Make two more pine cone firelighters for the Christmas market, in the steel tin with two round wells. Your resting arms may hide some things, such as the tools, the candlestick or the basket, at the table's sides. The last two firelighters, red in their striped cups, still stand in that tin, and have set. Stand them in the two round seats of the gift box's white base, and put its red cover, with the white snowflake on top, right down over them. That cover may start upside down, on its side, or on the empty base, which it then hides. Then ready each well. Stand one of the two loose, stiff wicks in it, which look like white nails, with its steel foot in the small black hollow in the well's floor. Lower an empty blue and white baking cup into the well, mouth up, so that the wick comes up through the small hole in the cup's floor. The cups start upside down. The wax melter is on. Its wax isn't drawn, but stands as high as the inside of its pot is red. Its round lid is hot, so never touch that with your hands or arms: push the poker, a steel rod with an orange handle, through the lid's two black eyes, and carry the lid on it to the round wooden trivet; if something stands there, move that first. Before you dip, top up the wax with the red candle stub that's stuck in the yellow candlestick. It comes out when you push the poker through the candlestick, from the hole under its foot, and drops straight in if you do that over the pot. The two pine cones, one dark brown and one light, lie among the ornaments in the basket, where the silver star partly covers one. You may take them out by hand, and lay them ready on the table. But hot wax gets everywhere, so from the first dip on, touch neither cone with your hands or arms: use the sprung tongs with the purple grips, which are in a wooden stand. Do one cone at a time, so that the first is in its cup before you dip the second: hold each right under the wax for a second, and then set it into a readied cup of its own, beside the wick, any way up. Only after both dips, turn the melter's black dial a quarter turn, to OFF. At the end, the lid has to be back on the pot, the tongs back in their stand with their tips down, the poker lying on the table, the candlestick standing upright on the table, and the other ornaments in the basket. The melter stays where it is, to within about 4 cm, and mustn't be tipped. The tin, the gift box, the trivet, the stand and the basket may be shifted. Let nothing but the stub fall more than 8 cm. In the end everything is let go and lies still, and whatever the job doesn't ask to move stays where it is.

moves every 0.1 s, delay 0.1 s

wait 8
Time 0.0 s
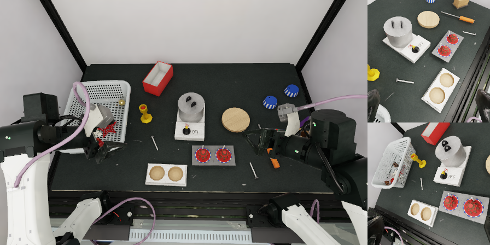C559 R546634321443554562580553528093 L453635323571558540553493415093

R492512504495500495467
R484525507490500491467
R483528508489500490478
R485535514487504488500
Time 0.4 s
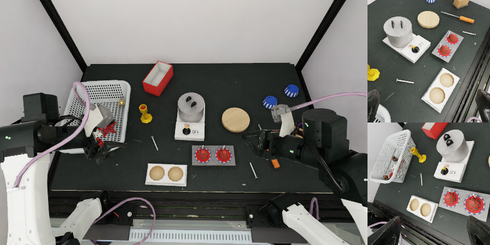C559 R542637320442559557581551530061 L453635323571558540553493415093

R488538517487507486500
R490532514489507488500
R486535513488505487500
R486536514488506486500
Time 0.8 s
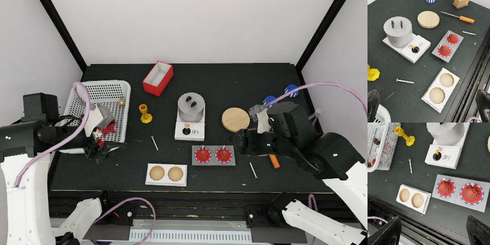C559 R537647323451573548587543523061 L453635323571558540553493415093

R488531512490505488500
R486532511489504488500
R485531513489504487500
R487523511491504490500
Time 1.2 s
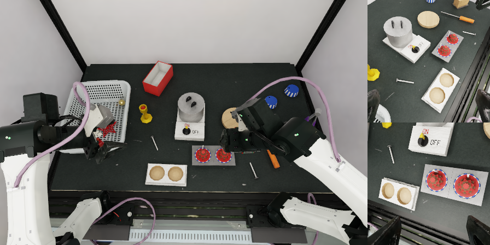C559 R532659327464586537593532516061 L453635323571558540553493415093

R484525511490503488500
R484527510489503488500
R486524509490502489500
R485528508489502487500
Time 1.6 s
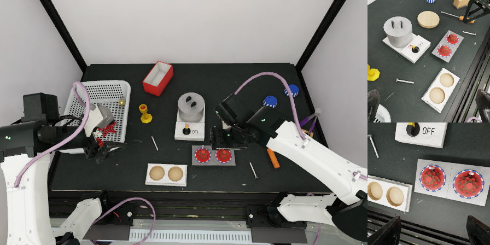C559 R525670331476594525597521512061 L453635323571558540553493415093

R485530507488502486500
R487524506490502487500
R488527505489502487500
R493525503489502487500
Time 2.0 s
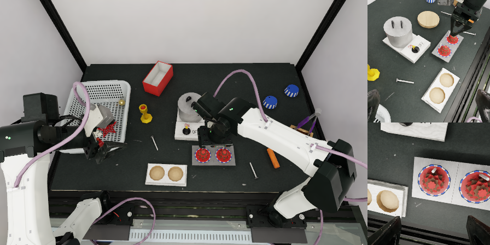C559 R519678334486598515599512510061 L453635323571558540553493415093

R493522503490502488500
R495519501491502489500
R500516497494502491500
R503512495496502494500
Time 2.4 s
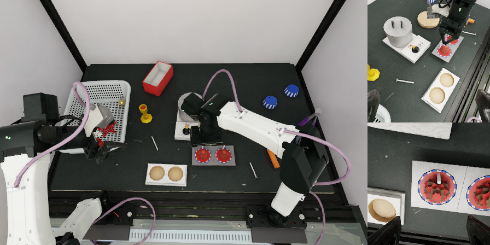C559 R515686337496600505600504509061 L453635323571558540553493415093

R505510495498501495500
R505511495498501496500
R505514495498501495500
R505516495498501495500
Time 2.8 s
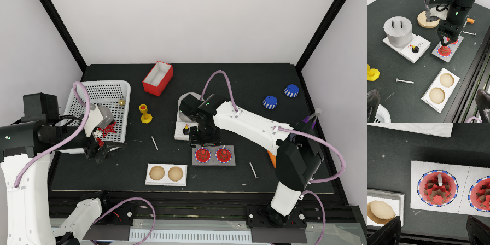C559 R515687336497600504600503508060 L453635323571558540553493415093

R504516496498501496500
R504514497499501496500
R504511497499501497500
R504508497499501497500
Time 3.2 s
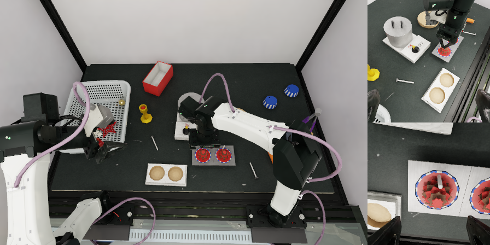C559 R515690336498600503600502508060 L453635323571558540553493415093

R504507496499501497500
R505506496499501497500
R505506496499501497500
R505506496499501496500
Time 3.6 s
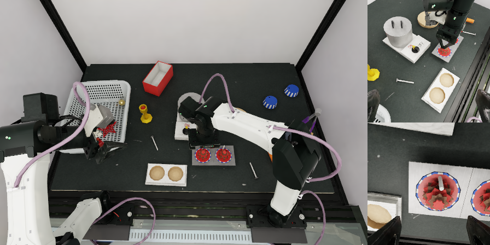C559 R515691336498600503600502508060 L453635323571558540553493415093

R505506496499501496500
R505506496499501497500
R505505496499501497500
R505505496499501497500
R505505495499501497500
R505505495499501497500
R505505496499501497500
R505505496499501497500
R505505496499501497500
R505505496499501497500
R505505496499501497500
R505504496499501497500
R504503497
R503502498
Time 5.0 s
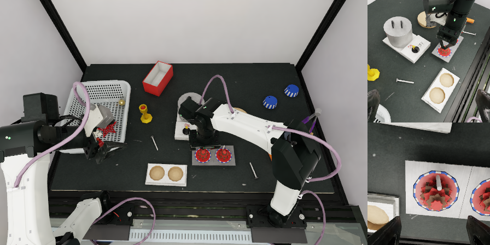C559 R515692336499600503600501508060 L453635323571558540553493415093

R502501498
R502501498
R502501499
R502501499
R502501499
R503508500
R504516501499501498500
R504522501
R502523503
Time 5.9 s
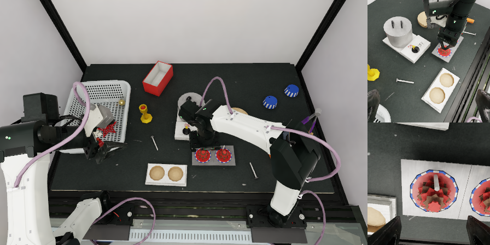C559 R516694335501600502600499508060 L453635323571558540553493415093

R500519504
R498511505
R498508505
R499508505
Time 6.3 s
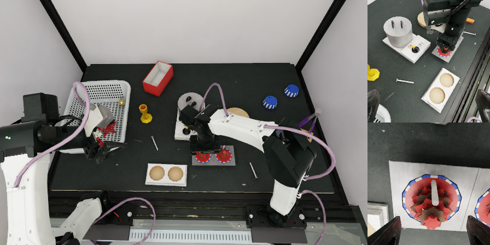C559 R516700335502600501600498508060 L453635323571558540553493415093

R500510504
R501511503
R501511503
R501509503
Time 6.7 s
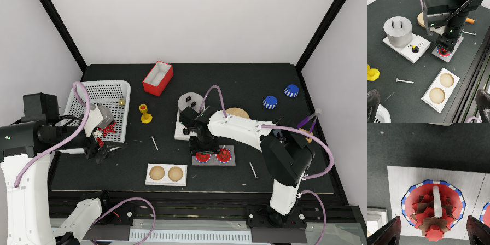C559 R516703335501600501600499508060 L453635323571558540553493415093

R500506503
R500503504
R500501504
R501501503
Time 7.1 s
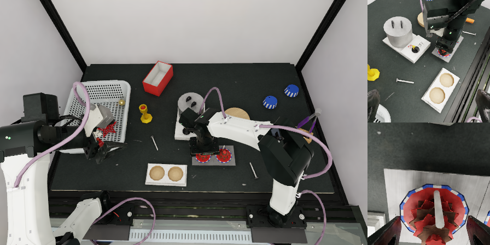C559 R516704335501600502600499508060 L453635323571558540553493415093

R501501502
R501500502
R502500502
R502500502
R502501502
R502500502
R502500502500501500494
R502500502500501500494
R502500502500501500488
R501500502500501500488
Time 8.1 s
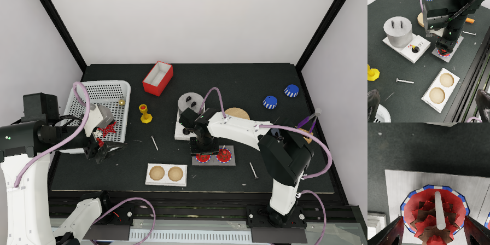C559 R516704335501600502600499508054 L453635323571558540553493415093

R501500502500501500488
R501500501500500500488
R501500501500500500488
R501500501500500500494
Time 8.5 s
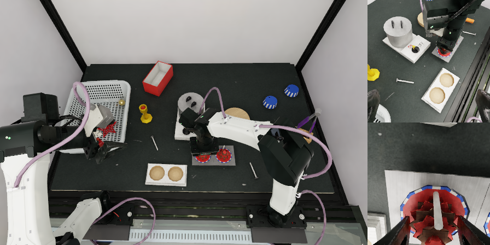C559 R516704335501600502600499507043 L453635323571558540553493415093

R501500501500500500494
R501500501500500500494
R501500501500500500504
R501501501
R500500501
R501489501
R501478500
R501464501
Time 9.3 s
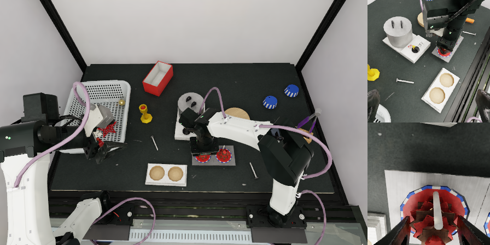C559 R516704335501600502600499507043 L453635323571558540553493415093

R500452501
R498448499
R498449494
R493458488
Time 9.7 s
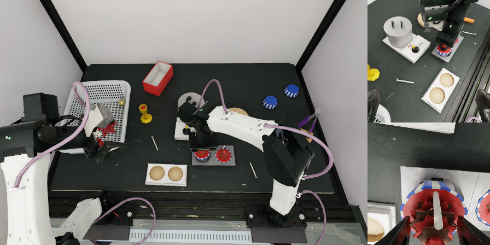C559 R514696337501600502600499507043 L453635323571558540553493415093

R488467483
R479473476
R472475473500502500500
R467477473500503500500
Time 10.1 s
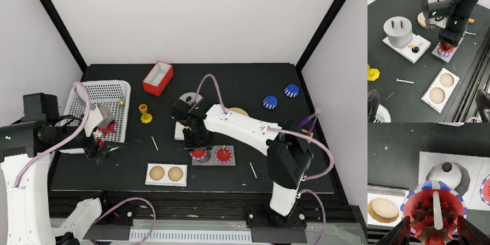C559 R508687331500600503600500509043 L453635323571558540553493415093

R477484480499504499500
R479489480498504498500
R479488479498505498500
R473485478499504498500
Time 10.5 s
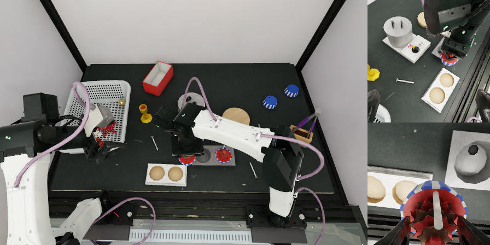C559 R499684326500600503600500508043 L453635323571558540553493415093

R476486480499503499500
R482495482499503499500
R491502487499504498500
R492506489499503498500
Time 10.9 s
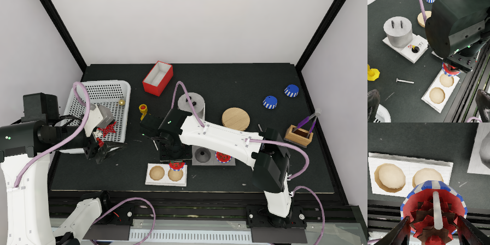C559 R490683320500600502600500506043 L453635323571558540553493415093

R492505492499503499500
R492504494
R494503497
R496504500
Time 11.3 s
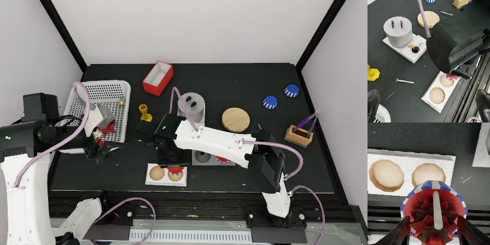C559 R489686317502600501600498504043 L453635323571558540553493415093

R497506500
R498508500
R498509499
R497506500
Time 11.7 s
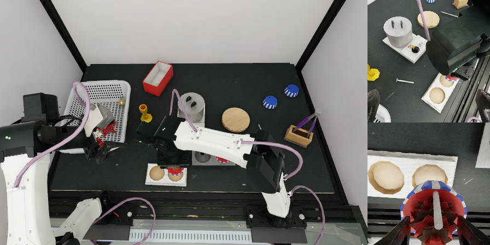C559 R489688317502600501600498503043 L453635323571558540553493415093

R498503500
R498500499
hold
hold
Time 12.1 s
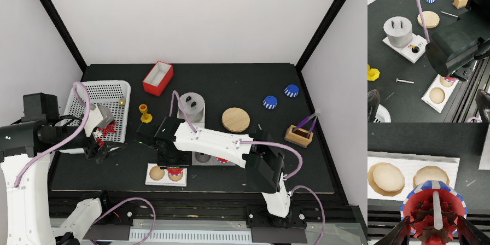C559 R489689318501600502600499503043 L453635323571558540553493415093

hold
R499505499501500500500
R498510499502501500500
R498515499
R497516500
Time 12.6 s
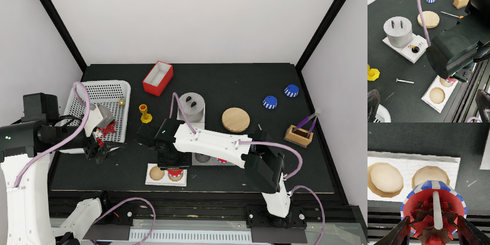C559 R489691317502600502600498503043 L453635323571558540553493415093

R497514502
R497512503
R497510503
R497510503
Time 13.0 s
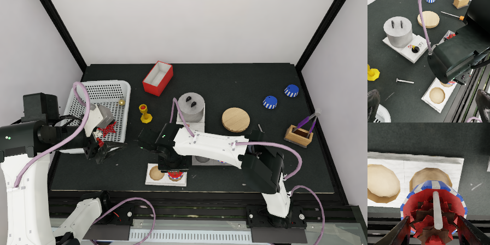C559 R489695317502600502600498502043 L453635323571558540553493415093

R497509502
R498509502
R499508502
R499506502
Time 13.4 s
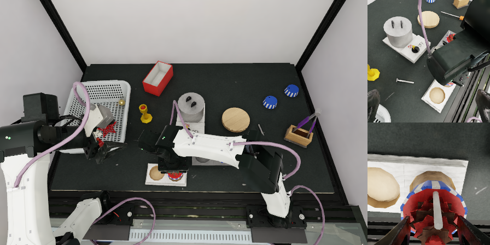C559 R488698317501600503600499502043 L453635323571558540553493415093

R499504502
R499502502
hold
hold
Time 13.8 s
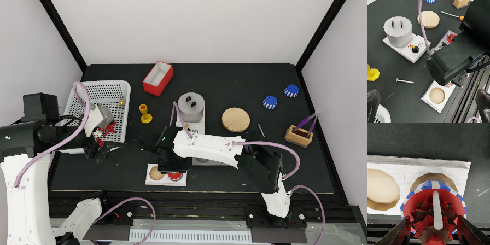C559 R488699317501600503600499502043 L453635323571558540553493415093

hold
hold
R500502500
R500504500
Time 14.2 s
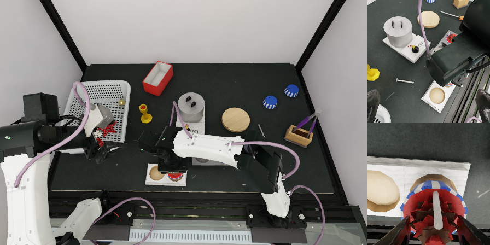C559 R488699317501600503600499502043 L453635323571558540553493415093

R500504500
R500503500
hold
hold
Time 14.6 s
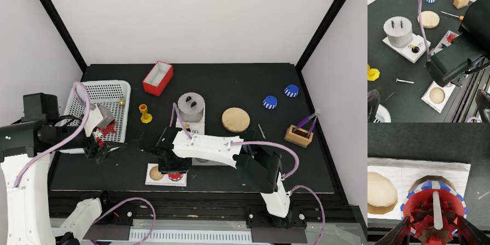C559 R488700317502600503600498502043 L453635323571558540553493415093

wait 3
R500501500
R500504500
R500504500
R500503500
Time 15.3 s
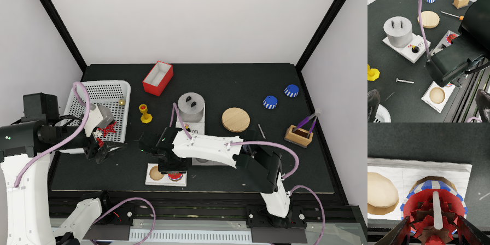C559 R488701317501600503600498502043 L453635323571558540553493415093

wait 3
R500501500
R500502500
R500502500
R500502500
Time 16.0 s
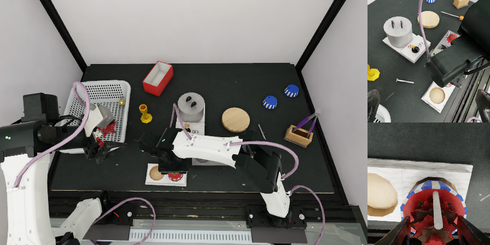C559 R488701317501600504600499502043 L453635323571558540553493415093

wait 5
R501501500
R501502500
R500502500
hold
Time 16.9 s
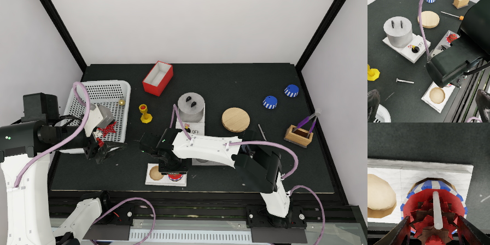C559 R488702317502600503600498502043 L453635323571558540553493415093

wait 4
R500500500
R500501500
hold
hold
hold
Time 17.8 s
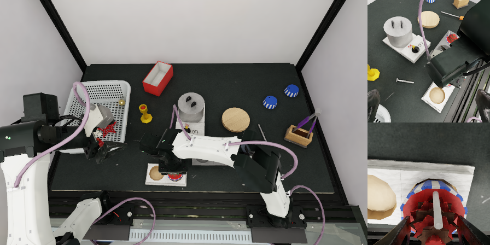C559 R488702317501600504600499502043 L453635323571558540553493415093

hold
R500503500
R500505500
R500507500
R500509500
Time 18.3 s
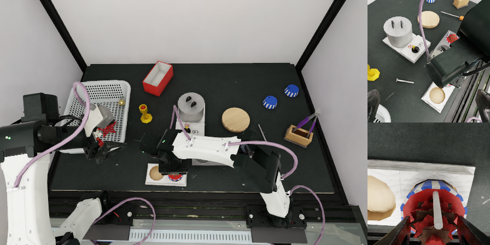C559 R488703317501600503600499502043 L453635323571558540553493415093

R499507500
R499504501
R499502501
R499502501
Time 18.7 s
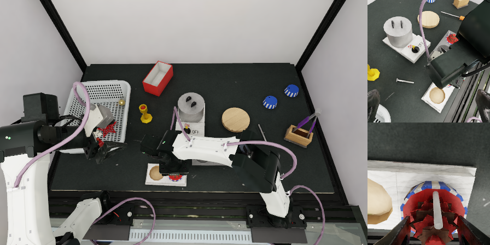C559 R489705317502600503600498502043 L453635323571558540553493415093

R499502501
R499502500
R499502500
R499502500
R499502501
R499502501
R499502501
R499502500
R499502501
R499502500
R499502500
R499502500
R499502501
R499502501
R499502501
R499502500
R499502500
R499502500500500501518
R499502500500500501518
R499502500500500501514
hold
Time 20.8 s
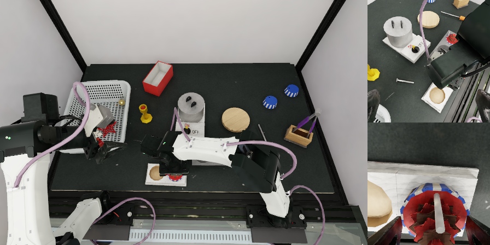C559 R488706317501600504600499502059 L453635323571558540553493415093

R500498500
R501497499
R502497499
R502497499
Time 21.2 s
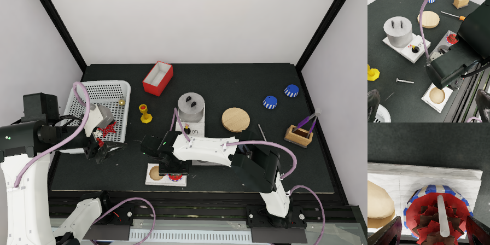C559 R488706318500600504600500502059 L453635323571558540553493415093

R502497499
R502497499
R502497499
R502497499
R502498499
R501498499
R501497499
R501497499
R501497499
R501498499
R501498499
R501498499
R501498499
R501498499
R501498499
R501498499
R500498499
R499498500
R499498500
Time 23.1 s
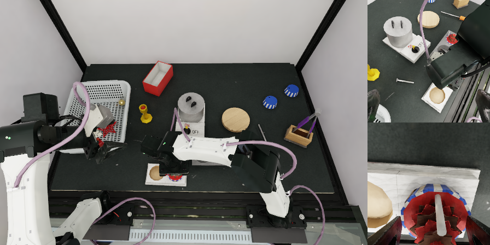C559 R488706317501600504600499502059 L453635323571558540553493415093

R499498500
R498498500
R498498500
R498498500
R499481500
R499464500
R502454502
R505451503
R517461504
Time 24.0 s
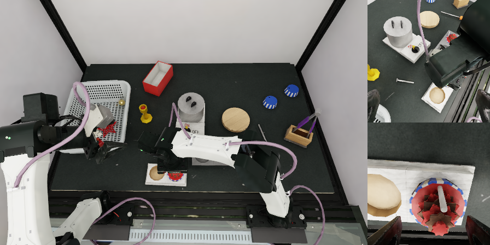C559 R487699318501600504600499502059 L453635323571558540553493415093

R525469505
R535478511
R544486514501499500500
R547491515
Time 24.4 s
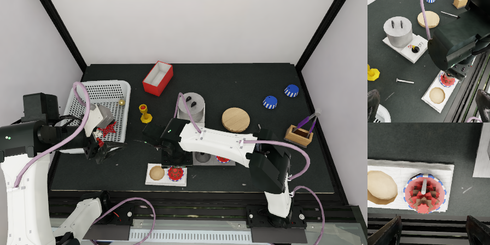C559 R493691320501600504600499501059 L453635323571558540553493415093

R546492516502498500500
R543491518503497502500
R541491518503496502500
R541492519504496502500
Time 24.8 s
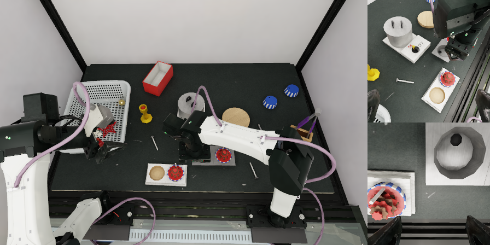C559 R511689324503600502600497500059 L453635323571558540553493415093

R540492520504496502500
R541494520504496502500
R540494520505496502500
R537494519505495502500
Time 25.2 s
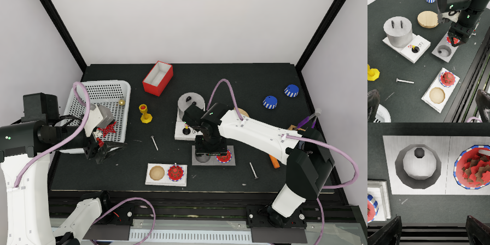C559 R524688329503600502600497500059 L453635323571558540553493415093

R531495517505495502500
R526496515505495502500
R518498512505495501500
R512503510504496501500
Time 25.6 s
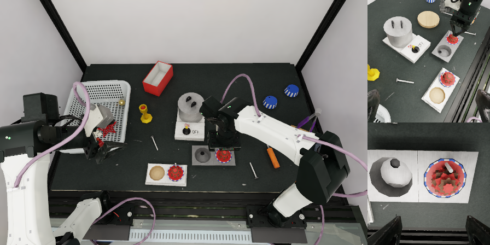C559 R534687333502600503600498502059 L453635323571558540553493415093

R507507509504497501500
R505509508504498501500
R505509508504498501500
R503508509505499502500
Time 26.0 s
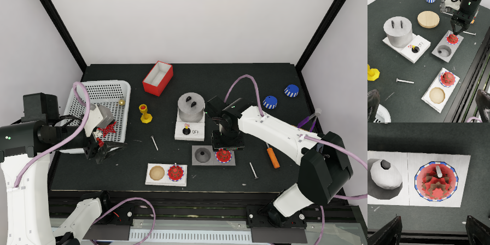C559 R536689333502600503600497504059 L453635323571558540553493415093

R503508509505499502500
R503508509505499502500
R502505509505499502500
R501502509505499502500
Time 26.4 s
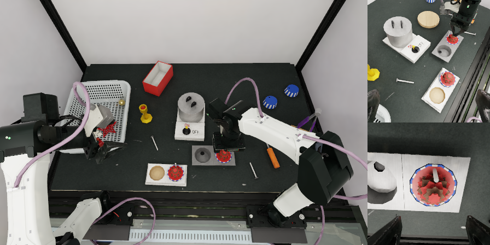C559 R537692333502600503600497505059 L453635323571558540553493415093

R500500508505500502500
R500499507504500502500
R501499506504500501500
R501499506504500501500
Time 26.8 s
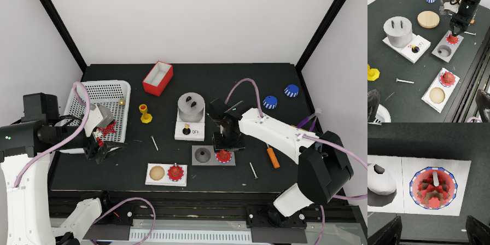C559 R537692334502600504600498505059 L453635323571558540553493415093

R501499506504500501500
R501499506504500501500
R501499506504500501500
R501499506504500501500
R501499505504500501500
R501499504503500501500
R500499503
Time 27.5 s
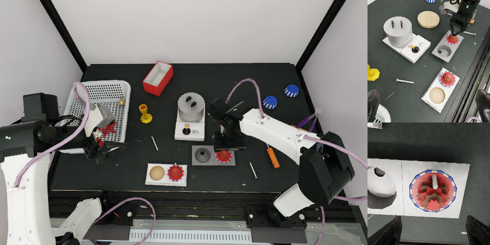C559 R537692335501600506600499505059 L453635323571558540553493415093

R500500502
hold
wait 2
R500508501
R500516501
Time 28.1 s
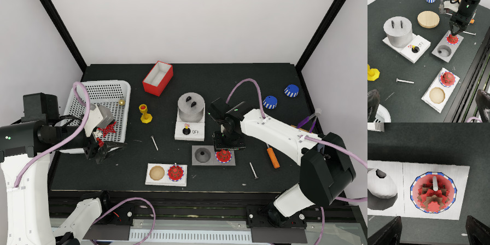C559 R537692335500600507600499505059 L453635323571558540553493415093

R500522501
R499522502
R498520504
R498515505
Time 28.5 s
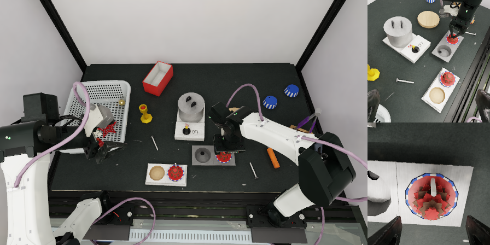C559 R537697335500600507600499505059 L453635323571558540553493415093

R498514504
R499514503
R499515501
R500516500
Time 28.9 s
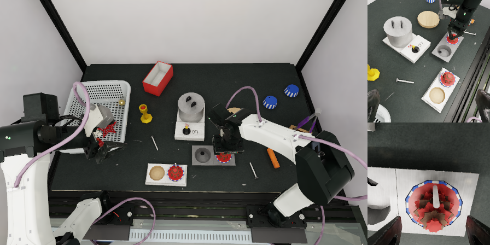C559 R537700336499600508600500505059 L453635323571558540553493415093

R500516501
R499514501
R499511501
R500508501
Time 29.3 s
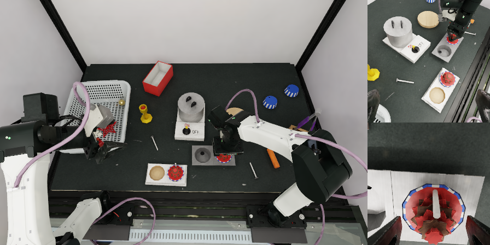C559 R537703336500600508600500505059 L453635323571558540553493415093

R500507500
R500507500
R501507499
R501507499498501498500
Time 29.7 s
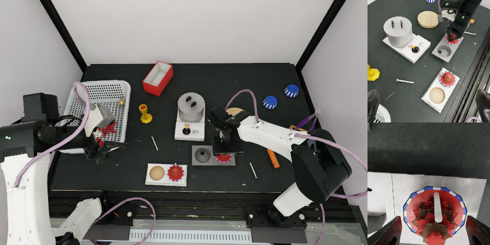C559 R537703336499600509600500505059 L453635323571558540553493415093

R501507499498501498500
R501506499498501498500
R501506499498500498500
R501506499498500498500
R500506498498500498494
R500506498498500498494
R500506498498501498488
R500506498497501498488
R500506498497500498488
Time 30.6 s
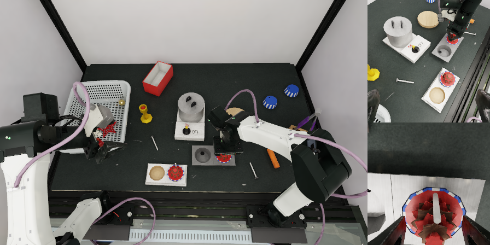C559 R537703336500600509600500505046 L453635323571558540553493415093

R500506498497500498488
R500506498498500499488
R500506498498500499488
R500506498498500499494
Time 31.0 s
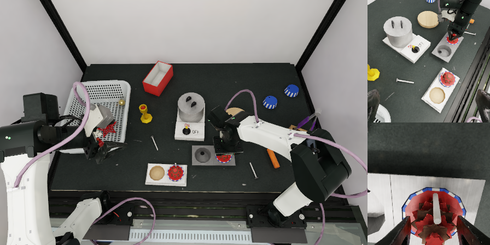C559 R537703336500600509600500505042 L453635323571558540553493415093

R500506498498500499494
R500506498498500499494
R500506498498500499504
R500506498
R500505498
R500505498
R500505498
R500505498
R500505498
R500505498
R500505498
R500505498
R500505498
R500505498
R500505498
R500505498
R500505498
R500505498
R500505498
R500505498
R500505498
R500496498 L490505510501499500500
R500486498 L479510519501498500500
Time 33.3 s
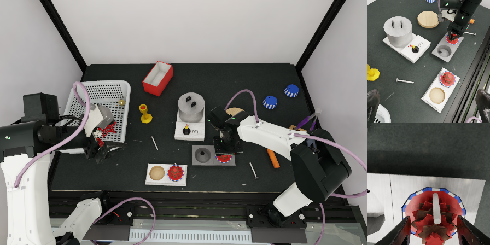C559 R537703336500600509600500505042 L453635323571558540553494415093

R500482498 L476512523
R499471499 L475515526501499499500
R499463499 L477515524
R500463498 L480513520503501499500
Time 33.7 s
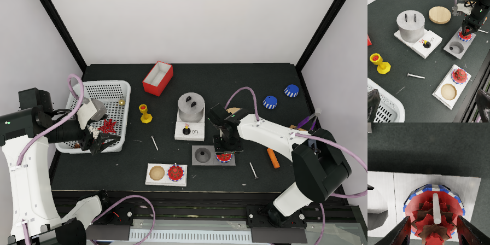C559 R537700336501600508600499505042 L445639331568560542557492418093

R498463496 L478511523505501499500
R497464493499499500500 L477512525505501499500
R495467493 L478511525505500499500
R489472492500498500500 L475512528505500499500
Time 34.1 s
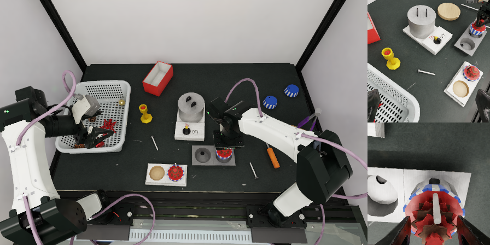C559 R536692337501600508600499505042 L437644338567560543559493419093

R483477489500496500500 L474511528505500499500
R482481489500496500500 L476510526505499499500
R474482489500495500500 L484504519505500499500
R466483488499494500500 L493496511506501500500
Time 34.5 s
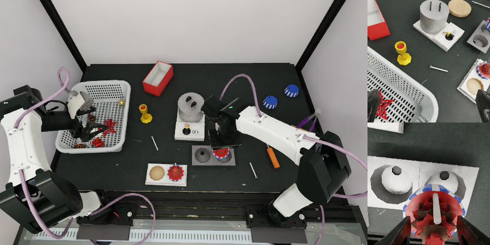C559 R531687335500600508599499511042 L429650347566560545560492421093

R458484486499492500500 L499492505506501499500
R467487488499494500500 L500492503505501499500
R469488488499495499500 L500492503504500498500
R468488488499496499500 L500492502504500498500
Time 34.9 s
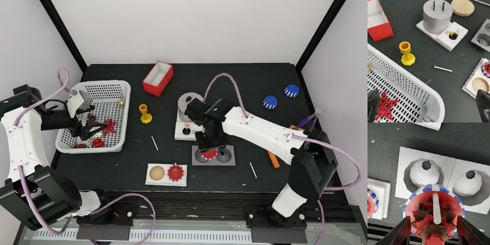C559 R520685333499600508598500520042 L429650347566560545560494420093

R460487486499495499500 L500493502504500498500
R467489487499496500500 L500493502503500498500
R468489487499496499500 L500493502503500498500
R469490487499496499500 L500493501503500498500
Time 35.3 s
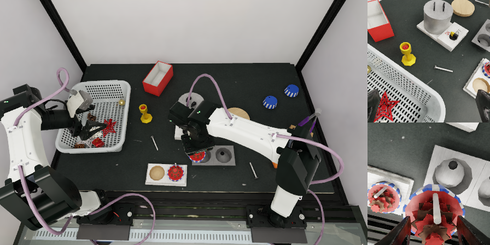C559 R507683329498600508596499528042 L429650347566560545560494420093

R461489486499495499500 L500493501503500498500
R468491487499496500500 L500493501503500498500
R469490485499495499500 L500493501503500498500
R469489486499495499500 L500493501503500498500
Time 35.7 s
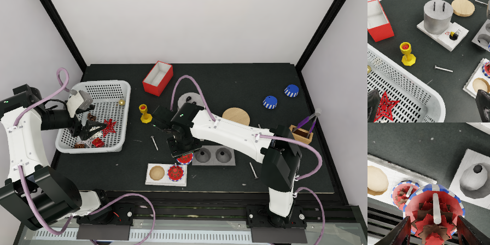C559 R496683327497600508594500535042 L428650347566559546560494420093

R461488485499494499500 L500494501503500499500
R469490486499495499500 L501495501
R471491484499494498500 L501496501
R473491484498494497500 L501497500
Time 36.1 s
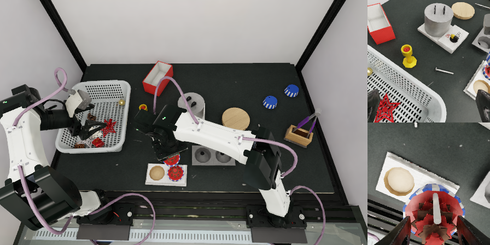C559 R484681325496600508591500541042 L428649348567558547560495420093

R467489484499492498500 L501497500
R472492484499493498500 L501497500
R482499483498493497500 L501497500
R491504486498495496500 L500497500
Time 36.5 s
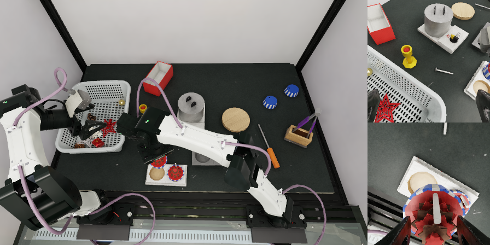C559 R472681322495600508588501547042 L428649348567558547560495420093

R492506489498496497500 L500497500
R492505490499496498500 L501498500
R494504490499496499500
R497503491499497500500
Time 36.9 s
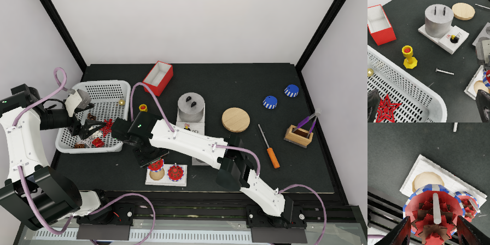C559 R470685321498600507587498549042 L428649348567557547560496420093

R498502493
R499504494
R497502494
R496502495
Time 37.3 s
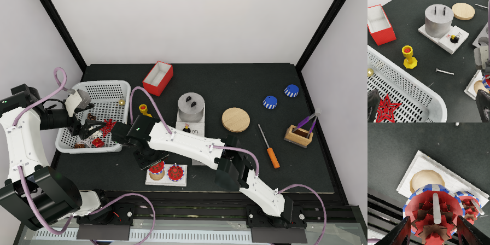C559 R471688321500600506587497550042 L428649348567557547560496420093

R496499495501498503500
R495493495501498503500
R495487496501498504500
R495485496501499504500
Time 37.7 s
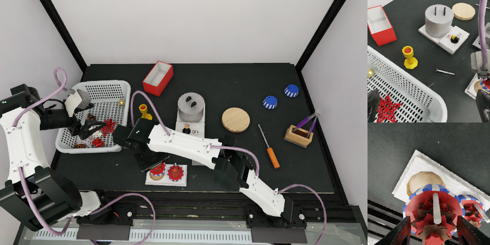C559 R471692320502600505587496550042 L428648348567557548560497420093

R495485495501499504500
R495485495501499504500
R495485495501499504500
R495485495501499504500
R495485495501499504500
R495485496501499504500
R496486497501499504500
R498487499501500503500
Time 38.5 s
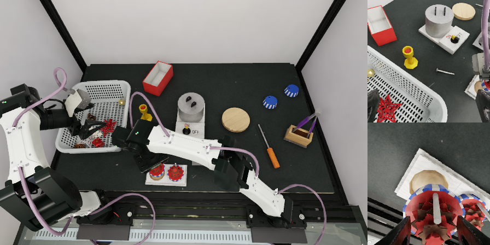C559 R470691319501600506586496551042 L428648348567557548560497420093

R499488500
R499489500
R499490500
R500491500
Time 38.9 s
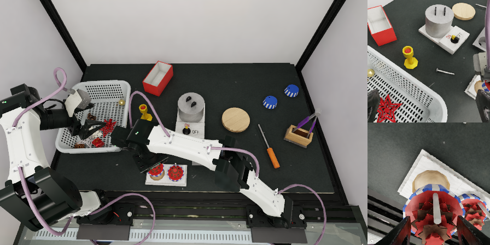C559 R470690319499600506586497551042 L428648348567557548560497420093

R501492500
R501492500
R501492500
R501492500
R501492500
R501492500
R501493500
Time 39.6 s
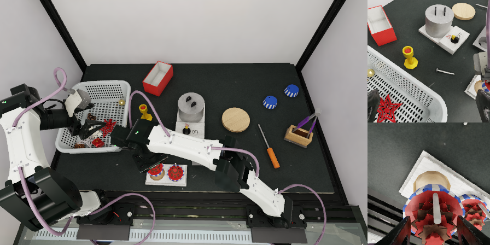C559 R469690320499600506586498551042 L428648348567557548560497420093

R501495500
R502497499
R502498499
R502498499
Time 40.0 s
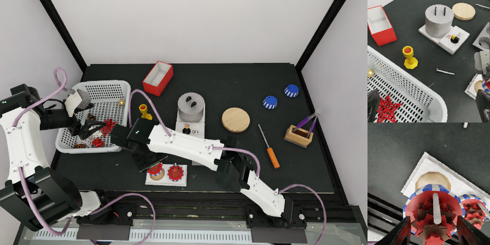C559 R469689320498600507586499551042 L428648348567557548560497420093

R502499499
R502499499
R502504499501500502500
R502509499502499503500
R502515499501499503500
R497517501502499503500
R493518503502499503500
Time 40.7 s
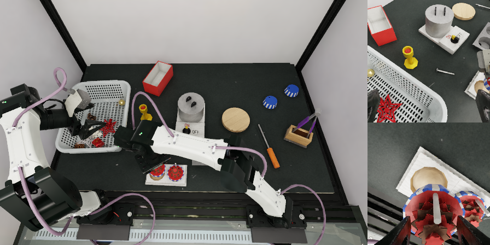C559 R471690319497600507586499551042 L428648348567557548560497420093

R494518502
R496516502
R497515501
R498514501
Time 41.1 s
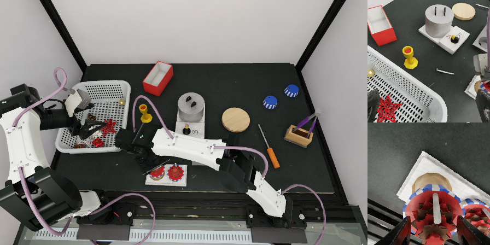C559 R470694319495600508586500551042 L428648348567557548560497420093

R499513501
R499512501
R499511500
R500508500
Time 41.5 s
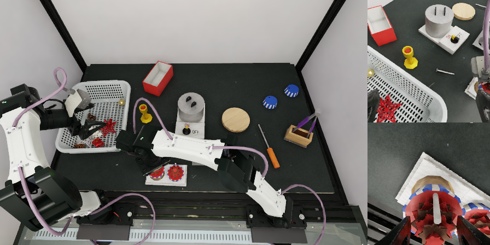C559 R470696319495600508586500551042 L428648348567557548560497420093

R500506500
R500506500
R501506500
R501506500
R501506500
R501506500
R501506500
R501506500
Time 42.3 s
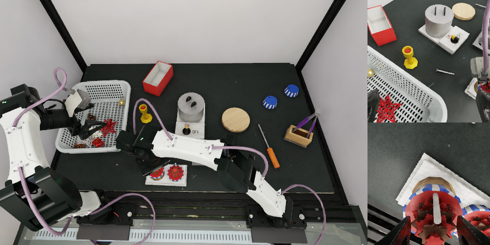C559 R469697319495600508586501551042 L428648348567557548560496420093

R501504500
R500502501
hold
hold
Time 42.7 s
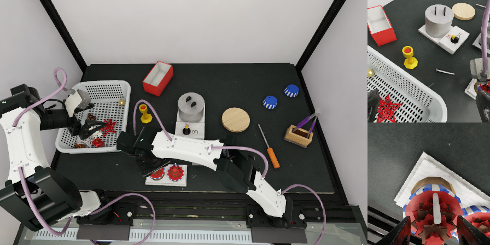C559 R470698319495600508586500552042 L428648348567557548560496420093

R500503501
R500505501
R500505501
R501504500
R500502501
R501502501
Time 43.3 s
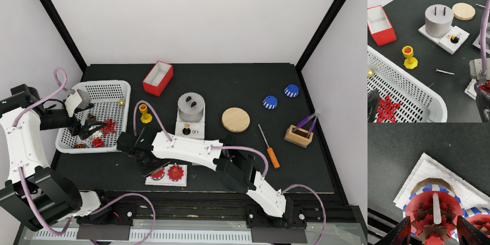C559 R470698319495600508586500552042 L428648348567557548560496420093

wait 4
R500503501
R499505501501500501500
R499505501
R500504500
R498499501
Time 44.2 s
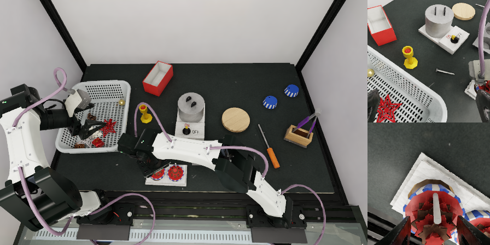C559 R470701319495600509586500552042 L428648348567557548560496420093

R498497501
R498496500
R499496500
R499496500
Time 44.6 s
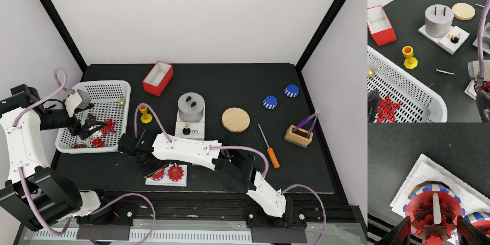C559 R470701319494599509586500552042 L428648348567557548560496420093

R499496500
R499497500
R499497500
R499497500
R499497500
R499497500
R499497500
R499497500
R499497500
R499498500
R499498500
R499498500
R499498500
R499498500
R499498500
R499498500
R499498500
R499498500
R499499500
R499500500
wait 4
R500501500
R500502500
R500502500
R500502499
hold
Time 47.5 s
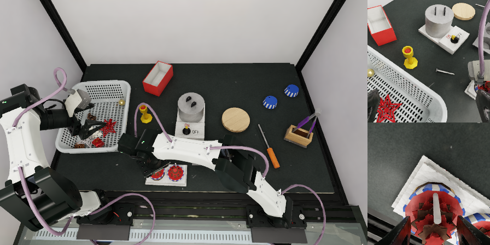C559 R469701320494599509586501552042 L428648348567557548560496420093

R501502499
R501502500
R501502500
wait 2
R501502500
R502503500
R502503500
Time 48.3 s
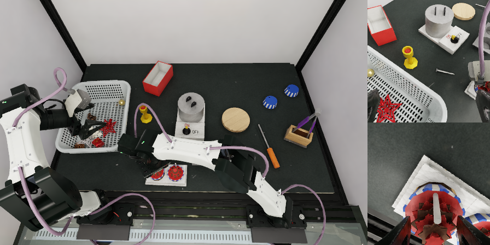C559 R469701319494599509585501552042 L428648348567557548560496420093

R501502500
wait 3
R500502501
R500505501
R500507501
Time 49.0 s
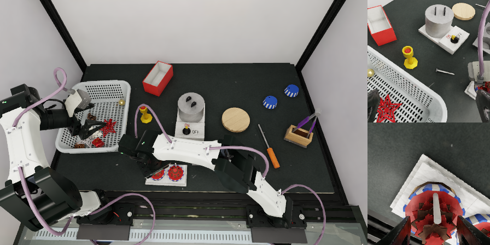C559 R469702319494599509585500552042 L428648348567557548560496420093

R500509500
R500507500
R500505501
R500504500
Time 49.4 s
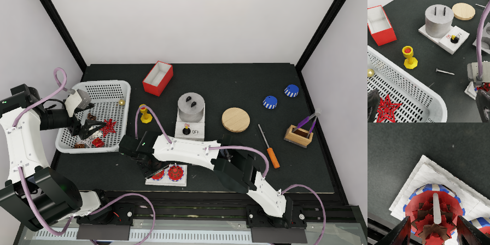C559 R469703319494599509585501552042 L428648348567557548560496420093

R501504500
R500504500
R500504500
R500504500
R501504500
R501504500
R501504500
R501504500
R500504500
R501504500
R501504500
R500504500
R500504500
R500504500
R500503500
R500503500
R500503500
R501504500
R501504500
R500503500
R501503500
R500503500
R500503500500501499518
R500503500500501499518
R501503500500501499514
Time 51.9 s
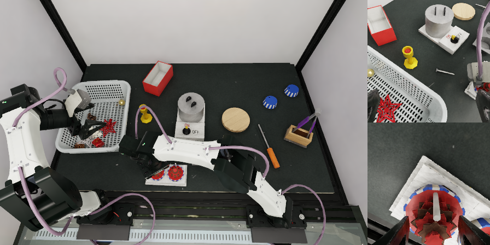C559 R469703319493599510585501552052 L428648348567557548560496420093

R501503500
R501503500
R501504499
R501504499
R501504499
R502504499
R502503499
R502504499
R502504499
R502503499
R502503499
R502504499
R502504499
R502503499
R502504499
R502504499
R502504499
R502503499
R502504499
R502504499
R502503499
R502503499
R502503499
R502503499
R502503499
R502503499
R502503499
R502503499
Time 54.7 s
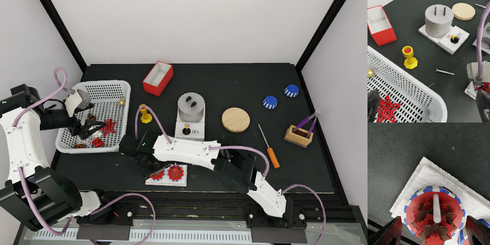C559 R469703320493599510586501552059 L428648348567557548560496420093

R502492499 L505504513499499500500
R502481499 L511508526499497501500
R502470499 L515512539498495502500
R500473500 L509511533498494502500
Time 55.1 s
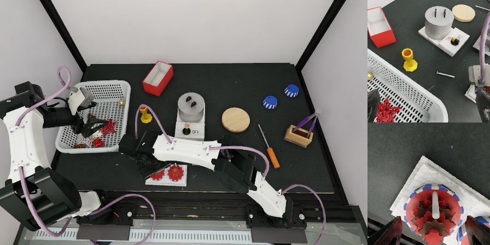C559 R469701320494599510586500551059 L431649351568557547559495420093

R504475500 L504511538499491503500
R509478499 L503513542499489504500
R511475500 L507515548499489505500
R507476501 L505511539500491504500
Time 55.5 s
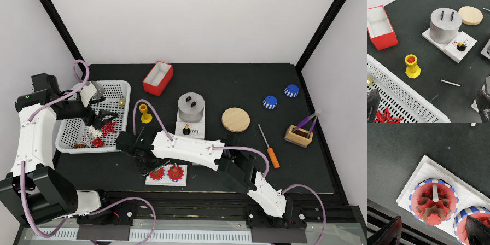C559 R470696319495599509586499551059 L437653361565559547562493422093

R510476502 L502510541500490504500
R514477503 L502510543501489505500
R518476503 L506512550501489505500
R515479502 L505507541502491505500
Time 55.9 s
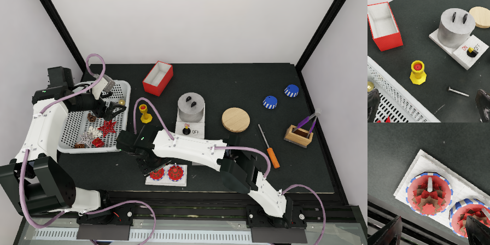C559 R472693318496600509586499551059 L441658371562562548567491426093

R524482503 L502503543503490505500
R534487505501500502500 L502498547505489505500
R545489505 L507498554506489506500
R529485508501500504500 L506497544506492505500
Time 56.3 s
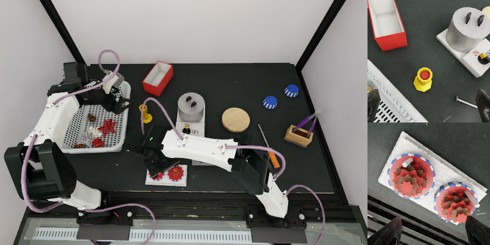C559 R484693317500600508586496550059 L445663380558565549571490430093

R524484509502500506500 L504498545505491505500
R525487508502499506500 L503496548506490505500
R537493505502499504500 L508496555506489505500
R528490505502499504500 L506496544506491504500
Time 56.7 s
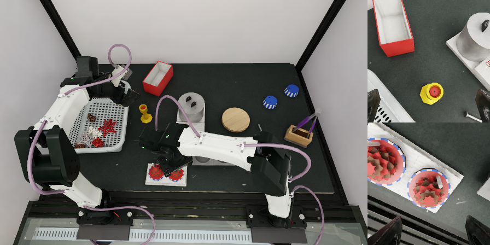C559 R492691317499600508587497549059 L447666389554567551574490434093

R525488507502499505500 L506498544505491504500
R526490507502499505500 L505496546506490504500
R537494505502499504500 L509495555506489505500
R529493505501499504500 L507495544506491504500
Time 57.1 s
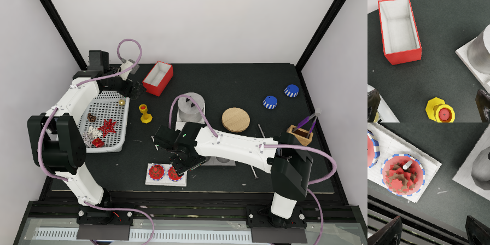C559 R503690318499600509588497548059 L451670399550569552578491438093

R527491505502498504500 L507497543505491504500
R527492506502498504500 L505497545505490504500
R538496504501498503500 L509496554506489505500
R529495504501498503500 L507497542505491504500
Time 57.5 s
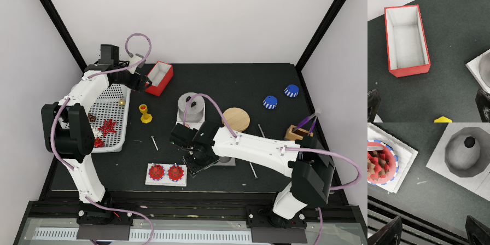C559 R513689318498600509588497547059 L455672410546570554581492442093

R528493504501498503500 L508500539504491504500
R529494503501497503500 L506500540503490504500
R539497501 L508498550504489504500
R530496502 L506498538504491504500
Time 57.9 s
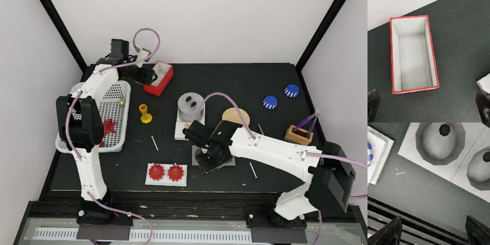C559 R526688319498599510589497546059 L460675423541571558585494447093

R529495501500498502500 L507504534501491504500
R532497499499497501500 L507505534501490504500
R540500498 L508501543502490504500
R533498497 L506503534502491504500
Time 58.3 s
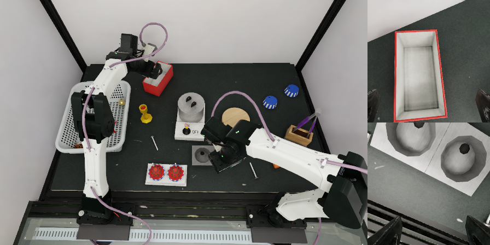C559 R536688320497599512590497544059 L464678434536572560587496452093

R526497496499496501500 L502509520500493504500
R521499495498496501500 L497510509500494504500
R522500495497497501500 L495503509502495503500
R520499495497497501500 L496499511504495503500
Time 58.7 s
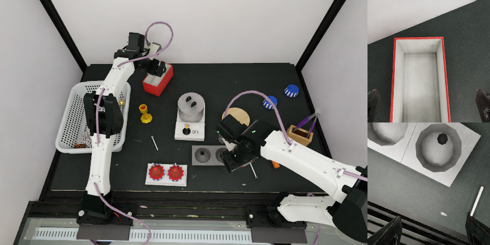C559 R543687320497599513589497545059 L466683437534574558589495454093

R516499495497497501500 L497500512505496502500
R513500494497496501500 L498499512505496502500
R511500494497497501500 L498498513506496502500
R511500495498497501500 L499499513506496502500
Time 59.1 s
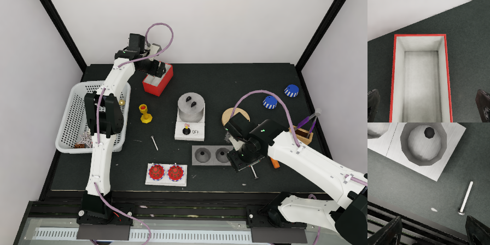C559 R548687320498599513589496545059 L465685437533575557589495455093

R510500495498497501500 L499500514506496502500
R509500495498498502500 L499502513505497502500
R506500495497498502500 L499502512505497502500
R504500495497498502500 L499499511505497502500
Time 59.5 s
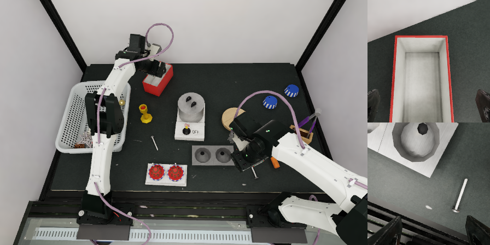C559 R551686320498599513589496545059 L465686438533575558589495456093

R501500495497497501500 L499494511506497502500
R500501496498498501500 L499493511506497502500
R500501496498498502500 L499492511506497502500
R500500496498498502500 L499493511506497502500
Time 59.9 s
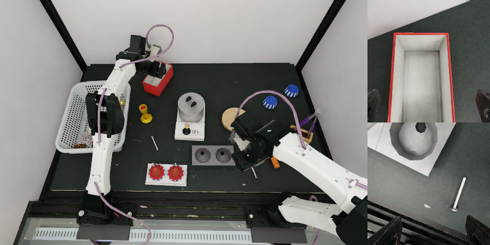C559 R551686320498599512589496545059 L466687438532575557589495456093

R499500496498498502500 L498493511506497502500
R499500496498498502500 L499493511506497502500
R499500496498498502500 L499493511506497502500
R499500496498498502500 L498493511506497502500
R499500496498498502500 L499493511506497502500
R499500496498498502500 L498493511506497502500
R500500497 L498493511506497502500
R501500497 L499493511506497502500
L499493511506497502500
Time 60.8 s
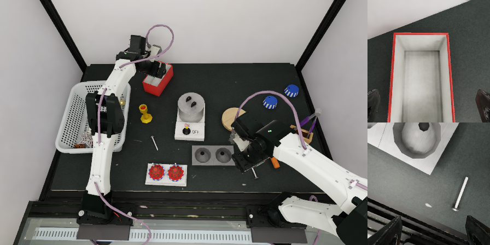C559 R551686319497599511588498547059 L466687438532575557589495456093

L499493511506497502500
L499492511506497502500
L499492511506497502500
L499493510505497502500
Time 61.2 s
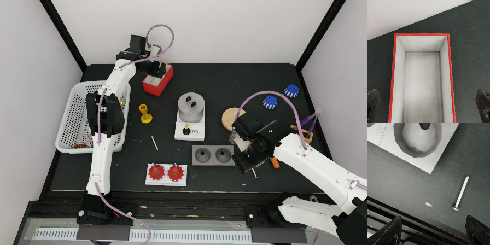C559 R551686319496599511588498547059 L465687438532575558590496456093

L499494509505498502500
L498494509505498501500
L498492509505498501500
L499492509505498501500
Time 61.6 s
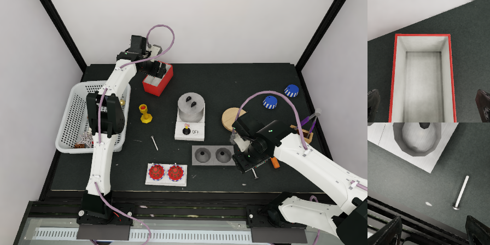C559 R551686319496599511588498547059 L466687439531575558590497456093

L499493508504498501500
L499493508504498501500
L499497508504498501500
L499501508505498501500
L499503509505498501500
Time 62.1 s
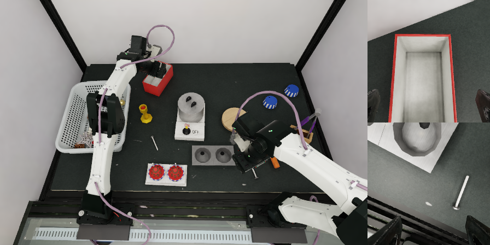C559 R551686319496599511588498547059 L466688439531575559590497457093

L499506508504498501500
L499501508505498501500
L500500509506499501500
L499504508505499501500
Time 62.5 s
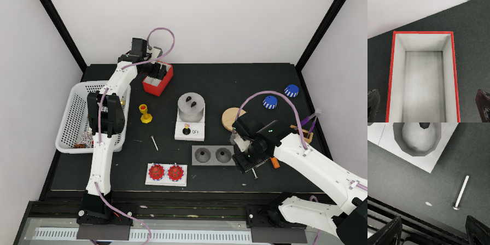C559 R551686319496599511588498547059 L466691439531575559590497457093

L500501508505499501500
L500496509505499501500
L500495508505499501500
L499495507504499501500
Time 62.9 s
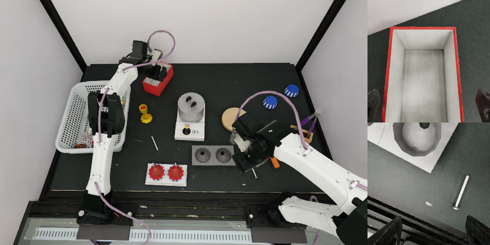C559 R551686319496599511588498547059 L466693439531575559590497457093

L499495507504499501500
L499496506504498501500
L499496506504499501500
L499496506504499501500
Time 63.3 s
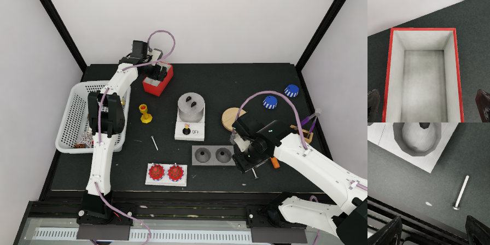C559 R551686319496599511588498547059 L466694440531574559590497457093

L499494506504499501500
L499494506504499501500
L499494506504498501500
L499494506504499501500
L499494506504498501500
L499494506504499501500
L499494505504499501500
L499494505503499501500
L499494505503499501500
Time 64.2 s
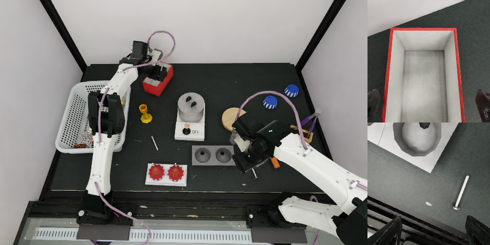C559 R551686319496599511588498547059 L466694440531574559590497457093

L499493506504499501500
L499493506504499501500
L499493505504499501500
L499493505504499501500
L499493506504499501500
L499492506504499501500
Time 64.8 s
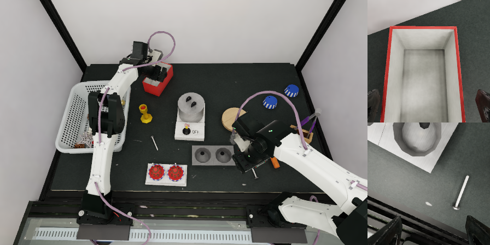C559 R551686319496599511588498547059 L466694440531574559590497457093

L499491506504499501500
L499491506504499501500
L499491506504499501500
L499491506504499501500
L499493506504499501500
L499496506504499501500
L500496506504499501500
L500497504503499501500
L500498503
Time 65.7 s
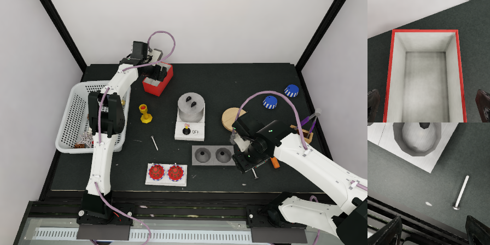C559 R551686319496599511588498547059 L466694441531573561590498457093

L500499502
hold
hold
hold
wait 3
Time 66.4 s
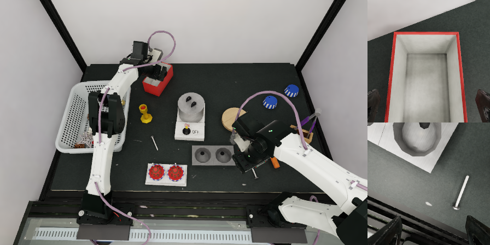C559 R551686319496599511588498547059 L466693441530573562590499457093

hold
L499502500
L499504500
L499503500
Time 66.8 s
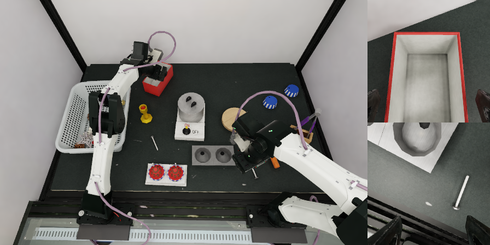C559 R551686319496599511588498547059 L466694441530573562591499458093

hold
L499498501
L499498501
hold
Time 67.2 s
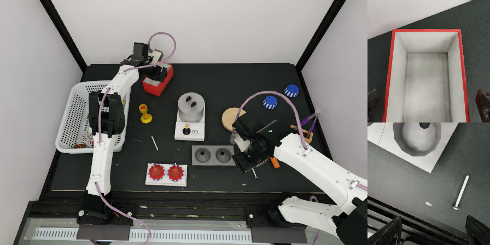C559 R551686319496599511588498547059 L466695441530573562591499458093

hold
L500500500
L500501500
hold
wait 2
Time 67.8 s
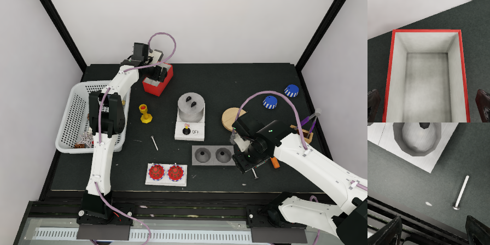C559 R551686319496599511588498547059 L466695441530573562591499458093

hold
L499501500
L499502500
hold
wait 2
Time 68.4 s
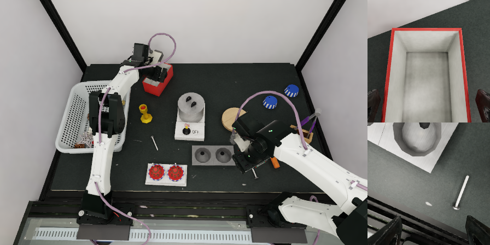C559 R551686319496599511588498547059 L466696441530573562591499458093

hold
hold
L499501500
L500502500
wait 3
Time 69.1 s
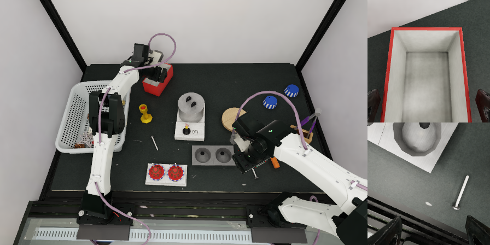C559 R551686319496599511588498547059 L466696441530572562591499458093

hold
L500505500
L500509500
L500511499
L501509500
L501507501
L501506502
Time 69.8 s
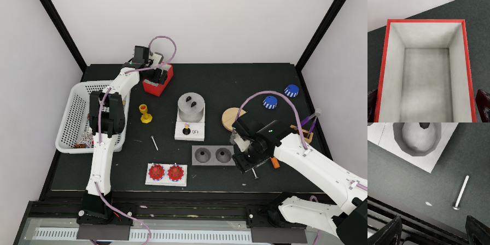C559 R551686319496599511588498547059 L465699441530573562591499458093

L501509501
L501512500
L501510500
L500507501
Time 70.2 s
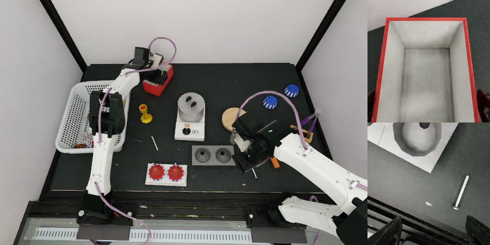C559 R551686319496599511588498547059 L466700441530572562591499458093

L500506501
L500506500
L500507499
L500507499
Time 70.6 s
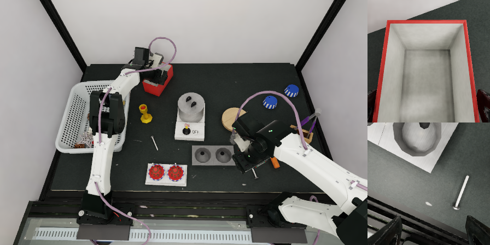C559 R551686319496599511588498547059 L466700441530572563591500458093

L500507499498500500492
L500507499498500500492
L500506499499500500484
L501506499499500500484
L501506499499500500484
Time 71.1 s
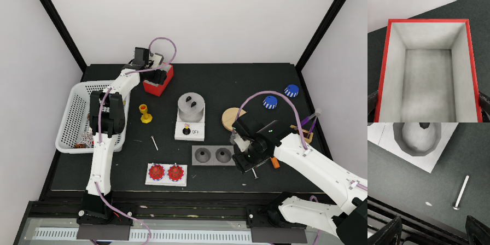C559 R551686319496599511588498547059 L466700441530572563591500458082

L501506499499500500492
L500506499499500500492
L500506499498500500492
L500506499
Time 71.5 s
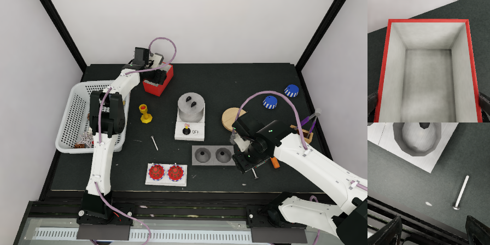C559 R551686319496599511588498547059 L466700441530572563591500458082

L500506499
L500506499
L500506499
L500506499
L501506499
L500506499
L500505499
L500506499
L501505498
L501506498
L501506498
L500506498
L500506499
L500506498
L500506498
L500505498
L500506498
L501506498
L501506498
L500506498
L500506498
L500506498
L500505498
R494495507501504507533 L500492498
R488490513503508514533 L500478498
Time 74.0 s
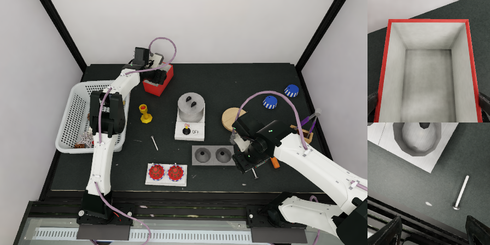C559 R551686319496599511588498547065 L466700441530572563591500458082

R483486518504510519522 L500463497
R478483522506511522500 L500450497
R478484520506508519500 L500452497
R475482522506509521500 L499457494500500499490
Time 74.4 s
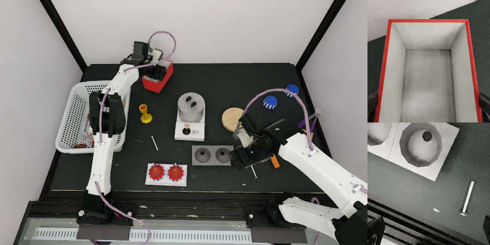C559 R550685321484598513592510538091 L466692442530572562591499458082

R473479525506509524500 L497466490498499497490
R471476529507510527500 L498475483498499493490
R470473531507510529500 L501471480500499488490
R468472531507508530500 L505458472503499480490
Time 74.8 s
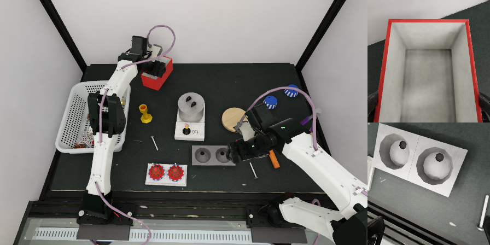C559 R544681327466592519592528528091 L466692438531576557591495458082

R467471531507507531500 L506435472509498473490
R473476524506505524500 L504425486513497476490
R479483516504502517500 L503425501516498482490
R479483517504502518500 L504430500515498481490
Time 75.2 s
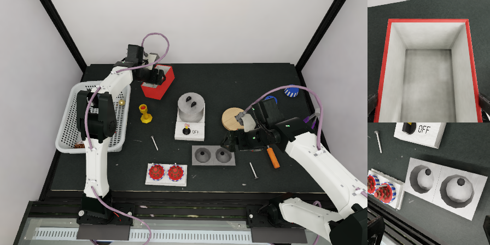C559 R539676333450583525586545523091 L467687428541572556590480461082

R476480521504502523500 L505443484511498477490
R473476527504503528500 L505446468508498472490
R470472531504502530500 L504434465510497468490
R474477525504500524500 L504430481513498474490
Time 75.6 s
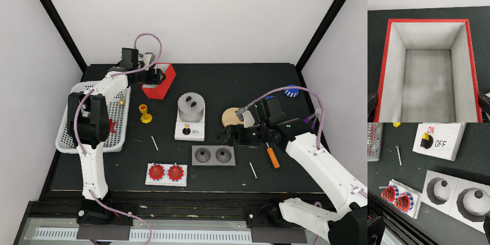C559 R534673337438573528578559521091 L467683422550564558587464465082

R473476525504498524500 L506428481515498474490
R473474524504497525500 L506434477514498474490
R477477522504497522500 L505449475510499478490
R476474524504496523500 L504446471510499476490
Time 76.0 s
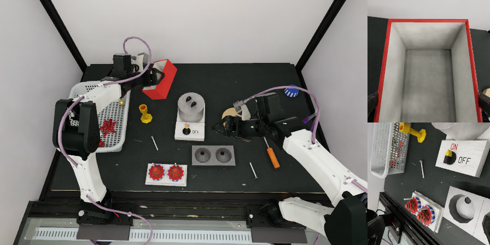C559 R528668344425559530565573520091 L469674414560549563579448467082

R474471525505495525500 L505440472512498474490
R477474522505495522500 L503447474511498478490
R475471524506493523500 L503444471511498476490
R472467525506490525500 L505441470512498474490
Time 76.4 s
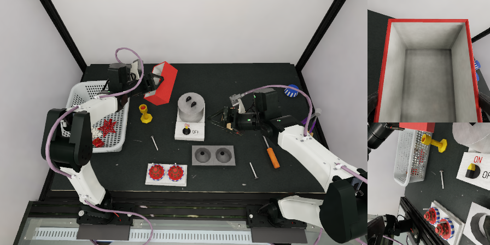C559 R522664350414543529549584521091 L470668405566535567567433469082

R477470521506491521500 L504450473511499478490
R475466523507489521500 L505449469511500477490
R472458525509487522500 L506445468512499475490
R475460522510488519500 L505452470511499479490
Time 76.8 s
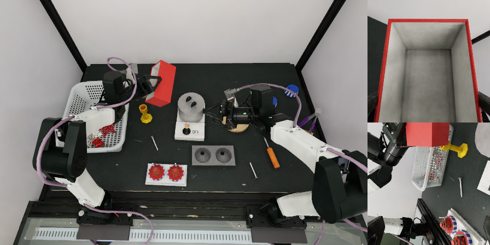C559 R517662356407529524535591522091 L469663398568522570556422471082

R473459523511486519500 L505450468511499477490
R473457522511484519500 L505446468512499476490
R474459519511484516500 L503453470511498478490
R472461518512482514500 L502453469510497478490
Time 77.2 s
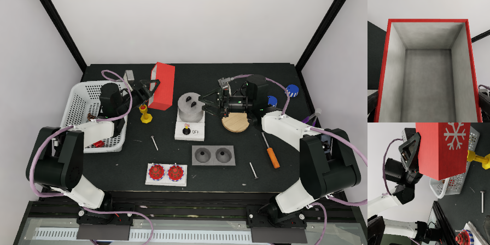C559 R511655365402514517518595527091 L471659388570508571540413471082

R473463512511482512500 L501452471511497479490
R473464512511482511500 L500455471510497480490
R478473508509485508500 L498459476510497483490
R480480501507489505500 L498461479510497484490
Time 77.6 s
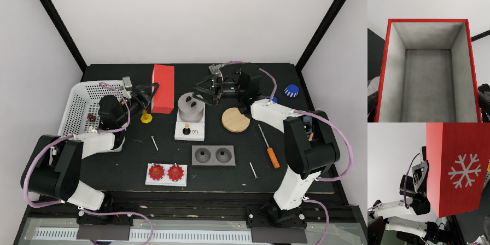C559 R504648372400502504503594534091 L472653381569495572526408470082

R482484497506493504500 L497464481509496486490
R482487496506495503500 L497468481508497487490
R482490498505496502500 L497468482508497488490
R484493501504497502500 L496469484508497489490
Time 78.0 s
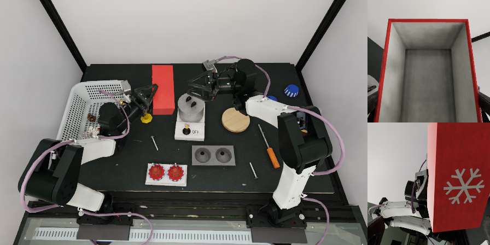C559 R500645372400500497499593536091 L473650376567487573516406469082

R485493502504498502500 L496472485508497490490
R486495502503498502500 L496473485507497490490
R486495501503498502500 L496474485507497491490
R487494502504499502500 L496474487507498492490
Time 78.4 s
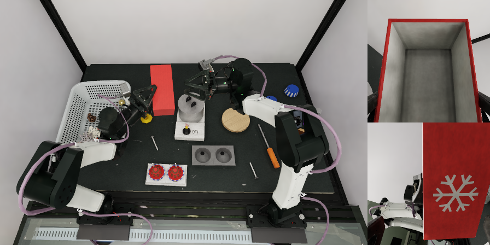C559 R497644372400499495497593536091 L473648374564482574510406468082

R490493502504499502500 L496476489507498494490
R492493502504500502500 L495478491507498495490
R493494503504500502500 L496480492507498496490
R493494502504500501500 L496481492507499497490
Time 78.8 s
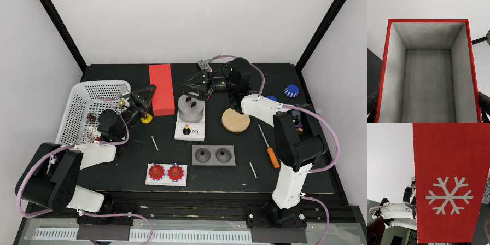C559 R497644372400499494497593536091 L473646373563480575508406468082

R493494503504500502500 L497481492507499497490
R493494502504500502500 L497482492506499497490
R493495502504500501500 L497483493506499497490
R493495502504500501500 L497483493506499497490
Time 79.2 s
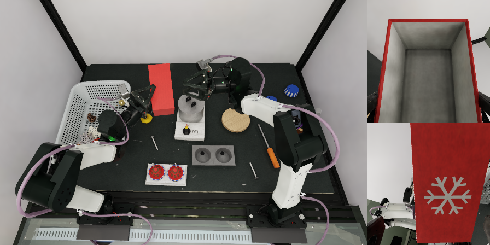C559 R497644372400499494497593537091 L473646373563478575507406467082

R493495502504500501500 L497483493506499497490
R493495502504500501500 L497483493506499498490
R493495502504500501500 L497484493505499498490
R493495502503500501500 L497484493505499498490
R493495502503500502500 L497484493505499498490
R493495502504500502500 L497484493505499498490
R493495502504500502500 L497484493505499498490
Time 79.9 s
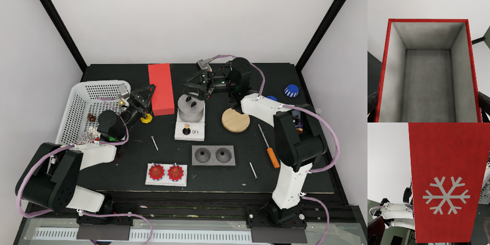C559 R497644372400499494497593537092 L473645372563478574507406466082

R493496502504500501500 L497486494505499498490
R493496502504500501500 L498492496503499499490
R493496502503500501500 L500498499
R493496502503500501500
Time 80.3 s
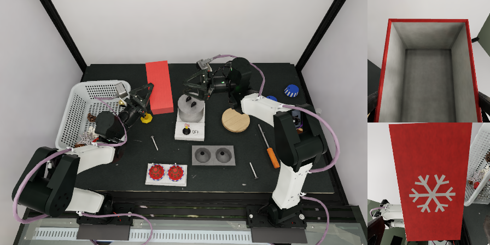C559 R497644372400499494497593537092 L472642371562474574506407463082

R493496502503500501500
R493496502503500501500
R493496502503500501500
R494497502503500501500
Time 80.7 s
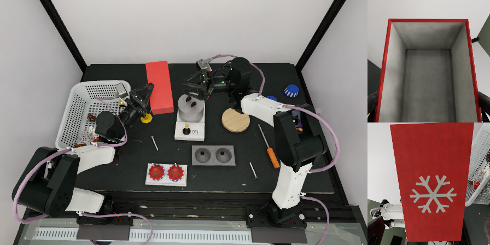C559 R496643372400499494496593538092 L472642371562474574506407463082

R496499502
R499500502
hold
hold
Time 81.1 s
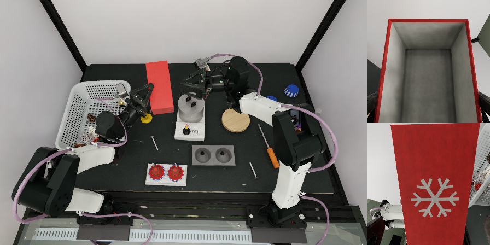C559 R495643372400499494496592538092 L472642371562474574506407463082

hold
R496499501501501501500
R493500500
R491500500
R489499499500501502500
R490499499
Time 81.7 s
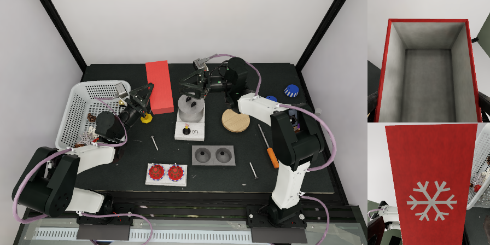C559 R493643372400498494496592539092 L472641371562474574506408462082

R490499499
R493499499
R495498499
R498498500
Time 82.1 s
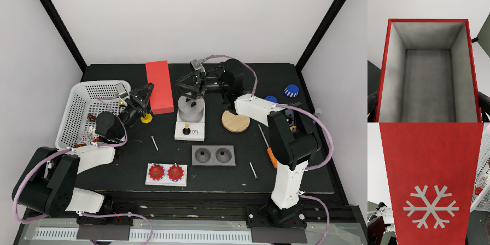C559 R490644372400497495496592540092 L472641371562474574506408462082

R499497500
R500498500
R500498499
R500498499
R499498499
R499498499
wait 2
R500498499
hold
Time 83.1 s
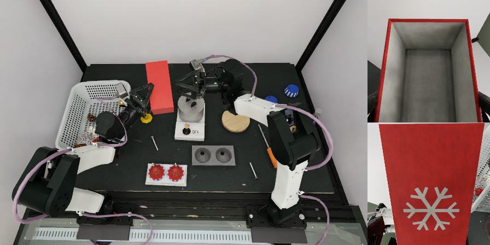C559 R490644372400497496496592539092 L472641371562474574506408462082

hold
hold
R498499499
R497499499
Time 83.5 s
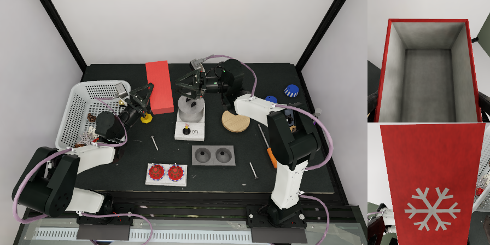C559 R490643372400497496495592539092 L472641371562474574506408462082

R497499499
R498499500
hold
hold
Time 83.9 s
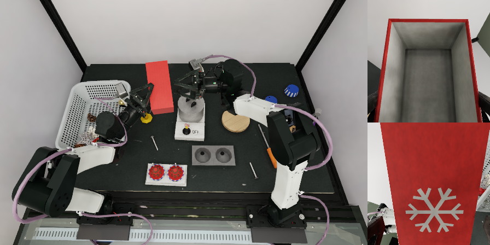C559 R489643372400497495495592539092 L472641371562474574506408462082

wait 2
R498501500
R497501500500500501500
R497501500
R498500500
hold
R500498500
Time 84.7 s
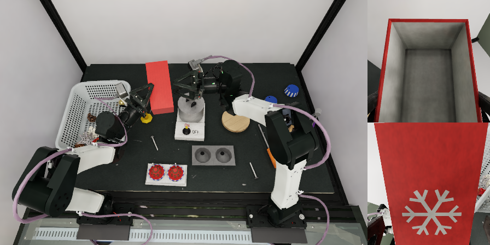C559 R489644372400496495495592538092 L472641371562474574506408462082

R500498499
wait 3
R498499499
R497499499
R497499499
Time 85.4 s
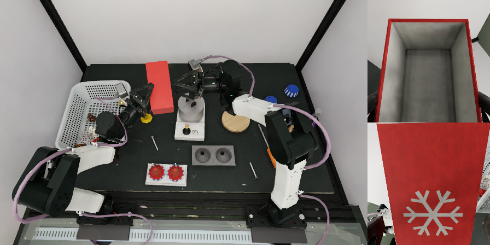C559 R488643372400496495494592539092 L472641371562474574506408462082

R498499499
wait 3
R499499500
R498499500
R498499500
hold
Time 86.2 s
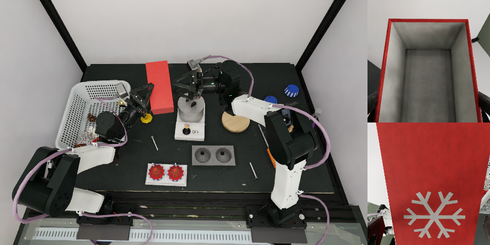C559 R487643372400496495494592539092 L472641371562474574506408462082

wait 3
R498501501
R497502501
R497502500
R499502500
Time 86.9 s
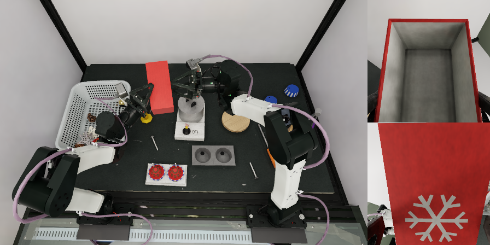C559 R487643372400495495494592539092 L472641371562474574506408462082

hold
hold
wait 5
R499502500
R498501500
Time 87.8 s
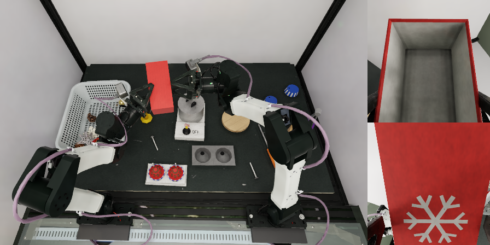C559 R487643372400496495494592539092 L472641371562474574506408462082

hold
hold
hold
hold
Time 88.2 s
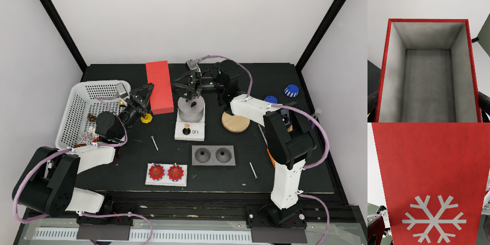C559 R486643372400496495494592539092 L472641371562474574506408462082

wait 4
R496500500
R493500499
R490499499
R490499499
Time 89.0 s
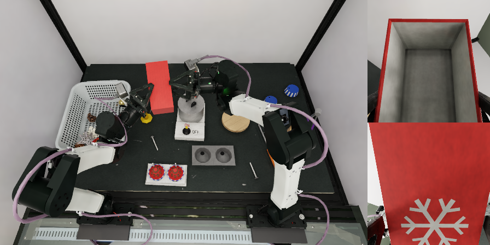C559 R484643371400496495494592539092 L472641371562474574506408462082

R490499500
R491499500
R493500500
R495500500
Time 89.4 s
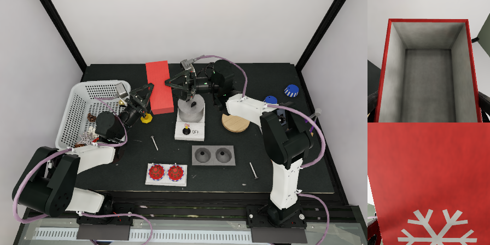C559 R482643371400496495494592539092 L472641371562474574506408462082

R498501501
hold
hold
hold
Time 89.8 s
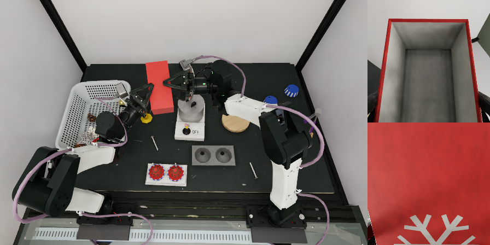C559 R481643371400496495494592539092 L472641371562474574506408462082

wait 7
R501499500500500500492
R501499500500500500492
R501499500500500500484
R501499500500500500484
R500499500500500500484
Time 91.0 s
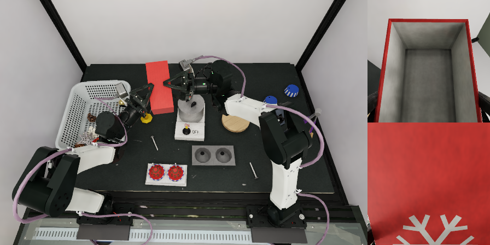C559 R481643371400496495494592539082 L472641371562474574506408462082

R501499500500500500484
R501499500500500500492
R501499500500500500492
R500499500500500500492
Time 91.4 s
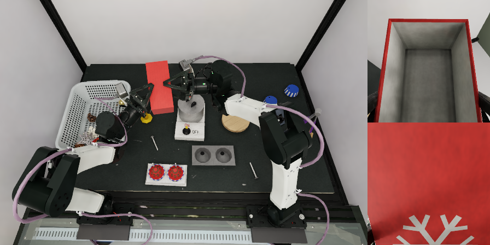C559 R481643371400496495494592539082 L472641371562474574506408462082

hold
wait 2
L500500500500500499514
L500500500500500499512
L500500500500500500510
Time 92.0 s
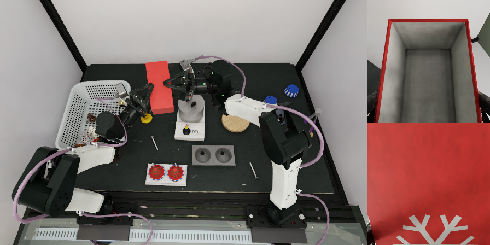C559 R481643371400496495495592539082 L472641371562474574506408462091

hold
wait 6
L487503492
L475505484
L468506479
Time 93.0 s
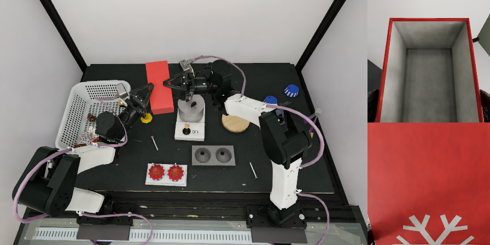C559 R480643371400497495495592538082 L471644369562475574507407463092

L466504479500498504500
R501498500 L470507481498497509500
R501498500 L479511485495496516500
R501498500 L484517490492495522500
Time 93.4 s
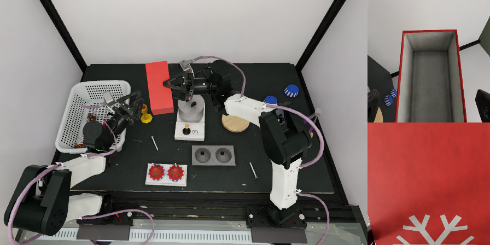C559 R480643371400497495495592538082 L459643364559476577513408462092

R500498499 L488527495488495526500
R500498499 L488535500484495529500
R500498499 L487534502483496530500
L487532501484497530500
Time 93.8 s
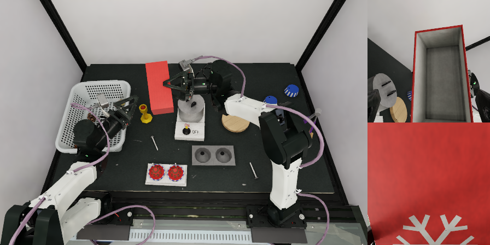C559 R480643371400496495495592538082 L456647362558496582536411471092

L486532498484499530500
L486533495484501530500
L484531494484504530500
L484529492484506529500
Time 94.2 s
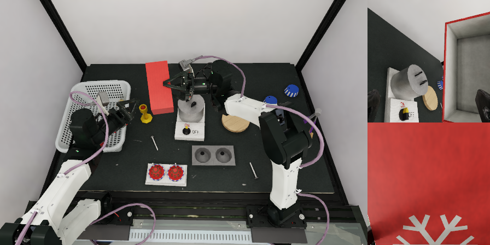C559 R480643371400496495495592539082 L453653362555519582556420481092

R500505491504497494490 L484528491484509528500
R499511482508493488490 L485530489483511527500
R499515473512490482490 L486531487482514525500
R499514466514487479490 L486528486483516523500
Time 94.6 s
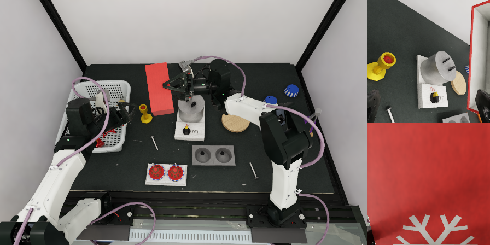C559 R480646371400504494501590543082 L448661362549547573577437488092

R499515459515485478490 L486526485483519521500
R500521455514484476490 L487525484483521519500
R502530453512484475490 L487524483483523516500
R505533453511485473490 L488523481483524513500
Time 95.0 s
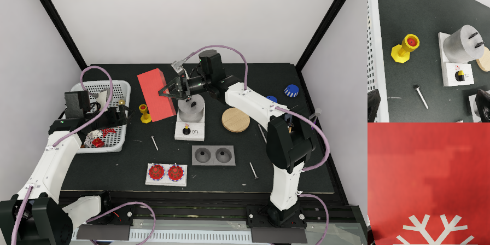C559 R478646365403521487510581559082 L443667361547565559586451485092

R506535454511485473490 L488521480483526510500
R507538456510486472490 L489520480483527507500
R507541458509486472490 L489518480484529503500
R507542460508486472490 L490518479484529499500
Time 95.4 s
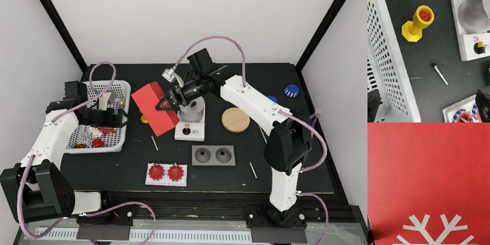C559 R477650353413547482519564575082 L437676359548581534587460472092

R507540461508487472490 L490516477484530495500
R508537462509487473490 L492514475484529491500
R509534463509487473490 L498505478488522491500
R509532464510487473490 L503498480493514491500
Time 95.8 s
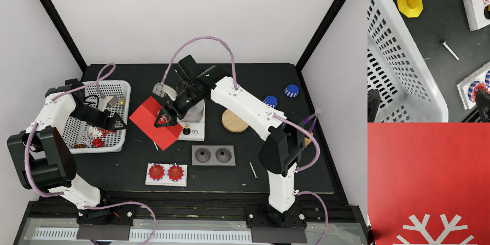C559 R477656345426565481522550584082 L433683357553584512580456459092

R509531466510488473490 L507490483496507492500
R510532466510488472490 L507487488498503493500
R510532466510488472490 L506488491497501494500
R511531467510489472490 L505488493497500494500
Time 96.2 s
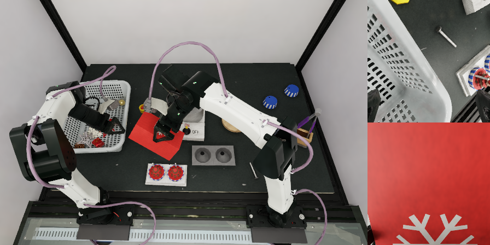C559 R476662335446583485520530593082 L432684354555583504575453452092

R512531468511489472490 L505488493497499494500
R513529469511489472490 L505488494498499494500
R514529470512489472490 L505489494497499494500
R515528472512489471490 L505489494497499494500
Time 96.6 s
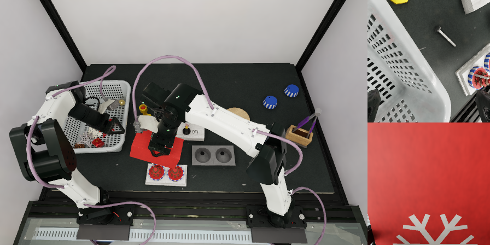C559 R475667327463593492515514598082 L432684354555583504574453452092

R516524480507493477490 L505489494497499494500
R516524485505495480490 L505489494497499494500
R518524489504496483490 L505490494497499494500
R517524490503497484490 L504491494498499494500
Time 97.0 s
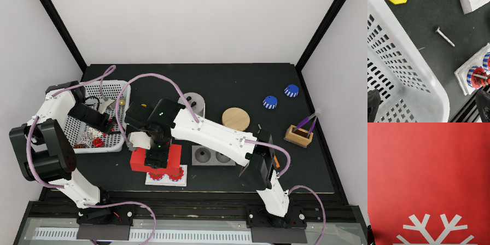C559 R474671321478598500508502600082 L433683354556583503574452452092

R516526490501497486490 L503494494498499496500
R514527488498498488490 L503496495498499497500
R513527490497499489490 L502496495498499497500
R511524493497499492490 L503496495498499497500
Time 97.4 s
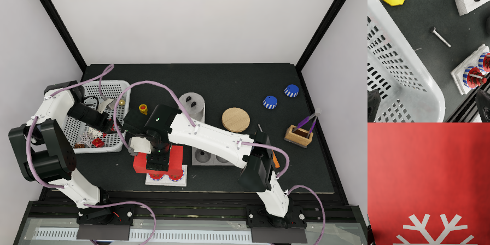C559 R477676320486599504506497600082 L433682353557582503573451452092

R508521494497499493490 L502497495498499497500
R508522493497499494490 L502497496498499498500
R507518493497499494490 L502497496498499498500
R508516493497499494490 L502497496498499498500
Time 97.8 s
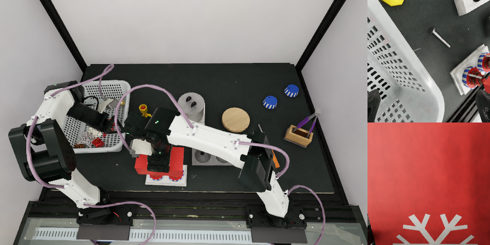C559 R477678320487599504506497600082 L433682353558582503573450453092

R508512493497499495490 L502497496498499498500
R508511492497499495490 L502497496498499498500
R509512492497499494490 L502497496498499498500
R510510492497499494490 L502497496
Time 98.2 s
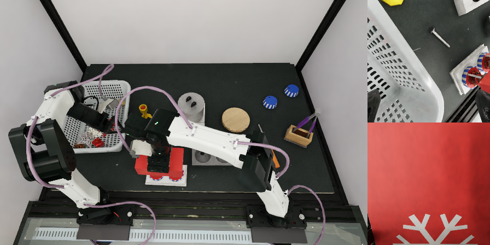C559 R476679320486599504506497600082 L433682353558581503573450453092

R509510492497499494490 L501498497
R510510492497499494490 L500498498
R510510492497499494490
R510510492497499494490
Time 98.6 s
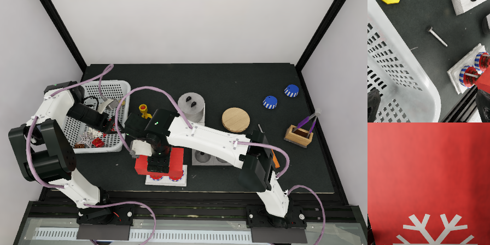C559 R476679320486599504506497600082 L434681352559581502572448454092

R510510492497499494490
R510510492497499494490
R509509492497499494490
R507506493498500496490
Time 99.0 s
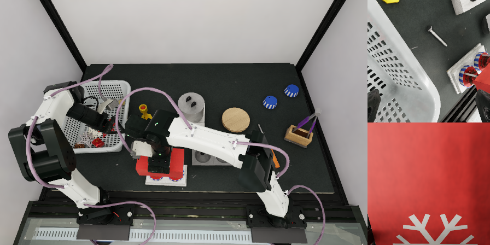C559 R477681320488599503506497600082 L434681352559581502572448454092

R506504495498500496490
R506504497498500497490
R505502498499500497490
R505502498499500497490
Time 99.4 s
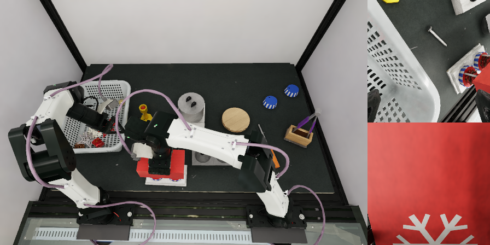C559 R478681319489599503505498600082 L434681352559580502572448454092

R505502498499500497490
R505502498498500497490
R505502498498500497490
R504502498
R503502498
R502502499
R502502499
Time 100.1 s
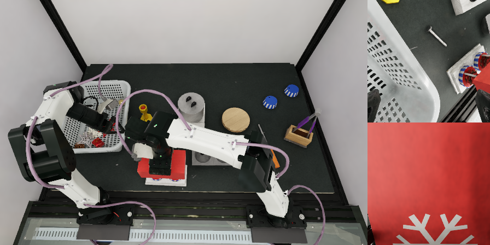C559 R478681319490599502505498600082 L434681352559581502572448454092

R502502499
R502502499
R502509499
R502516499
R501522500
R499524501
R495518502
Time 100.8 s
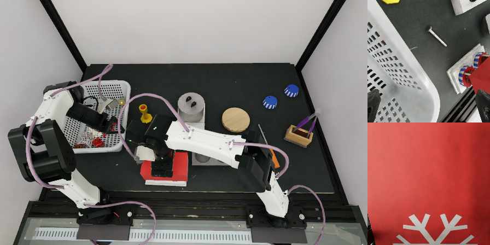C559 R480686318494600501505500600082 L434681352559581502572448454092

R493515503500500503490
R492512503501500503490
R493511504501500503490
R495512503
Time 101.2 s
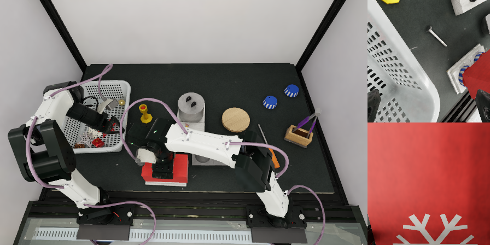C559 R480691318494600501505499600082 L434681352559581502572448454092

R496512502
R495511502
R495511502
R496509502
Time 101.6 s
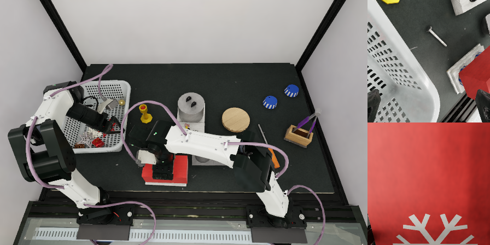C559 R480693318494600501505499600082 L434681352559581502572448454092

R496507502
R496504502
R496503502
R497503502
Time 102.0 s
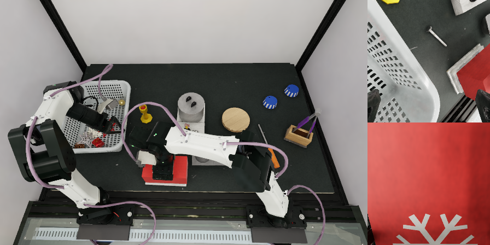C559 R480694318494600501505499600082 L434681352559581502572448454092

R497503501
R497503502
R497503502
R497503501
R497503501
R497502501
R497503501
R497503501
R497502501
R497502501
R497502501
R497502501
R497503501
R498502501
R498502501
R499502501
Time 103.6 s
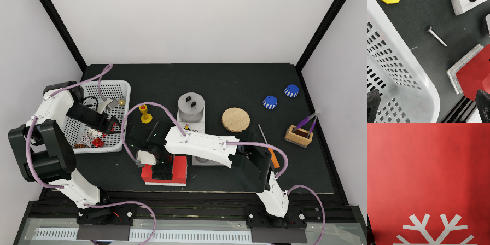C559 R479694318493600501505499600082 L434681352559581502572448454092

hold
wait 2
R500503501
R500505501
R501505500
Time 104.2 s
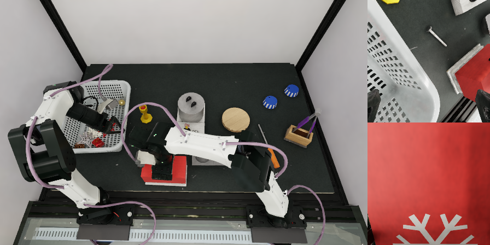C559 R479695318492600502505499600082 L434681352559581502572448454092

R500503501
hold
hold
hold
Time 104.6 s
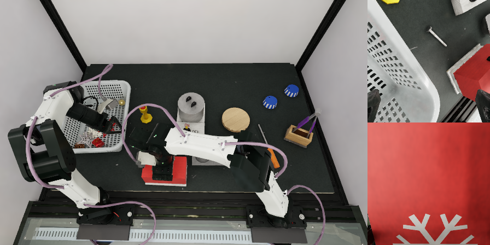C559 R479696318493600501505499600082 L434681352559581502572448454092

R499501500
R499503499
R499503499
R500503499
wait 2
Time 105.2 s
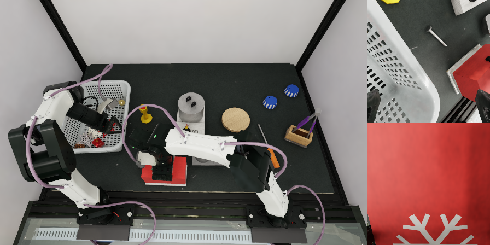C559 R479697319492600502505499600082 L434681352559581502572448454092

hold
R500502499
R500503499
R500502499
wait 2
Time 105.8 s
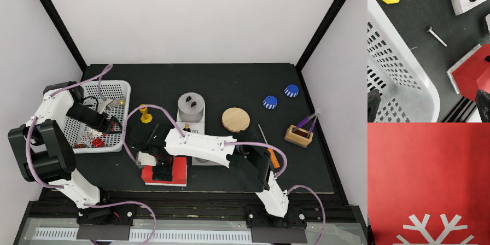C559 R479697319492600502505499600082 L434681352559581502572448454092

hold
R500502499
R500503499
R500502499
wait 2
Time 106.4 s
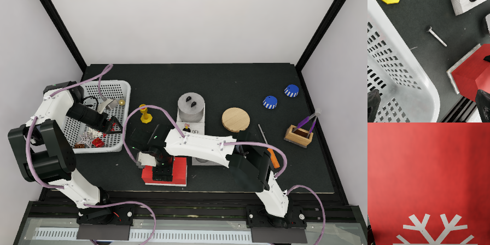C559 R479698318492600502505499600082 L434681352559581502572448454092

hold
R499501499
R500503499
R500502499
R500502500
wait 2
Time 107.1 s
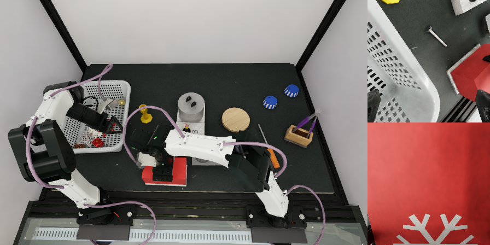C559 R479699318492600502505499600082 L434681352559581502572448454092

R500503500
R500505500
R500507500
R500508500
R500506500
R500504500
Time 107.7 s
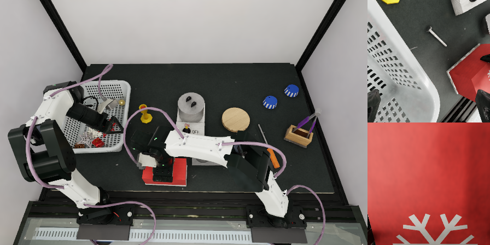C559 R479701318492600502505499600082 L434681352559581502572448454092

R500502500
R500502500
R500502500
R500502499
R500502500
R500502500
R500502499
R500502499
R500502499
R500502500
R500502500
R501502499
R500502499
hold
hold
R500502500
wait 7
R501502500500500500514
R500502500500500500511
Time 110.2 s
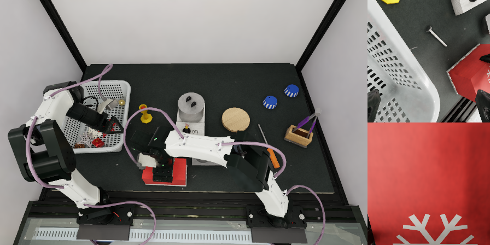C559 R479701318492600502505499600082 L434681352559581502572448454092

R501501499500500500510
R500497500
R499493500
R499492501
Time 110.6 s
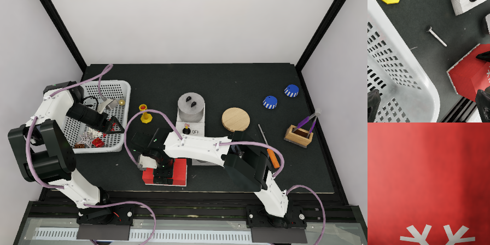C559 R479703318494600501505499600091 L434681352559581502572448454092

R499492500
R499492500
R499492500
R499492500
R499492501
R499492501
R499492501
R499492501
R499492501
R499492501
R499492501
R499492501
R499493500
R499493501
R499493501
R499493501
R499493501
R499493501
R499493501
R499493501
R499493501
R499493501
R499493501
R499494500
R500494500
R500495500
R500495500
R500496500
R500496500
R501478500
R501460500
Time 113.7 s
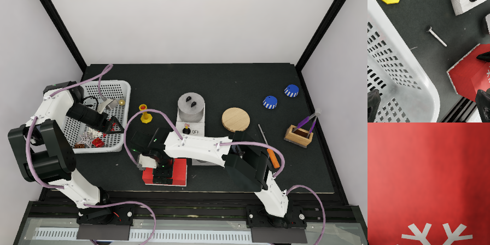C559 R479702318493600501505499600091 L434681352559581502572448454092

R503453501500502501500
R509455501499503500500
R521471499498506497500
R529484499497509494500
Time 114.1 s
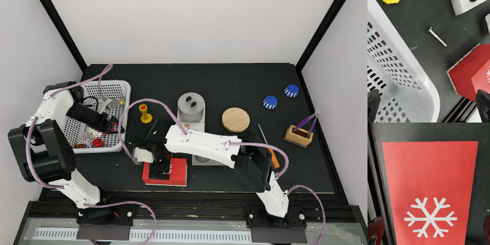C559 R477688319489599503505497600091 L434681352559581502572448454092

R540496500496515492500
R549502503495520492500
R546505504496519492500
R545505504496521493500
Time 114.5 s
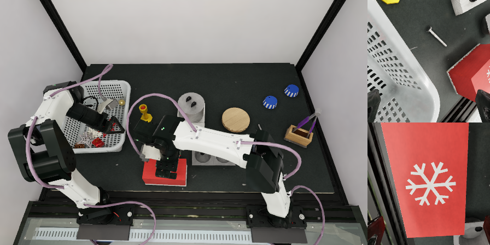C559 R489686319495600501519500598091 L434681352559581502572448454092

R544505504496522493500
R539507502496519494500
R541506504496520494492
R543506504496520495492
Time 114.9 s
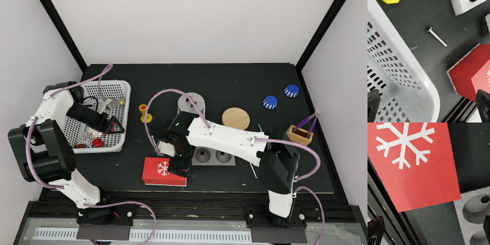C559 R498686320499600499533501594091 L434681352559581502572448454092

R543507502496519494484
R546507502496520494484
R545507502496521495484
R544508500495519494484
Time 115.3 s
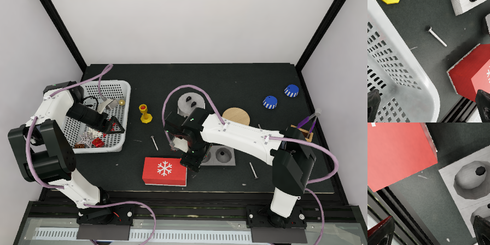C559 R511687321502600497549501587071 L434681352559581502572448454092

R546508501495520494484
R546507501494521494484
R542508498494519494489
R544508497493519494494
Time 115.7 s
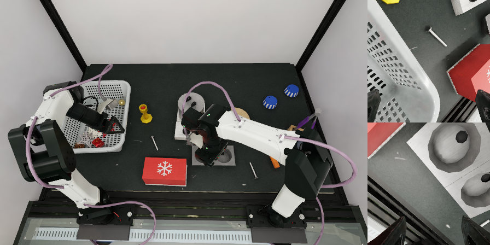C559 R525688323505600494567501574047 L434681352559581502572448454092

R545508496493519494500
R546509495492518494500
R548509496492520494500
R548510495491520494500
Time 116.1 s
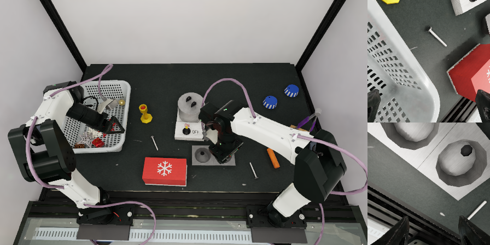C559 R537689325507599490579501561046 L434681352559581502572448454092

R542510493491518494500
R543511492491519494500
R544512492491520494500
R537511491491517495500
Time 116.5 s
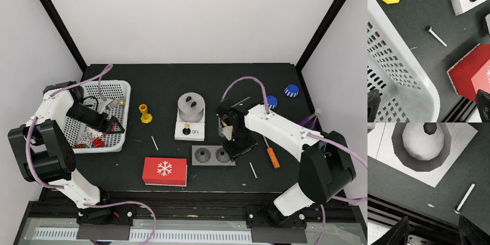C559 R548691326507599485588501547046 L434681352559581502572448454092

R537512492491517495500
R532512492491514495500
R532513491491514495500
R529512492492513496500
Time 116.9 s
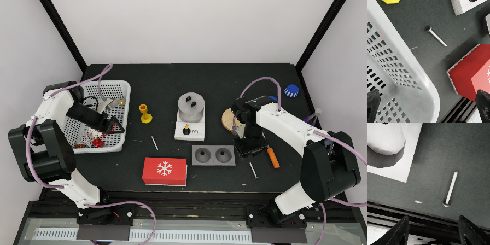C559 R558693326506598480595501532046 L434681352559581502572448454092

R521516491492508496500
R514518491493505496500
R510520492494502497500
R509520494495502497500
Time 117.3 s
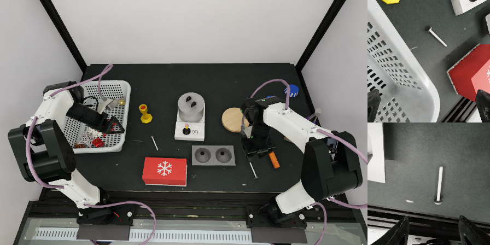C559 R563695326506597476597500523046 L434681352559581502572448454092

R509520495495502497500
R509519495495502497500
R508519495495502497500
R508518494495501497500
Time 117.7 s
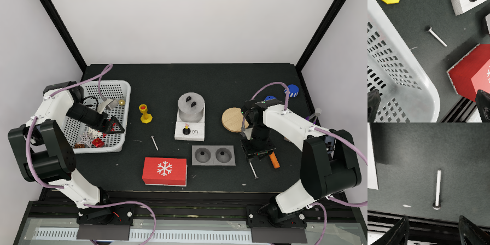C559 R564698326505597476598500522046 L434681352559581502572448454092

R507515494495501497500
R507512494495501498500
R507510494495501498500
R507510493495501498500
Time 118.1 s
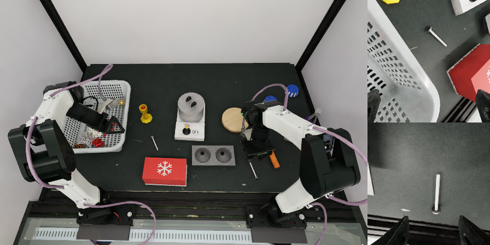C559 R564699326505597476598500521046 L434681352559581502572448454092

R506510492494500498500
R506510492494500497500
R506509492494500497500
R505509492494500498500
R505509492494500498500
R505509492494500498500
R505509492494500498500
R505509492494500498500
R505509492494500498500
R505508493495500498500
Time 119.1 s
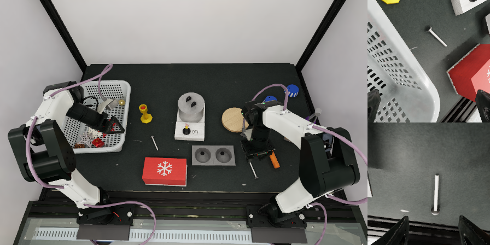C559 R564701326506596474598500521046 L434681352559581502572448454092

R504505495497500498500
R503501498
hold
hold
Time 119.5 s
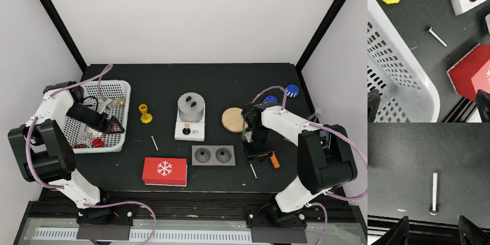C559 R565702325507596472598499521046 L434681352559581502572448454092

hold
R501509499500500500484
R501517499500500500484
R501523500500500500490
R500523503
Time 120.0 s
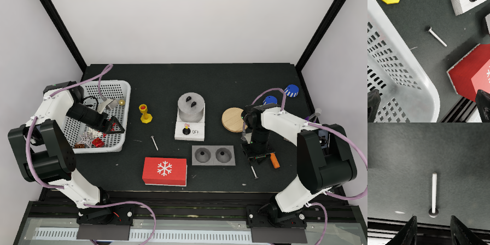C559 R566704323507595471598499521031 L434681352559581502572448454092

R500520506
R499513506
R500511505
R500509504
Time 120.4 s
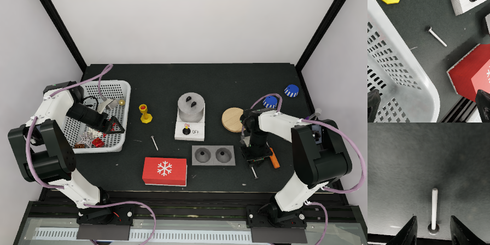C559 R566710324507595471598499521031 L434681352559581502572448454092

R500510503
R500511502
R500511503
R500510503
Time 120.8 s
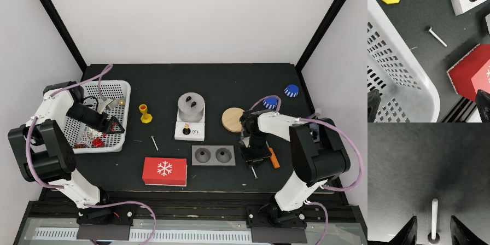C559 R566713324507595471598499521031 L434681352559581502572448454092

R500507503
R500504502
R500504502
R500504502
R500504502
R500504502
R500504502501500500469
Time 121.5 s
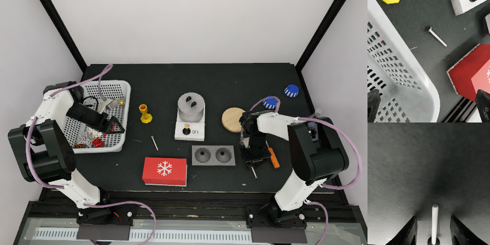C559 R566713324507595471598499521031 L434681352559581502572448454092

R500504502501500500469
R499504502501501500483
R498504502
R498504502
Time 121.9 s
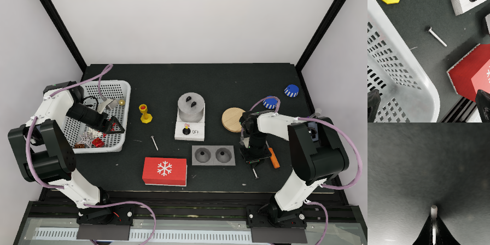C559 R566713324509595471598498521003 L434681352559581502572448454092

R498504502
R498504501
R498504501
R498504501
R498504502
R498504502
R498504501
R498504501
R498504500
R498486500
R498468500
R494455503505501502497
R491443504509501502497
R486450504515501503497
R483462502518502503497
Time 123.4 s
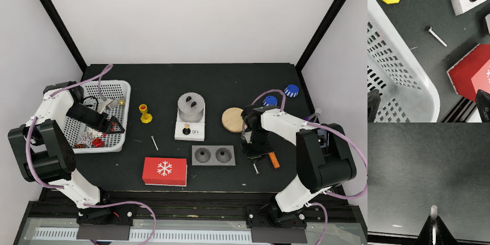C559 R565704327507598479598498521003 L434681352559581502572448454092

R480473502521503503497
R479479505523504504497
R479482510526506504497
R479482516529506504497
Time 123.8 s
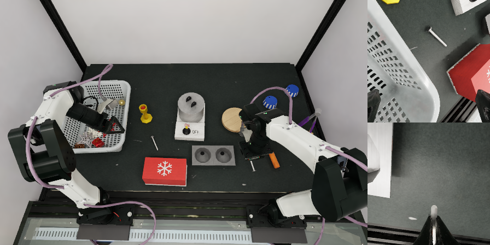C559 R559696327503600500598497520003 L434681352559581502572448454092

R479481519530506504497
R479480521531507505497
R479479522532507505497
R479478523532507505497
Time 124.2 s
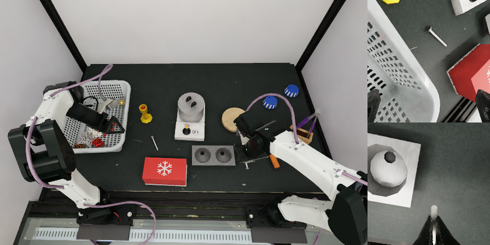C559 R553693329500597525598495518003 L434681352559581502572448454092

R479477524533508506497
R479474525533508507497
R479473526534508507497
R479471526535508508497
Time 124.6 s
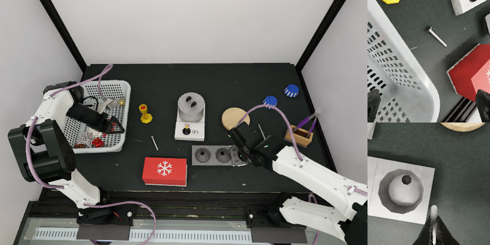C559 R548691332498589546599494516003 L434681352559581502572448454092

R478470526535509508497
R479468526536509509497
R480467525536509510497
R482468523534509510497
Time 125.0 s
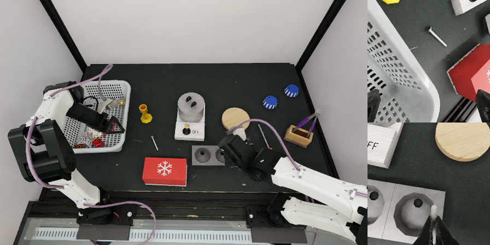C559 R542688335497574567599492513003 L434681352559581502572448454092

R486469520529508510497
R489473518522507510497
R492480515516506509497
R494488511512505507497
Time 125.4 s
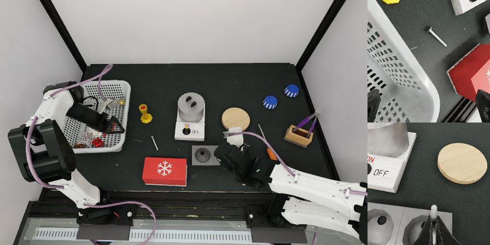C559 R539685339497558581599494508003 L434681352559581502572448454092

R494493508510504506497
R493494507509503506497
R493491506508503506497
R493488506508502506497
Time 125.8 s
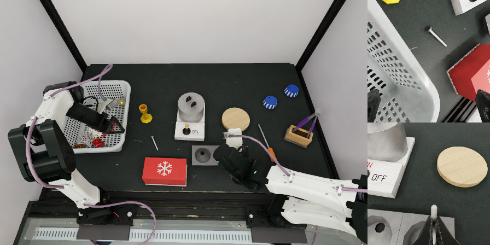C559 R539687340498555584600494506003 L434681352559581502572448454092

R494486505507502506497
R495487505506502505497
R496487504506502504497
R496487504505502504497
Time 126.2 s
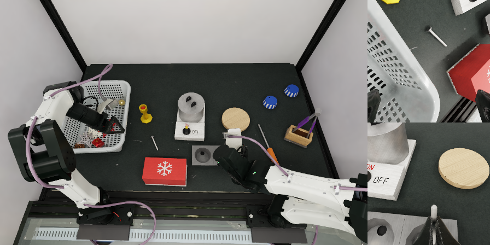C559 R538687340497553585600496506003 L434681352559581502572448454092

R496487504505502504497
R496487504505502504497
R496488504505502504497
R496488504505502504497
R496488504505502504497
R496487504505502504497
R496487504505502504497
R496488503505502504497
R496488503505502504497
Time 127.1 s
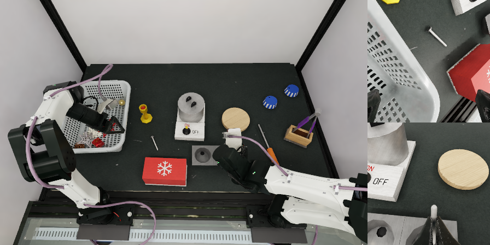C559 R538687341498553585600496505003 L434681352559581502572448454092

R496489503504501504497
R497489503504501504497
R497490503504501504497
R497490503504501503497
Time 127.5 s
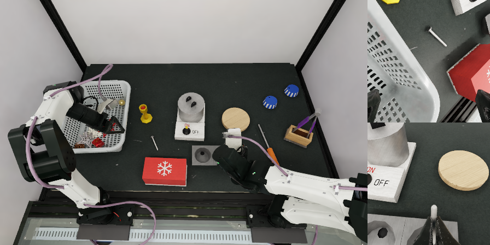C559 R538687341497552585600496505003 L434681352559581502572448454092

R497490503503501503497
R498491502503501503497
R498491502503501503497
R498491502503501503497
R498491502503501503497
R498491502503501503497
R498491502503501503497
R498491502503501503497
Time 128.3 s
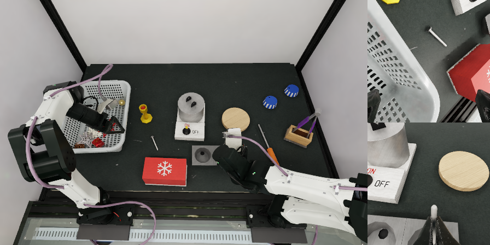C559 R538686341497551586600497505003 L434681352559581502572448454092

R498493502502501502497
R498495501
R498497501
R498497501
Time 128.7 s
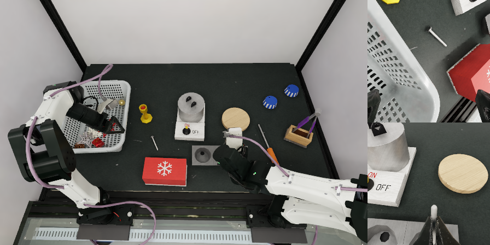C559 R538685341497550587600498504003 L434681352559581502572448454092

R498497501
R498497501
R498497501
R498497501
R498497501
R498497501
R498498501
R498498501
hold
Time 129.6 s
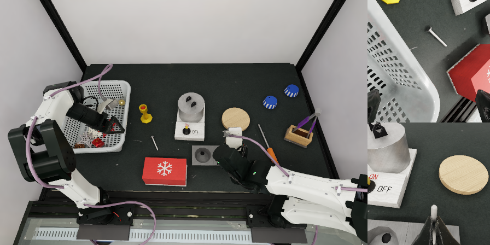C559 R537684341497549587600499504003 L434681352559581502572448454092

hold
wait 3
R500508501
R501514502
R501520502
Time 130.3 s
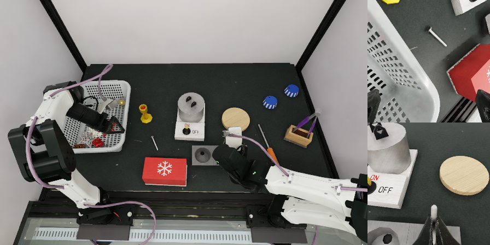C559 R537684342497549587600499504003 L434681352559581502572448454092

R503525501
R503522499
R503520499
R502516500
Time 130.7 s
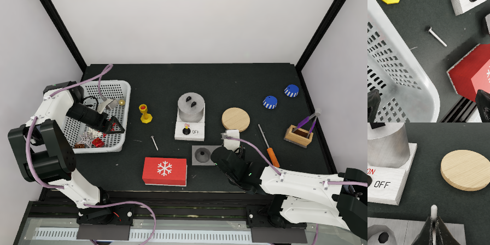C559 R536690342497550587600498504003 L434681352559581502572448454092

R503518500
R504515499
R503514499
R503513500
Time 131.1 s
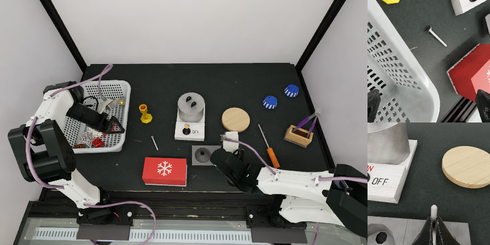C559 R536693342497549587600499504003 L434681352559581502572448454092

R504515500
R505516500
R505514501
R505511501
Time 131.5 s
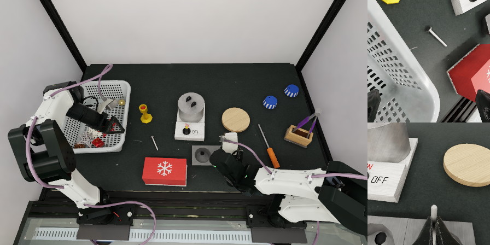C559 R535695343497549587600500504003 L434681352559581502572448454092

R506509500
R506508499
R506508498
R506509498
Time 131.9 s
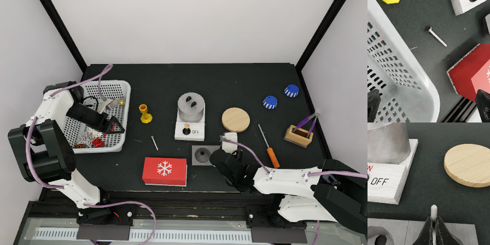C559 R535695343497548588600501503003 L434681352559581502572448454092

R506509497
R507509497
R507509497498499498497
R507510497498499498497
R506509497498499498497
R506509498
R506508498
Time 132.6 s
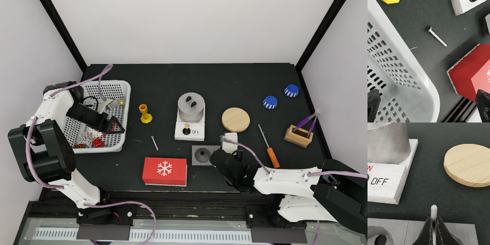C559 R535696343496548588600501503003 L434681352559581502572448454092

R506508498
R506509498498499497497
R506509498498499497497
R506509498498499497497
R506508498
R506508498
R506508498
R505507498
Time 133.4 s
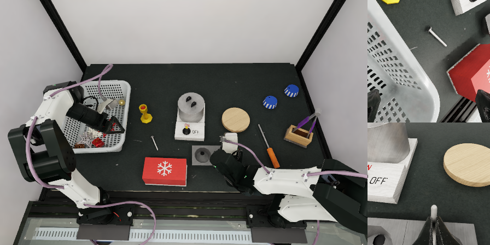C559 R536696343497548588600500503003 L434681352559581502572448454092

R505507498
R504506498
R504506498
R504506498
R504506498
R504509498
R504510498
R502509499
R500505500
R499502500
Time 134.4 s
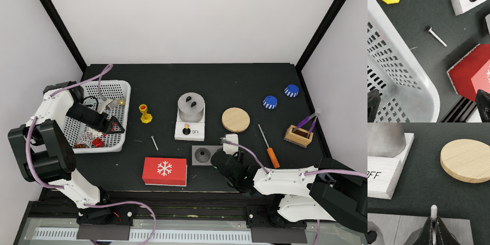C559 R537698343498549587600498503003 L434681352559581502572448454092

hold
R499502499
R499502499
R499502499
R499502499
R499502499
R500502499
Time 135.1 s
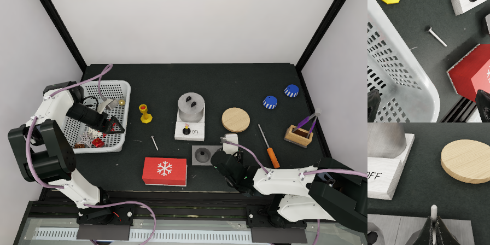C559 R537698343498549587600499503003 L434681352559581502572448454092

hold
hold
hold
hold
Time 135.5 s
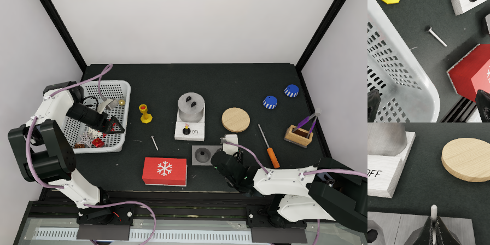C559 R537699342497549587600499504003 L434681352559581502572448454092

hold
R500502500
R500504500
R500504500
R500503500
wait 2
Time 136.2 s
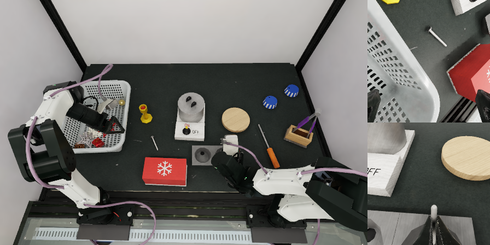C559 R537700342497549587600499504003 L434681352559581502572448454092

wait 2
R500502501
R500503500
R500503500
hold
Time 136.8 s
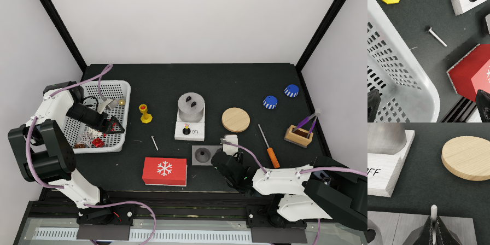C559 R537700343497549587600499504003 L434681352559581502572448454092

hold
hold
hold
R500502500
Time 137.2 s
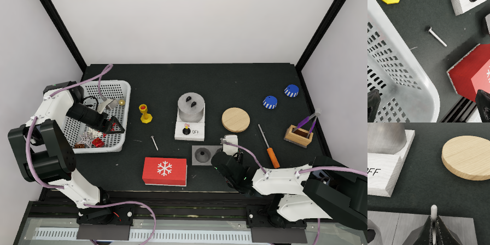C559 R537700343497549587600499504003 L434681352559581502572448454092

R500503500
R500502500
hold
hold
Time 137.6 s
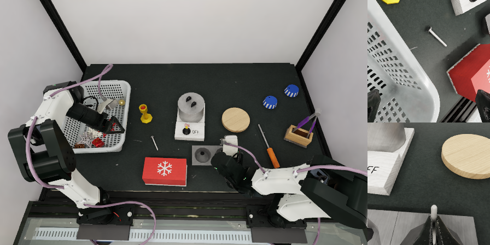C559 R537701343497549587600498504003 L434681352559581502572448454092

hold
R500500502
R499501503
R499501503
R499501502
hold
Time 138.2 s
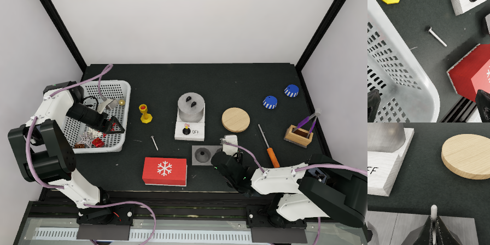C559 R537702343497549587600498504003 L434681352559581502572448454092

hold
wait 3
R500501502
R499502503
R499501503
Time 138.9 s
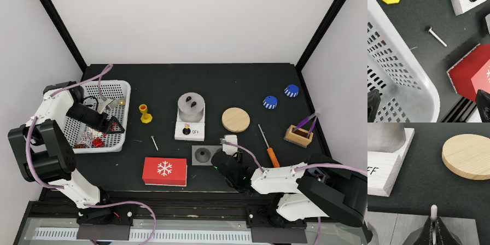C559 R537702344497550587600499504003 L434681352559581502572448454092

R499500502
hold
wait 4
R500499500500500500522
R500500500500500500522
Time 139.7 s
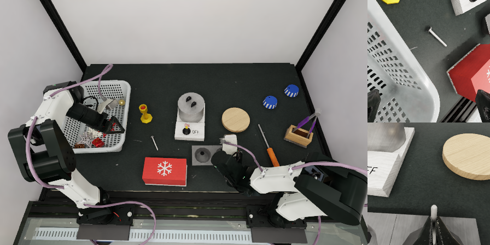C559 R537702344497550587600499504006 L434681352559581502572448454092

R500500500500500500519
hold
hold
hold
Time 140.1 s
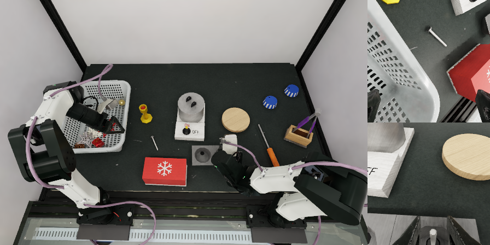C559 R537702344497549587600499504024 L434681352559581502572448454092

hold
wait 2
R499490493 L508497499502508503492
R499479486 L515494498504515506492
R500469481 L520491498506522509484
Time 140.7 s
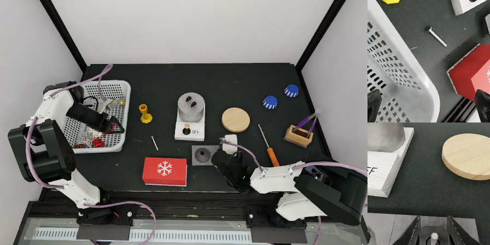C559 R537702343497550587600498505024 L434681352559581502572449453088

R502463480 L522489497508526511484
R508478485499503497500 L520489496509527512484
R513494490498504494500 L518491495509527512484
R514505493497504493500 L517492495509528513484
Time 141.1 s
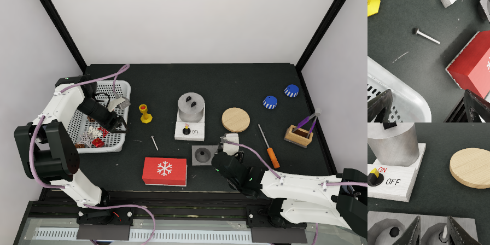C559 R534690339492548588600503508024 L442679352552585494562457435066

R511505496498503495500 L517492496509528513484
R507501497500503497500 L516494496509528513489
R505499498501503498500 L516496496509527513494
R505499499501503499500 L514499497509527513500
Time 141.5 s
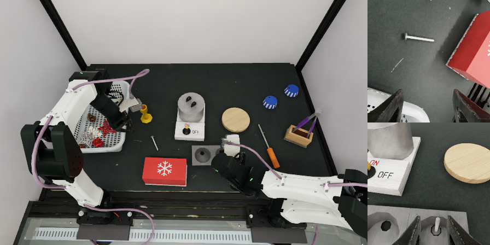C559 R536692338494550586600500507024 L449677350541590489546469417047

R505499499 L514500498509527513500
R505499499 L513502499509527513500
R505499499 L512504500509527513500
R505499499 L511508501509527513500
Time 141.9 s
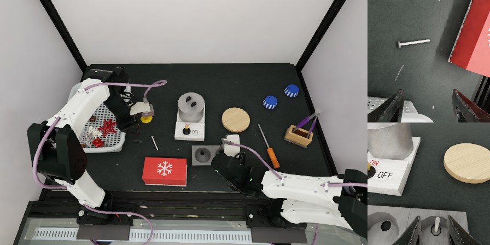C559 R536692338495550587600500507024 L454677349529595487526479406046

R505499499 L510511503510528514500
R505499499 L510514506510528513500
R504499499 L510518507510528513500
R503499499 L508522507510528513500
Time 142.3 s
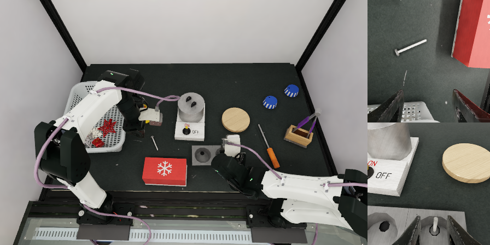C559 R537692338496550587600499505024 L459679347515598489500489401046

R501499499 L507525507510528514500
L506528506510528514500
L506528507510528514500
L505528507510528514500
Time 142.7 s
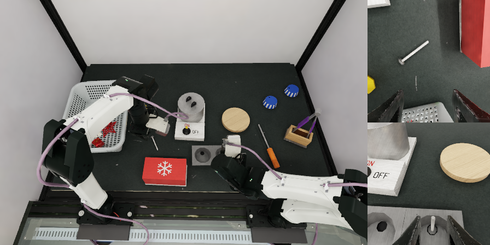C559 R537692338497550587600499504024 L462685347504600494478495403046

L505527508511528514500
L505528509511528514500
L504527509511528513500
L502520510509521510500
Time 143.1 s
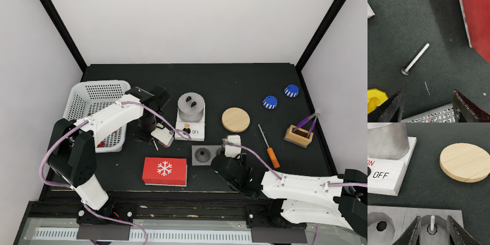C559 R537692338497549587600498504024 L464693346492600503452499412046

L501518510507514508500
L500516510505508505500
L500518507503505505500
L500518504502504504500
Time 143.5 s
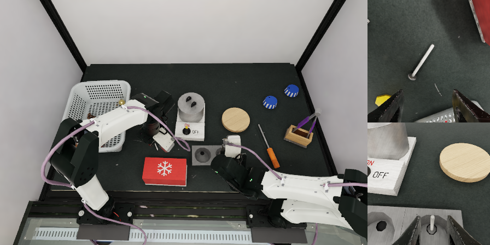C559 R537692338497549587600498504024 L465696348490599508444501417046

L500516504502504504500
L501515503502504504500
L500515503502504504500
L500514502502504504500
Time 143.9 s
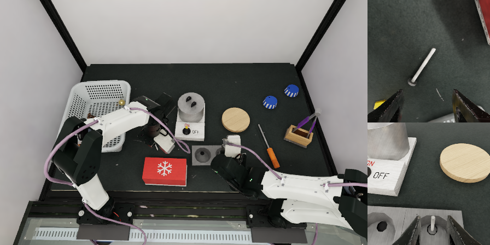C559 R537692338497549587600498504024 L465699348489599508443501418046

L499511502502503504500
L499508502502503503500
L499506502501503503500
L499506501501503503500
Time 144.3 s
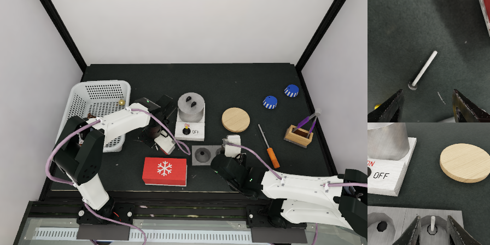C559 R537692338497549587600499504024 L465701349489599509443501418046

L499506501501503504500
L499506501501503504500
L499506501501503504500
L498506501501503504500
L498506501501502503500
L498505500500502503500
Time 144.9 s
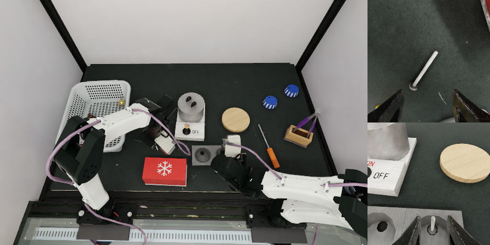C559 R537692338497549587600499504024 L465702349488599510442501419046

L498504500500502503500
L499503500500502503500
L498503500500502503500
L499503501
L499503501
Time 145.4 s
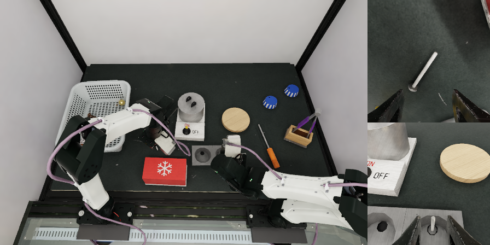C559 R537692338497549587600499504024 L465702349488599509442501419046

L499503501
L499502501
hold
hold
hold
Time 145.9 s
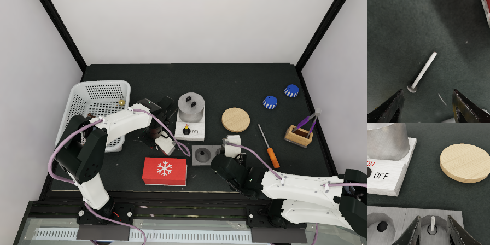C559 R537692338497549587600499504024 L465703349486599509441500419046

hold
hold
hold
L500508500500500499484
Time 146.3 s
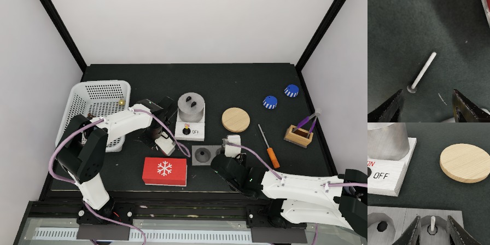C559 R537692338497549587600499504024 L465703349486599509440499420046

L500516500500499499484
L500523500500499499489
L499525499
L499522501
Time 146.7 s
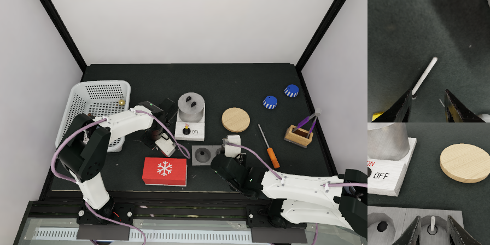C559 R537692338497549587600499504024 L465708348486599509440498420031

L500513502
L500511501
L498511500
L498512499
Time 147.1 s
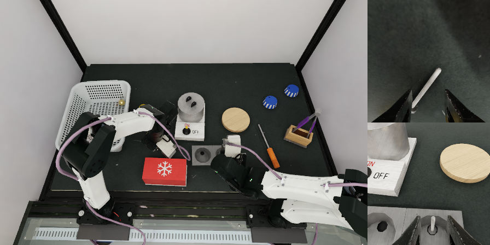C559 R537692338497549587600499504024 L465710349486599510440500420031

L497513499
L498513499
L497511499
L498508499
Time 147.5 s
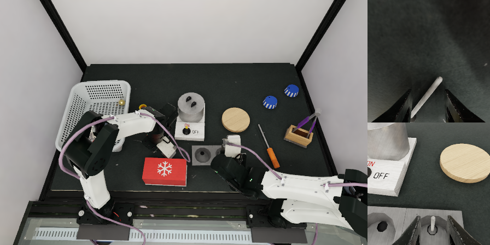C559 R537692338497549587600499504024 L465714349486599510440500420031

L497505499
L497505498
L497505497
L497505497
L497505498
L496505497499499500470
L497505498499499500470
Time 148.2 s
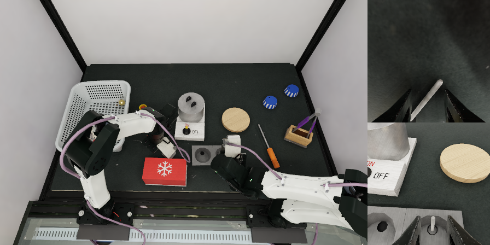C559 R537692338497549587600499504024 L465714349486599510440500420024

L497505498500499500483
L498505498
L497505498
L497505498
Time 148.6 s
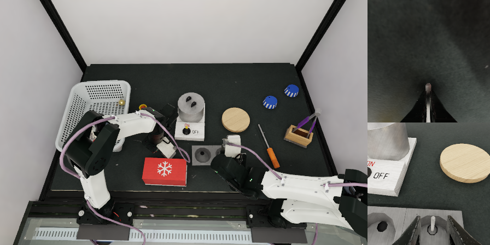C559 R537692338497549587600499504024 L465714349486598510440500420003

L497505498
L497505498
L497505498
L497505498
L497505498
L497505498
L497505498
L497505498
L497487498
L497468498
L503455497498498496498
L510443497496497491498
L519449494493495484498
L524462488489494479498
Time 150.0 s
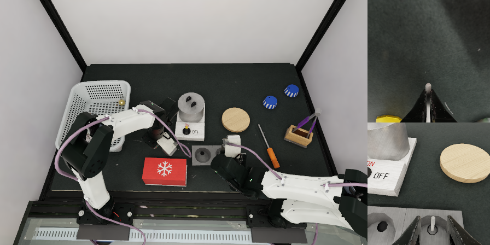C559 R537692338497549587600499504024 L469702351491599510440502420003

L526475483485493476498
L527480483484492474498
L533477487484491472498
L538475489485491470498
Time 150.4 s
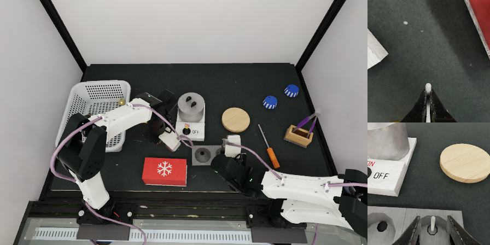C559 R537692338497549587600499504024 L474699347507600498442502418003

L544473488485491470498
L547473487484491470498
L550472487484490469498
L553471489484490469498
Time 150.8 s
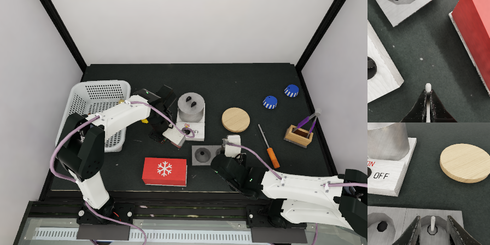C559 R537692338497549587600499504024 L486693344533593486449505414003

L554472489483491469498
L553472491483491468498
L552473491483492468498
L549473491483492468498
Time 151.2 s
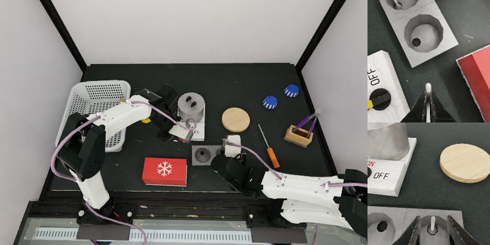C559 R537692338497549587600499504024 L497689342552583479456505410003

L544476490482493468498
L540477490481493468498
L537476492483494469498
L534475493485495472498
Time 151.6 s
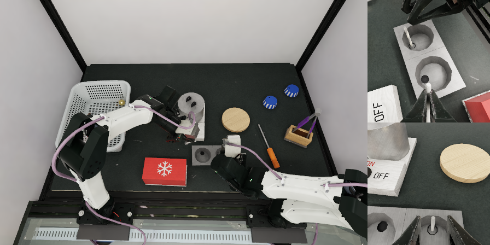C559 R537692338497549587600499504024 L508686340574562474466502406003

L531474495488497475498
L525474496491498479498
L518480497493499483498
L512487497495500487498
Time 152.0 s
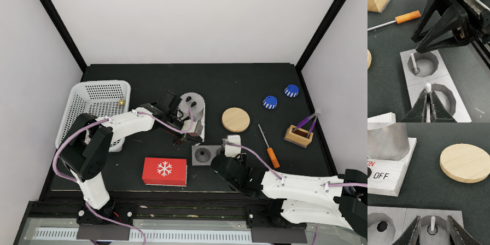C559 R537692338497549587600499504024 L515684339583549474470500405003

L509492496495501490498
L508495496496502491498
L507499495496502492498
L505500494496502493498
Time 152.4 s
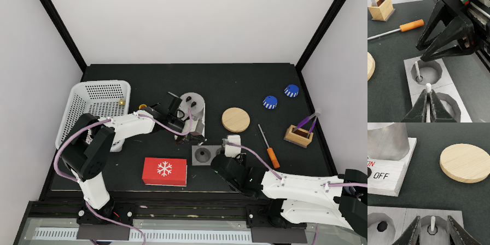C559 R537692338497549587600499504024 L517684340586544475471501404003

L504497494496502494498
L504493495496502494498
L503491495497502494498
L502492494496502495498
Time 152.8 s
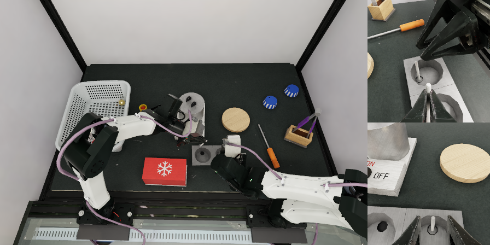C559 R537692338497549587600499504024 L518685340587543475472501404003

L502493493496503495498
L501493493496503495498
L501493493496503495498
L501493493496503496498
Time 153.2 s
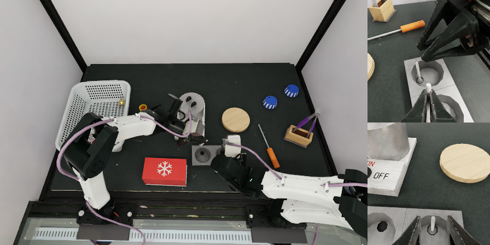C559 R537692338497549587600499504024 L518685340587542475472501404003

L501493494496503496498
L501493494496502496498
L501493494496502496498
L501493494496503496498
L501493494497503496498
L501493494497503496498
L501493494496502496498
L501493494496502496498
L501493494496503496498
L501493494497503496498
L501493494497503496498
L501493494496502496498
L501493494496502496498
L501493494496503496498
L501493494497503496498
L501493494497503496498
L501493494497502496498
L501493494496502496498
L501493493496503496498
L501493493497503496498
L501493493497503496498
L501493493497503496498
L501493493496503496498
L501493493496502496498
L501493494497502496498
L500494495497502496498
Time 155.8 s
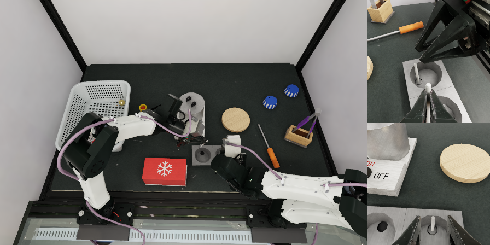C559 R537692338497549587600499504024 L518685339587542474471500404003

L500494496498502496498
L500494496498502496498
L500494496498501497498
L500494497498501497498
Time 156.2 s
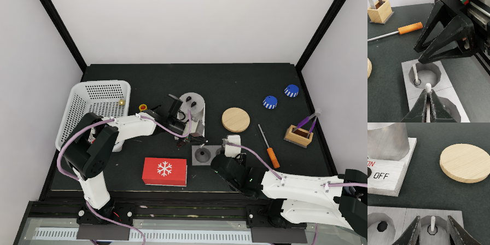C559 R537692338497549587600499504024 L518685339587541473471499404003

L500495497498501497498
L501494497498501497498
L501494497498501497498
L500494497498501497498
L500494497498501497498
L500494497498501497498
L501494497498501497498
L500494497498501497498
L500495497499501497498
L500495497499501497498
L500495498499501497498
L501494498499501497498
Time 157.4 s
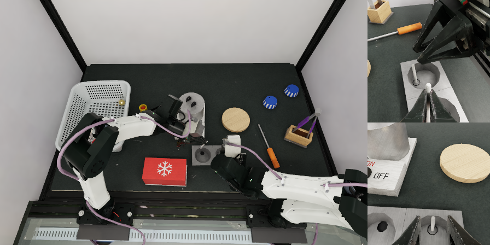C559 R537692338497549587600499504024 L518685338587541473471499404003

L501494498499501497498
L500494498
L500495498
L500495498
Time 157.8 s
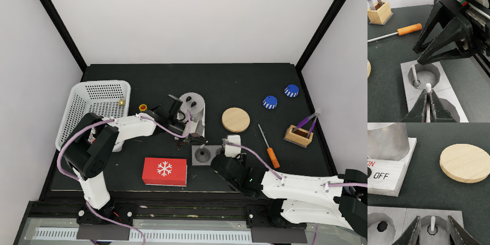C559 R537692338497549587600499504024 L518685338587540473470499404003

L501500498499501499498
L503506497
L503512497
L502519498
L501522499
L501519500
L501513501
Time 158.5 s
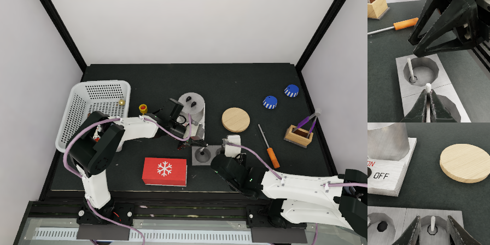C559 R537692338497549587600499504024 L518691337587541471470498405003

L502509502
L501507502
L501507503
L500506501
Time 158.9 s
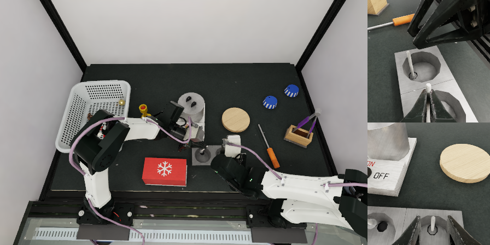C559 R537692338497549587600499504024 L518694338587540472470498405003

L500505503
L499505504
L499504504
L499502503
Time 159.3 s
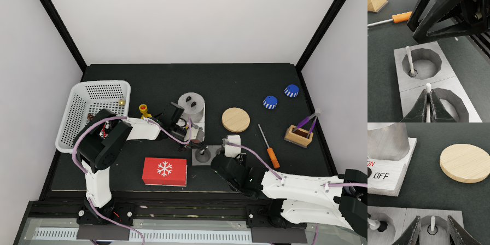C559 R537692338497549587600499504024 L519697338587541472470498405003

L500498502
L501496502
L501496502
L501496502
L500496502
L500497502
L500497501
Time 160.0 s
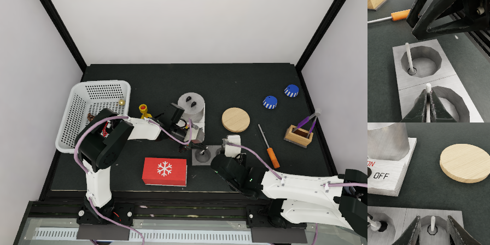C559 R537692338497549587600499504024 L519697338587541471470497405003

L500497501
L500497501
L500497501
L500497501
L500497501
L500497501
L500498501
L500497501
L500498501
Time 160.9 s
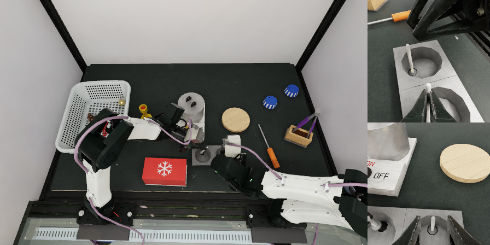C559 R537692338497549587600499504024 L519697338587540471470498405003

L500498501
L500498501
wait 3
L500501501
L499504501
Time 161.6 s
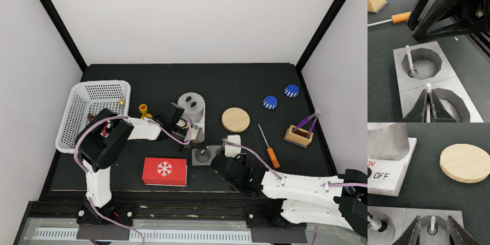C559 R537692338497549587600499504024 L519697338587539471469498405003

L499504501
L499503501
L499502501
L498501501
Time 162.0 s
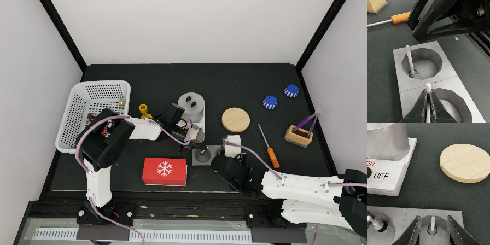C559 R537692338497549587600499504024 L519697338587539471469499405003

L498502501
L498501500
L498502500
L498502501
L498502501
L498502500
L498502500
L498502500
L498502500
L498502500
L498502500
L498502500
L499501501
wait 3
L499502501
L498503502500499500498
L498503502
L499502501
hold
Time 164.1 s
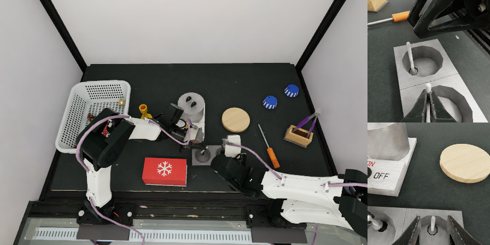C559 R537692338497549587600499504024 L518698338588539471470499405003

hold
hold
hold
L500502500
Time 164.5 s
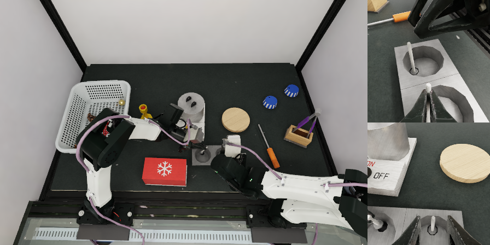C559 R537692338497549587600499504024 L519698338588539472470499405003

L500503500
L500503500
hold
hold
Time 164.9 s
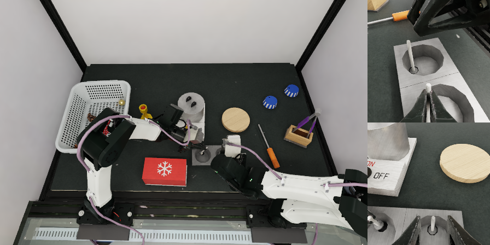C559 R537692338497549587600499504024 L518699338588539472470499405003

hold
hold
L500501500
L500502500
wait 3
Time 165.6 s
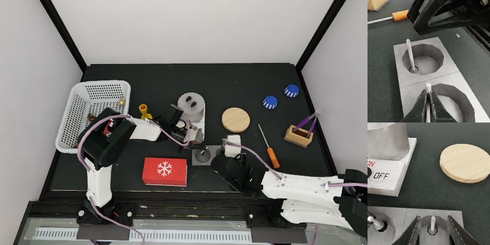C559 R537692338497549587600499504024 L518699338588539472470499405003

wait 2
L502501499
L504502498
L504502498
L504502497
L503501498
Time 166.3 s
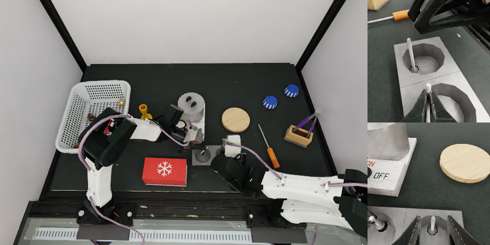C559 R537692338497549587600499504024 L519700339588538472470499405003

L502500499
hold
hold
L502501499
L502501499
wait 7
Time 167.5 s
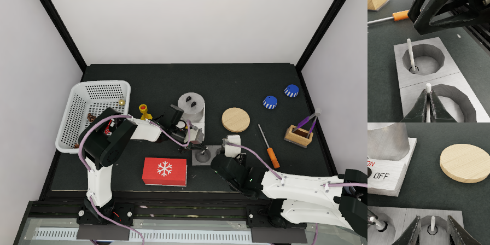C559 R537692338497549587600499504024 L519700338588538472470499405003

hold
L501501500
L503502500
L503501500
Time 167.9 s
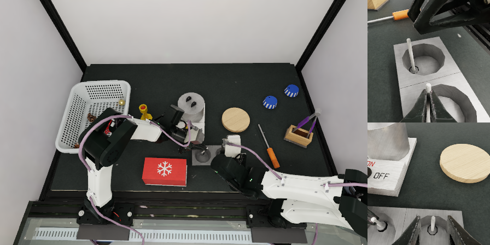C559 R537692338497549587600499504024 L519700338588539472470499405003

L502501500
hold
hold
hold
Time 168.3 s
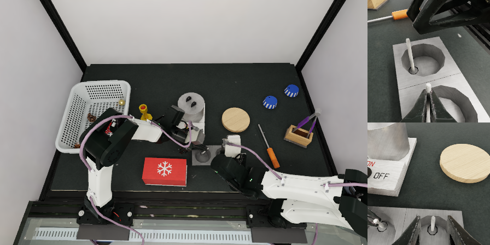C559 R537692338497549587600499504024 L520700338588539472470499405003

L500500500500500500523
L500500500500500500523
L500500500500500500519
hold
hold
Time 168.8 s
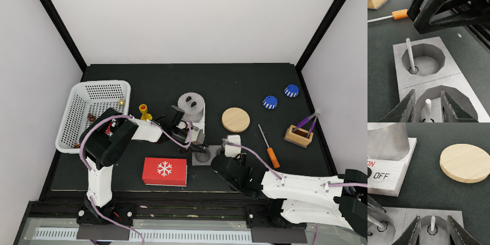C559 R537692338497549587600499504024 L520701338588539472470499404025

hold
hold
hold
R510495510496499499540 L496494501
R519490520492498498540 L492488503
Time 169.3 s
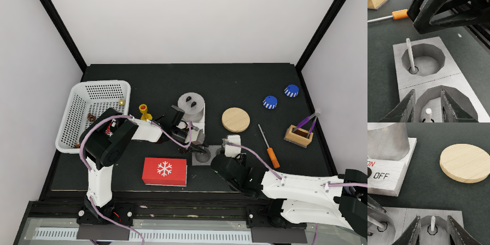C559 R537692338497549587600499505038 L520701338588539472470499404025

R527486529489497497540 L488482504
R520488524490494497523 L488480504
R515494520487490495517 L487472506
R515499519485488495506 L487465508504500497500
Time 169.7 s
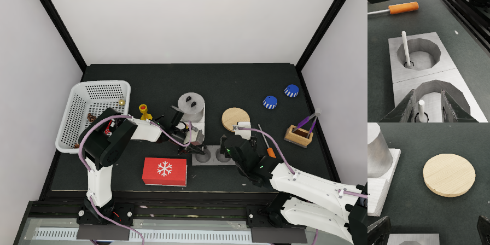C559 R546686347501554584600500499082 L518701337586541471471494405025

R519496524484488495500 L486460508504501496500
R515497520487489497500 L489463507504501496500
R512502518485487497500 L493470506503502495500
R513505519484487497500 L496478502502502496500
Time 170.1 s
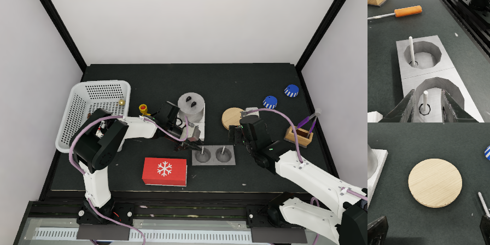C559 R554683355500563578600497502085 L514696339587542473472495404025

R518504525483488497500 L497481501502503496500
R515502520487490498500 L498481502503502495500
R514504519487489499500 L499480503503502495500
R515505519486489499500 L499480503503502495500
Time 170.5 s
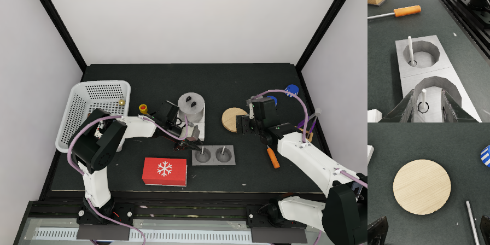C559 R562683364499572569600494507085 L514696339586542472472494404025

R521505526485489499500 L499480503503502495500
R518504520488492500500 L499480503503502495500
R516505518488491500500 L499480503503502495500
R516506518487490500500 L499480503503502495500
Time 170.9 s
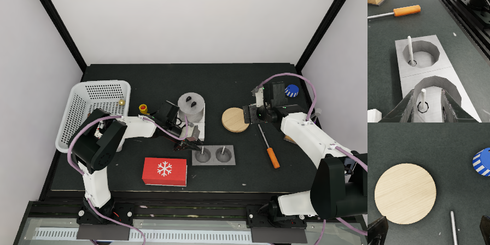C559 R570683372499579561599492512085 L514696339586542472472494404025

R522506525485491500500 L499481503503502495500
R519505519488493501500 L499483503503502495500
R519508516487493501500 L499484503503501495500
R518510515486492501500 L500484503503501496500
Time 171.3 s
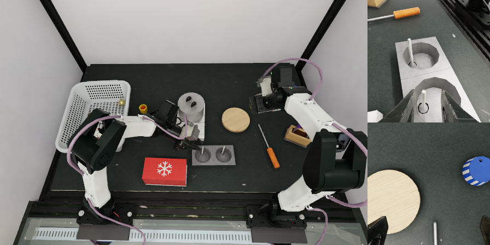C559 R577683381498585552598492517085 L514695339586542472471495404025

R523510523484492501500 L500484503503501496500
R520510516487494501500 L500484503503501496500
R519513512486494501500 L500484503503501496500
R518516511484493501500 L500484503503501496500
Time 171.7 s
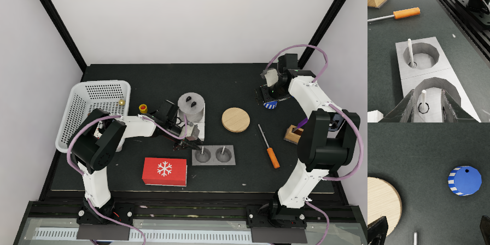C559 R585684391499591542597491521085 L514695339586542472471495404025

R523517520483493501500 L500484503503501496500
R520517513485495502500 L500485503502501496500
R520521507484495502500 L499490502501501497500
R517521503483495502500 L499496500
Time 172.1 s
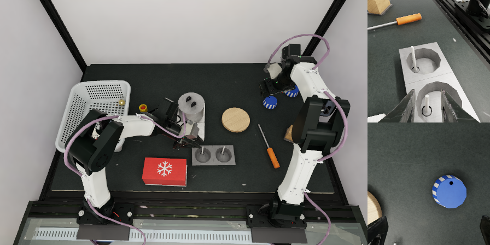C559 R592687400499594534596491525085 L514691340588540472470498404025

R518519509484495502500 L499501498
R518521506485496502500 L499502498
R513519494486496502500 L499502499
R507519487487497503500 L499502499
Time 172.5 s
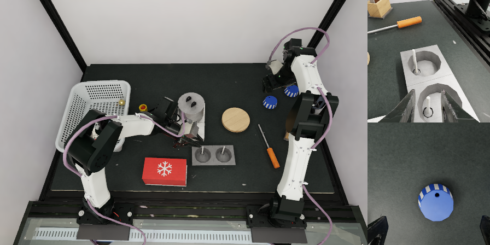C559 R598692408499597525595493530085 L514690340588539472470499405025

R503518486490498503500 L499502499
R503518490492499503500 L500502499
R503519492493499502500 L500502499
R504519493494499502500 L499502499
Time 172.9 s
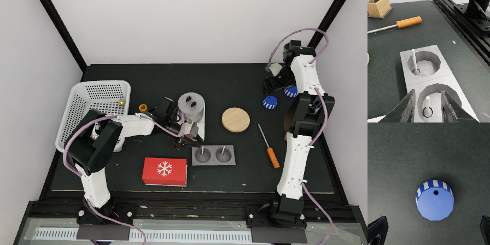C559 R598694407498598520595495531085 L514690340588539472470499405025

R504517494495499502500 L500502499
R505515495496500502500 L500502499
R505516496496500502500 L500502499
R505515496496500502500 L500502499
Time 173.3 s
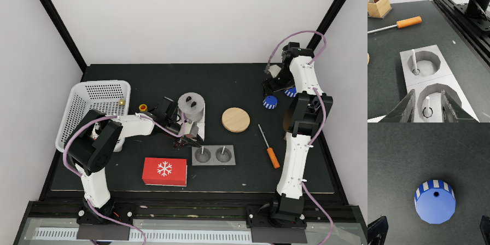C559 R599697406499598518595495532085 L514690340588539472470499405025

R504513496497500502500 L500502499
R503509497498500502500 L499502499
R503506497498500502500 L500502499
R503506497498500503500 L500502499
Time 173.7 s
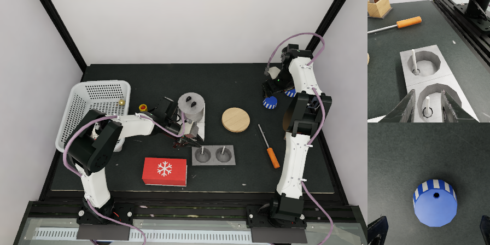C559 R599699406499599517595496532085 L514690340588539472470499405025

R503506497498500503500 L500502499
R503506497498500503500 L499502499
R503506496498500502500 L500502500
R502507496498500502500 L500502499
R502507496498500502500 L500502499
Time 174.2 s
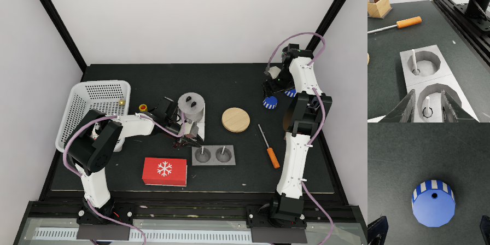C559 R600699406499599517595496532085 L514690340588539472470499405025

R501506496498500502500 L500502499
R501506496498500502500 L500502499
R501506496498500502500 L499502500
R501506496498500502500 L500502499
R501506496498500502500 L499502499
R500506496498500502500 L500502500
R499506497498500502500 L500502500
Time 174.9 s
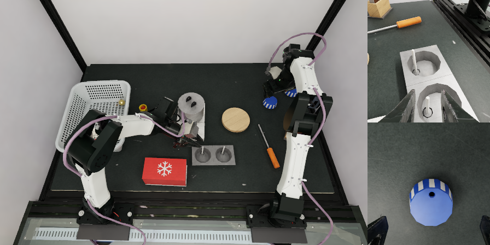C559 R601699406499599517595495532085 L514690340588539472470499405025

R497506497498499502500 L500502500
R496505498 L500502500
R496503498 L500502500
R496502498 L500502499
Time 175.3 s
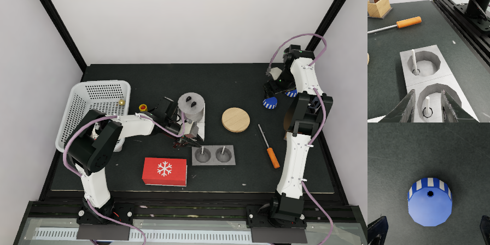C559 R601700406499599516595496532085 L514690340588539472470499405025

R496502498 L500502499
R496502498 L499502500
R496502498 L499502500
R496502498 L500502500
R497507498499501502500
R497512499
R498516500499503501500
R499515503501504501500
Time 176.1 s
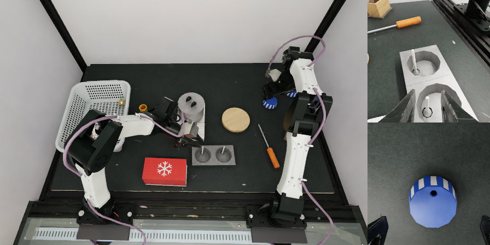C559 R600702405498599514595498532085 L514690340588539472470498405025

R499516505502504501500
R499516505502503501500
R500513506503503500500
R500507507503502500500
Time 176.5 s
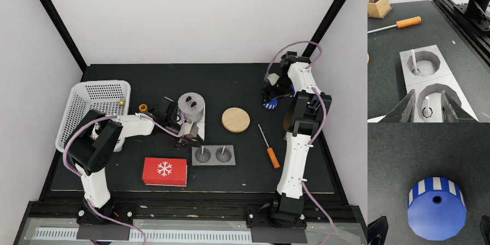C559 R600708404498599513595498531085 L514690340588539472470498405025

R500507506503502500500
R500505506503502500500
R499508505502502500500
R499508504
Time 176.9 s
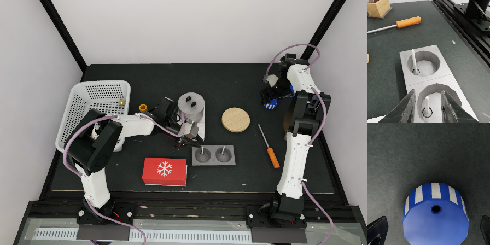C559 R600711404498599513595498531085 L514690340588539472470498405025

R499508505502502501500
R499508504
R499506503
R499504503
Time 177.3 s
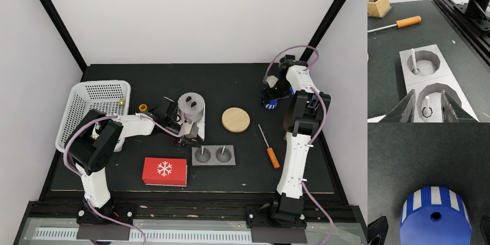C559 R601712405498599514595498531085 L514691340588539471470498405025

R499502502
R499502502
R499502502
R499502502
R499502502
R499502502
R499502502
R499502502
R499502502501502501495
R499502502501502501495
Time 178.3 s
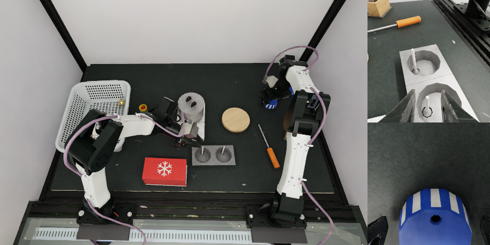C559 R600713405498599515595498531085 L514691340588539471470498405025

R499501501500502500490
R499501500500501500490
R500500501500501500490
R499500500500501500490
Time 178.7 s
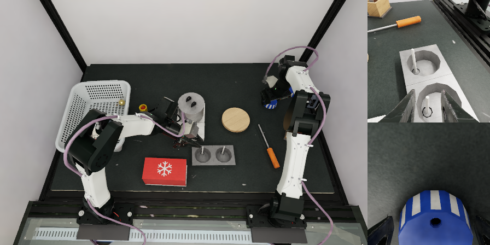C559 R600713405497599515595498530073 L514691340588539471470498405025

R500500501500501500490
R500500501500501500490
R500500501500501500490
R499500501500501500490
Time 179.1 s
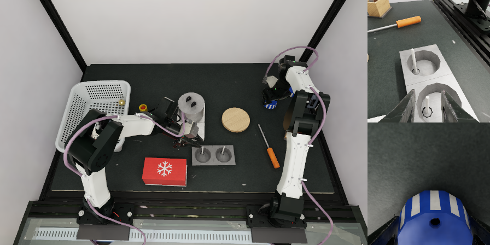C559 R600713405497599515595498530062 L514691340588539471470498405025

R500500501500501500495
R500499501500501500495
R499499501500500500495
R500499501500500500505
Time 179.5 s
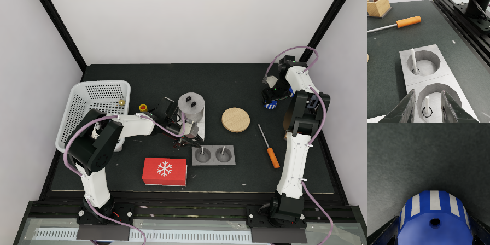C559 R600713405497599515595498530062 L514691340588539471470498405025

R500500501
hold
R499480500 L496489500494496497540
R499460500 L493479501488493493540
R497453498501501501500 L489469501483490490540
R494453495502502501500 L487460501481488488523
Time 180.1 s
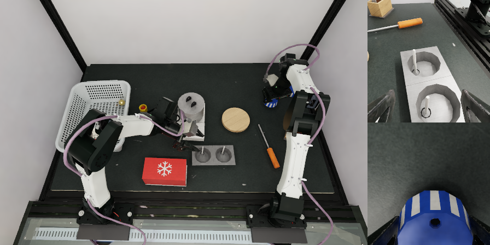C559 R601709407498599516595497530062 L513690340589536472473492404066

R486469485503504504500 L489450501481488486517
R481471481506506506500 L491447502482488485506
R473463481514509510500 L490448502481488484500
R469452491524511511500 L489449503481488485500
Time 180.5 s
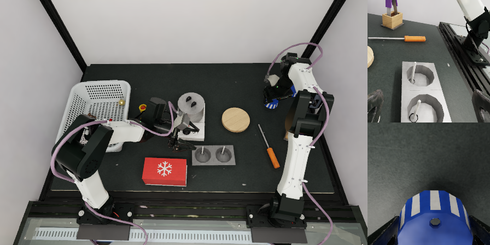C559 R598707400494599512597503525062 L509680341595521478484475405085

R465448496529513514500 L489449504480487485500
R462449499531513516500 L489446505481487485500
R459452501530512519500 L488445504482486484500
R458455500529510521500 L487445505482485484500
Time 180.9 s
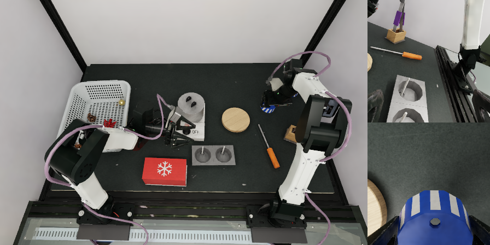C559 R590699390485595529598512513062 L507670341599507486490455411086

R457455499527509523500 L489447506482483484500
R457453497526508524500 L490449507481483484500
R466458503522505518500 L492459506486486487500
R466457502521503519500 L504466506490488490500
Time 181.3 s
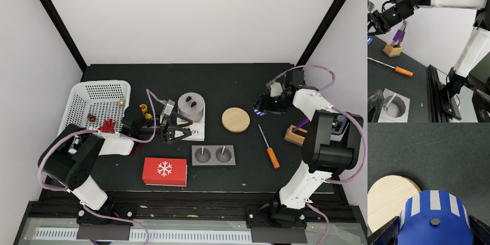C559 R579693384472584547596529505062 L504659342600494496493440420086

R464458499521502521500 L515472506494490492500
R469465496517501517500 L515478505497491494500
R466461492517499519500 L511480505499493495500
R464456494518498521500 L503484508500493496500
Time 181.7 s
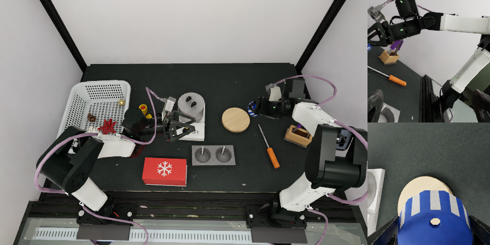C559 R570687380460571558589545505062 L508654342599490501494434425086

R469462494516498518500 L500486507500493496500
R465461490515496520500 L500487506501494496500
R463458489515495522500 L499487506502494496500
R467462490514495519500 L499487506502494497500
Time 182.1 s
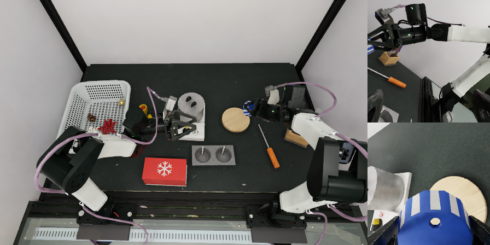C559 R564683377451560563581558508062 L508654343599490502495433426086

R465460486513493520500 L499487506502494497500
R463457485514492521500 L499487505502494497500
R468462486512492518500 L499486505502494496500
R465461483511490520500 L499486505503494496500
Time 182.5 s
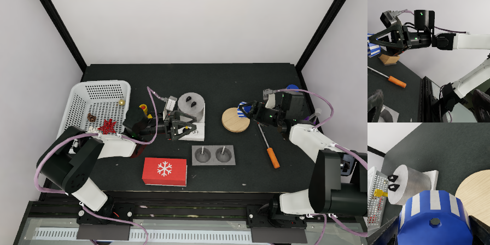C559 R555678371439547564568572513062 L508654343599490503495433426086

R464458482511489521500 L499486505503495496500
R468462483511490518500 L499486505503495496500
R465461479510488519500 L499486504503495496500
R464458478510487519500 L500486504503495496500
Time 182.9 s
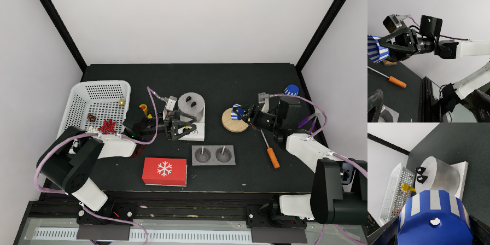C559 R547673366428533561553582519062 L508654343599490503495433426086

R468461480510488517500 L499486504503495496500
R466460476509486517500 L499486504503495496500
R466458475509484517500 L499486504503495496500
R470462477509486515500 L499486504503495496500
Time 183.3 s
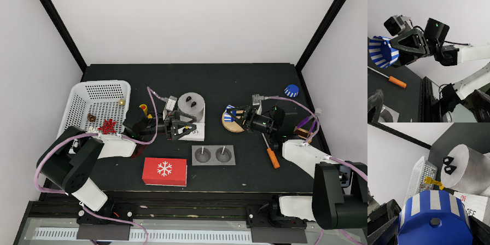C559 R537667360417518552535590525062 L508654343599490503495432426086

R468462474508484515500 L499486504503495496500
R470464475507484514500 L499486504503495496500
R470467475506484513500 L499487502504496497500
R479475481505488509500 L499490501503498498500
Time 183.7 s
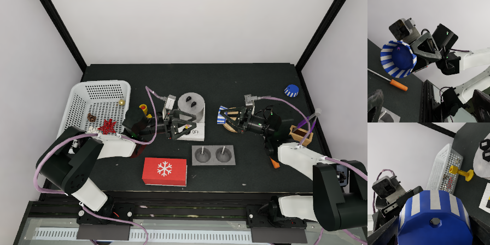C559 R528659354408505540518593530062 L508652344599488507497433426086

R483479483505490507500 L500494500
R485480485505492506500 L501497499
R484482485504492506500 L501497499
R485484486504492505500 L501497499
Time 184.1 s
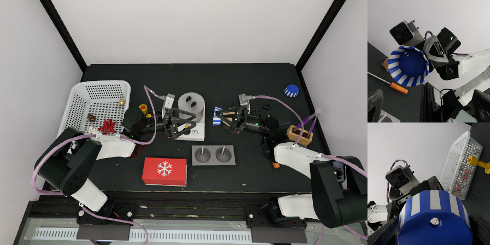C559 R523656350405500531510594531062 L507651344599487507497434425086

R488486488504493504500 L500497499
R490486489504494504500 L501497499
R490486490504495504500 L501497499
R490486490505495504500 L501497499
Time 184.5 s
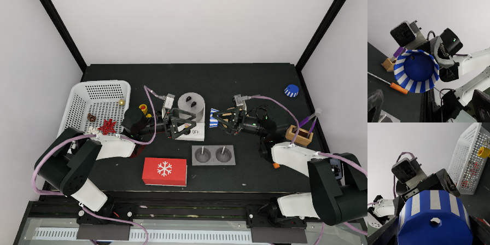C559 R521654348404497527506595531062 L507651344599487507497434425086

R490486491505495504500 L501497499
R492487493505497503500 L501497499
R494488494505498502500 L501497499
R496488496505499502500 L500498499
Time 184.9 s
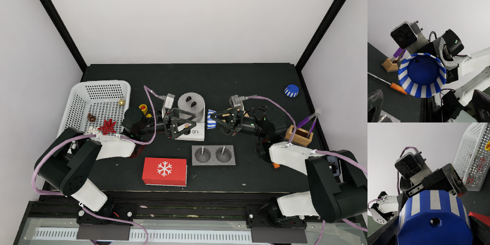C559 R519654346403496523503595530062 L508651344599487507497434425086

R497489496506499502500
R497489497506499502500
R497489497506499502500
R497490497505500501500
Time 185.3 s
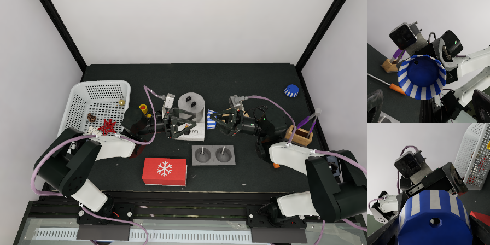C559 R518653346403495522502595530062 L508651344599487507497434425086

R497490497505500501500
R497490497505500501500
R498490497505500501500
R497490497505500501500
R497490497505500501500
R497490497505500501500
R497490497505500501500
R498490497505500501500
R498490498505500501500
R499491499505501501500
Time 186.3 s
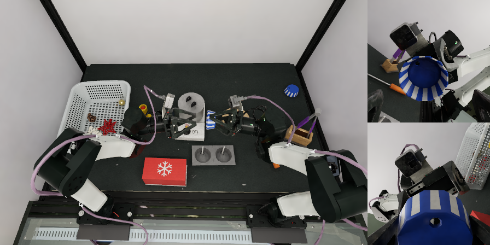C559 R518653345402495521502595531062 L508651344599487507497434425086

R500493500504501501500
R500493500504501501500
R500493500504501501500
R500493500504501501500
R500493500504501501500
R500493500504501501500
R500493501504501501500
R500495501503501501500
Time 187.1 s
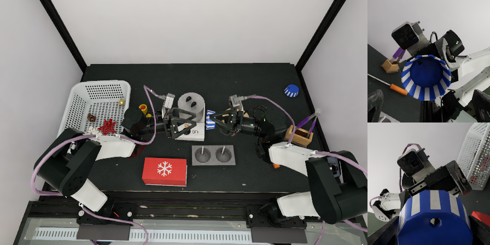C559 R518652345402494521501595533062 L508651344599487507497435424086

R500497501
R500498501
R500499502
hold
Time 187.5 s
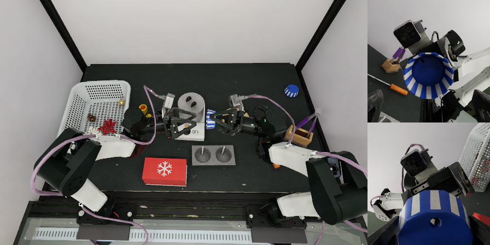C559 R518651345402493521501594534062 L508651344599487507497435424086

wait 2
L506499500
L512498500499499500500
L517497500
L519497502
L516498505498498501500
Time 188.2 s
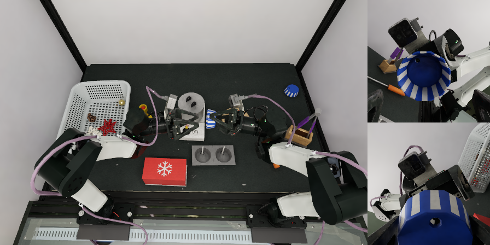C559 R518651345403493521501594534062 L510650343599486506495435424086

L514502508497497501500
L513505508496498502500
L513505508496498502500
L514507508496498502500
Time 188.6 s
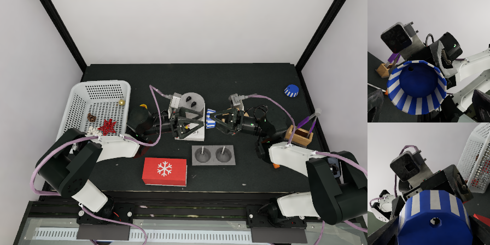C559 R518651345403493521501594535062 L513647343599485506495436423086

L514509508496498502500
L512510507496499502500
L509509507496499502500
L507508507497499502500
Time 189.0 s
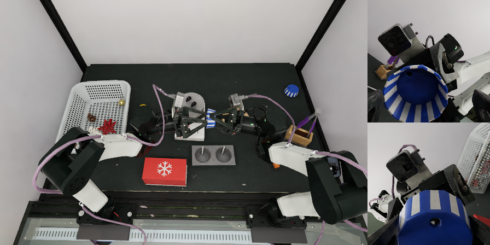C559 R518651345403493522501594534062 L516647343599485507496436423086

L507508506497499502500
L507508505497499502500
R500500498 L506508505497499502500
R500500498 L506508505496500502500
R500500498 L506508505497500502500
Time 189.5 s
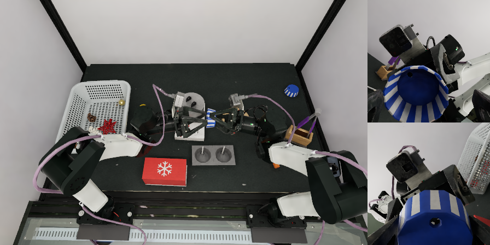C559 R518651346403493522501594534062 L516647344599485508496436423086

L506508505497500502500
R500500498 L506508504496500502500
L506508504496500502500
L506508504496500502500
L506508505496500502500
L506508505496500502500
L506508504497500502500
L505508503497500502500
L505508503497500502500
L505508503497500502500
L505508503497500502500
R499500498 L504508503497500502500
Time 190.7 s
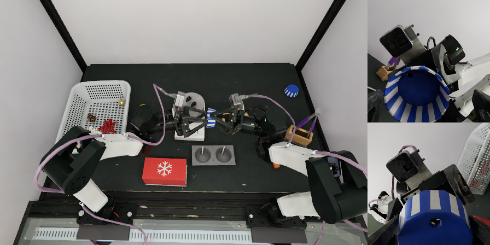C559 R518651346403493523501594534062 L516647344599485508496436423086

R498500497 L504508502497500502500
R498499497 L503507501497500502500
R498499496 L502507501497500502500
R498499496 L502506501497500502500
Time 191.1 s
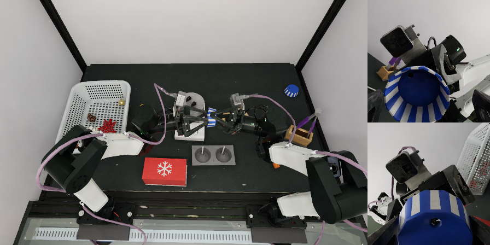C559 R519651347403493524502594533062 L517648345599485508496436423086

R498499496 L502506500497500502500
R498499496 L502506501497500502500
R498499496 L502506500497500502500
R498499496 L502506500497500502500
R498499496 L502506500497500502500
L500502501
R502498504 L498498502
R502499505 L498497502
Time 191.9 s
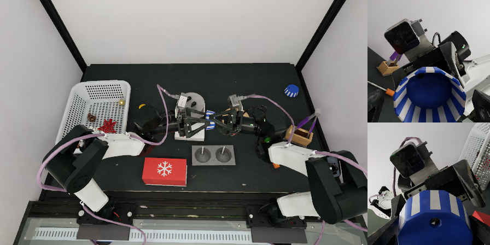C559 R517651344402493519500594534062 L518650344599488508497433426086

R502499504 L498497501
R502499504 L498497501
R502499505 L498496501
R502499505 L498497501
R502499505 L498497501
R502499505 L498496501
R502499505 L498496501
R502499504 L498496501
R502499504 L498496501
R502499504 L498496501
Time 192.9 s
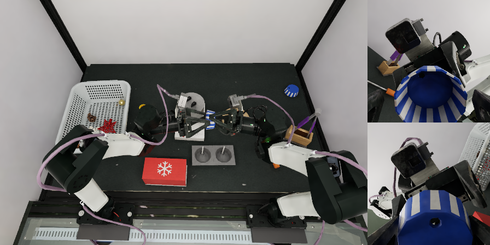C559 R517651344402493519500594534062 L518650344599488508498433426086

R501500503 L498497501
R501500502 L498497501
R501499502 L499497500
R501499502 L499497500
R502500502 L499497500
R501500502 L499497500
R502500503 L499497500
R501500502 L499496500
R501500502 L499496500
R501500502 L499497499
R501500502 L499497499
R502500502 L499497499
R501500502 L499497499
R501500502 L500497498
R501500502 L500497498
R501500502 L499497499
R501500502 L499497500
R501500502 L499497499
R502500502 L500497499501500499495
R502500502 L499497499501500499495
R501500502 L499497499501500499490
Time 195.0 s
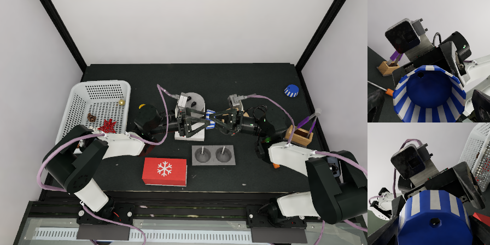C559 R517651345402493520500594534062 L518650344599488508498433426083

L499497499501500499490
L499497499501500499490
L499497499501500499490
L499498499501500499490
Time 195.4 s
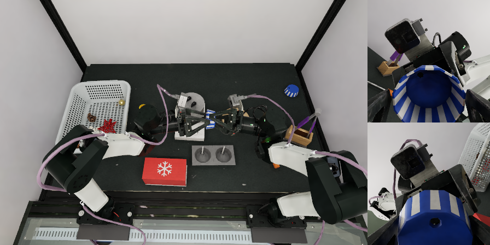C559 R517651345402493520500594534062 L518650344599488508497433426070

L499498499501500500490
L499499499500500500490
L500499499500500500490
L500499498500501500495
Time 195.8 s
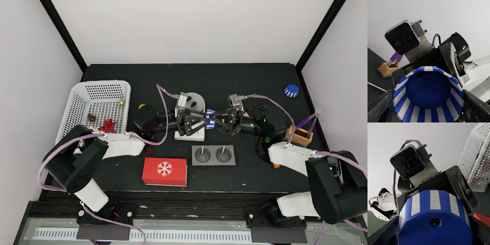C559 R517651345402493521501594534062 L518650345599487508498433425063

L500499498500501500495
L499499499500500500495
L499499499500500500505
hold
hold
L500499498
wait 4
R500500500500500500520
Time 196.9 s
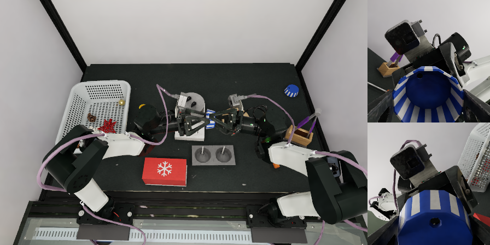C559 R517651345402493521501594534062 L518650345599487508498433425063

R500500500500500500520
R500500500500500500515
hold
R500500497
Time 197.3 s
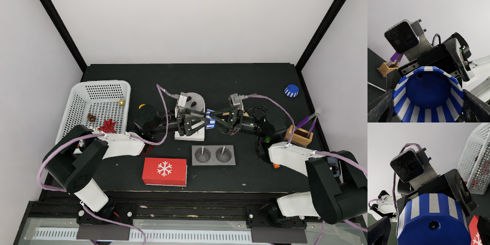C559 R518651346403493523501594534080 L518650345599487508498433425063

R499501496
R499501496
R499501496
R500501496
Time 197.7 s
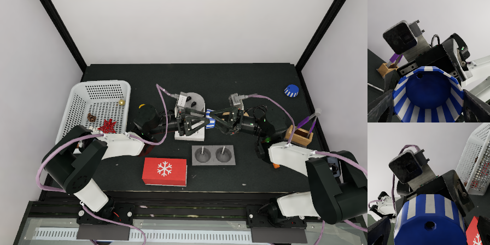C559 R518651346403493523501594534080 L518649344599487508497434425063

R499501496 L500502500
R499501496500497499500
R499501495500497499500
R499501496
R499501496500497499500
R499502496500497499500
R499502496499497499500
R499502496499497499500
R499502496499497499500
R499502496499497499500
R499502496499497499500
R499502496499497499500
R499502496499497499500
R499502496499497499500
R499502497
R499501498
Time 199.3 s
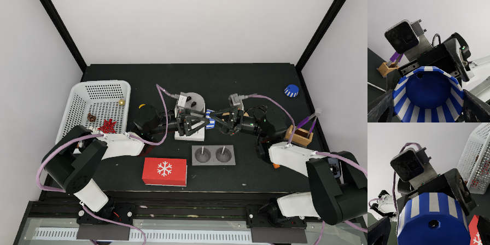C559 R518651345403493522501594534080 L518649344599487508498433425063

hold
hold
hold
hold
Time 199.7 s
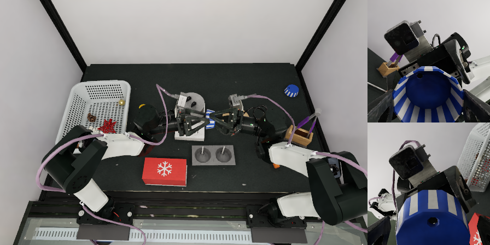C559 R517651345402493521501594534080 L518649344599487508498433425063

R514501498
R529502496
R538503494
R536507491500501499500
R529509488500501499500
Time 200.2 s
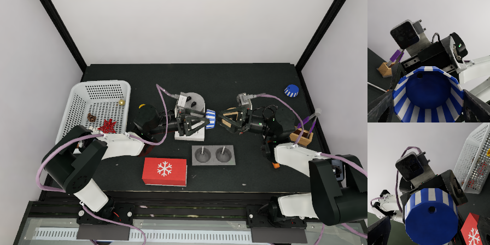C559 R526651346403493524502594535080 L518649344599487508498433425063

R520511492500505497500
R514513498500509495500
R516519503500514490500 L504506499499498508500
R523528509498519486500 L508512497498497516500
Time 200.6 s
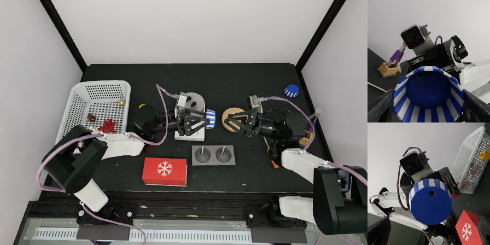C559 R532650343404495528508591540080 L518650344599488509498433426063

R531537515495522482500 L512516496497495523500
R533542518493522479500 L515515495498495526500
R532543517491518476500 L516518498497494529500
R532543515491515474500 L514526499496493531500
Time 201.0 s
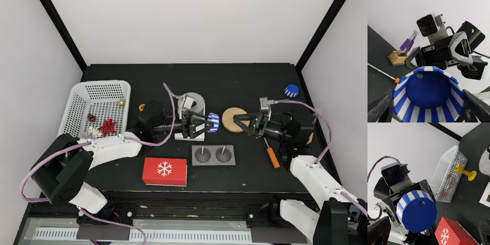C559 R541655348413510548531587538080 L522652342599508513515433427063

R532543511490511472500 L512531499495492533500
R531543507489508471500 L510531497495492533500
R531544505487504471500 L509528497495492532500
R530544503486500471500 L508527498495492532500
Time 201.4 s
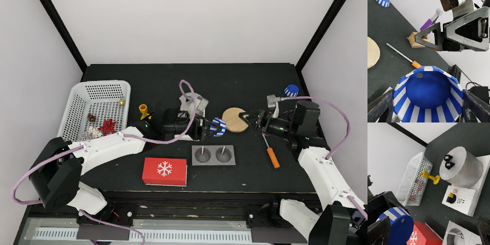C559 R551662353424533556556577531080 L527658341591536518538438431063

R531543501485496471500 L508532499495492533500
R530540499485493472500 L508537499494492534500
R529538497484489474500 L506538497494492534500
R528536496484486476500 L504535496494491534500
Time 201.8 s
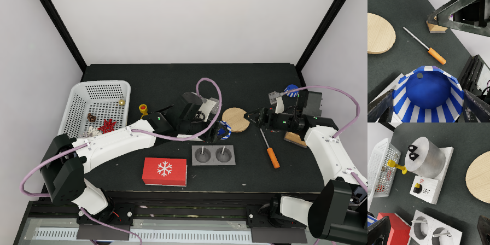C559 R560669356435558549574562526080 L532664340576561522558450436063

R527535495483483479500 L503532496495491533500
R527533493482480481500 L503530496495491533500
R526531491481478484500 L501531496494490533500
R525529489481476487500 L500531495493490533500
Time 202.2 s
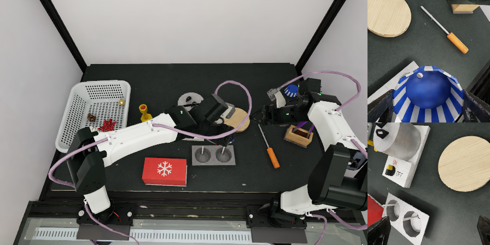C559 R568676360442575531581549532080 L536670339555580524573468440063

R516523485484482492500 L497531494493489533500
R508516482488488496500 L495531492493489534500
R501510480491494499500 L491530492494490530500
R499506485493497501500 L487529491495492525500
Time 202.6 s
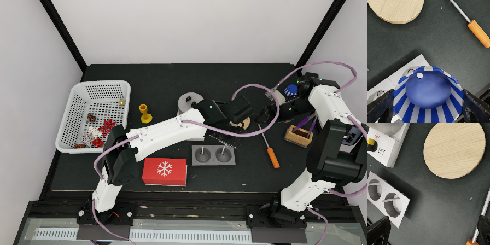C559 R572681359445582516580545540080 L542676339532592524583485445063

R499505489494499501500 L483527491495493520500
R499505491494500501500 L484520494497494514500
R500505492494501501500 L490515497498495508500
R500505492494501502500 L493515497499496506500
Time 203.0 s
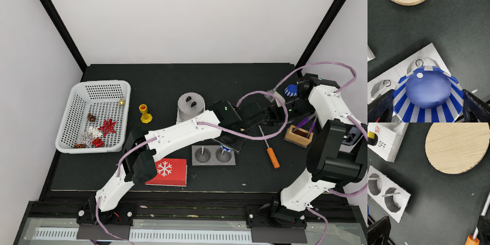C559 R573681358445582515579545541080 L539681337519596522585495448063

R499504493495501502500 L496516497499497504500
R499504493495501502500 L496518497499497504500
R499504493495501502500 L498517497499497503500
R499504493495501502500 L500511498499497502500
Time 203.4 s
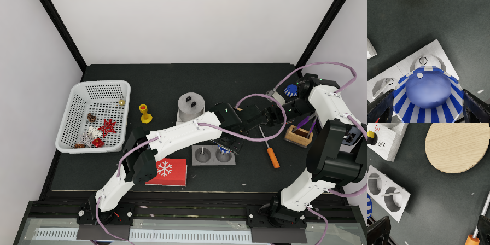C559 R573681358445583515579545541080 L537685337515597522586498449063

R499504493495501502500 L501507499
R499504494495501502500 L501506499
R499504495496501502500 L501506499
R499504496497501501500 L501506499
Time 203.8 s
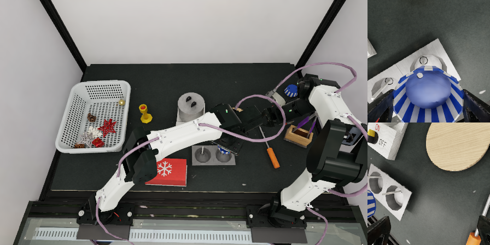C559 R573681357445582513579546539080 L538685337515596522586498449063

R499504498497501501500 L501506498
R499504498497501501500 L501506499
R499504498 L501506499
R499504498 L501506499
R499504498 L501506499
R499504498 L501506499
R499503499 L501506499
R499502499 L501506499
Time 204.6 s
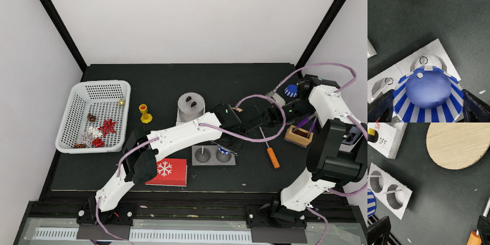C559 R573681357445582512579547539080 L538685337515596522586498449063

R499502499 L501506499
R499502499 L501505499
hold
hold
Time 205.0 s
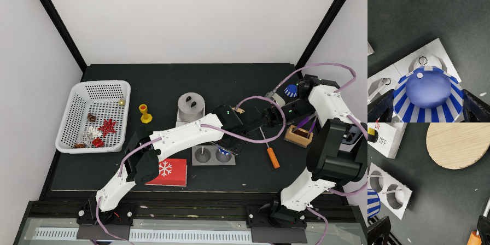C559 R573681357445582512579547539080 L538687337514597521587498451063

L498497500
L498498499
L498499499
L498499499
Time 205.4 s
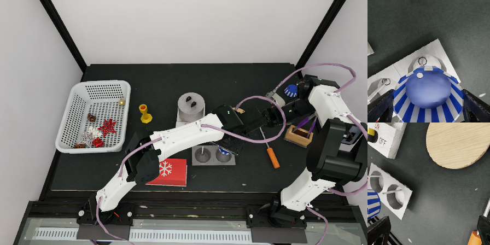C559 R572682356445582512579548538080 L538687337514597522587498451063

L498499499
L498499499
L498499499
L498499499
L499502499
L499505498
L499506498499501501500
L499508498
L499510498
L499510499
L499509499
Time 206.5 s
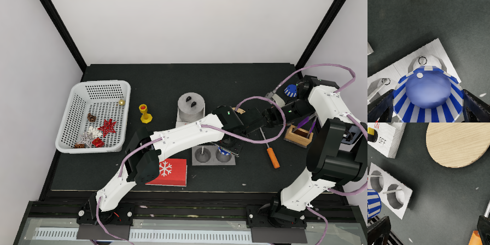C559 R572682356445582511579548537080 L538687336513597521587499451063

L500506499
L500505499
L500505499
L500505499
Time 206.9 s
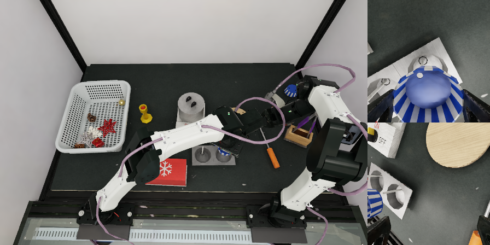C559 R572682356445582511579548537080 L538688336513597521587499451063

L500505499
L500505499
L500505499
L500505499
L499505499
L500503499
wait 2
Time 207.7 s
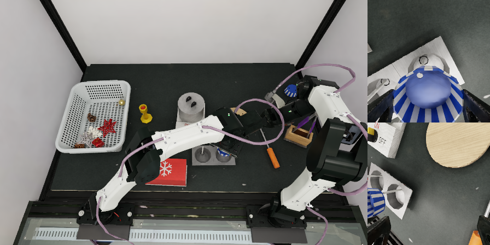C559 R572682356445582511579548537080 L537690336512597521587499451063

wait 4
L501501500
L500503500
L500503500
L499503499
hold
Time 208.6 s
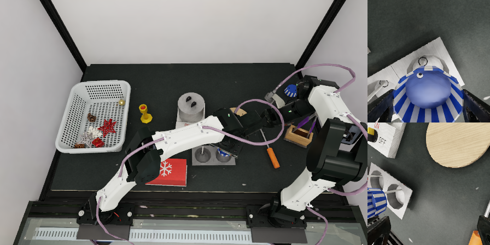C559 R572682356445582511579548537080 L538690336513597521587499451063

hold
hold
hold
hold
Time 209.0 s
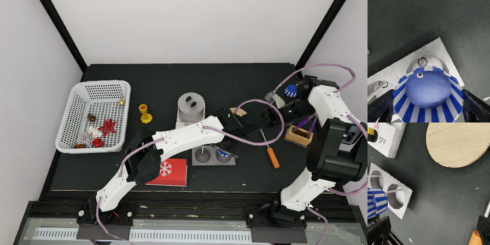C559 R572682356445582511579548537080 L538691336513597521587499451063

L499498500
L500497500
L500497500
L500497500
L500499500
L501501499
hold
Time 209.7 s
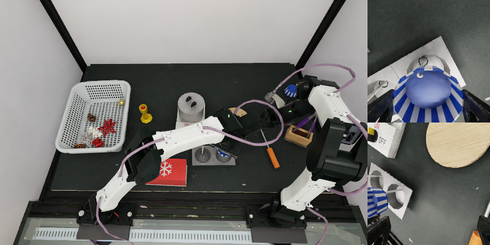C559 R572682356445582511579548537080 L537692336512597521587500451063

hold
L501498500
L501497500
L500497500
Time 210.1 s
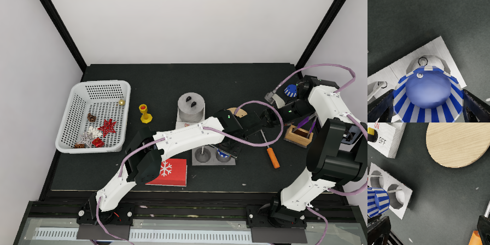C559 R572682356445582511579548537080 L538692336512597521587500451063

L500497500
L500497500
L500497500
L500497500
L500497500
L500497500
L500497500
L500497500
L500497500
L500497500
L500497500
L500497500
L500497500
L500497500
L500497500
L500497500
L500497500
L500497500
L500497500
L500498500
hold
L500500500
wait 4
L500501500
L501502500
L501502500
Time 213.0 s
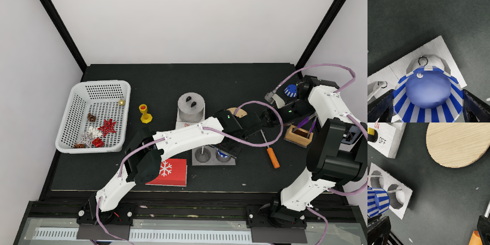C559 R572682356444582511579548537080 L537692336512597521587499451063

hold
hold
hold
hold
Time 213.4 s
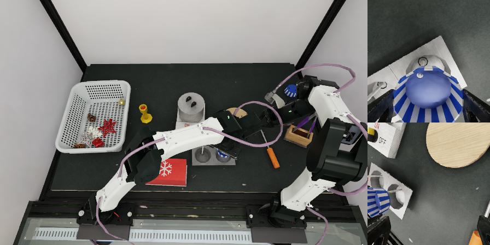C559 R572682356444582511579548537080 L538693336513597521587499451063

L501502500
L500503500
L500502500
hold
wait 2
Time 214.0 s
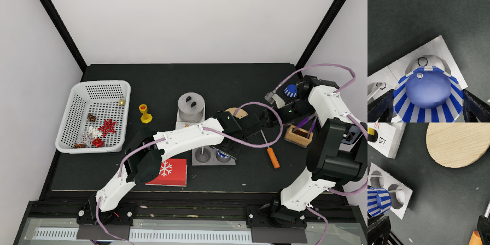C559 R572682356444582511579548537080 L538693336512597521587499451063

L501503501
L501506501
L501507501
L500509500
L500509501
L500508501
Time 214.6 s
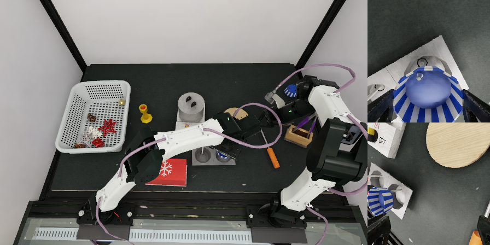C559 R572682356444582511579548537080 L538695336513597521587499451063

L501508501
L501508501
L501507501
L500509501
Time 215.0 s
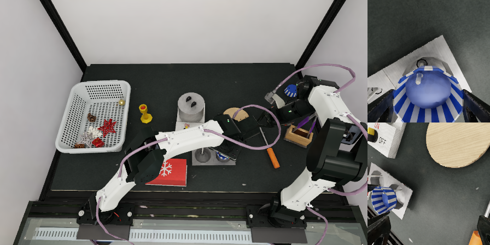C559 R572682356444582511579548537080 L538698336512597521587499451063

L501508501
L501508501
L501508501
L501509501
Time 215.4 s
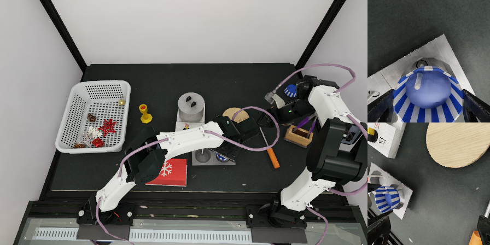C559 R572682356444582511579548537080 L538699336513597521587499451063

L500510501
L500511501
L501511501
L501510501
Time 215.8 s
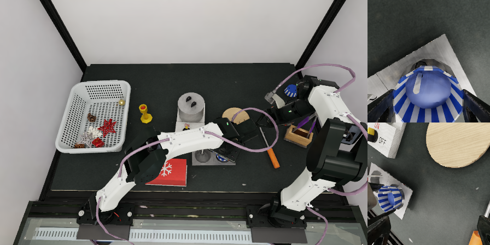C559 R572682356444582511579548537080 L538701336513597521587499451063

L500511501
L500513501
L499513501
L500511501
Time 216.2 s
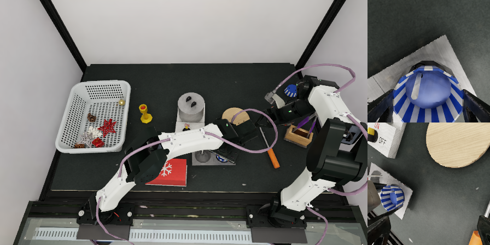C559 R572682356444582511579548537080 L538703336513597521587499451063

L500509501
L500508501
L499508501
L498508500
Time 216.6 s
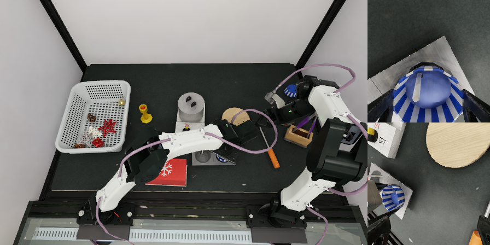C559 R572682356444582511579548537080 L538703336514597522587498451063

L498508500
L498508500
L499508501
L499508500
L499507500
L499508501
L499507501
L499508501
L499507500
L499508500
L499508500
L499508501
L499508500
L499507500
L499508501
L499508500
L498508501
L499507501
L499508500
L498508500
L498507501499500502516
L498507501499500502516
L498507500499500502512
L499507500
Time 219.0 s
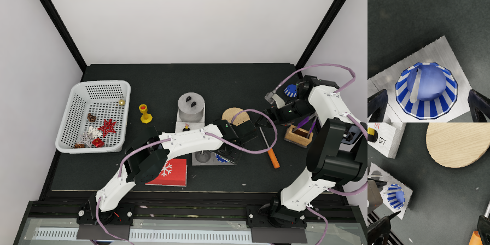C559 R572682356444582511579548537080 L538704336514597522587498451078

L498507501
L499507501
L498507500
L498507501
L498507501
L498507500
L498507500
L498507501
L498507501
L498507501
L499507501
L498507500
L498507500
L498507500
L498507500
L499507501
L499507501
L499507500
L499507500
L499507501
L499507501
L499507501
L499507501
L499507501
L499506500
L499505500
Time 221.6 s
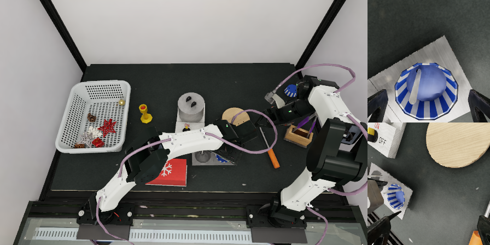C559 R572682356444582511579548537080 L538704336514597521587499451078

L499502500
hold
hold
R511502511499504496505 L500488500
R521504523498509492505 L500476500
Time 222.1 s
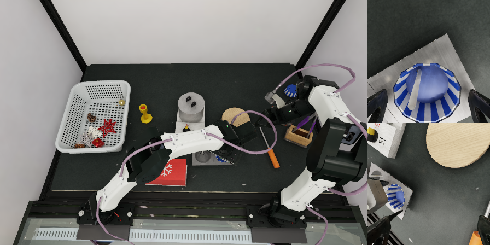C559 R572682356444582511579548537082 L538705336513597521587499451078

R526505529497511489500 L500470500
R533505535497514486500 L498466500
R537506536497517484500 L495464498
R536505533498516484500 L494466497
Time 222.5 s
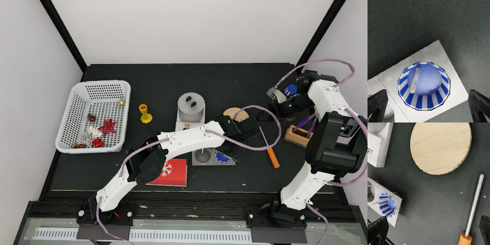C559 R577683364451586513585544529085 L539698337514597521587498451078

R538506534498518484500 L494476497
R540506535499520483500 L493489497
R538505533499518485500 L492497497
R540505535500520484500 L495496498
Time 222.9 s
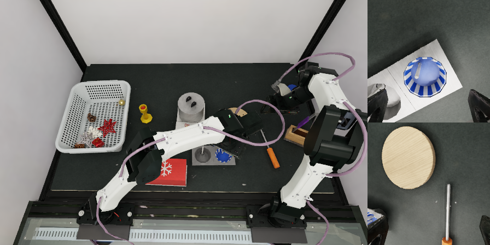C559 R585685373463592517593534515085 L539691336513597521587499451078

R541505536501521484500 L497496499
R538504532501519485500 L498496500
R540503535502520485500 L499495500
R542503537503522484500 L499495500
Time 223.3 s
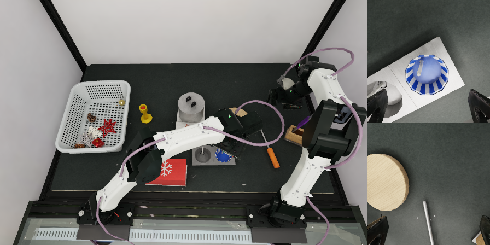C559 R593688381476595520597524500085 L538691336512597521587499451078

R538501533504520486500 L499496500
R540502534505521485500 L499495500
R541501535505523485500 L500495500
R538499533505520486500 L500495500
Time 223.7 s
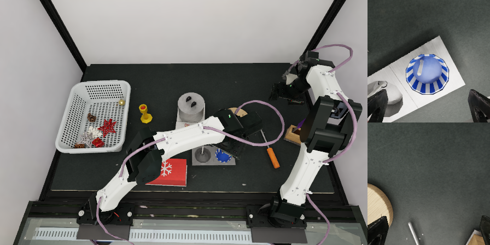C559 R601690391491597524597514482085 L538691336512597520587500451078

R540499536506522486500 L500495500
R541499536507523485500 L500495500
R537497531507520487500 L500495500
R539498533508522486500 L500495500
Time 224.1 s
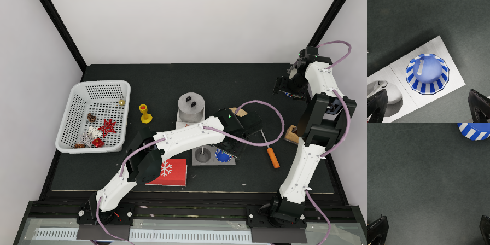C559 R608692399502596527594507468085 L538691336512597520587500451078

R540498535509523486500 L500496500
R536495532509520487500 L500496500
R538496534510522486500 L500496501
R539495533510523486500 L500496501
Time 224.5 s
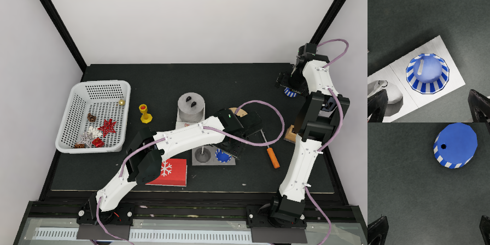C559 R615694407514594530588502453085 L538691336512597520587500451078

R536493530510520487500 L500496501
R535495529511520488500 L500496500
R532496524510520488500 L500496500
R532493526511519488500 L500496500
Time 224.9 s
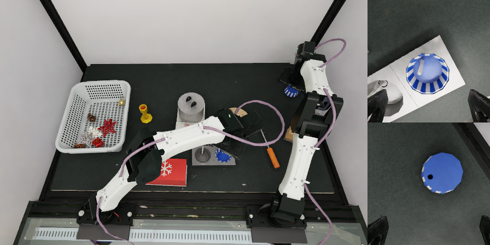C559 R621696414525591533580500440085 L538691336512597520587500451078

R528492522510516489500 L500496500
R524495515507513491500 L500496500
R520497511506510492500 L500497500
R518498510505508492500 L500497500
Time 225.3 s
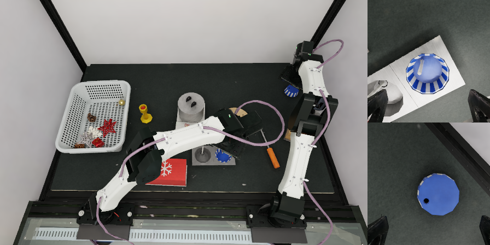C559 R626698419532588534573500431085 L538691336512597520587500451078

R516500508505507492500 L500497500
R516501508504506493500 L500497500
R516502508504506493500 L500497500
R516503507504506493500 L500497500
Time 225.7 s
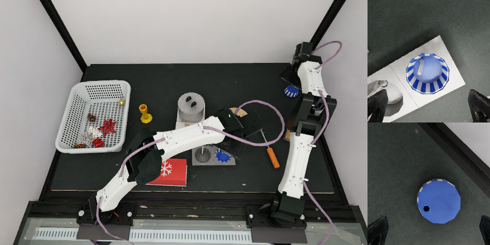C559 R627699420534588534571500430085 L538691336512597520587500451078

R515501507504506493500 L500497501
R515497506504505493500 L500497501
R514496505503505493500 L500497500
R513496504503505493500 L500497500
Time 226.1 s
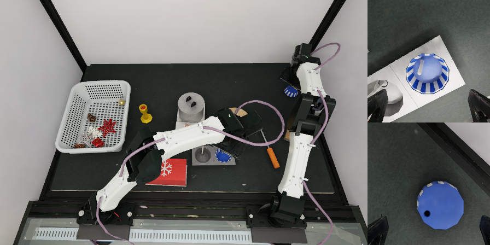C559 R627701421534587535570501429085 L538691336512597520587500451078

R513496503502505493500 L500497500
R513496503502504493500 L500497500
R512496503502504494500 L500497500
R512496503502504494500 L500497500
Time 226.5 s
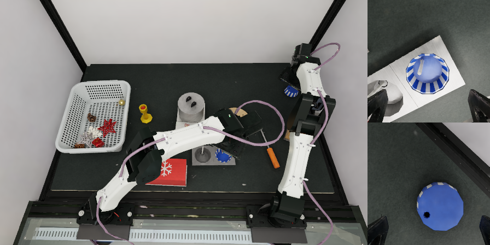C559 R628701421535587535570501429085 L538691336512597520587500451078

R512496503502504494500 L500497500
R512496503502504494500 L500497500
R512496503502504494500 L500497500
R512496503502504494500 L500497500
R511496503502504494500 L500497500
R509495503502503495500
R506495503502502497500
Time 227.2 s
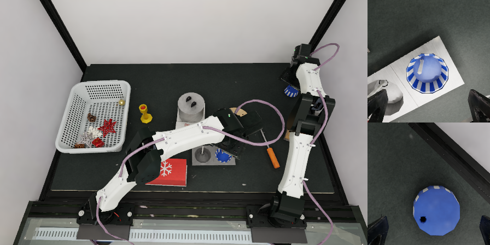C559 R630701422539585534568498427085 L538690336513597521587499451078

R504495502502501498500
R503495502
R503496502
R502496501
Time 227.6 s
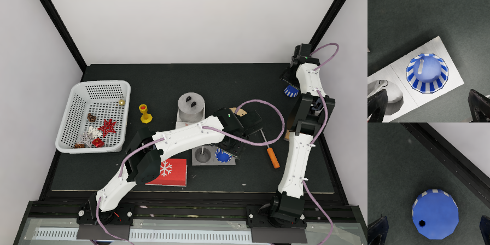C559 R630701422540585535568498427085 L538690336513597521587499451078

R502496501
R503496500
R502496501
R502496500
R502496500
R502496500
R502496500
R504501500
R505507500
R505512500
R505515499
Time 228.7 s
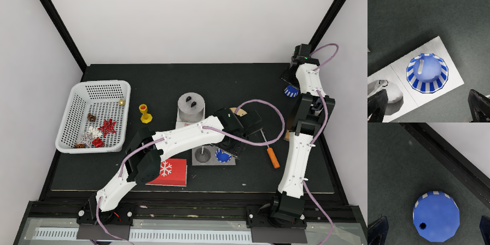C559 R630703422540584535568498427085 L538690336513597521587499451078

R505516499
R505516500
R504514500
R504508501
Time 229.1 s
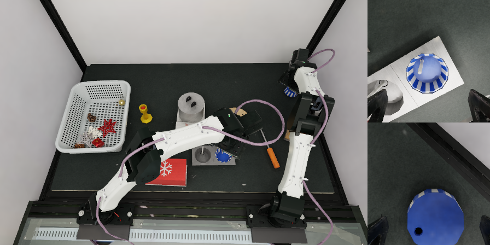C559 R630707422540585535568498426085 L538690336513597521587499451078

R504507501
R504507500
R504509500
R503512499
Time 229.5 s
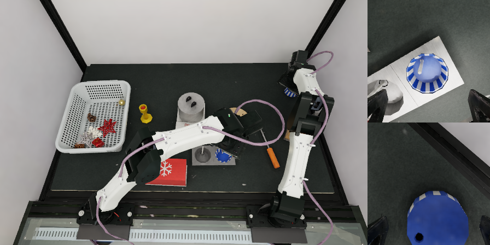C559 R631709423541584536568499426085 L538690336513597521587499451078

R503513498
R503512498
R503509498
R503506498
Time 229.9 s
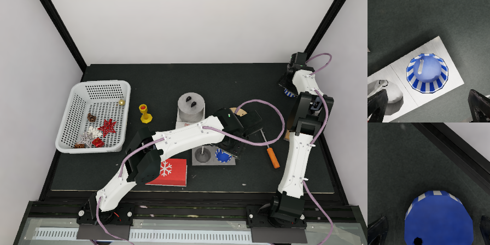C559 R631712423541584536568499426085 L538690336513597521587499451078

R503504498
R503503498
R503503498
R503503498
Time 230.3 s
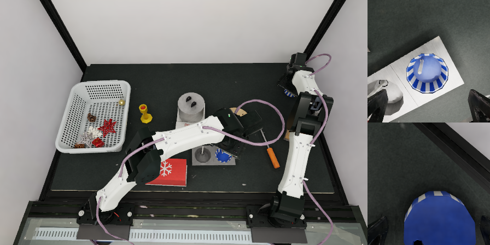C559 R631712423541584536568499426085 L538690336513597521587499451078

R503503498
R503503498
R503503498
R503503498
R503503498500501500495
R502502498500500500495
R501502498500500500490
R500500499500500500490
R500498500500500500490
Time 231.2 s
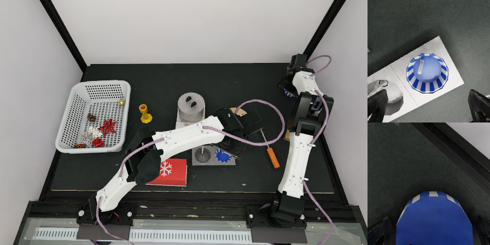C559 R631713422541584536567499426074 L538690336513597521587499451078

R500497500500500500490
R500497500500500499490
R500497500500500500490
R500498500500500500490
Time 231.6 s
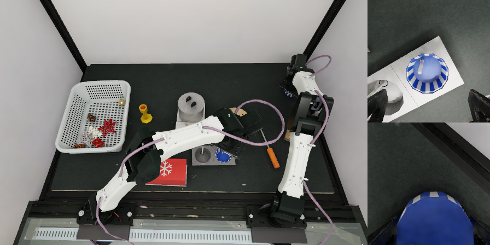C559 R632713422541584536567499426063 L538690336513597521587499451078

R499498500500500500490
R499497500500500500495
R499498500500500500495
R500498500500500500495
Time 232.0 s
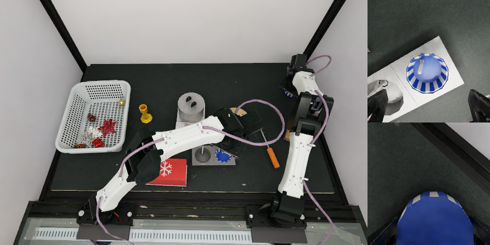C559 R632713422541584536567499426062 L538690336513597521587499451078

R499498500500500500505
R499498500
R499498500
R499498500
R499498500
R499497500
R500498500
R500498500
R499498500
R500498500
R500498500
R500498500
R500498500
R499498500
R499498500
R499498500
R499498500
R499498500
R500498500
R499498500
R499498500
R500498500
R500498500
R500498500
R499483500 L497499502505504500508
R499468499 L493497504509508500508
R499459499 L492495505512510499506
R494459497500499501500 L496487510518513496500
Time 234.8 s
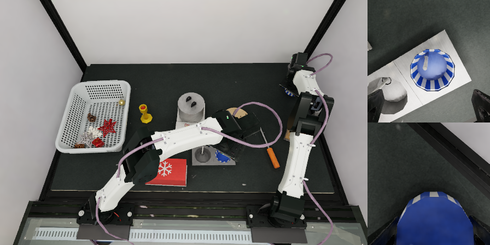C559 R632708423541584536567499426063 L534692335510597522585503448085

R488465493498498503500 L499483513522516495500
R477474485496497508500 L499483514525519495500
R467474482497496512500 L500483516526520495500
R457472478498496517500 L502485517525518495500
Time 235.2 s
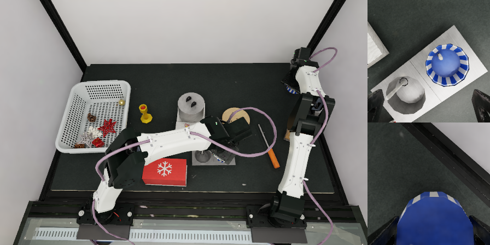C559 R631706420539586533567497426063 L529690336515593533578509438085

R450469476498495520500 L504485518524517495500
R446468478499494521500 L507485517522515495500
R443471478498494522500 L506486515521514496500
R441476475497494523500 L505485515521514496500
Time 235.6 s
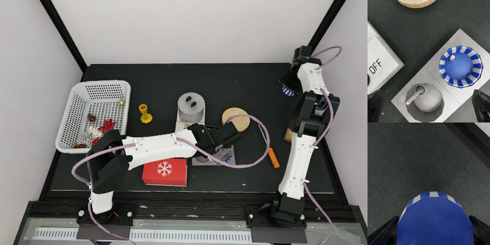C559 R621701414525592530569505428063 L526688338523586546568519429085

R443478474496494523500 L503485515520513496500
R442478472496494523500 L503484514520513496500
R442475472496494523500 L503483515521513495500
R442475472496494523500 L503484514520513496500
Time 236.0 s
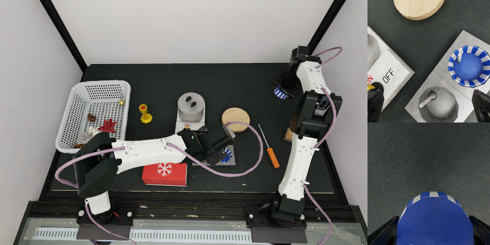C559 R607699407505597525570515430063 L524687339532578554557530424085

R442473472496494524500 L503484514520513496500
R441474471496494524500 L504482515521513495500
R442475470496495524500 L502482516520512495500
R441475469495495524500 L500482516520512495500
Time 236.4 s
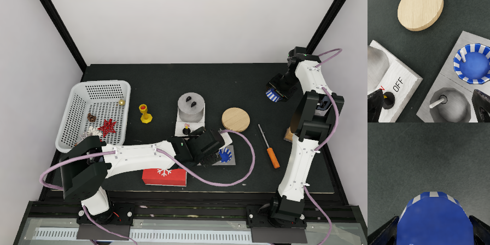C559 R595696400487597520569524432063 L521686340540570559546540421085

R441474469495495525500 L501480517521511495500
R442473470496495524500 L501480516520512495500
R441474468495495525500 L502480515520512495500
R441473467495495525500 L502480514520513494500
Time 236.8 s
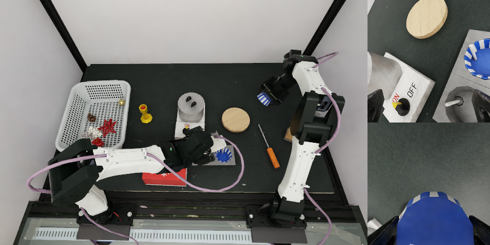C559 R583694394471595516567531433063 L518685342546562564539550423085

R442472469495495525500 L502480513519513494500
R442471468495495525500 L502480512519514494500
R442471468495495526500 L503478511520514494500
R443471467495495526500 L503478510520514494500
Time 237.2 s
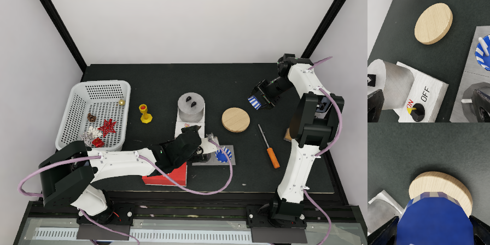C559 R571691388455589510563540434063 L515683344554553566531560426085

R443470467494495526500 L503478509520514494500
R443469467494495527500 L502477509520515493500
R444469467494496526500 L501477509519515493500
R444468466494496527500 L501476508520515493500
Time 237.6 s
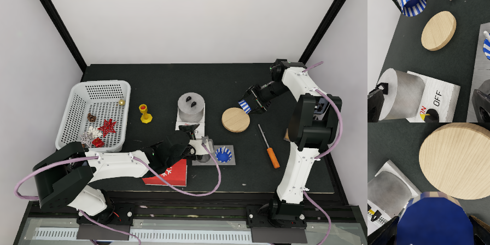C559 R556689379438578502558548434063 L513682346563542565522570433085

R444467467494496527500 L502475507520515494500
R446466470495496527500 L502475506520515494500
R446466471496496527500 L500476505521516494500
R446466471496497528500 L499476505521516494500
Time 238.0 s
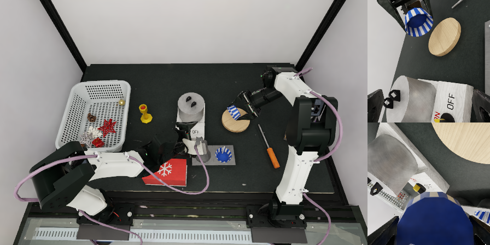C559 R543686371425566494552552432063 L510680348571533562515578440085

R448466473496497528500 L499477503521516494500
R451465475496497527500 L502478503520516494500
R456466479497498526500 L504481501519515495500
R462467481497498524500 L505486501516513496500
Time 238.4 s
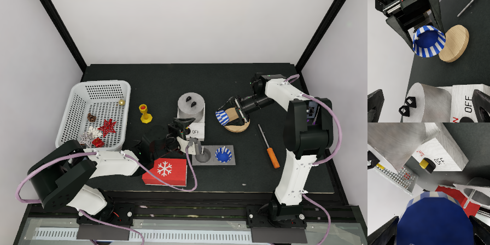C559 R531683364415552488545557431063 L508676350579522557512586451085

R467468483498499521500 L505492500514511497500
R472469486499499519500 L504496500511510498500
R478471488499499516500 L503497501509507498500
R484473491499499514500 L505498503508506498500
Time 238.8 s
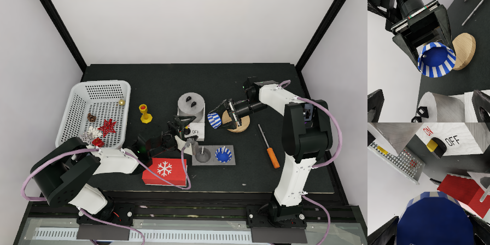C559 R524681361411544487540560430063 L509674350584516552509590457085

R489475494499499512500 L507499505506505499500
R492477493499499511500 L509501507505504499500
R493479492499499510500 L510498510505503499500
R493479492499499509500 L512494512506503497500
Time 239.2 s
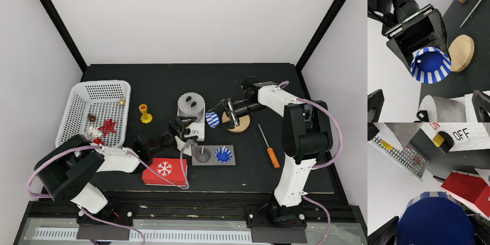C559 R523680361410541487537561430062 L510676350586516549507591458085

R493480491499499509500 L512491513507503497500
R493480491499498509500 L509491511506502497500
R493480491499498509500 L507492508506502497500
R493479491499498509500 L505492507505501497500
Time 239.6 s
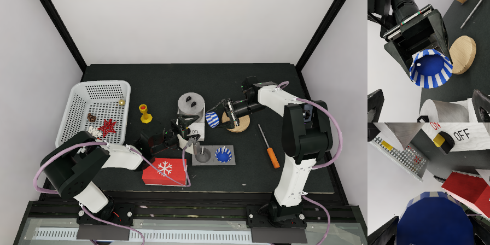C559 R523680361409541488537561430062 L512675352586515548506591460085

R493479491499498509500 L505493507505501497500
R493479491499498509500 L504494507504501497500
R493479491499498509500 L504494507504501497500
R493479492499498509500 L505494507504501497500
R493479492500498509500 L504494507504501497500
R493479492500498509500 L504494507504501497500
R493479492499498509500 L504494507504501497500
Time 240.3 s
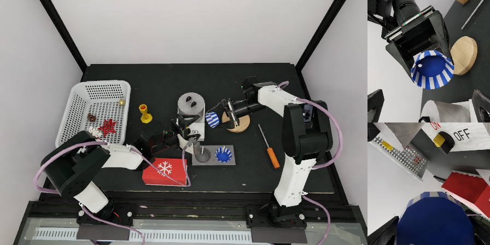C559 R523680361409541488537561430062 L512675352587514548506592461085

R493479491499498509500 L504494507504501497500
R493479491499498509500 L504494507504501498500
R493479492500498509500 L504494507504501498500
R493479492500498509500 L504494506504501498500
R493479492499498509500 L504494507504500498500
R493479491499498509500 L504494507504500498500
R493479491499498509500 L504494507504500497500
R493479492500498509500 L504494507504500497500
R493479492500498509500 L504494507504500497500
R493479492500498509500 L504495507504500498500
R493479491499498509500 L504495507503500498500
R493479491499498509500 L504495506503500498500
R494480492500498508500 L503494505503500498500
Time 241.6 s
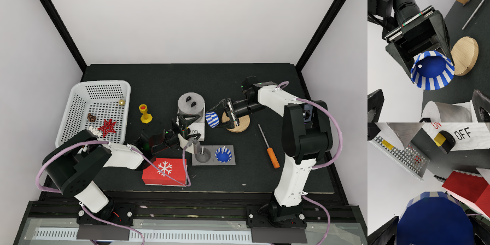C559 R523679361409540487536561430062 L512675352587514548507592461085

R494481492500498508500 L503494505503500498500
R494482492500499507500 L503494505503500498500
R494482492500499507500 L502494505503500498500
R494482492499499507500 L502495505503500498500
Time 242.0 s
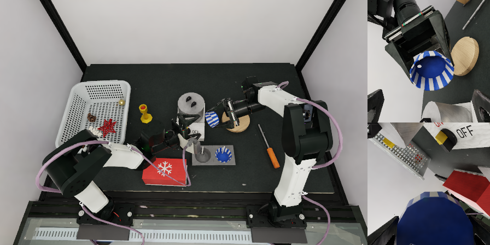C559 R523679361409539487536562430062 L512675352587514548507592461085

R494484492499498507500 L502495504503500498500
R494485493499498507500 L502496504
R495485493498499507500 L501497504
R494485493499499507500 L501497503
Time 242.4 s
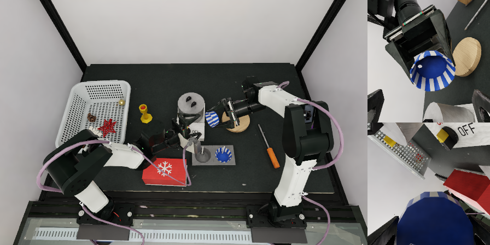C559 R523678361409539488536562431062 L513674352587513548508592462085

R494485493499499507500 L501497503
R495486493499498507500 L505500507502501498500
R495486493499498507500 L510504510502502496500
R495486493498499507500 L514506513502502495500
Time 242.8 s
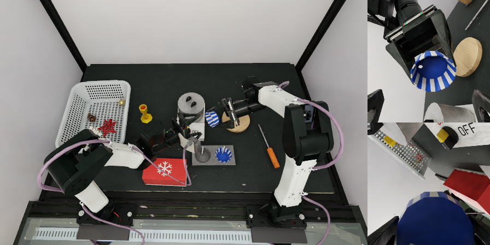C559 R522678361409539488536562431062 L513675353587512548508592463085

R495486493499499507500 L515507513502503494500
R495486493499499506500 L514502512503503493500
R495486493498499506500 L513497511503503492500
R495486493498499506500 L510495509502502492500
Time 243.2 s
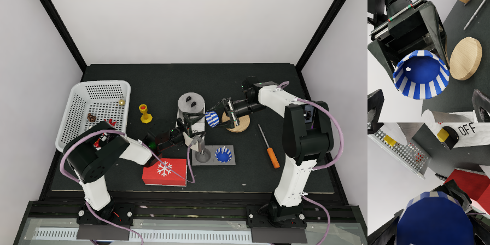C559 R522678361409539488536563431062 L517679357588510546508593463085

R495486493498499506500 L506494506501502494500
R495486493498499506500 L503494503501501495500
R495486493498499506500 L505494503500501496500
R495487493499499506500 L507496504500501496500
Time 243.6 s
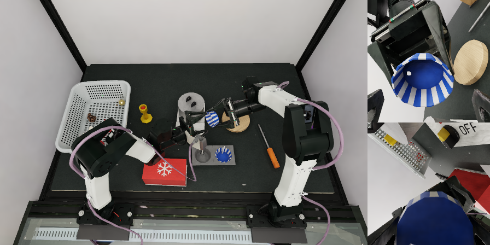C559 R522678361408538488535563431062 L519679358589507545511593465085

R496490494499499505500 L509498505499501497500
R498494496499499503500 L510500504
R499498498 L511500503
R500499498 L510502502
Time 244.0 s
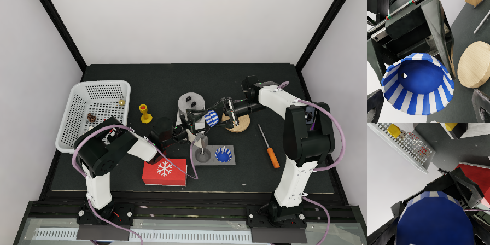C559 R521675359407534487533564431062 L521678360589504545513593466085

L507504502
L505506500497501500500
L504506500497501500500
L504506500497501500500
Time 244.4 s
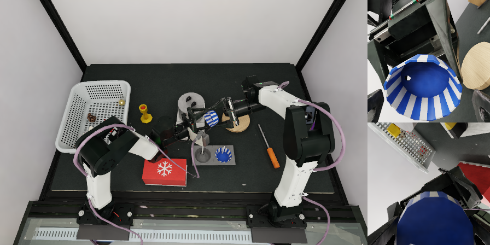C559 R521675359407534487533564431062 L522677361589503546514593467085

L504507500497501500500
L504507499497501500500
L504507499497501500500
L503507499497501500500
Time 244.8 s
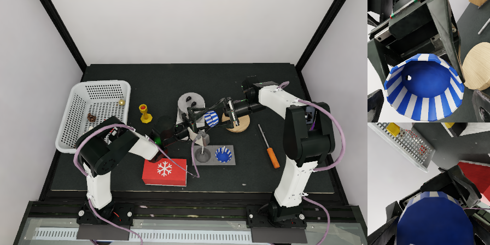C559 R521675359407534486533564431062 L522676361589503546514593467085

L503507499497501500500
L503508499497501500500
L504508499496501500500
L504508499496501500500
L503508499496501500500
L503508499496500500500
L503508499496501500500
L503508499496501500500
L503508499496501500500
L503508499496501500500
L503508499496501500500
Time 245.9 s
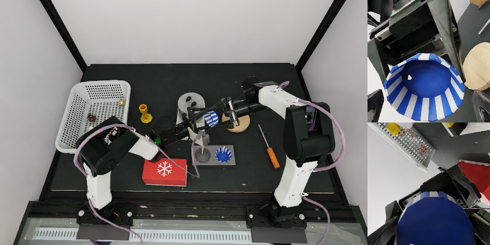C559 R521675359407534486533564431062 L522676361589502546514593467085

L503508499497501501500
L503507499497501501500
L503506499
L502506498
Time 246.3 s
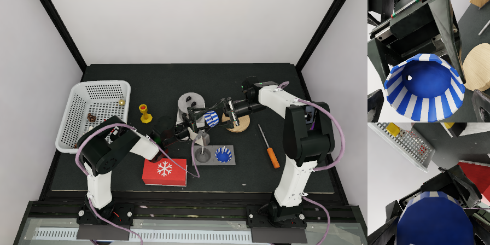C559 R521675359407534486533564431062 L522677361589502545515593466085

L502506498
L502507498
L502506498
L502506498
L502507498
L502507498
L502506498
L502507498
L502507498
L502506498
L502506498
L502506498
L502507498
L502507498
L502506498
L502506498
L502506498
L502506498
L502506498
L502506498
L502506499
L502506499
L502506499
L502506499
L502506499
L502506499
L502506499
L502506498
L502506499
L502506499
L502506499
L502506499
L502506499
L502506499
L502506499
L502506499
L502506499
L502506499
L502506499
L502506498
L502506498
L502506498
L502506499
L502506499
L502506499
L502506499
L502506498
L502506499
L502506499499500502495
L502506499499500502495
L502506498498500502490
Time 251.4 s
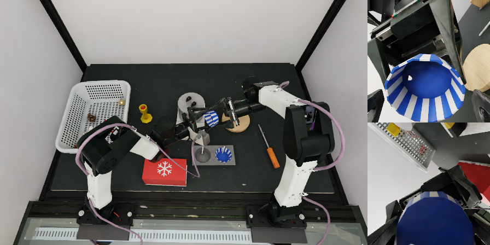C559 R521675359407534486533564430062 L522676361589501546516593466083

L501508498498501502490
L501509497498501502490
L502511496497501503490
L502512496497501504490
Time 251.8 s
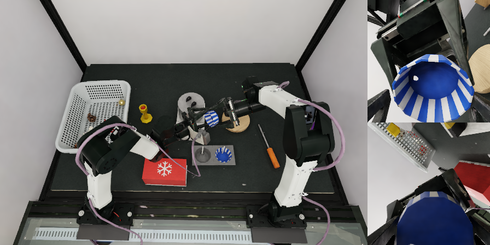C559 R522675359407534486533564430062 L522675362589500546518593467071

L502513496497502504490
L502513496497502504495
L502513496497502504495
L502513496497502504495
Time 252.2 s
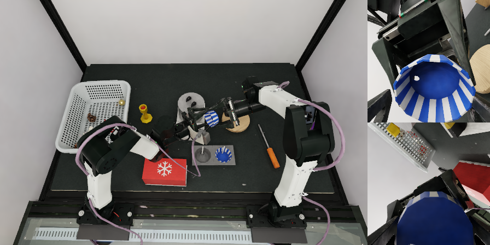C559 R522675359407534486533564430062 L522675362589499547518593467070

L502513496497502504505
L502513496497502504500
L502513496497502504500
L502513496497502504500
L502513496497502504500
L502513496497502504500
L502513496497502504500
L501508498498501502517
L499502501499500501517
L496500497499500503513
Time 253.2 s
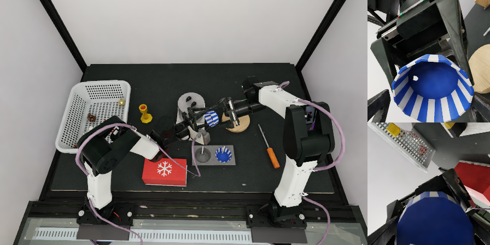C559 R521675359407533486533564430062 L523676362589501546516593466085

L493495494500499503500
L492494491499499504500
L492494491500499504500
L491494490500499504500
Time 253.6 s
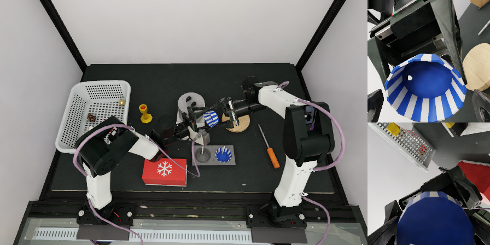C559 R521675359407533486533564431062 L522676361589505546514592463086

L491494489501499504500
R502500501 L490494487501499505500
R502500502 L489494486502499505500
R503501502 L490494488502499505500
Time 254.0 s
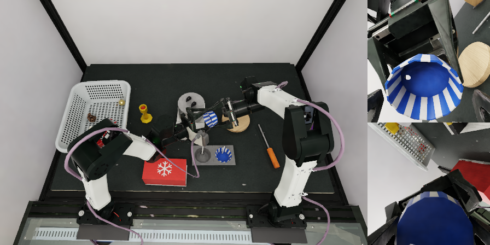C559 R520675358407533485534564431062 L521676359588509546511591461086

R503501502 L491494491503499503500
R504502502 L492493494504499502500
R504502502 L493493496505499501500
R504502502 L493491497505499500500
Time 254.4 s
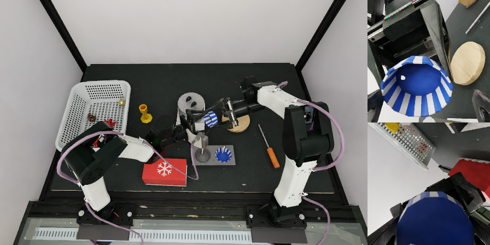C559 R520674358407532485533564430062 L520677357588513546508591459086

R503502503 L493491498505498500500
R503502503 L493491498505498500500
R503502503 L493491498505498500500
R503502502 L493491498505498500500
R503502502 L493491498505498500500
R503502502 L494491498504499499500
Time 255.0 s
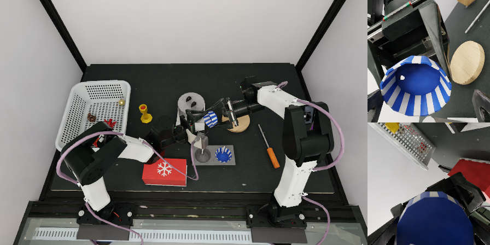C559 R520674358407532485533564431062 L520677357588513546507591460086

R503502502 L496491499504499499500
R504502503 L498491501503499498500
R503502502 L499489502504499497500
R502502502 L499488503504499497500
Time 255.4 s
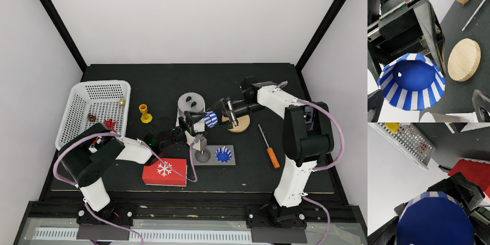C559 R520674358407532485533564431062 L518678356587515546505592460086

R502502501 L500487503504499497500
R502502502 L500486503504499496500
R502502502 L500486503504499496500
R502502502 L500486503504499496500
R502502502 L500486503504499496500
R503502502 L500486503504499496500
R502502502 L500486503504499496500
R502502502 L500486503503500496500
R502502501 L500487503503500497500
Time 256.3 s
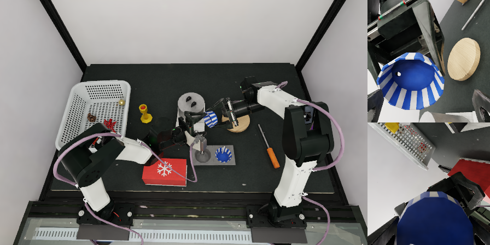C559 R520674358407532485533564431062 L518678356587515547506592461086

R502502502 L500489502503500497500
R502502502 L500491502502500498500
R502502502 L500493502
R502502502 L500493502
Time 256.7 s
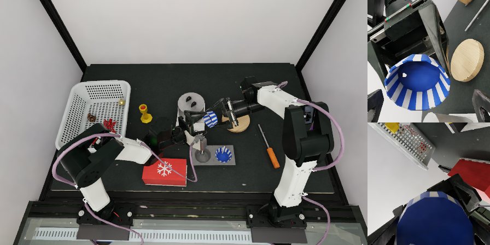C559 R520674358407532485533564431062 L518677356587513547507592462086

R502501502 L500494502
R502502501 L500494502
R502502501 L500494502
R502502501 L500494502
R502502501 L501493504502500498500
R502502501 L502492506502500498500
R502502501 L502492506502500498500
R502501501 L502492506502500498500
R502502501 L502492505502500498500
R502502501 L503492505502500498500
R502502501 L503493504
R502502501 L503494503
R502502501 L502495503
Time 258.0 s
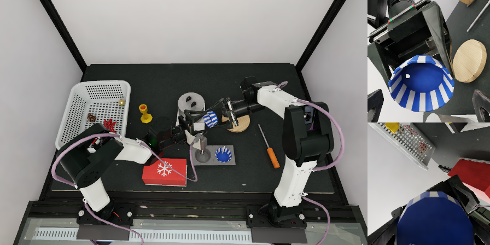C559 R520674358407532485533564431062 L519675356587512547507592463086

R502502501 L502494503
R502502501 L502494504
R502502501 L502494504
R502502501 L502494504
R502501501 L502495503
R502501501 L502495503
R501501501 L502496503
R501502501 L501497502
R502501501 L501497502
R502502501 L501497502
R502501501 L502497502
R501501501 L502497502
R501501501 L502497502
R501501501 L501497502
R502502501 L501498502
R502501501 L501498502
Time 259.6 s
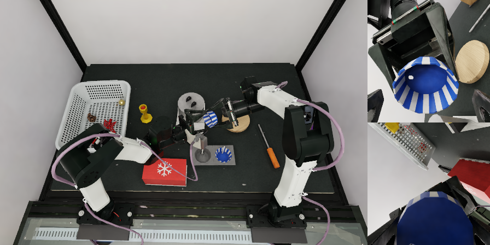C559 R520674358407532485533564431062 L519675356588511547508593463086

R501501501 L501499502
R501502501 L501499502
R502502501
R502501501
R501501501
R501501501
R502501501
R502502501 L500502500
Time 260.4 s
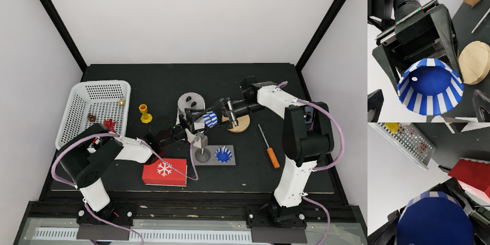C559 R520674358407532485533564431062 L519673357588510547509593464086

R502502501 L500503500
R501502501 L500503500
R501501501 L502503501
R502501501 L504504502
R502502501 L506505503
R501502501 L507507503
R501502501 L505507502
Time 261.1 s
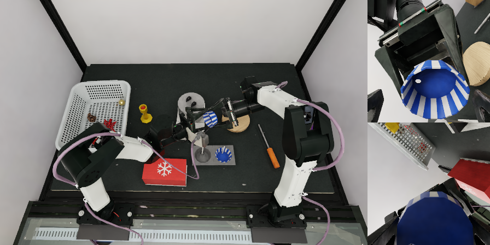C559 R520674358407532485533564431062 L520673358588509547509593465086

R502501501 L502506501
R502501501 L500505500
R502502501 L500506500
R502502501 L500505500
R501502501 L500506500
R501501501 L500506500
R501501501 L501506500
R502502501 L501506499
R502502501 L501505499
R502501501 L500505500
R501501501 L500506500
R502502501 L500506500
R502502501 L500506500
R502502501 L500506500
R501501501 L500506500
R502502501 L501506499
R501502501 L500506500
R501502501 L500506500
R501501501 L500506500
R501501501 L500506500
R501502501 L500506500
R501501501 L500506500
R501501501 L501506499
R501501501 L501506499
R501502501 L500505500
R501501501 L500505500
R501501501 L500504500
R501501501 L500504500
R501502501 L500505500
R501502501 L500505500
R501501501 L500504500
R501501501 L500504501
R501502501 L500504501
R501501501 L500505500499500501495
R501501501 L500505500499500501495
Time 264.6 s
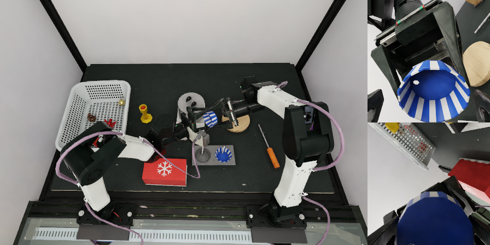C559 R520674358407532485533564431062 L521673358588509547509593465085

R501501501 L500505500499500501490
R501501501 L500505500499500501490
R501502501 L500504500499500501490
R501501501 L500504500499500501490
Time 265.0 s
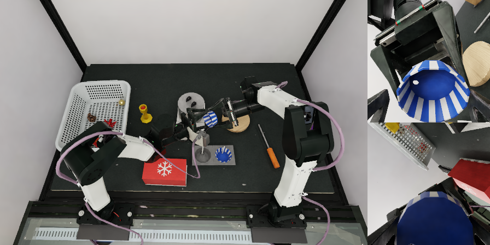C559 R520674358407532485533564431062 L521674358588509547509593464073

L500503500500500501490
L500502500500500500490
L500500500500500500490
L499500500500500500490
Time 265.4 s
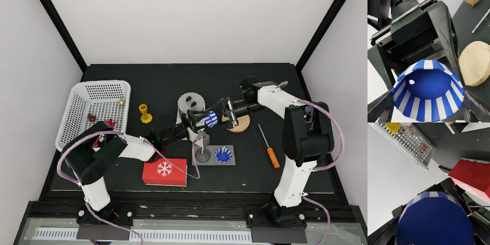C559 R520674358407532485533564430062 L521674358588510547508593464063

L499500500500500500495
L500500500500500500495
L500500499500500500495
L500500499500500500505
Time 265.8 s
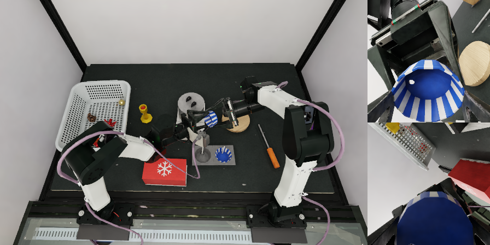C559 R520674358407532485533564430062 L521674358588510547508593464063

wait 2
R501501500500500499521
R501501500500500499521
R500501500500500500516
hold
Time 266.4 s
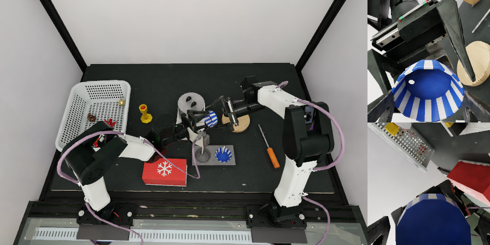C559 R521675359407534486534564431082 L521674358588510547508593464063

R499498499
R499498499
R499498499
R499498499
R499498499
R499498499
R499498499
R499498499
R499498499
R499498499
R499498499
R499498499
R499499499
hold
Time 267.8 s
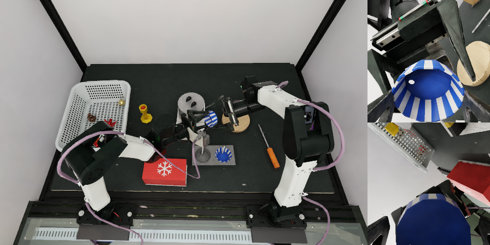C559 R521675359407534486534564431082 L521674358588510547508593464063

hold
hold
R514496501499500500500
R528492503
R535489504
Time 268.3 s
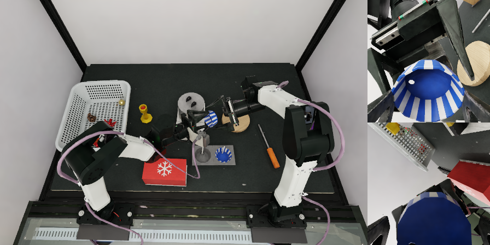C559 R523673360407533487533565432082 L521674358588510547508593464063

R536496502502498499500
R530502494505494497500
R523507491511489496500
R520511491517487494500
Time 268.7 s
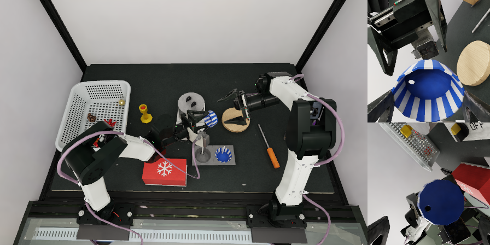C559 R534670363406533489532571438082 L521675358588510547508593464063

R519514492520485493500 L499501497494497505500
R518516491521485492500 L499502493489494509500
R519517493522485492500 L498503490483492514500
R519517494522485492500 L499501487481491516500
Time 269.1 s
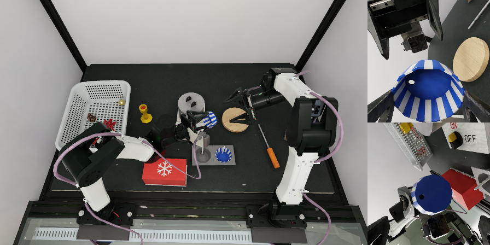C559 R538671363408538488539581456082 L520675357586516549505592461063

R520518495522485492500 L498505489478489517500
R520517496523485492500 L496510491476488519500
R520518496523485492500 L494516490474487520500
R520518496523485492500 L492517488474487521500
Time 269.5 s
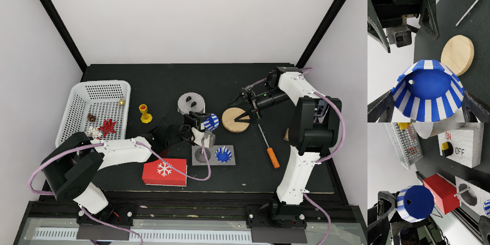C559 R543673363412545489547587485082 L521674353577538551495584445063

R520517497523484492500 L491516486474487520500
R521516497524484492500 L489514484475487520500
R521515498525484492500 L488512484475487520500
R521515498525485492500 L487512483475487521500
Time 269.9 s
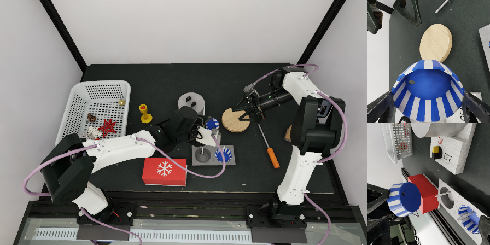C559 R548676363414550490550586507082 L521675351566557549489572431063

R521515499526485492500 L487516482475487521500
R521514499527485492500 L486522480474487523500
R521513498527485492500 L484526478473487524500
R520511497528485492500 L483524477473487524500
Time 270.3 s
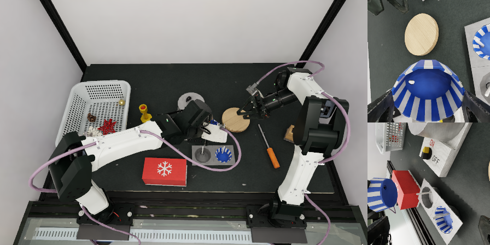C559 R554679364417556493550579536082 L521674347549576542487554417063

R515508497521488492500 L482520477474487524500
R510506496514491493500 L481518476474487524500
R506505497507494494500 L480517475474487524500
R504505496503496495500 L480516474474487524500
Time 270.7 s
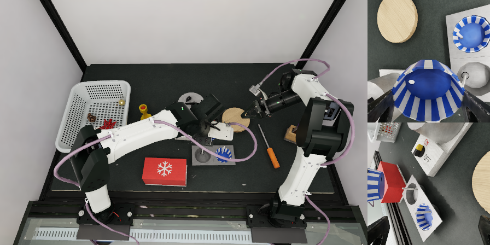C559 R556680365419559497549570551082 L521676345534589532489537408063

R504504495502497496500 L479516473473488524500
R504504495501498496500 L479515472473488524500
R504504495501498496500 L478517470475490522500
R503503495500498496500 L478518470478491519500
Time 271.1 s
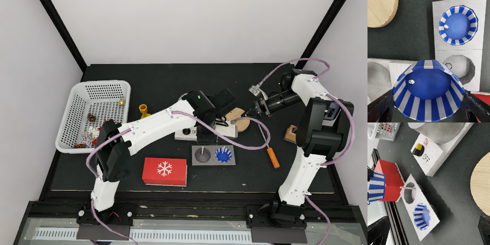C559 R557681365419559497548569554082 L521678343516597518494519402063

R503503495500498496500 L478515471482493516500
R504503495500498496500 L482512476487495511500
R504503495500498496500 L487510481490497508500
R503503495500499496500 L490511484492498506500
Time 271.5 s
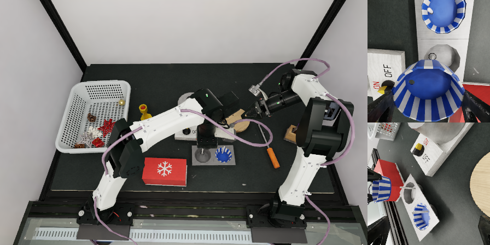C559 R557681365419559497548569554082 L518682339506600507498507400063

R503503495499499496500 L490513485493498506500
R503503495499499496500 L490516485493499506500
R504503495499499496500 L492512487494499505500
R503503495499499496500 L494508488494499504500
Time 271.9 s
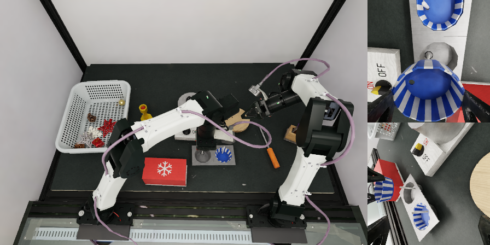C559 R557681365419559497548569554082 L517685338503600505499506400063

R503503495499499496500 L495504489495499503500
R504503495499499496500 L494504489495499503500
R503503495499499496500 L494504489494499503500
R503503495499499496500 L493504488494499504500
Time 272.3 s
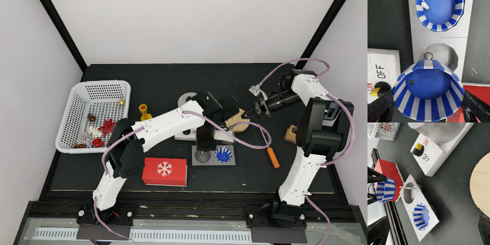C559 R557681365419559497548569554082 L517685338504600506499506400063

R503503495499499496500 L493503488494499504500
R504503495499499496500 L493502489495499504500
R504503495499499496500 L493503489495499504500
R503502495499499496500 L493503489495499504500
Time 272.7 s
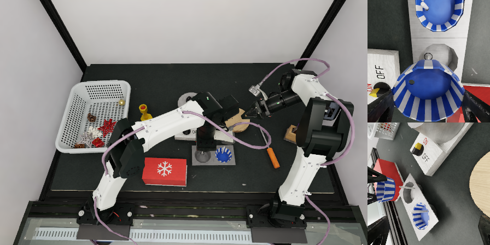C559 R557681365420560497549569554082 L517686338504600505499505400063

R503502495499499497500 L493502489495499504500
R502501496499499497500 L493503489495499504500
R502501496 L493503489495499504500
R502501496 L493503489495499504500
R502501496 L493503489495499504500
R502501496 L493503489495499504500
R502501496 L494502489495499504500
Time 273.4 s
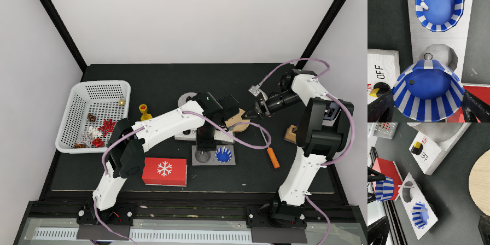C559 R557681365420560496549568554082 L517686338504600505499505400063

R502501496 L494502491495499503500
R501500496 L495502494496499503500
R500500497 L497502497498499502500
R500500497 L497502498
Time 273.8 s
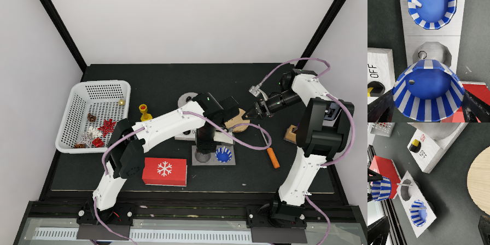C559 R558681364422562496550567555082 L516686336502600502499503400063

R500500497 L498502498
R500500497 L498502498
R500500498 L498502498
R499500498 L498502499
R499500498 L498502499
R499500498 L497505499498500501500
R499500498 L496507499
R499500498 L496508499
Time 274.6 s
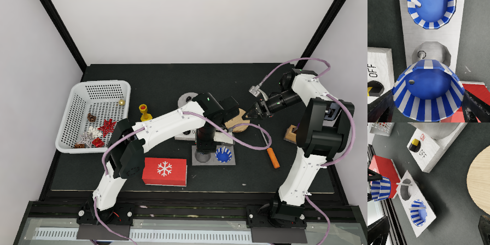C559 R558681364422562496550567555082 L516686335502600502500502400063

R500500498 L497508500
L499507501
L500505502
L500504502
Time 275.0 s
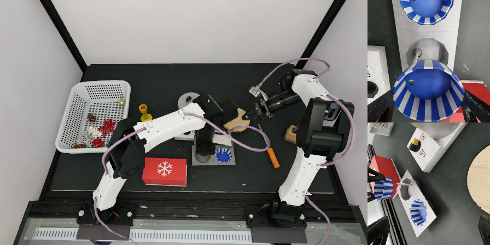C559 R558682364422562496550567555082 L515688334500600500500500400063

L501501502
L501500502
hold
hold
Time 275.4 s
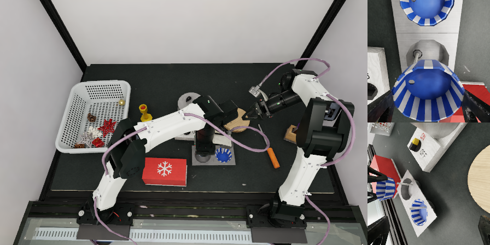C559 R558681364422562495550567554082 L515689335500600500500500400063

hold
L499502501
L499504501
L500504500
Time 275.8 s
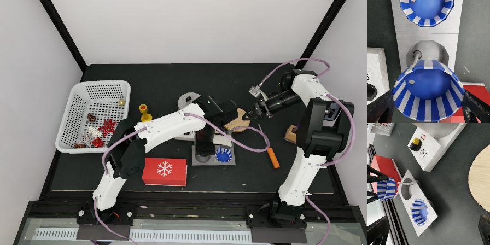C559 R558681364422562495550568554082 L515689334500600500500500400063

hold
hold
hold
hold
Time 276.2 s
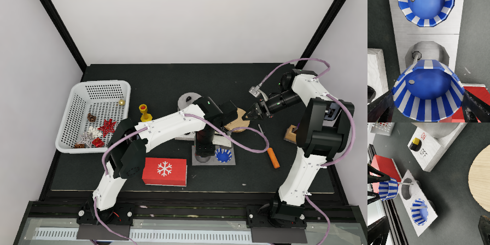C559 R558681364422562495550568554082 L515690334500600500500500400063

hold
L500501501
L500503502500500499500
L500503502
L500502501
L500499502
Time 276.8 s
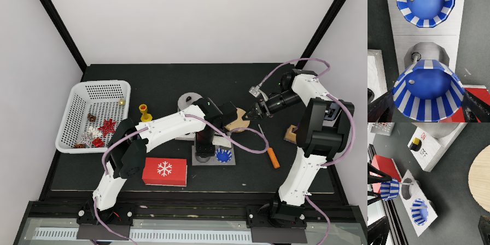C559 R558681364422562495550568554082 L515691334501600500500500400063

L500498502
L500497502
L500497502
L500497502
L500497502
L499497502
L499497502
L500497502
L500497502
L500497502
L500497502
L500497502
L500497502
L500497502
L500497502
L500497502
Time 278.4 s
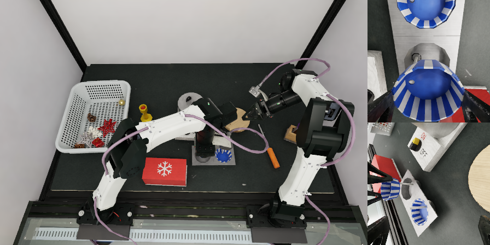C559 R558681364422562495550568554082 L515692335501600500500500400063

L501497501
L501497501
L501497500
L501497500
L501497500
L501497500
L501499500
L501500500
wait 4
L500501500
L500502499
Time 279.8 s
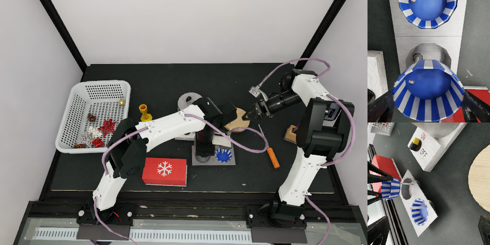C559 R558681364422562495550568554082 L516692335501600500500500400063

L499502499
L499502499
hold
hold
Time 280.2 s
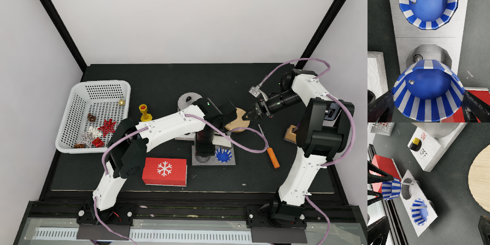C559 R558681364422562495550568554082 L516692335502600500500500400063

hold
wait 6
L500500499
L500501499
hold
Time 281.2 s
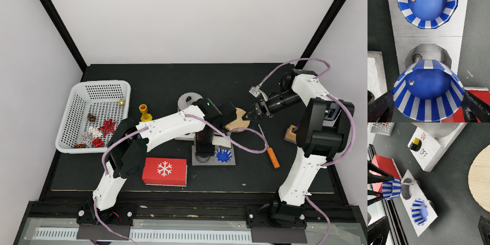C559 R558681364422562495550568554082 L515693335501600500500500400063

hold
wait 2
L500502500
L500505500
L500506500
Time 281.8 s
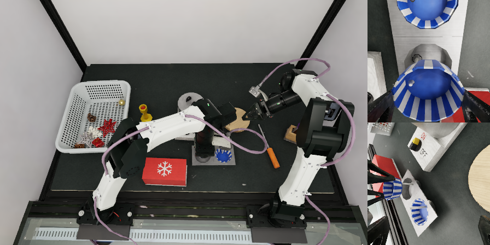C559 R558681364422562495550568554082 L515694335501600500500500400063

L501506500
L502507501
L502506501
L502508501
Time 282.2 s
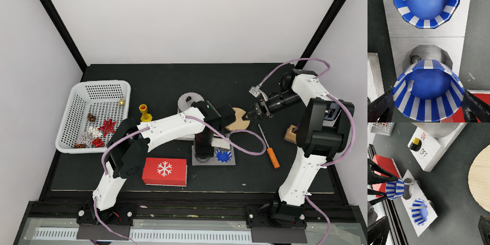C559 R558681364422562495550568554082 L515695335501600500500500400063

L502508501
L501509500
L501509500
L502510500
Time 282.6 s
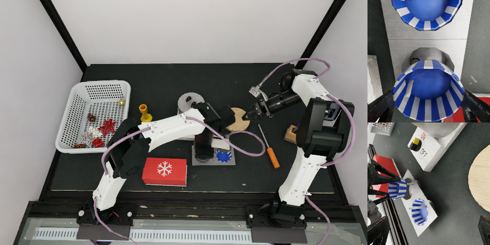C559 R558681364422562495550568554082 L515698335501600500500500400063

L502509500
L502511500
L501512500
L501512500
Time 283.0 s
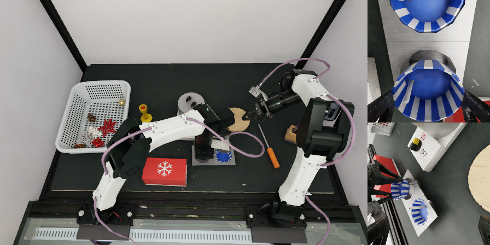C559 R558681364422562495550568554082 L515700335502600500500500400063

L502512500
L502513500
L501513500
L500515500
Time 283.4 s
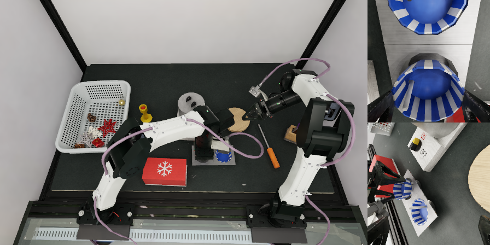C559 R558681364422562495550568554082 L515701335503600501500501400063

L501516500
L501516500
L501514500
L500513499
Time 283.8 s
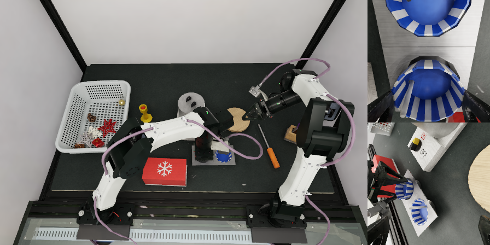C559 R558681364422562495550568554082 L516702335503600501500501400063

L499512499
L499512499498500503500
L499511499498500503500
L499511499
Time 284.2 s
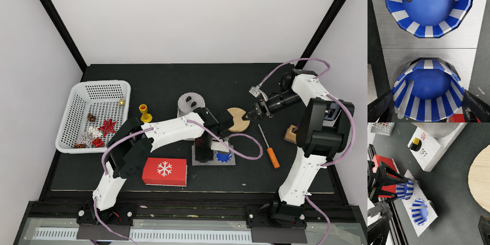C559 R558681364422562495550568554082 L516703335504600501500501400063

L499511499
L499511499
L499511499
L499511499
L499511499
L500509499
L501504500
L502499501
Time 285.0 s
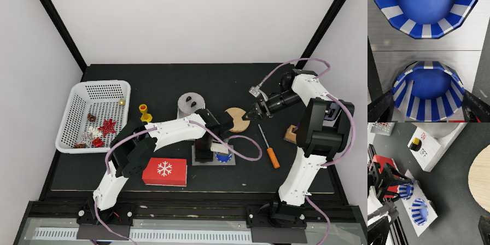C559 R558681364422562495550568554082 L515706335501600500500500400063

L500500500
hold
hold
hold
hold
L500500500
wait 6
L500500500500500500516
L500500500500500500516
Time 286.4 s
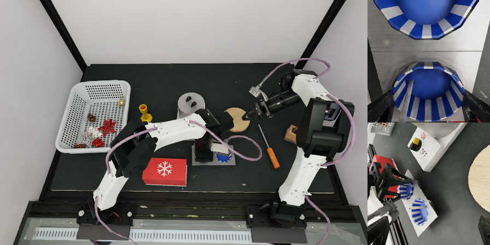C559 R558681364422562495550568554082 L515706335501600500500500400065

L500500500500500500512
hold
hold
hold
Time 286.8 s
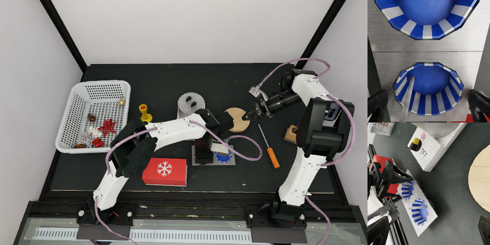C559 R558681364422562495550568554082 L515706335501600500500500400078

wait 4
R508504494504505495495 L500485500
R516509488508511491495 L499470500
R515507490508510491490 L500470500
R520507497512513488490 L501459501
R523511503514515486490 L499453499
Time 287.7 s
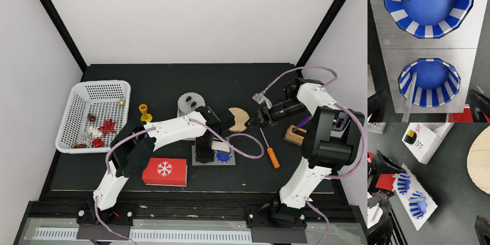C559 R561682358426567505559560554071 L516702335501600500500500400078

R518515500509512489490 L498458499
R522513500511514487490 L497468498
R525511503513515486490 L494481496
R529516496514518484490 L495485497
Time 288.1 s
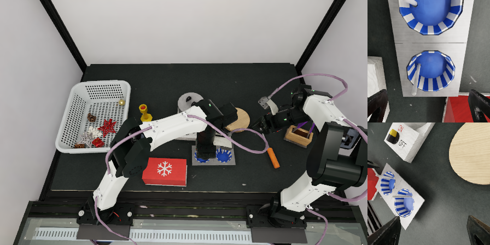C559 R566686353435574520571548551058 L516695335500600499500499400078

R532514495515520482490 L498485499
R533513498516520481490 L499484500
R534513499516521481494 L500484500
R536513499516521482500 L500484500
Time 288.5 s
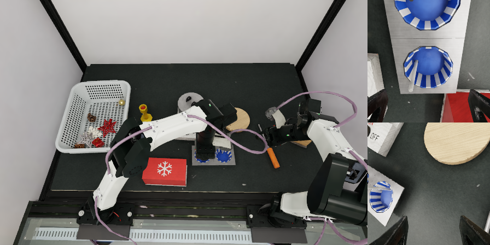C559 R573690346453579539585530543046 L516695335499600499500499400078

R537512499517521482500 L500484500
R536511501516521482500 L501484500
R533509503516519483500 L501484500
R528506507513516486500 L501484500
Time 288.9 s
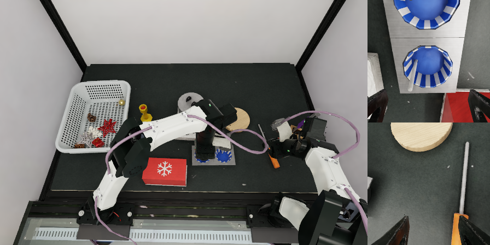C559 R580695341471579554594513531046 L515695335499600499500499400078

R523506510510512490500 L501484500
R518506512507509493500 L501484500
R514507512506506496500 L501485501502500497500
R512506511505505497500 L502486501502500497500
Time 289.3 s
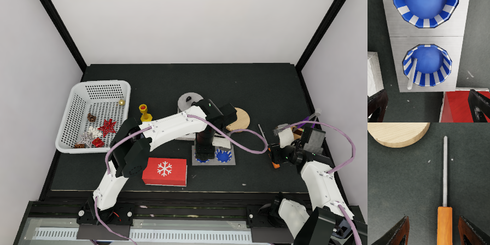C559 R584698340483577562597503523046 L515694335499600499500499400078

R511505510505504497500 L501491501
R510506510504504497500 L501496501
R509507509504504498500
R509505509503503498500
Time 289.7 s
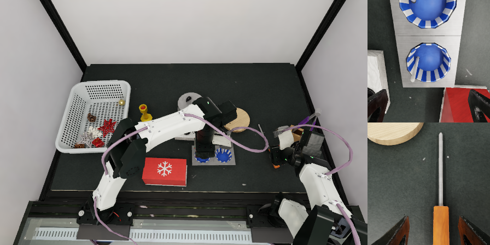C559 R585701340486576563598501521046 L515691335501600500500500400078

R508502510503503498500
R508499510503503498500
R507498510503502498500
R506499509503502499500
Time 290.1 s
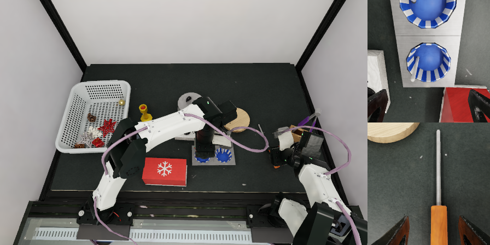C559 R586702340487576564598500520046 L516691335502600500500500400078

R505499509502502499500
R505499508502502499500
R505499508502502499500
R505499508502502499500
R505499508502502499500
R505499508502502499500
R505499508502502499500
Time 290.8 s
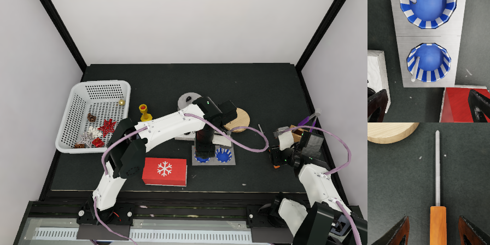C559 R586702340487576564598500520046 L516691335502600500500500400078

R505499507502502499500
R504498506
R502498504
R501498503
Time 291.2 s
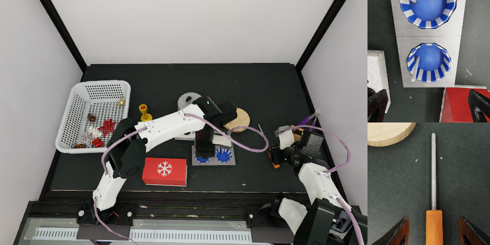C559 R587702342488575565598499519046 L516691335502600500500500400078

hold
hold
hold
R500507501
R500514501
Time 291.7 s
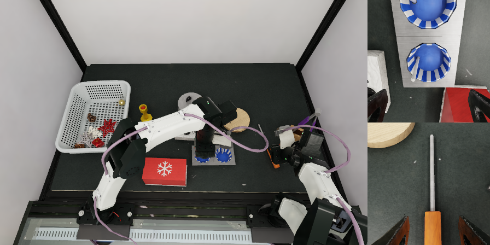C559 R587702342489575566598499518046 L516691335502600500500500400078

R500520500
R499520500
R500514503
R501506505503500499500
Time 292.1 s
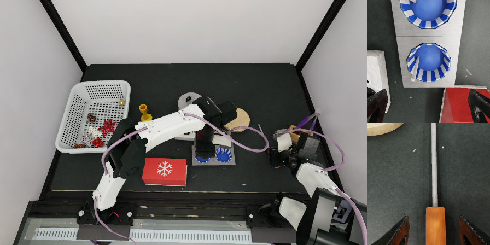C559 R587708341488576564598500518046 L516691335502600500500500400078

R502504505503500499500
R501504504503500499500
R500507502
R499509501
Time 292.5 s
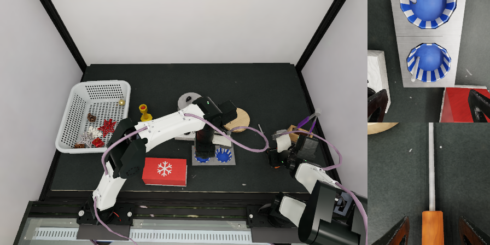C559 R587711342489575565598499517046 L516691335502600500500500400078

R500509501
R500505502
R500502502
R500499502
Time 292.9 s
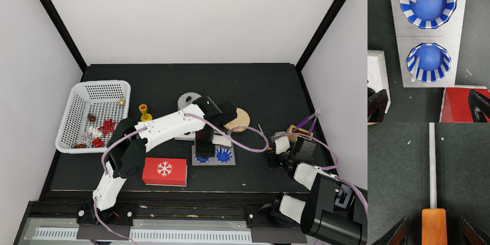C559 R587713342489575565599499517046 L516691335502600500500500400078

hold
hold
hold
R499501499
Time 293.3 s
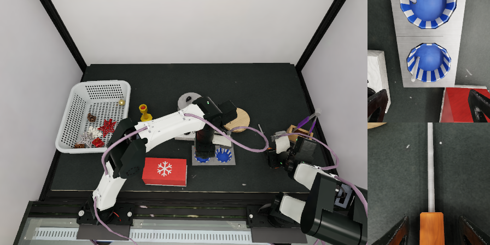C559 R588713342490574566599499517046 L516691335502600500500500400078

R499501499
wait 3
R499501499500499500460
R499500500500499500460
R499500500500499500470
R499500500500500500481
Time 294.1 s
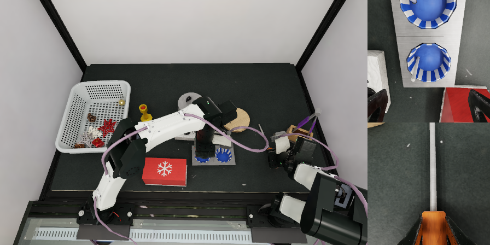C559 R587713342489574566598499517019 L516691335502600500500500400078

R499500500500500500481
R499500500500500500481
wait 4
R499485500 L489493507505502495500
R499471499 L478486515510505490500
R499469500 L476485515510505490500
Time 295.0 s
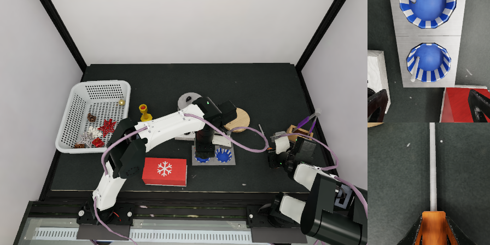C559 R587711341490575566599499517020 L513692335502600501498501400078

R496460503500498500490 L477475522514505486500
R490461500497497501490 L484475525516506484500
R486463497496497502490 L482485521515507486500
R477466498497495502490 L480489522515507487500
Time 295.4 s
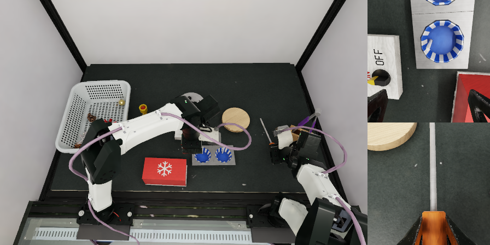C559 R585699344489572568598497520020 L504686339514598511495511401078

R468474499496494502490 L481489524516508486500
R462481499495492502490 L482489523516508485500
R461480501496493501490 L481489523516508484500
R464475504499494500490 L483489523516509483500
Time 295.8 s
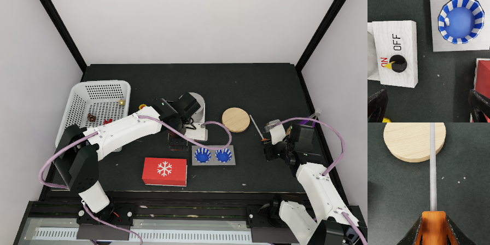C559 R573693343480575564595499531020 L496685345525594522493524403078

R466473506500495500490 L484490522516509483500
R466471508501495500490 L484491522516510483500
R466472509501496500490 L484490522517510483500
R466474509500496500490 L485489522517511483500
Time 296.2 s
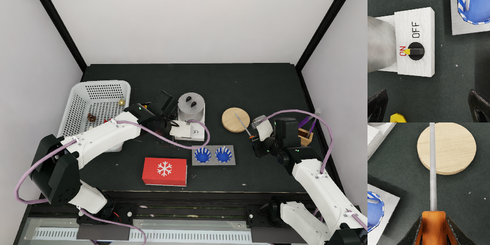C559 R560687345474574561591498541020 L487684351537587531492536407078

R465475508500495500490 L484488522517511483500
R465474509500495500490 L485488521517511483500
R466473509500495500490 L485488519517511483500
R467474509501495500490 L494489512514510487500
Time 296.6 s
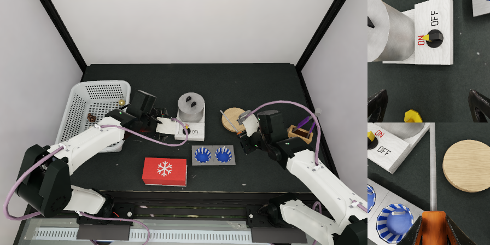C559 R547682346467575557587499550020 L478684358549578539494548412078

R472476509501496500490 L503489507511509491500
R477480508501497500490 L510489502508508493500
R482482507501498500490 L509492500505506495500
R485483507501498500490 L507495498503504496500
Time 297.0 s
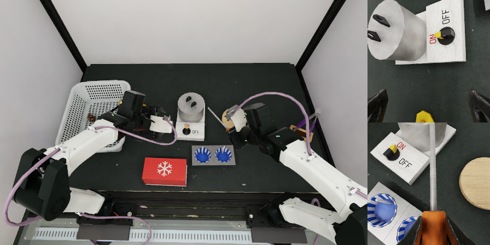C559 R539678348464575555583500555020 L477682360555573541492554416078

R488484506 L505496498503503496500
R491487507 L505496498502503496500
R493491508 L505496498502503496500
R494493509502500500490 L505497498502503497500
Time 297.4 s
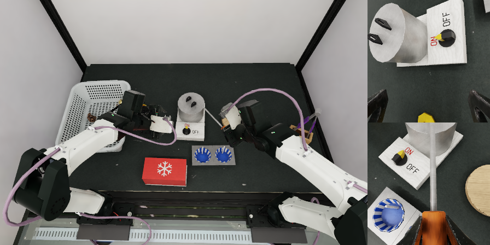C559 R535677348463576554582500557020 L478682360556572541491554416078

R493493510 L504497498502502497500
R492491512503500501490 L504497498502502497500
R492488512504500502490 L504497498502502497500
R494485513505500502490 L504497498502502497500
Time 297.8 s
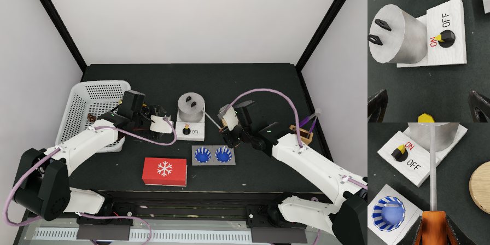C559 R534680348464578551582500558020 L478682360556572541491554416078

R495483512506501502490 L504497498502502497500
R495482511506500502490 L504497498502502497500
R495483511506501502490 L503498498502502497500
R496483511505501502490 L503498498501502498500
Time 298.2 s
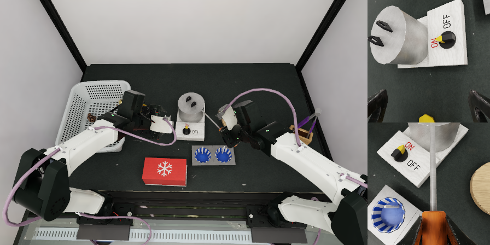C559 R534680349464578551582500558020 L478682360557571541491555417078

R496483511505501502490 L502498499
R496483511505501502490
R497484510505501502490
R497484510505501502490
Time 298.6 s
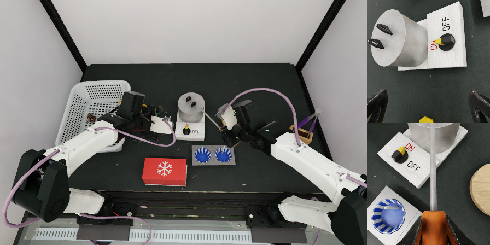C559 R533680349464578552582500558020 L479682359558570541491555417078

R497484510505500502490
R497485510505500502490
R497485510505500502490
R497484510505500502490
R497484510505500502490
R497485510505500502490
R497484510505500502490
R497484510505500502490
R497485510505500502490
R497485510505500502490
R497485510505500502490
R497484510505500502490
R497485510505500502490
R497486509505500502490
R498488507504500502490
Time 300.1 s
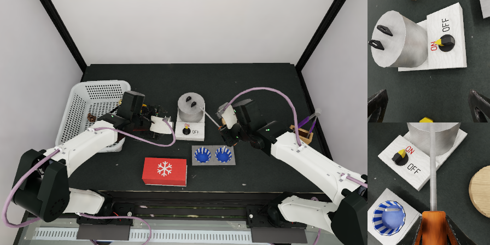C559 R533678350463577553582500558020 L479681359559570541491556417078

R498489507503500501490
R498490506503500501490
R498489507503500501490
R499490506503500501490
R499490506503500501490
R499490506503500501490
R499490506503500501490
R499490506503500501490
R499490506503500501490
R499490506503500501490
R499491505503500501490
R499494504
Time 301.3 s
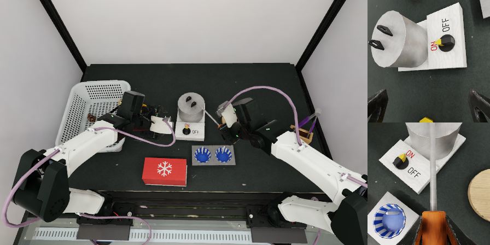C559 R532677350463576554582499558020 L479681359559570541491556417078

R499497502
R499498501
R500498501
R500498502
R500498502
R500498501
R500498501
R500498501
R500498501
R500498501
R500498502
R500498501
R499498501
R499498501
R500498501
R500498502
R500498502
R500498501
hold
R499508503
R499517504500500500490
R499526505499501499490
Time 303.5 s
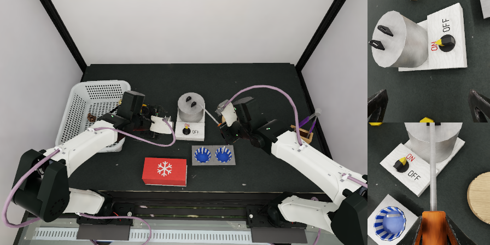C559 R532676352462574555582499558020 L479681359559570541491556417078

R500535502497501498490
R501529500497501498490
R500524502
R499519504
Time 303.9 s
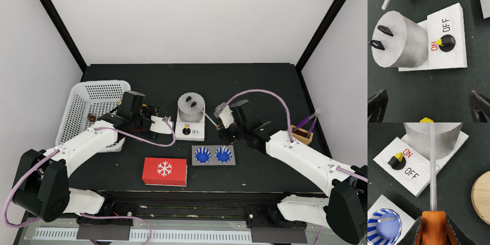C559 R531683353463576554582499558020 L479681359559570541491556417078

R500518503
R500517503
R499513503
R498510505
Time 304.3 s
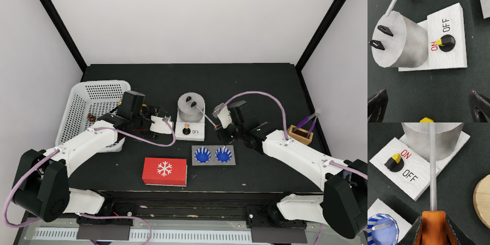C559 R530686355462575554582499558020 L479681359559570541491556417078

R497508506
R498504505
R497500507
R496498508
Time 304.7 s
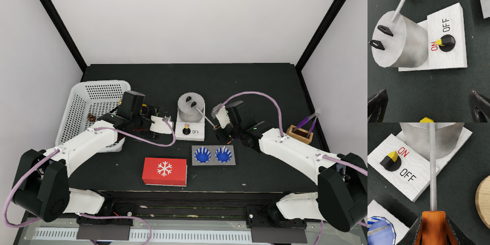C559 R529688356463577553582499557020 L479681359559570541491556417078

R496498507
R498500504
hold
hold
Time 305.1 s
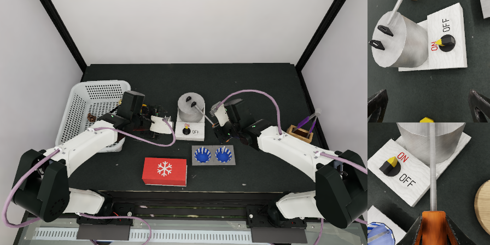C559 R529687357463576554582499557020 L479681359559570541491556417078

hold
R498500502
R497500504
R497500504
R497500502
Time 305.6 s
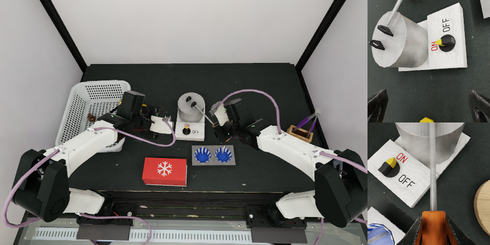C559 R528687358464576554582499557020 L479681359559570541491556417078

hold
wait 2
R498499501
R496497502499500500490
R497497502
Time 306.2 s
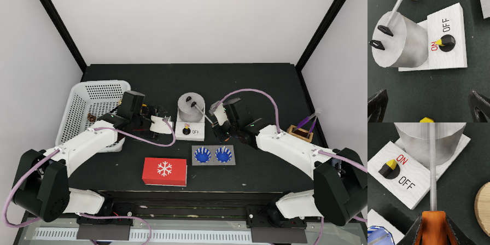C559 R528687359464576554582499557020 L479681359559570541491556417078

R498498501
R501502498
R502503497
R502502497
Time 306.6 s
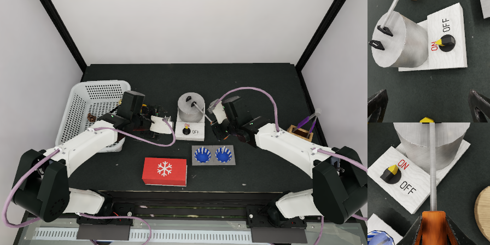C559 R527686360463575554582499557020 L479681359559570541491556417078

R502502497
R501502498
R502502498
R502502497
R502502497
R502502497
R502502497
R502502497
R502502497
R501502498
R501502498
R501501499
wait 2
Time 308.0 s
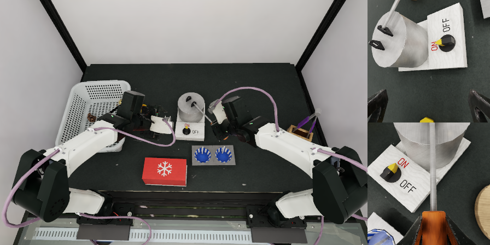C559 R527687359464576553582499557020 L479681359559570541491556417078

R500502499
R500502499
R500502499
hold
R500502499
R500502499
R500502499
R500502499
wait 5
R500501501
R499501501
hold
hold
R500498502
R500498502
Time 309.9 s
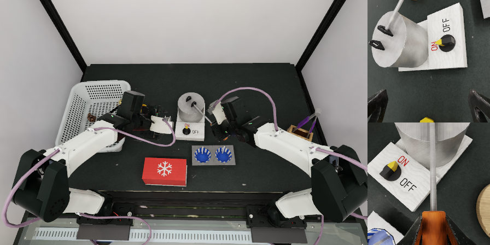C559 R527687359464577553582500557020 L479681359559570541491556417078

R500498502
R500498502
R500498502
R500498502
R500498502
R500498502
R500498502
R500497502
R500497502
R499498501
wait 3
R500499502
R499499502
R499498502
R499498502
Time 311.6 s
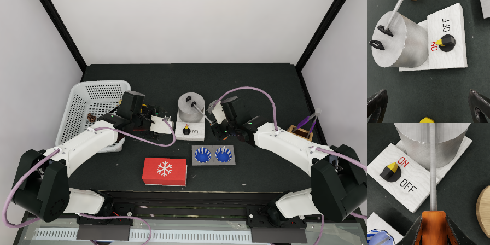C559 R527687360464577553582500557020 L479681359559570541491556418078

R500499501
R500499501
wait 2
R499500502
R499500502
R499500502
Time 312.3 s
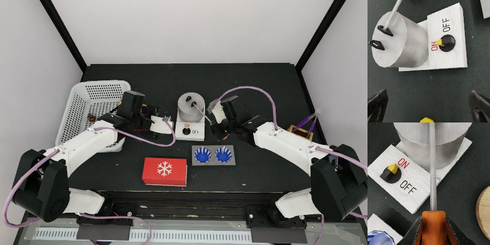C559 R526687360464577553582499557020 L479681359559570541491556418078

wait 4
R498499503
R496499506
R495498508
R494499508
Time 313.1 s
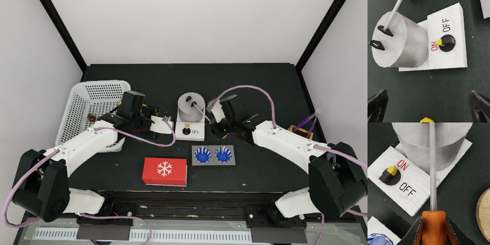C559 R526687361464577553582499557020 L479681359559570541491556418078

R494499507
R494499507
R494499507
R494498507
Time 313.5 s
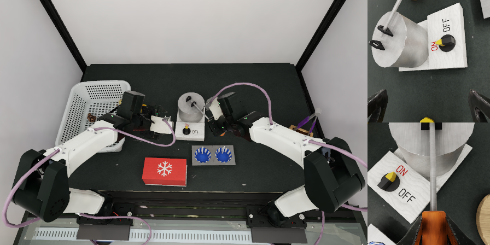C559 R524687364464577553582499557020 L479681359559570541491556418078

R493498507
R493498507
R493499507
R493499506
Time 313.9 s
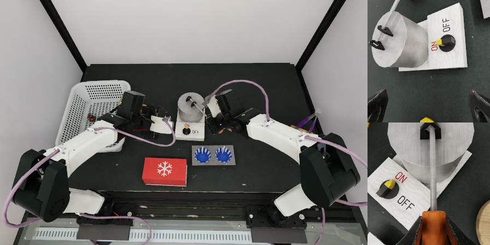C559 R523687366464577553582499557020 L479681359559570541491556418078

R493499506
R493499506
R495499504
R497500501
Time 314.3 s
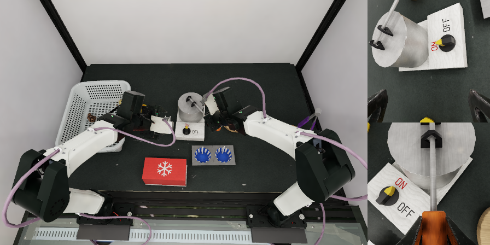C559 R521686369464577553582499557020 L479681359559570541491556418078

R498500499
R498500499
hold
hold
R498500499
R498499499
R499499499
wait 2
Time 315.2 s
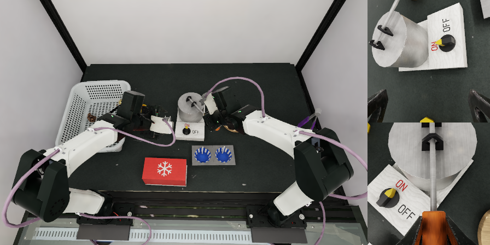C559 R520686369464576553582499557020 L479681359559570541491556418078

hold
R499500502
R498501505
R498501507501499501490
R497502508
R497501509
R495500510502499502490
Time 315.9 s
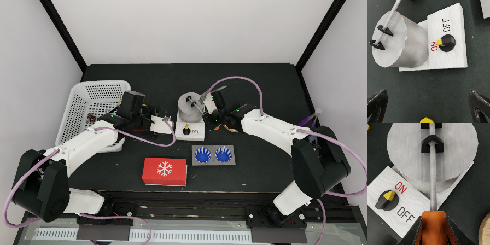C559 R519687370464577553582499557020 L479681359559570541491556418078

R496500508502499501490
R498499505
R499499503
R500498503
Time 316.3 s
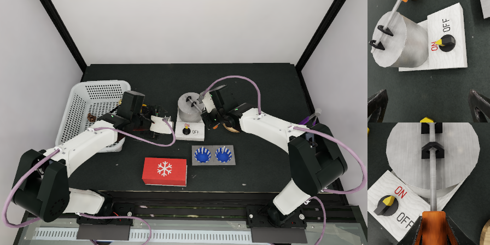C559 R518687372463576553582500557020 L479681359559570541491556418078

R500499503
R500499503
R500499503
R500499503
R501499503
R500499503
R499499501
R500499501
hold
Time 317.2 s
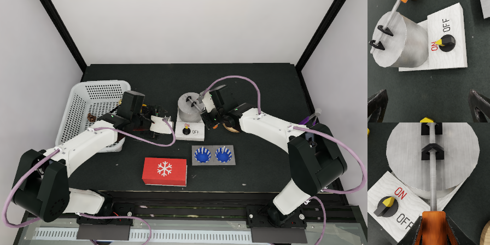C559 R518687372463576554582500557020 L479681359559570541491556418078

R500493501 L511500489500502501500
R500488501 L521499479501505502500
R500483501 L529498470501507503500
R502480498 L533499464500507504500
R503476497 L530504463498505506500
R504474497 L525508465497504507500
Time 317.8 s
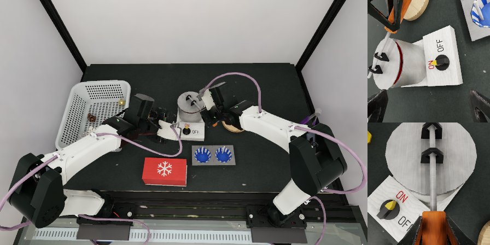C559 R518684373463576554582500557020 L490678351562569537481559422078

R507475496 L524508466497503507500
R509477495 L524505467498503507500
R512480495 L524502469498503506500
R519482495 L526500469499503506500
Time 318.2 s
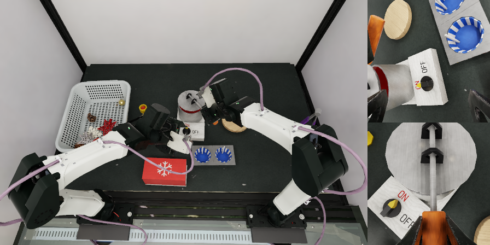C559 R518681373464577553582500557020 L498679341561573532472557423078

R525483494502499501490 L527500470499503506500
R527485492502498501490 L526503471499502507500
R535489488502498501490 L515507481498500506500
R541495484500497501490 L505511492497498506500
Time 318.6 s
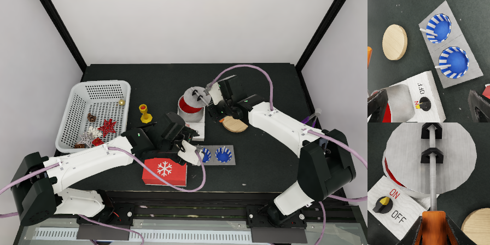C559 R525677374465575555583499555020 L507676331562573529465558427078

R537498484499496500490 L497512499497496505500
R538497484499496500490 L497511501498496504500
R537497483500495500490 L498510501498497504500
R531499482500495501490 L498510500498497504500
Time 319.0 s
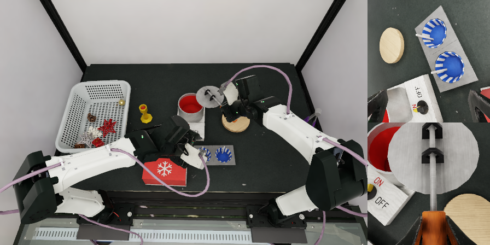C559 R538677372466575556584498554020 L508677329561574528464557426078

R535503481499495501490 L498510500498498503500
R535505482499495501490 L499509500498498503500
R529507482499494501490 L499509500498498503500
R530514482499495501490 L499509500498498503500
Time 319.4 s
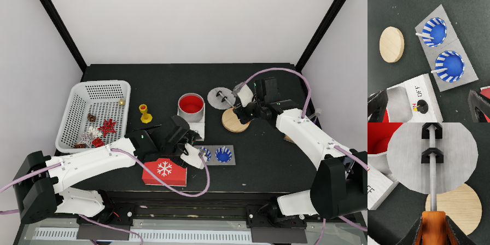C559 R550677371467576556585498553020 L508677329560574529464557426078

R527519482500494502490 L499509500498498503500
R521519483500493502490 L499509500498498503500
R520522488502494502490 L499509500498498503500
R515520493504494502490 L499508499498498503500
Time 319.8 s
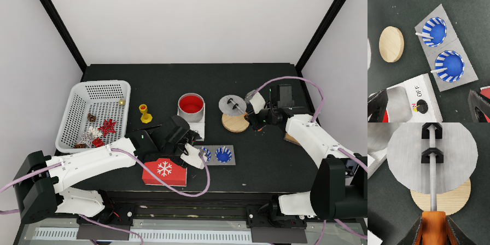C559 R561684366468578553585499552020 L508677329560575529464557426078

R511521494504494503490 L499506499
R510522495503495503490 L499502499
R505520497503494503490
R502519497503494503490
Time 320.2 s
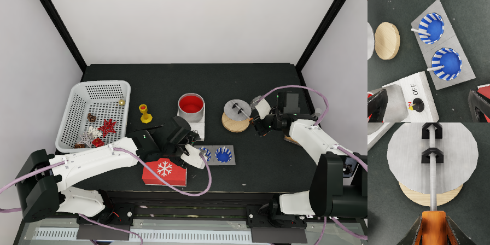C559 R567691365468578554585498553020 L507679330558577529465555424078

R500516497503495503490
R499512497503496503490
R497510497502496503490
R496510497502496504490
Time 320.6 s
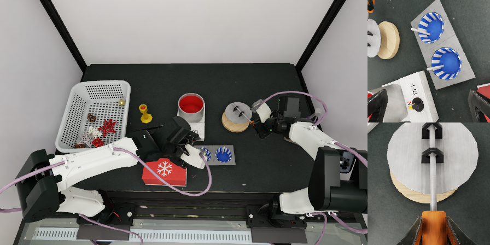C559 R569696365467577555584497554020 L507679330557577529465555424078

R496511496501496504490
R496512495501496504490
R495511494501497504490
R494508495501497504490
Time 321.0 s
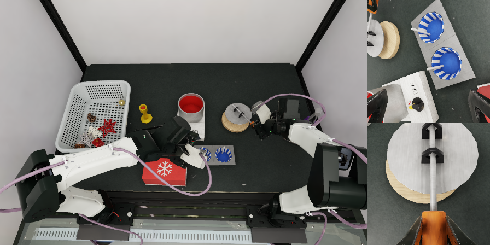C559 R570698366467577555584497555020 L507679330557577529465555424078

R494505495501497504490
R494503495501497504490
R494502495500497504490
R494502494500497504490
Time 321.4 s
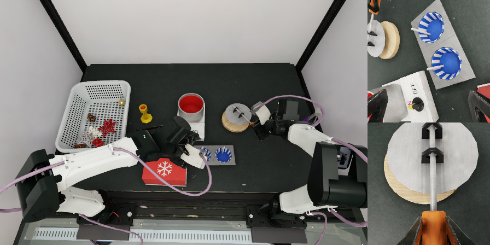C559 R570699366467576555584496555020 L507679330557577529465555424078

R494503493500497504490
R494503493500497504490
R494503493500497504490
R494503493499497504490
R494503493499497504490
R495502494499497503490
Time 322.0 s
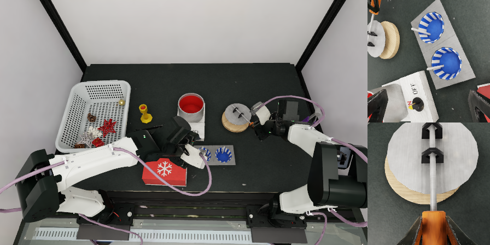C559 R569699366466576555583497555020 L507679330557577529465555424078

R496502495500498502490
R496502495500498502490
R497502495499498502490
R497501495500498502490
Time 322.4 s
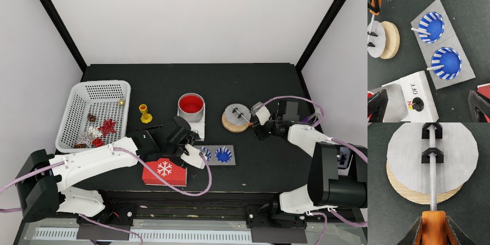C559 R569700365466576555583498555020 L507679330557577529465555424078

R497501496500498502490
R497501496500498502490
R497501496500498502490
R497501496500498502490
R497501496500498502490
R497501496
R497501497
R498499498
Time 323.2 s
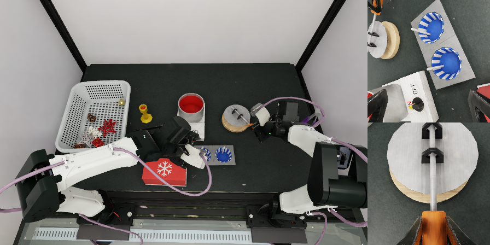C559 R569700364464576554583499556020 L507679330557577529465555424078

R499498500
R500498501
R500498501
R500498501
R500498501
R500498501
R500498500
hold
R500502501
R499505501
R499508501
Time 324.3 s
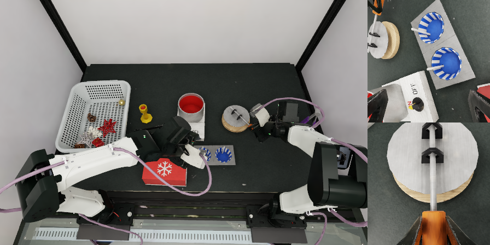C559 R568700364463575554582499557020 L507679330557577529465555424078

R499512501
R498514502
R498515502499500501490
R498510502
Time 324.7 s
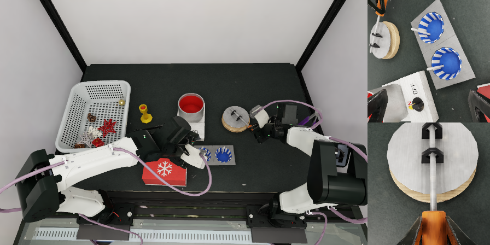C559 R568704364463575555582499557020 L507679330557577529465555424078

R498506502
R498504501
R498504499
R498505499
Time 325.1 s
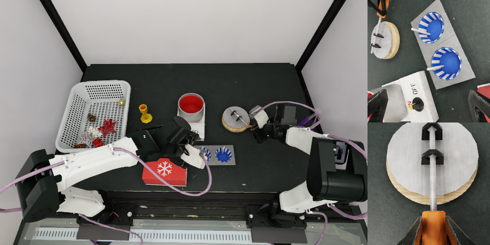C559 R568704365463574555582498557020 L507679330557577529465555424078

R500505496
R503505494
R503505494
R505503493
R505503491
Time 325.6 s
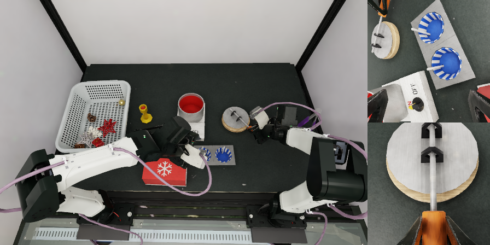C559 R569705364462574555582499557020 L507679330557577529465555424078

R504503492
R502502493
R501500496
R500500496
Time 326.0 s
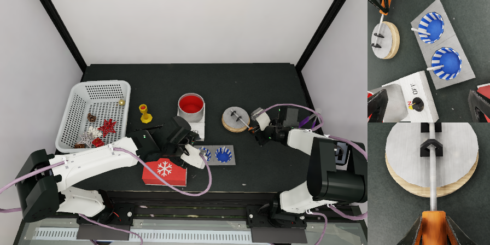C559 R570705363462574555582500557020 L507679330557577529465555424078

R500500496
R501500496
R501500496
R501501496
R500501496
R501501496
R501501496
R501501496
R501501496
R501501496
R501501496
R500501497
R500502497
R500502497
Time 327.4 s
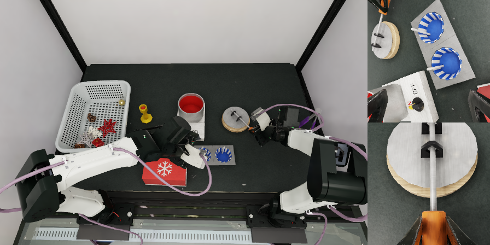C559 R570705363462574556582499557020 L507679330557577529465555424078

R500503497
R500503497
R500503497
R500503497
R500503497
R500503497
R500502498
R501501499
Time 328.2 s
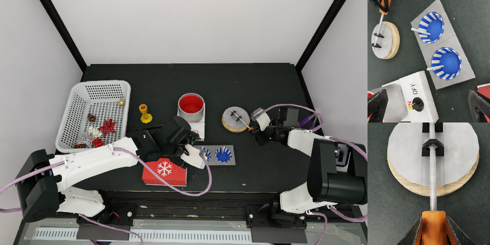C559 R569705363462574555582500557020 L507679330557577529465555424078

hold
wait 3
R503501497
R506501494
R508501491
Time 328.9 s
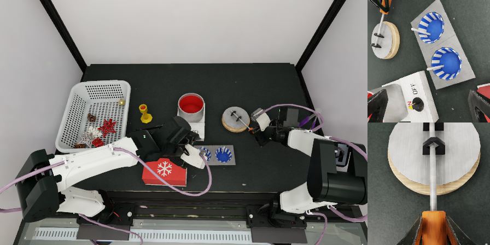C559 R570705362462575554582500557020 L507679330557577529465555424078

R508501489
R506501490
R504502490
R504502490
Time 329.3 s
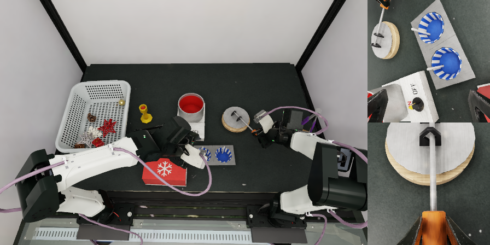C559 R572705360464575555583499556020 L507679330557577529465555424078

R504502490
R503502491
R501502494
R499502496
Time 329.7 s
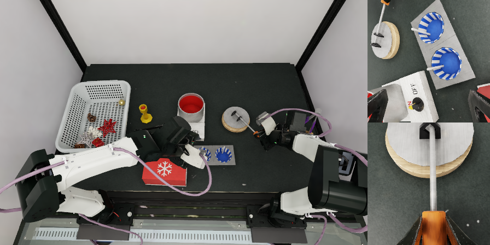C559 R574705358464575555583498556020 L507679330557577529465555424078

R498502497
R498502497
R498501498
R498501498
R498501498
R498501498
R498501498
R498501498
R498501498
R498501498
hold
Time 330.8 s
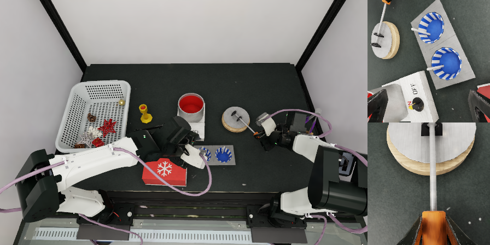C559 R574705357463575555582499557020 L507679330557577529465555424078

hold
hold
R502500498
R504500495
R506500493
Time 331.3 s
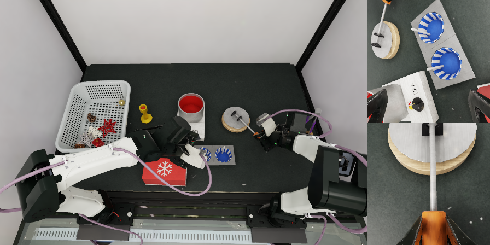C559 R574705357463575555582500557020 L507679330557577529465555424078

R507499491
R508499490
R508500489
R507500490
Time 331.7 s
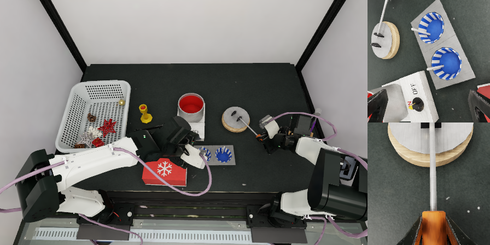C559 R577705353463575555583500556020 L507679330557577529465555424078

R506501490
R504500492
R504501492
R504500493
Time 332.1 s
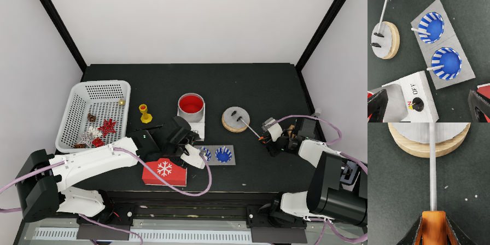C559 R578705351463575555583500556020 L507679330557577529465555424078

R504500493
R502500495
R500500497
hold
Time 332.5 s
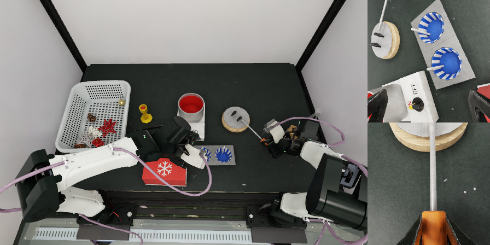C559 R580705349463575555583499556020 L507679330557577529465555424078

hold
hold
R506489491 L495502506499492500495
R512479482 L489503511497485499495
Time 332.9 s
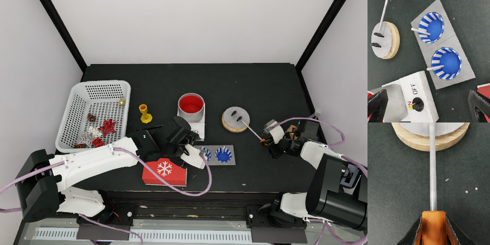C559 R580705349462575554582500557020 L507679330557577529465555424077

R513478483 L489503511497484499490
R507483491 L485505514497479499490
R499492497 L482506515496476499490
R497497499 L478508518496471498494
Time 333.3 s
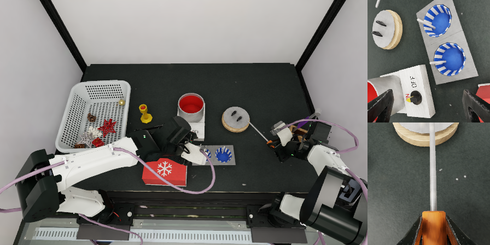C559 R584700344464575556583499555020 L506679332554577534476553419065

R498497502 L475509519496469497500
R499496504 L473511518496467497500
R500496505 L473510519497467496500
R500496505 L473508521498466495500
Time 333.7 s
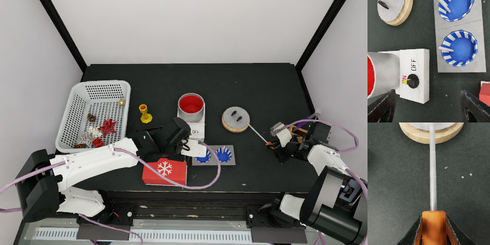C559 R583701343463575554583500556020 L501681337544577546501551414061

R501496505 L472508521499466494500
R501496505 L471508522500466493500
R501496505 L471509523500466493500
R500496505 L471508523501466492500
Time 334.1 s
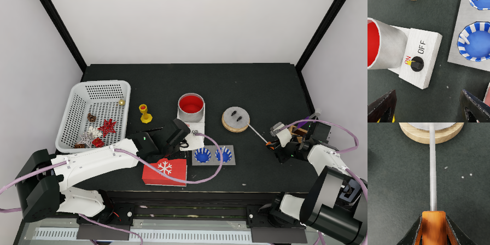C559 R583701343463575554583500556020 L497682341535576554524549416061

R500496505 L472508524502466492500
R500496504 L472511523503466492500
R501497504 L471513523503466492500
R501497504 L470514522504466492500
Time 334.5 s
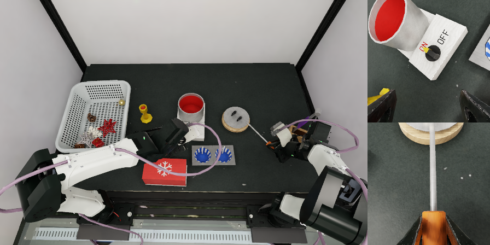C559 R583700343463575554583500556020 L492681346525573564550547427061

R501497504 L469514522504466492500
R500497504 L469512522506466491500
R500497504 L469512522507466491500
R501498503 L469512522508467491500
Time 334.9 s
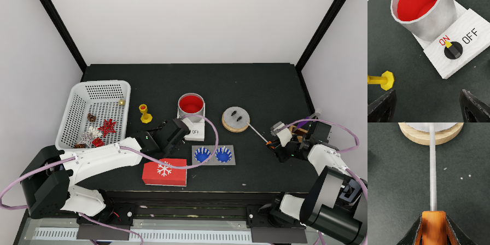C559 R583700344463575555583500556020 L487683352513569571572543446061

R501499502 L468512522508467491500
R500499502 L468511521509468490500
R500499502 L467511521510468490500
R500499502 L467510520512469490500
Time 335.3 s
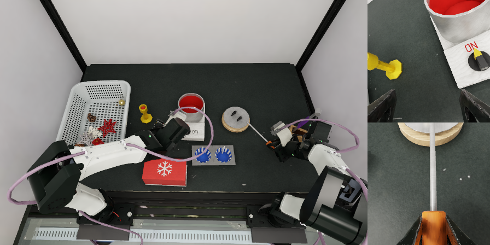C559 R583700344463575555582500557020 L481685357499564577588537470061

R500499502 L467510520513469490500
R500499502 L467510519514469490500
R500499502 L467509519514469490500
R501499503 L466508518515470490500
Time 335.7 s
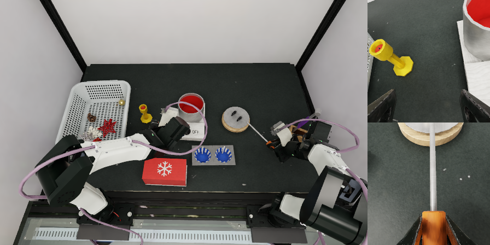C559 R583700344463575555582500557020 L476687363486557581596529496061

R500499503 L466507518516470490500
R500499502 L466505518518471490500
R500499502 L467504518519472490500
R501499502 L468504518520473490500
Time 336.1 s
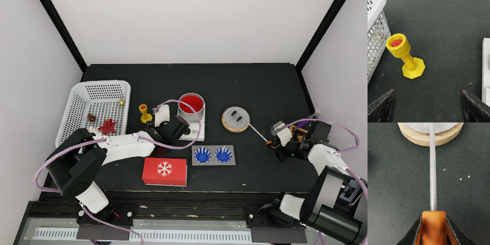C559 R583700344463575555582500557020 L469690369470549582596515525061

R501499502 L469503517520474491500
R501499502 L475502512516479494500
R500499502 L478503511512485497500
R500499502 L481501511508490499500
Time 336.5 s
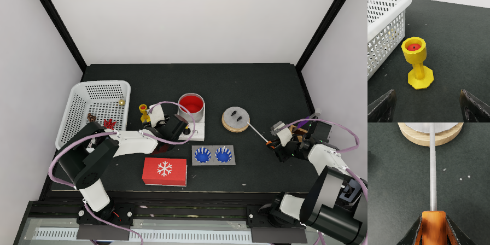C559 R583700344463575555582500557020 L464692373460541582590503543061

R500499502 L482501512507492500500
L482504510504493502500
L483507507503494503500
L483508506501495504500
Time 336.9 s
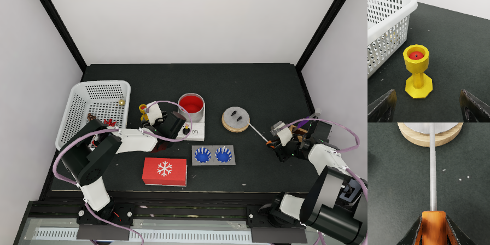C559 R583700344463575555582500557020 L462692376458539582588496547061

L483508506501496505500
L484508504500496506500
L485508502499497506500
L487508499499497506500
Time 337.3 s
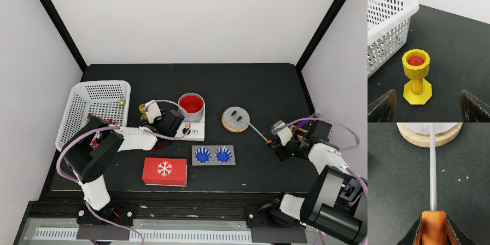C559 R583700344463575555582500557020 L461692379458538582588494548061

L487507498499497506500
L487507497498497506500
L486508497498497506500
L486508496498497507500
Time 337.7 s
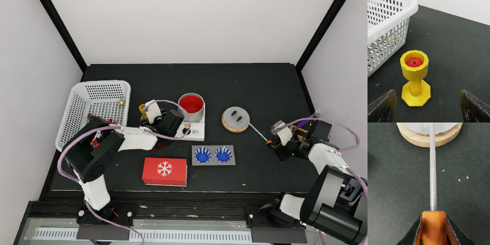C559 R583700344463575555582500557020 L461692379458537583588493548061

L486508496498497507500
L486508496497497507500
L486509496497497507500
L485509496497497507500
L485509496497497507500
L486509496497497507500
L486509496497497506500
L485509496497497506500
L486509496497497506500
L486509496497497507500
L486509496497497507500
L486509496497497506500
L486509496497497506500
L486509496497497507500
L486509496497497506500
L486509496497497507500
L486509496497497507500
L486509496497497506500
L486509496497497506500
L483513501497497507500
L480518506497497507500
L477522510498497506500
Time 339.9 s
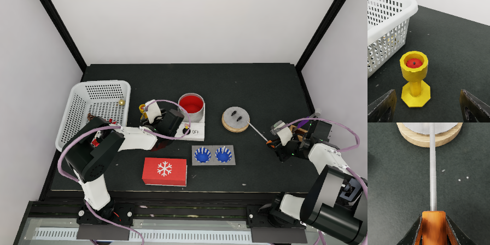C559 R583700344463575555582500557020 L461692380458537583588494548061

L477524512498497506500
L482518507498498505500
L485516507498499504500
L486515506498499504500
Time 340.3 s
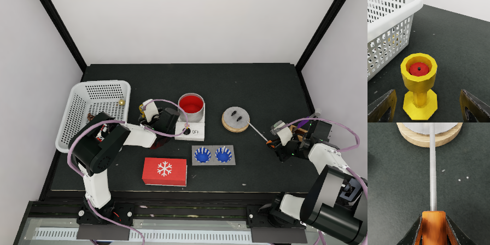C559 R583700344463575555582500557020 L457696384455536582587495550061

L485516507498499504500
L485516504497499505500
L487514503497499504500
L488511503497499504500
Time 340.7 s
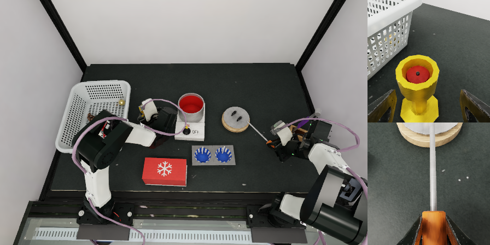C559 R583700344463575555582500557020 L455699386455536582587495550061

L487513503497499504500
L486514504497498504500
L486514505498498504500
L489511503498498504500
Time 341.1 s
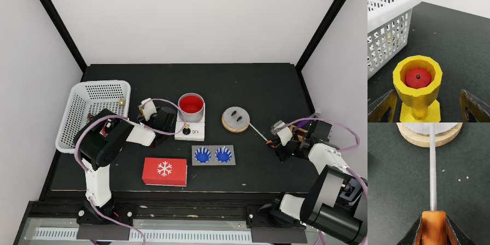C559 R583700344463575555582500557020 L454701387455536581587496550061

L491507502499499503500
L492504501499499503500
L492503501499499503500
L491504500498498503500
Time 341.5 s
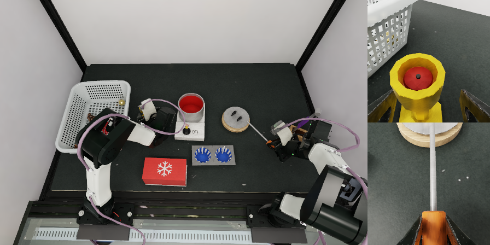C559 R583700344463575555582500557020 L454702388455536582587496550061

L491505500498498503500
L491505500498498503500
L491505500498498503500
L491505500498498503500
L491505499498498503500
L492505499498499503460
L494504499499499503460
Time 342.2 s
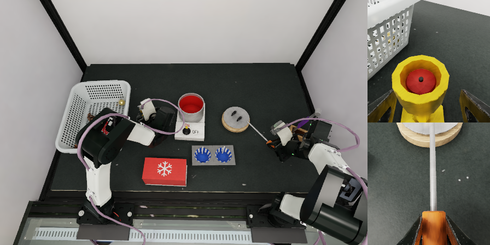C559 R583700344463575555582500557020 L452702389454536581586497551047

L496503499499499502460
L497503498499499502471
L497503498499499502471
L497503498499499502471
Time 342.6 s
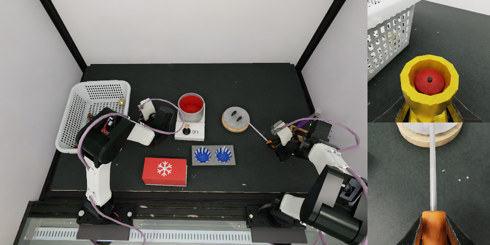C559 R583700344463575555582500557020 L452702389454536581586497550030

L497503498
L497503498
L496503498
L497503498
L497503498
L497503498
L497503498
L497503498
L497503498
L497503498
L497503498
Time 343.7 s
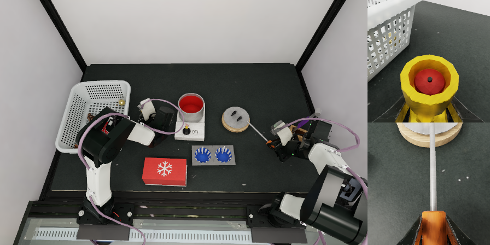C559 R583700344463575555582500557020 L452702389453536581586497551030

L497502498
L498502498
L498502498
L498503498
L498503498
L498503498
L498502498
L498503498
L498503498
L498503498
L498502498
L498502498
L498502498
L498502498
L498502498498500501514
L498502498498500501514
L498502498498500501513
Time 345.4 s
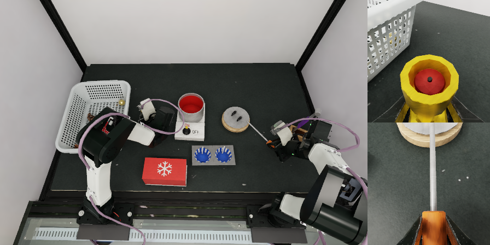C559 R583700344463575555582500557020 L452703388453536581586498551036

hold
L501496501
L501495502503500498500
L501495502503500498500
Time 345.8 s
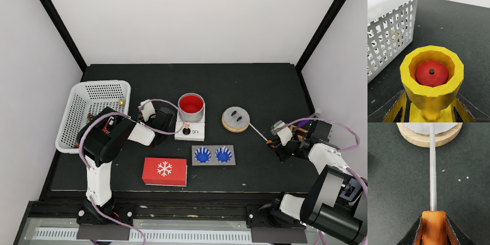C559 R583700344463575555582500557020 L451704388452537579586502551042

L501495502503500498500
L501495502503500498500
L502495502503500498500
L501496502
L501497501
L501497500
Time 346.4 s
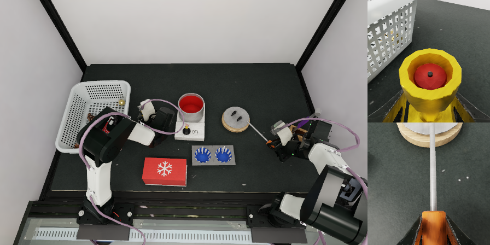C559 R583700344463575555582500557020 L452703388452537580586500551042

L500498500
L500498500
L500498500
L500498500
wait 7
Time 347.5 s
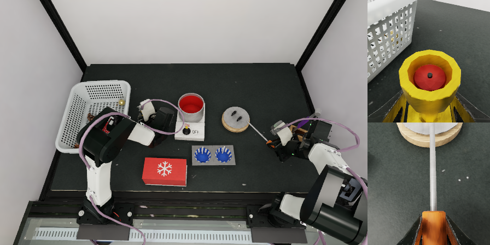C559 R583700344463575555582500557020 L452703388452536580586500551042

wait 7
L500500500
L500502500
L500503500
L501504500
L501504500
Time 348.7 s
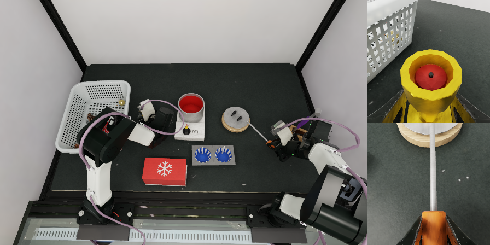C559 R583700344463575555582500557020 L452703388453536580586499551042

L500505500
L500505500
L500505500
L500506499
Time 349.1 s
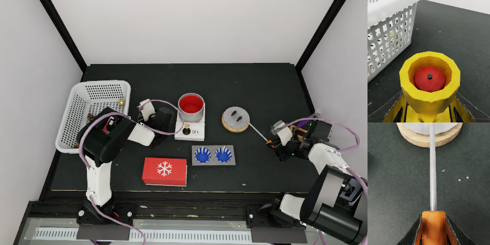C559 R583700344463575555582500557020 L452703388453536581586498551042

L500506499
L500506499
L500506499
L500506499
L500506499
L500506499
L500506499
L500506499
L500506499
L500505499
L500504499
hold
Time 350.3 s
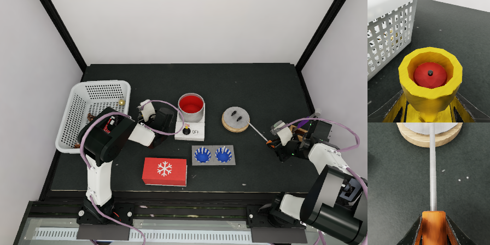C559 R583700344463575555582500557020 L452704388453536580586499551042

hold
hold
L500501500500500500460
L500501500500500500460
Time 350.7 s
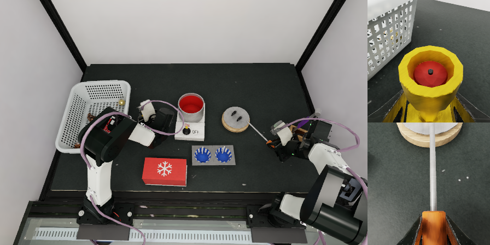C559 R583700344463575555582500557020 L452704388453536580586499551034

L500501500500500500474
L500500500500500500483
L500501500500500500483
L500500500500500500483
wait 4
L500486500
L500470500
L500463500
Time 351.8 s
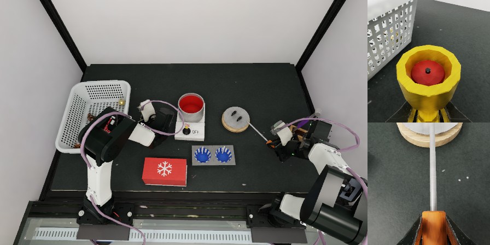C559 R583700344463575555582500557020 L451704388452536580586500551018

L506451500497501495490
L512443502495502490490
L520446503490503484490
L523453500487504479490
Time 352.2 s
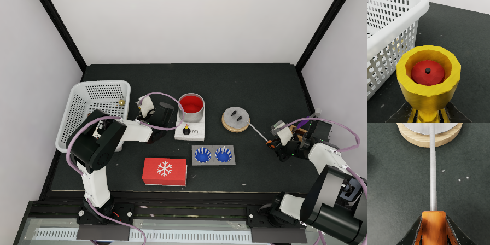C559 R583700344463575555582500557020 L453692388455542579586499550018

L523466494482505478490
L522476489479505477490
R492492499495502505490 L521480487477505477490
R484483497489504510490 L521477487478504476490
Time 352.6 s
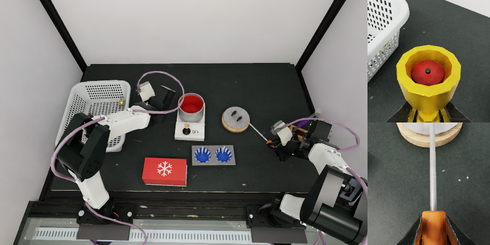C559 R583699344462575554583500556020 L460685389468562571588491547018

R478475496483505516490 L523475487479504475490
R474472493480507519490 L526475486479504474490
R473475488477508521490 L529479485479505474490
R470478484474508523490 L531483484478505475490
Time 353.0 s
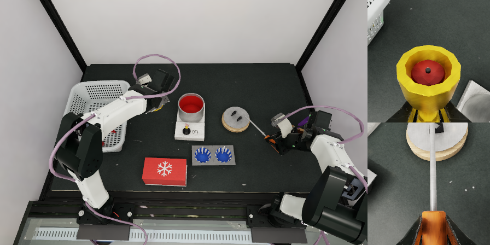C559 R579691346456576549583514553020 L466678388483577561587482547018

R469478483473508524490 L534490484477505476490
R469476484473508524490 L536494483476505476490
R468474484473508524490 L538494483476505475490
R468473483473508524490 L539491482476505474490
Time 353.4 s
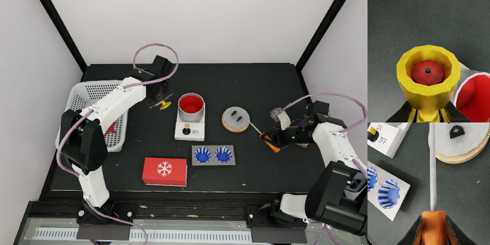C559 R572684344445575536581540543020 L475676387502589546584473547018

R468473484473508524490 L541489482477505474490
R468472484473508524490 L544488482477505474490
R467469484473508524490 L545487480477505474490
R465466484473508524490 L546487480476505473490
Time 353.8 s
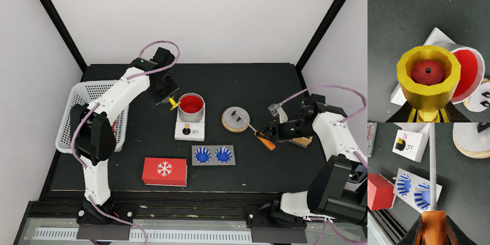C559 R563675342431568524572564525020 L487675385525593526579465550018

R465464484473508524490 L543485480476505473490
R466464485473508524490 L541484480476505473490
R468466486472508524490 L538482481476505473490
R470467487472509524490 L537481480476505472490
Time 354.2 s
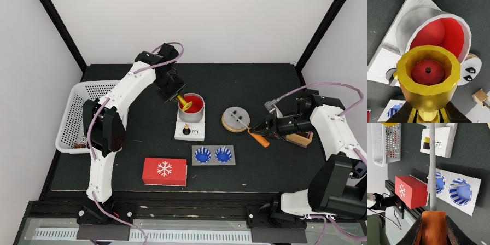C559 R555667340422560517562578509020 L496675384542590509574460554018

R472469488472508524490 L535480480475505472490
R474469489473508524490 L534478480475505471490
R475468491473508524490 L536476480475506471490
R475468492474508523490 L537475479475506471490
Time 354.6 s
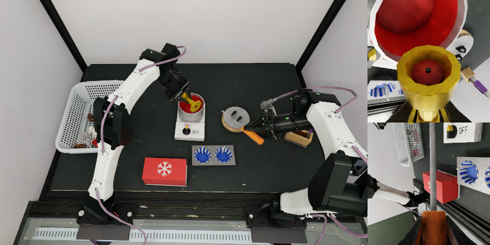C559 R547659338411545510543589485020 L506676382561579489567456560018

R481474494479506519490 L530475480480505477490
R483478497483505516490 L523481480483503481490
R485483500487505513490 L518485481486503484490
R485485501489504512490 L516488483489502485490
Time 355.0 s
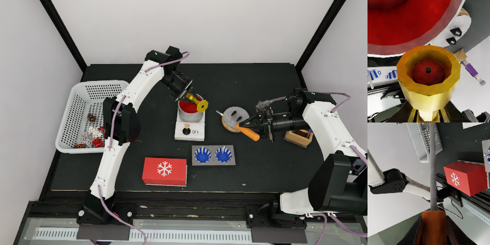C559 R542654337407535508531590469020 L511677381569569478563456564018

R487488501492503510490 L516487486492502487490
R490492501494502508490 L514484489494502488490
R492496503496501506490 L512473491497502488490
R492499503497501504490 L511471492497501489490
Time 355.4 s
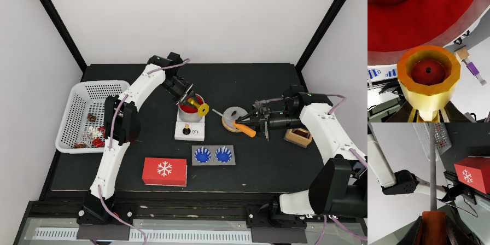C559 R539652339405529509524589462020 L513681379572565474562458566018

R492500504498500504490 L510473491497501490490
R492501504499500504490 L510473490497502490490
R494500502500500503490 L509473490496502490490
R495500500499500503490 L509473489496502491490
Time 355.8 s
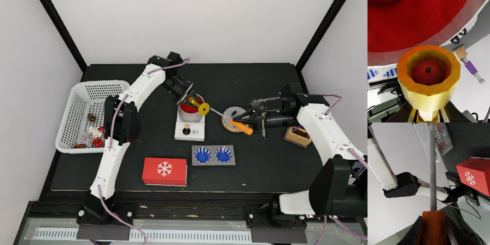C559 R538652341405529509523589461020 L513681380572564475561457566018

R497499498499500503490 L509473489496502491490
R497498496499500503490 L509474489496502491490
R497498495 L508474490496501491490
R497498495 L508474490496501491490
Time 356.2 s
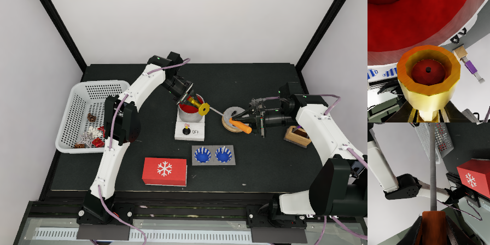C559 R537652342405529509523589460020 L513681380572564475561457566018

R497498495 L508474490496502491490
R497497494501499503490 L509474489496502491490
R498497494 L509474489496502491490
R497497494500499503490 L509474489496502491490
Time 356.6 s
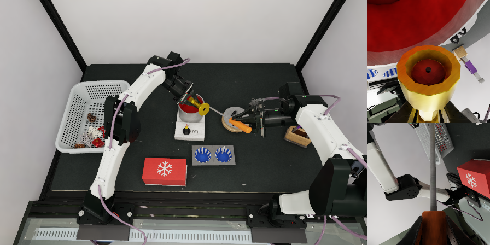C559 R537653342405529509523589460020 L513681380572564475561457566018

R497497494 L508474489496502491490
R498497494 L508474489496502491490
R498497494 L508474489496502491490
R498497494 L509474489496502491490
R497497494 L509474489496502491490
R498497494 L508475490496501492490
R498498494 L507476492497501492490
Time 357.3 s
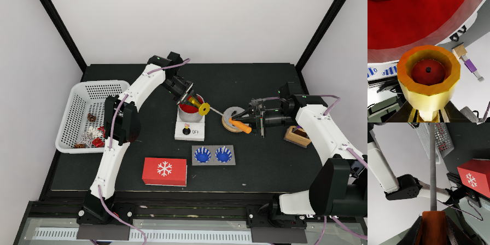C559 R537653342405528509522589460020 L513680379573563474561457567018

R498498494 L506476492497501492490
R498498494 L506476492497501492490
R498498495 L506476492497501493490
R498498495 L506477492498501493490
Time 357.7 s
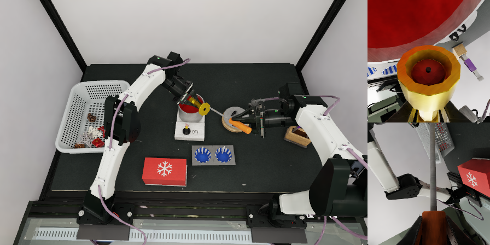C559 R537653342404528509522589460020 L513680379573563474561457567018

R498498495 L506477492498501493490
R498498495 L506477492498501493490
R498498495 L506477492498501493490
R498498495 L506477492497501493490
R498498496 L505478493498501493490
R499498498 L504480494499501494490
L504481495499501495490
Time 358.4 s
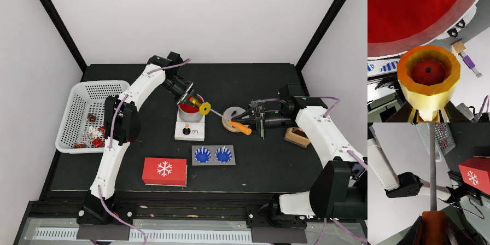C559 R537652340404527509521589460020 L514679378575560473560456567018

L503482495499501496490
L503482495500501496490
L503484496500501496490
L503485496500501497490
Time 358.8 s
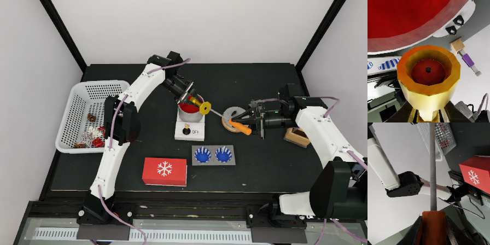C559 R536652340404526509521589460020 L514678378575560473559456567018

L502486495499500497490
L502486496500500497490
L502486496500501497490
L503486496500501497490
L503486496500501497490
L503486496500501496490
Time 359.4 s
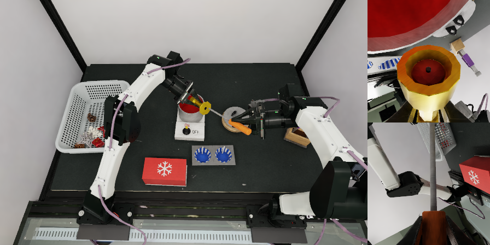C559 R536652340404526509521589460020 L514678378575560472559456568018

L503487496500501497490
L503487496500501497490
L502487496500501497490
L503487496500501497490
L503487496500501497490
L503487496500501497490
L502487496500501497490
L503487496500501497490
L503487496500501497490
L503488497500500497490
L503488497500500497490
L502489497500501497490
L502489496500501497490
L502489496500501497490
L502489497501501497490
L502489496
L502489496
L502489497
L502489496
L502489496
L502489496
L502489496
L502489496
L502490497
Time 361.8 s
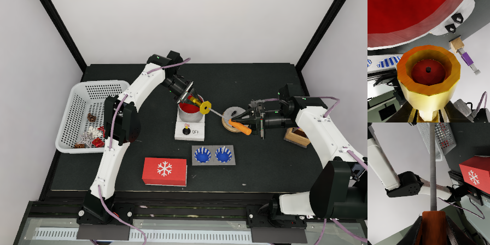C559 R536652341404526509521589460020 L514677378576559472559456568018

L501491497
L501494498
L501498498
hold
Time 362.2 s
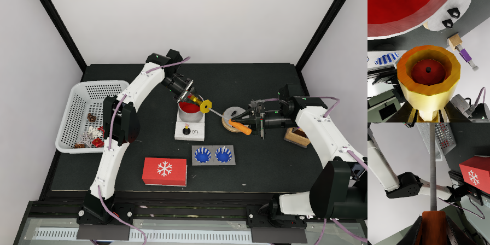C559 R536652341404526509521589460020 L515675378577558472558455567018

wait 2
R499502501
R498504502502500500490
R498504503
R498504502
R498504500
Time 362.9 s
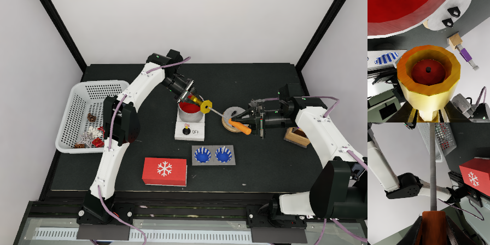C559 R537652341404526509521590462020 L515675377577558472558455567018

R498504499
R498503498
R498503498
R498503498
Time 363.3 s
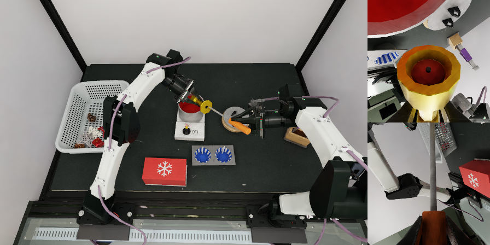C559 R537652342404526510521590462020 L515674377577558472558455567018

R498503498
R498503498
R498503498
R498502498
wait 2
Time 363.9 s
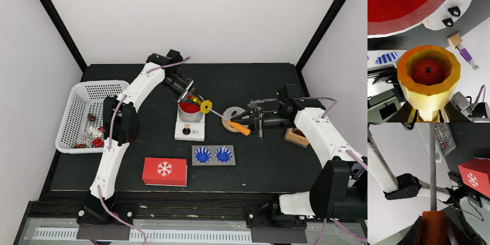C559 R536654341404526509521590461020 L515674377577558472558455567018

hold
hold
hold
hold
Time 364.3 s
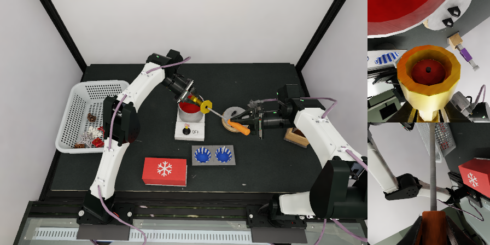C559 R536654341404526509521590461020 L515674377577558472559454567018

hold
hold
hold
hold
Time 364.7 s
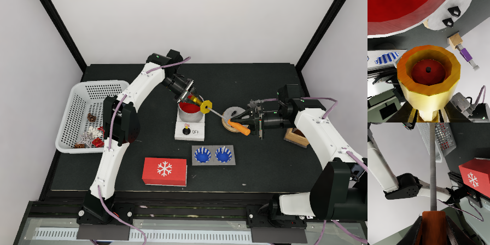C559 R536653341404526509521590462020 L515674377577558472559454567018

hold
R499501501
R498502502
R498502502
R499501502
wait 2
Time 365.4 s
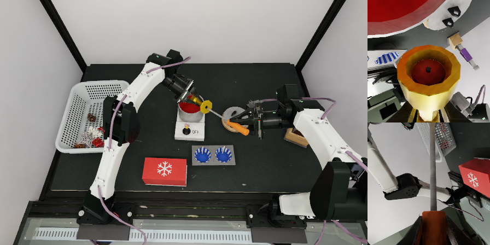C559 R535654341404526509521590461020 L515674377577558472559455567018

hold
hold
R499501503
R499502504
R499502504
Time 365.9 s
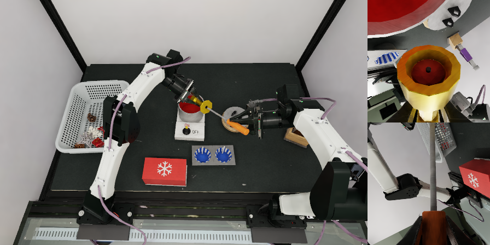C559 R535653342404526509520590462020 L515674377577558472559454567018

R499502503
R500503502
R500503501
R500503501
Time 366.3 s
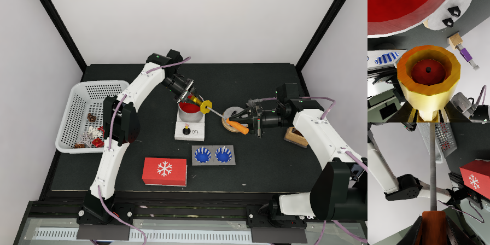C559 R535653342404526509520590462020 L515674377577558472559454567018

R500503501
R500503501
R500503501
R500503501
R500502501
R500502501
R500502501
R500502501
R500502501
R500502501
R500502501
R500502501
R501502500
R501502500
R501502500
R501502500
R501502500
R501502500
R500502500
R500502500
R499503502
R498505503499501499490
R498504503
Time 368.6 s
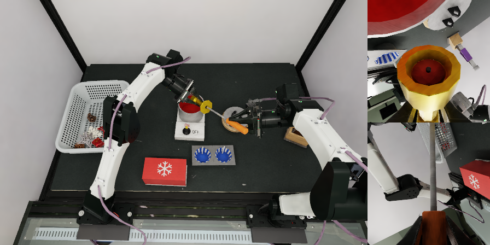C559 R535654342404525509520590462020 L515674377577558472559454567018

R499504503
R500501503
R500500503
R500500503
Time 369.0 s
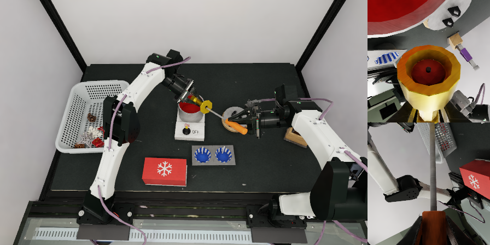C559 R534654343404525509520590461020 L515674377577558472559454567018

R500501502
R500501502
R500501502
R500501502
R500501502
R500501502
hold
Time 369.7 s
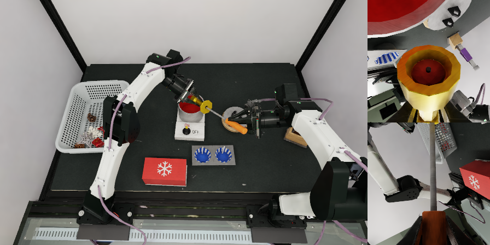C559 R534654343404525509520590461020 L515674377577558472559454567018

hold
hold
R499501501
hold
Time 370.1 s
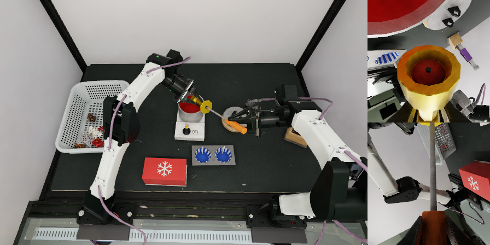C559 R534655343404526510521590461020 L515674377577558472559454567018

hold
hold
hold
hold
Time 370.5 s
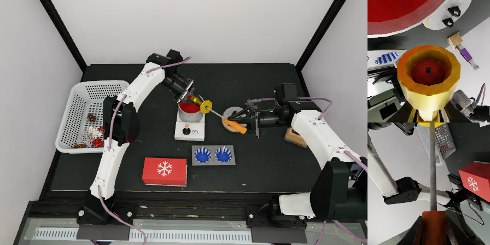C559 R534655344404526510521590461020 L515674377577558472559454567018

R499500501
R499500502
R499500502
hold
hold
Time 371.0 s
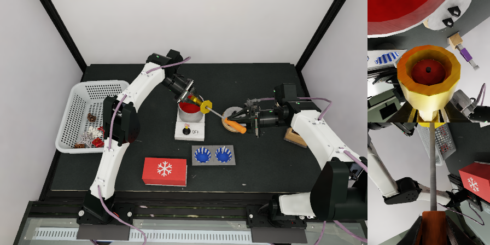C559 R534655344404526510521590461020 L515674377577558472559454567018

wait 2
R499501501
R499501502
R499501502
R499501502
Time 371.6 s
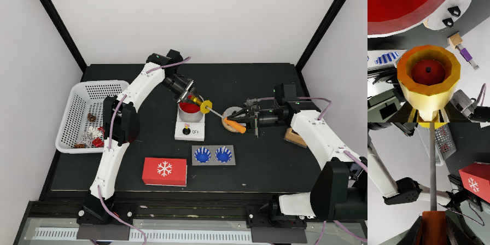C559 R534655344404526510521590461020 L515674377577558472559454567018

hold
hold
hold
hold
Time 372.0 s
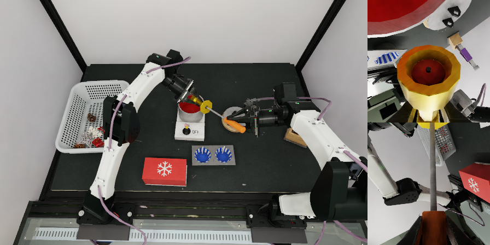C559 R534655344404527510521590461020 L515674377577558472559454567018

R499502503
R497503505
R496504507
R495505508
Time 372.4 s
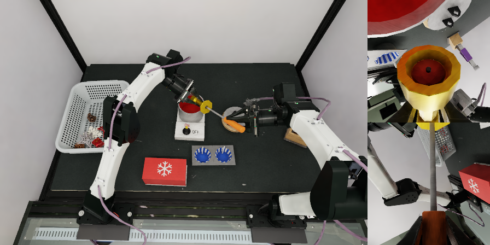C559 R533656345404527510521590461020 L515674377577558472559454567018

R497503507
R498502505
R499500503
R500500501
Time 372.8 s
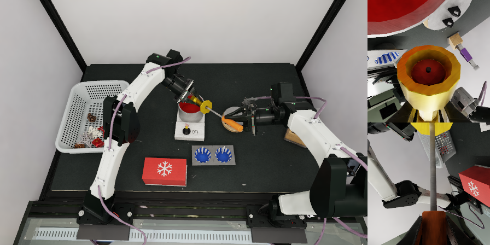C559 R532656346404527510521590461020 L515674377577558472559455567018

hold
hold
R497504506 L501498498499500499490
R493508511 L503496496
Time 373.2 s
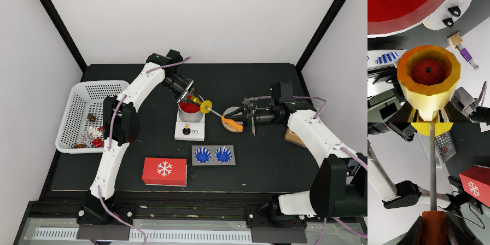C559 R532656347404527510521590461020 L515674377577558472559455567018

R491510516 L504496495498501499490
R490510518501501499490 L504494495
R491509519 L505492495
R492509519 L505492496500501497490
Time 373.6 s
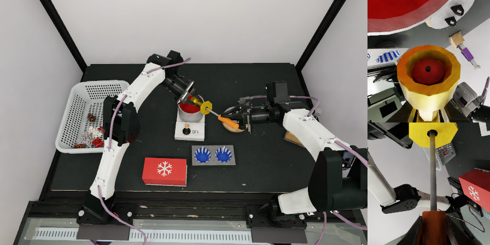C559 R529659350404527509521590461020 L515675376576557471559456568018

R492509520 L505491497500501497490
R492510521 L505491497500501497490
R492509521501503499490 L505491496
R492509521501503498490 L505490496500501497490
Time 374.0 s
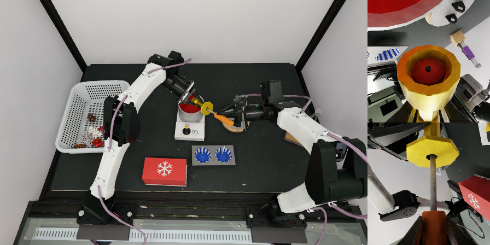C559 R526663355404526509521590462020 L516674375577557470559456567018

R494508519501504497490 L507488494499501496490
R497507517501504497490 L508485491498502496490
R499506515500504496490 L509483489498502495490
R501506514500505496490 L509481488497503494490
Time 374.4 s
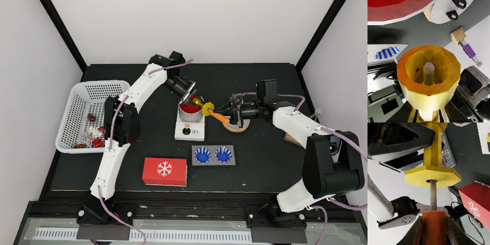C559 R524665358404527510521590462020 L517674374577556468560456567018

R501506514501505496490 L509480489498502494490
R502506514501505496490 L508479489498502494490
R502506514501505496490 L507478489498502494490
R503507514501505496490 L508477488497502493490
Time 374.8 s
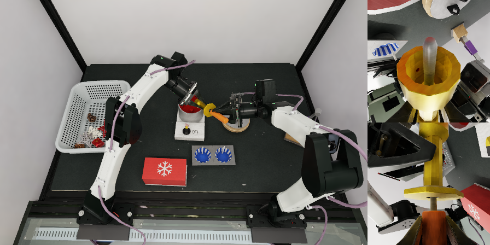C559 R524666359405528511522590461020 L518673373577555467560456566018

R503508514501505495490 L509476486497503493490
R504508514502505495490 L509474485496503493490
R504508514502505495490 L509474486496503493490
R504507513502505495490 L508474487496502493490
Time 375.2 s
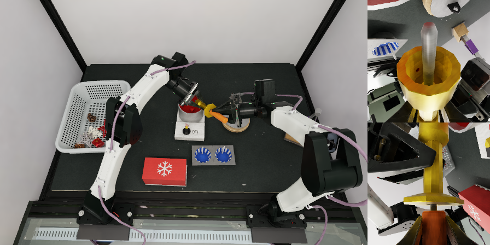C559 R523666360405528511522589461020 L519673372577555466561456566018

R504506513502505495490 L508474487497502492490
R504507513502505495490 L508475487496502492490
R504507513502505495490 L508475487496502492490
R504506513502505495490 L508475488496502493490
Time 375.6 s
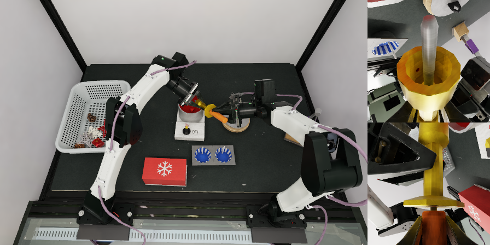C559 R523666360405528512522589461020 L519673371577555466561456566018

R504506512502505495490 L507475488496502493490
R505506512502505495490 L507476489496502493490
R505506512502504496490 L506476490497502493490
R505506512502504496490 L506476490497502493490
R501506514501503497490 L502481496498500494490
R497506517501502498490 L498486503499499496490
R494506519501502499490 L494490508500497498490
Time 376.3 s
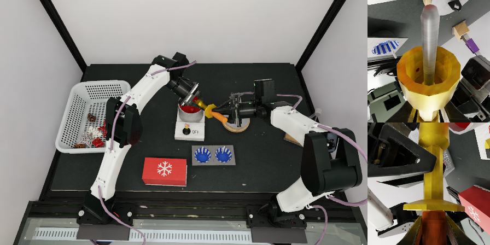C559 R523666361405528511522589461020 L519673372577554466561455566018

R491506519501501500490 L492495512501497499490
R491505517501501500490 L491499514502496500490
R491504516500500501490 L491502516503496501490
R493500510499499501490 L490506518504496502490
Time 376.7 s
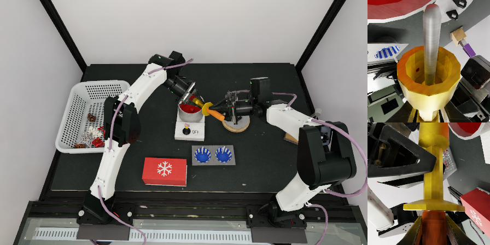C559 R521667364404526510521590462020 L516674374577556469560456567018

R495496505499498502490 L489510519504495503490
R498492499499498503490 L488513521505495504490
R500488495499497504490 L485517525505494505490
R504484489500497504490 L485515523505495505490
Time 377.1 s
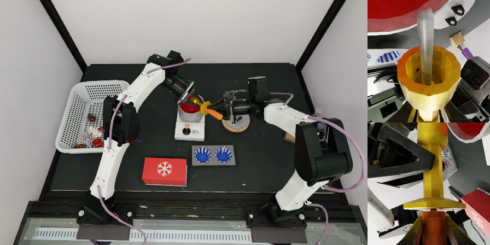C559 R519668365404526509520590461020 L515675376576558471559456567018

R509481483500497503490 L488514520504495505490
R513479477500498503490 L492512516503497504490
R515478472499498503490 L495512514503497503490
R516477470500498503490 L495511513503497503490
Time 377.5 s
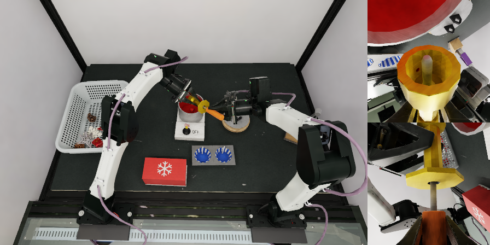C559 R521666362404525508520590460020 L512676379576560474558456568018

R515478471500497503490 L495512513503497503490
R515479470500497503490 L495512513503497504490
R515479470500497503490 L495513512502497504490
R515479469500498503490 L495512511502498504490
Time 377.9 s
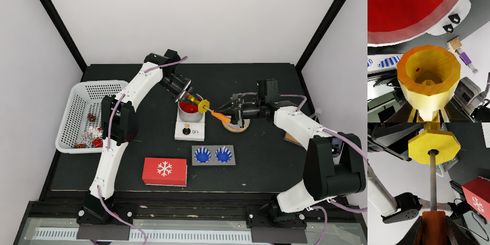C559 R525662356404525509520589460020 L513676379576559474558455568018

R515479470500498503490 L496511510502498503490
R514482473501498502490 L500508506501499502490
R514485476501499502490 L504504501500500501490
R514487478501499501490 L507501497499501500490
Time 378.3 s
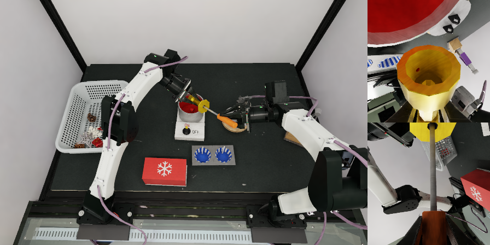C559 R530658349404526509520589460020 L513676379576560474558455568018

R514487480501500500490 L509497494499502498490
R514486479 L508497495
R514485480 L507496496
R512485481 L504496498
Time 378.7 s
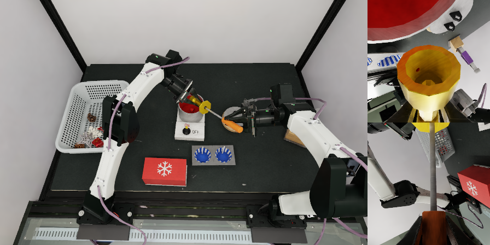C559 R533657345404527510521590462020 L514675377576559473559455567018

R510485483 L502497500
R509485485 L501497501
R508484487 L501497502
R507482488 L501497502
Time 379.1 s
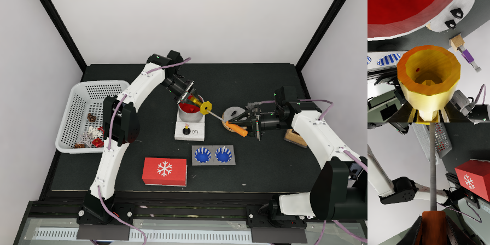C559 R535657341404528509522589460020 L515675377576559472559455567018

R507482488 L501497502
R506483489 L501497502
R505484492502501502490 L501497502
R503485494502501502490 L501497502
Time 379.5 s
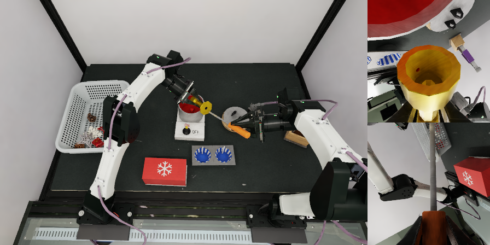C559 R537655339404528509523589460020 L515675377576559472559455567018

R502486495502501503490 L500497502
R502487496 L500497502
R502489497 L500498502
R502489497 L501498501
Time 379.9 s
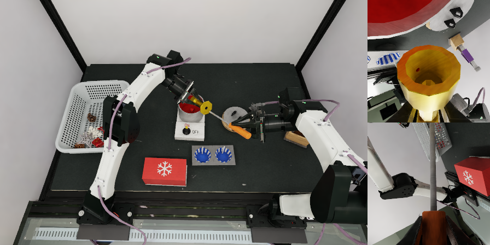C559 R537654338405528509523589461020 L515675377576558472559455567018

R503489497 L500498501
R503489497 L500498501
R502489497 L500498501
R502489497 L500498501
R502489498 L500498501
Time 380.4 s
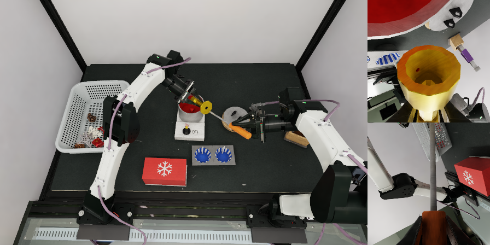C559 R537654338405528509523589461020 L515675377576558472559455567018

R502489498 L500498501
R502489497 L500498501
R502489497 L500498501
R502489497 L500498501
R502489497
R502489498
R502489498
R501490498
R500491499
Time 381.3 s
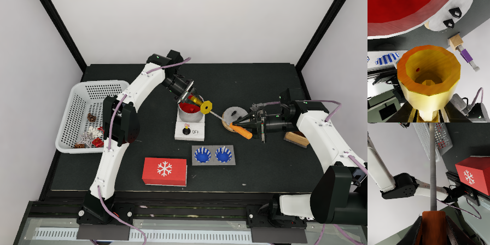C559 R537654338404528510522589460020 L515675377577558472559455567018

R500492499
R500492500
R500492500
R500492500
R500492500
R509487488502500501490 L493494507505500503490
R517483477 L487488513511500507490
R519484474 L486487514513500508490
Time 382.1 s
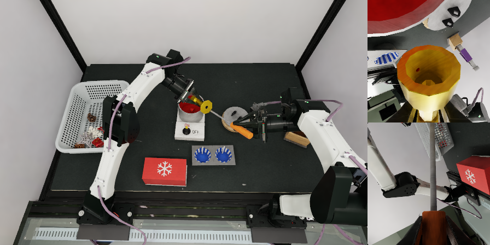C559 R540651337404527512521590463020 L515671378577558475558452566018

R513493477501499499490 L481494517517500512490
R506501483501497498490 L474506519518499515490
R508509490506497494490 L469507525522499517490
R513516495510498491490 L467503530526498517490
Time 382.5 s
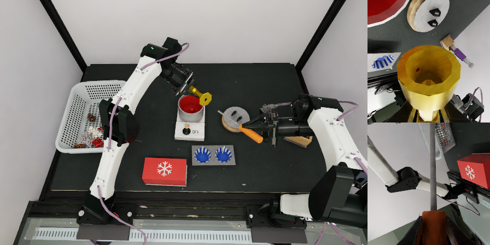C559 R543648332404527513521592467020 L512665382574566485561445557018

R519524498515499486490 L465496533529498518490
R523531499517499482490 L465492534531498519490
R525537498518498479490 L465493537532498520490
R527540499520497477490 L465496540532498520490
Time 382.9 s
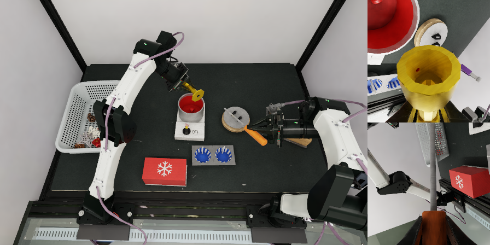C559 R550652333408534520530594481020 L505662388565576502568441544018

R528541500521497476490 L463499543531498522490
R528542501521497475490 L461503545529498524490
R529542501521497474490 L460508546527498525490
R530541503521496473490 L459509547526498525490
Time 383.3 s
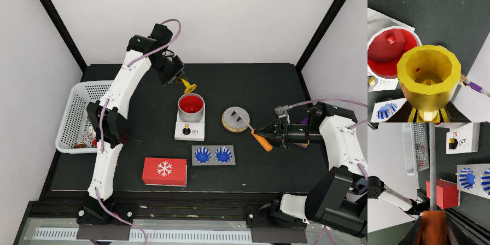C559 R556660334414544528545589498020 L499658394555581519575442532018

R531541504520497473490 L460515547526498525490
R532541505519497472490 L460517547527498524490
R532542504518497471490 L461517546529498523490
R533541505518497470490 L463509547533498521490
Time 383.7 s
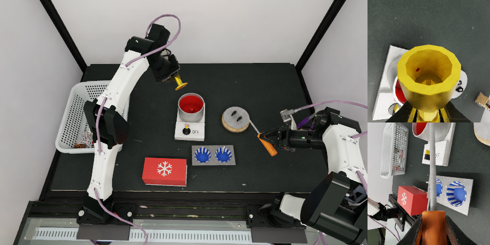C559 R564668335424554537562577514020 L490664402540586533585452522018

R534541506516498470490 L466504550537499520490
R536540507516498470490 L468503551538498519490
R537540507515499469490 L470507551538498519490
R538539508514499468490 L471510550538497519490
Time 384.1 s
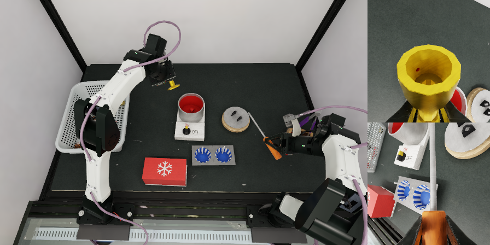C559 R572677336438563547577557527020 L483670407529581551592461510018

R538539508513500467490 L472513548538497520490
R540538509512500466490 L473512546538496520490
R540538509511501466490 L473510545539496519490
R541538510511502465490 L473506543539495518490
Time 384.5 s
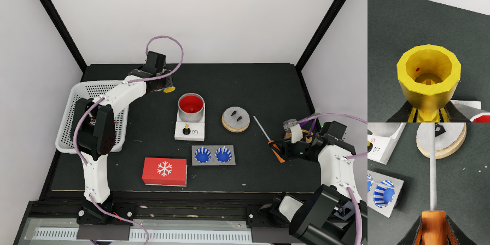C559 R580686337454570555588533533020 L479681413521571568596474498018

R537537510509502469490 L474505541540495518490
R534536510507502473490 L474506540540494518490
R529534510505503480490 L476513535533494515490
R525533509503503486490 L477524529525493513490
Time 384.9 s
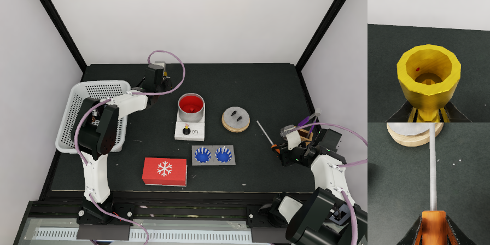C559 R586696338469574560593510536020 L476685420516550585599487489018

R520534507502503490490 L479529522517492509490
R517534506502502491490 L480528517513492507490
R514525505502502491490 L482520513510492505490
R513522505502502492490 L482521510507492505490
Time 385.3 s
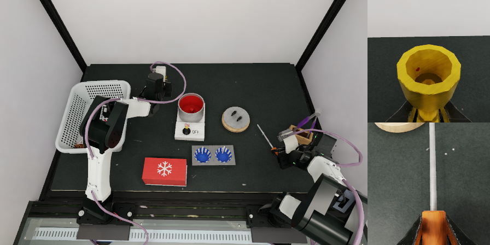C559 R588705338472574561593506535020 L475692424514540591599493487018

R513520505502503492490 L482524508506492505490
R512522504501503493490 L481528507504492505490
R510520501500503494490 L481529506503492505490
R511513502500503494490 L481529504502492505490
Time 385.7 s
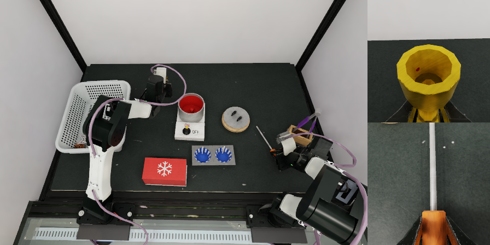C559 R589710339473574562593505536020 L475694426515536592599494487018

R511508502500503494490 L481526504503492505490
R510507501500503494490 L482525504503492504490
R509508499499503495490 L482527504503492505490
R509508499498503495490 L481528504502492505490
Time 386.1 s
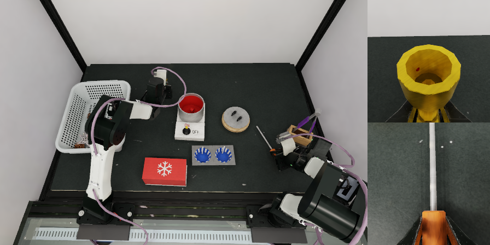C559 R589710340474573563593503536020 L475697426515536592599494487018

R508509498498503495490 L481528503502492505490
R508509498498503495490 L481524503502492505490
R508509498498503495490 L481521503502492505490
R508509498498503495490 L481519503502492505490
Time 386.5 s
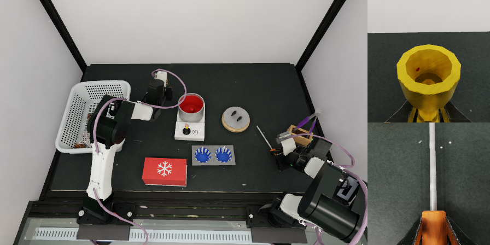C559 R590710340474573563593503535020 L475699426514536592599494487018

R508509498498503495490 L481518503502492505490
R507508498498502496490 L481518503502492505490
R505505499499501497490 L481519503502492505490
R503502500 L481518503502492505490
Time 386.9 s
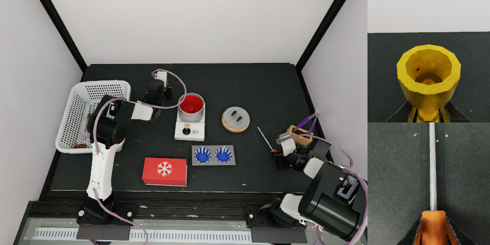C559 R591712340477575562594500534020 L475699426515536592599494487018

R502501500 L481519503502492505490
L481519503502492505490
L481519503502492505490
L481519503502492505490
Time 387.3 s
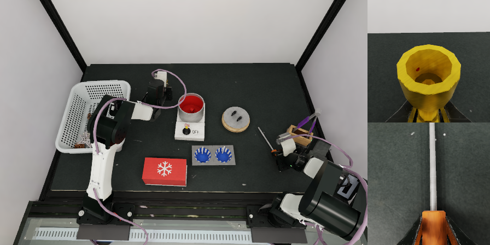C559 R591712340478575563594499534020 L475699426515536592599494487018

L481519503502492505490
L482518502501492504490
L486511501501494503490
L492500502502496501490
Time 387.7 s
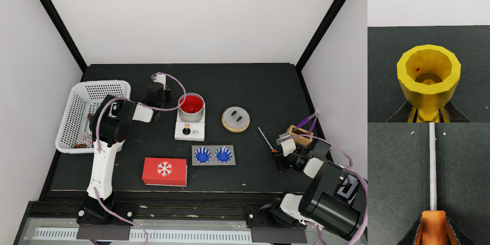C559 R591713340478575563594499534020 L472704426510536593600497491018

L495499501501497501490
L496499501
L497499501
L498499501
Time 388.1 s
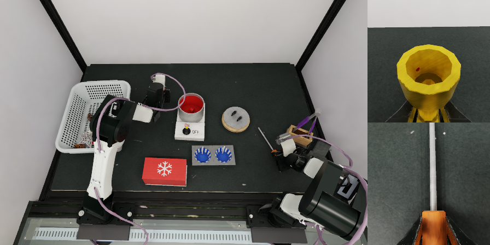C559 R591713340478575563594499534020 L471704426508536593600497492018

L498499501
hold
hold
hold
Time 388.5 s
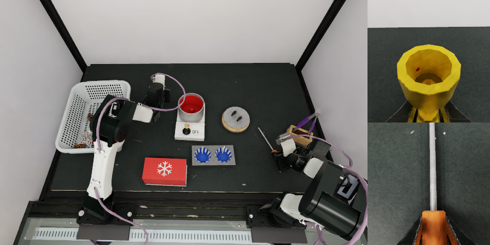C559 R591713340478575563594499534020 L470704426507535593600498493018

hold
R500500500500501500521 L500499501501499500531
R500500500500501500521 L500499500501500500531
R500499500500500500519 L501499500501500500528
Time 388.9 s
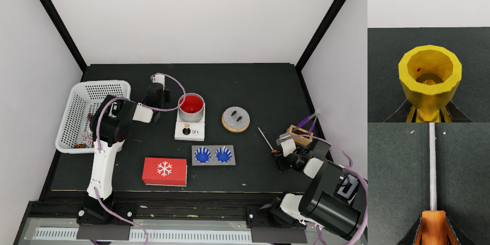C559 R592713340478575563594499534038 L470703427506534594600498494046

L501502499
L500505498
L501506498497501501500
L501507498497501501500
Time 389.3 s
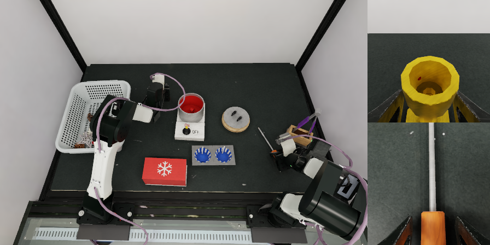C559 R592713340479575563594498534039 L470702427506532595600497494047

L501508497497501501500
L501507497497501501500
L501507497497501501500
L501507497497501501500
L501508497497501501500
L501508497497501501500
L501507497497501501500
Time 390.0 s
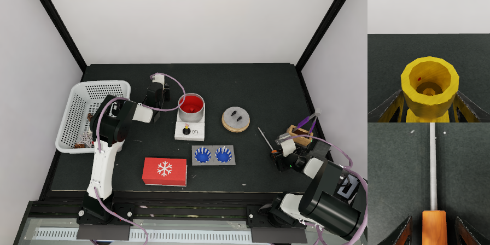C559 R591713339478575562594499534039 L470702427506532595600498494047

L501507497497500501500
R501499502 L501508497497500501500
R501499502 L501508497497500501500
R501499502 L501507497497501501500
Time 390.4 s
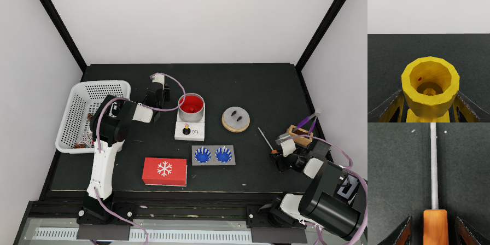C559 R591713339478575562594499534039 L470702427506532595600498495047

L501507497497501500500
R501499502 L501508497497501500500
R501499502 L501508497497501500500
L501507497497501500500
L501507497497501501500
L501507497497501501500
L501507497497501501500
L501507497497501500500
L501507497497501500500
L501507497497501500500
L501507497497500500500
L501507497497500500500
L500507497497500500500
L501508497497501500500
R502488496 L502495486497501500500
R503475491 L502483474497501500500
R504463486 L501467461497501500500
R502459481 L502442458
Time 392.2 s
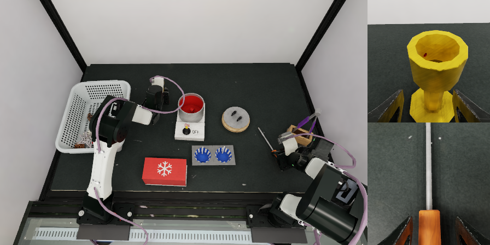C559 R594708340481574564594496533039 L468706423505537593600500495047

R494477481496498504500 L502430463503500497500
R487494482494497507500 L500436466502499497500
R484506485494497508500 L489461475495496498500
R486506489496498507500 L478484481489493499500
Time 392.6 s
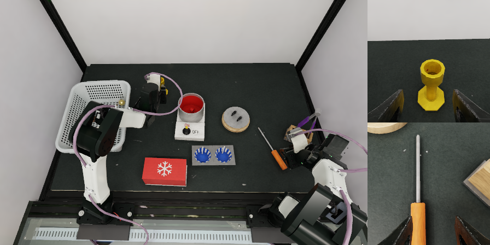C559 R596699337483575564595494532039 L467684412506532595600499495047

R489503493498498505500 L469492482484491499500
R491502495499498505500 L464490479481489499500
R491502495499498504500 L459482479482488498500
R492502496499498504500 L457476479484487497500
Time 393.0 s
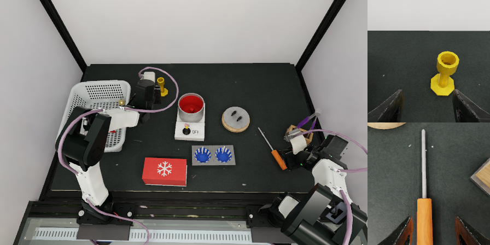C559 R595699336482575563595496532039 L458683407498546589600500502047

R492501496499498504500 L457477478485487497500
R492501496500498504500 L457485475483488498500
R492501496500498504500 L455492473482488498519
R493501497500498504500 L455494472483488498519
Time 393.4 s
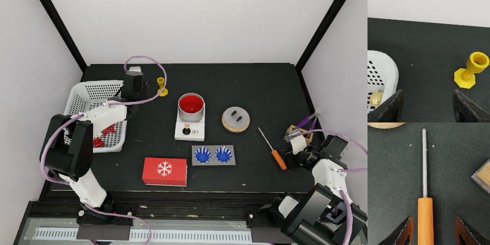C559 R595700336482576563595496532039 L445678403488556582599500514053

R493501497500499504500 L455495471483489497513
R493501497500499504500 L457495471484489497500
R493501497500499504500 L458494471484490497500
R493501496500499504500 L459494471485490497500
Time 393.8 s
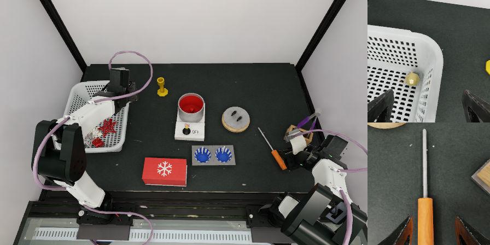C559 R595700336482576563595496532039 L432678398480566572597504524066

R493501496500499504500 L460497470484490496500
R493501496499499504500 L460500470484489496500
R493502497499499503500 L461502470484489496500
R494502497499499503500 L464508471484489497500
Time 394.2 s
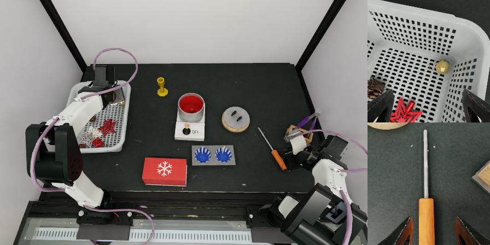C559 R595699336481575563595496533039 L418679392473576560594507534066

R494501497500499503500 L465515471483489497500
R495501497500499503500 L469519473483490497500
R494501497500499503500 L471526475482490497500
R494501497500499503500 L474529477483490497500
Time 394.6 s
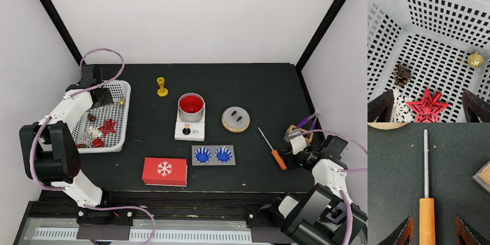C559 R595699336481575563594497533039 L406682386468582547590511543066

R494501497499499503500 L478527479484491497500
R494502497499499503500 L482522482487492497500
R494502497 L487513486490494497500
R495501497 L491510490493495498500
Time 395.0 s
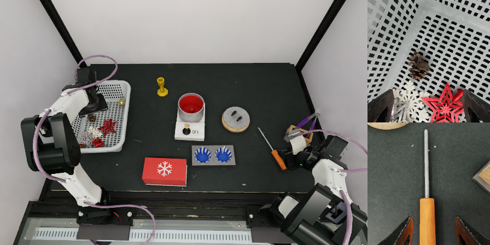C559 R595700336481575563594497533039 L399691382466588533587516548066

R495501497 L494509493495496498500
R495501497 L496510494496497498500
R495501497 L496510495496498498500
R495501497 L495510496497498499500
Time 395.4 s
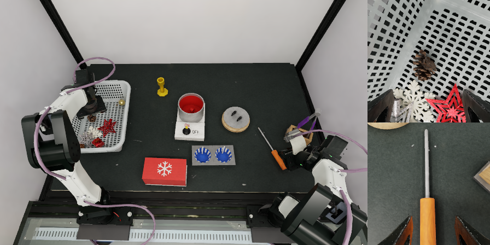C559 R594700336481575563594497533039 L396694382466589530586517549066

R495501498 L496511496497498499500
R496501498 L497511496497498499500
R496501498 L497512495497499498500
R496501498 L498510494497499498500
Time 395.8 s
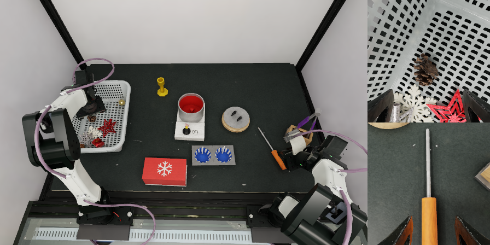C559 R594700336480575563594498533039 L395695383465589530585516550066

R496501498 L499508493496499498500
R496501498 L501508491496499498500
R496501498 L503508491495500498500
R497501499 L503507491496500498500
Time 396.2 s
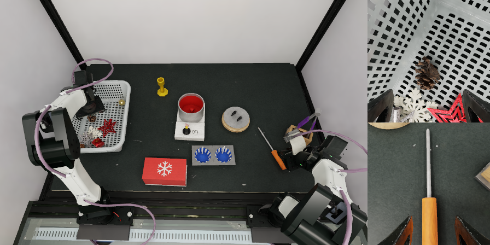C559 R594700336480575563594498533039 L394696383465589530585516551066

R497501499 L503507491496500498500
R498501499 L503507491496500498500
R499501499 L503507491495500498500
L503507491495500498500
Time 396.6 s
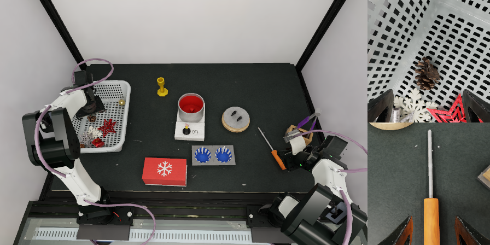C559 R593700335479575562594499533039 L394696383465589531585516551066

L503507491495500498500
L503506491496500498500
L502506491495500498500
L502506491495500498500
L502506491496500499500
L502506491496500499500
L502506491496500499500
L502505492496500499500
L502504493496500499500
L502504493496500499500
L502504493496500499500
L502504493496500499500
L502504493496500499500
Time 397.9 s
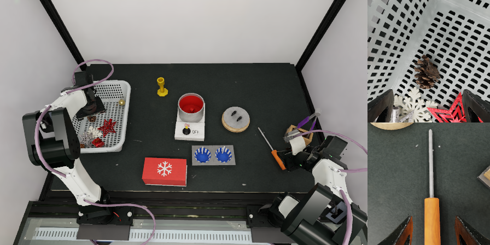C559 R593700335479575562594499533039 L394697383465589530585516551066

L501503494497500499500
L501502496
L501501498
hold
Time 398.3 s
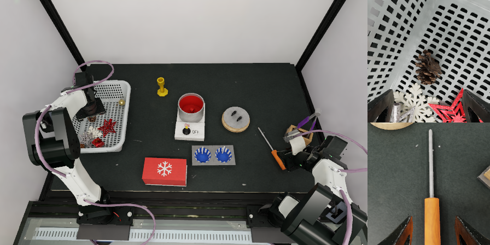C559 R593700335479575562594499533039 L394697381466590527585517550066

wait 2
L498508502
L495515504
L492522506
L489524508
L489521510
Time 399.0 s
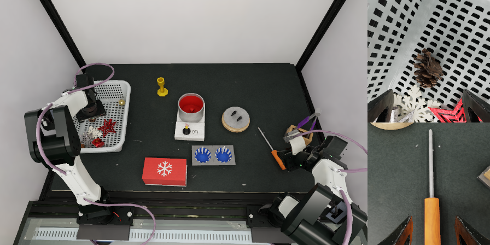C559 R593700335479575562594499533039 L394702381466591525585518550066

L491516512503500501500
L492512512504500501500
L495507510504500501500
L494506509504500501500
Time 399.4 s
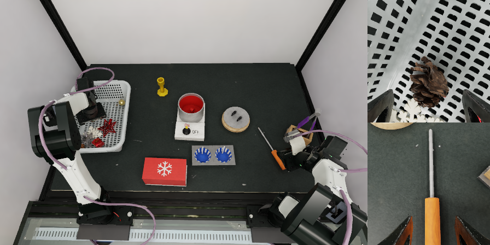C559 R593700335478575562594499533039 L391709383466591524585518550066

L494505508503500500500
L494507507
L494508507
L495507508
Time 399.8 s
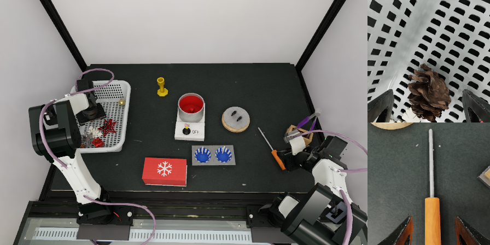C559 R593700335478575562594499533039 L390711383467591524585517550066

L496504508503500501500
L496503507503500501500
L497503506
L497503505
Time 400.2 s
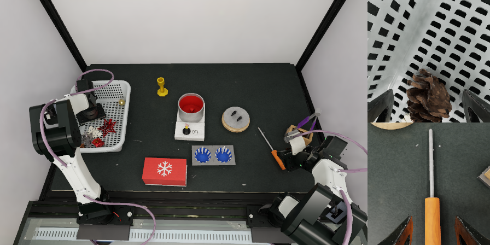C559 R593700335478575562594499533039 L390711384467591526585517550066

L497503504
L497503503
L497503503
L498503502
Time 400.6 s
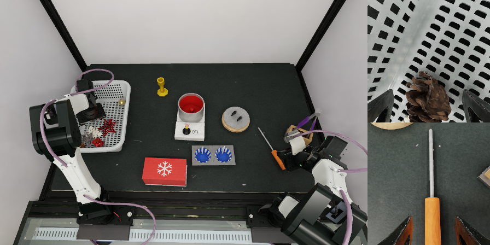C559 R593700335478575562594499533039 L390711385466590527585517550066

L498503502
L498503501
L498503501
L498503501
L498503501
L498503501500500500495
L499503500500500500495
L499503500500500500492
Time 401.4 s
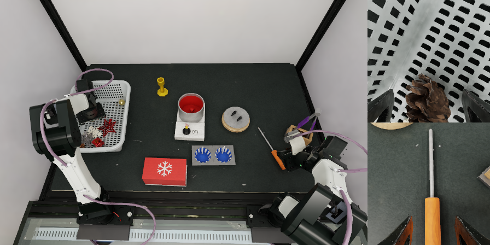C559 R593700335478575562594499533039 L389711386466590528585516550062

L499503499499500500492
L499503498499500500492
L498502497499500500492
L498502497499500501492
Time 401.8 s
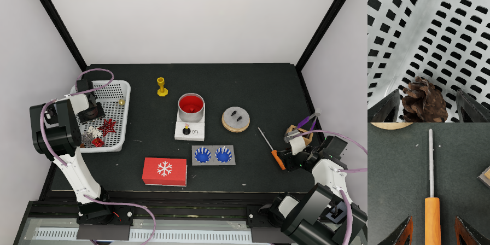C559 R593700335478575562594499533039 L390712386467590528585515550053

L498502496498499501492
L498502496498499501492
L498501496498499501492
L498501495498499501492
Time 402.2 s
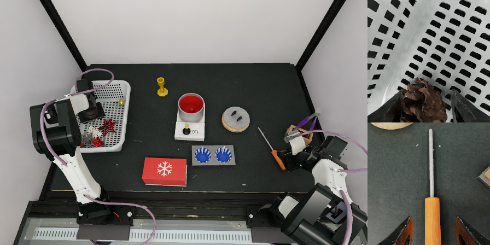C559 R593700335478575562594499533039 L390712386467590529585515550042

L498501495498499501492
L498501495498499501492
L498501495498499501492
L498501495498499501495
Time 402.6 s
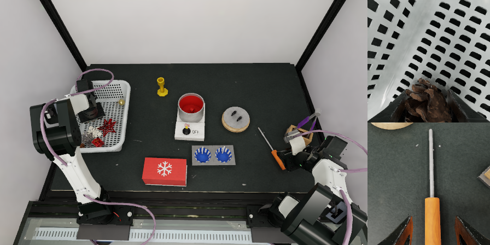C559 R593700335478575562594499533039 L390712386467590529585515550036

L498501495498499501495
L498501495498499501506
L499501496
L499501496
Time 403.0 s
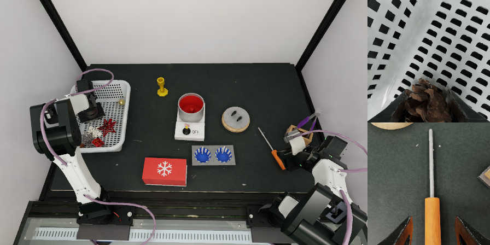C559 R593700335478575562594499533039 L389712386467590528585516550036

L500501497
L500501497
L500501497
L500501497
L500501497
L500501497
L501501497
L501501497
L500501497
L501501497
L501501497
L501501497
L501501497
L501501497
L501501497
L501501498
L500500498
hold
L505483496
L509466494
L514446490
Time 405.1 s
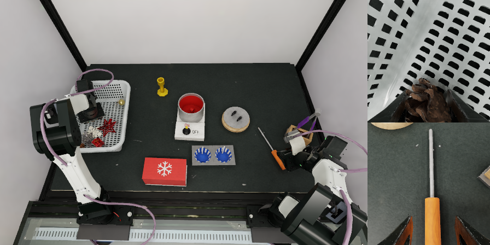C559 R593700335478575562594499533039 L389712385466590527585517550036

L518427492
L513430505508501501500
L517432511511501501500
L521442508509501500500
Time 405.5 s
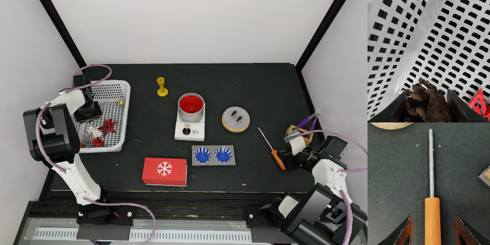C559 R593700335478575562594499533039 L391700379466592520584520550036

L530457506507500500500
L538462507509500500500
L545464507510499500500
L547463506511498500500
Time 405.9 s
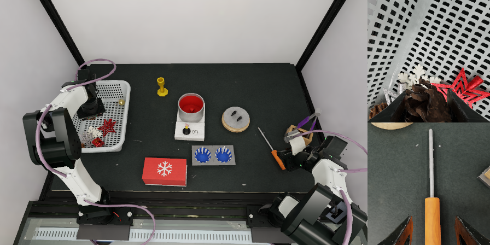C559 R593700335478575562594499533039 L399694377466592519585521548036

L548463504510497500500
L535466505510497499500
L535465506511497499500
L537463506512496499500
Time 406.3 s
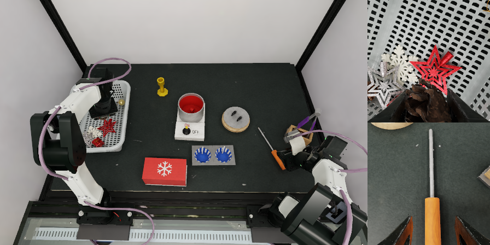C559 R593700335478575562594499533039 L412691374466592518586523547036

L544460506512497499500
L539462508512498499500
L539462506512497498500
L538463503511496498500
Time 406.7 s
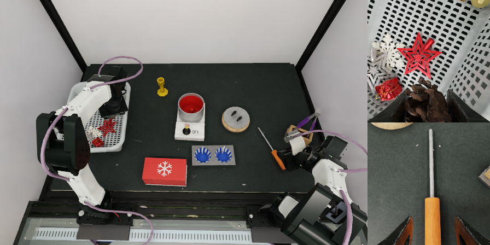C559 R593700335478575562594499533039 L423687373465592519585523547036

L544462502511496498500
L538466504511497498500
L540469502509497497500
L539472500508496497500
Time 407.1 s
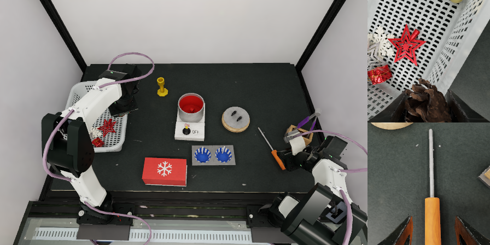C559 R593700335478575562594499533039 L434681372464591521585522548036

L544470499507496497500
L538477500507497498500
L540488498505497498500
L540496497505496498500
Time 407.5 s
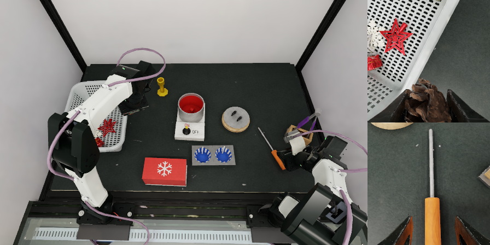C559 R593700335478575562594499533039 L446676370465591524584520550036

L545499498505496498500
L540511501506497497500
L530522502506497497500
L519532505507496497500
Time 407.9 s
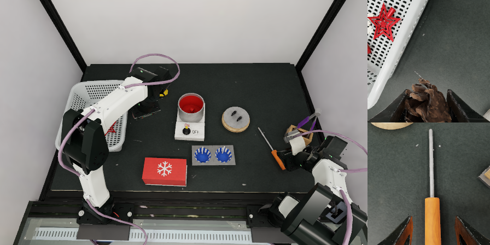C559 R593700335478575562594499533039 L456680367463590522584522550036

L514525507507497497500
L514528511508498496500
L515529514509499495500
L514536513509499495500
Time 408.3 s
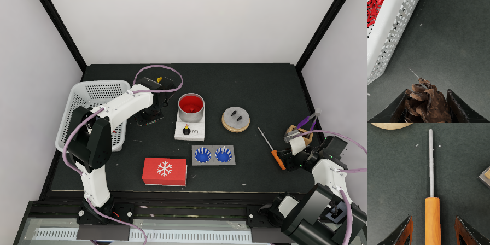C559 R593700335478575562594499533039 L455690366461590519582524553036

L514529513508499495500
L515526515508499495500
L516521516509500495500
L515520514509500495500
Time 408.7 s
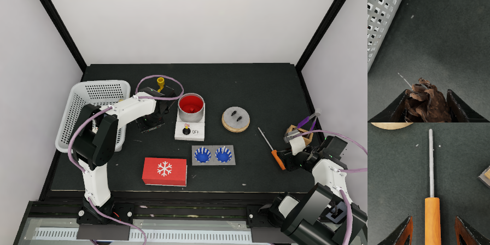C559 R593700335478575562594499533039 L455701366461590519581523553036

L513515512507500496500
L513511512507500496500
L514508513508500496500
L513508511507500496500
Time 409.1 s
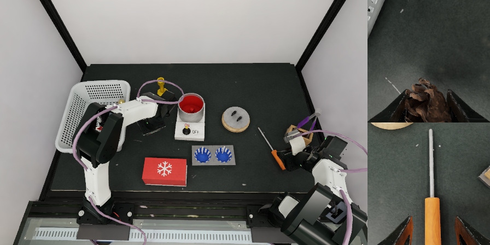C559 R593700335478575562594499533039 L456707367462590520581522554036

L512506510506500496500
L512504510506500496500
L512504510506500496500
L512505509506500497500
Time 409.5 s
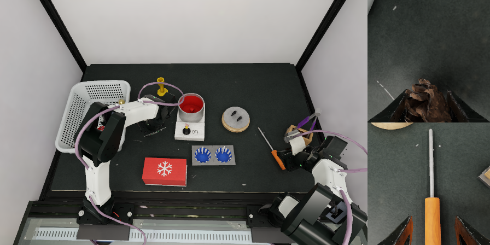C559 R593700335478575562594499533039 L456710367462590521581521554036

L511507509506500497500
L511506509506500497500
L511502509506500497500
L511499509506500497500
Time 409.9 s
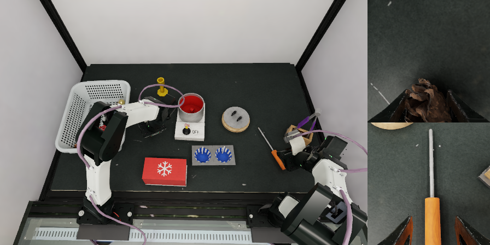C559 R593700335478575562594499533039 L456713367462590521581522554036

L511499508505500497500
L511499507505500497500
L511499507505501497500
L511499507505500497500
L511499507505501497500
L511499507505500497500
L511499507505501497500
L511499507505500497500
L511499507505500497500
L511499507505500497500
L511499507505501497500
L511499507505501497500
L510499507504501497500
L510499507504500496500
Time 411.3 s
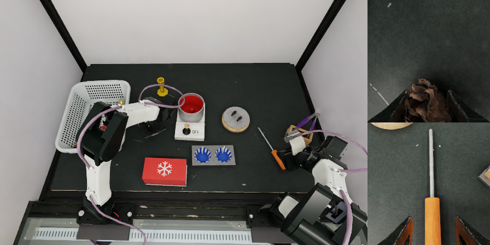C559 R593700335478575562594499533039 L456713368461590522581521555036

L510499507504500496500
L510499507504500496500
L510499507504500496500
L510499507504500496500
L510499507504500496500
L509499505503501497500
L507499502
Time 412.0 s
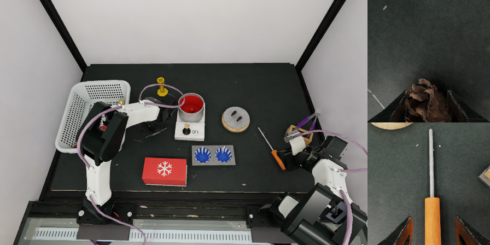C559 R593700335478575562594499533039 L457713369463590525581518555036

L505499500
L503499499
L502499498
L502499498
L502499498499500499525
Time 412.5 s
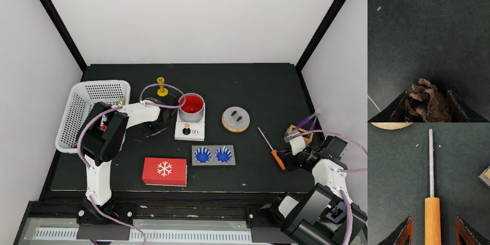C559 R593700335478575562594499533039 L458713370464590526582517555036

L502500498499500499525
L502500498499500499518
L504501499
L504501499
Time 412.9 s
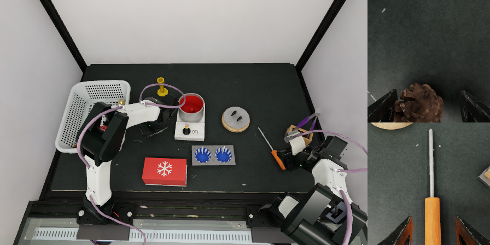C559 R593700335478575562594499533039 L457712369462589526581518556059

L504501499
L504501499
L504501499
L504501499
L504501500
L504501500
L504501500
L504501500
L504501500
L506485497
L509469495
L510449492
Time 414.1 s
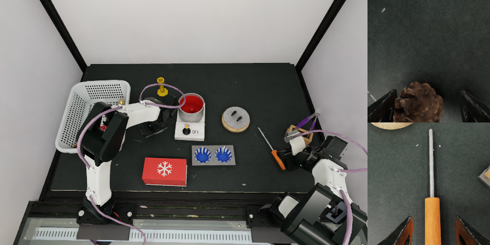C559 R593700335478575562594499533039 L458712369463590525581517556059

L508430491
L498426491500501500500
L489430490
L473448487494504502500
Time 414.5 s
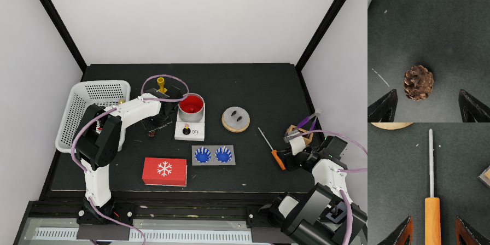C559 R593700335478575562594499533039 L464698369469591526583513554059

L462462485490507502500
L448461483487511501495
L439453482485514499495
L440455479486516498492
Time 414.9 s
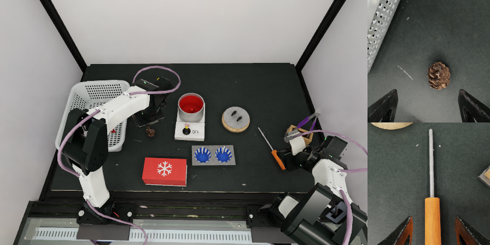C559 R593700335478575562594499533039 L456689366472594519585515550057

L444462477486517498492
L451470478487517499492
L453479478487517499492
L452484479488516499492
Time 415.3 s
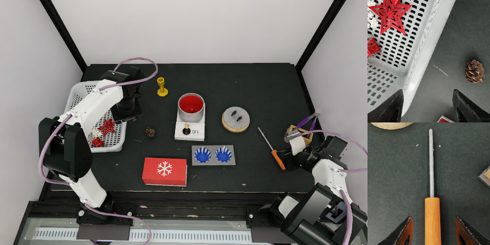C559 R593700335478575562594499533039 L438681361479597508591517538045

L451485479489515499492
L450487477489515499492
L450491475489515499492
L451493474489515498492
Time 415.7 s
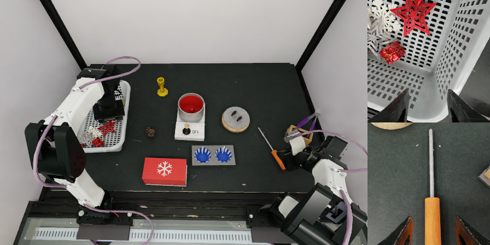C559 R593700335478575562594499533039 L426679359482598502594516530035

L452496474488516498492
L453498475488516498492
L455501475487517498492
L457507475486516497492
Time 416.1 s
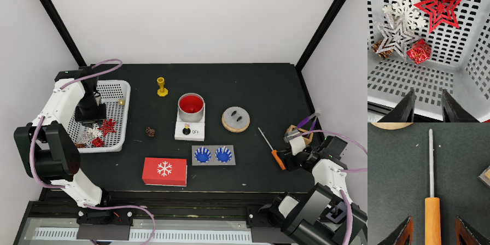C559 R593700335478575562594499533039 L411680355485599495597515521024

L461511476485516497492
L466514478486515497492
L472513481487513497492
L481507484490511498494
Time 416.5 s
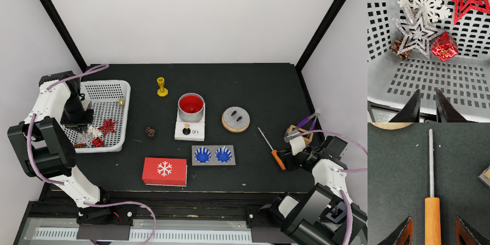C559 R593700335478575562594499533039 L399684350489598486599512509012

L485507487492509499495
L489508489494507500495
L489509489495505501495
L489510489495504501500
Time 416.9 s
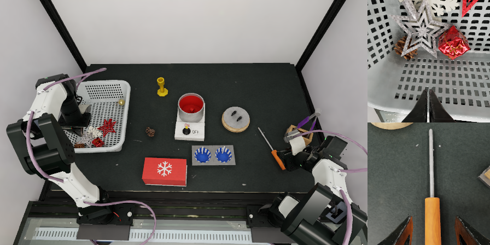C559 R593700335478575562594499533039 L397687349490598483599511503001

L489509491495504502500
L489508492496503502500
L489508492496503502500
L489507491496503501500
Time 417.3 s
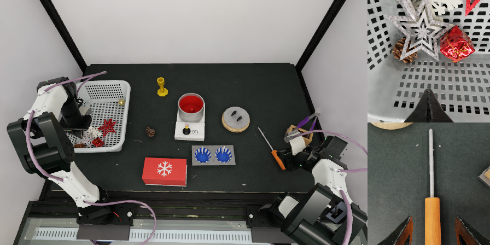C559 R593700335478575562594499533039 L396690348491598482600510501000

L489504491496503502500
L491502491496502502500
L493500491496502502500
L493499491496502502500
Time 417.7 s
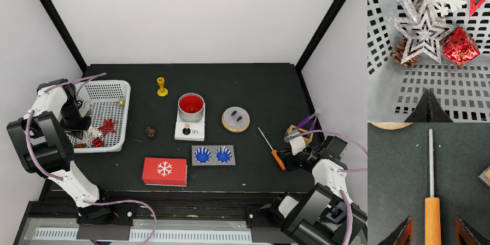C559 R593700335478575562594499533039 L395691348491598482600509501000

L493499491496502502500
L493499491496502502500
L493499491495502502500
L493499490495502502500
L493499490495502502500
L493498490496502502500
L493498491496502502500
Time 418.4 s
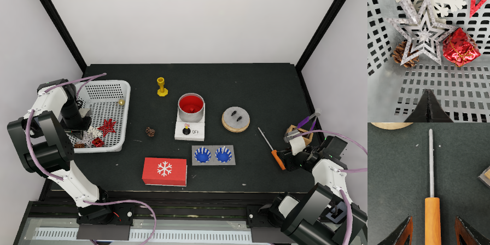C559 R593700335478575562594499533039 L395692348491598482600509501000

L493498490496502502500
L493497491496502502500
L493497491496502502500
L493498491496502502500
L493498491496502502500
L493498491496502502500
L493498490496502502500
L493497491496502502500
L494498491496501502500
L495498491496501502500
L495498492496501501500
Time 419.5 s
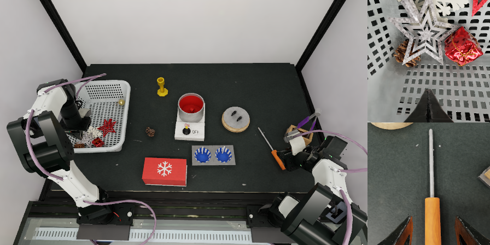C559 R593700335478575562594499533039 L395692348490598482600510500000

L496498492496501501500
L496498492496501501500
L496498492497501501500
L496497492497501501500
L496497492497501501500
L495504492497501501500
L495511493497501501500
L494517493497501501500
L493520495497501502500
L493521497
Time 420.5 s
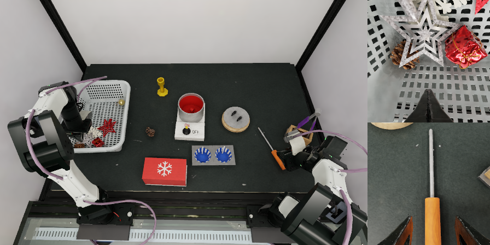C559 R593700335478575562594499533039 L395695347491598480600509500000

L492520499
L492521499
L493522498
L493523497
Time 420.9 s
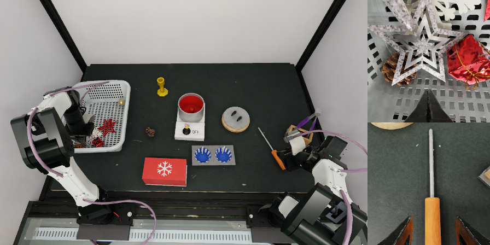C559 R593700335478575562594499533039 L394702347491597480600509499000

L493523497
L493515499
L493508499
L493501498
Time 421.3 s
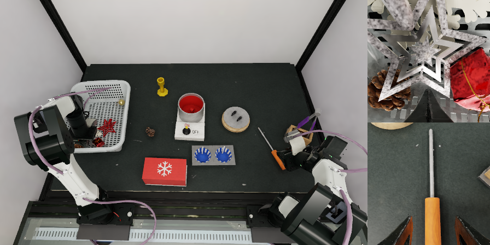C559 R593700335478575562594499533039 L394709347491597479600509499000

L494499497
L495499501
L496500506
L496500512
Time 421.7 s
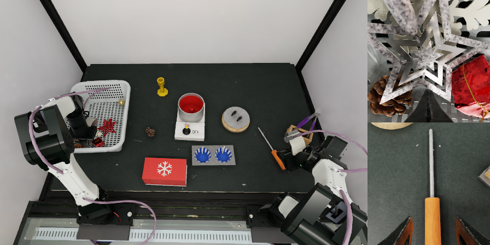C559 R593700335478575562594499533039 L394710348490597480600510499000

L495498518
L495495519
L497495517
L500495514
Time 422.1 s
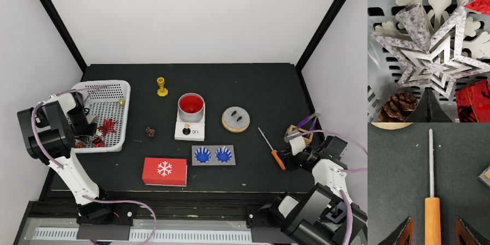C559 R593700335478575562594499533039 L392711354490598481599510499000

L500496511
L500495508497500501500
L500494504
L500494503
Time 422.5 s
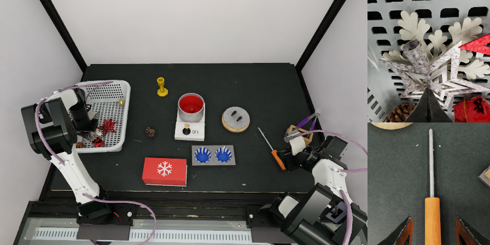C559 R593700335478575562594499533039 L392711358490598481599510498000

L500494504
L500495506
L500495507
L500495503
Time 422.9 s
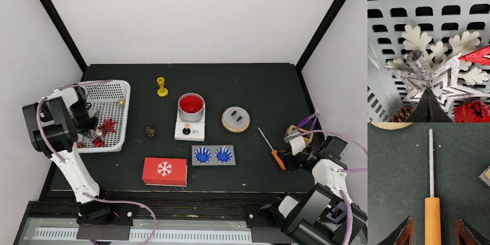C559 R593700335478575562594499533039 L392711360490598481599510498000

L500495501
L500496499
L500496498
L500496498
L500496498
L500496498
L500496499
L500496499
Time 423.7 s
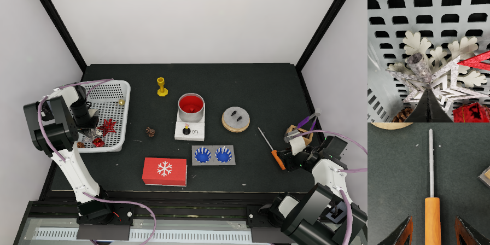C559 R593700335478575562594499533039 L392711361490597480599510498000

L500496499
L499497498
L499497498
L499497499
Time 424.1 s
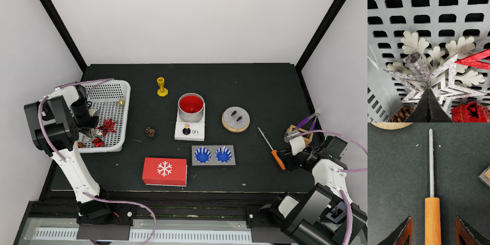C559 R593700335478575562594499533039 L392711361490597479599510499000

L499497499
L499497499
L499497499
L499497499
L499497499
L499498499
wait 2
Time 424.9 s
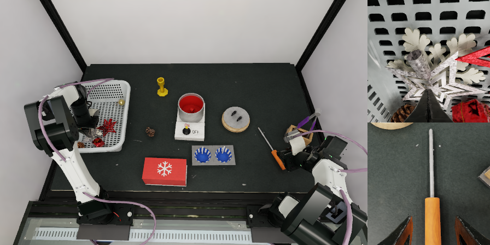C559 R593700335478575562594499533039 L392710361489597479599511498000

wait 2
L499482499
L499464498500502500500
L499462498500504500500
L499466496500505500500
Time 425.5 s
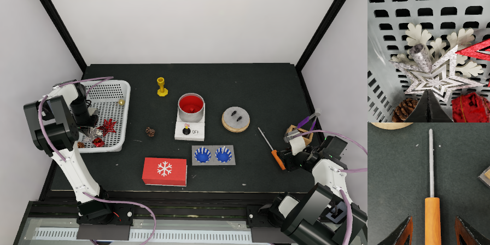C559 R593700335478575562594499533039 L392706361489597478599511498000

L500475492499511499500
L499482491498517499500
L498482491497523498540
L497480489497527498540
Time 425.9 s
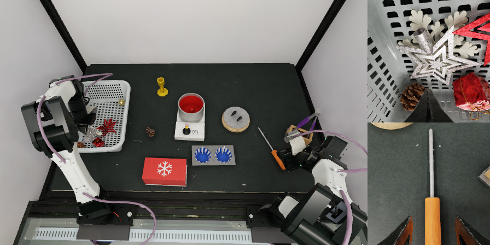C559 R593700335478575562594499533039 L392703360488596476599510491005

L497478487496530498540
L497478485495531498512
L497480484494532498507
L498482483493532498500
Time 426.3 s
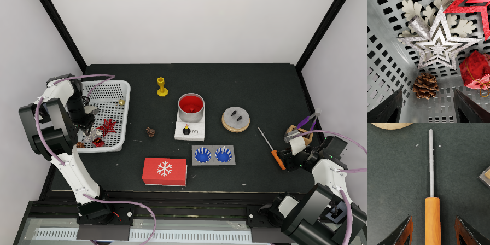C559 R593700335478575562594499533039 L390698357483596476593507464050

L498485483493533497500
L497487484493533497500
L497493486495526498500
L496498488497518499500
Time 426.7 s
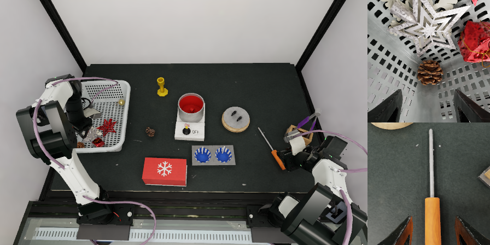C559 R593700335478575562594499533039 L390695354480595474582502443050

L496502490498512499500
L494503494501508500500
L494503496502507500500
L494503496502506500500
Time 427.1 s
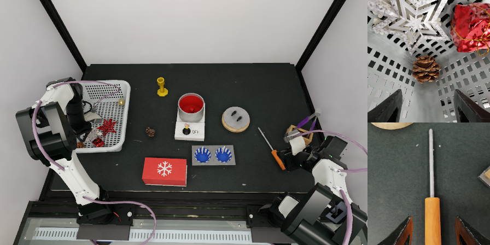C559 R593700335478575562594499533039 L390697351478594472575498434050

L494501497503504500500
L494499498503503501500
L494497498503502501500
L495496498503502501500
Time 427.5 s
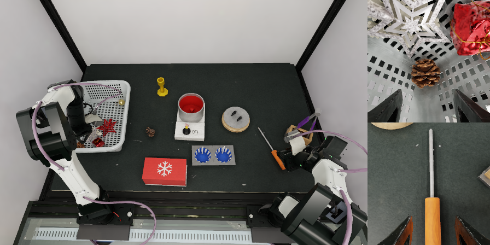C559 R593700335478575562594499533039 L389699350477594473574498432050

L495495498503502500500
L496495497503502500500
L496495497503502500500
L496495497503501500500
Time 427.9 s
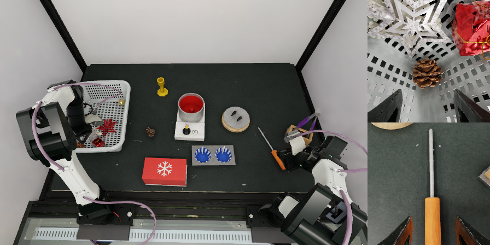C559 R593700335478575562594499533039 L389699351477594473573498432050

L496495497
L496495497
L496496497
L496496497
L497496498
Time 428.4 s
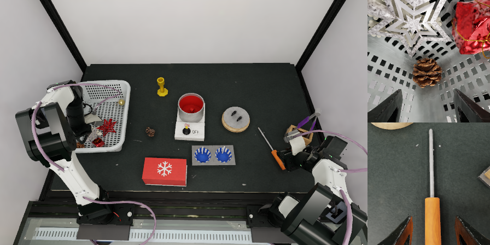C559 R593700335478575562594499533039 L388698350477594474573499432050

L498497499
L499498499
L499498499
L499498499
L499498499
L499498499
L499498499
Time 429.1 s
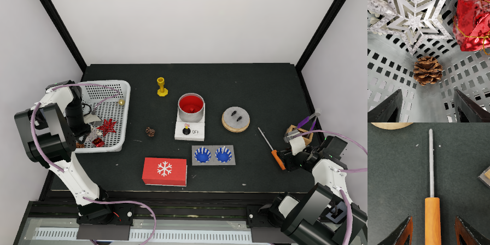C559 R593700335478575562594499533039 L388698350477594474573499432050

L499498499
hold
hold
hold
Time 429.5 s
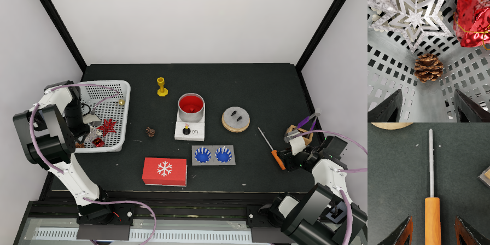C559 R593700335478575562594499533039 L388697350477594476573500431050

hold
L500507499
L499512499
L498517498
L497518499
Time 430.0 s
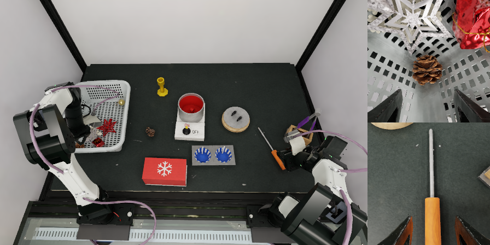C559 R593700335478575562594499533039 L388699349477594475573500431050

L496521499
L495523499
L495523498
L495522499
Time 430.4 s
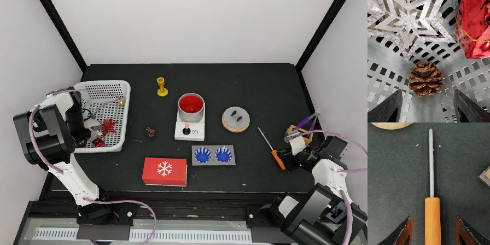C559 R593700335478575562594499533039 L387703348477594476573501431050

L496521500
L497517500
L498517499
L498518498497501499500
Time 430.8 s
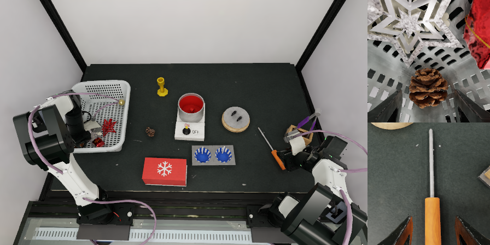C559 R593700335478575562594499533039 L386706348476595478573502431050

L498519497497501499500
L498520496496500499500
L498519497497500499500
L499516498497500499500
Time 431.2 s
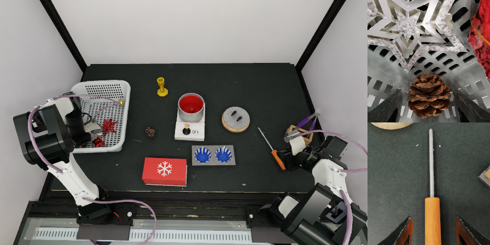C559 R593700335478575562594499533039 L385709347476595479572503431050

L500513497496500499500
L500511497496500499500
L500511497496500499500
L500511497496500499500
L500511497496500499500
L500511497496500499500
L500511497496500499500
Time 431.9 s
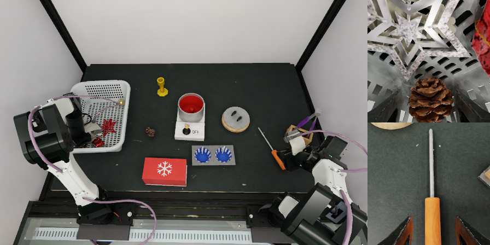C559 R593700335478575562594499533039 L385710347476595479572503431050

L500510497497500499500
L500505498
hold
hold
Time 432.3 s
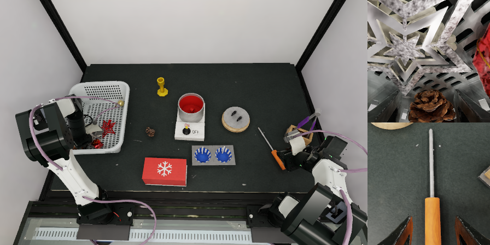C559 R593700335478575562594499533039 L385712347477594476572500431050

L500500499499500500495
L500500499499500500495
L500500499499500500492
L500500499499500500492
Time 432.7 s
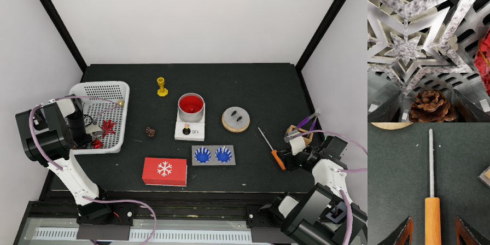C559 R593700335478575562594499533039 L385712347477594476572500431044

L500500499499500500492
L500499499500500500492
L500498499500500500492
L500498499500500500495
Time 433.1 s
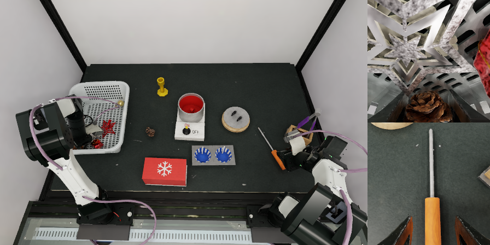C559 R593700335478575562594499533039 L385713347477594476572500431038

L500498499500500500495
L500498499500500500506
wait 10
L504481502
L507464505
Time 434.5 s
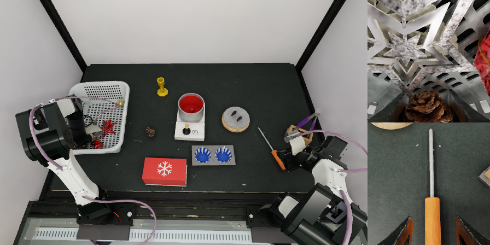C559 R593700335478575562594499533039 L385713346477594475572499431038

L511443511
L514428517
L519435516502502501500
L525449511500503500500
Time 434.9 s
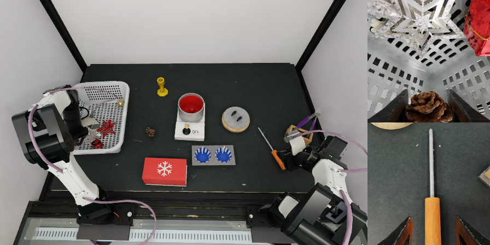C559 R593700335478575562594499533039 L386696351476594478571502430038

L533472509498508499500
L539485513498512499500
L543488520500515500500
L544485525502516500500
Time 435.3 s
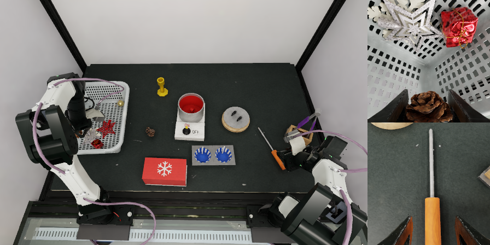C559 R593700335478575562594499533039 L396690353474594477562498422038

L542482529503515500500
L531487522502511500500
L532489521500511500500
L534493520499512500500
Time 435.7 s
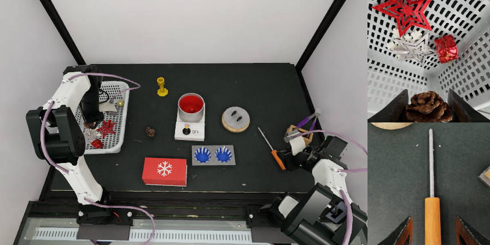C559 R593700335478575562594499533039 L406684360471594484551501414038

L541492524498515500500
L534494520499513500500
L534493520499513500500
L533493519498514500500
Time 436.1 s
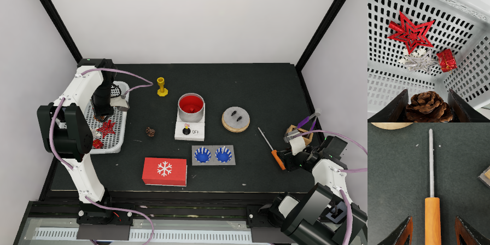C559 R593700335478575562594499533039 L417681366469594488538501408038

L539490524499516500500
L534494520499514500500
L536494518499515501500
L535493518500515501500
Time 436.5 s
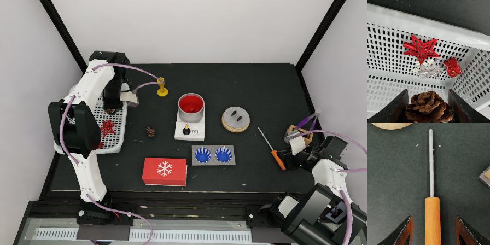C559 R593700335478575562594499533039 L427677371468595493525502403038

L539491523502516501500
L533494519502514501500
L535496519502515501500
L536496520502516501500
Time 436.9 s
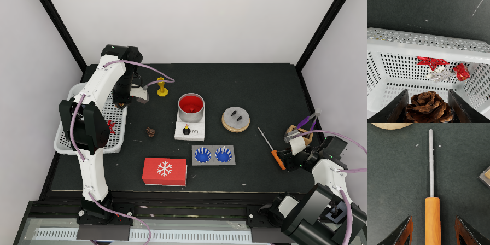C559 R593700335478575562594499533039 L435674376468595500514504401038

L540495525503518501500
L543506526501523501500
L542517523497526503500
L531533516494526504500
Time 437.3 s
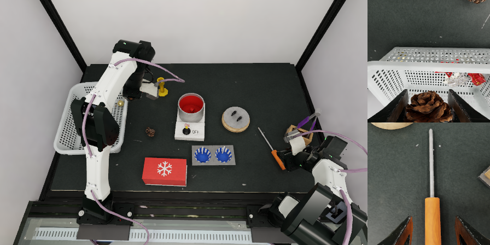C559 R593700335478575562594499533039 L447673383469595509493507400038

L522544514494525504500
L515545511496523503500
L513546513500521501500
L513543517505521499500
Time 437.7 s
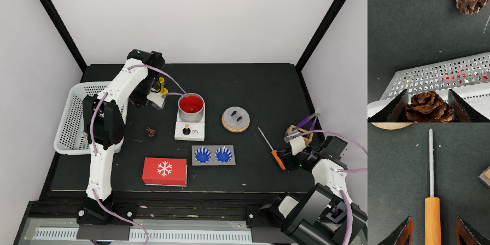C559 R593700335478575562594499533039 L449687383466594503473493404038

L514541518507521497500
L515524520510517496500
L516516523512515495500
L515512522512513495500
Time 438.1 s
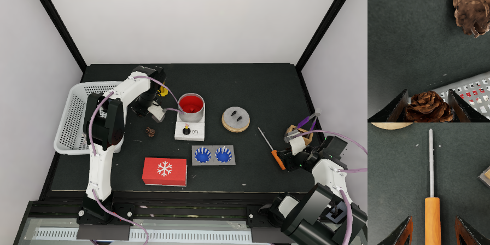C559 R593700335478575562594499533039 L449702383467594506459491409038

L513514518510512496500
L513509516509509497500
L513507516508506497500
L512505515508504497500
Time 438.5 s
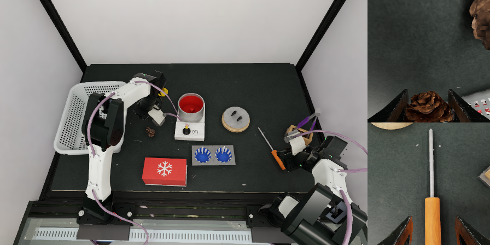C559 R593700335478575562594499533039 L449707384469594510452494413038

L511507512507503497500
L510506508505502498500
L510505508505502498500
L510505509505502498500
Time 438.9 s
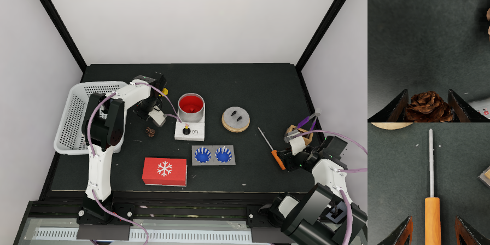C559 R593700335478575562594499533039 L450709385470594513451497413038

L510508508504502498500
L509510507504502498500
L509510506503502499500
L509509505503501499500
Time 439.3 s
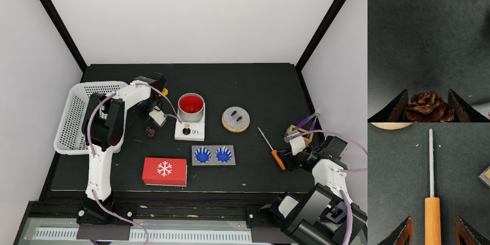C559 R593700335478575562594499533039 L450711386470594515450498413038

L509506506503501499500
L509506506502501499500
L508506505
L508506505
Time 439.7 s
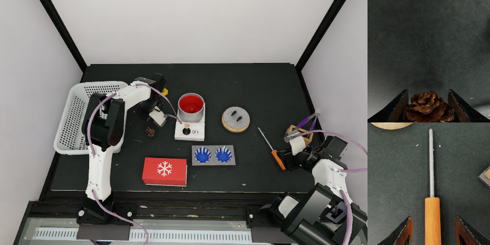C559 R593700335478575562594499533039 L450711386470594515450499413038

L508506505
L508506505
L508506504
L509506505
L508506504
L508506504
L508506504
L508506504
L508505504
L508506504
L507505504
L506503504
L505502504
L505502504
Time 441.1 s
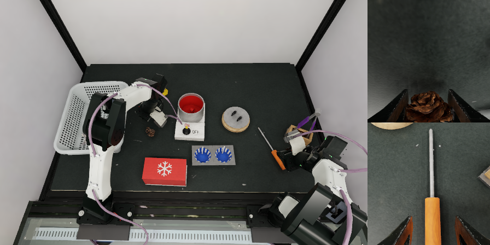C559 R593700335478575562594499533039 L451712386471594516450499413038

L505502504
L505502504
L505502503
L504500503
L503499503
L501498502
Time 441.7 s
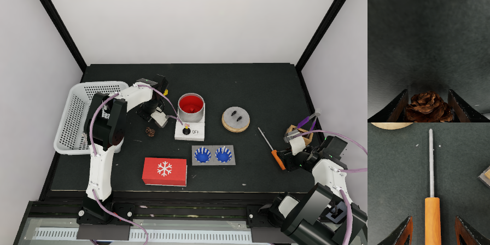C559 R593700335478575562594499533039 L452713387471594516449499414038

L501498502
L501498502501500499522
L501498502501500499522
L501498502501500499517
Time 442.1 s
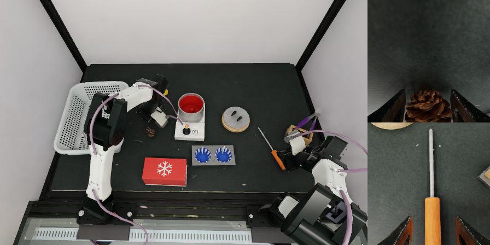C559 R593700335478575562594499533039 L452713387471594516449499414051

L501498501
L501498501
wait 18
R505495503504506499531 L502484499
R510489506508511499531 L505469497
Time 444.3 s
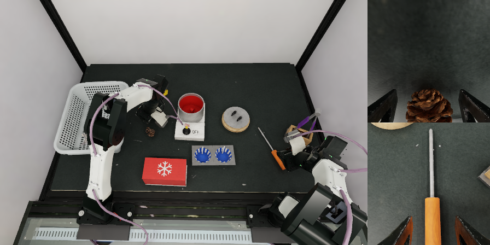C559 R593700335478575562594499533044 L452713387471594517449499414059

R512488507508512499520 L505467497
R515486509510515499500 L503458493500499499500
R517486511510517500500 L499453490499497497500
R516488509510516500500 L497457489498496497500
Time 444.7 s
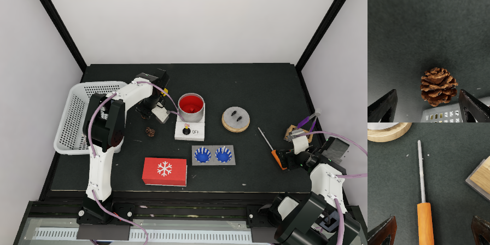C559 R596696337486570570597497522069 L454703388472594519448502414059

R519484511511519499500 L492460489497492491500
R522481513512521498500 L488465488495489485500
R525479514514524498500 L483468489494486480500
R527477516515525498500 L479467491494484477500
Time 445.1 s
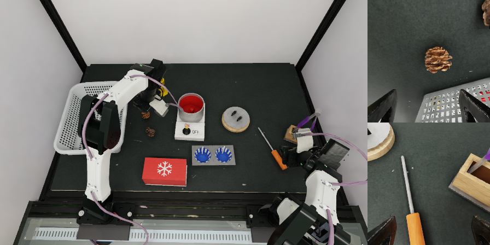C559 R600692339499562578600495505069 L453692388482597517454507412059

R528476516516526498500 L480467492494484476500
R529474517517526498500 L484468490494485475500
R530472516518527497500 L486472490494485474500
R531470516519528497500 L484476489494485474500
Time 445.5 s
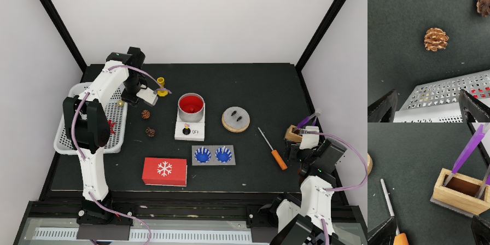C559 R605688343516553583599495484069 L446683389500599513469513406059

R531470516519528497500 L482480490494485473500
R532471515520529497500 L481481492495485473500
R532480520517524497500 L480484494496485472500
R533491524514519497500 L480485495496486472500
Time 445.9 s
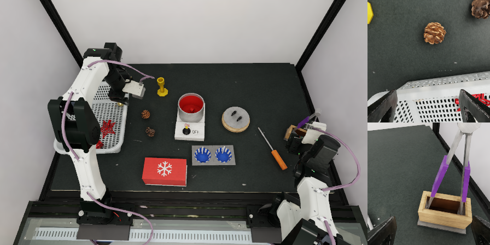C559 R610683347532543584594497466069 L438680388518598511485513402059

R527492518510513497500 L479487496497486472500
R519486512510509496500 L478490496497486472500
R512474507512506494500 L478493497497487471500
R510473506512505494500 L479497497496487471500
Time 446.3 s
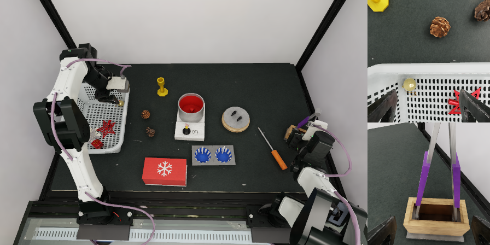C559 R615688351539544581590499457069 L428677389537592514503514401059

R507479504509504495500 L481501497495488471500
R506483502507504496500 L485506498495490473500
R506486501506504497500 L490508499495493476500
R505486501506504497500 L497507498496496481500
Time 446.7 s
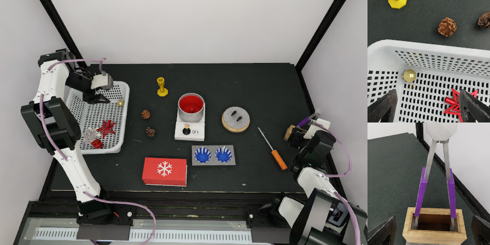C559 R616686352541540582590498456069 L419676389553583520519511402059

R505487501506503497500 L499504499496497484500
R505487502506503497500 L499503498497497485500
R505487502505503497500 L497504498497496485500
R504487501505503497500 L495506497496495485500
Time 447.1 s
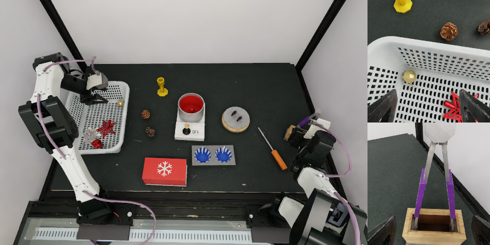C559 R616685352541539582590499456069 L417676389560577521524508403059

R504488501505503497500 L495507497495496486500
R505488501505503497500 L496508498495496486500
R504488501505503497500 L497507498496496487500
R504489501505503497500 L500506497496497488500
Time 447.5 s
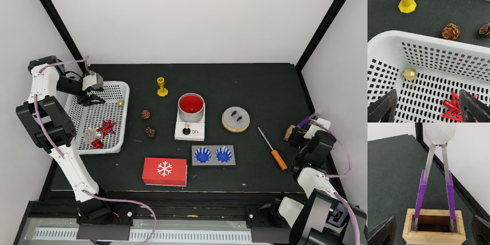C559 R616685352541539582590499456069 L414677389564573523528505404059

R505489501505503497500 L502504497497498490500
R504488501505503497500 L504505497497499491500
R504488501505503497500 L504505497497499492500
R504489501505503497500 L503506497496499492500
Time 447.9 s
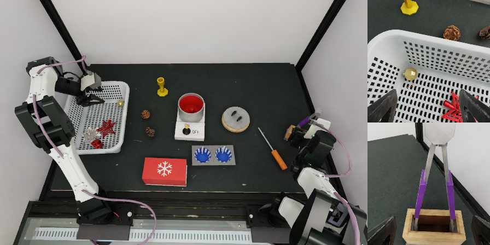C559 R616685352541539582590499456069 L413677390566572524529505405059

R504489501505503497500 L503506497496499492500
R504488501505503497500 L503506497496499492500
R505489501505503497500 L503506497497499492500
R505489501505503497500 L503505497497499493500
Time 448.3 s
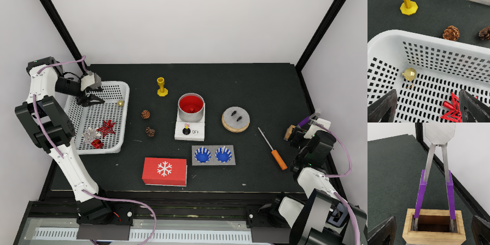C559 R616685352541539582590499456069 L413677389566571523529504404059

R504488501505503497500 L503505498497499493500
R504489501505503497500 L503505497497499493500
R504489501505503497500 L503505498497499493500
R505489501505503497500 L503505498497499493500
R504489501505503497500 L503505498497499493500
R504489501505503497500 L503506497497499493500
R504488501505503497500 L503505498497499493500
R504489501505503497500 L502506497497499493500
R504489501505503497500 L502505497497499494500
R504489501505503497500 L501505497497499494500
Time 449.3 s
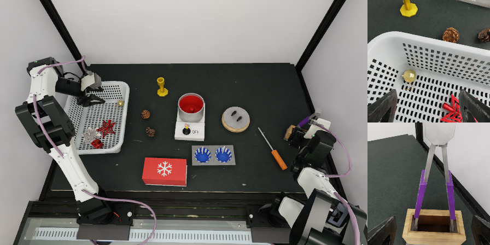C559 R616685352541539582590499456069 L414677390567570523529504404059

R504489501505503497500 L501505497497499495500
R504489501505503497500 L501505497497499495500
R504490501504503498500 L501505497497499495500
R503491501503502498500 L501505497497499495500
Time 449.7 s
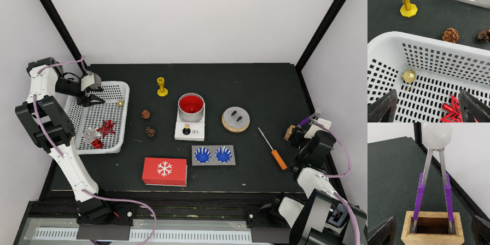C559 R617684352543536583589498454069 L414677389567570523529504404059

R502495501 L501505497497499495500
R501497501 L501505497497499495500
R500497501 L501505497497499495500
R500498501 L501505498497499496500
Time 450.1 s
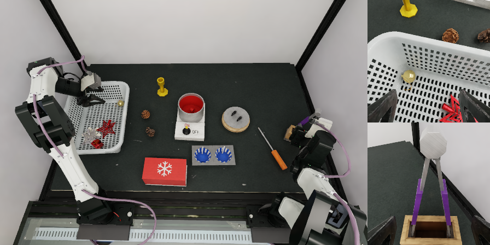C559 R617683352544535583588498453069 L414677389568569523530502405059

L502503498498500497500
L502501499
L502499499
hold
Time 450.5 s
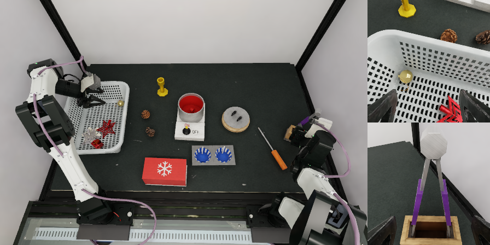C559 R617683352544535582588498453069 L414678389570568522530500405059

hold
hold
R503503505
R505507510501501501500
R506511514
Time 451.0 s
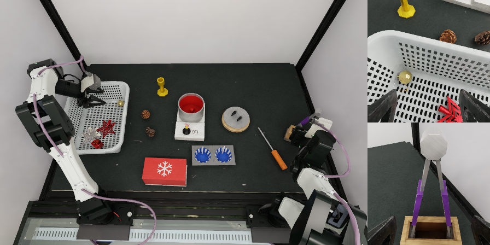C559 R617683353545535582588498453069 L414678389570568522530500405060

R507511516500501501500
R509505518
R511501519504501499500
R511498518504501498500
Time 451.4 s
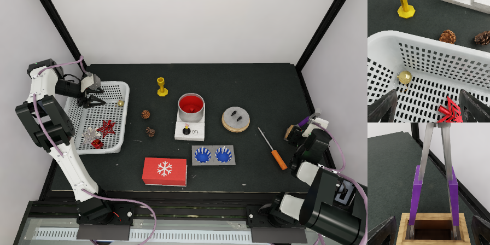C559 R618690355544539581588499453069 L414678389570568522530500405060

R508494514505501498500
R508493512504500498500
R507494512504500498500
R507498512
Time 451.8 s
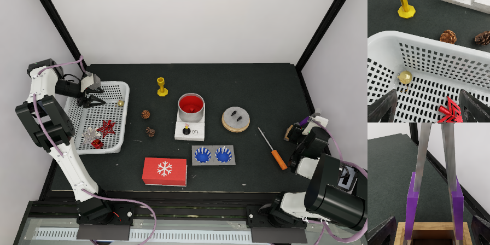C559 R620691358545538581588499452069 L414678389570568522530500405060

R507500512
R507500511
R507499511
R505497509
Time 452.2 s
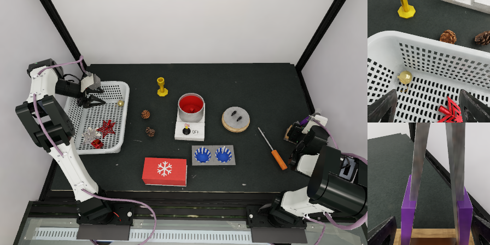C559 R621693361545537581588499452069 L414678389570568522530500405060

R504496507
R504495505
R503495505
R503496504
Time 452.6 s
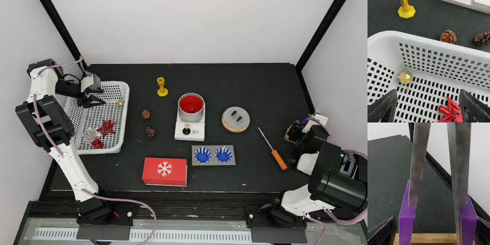C559 R622693362545536582588499452069 L414678389570568522530500405060

R503497504
R503497504
R503497504
R503497504
R503497504
R503498503
R502500502
hold
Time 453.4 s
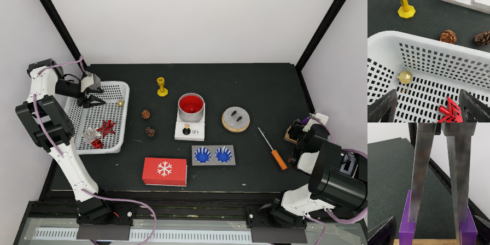C559 R622692363545535582588499452069 L414678389570568522530500405060

hold
hold
hold
R499500500500500500460
R499500500500500500460
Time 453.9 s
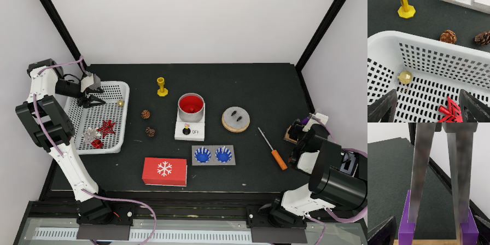C559 R622692363545535582588499452063 L414678389570568522530500405060

R499500500500500500460
R500503498499500501482
R500503498499500501489
R500503499
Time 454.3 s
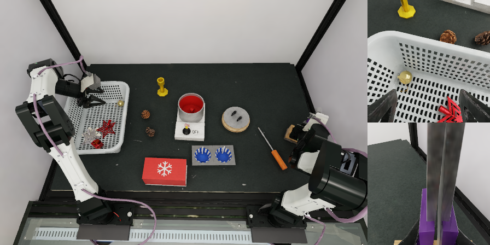C559 R622691363545534582588499452018 L414678389570568522530500405060

R499503499
R499502499
R499502499
R499502499
R499502499
R499502499
R499502499
R500502499
R500502498
R500502499
R499502499
R499502499
R499502499
R499502499
R499502499
R500502499
R500502498
R500502499
R499502499
R499502499
R499502499
R499502499
R499502499
R499502499
R500502499
R500502499
R500502499
R499502499499500500504
R499502499
hold
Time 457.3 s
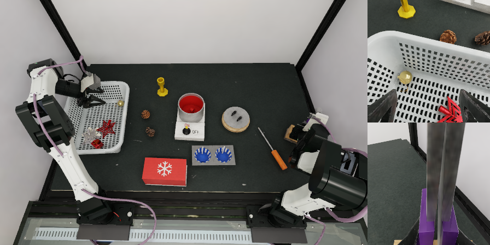C559 R622692363545535582588499452022 L414678389570568522530500405060

hold
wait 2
R500501499499500500493
R500501499499500500493
R500501499499500500495
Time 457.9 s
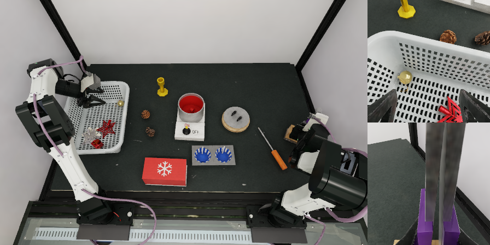C559 R622692363545535582588499452018 L414678389570568522530500405060

hold
hold
hold
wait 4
R500488499
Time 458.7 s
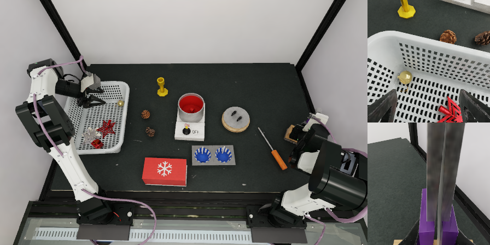C559 R622692363545535582588499452018 L414678389570568522530500405060

R500475499
R500463500
R501452503
R500441506505500498500
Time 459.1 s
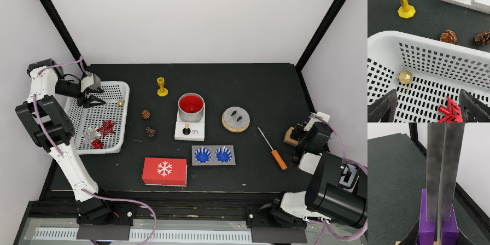C559 R621688361544540580588499452018 L414678389570568522530500405060

R497437506505500498500
R492454504503498499500
R486478501500497500500
R473499500498493502500
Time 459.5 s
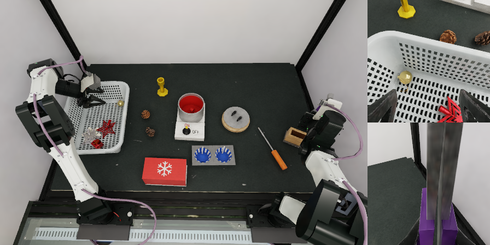C559 R620668362544533584589499454018 L414678389570568522530500405060

R463505500499489502500
R467501500501491501500
R465501499503490501500
R462502500503490501500
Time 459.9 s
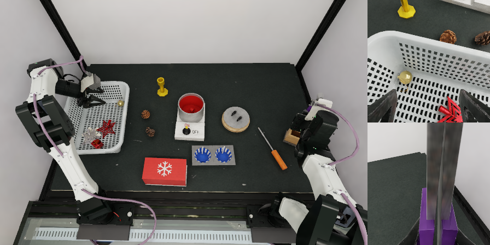C559 R611669362536535586592499462018 L414678389570568522530500405060

R455504500503487501500
R466502501503491501500
R468500501504492501500
R466500501504492501500
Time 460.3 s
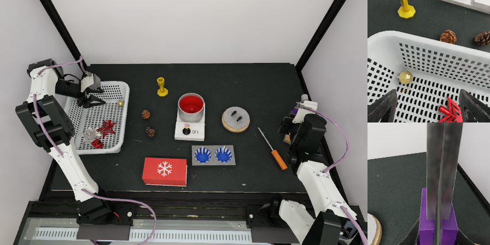C559 R598670362524535591597499475018 L414678389570568522530500405060

R457502500504489502500
R469499500504492501500
R471499500504493502526
R469500501503494501526
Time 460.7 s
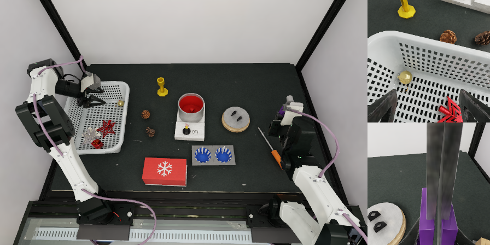C559 R586671362512534593599500487026 L414678389570568522530500405060

R460501500504491502517
R468500501504493502500
R472498500505494502500
R470495502506494502500
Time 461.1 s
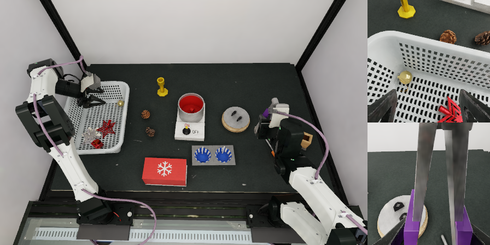C559 R574673361502535594600501498044 L414678389570568522530500405060

R461494502507492502500
R469493503507494502500
R470493504507494503500
R470493505507494503500
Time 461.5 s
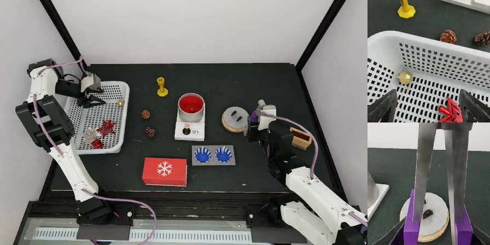C559 R563673360491534594600500509044 L414678389570568522530500405060

R460493504507492503500
R468493504507493503500
R468491505507494504500
R467488506508494505500
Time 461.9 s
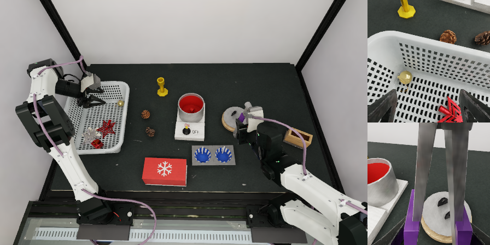C559 R552675359481534592598500520044 L414678389570568522530500405060

R458489505508492505500
R466486505508493505500
R467482507509494506500
R464477509510493507500
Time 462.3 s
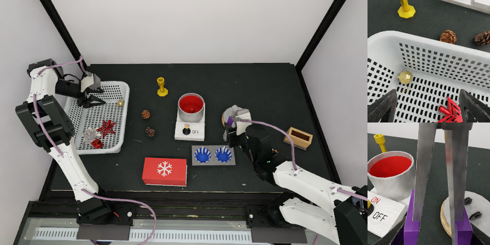C559 R541678358472536589595500530044 L414678389570568522530500405060

R454478510510491507500
R462478508510492507500
R462477508510492508500
R460477507510492508500
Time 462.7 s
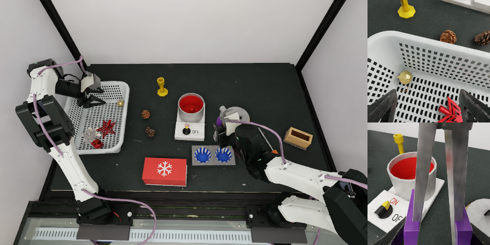C559 R531679358464535587592500539044 L414678389570568522530500405060

R450478507510489508500
R459478506509491507500
R460478506509491508500
R458478505509490508500
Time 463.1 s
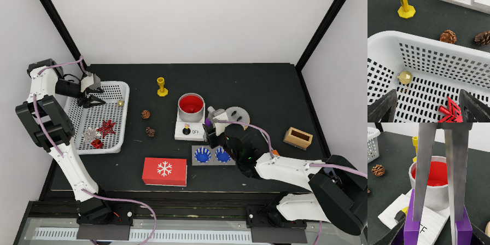C559 R520679358456533583588500547044 L414678389570568522530500405060

R448480504509487508500
R458482503508489507500
R458481503509489507500
R456481502509488507500
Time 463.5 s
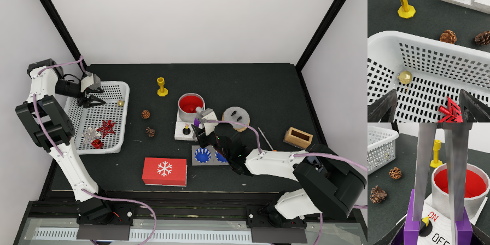C559 R509679359447531579583501555044 L414678389570568522530500405060

R447482502509486507500
R457483501508488507500
R457483500508488507500
R456483501508488507500
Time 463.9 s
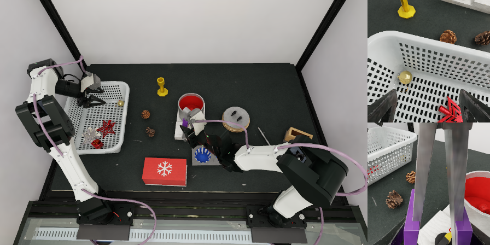C559 R497680359438529573576501565044 L414678389570568522530500405060

R447485501508486507500
R457485499508488506500
R459486498508488506500
R463486498508489507500
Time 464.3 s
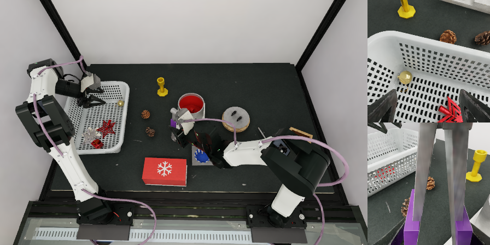C559 R485681358431528566569501572044 L414678389570568522530500405060

R460486500507488507500
R463488499507489507500
R468487498507490507500
R476486498507492506500
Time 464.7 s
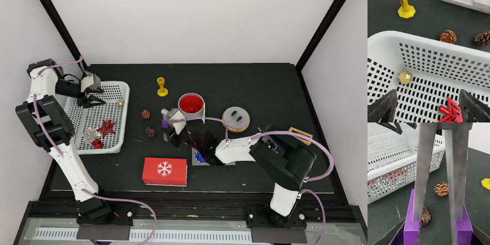C559 R476682359425527560563501578044 L414678389570568522530500405060

R481489498506494506500
R485491499506496506500
R487494499506497506500
R487495499506497506500
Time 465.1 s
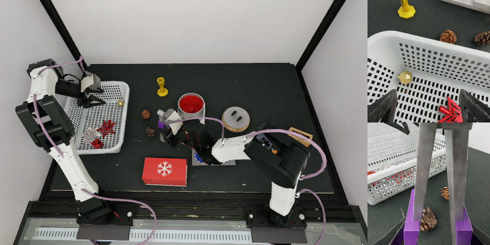C559 R474683358423526558560500580044 L414678389570568522530500405060

R488494500506497506500
R488493500506497507500
R489490500506497507500
R489488500506498507500
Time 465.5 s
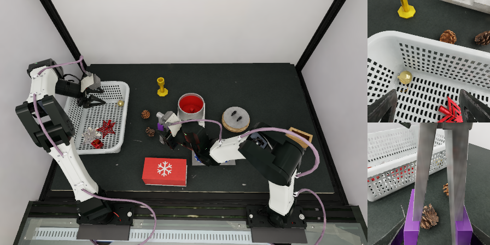C559 R473686358423527557560500580044 L414678389570568522530500405060

R490485500506498507500
R490484500506498507500
R491485500506498506500
R491486500505498506500
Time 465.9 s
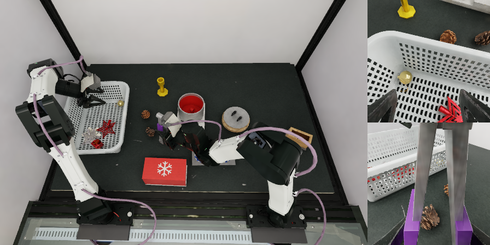C559 R473686358422526557559500581044 L414678389570568522530500405060

R491486500505498506500
R491486500505498506500
R491486500505498506500
R491486500505498506500
R492487500505498506500
R494489500504499505500
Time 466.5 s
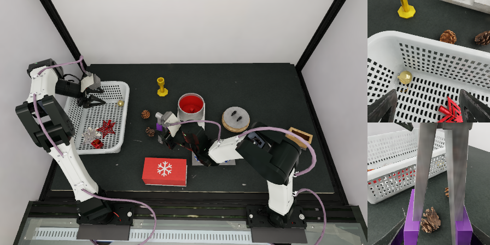C559 R471685358421523557558500581044 L414678389570568522530500405060

R497491501503499503500
R498493501503500502500
R499494501502500502500
R500495501
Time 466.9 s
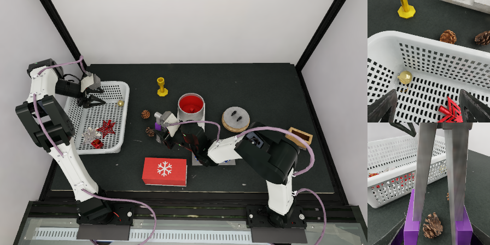C559 R471684358420521557558500582044 L414678389570568522530500405060

R500495501
R500496501
R500496501
R500496501
R500496501
R500496501
R500496501
R500496501
R500496501
R500496501
R500497501
hold
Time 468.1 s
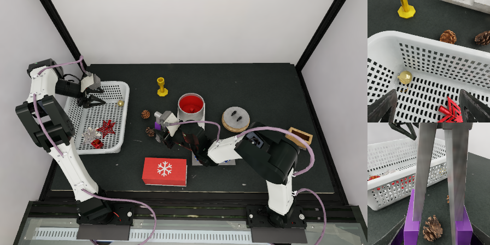C559 R470683358420520557558500582044 L414678389570568522530500405060

hold
hold
R494500505
R487500510
R481500514
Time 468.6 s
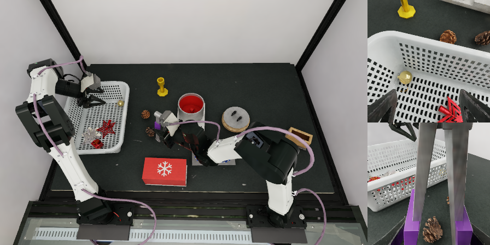C559 R469682359420519557558500582044 L414678389570568522530500405060

R479502514
R487506508
R489510506498500496500
R490513505497500496500
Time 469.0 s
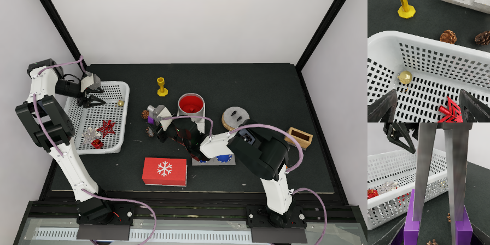C559 R463679363419515557558500582044 L414678389570568522530500405060

R489513507497500496500
R492512505497500496500
R494511503497500496500
R495511503497500496500
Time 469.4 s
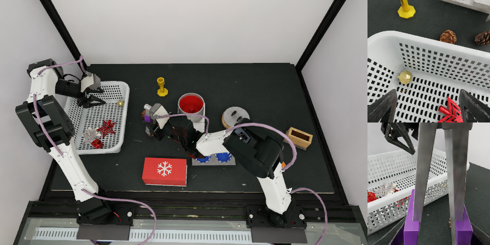C559 R460680366419515557558499582044 L414678389570568522530500405060

R493510503497500496500
R492511504497500496500
R493511503497500496500
R494512502497500496500
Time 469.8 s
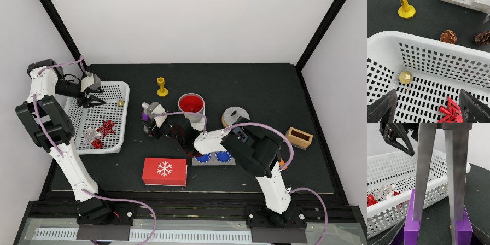C559 R458680367419515557557499582044 L414678389570568522530500405060

R497512501497501496500
R499512499497501496500
R500511499497501496500
R501510499497500496500
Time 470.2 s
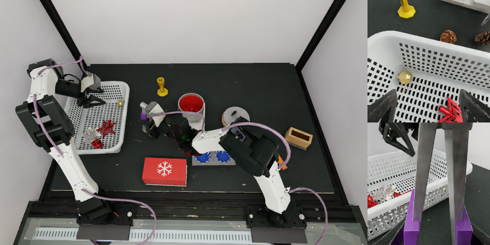C559 R456680368419515557557499582044 L414678389570568522530500405060

R501510500497500496500
R501510500497501496500
R501509500498501497500
R502508500498501497500
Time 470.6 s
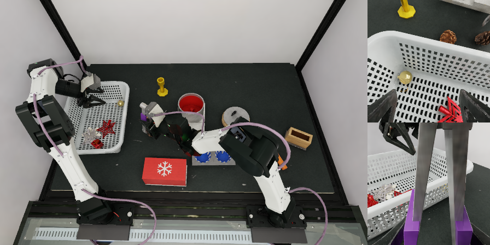C559 R456681367419516556557499582044 L414678389570568522530500405060

R501508500498501497500
R501508500498501497500
R502508500498501497500
R501508500498501497500
R501509500498501497500
R501508500498501497500
R501508500498501497500
R501508500498501497500
R501508500498501497500
R501508500498501497500
R501508500498501497500
R501507500498501498500
R501505501
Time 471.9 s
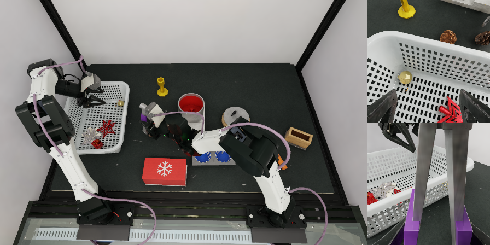C559 R456682367419518556557499582044 L414678389570568522530500405060

R501503501
R501502501
R501501501
R501501501
R501503501
R501505501
R501505501
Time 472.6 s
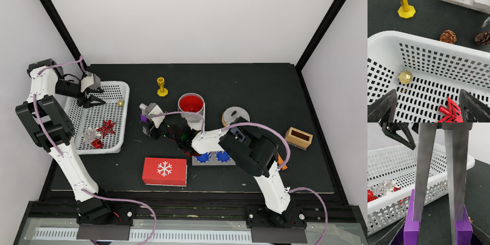C559 R456683367419518556557500582044 L414678389570568522530500405060

R501504501
R501501501
hold
R501499501
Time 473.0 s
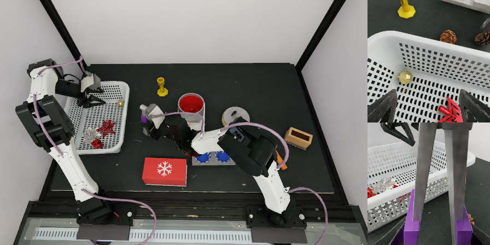C559 R456684367420519556557500582044 L414678389570568522530500405060

hold
R501501501
R501503501
R501503501
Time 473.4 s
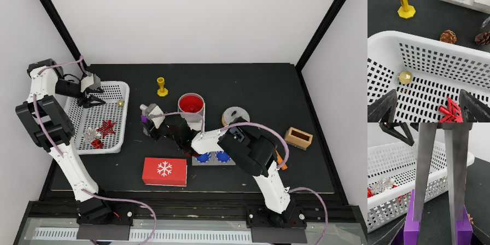C559 R456684367420520557558499582044 L414678389570568522530500405060

R501502501
hold
R501498501
hold
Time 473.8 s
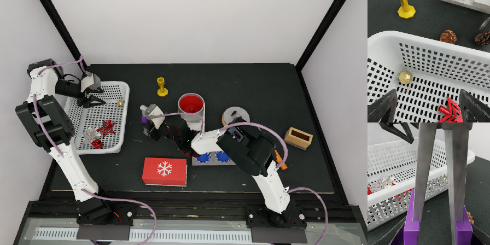C559 R456685367420519557558499582044 L414678389570568522530500405060

hold
hold
R501502500
R501502499
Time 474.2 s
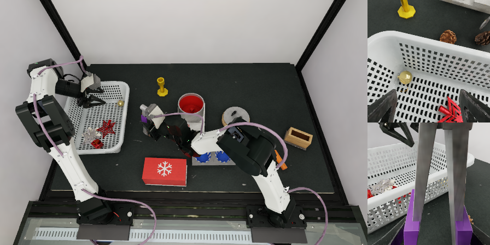C559 R456684367420518557558499582044 L414678389570568522530500405060

R501503499
R501502499
R501503500
R501503499
R501502499
R501502499
R501502500
R501502500
R501502499
R501502499
R501502499
R501502499
R501502499
R501502500
R502502500
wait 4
R500502499
R500504499
R500503499
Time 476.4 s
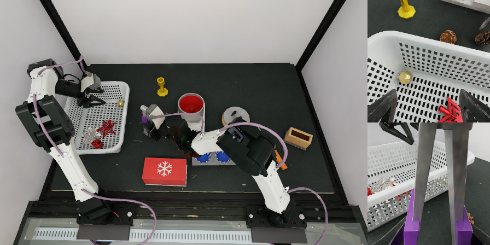C559 R457685367420519557558499582044 L414678389570568522530500405060

R499503500
R499502500
hold
hold
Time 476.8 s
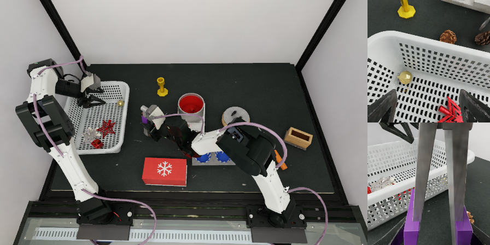C559 R457686367420519557558500582044 L414678389570568522530500405060

hold
hold
R500501500
R500502500
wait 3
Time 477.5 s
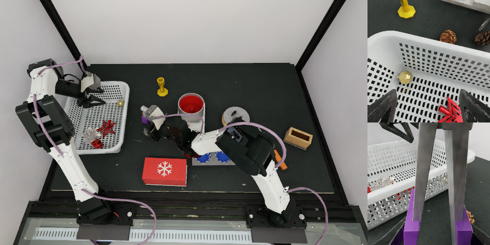C559 R457686367420519557558500582044 L414678389570568522530500405060

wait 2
R500505500
R500509500
R500512500
R500512500
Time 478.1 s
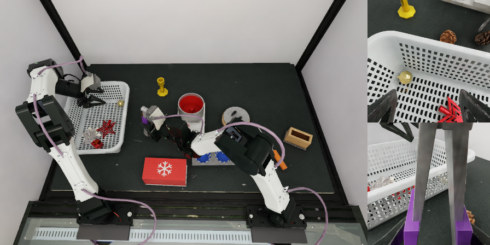C559 R457687367420519557558500582044 L414678389570568522530500405060

R500508500
R499505500
R499505500
R499505500
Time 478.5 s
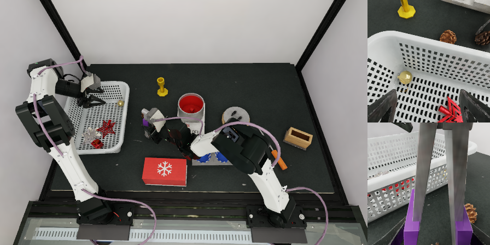C559 R457691367420519557558500582044 L414678389570568522530500405060

R500504500
hold
hold
R499498500
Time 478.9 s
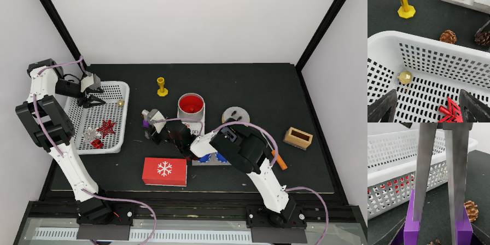C559 R457692367420519557558500582044 L414678389570568522530500405060

hold
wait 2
R500499500500500500495
R500499500500500500495
R500499500500500500493
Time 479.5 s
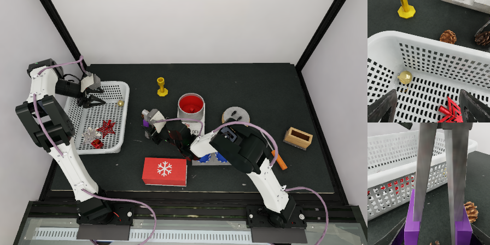C559 R457692367420519557558500582042 L414678389570568522530500405060

R500499500500500500494
R500499500500500500495
R500499500500500500495
R500499500500500500506
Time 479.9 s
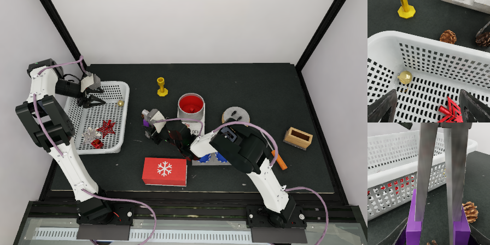C559 R457692367420519557558500582039 L414678389570568522530500405060

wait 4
R500499500500500500514
hold
hold
R500499500500500500490
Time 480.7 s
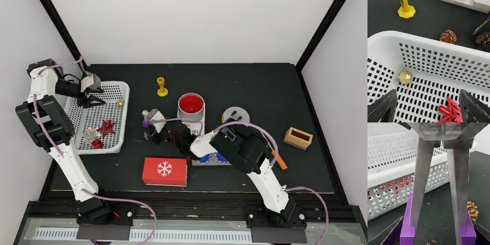C559 R457692367420519557558500582052 L414678389570568522530500405060

R500499500500500500490
R500500500500500499493
hold
hold
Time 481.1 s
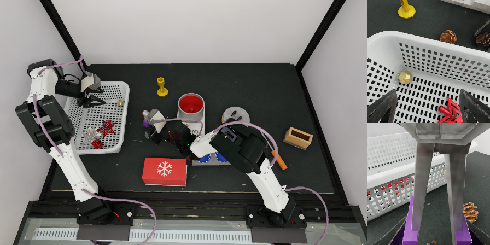C559 R457692367420519557558500582044 L414678389570568522530500405060

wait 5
R500500500500500499495
R500500500500500500495
R500500500500500500493
R500500500500500500495
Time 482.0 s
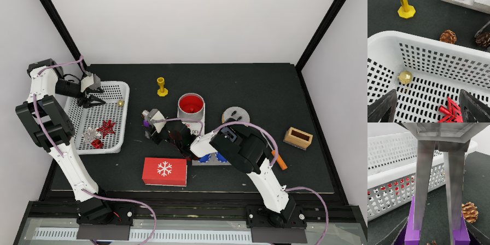C559 R457692367420519557558500582040 L414678389570568522530500405060

hold
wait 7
R500490500
R500479500
R503464502
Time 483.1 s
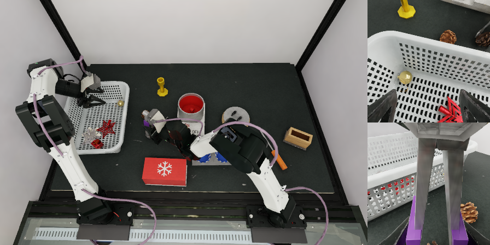C559 R457692367420519557558500582038 L414678389570568522530500405060

R505448504500501500500
R511431508501504501500
R516422512501506501500
R523422517500509500500
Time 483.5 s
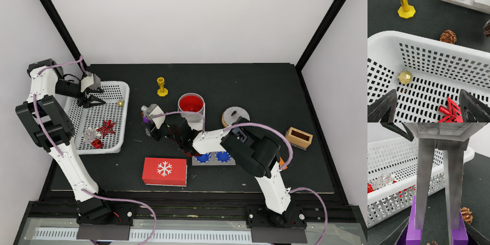C559 R458681366421523556558500582038 L414678389570568522530500405060

R529426522499511499500
R539440526497512497500
R546452528495513496500
R549471528495512496500
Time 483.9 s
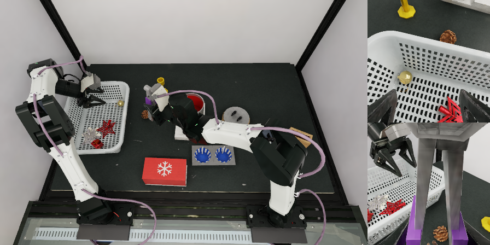C559 R466659372426523563565499576038 L414678389570568522530500405060

R549484528495511496500
R543491524496508498500
R540496523497507498500
R540496522498506499500
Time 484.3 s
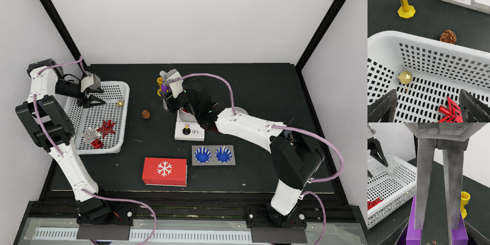C559 R481655381435530570573499568038 L414678389570568522530500405060

R538496520499505500500
R536501517500504500500
R531507514500503500500
R524510511500502500500
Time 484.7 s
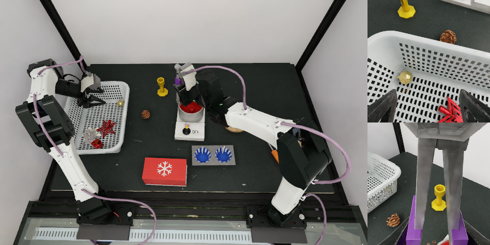C559 R493657388442533574579500562038 L414678389570568522530500405060

R518506509501502500500
R511500507
R506500504504500501500
R502502503504499502500
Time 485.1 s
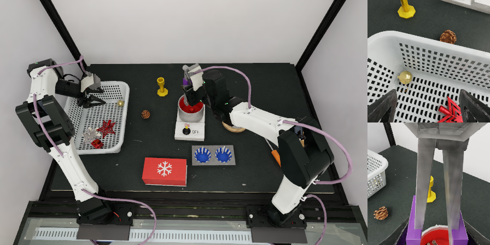C559 R500661391445537575581500559038 L414678389570568522530500405060

R501503503504498502500
R500501504505498503500
R500500506505499503500
R500502506505499503500
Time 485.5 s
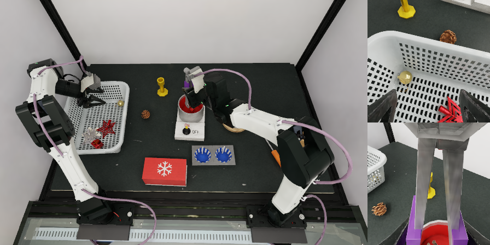C559 R501664390445537575581500559038 L414678389570568522530500405060

R499504506504499503500
R499504506504499502500
R499504506504499502500
R498503505503499502500
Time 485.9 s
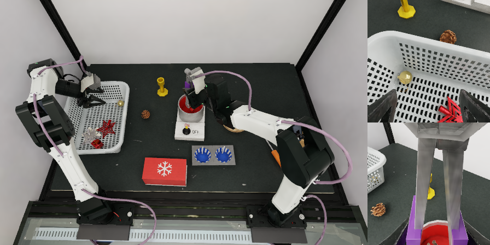C559 R501664390445536575581500559038 L414678389570568522530500405060

R498503505503499502500
R498503505503499501500
R498503505503499501500
R498504505
R498504505
R498504505
R498504505
R498504505
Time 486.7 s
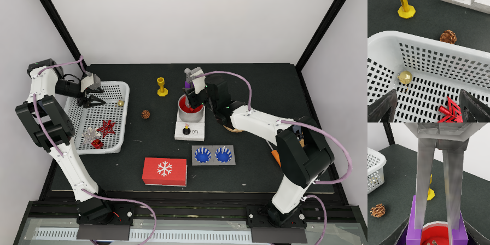C559 R501664390445535576581499559038 L414678389570568522530500405060

R499504504
R499501503
R500497502
R499495501
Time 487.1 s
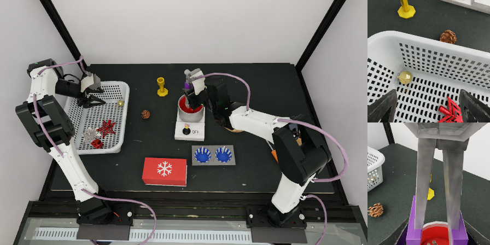C559 R501666391444535576580499560038 L414678389570568522530500405060

R499496501
R500497501
R500497501
R500497501
R500497500
R500497500
R500497500
R500497500
R500497500
R500497500
R500498500
R500508501
R500518501
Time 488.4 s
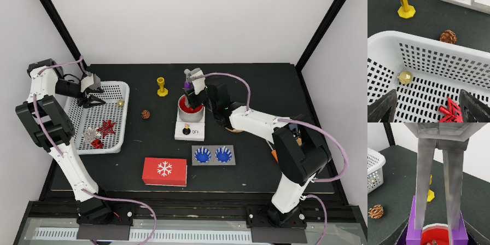C559 R501666392444533576580499560038 L414678389570568522530500405060

R500529501
R500534501
R499524501
R499516502
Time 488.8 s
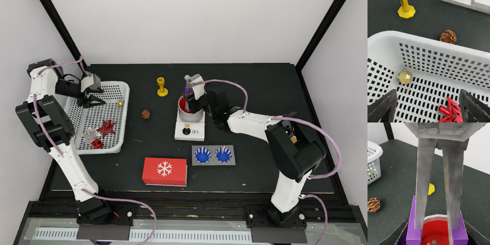C559 R501677391444536575580499560038 L414678389570568522530500405060

R498509503503500502500
R498509503503500502500
R499513502
R500512501
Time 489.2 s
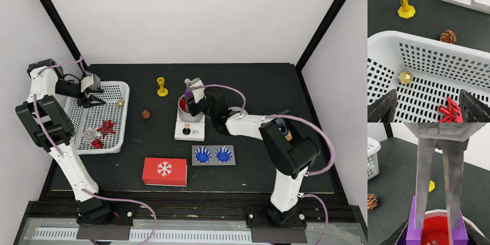C559 R501680391444534576580499560038 L414678389570568522530500405060

R500509501
R499507501
R499508502
R499510501
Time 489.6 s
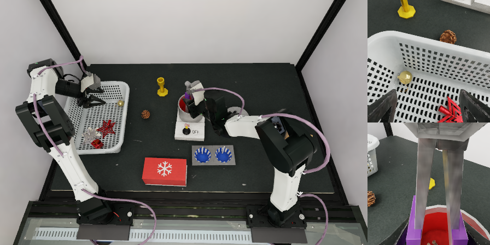C559 R501682391444533576580499560038 L414678389570568522530500405060

R500510501
R500507500
R500504500
hold
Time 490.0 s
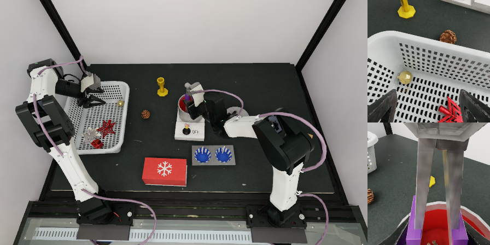C559 R501684392444533576580499560038 L414678389570568522530500405060

hold
R500502500
R500503500
R500503500
R500503500
R500503500
R500503500
R500503500
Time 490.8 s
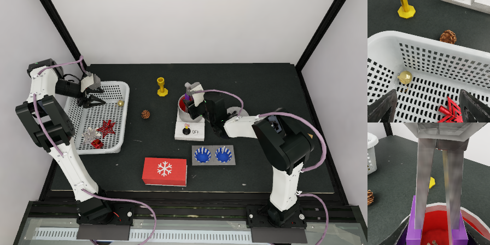C559 R500684392444532576580499560038 L414678389570568522530500405060

hold
hold
hold
hold
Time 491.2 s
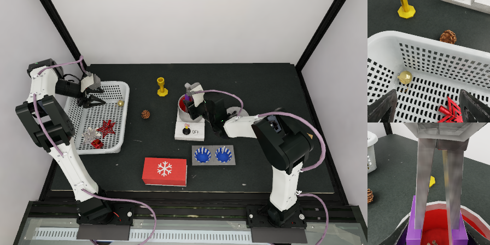C559 R500684392444533576580499560038 L414678389570568522530500405060

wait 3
R500486500 L506499493496497495500
R501472500 L512498487491494490500
R501458500 L519496481487491485500
R500442500 L521489480486489483500
R499427500502500502500 L522481481488488483500
R500425497502500502500 L520477483490488484500
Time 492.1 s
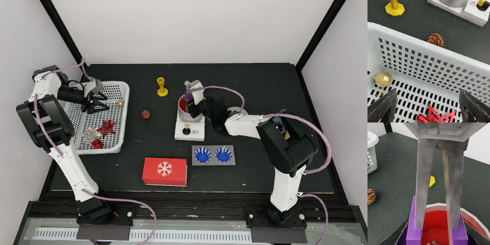C559 R500676392444534576580499560038 L419682383577561517536480409060

R501439494 L518477486492490486500
R503455488 L518479486491490485500
R503466483 L519482485489489483500
R506474471499501500500 L522483481487488482500
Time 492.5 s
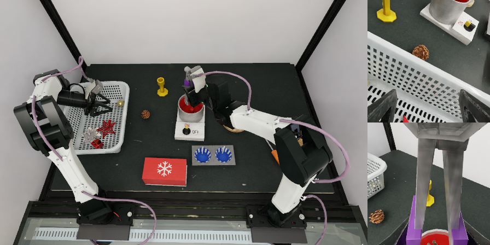C559 R501662392444532576580499560038 L423679378582554517540467414060

R509474461501502501500 L523482481486488481500
R507478466502502502500 L517481489492490486500
R507480463501503502500 L514481493494491488500
R509482464501504502500 L512483493495492489500
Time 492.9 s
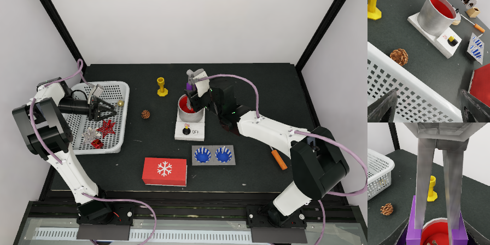C559 R502656382443530576580498560038 L429677372588543519542447426060

R513485456500505502500 L513485491494492488500
R511484463501505502500 L511486493496493490500
R511481464501505503500 L507487497499495494500
R513484464501506503500 L504487501501497496500
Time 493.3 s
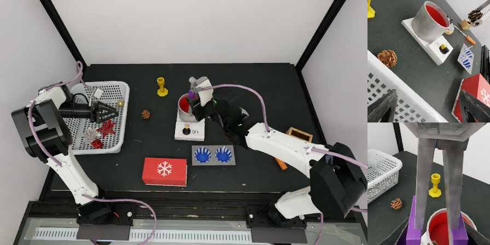C559 R504653371444529577580498559038 L431676370590538521541439432060

R515488457500506502500 L503488501502498498500
R513490464499505502500 L503490501502498498500
R514488465500506502500 L503490501502498498500
R515490465499507501500 L503490500503499499500
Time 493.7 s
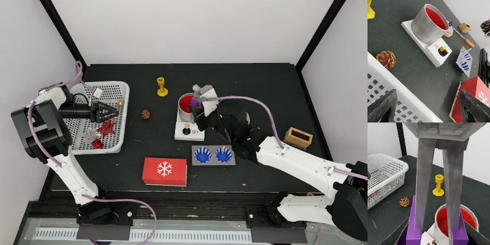C559 R506649360444525579581498558038 L432676370590537522541438434060

R516494458499507500500 L503490500503499499500
R514495466499506500500 L503490500503499499500
R517500467499507501500 L503490500503499499500
R519508466499509500500 L503490500503499499500
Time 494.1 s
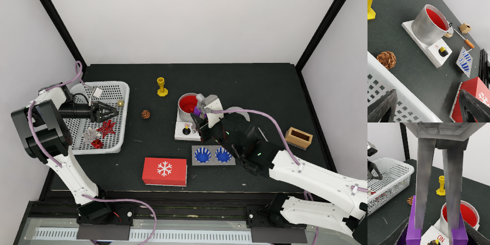C559 R508644348445521580582499557038 L432676370590537522541438434060

R519514459498509500500 L503490499503499499500
R516509469499507500500 L503490499503499499500
R516519485500509501500 L503491499
R515533496500510501500 L502493500
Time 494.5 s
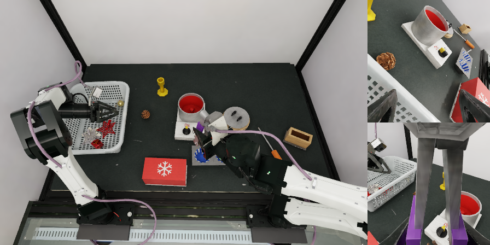C559 R510646336446520582583499556038 L432675370590536523542439433060

R512546497500510501500 L502495500
R507532497501507502500 L502495500
R503518500503506505500 L502495500
R502509502504505507500 L502495500
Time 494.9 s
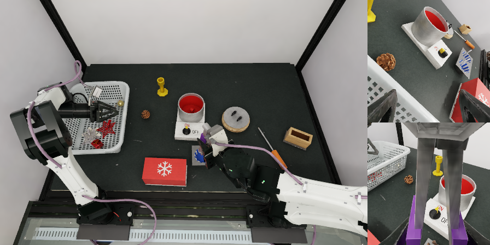C559 R513662334451524584586495551038 L432675370590536523542439433060

R502511502503505507500 L502495500
R502513501502504505500 L502495500
R501505501502503505500 L502496500
R501501501502503506500 L501498500
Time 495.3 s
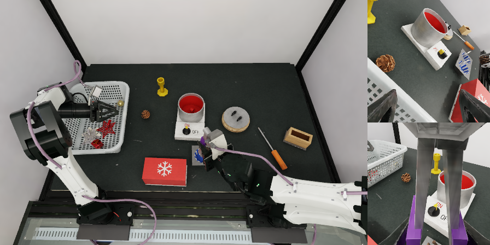C559 R514668335453521585587496549038 L432674370590536524542439433060

R500500501501503505500
R501504500501503504500
R501506500500502503500
R502507499500502503500
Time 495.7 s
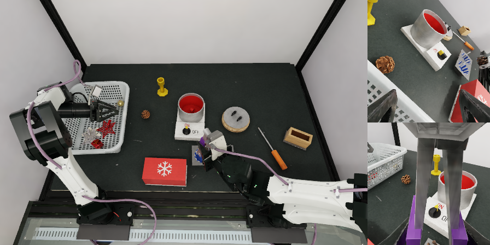C559 R513670335453519586587498549038 L432673370590535524542439432060

R502506500500502503500
R501504500500502503500
R501502500500502502500
R501499500500502502500
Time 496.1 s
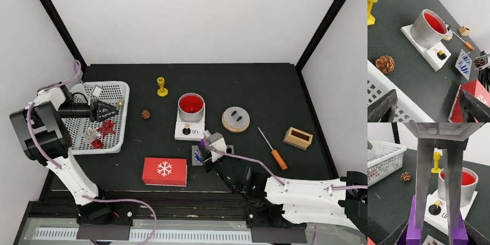C559 R513672335453519586587498549038 L432673370590535524542439433060

R501498500500502502500
R502499500
R502499499
R502500499
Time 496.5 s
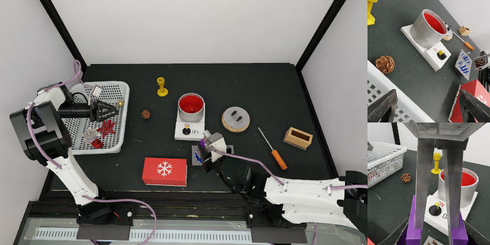C559 R513672335452518586587498549038 L432673370590535524542439433060

R502500499
R502500500
R502500499
R502500499
R502500499
R502500499
R502500499
hold
R502500500
hold
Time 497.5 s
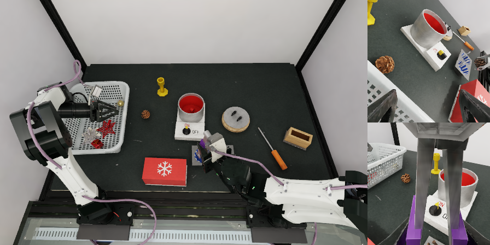C559 R513671335453518586588499548038 L432673370590535524542439433060

hold
hold
hold
hold
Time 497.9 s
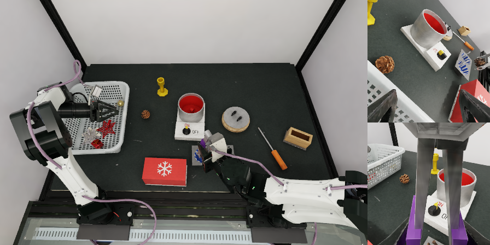C559 R514671335454518587588499547038 L432673370590535524542439433060

R500506501
R500510503
R500514503
R499515503
R497512502
R497509502502499503500
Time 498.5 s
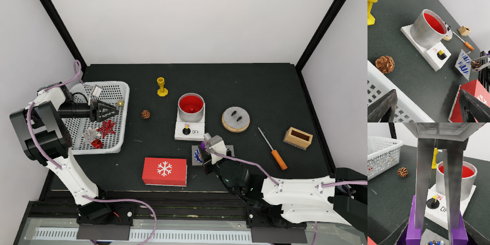C559 R514677335455521587588497547038 L432673370590535524542439433060

R496507502502499503500
R497505502502499504500
R497502502502499504500
R497500503502499504500
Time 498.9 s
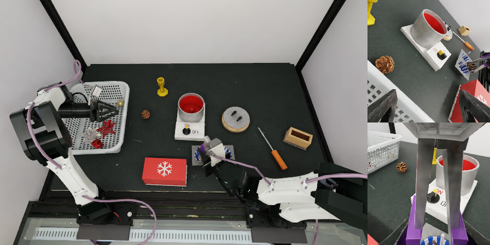C559 R514682335455520587588498547038 L432673370590535524542439433060

R497500504502499503500
R497500505
R497501506
R498501506
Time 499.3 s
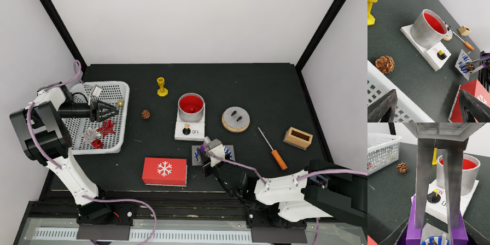C559 R514683335454519587588499547038 L432673370590535524542439433060

R498502506
R498501504
R498500503
R497498502
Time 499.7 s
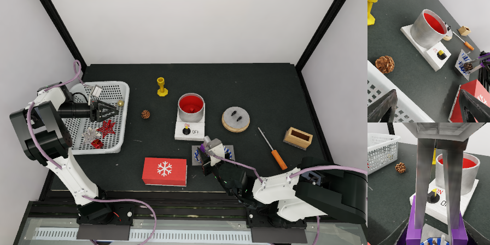C559 R514684336455519587589499546038 L432673370590535524542439433060

R498498502
R498499502
R498499502
R498499502
R498499502
R498499502
R498499502
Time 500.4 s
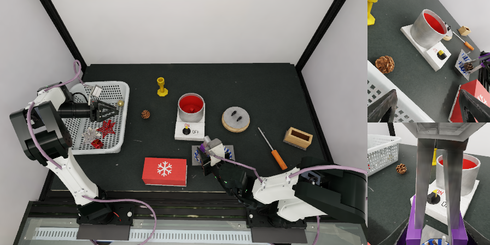C559 R514684336454518587589500547038 L432673370590535524542439433060

R498499502
R499500501
R499499501
hold
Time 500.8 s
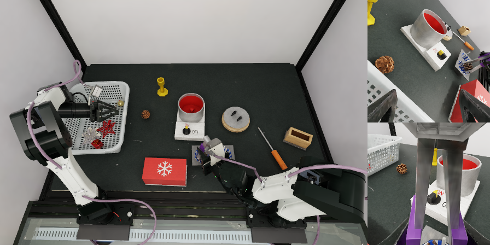C559 R514684337453518587588499548038 L432673370590535524542439433060

hold
hold
R500499500500501500504
hold
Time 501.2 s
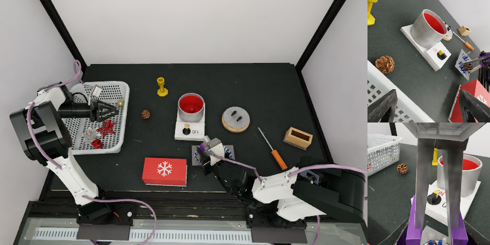C559 R514684337453518586588499548038 L432673370590535524542439433060

hold
hold
hold
hold
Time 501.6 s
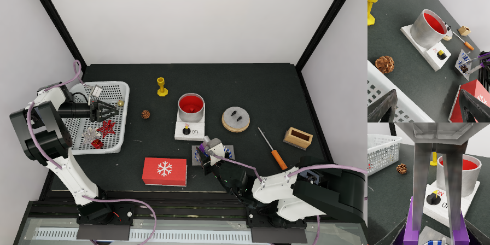C559 R514684337454518587588499547042 L432673370590535524542439433060

hold
hold
hold
hold
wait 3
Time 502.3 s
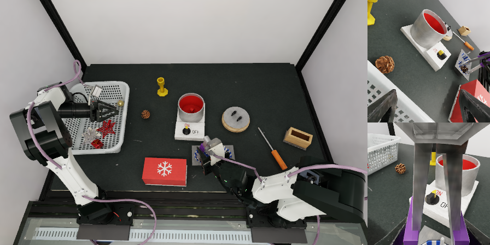C559 R514684337454518587588499547042 L432673370590535524542439433060

hold
hold
hold
R500487500
R500476500
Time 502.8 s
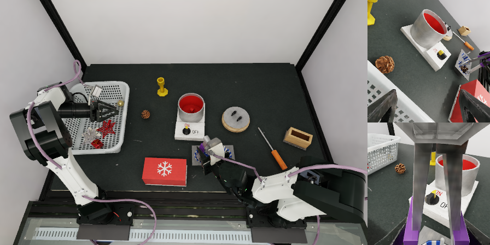C559 R514684337455518587589498547042 L432673370590535524542439433060

R500465500
R500465500
R502471499497499495500
R503475499496499492500
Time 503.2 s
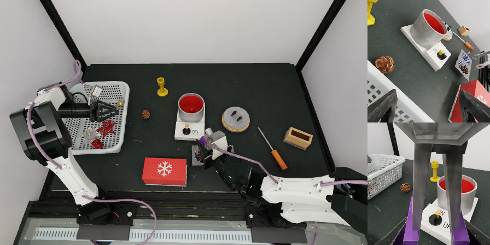C559 R513666338453511588588504546042 L432673370590535524542439433060

R499487501496498491500
R493498504496497491500
R482513512496495491500
R474517519496493491500
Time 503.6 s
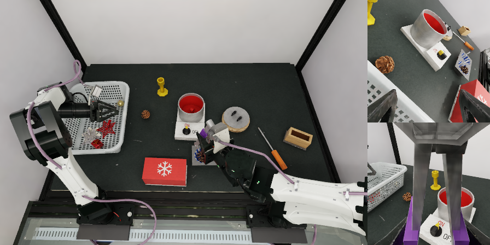C559 R513658338453512588588503547042 L432673370590535524542439433060

R465516525497491494500
R460510526500491497500
R457506527502490500500
R466501518503492502500
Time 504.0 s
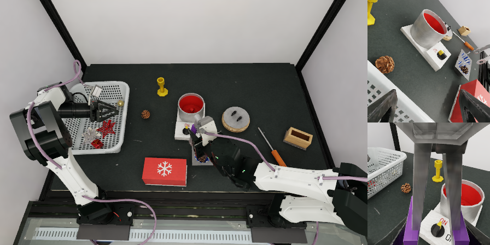C559 R505665346452522585587499549042 L432673370590535524542439433060

R467498519503492503500
R466496521504492504500
R460499527504491504500
R469501521504492503500
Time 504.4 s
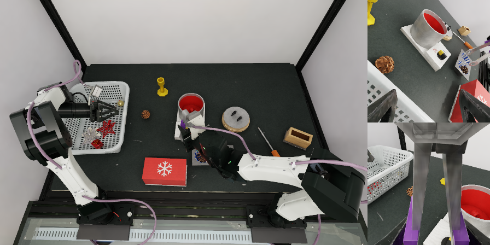C559 R494668354448522582584499554042 L432673370590535524542439433060

R469502520503492502500
R467500520504492502500
R460501527504492503500
R470502520503493502500
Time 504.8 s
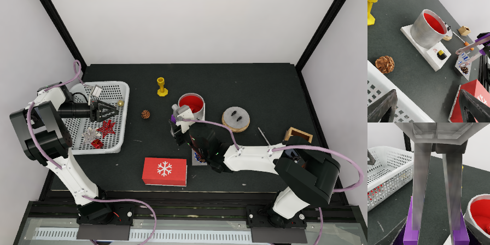C559 R487670360444521580582500557042 L432673370590535524542439433060

R471505520503492501500
R470504521503492501500
R462505528503492501500
R471506520503493501500
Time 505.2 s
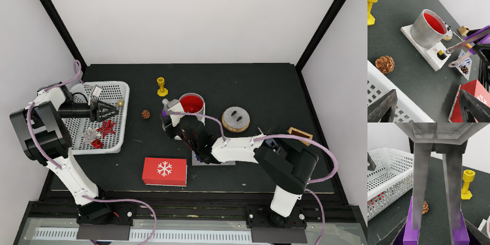C559 R476672368441521578580500561042 L432673370590535524542439433060

R473509517502493500500
R476509515502493500500
R473508518503493500500
R477511517502493500500
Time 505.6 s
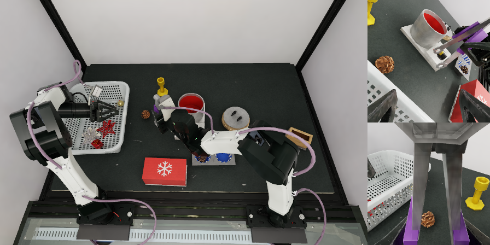C559 R470673373438520576577501563042 L432673370590535524542439433060

R482512513501494499500
R487510509501494499500
R490511506501495499500
R493514503501496498500
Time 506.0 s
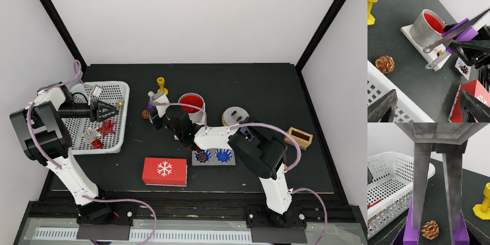C559 R465675377435519574575501566042 L432673370590535524542439433060

R495517503501496498500
R495517503501497498500
R495515503502497499500
R495512504503497500500
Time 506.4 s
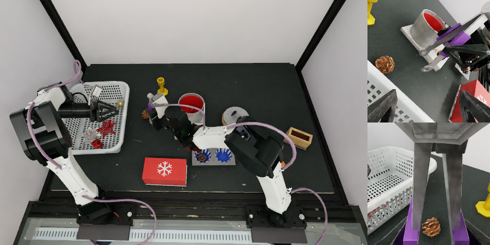C559 R464679377435521573575501566042 L432673370590535524542439433060

R495507503503497501500
R496503503503497501500
R496499503504497502500
R496497503504497502500
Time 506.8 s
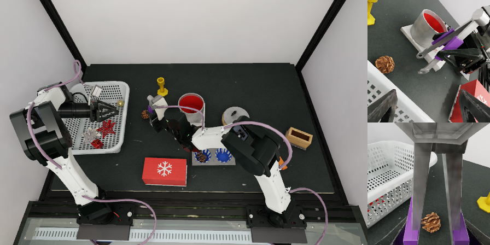C559 R463682377435522573575500566042 L432673370590535524542439433060

R496497503504497502500
R497498503503497502500
R497499502503497501500
R497500502503498501500
R497500502503498501500
R497500502503498501500
R497499502503497501500
R497500502503497501500
R497499502503497501500
R497499502503497501500
R497500502503498501500
R497500502503498501500
R497499502503498501500
R497500502503497501500
R497500502503497501500
R497500502503497501500
R497500502503498501500
R497499502503498501500
R497500502503498501500
R497499502503497501500
R497500502503497501500
R497500502503497501500
R490500509503498501500
R484500515503498501500
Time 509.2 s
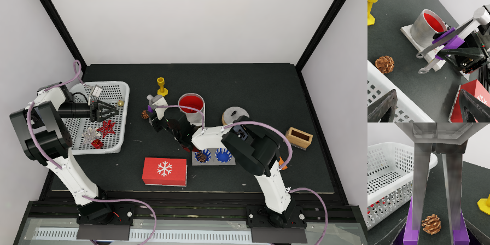C559 R463681378435522573574500567042 L432673370590535524542439433060

R479500521503498501500
R479506522502497500500
R487511515500497498500
R489514513500498497500
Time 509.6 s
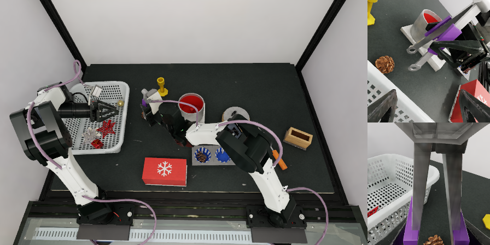C559 R456677384434516573575501567042 L432673370590535524542439433060

R489515511499497496500
R486512512500497497500
R490512509500497497500
R493513507500497497500
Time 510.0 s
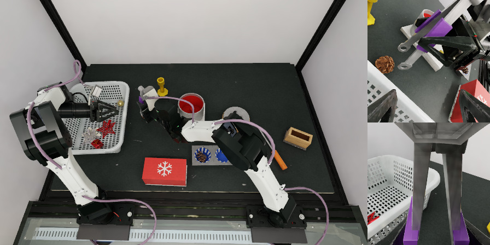C559 R453678387434516573575501567042 L432673370590535524542439433060

R494514507500498497500
R493513508500498497500
R492512508500498497500
R493513508500497497500
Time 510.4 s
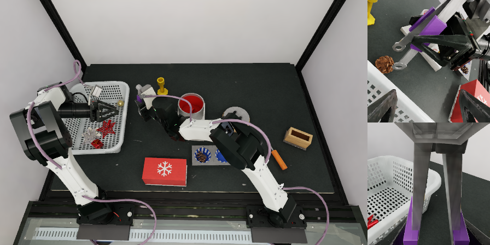C559 R451678389434517573575501567042 L432673370590535524542439433060

R493512508500497497500
R496513506500497497500
R498513504500498497500
R499513502500498497500
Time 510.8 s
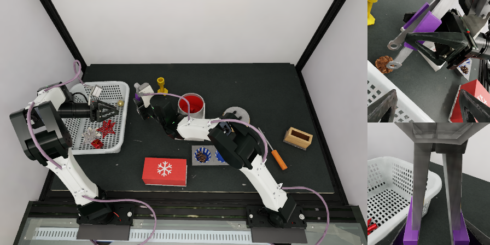C559 R450678391434517573575501567042 L432673370590535524542439433060

R499512502500498498500
R498512502500497498500
R498511501501497498500
R498511502501497498500
R499511502501498498500
R499511502501498498500
R499510502501498498500
R499510501501497498500
R498510501501497498500
R499510501501497498500
R499510502501498498500
R499510502
R499510502
R499510502500497498500
R498510501500497498500
R499509501
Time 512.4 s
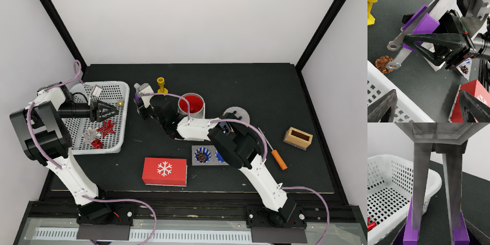C559 R450680391434518573574500567042 L432673370590535524542439433060

R499507501
R499506501
R499506501
R499506501
R499506501
R499506501
R499505501
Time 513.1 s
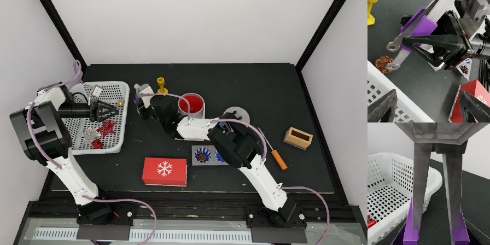C559 R449681391434519572574500568042 L432673370590535524542439433060

R500503501
R500502501
R499502500
hold
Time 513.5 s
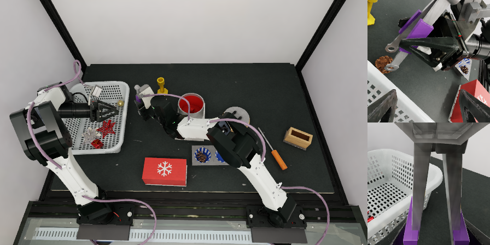C559 R450682391433520572573499568042 L432673370590535524542439433060

hold
hold
R499497500
R499496500
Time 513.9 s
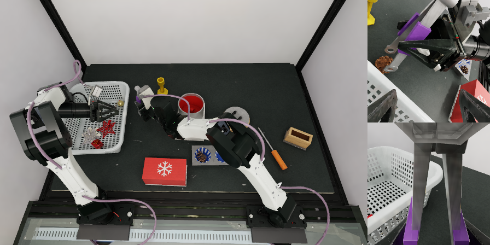C559 R450683391433520572573499568042 L432673370590535524542439433060

R499496500
R499496500
R499496500
R499496500
R499496500
R500497500
R500497500
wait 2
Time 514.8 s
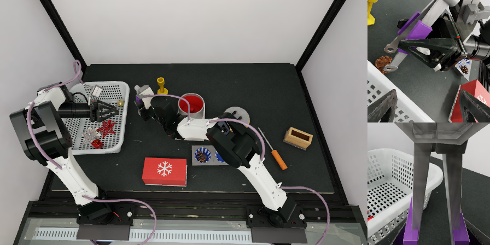C559 R449683391433519572573499568042 L432673370590535524542439433060

hold
R500502500
R500504500
R500504500
R500504500
R500505499
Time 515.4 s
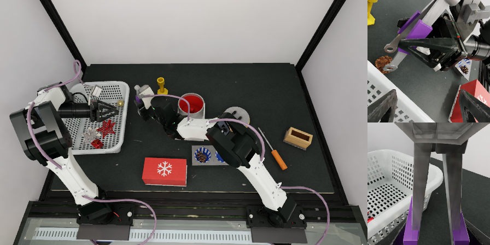C559 R449682391433519572573500568042 L432673370590535524542439433060

R500504499
R501504499
R500504499
R501504499
R501505499
R501504499
R501504499
R501505499
R501504499
R501505499
R501505499
R501505499
R501505499
R501505499
R501505499
R501505499
R501505499
R501505499
R501504499
R501504499
R500503500
R500503500
R500503500
R500502500
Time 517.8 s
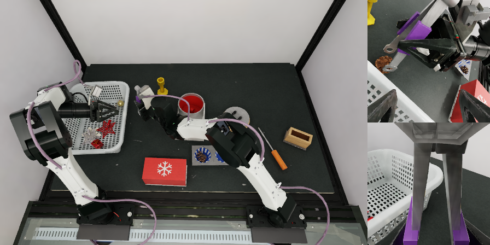C559 R449683391433519572573500568042 L432673370590535524542439433060

hold
R500503500
R500505500
R500504500
R500503500
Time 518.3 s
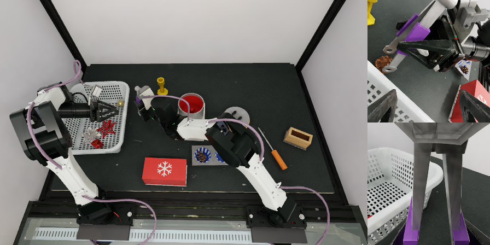C559 R449684391433519572573499568042 L432673370590535524542439433060

hold
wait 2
R500500500
R500501500
hold
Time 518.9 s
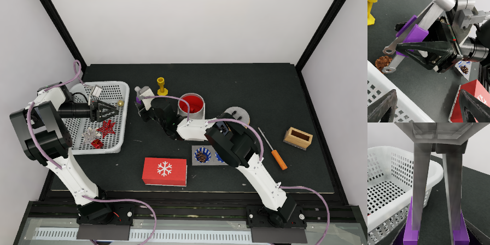C559 R449685391433519572573499568042 L432673370590535524542439433060

R501502499
hold
hold
hold
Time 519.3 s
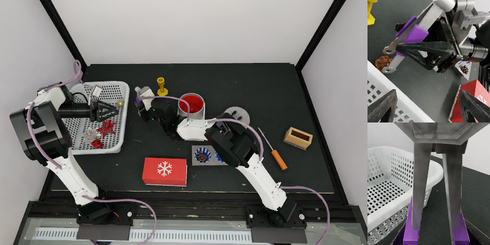C559 R449685391433519572573499568042 L432673370590535524542439433060

hold
hold
hold
R499503500
R499506500
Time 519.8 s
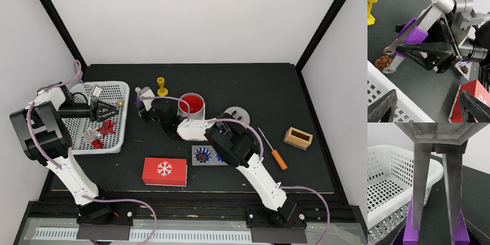C559 R449685391433519572573499568042 L432673370590535524542439433060

R499509500
R499512500
R500512500
R500512500
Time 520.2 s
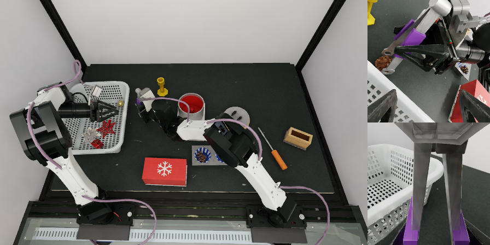C559 R449687391433519572573499568042 L432673370590535524542439433060

R500511500
R500509500
R500507500
R500504500
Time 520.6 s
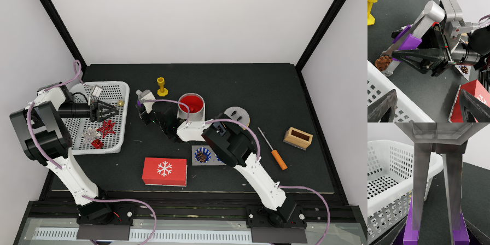C559 R449690391433519572573499568042 L432673370590535524542439433060

hold
hold
R500502500
R500502500
R499502500
R500502500
R500503500
R500502500
R500502500
R500502500
R500502500
R500503500
R500502500
R500502500
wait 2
R498501502
R497501503
R497501503
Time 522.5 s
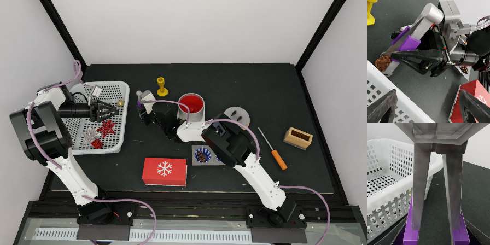C559 R449691391433519572573499568042 L432673370590535524542439433060

R497497503
R497495503
R497495503
R497495503
R497495503
R497495503
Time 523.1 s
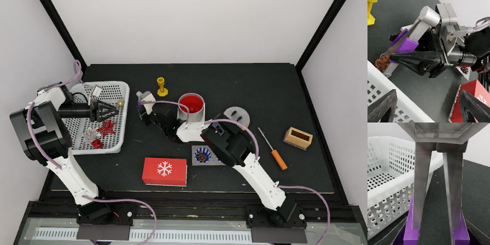C559 R449692391433519572573499568042 L432673370590535524542439433060

R498495502
R499496501
hold
hold
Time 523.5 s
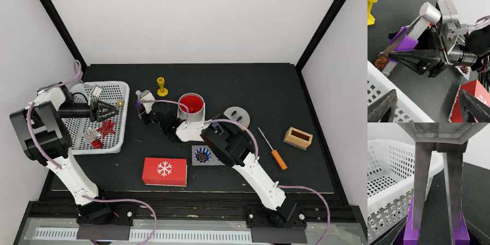C559 R449691392433518572573500568042 L432673370590535524542439433060

hold
hold
R500498500500500500495
R500497500501500500495
R500497500501500501495
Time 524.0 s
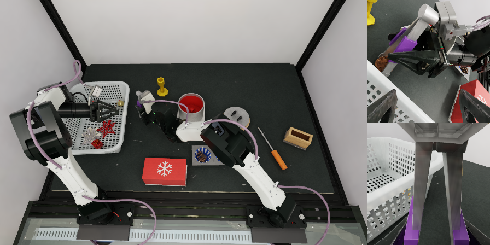C559 R449692392433520572573499568040 L432673370590535524542439433060

R500497500
R500497500
R500496501
R500497500
R500497500
R500497500
R500497501
R500497500
R500497500
R500497501
R500497501
R500497501
R500497500
R500497501
R500497500
R500497500
R500497501
R500497500
R500497500
R500497501
R500497500
R500497501
R500497501
R500497500
R500496500
R500497500
R500497501
R500497500
R500497500501500501504
R500497500
R500497500
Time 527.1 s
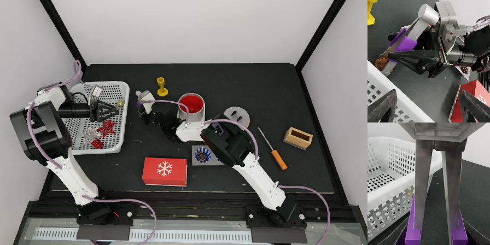C559 R449692392433520572573499568040 L432673370590535524542439433060

R500497500
R500497501
R500497501
R500497500
R500497500
R500497500
R500497500
R500497500
R500497500
hold
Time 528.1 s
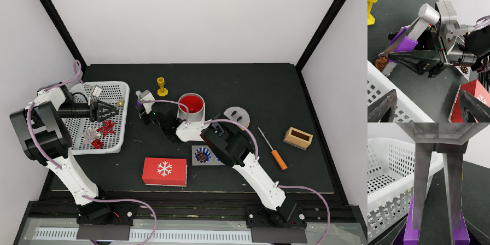C559 R449691392433519572573499568042 L432673370590535524542439433060

hold
hold
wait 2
R500501500499500500495
R500501500499500500495
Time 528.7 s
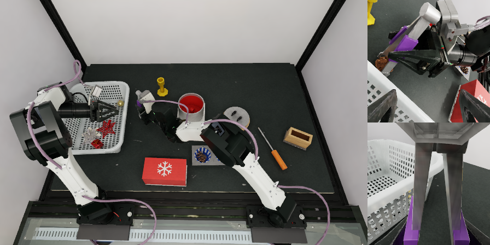C559 R449691392433518572573499568042 L432673370590535524542439433060

R500501500499500500495
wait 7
R501490500
R501479500
R503464500
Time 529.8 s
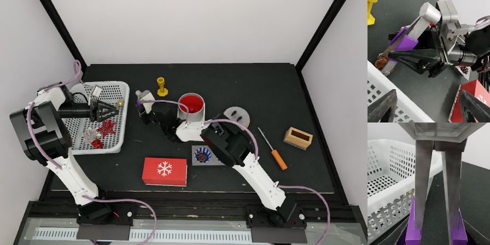C559 R449691392433519572573499569038 L432673370590535524542439433060

R505446500500501500500
R513426500500502500500
R521414501500503501500
R519430501500503501500
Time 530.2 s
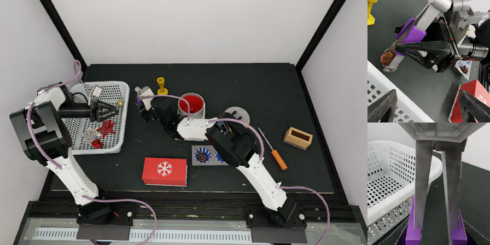C559 R450683391434523571573499568038 L432673370590535524542439433060

R525438501499503500500
R529449499497503497500
R541459497494504495500
R552456496494504495500
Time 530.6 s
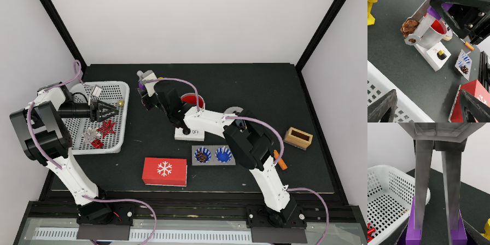C559 R458663393436523574575499566038 L432673370590535524542439433060

R557465496495504497500
R557482495495503496500
R550499495495502496500
R545513494494501495500
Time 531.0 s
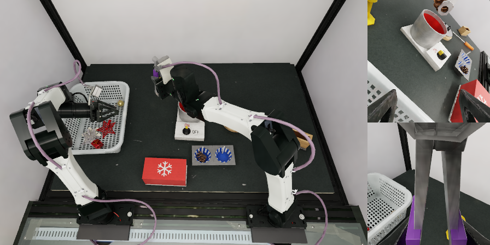C559 R476650394440524577579500561038 L432673370590535524542439433060

R544514493495501495500
R543509493496500496500
R541506493498500497500
R536504494499500498500
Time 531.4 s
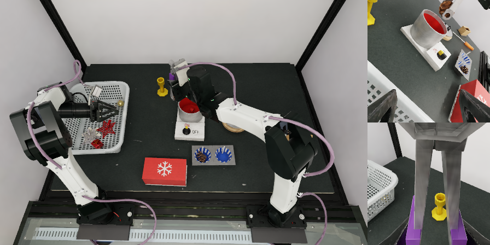C559 R488656394443531576580501559038 L432673370590535524542439433060

R529508493
R522508494500499498500
R514504495
R508501496503499499500
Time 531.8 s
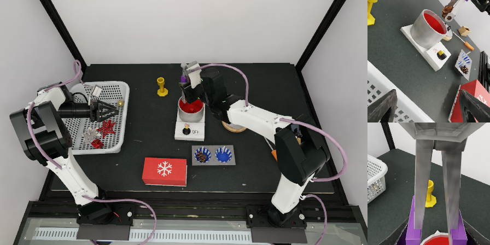C559 R498660393446536576581501558038 L432673370590535524542439433060

R503499496504498500500
R502500496504498500500
R501500497504498501500
R502500498504499501500
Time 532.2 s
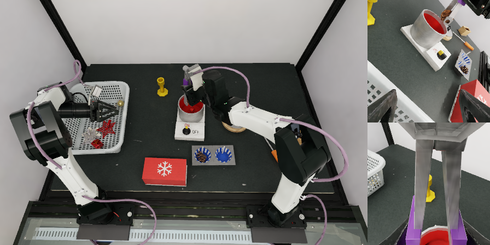C559 R500664392445537575581501559038 L432673370590535524542439433060

R502501499504499501500
R502502499504499501500
R501501499504499500500
R501500499504499500500
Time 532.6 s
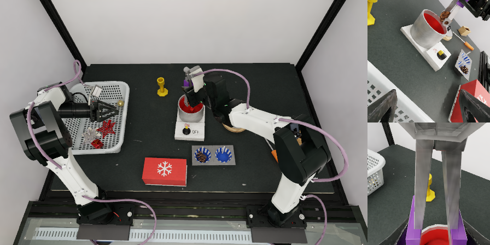C559 R500665392445536575581501559038 L432673370590535524542439433060

R500499499503499500500
hold
hold
hold
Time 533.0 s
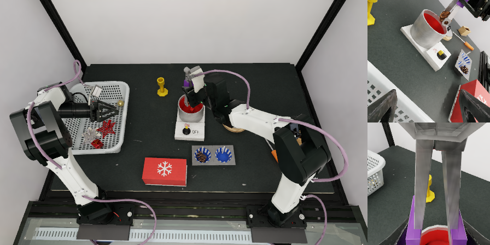C559 R500665392445535576581501559038 L432673370590535524542439433060

R500511499
R501521500
R500529500
R499533502
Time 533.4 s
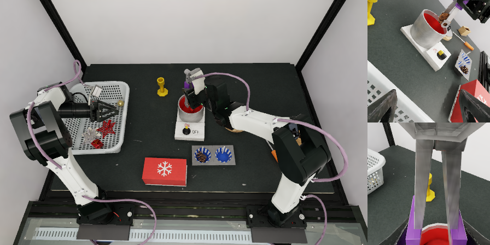C559 R500667391444534576581500559038 L432673370590535524542439433060

R499528503
R499526503
R499520503
R499519503
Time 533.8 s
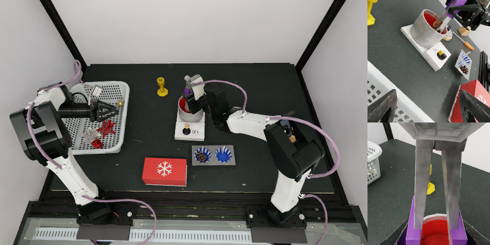C559 R501675392444534576581500559038 L432673370590535524542439433060

R499520502
R499519501
R499518501
R499515501
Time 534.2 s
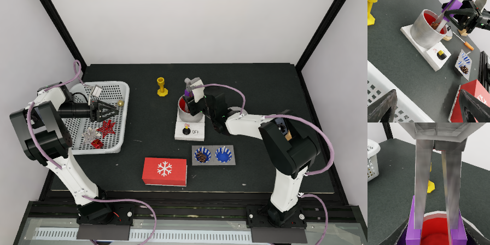C559 R500678392444533576581500559038 L432673370590535524542439433060

R500516501
R500517500
R500517500
R500516500
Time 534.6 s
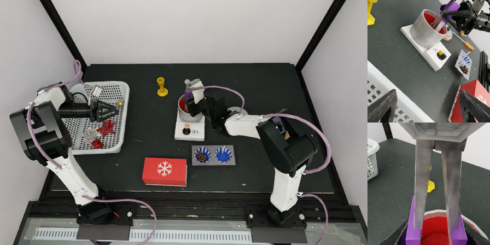C559 R500680392444532576581500559038 L432673370590535524542439433060

R500513500
R500510500
R500510500
R500510500
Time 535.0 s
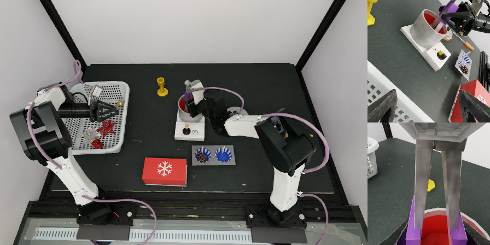C559 R500681392444532576581500559038 L432673370590535524542439433060

R500511500
R500511500
R500511500
R500511500
R500511500
R500511500
R500510500
R500507499
R501502499
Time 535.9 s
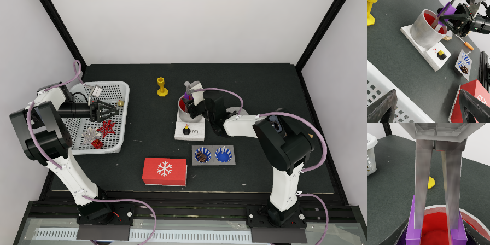C559 R500684392444534576580500559038 L432673370590535524542439433060

hold
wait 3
R500484500
R500470500
R500456499
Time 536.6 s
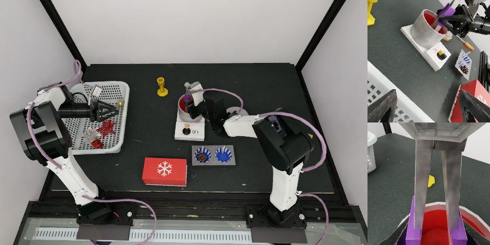C559 R500684392444534576580499559038 L432673370590535524542439433060

R500441500
R500425500503501502500
R501420498
R504435492
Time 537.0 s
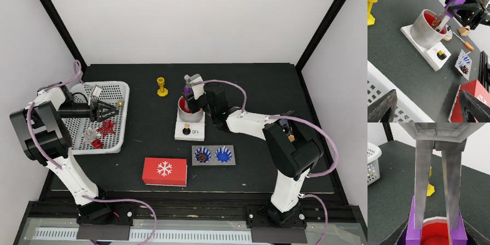C559 R500668393444532576580499559038 L432673370590535524542439433060

R507451487
R514471475497500498500
R519483465496500497500
R524487458498504498500
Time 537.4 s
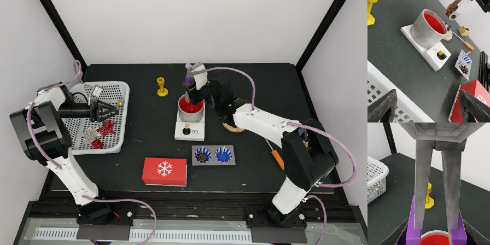C559 R502657390444531577580499559038 L432673370590535524542439433060

R526490454499507499500
R522492461500509500500
R522493463501515501500
R524495463502521502500
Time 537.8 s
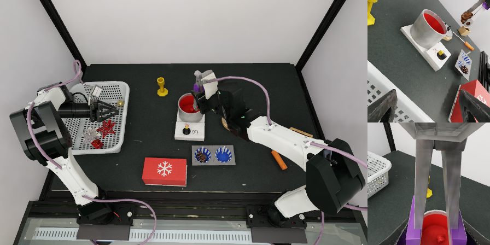C559 R510654376448531580583498555038 L432673370590535524542439433060

R522496471502520502500
R526493472503523503500
R530490473505527505500
R529493477504524504500
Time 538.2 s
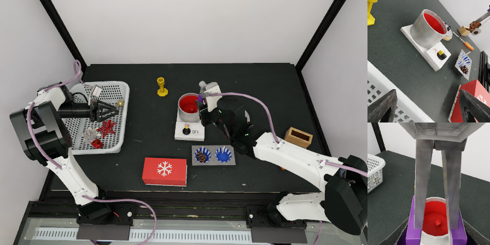C559 R515655366462529588591496541038 L432673370590535524542439433060

R529494472505526505500
R534493472505528505500
R531496476504526504500
R532498472505527504500
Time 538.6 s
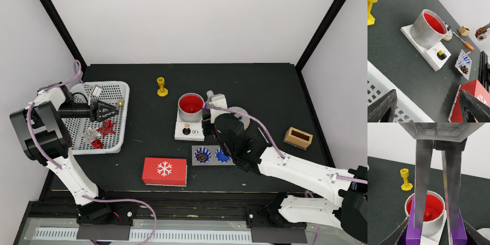C559 R519654356477524594597497525038 L432673370590535524542439433060

R537503471505530504500
R540514465503526502500
R540519462502519501500
R542520464501514500500
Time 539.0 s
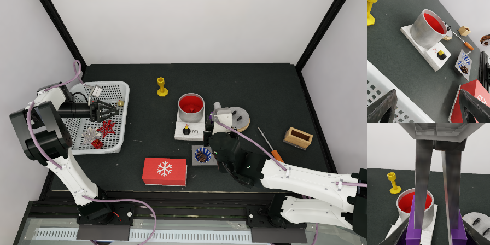C559 R524656348491519598600500509038 L432673370590535524542439433060

R535515473501511499500
R528518478500508498500
R522522483500507496500
R520526484499506495500
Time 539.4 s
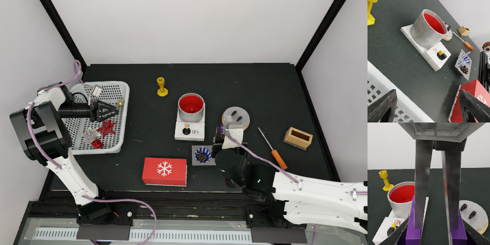C559 R531660340496518598600504503038 L432673370590535524542439433060

R518523485499506495500
R516514489500506497500
R515512492501505497500
R513512495501505497500
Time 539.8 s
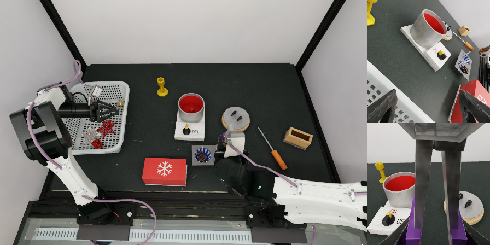C559 R533666337497519598600503503038 L432673370590535524542439433060

R512512496501505496500
R508509497501504498500
R507509497502504498500
R507510498502504498500
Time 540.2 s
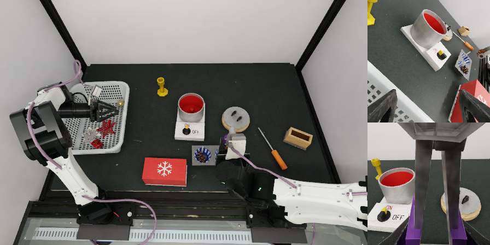C559 R535669336498520598600502502038 L432673370590535524542439433060

R507508498502504498500
R506504498502504498500
R506500498502504498500
R507500498501504497500
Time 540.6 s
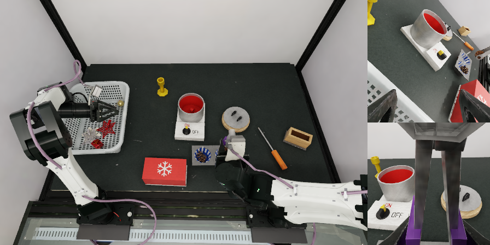C559 R535671336498520598600502502038 L432673370590535524542439433060

R507500498501504497500
R507500498501504497500
R507501498501504497500
R507500498501504497500
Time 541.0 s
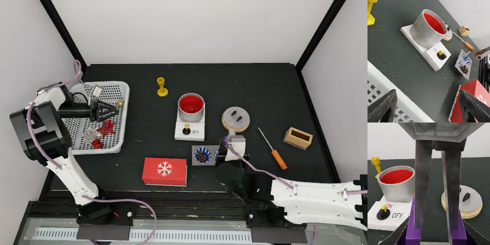C559 R535671336498520598600503502038 L432673370590535524542439433060

R507501498501504496500
R507500498501504496500
R507500498501504496500
R507500498501504496500
R507500498501504496500
R507500498501504496500
R506501498501503496500
R505501498501503497500
R503500499
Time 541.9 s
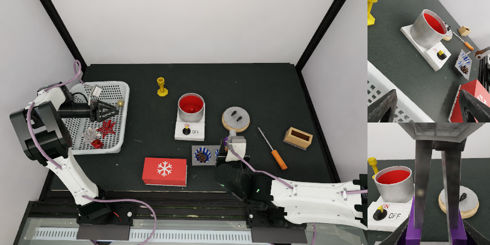C559 R536671335501519598600501499038 L432673370590535524542439433060

R502500500
hold
hold
hold
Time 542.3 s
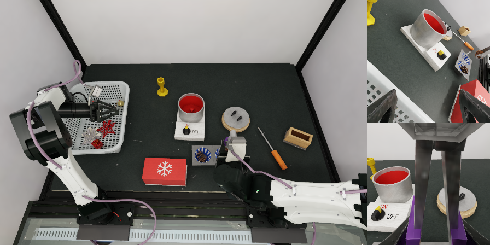C559 R536672335502518598600500498038 L432673370590535524542439433060

R502504502
R502508504
R502513504
R501516503
R501516502
R500515502
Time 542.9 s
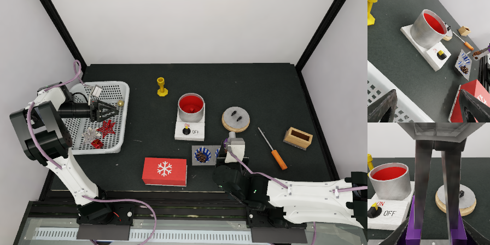C559 R537675336502519598600499498038 L432673370590535524542439433060

R500514502
R500513502
R499509502
R499506503
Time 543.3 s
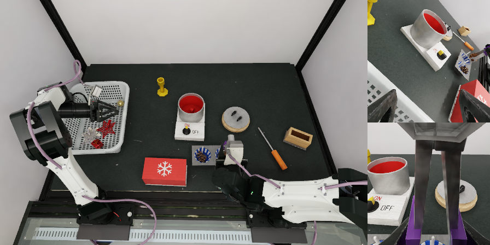C559 R537680336502519598600498498038 L432673370590535524542439433060

R500505504
R501506504
R501507504
R499507504
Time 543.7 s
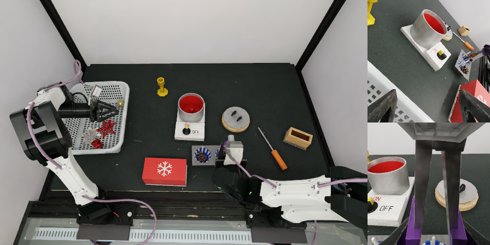C559 R537681336503518598600499497038 L432673370590535524542439433060

R499507504
R498505503
R498503502
R498502502
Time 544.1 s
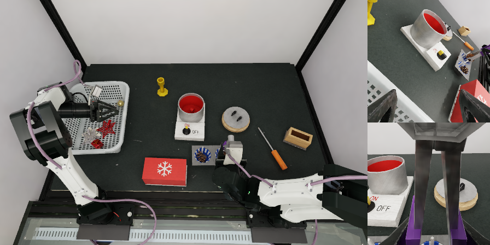C559 R537682337504517598600499496038 L432673370590535524542439433060

R498503501
R499503501
R499504501499497500500
R499504501498497500500
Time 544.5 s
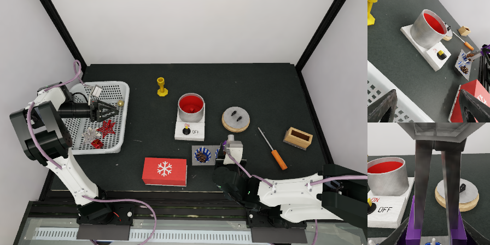C559 R537682337504517598600500496038 L432673370590535524542439433060

R499504501498497500500
R499503501
R499503501
R499503501
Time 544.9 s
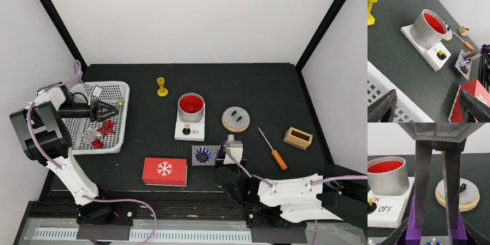C559 R537682337503517598600500497038 L432673370590535524542439433060

R499503500
R499503500
R499503500
R499503501
R499503500
R500503500
R500502500
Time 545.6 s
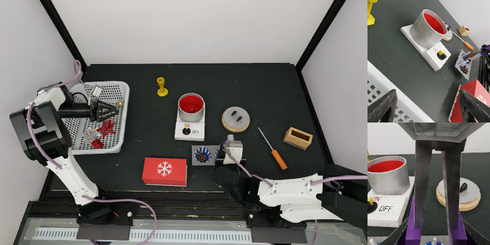C559 R537683338503518598600501497038 L432673370590535524542439433060

R500502500
R500502500
R500502500
R500502500
R501502500
R501502500
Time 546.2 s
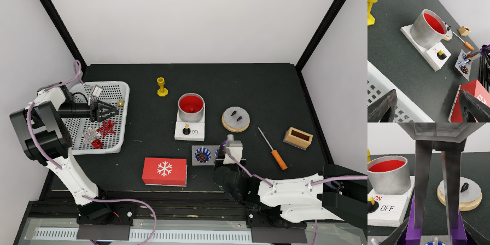C559 R536683338501518598600501498038 L432673370590535524542439433060

R501502500
hold
hold
hold
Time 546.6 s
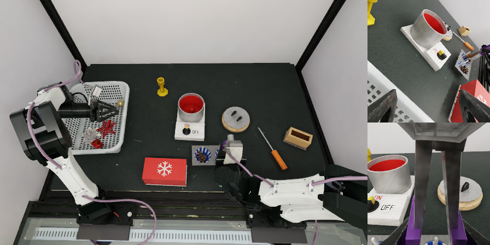C559 R536683338501519598600501499038 L432673370590535524542439433060

hold
R502502501
R503502503
R502502503
R500499502
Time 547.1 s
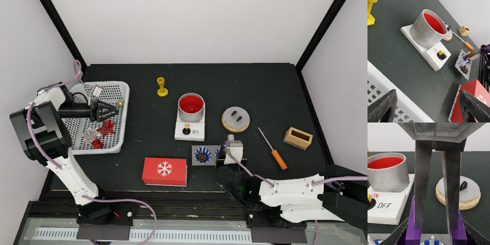C559 R538684338502520598600498498038 L432673370590535524542439433060

R497497501
R497497500
R497497500
R497497501
R497497501
R497497500
R497497500
R497497500
R497497501
R497497501
R497497500
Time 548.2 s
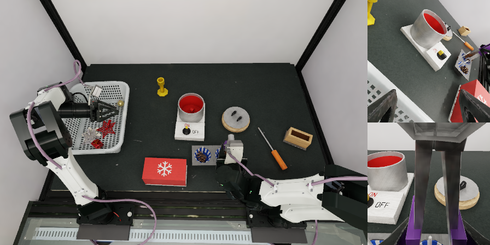C559 R538684338502520598600498499038 L432673370590535524542439433060

R497498500
R498498500
R498498500
R498498500
R498498500
R498498500
R498498500
R498498500
R498499500
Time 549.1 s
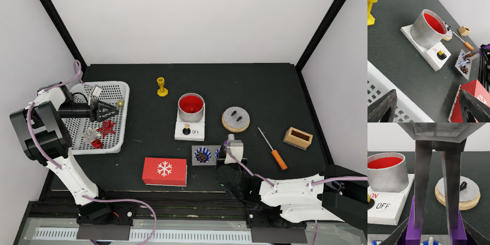C559 R538684338501519598600499499038 L432673370590535524542439433060

hold
hold
hold
R500500501501501500504
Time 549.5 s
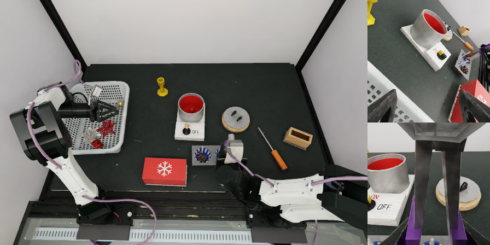C559 R537684338501519598600500499038 L432673370590535524542439433060

hold
hold
hold
hold
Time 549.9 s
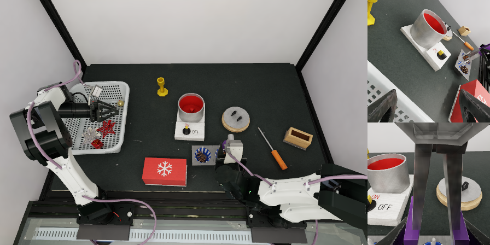C559 R537684338501519598600501499042 L432673370590535524542439433060

hold
hold
hold
hold
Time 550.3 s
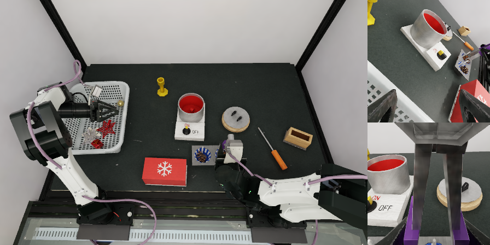C559 R537683339501518598600501498042 L432673370590535524542439433060

hold
hold
hold
hold
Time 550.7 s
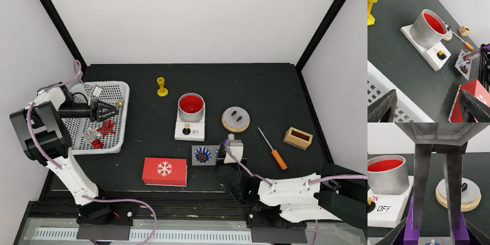C559 R537683339502518598600500498042 L432673370590535524542439433060

R500489499
R501477499
R501463499
R499453500
R499450500498501498500
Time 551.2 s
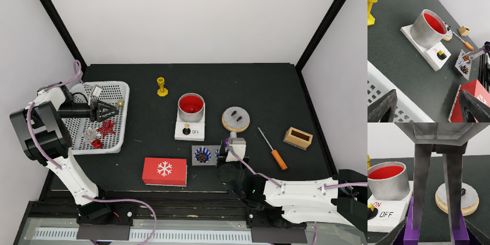C559 R537674339502516599600505498042 L432673370590535524542439433060

R501453499497503494500
R508469500496504493500
R515485500496505494500
R530500503495507495500
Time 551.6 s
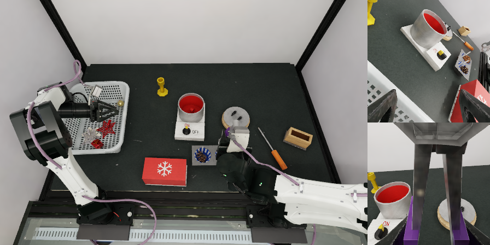C559 R537661339504516599600504495042 L432673370590535524542439433060

R541502506496510497500
R537500507497509499500
R536504506497507500469
R535510506496505498469
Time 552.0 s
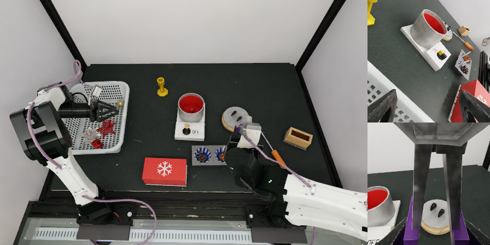C559 R548660341515517597599502484037 L432673370590535524542439433060

R541513509495506498479
R530510507495503498494
R527509507495502498494
R526509508495501498494
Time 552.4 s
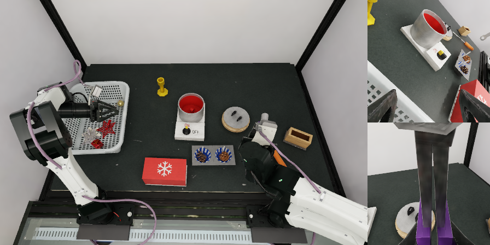C559 R562661344527518594596502472018 L432673370590535524542439433060

R534511510495503499504
R527508508497502500500
R524505509498500501500
R523503511499500502500
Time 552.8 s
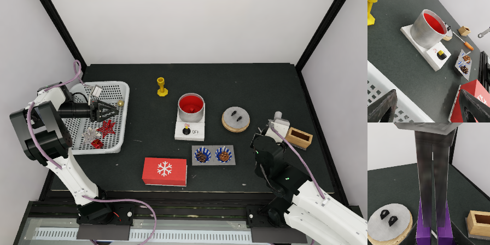C559 R574665345537522590593498463018 L432673370590535524542439433060

R528502513500501502500
R523501512500500502500
R515500512501498503500
R510498512502496503500
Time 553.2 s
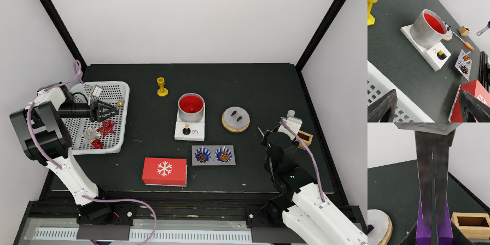C559 R587667347545524586589497454018 L432673370590535524542439433060

R510497512502497503500
R509497510502497502500
R505496510503496502500
R502495510504496502500
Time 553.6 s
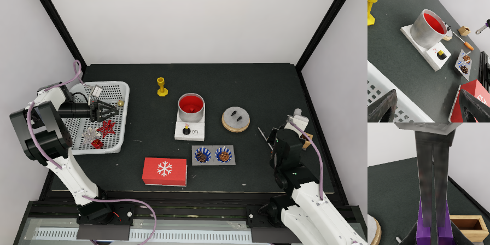C559 R592668348548526584587496452018 L432673370590535524542439433060

R501494509504496502500
R501494509504497502500
R502493508504497502500
R503493508504498502500
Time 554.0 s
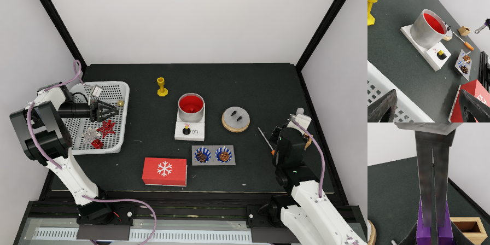C559 R595669349549526583587496451018 L432673370590535524542439433060

R501493507504497502500
R498492507504496502500
R495491506504495502500
R494491506504496502500
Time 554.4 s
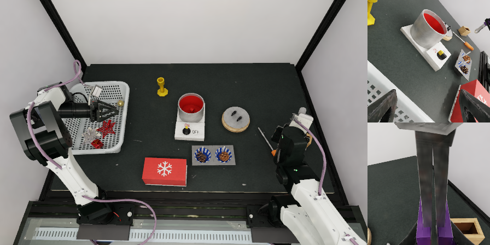C559 R596669350550527583586496450018 L432673370590535524542439433060

R494491506505496502500
R495491505504496502500
R495491505505496502500
R495491505504496502500
R495492505504496502500
R495492505504496502500
R495492505504497502500
R495492505504497502500
R496492505504497502500
R496491505504497502500
R496491505504497502500
R496491505504497502500
R496491505505497502500
R496491505504497502500
R496491504504497501500
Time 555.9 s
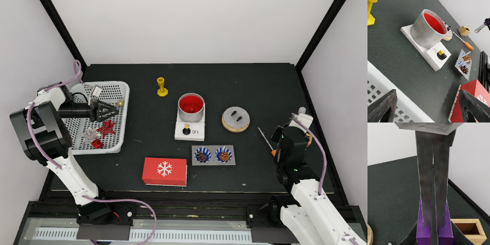C559 R596669350549526583587497450017 L432673370590535524542439433060

R496492504504497501500
R497492504504497501500
R497493504504497501500
R497493504503498501500
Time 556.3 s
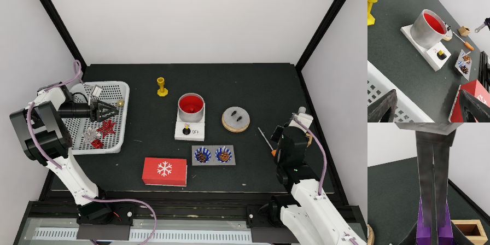C559 R596669351548526584587497451017 L432673370590535524542439433060

R496494503503498501500
R496494503503498501500
R497494503503498501500
R510494506503498501500
R523494510503498501500
R534494513504497501500
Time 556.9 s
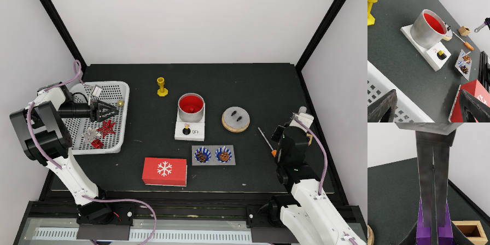C559 R600669351550526583586497449017 L432673370590535524542439433060

R533493517504495500500
R528490520506491500500
R524485522507490499500
R514479520508490499500
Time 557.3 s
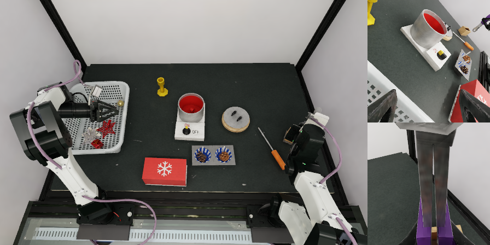C559 R612674352553532579584497445017 L432673370590535524542439433060

R511475521510490497500
R510475521511491497500
R510479519510492497500
R507485515509494497500
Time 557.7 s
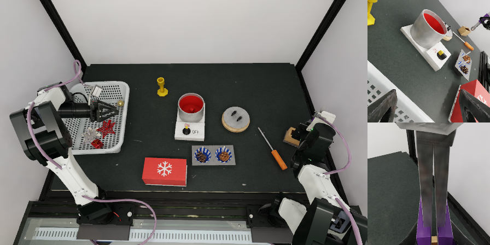C559 R618676354550532580585498448017 L432673370590535524542439433060

R501483514509494496500
R498485512509494496500
R498486509508495497500
R498490506507496498500
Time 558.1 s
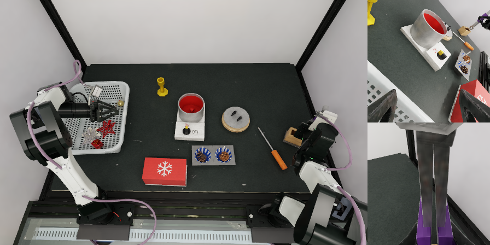C559 R620676357549529582586498449017 L432673370590535524542439433060

R497494505506496498500
R497498505505497498500
R497500504505497499500
R497497504505497498500
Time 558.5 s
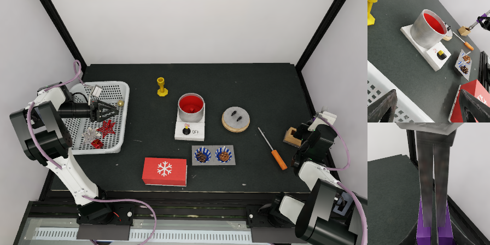C559 R620678357549529583586498450017 L432673370590535524542439433060

R497492505506497498500
R497489505506497498500
R497489505505497498500
R497490504504497499500
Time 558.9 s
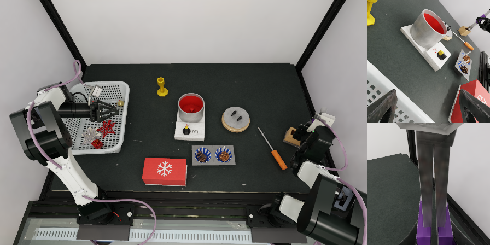C559 R620679357549528583586499450017 L432673370590535524542439433060

R497491504504497499500
R497491504504497499500
R497491504504497499500
R497491504504497499500
R497491504504497499500
R497492503504497499500
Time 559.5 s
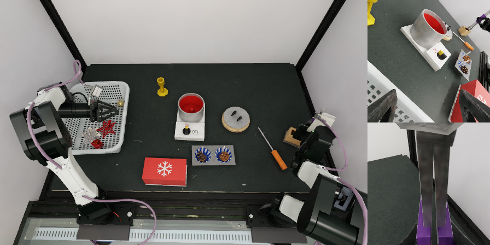C559 R620679357548527583587499450017 L432673370590535524542439433060

R498494502503498499500
R498496501
R499498500
hold
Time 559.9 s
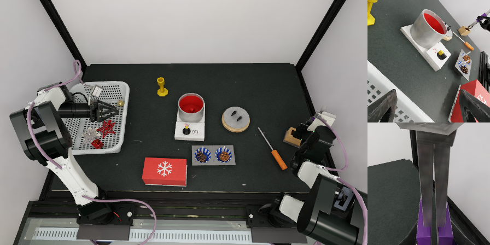C559 R620677358547524585587499452017 L432673370590535524542439433060

hold
R499504500
R500509500
R500513501
R500515501
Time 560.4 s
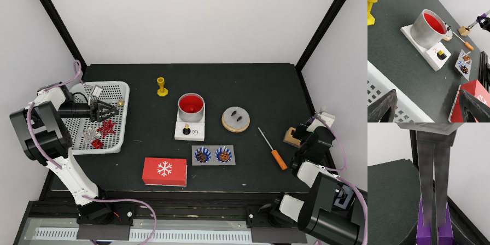C559 R620679358547524585588499452017 L432673370590535524542439433060

R500512502
R500512501
R500515500
R500513500
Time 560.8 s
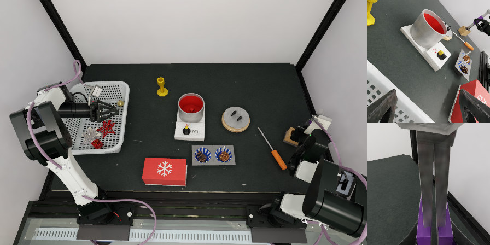C559 R620684358547525585588499452017 L432673370590535524542439433060

R500510500
R500505500
R500504500
R500504500
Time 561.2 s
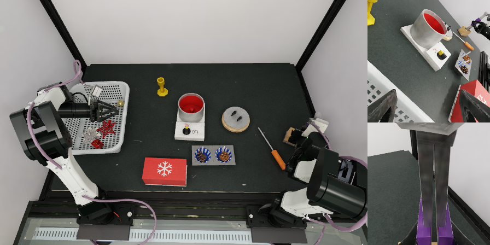C559 R620688358547525585588499452017 L432673370590535524542439433060

R500507500
R500508500
R500505500
R500502500
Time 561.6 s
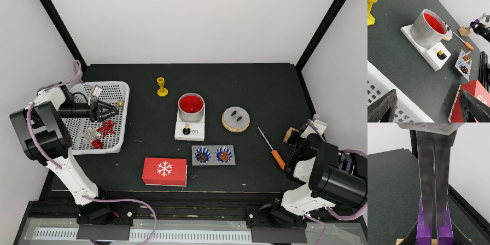C559 R620690358547524585588499452017 L432673370590535524542439433060

hold
hold
hold
hold
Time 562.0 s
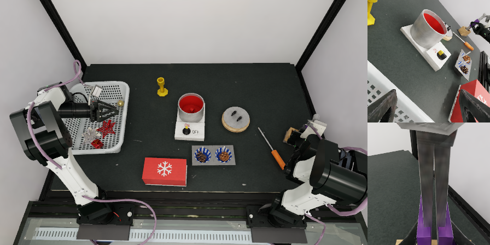C559 R620690358547523585588499452017 L432673370590535524542439433060

hold
hold
hold
hold
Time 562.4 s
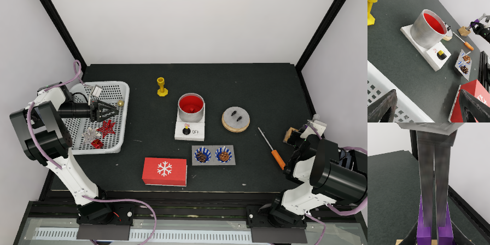C559 R620690358547523585588499452017 L432673370590535524542439433060

R500502500499500501540
R500502500499500501540
R500502500499500501540
R500502500499500501519
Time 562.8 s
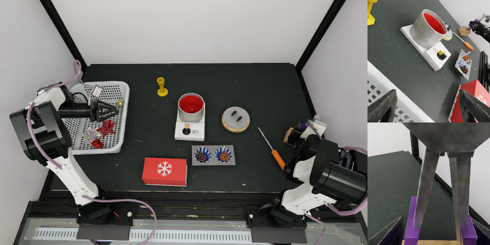C559 R620690358547523585588499452058 L432673370590535524542439433060

R500502500499500501513
R500502500
R500502500
R500502500
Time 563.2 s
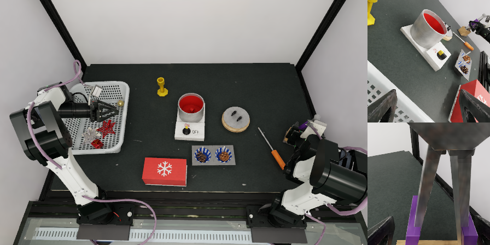C559 R620690358547523585588499452073 L432673370590535524542439433060

R500502500
R500502500
hold
hold
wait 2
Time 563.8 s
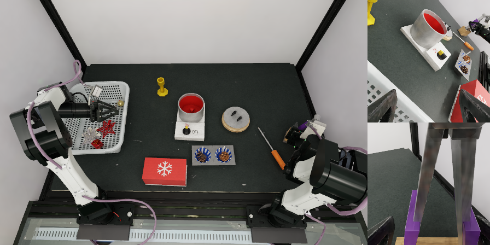C559 R620691358547525585588499452073 L432673370590535524542439433060

R501497501
R501497501
R501497501
R501497501
R501497501
R501497501
R501497501
R501497501
R501497501
R501497501
R501497501
R500498500
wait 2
R496492493 L515503499500496504495
R492485486 L529506499499492509495
R491485484 L532505499500491511492
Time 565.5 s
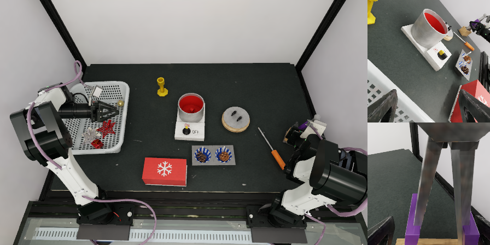C559 R620687358547521586588500452073 L436676368590537524543437436056

R486492477496499502500 L534498507503488515492
R482505473491498504500 L529501515504484516492
R481514474489498505500 L523509514501483514492
R484521479488497505500 L526509516501482515492
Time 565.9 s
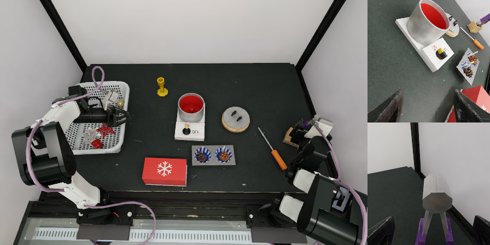C559 R617674352548512587588500452073 L450676363583548529555443438046

R488534486485496506500 L527506519502480516492
R491539490484496506500 L523506517502481514492
R488538491484491505500 L526503516503480514492
R486531491485487503500 L525503518504477515495
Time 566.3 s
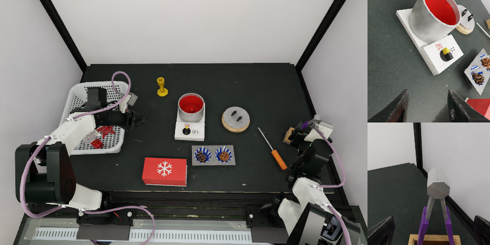C559 R614677349545520587589499455073 L461679363572560535567451445035

R486528492487487502500 L520503517504479514500
R479529493486482502500 L525502516504479514500
R474529493485479502500 L524501518505476515500
R475526493486480502500 L519500518505478513500
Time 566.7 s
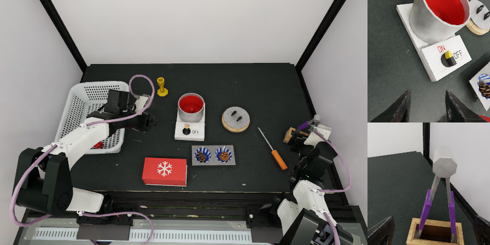C559 R612681347535528590594497465073 L471683363558571541580461455033

R474524493486478502472 L525498517506478513500
R472523494486476502472 L525497522507475514500
R475521494487479502481 L522496524507477512500
R472521493487477502500 L527498519506477513500
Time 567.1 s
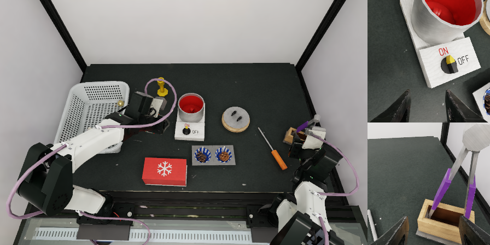C559 R608685345522536591598494479046 L481685362544577547588472462033

R470522491487476502500 L525500517505476514500
R474520491488478503500 L520499517505477513500
R472520490487477503500 L525501513505478513500
R470522489487476504500 L522504511505477514500
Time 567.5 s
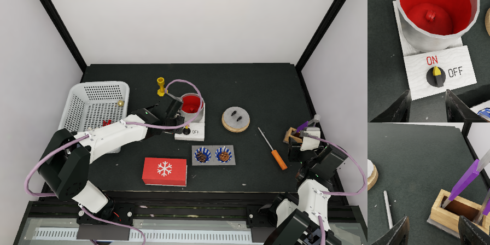C559 R603687344505544590600492499045 L495687362526582551595486474033

R472520490488478504500 L517502512505479513500
R472521489488478504500 L510510511506483510500
R473520489489478504500 L500515510506486507500
R474519489489479504500 L497516510506489504500
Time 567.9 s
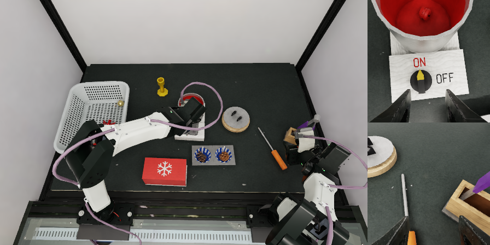C559 R599691342491553584599493515045 L502690362513584553599495484033

R479514490493484504500 L497510512506491502500
R481515491495488504500 L498503512506493501500
R483516492497491504500 L498498512507494500500
R485518494497493505500 L499497512507494500500
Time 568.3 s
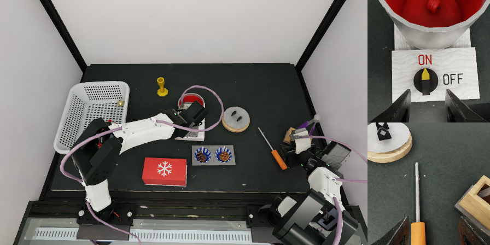C559 R596694341482558579596493527045 L500694362507585553599498489033

R485519494497494506500 L499497512507495500500
R485519494497495505500 L499497512507495500500
R485518494498495505500 L499497512507495500500
R486517495499495504500 L500497512507495500500
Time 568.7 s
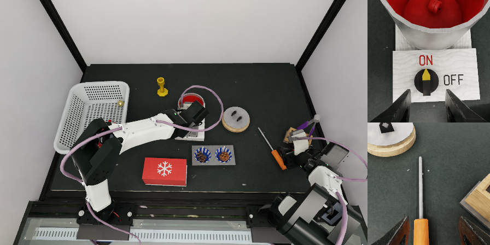C559 R595697340479560578596495529045 L500694363507584553599498489033

R487516495499495504500 L500497511507496500500
R487513495499495504500 L500497511507496500500
R488510496499496504500 L500497511507496500500
R488508496499496504500 L500497511507496500500
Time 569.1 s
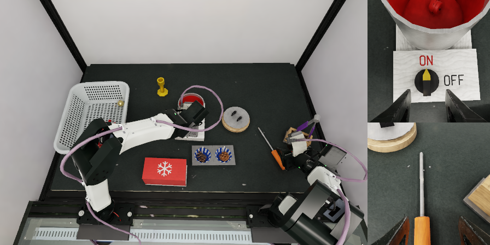C559 R595699340479560577595495530045 L500694363507584553599499490033

R487509495499496505500 L500497511507496500500
R487509495498496505500 L500498510506496500500
R487509495498496505500 L499500507504497500500
R487509495498496505500 L499501503
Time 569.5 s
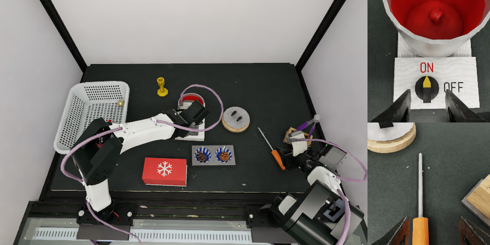C559 R595699340479560578595494530045 L500694365506581558600499492033

R487509495498496505500
R487509495498496505500
R487509495498496505500 L499502500
R487509495498496505500 L499502500
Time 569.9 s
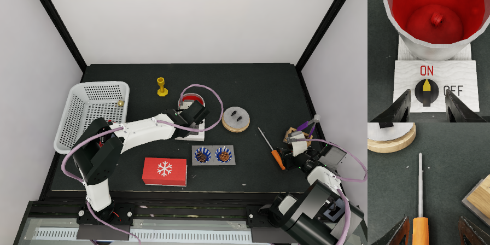C559 R595699340479560578595494530045 L500693366506581559600498493033

R487508495499497505500 L499502500
R490505496499497504500 L499502499
R494502498 L499502499
R497499500 L499502499
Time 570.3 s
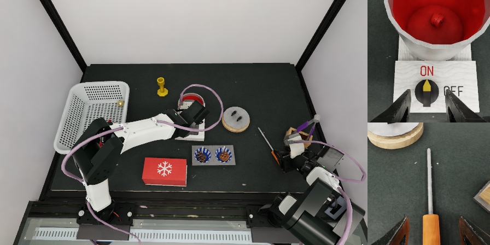C559 R592702339475560576595498532045 L500693366506581559600498493033

R498499500 L499502499
R498499500 L499502499
L499502499
hold
hold
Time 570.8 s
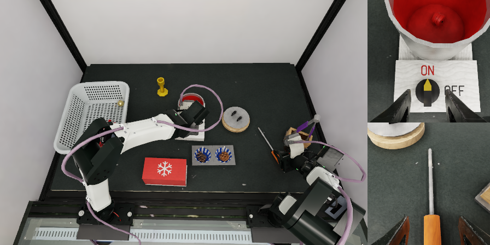C559 R592702339475560576595498533045 L500694365505581559600499493033

hold
hold
L501507501
L501515501
L501520500
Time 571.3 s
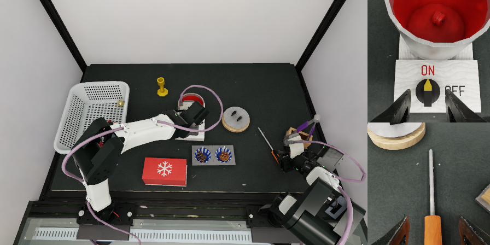C559 R592702339474560576594499533045 L500694365505581559600499493033

L501520500
L502514501
L503506503
L503504503
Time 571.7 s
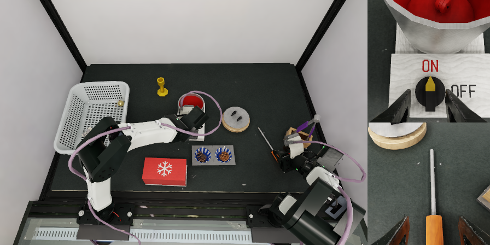C559 R591702339474560576594499533045 L500702365504582558600500493033

L502504503
L501507502
L501509501
L501509501
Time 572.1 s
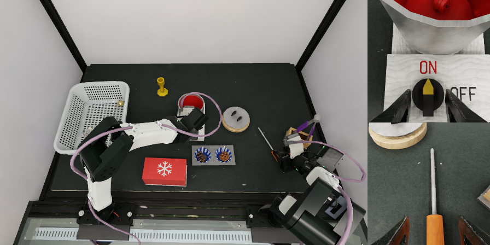C559 R591702339474560576594500533045 L500704365505581558600499493033

L501505501
L501502501
hold
hold
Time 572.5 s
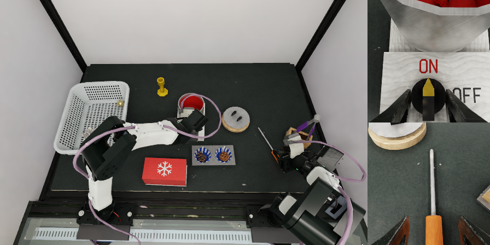C559 R591702339474560576594499533045 L500705365505581558600499493033

hold
hold
L500499500500500500494
L500499500500500500494
L500499500500500500488
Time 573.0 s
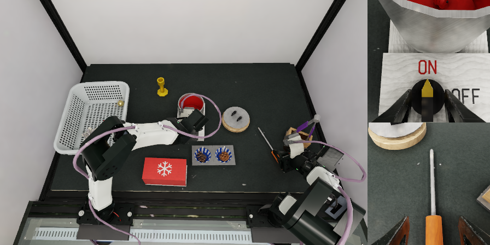C559 R591702339474560576594499533045 L500705365505581559600499493028

L500499500500500500488
L500499500500500500488
L500499500500500500490
L500499500500500500491
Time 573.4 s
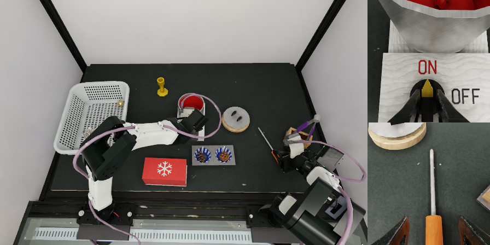C559 R591702339474560576594499533045 L500705365505581559600499493012

L500499500500500500493
L501499500500500500494
L501499500500500500495
L501499500500500500495
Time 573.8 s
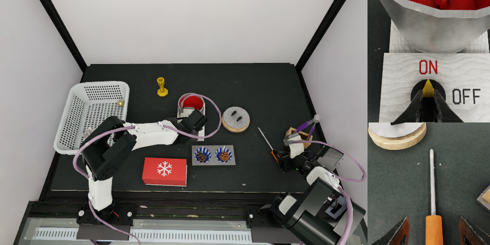C559 R591702339474560576594499533045 L500705365505581559600499493010

L501499500500500500504
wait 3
L500499501500508500500
L500499502500515500500
L500499501500523500500
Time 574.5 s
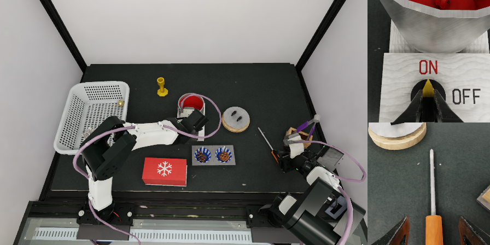C559 R591702339474560576594499533045 L500705365505581559600499492010

L503499499500530500500
L503499499500533500500
L503499499500534500500
L503499499500534501500
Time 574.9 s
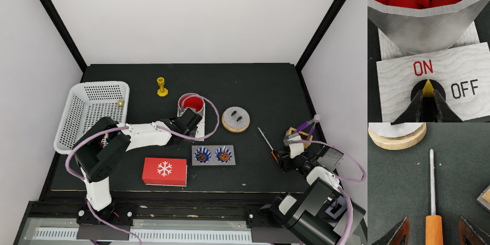C559 R591702339474560576594499533045 L500705365519581556595499469010

L503499499501534501500
L503499499501535501500
L503499499501535500500
L503500498501536500500
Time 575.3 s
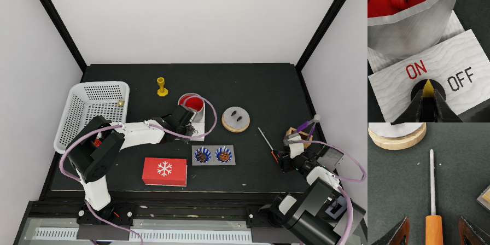C559 R591702339474560576594499533045 L500705365531582549585499448010

L503499498502536499500
L503499498502535499500
L503500498502535499500
L503499498502534499500
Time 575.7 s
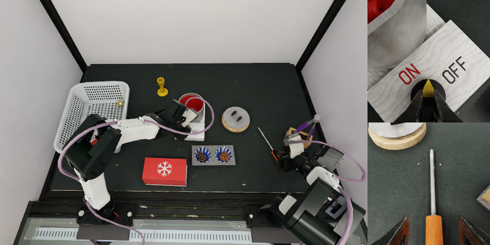C559 R591702339474560576594499533045 L500705364545582536564499423010

L503499498501535499500
L502499498501535499500
L502499498501535499500
L502500498501534498500
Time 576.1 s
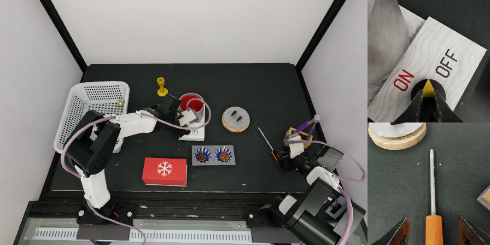C559 R591702339474560576594499533045 L500705364553582522540499408010

L502500497501533498500
L502499497501533498500
L502499498501532498500
L502499498501532497500
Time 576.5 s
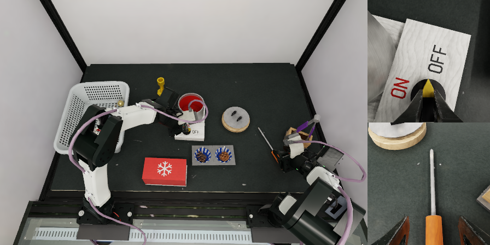C559 R591702339474560576594499533045 L500705364556583508516499401010

L501499498501532497500
L502499498500524496500
L502499498500516496500
L502499498500509495500
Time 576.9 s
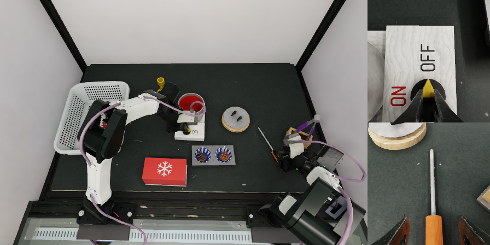C559 R591702339474560576594499533045 L500705363555583493492497400010

L502499499501508495500
L502499499501508495500
L502499499501508495500
L502499499502508495500
L502499499502508495500
L502499499501508495500
L502499499501508495500
L502499499502508495500
L502499499502508495500
L502499499502508495500
L502499499501508495500
L502499499502508495500
L502499499502507495500
L502499499502507495500
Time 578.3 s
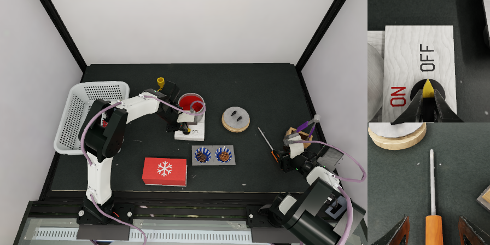C559 R591702339474560576594499533045 L500705363555583492491497400010

L502499499502507495500
L502499498502507495500
L502499499502507495500
L502499499502507495500
L502499499502507495500
L502499499502507495500
L502499498502507495500
L502499498502507495500
L502499498502507496500
L503499499502506496500
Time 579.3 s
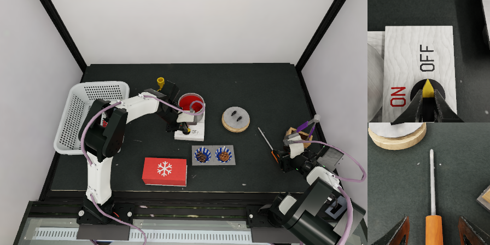C559 R591702339474560576594499533045 L500705363556583492490497401010

L503499499502506497500
L503499499502506497500
R500508500 L503499499502506497523
R501515500 L503499499502506497523
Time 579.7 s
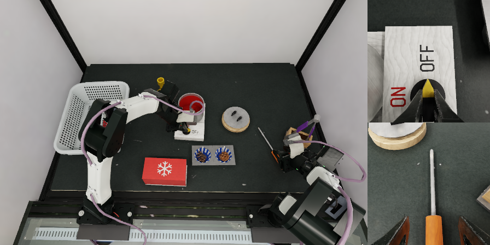C559 R592702339474560576594499533045 L500705363556582491487498401014

R500520500 L503499499501503497518
R499522498 L502497500
R499518498 L501497500
R500511500503500498500 L500497499
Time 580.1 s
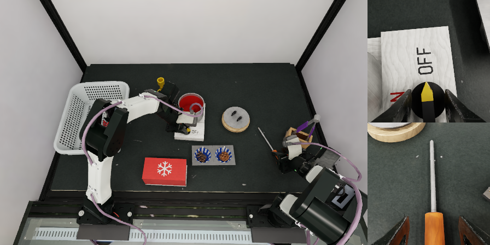C559 R591707339473561575594501533045 L500706363557582490483501402032

R501509500503500498500 L500498499497498500500
R500509499502500498500 L500498498497498500500
R499511498 L499498498497497500500
R498512497 L499497499497497500500
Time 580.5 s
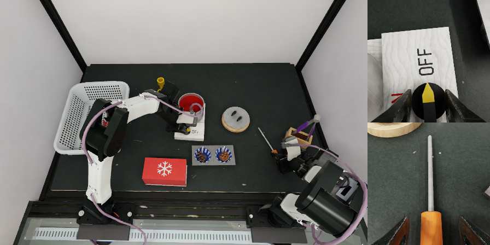C559 R592710340474560576594499533045 L501706363557581490482501402032

R498512497 L499497499497497500500
R498509497 L499497498497497500500
R499505498 L499497499497497500500
R499503498 L499497499497497500500
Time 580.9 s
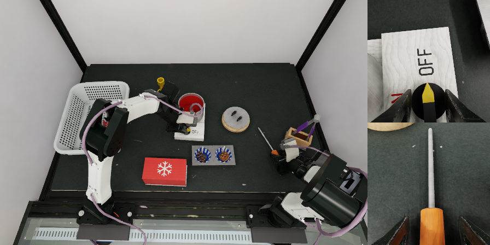C559 R592712340474560576594499533045 L501706363557581490482501402032

R498503497 L499497499497497500500
R497504496 L499497499497497500500
R497504496 L499497499497497500500
R497504495 L499497499497497500500
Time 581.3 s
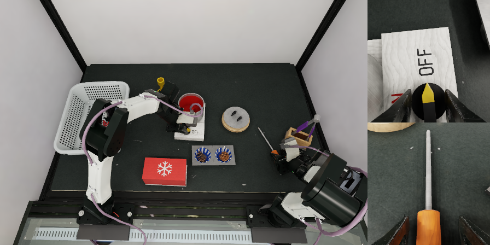C559 R593712340474559576594498533045 L501706363558581490482501402032

R496504495 L499497499497497500500
R496504495 L499497499498497500500
R496504495 L500497500
R496504495 L500498500
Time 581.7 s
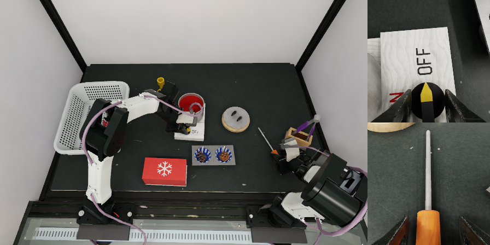C559 R593712340474559576594498534045 L500706363558581490483499401032

R496504495 L500498500
R497503496 L500498500
R499501498 L500498500
L500498500
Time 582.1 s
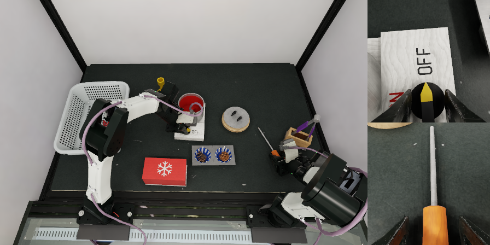C559 R591713339474560576594499534045 L500706363558581490483499401032

L500498500
L500498500
L500498500
L500498500
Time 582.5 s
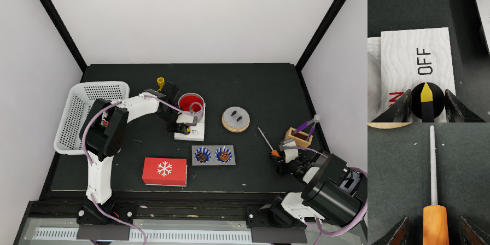C559 R591713339474560576594499534045 L500706363558581490484498401032

L500498500
L500498500
L500498500
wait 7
R500501500501500500460
R500500500501500500460
R500500500500500500470
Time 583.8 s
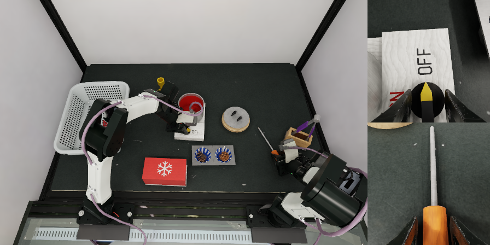C559 R591713339474559576594498534020 L500705363558581490485499401032

R499500500500500501481
R499500500500500501481
R500500500500500501481
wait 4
R499492500 L500484500
R499483500 L500468499
R499475500 L503455499500499497500
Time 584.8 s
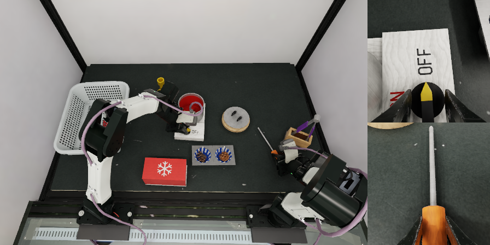C559 R591712339474559576594498534020 L500704363558581490485498401032

R500470501 L507447500501498494500
R498471501498499502490 L510459499500494488500
R494475500497498504490 L511474497498491484500
R488484501496493504490 L513489497497489480500
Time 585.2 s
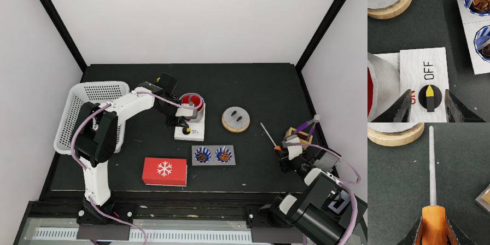C559 R592702340476558578594495534020 L502690363565576495488503401032

R484492502496489503490 L515495500498488478500
R480498504496485503490 L519493505500487475500
R480500505497484502490 L522487509503487473500
R481500507499484501490 L524482511504487472500
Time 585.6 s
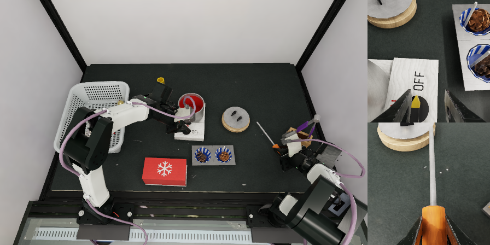C559 R589701340468560573591498542020 L504693359575566499499499400032

R483498508500485501490 L524479512505488473500
R487497507500489500490 L522479512505491478500
R492496505501493501490 L521478511506492479500
R496495503501496501490 L520478509506492479500
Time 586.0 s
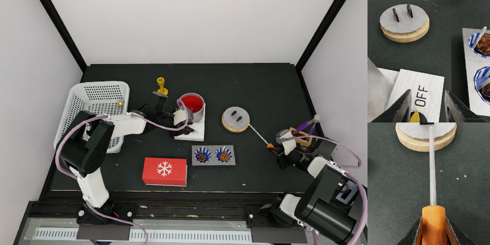C559 R584702342459561568585499553020 L507692361586550510512499401032

R497496502 L519483505505493481500
R498496502 L518485504504493481500
R498496503 L518486506504492480500
R499496503 L516491506503491482500
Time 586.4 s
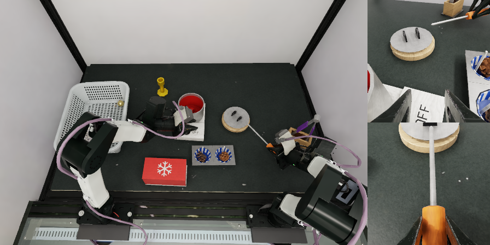C559 R584702342458560568584498554020 L510688361592534518519500402032

R499496503 L513498506502493487500
R499495503 L509499508502494492500
R499495503 L506497509502495495500
R499495503 L504501508501496498500
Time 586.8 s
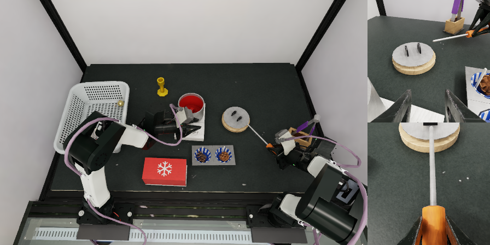C559 R584702342458560567584498555020 L513686361595523522523499403032

R499495503 L504506506500497499500
R499495503 L503508505500497500500
R499495503 L503508505
R499496502 L503509505
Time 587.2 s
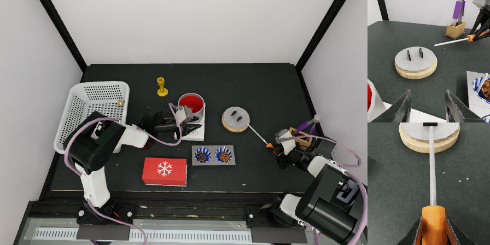C559 R584702342457560567584498555020 L513684361595521523523499403032

R498498501 L503509505499497501500
R498500499 L503510505499497501500
R498501499 L503510505499497501500
L503510505499497501500
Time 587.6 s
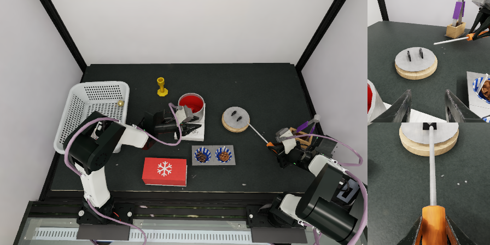C559 R584701343457560567583499555020 L513684361595521523523499403032

L503510505499497501500
L503510505499497501500
L503509504
L503505503
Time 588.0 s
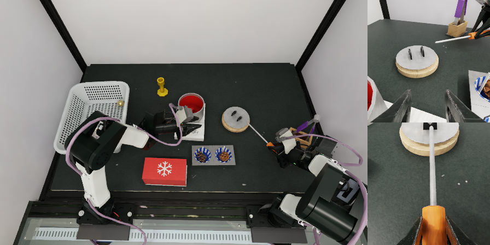C559 R584701342456560567583499555020 L513686362595522524525499403032

L502500502
L502496502
L501497502
L501497502
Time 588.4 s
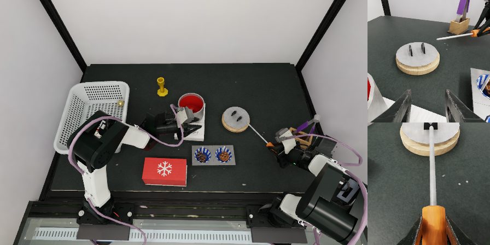C559 R584701342456560567583499555020 L514687362594523525526498403032

L502497501
L502497501
L502497501
L501497501
L501497501
R500500500 L501497501
R500500501 L501497501
R500499501 L501498501
R501499501 L501498501
L501498501
R502499501 L501498501
R502499501 L501498501
R502498501 L501498501
R502498501 L501498501
R502498501 L501498501
R502498501 L501498501
R502498502 L501498501
R502498502 L501498501
R502498502 L501498501
R502498501
R502498502
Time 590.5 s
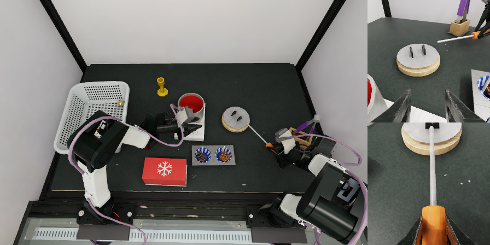C559 R583701342456560566583500556020 L514687362594522525526499403032

R502498501
R502498501
R502498501
R502498501
R502498501
R501499501
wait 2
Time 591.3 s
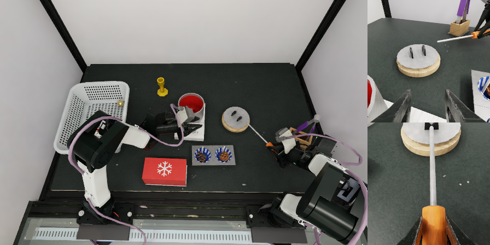C559 R583701343456560567583499556020 L514687362594522525526499403032

hold
R499506504
R497511506
R496514508
R495514508
R495511508
R496507508500502500490
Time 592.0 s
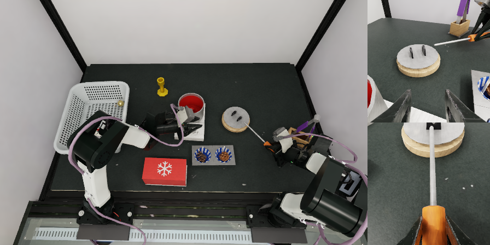C559 R581703345454559566582500558020 L514687362594522525526499403032

R497506508
R499507505498503499490
R499507505498503499490
R499507506498503498490
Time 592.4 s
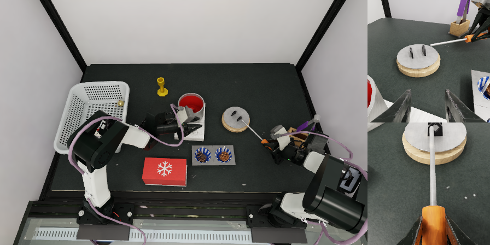C559 R580703347452557567581500558020 L514687362594522525526499403032

R500507505498503498490
R502507504498503498490
R504507502498504498490
R505507502498504497490
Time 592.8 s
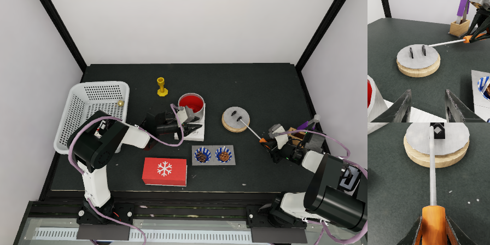C559 R578703348452557566581501559020 L514687362594522525526499403032

R504506501498504497490
R504506501498503497490
R504506501499503497490
R504506501499503497490
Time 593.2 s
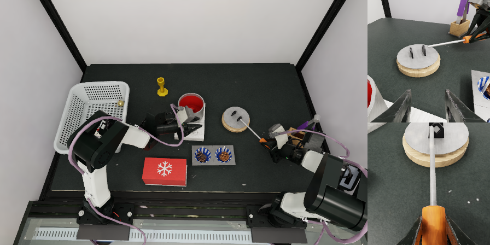C559 R578703349452558566581501558020 L514687362594522525526499403032

R504506501499503497490
R504506500499503497490
R504506500498503497490
R504506500498503498490
R504506500498503498490
R504506500498503498490
R504506500498503498490
R504506500498503498490
R503505500499503498490
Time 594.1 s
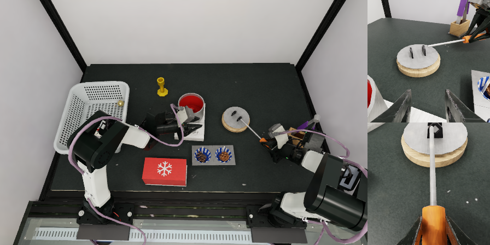C559 R579704349453558566582500557020 L514687362594522525526499403032

R502505500
R501504499
R500503499
R499502498
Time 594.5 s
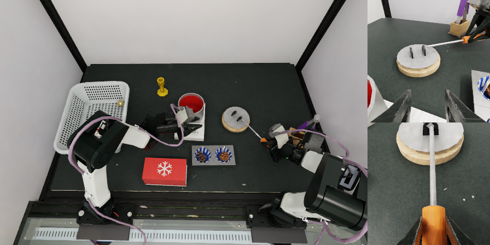C559 R580704349455559567583499556020 L514687362594522525526499403032

R499503498
R499503498
R499502498
R499503498
R499502498
R498503500
R496502502
R496502501
R498502501
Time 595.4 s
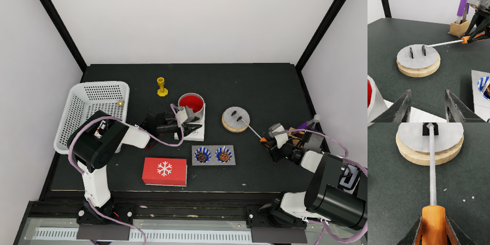C559 R579704350455559567583500556020 L514687362594522525526499403032

hold
R500502499
R500502499
R500502499
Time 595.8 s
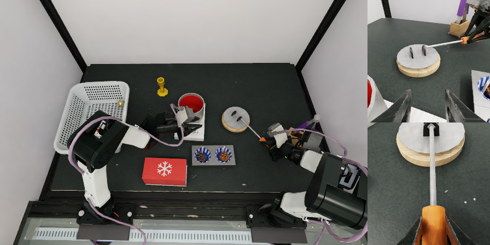C559 R579704350455559567583500556020 L514687362594522525526499403032

hold
R500502499
R500502499
R500502499
R499502499
R500501499
hold
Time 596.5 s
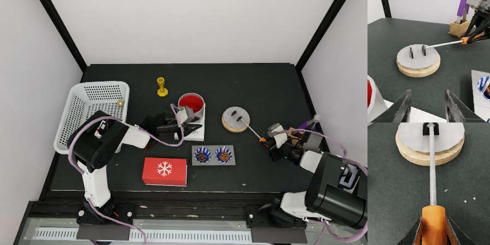C559 R579705350455559567583499556020 L514687362594522525526499403032

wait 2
R498500501
R497500503
R497500503
R498500502
hold
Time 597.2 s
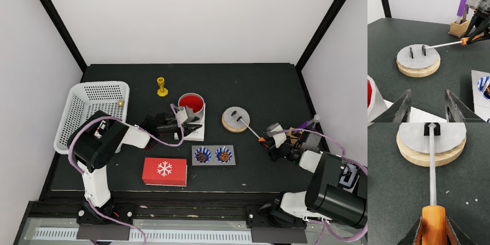C559 R578705350455559567583500556020 L514687362594522525526499403032

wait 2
R499500502
R498500502
R499500502
hold
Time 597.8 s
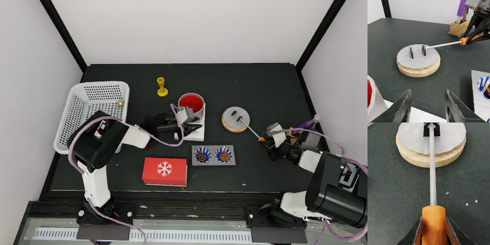C559 R578705351455559567583499556020 L514687362594522525526499403032

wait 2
R500500502
R499499503
R499499503
R499499502
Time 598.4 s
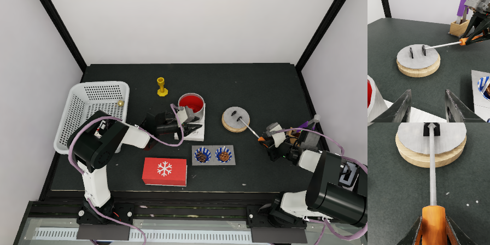C559 R578705351455560567583500556020 L514687362594522525526499403032

R500499502
R500499502
hold
hold
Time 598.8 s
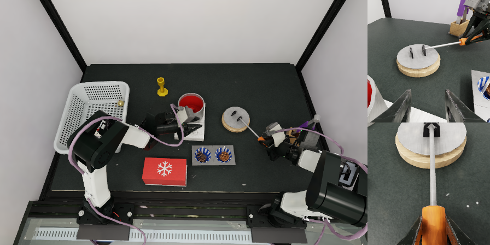C559 R578705351455559567583500556020 L514687362594522525526499403032

R499499502
R499499502
R499499502
R500499502
R500499502
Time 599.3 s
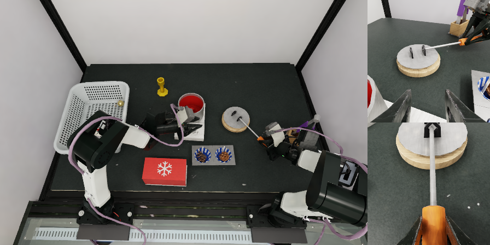C559 R577705351455559567583500556020 L514687362594522525526499403032

R500499502
R500499502
R501499501
R501498501
R501498501
R501498501
R501498501
R500498501
R501498501
R501498501
R500498501
R501498501
R501498501
R500498501
R500498501
R501498501
R501498501
R500498501
R501498501
R501498501
R501498501
R500498501
R499498504
R497498506
R496498509
R495498510
R496498511
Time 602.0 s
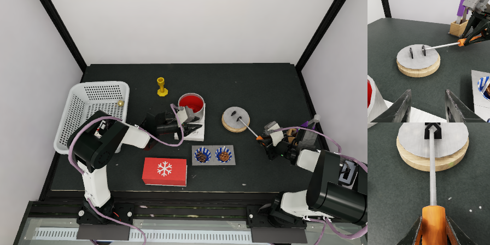C559 R576705352455559567583500556020 L514687362594522525526499403032

R496498511
R496498512
R496497512
R496497512
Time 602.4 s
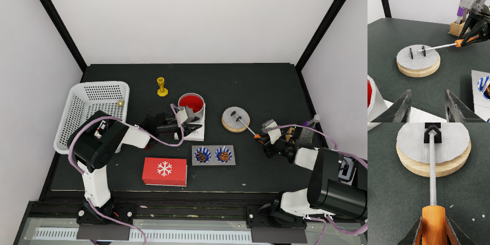C559 R574705354455560566583500556020 L514687362594522525526499403032

R496497512
R496497513
R496497513
R496497513
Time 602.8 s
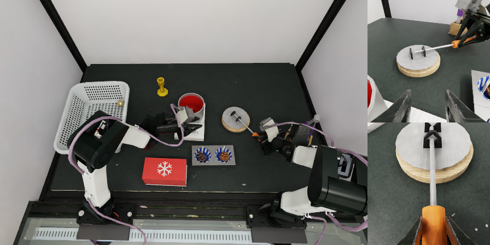C559 R572705357455560566583500556020 L514687362594522525526499403032

R497497513
R499497511
R500497509
R501497506
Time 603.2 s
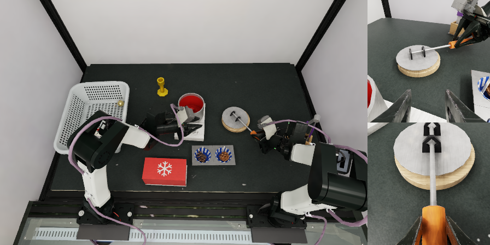C559 R571705359455560566583501556020 L514687362594522525526499403032

R501497506
R502497506
R502497506
R502497506
R502497506
R502497506
R502497505
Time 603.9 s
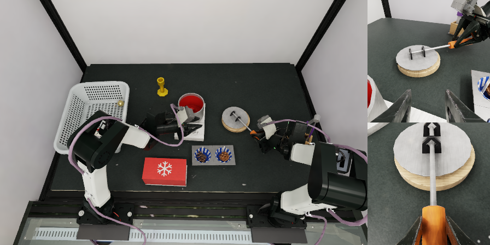C559 R571705359455560566583501556020 L514687362594522525526499403032

R502497504
R501498503
R501498502
R501498502
R501498502
R501498502
R501498502
R501498501
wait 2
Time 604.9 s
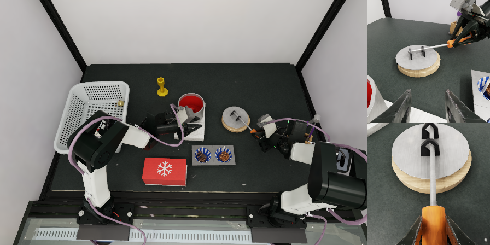C559 R571705360455560567583500556020 L514687362594522525526499403032

R498499503
R495499505
R494499507
R493500508
R495500507
R495500506
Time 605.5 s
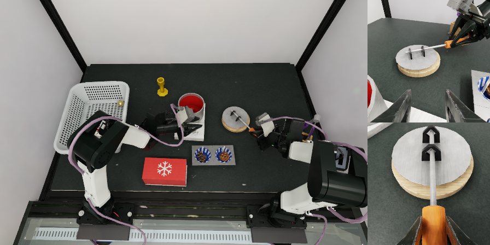C559 R569705362456560567583499556020 L514687362594522525526499403032

R495499507
R495499506
R497500504
R498500502
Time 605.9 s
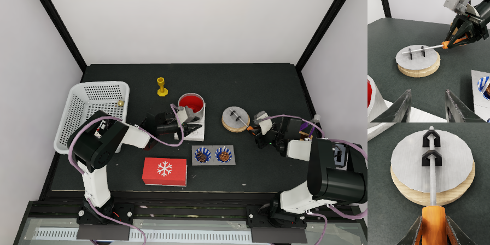C559 R568705364456560567583499556020 L514687362594522525526499403032

hold
hold
hold
R499493500 L487494502500496499500
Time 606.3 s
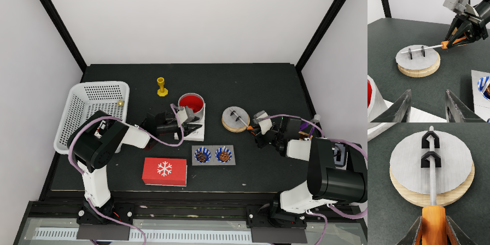C559 R568705364456560567583499555020 L514687362594522525526499403032

R499485500 L474487504501491499500
R499476499 L461482504501487498500
R499468498 L453475506502484497500
R492460499500496501490 L451473510503482496500
R485457499498494501490 L451478510503482496500
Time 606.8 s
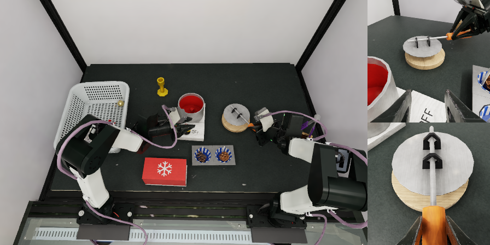C559 R569699365456559568583498555020 L505684362592522533534498406032

R485470497497494501490 L465488507502486497500
R481472495496493501490 L465491506501487498500
R479474494496492501490 L465490506501487498500
R480476495496492501490 L466490504501488498500
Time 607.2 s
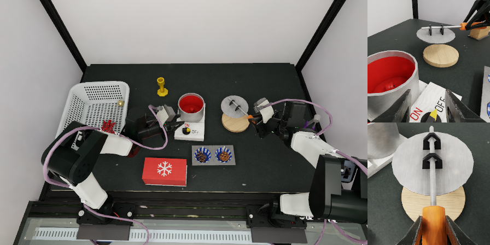C559 R564688367453559566580498559020 L495682364587520544546499411032

R475470500499491500490 L463488505502487497500
R470470501500490500490 L462489505502487497500
R473476499499491500490 L466492504502488498500
R468482502499491501490 L476492503502491498500
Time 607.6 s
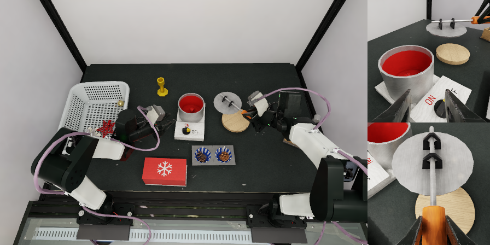C559 R556680369448560561575498566020 L485680365582519554555498416032

R467490504498492501490 L488492502502495498500
R470496504497494501490 L493495501501496498500
R466498506497494500490 L493496500501496499500
R466498509498495500490 L493497500501497499500
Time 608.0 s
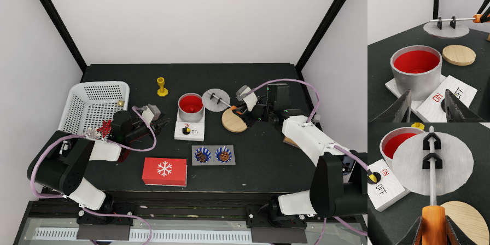C559 R546677371442560556568498573020 L482679365581517557558499418032

R471497509499496500490 L493497500500497499500
R468498511500495501490 L494497500500497499500
R470497512501495501490 L494497500500497499500
R471495514502494501490 L494497500501497499500
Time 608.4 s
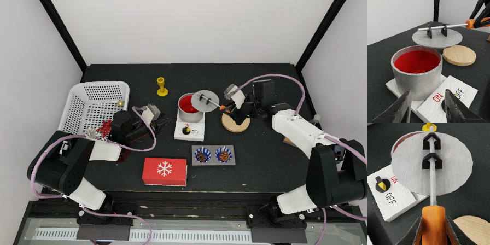C559 R536678373439562550564501577020 L482679365580517557558499418032

R473495513503494501490 L494497500501497499500
R478496511504495501490 L494497500501497499500
R483497510504496501490 L494498500500497499500
R485498509504497502490 L494498500500497500500
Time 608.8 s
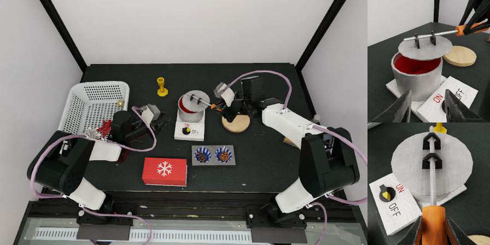C559 R527680376436563545558501581020 L482679365580517557558499419032

R488496509504498502490 L494498500
R492496508504499502490 L494497500
R494496507504499502490 L495498500
R496498506504499502490 L495499500
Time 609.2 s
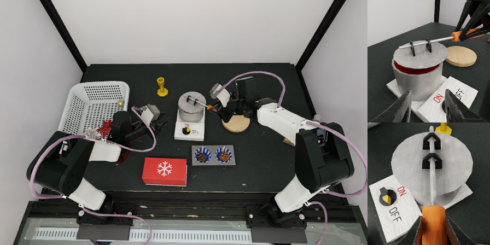C559 R525682376436563544557501582020 L482678365580516557558499419032

R497500506504499501490 L495499500
R497500504504499501490 L495500500
R498500502503499501490 L495500500
R498499501503499501490 L495499500
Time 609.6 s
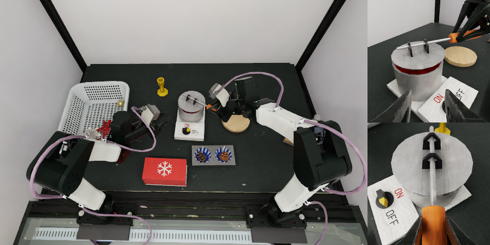C559 R524683378435562545557500582020 L482678365580516558558499419032

L495499500
L495500500
L495500500
L495500500
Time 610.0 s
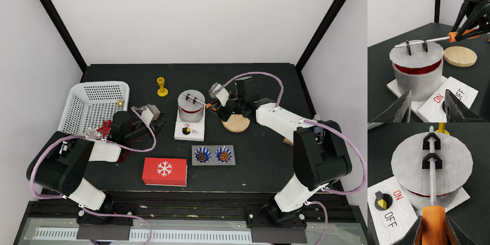C559 R524682378435561546557499582020 L482678365580516558558499419032

L495500500
L495499500
L495499500
R499498499 L496499500
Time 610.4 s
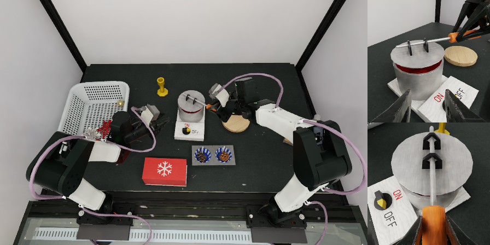C559 R524683378435561546557499582020 L481678365580516558559500419032

R499498500 L497501500
R499498499 L498502500
L498501500
L498501500
L498501500
L498501500
L498501500
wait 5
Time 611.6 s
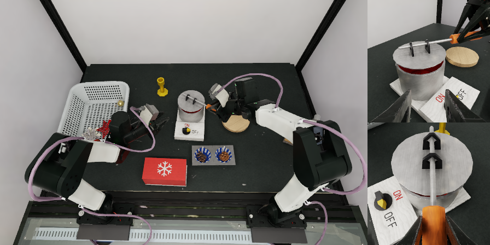C559 R524683378435560546557499582020 L480678365579516559560500420032

hold
hold
hold
hold
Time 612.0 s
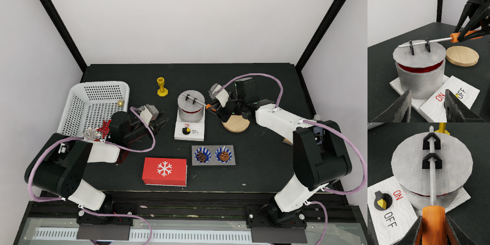C559 R524683378435560546557499582020 L480678365579517559560499420032

hold
R500502500
R500506500
R500509500
R500512501
R500513502
R499514503
R499513503
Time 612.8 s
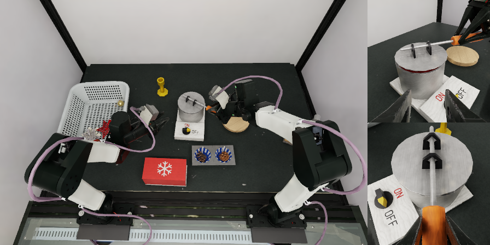C559 R524684377434560546557499582020 L480678365579517559560499420032

R499511503
R499510503
R499508503
R499509502
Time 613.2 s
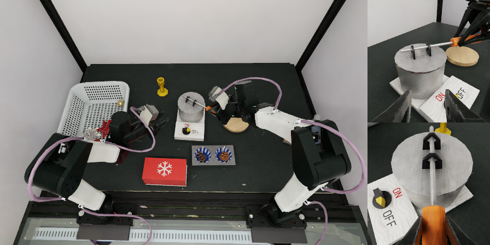C559 R524685378434559546557498582020 L480678365579517559560499420032

R502509501
R505510500
R506510500
R509509499
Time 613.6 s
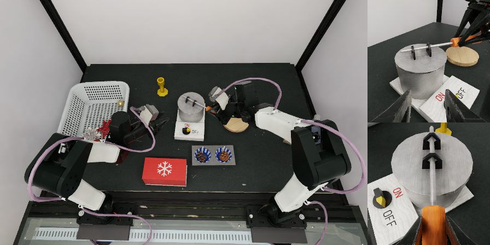C559 R524686377434559546556498583020 L480678365579517559560499420032

R509508497
R508508497
R507505498
R505502499
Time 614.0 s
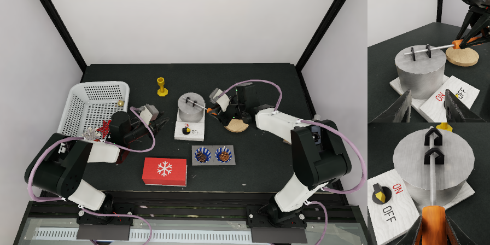C559 R525687376434560546556499583020 L480678365579517559560499420032

R505502499
R504503499
R504502499
R504502499
R504502499
R504502499
R504502499
R504502499
R504502499
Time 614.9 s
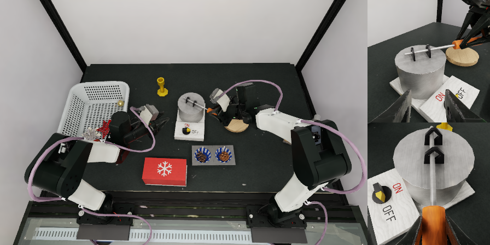C559 R525687376434560546556499583020 L480678365579517559560499420032

R503501500
R502501500
hold
hold
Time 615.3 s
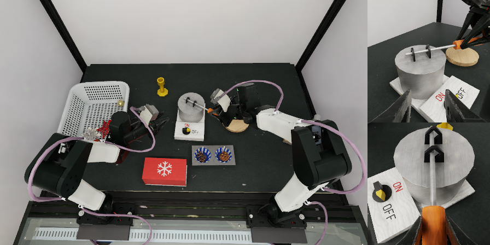C559 R525688376434560545556499583020 L480678365579517559560499420032

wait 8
R504500498
R507499496
R510500494
R510500494
R509502494
R507502493
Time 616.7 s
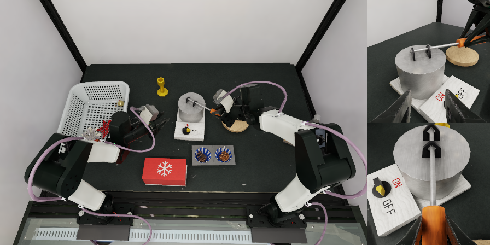C559 R528687375435560546557499582020 L480678365579517559560499420032

R507502493
R507501493
R504501494
R502501496
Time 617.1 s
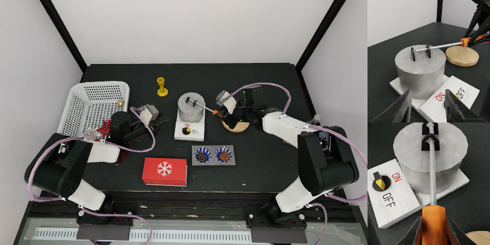C559 R531687373435560547557498582020 L480678365579517559560499420032

R500501497
R499501498
R499501498
R499501498
R499501498
R499501498
R499501498
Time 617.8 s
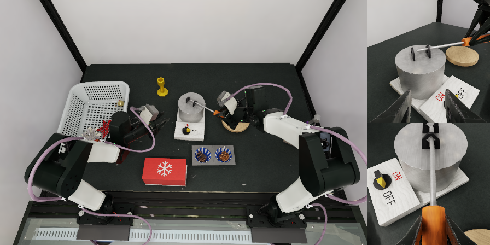C559 R531687373435560547557498582020 L480678365579517559560499420032

R499501498
R499501499
hold
hold
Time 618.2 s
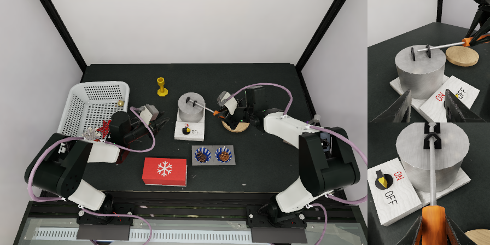C559 R531687373434560546556499583020 L480678365579517559560499420032

hold
R502501498
R505501497
R508501495
R511501494
R511500493
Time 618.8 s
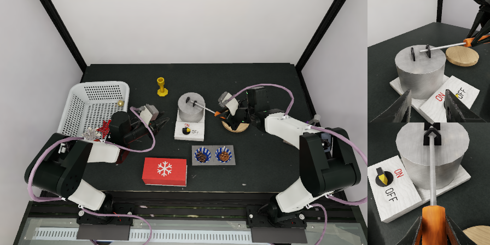C559 R533688372434560546557499582020 L480678365579517559560499420032

R510500492
R509500492
R508500492
R507500493
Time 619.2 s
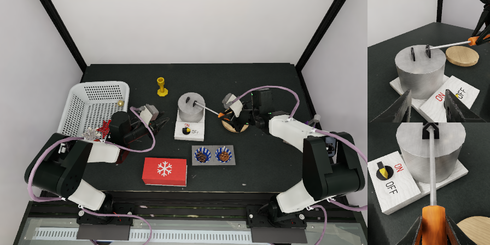C559 R537687370434560546557499582020 L480678365579517559560499420032

R506501493
R506501493
R506501494
R505501495
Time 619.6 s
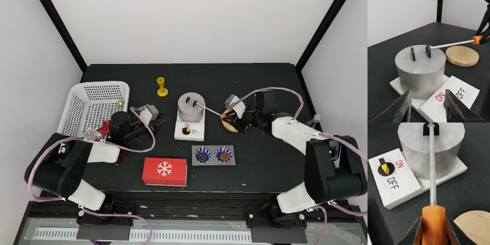C559 R538687368434560546557499582020 L480678365579517559560499420032

R502502497
R500502497
R499502498
R500502498
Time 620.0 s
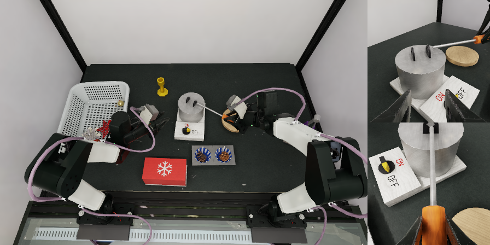C559 R539687368434560546556499583020 L480678365579517559560499420032

R500502498
R500502498
R500502498
R500502499
R500502499
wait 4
R511494492499502500490
R522487485499503500490
R526483482499504500490
R525485483500504500490
R521494483499503500490
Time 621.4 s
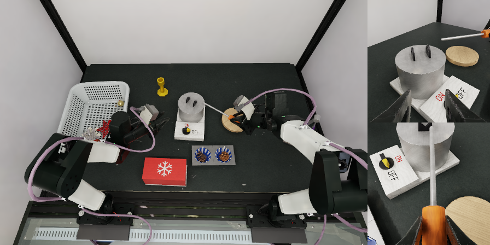C559 R546683365436559549560498580020 L480678365579517559560499420032

R523513480497506500490
R528524480497510500490
R522522485498509500490
R525516490501510500490
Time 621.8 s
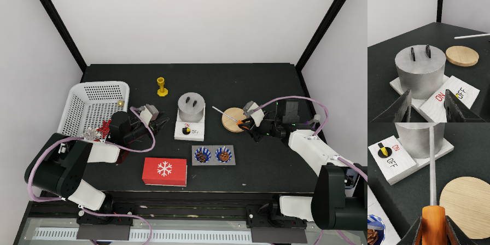C559 R555688356441562552567502574020 L480678365579517559560499420032

R529509494504511499490
R536510492505514499490
R528507494504511499490
R527508493504510499490
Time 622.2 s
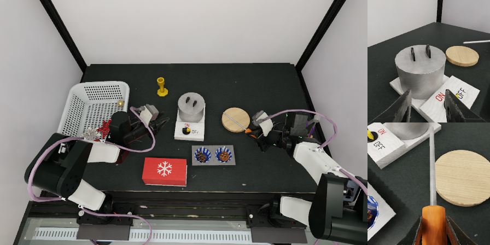C559 R564692352448562559577502564020 L480678365579517559560499420032

R529509493504510499490
R536513488504512499490
R528509491503509499490
R527509491504508499490
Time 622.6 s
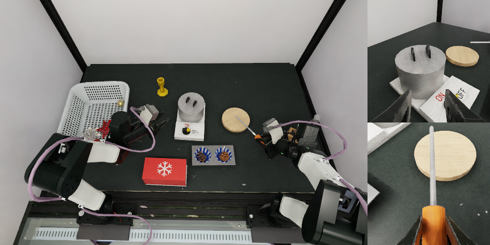C559 R573696348456562565584502555020 L480678365579517559560499420032

R528509491504508499490
R533513486503510499490
R527510490503508499490
R522511492503506498490
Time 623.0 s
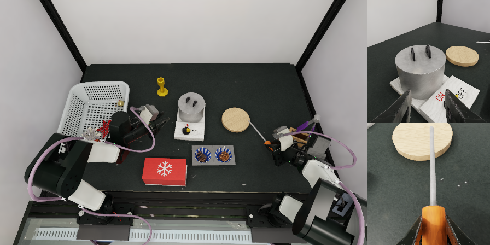C559 R584701342466562571591502542020 L480678365579517559560499420032

R518513494503505499490
R519516493503505499490
R516514495502505499490
R510512499503501499490
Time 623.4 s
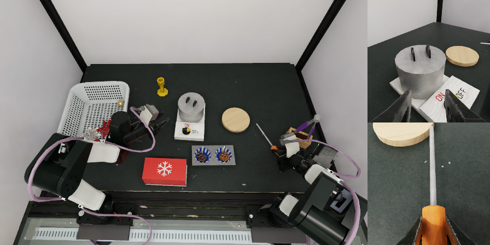C559 R590706339472562573594502535020 L480678365579517559560499420032

R506510503503499499490
R504511503503499499490
R503508503
R502506503503499499490
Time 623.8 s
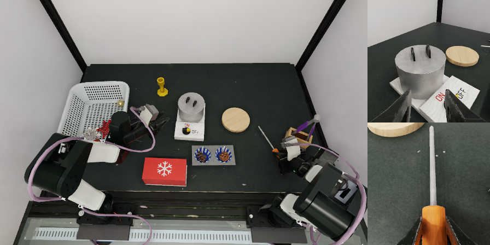C559 R591709338472561574594502534020 L480678365579517559560499420032

R502506504503499499490
R501508504
R500509503
R501508503
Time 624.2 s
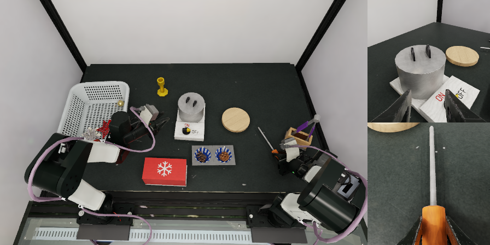C559 R591711339472561574594501534020 L480678365579517559560499420032

R502504504
R501502503
R501500503
R500500502
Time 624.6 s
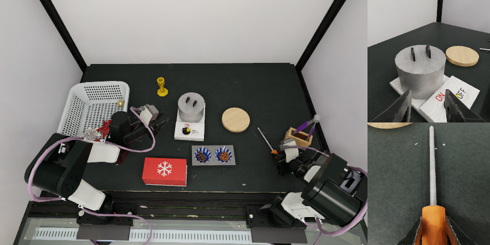C559 R592712339473560575594500535020 L480678365579517559560499420032

hold
hold
hold
hold
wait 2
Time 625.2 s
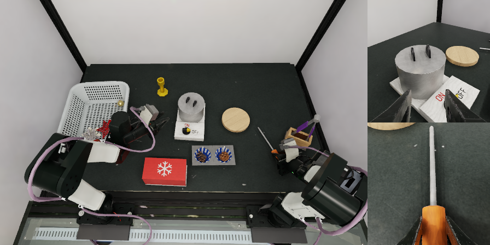C559 R592712339472560575594499535020 L480678365579517559560499420032

hold
hold
hold
R500501500499500500526
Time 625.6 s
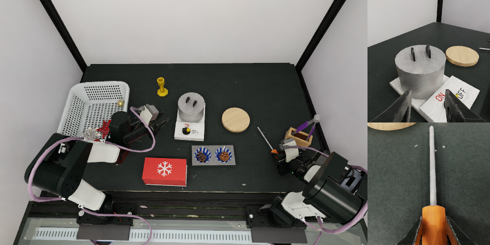C559 R591712340472559575594500535020 L480678365579517559560499420032

R500501500499500500526
R500501500499500500524
hold
hold
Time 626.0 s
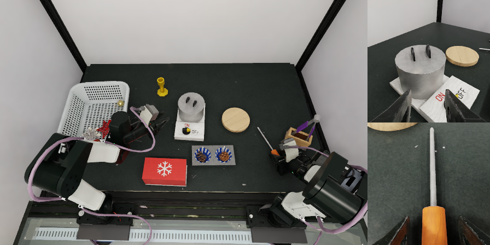C559 R591712340472559576594500535044 L480678365579517559560499420032

hold
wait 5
R501485500 L500494500500500500540
R501470499 L500488500500500500540
R501469500 L500488500500500500540
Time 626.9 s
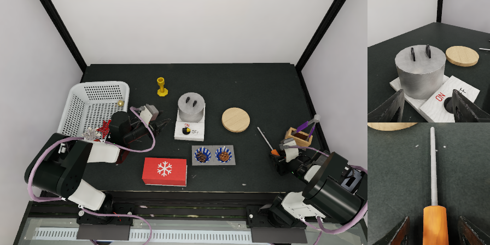C559 R592710340472559576594500535044 L480677365579517559560499420071

R497465498499500500540 L501486500500500500522
R490470493495500504540 L501487502499500500516
R487470491494500505534 L501487503498500500505
R485463494495500504510 L501484503
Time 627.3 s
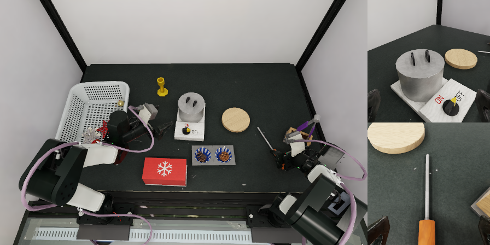C559 R592699341473557577593495536084 L480674365579516559560500420092

R483464493495501504506 L501483502
R482469492494502505500 L501485502
R487480492494502505500 L501490502
R490485493493503505500 L501492502
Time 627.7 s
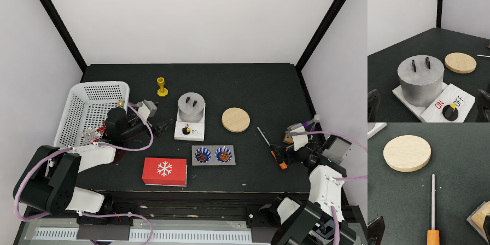C559 R589686341472557578592494538091 L480670365579515559560500420092

R492487495494503505500 L501493502
R492485496495503503500 L501491502
R494483497497502502500 L502489503
R495486497498502501500 L502490503
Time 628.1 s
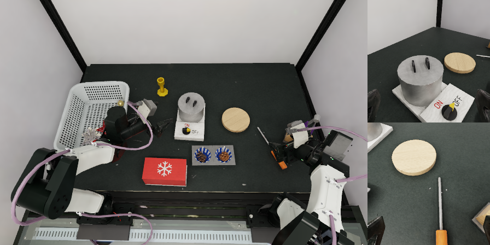C559 R586680340471558576593498537091 L480668365579516559560500420092

R496489498497502502500 L502492503
R496491498498502501500 L501493502
R497490499498502501500 L501492502
R498489499 L501490502
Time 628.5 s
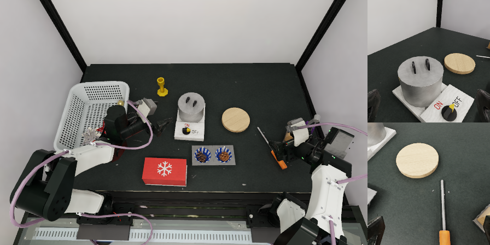C559 R585678340470559575593499537091 L480668365579517559560499420092

R498490499 L502490503
R499492499 L502491503
R499495499 L502493503
R500497499 L501494502
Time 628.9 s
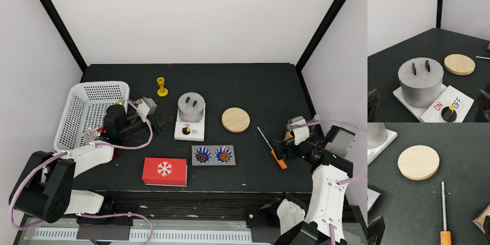C559 R584676340470559575593500537091 L480667365579517559560499420092

R500497500 L501494502
R500497500 L501494502
R500496500 L501494502
R501496500 L501494502
R501496500 L502494502
R501496500 L502494502
R501496500 L501494502
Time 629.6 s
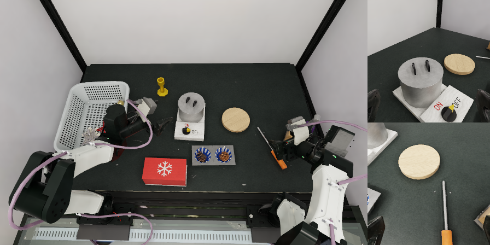C559 R584676340470560574593501537091 L480667365579517559560499420092

R501496500 L501495502
R501496500 L501495502
R500498500 L501495502
L501495502
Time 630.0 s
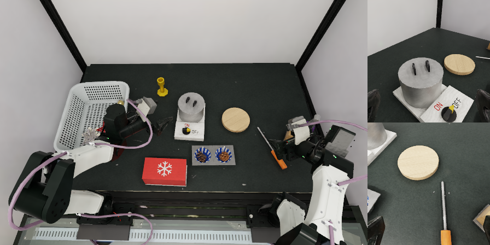C559 R584675340471560575593500536091 L480667365579517559560499420092

L501495502
L501495502
L501496501
L501497501
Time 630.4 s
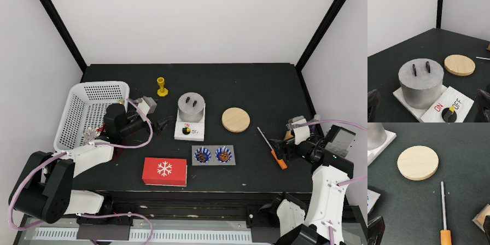C559 R584675340471560575593500536091 L480666365579517559560499420092

L501497501
L501497501
L501497501
L501497501
L501497501
L501498500
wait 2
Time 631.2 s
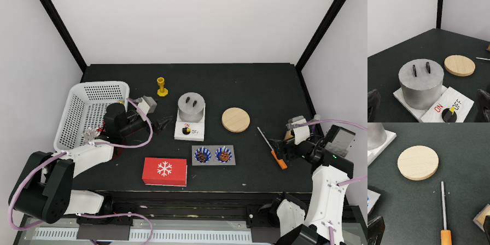C559 R584675340471560575593500536091 L480666365579517559560499420092

hold
hold
hold
hold
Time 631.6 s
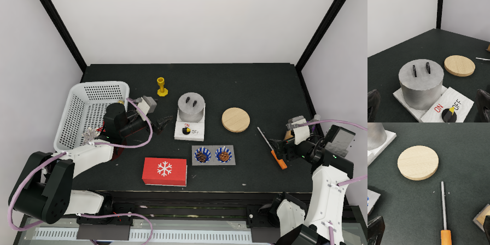C559 R584675340471560575593500536091 L480666365579516559560499420092

hold
hold
hold
hold
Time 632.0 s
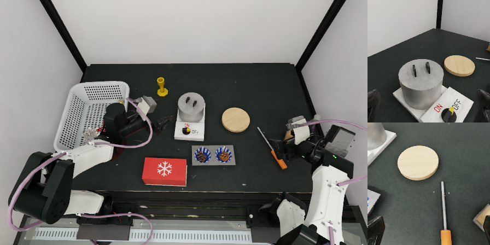C559 R584675340471560575593500536091 L480666365579517559560499420092

hold
hold
hold
hold
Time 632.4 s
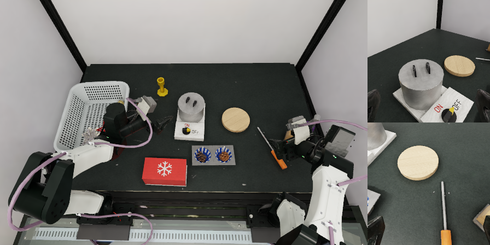C559 R584675340471560575593500536091 L480666365579517559560499420092

done
